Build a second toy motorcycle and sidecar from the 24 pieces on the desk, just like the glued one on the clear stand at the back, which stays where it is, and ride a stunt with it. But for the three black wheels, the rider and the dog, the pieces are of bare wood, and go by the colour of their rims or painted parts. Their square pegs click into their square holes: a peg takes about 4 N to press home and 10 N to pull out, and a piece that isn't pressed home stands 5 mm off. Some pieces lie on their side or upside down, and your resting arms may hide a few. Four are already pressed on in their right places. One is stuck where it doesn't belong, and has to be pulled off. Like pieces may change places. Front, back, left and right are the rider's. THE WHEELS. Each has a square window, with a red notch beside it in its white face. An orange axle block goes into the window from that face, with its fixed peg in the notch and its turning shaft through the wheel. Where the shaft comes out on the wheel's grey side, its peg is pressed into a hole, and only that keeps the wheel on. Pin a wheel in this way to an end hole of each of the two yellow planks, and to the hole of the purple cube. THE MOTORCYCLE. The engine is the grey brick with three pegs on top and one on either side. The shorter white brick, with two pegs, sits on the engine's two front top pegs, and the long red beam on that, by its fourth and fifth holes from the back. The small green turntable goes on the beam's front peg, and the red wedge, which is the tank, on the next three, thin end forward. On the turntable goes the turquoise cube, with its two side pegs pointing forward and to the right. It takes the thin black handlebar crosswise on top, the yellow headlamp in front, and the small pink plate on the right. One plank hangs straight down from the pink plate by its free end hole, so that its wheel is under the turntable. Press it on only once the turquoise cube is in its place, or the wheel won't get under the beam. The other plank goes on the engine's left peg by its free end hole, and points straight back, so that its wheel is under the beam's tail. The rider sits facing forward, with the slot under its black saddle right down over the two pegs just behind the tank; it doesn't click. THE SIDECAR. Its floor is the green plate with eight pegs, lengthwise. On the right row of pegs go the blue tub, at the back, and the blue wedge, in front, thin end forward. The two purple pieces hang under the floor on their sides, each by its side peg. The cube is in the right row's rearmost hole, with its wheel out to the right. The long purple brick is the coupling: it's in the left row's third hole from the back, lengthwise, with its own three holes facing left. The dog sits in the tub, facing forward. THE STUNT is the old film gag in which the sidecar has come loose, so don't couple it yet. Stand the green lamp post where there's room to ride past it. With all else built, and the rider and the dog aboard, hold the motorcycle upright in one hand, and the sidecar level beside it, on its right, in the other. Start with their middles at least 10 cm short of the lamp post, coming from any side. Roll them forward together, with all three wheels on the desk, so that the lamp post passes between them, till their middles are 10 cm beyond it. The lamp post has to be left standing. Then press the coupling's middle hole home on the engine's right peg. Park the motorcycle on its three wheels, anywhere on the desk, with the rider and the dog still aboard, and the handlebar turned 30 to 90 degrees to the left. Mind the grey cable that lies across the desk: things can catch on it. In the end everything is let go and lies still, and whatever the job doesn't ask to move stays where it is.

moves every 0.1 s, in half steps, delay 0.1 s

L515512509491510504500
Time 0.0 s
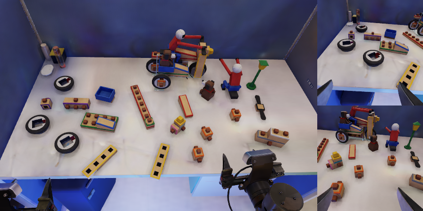C551 R564645322487521597599496514088 L424647301503521598600492499088

L530522519480520511500
L538520525479526514500
L539510529485528514500
L539514529485528512462
L539514529485530512462
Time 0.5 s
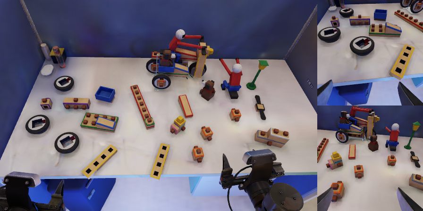C551 R564645322487521597599496514088 L431655305516540590599498484081

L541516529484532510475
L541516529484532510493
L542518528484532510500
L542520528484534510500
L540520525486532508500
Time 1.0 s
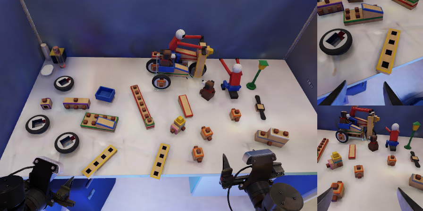C551 R564645322487521597599496514088 L440662311532557576592501461050

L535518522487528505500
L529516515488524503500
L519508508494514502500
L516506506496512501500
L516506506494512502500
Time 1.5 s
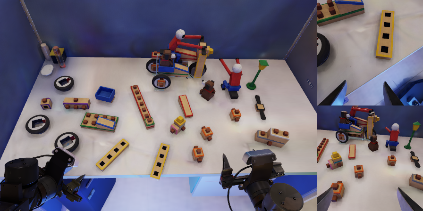C551 R564645322487521597599496514088 L446666315541565563584499446050

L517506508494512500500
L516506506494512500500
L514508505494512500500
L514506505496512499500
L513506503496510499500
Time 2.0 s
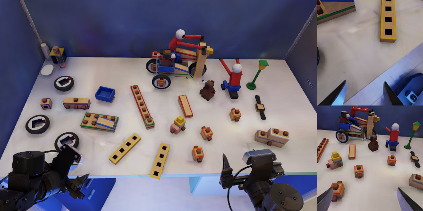C551 R564645322487521597599496514088 L448668316545569557580497440050

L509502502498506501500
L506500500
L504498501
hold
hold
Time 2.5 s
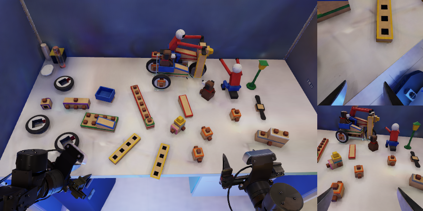C551 R564645322487521597599496514088 L450669317547570554578497437050

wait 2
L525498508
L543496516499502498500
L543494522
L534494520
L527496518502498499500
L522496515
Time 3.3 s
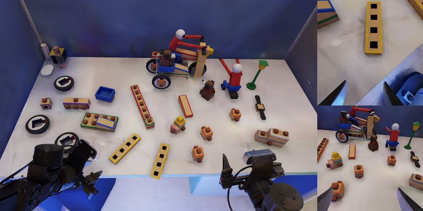C551 R564645322487521597599496514088 L459668320549570553576496435050

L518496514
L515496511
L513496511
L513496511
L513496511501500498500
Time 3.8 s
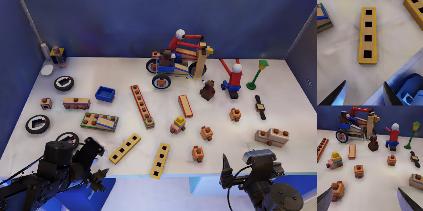C551 R564645322487521597599496514088 L463668322549570553576496435050

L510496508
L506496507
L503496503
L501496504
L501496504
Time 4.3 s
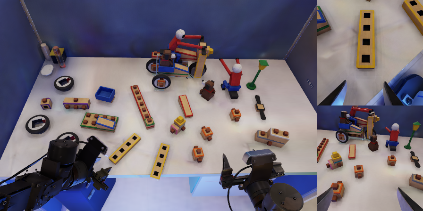C551 R564645322487521597599496514088 L464668322549570552576496435050

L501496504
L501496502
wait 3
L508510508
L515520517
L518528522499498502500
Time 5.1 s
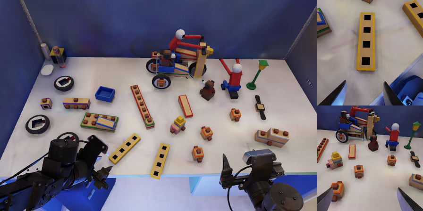C551 R564645322487521597599496514088 L466669324550569553576496435050

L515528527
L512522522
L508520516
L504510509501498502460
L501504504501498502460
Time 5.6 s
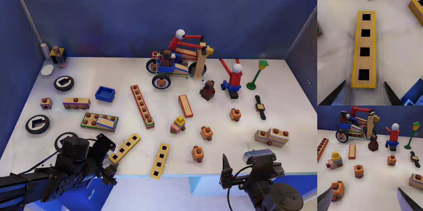C551 R564645322487521597599496514088 L469674328549570553576496435044

L499502502501500502463
L499502502501500502470
L500502500501500502470
L498502501501500502470
L498486501
L498472501
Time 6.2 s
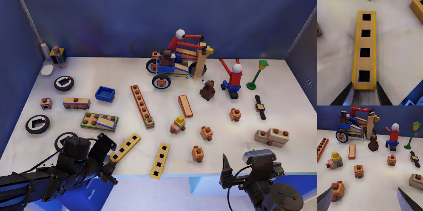C551 R564645322487521597599496514088 L469674328548570553576496436031

L500460500
L499460498
L510458506489494490490
L521454517480488480490
L530450521477484475490
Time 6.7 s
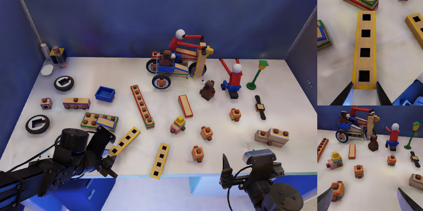C551 R564645322487521597599496514088 L470665331549569553578493437031

L532452519473484474490
R474492513506494492500 L531456517471484475490
R449482526512486484500 L529454517471482475490
R440466532522484480500 L531454517469482475490
R443456534527486483500 L531454517469484475490
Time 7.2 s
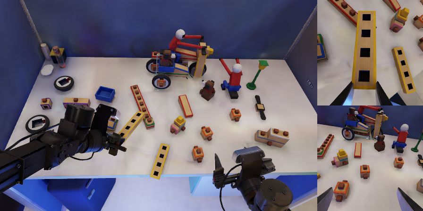C551 R557646324482522596597489521088 L477652337555568548582467452031

R443456534527488483462 L531456517469484477490
R441456534528488482462 L529454515469484477490
R437448537531488484475 L528456513470484479490
R435448536531486484494 L526460512470484481490
R449454528526490489500 L520472507476490486490
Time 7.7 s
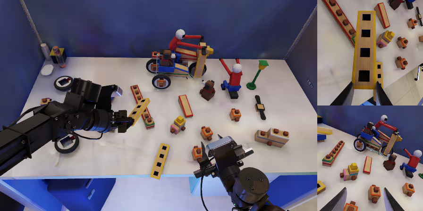C551 R543642332472512595590469530051 L484640344561567542579445473031

R451460527526490487500 L518474506478490487490
R442464530525488485500 L521468509478490485490
R443464527523488486500 L521468509480490487490
R441462526525488485500 L520468507478490485490
R437466529525490485500 L521468509476490486490
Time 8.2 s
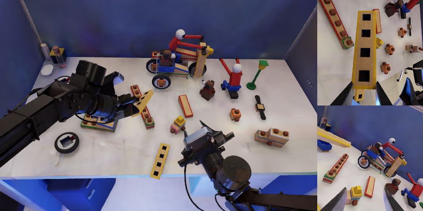C551 R530635340464500593582453532051 L488633348564567538575434489031

R439468526525490485500 L521470509476490488490
R441466526525490485500 L520470507476490488490
R441468526525490485500 L520470505476490488490
R444470525522490488500 L518472504479490489490
R461476516516492492500 L512482499483494492490
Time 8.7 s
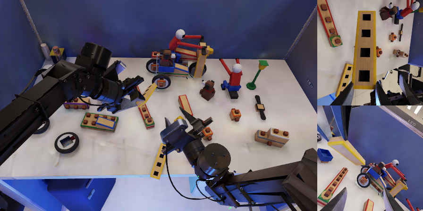C551 R515630347456490589573438529051 L493625352567566533568427507031

R468480512515496494500 L512484499486496493490
R471484510513496495500 L511484501486496493490
R473484509511496495500 L510486499488496495490
R480482509510496497500 L509488496488498495490
R483486506510498497500 L507490496491498496490
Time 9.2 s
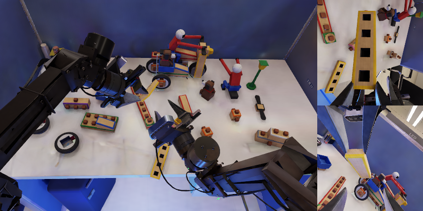C551 R508627350452484586569432526051 L495621354569566531564425516031

R485488506508498498500 L507490496491498496490
R485488506508498498500 L508492498491498496490
R485486506508498498500 L507492496493500496490
R485488504508498498500 L507492496493500496490
R490490501 L505494495495500497490
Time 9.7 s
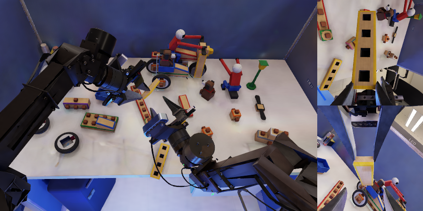C551 R505626352450482585567429524051 L496619354569566530562425521031

R496492499 L502498493
R499492498 L502498493
R500492500 L502498493
R500492500 L502498493
R500492500 L501498496
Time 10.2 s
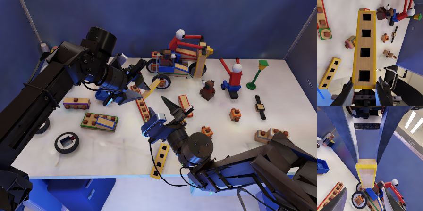C551 R504626352450481584566429523051 L497619354570566529562425523031

R500494500
R500496500
hold
hold
hold
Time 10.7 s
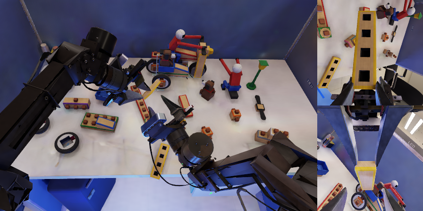C551 R504625352450480584566429523051 L497619354570565528561424523031

hold
R491496513
R486494524
R487500522
R489506520495500497500
R488506518
R490506517
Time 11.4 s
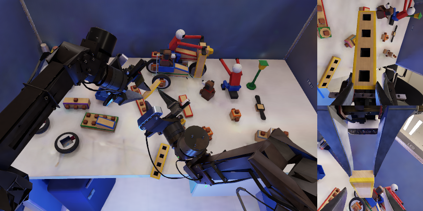C551 R501623356450479584567429522051 L497619354570565528561424523031

R492508517
R495506512
R495506512
R493506512
R491506515
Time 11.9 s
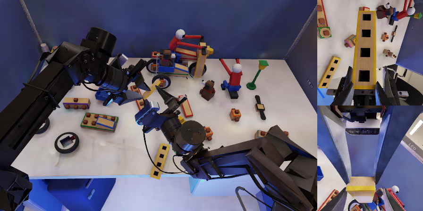C551 R499622359450479584567429522051 L497619354570565528561424523031

R494508510496498499460
R497508505496498499460
R499508502496500499464
R503504503496502501470
R503506503496502501470
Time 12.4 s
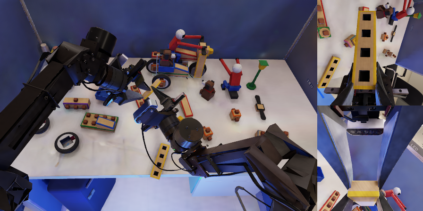C551 R498622361449480583566428523031 L497619354570565528561424523031

R501506502496500501470
R503504503
R503504503
R503504503
R503502503
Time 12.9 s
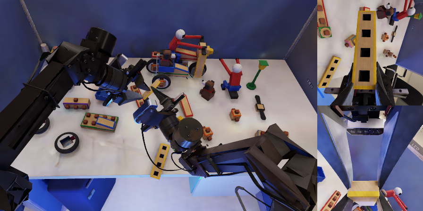C551 R498623361448481583566429524031 L497619354570566528561425523031

R503502503
R502502501
R502502501
R504502501
R504502501
R502502501
R502502501
R502502501
R502502501
L502498499500502500519
L502498499500502500520
L502500499498500501517
R487492491505494497490 L498508501496496501500
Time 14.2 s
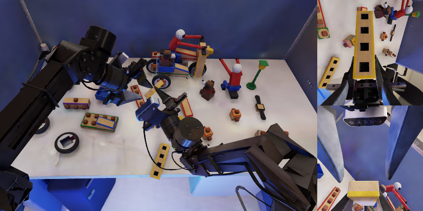C551 R500624362452483586568430524031 L497617354571565528562424520048

R485492489505494497490 L499508502496496501500
R490492492505496497490 L499506502
R495492497 L499502502
R498494499 L487490497
R499496498 L476480494
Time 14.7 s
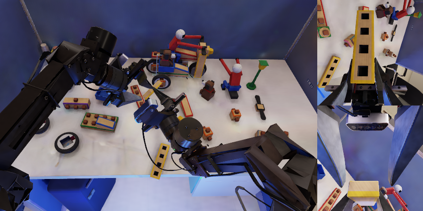C551 R499624361449482584566429524031 L497618353570565528562424522049

R500496500 L468470490
L467464486
R516510498498506486490 L480472489
R531520494497510472490 L494484491
R544530493496514462490 L500494494
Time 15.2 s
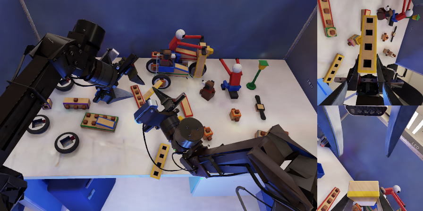C551 R500624360449484585563426523031 L491614352569566529562425523049

R548534496496516460490 L501496496
R548538496493516458490 L501494496
R548536494493514456490 L501494496
R548536494493514456490 L499496496
R548538494493512456490 L499496498
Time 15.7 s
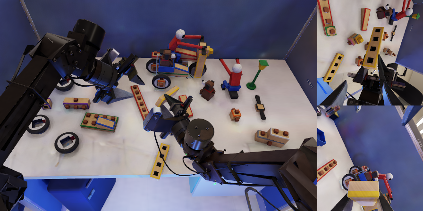C551 R510629358456501590539410520031 L491613352570566528562425523049

R550540493491512457490
R550540493490510455490
R552538493488510455490
R552540493488508455490
R551540491486506456490
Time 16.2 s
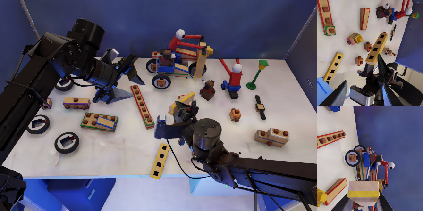C551 R521635357465519592510403524031 L491613352570566528562425523049

R551542491486506456490
R553540490486506456490
R555542488485504457490
R555540488483502457490
R555542488482502455490
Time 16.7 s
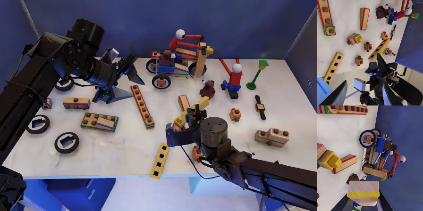C551 R532641355476537590481407532031 L491613352570566528562425523049

R555542488480500456490
R553536488481500458490
R553534488481498459490
R555536488479496458490
R555538488477494459490
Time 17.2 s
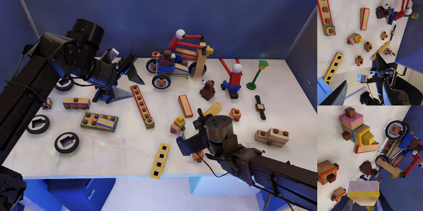C551 R543649353490554584453423544031 L491613352570566528562425523049

R554536486477494460490
R554538484476492463490
R554538484474492463490
R552540484472490464490
R551540482470488464490
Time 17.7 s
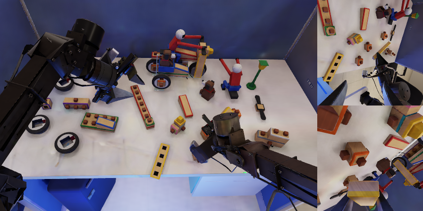C551 R555655351503568573432448552032 L491613352570566528562424523049

R553540482468488465490
R555540481468486465490
R555540480467486467490
R555540480465486470490
R554538478464484472490
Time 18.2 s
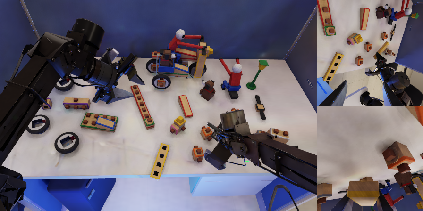C551 R567663349515580558418478553032 L491613352570566528562424523049

R554538478464482472490
R534536481475488482490
R515534486485494491490
R506532490493498496490
R504532491
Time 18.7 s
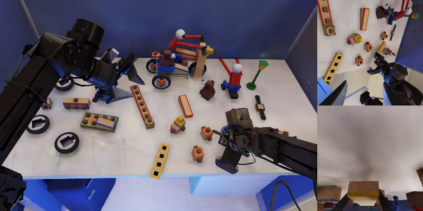C551 R574670347522586546412497548032 L491613352570566528562424523049

R504528491
R504522491
R504514491
R504510491
R504508491495500497519
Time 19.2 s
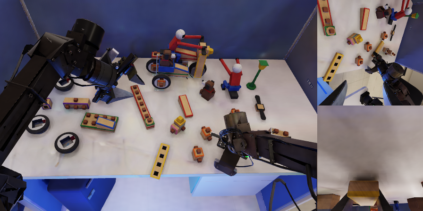C551 R574673347522586546412497547032 L491613352570566528562424523049

R506508490495500497519
R506508490495500497516
R503508489
R503508489
R504506493
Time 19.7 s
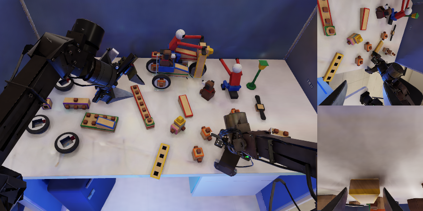C551 R574674347522586545412498547049 L491613352570566528562424523049

R503504495
R497490488
R493476481
R491464480
R491460482
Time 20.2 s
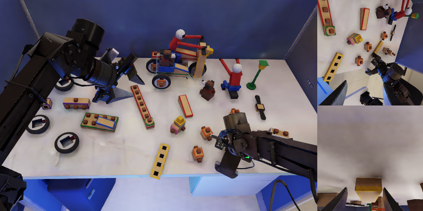C551 R574672344523587543412500547049 L491613352570566528562424523049

R483452505495510512500
R474446525488518524500
R469458531483522529500
R470476520479524530500
R471486514477524529482
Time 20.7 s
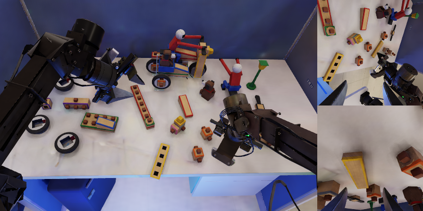C551 R569661348515592535417493555049 L491613352570566528562424523049

R470486518479526530482
R469486516478526528490
R469486514478526528500
R470484512478528526500
R472484511478530526500
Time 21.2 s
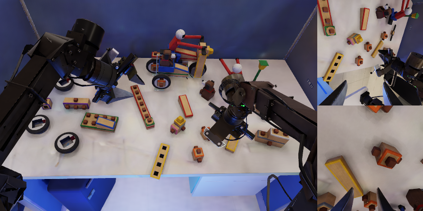C551 R563658353501598517431488571032 L491613352570566528562424523049

R473484509476530525500
R473484507476528525500
R482488501484518517500
R482490501486518516500
R481492505484520517500
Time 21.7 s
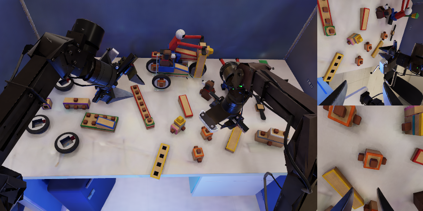C551 R559656356488599503447491585032 L491613352570566528562424523049

R483494505486520516500
R484500500487518514500
R484502502487516514500
R483504505487516514500
R485504504487516512500
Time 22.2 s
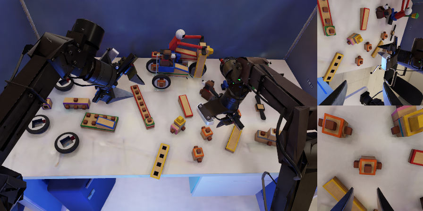C551 R556657357480598494459497591032 L491613352570566528562424523049

R488500501492512508500
R491496498496506507500
R494494500500502506500
R494494500
R494494500
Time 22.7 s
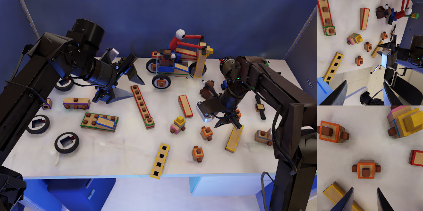C551 R556658358477597491464500593032 L491613352570566528562424523049

R494494500
R496494499
R498496501
R498496501
R498496501
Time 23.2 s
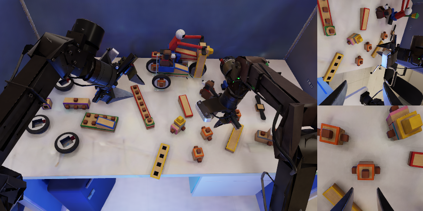C551 R555658358475596491464499593032 L491613352570566528562424523049

hold
hold
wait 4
R498516499
R493530496500502500500
R490542494
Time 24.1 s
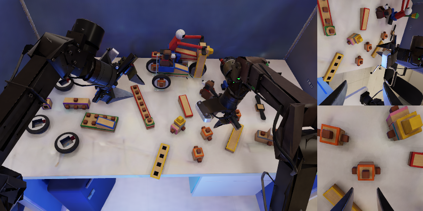C551 R555659357475596491465499594032 L491613352570566528562424523049

R487542497500502500500
R490536501
R492530502
R496522501498500501468
R500514500498500501468
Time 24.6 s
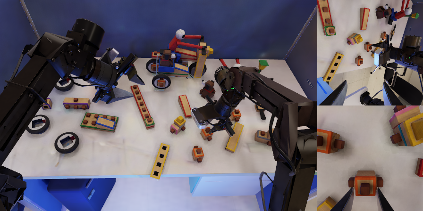C551 R552666356475596492465499594025 L491613352570566528562424523049

R501510498498500501482
R502508499498500501488
R502508499498500501488
R501508498500500500488
R502492499 L518514497489498490500
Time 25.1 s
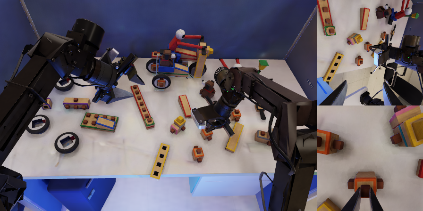C551 R552667356474596491466499594013 L491613352570566528562424523049

R500478500 L534526495478496481500
R501464498 L546532494471496475500
R501458498 L548530496470498473500
R494458491508486498490 L548532494468498473500
R486462485516474498490 L548532494467498476500
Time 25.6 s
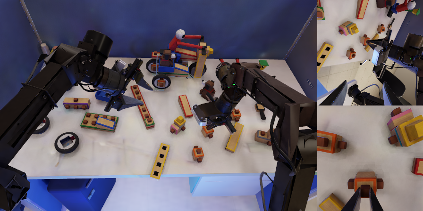C551 R552662356474596491465499594013 L499619351579559518549422538049

R481466482522466496490 L548530494465498476500
R481468484526464495490 L548532494465500478500
R484468488526464495490 L546532492463500479500
R484468488526464495490 L546532492463500479500
R484470488525466493490 L546530492464502480500
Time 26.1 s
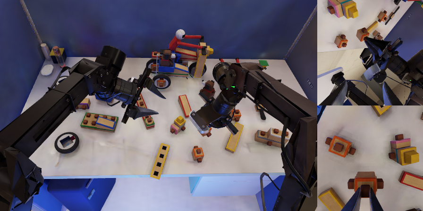C551 R547654352476597500443486581013 L509628349588548505536428560049

R484468488527466493490 L546530492464504480500
R482468488527464493490 L545528490462504483500
R482468488525464493490 L545526490462504483500
R483468490525466493490 L545524490462506483500
R485470489525468493490 L543522491463506485500
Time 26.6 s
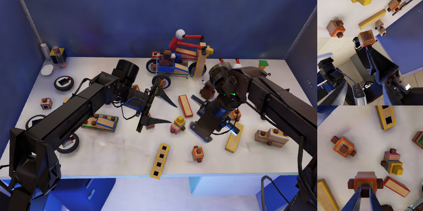C551 R542647348477597511423475558013 L519636348593536491529444578049

R491478496519478495490 L529514492475504490500
R491478496517480495490 L513502495488502495500
R490480494517480495490 L504492499
R490478494519478495490 L502492499
R496484499514486496490 L501494498
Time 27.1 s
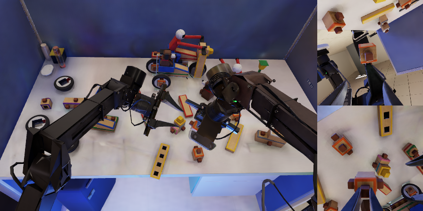C551 R538642345477595519413471539013 L524639347594529485528453584049

R499486502512490497490
R496486501511490495490
R494484500513488495490
R493484498514486496490
R495484497514488496490
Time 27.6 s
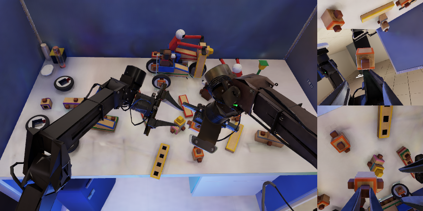C551 R536640344476594524409470528013 L524639347595529485528454584049

R498486501512492497490
R499490504508496498490
R502494508
R502496506
R502496506
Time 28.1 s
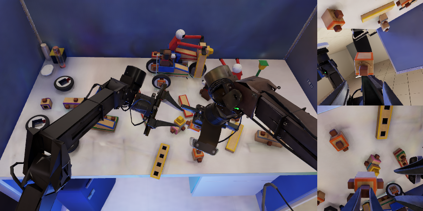C551 R535638343475593526408469522013 L524639347595529485528454584049

R503496505
R503496505
R501496504
R501498502
hold
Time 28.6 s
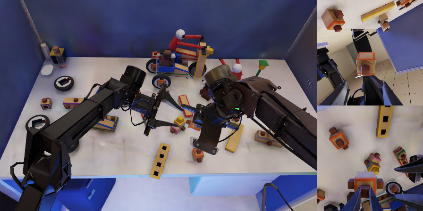C551 R535638343476593527407470522013 L524639347595529485528454584049

L516506498498502499500
L530510494
L539516492498502499500
L542516493498502499500
L532516498
L525514500
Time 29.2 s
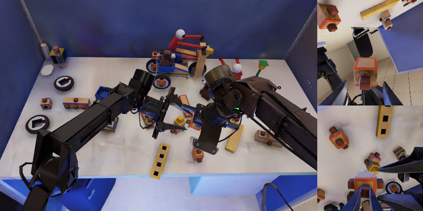C551 R535638343476593527407470522013 L531641345595527482529455584049

L513506503501498502460
L505506505501498502460
L500506506501498502464
L499506504501498502470
L499508504501498502470
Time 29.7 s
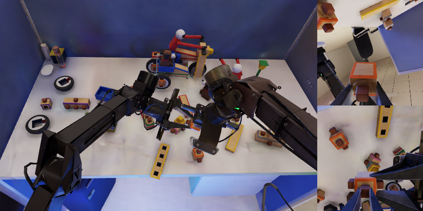C551 R535638343476593527407469522013 L534641344595526481529455584031

L499508504499498502470
R501500502500500500519 L499508504
R501500502500500500519 L499508502
R500500500500500500515 L499506502
R499504496
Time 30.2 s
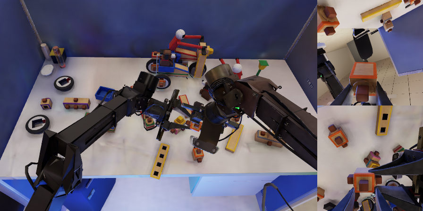C551 R535637344476593528407469522030 L534643345595527482529456585031

R499504496 L500496500
R499502496 L500496500
R501502496 L500496500
R506484490 L500496500
R511466485
R507470488 L471498501496490509490
R503486495 L444498500492480519490
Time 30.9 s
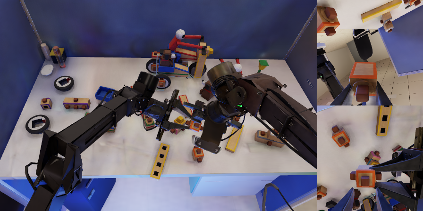C551 R536634343476593528407470522031 L533643344594528482529457586031

L428494502490472525490
L425492507490472525490
L427502505488472526490
L427508496486472526490
L425508497485472529490
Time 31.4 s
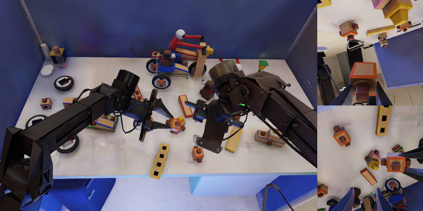C551 R537633342476593528407470522031 L516643345589545498517469594031

L423506499486472526490
L423510497484472527490
L422512495484472527490
L422512495483474529490
L422512495483474529490
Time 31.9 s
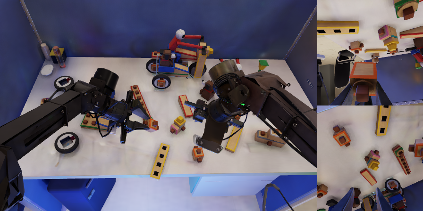C551 R536633342476593528407470522031 L498644345577563511501482598031

L422516494482472527490
L419516492484472527490
L417518493482472527490
L417520493483472529490
L448514491489482520490
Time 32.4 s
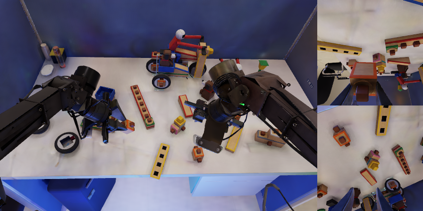C551 R536633342476593528407469522031 L480647345559579517482491598031

L448514491489484520490
L438516491485480522490
L449514493488484518490
L443512494490482519490
L436514492487478522490
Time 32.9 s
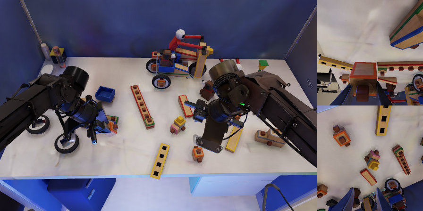C551 R536633342476593528407469522031 L467650344544588518470496595031

L450512490488484518490
L442516490489482520490
L434518492487480522490
L446516491489484520490
L442518490487482520490
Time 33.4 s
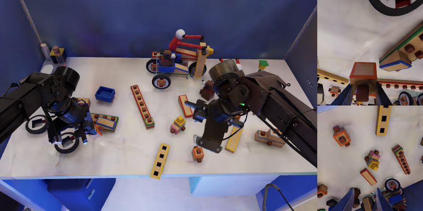C551 R536633342476593528407469522031 L454653344528594517457497590031

L435524490485480522490
L446520491487484520490
L442522490487484520490
L446520489487486520490
L446522489487486520490
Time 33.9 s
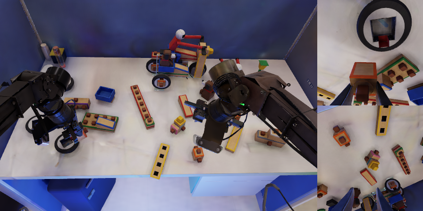C551 R536633342476593528407469522031 L442656343514598512446497584031

L463516491489490515490
L469514492491492513490
L471514491490492511490
L470514489490492511490
L473512491492494510490
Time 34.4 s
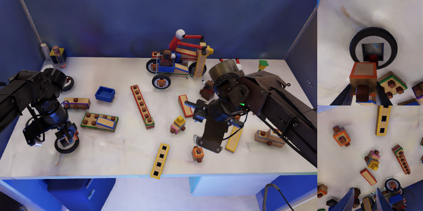C551 R536633342476593528407469522031 L435659343504600508440496580031

L477510492492496510490
L479510491494496510490
L479510489492496508490
L477510490492494508490
L481510490494496508490
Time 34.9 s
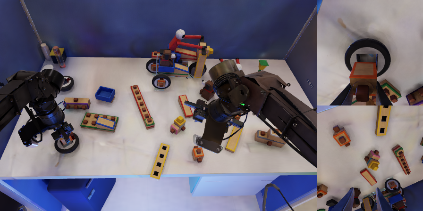C551 R536633342476593528407469522031 L430660343499600506437495578031

L488508493495498505490
L492506492495500505490
L494506493495500503490
L494506493495500503490
L496506491
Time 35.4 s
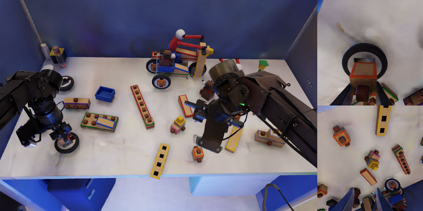C551 R536633342476593528407469522031 L429661343497600505436494577031

L496504493
L497502495
L499502496
hold
hold
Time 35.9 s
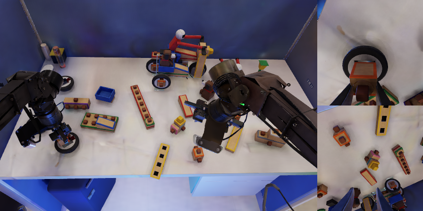C551 R536633342476593528407469522031 L428661342496600504436495577031

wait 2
L502502499506502492490
L504502501511506487490
L506496507518508481490
L509490510520510480490
L508492508515508486490
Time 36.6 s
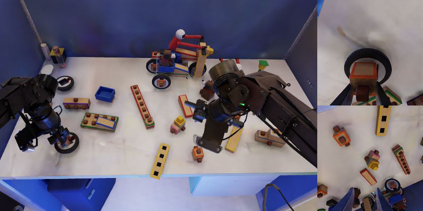C551 R536633342476593528407469522031 L428663341504600508438496578031

L506492509508506492490
L504492507505502497490
L506492507
L504492507
L503492505
L503494505
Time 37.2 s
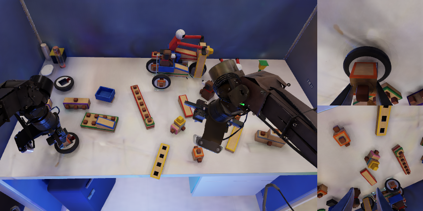C551 R536633342476593528407469522031 L429662341508599511439496579031

L503494503
hold
hold
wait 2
L501506502502498499490
L503510503501496498490
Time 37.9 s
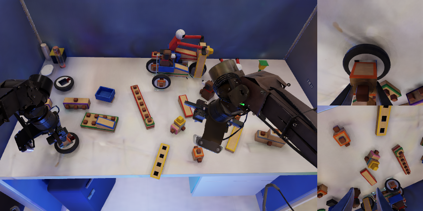C551 R536633342476593528407469522031 L429662342508599513439495579031

L502512501
L502512499
L499514498
L499516496
L501516496
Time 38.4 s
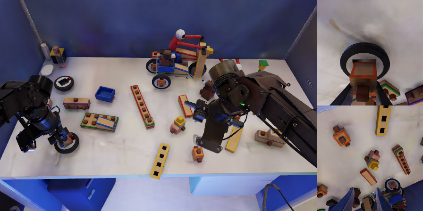C551 R536633342476593528407469522031 L429663343509599514438494578031

L501516496
L499514496
L499512496
L501510498
L501508498
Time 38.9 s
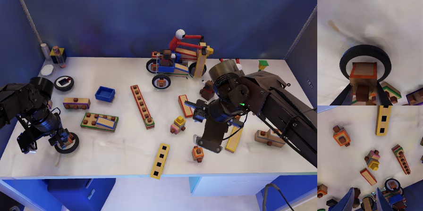C551 R536633342476593528407469522031 L429664342509599514438494578031

L499508496
L499506496
L501506498
L501506498
L499504498
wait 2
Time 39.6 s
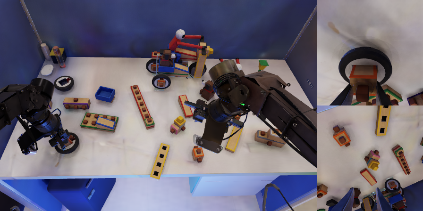C551 R536633342476593528407469522031 L429665342509599513438495578031

hold
L501504502491504513490
L502512501481508523490
L502514499485508521490
L498510494492502510490
L495502497499500502519
L496502499501500502519
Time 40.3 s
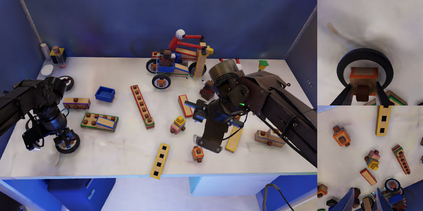C551 R536633342476593528407469522031 L431667342500600505442496581032

L496502499499500502516
L496500499
L496498501
L496498501
hold
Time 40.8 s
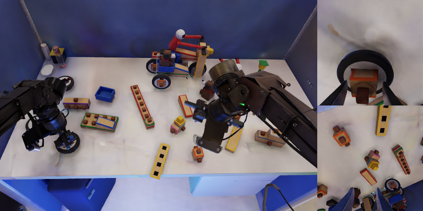C551 R536633342476593528407469522031 L430667342500600505442496581048

L498490501
L498482501
L498478499
L499486498
L499484498
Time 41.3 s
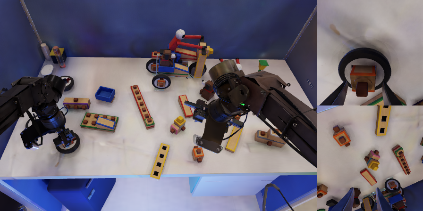C551 R536633342476593528407469522031 L430665342499600504442496581048

L500480500
L500478500
L498478501
L498482499
L499486498
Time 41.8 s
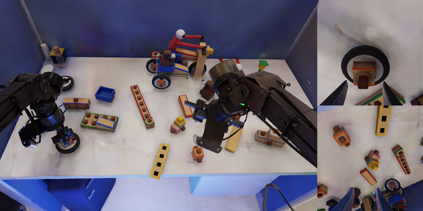C551 R536633342476593528407469522031 L430663342499600504442496581048

L500490500
L501492502
L499492502
L498494501
L500494500
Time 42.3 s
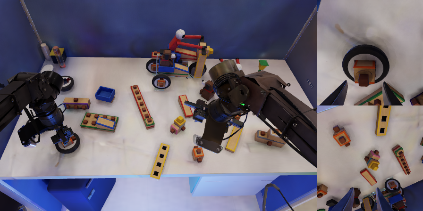C551 R536633342476593528407469522031 L430662342499600504442496581048

L500496500
hold
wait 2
R471504499502514508500 L500494494504514499500
R444508498506528515500 L499486488508530498500
R426512501507536521500 L499482490512540497500
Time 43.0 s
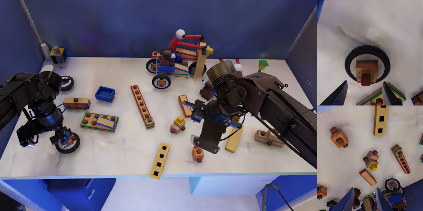C551 R533634342475592529409467525031 L430660341499600505446495584048

R429508506510540522500 L502484491512542497500
R429508506509540527540 L503486489512542497500
R429510506508540529540 L503484489512542497500
R429510506506540530540 L501482489514542496500
R429512506504538532524 L501484489514542498500
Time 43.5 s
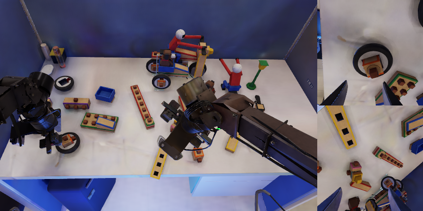C551 R517637341469586541426451546070 L429656337504599513474488596048

R431514506502536532512 L502484491513542501500
R431512506503536534500 L504484491513542501500
R431512506503536534500 L504486491513542501500
R431512506501534537500 L501484489515542500500
R434512507500532539500 L502484491515542502500
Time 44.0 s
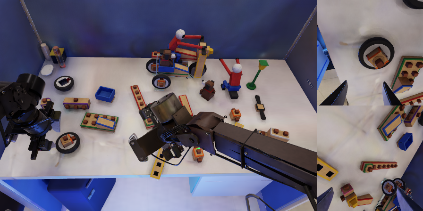C551 R501642340461577550452437561088 L429652333508598520505479598048

R434512507500530539500 L502484491515542502500
R433512505498530540500 L504484491516542504500
R433512503496528540500 L502484491516542504500
R435512505495526543500 L502484493516542504500
R437512504495526543500 L502484493516542506500
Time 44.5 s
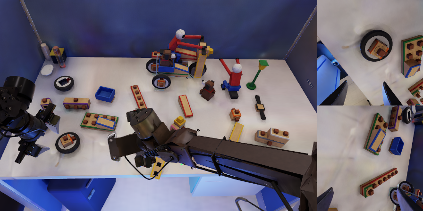C551 R485648339453567557484430570088 L428648330513595527536470588048

R437512504495526543500 L502484491516540506500
R436512502493524543500 L502482491516540506500
R437512504491522544500 L502484493517540508500
R437510504491522544500 L504484493519542508500
R437506504491520546500 L502484493519540508500
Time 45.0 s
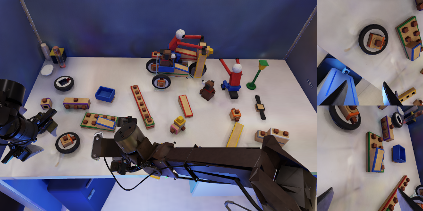C551 R471656338445557561516435575088 L428644326516593533562464570048

R437504504489518546500 L502482493517540508500
R439506505487518547500 L502482493517540510500
R439506504487518547500 L502482493517540510500
R440508501487516545500 L502482493520540511500
R440508501485514545500 L502484493520540511500
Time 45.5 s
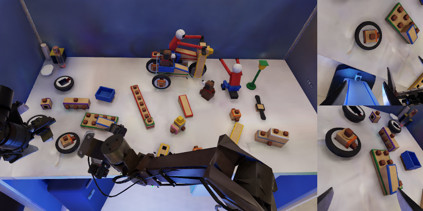C551 R457662337437546563542452577088 L428639322520590539582463544048

R443506503485514545500 L502484493518540512500
R443508503483514546500 L503482495518540512500
R443508503483512546500 L504482493520538513500
R445510502483510546500 L504482493520538513500
R449508501483508544500 L503482495518536512500
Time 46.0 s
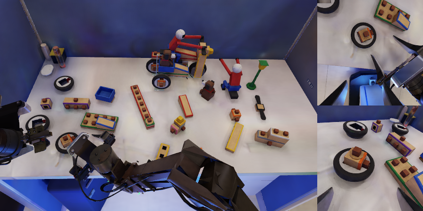C551 R444669337431534563560479577088 L427635319522587544594469513048

R454504500483508539500 L503484497515534511500
R463498499486506533500 L504490499513526509500
R479490499493504520500 L505488495515528511500
R492488500499502511500 L502484493518532512500
R496486501502502508500 L504488501513524509500
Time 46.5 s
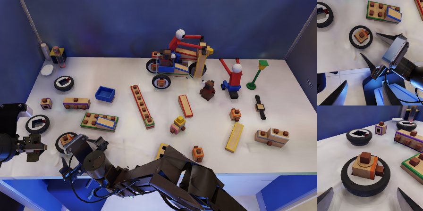C551 R436673336427527563565499576088 L427632316524584548597479489048

R496486501502502506500 L504490501513522509500
R498488501 L504490499513524509500
R499488502 L504486499513524509500
R499490502 L504488501513524509500
R499492502 L505490497513524511500
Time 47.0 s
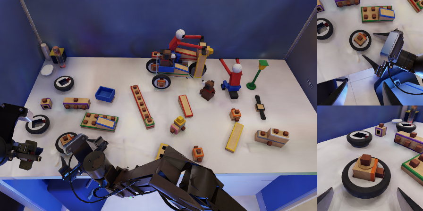C551 R435672336427526563566500576088 L427629314525582551595489471048

R500494500 L505488497513526511500
L505492503510518506500
L503496505504510501500
L504498507
L506498507
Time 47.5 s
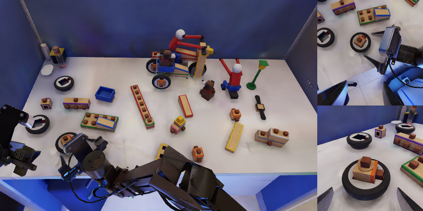C551 R435671336427525564566500575088 L426628313526581552591497460048

L506498507
L504498509
L504498507
L502496506
L501496504
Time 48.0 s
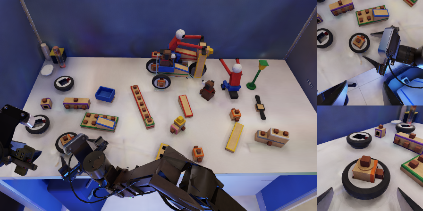C551 R435672336427525564566500575088 L427628313527581552591496459048

hold
hold
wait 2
R487504512
R475508523500502500500
R468516529500504500500
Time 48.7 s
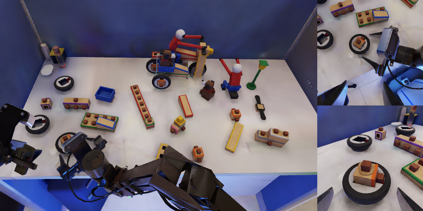C551 R433670337427523564566501575088 L427627313527581552591496459048

R473530530497504497500
R479528524497502495500
R484522519
R492520510499500496460
R497520503499500496460
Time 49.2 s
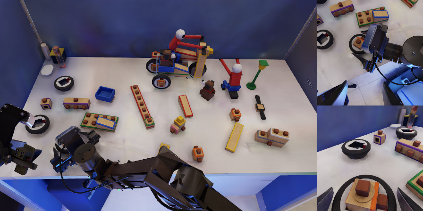C551 R428671343428523566568501574084 L427627313527581552591496459048

R500518500499498496460
R500518500499498496460
R501518498499498496460
R502504499
R502488499
R501474498
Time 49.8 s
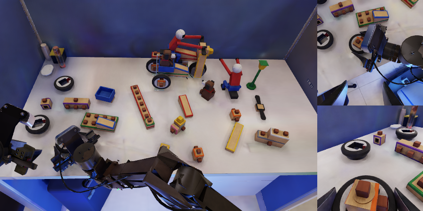C551 R427671344428523566568501573080 L427627313527581553591496458048

R502460499
R510454506510492491490
R520456511521482484490
R525460516528476480490
R527460518530476480490
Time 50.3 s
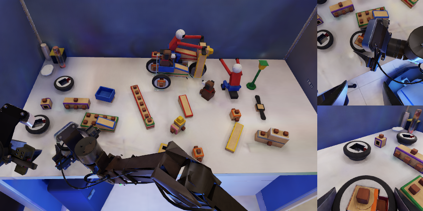C551 R430666344426526562562491578080 L427627313527581553591496458048

R524454514532476481490
R521452509534474481490
R521454509535472483490
R524458512535472483490
R524458512535474483490 L511502512506486490500
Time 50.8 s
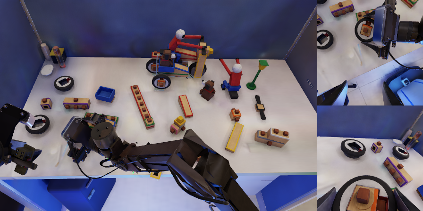C551 R438660349420526553543464583080 L427627313527581553591496458048

R524458512535474485490 L524502523510474481500
R523458510536474487490 L528502530512468476500
R525460508536472487490 L526502535512464474500
R525460510536474487490 L524502535511464472483
R525458508538472488490 L523502533513466470483
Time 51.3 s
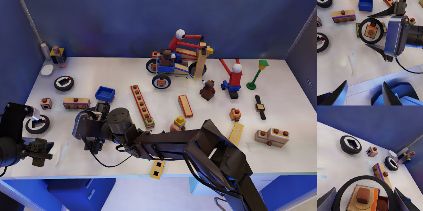C551 R444654353414525543521440577080 L434628319529572563595484474045

R525460510538474488490 L523502533512466468489
R525462508539474490490 L525500533512468468500
R525462508539474490490 L523498533512470466500
R525462508539474492490 L523498531511472464500
R525460508539474492490 L523498531511472464500
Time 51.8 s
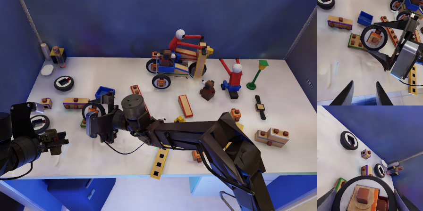C551 R451647357409524533501420560080 L441629326531559575592462492032

R527460507540474494490 L523500531511474462500
R527458507540474496490 L521500532511476462500
R525456508541474498490 L521498532510478460500
R525456508543474497490 L523498531510480460500
R524458506543474497490 L523498531510480460500
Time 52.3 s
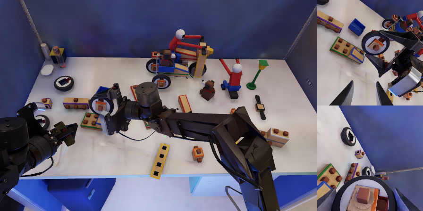C551 R458641361405521523487407534080 L448630332533544584577436503032

R524458506541474500490 L522496529510482458500
R526458506541476500490 L520496530510482458500
R517468502529484501490 L520496530509484456500
R505476497515490502490 L520496528507486457500
R496484493505494503490 L520494528507488457500
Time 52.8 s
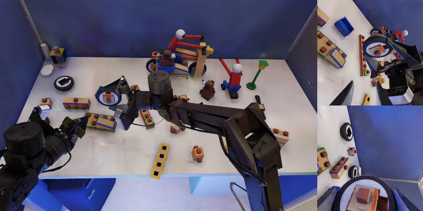C551 R463636364403518514482402508080 L455631339535528589552415506032

R496484493503496503490 L519494526507490457500
R497486495 L510496516505492472500
R498486494 L508494514506494474500
R499486496 L510496516505494472500
R499488498 L510500514503496472500
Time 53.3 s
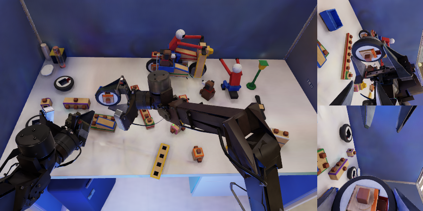C551 R463635363402518513483402506080 L459631343537516592528404505032

R500494500 L506496509504496482500
L504494507502496485500
L506498509501498481500
L507500511503498479500
L509498510503498479500
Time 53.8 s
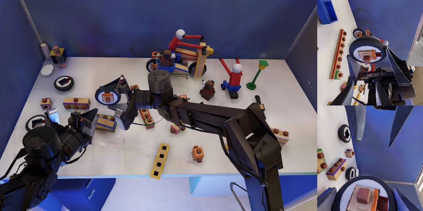C551 R463634363402517512484402506080 L462631346538509592514401504032

L506496507502498483500
L501496504502498491500
L498496501
hold
hold
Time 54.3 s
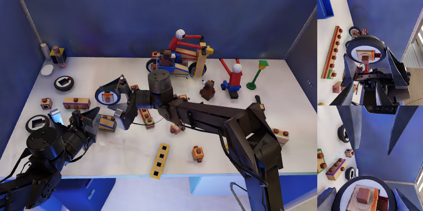C551 R463634363402517512484401505080 L463631347538505592506400504032

hold
hold
hold
hold
L502502514501500498500
L505506528503502495500
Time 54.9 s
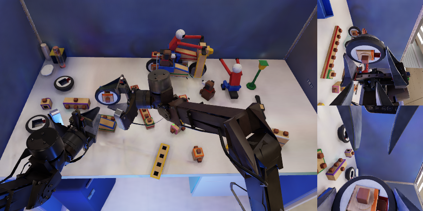C551 R463634363402517512484401505080 L463631347538505592505400503032

L507508535505502495500
L507504535507504494500
L506498523505504497500
L507496519
L509496520
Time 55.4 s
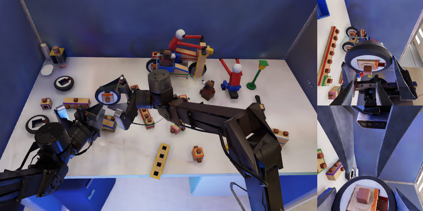C551 R463634363402517512484401506080 L464633354539501592502400501032

L509500520
L508500516
L507500513
L507502513
L506504515
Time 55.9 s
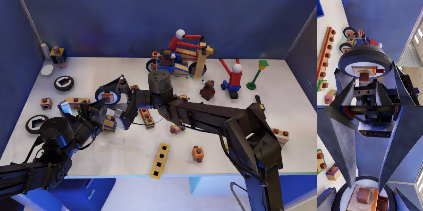C551 R463634363402517512484401506080 L466633358540500592502400500032

L506504515
L504502509498500501468
L503502503498500501468
L501504502498500501482
L501504502498500501488
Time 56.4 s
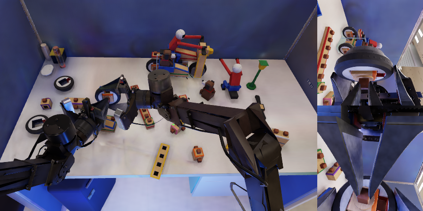C551 R463634363402517512484401506080 L467633359540500592502400500013

L501504502498500501488
L501504502498500501488
hold
hold
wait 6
R498500499500498500514
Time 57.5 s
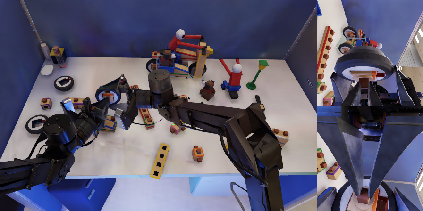C551 R463634364402517513484402506080 L467633360540501592502400500013

R498498499500498500509
R498498499502498499508
R500502500
hold
hold
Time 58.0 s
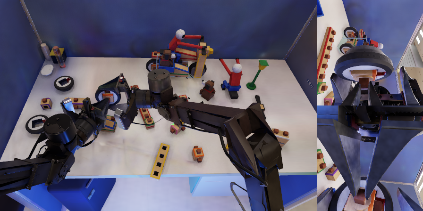C551 R463633363402517512484401505088 L467633360540501592502400501013

hold
R522498498
R545496497498502501500
R559492495
R562494498 L500492500
R566514493497512488500 L498490501
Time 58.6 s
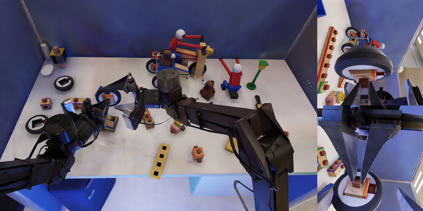C551 R470631362402516512485401504088 L467634360540503592502400502013

R572528491497522480500 L498490501
R557532497497522482500 L500492500
R557536497497524480500 L500494500
R569542494495526474500 L500494500
R562534498496522478500
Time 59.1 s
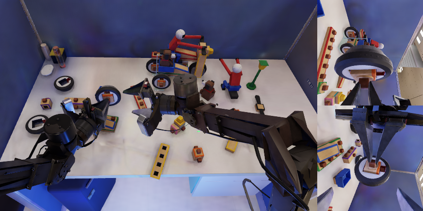C551 R484633359406526524475403507088 L467634360540502592502400501013

R564538498496522476462
R573544493495524472462
R563538494495522474475
R565540495495522474494
R574546491492522471500
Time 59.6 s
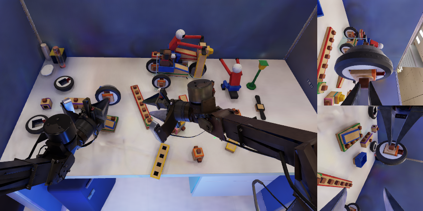C551 R498637357416540537461409511051 L467633360540501592502400501013

R564540492493518473500
R566540491492518471500
R575544487492520469500
R567542489491518473500
R567542489490516471500
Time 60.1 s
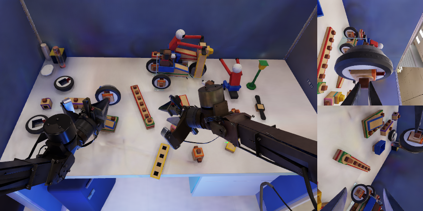C551 R512642355431555546447417519051 L467633360540501592502400501013

R575544485489516468500
R567540487490514471500
R568544484488512470500
R578544482487512466500
R568540484488512470500
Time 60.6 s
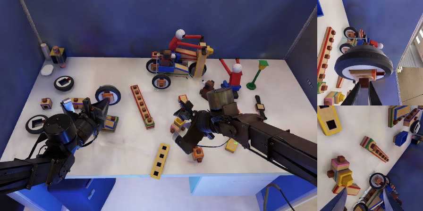C551 R525646353447569549434430527051 L467633360540501592502400501013

R570542482486512469500
R577544480485510465500
R570536482486510471500
R569534480486508469500
R575536478485508467500
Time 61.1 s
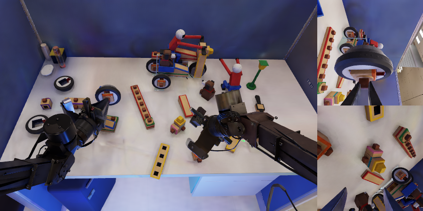C551 R539652350465581547424447536051 L467633360540501592502400501013

R567534480486508471500
R569532480484506469500
R577534478481504466500
R569534478482504470500
R566536475480504472500
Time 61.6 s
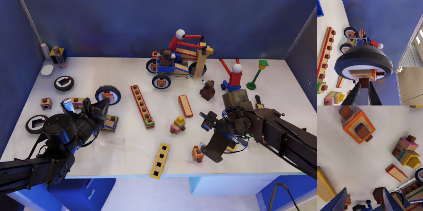C551 R553656348485590541416466543051 L467633360540501592502400501013

R564534475480502472500
R566532477480502472500
R546524480482502480500
R538522480485502483500
R536522480485500483500
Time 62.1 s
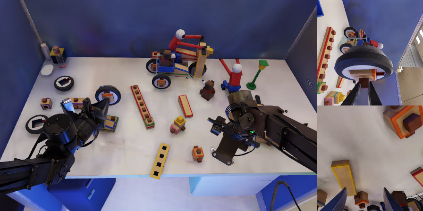C551 R563660346498594533413482546051 L467633360540501592502400501013

R540522479485502483500
R536520480486502485500
R530518482486502487500
R528518480486500487500
R528518480486500487500
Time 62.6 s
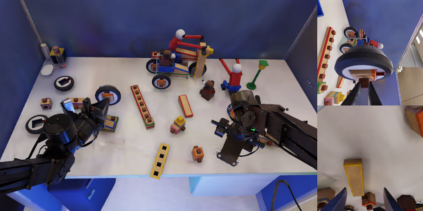C551 R568661345505596529412490546051 L467633360540501592502400501013

R530518480488500487500
R526516481489502488500
R520514482489502490500
R516514481490502492500
R514512484492502494500
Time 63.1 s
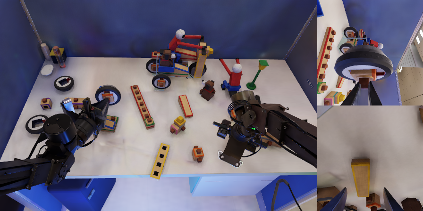C551 R570662345508596526412495546051 L467633360540501592502400501013

R512512484492502494500
R512512484492502494500
R511512485493500496500
R506508490
R503504495
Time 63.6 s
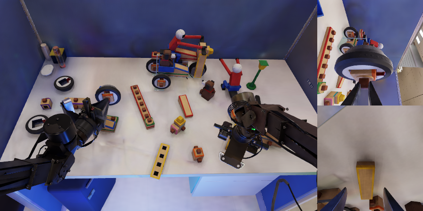C551 R572663343510597524412498547051 L467633360540501592502400501013

hold
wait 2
R501516504
R502534508498502499500
R504542514
R504542515
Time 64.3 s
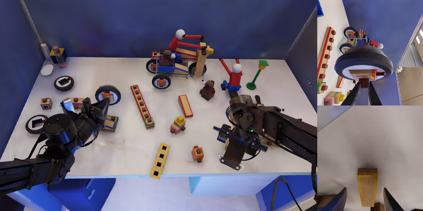C551 R572668343511597521412500547051 L467633360540501592502400501013

R504532515
R504524514
R501512510502502499460
R500504506500502500460
R499498504502502499464
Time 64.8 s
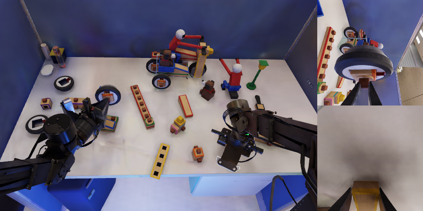C551 R573675345512597521412501548034 L467633360540501592502400501013

R501498502502502501470
R501498502502502501470
R499498502502500501470
R499484502 L502506493504508509490
R499470502 L506512484509518520490
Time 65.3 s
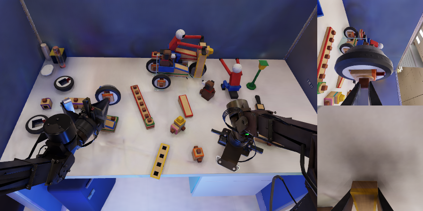C551 R573674345512597521412501548031 L467633360540501592503400500013

R499458502 L510516477513526526490
R500456500 L512518474515528527490
R475454500496496509490 L512516476517528525490
R451450501495492520490 L513516478514526523490
R447458502495492522490 L510516481511520518490
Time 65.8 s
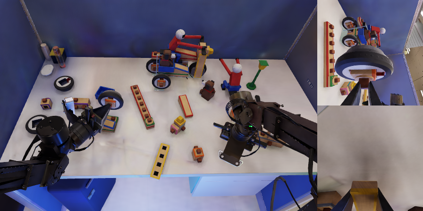C551 R571665346509597521412498547031 L469636355556501583520403488013

R446460498493492522490 L510516481510518516490
R440456499493490522490 L510520481512520515490
R438458500494488524490 L510518483512520515490
R434460499491488527490 L510518481513520517490
R431462497489488528490 L509516479515520517490
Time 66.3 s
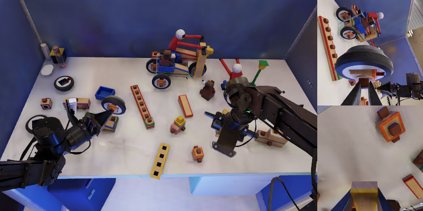C551 R558655347491598518410484540031 L470638352568501574529408475013

R437464498490490525490 L508518481512520515490
R435468496490490525490 L509520479514520513490
R429466498489488528490 L509518479516522514490
R435470498490490525490 L510516481516520512490
R433470497489490528490 L510516481516520512490
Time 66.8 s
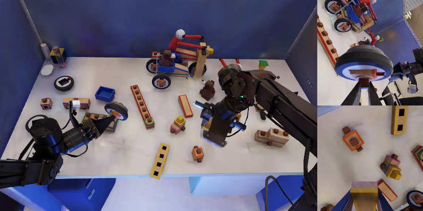C551 R543647348471595510411470534031 L472641348578501563534415460013

R427470498487490530490 L509516479518522512490
R437474498490490525490 L508512481517520510490
R433476497488490526490 L508514481517520510490
R427474498487488528490 L509514479521522511490
R437478498488490526490 L508514481517520508490
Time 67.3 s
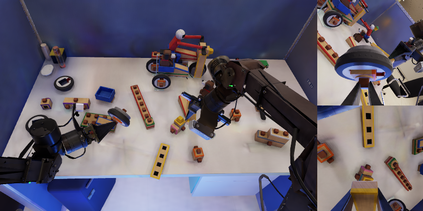C551 R529642349454589500415456531031 L473643344586501551534424444013

R434480494487490528490 L509514479519520508490
R425480497485488531490 L508516477521522509490
R437482498488490526490 L507516480517518508490
R435482496486490526490 L507516480518520506490
R427482498483490529490 L508518477520522505490
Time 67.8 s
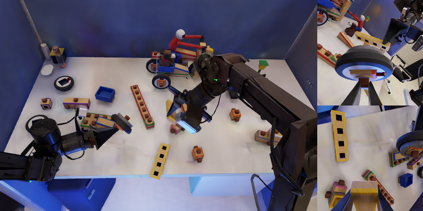C551 R515640350439579489422444528031 L475646340593499538529436428013

R439488497486492526490 L507516480516520504490
R436490494484490527490 L505508486509510502490
R432488499485490529490 L502506493
R437490498486492526490 L501508496
R447490495487492522490 L501510496
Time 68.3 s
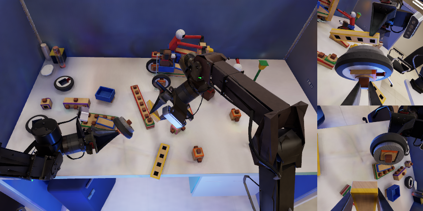C551 R501641351428565476431434529031 L476647338595498530524444420013

R454486500489494521490 L501510496
R460492498489494520490 L501506496
R468492496489496515490 L499504496
R472488495491496515490
R474486496493496514490
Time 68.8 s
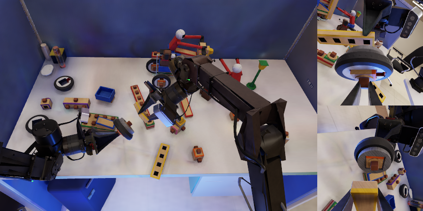C551 R492642351423556470436430531031 L476648338596498529523443421013

R479488497495496512490
R481490492496498509490
R482492488496498507490
R482492486496500507490
R487486491498500507490
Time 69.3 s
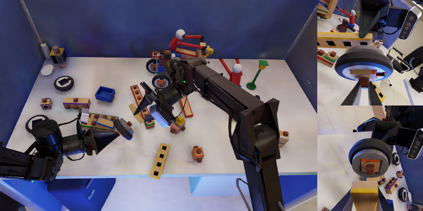C551 R489643351422554467438429532031 L476648338596498529523443421013

R492482494498500507490
R495480495500498506490
R495480495500498506490
R495480497500500506490
R495482497500500506490
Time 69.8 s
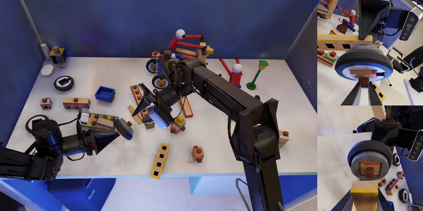C551 R488643350422553467438429532031 L476648338596498529523443421013

R495484497500500506490
R497490497
R499496498
hold
hold
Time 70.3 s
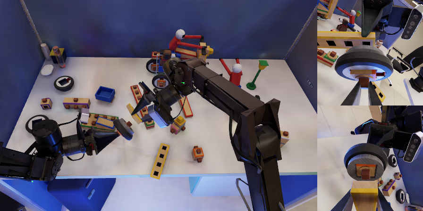C551 R487641350421551467440427532031 L476648338596498529523443421013

hold
R495502497500498500490
R492506494498498499490
R492506494
R492510492
R492512492497498497490
R495510495
R498508499
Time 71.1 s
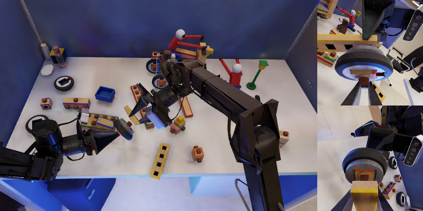C551 R485641348421551466439428532031 L476648338596498529523443421013

R500510500
R501510502
R501510502
R501508502
R500506500
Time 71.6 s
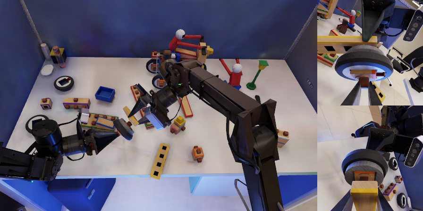C551 R485642348422551465439428533031 L476648338596498529523443421013

R502504499
R502504501
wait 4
R498502501
hold
hold
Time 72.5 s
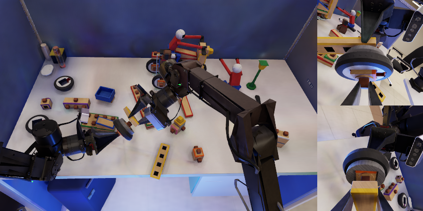C551 R485643348422552465438428532031 L476648338596498529523443421013

R498504499
R495504497
R495504495
R494500493
R494500493
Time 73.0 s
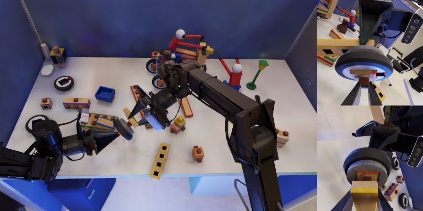C551 R485644348422552465438428532031 L475648338596498529523443421013

R494496493
R494494493
R494494493
R494494493
R494494493
R494494493
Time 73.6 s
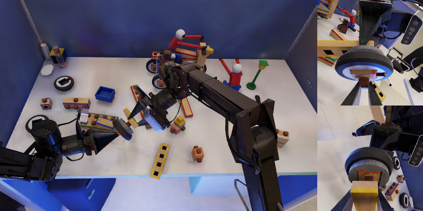C551 R485645348422552466438429533031 L475648338596498529523443421013

R494494493
R494494493
R494494493
R494494493
R494496493
R495496495
R495496495
R497496495
R497496495
R497496495
R497496495
R497496495
R497496497
R497496497
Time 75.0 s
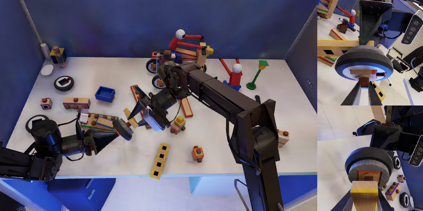C551 R485644347422553466438429533031 L475648337596498529523443421013

R497496497
R497496497
R502492501
R508490506
R510488508
R515494511
R513498511 L498504501
R514502513
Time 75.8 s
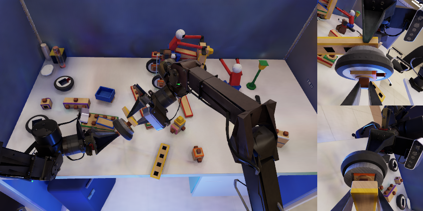C551 R484641347422551464438428531031 L476648338596498529523444421013

R512512513498504494490
R509514510498504494490
R506516509501504496490
R506518509501506496490
R506514509501504496490
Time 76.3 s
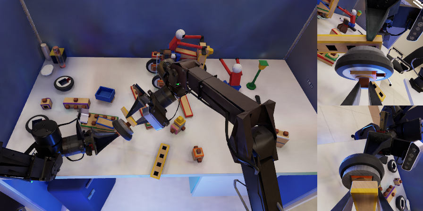C551 R484641346422550464439427532031 L475649337596499530523442422013

R506512507500504494490 L502494501
R505514505500504494490 L502494501
R503516503500504494490 L502496501
R503514503500502494490 L502496501
R505514503500502494490 L502494501
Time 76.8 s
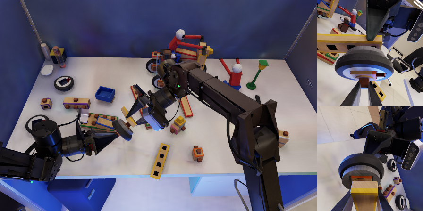C551 R483641346421550465439427532031 L475649338595499530524442422013

R505514503500502494490 L502494499
R505516503500502494490 L502496499
R505516503498502494490 L502496499
R505516503498502494490 L502496499
R505514503500502494490 L502496499
R505514503500502494490 L502496499
R505516503500502494490 L502496499
R505514503500500494490
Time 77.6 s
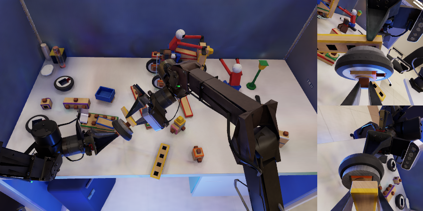C551 R483641346421550465440427532031 L475649338596499530523442422013

R505514503500500494490
R505516503
R505516503
R505514503
R510504506499500498490
R515492511
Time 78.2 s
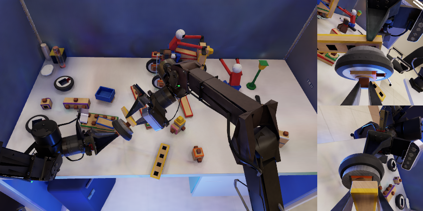C551 R484641346421551465439427532031 L475648338596499529523443422013

R513494509
R511498510
R509502510 L498504501
R509502510 L498504501
R509502510 L498504501
R509502510 L498504501
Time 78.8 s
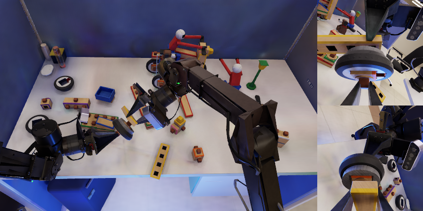C551 R484640346422551464438428532031 L476648338596498529523444421013

R509502510 L498504501
R508502508
R506502509 L498504501
R506502509 L498504499
R506502507 L498504499
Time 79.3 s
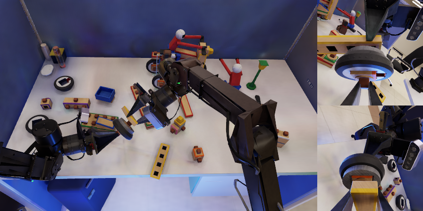C551 R484640347422551464439428532031 L476648338596498529523444421013

R503500505 L498504499
R503500503 L499504498
hold
hold
hold
hold
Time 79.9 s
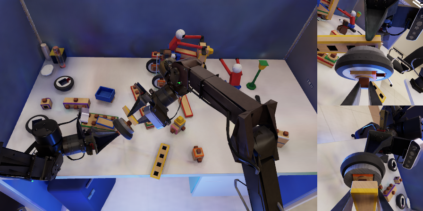C551 R485640347422551464438428532031 L476648338596498530523444421013

hold
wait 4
R503502505
R506506509501500498490
R509508510
R508512508498500494490
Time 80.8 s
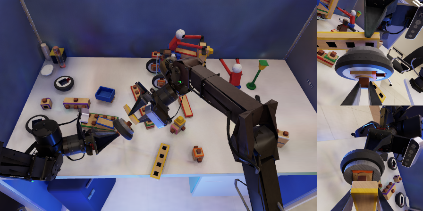C551 R486640348422552465438428531031 L476648338596498529523443421013

R500512500
R494512493
R495508495
R495502497
hold
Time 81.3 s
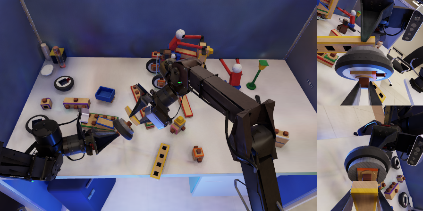C551 R486643348423553465437429531031 L476648338596498529523443421013

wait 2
R497500497
R494502493
R494502493
R492500494
R495500495
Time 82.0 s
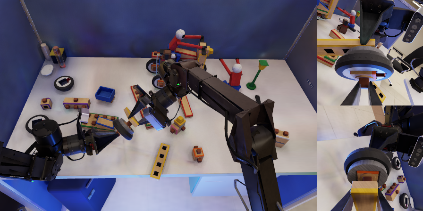C551 R485643348423553465437430532031 L476648338596498529523443421013

R495502495
R494502493
R494502491
R494500493
R494500493
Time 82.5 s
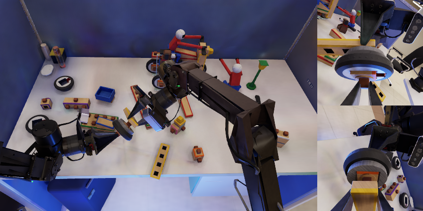C551 R485644348423553466437429532031 L475648338596499529523443421013

R494500493
R494500493
R494500493
R496500493
R496500493
R496500493
R496500493
R497500495
R497500495
R497500495
R497500495
R497500495
R497500497
R497500497
R497500497
R497500497
R497500497
R502496499
R505492505
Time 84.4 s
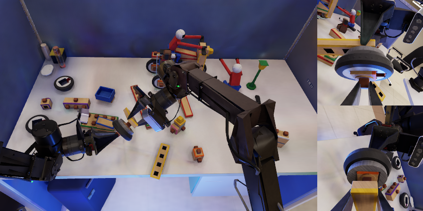C551 R485644347423554466437430532031 L475648337596498529523443421013

R506488509
R507488511
R506490509
R506492509 L498504499
R504498507 L496504499
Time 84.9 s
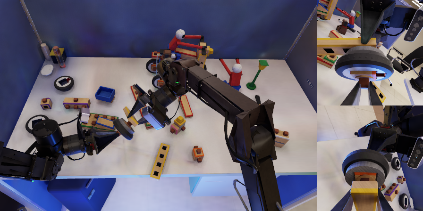C551 R485642347424555465435430531032 L476648338596498529523444420013

R501500504 L496502499
R499500502 L496502499
R499498502
R504494507
R503494505
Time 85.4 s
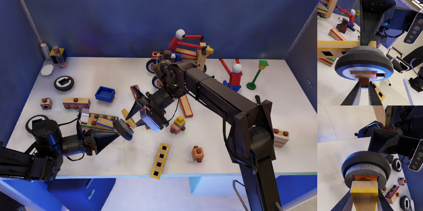C551 R483644346424554464435430531032 L475648337596498529523443421013

R503494505
R501494504
R503494503
R505494505
R505494505
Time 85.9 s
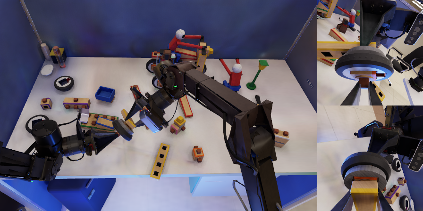C551 R483644346424554465436430531032 L475648337596498529523443421013

R505494505
R505494505
R505494505
R505494505
R503496503
R502496501
hold
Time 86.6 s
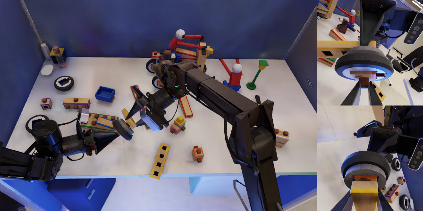C551 R483643346423554465436430532032 L475648337596498529523443421013

hold
R497502495499500502490 L501496502502500501490
R491504488497498503490 L502492506504498501490
R487506483495496503490 L502490508506498500490
R486510479494496502490 L503486510508498500490
R485510475492496500490 L503484510510496499490
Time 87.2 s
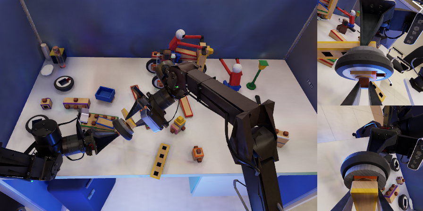C551 R483643346422552465438429532032 L475648338596498529523444421013

R485510473491494498490 L505480511512496499490
R485510473491494498490 L503480512512496499490
R485512473491494498490 L503482512510496499490
R485514473491494498490 L505484511510496499490
R485512473491494498490 L505484511510496499490
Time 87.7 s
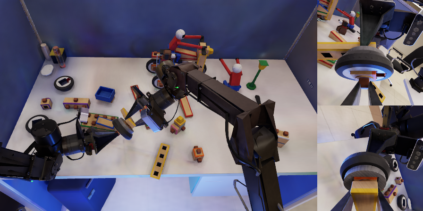C551 R483643346422551465439428532032 L475647338596498529523444420013

R489512480495496497490 L502492508506498500490
R491510488497498497490 L501498504504498501490
R491510490 L501500504502498501490
R494508493499498498490 L501504502500500500490
R496506499501500498490 L499508498498500501490
R501504502 L499508498496500501490
R505504505 L499510496
R503504505 L499510496
R503504503 L499512498
R503506503 L499512498
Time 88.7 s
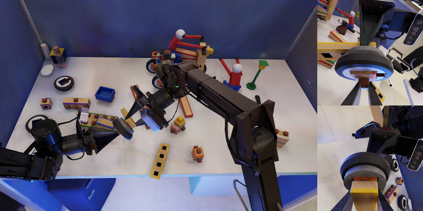C551 R483642346422552465438429532032 L476647338596498529523444420013

R503506505 L499512498
R503506505 L499512498
R503504503 L499512498
R501504504 L499510496
R501504504 L499510496
R501502504 L499508496
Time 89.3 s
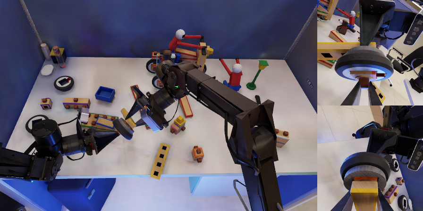C551 R483643346422552464438429532032 L476647338596498529523444421013

L501504498
R501498504 L501504498
L499504498
L499502498
hold
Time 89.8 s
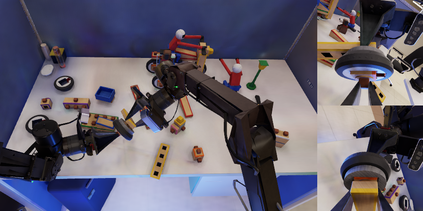C551 R483644346423553465437429532032 L476648338596498530524443421013

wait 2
L501502496
hold
R496500493 L501496502502500499490
R492504486496498499490 L502490506506498500490
R489504480494496500490 L503482510510498499490
R487504474492494500490 L503476512513496501490
R486508471490494501490 L504472515516494500490
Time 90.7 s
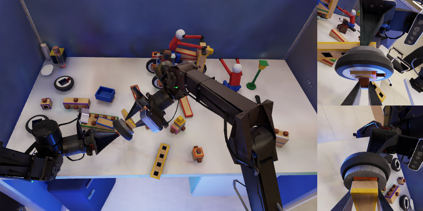C551 R483644346423553465437429532032 L475648338596499529523443421013

R483508465488492501490 L505468517518494499490
R483508465488492501490 L505468517518494499490
R483508467490492501490 L505470517518494499490
R483508467490492501490 L504470515518494499490
R483508467490494501490 L504470515518494499490
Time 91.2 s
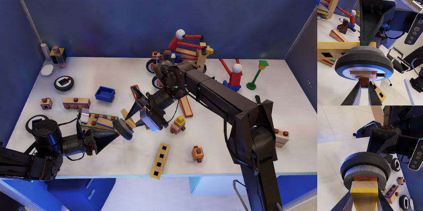C551 R483644346423553465437429532032 L475648338596499529523444421013

R488508476492496500490 L503478512512496499490
R492506484496496499490 L503486510508496500490
R495504487498498499490 L502488508506498500490
R496502493500498500490 L501494504504498501490
R499500496 L501498502500498500490
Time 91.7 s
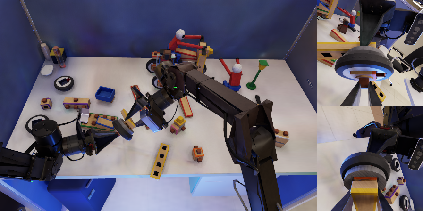C551 R483644346423552465437429533032 L475648338596499529523443421013

R500498500502500499490 L500500500
R503498503 L500500500500500500490
R506496507 L500502500
R505494505
R505496503
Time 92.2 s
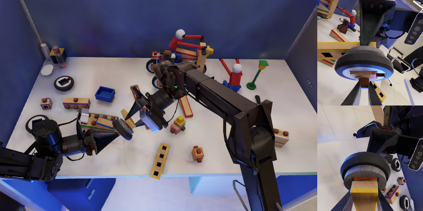C551 R483644346423553464437430532032 L475648338596499529524444421013

R503498503
R503498503
R503498503
R503498503
R503498503
R503498503
R503498503
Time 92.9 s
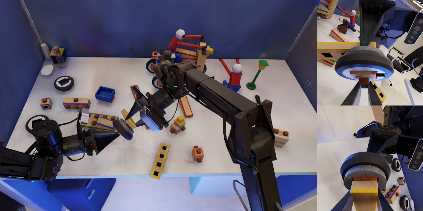C551 R483644346423553464436430532032 L476648338596499529524444421013

R501498502
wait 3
R501498504502502501490 L499502498496500499490
L499502498
R495506495505498497490 L502488501
R499516496502498493490 L501486502504502499490
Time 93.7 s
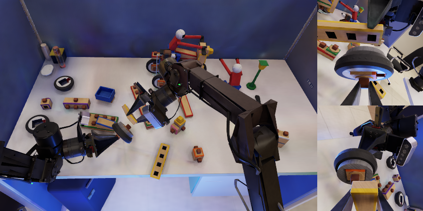C551 R483641348421551466440427532032 L475651337595501530524439424013

R505516503502500493490 L501484504
R507516504502502493490 L501484504506502498490
R505518503502500493490 L501480504510500497490
R504518501502500493490 L501480504510500499490
R504516501502500493490 L501482504508500500490
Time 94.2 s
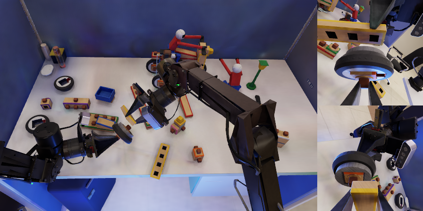C551 R483641348421551466440427532032 L475652336595501530524439425013

R504518501502500493490 L501484504506500498490
R505516503502500493490 L501488502
R502512501 L501492502
R500508500
hold
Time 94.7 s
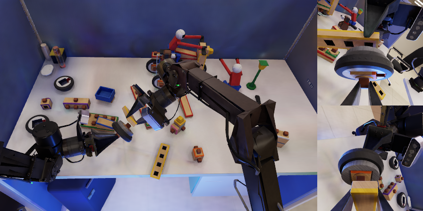C551 R484642348422553467438428531032 L475650337595500530524441423013

hold
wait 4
R504500501498500501490
R507504502494498500490
R509504502492496502490
R511504501490496503490
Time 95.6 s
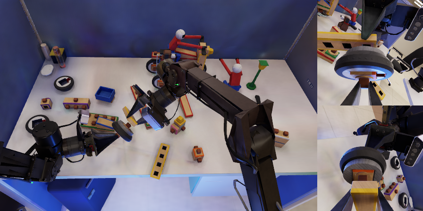C551 R484644348423554465436430532032 L475650337595499530524441423013

R501498496493498504490
R493498489495498503490
R491496490
R494494493
R497494497
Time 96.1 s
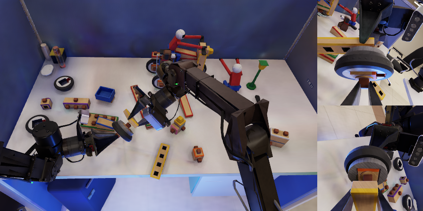C551 R485645348424553462435431533032 L475650337595499530524441423013

R498492499
R498492499
R498492499
R498494499
R499496498
hold
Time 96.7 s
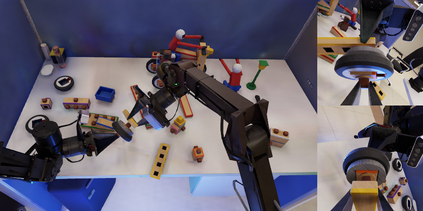C551 R484645348423552462436431534032 L475650337595499530524441423013

hold
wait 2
R498498499502500501490
R497498497
R496498499
R495500497
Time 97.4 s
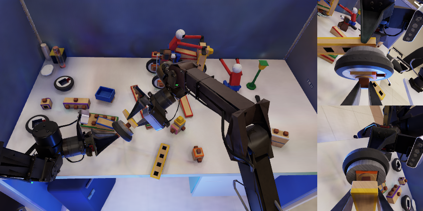C551 R484645347423551462437430533032 L475650337595499530524441423013

R495502497
R497502497
R495502497
R495504495
R494504493
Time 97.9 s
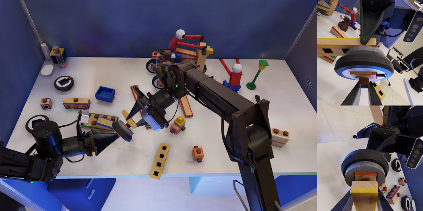C551 R483645347423551462437430534032 L475650337596499530524441423013

R495504495
R497502497
R498502499
R498502499
R498502499
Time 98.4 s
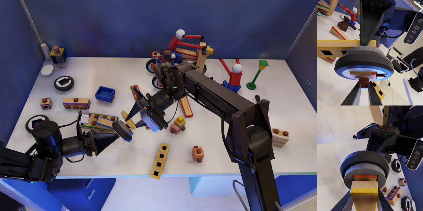C551 R483645346423551463437430534032 L475650337596499530523441423013

R498502499
R498502499
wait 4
R494504493 L501498502
R491504488498500501490 L501496504502500501490
R491504488 L503494503
R490502486496498501490 L503490505506498500490
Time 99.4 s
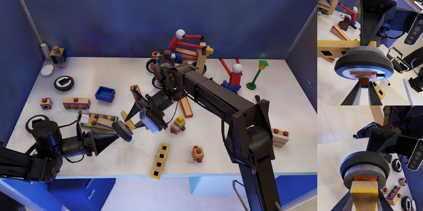C551 R482646346423552463437430534032 L475650337596500530524440423013

R489502482494496502490 L504486507508498500490
R488502478492494502490 L504482509512498499490
R487504472490494503490 L505478511514498498490
R487504472490494501490 L505480511512498499490
R487506474490494501490 L504482509513498501490
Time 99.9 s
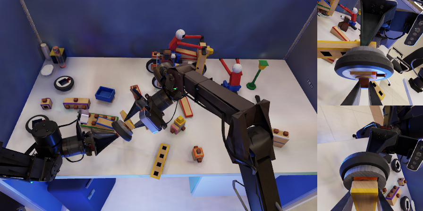C551 R482645346422551464438429533032 L475649337595500530524440423013

R487506474492494500490 L504482509513498501490
R487508474492494500490 L504484509513496501490
R487508474490494501490 L504484509511496501490
R487508474490494501490 L505484511513496501490
R487508474490496501490 L505484511511496501490
R487508474490496501490 L504484509510496499490
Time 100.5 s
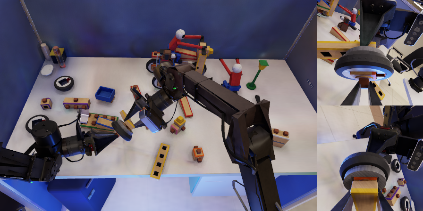C551 R482645346423552463437429533032 L475649337596499530524441423013

R487508474490496501490 L505484511512496499490
R488506476492494500490 L505482511513498501490
R489508474490494501490 L504484509511498501490
R489510474490496501490 L506488509511498501490
R487510474490496501490 L506488507508498500490
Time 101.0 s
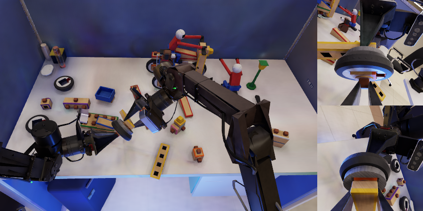C551 R482645346422551464438429533032 L475649337595499530524442422013

R488508476490496501490 L504486507508498500490
R488506476492496500490 L504486507510498499490
R488506476489496499490 L504486507508498500490
R488508476489496499490 L504486507508498500490
R490508476489494499490 L504488507508498500490
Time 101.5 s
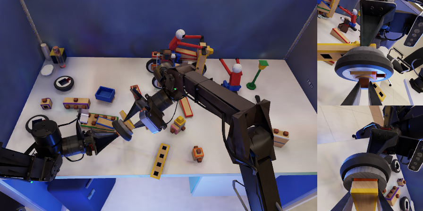C551 R482645346422551463438429533031 L475649338595499530524442422013

R490508476490496501490 L504490507508498500490
R490510476490496501490 L504490507508498500490
R489510474489496499490 L504490507508498500490
R489508474489496499490 L504488507508498500490
R489510474489496499490 L504488507508498500490
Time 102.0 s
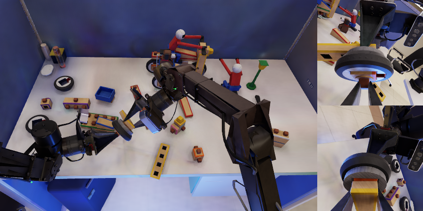C551 R482645346422551464438429533031 L475648338595499530524442422013

R491508480491496498490 L503494505506500500490
R495508487494498500490 L502500501502500501490
R495508487496498499490
R496508491 L502504499498502501490
R499504496498500499490 L501506496
R499504498 L503508495496502501490
R500504500 L502510493494502500490
R499504498 L502510493494502500490
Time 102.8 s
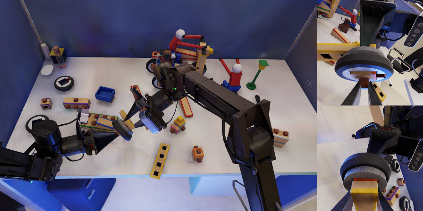C551 R482645346422551464438429533031 L475649338595499530524442422013

R499504498 L502510493
R499504498 L500510494
R499504498 L502510493
R499504498 L502510493
L501510496
L501508496
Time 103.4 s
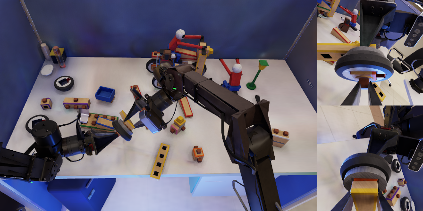C551 R482645346423551463437429533031 L475649338595499530524441423013

L501506496
L501504496
L501504498
L501504498
L501504498
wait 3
R501494504502502501490 L501504496
R502492508 L500508492496502501490
R503492510505502503490 L500508492
R503490512507502502490 L498508492496502499490
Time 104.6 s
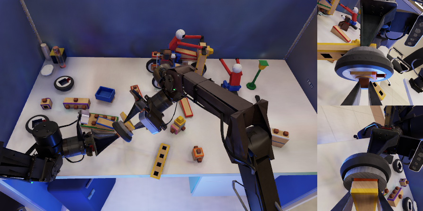C551 R482646346423552463437430534031 L475650337595500530524440424013

R503488512505502503490 L498506492
R503488512505502503490 L498504494
R503488512505502505490 L498504494
R503488512505502505490 L498504494
R503488512505502505490 L498504494
R503488512505502505490 L498504494
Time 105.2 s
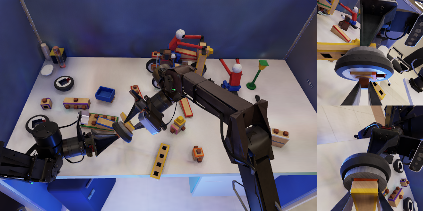C551 R482647346423553463436431533031 L475650337595500530524440424013

R503490510505502503490 L500504494
R503492510 L500506494
R503492510 L500506494
R503492510 L500506494
R502494508 L500506494
R502494508 L500506494
R502496508 L500506494
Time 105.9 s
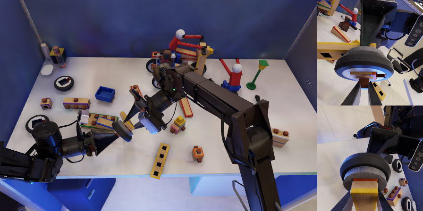C551 R482646346423552464437430533031 L475650337595499531524441423013

R502496506 L500508492494504500490
R501498504 L500508492494504500490
R503500503 L499510490494504500490
L501510489494504500490
L501510489494504500490
L499510490494504500490
R501500502 L500506494496502501490
R500498500 L500500500500500500490
L500500500500500500519
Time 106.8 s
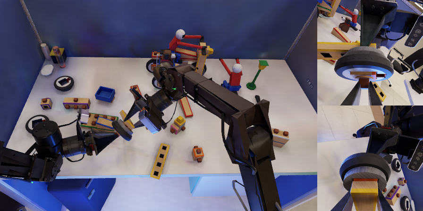C551 R482645346423552464437429532031 L475649338595499531525441423013

L499502498498500501519
R498506494 L500502500498500501515
R493526473490496492490 L496490516508494500500
R489528468489494490490 L495488520511492501500
R497522482492498494490 L495486520511492501500
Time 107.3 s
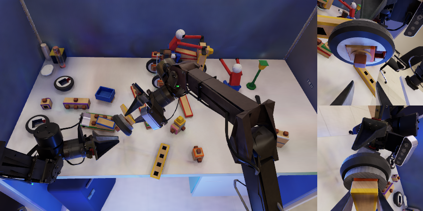C551 R482642348421551467440426531031 L476651335596500527521437425031

R503516495497500495490 L494488518509492502500
R502510501 L478490504506494500500
R501504502 L459492494
R521486503495510489490 L469496492
R543470505491520480490 L490496494
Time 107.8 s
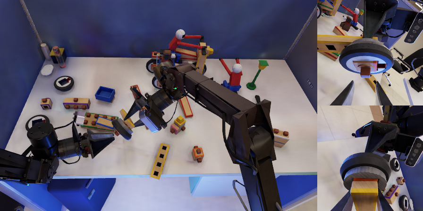C551 R482645347422552465437429533031 L471650336595500532525440424031

R558458510487528474490 L503498495
R560458509487530474490
R559470505485530473490
R559474503485530473490
R559478505485532475490
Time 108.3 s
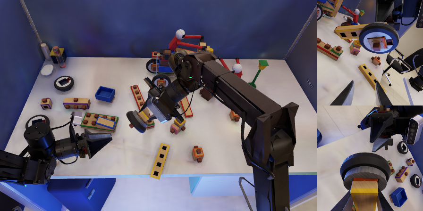C551 R495637349427564475435446553031 L470650336595499531525441423031

R557480506487532474490
R557486506487532474490
R557490506487532474490
R560492507488534476490
R560496507488534478490
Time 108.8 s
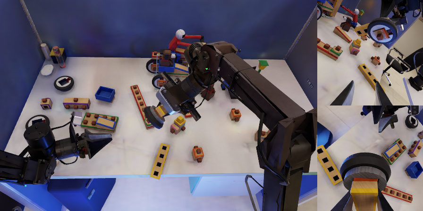C551 R509633351436575486442464573032 L470650336595499531525441423031

R560502507488534478490
R558506508490536476490
R558510508490536476490
R558510508490536478490
R560516507491536480490
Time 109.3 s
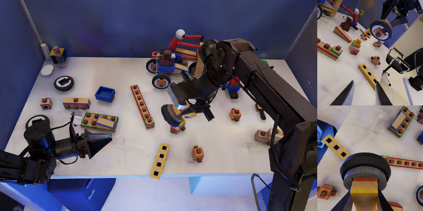C551 R523634352447585494459480589032 L470650336595499531525441423031

R560520507493536479490
R559524512494536479490
R559526513494536479490
R559530513494538479490
R559534512494538479490
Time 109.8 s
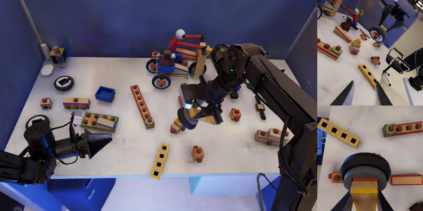C551 R536640353461592500484493598032 L471650336595499531525441423031

R559538512497538480490
R561542513497538480490
R562544515499538480490
R560548515499538480490
R560552515501536479490
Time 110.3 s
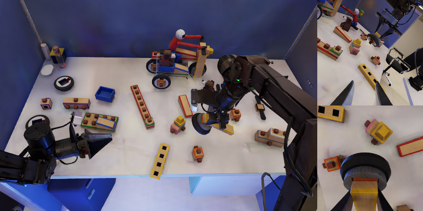C551 R550651354476597504513499599032 L471650336595499531525441423031

R558554516501536479490
R540536512500524485490
R519526510502512493490
R505522505
R505524503
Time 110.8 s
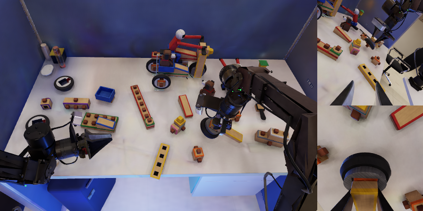C551 R558660356486599507531497595031 L471650336595499531525441423031

R505524505
R503522505
R505520503
R505510503
R505506503
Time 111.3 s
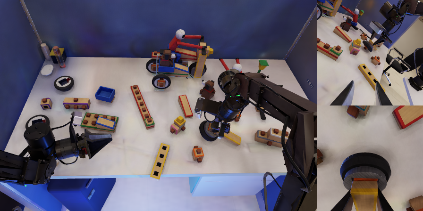C551 R558664356485599508531497595031 L471650336595499531525441423031

R505504503501500496519
R505504503499500496519
R505502503499500496516
R504502501
R504502499
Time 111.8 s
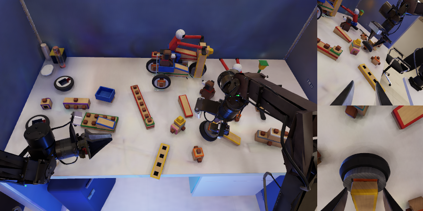C551 R558664356486599508531497595049 L471650336595499531525441423031

hold
hold
R502488499
R503474497
R505466497
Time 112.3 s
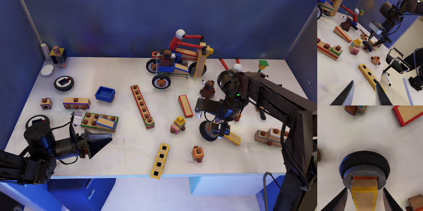C551 R558663356487599507531497595049 L471650336595499531525441423031

R505462497
R503444495506502498500
R498428492508504498500
R498426492508506498500
R495428487508510498500
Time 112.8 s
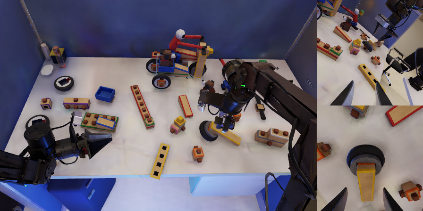C551 R559652355488599510533494594049 L471650336595499531525441423031

R493428481511512495500
R494424483514514496500
R491436480520520497500
R489452474524528498500
R485474475527530501500
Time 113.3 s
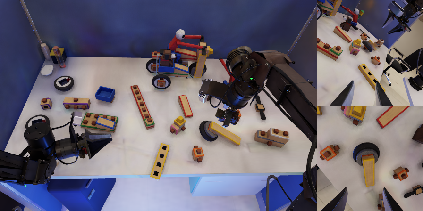C551 R557636350493597522543483589049 L471650336595499531525441423031

R484490479530530505500
R485500483531532508500
R484500488534532510500
R482502488533530514500
R485502489533530516500
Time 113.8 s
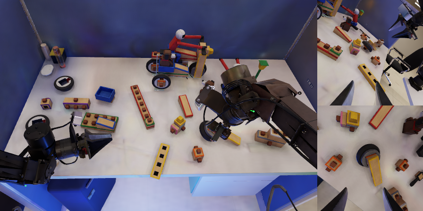C551 R553636342497590543561468572049 L471650336595499531525441423031

R485500489532528521500
R485498489533528522500
R485498489531528525500
R485498489529528525500
R485500489528526528500
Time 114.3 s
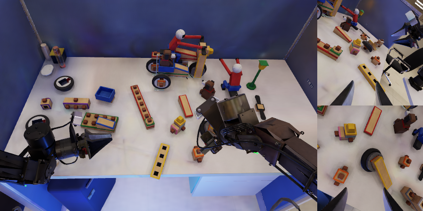C551 R549639336495579561579465551049 L471650336595499531525441423031

R485500489528524530500
R487504489527524532500
R487508489527524532500
R485524489526522535500
R485536489524522537500
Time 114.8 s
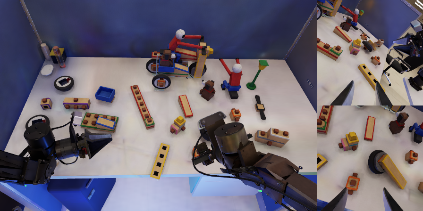C551 R545645331491566575592476532049 L471650336595499531525441423031

R486548495521520534500
R487550499520516530500
R490538503516512523500
R493530504515510519500
R493526506513508517500
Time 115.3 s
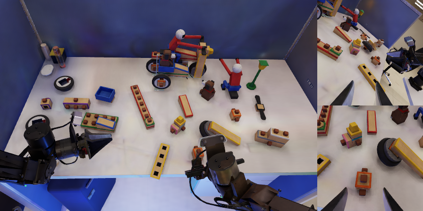C551 R543660327488556582598492520049 L471650336595499531525441423031

R495526505512506513500
R495514505511506512500
R495508505509506510500
R498506507508504508500
R499508504506504507500
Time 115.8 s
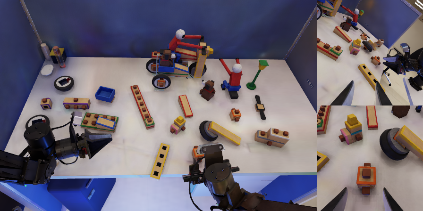C551 R542667327487552584599497517049 L471650336595499531525441423031

R497504505506504507500
R499504504506504507500
R499506504507504504500
R499506504507502504500
R499498504507502504500
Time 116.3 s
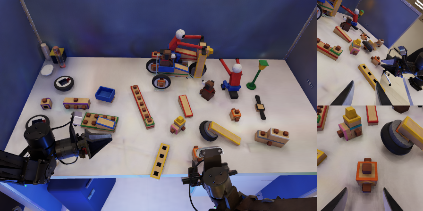C551 R542671326487551585599499516049 L471650336595499531525441423031

R499492504505502505500
R501490504505502503500
R501492504
R501494504
R501494504
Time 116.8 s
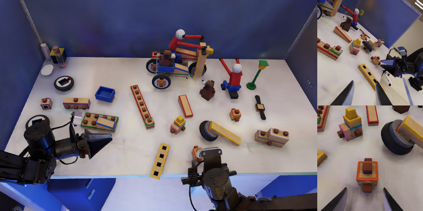C551 R541671327486550585599500516049 L471650336595499531525441423031

R503496503
R502496501
hold
hold
hold
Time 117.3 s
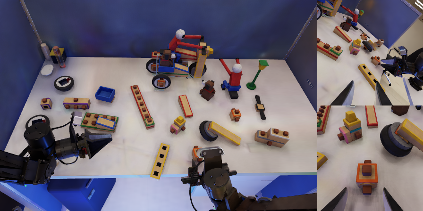C551 R542671327486549586599501515049 L471650336595499531525441423031

hold
R498508515
R497518530
R492518539
R488512542
R489508536
R491508527
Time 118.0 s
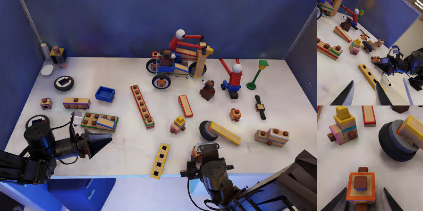C551 R542675334488550586599500514049 L471650336595499531525441423031

R491504513501496502460
R493500506500496500460
R494498502500498500465
R496500501500498500470
R498500501500498500470
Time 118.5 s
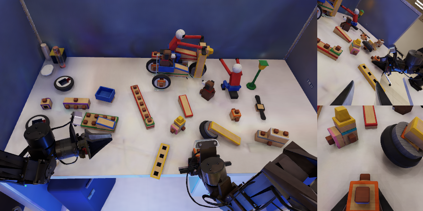C551 R541676336488549586599500514031 L471650336595499531525441423031

R498500501501498502470
R496484501 L524494514488506501500
R498470501 L551490528473512501500
R500478500 L542494520478508502500
R501482498 L540498520474508503500
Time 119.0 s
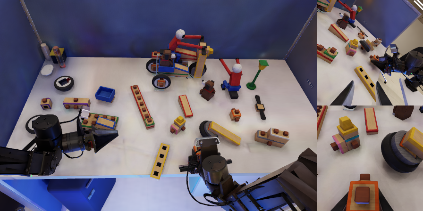C551 R540672337486548587599501515031 L476648339597502526521435427031

R501474498 L551494530470510504500
R476462512505488505490 L565492535466514505519
R457462524508476508490 L566502530462514504519
R462472520508478508490 L538506519472508503511
R457466526515476509490 L540502520472508505500
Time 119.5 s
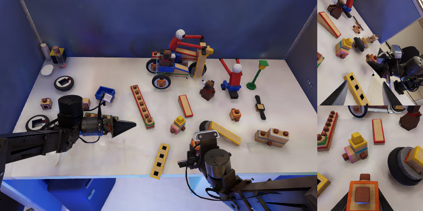C551 R537665339478545586597504523031 L489645345598508515516421440048

R450462530519472510490 L553496528469512506500
R439450535523466510490 L564494531463514510500
R439446535527466509490 L565498526461516510500
R460464521518478506490 L539504515473510507500
R465468517518480506490 L529506509479508507500
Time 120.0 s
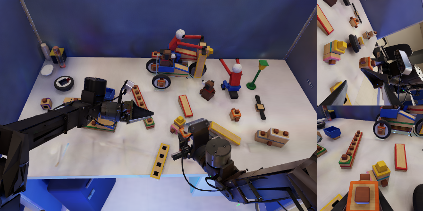C551 R526657346457531585590505544031 L502643352599516503515411458049

R466470519518480504490 L531502515481508507500
R463468518520480505490 L535498514481508507500
R476476510514486505490 L522504505485506504500
R482480509511488503490 L508506498492502502500
R482480511513490501490
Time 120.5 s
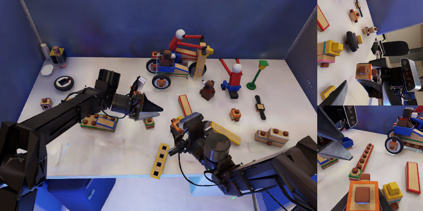C551 R519653350446521582584502555031 L508643355598520495517407468049

R480480509513490501490
R484482508511490501490
R485484506509490502490
R486486508509492502490
R485486506509492502490
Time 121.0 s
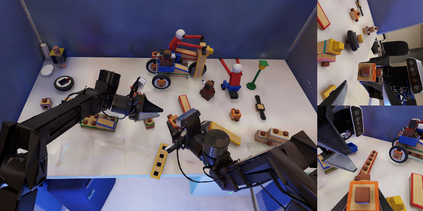C551 R516650352441515579580499560031 L508643355598520495517407469049

R487486505509494502490
R492490502507496502490
R496492501
R496494501
R498496501
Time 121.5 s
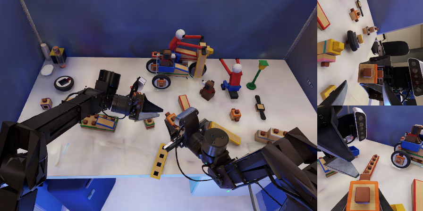C551 R515649353439512578579497562031 L508643355598520495517407469049

R498496501
R498494501
R498496499
hold
hold
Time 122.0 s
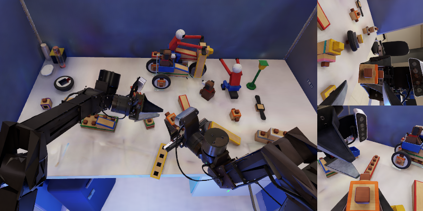C551 R514649353438511578578497562031 L508643355598520495517407469049

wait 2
L515498500501502502500
L531498498
L542506495
L547516496
L537516501
L528512503
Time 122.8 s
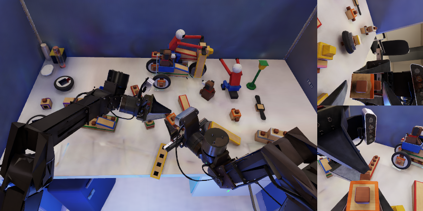C551 R514648353438511578578497562031 L515643354598520494517407468049

L516506504502500501460
L507506504502500501460
L502506501501500502464
L502504499500500500470
L502504499500500500470
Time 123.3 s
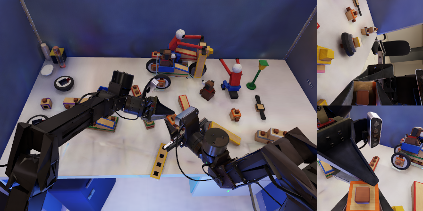C551 R515648353439511578578497562031 L518644354598521494518407468031

L502504499500500500470
R500502500498500499519
R500502500498500499519
R500502500498500501517
hold
hold
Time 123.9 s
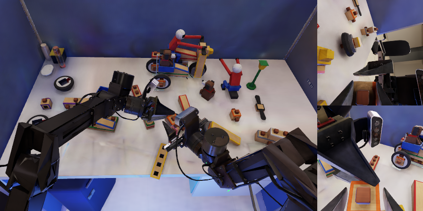C551 R515648353438512578578497562049 L518644354598520494517407467031

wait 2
R510498489
R521496476
R526494466
R528492466
R528492466
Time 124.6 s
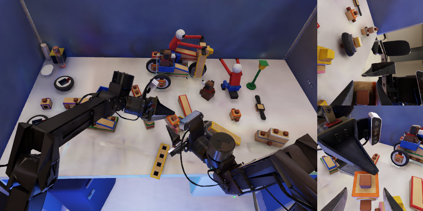C551 R518648349438512578578497562050 L518644354598520494518407467031

R529492468
R516496481 L470500504504490507490
R506502492 L440500507509480512490
R501504498 L443490511513482511490
R501504498 L436480517517480510490
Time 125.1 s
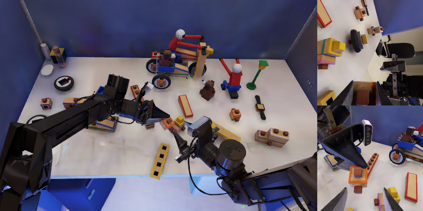C551 R522646344438511578578497562050 L512646354597526501525408468031

R502504499 L432488509516478512490
R502504499 L440490509514482513490
L437488512516480514490
L428494510515478517490
L438494510512482513490
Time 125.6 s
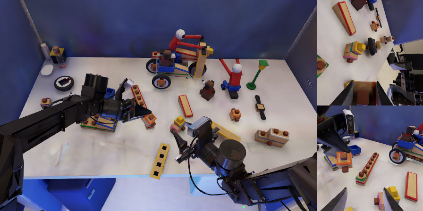C551 R522647344438511578578497562050 L497646356592535519540415466031

L435494513514482515490
L428496510513478517490
L436494508512480515490
L435494511512480515490
L426498511513480517490
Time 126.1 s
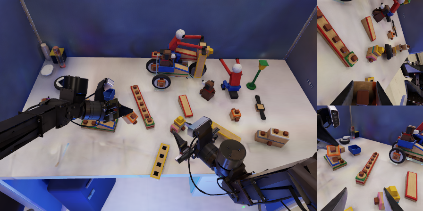C551 R522647344438511578578497562050 L482646358582544536555423468031

L436496508510482516490
L435496511511482518490
L426500511511480520490
L434500509509482518490
L430500510509480518490
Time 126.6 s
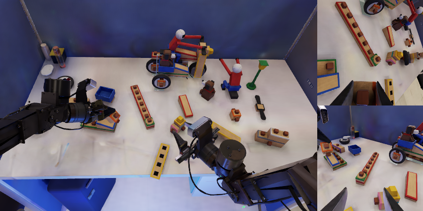C551 R522647344438511578578497562050 L466648359569552550570434473031

L426502509509478520490
L436500506507482519490
L430500510507482521490
L423504508507480521490
L433506505505482519490
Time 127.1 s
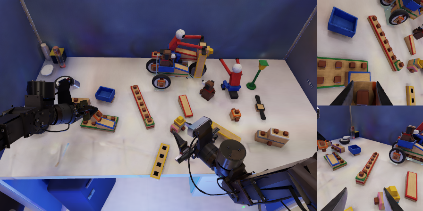C551 R522647344438511578578497562050 L450650361552559562582446482031

L430504508505482519490
L426502509506480521490
L432502508506482521490
L428504509504480522490
L423506508504480522490
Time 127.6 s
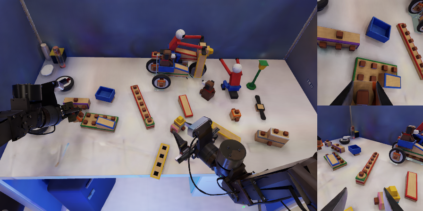C551 R522647344438511578578497562050 L434652362533564569591460494031

L431504506503482520490
L427506507504482522490
L423508508502480524490
L432510508501482520490
L427514507499480521490
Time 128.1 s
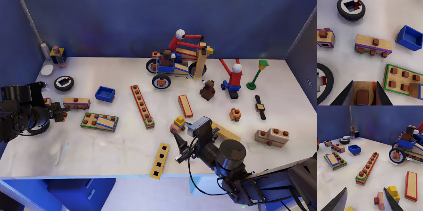C551 R522647344438511578578497562050 L418655363512567573596474507031

L429512506499482521490
L434510507499482521490
L452502506500488515490
L462500506501490512490
L464500505501492510490
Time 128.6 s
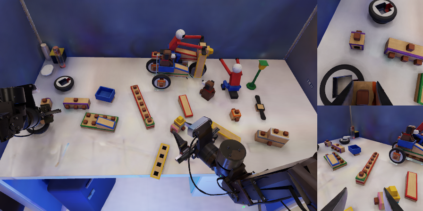C551 R522647344438511578578497562050 L406659363495569572597487519031

L464502505501490510490
L469500506500492508490
L474500505500492508490
L476500502500494508490
L476498504502494508490
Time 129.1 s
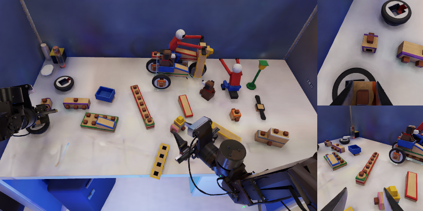C551 R522647344438511578578497562050 L400660364488570571597492524031

L474498505502494506490
L476498504500494506490
L484496502501496504490
L490496503
L492496502
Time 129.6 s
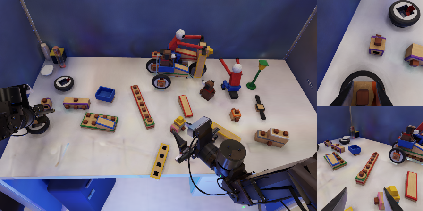C551 R522647344438511578578497562050 L397661364484569570596495527031

L494496502
L494496502
L494496502
L494496502
L496496501
L498496501
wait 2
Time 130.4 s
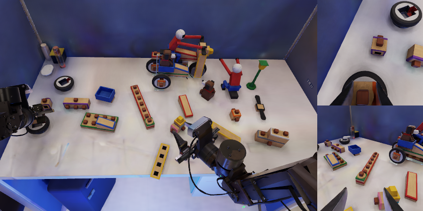C551 R522647344438511578578497562050 L396660364483569570596495527031

L499504496499500502490
L500508492
L501512489
L502512491
L501508498
L501508498
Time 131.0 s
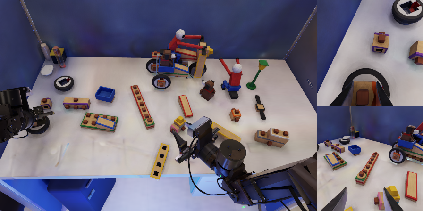C551 R522647344438511578578497562050 L396662363483569570596497527031

L501510496
L501512496
L501514496
L501512496
L503510495
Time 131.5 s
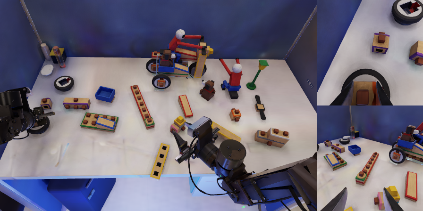C551 R522647344438511578578497562050 L396663363482568571596497527031

L503510495
L501510496
L503510495
L503510495
L503510495
L500510494
L500510494
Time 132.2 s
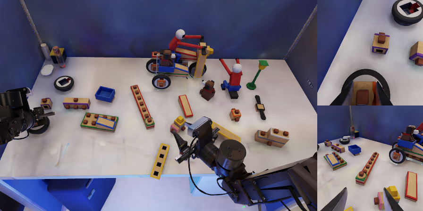C551 R522647344438511578578497562050 L396663363482568571596497527031

L503508495
L503508495
L503508495
L500508494
L501508496
L503508495
L501506496
L501506496
L501506496
L501500496
L501490498
L503486495
L502482493
L501482498
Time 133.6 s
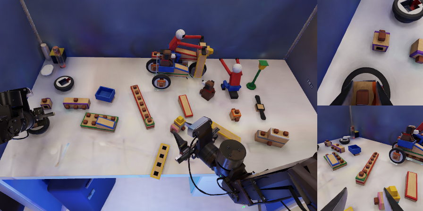C551 R522647344438511578578497562050 L396663362483570569596497527031

L499480504
L498484509505500503490
L498488509505500503490
L498492509507498502490
L496494507507498502490
L496496507
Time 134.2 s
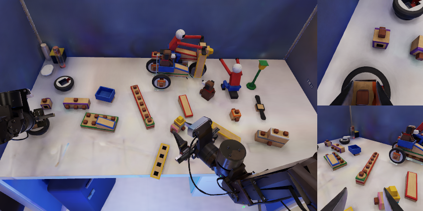C551 R522647344438511578578497562050 L397664361483571568596497527031

L496490509507498502490
L495482514509498504490
L494480516511498503490
L492480517511498503490
L494478516509500502490
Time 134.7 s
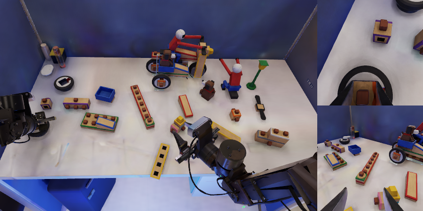C551 R522647344438511578578497562050 L397667360483572567596498527031

L496480516509500502490
L496480516509500502490
L498480515509500502490
L497480513509500502490
L497482511507500502490
L498486509
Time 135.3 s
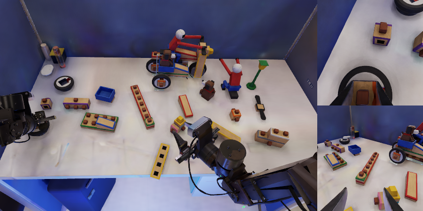C551 R522647344438511578578497562050 L397666361482571568596497528031

L497490505
L499492502
L501494502
L498496501
hold
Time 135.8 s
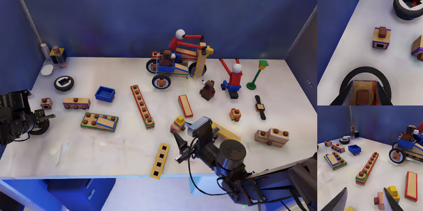C551 R522647344438511578578497562050 L396665362482570569596497527031

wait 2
L500506500497498497490
L501514502495498495490
L500518500495498495490
L501526496493500496490
L500520494495500497519
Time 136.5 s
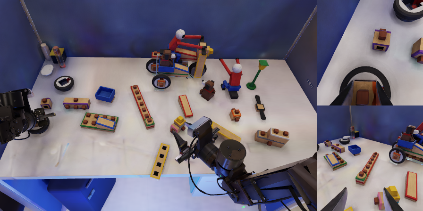C551 R522647344438511578578497562050 L396665363482570569596497528031

L503516495495500497519
L503512495497500497517
L503512495
L503512495
L503512495
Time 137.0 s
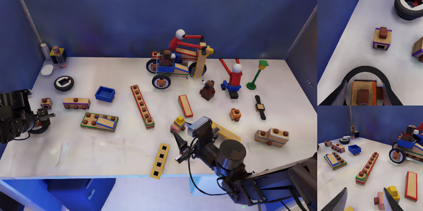C551 R522647344438511578578497562050 L396665363482571569596497528049

L501512496
L506496484
L509478473
L510462468
L510456468
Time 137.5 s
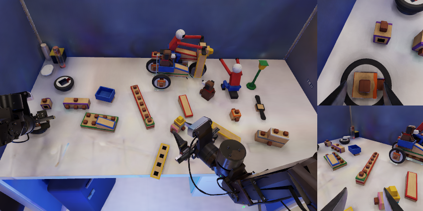C551 R522647344438511578578497562050 L397664359483572567596496528049

R495506497486504502500 L507476480
R493512496472510505500 L504490491
R491520498462514506500
R495526497458518505500
R495528495457520503500
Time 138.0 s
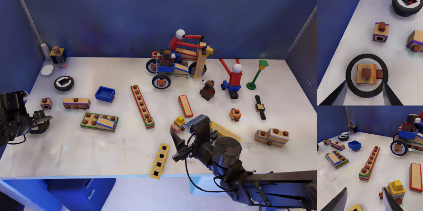C551 R520648343442522578581509558050 L398660356483572568596496528049

R495530495457520503500
R495530495459522500500
R494528493461524500500
R494528493462528497500
R496528493464528495500
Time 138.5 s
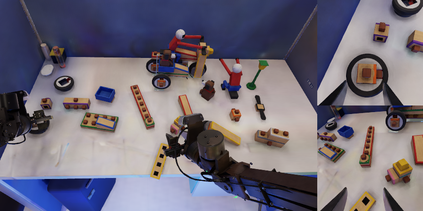C551 R518653341454545576589525539050 L398660356483572568596496528049

R496532493467530492500
R497534490469532492500
R497534490472534489500
R497532490474536486500
R497532490479538483500
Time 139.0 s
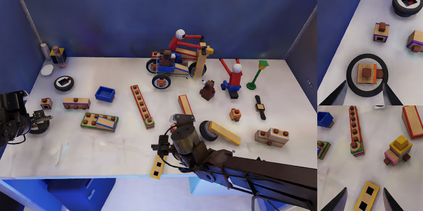C551 R514658339474565571596525512050 L398660356483572568596496529049

R499532490482540480500
R501532489490538478500
R504526491495534481500
R506522492497528482500
R507514494502522485500
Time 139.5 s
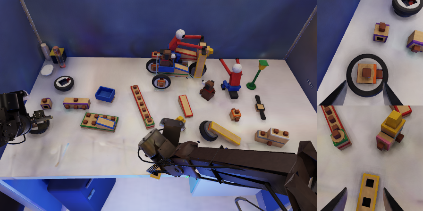C551 R511665336501574567598512486050 L398660356483572568596496529049

R505512495506518484500
R505510497507516486500
R504510499507516486500
R506508498507514486500
R506504498505510488500
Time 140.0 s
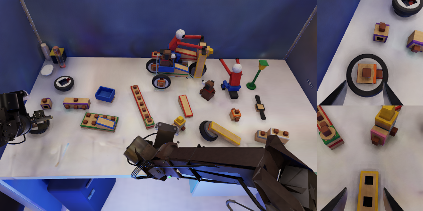C551 R510668335515572567597504475050 L398660356483572568596496529049

R508500500504506493500
R509496502505504495500
R509496502503502495500
R509496502
R509498502
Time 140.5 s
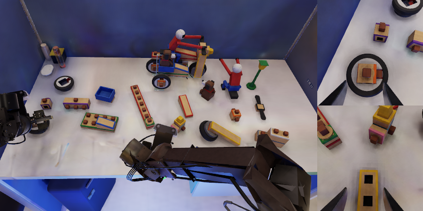C551 R510669335519571568596502472050 L398660356483572568596496529049

R506498500
hold
hold
hold
hold
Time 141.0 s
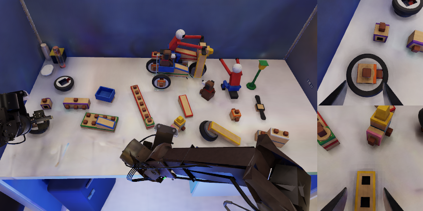C551 R511669335520570568596500471050 L398660356483572568596496529049

R503510512
R506522523
R508528531500502500500
R506530530
R502526524
R499520519
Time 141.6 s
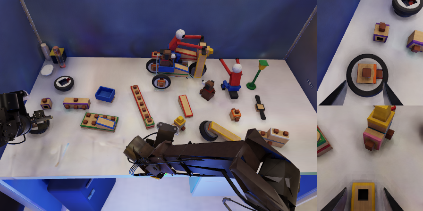C551 R513674340523569568595499469050 L398660356483572568596496529049

R498512509499498502460
R497508503499498502460
R496504499499498502464
R496504499499498502470
R498504499499498502470
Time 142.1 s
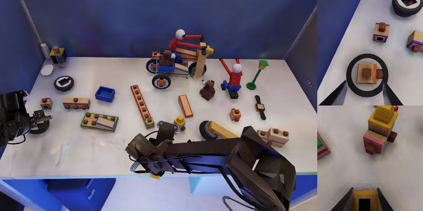C551 R513675342522569569595500469031 L398660356483572568596496529049

R498506499499498502470
R498490499
R497474497
R497462497
R498452501
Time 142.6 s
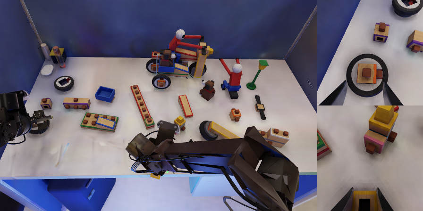C551 R513673342521570568595500470031 L398660356483572568596496529049

R487462497489500507490 L526494489505510505500
R476474494480498511490 L554488476513520509500
R477484492481498513490 L553482482515522509500
R479486491479498514490 L552478484519522510500
R475484490477500514490 L558478479519524510500
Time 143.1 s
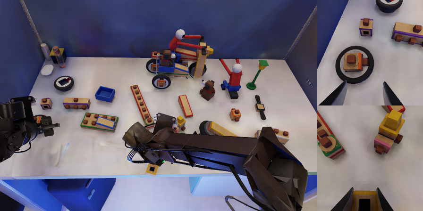C551 R509667341515578561596503472031 L406658351487567573598498519049

R475482492481500513490 L557482481517524508500
R477488490478500512490 L556480483519524508500
R476490488474500513490 L562480478521524509500
R477490490479500514490 L557480481519522508500
R476488488479500514490 L558478483520522507500
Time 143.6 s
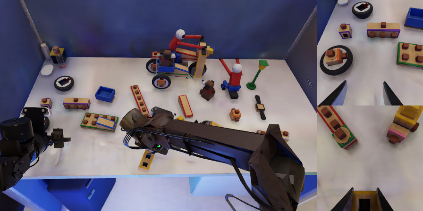C551 R502664339505588547595510471031 L420655345498557582600503501049

R474488488475500515490 L562478478520524507500
R477488490477500514490 L560480478518522506500
R479490489476500512490 L558476479520520505500
R474488486476500512490 L566478475522522505500
R474488486479500514490 L560480476520522505500
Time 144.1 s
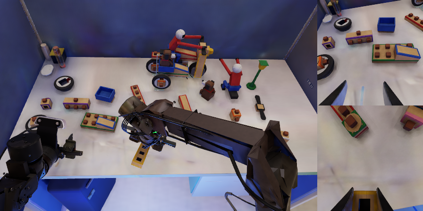C551 R496661338495595531594515469031 L434651338510545589598509484049

R476486488477500514490 L558478477522520505500
R476486488475502515490 L564476475524520504500
R476486488477502514490 L562478476521520503500
R476488486477502514490 L560476476521520503500
R474486486477500514490 L565476471523520502500
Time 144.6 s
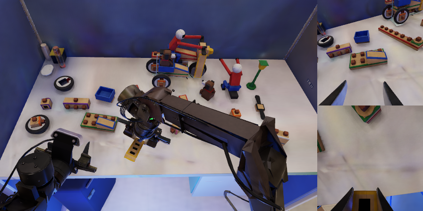C551 R490658336484598515592520465031 L449647331525532592594515469049

R474486486477500514490 L563476471523518502500
R476484488477502514490 L561476474523518500500
R478486485477502514490 L559476474522516498500
R478486487478502512490 L556480475518516499500
R484488488484502508490 L537482484515510500500
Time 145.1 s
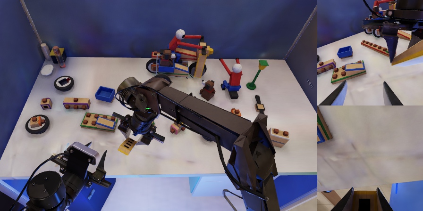C551 R484655335474596499589524461031 L464643324539517590588521458049

R487488489486502508490 L530486488512508499500
R487488491488500509490 L528490487512508499500
R487490491488500509490 L526490487510508499500
R490490492489500507490 L520490491508506500500
R490492492489500505490 L517494494506504500500
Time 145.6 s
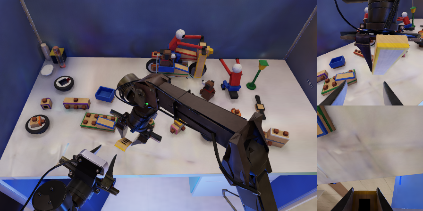C551 R481654334468594491587525458031 L471641321546510588585524453049

R492492492491502504490 L515496494506504498500
R494492491491502504490 L515496494506504498500
R492490494491500506490 L515494494506504498500
R492490494491500506490 L514494492506504500500
R494492493495500503490 L509496496
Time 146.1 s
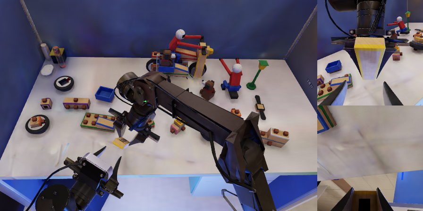C551 R479653333465593486586526456031 L475640319549506587584525452049

R496494493
R499494496
R499494496
R499494496
R498494494
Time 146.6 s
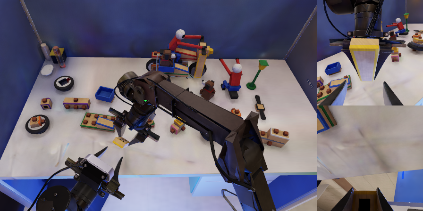C551 R479653333465592486586526456031 L476639319549505587583526451049

R499496496
R499496498
hold
hold
hold
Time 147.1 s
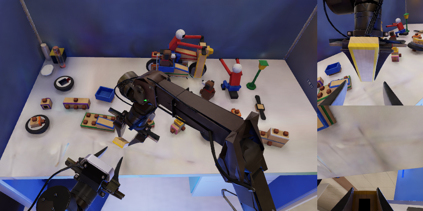C551 R479653333464592485586526455031 L476639319549505587583526451049

hold
L505502513
L513504528498498501500
L518500537498496501500
L516500537
L512504530
L509504525
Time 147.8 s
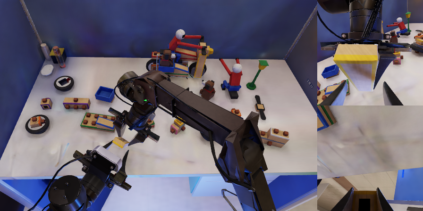C551 R479652333464592485586526455031 L479640325548506587584526452049

L504500515499500502460
L502500506499500502460
L501500502498500501464
L501500502500500500470
L501500502500500500470
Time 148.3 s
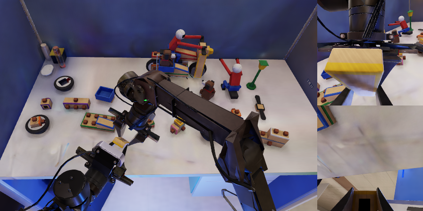C551 R479652333464592485586526455031 L480640327547507588584526453031

L500500500500500500470
R500500500500500500519
R500500500500500500519
R500500500500500500516
hold
hold
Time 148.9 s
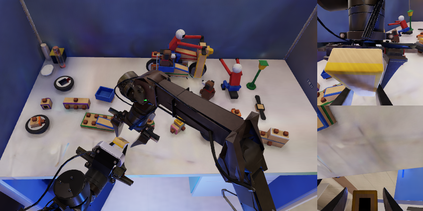C551 R479652333464592485586526455049 L480641327547507588584526453031

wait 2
R507482502
R514466505
R520456505
R522456507
R544464501509492502500 L497504505494498510490
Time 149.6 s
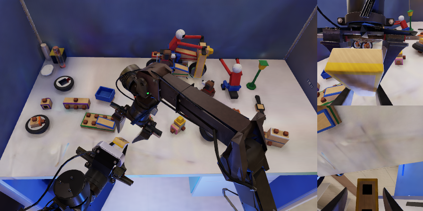C551 R481646334464592485585526455049 L480641327547507588584526453031

R563472494518486506500 L494510508489496521490
R558480499520486507500 L492514508488496524490
R555480506525484508500 L489522507484496527490
R563484504526482506500 L489522507484498527490
R559482503526482504500 L489518507486498526490
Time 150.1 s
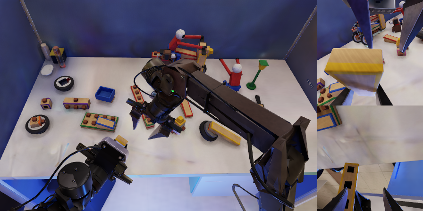C551 R495639332460591492587535466049 L479642329544520587580535451031

R561480505528482503500 L489520507484498527490
R565482504529482501500 L489520507485498529490
R561484503527484501500 L489518505486498526490
R561482505527484499500 L487518505486498526490
R565482504529482499500 L487518505484500527490
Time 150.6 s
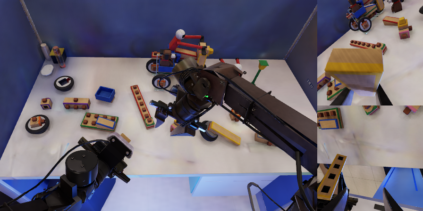C551 R510633331457590505589543483049 L477646331538538585572545448031

R563484504526484497500 L489516505486500524490
R563484502528484495500 L489518505484500527490
R566484501528482495500 L487522505481500532490
R552486503523486494500 L486520504484500527490
R524496504514490496500 L484522502483502529490
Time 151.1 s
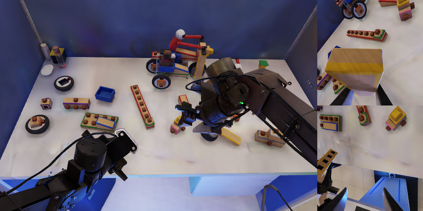C551 R526628331457588519590544502049 L475649332529554579562552442031

R505506503503494497500 L485524506479504532490
R501506504 L483524506479504537490
R501506504 L481528505477504539490
R499506504 L478526504475506540490
R499506504 L480526503475506538490
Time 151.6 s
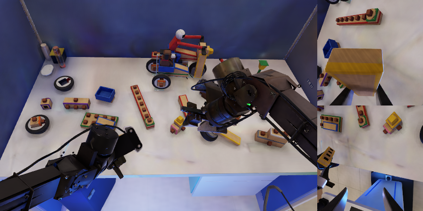C551 R527627331457588520590543506049 L473653335516571569546557432031

R499504504 L478526502475508538490
L478526502473508538490
L480524501472510536490
L477524500472510536490
L477524498472510536490
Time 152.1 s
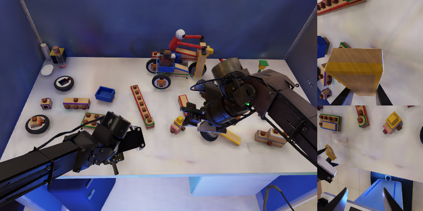C551 R527628331457588520590543506049 L470658337500584554526552419031

L477522498472512536490
L477522498472512536490
L477520498470512535490
L475520498470512535490
L474518496470514535490
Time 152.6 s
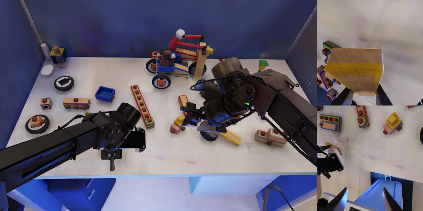C551 R527628331457588520590543506049 L467663339482591536507538408031

L474518494468514535490
L474518494467516533490
L474518494467516531490
L474514494465516532490
L474514494465516532490
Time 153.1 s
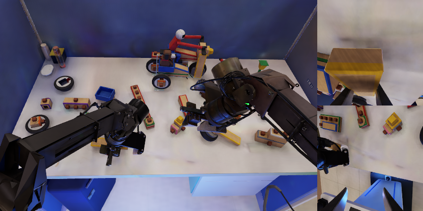C551 R527628331457588520590542506049 L464668341465592519490516402031

L473512493465516532490
L477514492475510523490
L482512488487506514490
L487508489494502508490
L490508492495502505490
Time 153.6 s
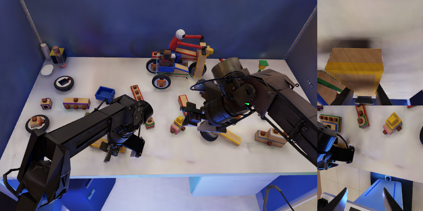C551 R527628331457588520590542506049 L461672342454588508481499402031

L492510494
L492514492495500505490
L491510490497500505490
L491506490
L493504489494500502490
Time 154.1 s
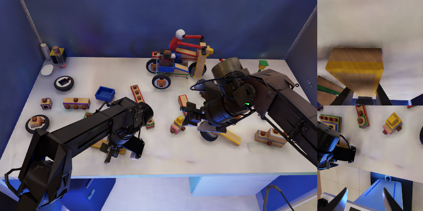C551 R527628331457588520590542506049 L461674342453588509480499402031

L493504489494500502490
L493504489494500502490
L493504489494500502490
L495504489494500502490
L496504491
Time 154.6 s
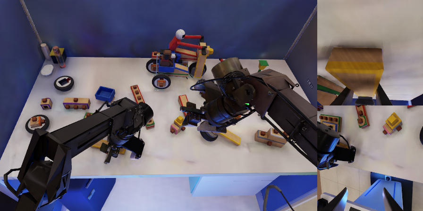C551 R527628331457588520590542506049 L461674342453588509480500402031

L496504491
L496504493
L496504493
L496504493
L496502493
L496502493
L498504494
L501502498
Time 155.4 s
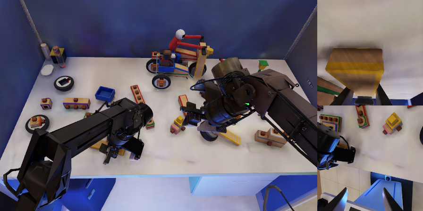C551 R527628331457588520590542506049 L460674341452587508480498402031

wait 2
L502508499
L502512499
L502512501
L502510501
L502510501500500500519
L502510501500500500519
L502510501500500500517
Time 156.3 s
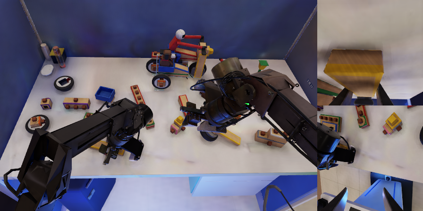C551 R527628331457588520590542506049 L460675341451587507480497402039

L505506503
L507506504
L507504502
L507504502
L515490500
L520476499
L526464497
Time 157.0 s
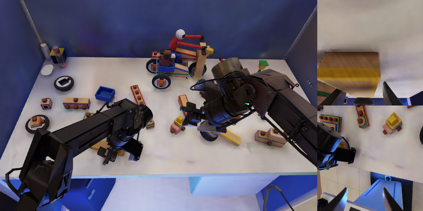C551 R527628331457588520590542506049 L460675340451587506480495402049

L527452499
L502448508515490496500
L477448514524478490500
L466444519533472485500
L465440526537472482500
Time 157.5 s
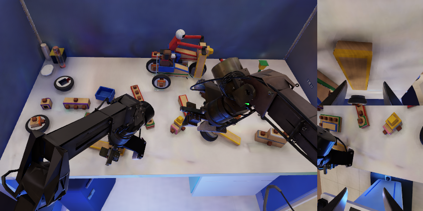C551 R527628331457588520590542506049 L461669338456590504489499401049

L469446525535472483539
L471450524535472483539
L469452523535470485525
L469450523535470485507
L469452523537470484500
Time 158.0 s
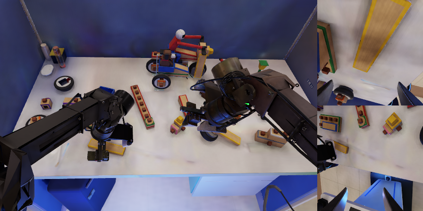C551 R527628331457588520590542506049 L453662339468594512513518402087

L467454525537470482500
L467456525537470482500
L467456525537470482500
L465458526537470484500
L465458526537472484500
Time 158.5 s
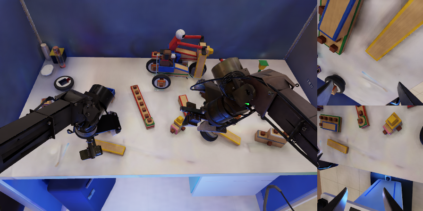C551 R527628331457588520590542506049 L446658341477594524539532414087

L465460526537472484500
L465460526537470484500
L463464526539470482500
L463464526539470482500
L462464529539470484500
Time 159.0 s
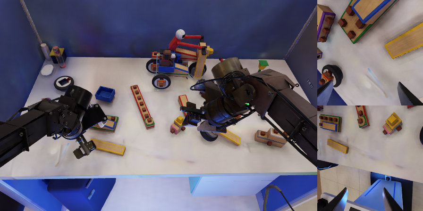C551 R527628331457588520590542506049 L438655342484591539561540431087

L462466529539470484500
L461468527539470484500
L461468527539472484500
L460470527541472483500
L460472527541472483500
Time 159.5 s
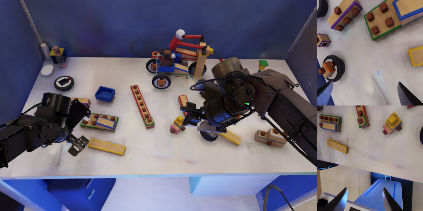C551 R527628331457588520590542506049 L430655344488584554579541455087

L460472527543470483500
L458472530543472483500
L456474530543472483500
L456476528543472483500
L455478526543474483500
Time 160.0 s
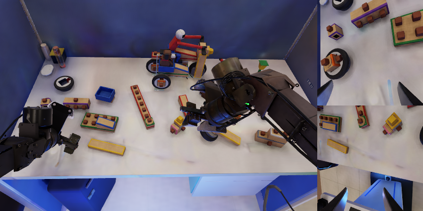C551 R527628331457588520590542506049 L422658346488572568592534480087

L455478526545474482500
L454480529547474484500
L453486527545474484500
L451488527545476484500
L451490525547476484500
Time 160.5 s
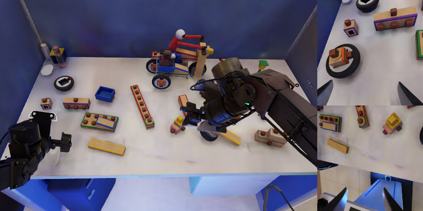C551 R527628331457588520590542506049 L413664347485556582598521504087

L453490525546478486500
L459486523543480489500
L464480522537484492500
L470478518532486496500
L472476518528488497500
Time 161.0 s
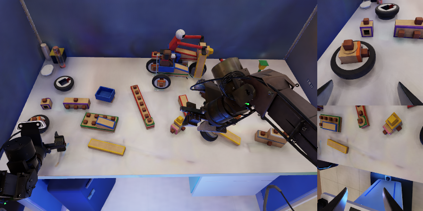C551 R527628331457588520590542506049 L405670349480539590598507518087

L475476515526488497500
L477476514522490498500
L478478512520490499500
L478478512520490499500
L478478512520490499500
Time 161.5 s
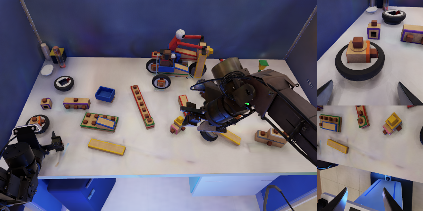C551 R527628331457588520590542506049 L402673350478532592597501523087

L482474511519492501500
L487470512515492502500
L488468511513494503500
L488468509511494503500
L490470509512494505500
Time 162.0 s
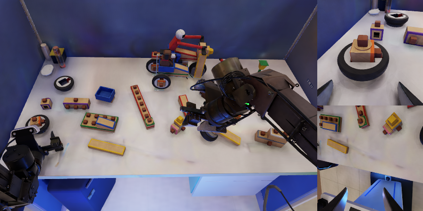C551 R527628331457588520590542506049 L401674351478529593597498524087

L488470509512492505500
L490476509509494504500
L495486503
L499492502
L498494501
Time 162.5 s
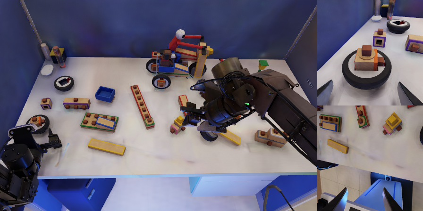C551 R527628331457588520590542506049 L399671352475524594596498526087

hold
hold
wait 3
L495500520498508501500
L489500538496516499500
L491510544496514499500
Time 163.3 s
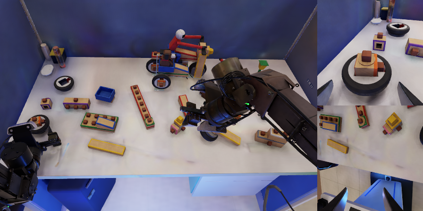C551 R527628331457588520590542506049 L398669354476523594597498525087

L496524538494508500500
L497526530494504500500
L498518525
L501514512496502499460
L503512503496502499460
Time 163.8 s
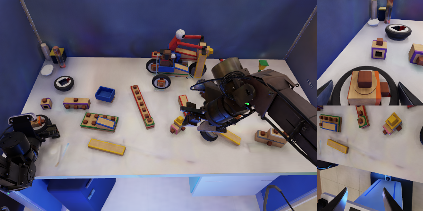C551 R527628331457588520590542506049 L396670362480523595598498521083

L502512499498502499460
L502512499496502499460
L504512499496502499460
R497472505502502508500 L504500499
R493442512504504515500 L502488499
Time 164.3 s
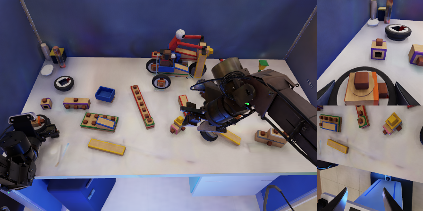C551 R527627332457588520590543506049 L396670363480524595598498521080

R488434511503504518500 L502482499
R486436510499504521500 L502474501
R487436512500504523500 L502468501
R485432514500504525500 L501466502
R482430517501502529482 L525466502505506511490
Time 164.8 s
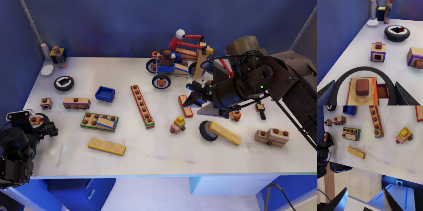C551 R525612336445579526583556505049 L396667362480527594598498521080

R480430520502502531482 L549466504507514521490
R484446517501502527490 L549468506507516521490
R479452522504500530500 L549458506510516524490
R477454529505500534500 L559454505511516528490
R481464523505498526500 L547462506512512522490
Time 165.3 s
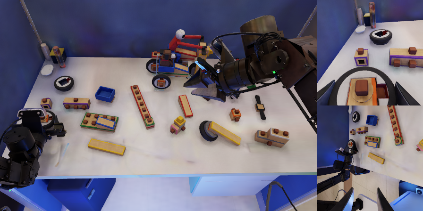C551 R521598341430565529569572505032 L407662363488523597599512510080

R479484524505496528500 L547460506512512522490
R477500529507494533500 L550458503513514526490
R481500523507496527500 L547462504511512520490
R481508522509494527500 L549460504512514522490
R479522524510492529500 L557456504513514526490
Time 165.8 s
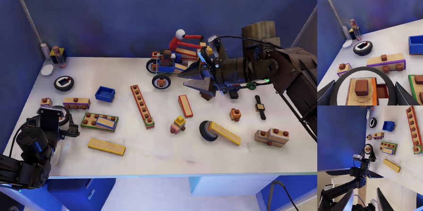C551 R518598348418549530553585508032 L419657363496517598596528499080

R483522521508494523500 L547460504514512521490
R483528521509492520500 L550460503514512521490
R481542522510490522500 L555458504515512525490
R486538518506492517500 L550462503514510521490
R488540518508492516500 L550458503516510521490
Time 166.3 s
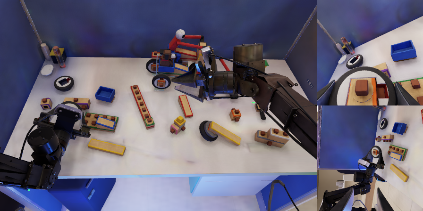C551 R514609353410534527538591513032 L432651364505511599589545490080

R486544518511490518500 L555452504519512524490
R489544513505492513500 L549456504518510520490
R495514505504496507500 L553454505518510520490
R498490499505496505500 L559454505519510524490
R498492499 L550458503515510519490
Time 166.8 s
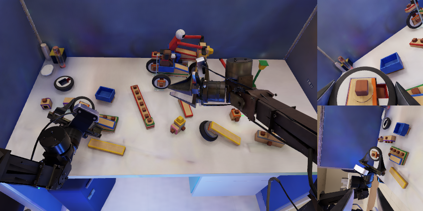C551 R512618356407525525530594517032 L445645365513504599579560487080

R497496497 L552460503518510520490
R498496499 L559458503518510522490
R499496498 L552460503517508518490
L554462502518508520490
L561460503520508522490
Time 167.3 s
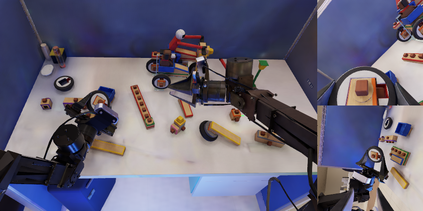C551 R512617356406524524529594518032 L459638365522497598566574487080

L554462502519508518490
L556462502519508518490
L561458503520508522490
L554460502519508518490
L558462499521506517490
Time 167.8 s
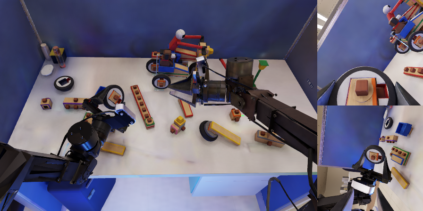C551 R512617356406524524529594518032 L472632366530490595553585492080

L562462500522506519490
L560460499521506517490
L556458502521506517490
L554462502521506515490
L556466500521506515490
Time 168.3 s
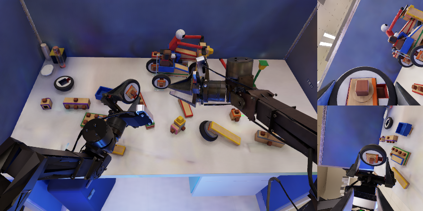C551 R512617356406524524529594518032 L486625366537483591539592502080

L539474498515504511490
L529476499512502507490
L525474500512502505490
L527476499512502505490
L522482498510502506490
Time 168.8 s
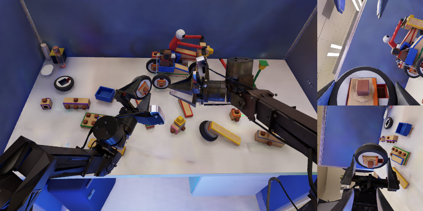C551 R512617356406524524529594518032 L495621367541478589531594509080

L518482499509502504490
L516482500507502502490
L516482500507502502490
L518484499507504502490
L514486498507502502490
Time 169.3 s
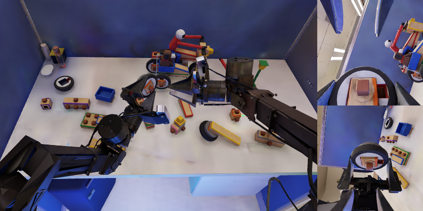C551 R512617356406524524529594518032 L499619367543476587528595513080

L510488497
L504488499
L502490499
L500490500
L500490500
L500490500
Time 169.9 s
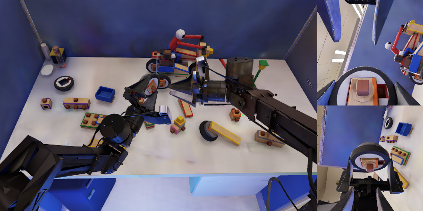C551 R512617356406524524529594518032 L500619367543475587526595514080

L499492498
L499494498
L499496498
hold
hold
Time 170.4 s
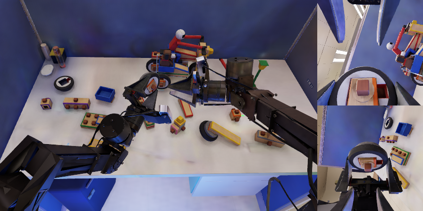C551 R512617356406524524529594518032 L500618367543474586527595515080

R486504504502502499500
R473508509
R465510515504504499500
R469510516
R481502515
R483500515
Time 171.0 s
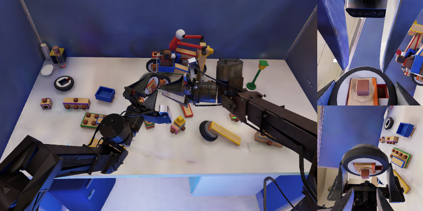C551 R506619357406524524529594520032 L500618367543474586527595515080

R483500513504504499500
R482502511
R484500510
R492500510
R492498510
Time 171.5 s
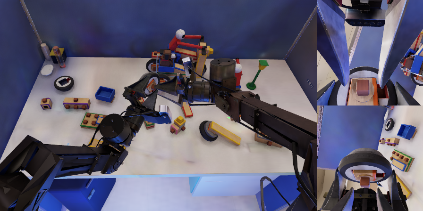C551 R503620358406524525530593521032 L500618367543474586527595515080

R488500509
R484500510
R490500509500504500468
R496498507500504500468
R500496506500504500483
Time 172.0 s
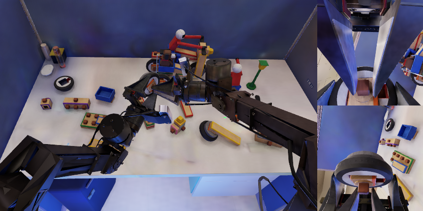C551 R500621359406524526530593521016 L500618367543474586527595515080

R500498506500504500488
R500498506500504500488
R500498506502504499488
R502498506
R502498506
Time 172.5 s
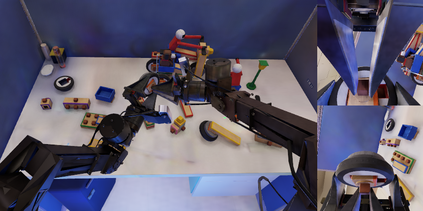C551 R500621359406524526530593521014 L500618367543474587527595515080

R501498504
R501498504
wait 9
L502500499500502500514
L502500499500502500509
L502500499500502500507
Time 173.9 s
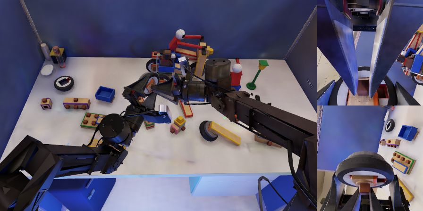C551 R500621360407524528531593521014 L500618366544474586527595515083

R495500487496492501490 L491504506
R494498483496490501490 L488506509498494501500
R495502487496492501490 L489506507
R496502491 L487510491
R498502494 L483516475
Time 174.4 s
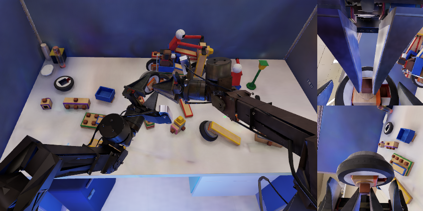C551 R501620360407524528531593521014 L500617366544474586528595515087

L480514464
L480510462
L482510461
L482512461
R530494505 L487516472489498505500
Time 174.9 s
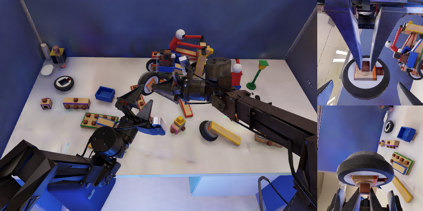C551 R500620360407524527530593521014 L496621358544474586527595514087

R558488508 L490520484478498510500
R556486508 L494522493478500510500
R553480507 L495532495474500511500
R559478503 L492536494472500513500
R566478506 L492530494474500511500
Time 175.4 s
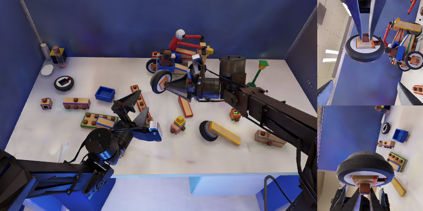C551 R512619361407525527531593520014 L494624354545489589522598501087

R566478508 L492536494472500511463
R567478505 L490538494471498514463
R561480503 L490534494472498513475
R563484504 L490538492469498514494
R567484503 L490540492465498515500
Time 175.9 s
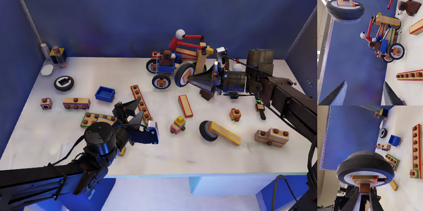C551 R528614364407524528531593521014 L492629353544511589513598482051

R546492500 L492530494474498513500
R517498495 L490532492474498513500
R496500493 L489536490469498514500
R497498495 L487538489463498518500
R497498497 L484542486462496520500
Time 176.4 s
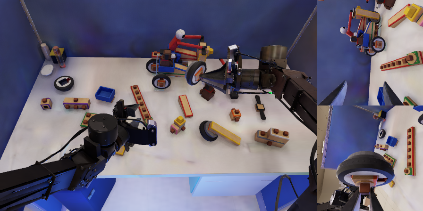C551 R535613365407525528531593521014 L490635351541534585503592461050

R497496497 L483546484460496521500
R499498498 L483546484460496521500
L483546484460496521500
L483550482460496523500
L482552480461496525500
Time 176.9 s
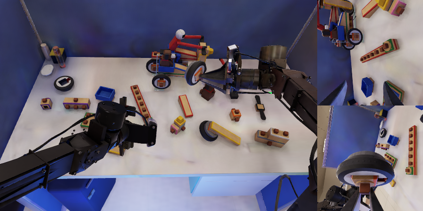C551 R535613365407524527530593521014 L487641349531561572492578437050

L482550480461496525500
L482548478461494525500
L479550476461494525500
L479548475461496525500
L481546474461496525500
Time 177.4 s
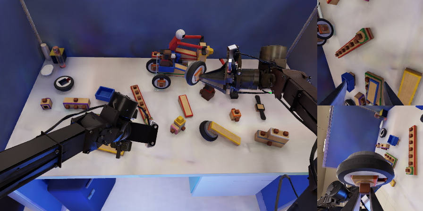C551 R535613365407524527530593521014 L483649346516583553484556419050

L479546475461496527500
L476546473461496527500
L476544471462496529500
L476542471462496529500
L482530478474496519500
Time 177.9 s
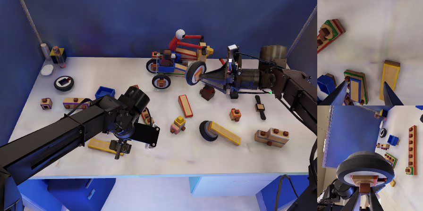C551 R535613365407524527530593521014 L480657343499595530479529407050

L481526476476498519500
L484524479476498519500
L484528477474498519500
L484522479481500513500
L487516483485500512500
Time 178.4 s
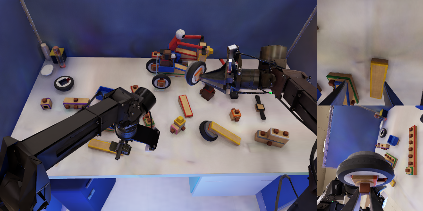C551 R535613365407524527530593521014 L478662340487598515479511403050

L488514485485500514500
L485520481479498516500
L484522479479498516500
L487518481483500513500
L488512485488500509500
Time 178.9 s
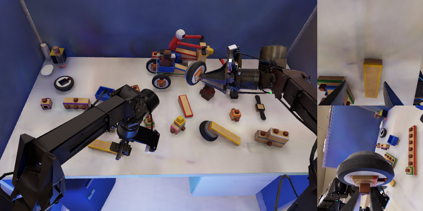C551 R535613365407524527530593521014 L477665339479598505479501402050

L491506488491500506500
L491504488493500506500
L491506488493502506500
L491506490495502505500
L494506491495502503500
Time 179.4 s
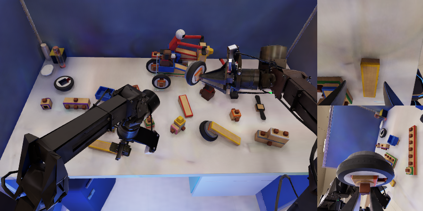C551 R535613365407524527530593521014 L476665338477597503480498402050

L497504495
hold
hold
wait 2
L496514501
L492528502
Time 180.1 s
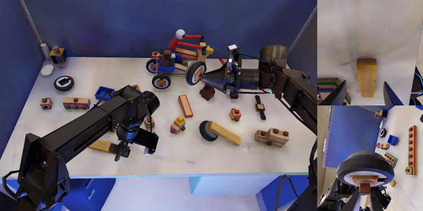C551 R535613365407524527530593521014 L475666337476597501479496402050

L491536504501500502500
L491536506
L493532504
L493528504
L497516505500502500460
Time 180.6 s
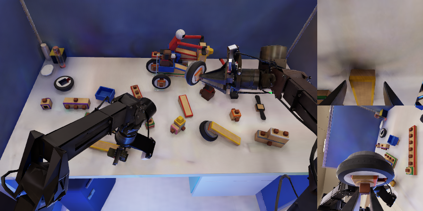C551 R535613365407524527530593521014 L473674337475597500479495402050

L499508502500502500460
L498502501500500500463
L501502502500500500470
L501502502500500500470
L500502500500500500470
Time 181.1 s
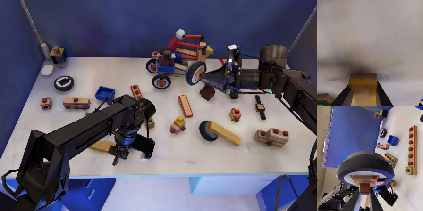C551 R535613365407524527530593521014 L473675338475597500478495402031

L500486500
L500470500
L500460500
L499456496
L493458489495504487490
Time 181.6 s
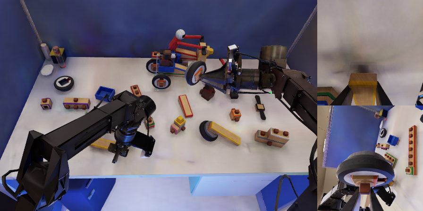C551 R535613365407524527530593521014 L473671338475597500478495403031

L487460483487508474490
L486464479485512465490
L484468479485514465490
L488468478488516462490
L493468479491518459490
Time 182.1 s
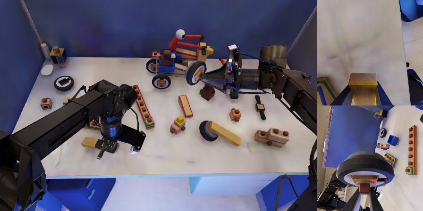C551 R535613365407524527530593521014 L468663334494599491471490405031

L493468479497518457490
L493468481499516457490
R477512483508492498490 L496468485502516460490
R456526466514486498490 L498470486505514464490
R451526461516484500490 L501476487507512471490
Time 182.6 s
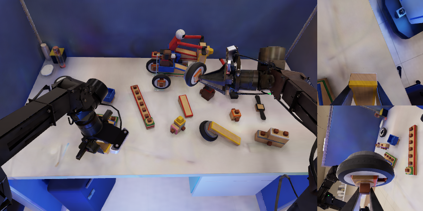C551 R533615363406524525530593523014 L464657330523597487459498409031

R451520463521486501490 L501476489507512473490
R451520461523486500490 L499476490507510471490
R445524456521484501490 L499476488509510471490
R446526458521484501490 L497474488511510470490
R446528460523484502490 L499474490513510472490
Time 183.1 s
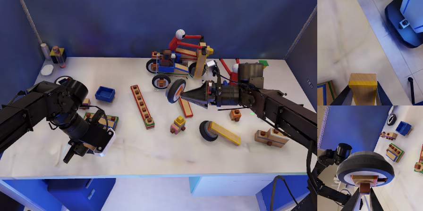C551 R520622353403521514525589538014 L462654327541591490454511412031

R446528460523484502490 L501474489513510470490
R444526461524486504490 L499474490515510471490
R444528461522486505490 L499472490515510471490
R445532463520488505490 L499472490518510473490
R445534465518488506490 L499474490518510473490
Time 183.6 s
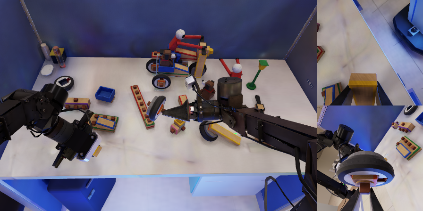C551 R507629342401516502514582555014 L460649324557582495452528417031

R445532463518488506490 L499472490518508473490
R445530465520488507490 L499472490518508473490
R445532465519490508490 L499472490520508474490
R445532465519490510490 L499472490523506476490
R445530463519490510490 L500472492523506476490
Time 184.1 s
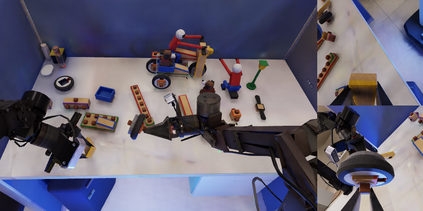C551 R494638331401510490501575566014 L458645322570572502454547424031

R445528463517490510490 L500472492523506476490
R445530465517490510490 L498472492523506476490
R450528468515492511490 L498472492523506477490
R466516482510496508490 L501478496516504483490
R472508489510498508490 L505484497510504489490
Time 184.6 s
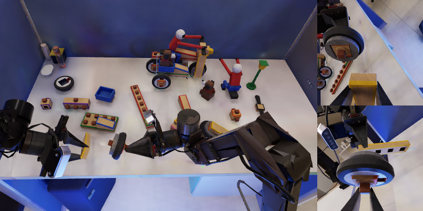C551 R482646321403505478487566574013 L456641320579560511460564434031

R472510489508498508490 L508488498504502493490
R471514485506498507490 L506490498502502493490
R477508490506500507490 L506490498502500493490
R482504496505502505490 L506490498500500494490
R485504498505502503490 L504492501
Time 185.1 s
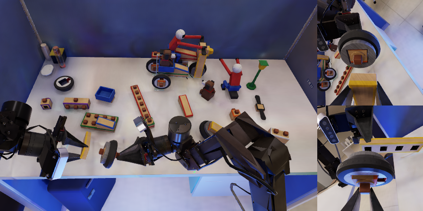C551 R477649317404502473479561576013 L456640320581558511461567436031

R485506498 L502494501
R490504503 L508498500
R495500505501506504490 L512504499
R498498507503506503490 L514506498
R498498507501506502490 L508504500
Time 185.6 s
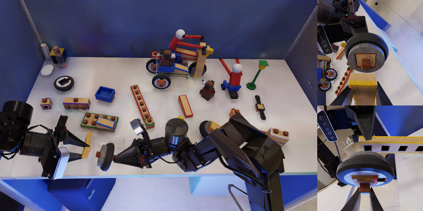C551 R475650316404501471477560577013 L458640320582557511462567436031

R498500507500506500490 L504502501
R498500507500506500490
R498500507
hold
hold
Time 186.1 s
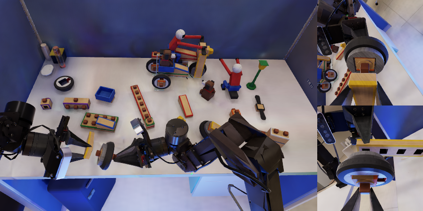C551 R474650317404501473479559578014 L459640320582557512463567436031

hold
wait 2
L502504501
L507506502
L509506502
L509506504
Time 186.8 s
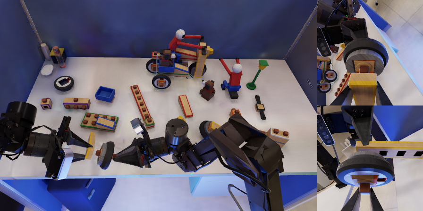C551 R474650317404500473479559578014 L460641320582556511463567436031

L505504503
hold
hold
hold
hold
L500502500501500504490
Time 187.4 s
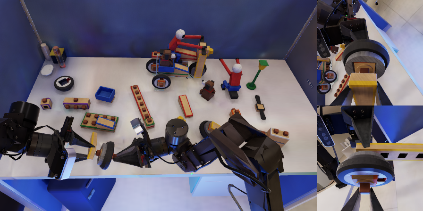C551 R474650317404500473479559578014 L461641320582557512463567436031

L502502501
hold
hold
L502502499
L504502499
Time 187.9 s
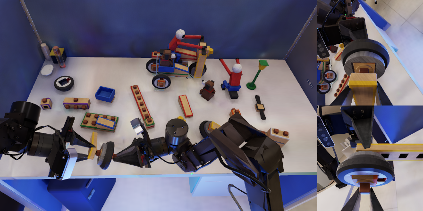C551 R474650317404500473479559578014 L461642320581558512462567436031

L506502498
L506502500
L506504500
L508506498
L504504499
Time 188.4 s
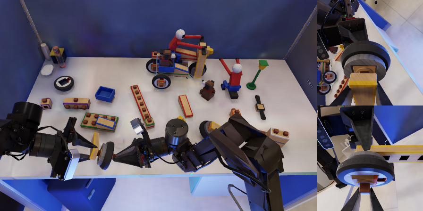C551 R474650317404501473479560578014 L462642320581558512462567437031

hold
hold
hold
R498496501502502501490 L503504497
R497492503 L509506496498502501490
R495488505505502505490 L513506493
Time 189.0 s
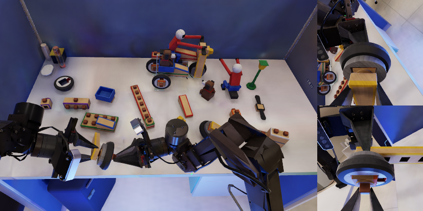C551 R474650317404501473479560577014 L463642320581558512462567437031

R493482506508504506490 L516506490495504497490
R491478506510504508490 L515506488495504497490
R490474509510506508490 L515508486493504496490
R490476509510506508490 L511506487493504496490
R490478509508506508490 L511506487493504498490
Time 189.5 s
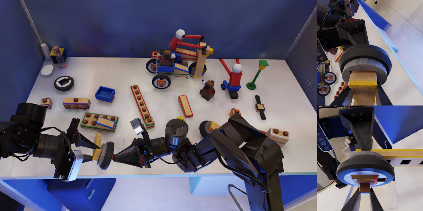C551 R474650317404500473479559578013 L464643320581558512462567437031

R490476509508506508490 L511506487493504498490
R490476509508506508490 L511506487493504498490
R493486506505504505490 L506506490496502499490
R497492505503502503490 L503506495
R497492505 L503506495498502501490
R499498502500502500490 L499504498
R500502500499500498490 L498504501501500502490
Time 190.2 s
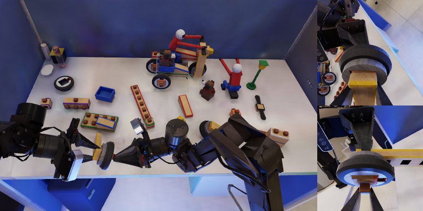C551 R474650317404500473479559578013 L464643320581557512462567437031

R502506499497500497490 L493502504501498504490
R505510497495498495490 L487498507
R505510497 L489496505503498503490
R505508497 L491496506
R505508497 L491498506
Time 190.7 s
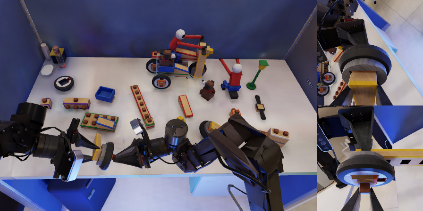C551 R474650316404501473479560577013 L464643320580558512461567436031

R505508497 L491498506
R505508497 L491498506
R505508497 L491498506
R505508497 L493498506
R505508497 L493498506
R505508497 L493498506
R505508497 L493498506
R505508497 L493498506
R505508497 L493498506
R505508497 L493498506
R505508497 L495498505
R505508497 L493498506
R505508497 L493498506
R504504499498500499490 L497500503
R500500500500500500490 L498502501501500502490
R500500500500500500519
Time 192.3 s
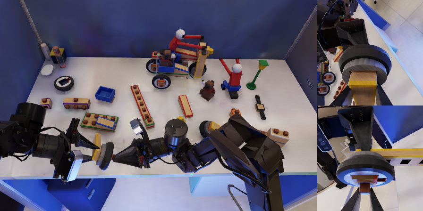C551 R474650316404501474479560577014 L464643320580558512461567437031

R502502499500500500519
R500500500500500500514
R496498501 L513496495
R496496501 L513494495499504496490
R496496499 L509496496
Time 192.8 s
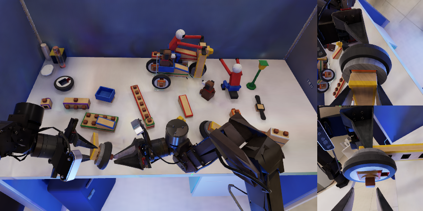C551 R475650316404501474480561577031 L462644320578561513460566437031

R496496501 L505496497
R516498506 L503498497
R537498513
R559490513503514497500
R569482511509528494500
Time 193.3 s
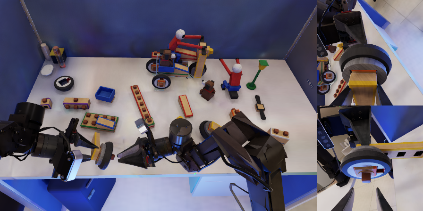C551 R479650318403502475482561577031 L463643320579560513460567437031

R570480513512536489500 L514500505487496505490
R571486517511538487500 L528498511474492511490
R573488518508538483500 L531504515468488519490
R572490516508538483500 L526510514466486521490
R574490514509536479500 L526514514467484523490
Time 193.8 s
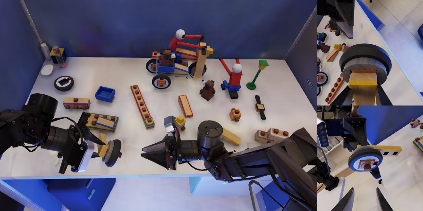C551 R496644320401511503509555583031 L469642322576565506459555427031

R574492514507534478500 L526514514467482525490
R576492513506534476500 L527516516470480527490
R576496513504532474500 L527516516470480528490
R550504508501520481500 L513514511480486520490
R549506506499520480500 L513516509483484521490
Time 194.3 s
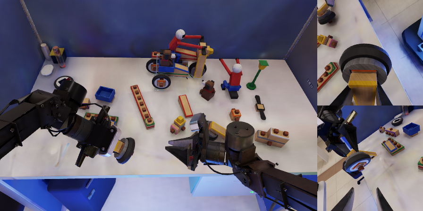C551 R513639323408525530539546580031 L477644325564577497461530413031

R562496509500524477500 L518518514482482525490
R550496508501518481500 L514514513487486520490
R551498507499518480500 L513516511487486522490
R564496506498520476500 L517520516486482526490
R550494508499516480500 L515518511489486521490
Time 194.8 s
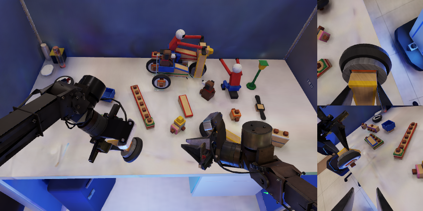C551 R526638325419538544557538573031 L482646328554584493467513407031

R551498505496516478500 L515520509489484521490
R564494506497518474500 L517520516491480527490
R551492505498514478500 L512520515494484524490
R552498503494514477500 L513522511492482525490
R565496504493516473500 L517524516493480527490
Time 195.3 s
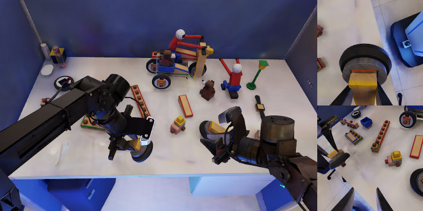C551 R539635327433551554572527564031 L489650330542590490476501403031

R553494505496514478500 L510522516496482524490
R554496502494510477500 L513524511498482525490
R565492504489512472500 L517526518499478529490
R555492504492510477500 L513524517500482525490
R556496500490510476500 L514528513500482525490
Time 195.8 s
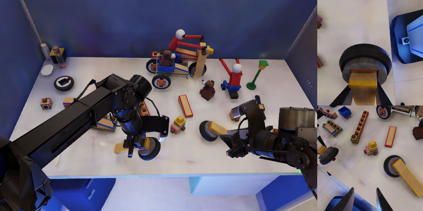C551 R553631328451564559583515554031 L495655333528596491490494401031

R566494501485510473500 L515530519503478528490
R557494504488508476500 L511528518504482524490
R556496500486506477500 L500524506502490516490
R564492500483508475500 L488518509504496509490
R554494500486506479500 L485514512506498509490
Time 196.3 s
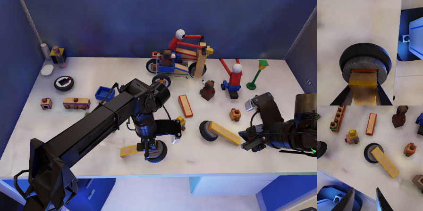C551 R567628330468577556589503546031 L500661334518598492501492400031

R524502496491502490500 L487518512506498507490
R505504495 L490522511506500507490
L490518509505500505490
L488514511505500505490
L488510511505498505490
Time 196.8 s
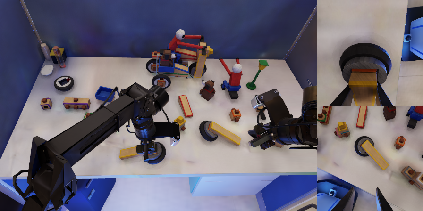C551 R571628330474581553590499544031 L500664334517598492502492400031

L490510511505498505490
L490510509506500507519
L488510511504500507519
L488508509504500507517
L488506509504500507500
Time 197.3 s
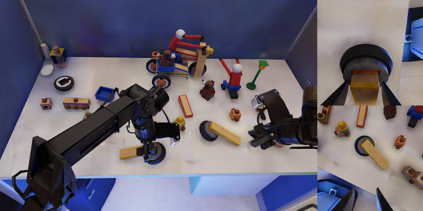C551 R571628329474581553590499544031 L500665335517598493502493400048

L491504506
L495502503
L496500501
L496488501
L494474500
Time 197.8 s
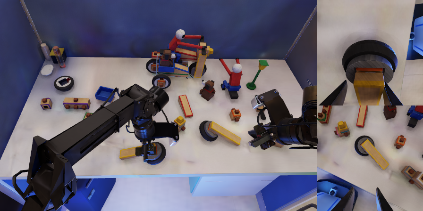C551 R571628329474581553590500544031 L498665336514599495502494400049

L494466500
L493464498
R479514516491496498500 L471472493
R459528531484492496500 L447482489
R453532535482492496500 L444484492
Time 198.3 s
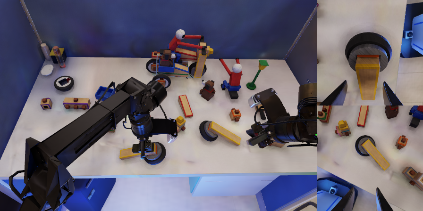C551 R569629331474583549588500547031 L495660334513599494502493400049

R456528538484494494500 L446478498
R453528541484494494500 L445480494
R447534543481494492500 L440480491
R467522525488498495500 L464484495
R469522523488496495519 L466486495
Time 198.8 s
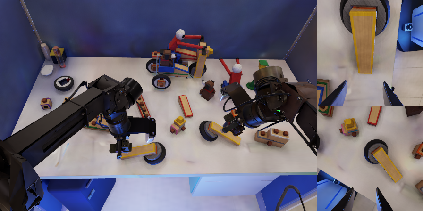C551 R557637340475591534585503553031 L480656333513599494503494400049

R461526531485494491519 L456486491
R446536539480490489511 L439480489
R448536536482492486500 L440480493
R449536536482492486500 L450484492
R451536533482490486500 L456486491
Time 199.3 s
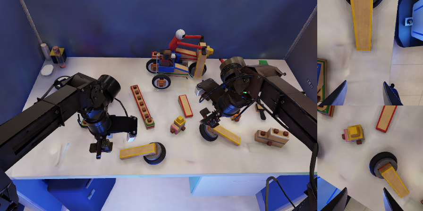C551 R546644349481596521580503559049 L467653331513599494503494400049

R450536532483490484500 L476490494
R454534529485490483500 L493492496
R459528525486490485500 L505496495
R472522518489494488500 L505496497
R480518511491494488500 L505496497
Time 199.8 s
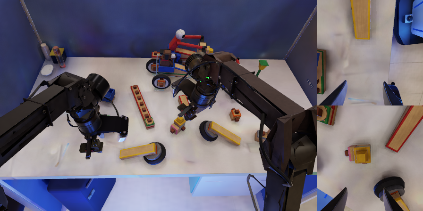C551 R534651358490599508575502566049 L462652331513599494503494400049

R484514508493494489500 L505496497
R485512506494496491500 L503496497
R486510504494496493500
R490508503494496493500
R492508502497498495500
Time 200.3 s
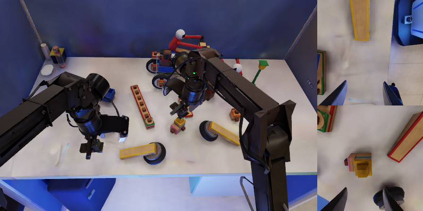C551 R530654362496600504572500569049 L463652330514599495502494400049

R492506502497498495500
R490506503497496495500
R492506500497496495500
R497504497497498495500
R501502496
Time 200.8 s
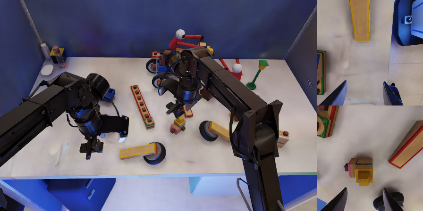C551 R528656364499600502571499571049 L463652330515599495502494400049

R503500495
R503500495
R501500496
R501500496
hold
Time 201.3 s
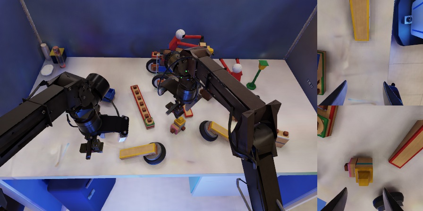C551 R528656364500600502571499571049 L463652330515599495502494400049

hold
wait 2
R499516498
R499534498
R498542499
R495538503505502503500
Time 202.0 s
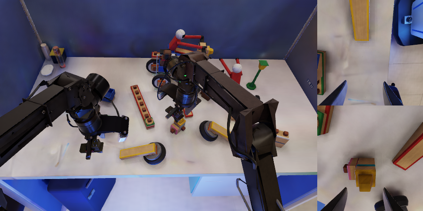C551 R528661362501600500570500571049 L463652330515599494502494400049

R495526505505502505500
R496516507505502505500
R496504507505500503460
R497496505503500503460
R499494502502500501465
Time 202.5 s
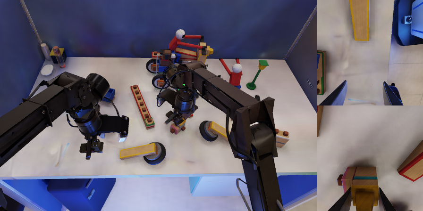C551 R528668362500600501570499571034 L463652330515599494502494400049

R499494502502500501470
R499494502502500501470
R499494502502500501470
R499480502 L504496501507494488500
R500466500 L509492502514488476500
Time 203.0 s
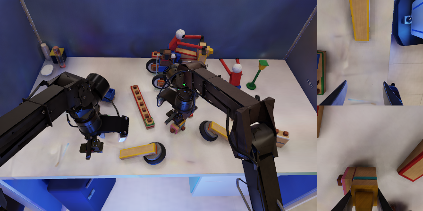C551 R528667362500600501570499571031 L463652330515599495502494400049

R500456500 L512486507518484466500
R501456498 L514486513520482464500
R491466488501508512490 L515486511519484462512
R480476478503514526490 L515484511519486462512
R467480478505518536490 L516482512521488461507
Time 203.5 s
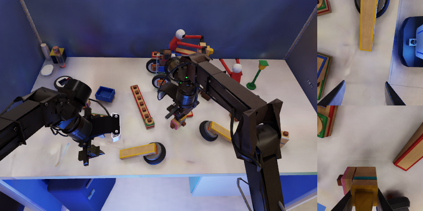C551 R527659361496600503572501569031 L465650329539592509513504401057

R463480485506520538490 L516482512521488461500
R461478485504518538490 L518480512520490460500
R461478485504518540490 L516478514520492460500
R462476483502516541490 L516478512522496459500
R461476483502514541490 L516478512522498459500
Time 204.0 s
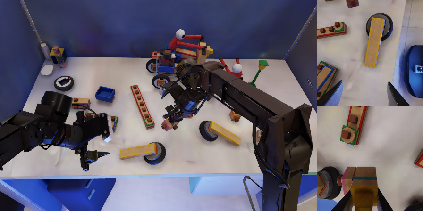C551 R520655355470595508578520559031 L468647329563574524523512403060

R460474481500512541490 L515476511525500460500
R458474482498512542490 L515474511525502460500
R458472482499510544490 L515472509525506460500
R458472482497508544490 L515470509525508462500
R458470480497504544490 L514470507528510464500
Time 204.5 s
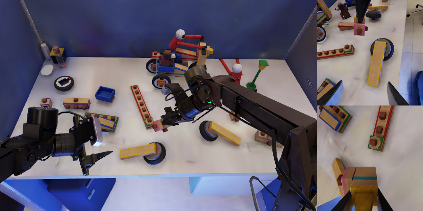C551 R512651349444582511574543551031 L471644329582547533527519406060

R458468480495502545490 L514470507528512464500
R457466478493500545490 L514472505528516466500
R457466476493498545490 L513474503527518468500
R458466474493494543490 L513474501528522472500
R458464474493492543490 L512474499529522476500
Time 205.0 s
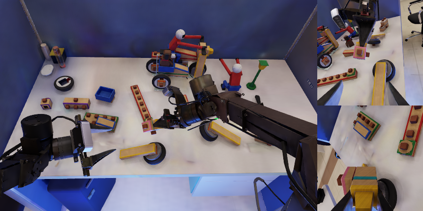C551 R504646343422561509558567546031 L475639329594518529523531407060

R456462472492488541490 L506482500521514484500
R455462470490484542490 L502490501511506493500
R459464469491482537490 L499496504
R466470474492484533490 L499500504
R472478478493486527490 L499500504
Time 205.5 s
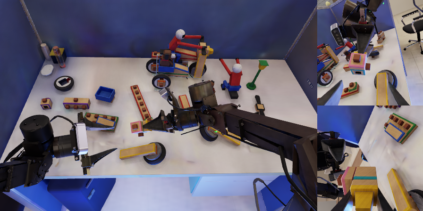C551 R496640337407537499533584544031 L476636328597507522518538409060

R482486486496490516490 L499500504
R486488487497490513490 L499498504
R486488487497490511490
R486488487495488514490
R486490487495488512490
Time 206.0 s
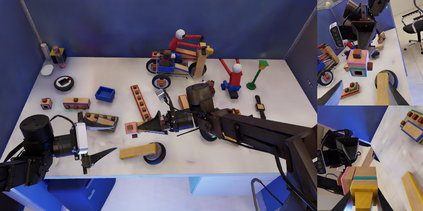C551 R492637334404526492521588543031 L476636329597506522518538409060

R486490487497488511490
R486490487497490511490
R489490490499492511490
R494494493500494506490
R497498495501496504490
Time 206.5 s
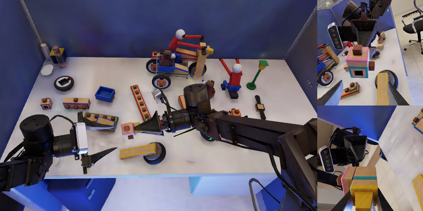C551 R490635332403520486513590541031 L476636329597506522518539409060

R499500496
hold
hold
hold
hold
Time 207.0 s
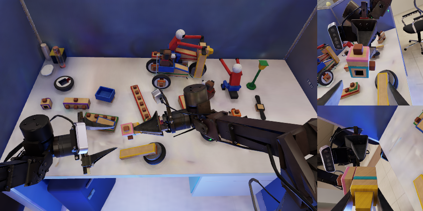C551 R489635332403519485512590541031 L476636329597506522518539410060

hold
hold
hold
L519498510
L539496521502502499500
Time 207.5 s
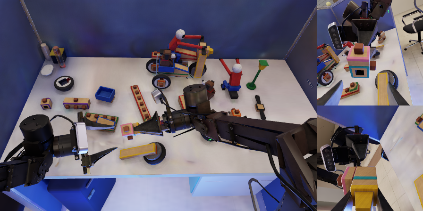C551 R489635332403519485511590542031 L476636329597506522518539410060

L547498521
L541500514
L525500508
L520500505
L520500505
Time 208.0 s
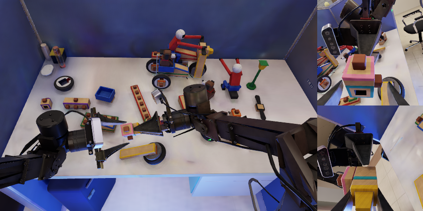C551 R489635332403519485511590542031 L484636333597506522518539410060

L515500502500500500460
L506500500500500500460
L502498499500500500460
L501498502500498500460
L501498502500498500460
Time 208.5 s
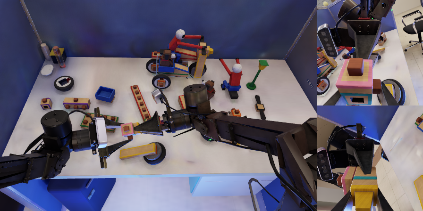C551 R489635332403518485511590542031 L487636333598506521517539409042

L501498502500498500460
R501500502 L497502505
R503498503 L494506508498496501490
R508498506 L490508509497494503490
R510496506501502502490 L490510509497494503490
R512496507 L486512510495492503490
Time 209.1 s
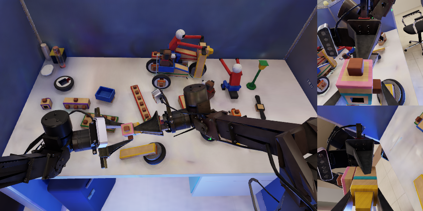C551 R490635332403519485511590541031 L487636333598506521517538409042

R515492509 L482514511495492503490
R515492511 L480514511495490503490
R520492511 L478514512495490503490
R520490511 L476514512494490502490
R520490513 L476514512494490502490
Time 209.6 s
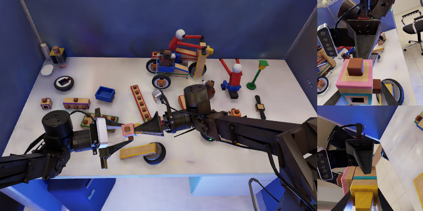C551 R490636332403519484511591541031 L487637333598507521517538409042

R520490513 L477514514495490503490
R520490513 L477514514495490503490
R518490514 L477514514495490503490
R502492499 L494506502
L502502493
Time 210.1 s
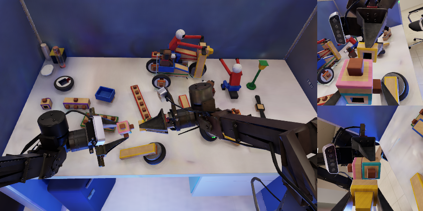C551 R493635334403518486511591541031 L483639336596509527523536409042

L502500493
L502500493
L501500496
hold
hold
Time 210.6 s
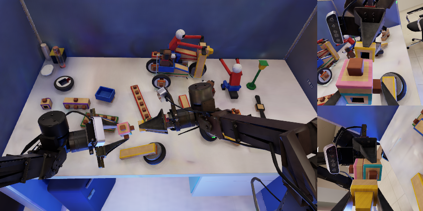C551 R493635334403518485510591541031 L483639335596509526521535409042

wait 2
L488508503494486502490
L475518507488472503490
L466522513485462504490
L465520515485460504490
L465518515486460502490
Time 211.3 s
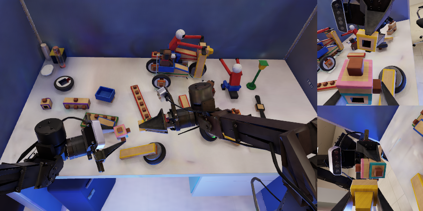C551 R493635334403518486510590541031 L479643335591514539534529410042

L465518515485460500490
L465518515487460499490
L465518515489458499490
L464516513489458497490
L462516514491458496490
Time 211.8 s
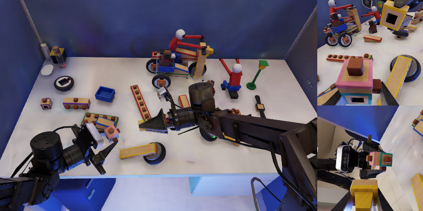C551 R493635334403518486510590541031 L471648337575521563559519422042

L462514514493458496490
L462516514492458494490
L462514514494458493490
L460514514494456493490
L460516513494456493490
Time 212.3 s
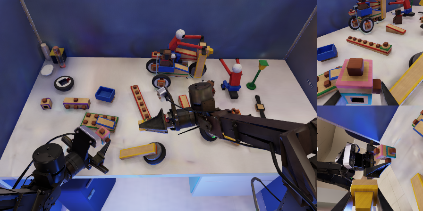C551 R493635334403518486510590541031 L463653338553525581581512443042

L459518511496456493490
L459520511498456492490
L459518511500456492490
L459516511500456492490
L459516509502456491490
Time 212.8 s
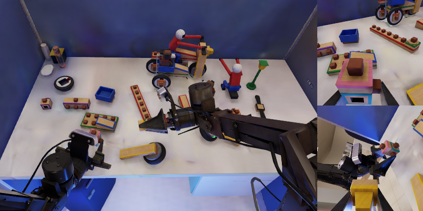C551 R493635334403518486510590541031 L456659340527528592595507470042

L458518507504454491490
L456516507504454491490
L456514507506454490490
L458514507508456492490
L458516505510456491490
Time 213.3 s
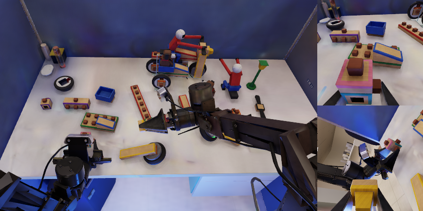C551 R493635334403518486510590541031 L447665341497527596600502502042

L458514505510456491490
L470516504509470494490
L484518500505484497490
L494520500504494499490
L494518500504494499490
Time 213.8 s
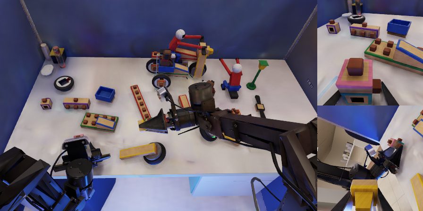C551 R493635334403518486510590541031 L442670342478524595597499523042

L494516500
L494510500
L496504499
L496500499
L494498500502496499519
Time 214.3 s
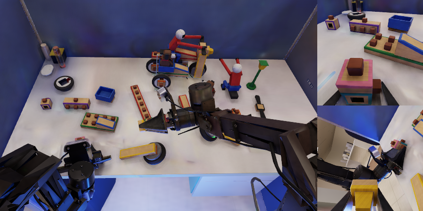C551 R493635334403518486510590541031 L442673342478523595597498523042

L494498500502496499519
L493500498502496499517
L493500498
L493500498
hold
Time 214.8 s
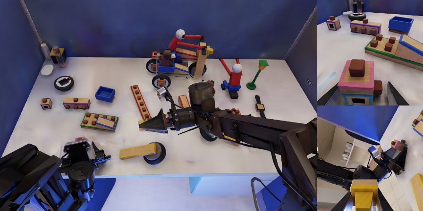C551 R493635334403518486510590541031 L442673342477522595597498524060

hold
L506496482
L511492464
L516486457
L514482457
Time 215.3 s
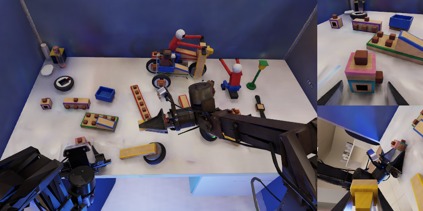C551 R493635334403518486510590541031 L443673337476523594597499524060

L508458475499502502500
L502434493493504506500
L498446501491506506500
L499454498487508512500
L499448498483510515500
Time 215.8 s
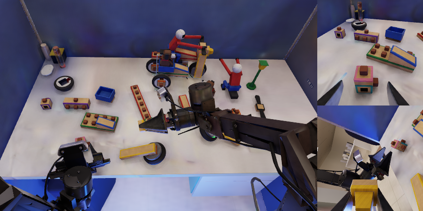C551 R493635334403518486510590541031 L444660333478523595597500523060

L502456499487510512500
L502460499483512515500
L500450500481514515500
L501456502487510512500
L499460498481514515500
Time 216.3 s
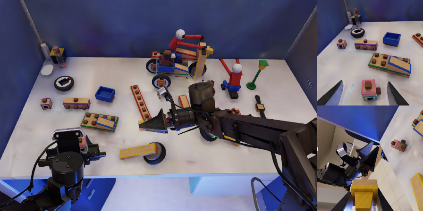C551 R493635334403518486510590541031 L443646334482529594598509516060

L499450498475520521500
L501456502483516515500
L501474498477518516500
L499474498473522522500
L499462502473526522500
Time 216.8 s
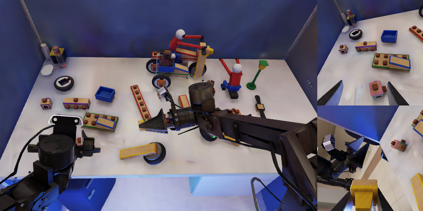C551 R493635334403518486510590541031 L442636334488541590598522503060

L496476501471530522500
L497492497468532521500
L499494496468532519500
L499496498469534516500
L499502498469534514500
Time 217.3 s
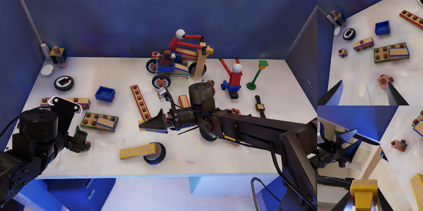C551 R493635334403518486510590541031 L441630335499558581591534477060

L499504498470536512500
L499502498471536510500
L499502498472538505500
L501504496472540503500
L500504494473540501500
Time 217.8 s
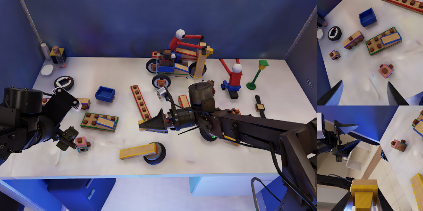C551 R493635334403518486510590541031 L439630336512575565579532449060

L500502494474540496500
L500500494475542492500
L502500493477542490500
L504500493479542485500
L504500491482542480500
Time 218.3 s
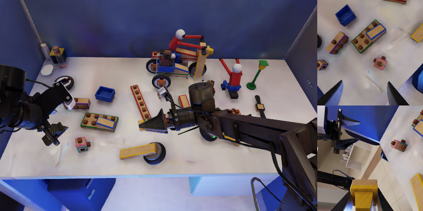C551 R493635334403518486510590541031 L436631337531584544562518424060

L504500491487540474500
L504498491490538471500
L504502493493536467500
L505506495497534464500
L505526495502530460500
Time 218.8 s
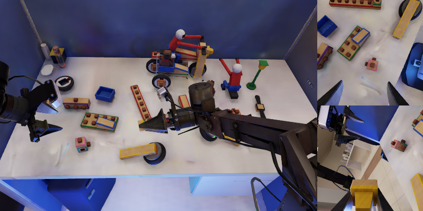C551 R493635334403518486510590541031 L434633338555579526542501409060

L505540497506526459500
L506556498509518463500
L508560500511512470500
L507560504512508474500
L507532504510506481500
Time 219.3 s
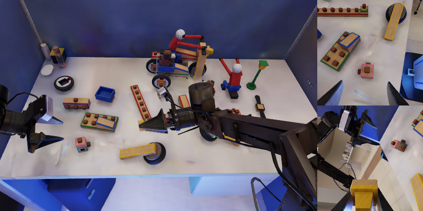C551 R493635334403518486510590541031 L433647338575563519529495404060

L505534503508504483500
L507542502508504483500
L504552501504502482500
L504538501505502486500
L506524500505502486500
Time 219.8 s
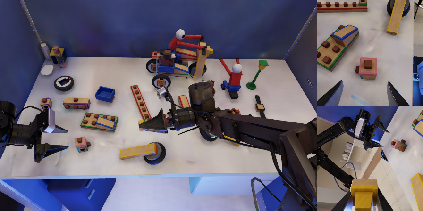C551 R493635334403518486510590541031 L433660339580556520526496404060

L508518500505502488500
L506516498503500489500
L506510500503500489500
L506506498501500489500
L508504498501502489500
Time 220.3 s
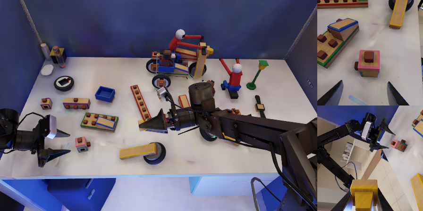C551 R493635334403518486510590541031 L433667339582553521526498403060

L508504498502502491500
L506506498502500491500
L506502498500500492500
L507496496499500490500
L507492496500500492500
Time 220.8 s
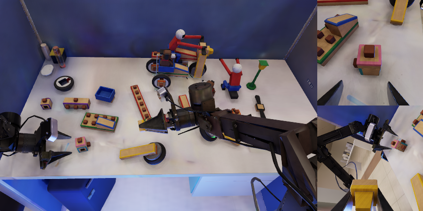C551 R493635334403518486510590541031 L433670339583552521526499403060

L508490498500500492500
L508488498500500492500
L507488496500502492500
L507488496500502492500
L506492498
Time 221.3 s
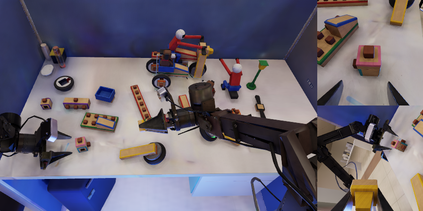C551 R493635334403518486510590541031 L433670339584550522526499403060

L502496499
hold
hold
hold
hold
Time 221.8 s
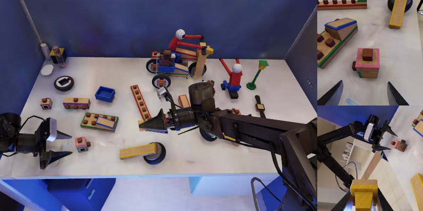C551 R493635334403518486510590541031 L434669339585549521525498403060

L516504506
L531508515498502501500
L539516517
L539522515
L530522511
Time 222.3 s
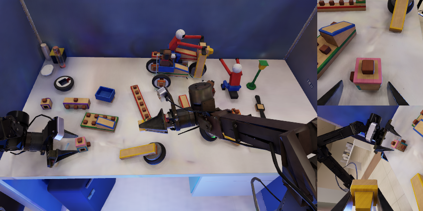C551 R493635334403518486510590541031 L439671341585548520524498403060

L521518509
L510510506501498502460
L502508501499498502460
L500506500499498502460
L498504501499500502460
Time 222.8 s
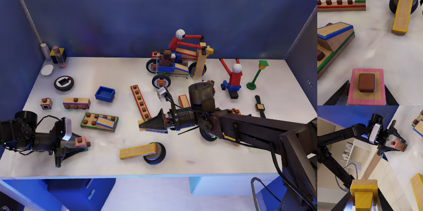C551 R493635334403518486510590541031 L443673342585548520524497403042

L498504501499500502460
L498504501499500502460
R476508512491492496490 L498490501
R451518527481484492490 L498476501
R459524517481486492490 L498476501
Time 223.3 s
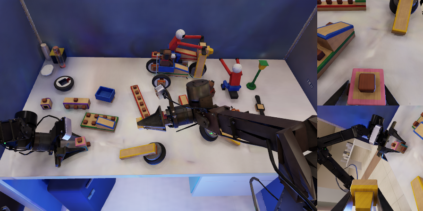C551 R490634337403518483510591540031 L443673342585548520525496403042

R460528514477486490490 L501468502
R450524523477482490490 L500462500
R465522515481486490490 L501468502
R467524507479486491490 L522460505509496494490
R459520517477484492490 L543450505512494489490
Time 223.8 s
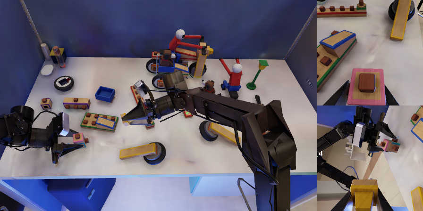C551 R479639343407523471515595528031 L443667342585549520525497403042

R471516510482488494490 L536454509512496491490
R492512492487492497490 L536450511513496488490
R502500491494496502490 L543446507515494486490
R501498496 L541448508513496486490
R503500495 L542446512515496486490
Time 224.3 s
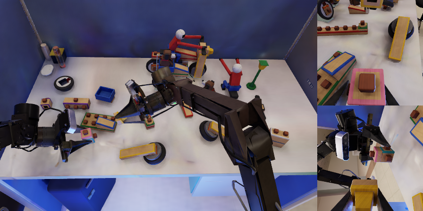C551 R474641345410524464517596521031 L452658343587542528529503404042

R503500495 L537450509513494486490
R501502496 L536450509513496488490
L531454508512496491490
L524464506510496491490
L520468507509496494490
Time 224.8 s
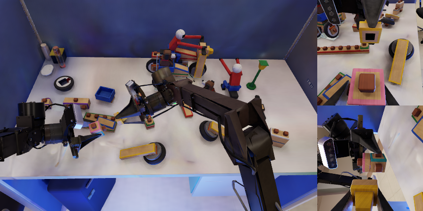C551 R475641344410523463516597520031 L460649344588532534533508406042

L515472509507496496490
L512476507507498496490
L512480507508498498490
R496500499 L507484504506498498490
R489502497 L503486505
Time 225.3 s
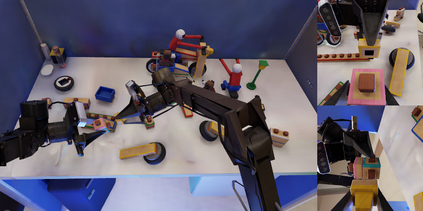C551 R475641344410523463516597520031 L464646344589529536535509407042

R486504495 L499490504
R488502495 L499492504
R496500499 L499492504
L499492504
L499494502
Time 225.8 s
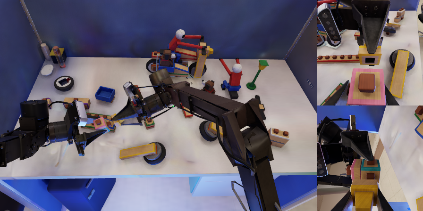C551 R473642343410522462515597520031 L464645345589528536535510407042

L499496502
hold
hold
hold
R497504505501504498490
R495508505501506498490
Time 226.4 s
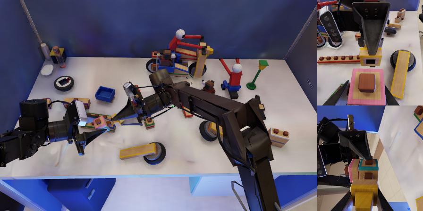C551 R473642343410523463516597520031 L464644345589528537535511407042

R493506504
R487498499
R489494497
R493494498
R498494501
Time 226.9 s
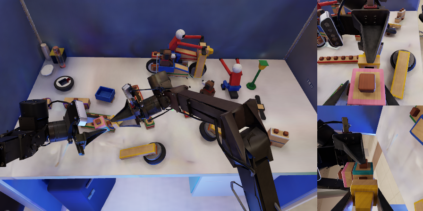C551 R471644343410524464518597519031 L464644345589528537535511407042

R501494502
R501494502
R501494502
R500496500
hold
hold
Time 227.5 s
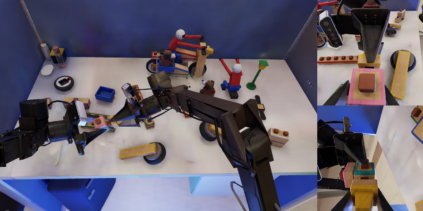C551 R471643343409524465518596520031 L464644345589528537535511407042

hold
hold
R500498500
R498498499498500501490
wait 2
R498500499
R495500497
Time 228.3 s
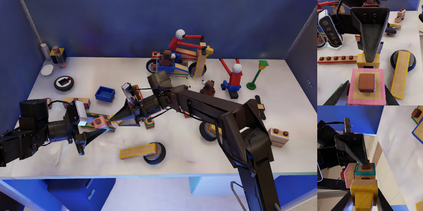C551 R471643344409523465518597519031 L464644345589528537535511407043

R493502498
R491502496
R491504496
R491506496
R493506496
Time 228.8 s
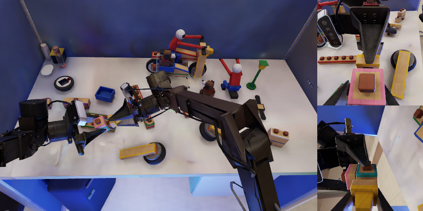C551 R470643343409523465517597519031 L464644345589528537535511407043

R495506495
R495506495
R495506495
R495506495
R497506495
R497504495
R497504495
R497504497
R497504497
R497502497
R497500497 L504498499
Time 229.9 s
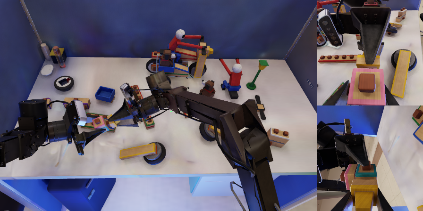C551 R469644343409523465517597519031 L464644345589528537536511407043

R503498503
R503498503
R503498503
R503498503
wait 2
R495500497 L502494499502502499490
R490502494500498500490 L506490498504504499490
R487504489 L510486497505504497490
R484506486 L512484497505506497490
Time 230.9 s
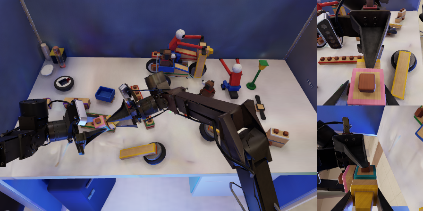C551 R468643343409523465517597519031 L464644345589528537535512407043

R483508484498496501490 L515482496507508496490
R485510483 L515480494509508496490
R485508483 L515480494509508496490
R487508483 L517480494507508496490
R487510483 L517480494507510496490
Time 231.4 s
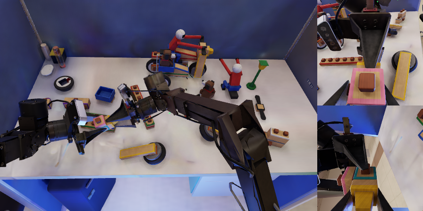C551 R468643343409522465516597520031 L464644345589527537535513407042

R487510483497496497490 L517482494507510496490
R491508488 L511488495503506497490
R494506491497498497490 L507494494499504498490
R496506493 L507496494
R499504496499500498490 L503500495498502501490
R500504500 L499504496496500501490
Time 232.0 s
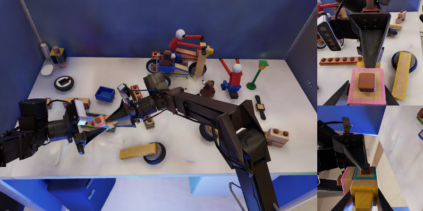C551 R468643343409522464516597519031 L464644345589527537536512407042

L499506496
R505502503502502499490 L498508499497498503490
R508500508 L494512500495496503490
R511498510 L492514500495496503490
R508496508 L492512500
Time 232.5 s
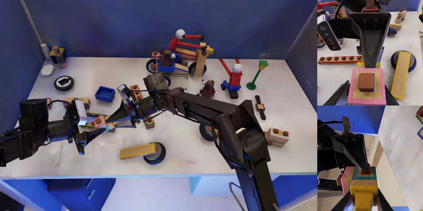C551 R468644342409522464517597519031 L464644345589527537536511407042

R506498507 L492510500
R506498507 L492512500
R506496509 L494512500
R506498509 L494510500
R506496509 L494510500
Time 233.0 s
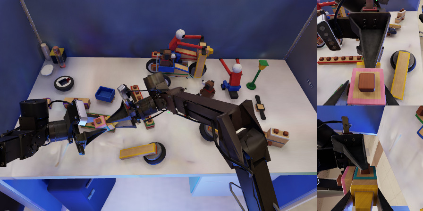C551 R468644342410523464517597519031 L464644345589528537535511407042

R504496509 L494508500
R504496509 L494508502
R504496507 L494508502
R504496507 L494508500
R504496507 L496506499
R504496507 L496506501
R504496507 L496506501
R504498507 L496506499
R504498507 L496506499
R503496505 L496506499
R503498505 L496506501
R504498507 L496506499
R501498504 L498502501498500501490
R500498500 L500498500500500500490
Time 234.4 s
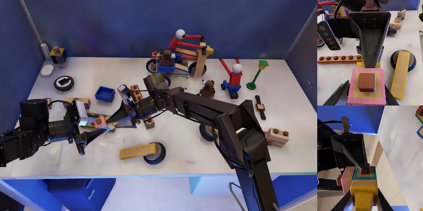C551 R468644342410523464517597519031 L464644345589528537535511407042

R501498502500500500519
R500500500500500500519
R500498500500500500516
R489504480 L510488499505504497490
R482506470496494499500 L510488499505504497490
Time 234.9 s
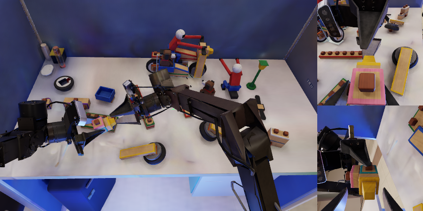C551 R471643346408523468517596520049 L463646345587531539538509408042

R483506473496494499500 L508488500505504497490
R489504482 L504492499
R515498500 L502496499
R538494513
R555490519
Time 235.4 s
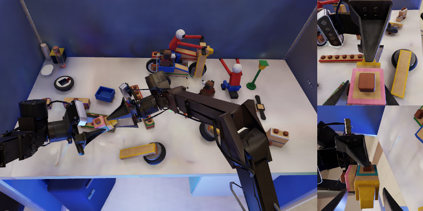C551 R470643344409523465517597519049 L464644345588528538536511408042

R555488514
R551498514506504490500
R552514517513510480500
R552524524517514471500
R555528527519516468500
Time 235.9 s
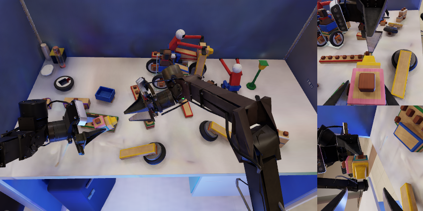C551 R483643350410532471526594523049 L464644345588528538536511408042

R555530529517516469500
R555530527517516469500
R554530525516514467500
R557530527516514465500
R557530527516514465500
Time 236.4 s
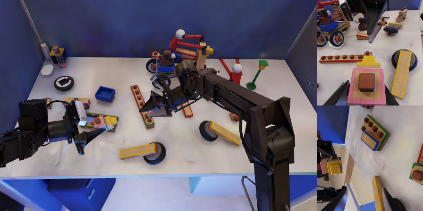C551 R496648357418557489551580530049 L464644345588528538536511408042

R559530528516512465500
R558530526514512465500
R559530528514512465500
R559526528513512463500
R559528528513512463500
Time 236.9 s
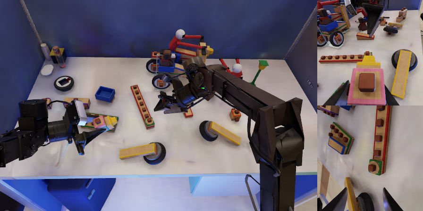C551 R509654364436577505574559533049 L464644345588528538536511407042

R561526528513510463500
R561524529513510463500
R561526529511510462500
R559526530510510460500
R539522517506506474500
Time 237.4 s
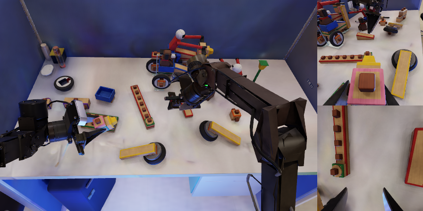C551 R522659371461590518589532531049 L464644345588528538536511407042

R536524511502506477500
R537524513502504477500
R539526517504506474500
R527520509502504483500
R522516507500502485500
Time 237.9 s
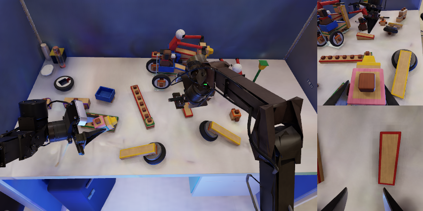C551 R530662375478595524595515528049 L464644345588528538536511407042

R520514507500502485500
R522516507500504485500
R520516505501502487500
R518514506501502487500
R518514506501502487500
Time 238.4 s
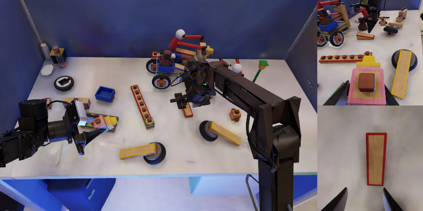C551 R534663377487596526596506527049 L464644345588528538536511407042

R519514508499502488500
R514514505499502490500
R510512499498502494500
R505510497
R503510497
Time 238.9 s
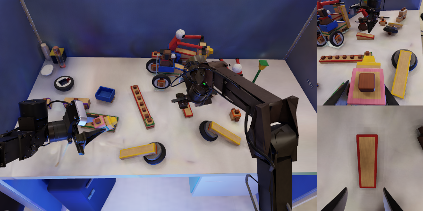C551 R536664378492596527597501526049 L464644345588528538536511407042

R503510497
R503510497
R502508499
R502506499
hold
hold
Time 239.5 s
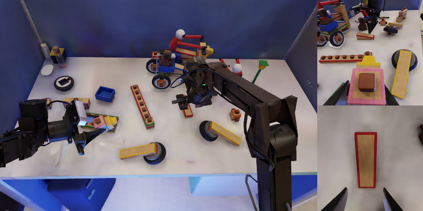C551 R537665378493596526597500526049 L464644345588528538536511407042

hold
R499516504
R498532509
R499544511
R499544511
R499534511
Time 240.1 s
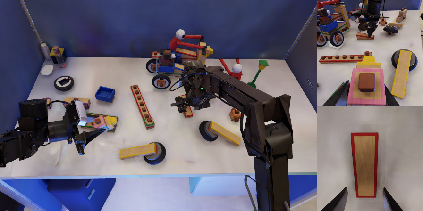C551 R536671379493596526597500526049 L464644345588528538536511407042

R498526509
R500514506502500499460
R501506502500500500460
R501500502500500500465
R500500500500500500470
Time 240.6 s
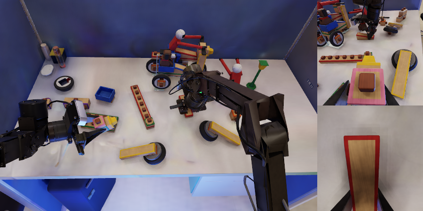C551 R536676380494596527597499525032 L464644345588528538536511407042

R500500500500500500470
R500500500500500500470
R500486500
R499470498
R499458498
R500452500
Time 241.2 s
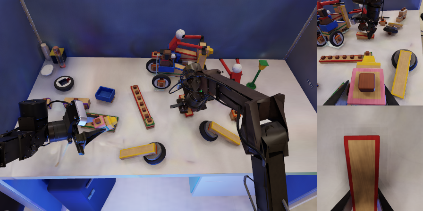C551 R536674380494596526597499525031 L464644345588528538536511407042

R483466475502498501490
R468484448
R458496441501496502490
R455496446
R459494447504498501490
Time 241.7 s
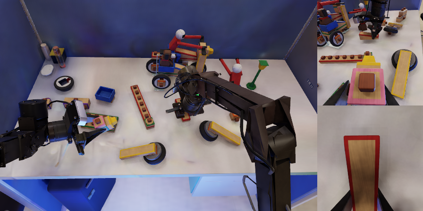C551 R531671370493597524596500528031 L464644345588528538536511407042

R468494455
R480502478
R493510498
R503514505
R502518506
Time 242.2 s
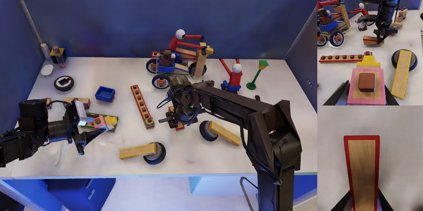C551 R526673363493596526596499529031 L464644345588528538536511407042

R499518504
R501516502
R501508502
hold
R501502502500500500519
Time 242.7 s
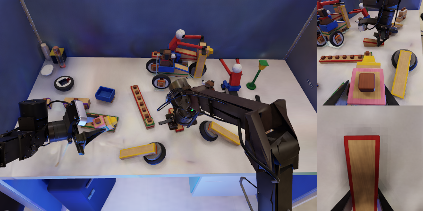C551 R526676363493596526596499529031 L464644345588528538536511407042

R502502501500500500519
R502502499500500500516
hold
hold
hold
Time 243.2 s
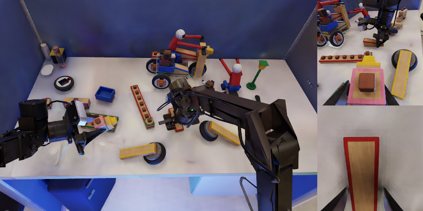C551 R526676364492596527596500529049 L464644345588528538536511407042

hold
R503486495
R504470491
R505456486
R502448491
R479442497507498504500
R457438501512498505500
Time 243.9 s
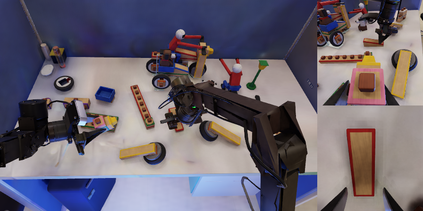C551 R527670361493596526596499529049 L464644345588528538536511407042

R433450503519496508500
R422466504521496509500
R436478508519498508500
R440482509519498508500
R443486511519498508500
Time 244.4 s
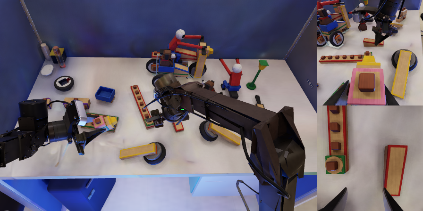C551 R513663361488593536595500533049 L464644345588528538536511407042

R445488510516498506500
R454492508514500505500
R473492507509502504500
R480494509509502504500
R482504509507500504500
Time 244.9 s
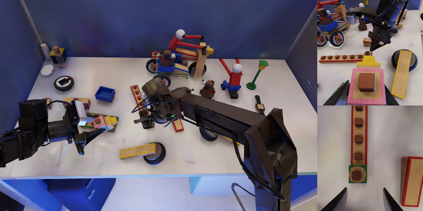C551 R504663361485589543594500534049 L464644345588528538536511407042

R481508507507500504500
R479506506505500505500
R481502507507500502500
R483502506507500502500
R483502506507500502500
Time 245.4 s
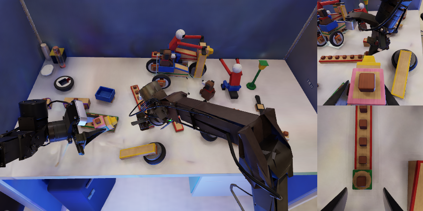C551 R501666362483587546594500535049 L464644345588528538536511407042

R485500506505500503500
R489498505
R493494504
R493494506
R495494503
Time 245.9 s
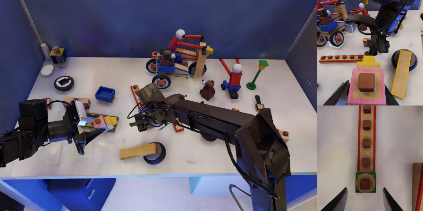C551 R500667362483587547594499535049 L464644345588528538536511407042

R495492505
R495492503
R497494503
R497496503
R499496502
hold
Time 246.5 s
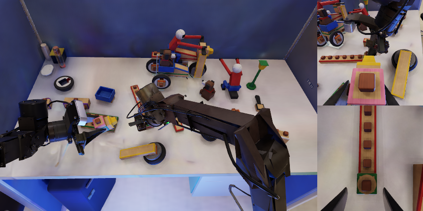C551 R499667362482586548594500535049 L464644345588528538536511407042

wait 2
R498512507
R498528515
R496540518
R498542517498500501500
R494530516
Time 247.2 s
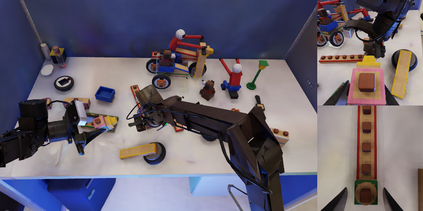C551 R498671364483586548594500534049 L464644345588528538536511407042

R493524512
R493514506501498502460
R496508501500498500460
R498504499498498501465
R499504498498498501470
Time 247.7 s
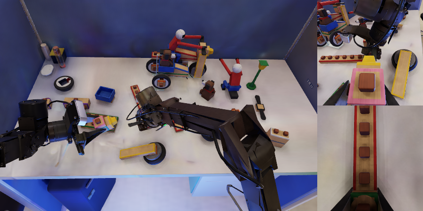C551 R498675367482586549594500534031 L464644345588528538536511407042

R499504498498498501470
R499506498498498501470
R499490498
R499474498
R499462498
R499452498
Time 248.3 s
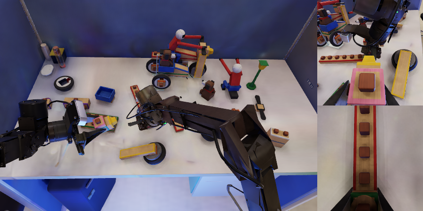C551 R498673366482586547594501534031 L464644345588528538536511407042

R520454480502492501490
R542462462502484499490
R538474465502484499490
R539478467504484501490
R543480460505480503490
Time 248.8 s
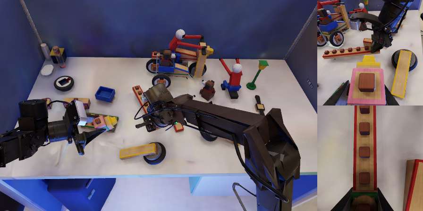C551 R505667360479587545591500541031 L464644345588528538536511407042

R543480458504478501490
R545486459504478501490
R546492455504476501490
R544496455502478501490
R544500455505478503490
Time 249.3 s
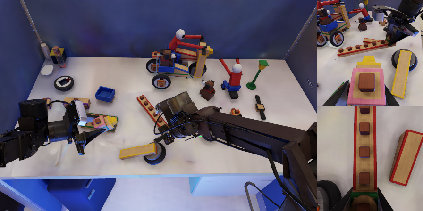C551 R517665349473587541583500555031 L464644345588528538536511407042

R546508453505476503490
R542510456502476501490
R541514458502476501490
R542518456503476503490
R529514468502482501490
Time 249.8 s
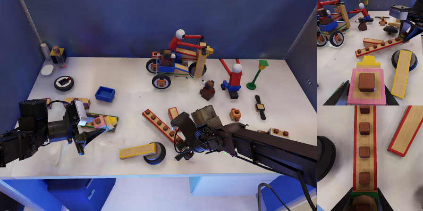C551 R529668337466587536573500568031 L464644345588528538536511407042

R507512488502490501490
R494514500505494503490
R494522502
R496526499
R494518500
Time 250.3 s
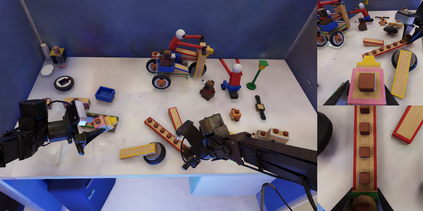C551 R532673335464586536569499572031 L464644345588528538536511407042

R494514500
R498508499
R499506496
R499506496498500501519
R499506496498500501519
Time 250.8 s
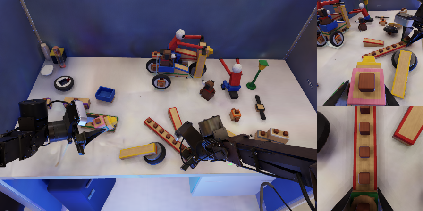C551 R532675336463586537569499572032 L464644345588528538536511407042

R499506496498500501516
R499504496
R499504496
hold
hold
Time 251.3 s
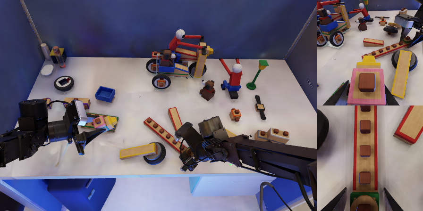C551 R532675335464586536569499572049 L464644345588528538536511407042

R508480492
R516462483
R521450478
R524452475
R511450503489506497500
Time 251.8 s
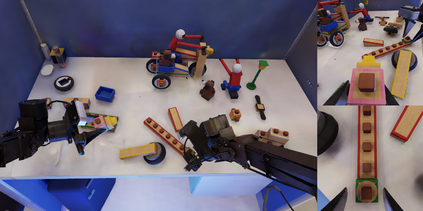C551 R534668332463585537569499572049 L464644345588528538536511407042

R496446532481512492500
R493460535481514492500
R496470534479518489500
R494470541474522488500
R495474536481518490500
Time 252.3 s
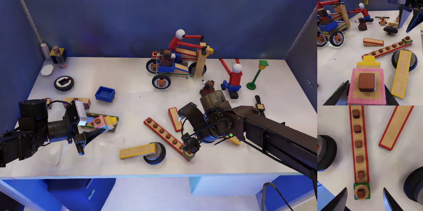C551 R532657341469591529576505565049 L464644345588528538536511407042

R496484538480522487500
R492488550475526484500
R489498561473528482500
R490510558472530480500
R494524549474526480500
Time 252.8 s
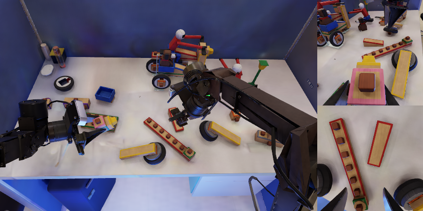C551 R528653355482597518587507549049 L464644345588528538536511407042

R497524538479522483500
R501522529484518486500
R504512515489512488500
R505512511491508490500
R504512509494508491500
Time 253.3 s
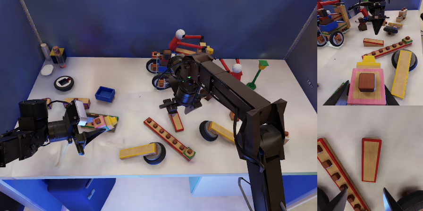C551 R525659365493600507593504536049 L464644345588528538536511407042

R503514510494506491500
R504510507496506491500
R504508507496506493500
R506506507496504493500
R506506507496504493500
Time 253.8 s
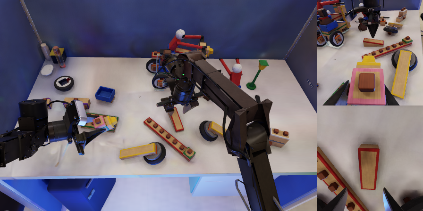C551 R524662368496600504595502532049 L464644345588528538536511407042

R505508505494504493500
R506504500496504493500
R509500496497502495500
R509496496
R508496498
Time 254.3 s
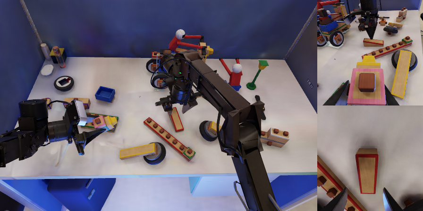C551 R523664369498600501595501530049 L464644345588528538536511407042

R505496497
R505496497
R506498498
R504498499
hold
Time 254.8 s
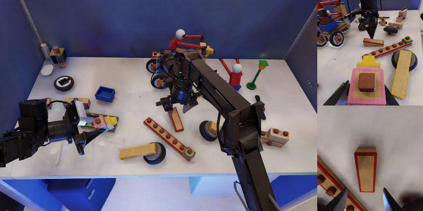C551 R524663369500600501595500530049 L464644345588528538536511407042

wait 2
R500516500
R500532500
R499540502
R496536507504502501500
R496528507506502500500
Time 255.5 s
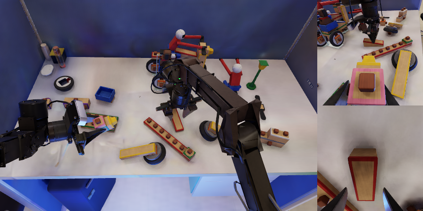C551 R525670368501600499595499530049 L464644345588528538536511407042

R497520505
R497506505505500503460
R498496507503500503460
R497492505502500501465
R497492503502500501470
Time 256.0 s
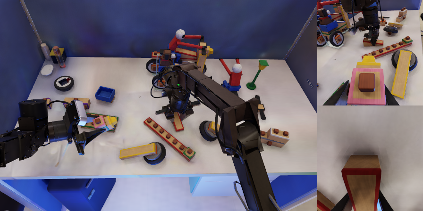C551 R524674368501600501596499529031 L464644345588528538536511407042

R498496501501500502470
R498496501501500502470
R498480501
R498466501
R498456501
R499456498
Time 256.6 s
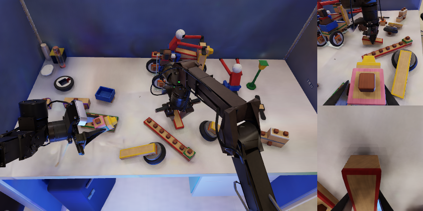C551 R524671369501600502596499529031 L464644345588528538536511407042

R499450480500490500490
R499444463500480500490
R495454450500470500490
R492474444500464500490
R492488444500462500490
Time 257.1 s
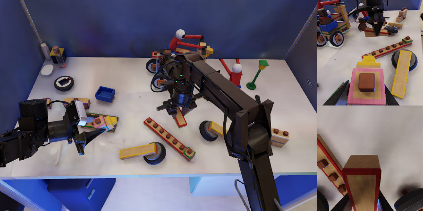C551 R524660362500600501592499540031 L464644345588528538536511407042

R490488447502462499490
R493488448502462501490
R492492454502466501490
R494494470502476501490
R495506481502482499490
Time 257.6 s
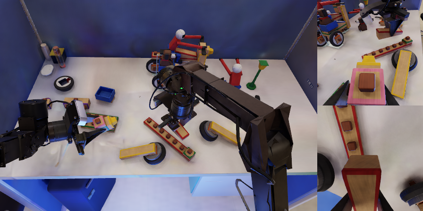C551 R523658349500600501577499563031 L464644345588528538536511407042

R498514484502484499490
R498518484502486499490
R495512489502488501490
R496510491502490501490
R497506495501494502490
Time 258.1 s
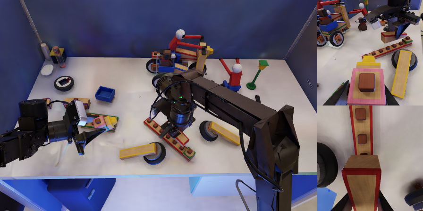C551 R523661345500600501571499571031 L464644345588528538536511407042

R498508499
R499512502
R498516501
R498512501
R498506501
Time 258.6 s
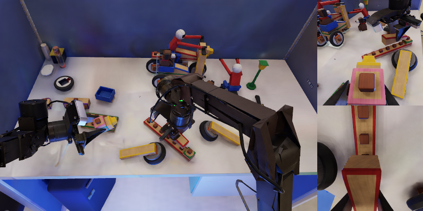C551 R523663344500600502570499572031 L464644345588528538536511407042

R500504500
R500504500
R500504500
R498504501
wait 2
R501504496497498497490
R504506493495500495490
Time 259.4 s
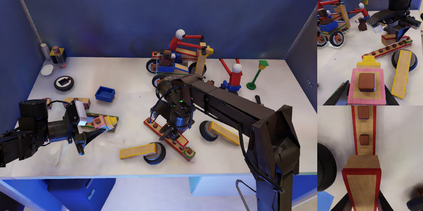C551 R523663344500600501569499572031 L464644345588528538536511407042

R505510495
R503512497
R502510499
R502512499
R501514502
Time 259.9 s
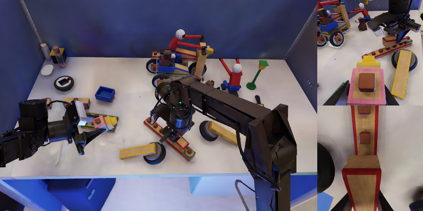C551 R523666344501600499569500572031 L464644345588528538536511407042

R501512502
R501506502
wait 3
R502504499
R504506499502500499490
R502504499
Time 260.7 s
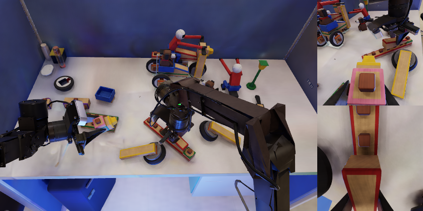C551 R523668344501600499569500572031 L464644345588528538536511407042

hold
R500498500
R500502500
R500504500
R500504500
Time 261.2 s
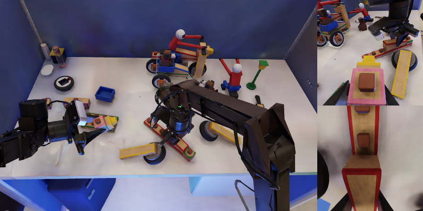C551 R523669343502600499569499572031 L464644345588528538536511407042

R500504500
R500506500
R500504500
R500504500
R500504500
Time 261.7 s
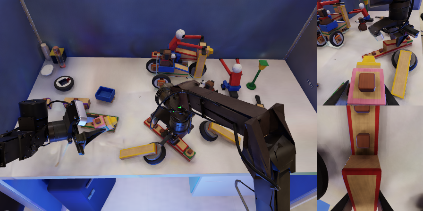C551 R523670343501600500569499572031 L464644345588528538536511407042

R500504500
R500504500
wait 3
R503510497
R504520493498500499490
R508526490493500498490
R509532487491500496490
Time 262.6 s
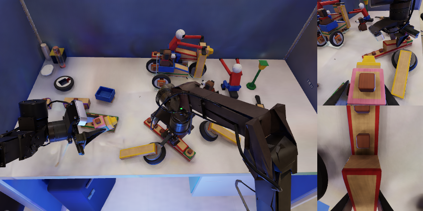C551 R523670343501600501569499572031 L464644345588528538536511407042

R511536485490500494490
R511534480488500493490
R512532482490500492490
R512532482490500494490
R511530485490500494490
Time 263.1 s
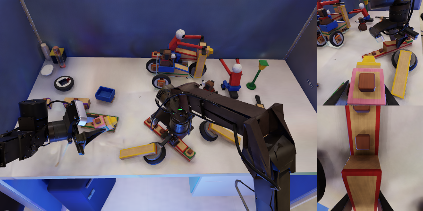C551 R523671343501600500569499573032 L464644345588528538536511407042

R511530485490500494490
R506518490495500495490
R501508496498500499490
R503506497498500499490
R500500500500500500490
R502494499
R502490499
R501492498
R501492498
R501492498
R501492498
R502492499
R501492498
R502492499
R500494500
R500496500
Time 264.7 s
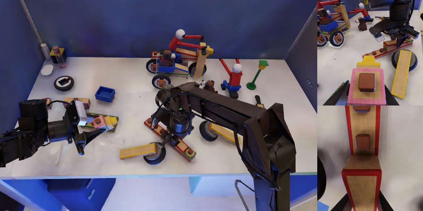C551 R524671343502600499569499573032 L464644345588528538536511407042

R499496502
R499496502
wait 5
R500504500
R500508500
R500504500500500500519
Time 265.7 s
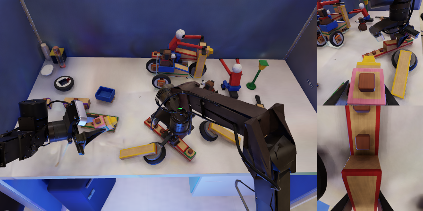C551 R524670343501600500569499573032 L464644345588528538536511407042

R501498498499500498519
R501482498499500498516
R501468498
R501462498
R503462495
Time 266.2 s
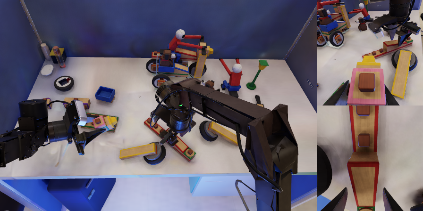C551 R523666344501600501569499573049 L464644345588528538536511407042

R503478495 L489516497496504509490
R503494495 L476534496492510517490
R503504495 L469548492489514521490
R503506495 L468554488487518520490
R503506495 L471554485488522518490
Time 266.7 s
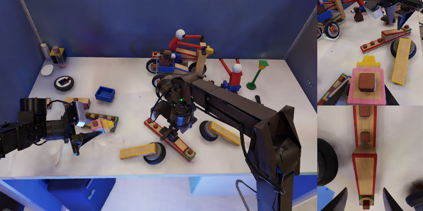C551 R523662344501600501569499573049 L460650345587538531530510405043

R503506495 L469554483488524516490
R501504498 L468554479487526512490
L468552479487528507490
L467552478486528502490
L467552478487530497490
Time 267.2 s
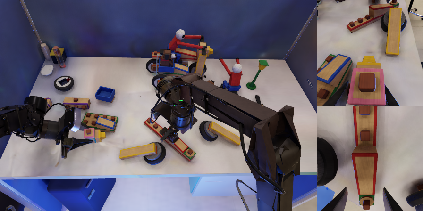C551 R524662343502600500569499573049 L452662344587548511511503401042

L480540480491520496490
L495528483495510497490
L504518491
L505522495
L502522493
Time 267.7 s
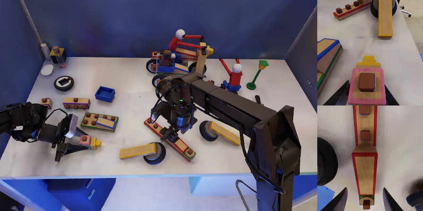C551 R524662343502600500569499573049 L448671342588548501501500400042

L502516493
L502508493
L502506493
L502506493496500499519
L502506493496500499519
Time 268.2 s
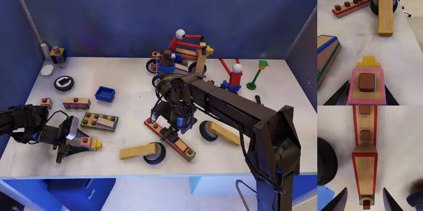C551 R524662343502600500569499573049 L448673342588548501501500400043

L502506491496500499517
L500502494
hold
hold
hold
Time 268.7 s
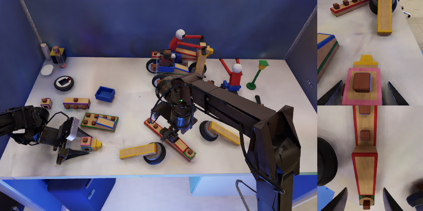C551 R524662343502600500569499573049 L448674341588547500501499400060

L481488499
L462478497
L448472497
L447474493
R524488512502506501500 L470466473493502512500
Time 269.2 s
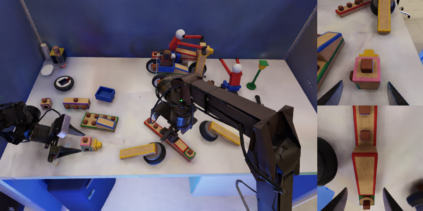C551 R524662343502600500569499573049 L441670342588547500501499400060

R550478524503514503500 L490460453487502522500
R553474528503514505500 L499460457489500521500
R553472530505514505500 L501468465489496521500
R553472528505514505500 L500478467488494524500
R558470530506516507500 L499476471491494527500
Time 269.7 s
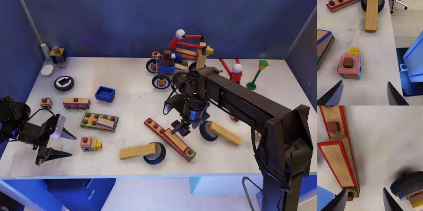C551 R534659348501600502576498565049 L439662333581559496502491400060

R561472534506516507500 L500482477493490527522
R561474534506516507500 L501488479493486527522
R558476532508516506500 L500488485494486524512
R561476534508516506500 L501490489496484524500
R560478538508516506500 L500494492498482525500
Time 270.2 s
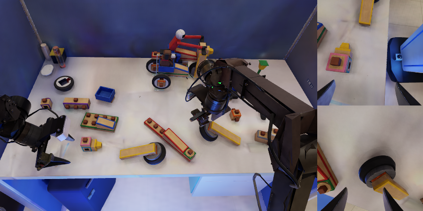C551 R550655355499600505585498552049 L439658327568573498511487402081

R559482536508516506500 L500496494500482523500
R561490534507516504500 L502496499502478522500
R561494536508516506500 L502498499504476522500
R562494540508516506500 L501498502505478519500
R562496540509516504500 L499498504506476517500
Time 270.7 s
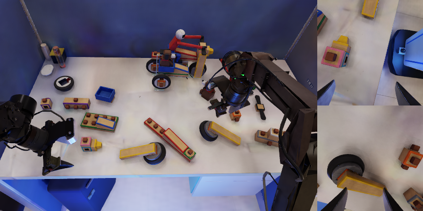C551 R565653363497599510593499538049 L441657324554584506527489404081

R562500540509516504500 L501500504508474516500
R560500538509516504500 L502498506508474516500
R562502540509516504500 L502496508510472514500
R563506542509516504500 L500496506511472512500
R560508540509516504500 L500496508513472511500
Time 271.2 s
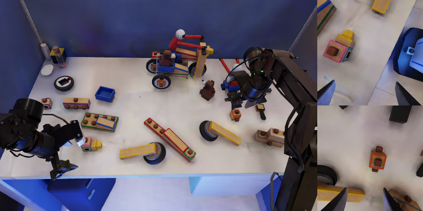C551 R581654370498599515597498524049 L442658323542589518545497411081

R562510540511516503500 L501496510515472509500
R563510542511516503500 L503496510516470506500
R561510542511516503500 L501494510516472506500
R560514540511518501500 L501494510518472504500
R562516540511518501500 L501494510519470503500
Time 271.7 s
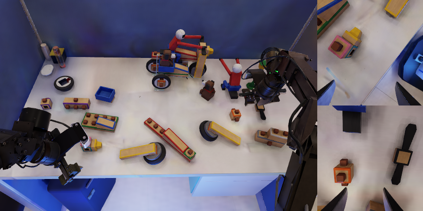C551 R596658378500598520599498510049 L443658322531589532561507421081

R560516540511516501500 L501494510517470502500
R562518538511516501500 L502492514520468499500
R562520540511518501500 L501492512522466496500
R545514532511514501500 L500490515520474497500
R522504519509506502500 L500490516521472494500
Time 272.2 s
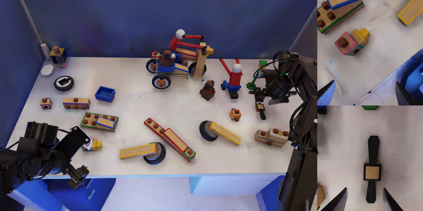C551 R610665385503597524600498496049 L445658322523585547576515437081

R504492514507500502500 L502494516525466493500
R497492511 L506496515528462489500
R496494509 L504494522529460486500
R498494507 L505494526531462484500
R500494506 L505496528531462484500
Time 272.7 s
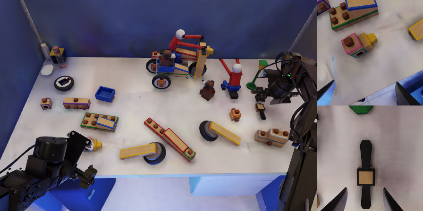C551 R612665386503596526600499494049 L446661322515576563589517458081

R500496506 L506500530532464479500
R501496504 L504504532531464477500
L505508536531466477500
L506506538529470478500
L504498532525476483500
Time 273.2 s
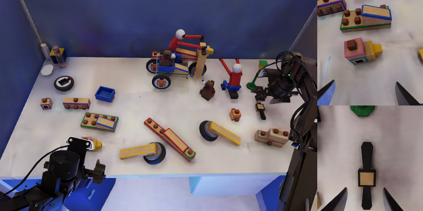C551 R611665387502596527600500494049 L449666326507562578598510483081

L501494529521482486500
L500496525517486487500
L499498521516488490500
L499496521514488490500
L499496519514488490500
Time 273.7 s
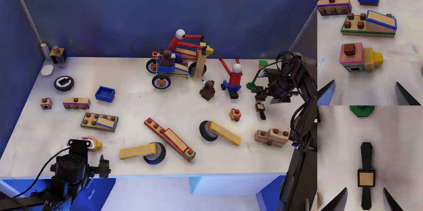C551 R612665387502596527600500494049 L450669330505554584600502493081

L499496519514488490500
L500494516513488493500
L497490513511490495500
L496488509510494497500
L496486509508494498500
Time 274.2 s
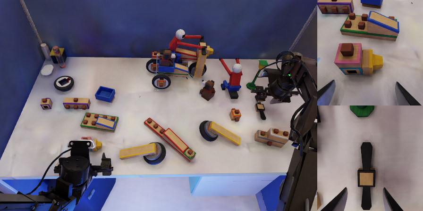C551 R612665387502596527600500494049 L451671332503550586600498498081

L496488507506496498500
L496488507506496498500
L495490505506496498500
L495490505506496498500
L497494505
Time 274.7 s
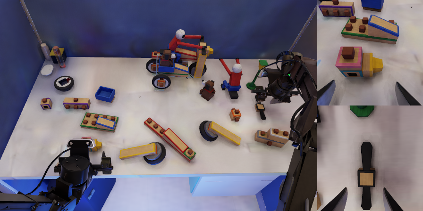C551 R612665387502596527600500494049 L451670333503549587600497499081

hold
hold
hold
R499516498501502498500 L496508516498498501500
R501530496 L490514532
R502540501 L492518539
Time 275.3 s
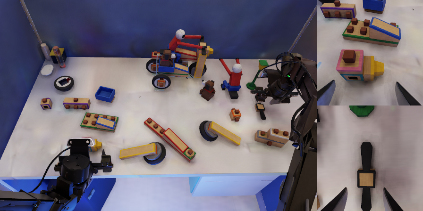C551 R611667387502596528600499494049 L450670335501548588600497501081

R503540510 L500520539
R503538512 L504516530
R501540504 L504512524
R500526500498502501460 L504504514500502500460
R500516500498502501460 L504500507500502500460
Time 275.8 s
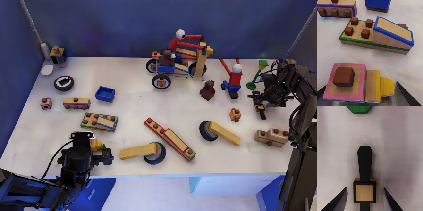C551 R612673389503596529600499494042 L449674342500549587600497502074

R499512498498502501465 L504500501500502500460
R499510496498502499470 L504500499498502501460
R499510496498502499470 L502500501498502501460
R499510496498502501470 L502500501498502501460
R499496496 L502486499
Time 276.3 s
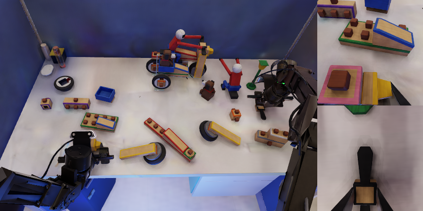C551 R612673389503595530600499494031 L449674343500549587600497502063

R499480496 L502470499
R499466496 L501458502
R499456498 L501458502
R472450480499504511490 L528454497505514503490
R443444465497508521490 L556446494509528504490
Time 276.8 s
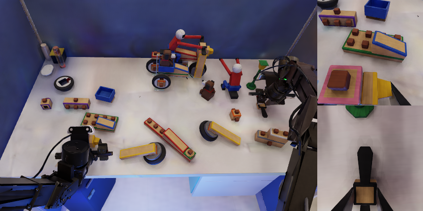C551 R611669388502596528600500493031 L449667343501549587600497500063

R427448459497510528490 L566450493511534503490
R424460462495510528490 L558458493509532504490
R432470462494508526490 L550464495509526504490
R436474461494510526490 L552466495511526503490
R434474461493510529490 L555466496513528503490
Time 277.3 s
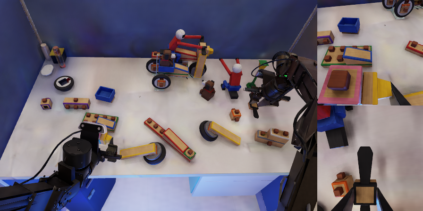C551 R596660380487596525597518486031 L462658341520543588597500477063

R435476465493510527490 L551466497513526503490
R433476464491508527490 L553464497515526502490
R430476460491510527490 L555466498518526504490
R437478463490510525490 L551468499515526502490
R437478465490510525490 L551472499517526502490
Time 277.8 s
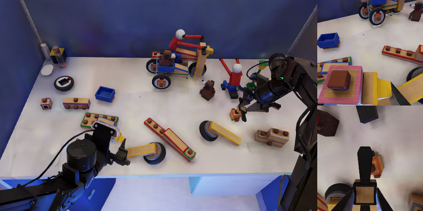C551 R582656372470593521591534477031 L474652339537536586591506459063

R434476461486510526490 L555476496518526504490
R439478464488508524490 L552480495517524502490
R437478463486508524490 L551480497517524502490
R432478460484508525490 L553482497519526503490
R439478464483508523490 L550482495517524502490
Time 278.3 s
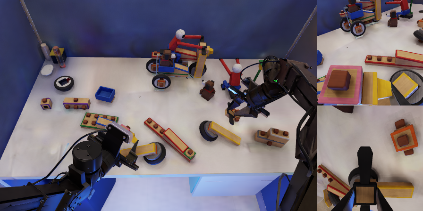C551 R568653364456589514582546466031 L485650338551529581581514443063

R437476465483510523490 L552484495519524501490
R432476460482510525490 L555486496521526501490
R441478464483508523490 L548488494519524501490
R439476464481508522490 L550490493521524501490
R436476461477508523490 L554492494523524502490
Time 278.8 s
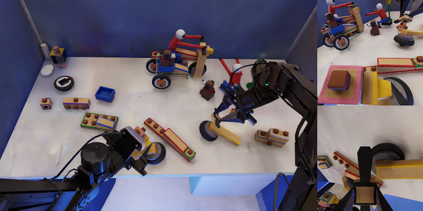C551 R554649356443582506572553455031 L496649337565521573569523431063

R443478463480508520490 L550496493521522501490
R440480462478508520490 L550496493523522500490
R436478461476508521490 L554498492525524500490
R444478467480506520490 L547498492521522501490
R442482468478506520490 L547500492523522500490
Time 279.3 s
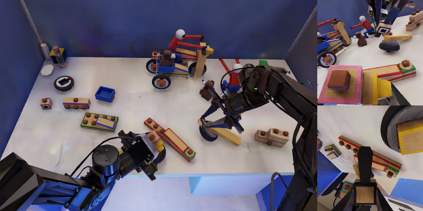C551 R541646348433574497562553442031 L507651335577513563556535425063

R441484466476508519490 L549504491525522500490
R444486469477506516490 L545508490522520498490
R454488473481506515490 L527496493514512498490
R463494479485506512490 L510490497508506498490
R468496481487504512490 L504488499
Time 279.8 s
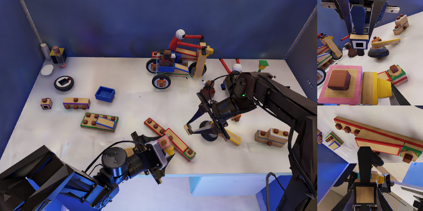C551 R529645342426566489554549431031 L515654334584507554546545423063

R471494485488502511490 L504490499
R476492488490502509490 L502490499
R480492489492502508490 L502490499
R485494489494502508490 L502492499
R485494491495500505490 L502494499
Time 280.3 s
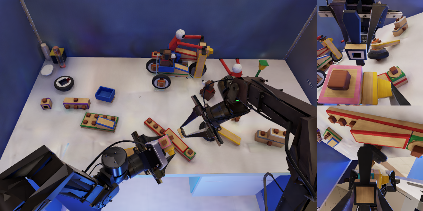C551 R524646339423562486550546427031 L516654334584506553545546423063

R483494492 L500496500
R481496492
R488494495
R495492497
R497490497
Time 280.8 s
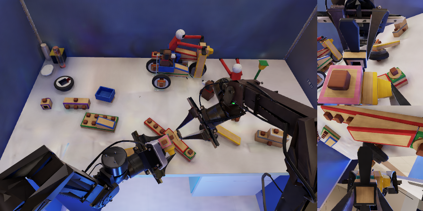C551 R522647338423562485551545426031 L516653334585506553545546423063

R497490497
R497490497
R497490497
R497492497
R499496496
hold
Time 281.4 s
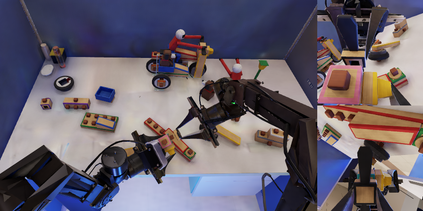C551 R521646338422561485550546426031 L516653334585506553545546423063

hold
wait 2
R496502501502502499490
R492504500504504499490
R490506501
R490506503
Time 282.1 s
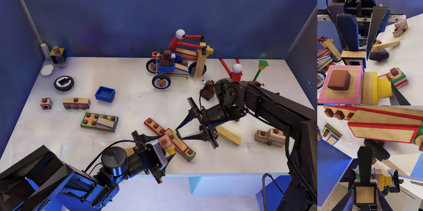C551 R521646337422560486549546426031 L516653334585506553545546423063

R494506502
R494506502
R494508500
R491508498
R496506501
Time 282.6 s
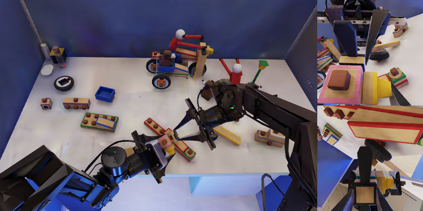C551 R519647337421560487548546426031 L516653334585505553545546423063

R499504502
R501504502
R501504502
R501504502
hold
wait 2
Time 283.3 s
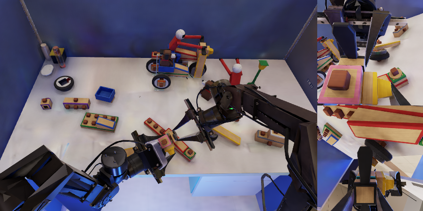C551 R518647337421560487548547426031 L516653334584505553545546424063

hold
R497502497498500499490 L504494499501500498490
R492502494 L506488498503502497490
R489504490496498501490 L507480496507504496490
R487504489 L509474496509506494490
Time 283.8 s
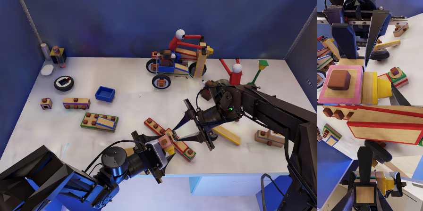C551 R518647337422561487548546426031 L515653334584506554545546424063

R486502487495496503490 L513468495511506493490
R486502485495496503490 L514462492512508491490
R488502487495496503490 L513464493510506491490
R491502488495498503490 L513466493510506491490
R491502488495498503490 L513466495510506491490
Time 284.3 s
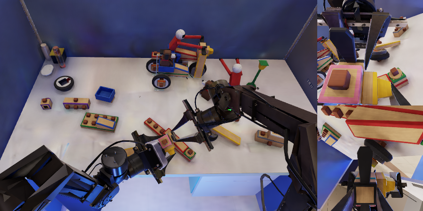C551 R517647336422561487549546426031 L516653334584506553545546424063

R491500490495498503490 L513466495510506491490
R494500493 L509476496507504494490
R495500497498498501490 L506486498503502497490
R495500497 L504488499
R498500499 L502496499501500498490
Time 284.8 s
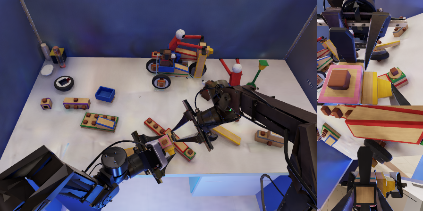C551 R517647336422561487549546426031 L516653334584506553545546424063

R499500502500500500490 L500502500500500500490
L499502502
R501500504 L497508503496498501490
R504498507502502499490 L495512503495498503490
R506498509 L493518504493496504490
R509498510 L491524504491496504490
R508498508 L491522504493496504490
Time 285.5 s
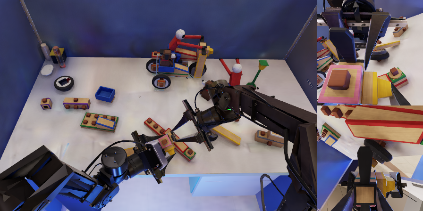C551 R517647336422561487549546426031 L516653334584506553545546424063

R506498509 L491522504493496504490
R506498509 L493522504493496504490
R506498509 L491522504493496504490
R506498509 L491522504493496504490
R506498509 L492522502493496504490
R506498509 L494520502493498504490
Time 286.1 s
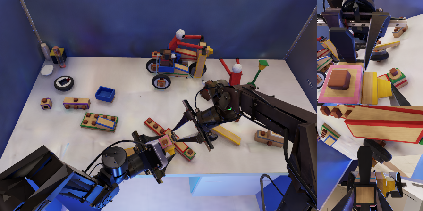C551 R518647336422561486549545426031 L516653334585506553545546423063

R504498509 L494518502495498505490
R504498507 L492518502495498505490
R504498507 L492518502495498503490
R504496507 L494516502495498503490
R504498507 L494516502495498503490
R504498507 L494516502495498503490
R503498505 L494516502495498503490
R503498505 L494516500495498503490
R504498507 L494516500495498503490
R503498505 L494516500495498503490
R503498505 L494516502495498505490
R504498507 L494516502495498503490
R501500504 L496508501499498502490
R500500500500500500490 L500498500500500500490
L500500500500500500519
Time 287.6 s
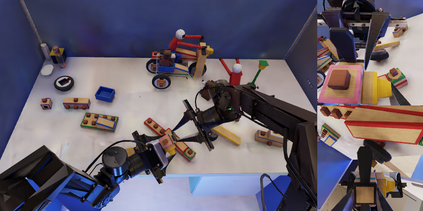C551 R518647336422561486549545426031 L516653334584506553545545423063

L500502500500500500519
L502500499500500500516
R490502486 L510480497505502497500
R490502486 L511474495507504494500
R496502491 L513472495509506494500
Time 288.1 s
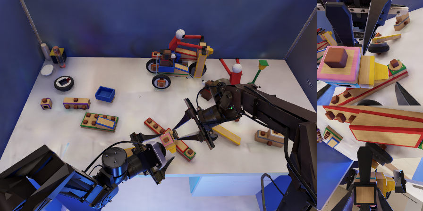C551 R518647338422562488548546426031 L514657335583511555546544423081

R497500495 L510474497509504494500
R498500494 L490480486505504497500
L468486473
L456492468
R498496501 L453494469
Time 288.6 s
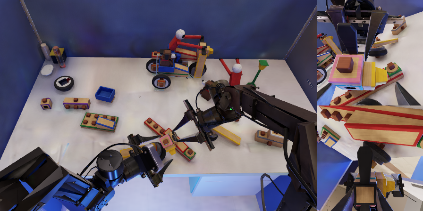C551 R518648337422562487549545425031 L511654331584508554545544423081

R499496496500500485490 L472494480
R498494492501498471490 L492494492
R504496491502498458490
R512502491501500456490
R518506491502502454490
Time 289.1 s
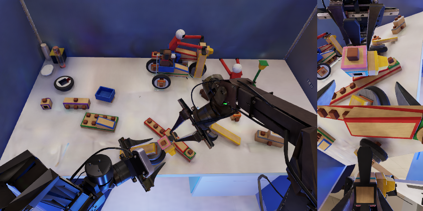C551 R517646335434573485557537427031 L507653328584507554546545423081

R521506494507502455490
R526506495509502454490
R528506497509502454490
R531506498511504456490
R533506500513504455490
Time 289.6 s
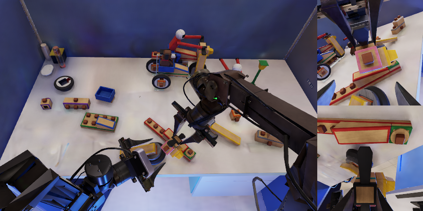C551 R520647333461591489567520429031 L507653328584507554546545423081

R536504503517504456490
R536504505519502456490
R539504506520504458490
R539504508522504457490
R539502508524504459490
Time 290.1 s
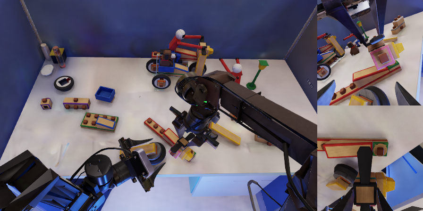C551 R525648332490599500572508431031 L507653328584507554545545423081

R539502508526502458490
R532500510520502472490
R528500513519504477490
R526500514521504476490
R526500514522502474490
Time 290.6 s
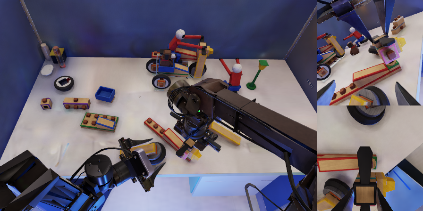C551 R530649331511599513573501431031 L507653328584507554545545423081

R520504513516502481490
R516508512512502489490
R511512512508502492490
R511506512509502494490
R512500513509502494490
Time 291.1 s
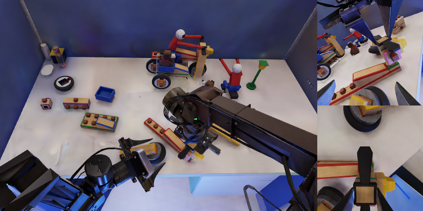C551 R532652331518597519573500432031 L507653328584507554545545423081

R511496512507502494490
R511496512506502492490
R511496510506502492490
R511496510506502492490
R508496508505502495490
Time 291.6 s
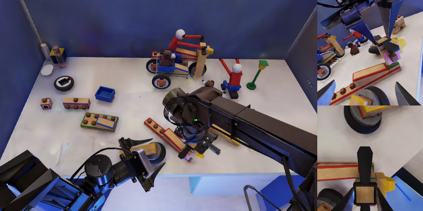C551 R532652332519596520573500432031 L507653328584507554545545423081

R503498505
hold
hold
hold
hold
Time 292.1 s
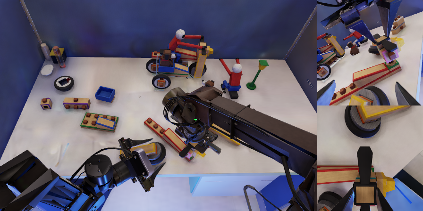C551 R533652333521595522572500431031 L507653328584507554545545423081

hold
R500508500498500501490
R501516502496500499490
R501518502
R499514502
R498510501
R498512499
R499512498
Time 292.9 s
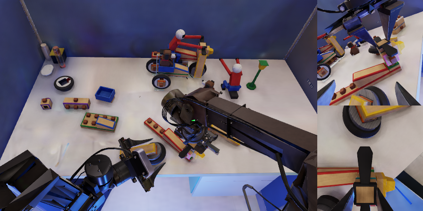C551 R533654333522595520572498431031 L507653328584507554545545423081

R498512499
R498512499
R498514499
R498514499
R497514497
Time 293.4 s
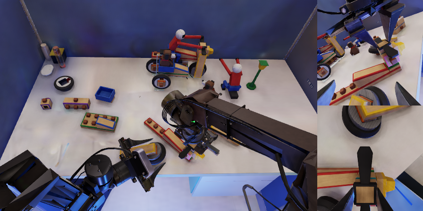C551 R533655333522595521572499431031 L507653328584507554545545423081

R497514497
R497512497
R497514497
R497514497
R497514497
R497514497
R497514497
R497514497
R497514497
R497514497
R497514497
R498504499
R498496499
R497492497
R497488495
R497494495
R497498497
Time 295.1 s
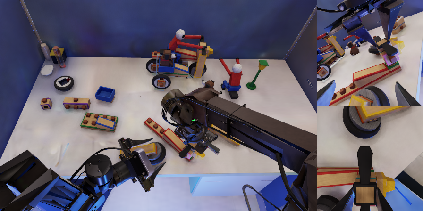C551 R533653333522595521572498431031 L507653328584507554545545423081

R497504497
R497508497
R495510497
R496510499
R495512497
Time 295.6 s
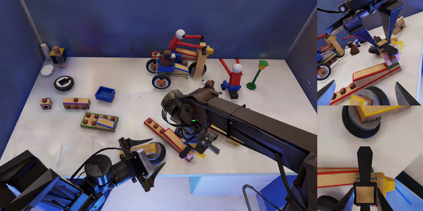C551 R533654333522595521572498431031 L507653328584507554545545423081

R497514497
R497512497
R497514495
R497514495
R497514497
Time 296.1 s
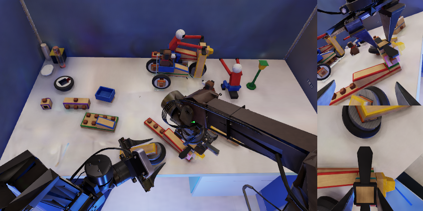C551 R533655333522595521572498431031 L507653328584507554545545423081

R495514495
R495514495
R495514495
R495514495
R495512495
R495512495
R495512495
R495512495
R495512495
R495512495
R495514495
R495504497
R495496497
R495492497
R498488499
R500488500
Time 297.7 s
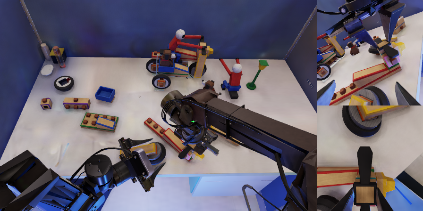C551 R533654333522595520572498431031 L507653328584507554545545423081

R500494500
R499498498
R499502498
hold
hold
hold
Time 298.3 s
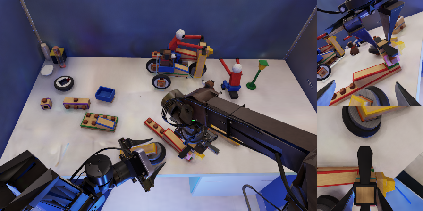C551 R533654333522595520572498431031 L507653328584507554545545423081

hold
R500500500
R500502500
hold
hold
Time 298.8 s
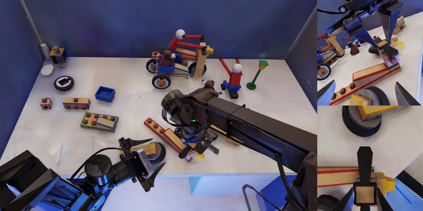C551 R533654333521596520572498431031 L507653328584507554545545423081

R500502500
R500504500
R500506500
R499508498
R499510498
R499508498
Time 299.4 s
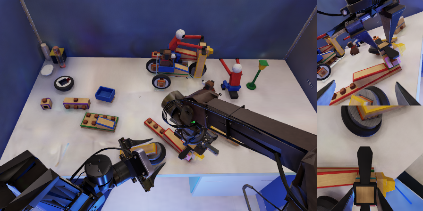C551 R533656333521596520572498431031 L507653328584507554545545423081

R499504498
hold
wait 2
R499508498499500498490
R501512496498498499490
R500516494
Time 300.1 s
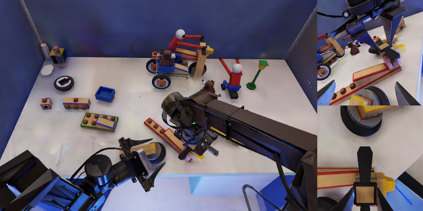C551 R533656333521596520572498431031 L507653328584507554545545423081

R500518492494500500490
R499518490491500498490
R499518488491500498490
R499516488492500500490
R501516487492500500490
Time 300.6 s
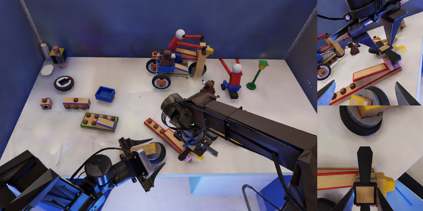C551 R533657333522595520573498431031 L507653328584507554545545423081

R501516487492500500490
R499516488492500500490
R500512492496500499490
R499506496498500499490
R499504498500500500490
R501500502
R501494502
R500490500
R500490500
R500494500
R500496500
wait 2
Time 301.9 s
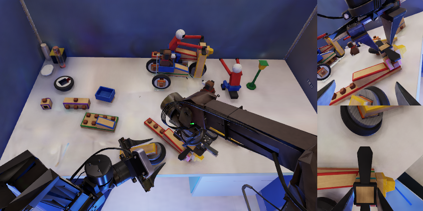C551 R533657333522596520573498431031 L507653328584507554545545423081

hold
hold
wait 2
R500506500
R500512500
R500510500502500499520
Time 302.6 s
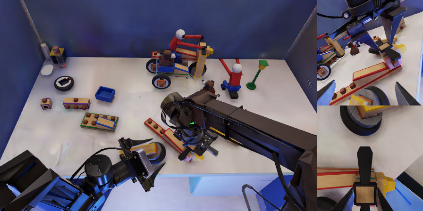C551 R533657333522596520573497431031 L507653328584507554545545423081

R501506502502500499520
R501504502500500500517
hold
hold
hold
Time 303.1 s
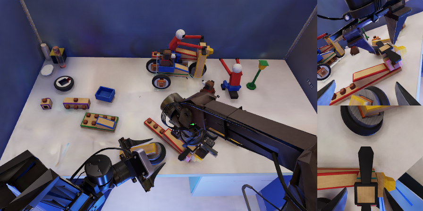C551 R533657333522596520573498431050 L507653328584507554545545423081

hold
R497482495
R493462489
R496468491 L490474511496496501500
R500484494 L483448523492492502500
R501496498 L480444526490492501500
R500496500 L472460534484488502500
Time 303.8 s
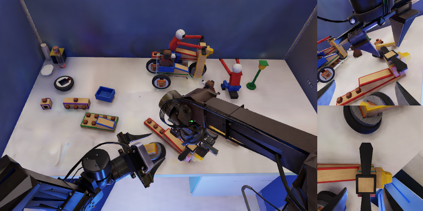C551 R532653332522596520573497432050 L505645330583507555547544423081

L466468542478486504500
L465466546478484504500
L458482552476482504500
L451496558474480505500
L457502550476482504500
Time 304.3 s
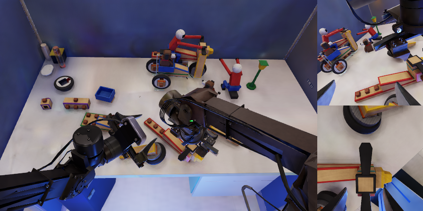C551 R532653332522596520573497432050 L497637340577516562555535424081

L457506550476482504500
L454510555476480502500
L459512548480482501500
L457518550478480502500
L454516555476480502500
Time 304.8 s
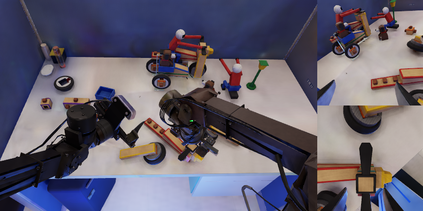C551 R532653332522596520573498432050 L487637353566528569565524428081

L459514550478480502500
L455516549478480502500
L454518553476478502500
L459514548480480501500
L453518549480478501500
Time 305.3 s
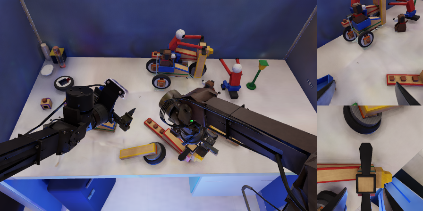C551 R532653332522596520573498432050 L478639365555540573575514436081

L450518554478478502500
L456516547480480501500
L454518547480480501500
L452518552477478500500
L458518544480480501500
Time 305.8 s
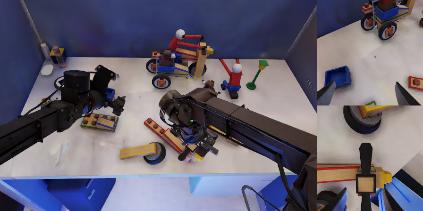C551 R532653332522596520573498432050 L468642377543551574584506447081

L455528543480478501500
L452536548480476501500
L456538545480478501500
L460548537482482501500
L465554534485484500500
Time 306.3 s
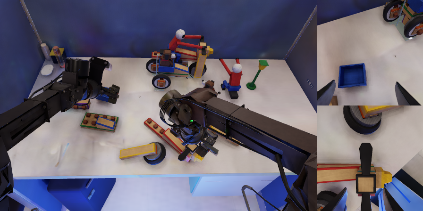C551 R532653332522596520573498432050 L458648389531561573592500460081

L470554528488486501500
L476540521490488501500
L481528515494490500500
L485526512496492501500
L488526509496494501500
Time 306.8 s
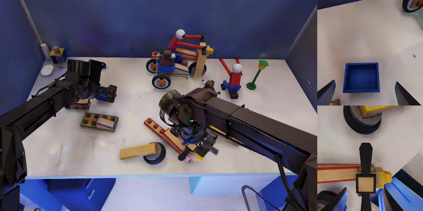C551 R532653332522596520573498432050 L453658394526567570595497468081

L488520509
L490514509498496501500
L490512509
L490514509498496501500
L490514509
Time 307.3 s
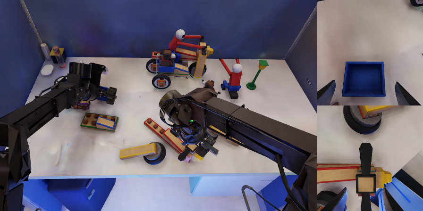C551 R532653332522596520573498432050 L452663395524568569595496470081

L491512506498494501500
L493506504
L495502503
L497500503
L497500503
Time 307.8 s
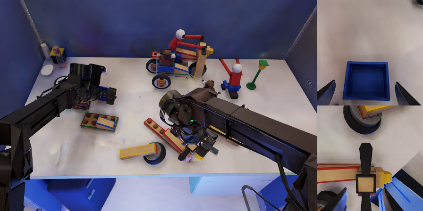C551 R532653332522596520573498432050 L451664396523569569596496472081

L496502501
L496502501
hold
hold
hold
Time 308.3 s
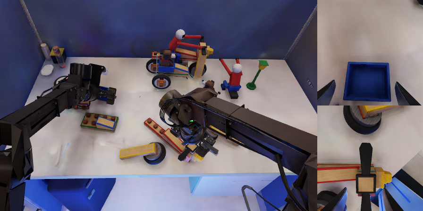C551 R532653332522596520573498432050 L451665396523569569596496472081

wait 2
L504512509
L510522516500502500500
L514532521
L513530526
L510522524
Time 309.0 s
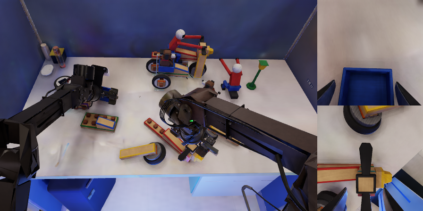C551 R532653332522596520573498432050 L452669400522569569596496472081

L509518518
L506510509500502500460
L504502501500502500460
L504498499500502500460
L502496499500502500460
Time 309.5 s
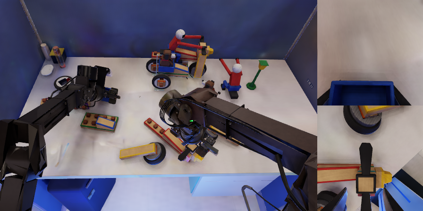C551 R532653332522596520573498432050 L453672403523569569596496472063

L502498499500500500460
L502496501502500499460
L502482501
L502468501
L502454499
L502446499
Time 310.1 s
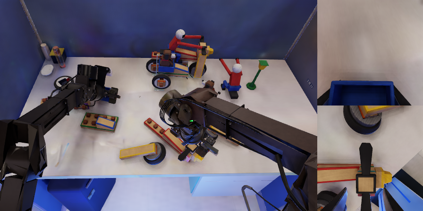C551 R532653332522596520573498432050 L453671402523570568596496472063

L500434484
L497428466
L498440469
L497458457
L494474437
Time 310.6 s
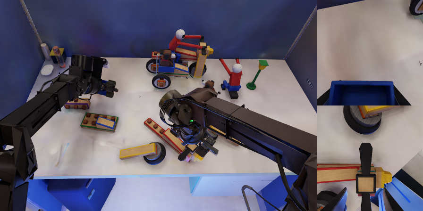C551 R532653332522596520573498432050 L453658397523569569596496471063

L495472441
L496472445
L494486437504496499490
L494494437
L494492437
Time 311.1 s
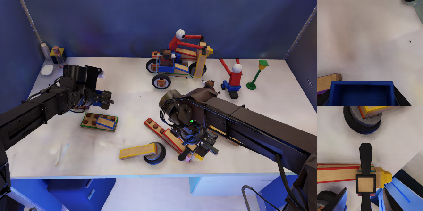C551 R532653332522596520573498432050 L452656381523570567596496472063

L493490434
L494492437
L495494439
L495498433504496499490
L496498437
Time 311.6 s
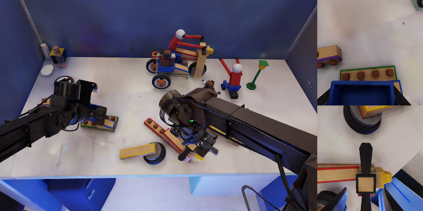C551 R532653332522596520573498432050 L450656364522570568596496473063

L495508441
L493522440
L494528444
L497538457
L497548466
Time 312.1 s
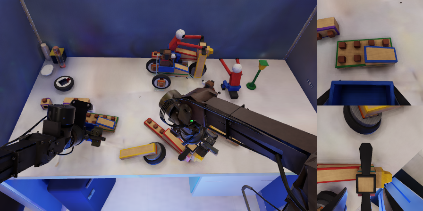C551 R532653332522596520573498432050 L449661349522570568596496474063

L497538480
L499522496
L499518504
L498526501
L498528501
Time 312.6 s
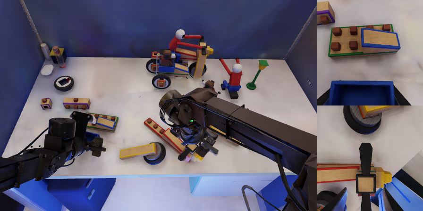C551 R532653332522596520573498432050 L449668346522569569596496474063

L498522501
L500516500
L500510500
L498506499
L498504499498498501519
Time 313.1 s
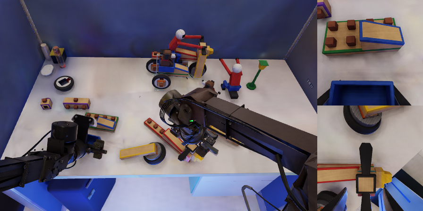C551 R532653332522596520573498432050 L449672346522568570596496474063

L499504498498498501519
L498504499498498501516
L498504499
L499504498
L499504498
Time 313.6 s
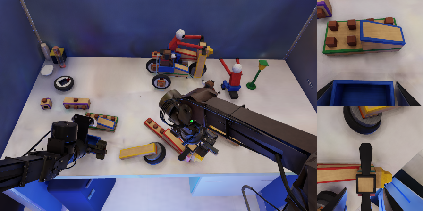C551 R532653332522596520573498432050 L449672346521569569597496474080

hold
L496488486
L493474473
L491464467
L493466465
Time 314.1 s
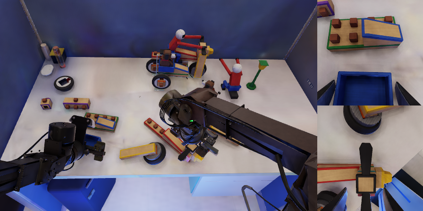C551 R532653332522596520573498432050 L448669343521569569597496475080

L493470465
L494472469
L496480476
L497488488485500504500
L499490498470500506500
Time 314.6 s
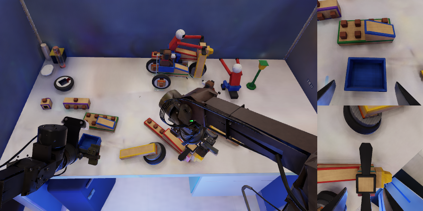C551 R532653332522596520573498432050 L447662337521570569597496475080

L501490502463500508500
L500496494457500509500
L499500490455500510500
L499498490457500511500
L497496490457500511500
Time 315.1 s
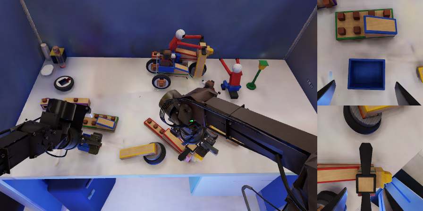C551 R532653332522596520573498432050 L447659339516587547597495476080

L497494490457500511500
L497498488471500508500
L498502484485500504500
L499502490
hold
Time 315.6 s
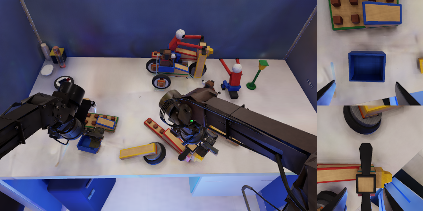C551 R532653332522596520573498432050 L447658338511596527597495477080

hold
hold
hold
hold
hold
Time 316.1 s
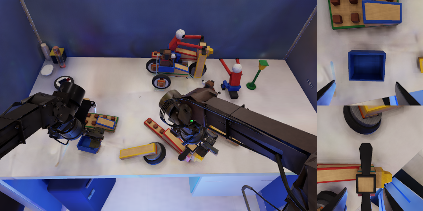C551 R532653332522596520573498432050 L447658338511596526597495477080

L501514504
L503530510
L504540514
L502540516
L502532514
L501526510
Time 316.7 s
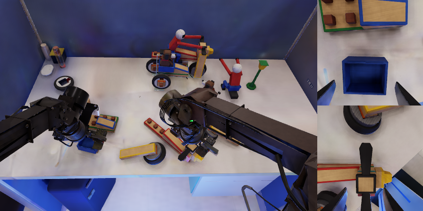C551 R532653332522596520573498432050 L448665340510596525597495477080

L500516506500502500460
L499506502500502500460
L501502502500502500460
L501500502502502499460
L499500502502500499460
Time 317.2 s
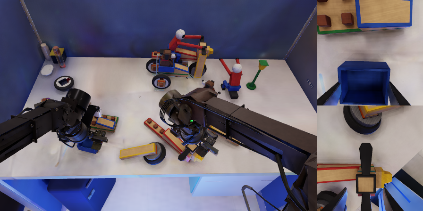C551 R532653332522596520573498432050 L448667341510596525597496477063

L499500502502500499460
L500484500
L500470500
L500458500
L500454500
L495452520498498499490
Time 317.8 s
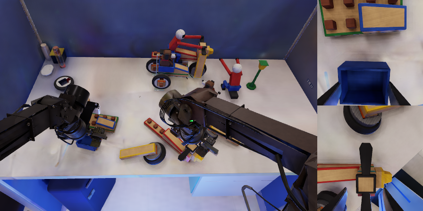C551 R532653332522596520573498432050 L448663341511596526597496477063

L488448542498494499490
L489466536
L487482537496494501490
L489488546496494501490
L488488551498494501490
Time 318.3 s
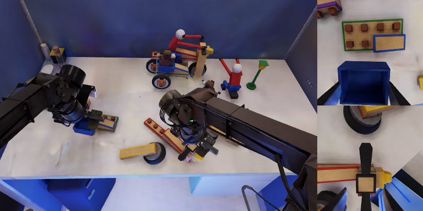C551 R532653332522596520573498432050 L446654351510596527598496480063

L493494527
L493504520496494499490
L493508522
L493512522
L494508518499496498490
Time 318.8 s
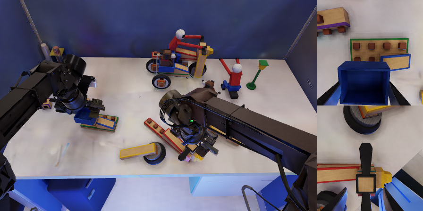C551 R532653332522596520573498432050 L444654360509596527598496483063

L496504516
L498504515
L498502509
L501508502
L501510498
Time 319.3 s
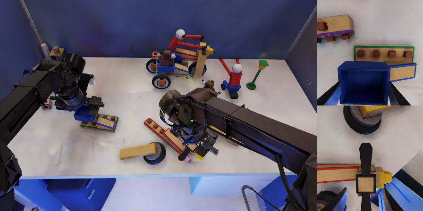C551 R532653332522596520573498432050 L442656364508596527599496485063

L502514499
L502510499
L502504499
hold
hold
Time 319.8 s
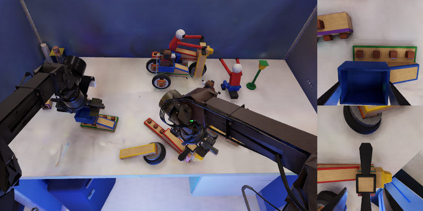C551 R532653332522596520573498432050 L442658363508596527599496485063

hold
hold
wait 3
L502504499500498500490
L504510499
L504510499499498498490
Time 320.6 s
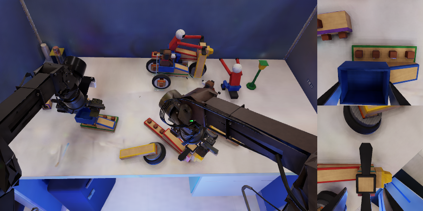C551 R532653332522596520573498432050 L443659363509596526599495485063

L504508501
L502506501
L502508499
L501510498
L502508499
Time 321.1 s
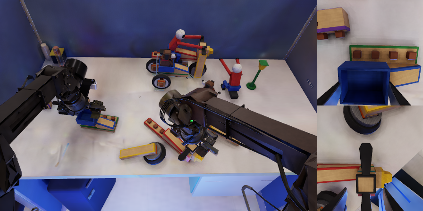C551 R532653332522596520573498432050 L443661363509596526599494486063

L500504500
hold
hold
hold
hold
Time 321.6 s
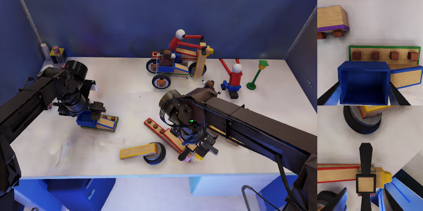C551 R532653332522596520573498432050 L443662363509596526599494486063

L501508496498500501490
L500514492496498501490
L501520487492498502490
L500526484490500503490
L501530479488500503490
L500534475486500502490
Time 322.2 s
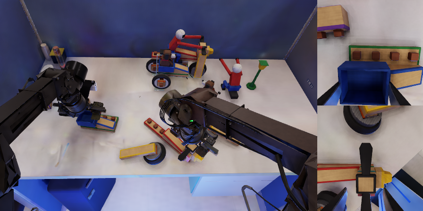C551 R532653332522596520573498432050 L443662363509596527599494487063

L500534475486500502490
L500532475486500502490
L500530475486500502490
L500530475486500502490
L500520484490500503490
L500510492494500502490
L501504496496500501490
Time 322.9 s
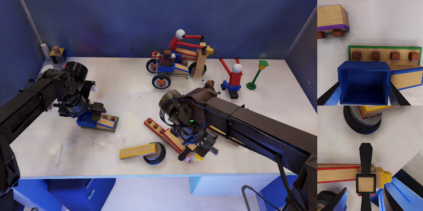C551 R532653332522596520573498432050 L443663363509596527599494487063

L502502499500500500490
L502500499
L502494499
L502496499
hold
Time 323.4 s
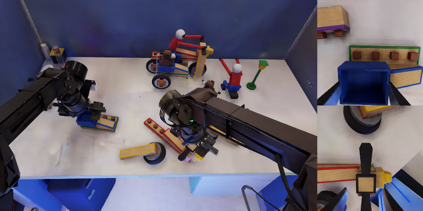C551 R532653332522596520573498432050 L443662363509596527599494487063

hold
hold
L501508496494500502490
L499518490490500503490
L500528485488500503490
L500530484488500503490
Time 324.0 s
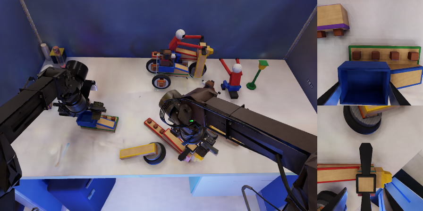C551 R532653332522596520573498432050 L443662363509596525599495487063

L499534480486500504490
L497538474484502502490
L500538475484502502490
L498536476484502502490
L498534476486500502490
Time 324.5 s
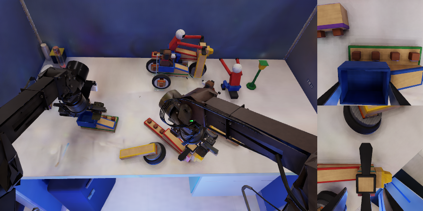C551 R532653332522596520573498432050 L443663363508597525599495487063

L498532476486500502490
L498530476486502502490
L498528478486502504490
L498518486492500502490
L499504498498500501490
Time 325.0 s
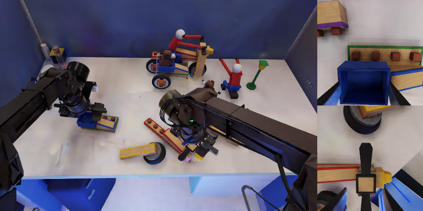C551 R532653332522596520573498432050 L443663362508597524599495487063

L501498502502500499490
L502494506504500499490
L502488506
L501484504
L501484504
L502486508
L503486510
L503488510
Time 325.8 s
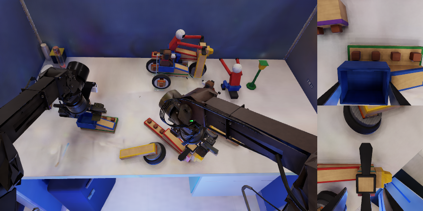C551 R532653332522596520573498432050 L443663362508597523599495487063

L503488510
L503488510
L503490510
L502492506
L501494504
L501494502
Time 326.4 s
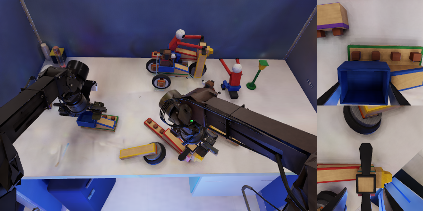C551 R532653332522596520573498432050 L443662362508597524599495487063

L501496502
L501496502
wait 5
L500504500
L500510500
L500510500500500500519
L499508498498500501519
L499504498498500501517
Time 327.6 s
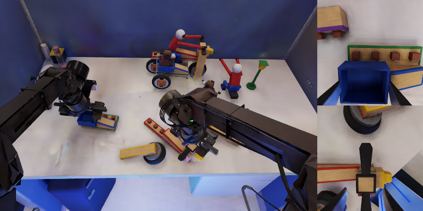C551 R532653332522596520573498432050 L444662363508596526599495487071

L497506497
L498508494
L498508494
L498508494
L497488490
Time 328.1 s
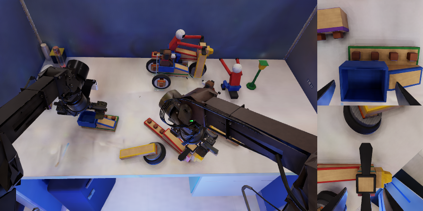C551 R532653332522596520573498432050 L444662363509596526599495487081

L496468486
L476464510508496500500
L454468537518490497500
L448480545520490497500
L439486545522488498469
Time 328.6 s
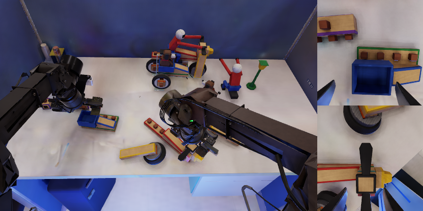C551 R532653332522596520573498432050 L439657365508595530599494491081

L439488545525490500469
L436490548527490499480
L459492533518494499500
L453496527518492499500
L445502527523492500500
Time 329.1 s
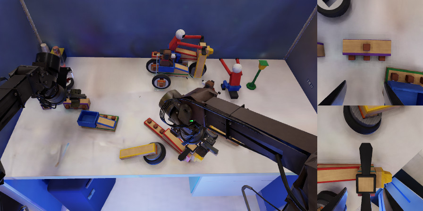C551 R532653332522596520573498432050 L425657374506589545600494499051

L430506533527488501500
L421510529530486505500
L429512523530488505500
L439510518528492505500
L453504518522494505500
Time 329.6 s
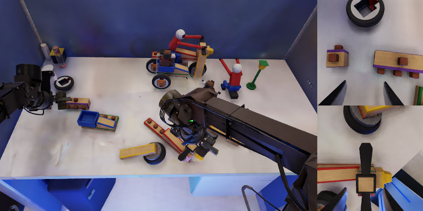C551 R532653332522596520573498432050 L410662377500580560600495508051

L464502513518496504500
L469504508515496502500
L472506503513496503500
L477502506513498503500
L479498506511498503500
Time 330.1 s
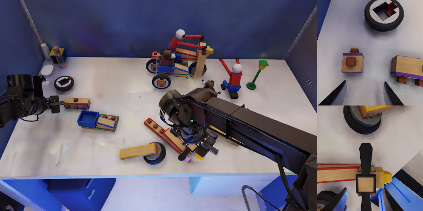C551 R532653332522596520573498432050 L402666378496574567599495512051

L485498506509498504500
L485498504509498502500
L483498505509498502500
L480500503509498502500
L489496505507500502500
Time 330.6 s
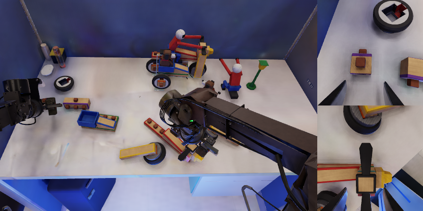C551 R532653332522596520573498432050 L399667378494571570599496514051

L495494505
L497494505
L499494504
L499494504
L499496502
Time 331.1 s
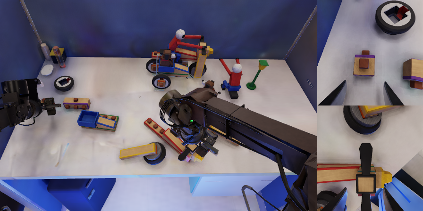C551 R532653332522596520573498432050 L398667378493570571599496513051

hold
hold
hold
L497508511
L493520520
L493530527
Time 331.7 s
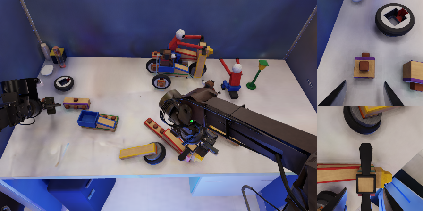C551 R532653332522596520573498432050 L398667380493569572599496513051

L493538527498502501500
L494530524
L495524522
L499514513500500500460
L502508506500500500460
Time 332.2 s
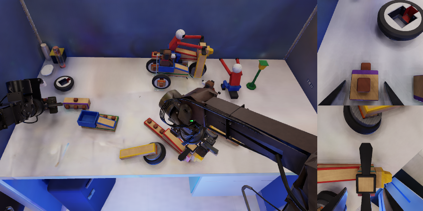C551 R532653332522596520573498432050 L396673385493569572599496512044

L501506502500500500463
L501506502500500500470
L501506502500500500470
L500506500498500501470
L500490500
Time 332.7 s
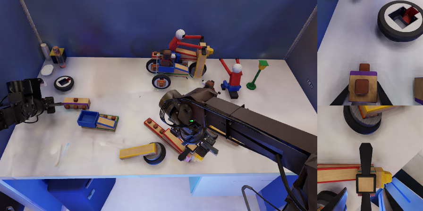C551 R532653332522596520573498432050 L396673385493569572599497512031

L501474498
L499462498
L498452499
L513452486496490491490
L527462470487482483490
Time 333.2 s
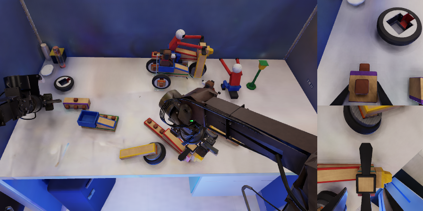C551 R532653332522596520573498432050 L396668385494570571599496513031

L537468459482474480490
L536472455480470480490
L533474454479468483490
L535474452479466483490
L536478449480466487490
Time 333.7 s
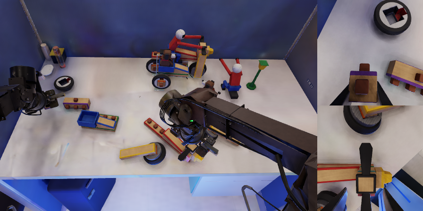C551 R532653332522596520573498432050 L405662376492580559593485533031

L536480447480464489490
L536482447480462493490
L537482445480462495490
L539486442481460499490
L538488440484460502490
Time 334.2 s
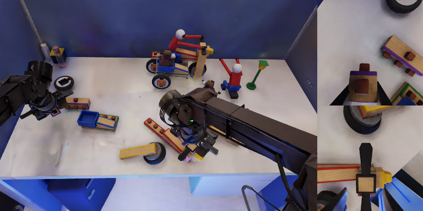C551 R532653332522596520573498432050 L415659366485589543580486558031

L538490438485458506490
L538492438486458510490
L539496436489458513490
L539502436492460517490
L539510434495460522490
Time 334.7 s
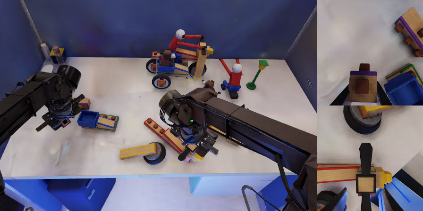C551 R532653332522596520573498432050 L427658353471592528561496579031

L536514433498462525490
L519510454499474519490
L517512456503476520490
L522516449507474525490
L519514456504480522490
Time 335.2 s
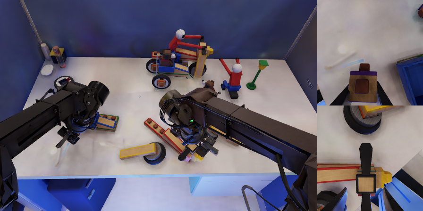C551 R532653332522596520573498432050 L436661342454586520542501591031

L524518457506482521490
L521520453511478526490
L517516456509484525490
L522518457512486524490
L519522456517486527490
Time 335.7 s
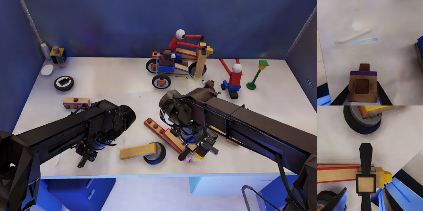C551 R532653332522596520573498432050 L446666333441578519530499595031

L515518461512490524490
L503514479506494515490
L484510496503496510490
L483516498500500508490
L489518497500502508490
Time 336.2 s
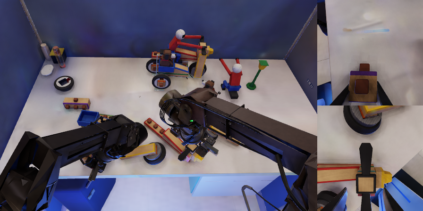C551 R532653332522596520573498432050 L449672328433572521524495597031

L491514496500502506490
L491514496498502507490
L495512495
L494512493
L494512493496498501519
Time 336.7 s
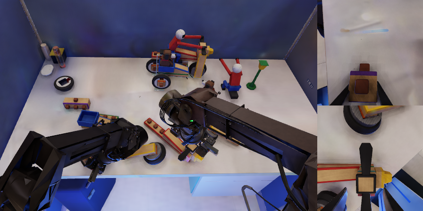C551 R532653332522596520573498432050 L449673329432569523527494596031

L494512493496498501519
L494510491496498501517
L491498490
L494496493
L497496497
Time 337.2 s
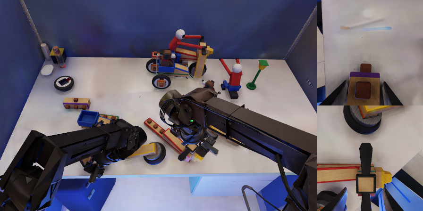C551 R532653332522596520573498432050 L448675328432570521525495597049

hold
L514482496
L529468492
L539460490
L538460488
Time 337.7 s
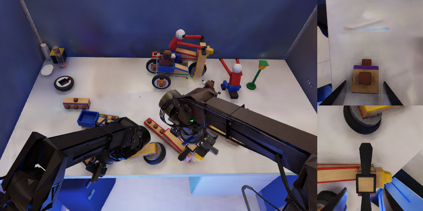C551 R532653332522596520573498432050 L451671328431569522526495597049

L512462466491502496500
L488462445486504493500
L480462445485506491500
L476458455482512486500
L469458454477518481500
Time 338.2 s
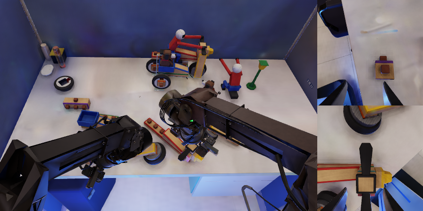C551 R532653332522596520573498432050 L452662318435573519528500596049

L477466469483514484500
L479476489483518484482
L477480500480524480482
L472478518481530476489
L473482532483534475500
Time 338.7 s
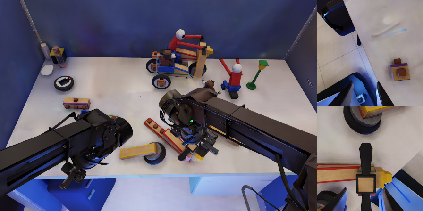C551 R532653332522596520573498432050 L445654314448584516542509590033

L476490541486538477500
L478490549490540478500
L480488557494542479500
L480488559499542480500
L480488559501544481500
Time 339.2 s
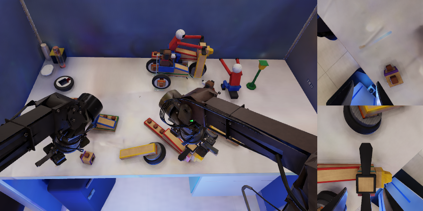C551 R532653332522596520573498432050 L437651323467593518566509575032

L482488558506544482500
L483488562509544485500
L484486564512544489500
L483488571516546492500
L482494575517546494500
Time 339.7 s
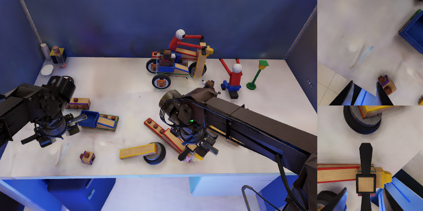C551 R532653332522596520573498432050 L431649335485595528586499551032

L485498585517544495500
L488502590518540497500
L495500567516530498500
L497502569515526500500
L496504580516526500500
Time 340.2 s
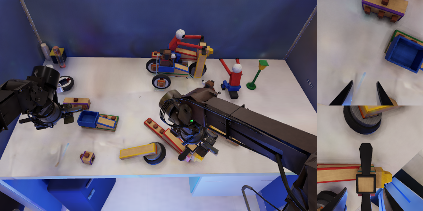C551 R532653332522596520573498432050 L427651350496592538597494525032

L496508588517526502500
L496510588517524502500
L499508585517520502500
L501506574515518500500
L502502562513514501500
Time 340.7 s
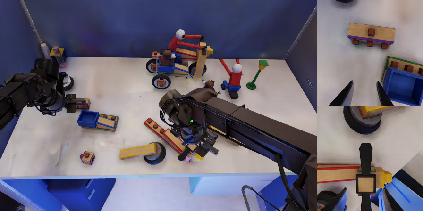C551 R532653332522596520573498432050 L426655367501589545599494509032

L501500551513512501500
L501498545511510501500
L500498541510508499500
L501496535508506500500
L502496531508504500500
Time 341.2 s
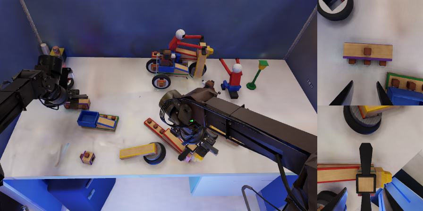C551 R532653332522596520573498432050 L426658375503587549600496502032

L501494529508504500500
L501496529508506498500
L501496529508506498500
L503496526508506498500
L501492518508504498500
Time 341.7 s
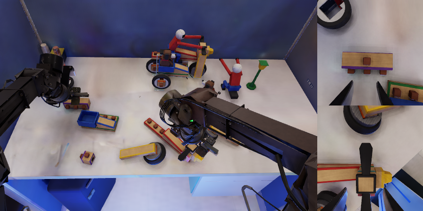C551 R532653332522596520573498432050 L426659379504587550600496499032

L504490514506502498500
L504490514506502498500
L502490514506502498500
L501492512506502498500
L503494510
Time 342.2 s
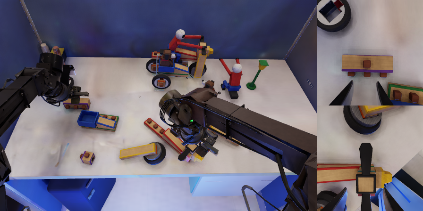C551 R532653332522596520573498432050 L426659380504586551600496498032

L502496506
L501498504
hold
hold
L498512509
L498524517
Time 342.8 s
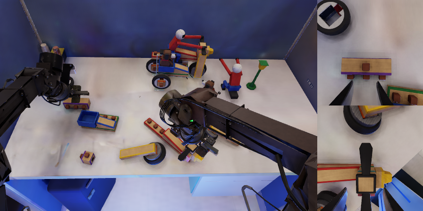C551 R532653332522596520573498432050 L426658382505585552600496498032

L498534523498500501500
L498536523
L499528519
L500522515
L501510510500498500468
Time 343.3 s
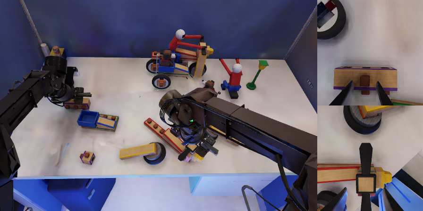C551 R532653332522596520573498432050 L426666386505586551600496498032

L499504504500498500468
L498500501500498500482
L500500500500500500488
L500500500500500500488
L498500501500500500488
L498484501
L500470500
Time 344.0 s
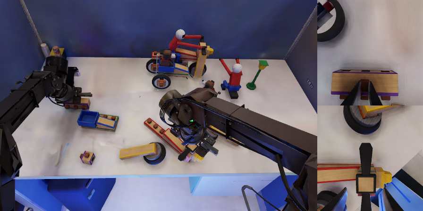C551 R532653332522596520573498432050 L426666387505586551600496498013

L500460500
L499460498
L499444488
L498432478498504501490
L499434480
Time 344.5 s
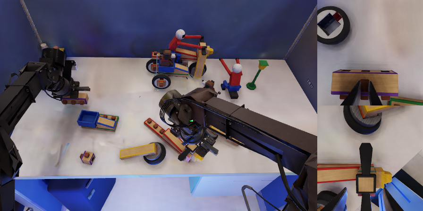C551 R532653332522596520573498432050 L425658386505586551600496498013

L497432474502510499490
L496436460500514500490
L496440460500514500490
L495458448502518499490
L494482431500524500490
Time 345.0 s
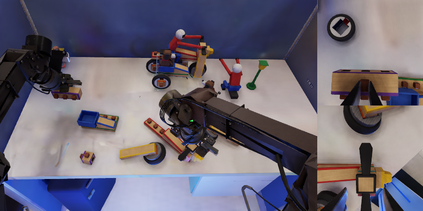C551 R532653332522596520573498432050 L424644379508586550599496490013

L497488441502524499490
L492486446506524500490
L494492437504528501490
L494496437504526501490
L495504441504526501490
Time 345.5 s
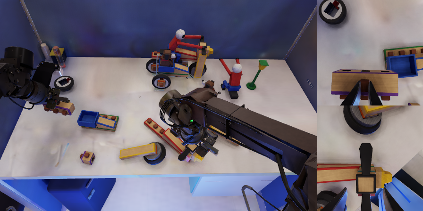C551 R532653332522596520573498432050 L422643363517587547596496473013

L496516439504526499490
L498516445504524499490
L498532461504520499490
L501548471504516499490
L500554477504514499490
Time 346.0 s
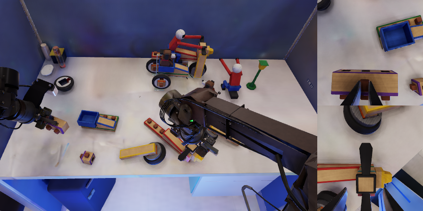C551 R532653332522596520573498432050 L420649349525586544591496458013

L502554483504512499490
L501556489506510498490
L503546495504506499490
L502530501
L503522505
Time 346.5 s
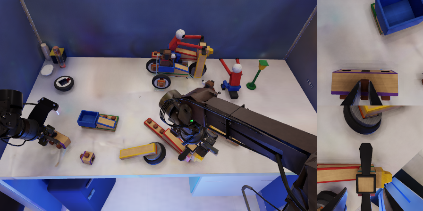C551 R532653332522596520573498432050 L419663345527586543588496453013

L504524501
L504522499
L504518501
L502510501
L504504499
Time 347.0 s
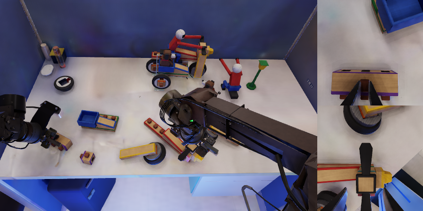C551 R532653332522596520573498432050 L419667346527586544588497452013

L503504497499502498519
L503504497499502498519
L503504497499502498515
L504504499
L504504499
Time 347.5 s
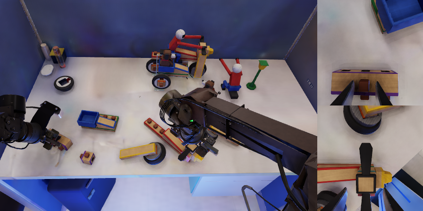C551 R532653332522596520573498432050 L419667346527586544588497452030

hold
hold
L497482490
L491466482
L487464514506494500500
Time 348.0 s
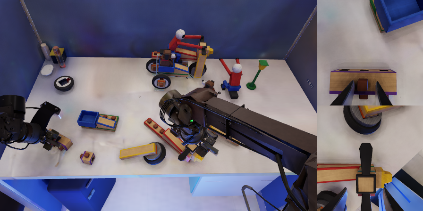C551 R532653332522596520573498432050 L419666345528586543587496452030

L485472552513488501500
L485482562515486500500
L482488567516484500500
L482488575518482499500
L480486582518480499500
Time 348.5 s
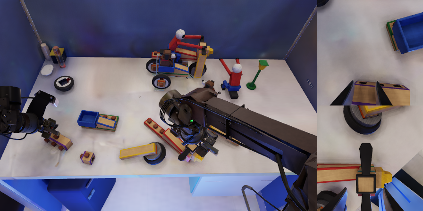C551 R532653332522596520573498432050 L416661356525581554591500459030

L487488553512486499500
L485492554514488498540
L484494566516486498540
L480494582520482497540
L485492554514486498525
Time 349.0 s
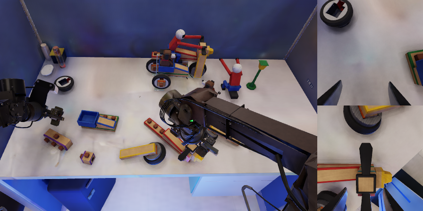C551 R532653332522596520573498432050 L413661370520574565595502468069

L485494554516486498513
L485498568518486497500
L480500582521482494500
L480502582521482494500
L479502578523484494500
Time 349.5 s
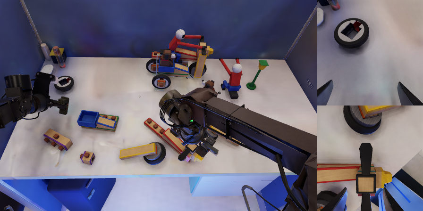C551 R532653332522596520573498432050 L410663385516565575598501478087

L483502569521486494500
L487498553515488496500
L489496544514490496500
L490496540514490496500
L490498534512492497500
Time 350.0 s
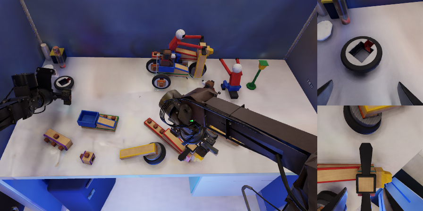C551 R532653332522596520573498432050 L407666398512555583599499486087

L491496529510492497500
L492492525508494500500
L493492522508494500500
L493494520508494498500
L493494520508494498500
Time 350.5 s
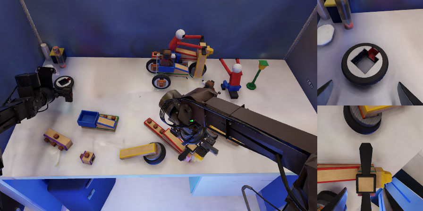C551 R532653332522596520573498432050 L406668403511551585599498489087

L493494520508494498500
L493492514506496500500
L496490509
L496488507
L496488507
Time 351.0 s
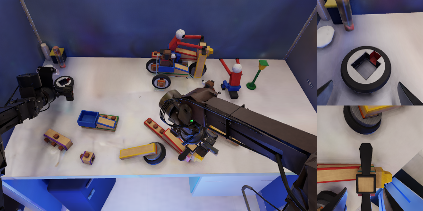C551 R532653332522596520573498432050 L406669405510549587599497490087

L495490505
L495490505
L497492505
L499494502
hold
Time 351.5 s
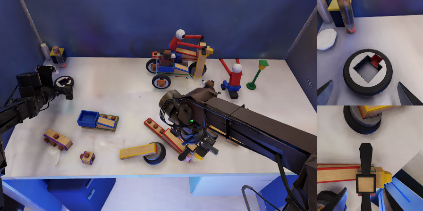C551 R532653332522596520573498432050 L405667406509548587600498491087

hold
hold
L504506514498498501500
L509514527496496499500
L509524533496496499500
L506532531
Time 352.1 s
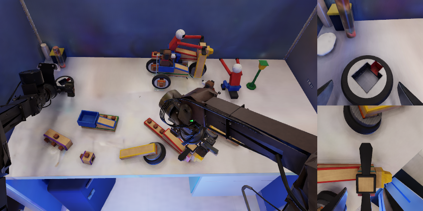C551 R532653332522596520573498432050 L406668410508547588600498492087

L498528525
L497520519
L498510509498500501460
L501506502498500501460
L499504498498500501460
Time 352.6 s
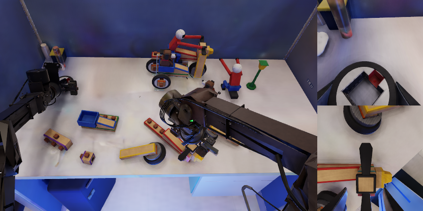C551 R532653332522596520573498432050 L406672415507548588600498493080

L499504498498500501460
L499504498498500501460
R528492505 L499492498
R556484508 L499480498
R562482509 L499476498
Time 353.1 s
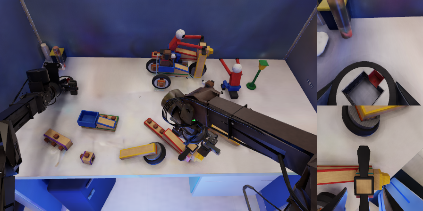C551 R535652333522596520572498431050 L406672415507548587600498493080

R560482509 L499464498
R565482510 L501452502
R551484507 L499452504
R523494502 L528456505499494498490
L557466506492486494490
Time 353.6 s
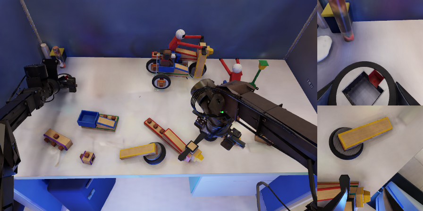C551 R549648335522595520572498430050 L406668415506550586600497494080

R499502496 L564468506494488493490
L566470501494486493490
L559478495492482494490
L555476496493478496490
L566480493495480495490
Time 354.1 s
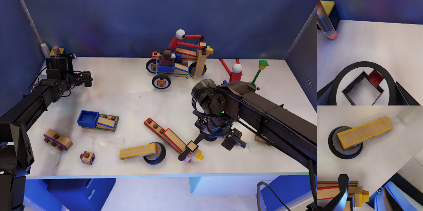C551 R549648335522596520573498431050 L422663415499556583600494505080

L574490489495480495490
L566500485493480496490
L561500482494478500490
L559498480496478501490
L558500479496478501490
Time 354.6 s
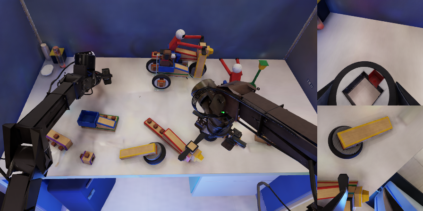C551 R549648335522596520573498431050 L440661412489559580598493519080

L562502476498480501490
L558506470501478502490
L555506471501480504490
L556506469503480503490
L555510465503480505490
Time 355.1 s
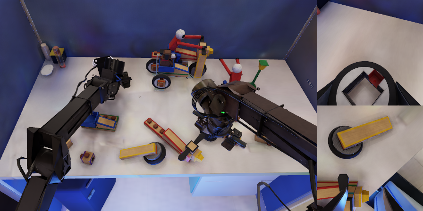C551 R549648335522596520573498431050 L456662406478560577595494532080

L554508467505480505490
L553510465506482507490
L550512462508482506490
L548510461510482506490
L549512458512482507490
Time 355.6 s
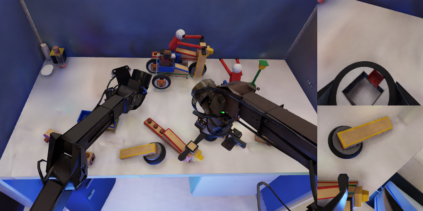C551 R549648335522596520573498431050 L471664398467555576590496542080

L549516456513482509490
L533512469510486508490
L511514485505492505490
L491512498503494503490
L482516503503494503490
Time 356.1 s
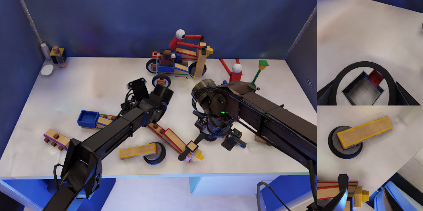C551 R549648335522596520573498431050 L482669391460550577588496548080

L486522502502494501490
L494520500
L496512499
L494508500
L495508497
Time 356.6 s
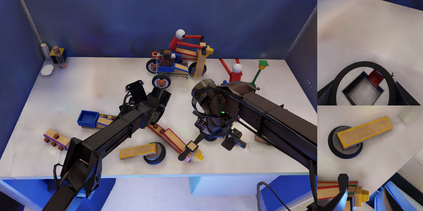C551 R549648335522596520573498431050 L480672392458548577587495550080

L495508497499500502514
L495508497497500503509
L495508497496500501508
L496502499
L496502499
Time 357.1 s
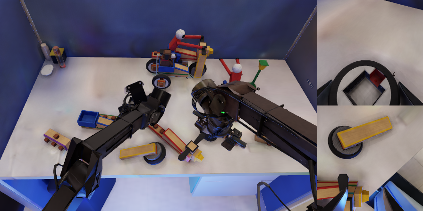C551 R549648335522596520573498431050 L480673391458548577586496550087

hold
hold
L507492488
L516484475
L522470467
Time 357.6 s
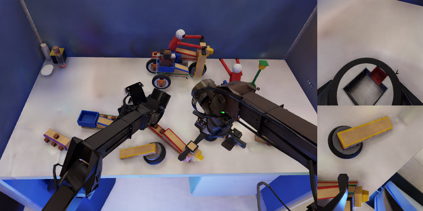C551 R549648335522596520573498431050 L480674390458549576586497550087

L524460467
L519462468
L517468469
R516510523501488504500 L509476479
R534518545500474506500 L502484491
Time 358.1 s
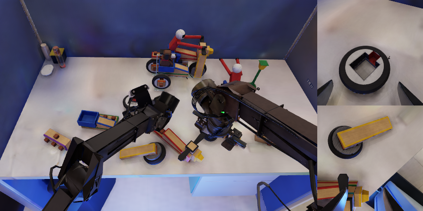C551 R550648335521596520573498432050 L485669383459549576587496549087

R531514546502476506500 L494488500
R527516549503472505500 L492488500
R533524554506466507500 L494488500
R531520546505474505500 L496488499
R527516549507470504500 L498488501
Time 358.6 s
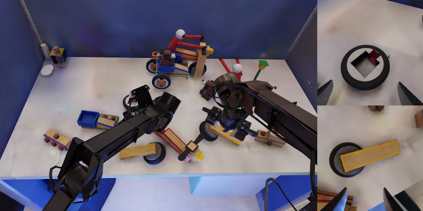C551 R559652345512596524585503447050 L485668382458549576587497550087

R531520554509466504500 L500494500
R529516546509474502500
R527516547510472499500
R531518556514466498500
R528514544512474499500
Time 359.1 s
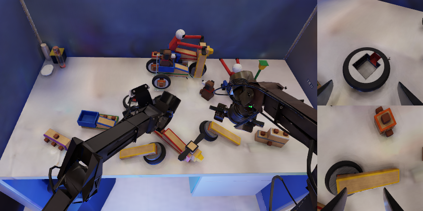C551 R567656355505595531594506467050 L485667382457548576586497550087

R526514545514472498500
R530518552515468496500
R526516543512478497500
R523510540513478495500
R519508541515476496500
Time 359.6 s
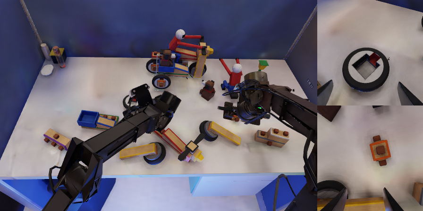C551 R575661364501592539599506485050 L485667382457548577586496550087

R524510543515478496500
R516506531510484497500
R509504527509486496500
R509502527511488495500
R511502528512490497500
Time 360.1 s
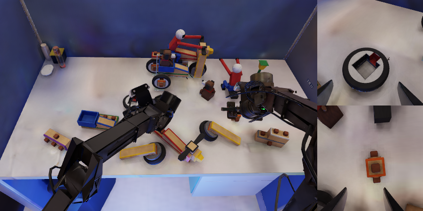C551 R579663369498589545600503499050 L485667382458548577586496550087

R510504522508490498500
R509504518508490498500
R507502521508490498500
R508500523508492498500
R507502519506492498500
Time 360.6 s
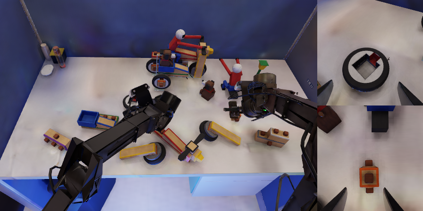C551 R582665373498587549600500506050 L485667382458548577586496550087

R502498516506496500500
R499496513506498500500
R499496511
R498498509
R498498507
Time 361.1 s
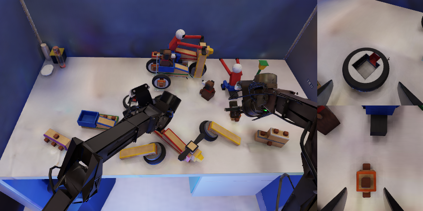C551 R583665374497586550600499508050 L485667382458548577586496550087

R498498507
R497498505
hold
hold
hold
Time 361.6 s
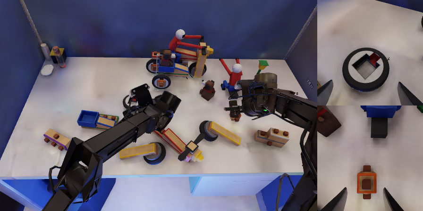C551 R583665375497586551600499508050 L485667382458548577586496550087

hold
R501514510
R501530518
R502538522501500502500
R500534525
R500524523
R501516518
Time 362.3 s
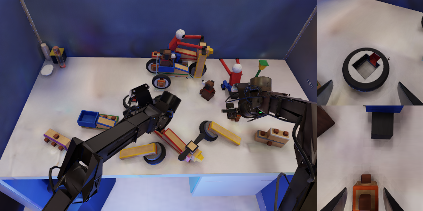C551 R582673378496586550600500509050 L485667382458548577586496550087

R501506512502500499460
R502500508502500499460
R501496504500500500464
R501496502500500500470
R501498502500500500470
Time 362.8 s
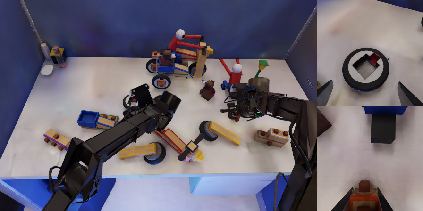C551 R582674380496586551600500509031 L485667382458548577586496550087

R500500500500500500470
R500484500 L509490496498514499500
R500468500 L520480491496530499500
R500456500 L530464490499540496500
R500452500 L534456489505542495500
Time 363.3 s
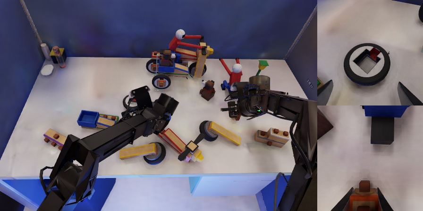C551 R582672380496586551600500509031 L486666380465550579591499542087

R476456488498502507490 L529464484505540497463
R451458478493502514490 L524470481506538498463
R447464479492502517490 L521472484506530498475
R443464478490504519490 L518472483508528500493
R442464474488506518490 L515474478510530499500
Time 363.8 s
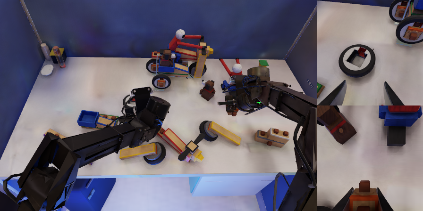C551 R575663378490587548599507509031 L490660375486549586599498517051

R437462471489506520490 L515472478510530499500
R433464472489506520490 L512468476513528501500
R432468470486508518490 L509468473513528503500
R435468472486508516490 L511470470513528503500
R432470470484506517490 L510470466515528502500
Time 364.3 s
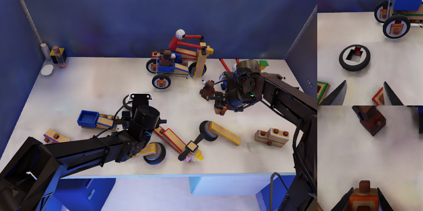C551 R559655372479589540598521504031 L490657368502543590600501497050

R432472468482508517490 L507470463515528502500
R434474468482508517490 L507472465516528504500
R434478468481508515490 L507470463518528504500
R429480467481508515490 L504472460520526505500
R430484469479508514490 L503470458520526505500
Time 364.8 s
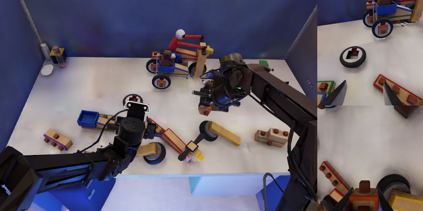C551 R543649365470591529594533497031 L490653359517535592598507479050

R432490468476508512490 L501470456520526505500
R431492466476510512490 L500470454520526505500
R431494466476510510490 L498472453520524505500
R429496467475508509490 L496474452522522505500
R429498465475508509490 L495474450524522506500
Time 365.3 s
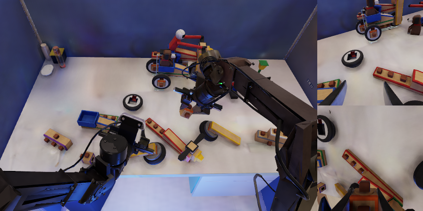C551 R526646359463591516591540486031 L487649348530525592592516465050

R433500466475510509490 L495474450524522506500
R431502466475510507490 L495472448524522506500
R431504466474510505490 L494474446524522506500
R431506466474508503490 L494476446524520506500
R431508466474510503490 L500480467518514504500
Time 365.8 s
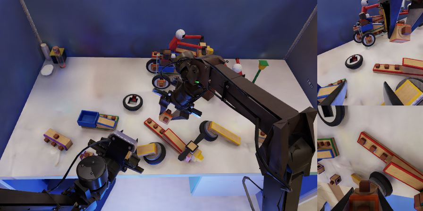C551 R508646352459591502588541475031 L484646336541514590586528457050

R438512467473510501490 L505484486510508499500
R445512471475508500490 L507490494504506499500
R461508477482506501490 L507492494502506499500
R470506481485506500490 L505494495502506499500
R473506484487506499490 L505498497
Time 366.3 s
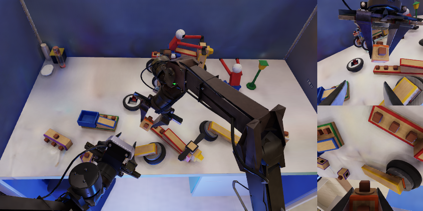C551 R495648346457590490586537465031 L483644333544510589584531456050

R476506486489504499490 L503498497
R479506485489502499490 L502498499
R484504488491504498490 L500500500
R489504488491504498490 L500500500
R489502488491502498490
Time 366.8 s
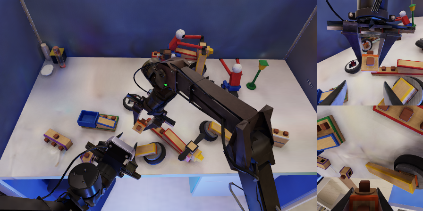C551 R489650344458589486585534461031 L484643333546509588583531454050

R487502489491502498490
R489504488493502498490
R494502491
R498500494
hold
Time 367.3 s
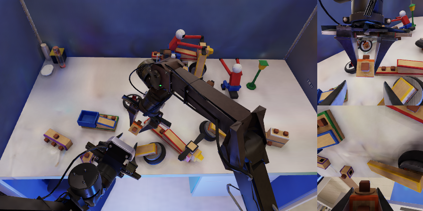C551 R487650343458589483585532459031 L484644333546509588583531454050

R503500497
R503500497
R501500496
hold
hold
hold
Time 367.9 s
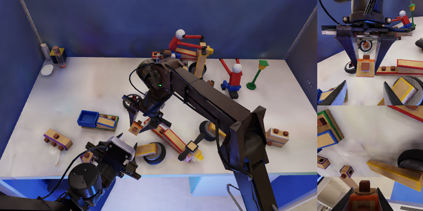C551 R487650343459589483585531458031 L484644333546509588583531454050

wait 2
L506500517498498501500
L512500530
L511502526497498503500
L507506521
L507504521497500503500
L509504518496500501500
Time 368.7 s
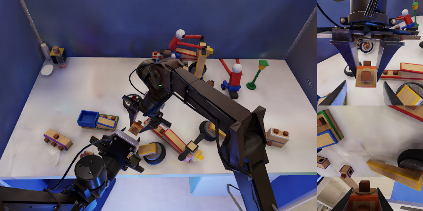C551 R487650343459589482585531458031 L486644338545510589583531454050

L508502516
L505504513497498503500
L505502513
L504504515
L504504515
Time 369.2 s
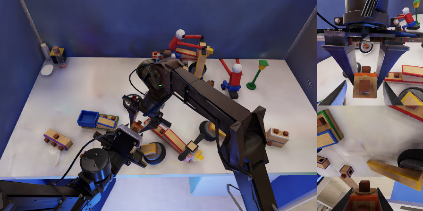C551 R487650343458589482585531458031 L488644341545512589583531454050

L503502510498500501460
L501500504500500500460
L501500502500500500463
L501500502500500500470
L501500502500498500470
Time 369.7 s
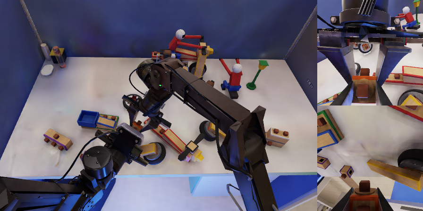C551 R487650343458589482585531458031 L489644342545512589583531454031

L501500502500500500470
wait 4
R500500500498500501519
R500500500498500501519
R501500498500500500517
hold
hold
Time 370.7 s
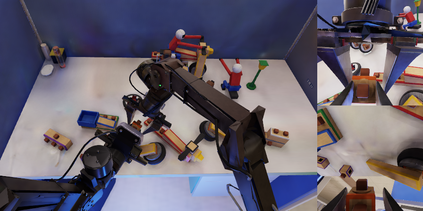C551 R487651342459589481585531458049 L488644343544513589583531454031

R500496506
R501496504
R510476508
R521458511
R528448511
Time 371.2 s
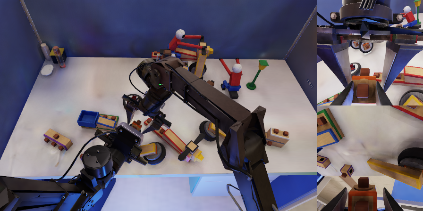C551 R487648343458589483585532458050 L488644343544513589583531454031

R531452506
R547470504 L486486477496498499490
R563486504495498497500 L469474454492498500490
R565490504 L465468451491496498490
R566480506 L458476457483494498490
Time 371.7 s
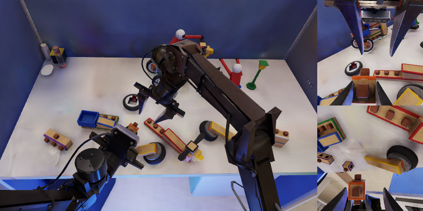C551 R498639347459590483585531457050 L485640338544514589583530454031

R565480504 L450482459475492500490
R552486501 L459488469479494499490
R526494497 L467510507471490499490
R502500493 L470522537463488499490
R496502491 L476524558462486497490
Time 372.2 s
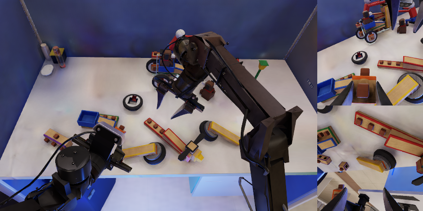C551 R509635349459590484585531457050 L476636334539528588586522455031

R498500494 L484530564462488497490
R499500496 L490530548470490497490
R499500496 L494526549474490496490
L495526559472488495490
L494522555474488496490
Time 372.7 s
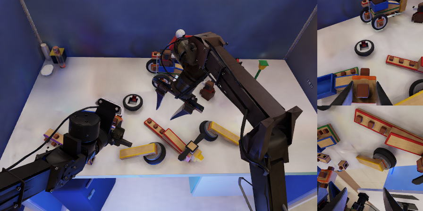C551 R509635348458589483585532458050 L473641348531548582591510460031

L496526555478488495490
L504530561481490497490
L505534567481490497490
L502522541487492497490
L506520540489494497490
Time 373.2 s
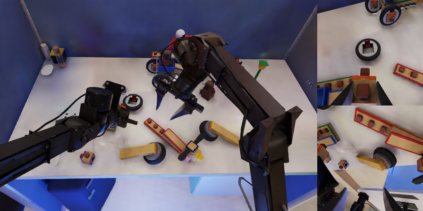C551 R509635348458589482585532458050 L474647363526559576594502467031

L512522553489494499490
L515530564487492499490
L506524538489494499490
L506522540491496498490
L511520551493496498490
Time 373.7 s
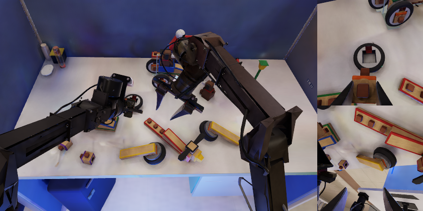C551 R509635348458589482585532458050 L476652375523565573596499471031

L514524552493496498490
L510524537492496500490
L508516531494496500490
L505512526
L504510522
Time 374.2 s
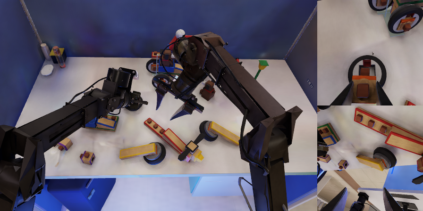C551 R509635348458589482585532458050 L480657385522567571596497473031

L500508516
L502506514498498499490
L502506514
L502506514
L501506512496498499490
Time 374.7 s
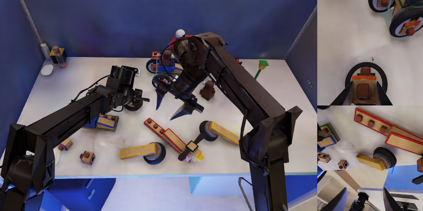C551 R509635348458589482585532458050 L481659389522568570596496474031

L501504510
L499502504
hold
hold
hold
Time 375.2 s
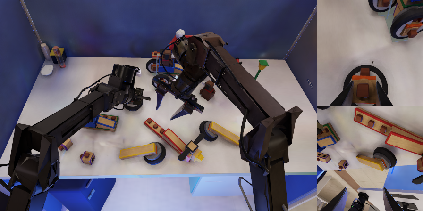C551 R509635348458589482585532458050 L481660391521569569597496474031

L498506499502498499490
L497512497
L497512497502498501490
L497498503
L499496502
L499498502
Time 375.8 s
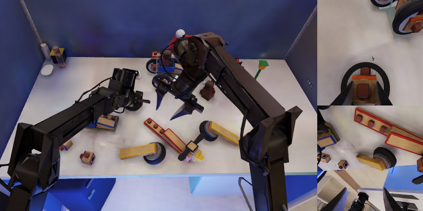C551 R509635348458589482585532458050 L481663390521569569597496475031

L498502501
L498504499
L498502499
hold
L499494502
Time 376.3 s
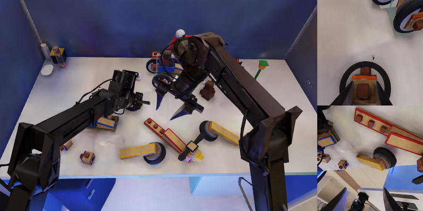C551 R509635348458589482585532458050 L481665390521569569597496475031

L499494502
L498494501
L499494502
L498494501
L498494501
L500494500
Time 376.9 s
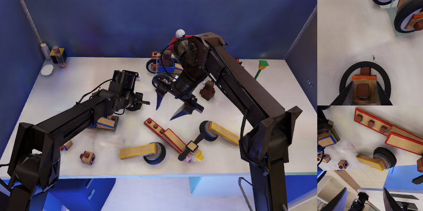C551 R509635348458589482585532458050 L481665390520569570597496475031

hold
hold
hold
L500506500501502502490
L500510500501504502490
L500512500
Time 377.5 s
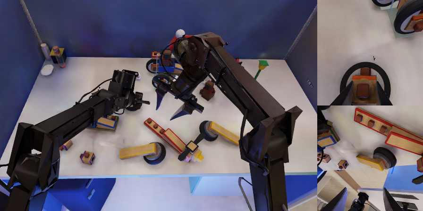C551 R509635348458589482585532458050 L481665390520568570597497475031

L500514500
L500510500498502499519
L500508500498502499519
L500508500498502499517
L500508500
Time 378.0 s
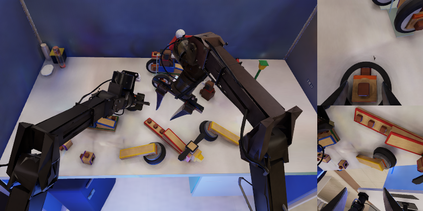C551 R509635348458589482585532458050 L480665390521568570597497474047

L501508498
L499508498
L499508498
L497496488
L494484477
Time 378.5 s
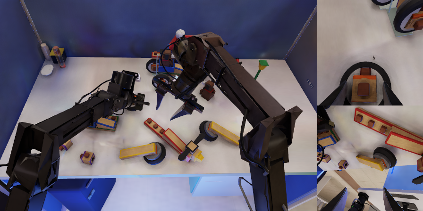C551 R509635348458589482585532458050 L480666390521568570596497474049

L494470470
L496460476
L500468484
L497490490502510499539
L495506495500520500539
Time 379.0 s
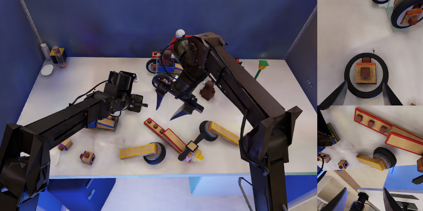C551 R509635348458589482585532458050 L479662385522569569596497472055

L496508499500524500526
L492506502502522499507
L494508500502522499500
L499510496500524500500
L501508498502520499500
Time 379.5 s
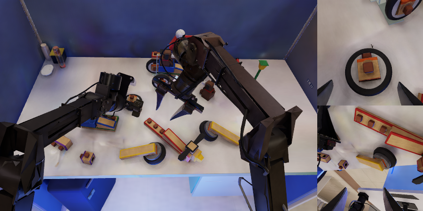C551 R509635348458589482585532458050 L477664385533569564590496457087

L501506498500512500500
L504506499
L504504499
hold
hold
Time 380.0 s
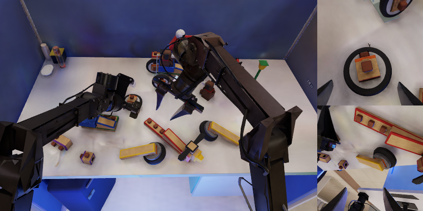C551 R509635348458589482585532458050 L477665385537569562587497451087

hold
L508512508
L513524519
L516534523500502500500
L517532525
L514522521
L513516517
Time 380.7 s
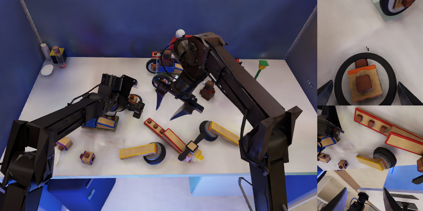C551 R509635348458589482585532458050 L480672389538569561587496451087

L508508508500502500460
L504502501500502500460
L502500499500500500460
L502500499500500500460
L502500499500500500460
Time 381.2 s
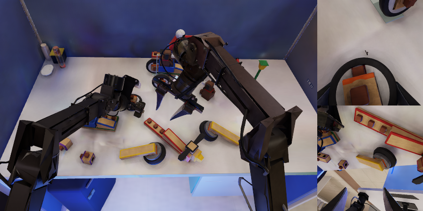C551 R509635348458589482585532458050 L481673391538569561587497450080

R501482504513496509500 L502486499
R500464508523492519500 L502470499
R500444515536488526500 L500458500
R499440519538486527500 L501446502
R498444517539486523482 L496442478515506502490
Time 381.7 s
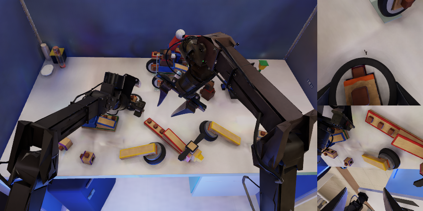C551 R510630348450586491583545467050 L481671390538571560586496450080

R498446517539486523482 L494446452525510508490
R498444517541486522489 L498444447536514511490
R498442517541486522500 L501438456542516512490
R498442517542486520500 L504434466544514511490
R498442515542486520500 L505434472544512511490
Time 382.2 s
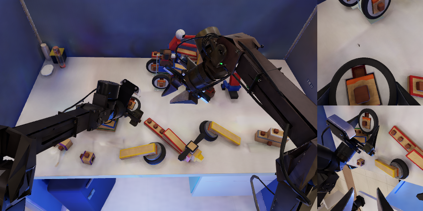C551 R510620351436577509576564490032 L481662378540562567580511442080

R498442517544486517500 L510434477545512513490
R498442517544486517500 L513436480543512514490
R499458513530490511500 L514436482543510514490
R498476507516496506500 L512436484545508513490
R499490502507498502500 L514436484545506513490
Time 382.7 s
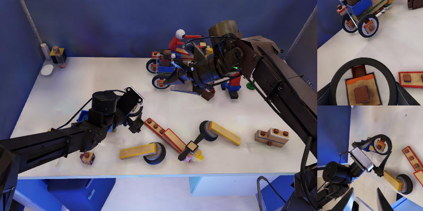C551 R511611353427566521569571514032 L484652371543545578571537440080

R499490502507498502500 L514434484545506513490
R499488502507498502500 L514432484545504513490
R499488502505500503500 L514430484544504511490
R499490502 L514432482544502511490
R499494502 L513430480544500511490
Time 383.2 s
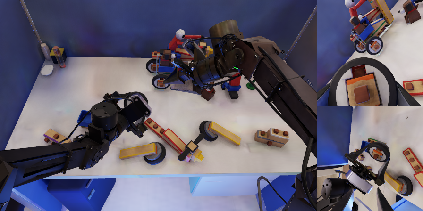C551 R510610353427565522568572516032 L488641366544525586561562450080

L515430479544498511490
L515428479546496511490
L516430483546494511490
L517430487544494509490
L521436494542492510490
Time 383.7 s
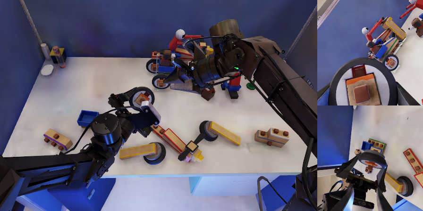C551 R510610354427564522568572516032 L494628361543502590553580473080

L523444502537492507490
L516452504530492505490
L510460508523492502490
L509466512518492499490
L511472512515494500490
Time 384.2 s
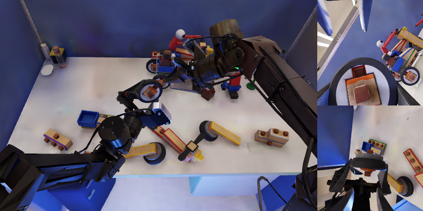C551 R510610354427564522568572516032 L499619362541484590548587493080

L508476508512496499490
L504478507512496499490
L504480507510496497490
L504478507510496497490
L506478507510496497490
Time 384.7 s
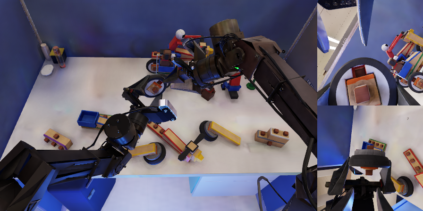C551 R510609354427564522568572516032 L502617364539479590547588500080

L503482503508496498490
L498486501506498498490
L496488499505498497490
L494488500505498497490
L494488500
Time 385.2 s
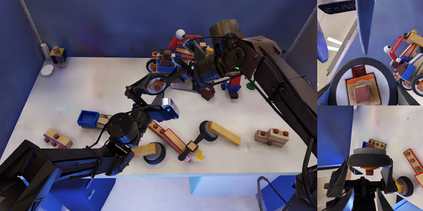C551 R510609354427564522568572516032 L503615365539477589546589503080

L494488500
L496492499
L496494501
L498496501
hold
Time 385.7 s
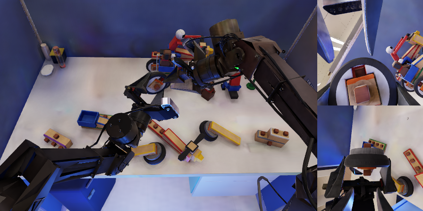C551 R510609354427564522568572516032 L503614365538475589547588505080

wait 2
R488512503
R479520507501500502500
R481520507
R484520508
R486518508500502500500
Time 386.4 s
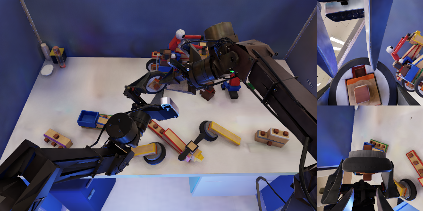C551 R507611354425563522566573516032 L502614365538475589547588505080

R486520508
R487520507
R491514506
R493516506
R491516504
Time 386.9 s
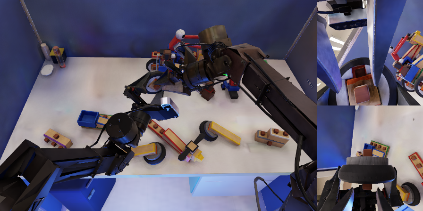C551 R504614356425562523566574516032 L502614365538475589547588505080

R489518505
R495514503499502498469
R499510504499502498469
R501508504499502498483
R501506502500502500488
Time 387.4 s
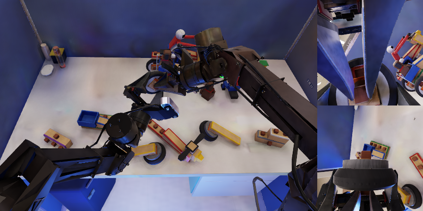C551 R503615356425562523566574516013 L502614365537475589547588505080

R501506502500502500488
R501504502501502498488
hold
R502504501
R502504501
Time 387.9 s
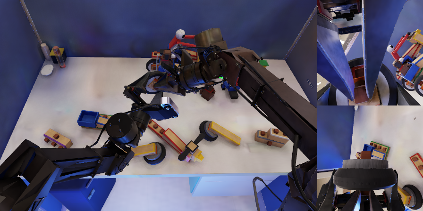C551 R503616356425562523566574515013 L502614365537475590547588505080

hold
hold
hold
L499498498499500498514
L499498498499500498509
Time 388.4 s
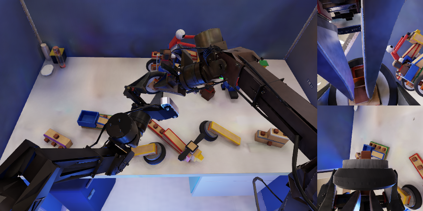C551 R503616356425562523566573515013 L502614365537475589547588505080

L500498500499500498507
R498496499 L497500503
R498494499 L495502503
R499496498 L495502503
R499496498 L487510483
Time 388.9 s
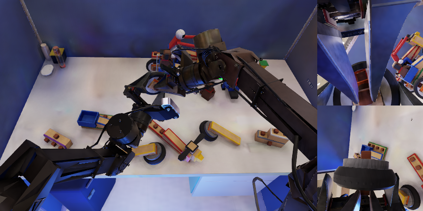C551 R503617356427563524567572515013 L503614365538474589548588505087

R498496499 L480516464
L479520452
L482518449
L478520462492500517500
L474520478485500529500
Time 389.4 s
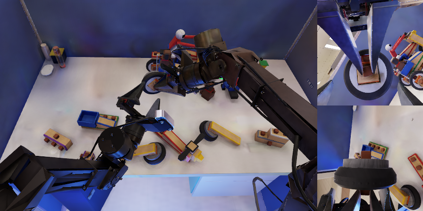C551 R503616356426563524567573515013 L499617356538476589547588504087

L472526489479500537500
L473540491473502540500
L475546490469504541463
L476546486469506539463
L473548484468506537475
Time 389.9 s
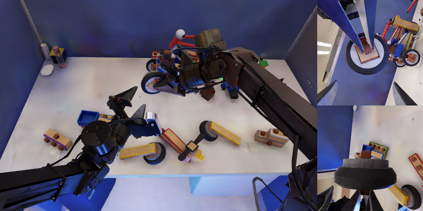C551 R503616356426563524567573516013 L491618353541499591525596490065

L471550485466508538494
L469550485464510536500
L471550483463510534500
L468550481462510530500
L468552479462512529500
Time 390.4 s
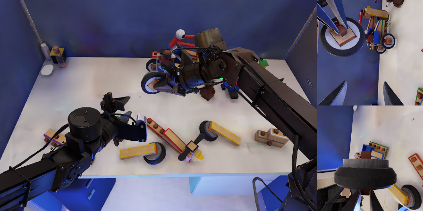C551 R503616356426563524567573516013 L483625350542530585500594466050

L467550478461514527500
L467550478459514525500
L467552476458514521500
L464554472457514517500
L463558470455514516500
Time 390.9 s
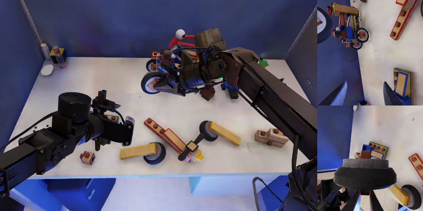C551 R503616356426563524567573516013 L475632346542559570482580443050

L465558470454514514500
L465558468453514508500
L464558466452514506500
L464558466451514502500
L466558463450514499500
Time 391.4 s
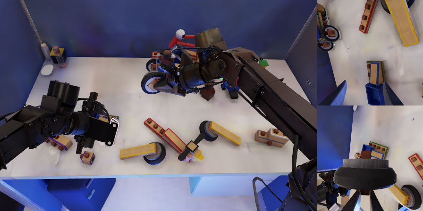C551 R503616356426563524567573515013 L465641342541580544472557423050

L465558462451514494500
L465556462452512492500
L467554461453510487500
L467552461453510485500
L469550459454508481500
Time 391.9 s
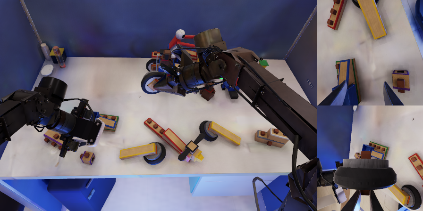C551 R503616356426563524567573515013 L455652338547587514470531410050

L469548459455506479500
L473544461459504476500
L479538466463502479500
L486528469470500481500
L495516474480502487500
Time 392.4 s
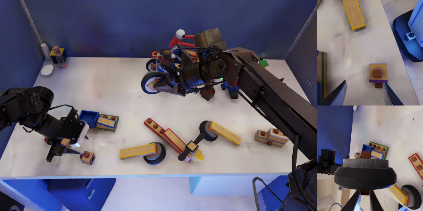C551 R503616356426563524567573515013 L446662334558581492473510404050

L500512475482502486500
L500512477482500486500
L496516478482498486500
L497512480482498488500
L499510480484500488500
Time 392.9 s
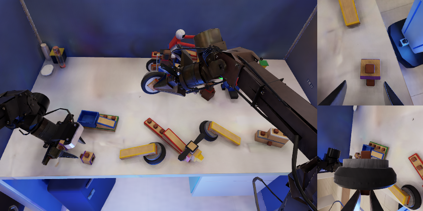C551 R503616356426563524567573515013 L444665332564576486474504404050

L500510477482500488500
L499512480482500486500
L501508481485500489500
L506502482490500492500
L508498483492500494500
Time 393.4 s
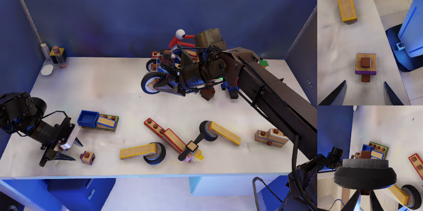C551 R503616356426563524567573515013 L442668331567572482475499403050

L509498485492500494500
L509496485492500494500
L509496485492502494500
L507498488493502496500
L504500493
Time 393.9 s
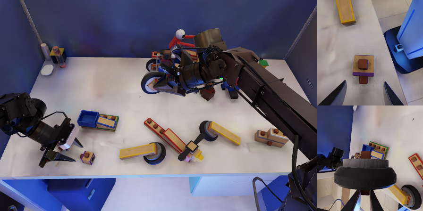C551 R503616356426563524567573515013 L442667330568571481475498403050

L501502498
hold
hold
hold
hold
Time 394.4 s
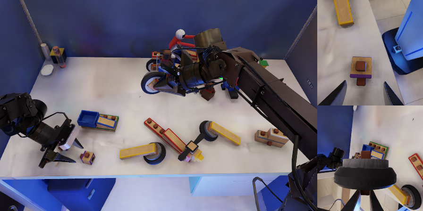C551 R503616356426563524567573515013 L443667329569570479475496403050

L515512502
L529522507500504500500
L536530503
L532532498
L524526498
L518522499
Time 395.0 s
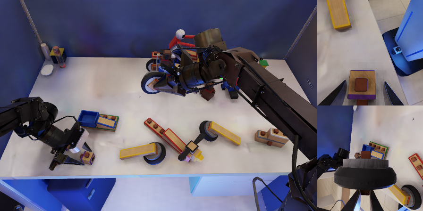C551 R503616356426563524567573515013 L449673329568569477472496404050

L511512501502498499460
L502506501502498499460
L501502502500498500463
L501500502500498500470
L499502502500500500470
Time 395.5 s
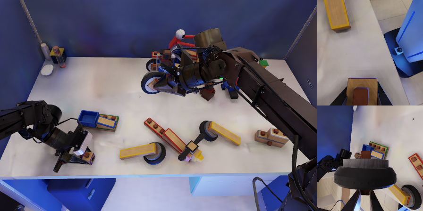C551 R503616356426563524567573515013 L451675328569569478472497404031

L499502502500500500470
R495516483503486505490 L500486500
R489532466508474508490 L500470500
R486538456513466511490 L500458500
R483528457518466514490 L500454500
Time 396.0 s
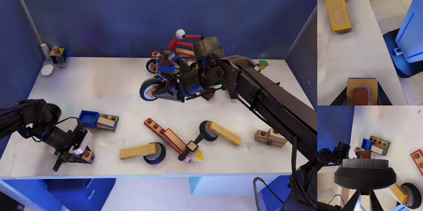C551 R502622352422561517563574522013 L451672329569569478473496404031

R482524455519464518490 L514452505511508503490
R482528455519464518490 L529450509524514506490
R482528453520466520490 L539446515531520508490
R484528453520466520490 L538450517534520510490
R484526453520466522490 L534454518534520510490
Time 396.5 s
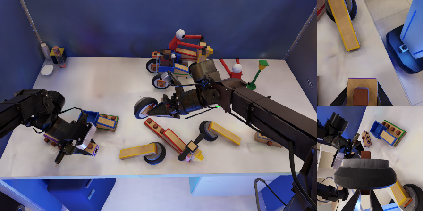C551 R499631342413550502546578543013 L457661331565573482464509407031

R484528453521466524490 L534450520535520507490
R484534453519468524490 L535450522537520507490
R484536453519470524490 L537450521537520507490
R484536453519470524490 L537448521537520507490
R483534451517470527490 L537448521537518507490
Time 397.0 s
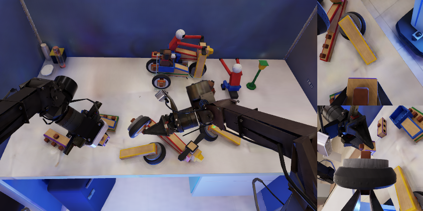C551 R496640332408536486521576561013 L466650334560580491450529419031

R489518468511480518490 L535448522537518507490
R496502485506490509490 L533450522534516505490
R499494496505496505490 L521464517526512504490
R501496496 L517470516521508503490
R501496496 L514472515519506503490
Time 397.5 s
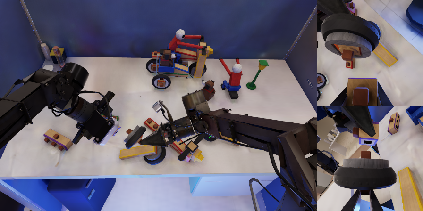C551 R494644327407530479508574567013 L474640337558582502439544434031

R501496496 L516470514521506503490
R501498496 L512474513519506501490
L507478513515506502490
L507480513513504503490
L508490506509502502490
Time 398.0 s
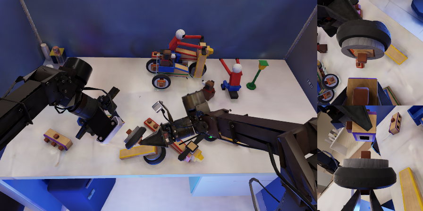C551 R494644327407529478507573568013 L478636339558581507436550442031

L510498499507500502490
L510500499506500500490
L507496502
L502494506
L499494504
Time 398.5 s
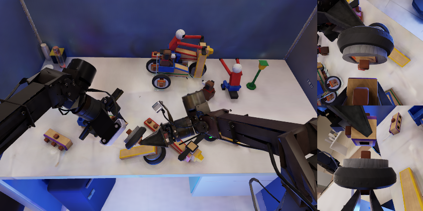C551 R494644327407528478506573568013 L480636338558581508435551444031

L499492504
L499492504
L499494504
L499498504
hold
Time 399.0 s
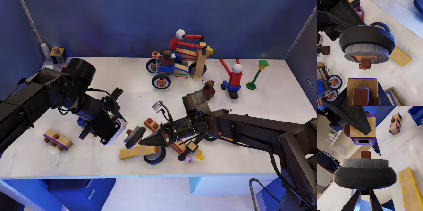C551 R494644327407528478506573568013 L480636339558581509435552444031

hold
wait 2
L502502499499500502490
L504506499
L507510496
L511514493
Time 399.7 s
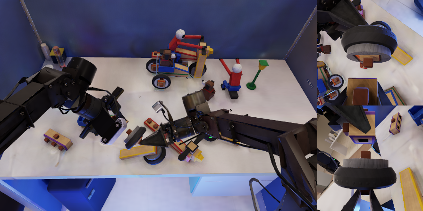C551 R494644327407528478506573568013 L480635339557582510435552445031

L509514494
L505510495
L499506498
L499504498
hold
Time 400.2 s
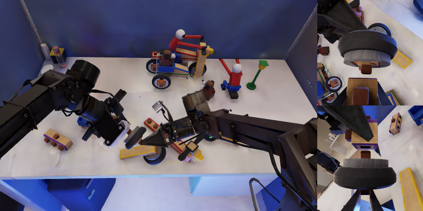C551 R494644327407528478506573568013 L482637338557582509435551444031

hold
L501506496498502501490
L503508495500504500490
L505508495
L507504494
L507502496
L505502497
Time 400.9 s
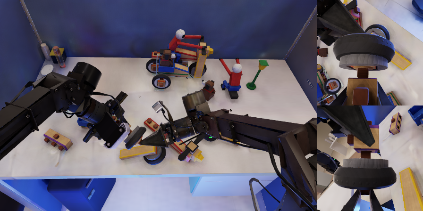C551 R494644327407528478506573568013 L482638337556582509434551445031

L507504494
L505504495
L503504495
hold
hold
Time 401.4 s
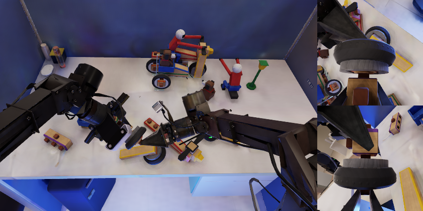C551 R494644327407529478506573568013 L483638337557582509434552446031

hold
R499496502502500501490 L504504491494502502490
R498492507505500503490 L511508485492504502490
R496490509507500504490 L515510478490504501490
R495486512511500503490 L518512473487506497490
R493484514514500505490 L521514468484508496490
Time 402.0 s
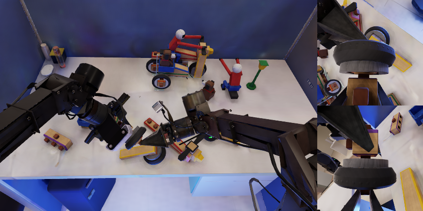C551 R494644326407528478506573568013 L483638336556583509433551445031

R492480517514500507490 L521514463484508494490
R492480517514502507490 L520512466484508494490
R494480516514500507490 L520512466484508494490
R494482516514500507490 L520512466484508494490
R493482514512500507490 L520512466484508494490
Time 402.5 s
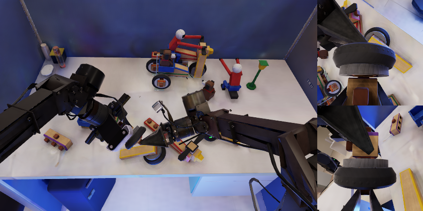C551 R494644327407528478506573568013 L484638336556582508433551445031

R496488509507500504490 L515510478489506497490
R500494506502500501490 L509506487493504498490
R499496504 L508506490494502500490
R501500502500500500490 L503504495498502501490
R502504499498500499490 L499502502501500502490
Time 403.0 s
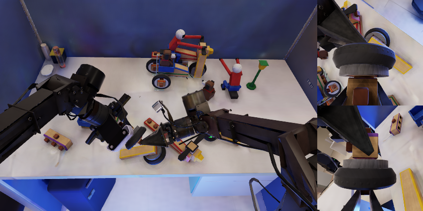C551 R494643327407528478506573568013 L484638336556582508434551445031

R502504499
R503506497495500497490 L495502505502500501490
R505510497495500497490 L492500510503498503490
R505512495493502496490 L489498515505498505490
R506514492490502494490 L485496521507496504490
R506516492490502494490 L483498521507496504490
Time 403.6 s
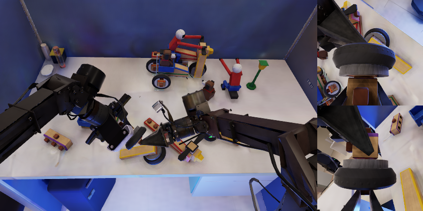C551 R494643327407528478506573568013 L484638336556582508433550445031

R506516492490500494490 L487498520507496504490
R506516492490500494490 L487496520507496504490
R506514492490500494490 L487496520507496504490
R506514492490502494490 L487498520509496504490
R506516492490502494490 L487498520509496504490
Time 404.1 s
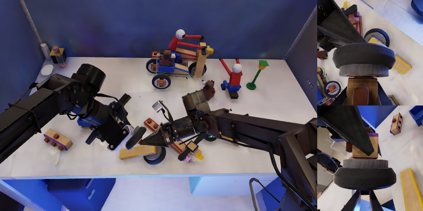C551 R494643327407528477506573568013 L484638336556582507433550445031

R504516493492502494490 L487498520507496504490
R505514495493502496490 L489496520507496504490
R505512495493500496490 L488496518507496504490
R505510495493500496490 L488494518507496504490
R504510493495500495490 L488496518507496504490
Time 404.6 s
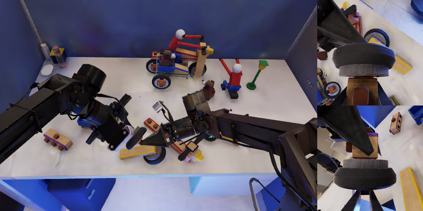C551 R494644327407528478506574567013 L484639336556582507433550446031

R504512491493500496490 L487498514505496503490
R504514491493500496490 L489498513505496503490
R504514491493500496490 L489498513505496503490
R504514491493500496490 L487498514505496503490
R504514491493500496490 L487498514505496503490
R504514491493500496490 L489498513505496503490
R504514491493500496490 L489498513505496503490
R504514491493500496490 L489498513505496503490
R504514491493500496490 L489498513505496503490
R504514491493500496490 L487498514505496503490
R503508495496500499490 L493500506502498501490
R500500500500500500490 L499502498500500500490
R500500500498500501519
R501502498498500499519
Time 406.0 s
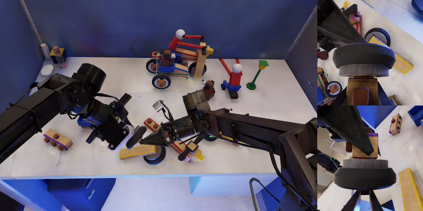C551 R494643327407528478506573568015 L484638337556582508433551446031

R499502498498500501515 L501502496
L517498479493506496490
R497496503 L523498476492508494490
R497494505 L514498482492506494490
R497496503 L508498492497502497490
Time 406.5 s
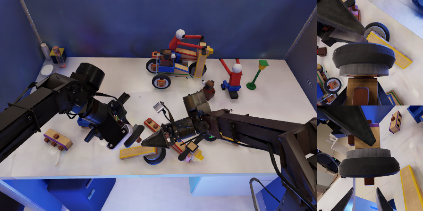C551 R495644326407528478507575566031 L483639338554583510432550446031

R516492506 L503500495
R536486511
R531490508 L495502489491488496490
R513492501 L487504481482474494490
R499496496 L482504478478466493490
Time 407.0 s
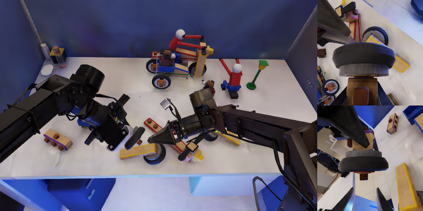C551 R499643328406528478507575566031 L483639335555583508435549442031

R499494498 L482504480477464492490
R499496498 L483504484479464491490
R499496498 L486504485477464492490
R499496498 L486504487477464492490
L486506487477464492490
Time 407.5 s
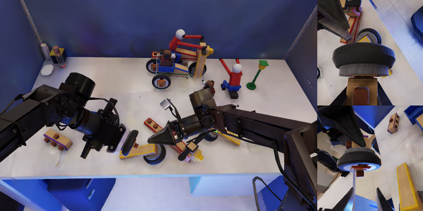C551 R499643328407528478507574567031 L478640330557582509457539419031

L487506489477464492490
L487504491477464492490
L490504492477464492490
L488506495479464491490
L488506495479464491490
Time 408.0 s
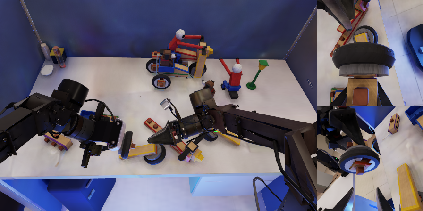C551 R499642328407528478506574567031 L476642327559580510483525405031

L489504497477464492490
L491504498477464490490
L491506498477464490490
L491506498477466490490
L489504499479466491490
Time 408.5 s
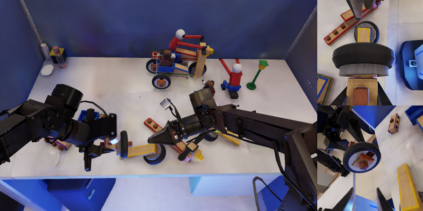C551 R499642328407528478506574567031 L473643325561578512511507401031

L491504498479464491490
L492506500477464492490
L490506503477464490490
L488508503477464490490
L490506503479466489490
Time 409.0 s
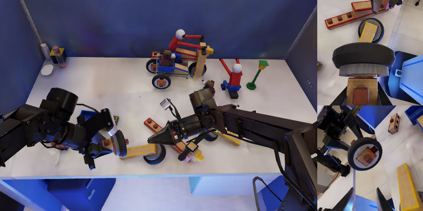C551 R499642328407528478506574567031 L471645324562577515538488408031

L492504502479466489490
L492504502479466489490
L492504502479464489490
L491506504479464489490
L491506504477466490490
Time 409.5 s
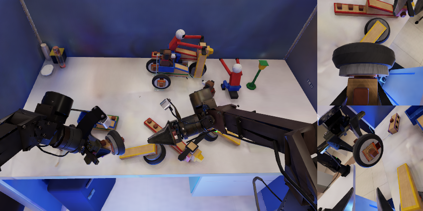C551 R499642328407528478506574567031 L469646324564575518559469425031

L491506504477466490490
L492506502477466490490
L490506503479466489490
L491506504479464489490
L491506504479464489490
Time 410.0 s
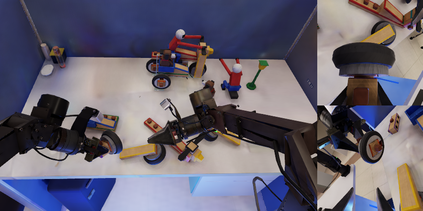C551 R499642328407528478506574567031 L467647323564574522572452451031

L491506504479466489490
L491506504479466489490
L491506504479466489490
L491506504479466489490
L491506506479466489490
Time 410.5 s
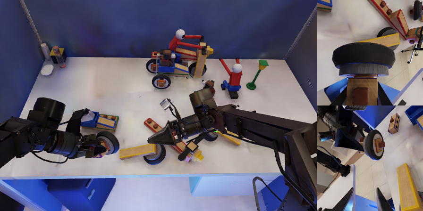C551 R499642328407528478506574567031 L465649323564573525577439481031

L489506505479466489490
L489506505479466489490
L489506505478466487490
L491506504478466487490
L491506504478466487490
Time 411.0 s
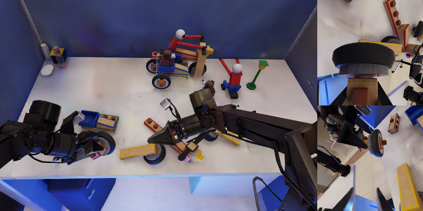C551 R499642328407528478506574567031 L463650323564572529572431513031

L491506504479466489490
L491506504479466489490
L489506505479466489490
L489508507478464487490
L489508507478466487490
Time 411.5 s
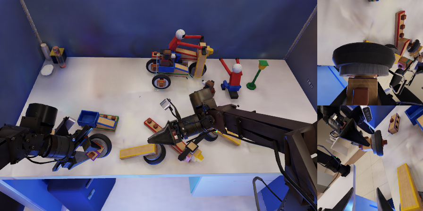C551 R499642328407528478506574567031 L461651323562571532557430543031

L491506506478466487490
L489506507478466487490
L489508507478466487490
L489508507478466487490
L492508508478466487490
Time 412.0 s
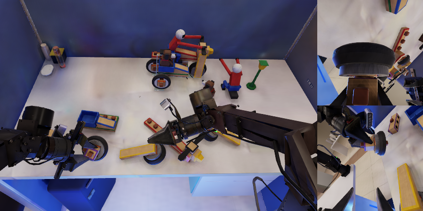C551 R499642328407528478506574567031 L460652324561571535536436568031

L492506508478466487490
L492506510478466487490
L490508511478466487490
L490510511478466487490
L492512510476466486490
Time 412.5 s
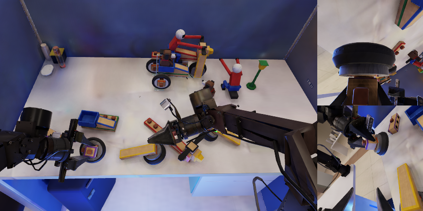C551 R499642328407528478506574567031 L458653325559571538510447584031

L494510508485478491490
L495508505493490498490
L497506505
L497504505
L497504505
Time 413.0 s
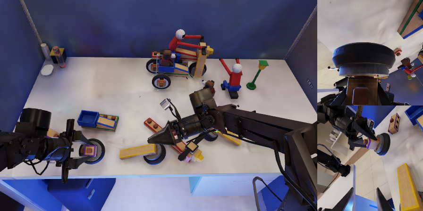C551 R499642328407528478506574567031 L458654326559571539497454589031

L497504505
L497504503
L497502503
L497502503
hold
hold
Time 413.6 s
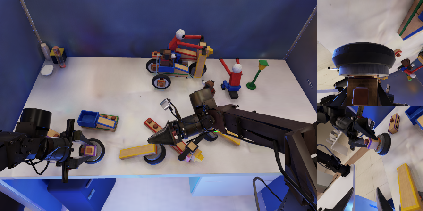C551 R499642328407528478506574567031 L458654326558572539497454589031

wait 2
L499502504492488494490
L498504509482476488490
L497506511478470485490
L497506513477468483490
L500504515477468483490
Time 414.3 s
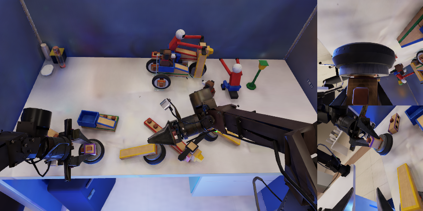C551 R499642328407528478506574567031 L457655328557572540482464591031

L500504516477468483490
L501504518477468483490
L501504520477468483490
L502504522477468483490
L504504524477468481490
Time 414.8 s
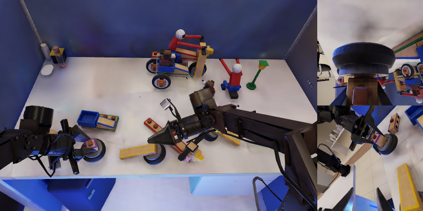C551 R499642328407528478506574567031 L457656333556572541456483588031

L504512515484478488490
L502520506492490494490
L500526500
L501528496
L503522497
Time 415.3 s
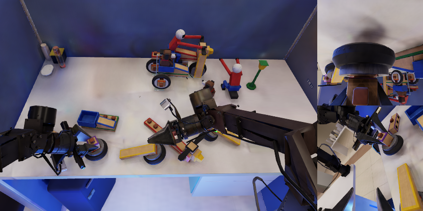C551 R499642328407528478506574567031 L457660336555572542445494583031

L503516497
L501510498
L501506496
L501506496498500501519
L503506495498500501519
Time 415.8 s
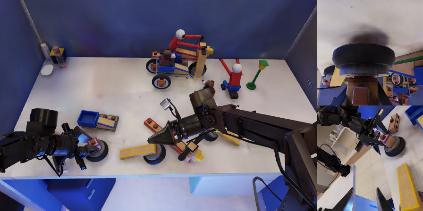C551 R499642328407528478506574567031 L457662336555572543445493583032

L500506494498500501517
L500508494
L500506494
L499504496
hold
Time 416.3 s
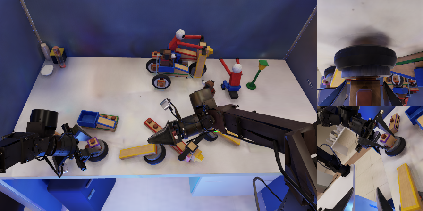C551 R499642328407528478506574567031 L457663336555572542445493583049

L490490492
L479478485
L475466482
L477464481
L478464481
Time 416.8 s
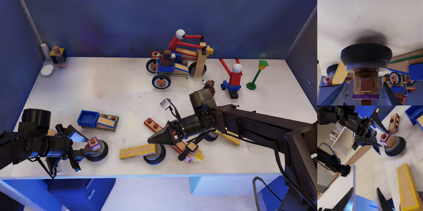C551 R499642328407528478506574567031 L453659333554573542444494582049

L479462483
L483474482508514508500
L488486478515524517500
L490492484518528522500
L487494491519528526500
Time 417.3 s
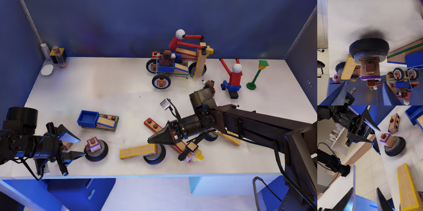C551 R499642328407528478506574567031 L449654329553574541451487586049

L487496499519530526532
L489494505520530528532
L490496511519532526520
L491498513517532527500
L493498514515532527500
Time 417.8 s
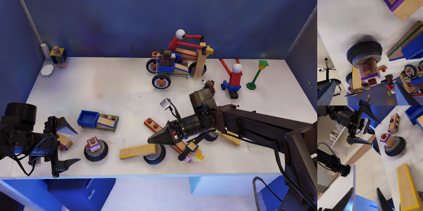C551 R499642328407528478506574567031 L446654329547578541476467591080

L494498518515532527500
L495500520515532525500
L493500520515532525500
L495498520515534525500
L495498522515534527500
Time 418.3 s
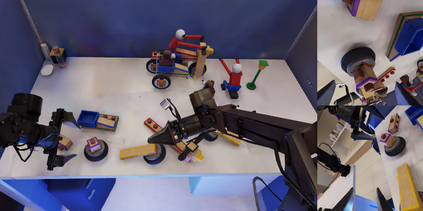C551 R499642328407528478506574567031 L445654334541582539505455589080

L495500522513534526500
L495500522513534526500
L495500522513534526500
L495498522513536526500
L495498522511536526500
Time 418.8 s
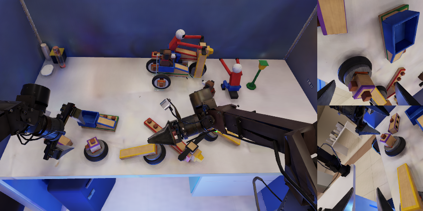C551 R499642328407528478506574567031 L444654339535586537536451579080

L495500520511536526500
L497500519509536525500
L495500520509536525500
L495500520509536525500
L497500519509536525500
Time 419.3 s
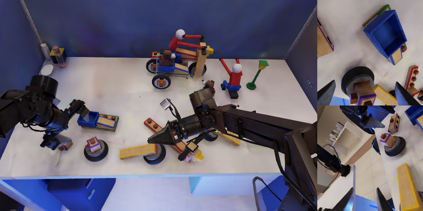C551 R499642328407528478506574567031 L443654344529589535564455562080

L497500521509536525500
L497500521507536525500
L495500522507538525500
L495500522506538523500
L498500525504538524500
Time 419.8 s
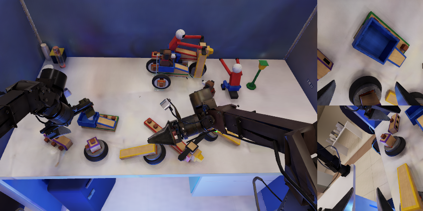C551 R499642328407528478506574567031 L443655349522592532585466539080

L499498527504538524500
L499500529504538524500
L498500532504538524500
L501500537502536524500
L501500535501532520500
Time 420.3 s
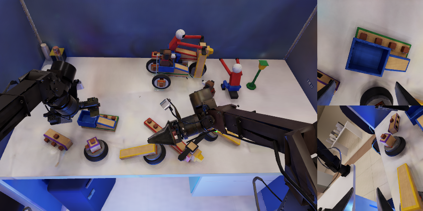C551 R499642328407528478506574567031 L443656357515594530597480512080

L500500525500526516500
L499498519501520512500
L501496518501516510500
L501496518500514508500
L500498515500512508500
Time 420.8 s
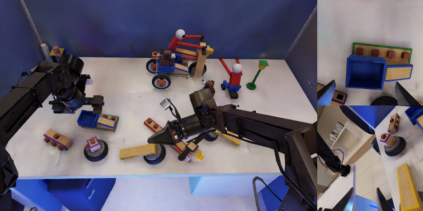C551 R499642328407528478506574567031 L443656363511595528599490495080

L500498515500510508500
L502498514500510508500
L502498514502510508500
L500498508501508504500
L499496504
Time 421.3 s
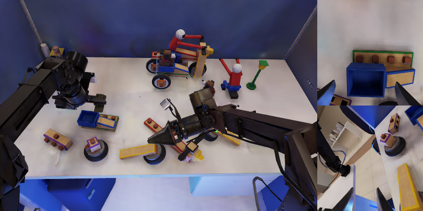C551 R499642328407528478506574567031 L443657366508596527599494488080

L498496501
L498496501
L498496501
L500496500
L500496500
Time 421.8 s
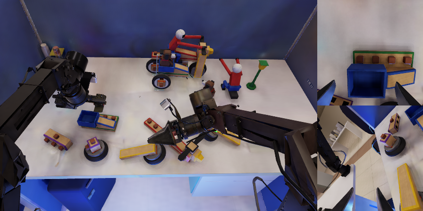C551 R499642328407528478506574567031 L443657367508596527599495487080

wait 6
L502510506
L503524510
L504536515
L504546515499498502500
L503544512
L502536508
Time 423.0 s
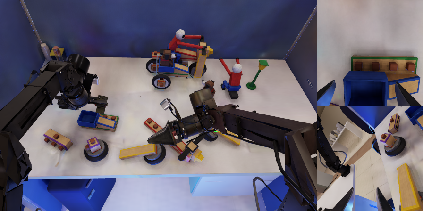C551 R499642328407528478506574567031 L444661369508596527599495487080

L502524506500500500460
L499516504498500501460
L499512502498500501460
L498512501498498501460
L500512500498498501460
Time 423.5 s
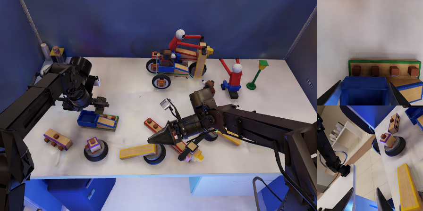C551 R499642328407528478506574567031 L444663370508596528599496487063

L500512500498500501460
L500496500
L500480500
L499466498
L499456498
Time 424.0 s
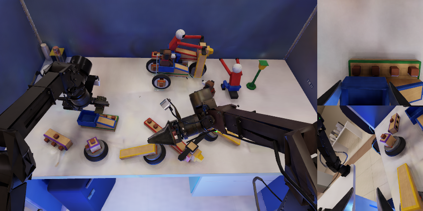C551 R499642328407528478506574567031 L444662370508596526599496487063

L474454488501506502490
L451460478499512502490
L456466481498510501490
L452460484502512499490
L452458475501518498490
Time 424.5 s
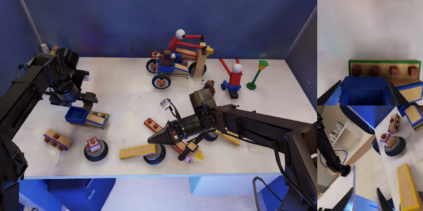C551 R499642328407528478506574567031 L436655367507597525598497483063

L456458474501518498490
L449464472502518499490
L443472465500520500490
L454474467501520498490
L452480465503520497490
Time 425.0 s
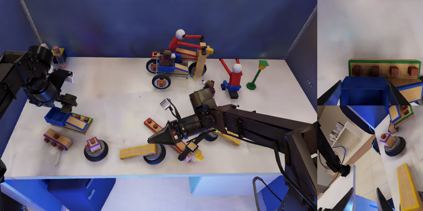C551 R499642328407528478506574567031 L423650361510597522595497470063

L453486463503520497490
L458488467503520497490
L469490475506518498490
L478494479506516498490
L485494481506512498490
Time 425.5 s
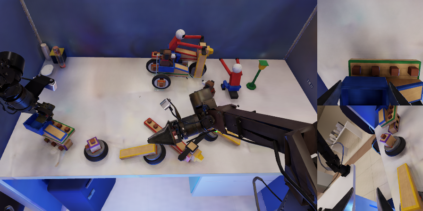C551 R499642328407528478506574567031 L411650352513597521591496459063

L488492487505510497490
L491490490505508497490
L492492492505506497490
L498490494505506497490
L504494499505504497490
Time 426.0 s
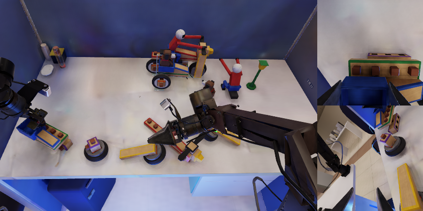C551 R499642328407528478506574567031 L408651349515597521589496454063

L506500500
L506504500
L505498503
L505492503
L505490503
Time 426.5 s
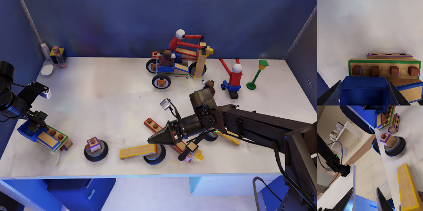C551 R499642328407528478506574567031 L408653349515596521588496453063

L504492501
L504492501
L504492501
L504492501
L502494501
L502496499
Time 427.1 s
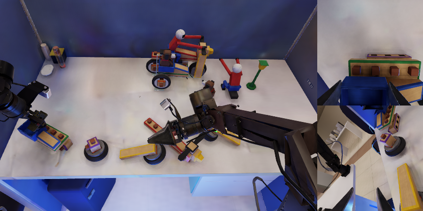C551 R499642328407528478506574567031 L408652349516596522588496453063

hold
hold
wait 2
L498504501
L496508499501498496490
L496510499
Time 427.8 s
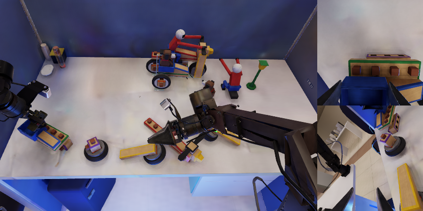C551 R499642328407528478506574567031 L408652349517596523588496453063

L496508501
L499506502
L498508501
L499510498
L499508498
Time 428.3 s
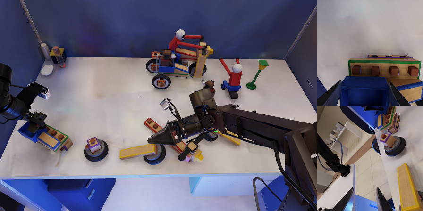C551 R499642328407528478506574567031 L408654349518595523588494453063

L500504500
L498502501
L498502501
L498502501
L500502500
L497508497499500502490
L497514495497498505490
L496520491493498506490
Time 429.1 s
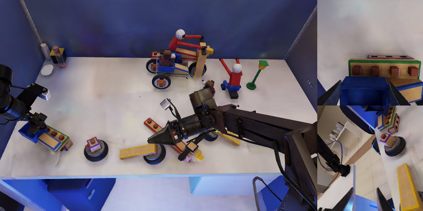C551 R499642328407528478506574567031 L408654349518595524588495453063

L493526487491498506490
L490528486489498507490
L489530482487500507490
L490526484489500507490
L492524484489500507490
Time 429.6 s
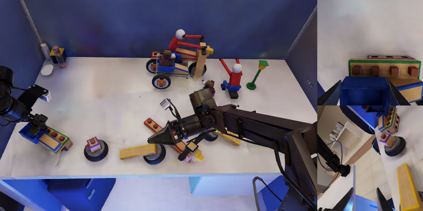C551 R499642328407528478506574567031 L408656349518596524588495453063

L492524484489498507490
L490526484489498507490
L493516489493498504490
L497508495497498503490
L499504498498500501490
L501500502500500500490
L501494502
L500490500
L500492500
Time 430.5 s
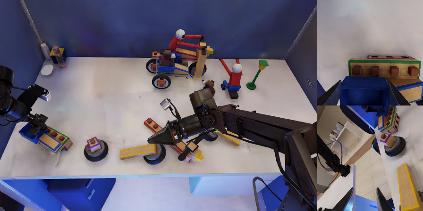C551 R499642328407528478506574567031 L408655349518595524588495453063

hold
hold
hold
R483508506514492498500 L498480501
R464516512527484499500 L498462501
R454524514535480499500 L499472498
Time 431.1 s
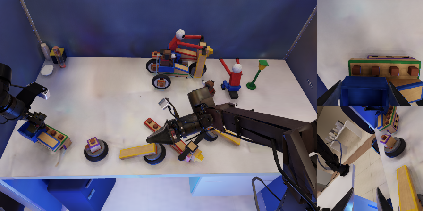C551 R497643329407529477504571571031 L407652349517595524588496453063

R456526514535480499500 L501492496
R457524515535478501519 L503500495
R456524514535476501519
R458526513535476501510
R458526513535476501500
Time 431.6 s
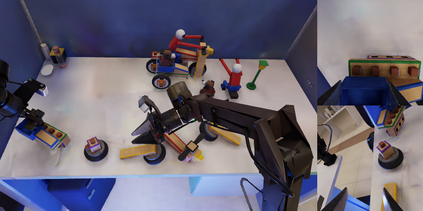C551 R486648333412536469490549587049 L407650349517596524588495453063

R458526513533474502500
R459526511533474502500
R461526510532474502500
R461524510532472504500
R478518504519482501500
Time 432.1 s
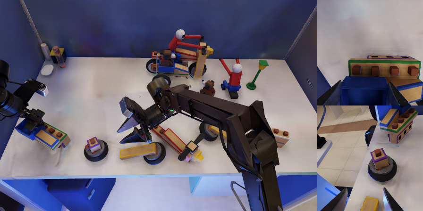C551 R475653337418543463470524592049 L407649349517596524588495453063

R482516503515484502500
R477514506517484502500
R477518506517482502500
R487514499510488499500
R492512500508490500500
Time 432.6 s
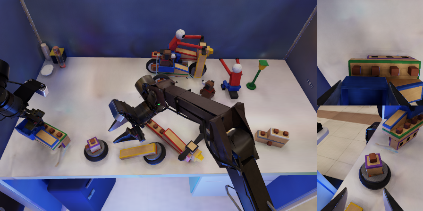C551 R469656339422546458458510590049 L407649349517596524588495453063

R490508503508490500500
R488510503508490500500
R489512499508490500500
R487512499508490500500
R490512501506490500500
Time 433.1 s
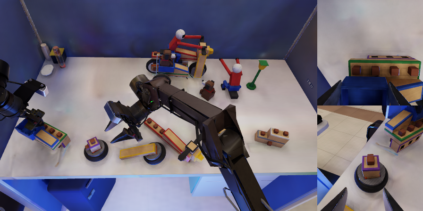C551 R466657340424549456451503587049 L407649349517596524588495453063

R496508499504494499500
R501506498
hold
hold
hold
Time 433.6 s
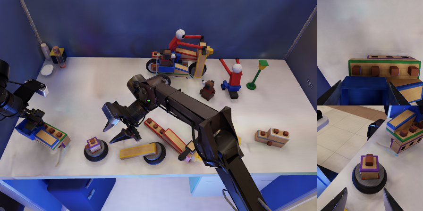C551 R465658341426550455448500586049 L407649349517596524588495453063

hold
hold
R482510496
R467518494498502501500
R461524485
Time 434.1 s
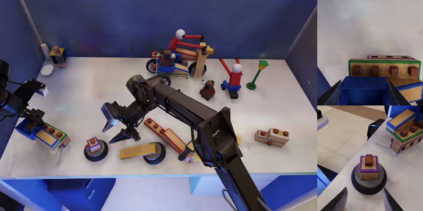C551 R464659340426550455448500585049 L407649349517596524588495453063

R462522483
R472518489
R477516492
R489510497500502500460
R496506501500500500460
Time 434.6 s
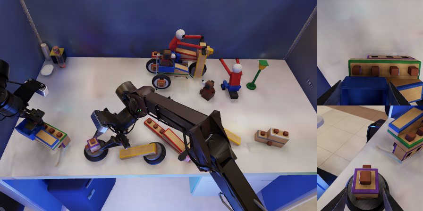C551 R457663337426549455448501585043 L407649349517596524588495453063

R501502502500500500465
R501500502500500500470
R501500502500500500470
R501500502500500500470
R501490502 L507472494503502497490
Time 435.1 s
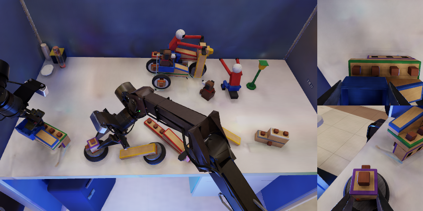C551 R457664336426550454448501585031 L407649349517596524588495453063

R500478500 L515444488507506494490
R500472500 L521434486509506494490
R499466498 L527432485510508491490
R498462499 L528436482510510489490
R498458501 L530430482509510487490
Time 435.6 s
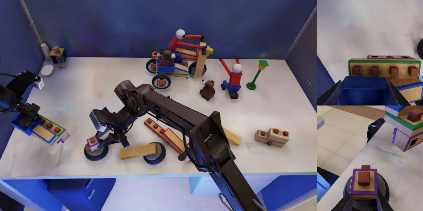C551 R457662337427551454448502586031 L410637346521594528587496451063

R498464501 L530428482512512489490
R499476498 L532430479512512489490
R499480498 L534430479511512487490
R499480498 L536430480511512487490
R499480498 L538432478513514486490
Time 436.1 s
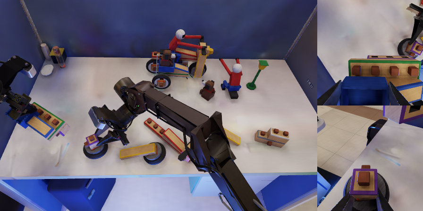C551 R457659337427551454448502586031 L416620342529589535583494445063

R498482501 L538434478513514486490
R498486501 L540434477514516484490
R499492498 L543434476514516484490
R499494498 L545436474516518483490
R498494499 L548438471518520483490
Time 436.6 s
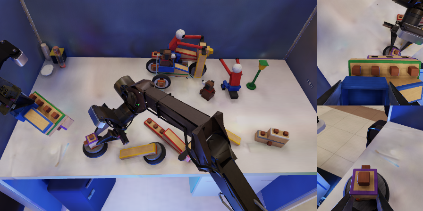C551 R457657337426551455448501586031 L424604337541582541577494436063

R498496499 L550440470520522480490
L547448475518520483490
R495492512499508511490 L553454472520522480490
R490484525499516519490 L560456468524524479490
R488482526501514518490 L544468480518520483490
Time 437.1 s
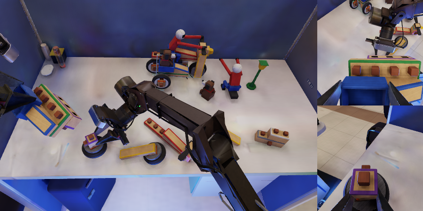C551 R456657337424547456450500587031 L434592329555570545567495426063

R492474525501514520490 L545478482520520482490
R497474521499514521490 L551490474524524481490
R501466518501514527490 L561496465529528478490
R505460513501514529490 L568500466533532477490
R514456507499512527490 L563520471531530477490
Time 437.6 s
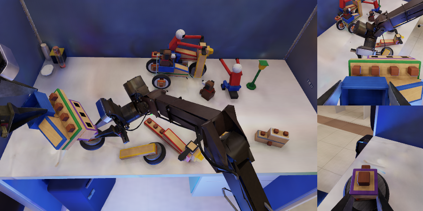C551 R456652341413533465461494592031 L445590321570556545554501416063

R517456502501510527490 L557530473530530480490
R513468501501506518490 L541520483523522484490
R514472496502504516490 L537524484523520486490
R520474491500504516490 L542538479523522484490
R522472488500504516490 L543542476521522484490
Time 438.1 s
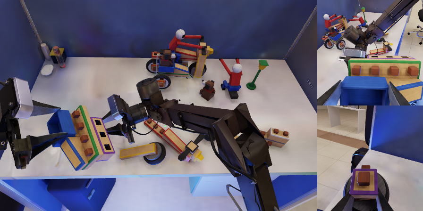C551 R461644339407518469466489594031 L455599314582541540540510409063

R529466484503504518490 L540542479521522484490
R536464478503504520490 L538546480523522486490
R528472482502502516490 L529536484517518487490
R531472477504502515490 L517510494512510491490
R536474470502502514490 L508492498509506494490
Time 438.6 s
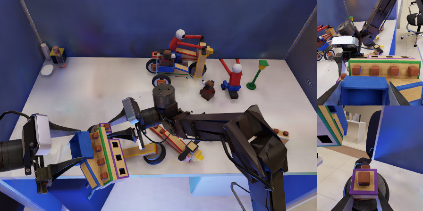C551 R468638333406506468467485593031 L463611309589530534529518406063

R534474472504502514490 L506492498505506495490
R526478481503504512490 L506496498501506496490
R521484486503506510490 L506496498501506496490
R517488487502504508490 L506496498501506496490
R514490492502506506490 L504494499503504497490
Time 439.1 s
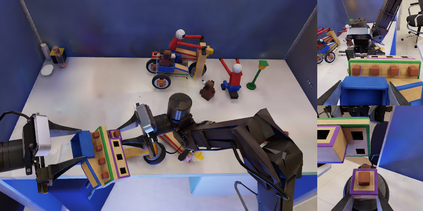C551 R476634325406498465466481592031 L463611309590528533529519406063

R510492497501506504490 L502496499
R506492500501506504490
R503494503499508504490
R495494505499508502490
R489492507501508502490
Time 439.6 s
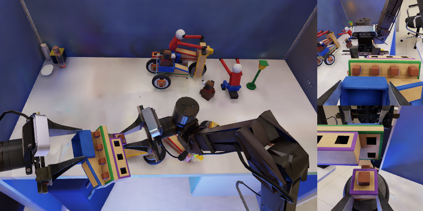C551 R479632322407496463464480591031 L464610309591527532528520406063

R484492508501510502490
R486494510501510502490
R489496513501510502490
R491498515501510502490
R493498514501510502490
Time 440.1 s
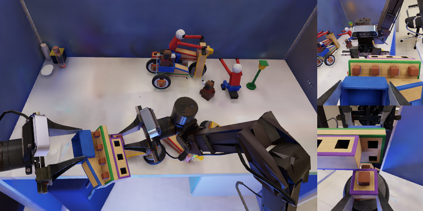C551 R478631321407496463464480591031 L464610309591527532527521406063

R494498516501510502490
R494498516501510502490
R495500512501508502490
R498500507
R499502502
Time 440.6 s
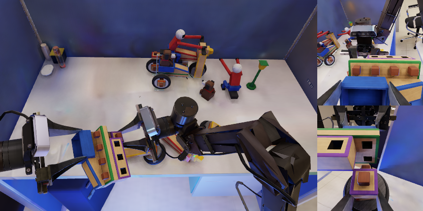C551 R477630322406495466468479592031 L464610309591527532527520406063

hold
hold
hold
hold
hold
hold
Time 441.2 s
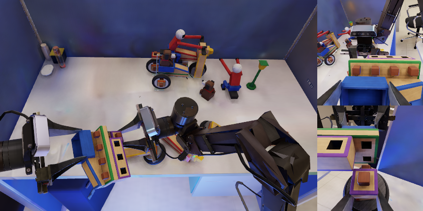C551 R477630323406495467469479592031 L464610309591527533528521406063

hold
R491500498
R483498498498500499490
R482494496
R485492498
R491492496
R493492498
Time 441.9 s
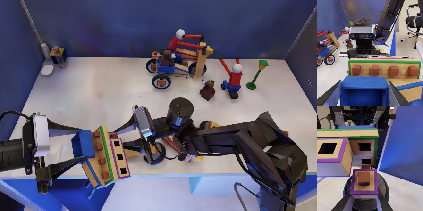C551 R474630322406496467468481593031 L464610309591527533528520406063

R498490499
R502486499
R502484501
R504486501
R504488499
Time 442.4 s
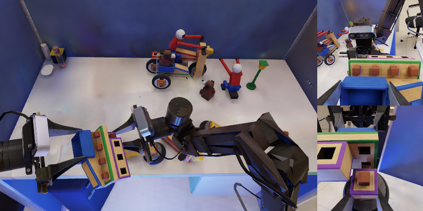C551 R473630321406496467468481593031 L464610309591527533528520406063

R504486499
R501488498
R499488496
R497490497
R495490497
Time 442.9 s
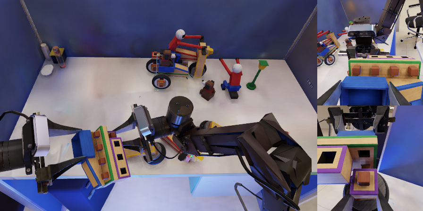C551 R474629321406496467468481593031 L464610309591527533528520406063

R498490499
R500490500
R500490500
R500492500
R500492500
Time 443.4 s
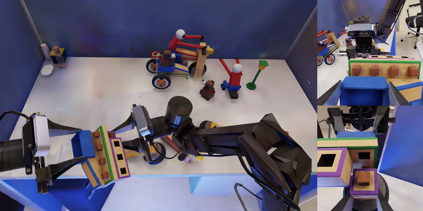C551 R473628321406496467468482593031 L464610309590527533528520406063

R500492500
R500494500
R500494500
R500496500
hold
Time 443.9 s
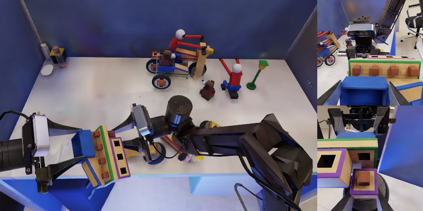C551 R473628321406496467468481593031 L464610309591527532527521406063

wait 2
R497494497504500501490 L500504500
R494490493507500504490 L502506499496500501490
R492486492507500504490 L502510499
R489480488508498506490 L502514499494500502490
R488478487508496506490 L502516499492500500490
R490476486508496508490 L504518499490500501490
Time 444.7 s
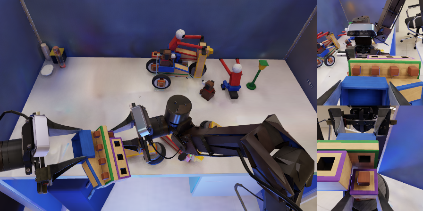C551 R472627320406496467468479592031 L464610309591526532527521406063

R493478487508496508490 L502518499490500503490
R495480487508496508490 L501518498490500501490
R495480487508496506490 L503520497490500501490
R495482487508496506490 L503520497490498501490
R496490491505498503490 L501516498492498502490
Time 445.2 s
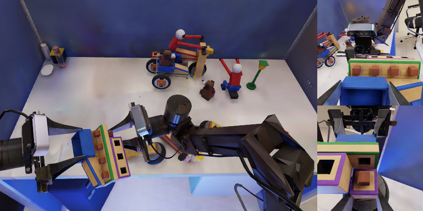C551 R472626320406496467469478593031 L464610309591526532527521406063

R497496495502498501490 L499510498494498502490
R497498497 L500508500
R499502498500500500490 L500506500496498501490
R501506502498502499490 L498502501499498502490
R501506502
R503510505497502497490 L498502501501498502490
R506516507495502495490 L498498501
R507520511494504493490 L497496503502498501490
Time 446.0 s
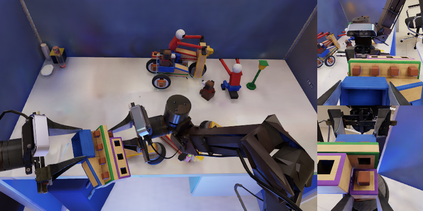C551 R472626320406496467469478592031 L464610309591526532527521406063

R506518509495502495490 L497496503
R506518509495502495490 L499496502
R506516509495502495490 L498494501
R506516509495504495490 L499494502
R506516509495504495490 L498496501
R506516509495504495490 L498496501
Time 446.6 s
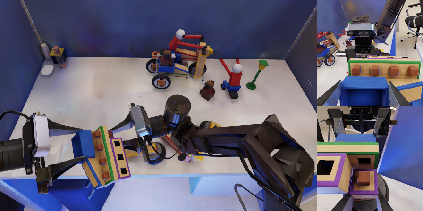C551 R472627320406496467468479592031 L464610309591527532527521406063

R504516509495502495490 L498496501
R504514509495502495490 L499494502
R504514507495502497490 L499494502
R504512507495502497490 L498494501
R504510507 L498494501
R504512507495502497490 L498494501
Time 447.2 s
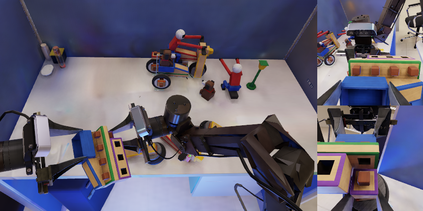C551 R472627320406496467468479592031 L464610309591527532527521406063

R504512507495502497490 L498494501
R504512507495502497490 L500494500
R504512507495502497490 L500494500
R504512507495502497490 L498494501
R504512507495502495490 L500496500
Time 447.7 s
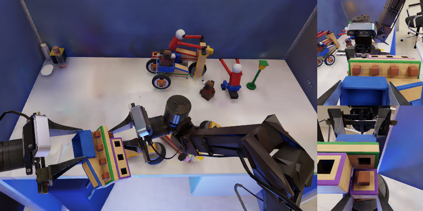C551 R472627320406496467469478592031 L464610309591527532527521406063

R504512507495502495490 L500496500
R503508503497502497490 L500498500
R500502500500500500490 L500500500500500500490
L500500500500500500519
L500500500500500500519
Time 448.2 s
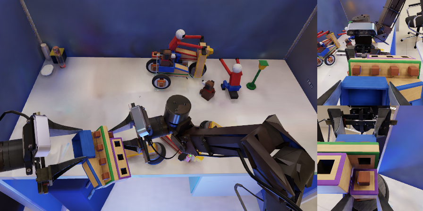C551 R472627320406496467469479592031 L464610309590527533527521406064

L483496492500500500516
R494494491 L469500483
R518488481510500506490 L469498500483494492500
R548486479519508508490 L480498520473490482500
R547478496532514510490 L482502536465486478500
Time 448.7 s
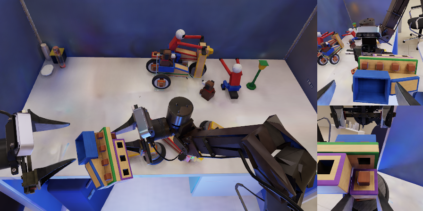C551 R475628320405497470471478593031 L458607309590525535531519407080

R530476513538516513490 L481502540465484476500
R510480530538520511490 L481506540466484474490
R499484537537520509490 L481512540466486472490
R493480545537522507490 L482522542464486472493
R490478548539522506490 L482528542464488472500
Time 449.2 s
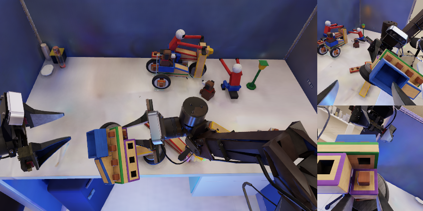C551 R480625325402497481485452587031 L453607319589516542543490410072

R486476551539522506490 L480534542463488470500
R485478552541520506490 L480538542463488470500
R473482557536520503490 L481540540466490474500
R469488554531518500490 L484540535471492477500
R469488547525514502490 L489538530476494479500
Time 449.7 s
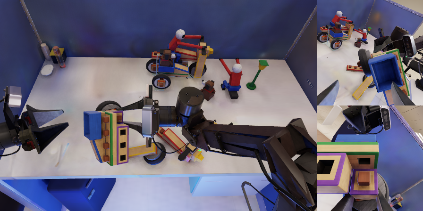C551 R476621337400497496500429571031 L448613328588508547546460421071

R471490532519508501490 L496524518485496489500
R476490525513504501490 L500512506493498496500
R478490518509504502490 L502508501
R481490515507502502490 L502508501
R483490513506502500490 L502510501
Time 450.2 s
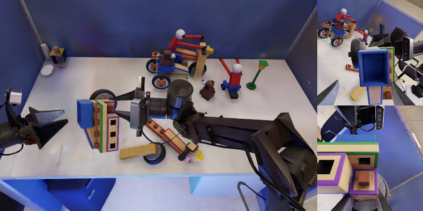C551 R471620345400498502503423563031 L447616331588505548544451425071

R486488510506502500490 L502512501
R486490510505502503490 L502510501
R486490510505500503490 L501508502
R488488509505502503490 L501506502
R493486504505500503490 L501504502
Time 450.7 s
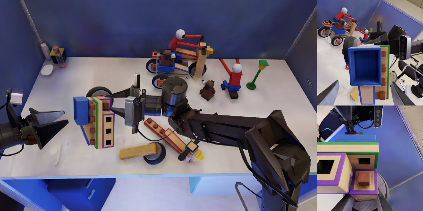C551 R468620347400498503503421562031 L447617331588506548544450425071

R494488502
R496490499
R498490499
R498490499
R498490499
R498490499
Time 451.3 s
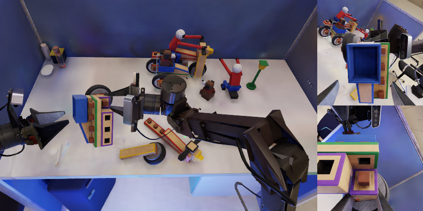C551 R467620348400498504504421561031 L447617331587506548545450426071

R499494498
R499496498
hold
hold
hold
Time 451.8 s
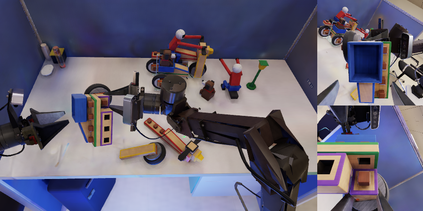C551 R467619348400497503505420560031 L447617331587506548544450426071

hold
L515502509
L529506517
L537508523498500501500
L537508523
L528504522
L521498517
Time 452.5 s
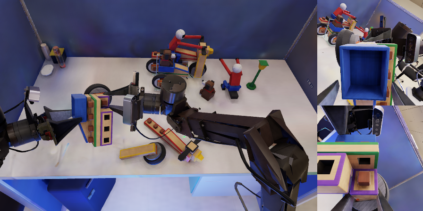C551 R467619348400497503505420560031 L454619335588507547544448426071

L511498510502498499460
L503498505502498499460
L501498502502500499460
L499500502500498500460
L498500501500498500460
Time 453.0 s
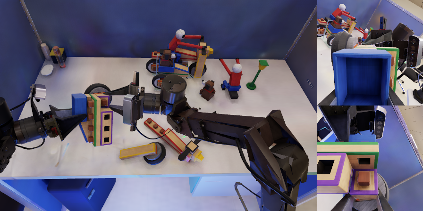C551 R467619348400497504505420560031 L456619336588507548544449426052

L498500501500498500460
R499500498500500500519
R499500498500500500519
R500500500500500500517
R499504498 L500492500
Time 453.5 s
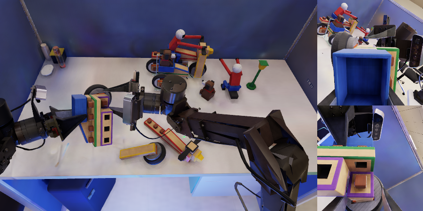C551 R467618348400496504506419559048 L456620337587507549545447428052

R499504498 L500492500
R499506498 L500492500
R499504498 L502494499
R514504498 L502494499
R527504499 L500494500
R535504499 L500496500
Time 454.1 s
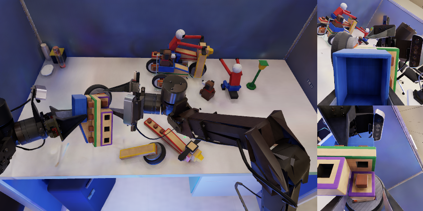C551 R468618348400496503505420560050 L456620336587507548544448427052

R536504503
R522502507 L492506500487492499490
R510502506 L482514501473484499490
R503502505 L477520500464480497490
R503502505 L475524500460478498490
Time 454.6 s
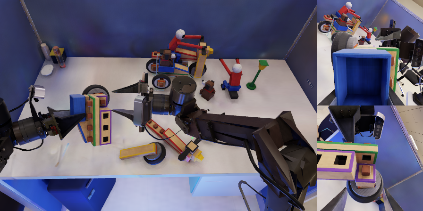C551 R473619347400497502504420560050 L454620337584511552548442434052

R503502505 L475524500460478498490
R503502505 L475524498460476498490
R502500506 L477524498461476500490
L477524498461478500490
L476524496461478502490
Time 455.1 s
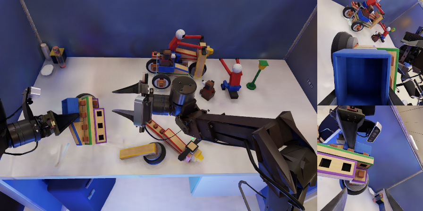C551 R473619347400497502504420560050 L448625337573528562558427464052

L476526494461478502490
L476526494461476502490
L476524494461476502490
L476526496462476504490
L478528493462478504490
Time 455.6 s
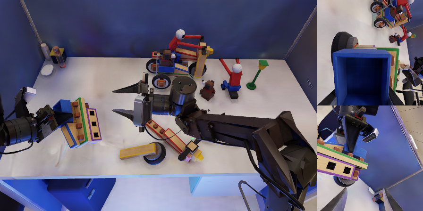C551 R473619347400496503505420560050 L442629337559548565565424497052

L478532493462478506490
L477530492460476506490
L477530492461476508490
L477530490461476510490
L477532490462476512490
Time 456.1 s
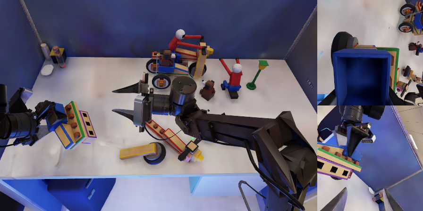C551 R473619347400496503505420560050 L436634337543568559567432529052

L474532488462476512490
L474532486462476514490
L472532487463476516490
L473532484463476518490
L471534485463476518490
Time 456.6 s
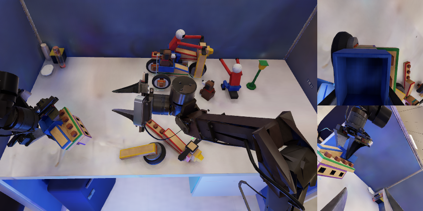C551 R473619347400496503505420560050 L430639337524585546566451556052

L471534483462478520490
L468532481462478522490
L467532478463478526490
L467530476464478528490
L467530476466480528490
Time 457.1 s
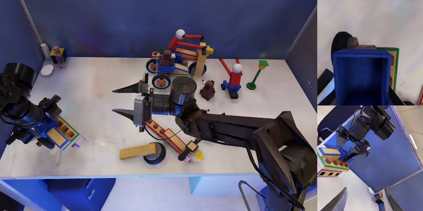C551 R473619347400496503505420560050 L424644338504596528561476575052

L469526477469484525490
L471520477473488524490
L479512476481492515490
L481510476483494515490
L480512478482494517490
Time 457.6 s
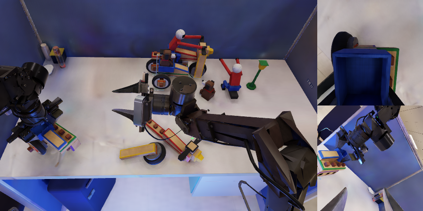C551 R473619347400496503505420560050 L419648337489598514555494583052

L477516477478494520490
L477514475478494520490
L477510475480494520490
L481506476483496515490
L486504477486498510490
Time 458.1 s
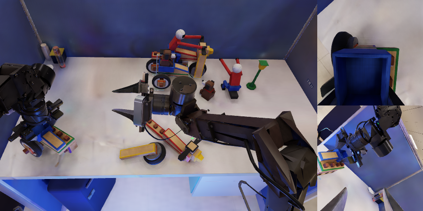C551 R473619347400496503505420560050 L417650337480598506552505585052

L488502478489500507490
L488502478489500507490
L488502478489500507490
L488502478489500507490
L491502482491500506490
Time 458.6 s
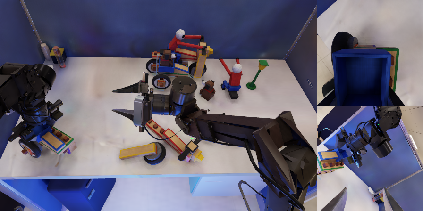C551 R473619347400496503505420560050 L417650336478598504551508585052

L493502489495500505490
L496502493
hold
hold
hold
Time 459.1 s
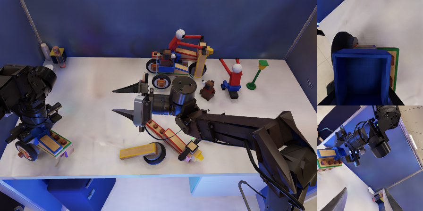C551 R473619347400496503505420560050 L415651334476597502551511585052

hold
L487506499491496513490
L477514498482492525490
L481524497485494521490
L490524494492496510490
L496522499
L496526501
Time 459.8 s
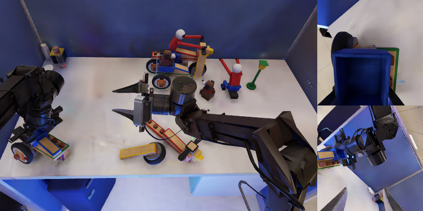C551 R473619347400496503505420560050 L413655334466594493546523586052

L498522501
L498518501
L497510503
L498506501
L498506501500500500519
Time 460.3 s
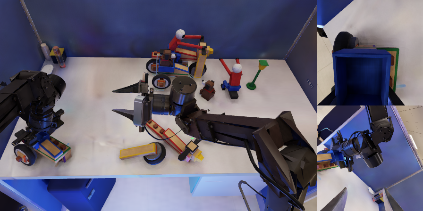C551 R473619347400496503505420560050 L413658334465594494546523586052

L498506501500500500519
L498506501500500500516
L500504500
hold
hold
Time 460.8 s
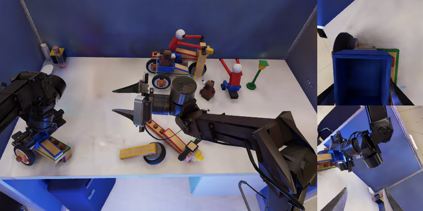C551 R473619347400496503505420560050 L412658334465593494546523586069

hold
L511482501
L518460504
L522448505
L525450502
R526510514491510498500 L516472498
R551518528482518496500 L509492494
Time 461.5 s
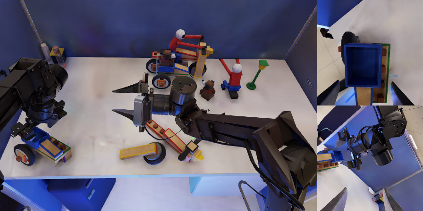C551 R474619348400497504505420560050 L416649336465593496546522586069

R549516529484518496500 L503502495
R549514529483520498500 L503504497
R555520529479522497500 L503504497
R546516527483518498500 L501504498
R549516529483520498505
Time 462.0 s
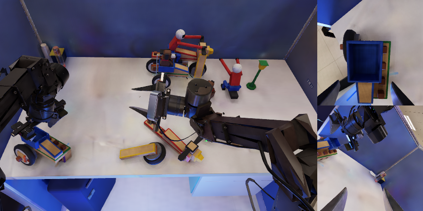C551 R487623355402501520513429569050 L416648336465593495546522586069

R555520529481522499505
R548516525484518500500
R551516528482520501500
R555518529480522501500
R548516527484520500500
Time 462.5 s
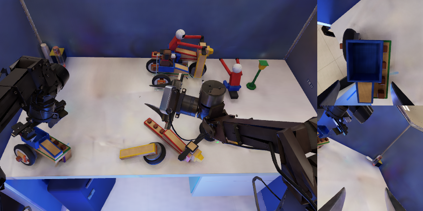C551 R499627361407505535525439575054 L416648335465594494546523586069

R551518528484520500500
R555520527482522501500
R548518525484520500500
R550518526484520500500
R555520529482522503500
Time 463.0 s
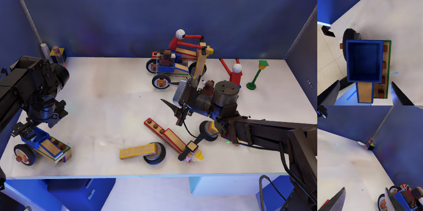C551 R511631368414511550538449577054 L417649335465594494546523586069

R550518526484520502500
R550520526484522502500
R555522529482524503500
R548518525484520502500
R550518526485520504500
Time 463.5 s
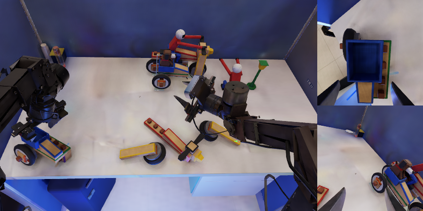C551 R524636375424517563553460575054 L417649335465594494546523586069

R557520529483522505500
R548516527486520504500
R551522528485522504500
R554524531483524505500
R548520527486522504500
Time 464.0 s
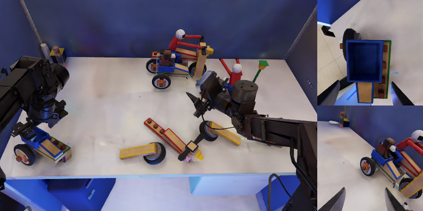C551 R536639381436523573566470568054 L417649335465594494546523586069

R551520528486522504500
R556522531485524506500
R550522526487522505500
R550522526487522505500
R556522531485524506500
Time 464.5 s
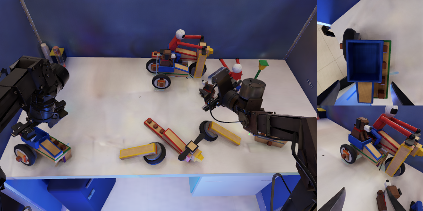C551 R549643387450530581579479557054 L417649335465594494546523586069

R550520526487522505500
R553522528487522505500
R556524531487524505500
R550520526489522505500
R552520526489524505500
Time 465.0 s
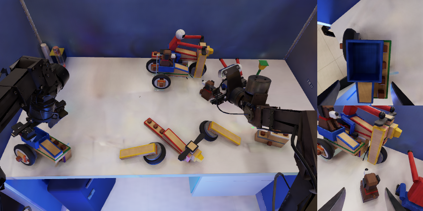C551 R562647394464536586590487543054 L417649335465594494546523586069

R556522531487526507500
R550520526489522507500
R550522524489522507500
R546520525491522504500
R548518525491522504500
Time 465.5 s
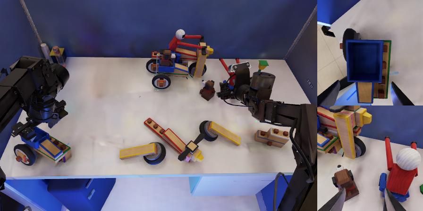C551 R573651400479542588596494526054 L417649335465594494546523586069

R531514515493514504500
R524512512495512503500
R522512513495510503500
R524512512497510503500
R521510509497510503500
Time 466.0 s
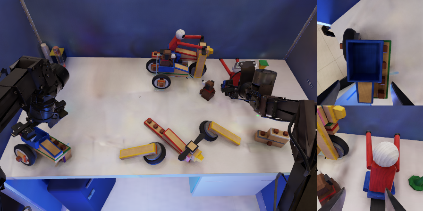C551 R580654404488546588599498514054 L417649335465594494546523586069

R515508509496508501500
R512506507496506501500
R514508507498506501500
R516510506498506501500
R512508507
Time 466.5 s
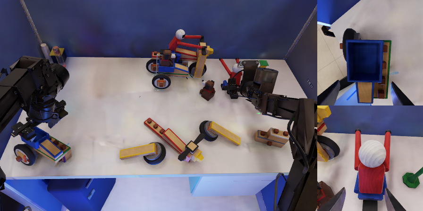C551 R584655406493548587600499508054 L417649335465594494546523586069

R507504504
R502502501
R501504502
hold
hold
hold
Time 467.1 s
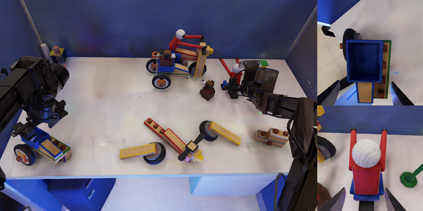C551 R585656406494548587600499507054 L417649335465594494546523586069

hold
hold
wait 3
R499508513498502501500
R498518525
R497528530496504501500
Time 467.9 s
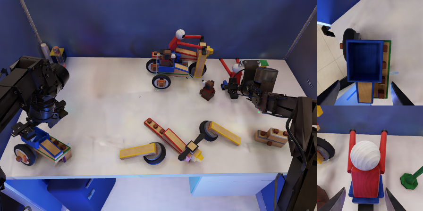C551 R586656408494548588600499507054 L417649335465594494546523586069

R499530527495504503500
R498522523497504503500
R497516519
R499510511498502501460
R499506502498500501460
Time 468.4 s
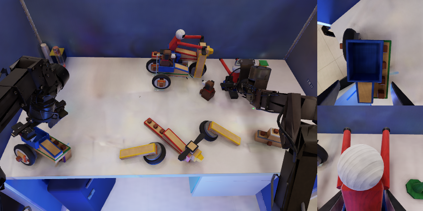C551 R585661414495549587600501505048 L417649335465594494546523586069

R499504498498500501460
R499504498498500501461
R499504498498500501461
R499504498498500501461
R499488498
R499474498
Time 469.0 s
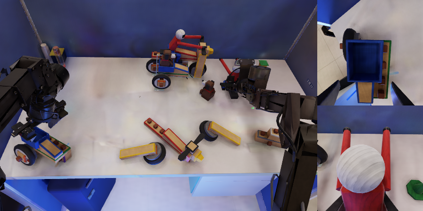C551 R585661415495549587600501505040 L417649335465594494546523586069

R499460498
R500448500
R510424497
R516408492506500498490
R520414491506500498490
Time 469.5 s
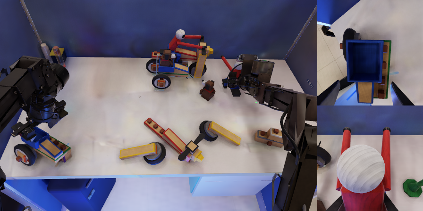C551 R586654413495552585600501505040 L417649335465594494546523586069

R527422485506500498490
R531430475
R537430474
R545444468506498498490
R552462462
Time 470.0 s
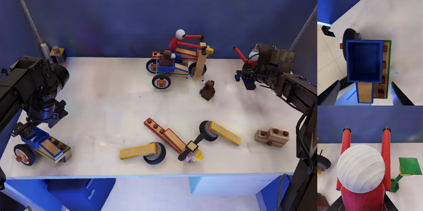C551 R594640408496552586600502503040 L417649335465594494546523586069

R555476459
R558482460503500497490
R553484459
R551484460505496497490
R556484461505496497490
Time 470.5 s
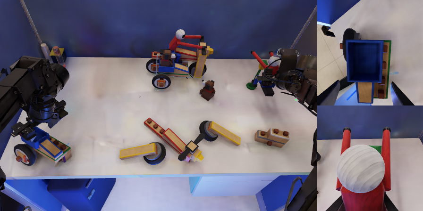C551 R609639398498552585600502502040 L417649335465594494546523586069

R556484461505496497490
R554484461505496497490
R551494460505496497490
R551502460506496498490
R548504463506496498490
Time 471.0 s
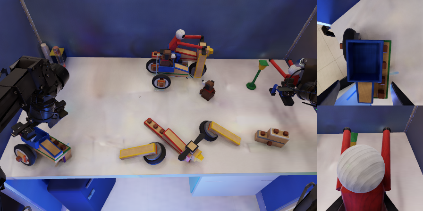C551 R624640388498552585600502501040 L417649335465594494546523586069

R540516473507496496490
R532536479507496496490
R527546483505494497490
R523554486503496497490
R520554491505496497490
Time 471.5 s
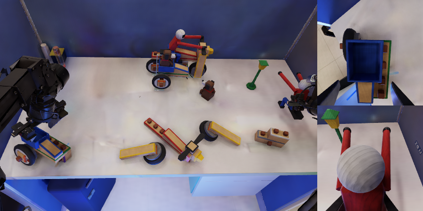C551 R634650381499552586600502500040 L417649335465594494546523586069

R510536497505496497490
R502518499505496497490
R497506505507494496490
R495512505508494498490
R495518503504496499490
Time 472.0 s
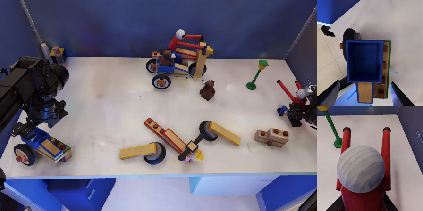C551 R636659379499551586600501501040 L417649335465594494546523586069

R497512503
R497508505
R497506503
R496506499
R496506499500498500515
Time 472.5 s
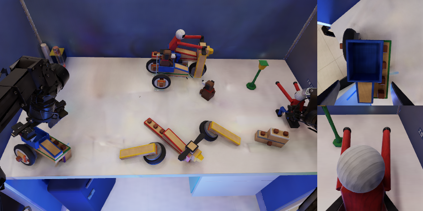C551 R636661380498549587600500502040 L417649335465594494546523586069

R496506499500498500515
R496504499500498500514
R496502499
R496500499
hold
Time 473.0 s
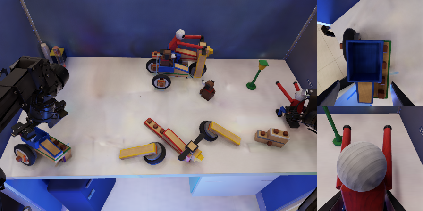C551 R636662380498550587600500502054 L417649335465594494546523586069

hold
R500488484
R500480467
R503472458
R505470455
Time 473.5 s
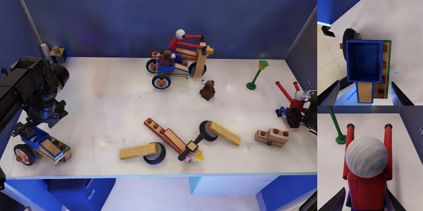C551 R635660376497549587600500503054 L417649335465594494546523586069

R479468460498494501500
R455462464498490501500
R454466473498488501500
R444474484498484501500
R434482486498482501500
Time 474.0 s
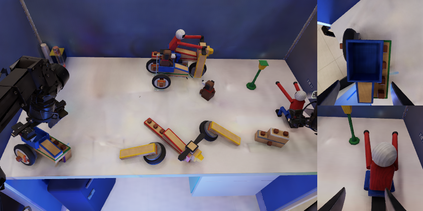C551 R629652368493549587600499509054 L417649335465594494546523586069

R429482488499480502500
R428488500499480502500
R426498511498478501500
R427504513498478501500
R428508517498478501500
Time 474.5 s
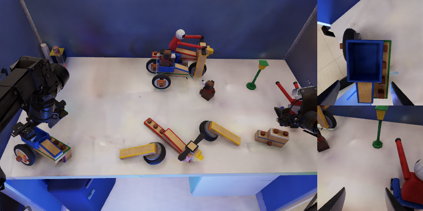C551 R613649369478549584597499525054 L417649335465594494546523586069

R429510521498480501500
R432512524498480501500
R434512525499480502500
R435512527501478502500
R435512527500478500500
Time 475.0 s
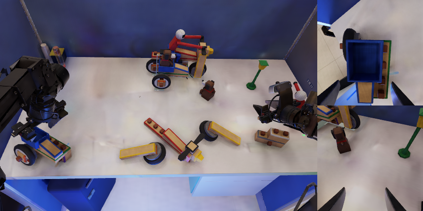C551 R596651374464550579591500541054 L417649335465594494546523586069

R435512529500480500500
R434514532500480500500
R437516529500480500500
R441520534502480501500
R444524539502482501500
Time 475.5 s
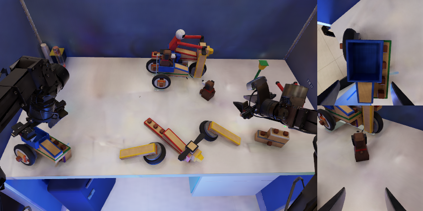C551 R580655382451550571582500557054 L417649335465594494546523586069

R448526538500482500500
R455530543500484500500
R464534543500486500500
R470534537498490501500
R478522528501492502500
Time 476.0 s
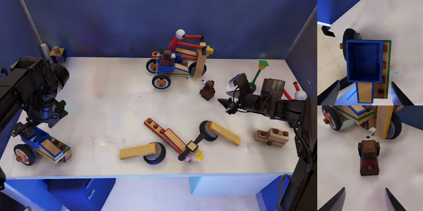C551 R569663392442550565575500567054 L417649335465594494546523586069

R484516525501494502500
R489516521501494502500
R490514519
R491512513
R493510512500496500500
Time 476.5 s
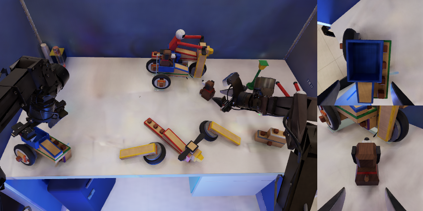C551 R566667397439549562572500570054 L417649335465594494546523586069

R493508512
R494510510
R494512508
R496510507498498501500
R498504507
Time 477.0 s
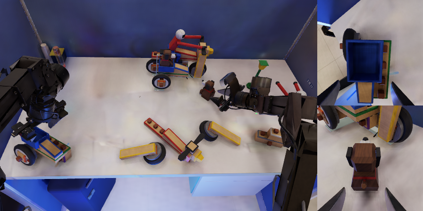C551 R565670400438549562570499571054 L417649335465594494546523586069

hold
hold
hold
hold
hold
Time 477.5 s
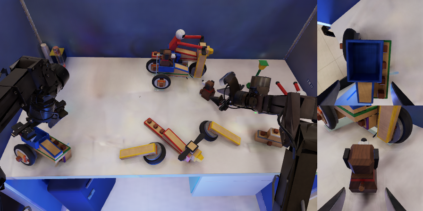C551 R565670401438549561570499571054 L417649335465594494546523586069

hold
hold
R492508502498504501500
R485516506498508501500
R480524518498508501500
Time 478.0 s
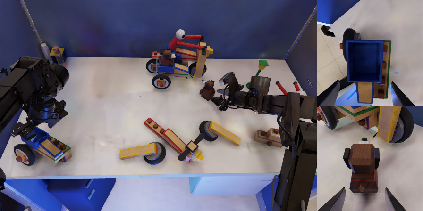C551 R564671401438549561570500571054 L417649335465594494546523586069

R478526526498506501500
R484518525
R489510521
R498504515501506498460
R503502510501504498460
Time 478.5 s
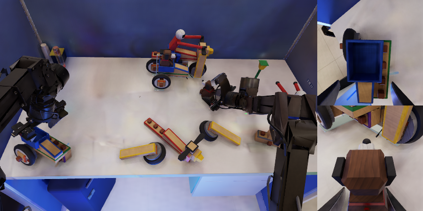C551 R558675404438549561571502570048 L417649335465594494546523586069

R505500505502504499460
R505500505502504499460
R505498505502504499460
R505484503
R505470503
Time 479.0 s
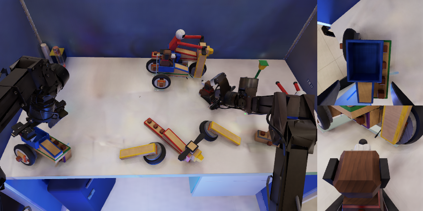C551 R558676405439549562572501569041 L417649335465594494546523586069

R505456503
R503446503
R496428501504498499490
R491418498
R489416497504496501490
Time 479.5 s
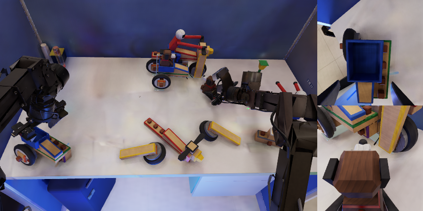C551 R558667405440550562572502569041 L417649335465594494546523586069

R486418495506494500490
R481420492504494501490
R479414491506492500490
R477410490508490500490
R472410487507490502490
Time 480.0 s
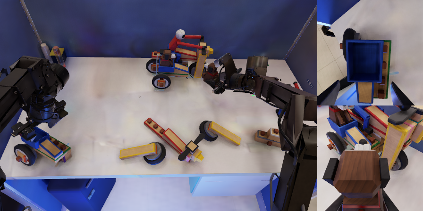C551 R556650404438549562570499571041 L417649335465594494546523586069

R471414485507490502490
R467416484509488502490
R462420481509486502490
R460422480511486501490
R448432474513482501490
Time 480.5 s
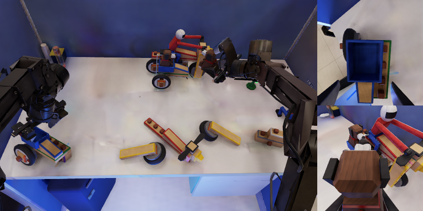C551 R549633402434545559565496576041 L417649335465594494546523586069

R439438471515478502490
R437444471515478502490
R434450470515478502490 L517488508506496492500
R432454468518476504490 L535478516513492486500
R431458466519476503490 L544474519516490481500
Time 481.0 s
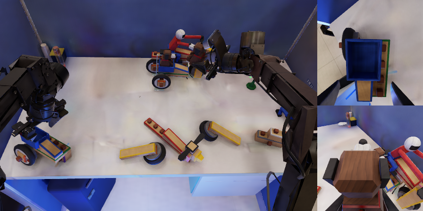C551 R535623396425540552553490584041 L418647336467594496545520587069

R429460467519474503490 L548474518515490479500
R429462467520474505490 L546474519515488478500
R429462467520476505490 L546474519515488479500
R431460466520476505490 L548476518515490478486
R429460465520476505490 L548476518515490478486
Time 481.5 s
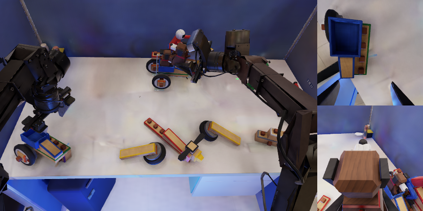C551 R519618390415533542538481591041 L428642341482598505540503592067

R431460466520476505490 L547474521515490478491
R429462467522476507490 L549474522514490476500
R429466467522476507490 L552474524516490475500
R432474468520476507490 L549478522514490476500
R437498471518478506490 L552476526514492474500
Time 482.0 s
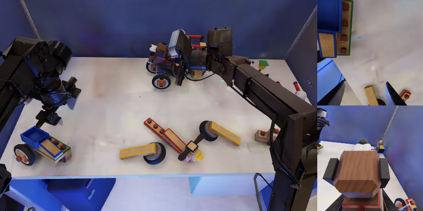C551 R502612383408525529522470593041 L438637345498599514532487594056

R439520472516478506490 L552472526516492473500
R444530475514480505490 L550478524514494474500
R456544481512484505490 L552480524514494474500
R465552484512488505490 L552476526514494474500
R470558487512490505490 L552474526514494474500
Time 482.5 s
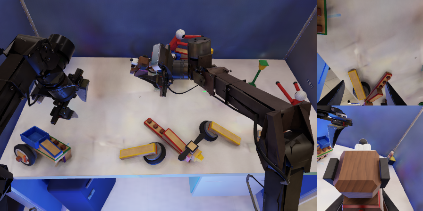C551 R489620377403519517509463592041 L449633350516596523524474594056

R475560490509492504490 L554474525513496472500
R477560490509492504490 L555474527513496470500
R479560491509492504490 L554474525513498470500
R481562490509494504490 L561474528512498468500
R483562492507494504490 L570472531513498463500
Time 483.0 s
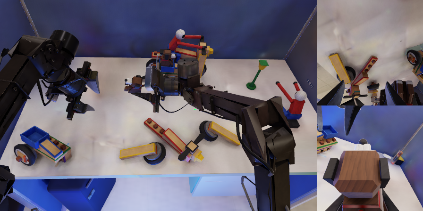C551 R484637375402517513505459591041 L460630355533589530514463592056

R488538495507496502490 L554476523511500470500
R495512497505496503490 L551480522509502471500
R498492499505498503490 L550480524507502473500
R499492498 L552480524509502473500
R499494498 L537486515505502480500
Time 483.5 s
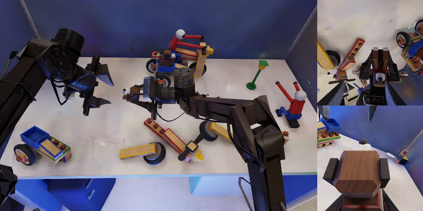C551 R482645374402516511503457590041 L472627360550579535505456590056

R499494498 L530488513506502482500
R499494498 L529486515506502484500
R499494498 L531488515506504484500
R499496498 L528486511504504484500
R500496500 L525486510505504486500
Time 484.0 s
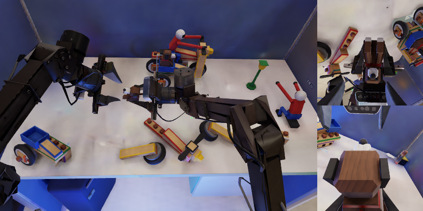C551 R482644374402516511503457590041 L477626363558573536501454589056

L523486510505502486500
L523486510505504488500
L523490510505504488500
L519490508504502491500
L514488505504502493500
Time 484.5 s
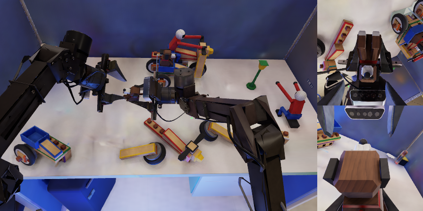C551 R482644374402516511503457590041 L481626364563568537499453588056

L511492501502502493500
L509492502503502495500
L509490502503502495500
L507488502503502495500
L507488502
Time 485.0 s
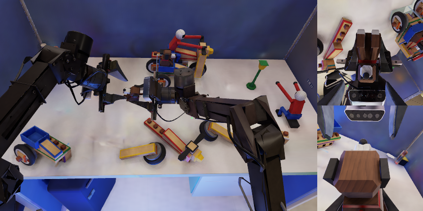C551 R482644374402516511503457590041 L482626364564567537499453588056

L504494501
hold
hold
hold
hold
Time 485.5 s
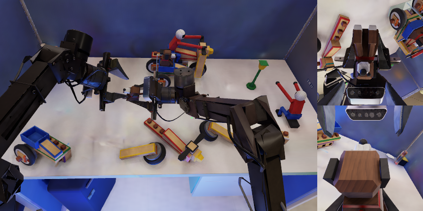C551 R482644374402516511503457590041 L482624365565566537499452588056

L511508501501502502500
L523512502499504502500
L519510503
L511514503
L506514507
L509516510
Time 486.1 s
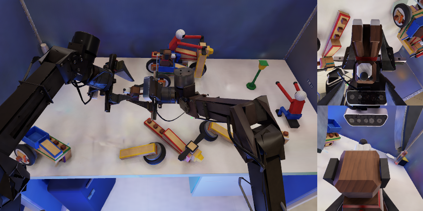C551 R482644374402516511503457590041 L486626365566566535501453588056

L510518508
L506512507
L504512507
L506512509
L508514508
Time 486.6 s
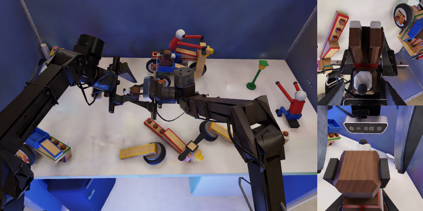C551 R482644374402516511503457590041 L489629366566566535501453588056

L506510507502498501460
L500504506502498501460
L497500503502498501460
L496500499501498502464
L496500501501498502464
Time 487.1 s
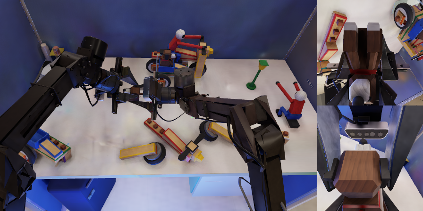C551 R482644374402516511503457590041 L490631367566566535500452588037

L496500501499498504464
L496500501
hold
R501504502 L498504501
R501504502 L498504501
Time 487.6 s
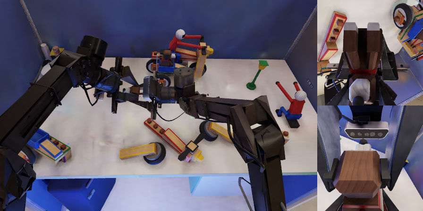C551 R482644374402515510503457590041 L490630367566566536500452588037

R501504502 L498504501
hold
hold
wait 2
R500502500500500500519
R500502500500500500519
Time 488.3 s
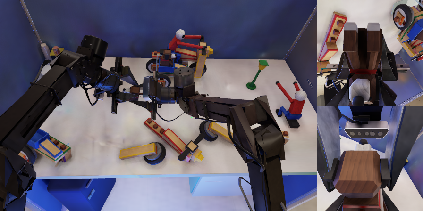C551 R482644374402515511503457590042 L490630367565567536500452588037

R500502500500500500517
L506490500503504495490
L506488500503504495490
L504490501503502495490
L502494501
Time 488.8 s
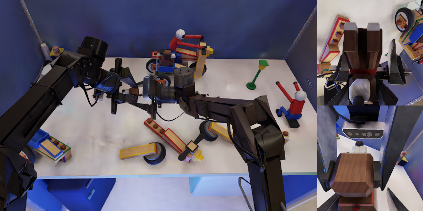C551 R482644374402515511504456590059 L489631367564568535501454589037

R515498496 L502496499
R531494492 L502492499
R544490493 L500494500
R544484493 L500494500
R543488491 L500494500
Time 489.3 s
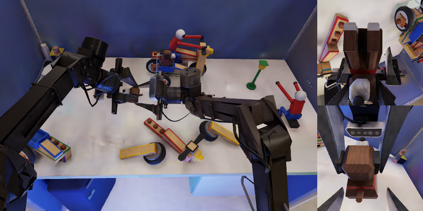C551 R488643374402515512504456590059 L489632367565567535500453588037

R541490489 L500496500
R525492491 L489494497511506510490
R509496494 L480494495520514520490
R500498494 L471498493524518529490
R498498494 L467504494523518533490
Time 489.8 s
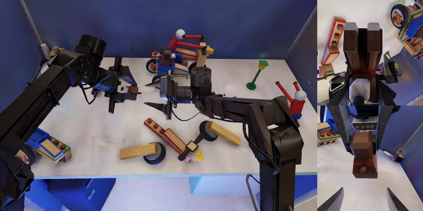C551 R494642374402515512504456590059 L488629366563568537508446584037

R498498494 L467504492521518534490
R498498494 L467502492521520534490
R499498496 L467502494521520534490
L467502494521522534490
L467502492519522534490
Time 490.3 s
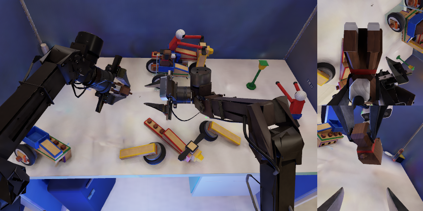C551 R494642373402515511504457590059 L481629365552575541534438571037

L467504492517522535490
L467504492518524537490
L467504492516524537490
L469502492515524535490
L469502492513524536490
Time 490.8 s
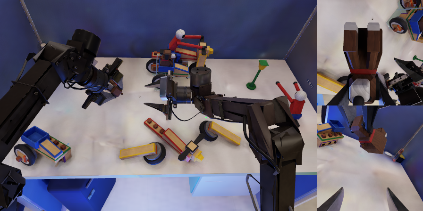C551 R494642373402515511503457590059 L474628363541581543560441554037

L467504492512526536490
L467506492510526539490
L467504492510526537490
L469504492510526537490
L466504490510528537490
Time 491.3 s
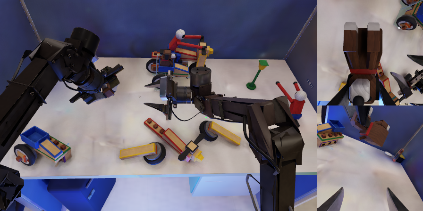C551 R494642373402515511503457590059 L468628361530585543582454534037

L466504490508528537490
L466506490504528538490
L466508490504526538490
L467508492504528538490
L467508492502528539490
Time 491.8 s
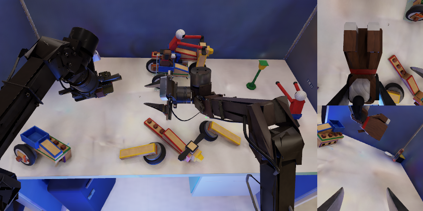C551 R494642373402515511503457590059 L462627359518588543596475512037

L467506492502528539490
L466504490499528537490
L464504491499528537490
L464504491497528538490
L464504491497528538490
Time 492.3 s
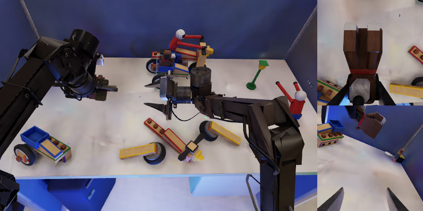C551 R494642373402515511503457590059 L455628357505591542599499490037

L464506491496528538490
L466504490496528538490
L466506490494526539490
L466506488492526539490
L464506489492528539490
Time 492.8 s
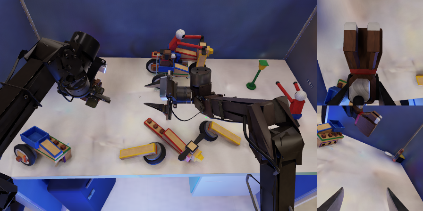C551 R494642373402515511503457590059 L449628356492591540592523468037

L464506489491528537490
L465504493491528537490
L466502495489526538490
L465504493489526538490
L464506491487526538490
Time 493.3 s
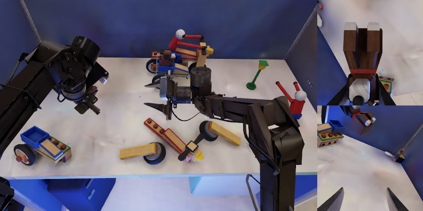C551 R494642373402515511503457590059 L443628354478590538574540447037

L466506490485526537490
L467502492487526537490
L464502491485526537490
L465502493485526537490
L465502493483526538490
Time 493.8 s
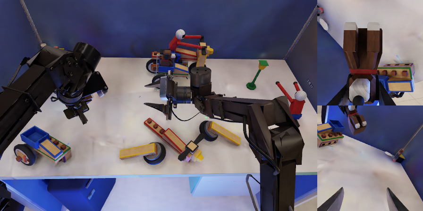C551 R494642373402515511503457590059 L437629352465587534550548428037

L465502493483524538490
L463502493483524538490
L463502491480524536490
L465500493480524536490
L465502493480524536490
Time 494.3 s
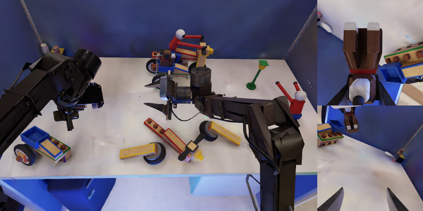C551 R494642373402515511503457590059 L431630350453582532523546414037

L463502491479522539490
L464500491479522537490
L464500491477522537490
L465500493477522537490
L464500491477520537490
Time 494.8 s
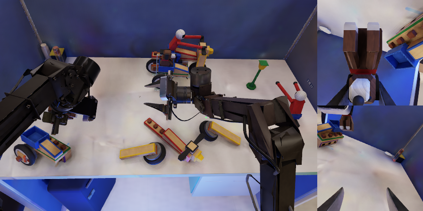C551 R494642373402515511503457590059 L426630348441575529496534406037

L464500491475520538490
L464500491474520536490
L464500491472520536490
L464498491472520536490
L464498491473518538490
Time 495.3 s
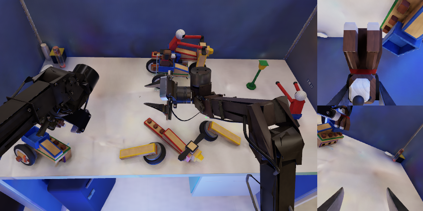C551 R494642373402515511503457590059 L420632347431567527475513404037

L466498490473518538490
L469498492472516536490
L471496493475514531490
L473496493480512528490
L475498492480510526490
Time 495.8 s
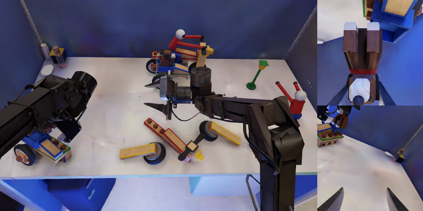C551 R494642373402515511503457590059 L415633345422557525462489408037

L476496494480508526490
L475498492478508528490
L480498493483506523490
L486496495490504517490
L491494496495502512490
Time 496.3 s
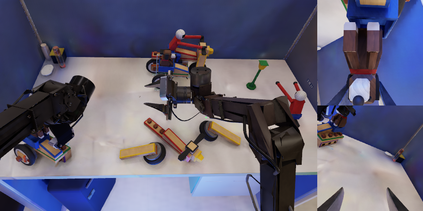C551 R494642373402515511503457590059 L412634345418552525458474413037

L491492496497500511490
L490494494497498511490
L490494494497498511490
L493496496498500509490
hold
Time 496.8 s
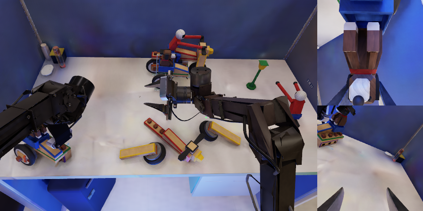C551 R494642373402515511503457590059 L411633344416549524458472414037

hold
hold
hold
hold
hold
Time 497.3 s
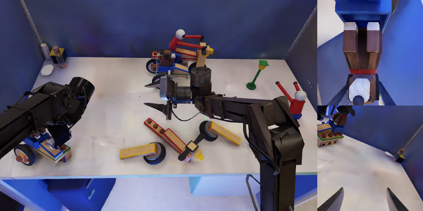C551 R494642373402515511503457590059 L411633344416548524459471414037

L495500503493496489490
L487500505488494478490
L485506506484494471490
L488512503479494468490
L493512504479494468490
L492512502479494468490
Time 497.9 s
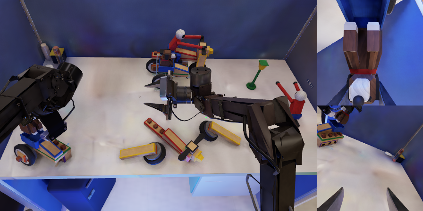C551 R494642373402515511503457590059 L406631346423562516459471414037

L497522497484498479490
L502534491491500488490
L502536491494502493490
L501528498498500494490
L501520502500500492490
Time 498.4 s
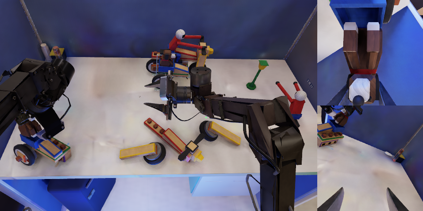C551 R494642373402515511503457590059 L404634346428569510458468415037

L497520503497500490490
L504520499499504498490
L513518495504506507490
L518516491507508513490
L521514493508508514490
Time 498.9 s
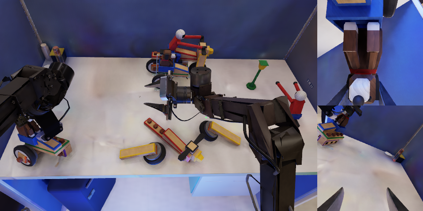C551 R494642373402515511503457590059 L403635346424563514459469414037

L519516495510508514490
L515520494510506514490
L517522494510508514490
L519526495509508512490
L516532498505506503490
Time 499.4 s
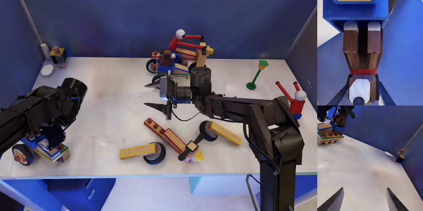C551 R494642373402515511503457590059 L406635344414545524459468414037

L512536499502502493490
L512540497498502486490
L513546495496502485490
L514546496495502483490
L512544499494502483490
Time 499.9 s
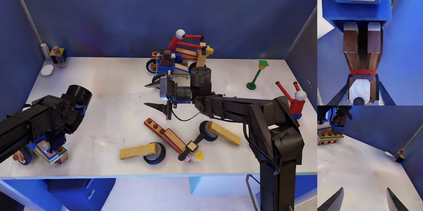C551 R494642373402515511503457590059 L407634343411537526461469413037

L512544499493502481519
L512544499493502481519
L510542499492504484516
L504518499496502493500
L502508501
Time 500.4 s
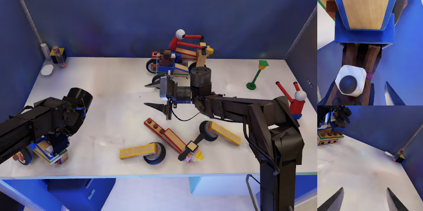C551 R494642373402515511503457590059 L408640342414544526458469414054

L502504501
hold
L515492496
L527486491
L532484488
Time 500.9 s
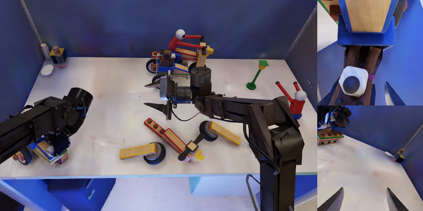C551 R494642373402515511503457590059 L410639342415546526458470415054

L518490489
L512492491
L511490493
L515488494
L513488493
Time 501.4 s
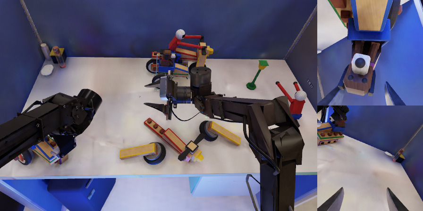C551 R494642373402515511503457590059 L414638340415547526457470415054

L511490493
L511490493
L509490496
L505492497
L501494498
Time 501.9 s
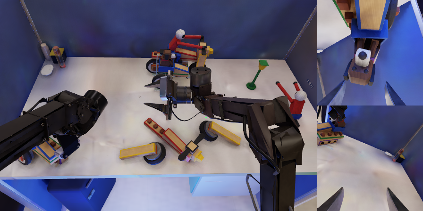C551 R494642373402515511503457590059 L417636339416547526457470415054

L499494498
L498494501
L498494501
L498494501
L498496501
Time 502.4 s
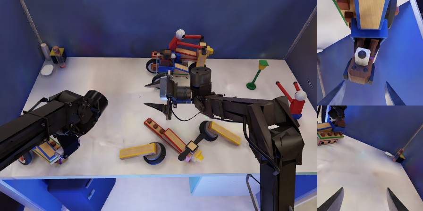C551 R494642373402515511503457590059 L417636339415546526458470414054

hold
hold
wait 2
L506506500491502506508
L513512501483506513508
L516516498475508517505
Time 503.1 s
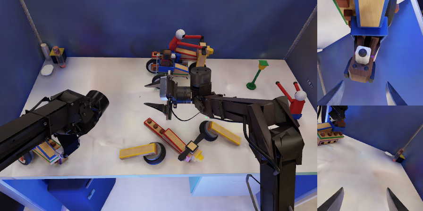C551 R494642373402515511503457590059 L418636340414544525458466416059

L516514498474506519500
L502510499485504512500
L487508499493502506500
L480504503
L481502505
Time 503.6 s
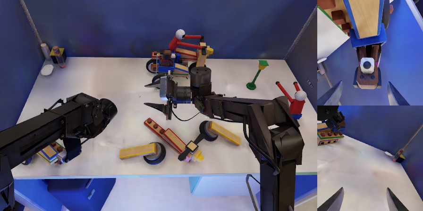C551 R494642373402515511503457590059 L420640340411539523458452423061

L483504505
L483504505
L488500503
L494498502
L498498499500500500460
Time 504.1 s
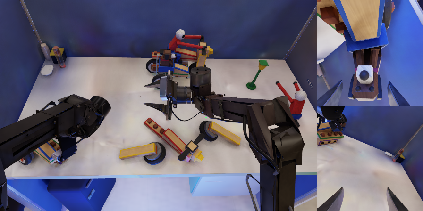C551 R494642373402515511503457590059 L416641341411539523459452423061

L498498499500500500460
L498496499502500499460
L498496499502500499463
L499498498500500500463
L500498500500500500463
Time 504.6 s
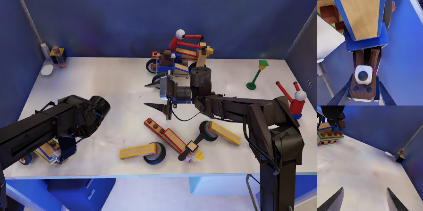C551 R494642373402515511503457590059 L416641341411539524459453422038

L498496501499498498490
L498492501499498496490
L496490501500496485490
L494490500500496475490
L492488500500494469490
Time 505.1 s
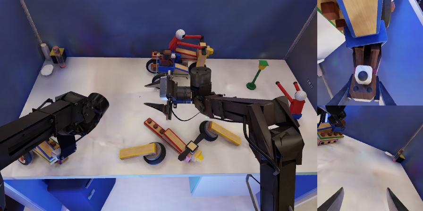C551 R494642373402515511503457590059 L415639341413544522457455422038

L492490500500494469490
L496498499498496478490
L498500499498496478490
L496500499497496474490
L496500499499496473490
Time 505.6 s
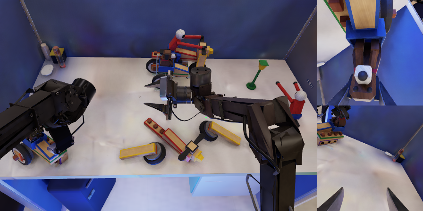C551 R494642373402515511503457590059 L413637341422560518453464420038

L496500499500496477490
L500500500498498486490
L504502499498500492490
L504502499
L504502499
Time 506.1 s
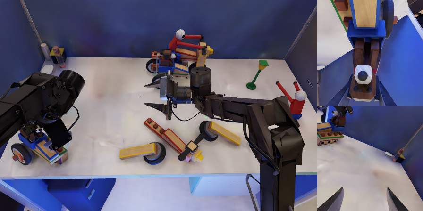C551 R494642373402515511503457590059 L412637341429569516451469418038

L502502499
hold
hold
hold
hold
hold
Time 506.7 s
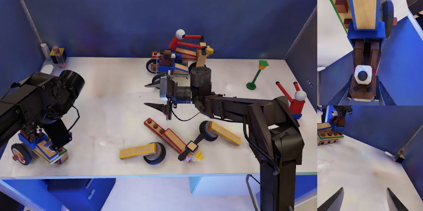C551 R494642373402515511503457590059 L412637341430570516451469419037

L498500501500496494490
L498498499501492487490
L494504502498492486490
L492512502495494487490
L492518502492494486490
L492516502490494486490
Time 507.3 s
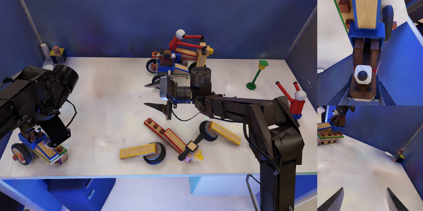C551 R494642373402515511503457590059 L411637341436576512452472417037

L492516502490496486490
L494518502490496486490
L496516501491498490490
L494516502491498490490
L494516502491496488490
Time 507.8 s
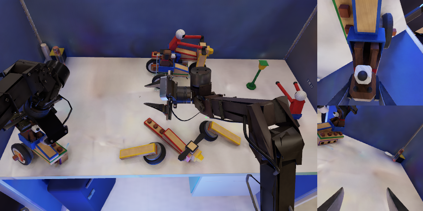C551 R494642373402515511503457590059 L409640341443582504452471417037

L497512503494496491490
L500508500
L502506499
L502504501
L502504501
L502504499
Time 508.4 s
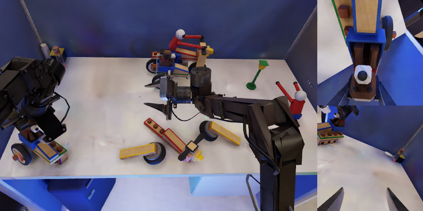C551 R494642373402515511503457590059 L408641341447585501452471417037

L502504499
L502504501
L502504501
hold
hold
hold
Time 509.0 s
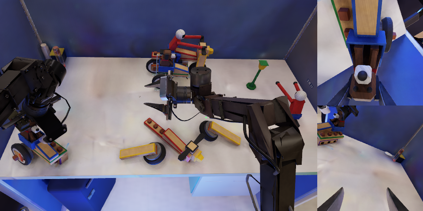C551 R494642373402515511503457590059 L408642341447585500452470417037

L500500500502502499490
L500502500502504501490
L501498502502504501519
L501498502502502499519
L498498501500502500516
hold
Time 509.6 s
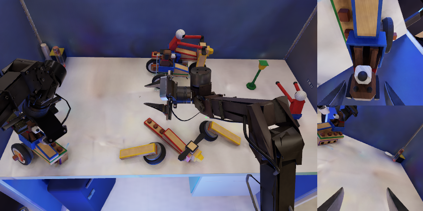C551 R494642373402515511503457590059 L408642341447585501451470418053

hold
hold
hold
L510486497
L520470497
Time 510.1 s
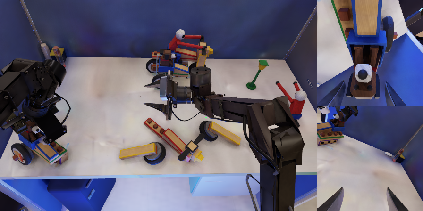C551 R494642373402515511503457590059 L408641341447585502451471418054

L528458495
L527462493
R530504496498510492500 L515482494
R560510493496522486500 L505498495
R555508498499522488500 L501506496
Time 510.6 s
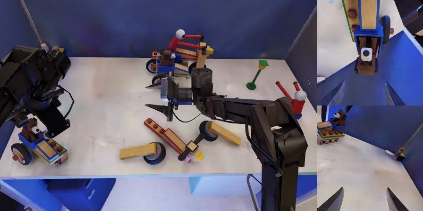C551 R497642371403518514505458590059 L413633341447585503450472418054

R556510500498524486500 L499506498
R563516494495526483500 L499506498
R553510497496520485500 L499504498
R560512499495520483491 L500504500
R568518492494524479491
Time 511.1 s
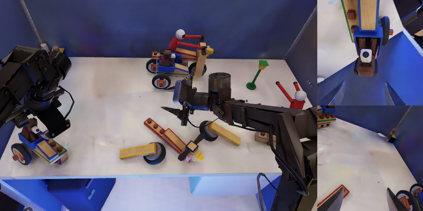C551 R511643370409529530516458589058 L413634341447585502450471418054

R556516494495520483494
R559514497495520481500
R568518492492520477500
R560514493493518481500
R560518493491518480500
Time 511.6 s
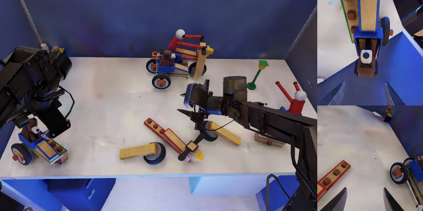C551 R526645368421543543524458588050 L413634341447585502450471418054

R567520489490518478500
R560516491491516480500
R562518490490516478500
R569520486488516476500
R563514490489514480500
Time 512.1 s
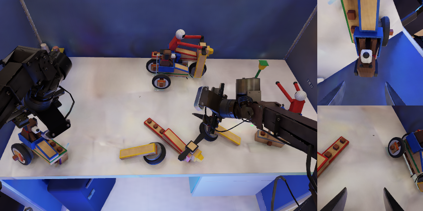C551 R540647365435558549529460587050 L413634341447585502451471418054

R563514490488512478500
R569514488486512477500
R562514490488512478500
R563516488486512479500
R569514486484510477500
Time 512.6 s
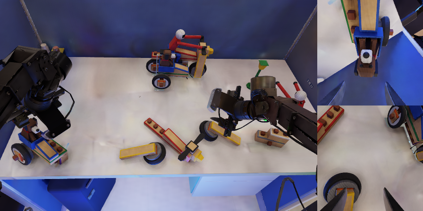C551 R555650363451572549531462587050 L413634341447585502451471418054

R563512488484510479500
R564514485482508478500
R570520484479508476500
R564518485480506480500
R566520483478506481500
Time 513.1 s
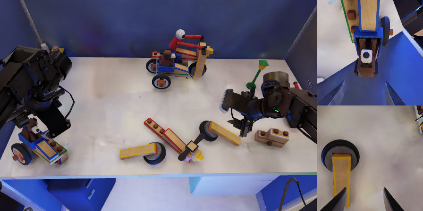C551 R570651360467584543532467589050 L413634341447585502451471418054

R570520482476506479500
R563518481478504481500
R563518479477502481500
R571518479474502480500
R565516481477504481500
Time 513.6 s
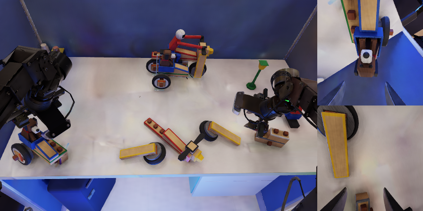C551 R585653358482593531531476592050 L413634341447585502451471418054

R562516478475502484500
R561514480474500486500
R560516478474500488500
R539514482481500492500
R529510484484498494500
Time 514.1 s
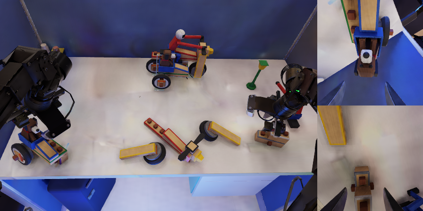C551 R600655355493599516530487594050 L413634341447585502451471418054

R528508487484498494500
R529510486484500494500
R525510485486500495500
R519508487489500497500
R517506487489500497500
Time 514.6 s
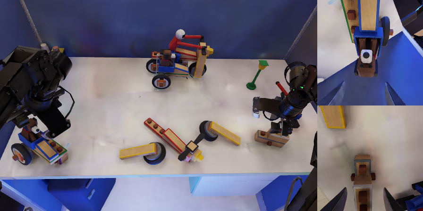C551 R606656354497600508529493595050 L413634341447585502451471418054

R518508489489500497500
R518508489489500497500
R515508488489500499500
R508506490492498500500
R504506491494498500500
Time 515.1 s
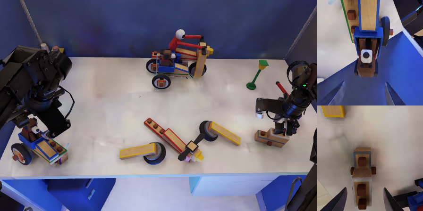C551 R609656353499600503529497596050 L413634341447585502451471418054

R502504491
R502504493
R500504494
R500504494
R500504494
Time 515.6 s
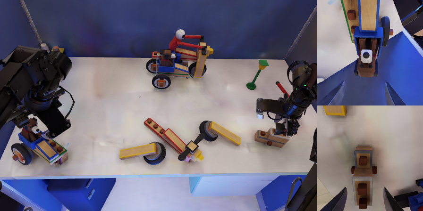C551 R609657353499600502529498596050 L413634341447585502451471418054

R501504496
R499502498
hold
R498518499
R498534499
R496544501
R497542503500502500500
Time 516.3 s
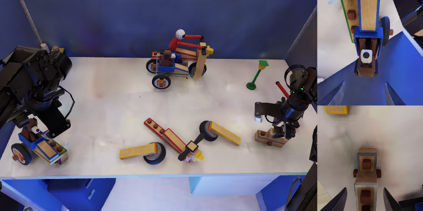C551 R609661351499600500528500596050 L413634341447585502451471418054

R497534505
R499528504
R501514504502502499460
R501506504502502499460
R501502502502502499464
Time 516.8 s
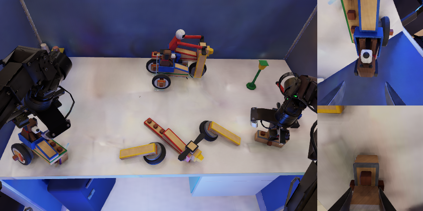C551 R608667352499600500528501596034 L413634341447585502451471418054

R501502502502502499470
R501500502502502499470
R501502502502502499470
R501486502
R501470502
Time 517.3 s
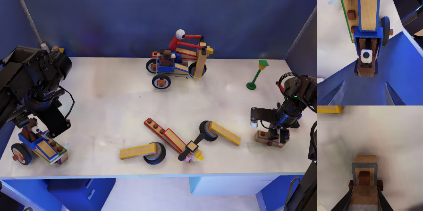C551 R608667352499600500529500596031 L413634341447585502451471418054

R501458502
R500452500
R474450494512504505490
R449450493525508508490
R446458498525506510490
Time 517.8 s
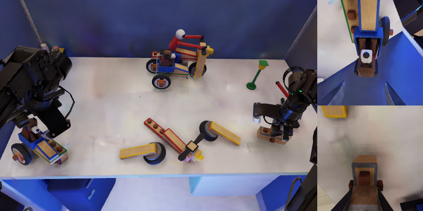C551 R606660351499600504531497595031 L413634341447585502451471418054

R444462506528506511490
R438462502531508515490
R447464502526506514490
R442462507527504516490 L516502500503496487500
R436462502530506519490 L535506501504494474500
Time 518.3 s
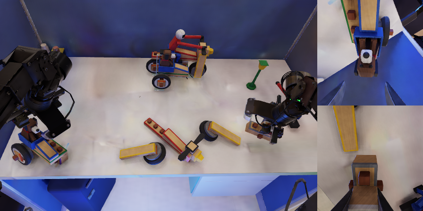C551 R593652349491597524537481591031 L413634341447585502451471418054

R443464503525504518490 L537506501503494472500
R442464507526502520490 L541508498503494470500
R437466504528502522490 L545510499502492467500
R443466503524500521490 L539506500503492470500
R439464505525498524490 L539506500503492470495
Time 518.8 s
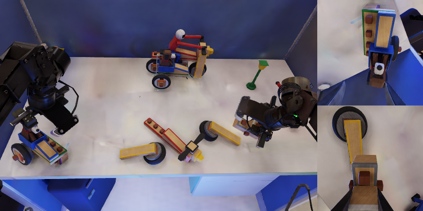C551 R580646347479589541543471585031 L422635341466594502450484415054

R433464503525498526490 L545508499501492465495
R441468503523498523490 L539506500503494470500
R439466505523496525490 L540504502502492468500
R433466503524494529490 L546502502503492464500
R441468503519494526490 L542500502503494470500
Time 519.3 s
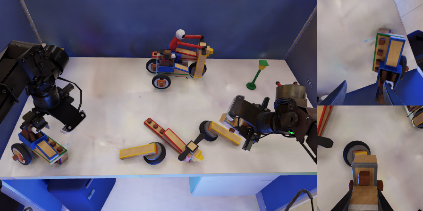C551 R567642346465577553548466581031 L430637341486599501452494412050

R439466504520492528490 L542500502502494468500
R432468501521490532490 L548500500503492464500
R440470501517490527490 L542498502502494468500
R438466502518488528490 L544498503502494467500
R430466500519486532490 L550500501501492463500
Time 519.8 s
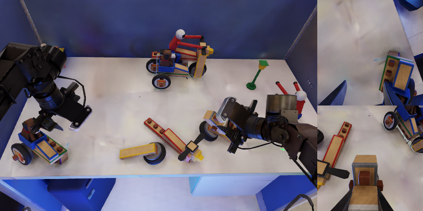C551 R553639345449563558550467580031 L439638341508600501456505410050

R442470499515488525490 L542498502500494469500
R442468499515486527490 L544494503500494467500
R431470497516484531490 L552496503500494461500
R444474498515484525490 L542496502500496469500
R442470499515482527490 L544492503500496467500
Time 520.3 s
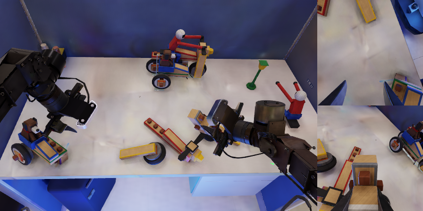C551 R540637343432546557549471582031 L448640341531595500462512408050

R431474497514480531490 L552492503498494461500
R443476494510482524490 L542492502500496467500
R445474496510480524490 L544492503499496465500
R433476495511476528490 L550490503498496459500
R446482491510480522490 L542490502498498468500
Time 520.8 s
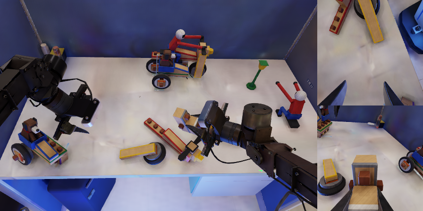C551 R527636343419531550544476587031 L457641341551586499469517407050

R446476491510478524490 L544490503498498468500
R434480492511474526490 L552494503496498460500
R448484491509478520490 L542494502496498468500
R448480491509476520490 L544492503495500466500
R436484492509472525490 L552494501494500460500
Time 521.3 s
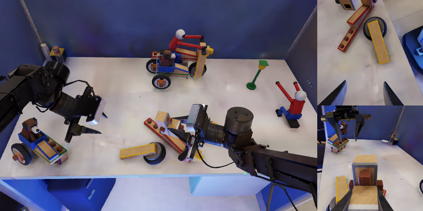C551 R514637341408516536533481593031 L465641341568573497475520405050

R450486490507478519490 L543494499493500467500
R450482490509476518490 L544490501495500466500
R444484492511474518490 L546490502495502464500
R449490488508476516490 L542490502493502467500
R475484492507486511490 L541490500493502467500
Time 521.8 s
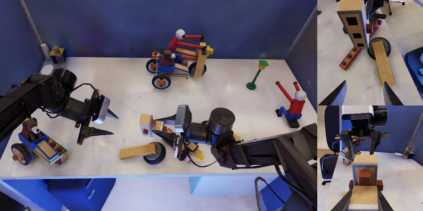C551 R500639339402503518517484597031 L474642341583556494480520404050

R494480500508496506490 L541488500493502465500
R498484501507498504490 L541490500493504467500
R498486501507498502490 L527490499496504476500
R498488501507498502490 L522488498496504478500
R499488502 L520488499496502478500
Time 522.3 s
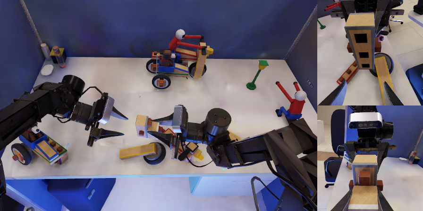C551 R498638338401500514514484598031 L481642341591541491482519404050

R500490500 L522490498496502478500
R500494500 L522488498497504480500
R500496500 L522488498497504480500
L520488497497504480500
L516488498497504482500
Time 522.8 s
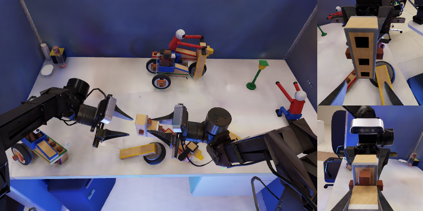C551 R498637338401499514513482597031 L486642341594531489483518403050

L510488497498502486500
L505488497499502490500
L503486497500502492500
L503484497500502492500
L503484497500502492500
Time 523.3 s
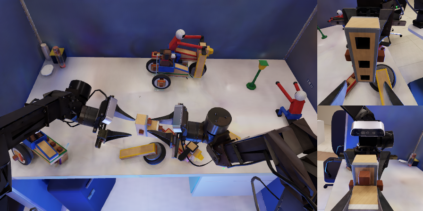C551 R498637338401499513513481597031 L487643341595528488483517403050

L503484497500502492500
L502488499
L502492499
L500494500
hold
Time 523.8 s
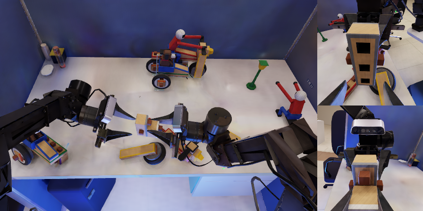C551 R498637338401499513513481597031 L487641341596525487483517403050

hold
hold
L516502500502500501500
L532506498
L543510497501502504500
L541516500
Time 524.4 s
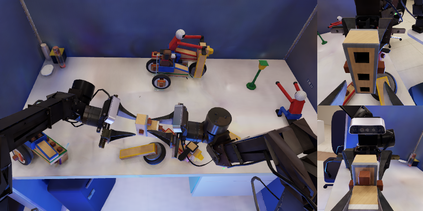C551 R498637338401499513513481597031 L491641340596524487482519403050

L532518502
L526518504
L514514505501498504460
L505512503501498504460
R498504494 L503510503501498502463
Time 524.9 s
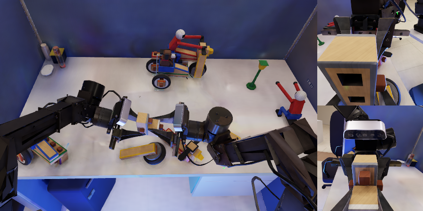C551 R499636339401499514514481597031 L497642340596525486481519404035

L502510501499498502469
L502508501499498502469
L501508502501500502469
R498500501498500501519 L501508502
R498500501498500501519 L501508502
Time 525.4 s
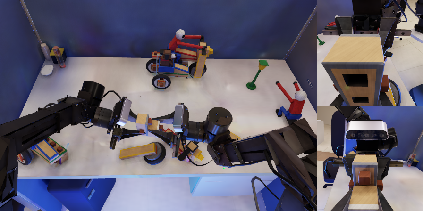C551 R499636339401499514514481597032 L497642340596525487482519403031

R500500500500500500516 L501506502
R503500503
hold
hold
hold
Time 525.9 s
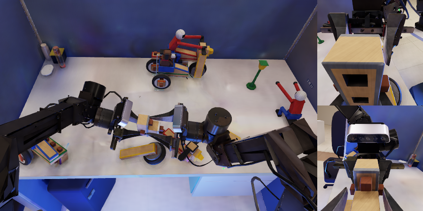C551 R498636338401499513513481597049 L498644340596526487482519403031

R522502498
R544502495
R556502492
R555500488
R535506493486506495500 L477488490494488508490
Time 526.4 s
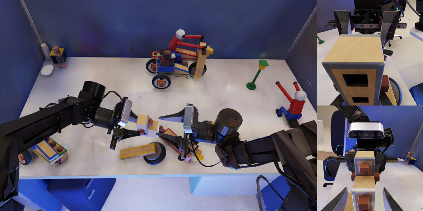C551 R507637338401499515515481597049 L497643341596526487482519404031

R516512500475512492500 L451478480488476518490
R506522507466518488500 L437470479488468524490
R505528511463520485500 L433472482488466524490
R505528511464520482496 L433482480484466525490
R505528511466518480500 L435482480481466523490
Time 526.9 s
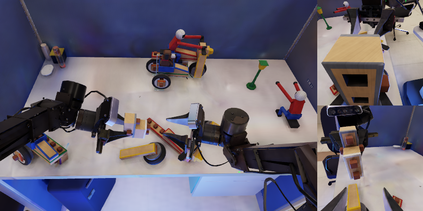C551 R511639339404510525525498597048 L486637336593537501498509400031

R507526511467518478500 L434480478483464523490
R506528509467518478500 L434480478483464521490
R506528507469516475500 L434480478483462521490
R506528507470516473500 L432482478483462521490
R508526506472514472500 L432482478485462521490
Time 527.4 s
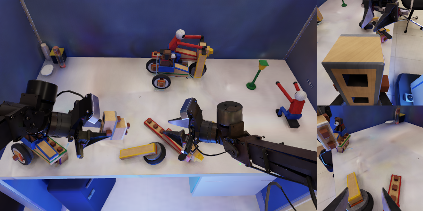C551 R512643341412533533540516590046 L471630330583552519523499403031

R509528504472514472500 L432484478484462519490
R509528504472512470500 L457494486489474513490
R507528504473512468500 L480504495494486508490
R509530504474510465500 L492510500497494505490
R511532501472510466500 L494506502
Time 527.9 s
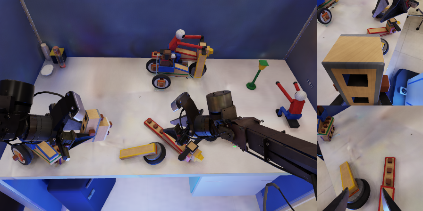C551 R514647343426558533554522581046 L461627326574560530541494409031

R512530499474508465500 L496504501
R510530499476508465500 L496504501
R510530499476506463500 L496502501
R512528499476504463500
R514528496478504462500
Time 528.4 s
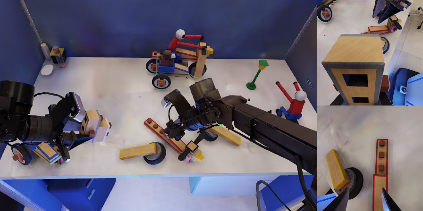C551 R515651345447581525565519574046 L461628326573561530542494410031

R514528496478502462500
R514526496477502460500
R515524496479500460500
R512518491485500475500
R512516491486500477500
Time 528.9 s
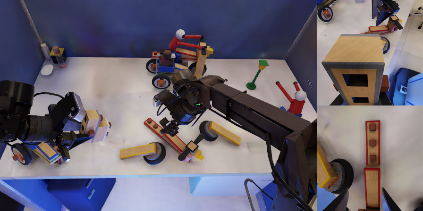C551 R517655347472595514570510571046 L461628326573561531543495410031

R511516495485498473500
R509516496487498474500
R512516491487496472500
R513514495486496469500
R511514493487496472500
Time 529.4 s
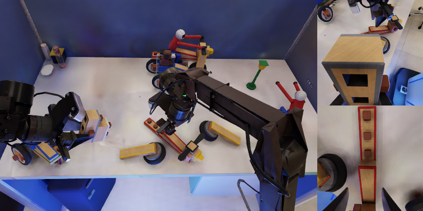C551 R518657348490599506570502572046 L461628326573561531543495410031

R512510489490498484500
R510504489494500493500
R504502493
R504502493
R504502493
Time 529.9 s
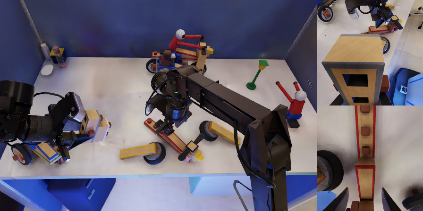C551 R519659347499600502569499573046 L461628326573561531543495410031

R503502495
R501502496
hold
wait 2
R502518499
R502534499
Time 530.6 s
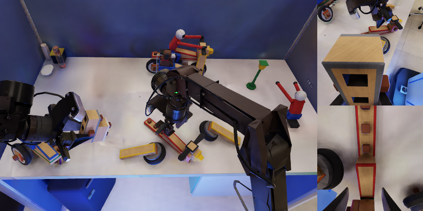C551 R519659347500600501569500572046 L461628326573561531543495410031

R501544502
R497544503
R497536505
R497528505
R497514505505500503460
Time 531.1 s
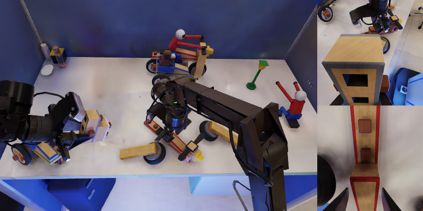C551 R520668346500600500569500572046 L461628326573561531543495410031

R497506505502500501460
R497498503502500501469
R497498503502500501470
R499498502502500501470
R499482502
R499468502
R499454502
R500450500
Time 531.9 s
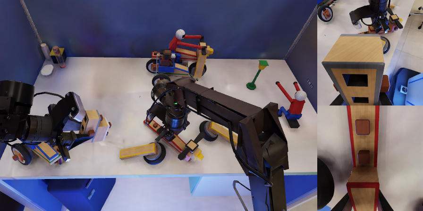C551 R520667347500600501569499572031 L461628326573561531543495410031

R503448497499492513490
R505446497496486526490
R504444499497480536490
R503448497499476537490
R499452496504474538490
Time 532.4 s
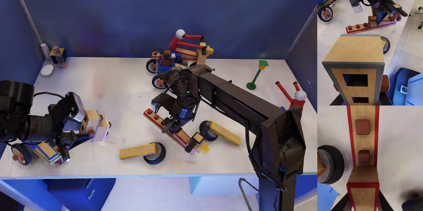C551 R521657347485599500564510577031 L461628326573561531543495410031

R495452497508474539490
R494452500510474539490
R494452500512474538490
R494454500514474538490
R493454498516474539490
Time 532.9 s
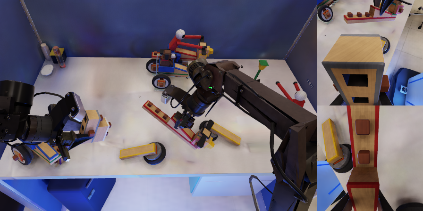C551 R523648347459591500546520587031 L461628326573561531543495410031

R493456498518474539490 L522504515510504489490
R494456500520476538490 L542508528522508480490
R492458500524476537490 L559506534528512472490
R492458500526476537490 L560502538529514470490
R492458500529476538490 L560500538527518470490
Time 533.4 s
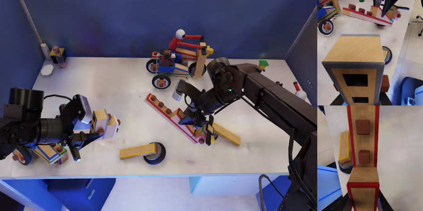C551 R524642348438578503527517595031 L468630331580549534538501408031

R492458500529478538490 L560500538528518472490
R492458500530478536490 L559502536528520472490
R492458500532478535490 L559502534528522474490
R494458500534478535490 L558502532526524475490
R496460499534478535490 L558502532527524476490
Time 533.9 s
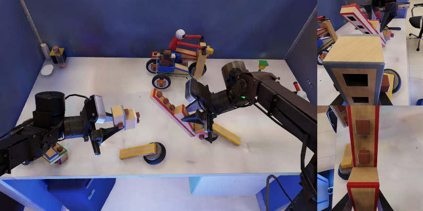C551 R525637349421561508511502599031 L481633340593525529526513404031

R496460499536480534490 L556498533529526476490
R495462497535480532490 L556498533529526478490
R495462497537480532490 L555500529526526481490
R495464497535482530490 L550500526525524483490
R495468497527486524490 L536498518518518489490
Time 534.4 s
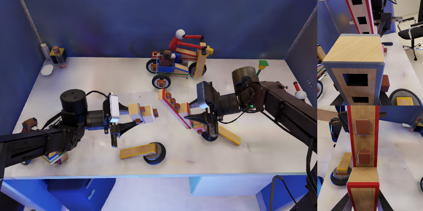C551 R526634349410543510501480598031 L495636347599505512510528405031

R495468497524488521490 L527498516514514492490
R495470495522490519490 L525498516513514493490
R497474495519490518490 L524504514511512493490
R497474495519490516490 L521504511509510496490
R497476495516490514490 L517500510507508496490
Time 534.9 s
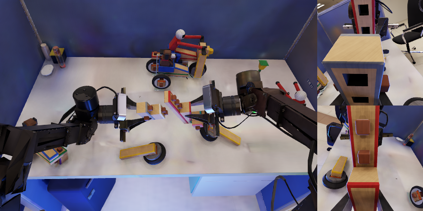C551 R526632350406533511499467594031 L501636351600498500501537407031

R495476495514492513490 L513500509505506497490
R494478493509492512490 L514500505
R496480493506494509490 L515496502
R496480493504494509490 L517494502
R496482493504494507490 L511496503
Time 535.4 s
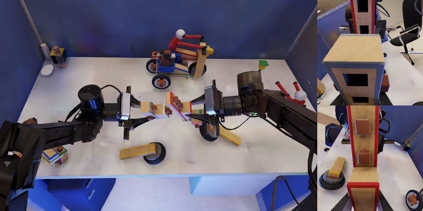C551 R526631350405530511498462592031 L504636351600496495497540409031

R496482493504494507490 L505500505
R497486495503496505490 L502500508
R498488499 L502500508
R498494501 L502500508
L502500508
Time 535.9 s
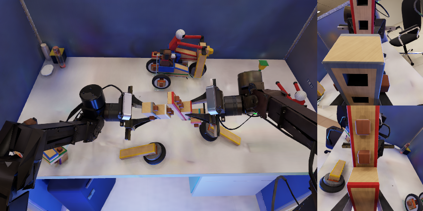C551 R525629349404527509498460592031 L505636351600496495497541409031

L501502504
hold
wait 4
L502496499
L503492497502498499490
L510490497
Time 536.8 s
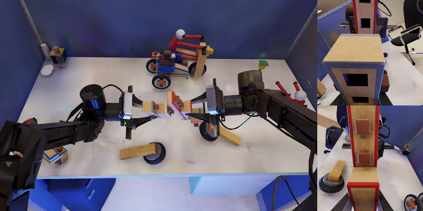C551 R525629349404527509498460592031 L506636352600496496498540408031

L512488497
L508486498
L502486499
L500486500
L500486500
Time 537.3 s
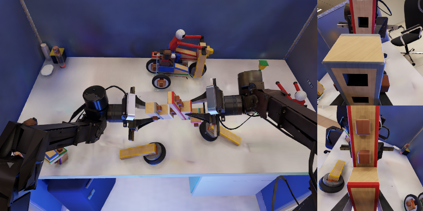C551 R525629349404527509498460592031 L507636351600496497499539408031

L500490500
L500496500
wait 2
L500496500
L502492499
L502494499
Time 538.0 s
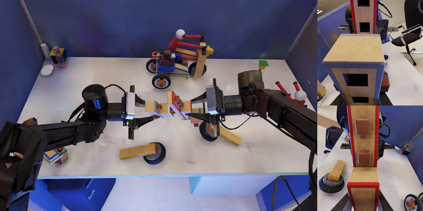C551 R525629349404527509498460592031 L507634351600496497499541409031

hold
L502502499
L504500501
L508500500
L508498498
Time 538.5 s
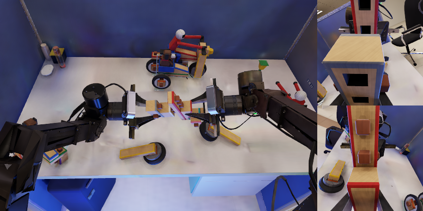C551 R525629349404527509498460592031 L508633351600496497499541409031

L508498498
L510498497
L508498498
hold
hold
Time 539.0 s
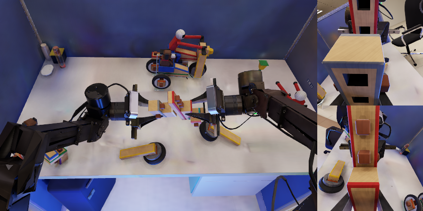C551 R525629349404527509498460592031 L509633351600496497499541409031

hold
R498502499 L507494496502504499490
R495502497498498501490 L514490492
R495504495 L520488489504506499490
R492508492 L525486483506506498490
R489508490496496501490 L527484478507508496490
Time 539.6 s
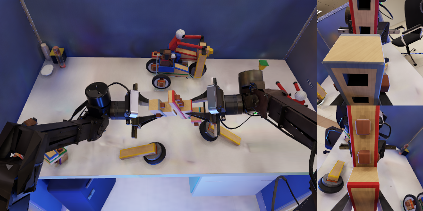C551 R526628350404526510498460591032 L510633351600496497499541409031

R487510489496496501490 L531482475507510496490
R487510489496496499490 L529482476507510496490
R487512491495496497490 L527484476508508498490
R487512491495496497490 L527486478508508498490
R488512493 L525486479505508497490
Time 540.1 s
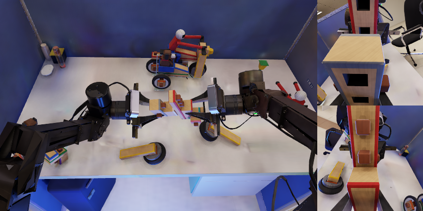C551 R525628349404525509498460591032 L510632351600496496498542409031

R492510494498498499490 L519492485503506497490
R495510497 L514496490502504499490
R495510497 L513500493
R498510499497500497490 L509504496500502500490
R498508499 L505504497498500501490
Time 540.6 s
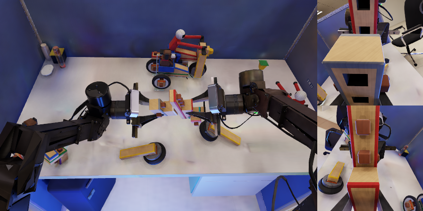C551 R526628350404525509498460591032 L510632351600496497499542409031

R498508499499502496490 L506506498
R499508498 L502508499
R500506500 L496510501498498501490
R502506499 L493512504
R502506499 L493512504
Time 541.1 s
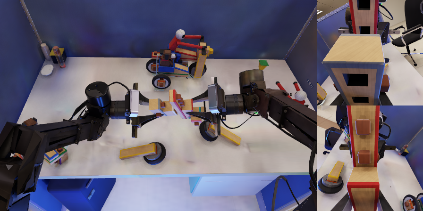C551 R526628350404526509498460591032 L510632352600496497499541409031

R500504500 L497510503
R500504500 L499510502
R502504501 L497510503
R502504501 L497510503
R501506502 L497510503
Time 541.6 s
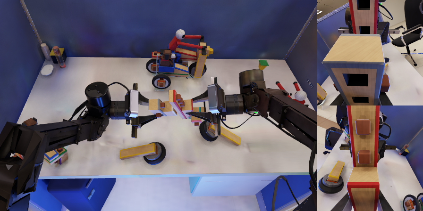C551 R526628350404526509498460592032 L510632351600496497499541409031

R500504500 L499508502
L499506502
L500504500
hold
hold
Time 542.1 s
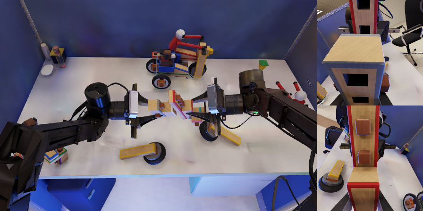C551 R526628350404527510498460592032 L509633352600496497499541409031

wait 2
R498500499 L509494496500504500490
R495502497 L516488492503506497490
R493502496498498501490 L526484487505508497490
R492502494 L527480483507508496490
R488504493496496501490 L530476480508510498490
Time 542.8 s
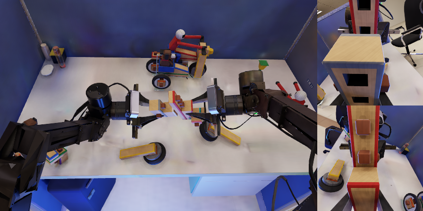C551 R526629350404527510498460592032 L510633352600495496498541409031

R485504491496494501490 L533472475510510497490
R485504491 L531474475510510497490
R487504491 L531474475509510496490
R487504491 L529474476509510496490
R487504491 L527474476509510496490
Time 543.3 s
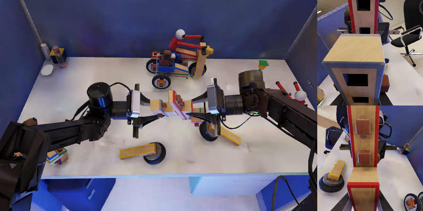C551 R526629350404527509498460592032 L511633352600496496498541409031

R488506493 L527476476510508497490
R488506493 L525478477510508497490
R491504496498498499490 L515486486506506498490
R495502497499500498490 L508490492504504499490
R496502499 L507492494502502499490
R498500501 L503496497
R500500500499502498490 L499498502500500500490
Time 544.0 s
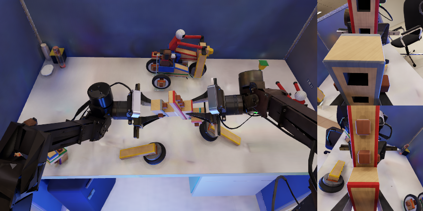C551 R526629350404526509498460592031 L511633351600495496498541409031

R501500502 L497502503
R503500503 L491504506498498501490
R503498503 L487506507
R503498503501504498490 L484508510496496501490
R503498503 L484510510
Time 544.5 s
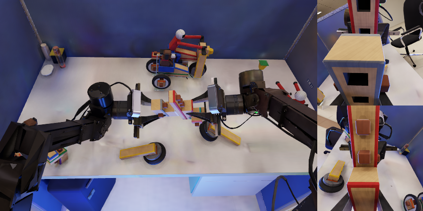C551 R526628350404526509498460592031 L511632351600495495498541409031

R503498503 L487508507
R503498505 L487508507
R503498505 L488508509
R503498503 L488508509
R503498503 L487508507
R503500503 L487508507
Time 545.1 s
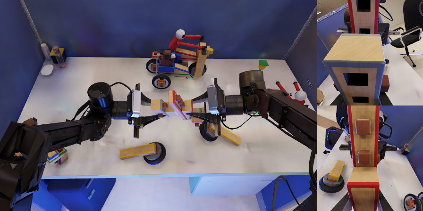C551 R526628350404527510498460592031 L511633351600495495498541409031

R503500505 L489508507
R503498505 L489506507
R503498503 L489506507
R503498503 L491506506
R505498503 L491504506
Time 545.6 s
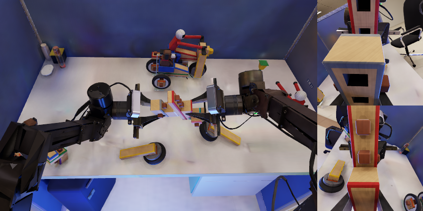C551 R526629350404527510498460592031 L511633351600495495498540409031

R505498503 L493504506
R505498503 L493504506
R505498503 L493504506
R505498503 L493504506
R505498503 L493504506
R505498503 L493504506
R505498503 L493504506
R505498503 L493504506
R505498503 L493504506
R502500501 L497502503500498500490
R500500500500500500490 L500500500500500500490
L500500500500500500519
L500498500500500500519
L500498500500500500516
R490496492 L515494488504506499500
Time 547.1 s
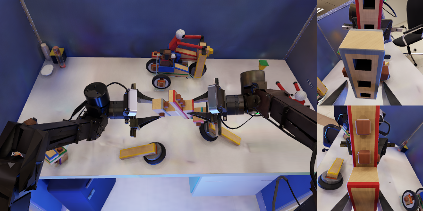C551 R527629351405529512500460592031 L508634354600496499501539408048

R490496492 L524492481504508499500
R495496495 L522492482504508499500
R497496497 L515492486504506499500
R497496497 L484494494
R497498497 L460498496
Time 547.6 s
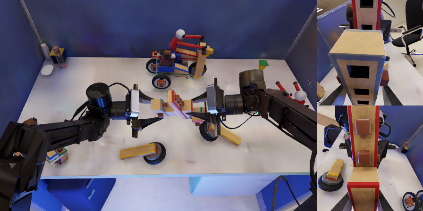C551 R526629350405528511499460592031 L510634352600496497499539408049

L443498496
L439494497
L456506489495492503500
L470520481486482510500
L478526481482476517500
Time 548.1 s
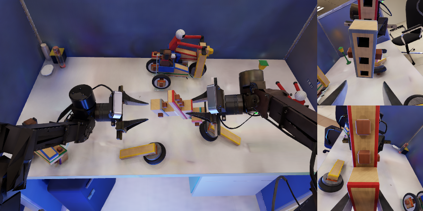C551 R526628350404527510498460592032 L498636351600497500501536407049

L476530486483472521500
L476534486484474525500
L475536484482478527500
L475536484483480529500
L475534482483482531500
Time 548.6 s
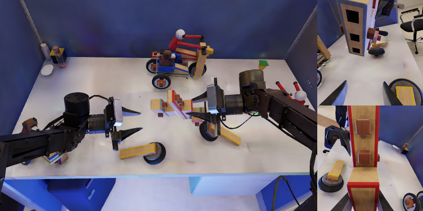C551 R526628350404527510498460592032 L492643347597517519514524404049

L475536482484486533500
L476536479484490535500
L478536479484494535500
L478530479485494537500
L478530479485498537500
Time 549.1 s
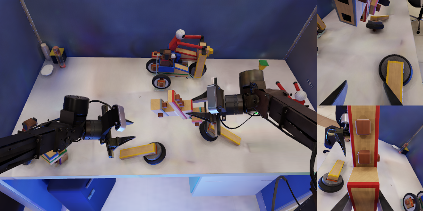C551 R526628350404527510498460592032 L486651343586544524519516403049

L480530478485500537500
L479530476485502537500
L479530476483504538500
L477530477482508536500
L477534475482510536500
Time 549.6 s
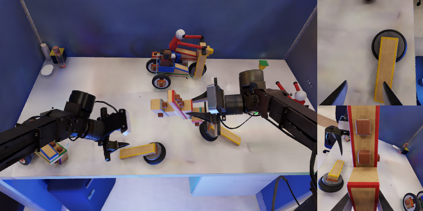C551 R526628350404527510498460592032 L481657340570570518515511402049

L484524479488506524500
L489520480489508520500
L490518484489508520500
L489520482487508522500
L492514486491506515500
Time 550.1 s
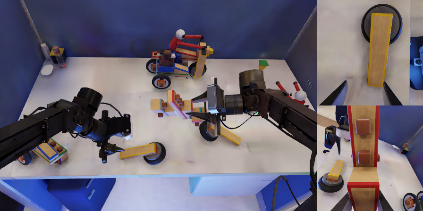C551 R526628350404527510498460592032 L477661337555583508508504400049

L492512486491506513500
L493512487491508513500
L492514486489508515500
L492514484489508515500
L492510486490506511500
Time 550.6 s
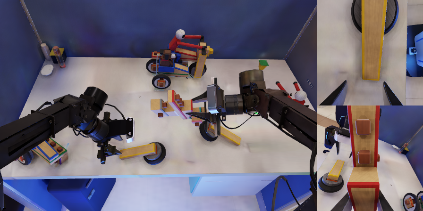C551 R526628350404527510498460592032 L475664335546589501503499400049

L497506488493504506500
L500502492
L500502494
L500502494
L500502494
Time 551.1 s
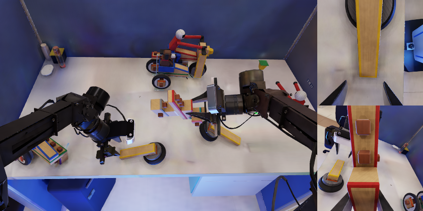C551 R526628350404527510498460592032 L475665334543590498502497400049

L501502496
hold
hold
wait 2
L508512500
L515526500501502502500
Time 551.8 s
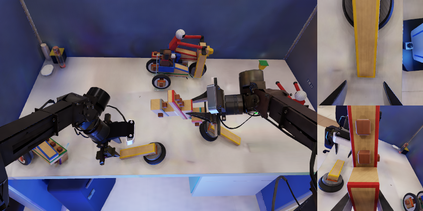C551 R526628350404527510498460592032 L475665334542591497501496400049

L517536502
L515540502
L511532503
L511526503
L505514503502498501460
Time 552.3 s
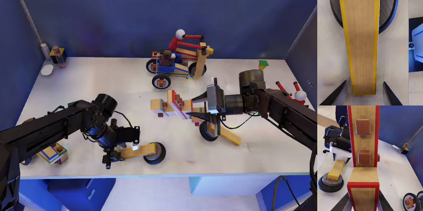C551 R526628350404527510498460592032 L478672334542591496499496400049

L501508502502498501460
L498502501500498500465
L498502501500498500470
L498502501500498500470
L498502501500498500470
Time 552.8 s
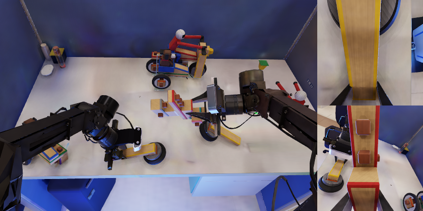C551 R526628350404527510498460592032 L479674334542591496499496400031

R500500500485506498490 L498486501
R499500502471510493490 L498472501
R499502504464514489490 L498458501
R502506506463518487490 L502448501
R502510506463520487490 L490456476496488493490
R502508506465520486490 L476466446489476490490
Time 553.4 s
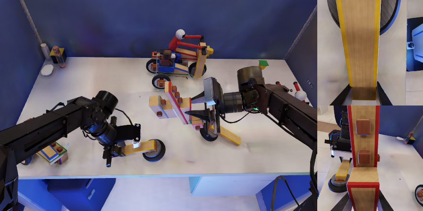C551 R525628349406534510504482598032 L478668333540591496501495400031

R502502506479512489490 L485476457489480490490
R503502505477514490490 L491474467489478488490
R503504505472516489490 L489474459486472485490
R503508505465522486490 L490468453483466484490
R503506505465522484490 L494468460483466482490
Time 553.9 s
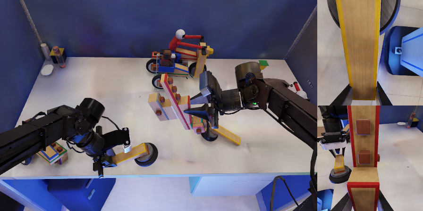C551 R525628349410542512514504599032 L472664322545589496521485403031

R503506505465524484490 L498468469481466482490
R503506505465524486490 L501468471479466483490
R503508505465524486490 L504468474478466485490
R504506507467524486490 L507468478478466485490
R504508507469526483490 L510470481477468483490
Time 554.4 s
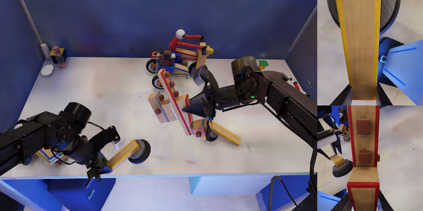C551 R525628349416552512531528591032 L470659315553585497545469416031

R505508505469528483490 L511470485477468483490
R506508507469528483490 L512468489475468484490
R506508507469528485490 L514468490476468486490
R506508507469530485490 L516466492473468484490
R506506507471530485490 L517464495475470484490
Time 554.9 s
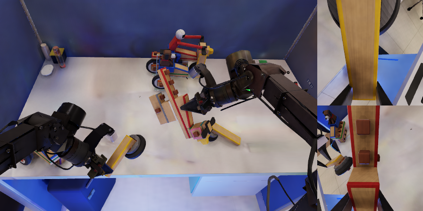C551 R524628349423563513550546574032 L471654311560580496561451438031

R506506507473530484490 L518464497475470484490
R508506506473532482490 L518464499476470486490
R508508506473532482490 L518464499474470486490
R508508506473534484490 L518464499473470484490
R508508506475534484490 L518464499471472485490
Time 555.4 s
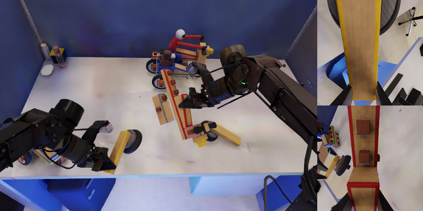C551 R523628349432572513568555549032 L474649311567575497569436466031

R508506508477534483490 L519462501471472485490
R510506508479536483490 L519464501472472487490
R510506508478536481490 L518468499470472487490
R510506508478536481490 L517466502470474487490
R510506508481538482490 L519466501469474485490
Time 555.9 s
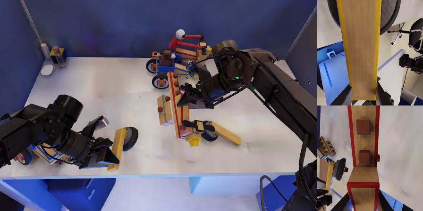C551 R522628349442581513581555520032 L477643311572569497569428498031

R512506507481538482490 L519466501469474485490
R513506509483538482490 L518468499468476488490
R513506509485540481490 L519466501468476488490
R512506507485540481490 L519468501468476488490
R513504509492528486490 L519466501468476488490
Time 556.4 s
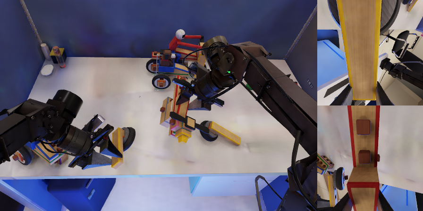C551 R522628350454588513587548489032 L480637311577564497562427530031

R515504509499514488490 L521466503465478486490
R514502507502506491490 L522466505465478486490
R514502507504504491490 L524466504466480488490
R512502507504502493490 L524466506466480488490
R513502509504502493490 L525466510464480489490
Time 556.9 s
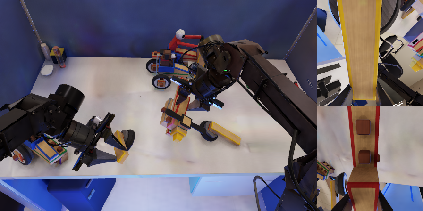C551 R521628350457589513587545480032 L484632312581558496549436559031

R510502506505502495490 L528466513462480489490
R507500504 L529464515464480489490
R505500503 L534464518462482489490
L535464524462482489490
L541466531462484489490
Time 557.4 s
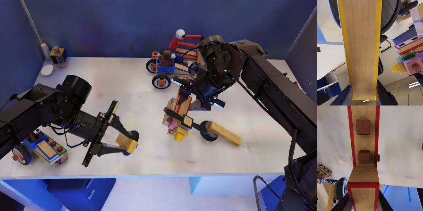C551 R523629350460590515588542480032 L490626317584553494535454582031

L542466534462484489490
L548466541462484489490
L546466542464486491490
L535472530473492493490
L529476523480494493490
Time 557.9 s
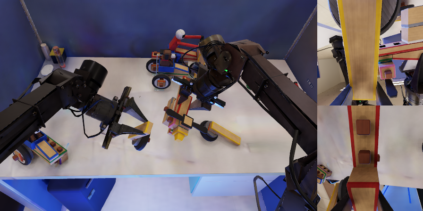C551 R523629351460590516588543480032 L499621327587548493521476595031

L526478520481496492490
L525478518483496492490
L520480513486498493490
L517482510490498494490
L516484506490500494490
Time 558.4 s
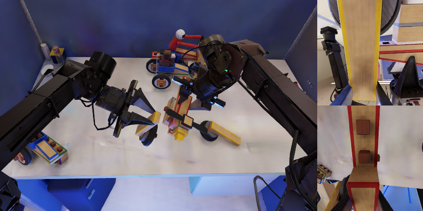C551 R523629351460590516588543480032 L504619333588546492516487598031

L514484505492500494490
L514488498496502493490
L517490494498502494490
L519492493500504494490
L513492495
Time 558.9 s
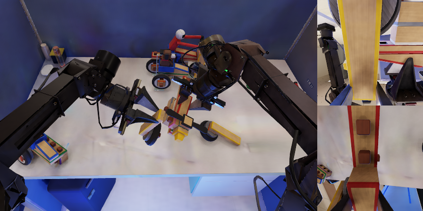C551 R523629351460590516588543480032 L507619334589545491515490598031

L505490497
L503490497
L503490497
L503490497
L503490497
L503490497
L502492499
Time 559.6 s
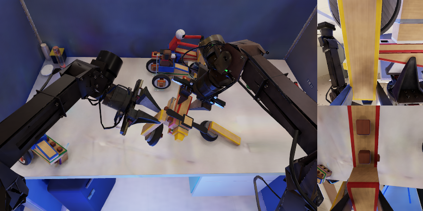C551 R523629351460590516588543480032 L508619334589544490516490598031

L502496499
hold
hold
hold
L502500501496502501490
L505498503495502503490
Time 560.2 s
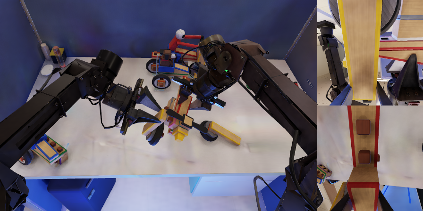C551 R523629351460590516588543480032 L508618334590543490516490598031

L508502498
L511506493
L508506498
hold
hold
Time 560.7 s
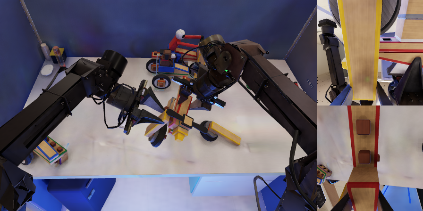C551 R523629351460590516588543480032 L510619333589544487518493598031

hold
hold
hold
hold
hold
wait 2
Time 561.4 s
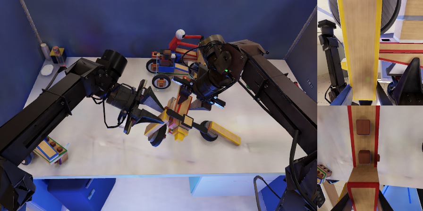C551 R523629351460590516588543480032 L510619334589544488517492598031

hold
hold
L502498499
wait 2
L504502499
L506502498
L508504498
L506506498
L506508498
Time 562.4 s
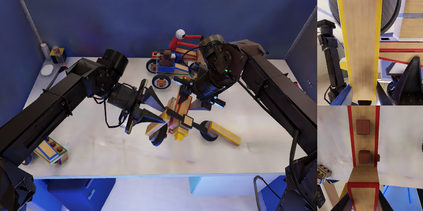C551 R523629351460590516588543480032 L511619334589544488517492598031

L505506497
L505504497
hold
hold
hold
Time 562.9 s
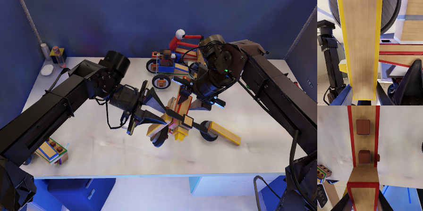C551 R523629351460590516588543480032 L512620334589544488517492598031

R494496502501500504490 L503504497
R488492503502500506490 L508506498500502500490
R483488505503500510490 L511508495
R479484506501500512490 L515510494
R475480507502500516490 L514510492
R466476505503500518490 L513512488496504501490
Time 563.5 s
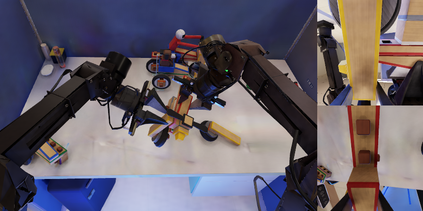C551 R523629351460590517588543480032 L513620334589544489517491598031

R466478505501500518490 L510510489
R468478502501500518490 L510508489
R468478502501500518490 L510510489
R469480502500498516490 L510512489
R479486499501498510490 L506508492
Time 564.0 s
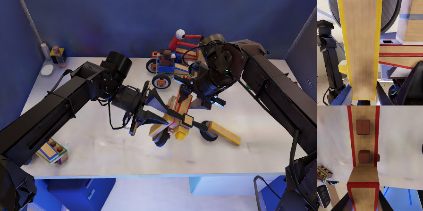C551 R523628351460590517588543480032 L513620334589544489517491598031

R487492497500498506490 L502506493499502502490
R491496496 L502504493
R497500497499498502490 L501502496
R501504496498498499490 L499500496498500501490
R503504495
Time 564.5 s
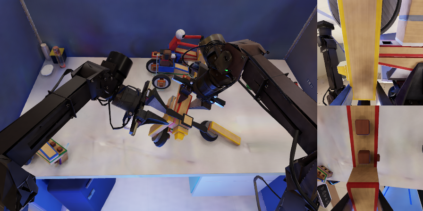C551 R523628351460590517588543480031 L513620334589544488517491598031

R507506494497498495490 L496496499
R511510493496498493490 L492494502502498499490
R517512494496500491490 L488492503
R519516493495500489490 L487490505
R519516493496500491490 L489492505
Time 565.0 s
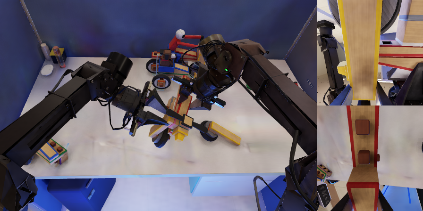C551 R523628351460590516588543480031 L513620333589544488518492598031

R519514495497500490490 L491492504
R520514497497500490490 L491492506
R520514497497500488490 L491492506
R520514497497500488490 L491490506
R520514497497500488490 L491492506
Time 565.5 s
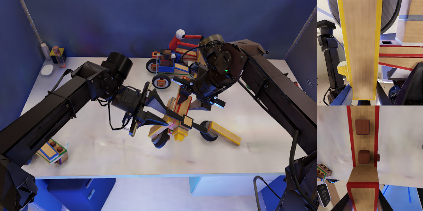C551 R523628350460590515588543480031 L513620333589544487518492598031

R518512497497500490490 L493492506
R518514497497500490490 L493494506
R518512497497500490490 L493494506
R516512498499500490490 L493494506
R514510498500500492490 L495494505
R513508501500500492490 L495494505
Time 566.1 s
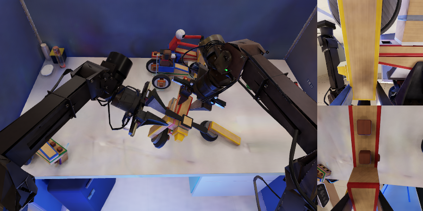C551 R523629350460591515589542480032 L513620333589544488518492598031

R512508499500500492490 L495494505
R513508501500500492490 L497496503
R514510498500500492490 L497496503
R514510498500500492490 L497496503
R512510499500500492490 L497496503
R514508498500500492490 L499496502
R514508498500500492490 L499496502
R514508498500500492490 L499496502
R514508498500500492490 L499496502
R514510498500500492490 L499496502
R514508498500500492490 L499496502
R506504500499500496490 L499498502
R500500500500500500490 L498500501
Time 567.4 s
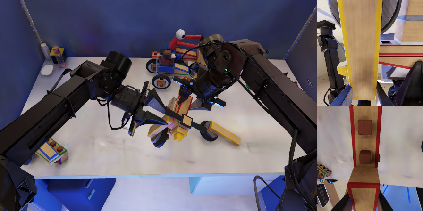C551 R523629350460591515589542480032 L513620333589544488517492598031

L498500501500500500519
L500502500500500500519
R501502496 L501502498498500501516
R473486501500500515490 L517514485495506503500
R467482500500498516490 L524520479493508504500
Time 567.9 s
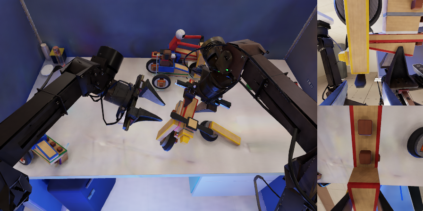C551 R527631350467594514591535479032 L509617336590543492514488598048

R475486500500500515490 L515520486495504503500
R488492501500500508490 L505516495
R494496502 L492502500
L480490503
L470486506
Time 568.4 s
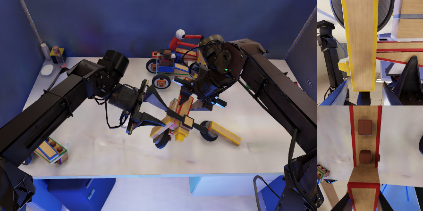C551 R524629350461591514589541480032 L511619334589544489517491598048

L469488506
R501512479499498496490 L451488496
R502526458498494492490 L436486486
R500528454497494490490 L440484483
R504528453499494488490 L438480483
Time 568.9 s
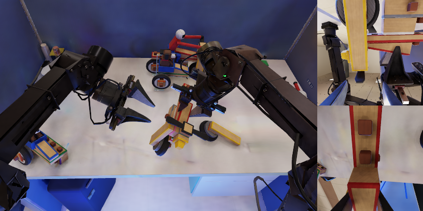C551 R523632345463592510590539481032 L500616335589545490516491598048

R505534449501492487490 L437482481
R509530454501494487490 L448482483
R505530455499494488490 L466488490514508496500
R506532453501494487490 L482494494527516493500
R508524469501496489490 L489500497535518491500
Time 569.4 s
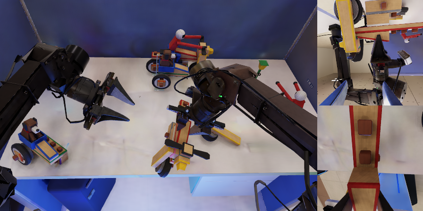C551 R523639333469595506594532486032 L488613333589545490518486597048

R508510490502500493490 L491506498535518491500
R507502504 L496512499537518492524
R507502502 L500510500539518492524
R508502500 L502510499539518490514
R509502502 L504506499539518490500
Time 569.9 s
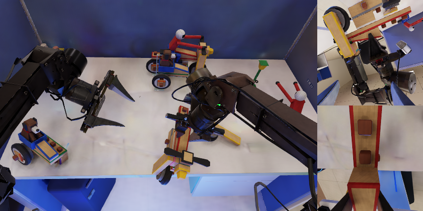C551 R523641330471595506595530487032 L487615333590542490529459586071

R506502500 L506506498539518490500
L508508500541518491500
L512508499541518491500
L512510497541518489500
L512510497541518489500
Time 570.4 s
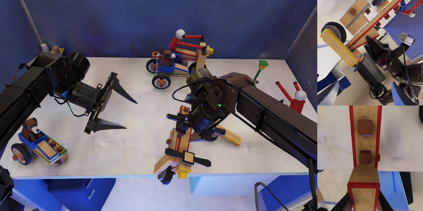C551 R524641330472596507595528487032 L488619333591540490536434566072

L510510499541518489500
L512508499541518491500
L512508499541518489500
L512510499541518489500
L512510499541516489500
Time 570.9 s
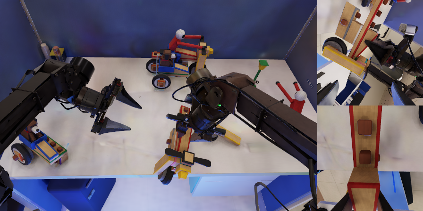C551 R524641330472596507595528487032 L490622334592537489538416538072

L512510499543516491500
L512508499543516491500
L512508499543518489500
L513510501541518489500
L512510499541518489500
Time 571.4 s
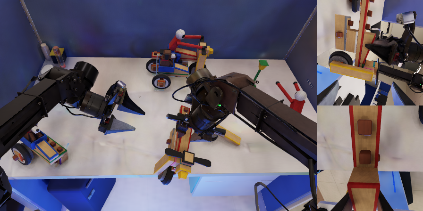C551 R524641330472596507595528487032 L493626334593534488535407505072

L514514498541516491500
L513516501541516491500
L513512501541516491500
L513510501543516489500
L512512499541516489500
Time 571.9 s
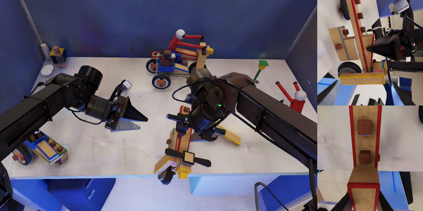C551 R524641330472596507595528487032 L495630334594533487528408473072

L512510499543516489500
L512510499543516489500
L512510499543518491500
L514510498543518491500
L515514500541516489500
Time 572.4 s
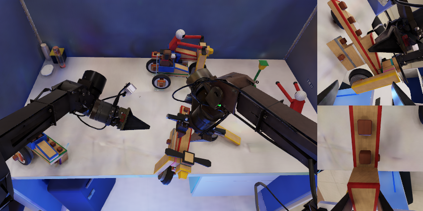C551 R524641330472596507595528487032 L498633334594531485517420443072

L515518500541516489500
L513518501541516489500
L514516498541516489500
L514516498541516489500
L516516500541516491500
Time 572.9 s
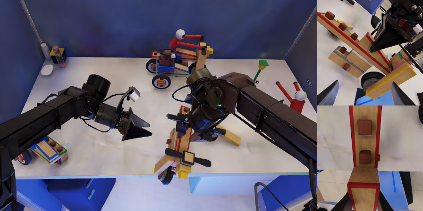C551 R524641330472596507595528487032 L500637335594529484505440420072

L516518500541514491500
L518520499541514489500
L520520499541514489500
L522520498541514489500
L524520498539514492500
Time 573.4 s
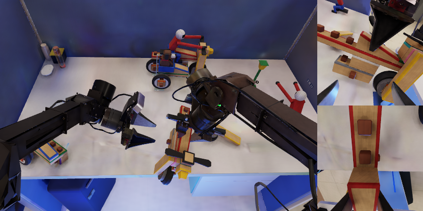C551 R524641330472596507595528487032 L504641335594528483492468406072

L524520498537514490500
L518516499527510493500
L516514498521508494500
L514510498517506495500
L516512498515506496500
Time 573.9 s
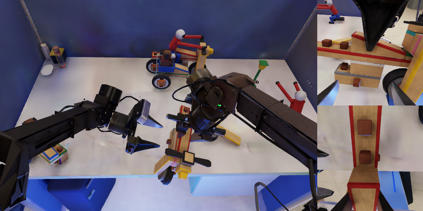C551 R524641330472596507595528487032 L509645335594528482484490402072

L514512498514506496500
L514514498514504496500
L512512499512504497500
L508508500508502498500
L504504499
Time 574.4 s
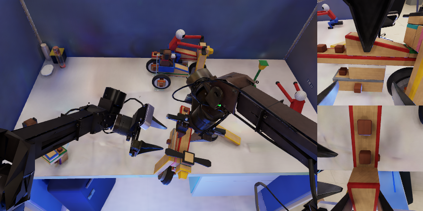C551 R524641330472596507595528487032 L511647335594527481480500402072

hold
hold
hold
hold
hold
hold
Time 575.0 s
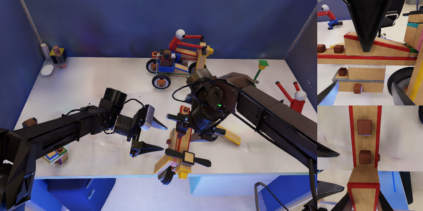C551 R524641330472596507595528487032 L512647334594527481480501402072

hold
L516506498
L530510494502500501500
L528510495
L522512498
L519512501
L518512499
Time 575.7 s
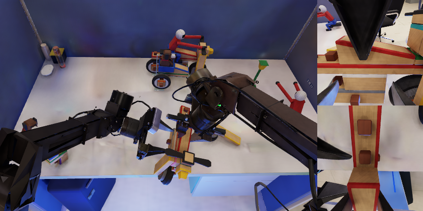C551 R524641330472596507595528487032 L517648333594527481479503402072

L518510497499498502500
L513510501
L511508501
L513508501
L515508500
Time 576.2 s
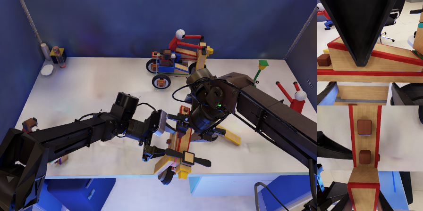C551 R524641330472596507595528487032 L520650333594528481480502402072

L511506501
L505504503500500500460
L501502504500498500460
L501500502500500500460
L501500502500500500460
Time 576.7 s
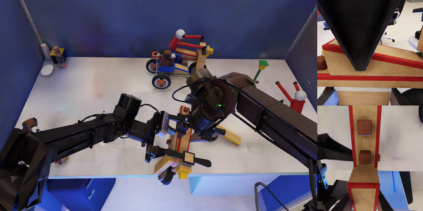C551 R524641330473596507595528487032 L522651332594528481480502402063

L499500502500500500460
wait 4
R500500500498498501514
R500500500498498501514
R500500500500500500512
R504506499 L503488495
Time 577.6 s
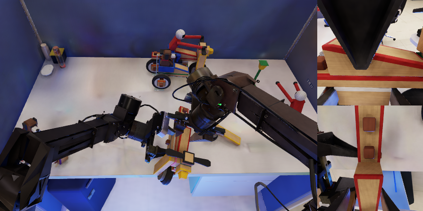C551 R523641330471595507595530487043 L522653333594530483481501402063

R506506500 L505486495
R504504501 L505486495
R502504501 L503486495
R506486498 L503490495
R510470497 L501492498
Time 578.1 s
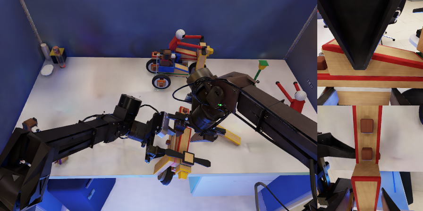C551 R524641330472596507595529487044 L522652333594529482480502402063

R514460496 L500494500
R515458496
R531472500500484500500
R547484506502468501500
R557492512507458504500
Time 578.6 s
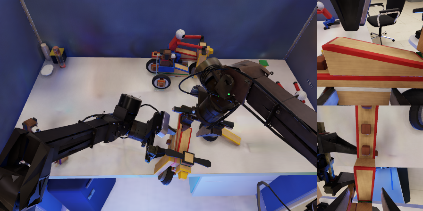C551 R529633331472596507595529491044 L522651333594528481480502402063

R553496511508452506500
R551500512510452508506
R549504512511454510506
R549510512511454510500
R548516510511454510500
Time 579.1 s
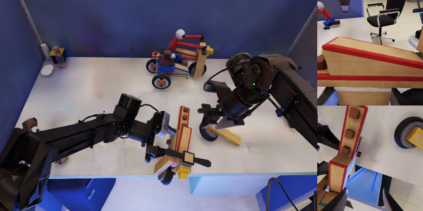C551 R543633335466594504592532523049 L522651333594528481480502402063

R548520510515456511500
R548524510516456512500
R547526515520456513500
R545530515522458515500
R545532515524460514500
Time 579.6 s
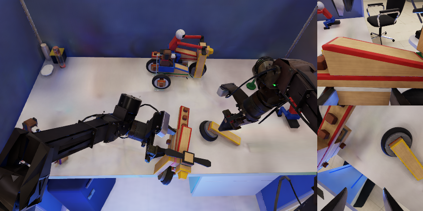C551 R557639338459591504578533554049 L522651333594528481480502402063

R544534517524460514500
R544540517526462514500
R544542517528462513500
R544544517530464513500
R544548517532466512500
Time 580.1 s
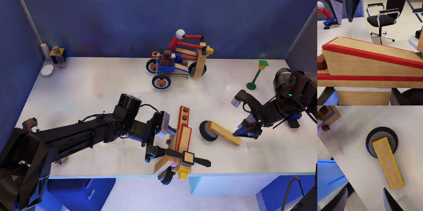C551 R570649342450586508557526578050 L522651333594528481480502402063

R539548517532470510500
R533542514529474509500
R524532512525478508500
R510516508515486509500
R506514507512490507500
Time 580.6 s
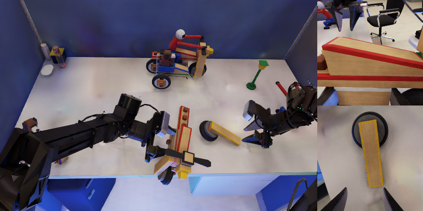C551 R580660346444582515540511591050 L522651333594528481480502402063

R505516505512490507500
R508518506512492505500
R505514505510492506500
R503510503508494506500
R502510501506494507500
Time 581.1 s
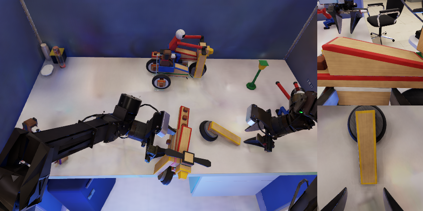C551 R583664347443580518534504594050 L522651333594528481480502402063

R502510501506494507500
R501510504508494506500
R501506502506496507500
R496502501504498507500
R494498500502500506500
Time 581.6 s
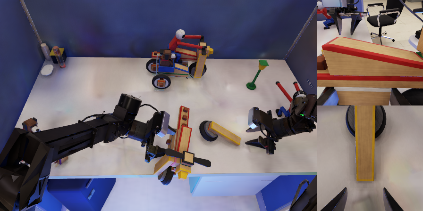C551 R585666348442579519531500595050 L522651333594528481480502402063

R491498498
R491498498
R492496500
R494496500
R496498499
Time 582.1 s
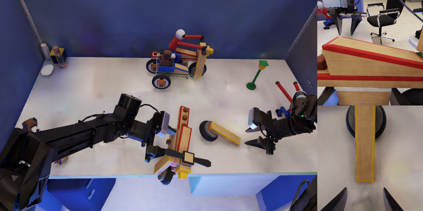C551 R585666348440578520531499595050 L522651333594528481480502402063

hold
hold
R488512501
R478524504499500502500
R471532510
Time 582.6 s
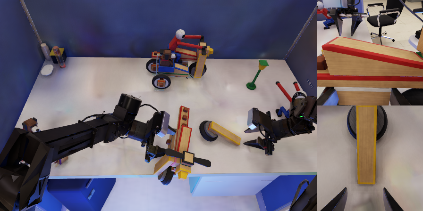C551 R583667348439577519530500595050 L522651333594528481480502402063

R472534511499502504500
R480528509
R486522508
R493512506500502500460
R499508504500502500460
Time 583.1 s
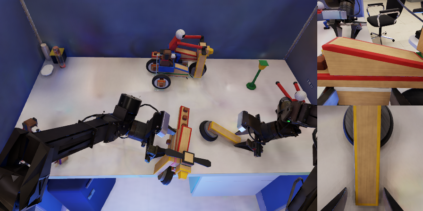C551 R578673349438576519530501595043 L522651333594528481480502402063

R501504502500502500464
R501504502500500500470
R501504502500500500470
R501504502500500500470
R501488502 L496476516500490492490
R501474502 L490450532502478483490
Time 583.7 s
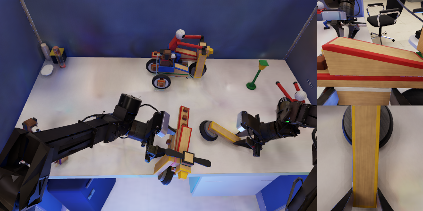C551 R577673349438576519531502595031 L522651333594528482481502402063

R500460500 L487432545502474477490
R500452500 L486428551504472474490
R487446512495512505490 L486434549501474471490
R473444524489524513490 L486434549500476469490
R461440531485530521490 L485432552500478467490
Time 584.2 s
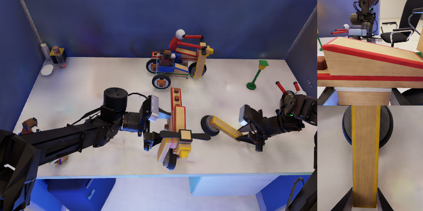C551 R577666351438576519535504594031 L519636341600509498497504400063

R455436532484532527490 L485430554500478467490
R454436531482530527490 L485438554499482465490
R454436531482528527490 L486438555499484463490
R454436529481528530490 L482432556498488461490
R455436524481526530490 L482428556500490459490
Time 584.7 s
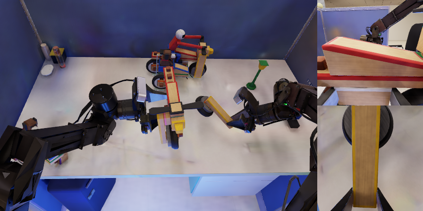C551 R567655357431569523552524582031 L516621350599483504504503400063

R454434522481524530490 L486452543499488471490
R452434523481524530490 L491478527496486485490
R452434521479522530490 L495490522496486491490
R451436519479520530490 L496492524496486493490
R452436515477518531490 L496492524498486492490
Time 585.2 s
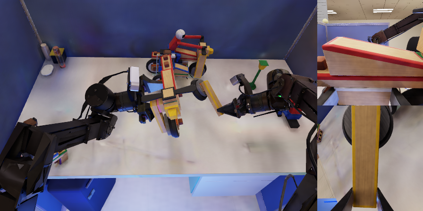C551 R556644361423559525559549564031 L515614353596472502503503400063

R452436515477516529490 L496494524498486492490
R454436512477514529490 L495494522498486492490
R453438508477512529490 L496496518497490495490
R453440504477510529490 L499498511497494497490
R453440504477510529490 L499500504
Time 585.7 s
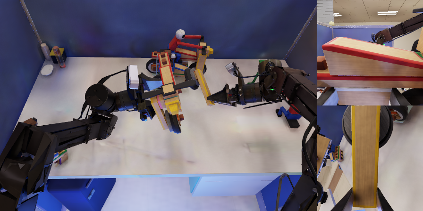C551 R545635363416549523554573542031 L514613356595470508509502400063

R453438502475508529490
R455440501474506527490
R456442497474504525490
R462446496476502525490
R472456495484500519490
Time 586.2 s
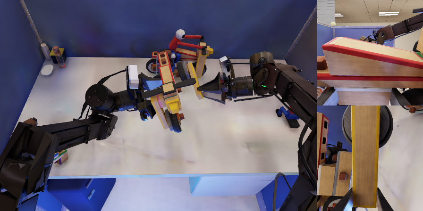C551 R535626363409538518541589518031 L514613356595469509510501400063

R478460495489500515490
R480464495491500513490
R480464495491498513490
R482466494493498512490
R484470496497498511490
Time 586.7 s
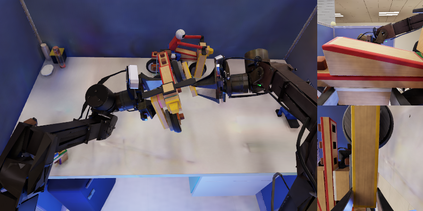C551 R530621362406532514533594504031 L514613356595469509510501400063

R485476498502498508490
R485482498505498505490
R484482496507498504490
R489482497507498502490
R496482499509500502490
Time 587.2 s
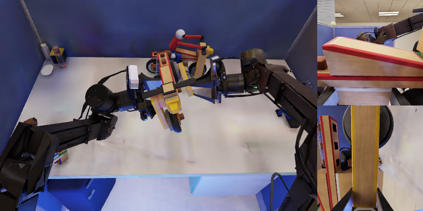C551 R527621361405530512530595500031 L514614356595469509510501400063

R500482500509500502490
R501482502509500502490
R501484502509500502490
R501484502509498502490
R501488502506498500490
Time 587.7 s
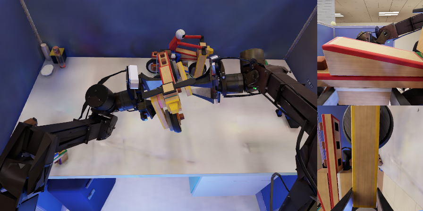C551 R526620361405529513530595502031 L514614356595469509510501400063

R500492500
hold
hold
hold
hold
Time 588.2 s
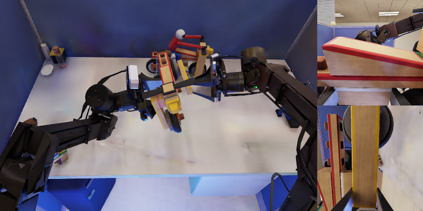C551 R526619361405529513530595504031 L514614356595469509510501400063

hold
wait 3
R498504501501504504490
R497506503502508506490
R490502503501506504490
R486496504
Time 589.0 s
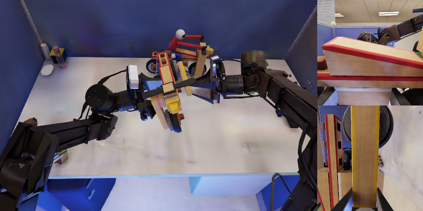C551 R526620361405527515528596503031 L514614356595469509510501400063

R488500501
R494502502
hold
hold
hold
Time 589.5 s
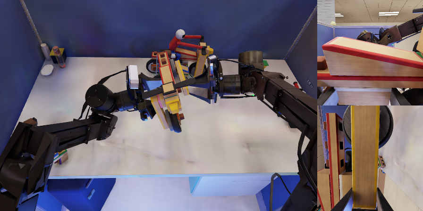C551 R524619361404526514526596503031 L514614356595469509510501400063

R501504502501504496490
R499506502502506493490
R499504502502504493490
hold
R496502501
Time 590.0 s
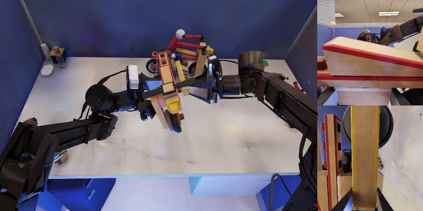C551 R524620361406528517529596503031 L514614356595469509510501400063

R494502502
R494502502
R494504502
R494504502
R494504502
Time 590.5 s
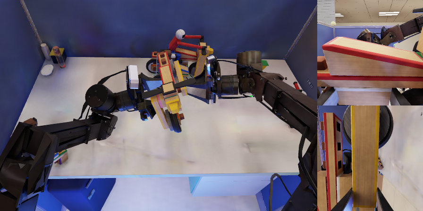C551 R523620361406528517529595504031 L514614357595469509510501400063

R496504501
hold
hold
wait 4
R496504499498500501490 L503498497
R491506496 L507496494502502499490
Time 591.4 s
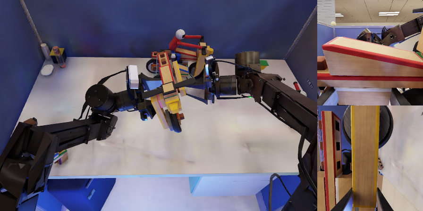C551 R522621361406529517530595504031 L514614357595469509510501400063

R486506493496498501490 L508492492
R481508490494496502490 L512488489506502498490
R480508489494494502490 L513486486506504498490
R479508485494492502490 L516484483506504498490
R484508486494494502490 L516484483506504498490
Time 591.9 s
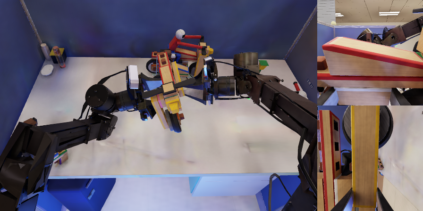C551 R521621361406529517530596503031 L514614357595469509510501400063

R486508487494494502490 L515486486506504498490
R487508489494494502490 L515486486506504498490
R486508487494494502490 L515486486506504498490
R492504492498496501490 L510490491504502499490
R495502497500498500490 L505494495502502499490
R495502497 L505496497
R498502501 L502498499500500500490
R503500503502500499490 L499502502
R508498506504502499490 L495504505498498501490
R511496510 L493506506
R513496511506504498490 L492508508
R511496510 L492508508
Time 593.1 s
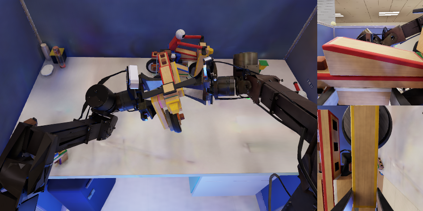C551 R521621361406529517530595503031 L514614356595469509510501400063

R511496510 L494508508
R511496510 L494508508
R511498510 L492508508
R511498510 L494508508
R511498510 L493508506
R510498508 L493508506
R510498508 L495508503
R508498508 L495506503
R508498508 L495506503
R508498508 L495506503
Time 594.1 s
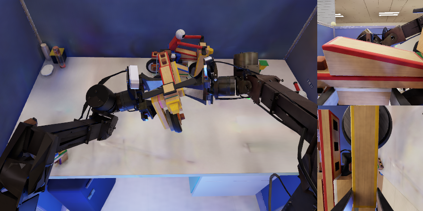C551 R521621361406529517530595504031 L514614357595469509510501401063

R506498507 L497504503
R506498507 L497504503
R506498507 L496504501
R505498505 L496502501
R505498505 L496502501
R505498505 L496504501
R505498505 L496504501
R505498505 L496502501
R505498505 L496502501
R505498505 L496504501
R505498505 L496504501
R503500503 L498502501
R502500501 L500500500
R503500503501502498519
R501500504499502498519
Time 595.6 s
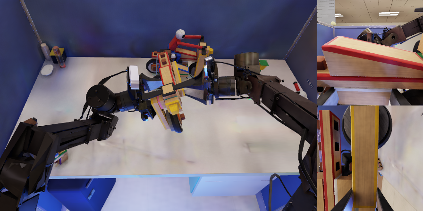C551 R521621361406529518530595505032 L514614357595469509510501400063

R501500502500502500516
R481506484492494502500 L505492497
R478508479488492503500 L511490493506500498490
R485508483490494503500 L507490496
R491504490493496504500 L502492499
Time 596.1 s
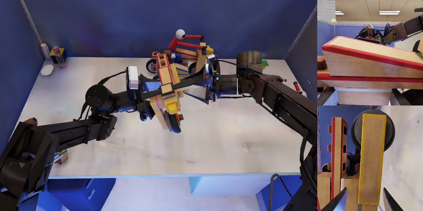C551 R522620362407530521532595506049 L514615357595470509510499400063

R514498490 L499492502
R535492491 L499492502
R541492500494510491500 L500494500
R533494508491520482500 L500494500
R533500514487528474500
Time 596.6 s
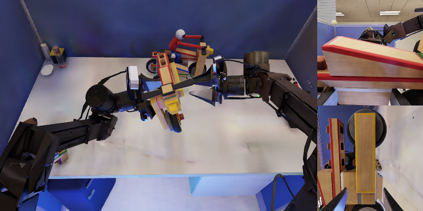C551 R528620362408532522533594500049 L514615357595470510510500401063

R542506518483530473500
R552512517481532474505
R555514514483532473505
R559514513483532473500
R561514513483534473500
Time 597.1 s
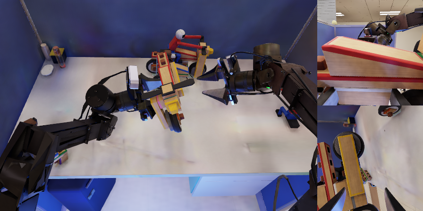C551 R537621365423552536548585480054 L514615357595470510511500401063

R566516514483534473500
R567514511483534473500
R570514513485532473500
R569518511485532473500
R570522513483534473500
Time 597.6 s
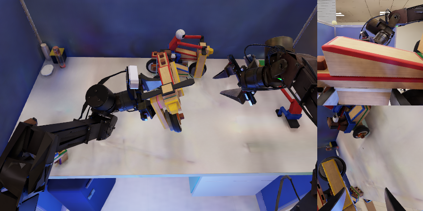C551 R551623368445570545556571458054 L514615357595470510511501401063

R571524512482534472500
R573522512482534472500
R573520510485534473500
R572520508485534473500
R575520509484534471500
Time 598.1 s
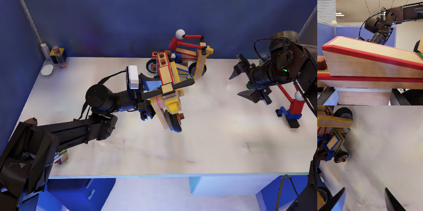C551 R566627371472584546556553436054 L514614357595470510511501401063

R575518509486534471500
R574518507486534471500
R576518507486534471500
R578518506486536471500
R578516506488536468500
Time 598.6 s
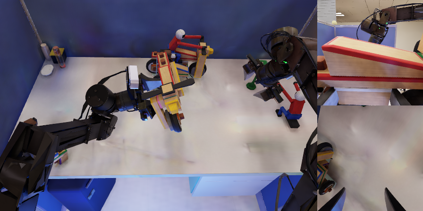C551 R581630375501591541547536419054 L514614357595470510511501401063

R578516505488534468500
R578516505488532468500
R582514504487534466500
R583514503489534466500
R583514501488532464500
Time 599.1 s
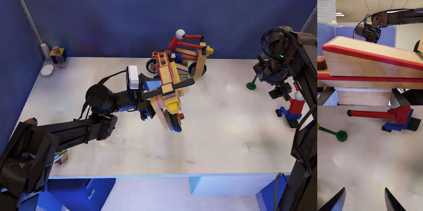C551 R597635378530591529532519407054 L514614357595470510511501401063

R587512500488532464500
R587512500488532464500
R588512498490528463500
R580510496491524467500
R569506496492520471500
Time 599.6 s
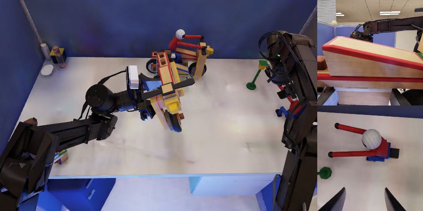C551 R614639380555582514515507401054 L514614357595470510511501401063

R542500495495514481500
R535500493496510485500
R535500493496508485500
R540500494495510483500
R536498497496508485500
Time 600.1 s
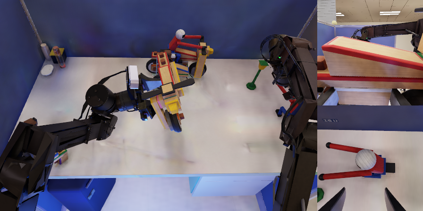C551 R623642381564576507507504400054 L514614357595470510511501401063

R528498497496506486500
R525496493496506486500
R526496495496506486500
R526496495496506486500
R526496495497506488500
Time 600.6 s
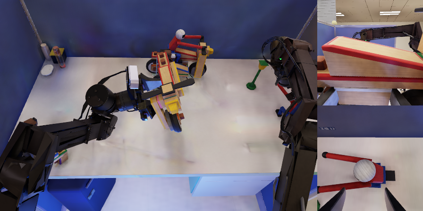C551 R627643381568573504504502400054 L514614357595470510511501401063

R519496495497506490500
R515494494497504490500
R510494491498504492500
R508492492498502492500
R509490494498502492500
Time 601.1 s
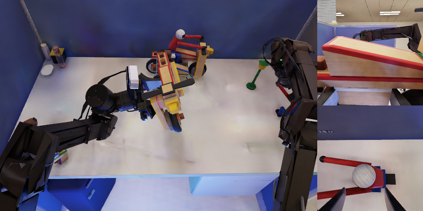C551 R629644381569572503503502400054 L514614357595470510511501401063

R509486496498502492500
R507488496498502494500
R505496495
R501502496
hold
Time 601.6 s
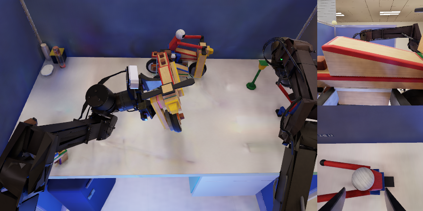C551 R630642381571570502502501400054 L514614357595470510511501401063

hold
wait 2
R515514502
R528526503
R536534505
R536538509
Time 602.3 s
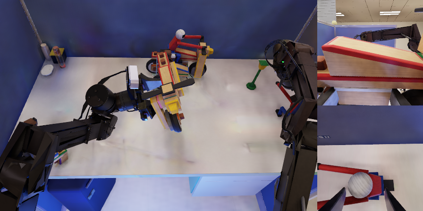C551 R634645380572569501501501400054 L514614357595470510511501401063

R525532510
R517526508
R506516509501498502460
R500512508499498502460
R496508507499496502460
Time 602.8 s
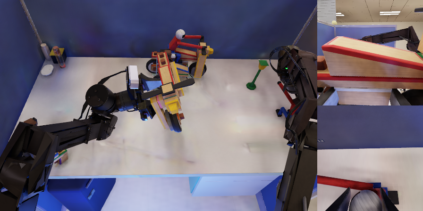C551 R639650381573569500500500400038 L514614357595470510511501401063

R495506505501498502465
R495506505501498502465
R497506503501498502465
R495494503 L488518478499498504490
R495480503 L476536457499498511490
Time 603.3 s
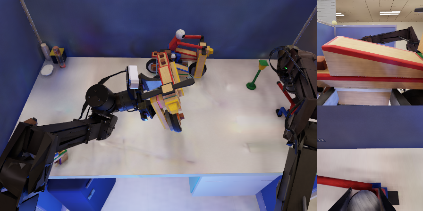C551 R639650381573569500501500400036 L514615357595470510511500401063

R496478501 L479536458503498512490
R499470498 L478536456505500513490
R501468498 L474542447504500514490
R501466498 L474546447502500514490
R485464489497490503490 L473548445500500515490
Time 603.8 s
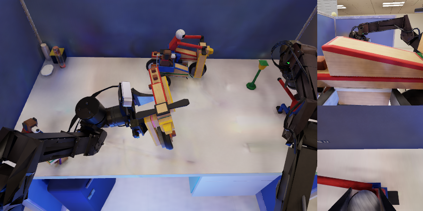C551 R638645381572570501502500400036 L508623347597479514514501401063

R467458484493482506490 L472550441500500515490
R461448485494478508490 L473548445502502514490
R457444486496476507490 L473548445502502514490
R454454481494472508490 L472550439500502515490
R460460481494474508490 L474548441500504515490
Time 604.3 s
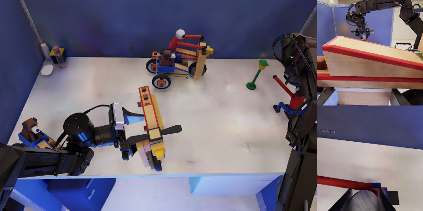C551 R630638378566575507516495401036 L501632335598489518518502402063

R460460488495474505490 L474550441500504515490
R457464484495474505490 L473552437500504515490
R459468484495474505490 L476550438500504515490
R454466483496470507490 L474548439500504515490
R447466481494466508490 L471550435500504515490
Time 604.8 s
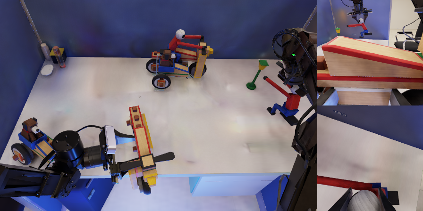C551 R620631373559579516536491407036 L494642323598500521521504402063

R462472487497476505490 L482538449498506509490
R459474486497474505490 L494522469499508502490
R449476480494468508490 L500508484500508500490
R438470477494460510490 L502504483499510498490
R434470476494458510490 L504506482499510498490
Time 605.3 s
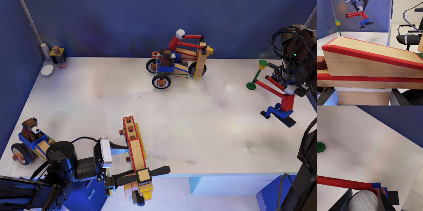C551 R609626368549584524557490418036 L491647318597506523523505403063

R434476476494458508490 L504506482498510499490
R436476475494458508490 L502506483498510499490
R438476475496458507490 L501506487498506501490
R438478475496458507490 L500504494
R436478475496458507490
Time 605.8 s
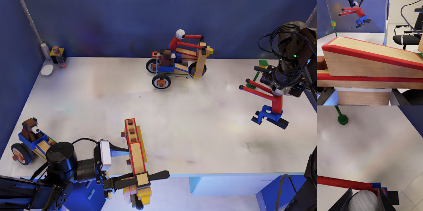C551 R594621362533588533581492441036 L491647316598505519519505402063

R436480475496458507490
R435480474498458507490
R435480474498458507490
R436480475498458507490
R436480475498458507490
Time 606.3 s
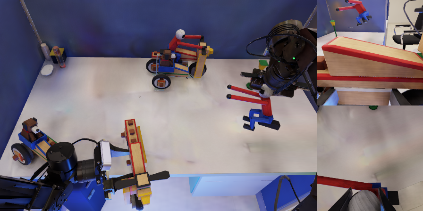C551 R580617356516591538595495470036 L491648315598505519519504402063

R435480474500458506490
R435480472500456506490
R435480474500456508490
R435480474500456508490
R435480474502458508490
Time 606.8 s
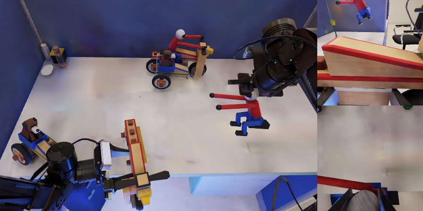C551 R566614350499592539600499503036 L491648315598506519519504402063

R435476474504458507490
R433476474504456509490
R433478474504456509490
R433476472504456509490
R433476472504458509490
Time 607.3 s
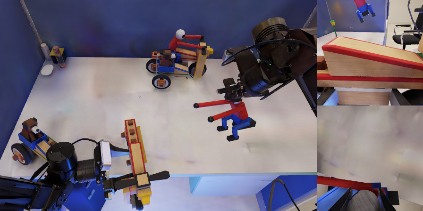C551 R553611345483592536594504534036 L491647315598505519519504402063

R435476472505458511490
R435476472505458511490
R433474472507456511490
R432476470507456511490
R432478470507456513490
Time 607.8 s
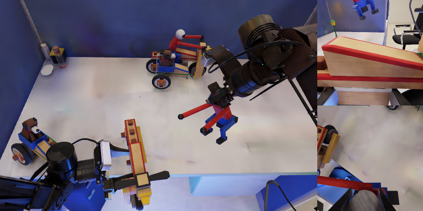C551 R539607339467589531578507563036 L491647315598505519519504402063

R433480472507458513490
R433478472507458513490
R431478475507458513490
R431478473508456514490
R432480470508456514490
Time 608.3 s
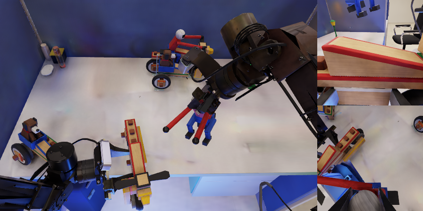C551 R525603333453585523554507584036 L491647315598505519519504402063

R432480470508458516490
R430480471508458516490
R431482473509458518490
R430484471511458518490
R430486471511458518490
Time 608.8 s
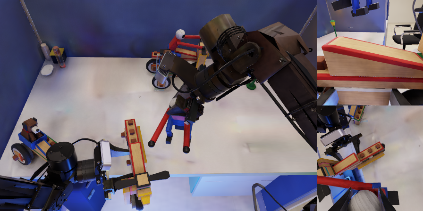C551 R511602327441580511525506597036 L491647315598505519519504402063

R430488471509458520490
R435494472509460520490
R442496474509464518490
R451496478506470517490
R461498483506476515490
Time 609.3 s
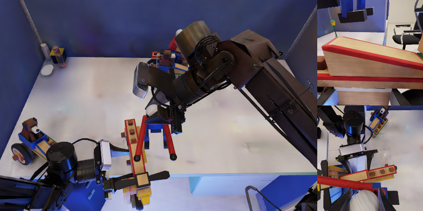C551 R498603322433574498497500600036 L491647315598505519519504402063

R467498486504480514490
R472496487503484512490
R476496486501486512490
R478494487501486512490
R478494487501486512490
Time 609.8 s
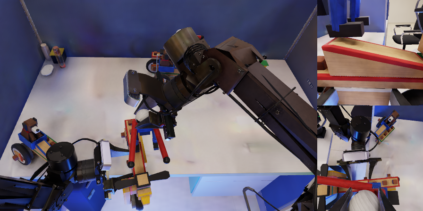C551 R492605321430571493486496599036 L491647315598505519519504402063

R478494487501486510490
R478494487501488510490
R485490489500492508490
R489488490500494508490
R492490492498494507490
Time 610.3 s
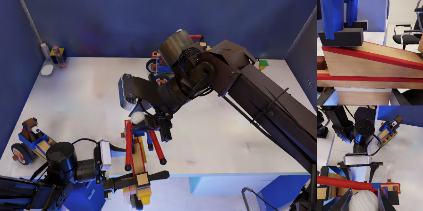C551 R490606320429570490481494598036 L491648315598506519519504402063

R492490494498494507490
R494488493498496507490
R494488493498496507490
R494490493500496506490
R497492497
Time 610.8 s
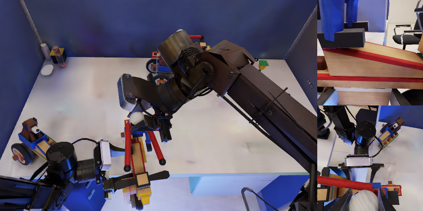C551 R489605319428568489480495598036 L491647315598505519519504402063

R498494499
R499496498
hold
hold
hold
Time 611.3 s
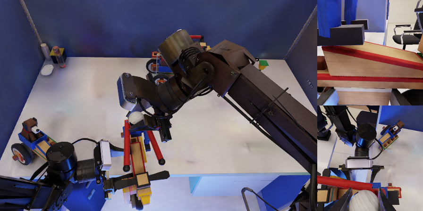C551 R489605319427567488479494598036 L491647315598505519519504402063

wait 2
R498502499501500502490
R495506495499500504490
R495516497
R496522499
R497524503
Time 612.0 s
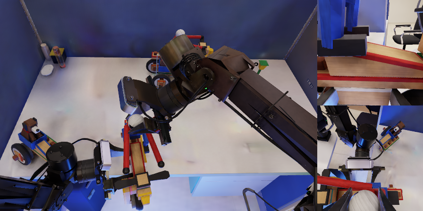C551 R488607318426566488479494597036 L491647315598505519519504402063

R497512503
R499508502
R498510501
R498516501
R499514502
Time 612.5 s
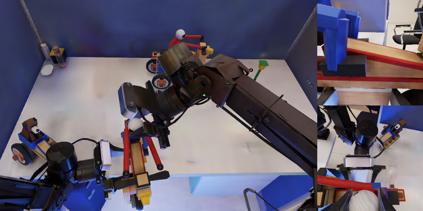C551 R488611318426566488479494597036 L491647315598505519519504402063

R499514502
R498508501
hold
hold
hold
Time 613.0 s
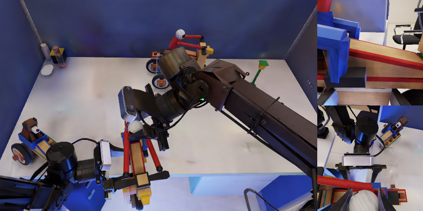C551 R488613319426566488479494597036 L491647315598505519519504402063

hold
hold
R500506500
R498512501499500502490
R498512501
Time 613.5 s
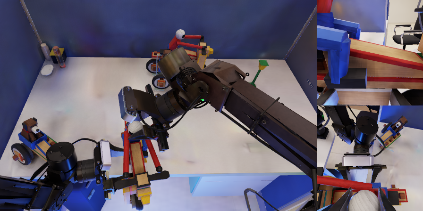C551 R488614318426566488479494598036 L491647315598505519519504402063

R499506502
R500504500
R500506500
R500508500
R500510500
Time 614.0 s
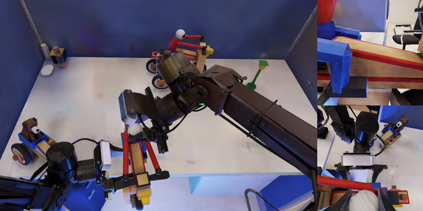C551 R487616318425565488479494598036 L491648315598506519519504402063

R500506500
R500504500
hold
hold
hold
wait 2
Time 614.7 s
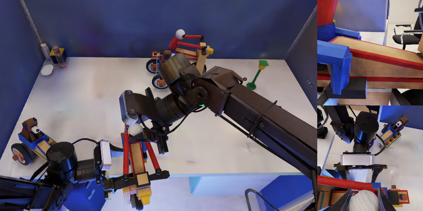C551 R488616319425565488479494598036 L491647316598505519519504402063

hold
L500504500
L500504500
L500504500
L500504500
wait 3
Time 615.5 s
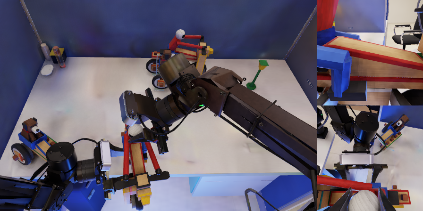C551 R488617318425565488479494598036 L491647315598505519519505402063

hold
R500502500500502500490
R500502500
R498504501
R500506500
R500504500502502499519
R499502498502502499519
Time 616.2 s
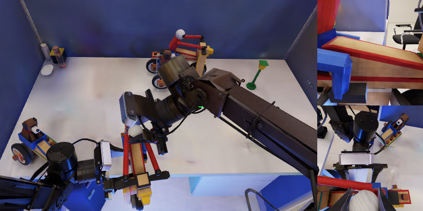C551 R487618319425565488480495598037 L491648315598506519519504402063

R500500500502502499516
hold
R503502503
R503502503
R503502503
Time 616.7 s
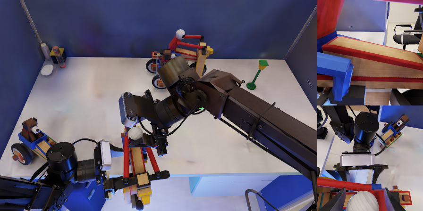C551 R487617318424564488480495598053 L491648316598506520519504402063

R516490506
R531478506
R538468504
R537466501
R537468499
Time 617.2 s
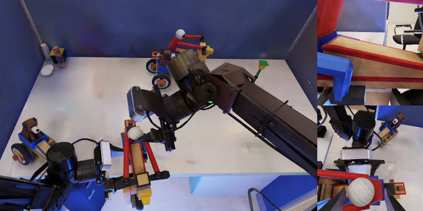C551 R492613320425565490482493598053 L491648315598505519519504402063

R537468499
R543458497499502502500
R548446496497508505500
R542448495497508505500
R546454500497510505500
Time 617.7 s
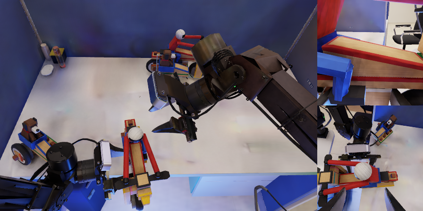C551 R502603321423564494486493599053 L491647315598505519519504402063

R551458507495512505500
R559454512496516507500
R560462517496516509496
R564472523498516509500
R563478527498516509500
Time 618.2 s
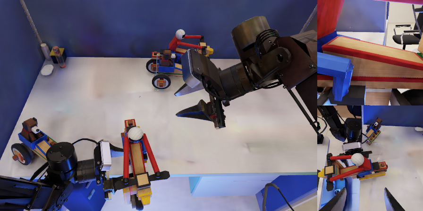C551 R516594325420560505501493600051 L491647315598505519519504402063

R561486529498516509500
R561492534498514509500
R559498536498514509500
R556504539499514511500
R557508543499514511500
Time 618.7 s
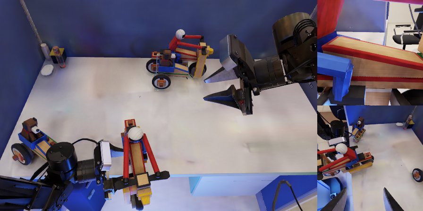C551 R532591334419555518517494598050 L491647315598505519519504402063

R555510546501514510500
R555512546500514508500
R553512546501514510500
R554512548501514510500
R554512550503514510500
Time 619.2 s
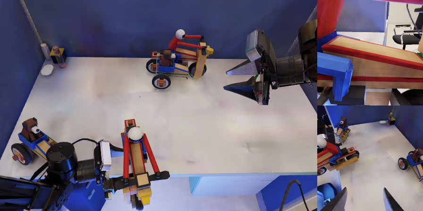C551 R546594345419551530532495595050 L491647315598505519519504402063

R554514548503514510500
R556514549503514510500
R556514549503514510500
R556514549503514510500
R554512548503514510500
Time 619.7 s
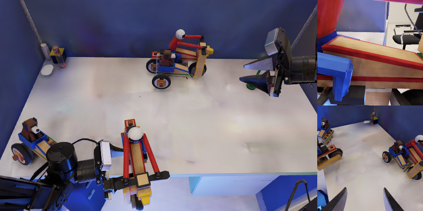C551 R561598357422546542545496589050 L491647315598505519519504402063

R554512550503514510500
R554512550503514512500
R554512550503514512500
R554512550503514510500
R557514551504514509500
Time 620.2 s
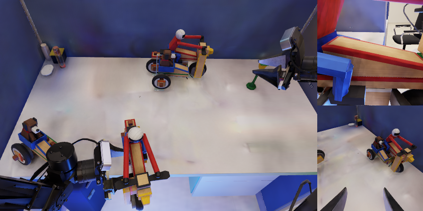C551 R574603368425541552556497583050 L491647315598505519519504402063

R555514552504514509500
R555518552504512509500
R552520550504512509500
R552520550504512507500
R550522551504512507500
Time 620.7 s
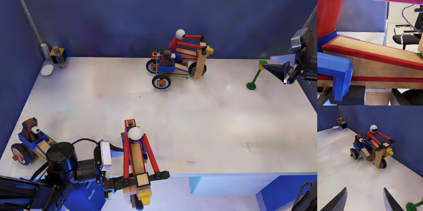C551 R588608380431536562566498575050 L491647315598505519519504402063

R549528553504512507500
R549530551504512507500
R547532552506510507500
R545536552505510505500
R543536553505510505500
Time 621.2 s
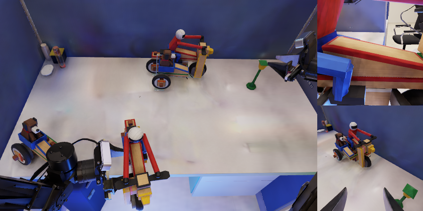C551 R599616392436531570573499568050 L491647315598505519519504402063

R541540553503510503500
R543542553503512503500
R540548551503512503500
R538548552504510501500
R535546549504510501500
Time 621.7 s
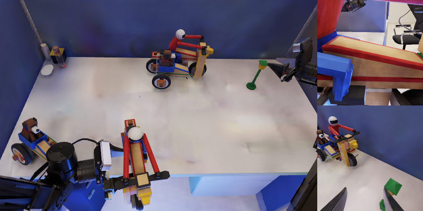C551 R608627404440528575578500562050 L491647315598505519519504402063

R531542541502508501500
R525530533502506501500
R519524526502506499500
R516520523504506499500
R514520521
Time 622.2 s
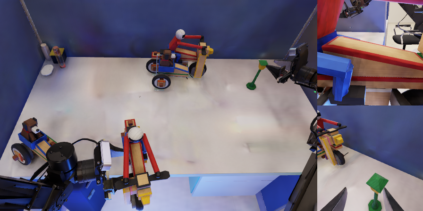C551 R613636412443526578581501559050 L491647315598505519519504402063

R511518518
R510514514
R508510514
R507512513500504500500
R507514513
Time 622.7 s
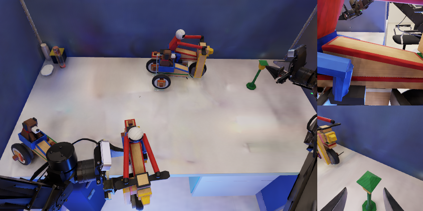C551 R615639415444525579582500558050 L491647315598505519519504402063

R507514513
R506510509
R503504503
hold
hold
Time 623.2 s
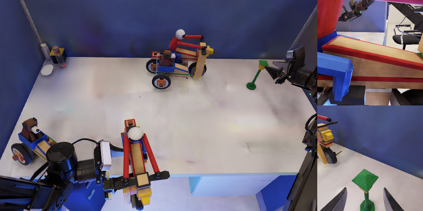C551 R615641416445525579582501557050 L491647315598505519519504402063

R503502503
hold
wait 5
R500516500502494499500
R502532499502488499500
R499544498500482500500
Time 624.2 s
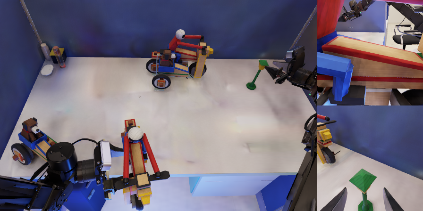C551 R616643417444525579582499558050 L491647315598505519519504402063

R500546494499482502500
R498542492501480502500
R496540493501480502500
R488528501501486502482
R480516509499492502482
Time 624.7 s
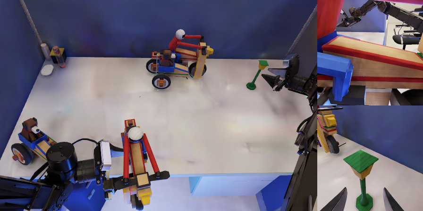C551 R616653418435525572574500567046 L491647315598505519519504402063

R473504517501496502490
R472504518
R479506516
R488506511
R494504510
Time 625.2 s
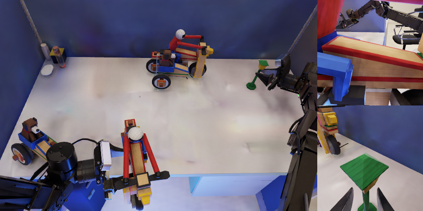C551 R611655422433524570572500569033 L491647315598505519519504402063

R492504510
R493502506500500500468
R497500503500500500468
R502500499500500500482
R502500499500500500492
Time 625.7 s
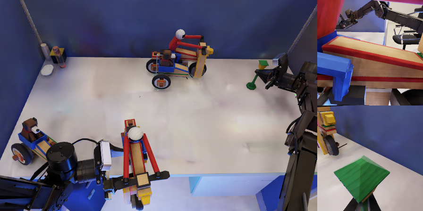C551 R610656423433524570572500569009 L491647315598505519519504402063

R501500498500500500492
R501500498498500501492
R501486498 L501500489500486500490
R501472498 L500502477499470498490
R501462498 L499498473499460498490
R501460498 L496490478501456498490
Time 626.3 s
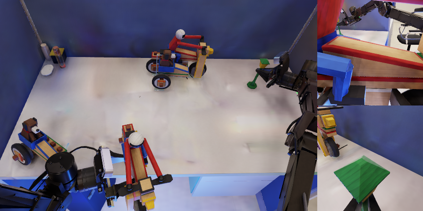C551 R610654423433524570573501569009 L492649311596507528528503404063

R486472485502498499492 L495488495503468497490
R472486472501496498492 L494490508503484497490
R454488460503492497492 L495490512503492497490
R443482455507490494492 L496492507504494499490
R452480465507490496492 L496492507504494499490
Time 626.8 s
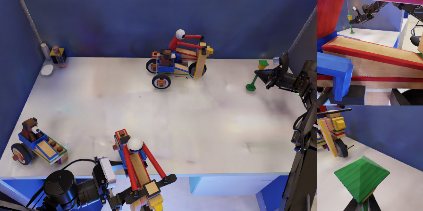C551 R605652417432526568571504570009 L492649309591507542542503409063

R449484470507490496492 L498492507504496499490
R439488464505490497492 L497492503
R432488460505490497492 L499494502
R455484477505492497492 L499496502
R456486481505494497492
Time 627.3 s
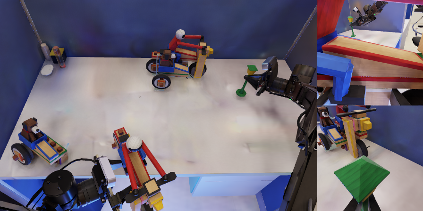C551 R591651408428527564566502575009 L491648310590505543543504410063

R445492473503494497492
R430492469504490499492
R448488483504492499492
R452488484504494499492
R447490479502494499492
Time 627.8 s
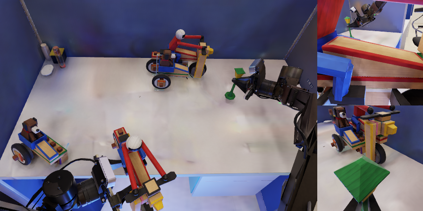C551 R579651403425527560562501578009 L491648310590505543543504410063

R427492476502492499492
R446492485502494499492
R451490488504494499492
R446492483502494499492
R426492478502492499492
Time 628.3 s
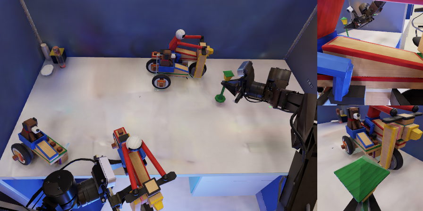C551 R566651398422528556558501581009 L491648310590505543543504410063

R446492485502494499492
R451490488504494499492
R446492485502496499492
R425492480502492499492
R447492487502494499492
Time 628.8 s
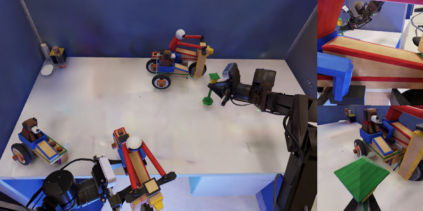C551 R552651394419529551554500584009 L491648310590506543543504410063

R453492487502494501492
R446494485502496501492
R424492478502492499492
R445490486504494499492
R453490487504496501492
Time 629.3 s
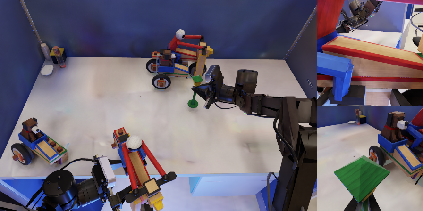C551 R537651390416529546548500588009 L491648310590506543543504410063

R447494487502496501492
R425492480502492501492
R446490485502494501492
R453492487502496501492
R447492489502496499492
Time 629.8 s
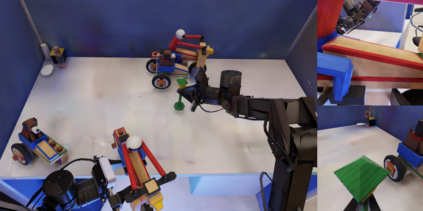C551 R524651387414528542544500590009 L491648310590506543543504410063

R425492480502492501492
R446492485502494501492
R452492490502496501492
R444496492502496501492
R424496485502492501492
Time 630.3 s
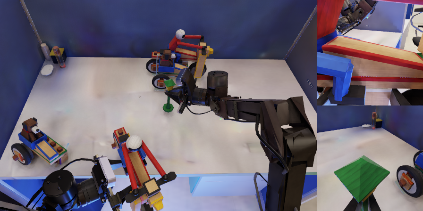C551 R511650383412528539540500591009 L491648310590506543543504410063

R447498489502494501492
R453498494501496502492
R443498496501496502492
R423498489502492501492
R446498489502494501492
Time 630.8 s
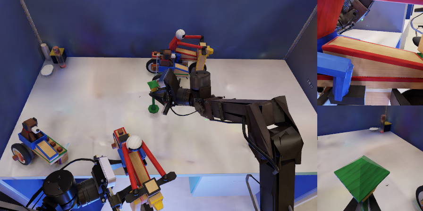C551 R496650381410527534535500594009 L491648310590506543543504410063

R451498496501496502492
R443496503501498502492
R423498497501494502492
R445500494
R453502502498496501492
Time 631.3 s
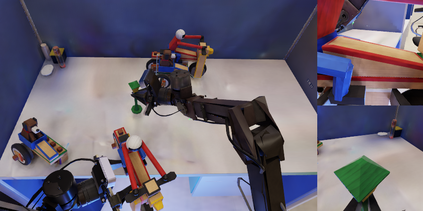C551 R481650379408526529530499596009 L491648310590506543543504410063

R447500510501496502492
R437500506
R446502498498494501492
R460500504
R470500510500498500492
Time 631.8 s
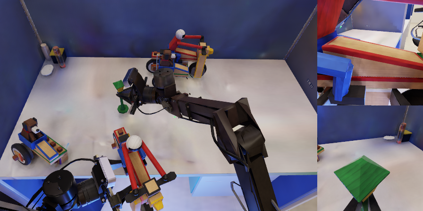C551 R469650380407525525526499597009 L491648310590506543543504410063

R473502509
R474502505
R478500502498498501492
R482498503
R484500502
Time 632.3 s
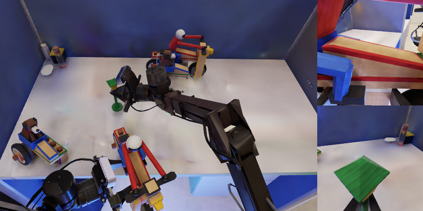C551 R463650382406525524525499597009 L491648310590506543543504410063

R484500502501498502492
R482500503
R488500501
R494498500
hold
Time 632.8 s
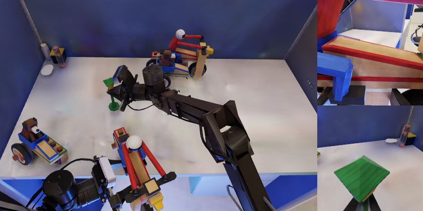C551 R461651382406525523524500597009 L491648310590506543543504410063

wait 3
R498508501
R498518501
R498524501
R500524500
R500520500
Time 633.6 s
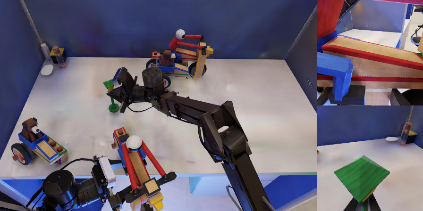C551 R460654383406525523524500597009 L491648310590506543543504410063

R500516500
R500508500
hold
R499500498500500500520
R499500498500500500520
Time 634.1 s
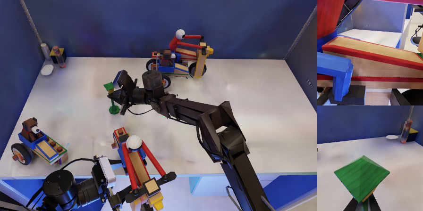C551 R460656383406525523524500597011 L491648310590506543543504410063

R500500500500500500516
hold
hold
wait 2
R515496496
R531492492
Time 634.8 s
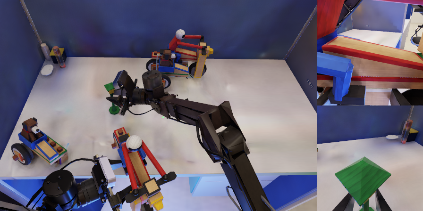C551 R460657382406525523524500597028 L491648310590506543543504410063

R539484492
R540472494
R541478477504500501500 L482492478
R543486458504504499500 L464482456
R538486455504506501500 L459480447
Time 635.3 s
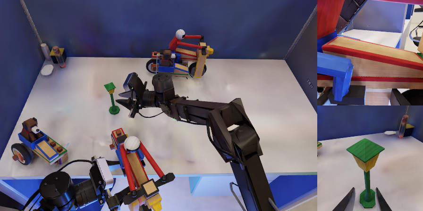C551 R470656378407527525526502597028 L489646308589505544544505410063

R540484456506510500500 L462486448
R548486452504512499500 L462490450496502501490
R545486457502512499500 L468494457
R545486457502516499516 L471496462
R550488454502518499516 L470498464494502502490
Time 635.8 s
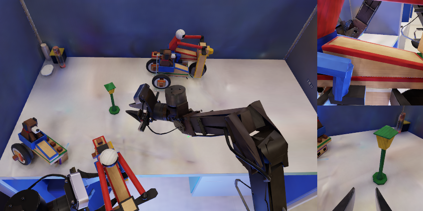C551 R481655366410528532534501594032 L479640297589503545545506411063

R547488459504518499508 L473500468494502502490
R547488459504520499500 L471500477492502500490
R550490454502524499500 L467498484492502500490
R547490457502522501500 L470496487492500500490
R549488458502524501500 L488502509492502500490
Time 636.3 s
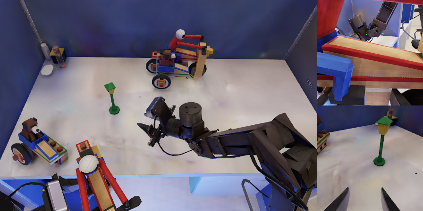C551 R493654354417530546548499588043 L471636292589502546546506412063

R552488455502526501500 L501508535491502498490
R549490458502524501500 L503504545
R550492460501524502500 L506494554
R555492457501526502500 L510494563505500497490
R551492458503526503500 L511500559
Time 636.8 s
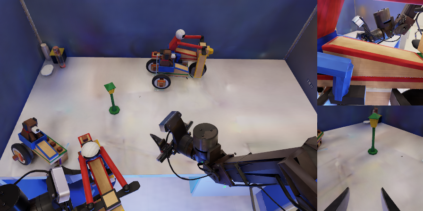C551 R505652342427529561564499577043 L471639301589504546546501411063

R545492466503526503500 L516502562503498495490
R541492469501526504500 L520504569
R542492470501526504500 L522508575499496496490
R531496484501526504500 L525510572
R520498497501526504500 L530514569
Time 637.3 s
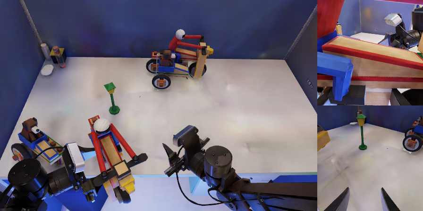C551 R515650333439527575577499563043 L475640317588502548548501412063

R513496503502526506500 L532516566
R509496504501518504500 L519510541
R507500502501510502500 L521510540
R504502501 L530514552
L536518565499498498490
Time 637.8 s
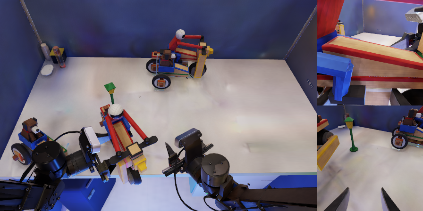C551 R517650333449524582585501552043 L481643330588502548548501412063

L521512540
L523510540
L532512552
L539518564
L523516540
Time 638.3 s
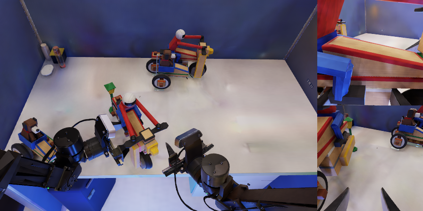C551 R517650333450524583585501552043 L488647343587501549549502413063

L524516537
L532516550498500499490
L538520560
L535522553
L528518544
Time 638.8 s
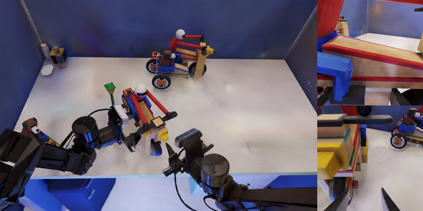C551 R517650333450524583586501552043 L495651355587501549549501413063

L524512537
L518508528
L510512514
L505518505
L504512501
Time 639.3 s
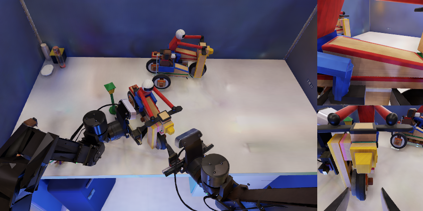C551 R517650333450524583586501552043 L499654362587502549549500413063

L504508501
L502504501
L502508501
L502506499
L502506499
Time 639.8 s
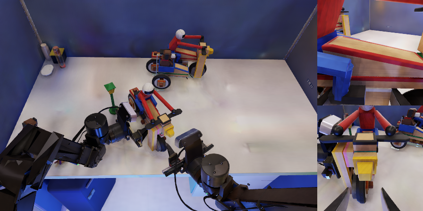C551 R517650333450524583586501552043 L499657362587502549549500413063

L502510499
L502514499
L502512499
L502512499
L502512499
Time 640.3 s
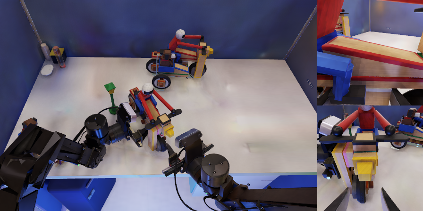C551 R517650333450524583586501552043 L500657362587500549549500413063

L500512500
L501512498
L501512498
L500512500
L500512500
L499512498
L499510498
L501510498
L501510498
L499510498
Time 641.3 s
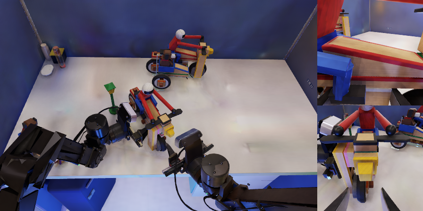C551 R517650333450524583586501552043 L500657362587500549549500413063

L499508498
L499508498
L499508498
L499508498
L499506498
L499506498
L499506498
L500506500
L500506500
L500504500
L500504500
L500504500
L500504500
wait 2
R493506512
R486510524502500499500
R481508532
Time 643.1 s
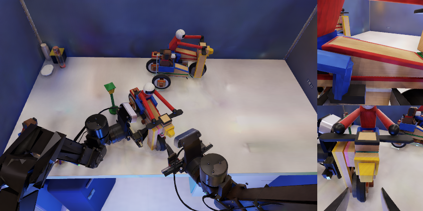C551 R516651334450525583586500551043 L500658362587500549549501413063

R479502532505498503500
R479502530505496503500
R480502526505496503500
R486500518
R488498516
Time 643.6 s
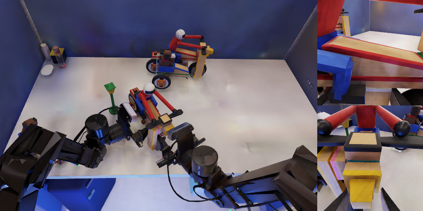C551 R513654341450523583586501552043 L500658362587500549549501413063

R489498515
R489500513
R493500506502498499493
R496498501502498499493
R498496501
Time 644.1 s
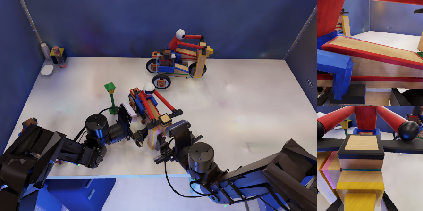C551 R511654344449523583586501552039 L500658362587500549549501413063

hold
hold
hold
R495498503
R494498508
R494500510
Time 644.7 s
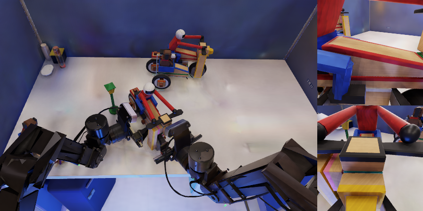C551 R510654344449522583585501552037 L500658362587500549549501413063

R494502510
R497502505498500499463
R498502501498498499463
R500504500498498499470
R500504500499500498470
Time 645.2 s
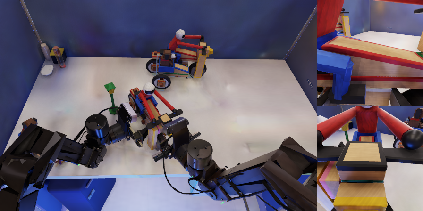C551 R510654346449522583585501552032 L500658362587500549549501413063

R499504498499500498470
R500506500
R500508500
R500506500
R500506500
R500506500
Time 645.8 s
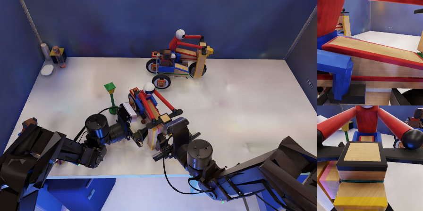C551 R510654346449521583585501552032 L500658363587500550550501413063

R502506499
R502506499
R499506498
R499506498
R502506499
R502504499
R499504498
R499506498
R502504499
R502504499
R500504500 L501500498499500498514
R499504498 L501500498499500498511
R502504499 L502500499499500498509
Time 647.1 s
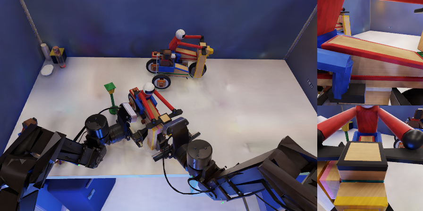C551 R509654346449521583585500552032 L500659362587501549549499413068

R502504499 L501482504507500496500
R501504498 L501482504507500496500
R501504498 L501482504506500498500
R501504498 L486484495
R501504498 L472486489
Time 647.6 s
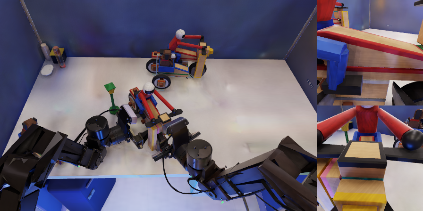C551 R509654346449521583585500552032 L500661361587502549549498413073

R502504499 L462486483506500500500
L461482483508500500500
R500504500 L459476486510498499500
L458472488512496499500
L458450482510494499500
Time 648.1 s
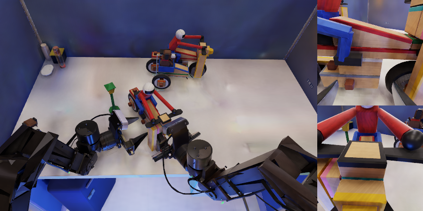C551 R509654346449521583585500553032 L492662356588504548548496412073

L460430475511492501500
L470428479511492503500
L465438478508492506500
L460440473504490507500
L459436476506488507500
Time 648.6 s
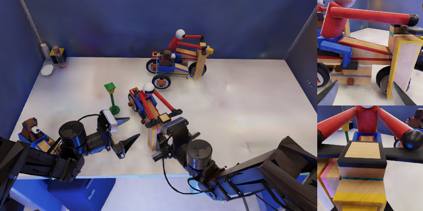C551 R509654346449521583585500553032 L486650348587506549549498413073

R494502510 L454442475506488507460
R489500520 L447446470504486509460
R487498522502500499490 L449450470503488510466
R481498532 L443458471503486510485
R474498542 L436470469501486510495
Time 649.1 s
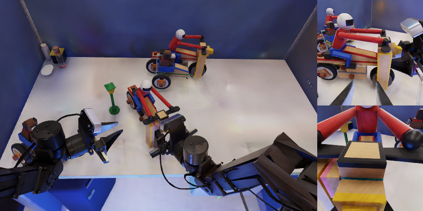C551 R507654349449521583585500552032 L476638339583511554554500416029

R472496544 L436472469501486510500
R471496549 L436480469499486513500
R467496554 L432490468499486513500
R468496552 L432498470499486511500
R468496552 L432500470499488511500
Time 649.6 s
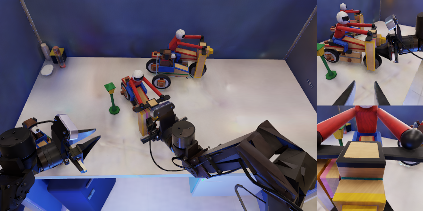C551 R500654361449521583585500552032 L462635330576520561562501422027

R467496554 L430500469499488511500
R467496554 L432502470499488511500
R467496554 L434504470498488509500
R467494554 L432506468498488509500
R468494552 L432506470498490509500
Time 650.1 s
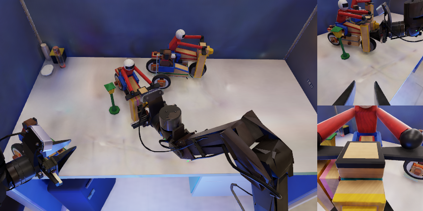C551 R491654374449522583585500552032 L446637322569527567570500428027

R466494552 L435514472498490507500
R465494555 L433522474498490507500
R466494552 L436522477498490507500
R467494554 L445536486500492506500
R465494555502498501490 L450548492502494506500
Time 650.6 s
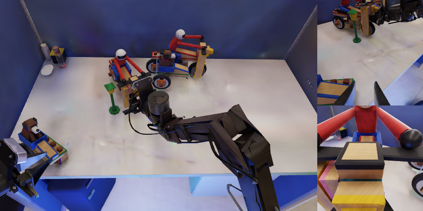C551 R483654387449522583585500552032 L431642315562533571576498435027

R466494552 L452552498502494506500
R472492542 L458552507506494507500
R476492535 L468552512506494507500
R480494528 L473544515506496507500
R485494521 L475530515508496508500
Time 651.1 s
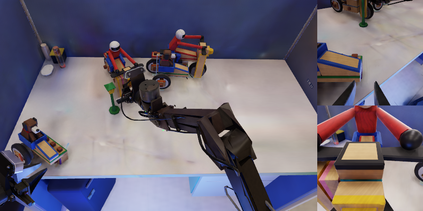C551 R477654398449522583585500552032 L423657314559536572579494439027

R489494513 L479524514508496508500
R492494508 L483520513508498506500
R494494508 L483518513506498507500
R493494506 L486514510505498505500
R495494505 L486510508505496505500
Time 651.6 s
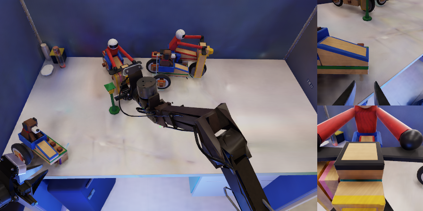C551 R475654401449522583585500552032 L421664316558536573580495440027

R495494505 L487508507505496505500
R495494505 L486508510505496505500
R495494503 L486510510505498505500
R495494503 L487508507503498505500
R497494503 L489500507504498507500
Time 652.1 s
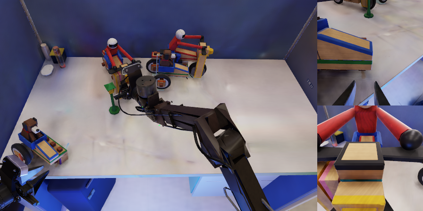C551 R474654402449522583585500552032 L420668317557536574580495440027

R496494501 L487496507506498507500
R496494501 L487496507506498507500
R498494501 L489496507506498507500
R498494501 L489494505506498507500
R498494501 L489494505505498505500
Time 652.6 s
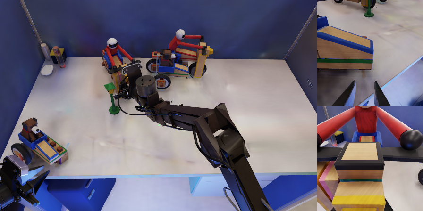C551 R474654402449522583585500552032 L420668317557536574580496440027

R498494501 L491496504
R498494501 L495498503
R498494501
R500494500
R500494500
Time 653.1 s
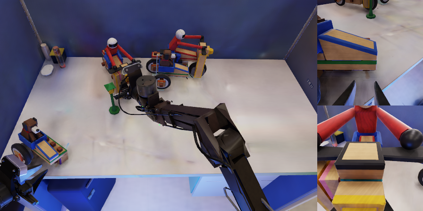C551 R474654402449522583585500552032 L419667318556535575581499441027

R498494501
R498494501
R500494500
R500496500
R498494501 L509506512498498501500
R498496501 L517510525
R500496500 L521512532
R500496500 L519512532498496501500
R500496500 L514508529
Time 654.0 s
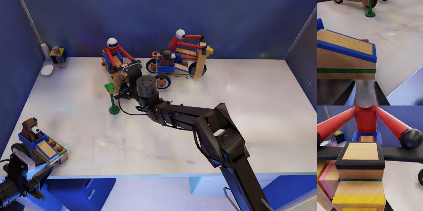C551 R474654402449522583585500552032 L422670322555537575581498441027

L509506527
L504502515502498499473
L502500506502498499473
L501498502500498500487
L501498502500500500488
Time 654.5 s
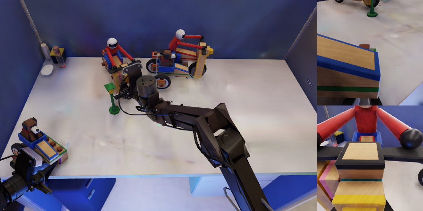C551 R474654402449522583585500552032 L424671325554537576582499442013

L501498502500500500488
hold
L501484502
L501468502
L501456502
L502448506506504500490
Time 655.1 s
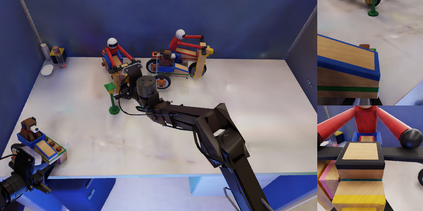C551 R474654402449522583585500552032 L424669325553539575583496444013

L505454536512508499490
L510462563515512496490
L511466565515514496490
L512464569517516495490
L515464575519518495490
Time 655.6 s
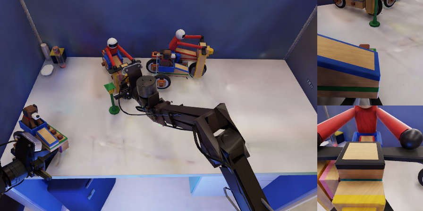C551 R474654402449522583585500552032 L424664334557536574581494441013

L516466578519518495490
L518466578519520495490
L516468578519520493490
L516470576519520493490
L518472576519520493490
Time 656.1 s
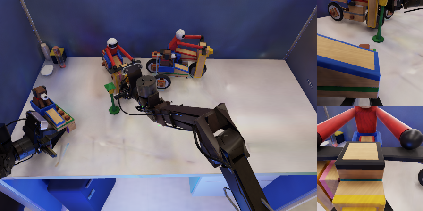C551 R474654402449522583585500552032 L426662352565529570574493433013

L518472578521520494490
L518474576519520495490
L515476575519522495490
L515480575517522495490
L516484570517522494490
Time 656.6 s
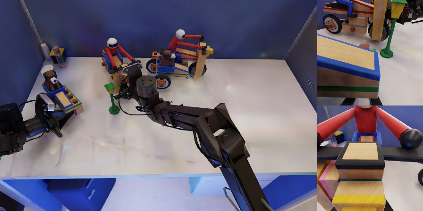C551 R474654402449522583585500552032 L429662371574521564566495425013

L518486570515520494490
L519486563515520494490
L514484554515518496490
L512482536514516496490
L510482530512514499490
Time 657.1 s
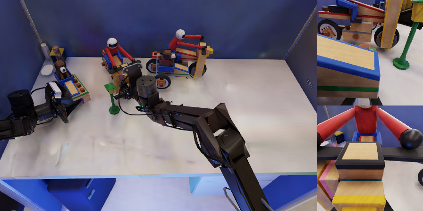C551 R474654402449522583585500552032 L431665386581514557558494419013

L510480529512512499490
L510480524514512498490
L510480516512512499490
L508478514513510501490
L507480513511510501490
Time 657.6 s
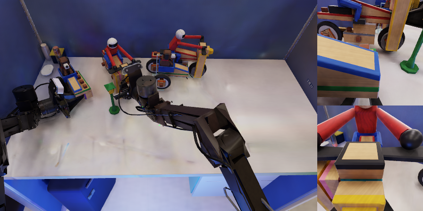C551 R474654402449522583585500552032 L432666392584512553554495416013

L510482514513510501490
L509482512512510499490
L510482508510510499490
L509482502508508500490
L510482497508508500490
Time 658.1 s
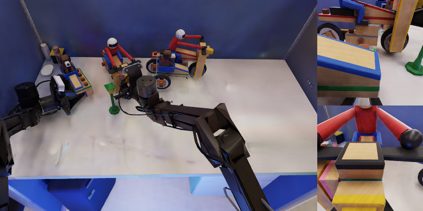C551 R474654402449522583585500552032 L432666396585511552552496415013

L510482497508508500490
L510482497508508500490
L510482497508506500490
L506482498508504500490
L500484500507502502490
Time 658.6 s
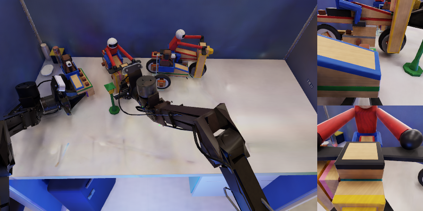C551 R474654402449522583585500552032 L433666395586510550550496414013

L498488501
L498490501
L497488503
L497490503
L499492502
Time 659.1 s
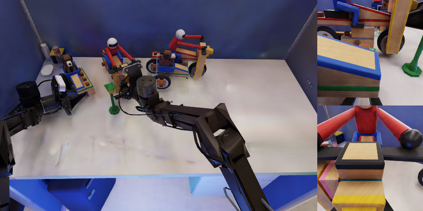C551 R474654402449522583585500552032 L434665395587510549549498413013

L500494500
hold
hold
L500504500
L500504500
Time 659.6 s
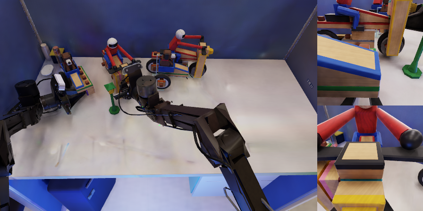C551 R474654402449522583585500552032 L434664395587509549549499413013

L500504500
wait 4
L500512500
L501522502501502502490
L501526502
L502524499
L501518498
L500516500
L502514499
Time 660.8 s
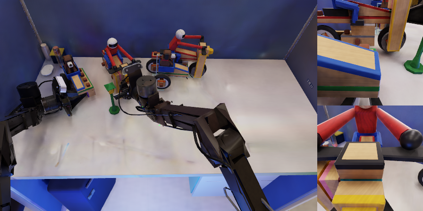C551 R474654402449522583585500552032 L434667396587510549549501413013

L501512498
L501512498
L501512498
R506502490 L507512488
R513504480 L514512476
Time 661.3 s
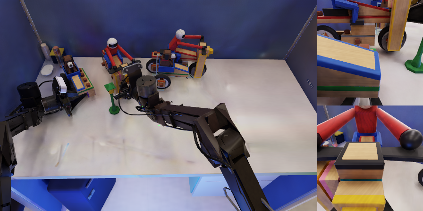C551 R475654402449522583585500552032 L434668396587510549549502413013

R523506463 L524510459494500500490
R531506451 L534508448493498498490
R536506441 L539510442493498498490
R538508438 L540510440493498498490
R525506460 L527508460493496498490
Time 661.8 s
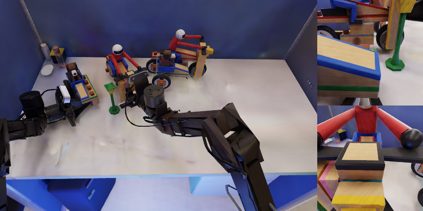C551 R481654391449521583585500553032 L440668384587509548548503412013

R526508458 L529508459493496498490
R533510446 L532510448494496500490
R526508458 L527508460493498498490
R526510458 L528508458493498498490
R534510448 L532510448493496498490
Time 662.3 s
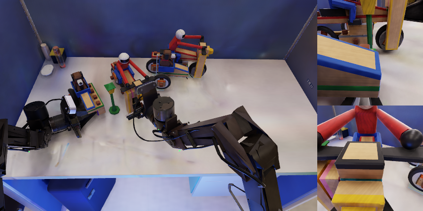C551 R488654380448520583585500553032 L447668374587509548547503412013

R527510460 L526508458494496500490
R528510458 L528508458494496500490
R535512445 L532510448493496498490
R526512458 L527508460493498498490
R526512458 L528508458493498498490
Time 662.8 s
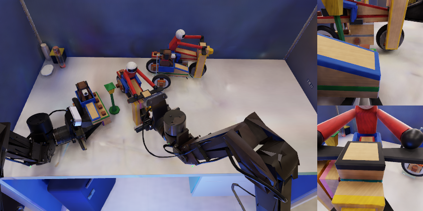C551 R495654369448520583585500553032 L455668362587509548547503412013

R535514445 L531510446491496498490
R526514458 L526510458494496500490
R528514458 L528508458494496500490
R535516445 L532510448494494500490
R528514458 L526510458493496498490
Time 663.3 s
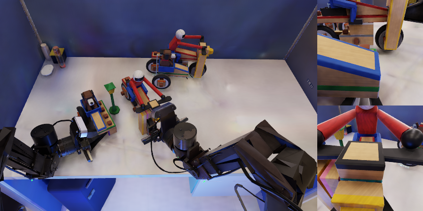C551 R502654358448519583585500553032 L462668351587510548548503412013

R527516460 L525508460493498498490
R530516455495502497490 L524508457493496498490
R528516456495502497490 L524510457494496500490
R524516465495500497490 L521510463494496500490
R523518471495500497490 L515508471494496500490
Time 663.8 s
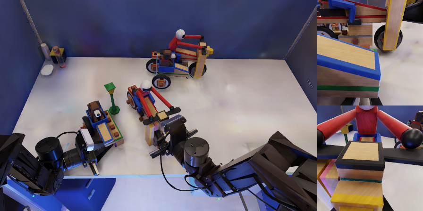C551 R508654348448519584585500552032 L468668341588509547547503412013

R518518475495500495490 L514508476494496500490
R515518478495502495490 L511508479493496498490
R512518484495502495490 L506508484493496498490
R513518486495500495490 L505508486494496500490
R513518486495500495490 L507510486494496500490
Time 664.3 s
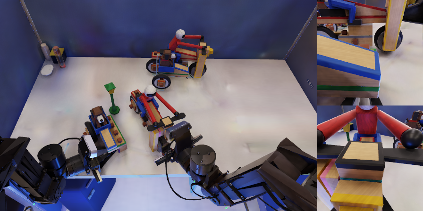C551 R511653343448519584585500552032 L471668336588509547547502412013

R512518484 L507510486494496500490
R512520484 L507510486494496500490
R509518487 L503510489494496500490
R506518492497502495490 L502510493494496500490
R505518497495502495490 L499508496494496500490
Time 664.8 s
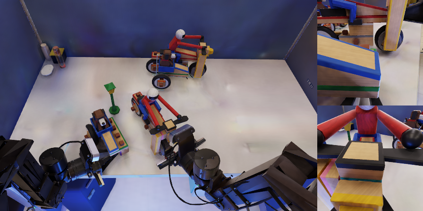C551 R513653340448519583585500553032 L473668334587509548548503412013

R504518499 L497508497494496500490
R504518499495500497490 L497510497494498500490
R504518499 L497510497494498500490
R503518497 L498508499
R503516497497500495490 L498508499
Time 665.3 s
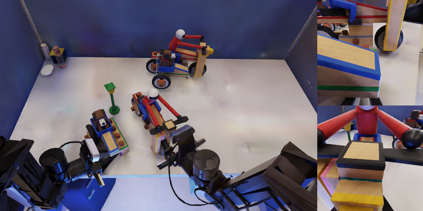C551 R513654340448519584585501552032 L473668333587509548548502412013

R503514497497500495490 L498508499
R503514497497500495490 L499508498
R503514497497500495490 L499508498
R503514497497500495490 L498506501
R501514498 L500506500
R502512499 L499506498
R502510499 L499506498
R503510497 L500504500
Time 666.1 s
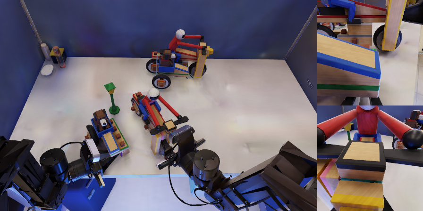C551 R513654340448518584585500552032 L473668333587510548548501412013

R503510497
R501510498
R502508499
R502510499
R501510498
R501508498
R502508499
R502508499
R501508498 L502492506501496496490
R501508498 L504484514499494490490
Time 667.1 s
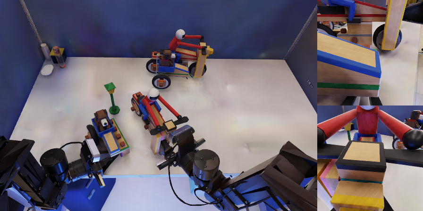C551 R513654340448519584585500553032 L474669333587510548548500412013

R504508499 L523486523500496492490
R504508499 L542490528
R502508499 L554492525
R502508499 L552490517506506498490
R502508499 L541488516508506498490
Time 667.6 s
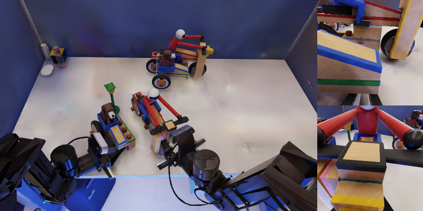C551 R513654340448519584585500553032 L479669340585509553553496415013

R502508499 L527486507508506498490
R501508498 L524484506508506500490
R502508499 L526484506508506500490
R502508499 L528484505510508499490
R501508498 L526482504510508497490
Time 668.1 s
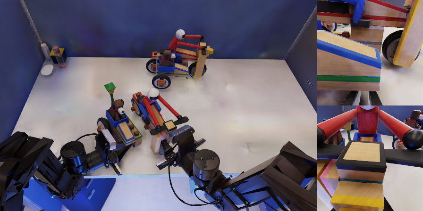C551 R513654340448519584585500553032 L484670343584510553554495416013

R501508498 L524482504510508497490
R502508499 L524482504510506499490
R502508499 L524482504510506499490
R501508498 L521480501510506499490
R501508498 L516480498512508499490
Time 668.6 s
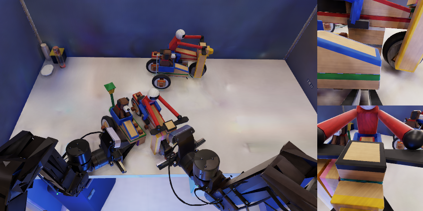C551 R513654340448519584585500553032 L487670345584510553554495416013

R502508499 L512480497512508497490
R502508499 L512478497512508497490
R501508498 L511478495512508497490
R501508498 L511476495512508499490
R502508499 L509478496512506499490
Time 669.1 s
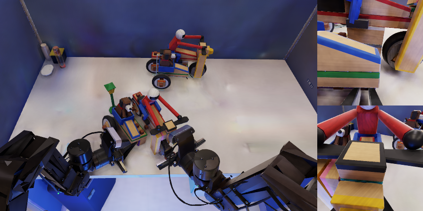C551 R513654340448519584585500553032 L487670345585509552553495415013

R502508499 L508482498508504500490
R501508498 L504486501508502498490
R502508499 L501488504506500500490
R502508499 L497488505506498500490
R501508498 L499492504
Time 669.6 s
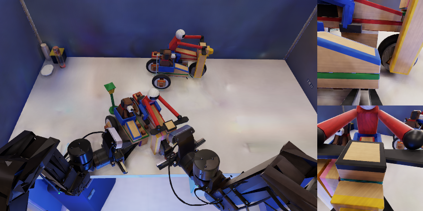C551 R513654340448519584585500553032 L489669344586508550550496414013

R501508498 L499494504
R502508499 L499496502
R502508499 L499496502
R501508498 L499496502
R502508499
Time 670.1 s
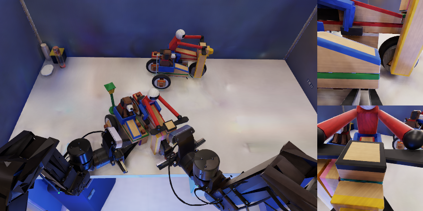C551 R513654340448519584585500553032 L488668344586507551551498414013

R502508499
R501508498
R502508499 L493502498499500502490
R502508499 L488504493495500505490
R501508498 L484512488491500513490
R501508498 L484518486488500516490
R502508499 L482528486484500519490
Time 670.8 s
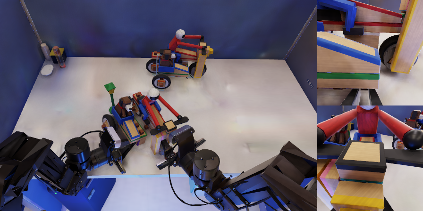C551 R513654340448519584585500553032 L486668343585512551552499414013

R502508499 L481538484480500518490
R501508498 L486538485478500518509
R501508498 L490532486478500520500
R502508499 L493530489478500518500
R502508499 L495530489478498518500
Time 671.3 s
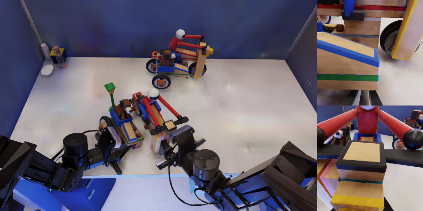C551 R513654340448519584585500553032 L483670342583527549552498414014

R501508498 L495530489479498516500
R502508499 L495528489481498513500
R502506499 L495526489484498508500
R502506499 L495526489485498506500
R502508499 L495526489486498504490
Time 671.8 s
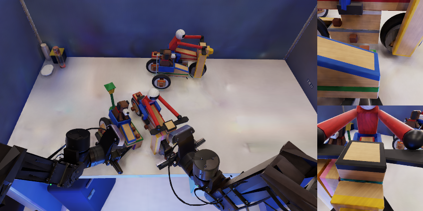C551 R513654340448519584585500553032 L483671341580536548552499415014

R502508499 L497526488486498502490
R501508498 L497524488486498502490
R502508499 L496524491486498504490
R502508499 L496524491488498503490
R501508498 L497520490490500503490
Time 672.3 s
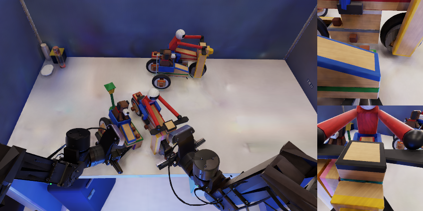C551 R513654340448519584585500553032 L483671341580537548552498415013

R502508499 L497518490492500502490
R502506499 L500506494497500497490
R501506498 L501492498504500491490
R502508499 L504478499510502483490
R502506499 L504464501516502475490
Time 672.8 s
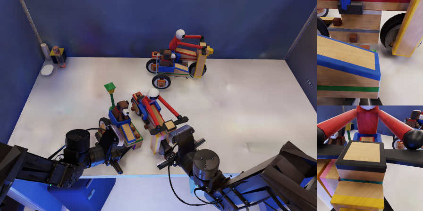C551 R513654340448519584585500553032 L483671341580535549553498415013

R501506498 L509456502519504470490
R502508499 L510448508523504469490
R502506499 L516452512526506475490
R501506498 L521458509526508481490
R501506498 L520462507523510486490
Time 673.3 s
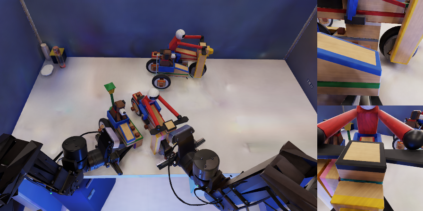C551 R513654340448519584585500553032 L484669342584519551553495415013

R502506499 L522464507520510491490
R502506499 L524464506518510491490
R501506498 L524466506517508494490
R502506499 L520466505517506494490
R502506499 L516466504517506494490
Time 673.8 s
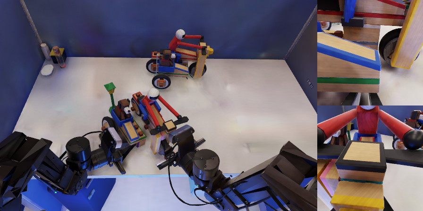C551 R513654340448519584585500553032 L487670343585515551552496415013

R502506499 L511466503517506494490
R502506499 L511464503515506494490
R502506499 L511462501515506494490
R502506499 L509464502515506494490
R502506499 L509464502515506494490
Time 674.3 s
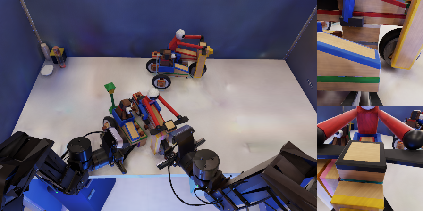C551 R513654340448519584585500553032 L487670343585515551552496415013

R502506499 L509466502515506496490
R502506499 L507474502512504497490
R502506499 L502476506512502499490
R502506499 L498480507510500499490
R502506499 L497486505508498500490
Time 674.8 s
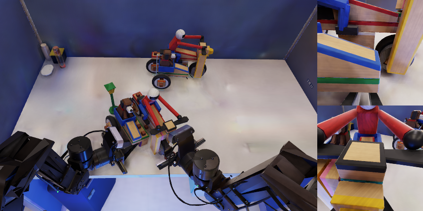C551 R513654340448519584585500553032 L489667343587511549549498413013

R502506499 L499494504
R502506499
R502506499
R502506499
R502506499
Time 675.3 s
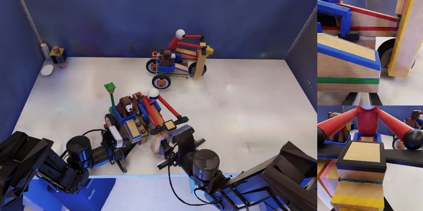C551 R513654340448519584585500553032 L489666344586510549550500413013

R502506499
R504504501497500503490 L502500501499500498490
R505502505498500507490 L505500503501500498490
R508502506494500510490 L505500505503500495490
R508502506493500512490 L507504504502500493490
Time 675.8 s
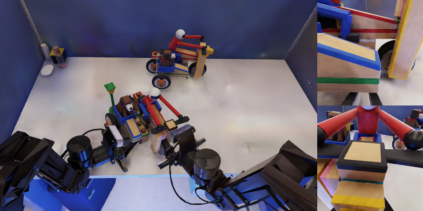C551 R513654341448518583585502553032 L489665344586508550550502413013

R507504504492500510490 L505504505500500494490
R507504504492500510490 L507502504500502494490
R505504503495500505490 L503502503
L501506498
L501506496
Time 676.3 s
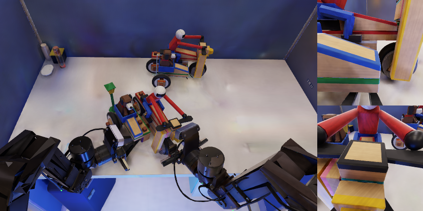C551 R515654342447518583585510552032 L490665346587504550550502413013

L501506498
L501506498
L501506498
L501504498
hold
hold
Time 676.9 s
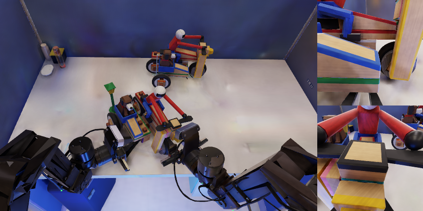C551 R515654342447518583585510552032 L491665345587504549549501413013

hold
L500504500499498502490
L500504500498498507490
L505504503498498507490
L508500508
L506498507
L502496506
hold
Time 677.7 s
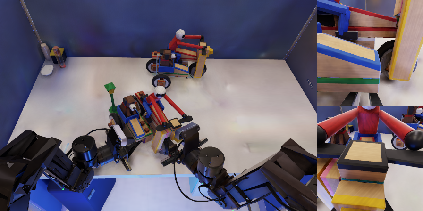C551 R515654342447518583585510552032 L492666345587507549549500413013

hold
hold
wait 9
L501500502499500498490
L502498501
hold
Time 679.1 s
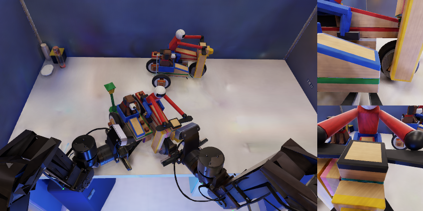C551 R515654342447518583585510552032 L492666346587507550550501413013

hold
L504500501
L507502502
L507502504
L507506504
L507508504
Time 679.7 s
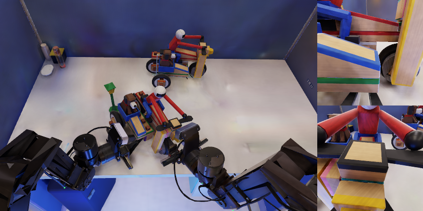C551 R515654342447518583585510552032 L493665347587506550550502413013

L509510502
L506510500
R497504497 L504510499
R497504497 L503510497
R497502497 L503510497
R497504497 L503510497
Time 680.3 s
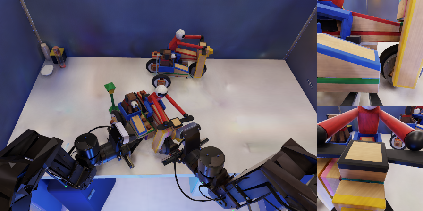C551 R516654342448518583585510551032 L494665348586506550550502413013

R495504497 L503506497
R495502497 L501504498
R495504497 L501502498
R495504495
R495504495
R495504495
R495504495
R495504495
R495502495 L498500499
R495504495 L493498498
R495504495 L493498496502502499490
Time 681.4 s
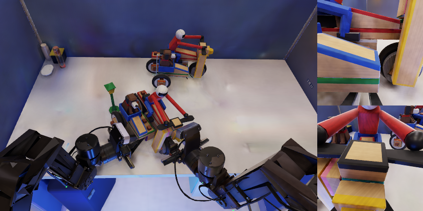C551 R516654342448518583585510551032 L494666347587506550550501413013

R495504497 L491498498505502497490
R495504497 L492494502505500497490
R495502497 L493494504
R495504497 L496492507
R497504497 L498492507
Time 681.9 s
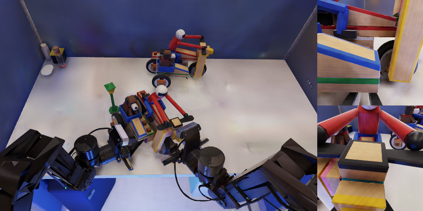C551 R516654342448518583585510551032 L494667346588505548548500412013

R497502497 L498492509
R495502497 L498496507
R495504495 L500498506
R495504497 L500498506
R495502497 L502496506
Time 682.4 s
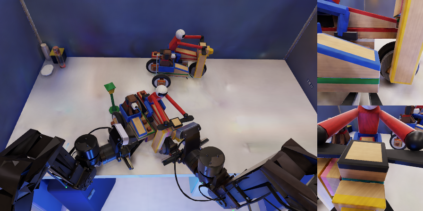C551 R516654342448518583585510551032 L494666347588505548548501412013

R495502497 L503496505
R495504495 L503494505
R495504495 L502494508
R495504495 L502496508
R495502495 L502498508
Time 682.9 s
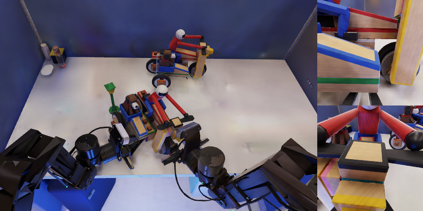C551 R516654342448518584586510551032 L494666347588505548548501412013

R495502495 L502502506
R495504495 L503502503
R495504495 L501500504
R495502495 L501498504
R495502495
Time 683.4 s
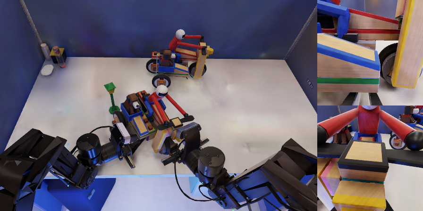C551 R516654342448518584586510551032 L495666348588504548548501412013

R495504495
R495504497
R495504495
R495504495
R495502495
R495502497
R495502497
R495504495
R495504495
R495502495
R495504495
R495504495
R488500493499492502490 L502500501502502499490
R483498490501488502490 L507500502503504497490
R473496484501480504490 L509500504503506497490
R463494477500474506490 L511500503503506497490
R460494473499472504490 L510500499501506498490
R459494471499472504490 L508500498
R447490462500462508490 L507500496501506498490
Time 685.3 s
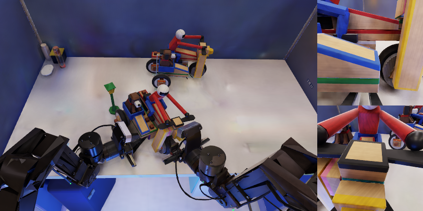C551 R516654343448518584585511551032 L496666349589503546546501411013

R434486451499454511490 L509500494501508498490
R438488452498456509490 L509500494502508499490
R438490452498458509490 L507498494500506500490
R454494465500470506490 L505500495500502500490
R464496474499478504490 L503500495500500500490
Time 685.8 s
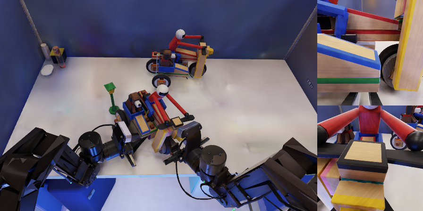C551 R516654343446518582584511552032 L496666349589502545545502411013

R472498480501486502490 L501500498500498500490
R472498480501486502490
R480498487501490502490 L501498496500498500490
R487500491500494500490 L499498498499496502490
R492500494500498500490 L499498498499494502490
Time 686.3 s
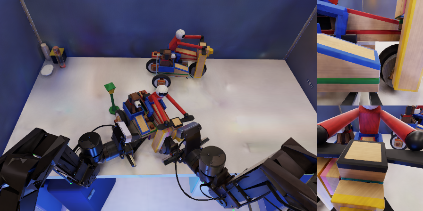C551 R516654343447518583585510552032 L496666349589502546546502411013

R498502499500500500490 L498498499
R500502500500502500490 L498498499499496502490
L493498496
L488498495
L490498494
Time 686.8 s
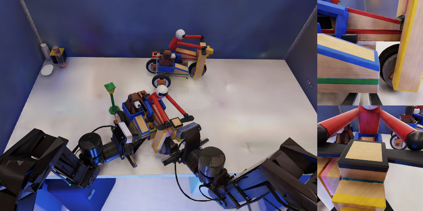C551 R516654342447518583585511552032 L496666349587505549549502413013

L493498498
L496498499
L496498499
L496498499
L496498499
L498498499
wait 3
R503502503
R503500503
hold
R504502501
R500502500501502498490 L498506499498500501490
R496500499503500495490 L496514499495498503490
R496500499504500493490 L495520497493498504507
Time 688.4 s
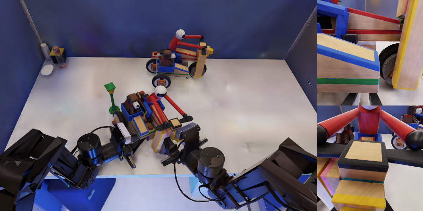C551 R515654342447518583585510552032 L495666348587505549549502413013

R495500497508502490490 L495528495489498505500
R493500496507502488490 L495530495489498505500
R495500497507502488490 L495532495489498505500
R498502499504502491490 L497530497489498505500
R499502498503502495490 L497528497489500505500
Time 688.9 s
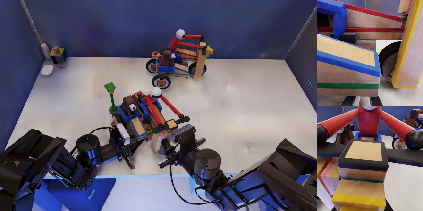C551 R513654341448517583585502553032 L494667348587506549549501413013

L497526497491500504500
L499526496491498504500
R501500502501502498514 L499526496489498505514
R501502502501502498513 L498526499489498505513
R502500501502502499511 L498524499490498503508
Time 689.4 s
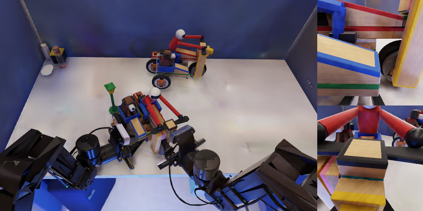C551 R513656340448520583585500553038 L494668347587507549549501413021

R498474507508500506500 L499518498492498502500
R498474509508502506500 L501512498
R498476507508500506500 L501510498
R496478507506500507500 L501506498
R504474493506500507500 L487500489
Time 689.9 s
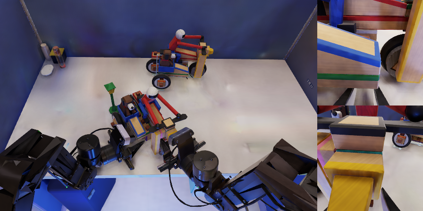C551 R514658340449523583585499552044 L493670348586510550550499413025

R510474477506500507500 L472496480
R517478469503500505500 L458482472
R516482467 L447474470
R518484466 L451454469
R517488469 L459446471506504498500
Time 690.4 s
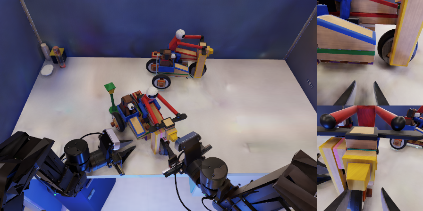C551 R518654334449520584585499552044 L485669342586512550551497414025

R511490479 L474456480
R504478484499502502500 L489482488
R503468487496504501500 L497496495
R503470489496504499500
R504482491495504497500 L501496498
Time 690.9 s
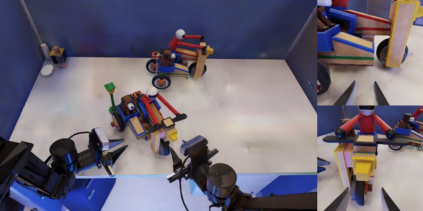C551 R520649329450520585586499551044 L480663339586510550550498413025

R502484493496504499500 L502496499
R500482494 L500496500
R499482496497502503500 L500496500
R499482496496502501500 L500496500
R498482494
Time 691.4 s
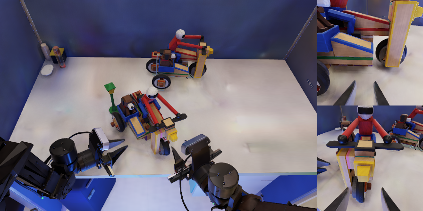C551 R521646328453523585587499549044 L480662339587510549549498413025

R498484494
R499490498
R498492501
R496492501
R496492501
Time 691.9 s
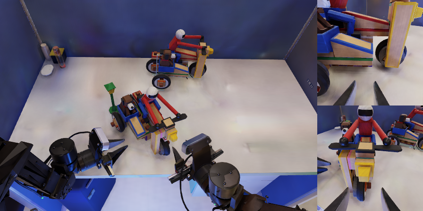C551 R521644327454524585588498548044 L480662339587510549549498413025

R496492501
R496492501
R496492501
R496494501
R496494501
R498496501
hold
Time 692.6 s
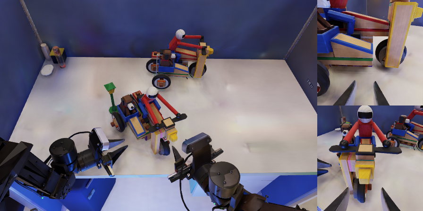C551 R521643327454524585588499548044 L480662339587510549549498413025

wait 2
R488498516499504502500
R476496533
R476500541
R480506540
R483508531
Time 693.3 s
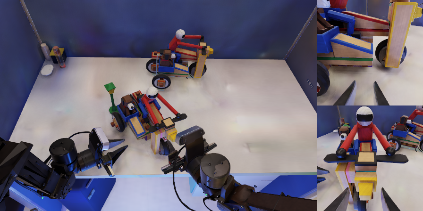C551 R517644333455524586589501546044 L480662339587510549549498413025

R488504524
R495502512500500500460
R499500504500500500460
R501502502500500500470
R501502502499500498470
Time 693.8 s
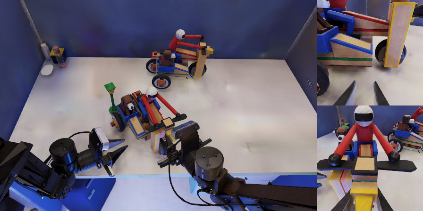C551 R515644336454524586588501547031 L480662339587510549549498413025

R501500502501502498470
R503500503501488498490
R505500505501474498490
R507500502501464498490
R504500499503464497490
R504500499503464497490
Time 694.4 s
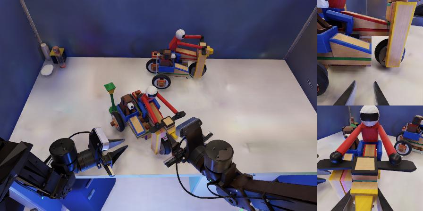C551 R516644338441524577580502560031 L480662339587510549549498413025

R504500501503462497490
R503502503503462497490
R503502503503462495490
R503502503503464495490
R503502503503464497490
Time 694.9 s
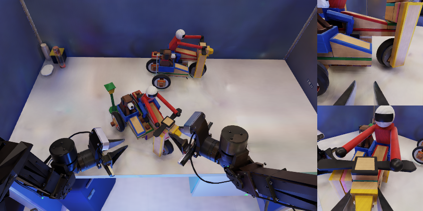C551 R517644339421524556558502581031 L480662339587510549549498413025

R502502501503464497490
R502502501503464497490
R503504503503464497490
R503504503503462497490
R502504501503462497490
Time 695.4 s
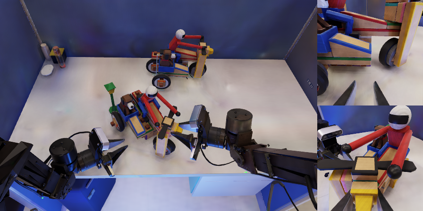C551 R517644340408524532533501594031 L480662339587510549549498413025

R502504501503464497490
R501504498503476497490
R503504495503490497490
R503504495502496499516
R502504499502500499515
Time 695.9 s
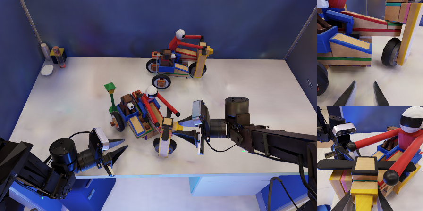C551 R518644341404524514514500599032 L480662339587510549549498413025

R502504499500500500513
R499504498
R499504496
R499504496
hold
R519496495
R539490492
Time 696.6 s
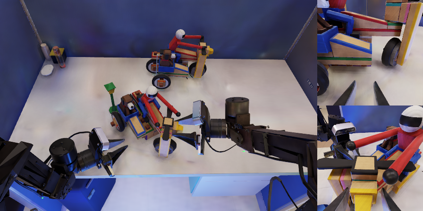C551 R518645341404524514515499599045 L480662339587510549549498413025

R545484490
R537484490
R529486490
R516490492
R513488493
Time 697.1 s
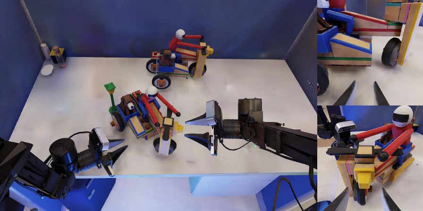C551 R527643340404525515516500599045 L480662339587510549549498413025

R513488495
R515486496
R515488494
R515488494
R513488495
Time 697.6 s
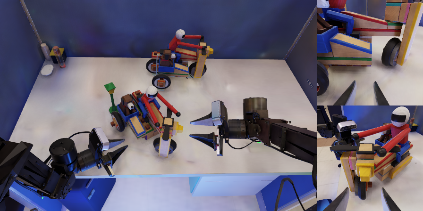C551 R531643340404525515515500599045 L480662339587510549549498413025

R509488494
R503490495
R499490496
R499490498
R499490498
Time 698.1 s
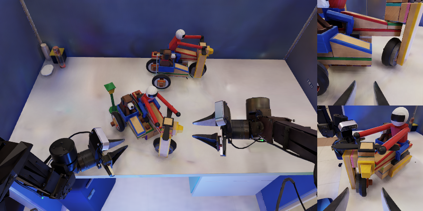C551 R533642339404525514515500599045 L480662339587510549549498413025

R499490498
R499492498
R499496498
hold
hold
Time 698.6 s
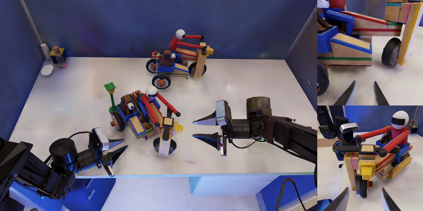C551 R532641339404524514514500599045 L480662339587510549549498413025

hold
hold
hold
hold
hold
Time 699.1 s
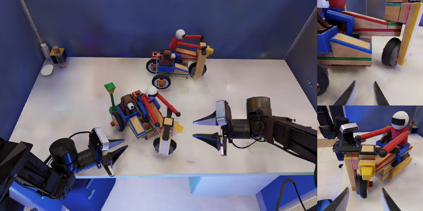C551 R532641339404524514514500599045 L480662339587510549549498413025

hold
hold
hold
hold
hold
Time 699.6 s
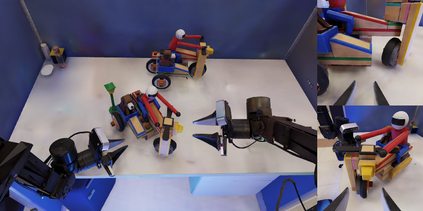C551 R532641339404524514514500599045 L480662339587510549549498413025

done
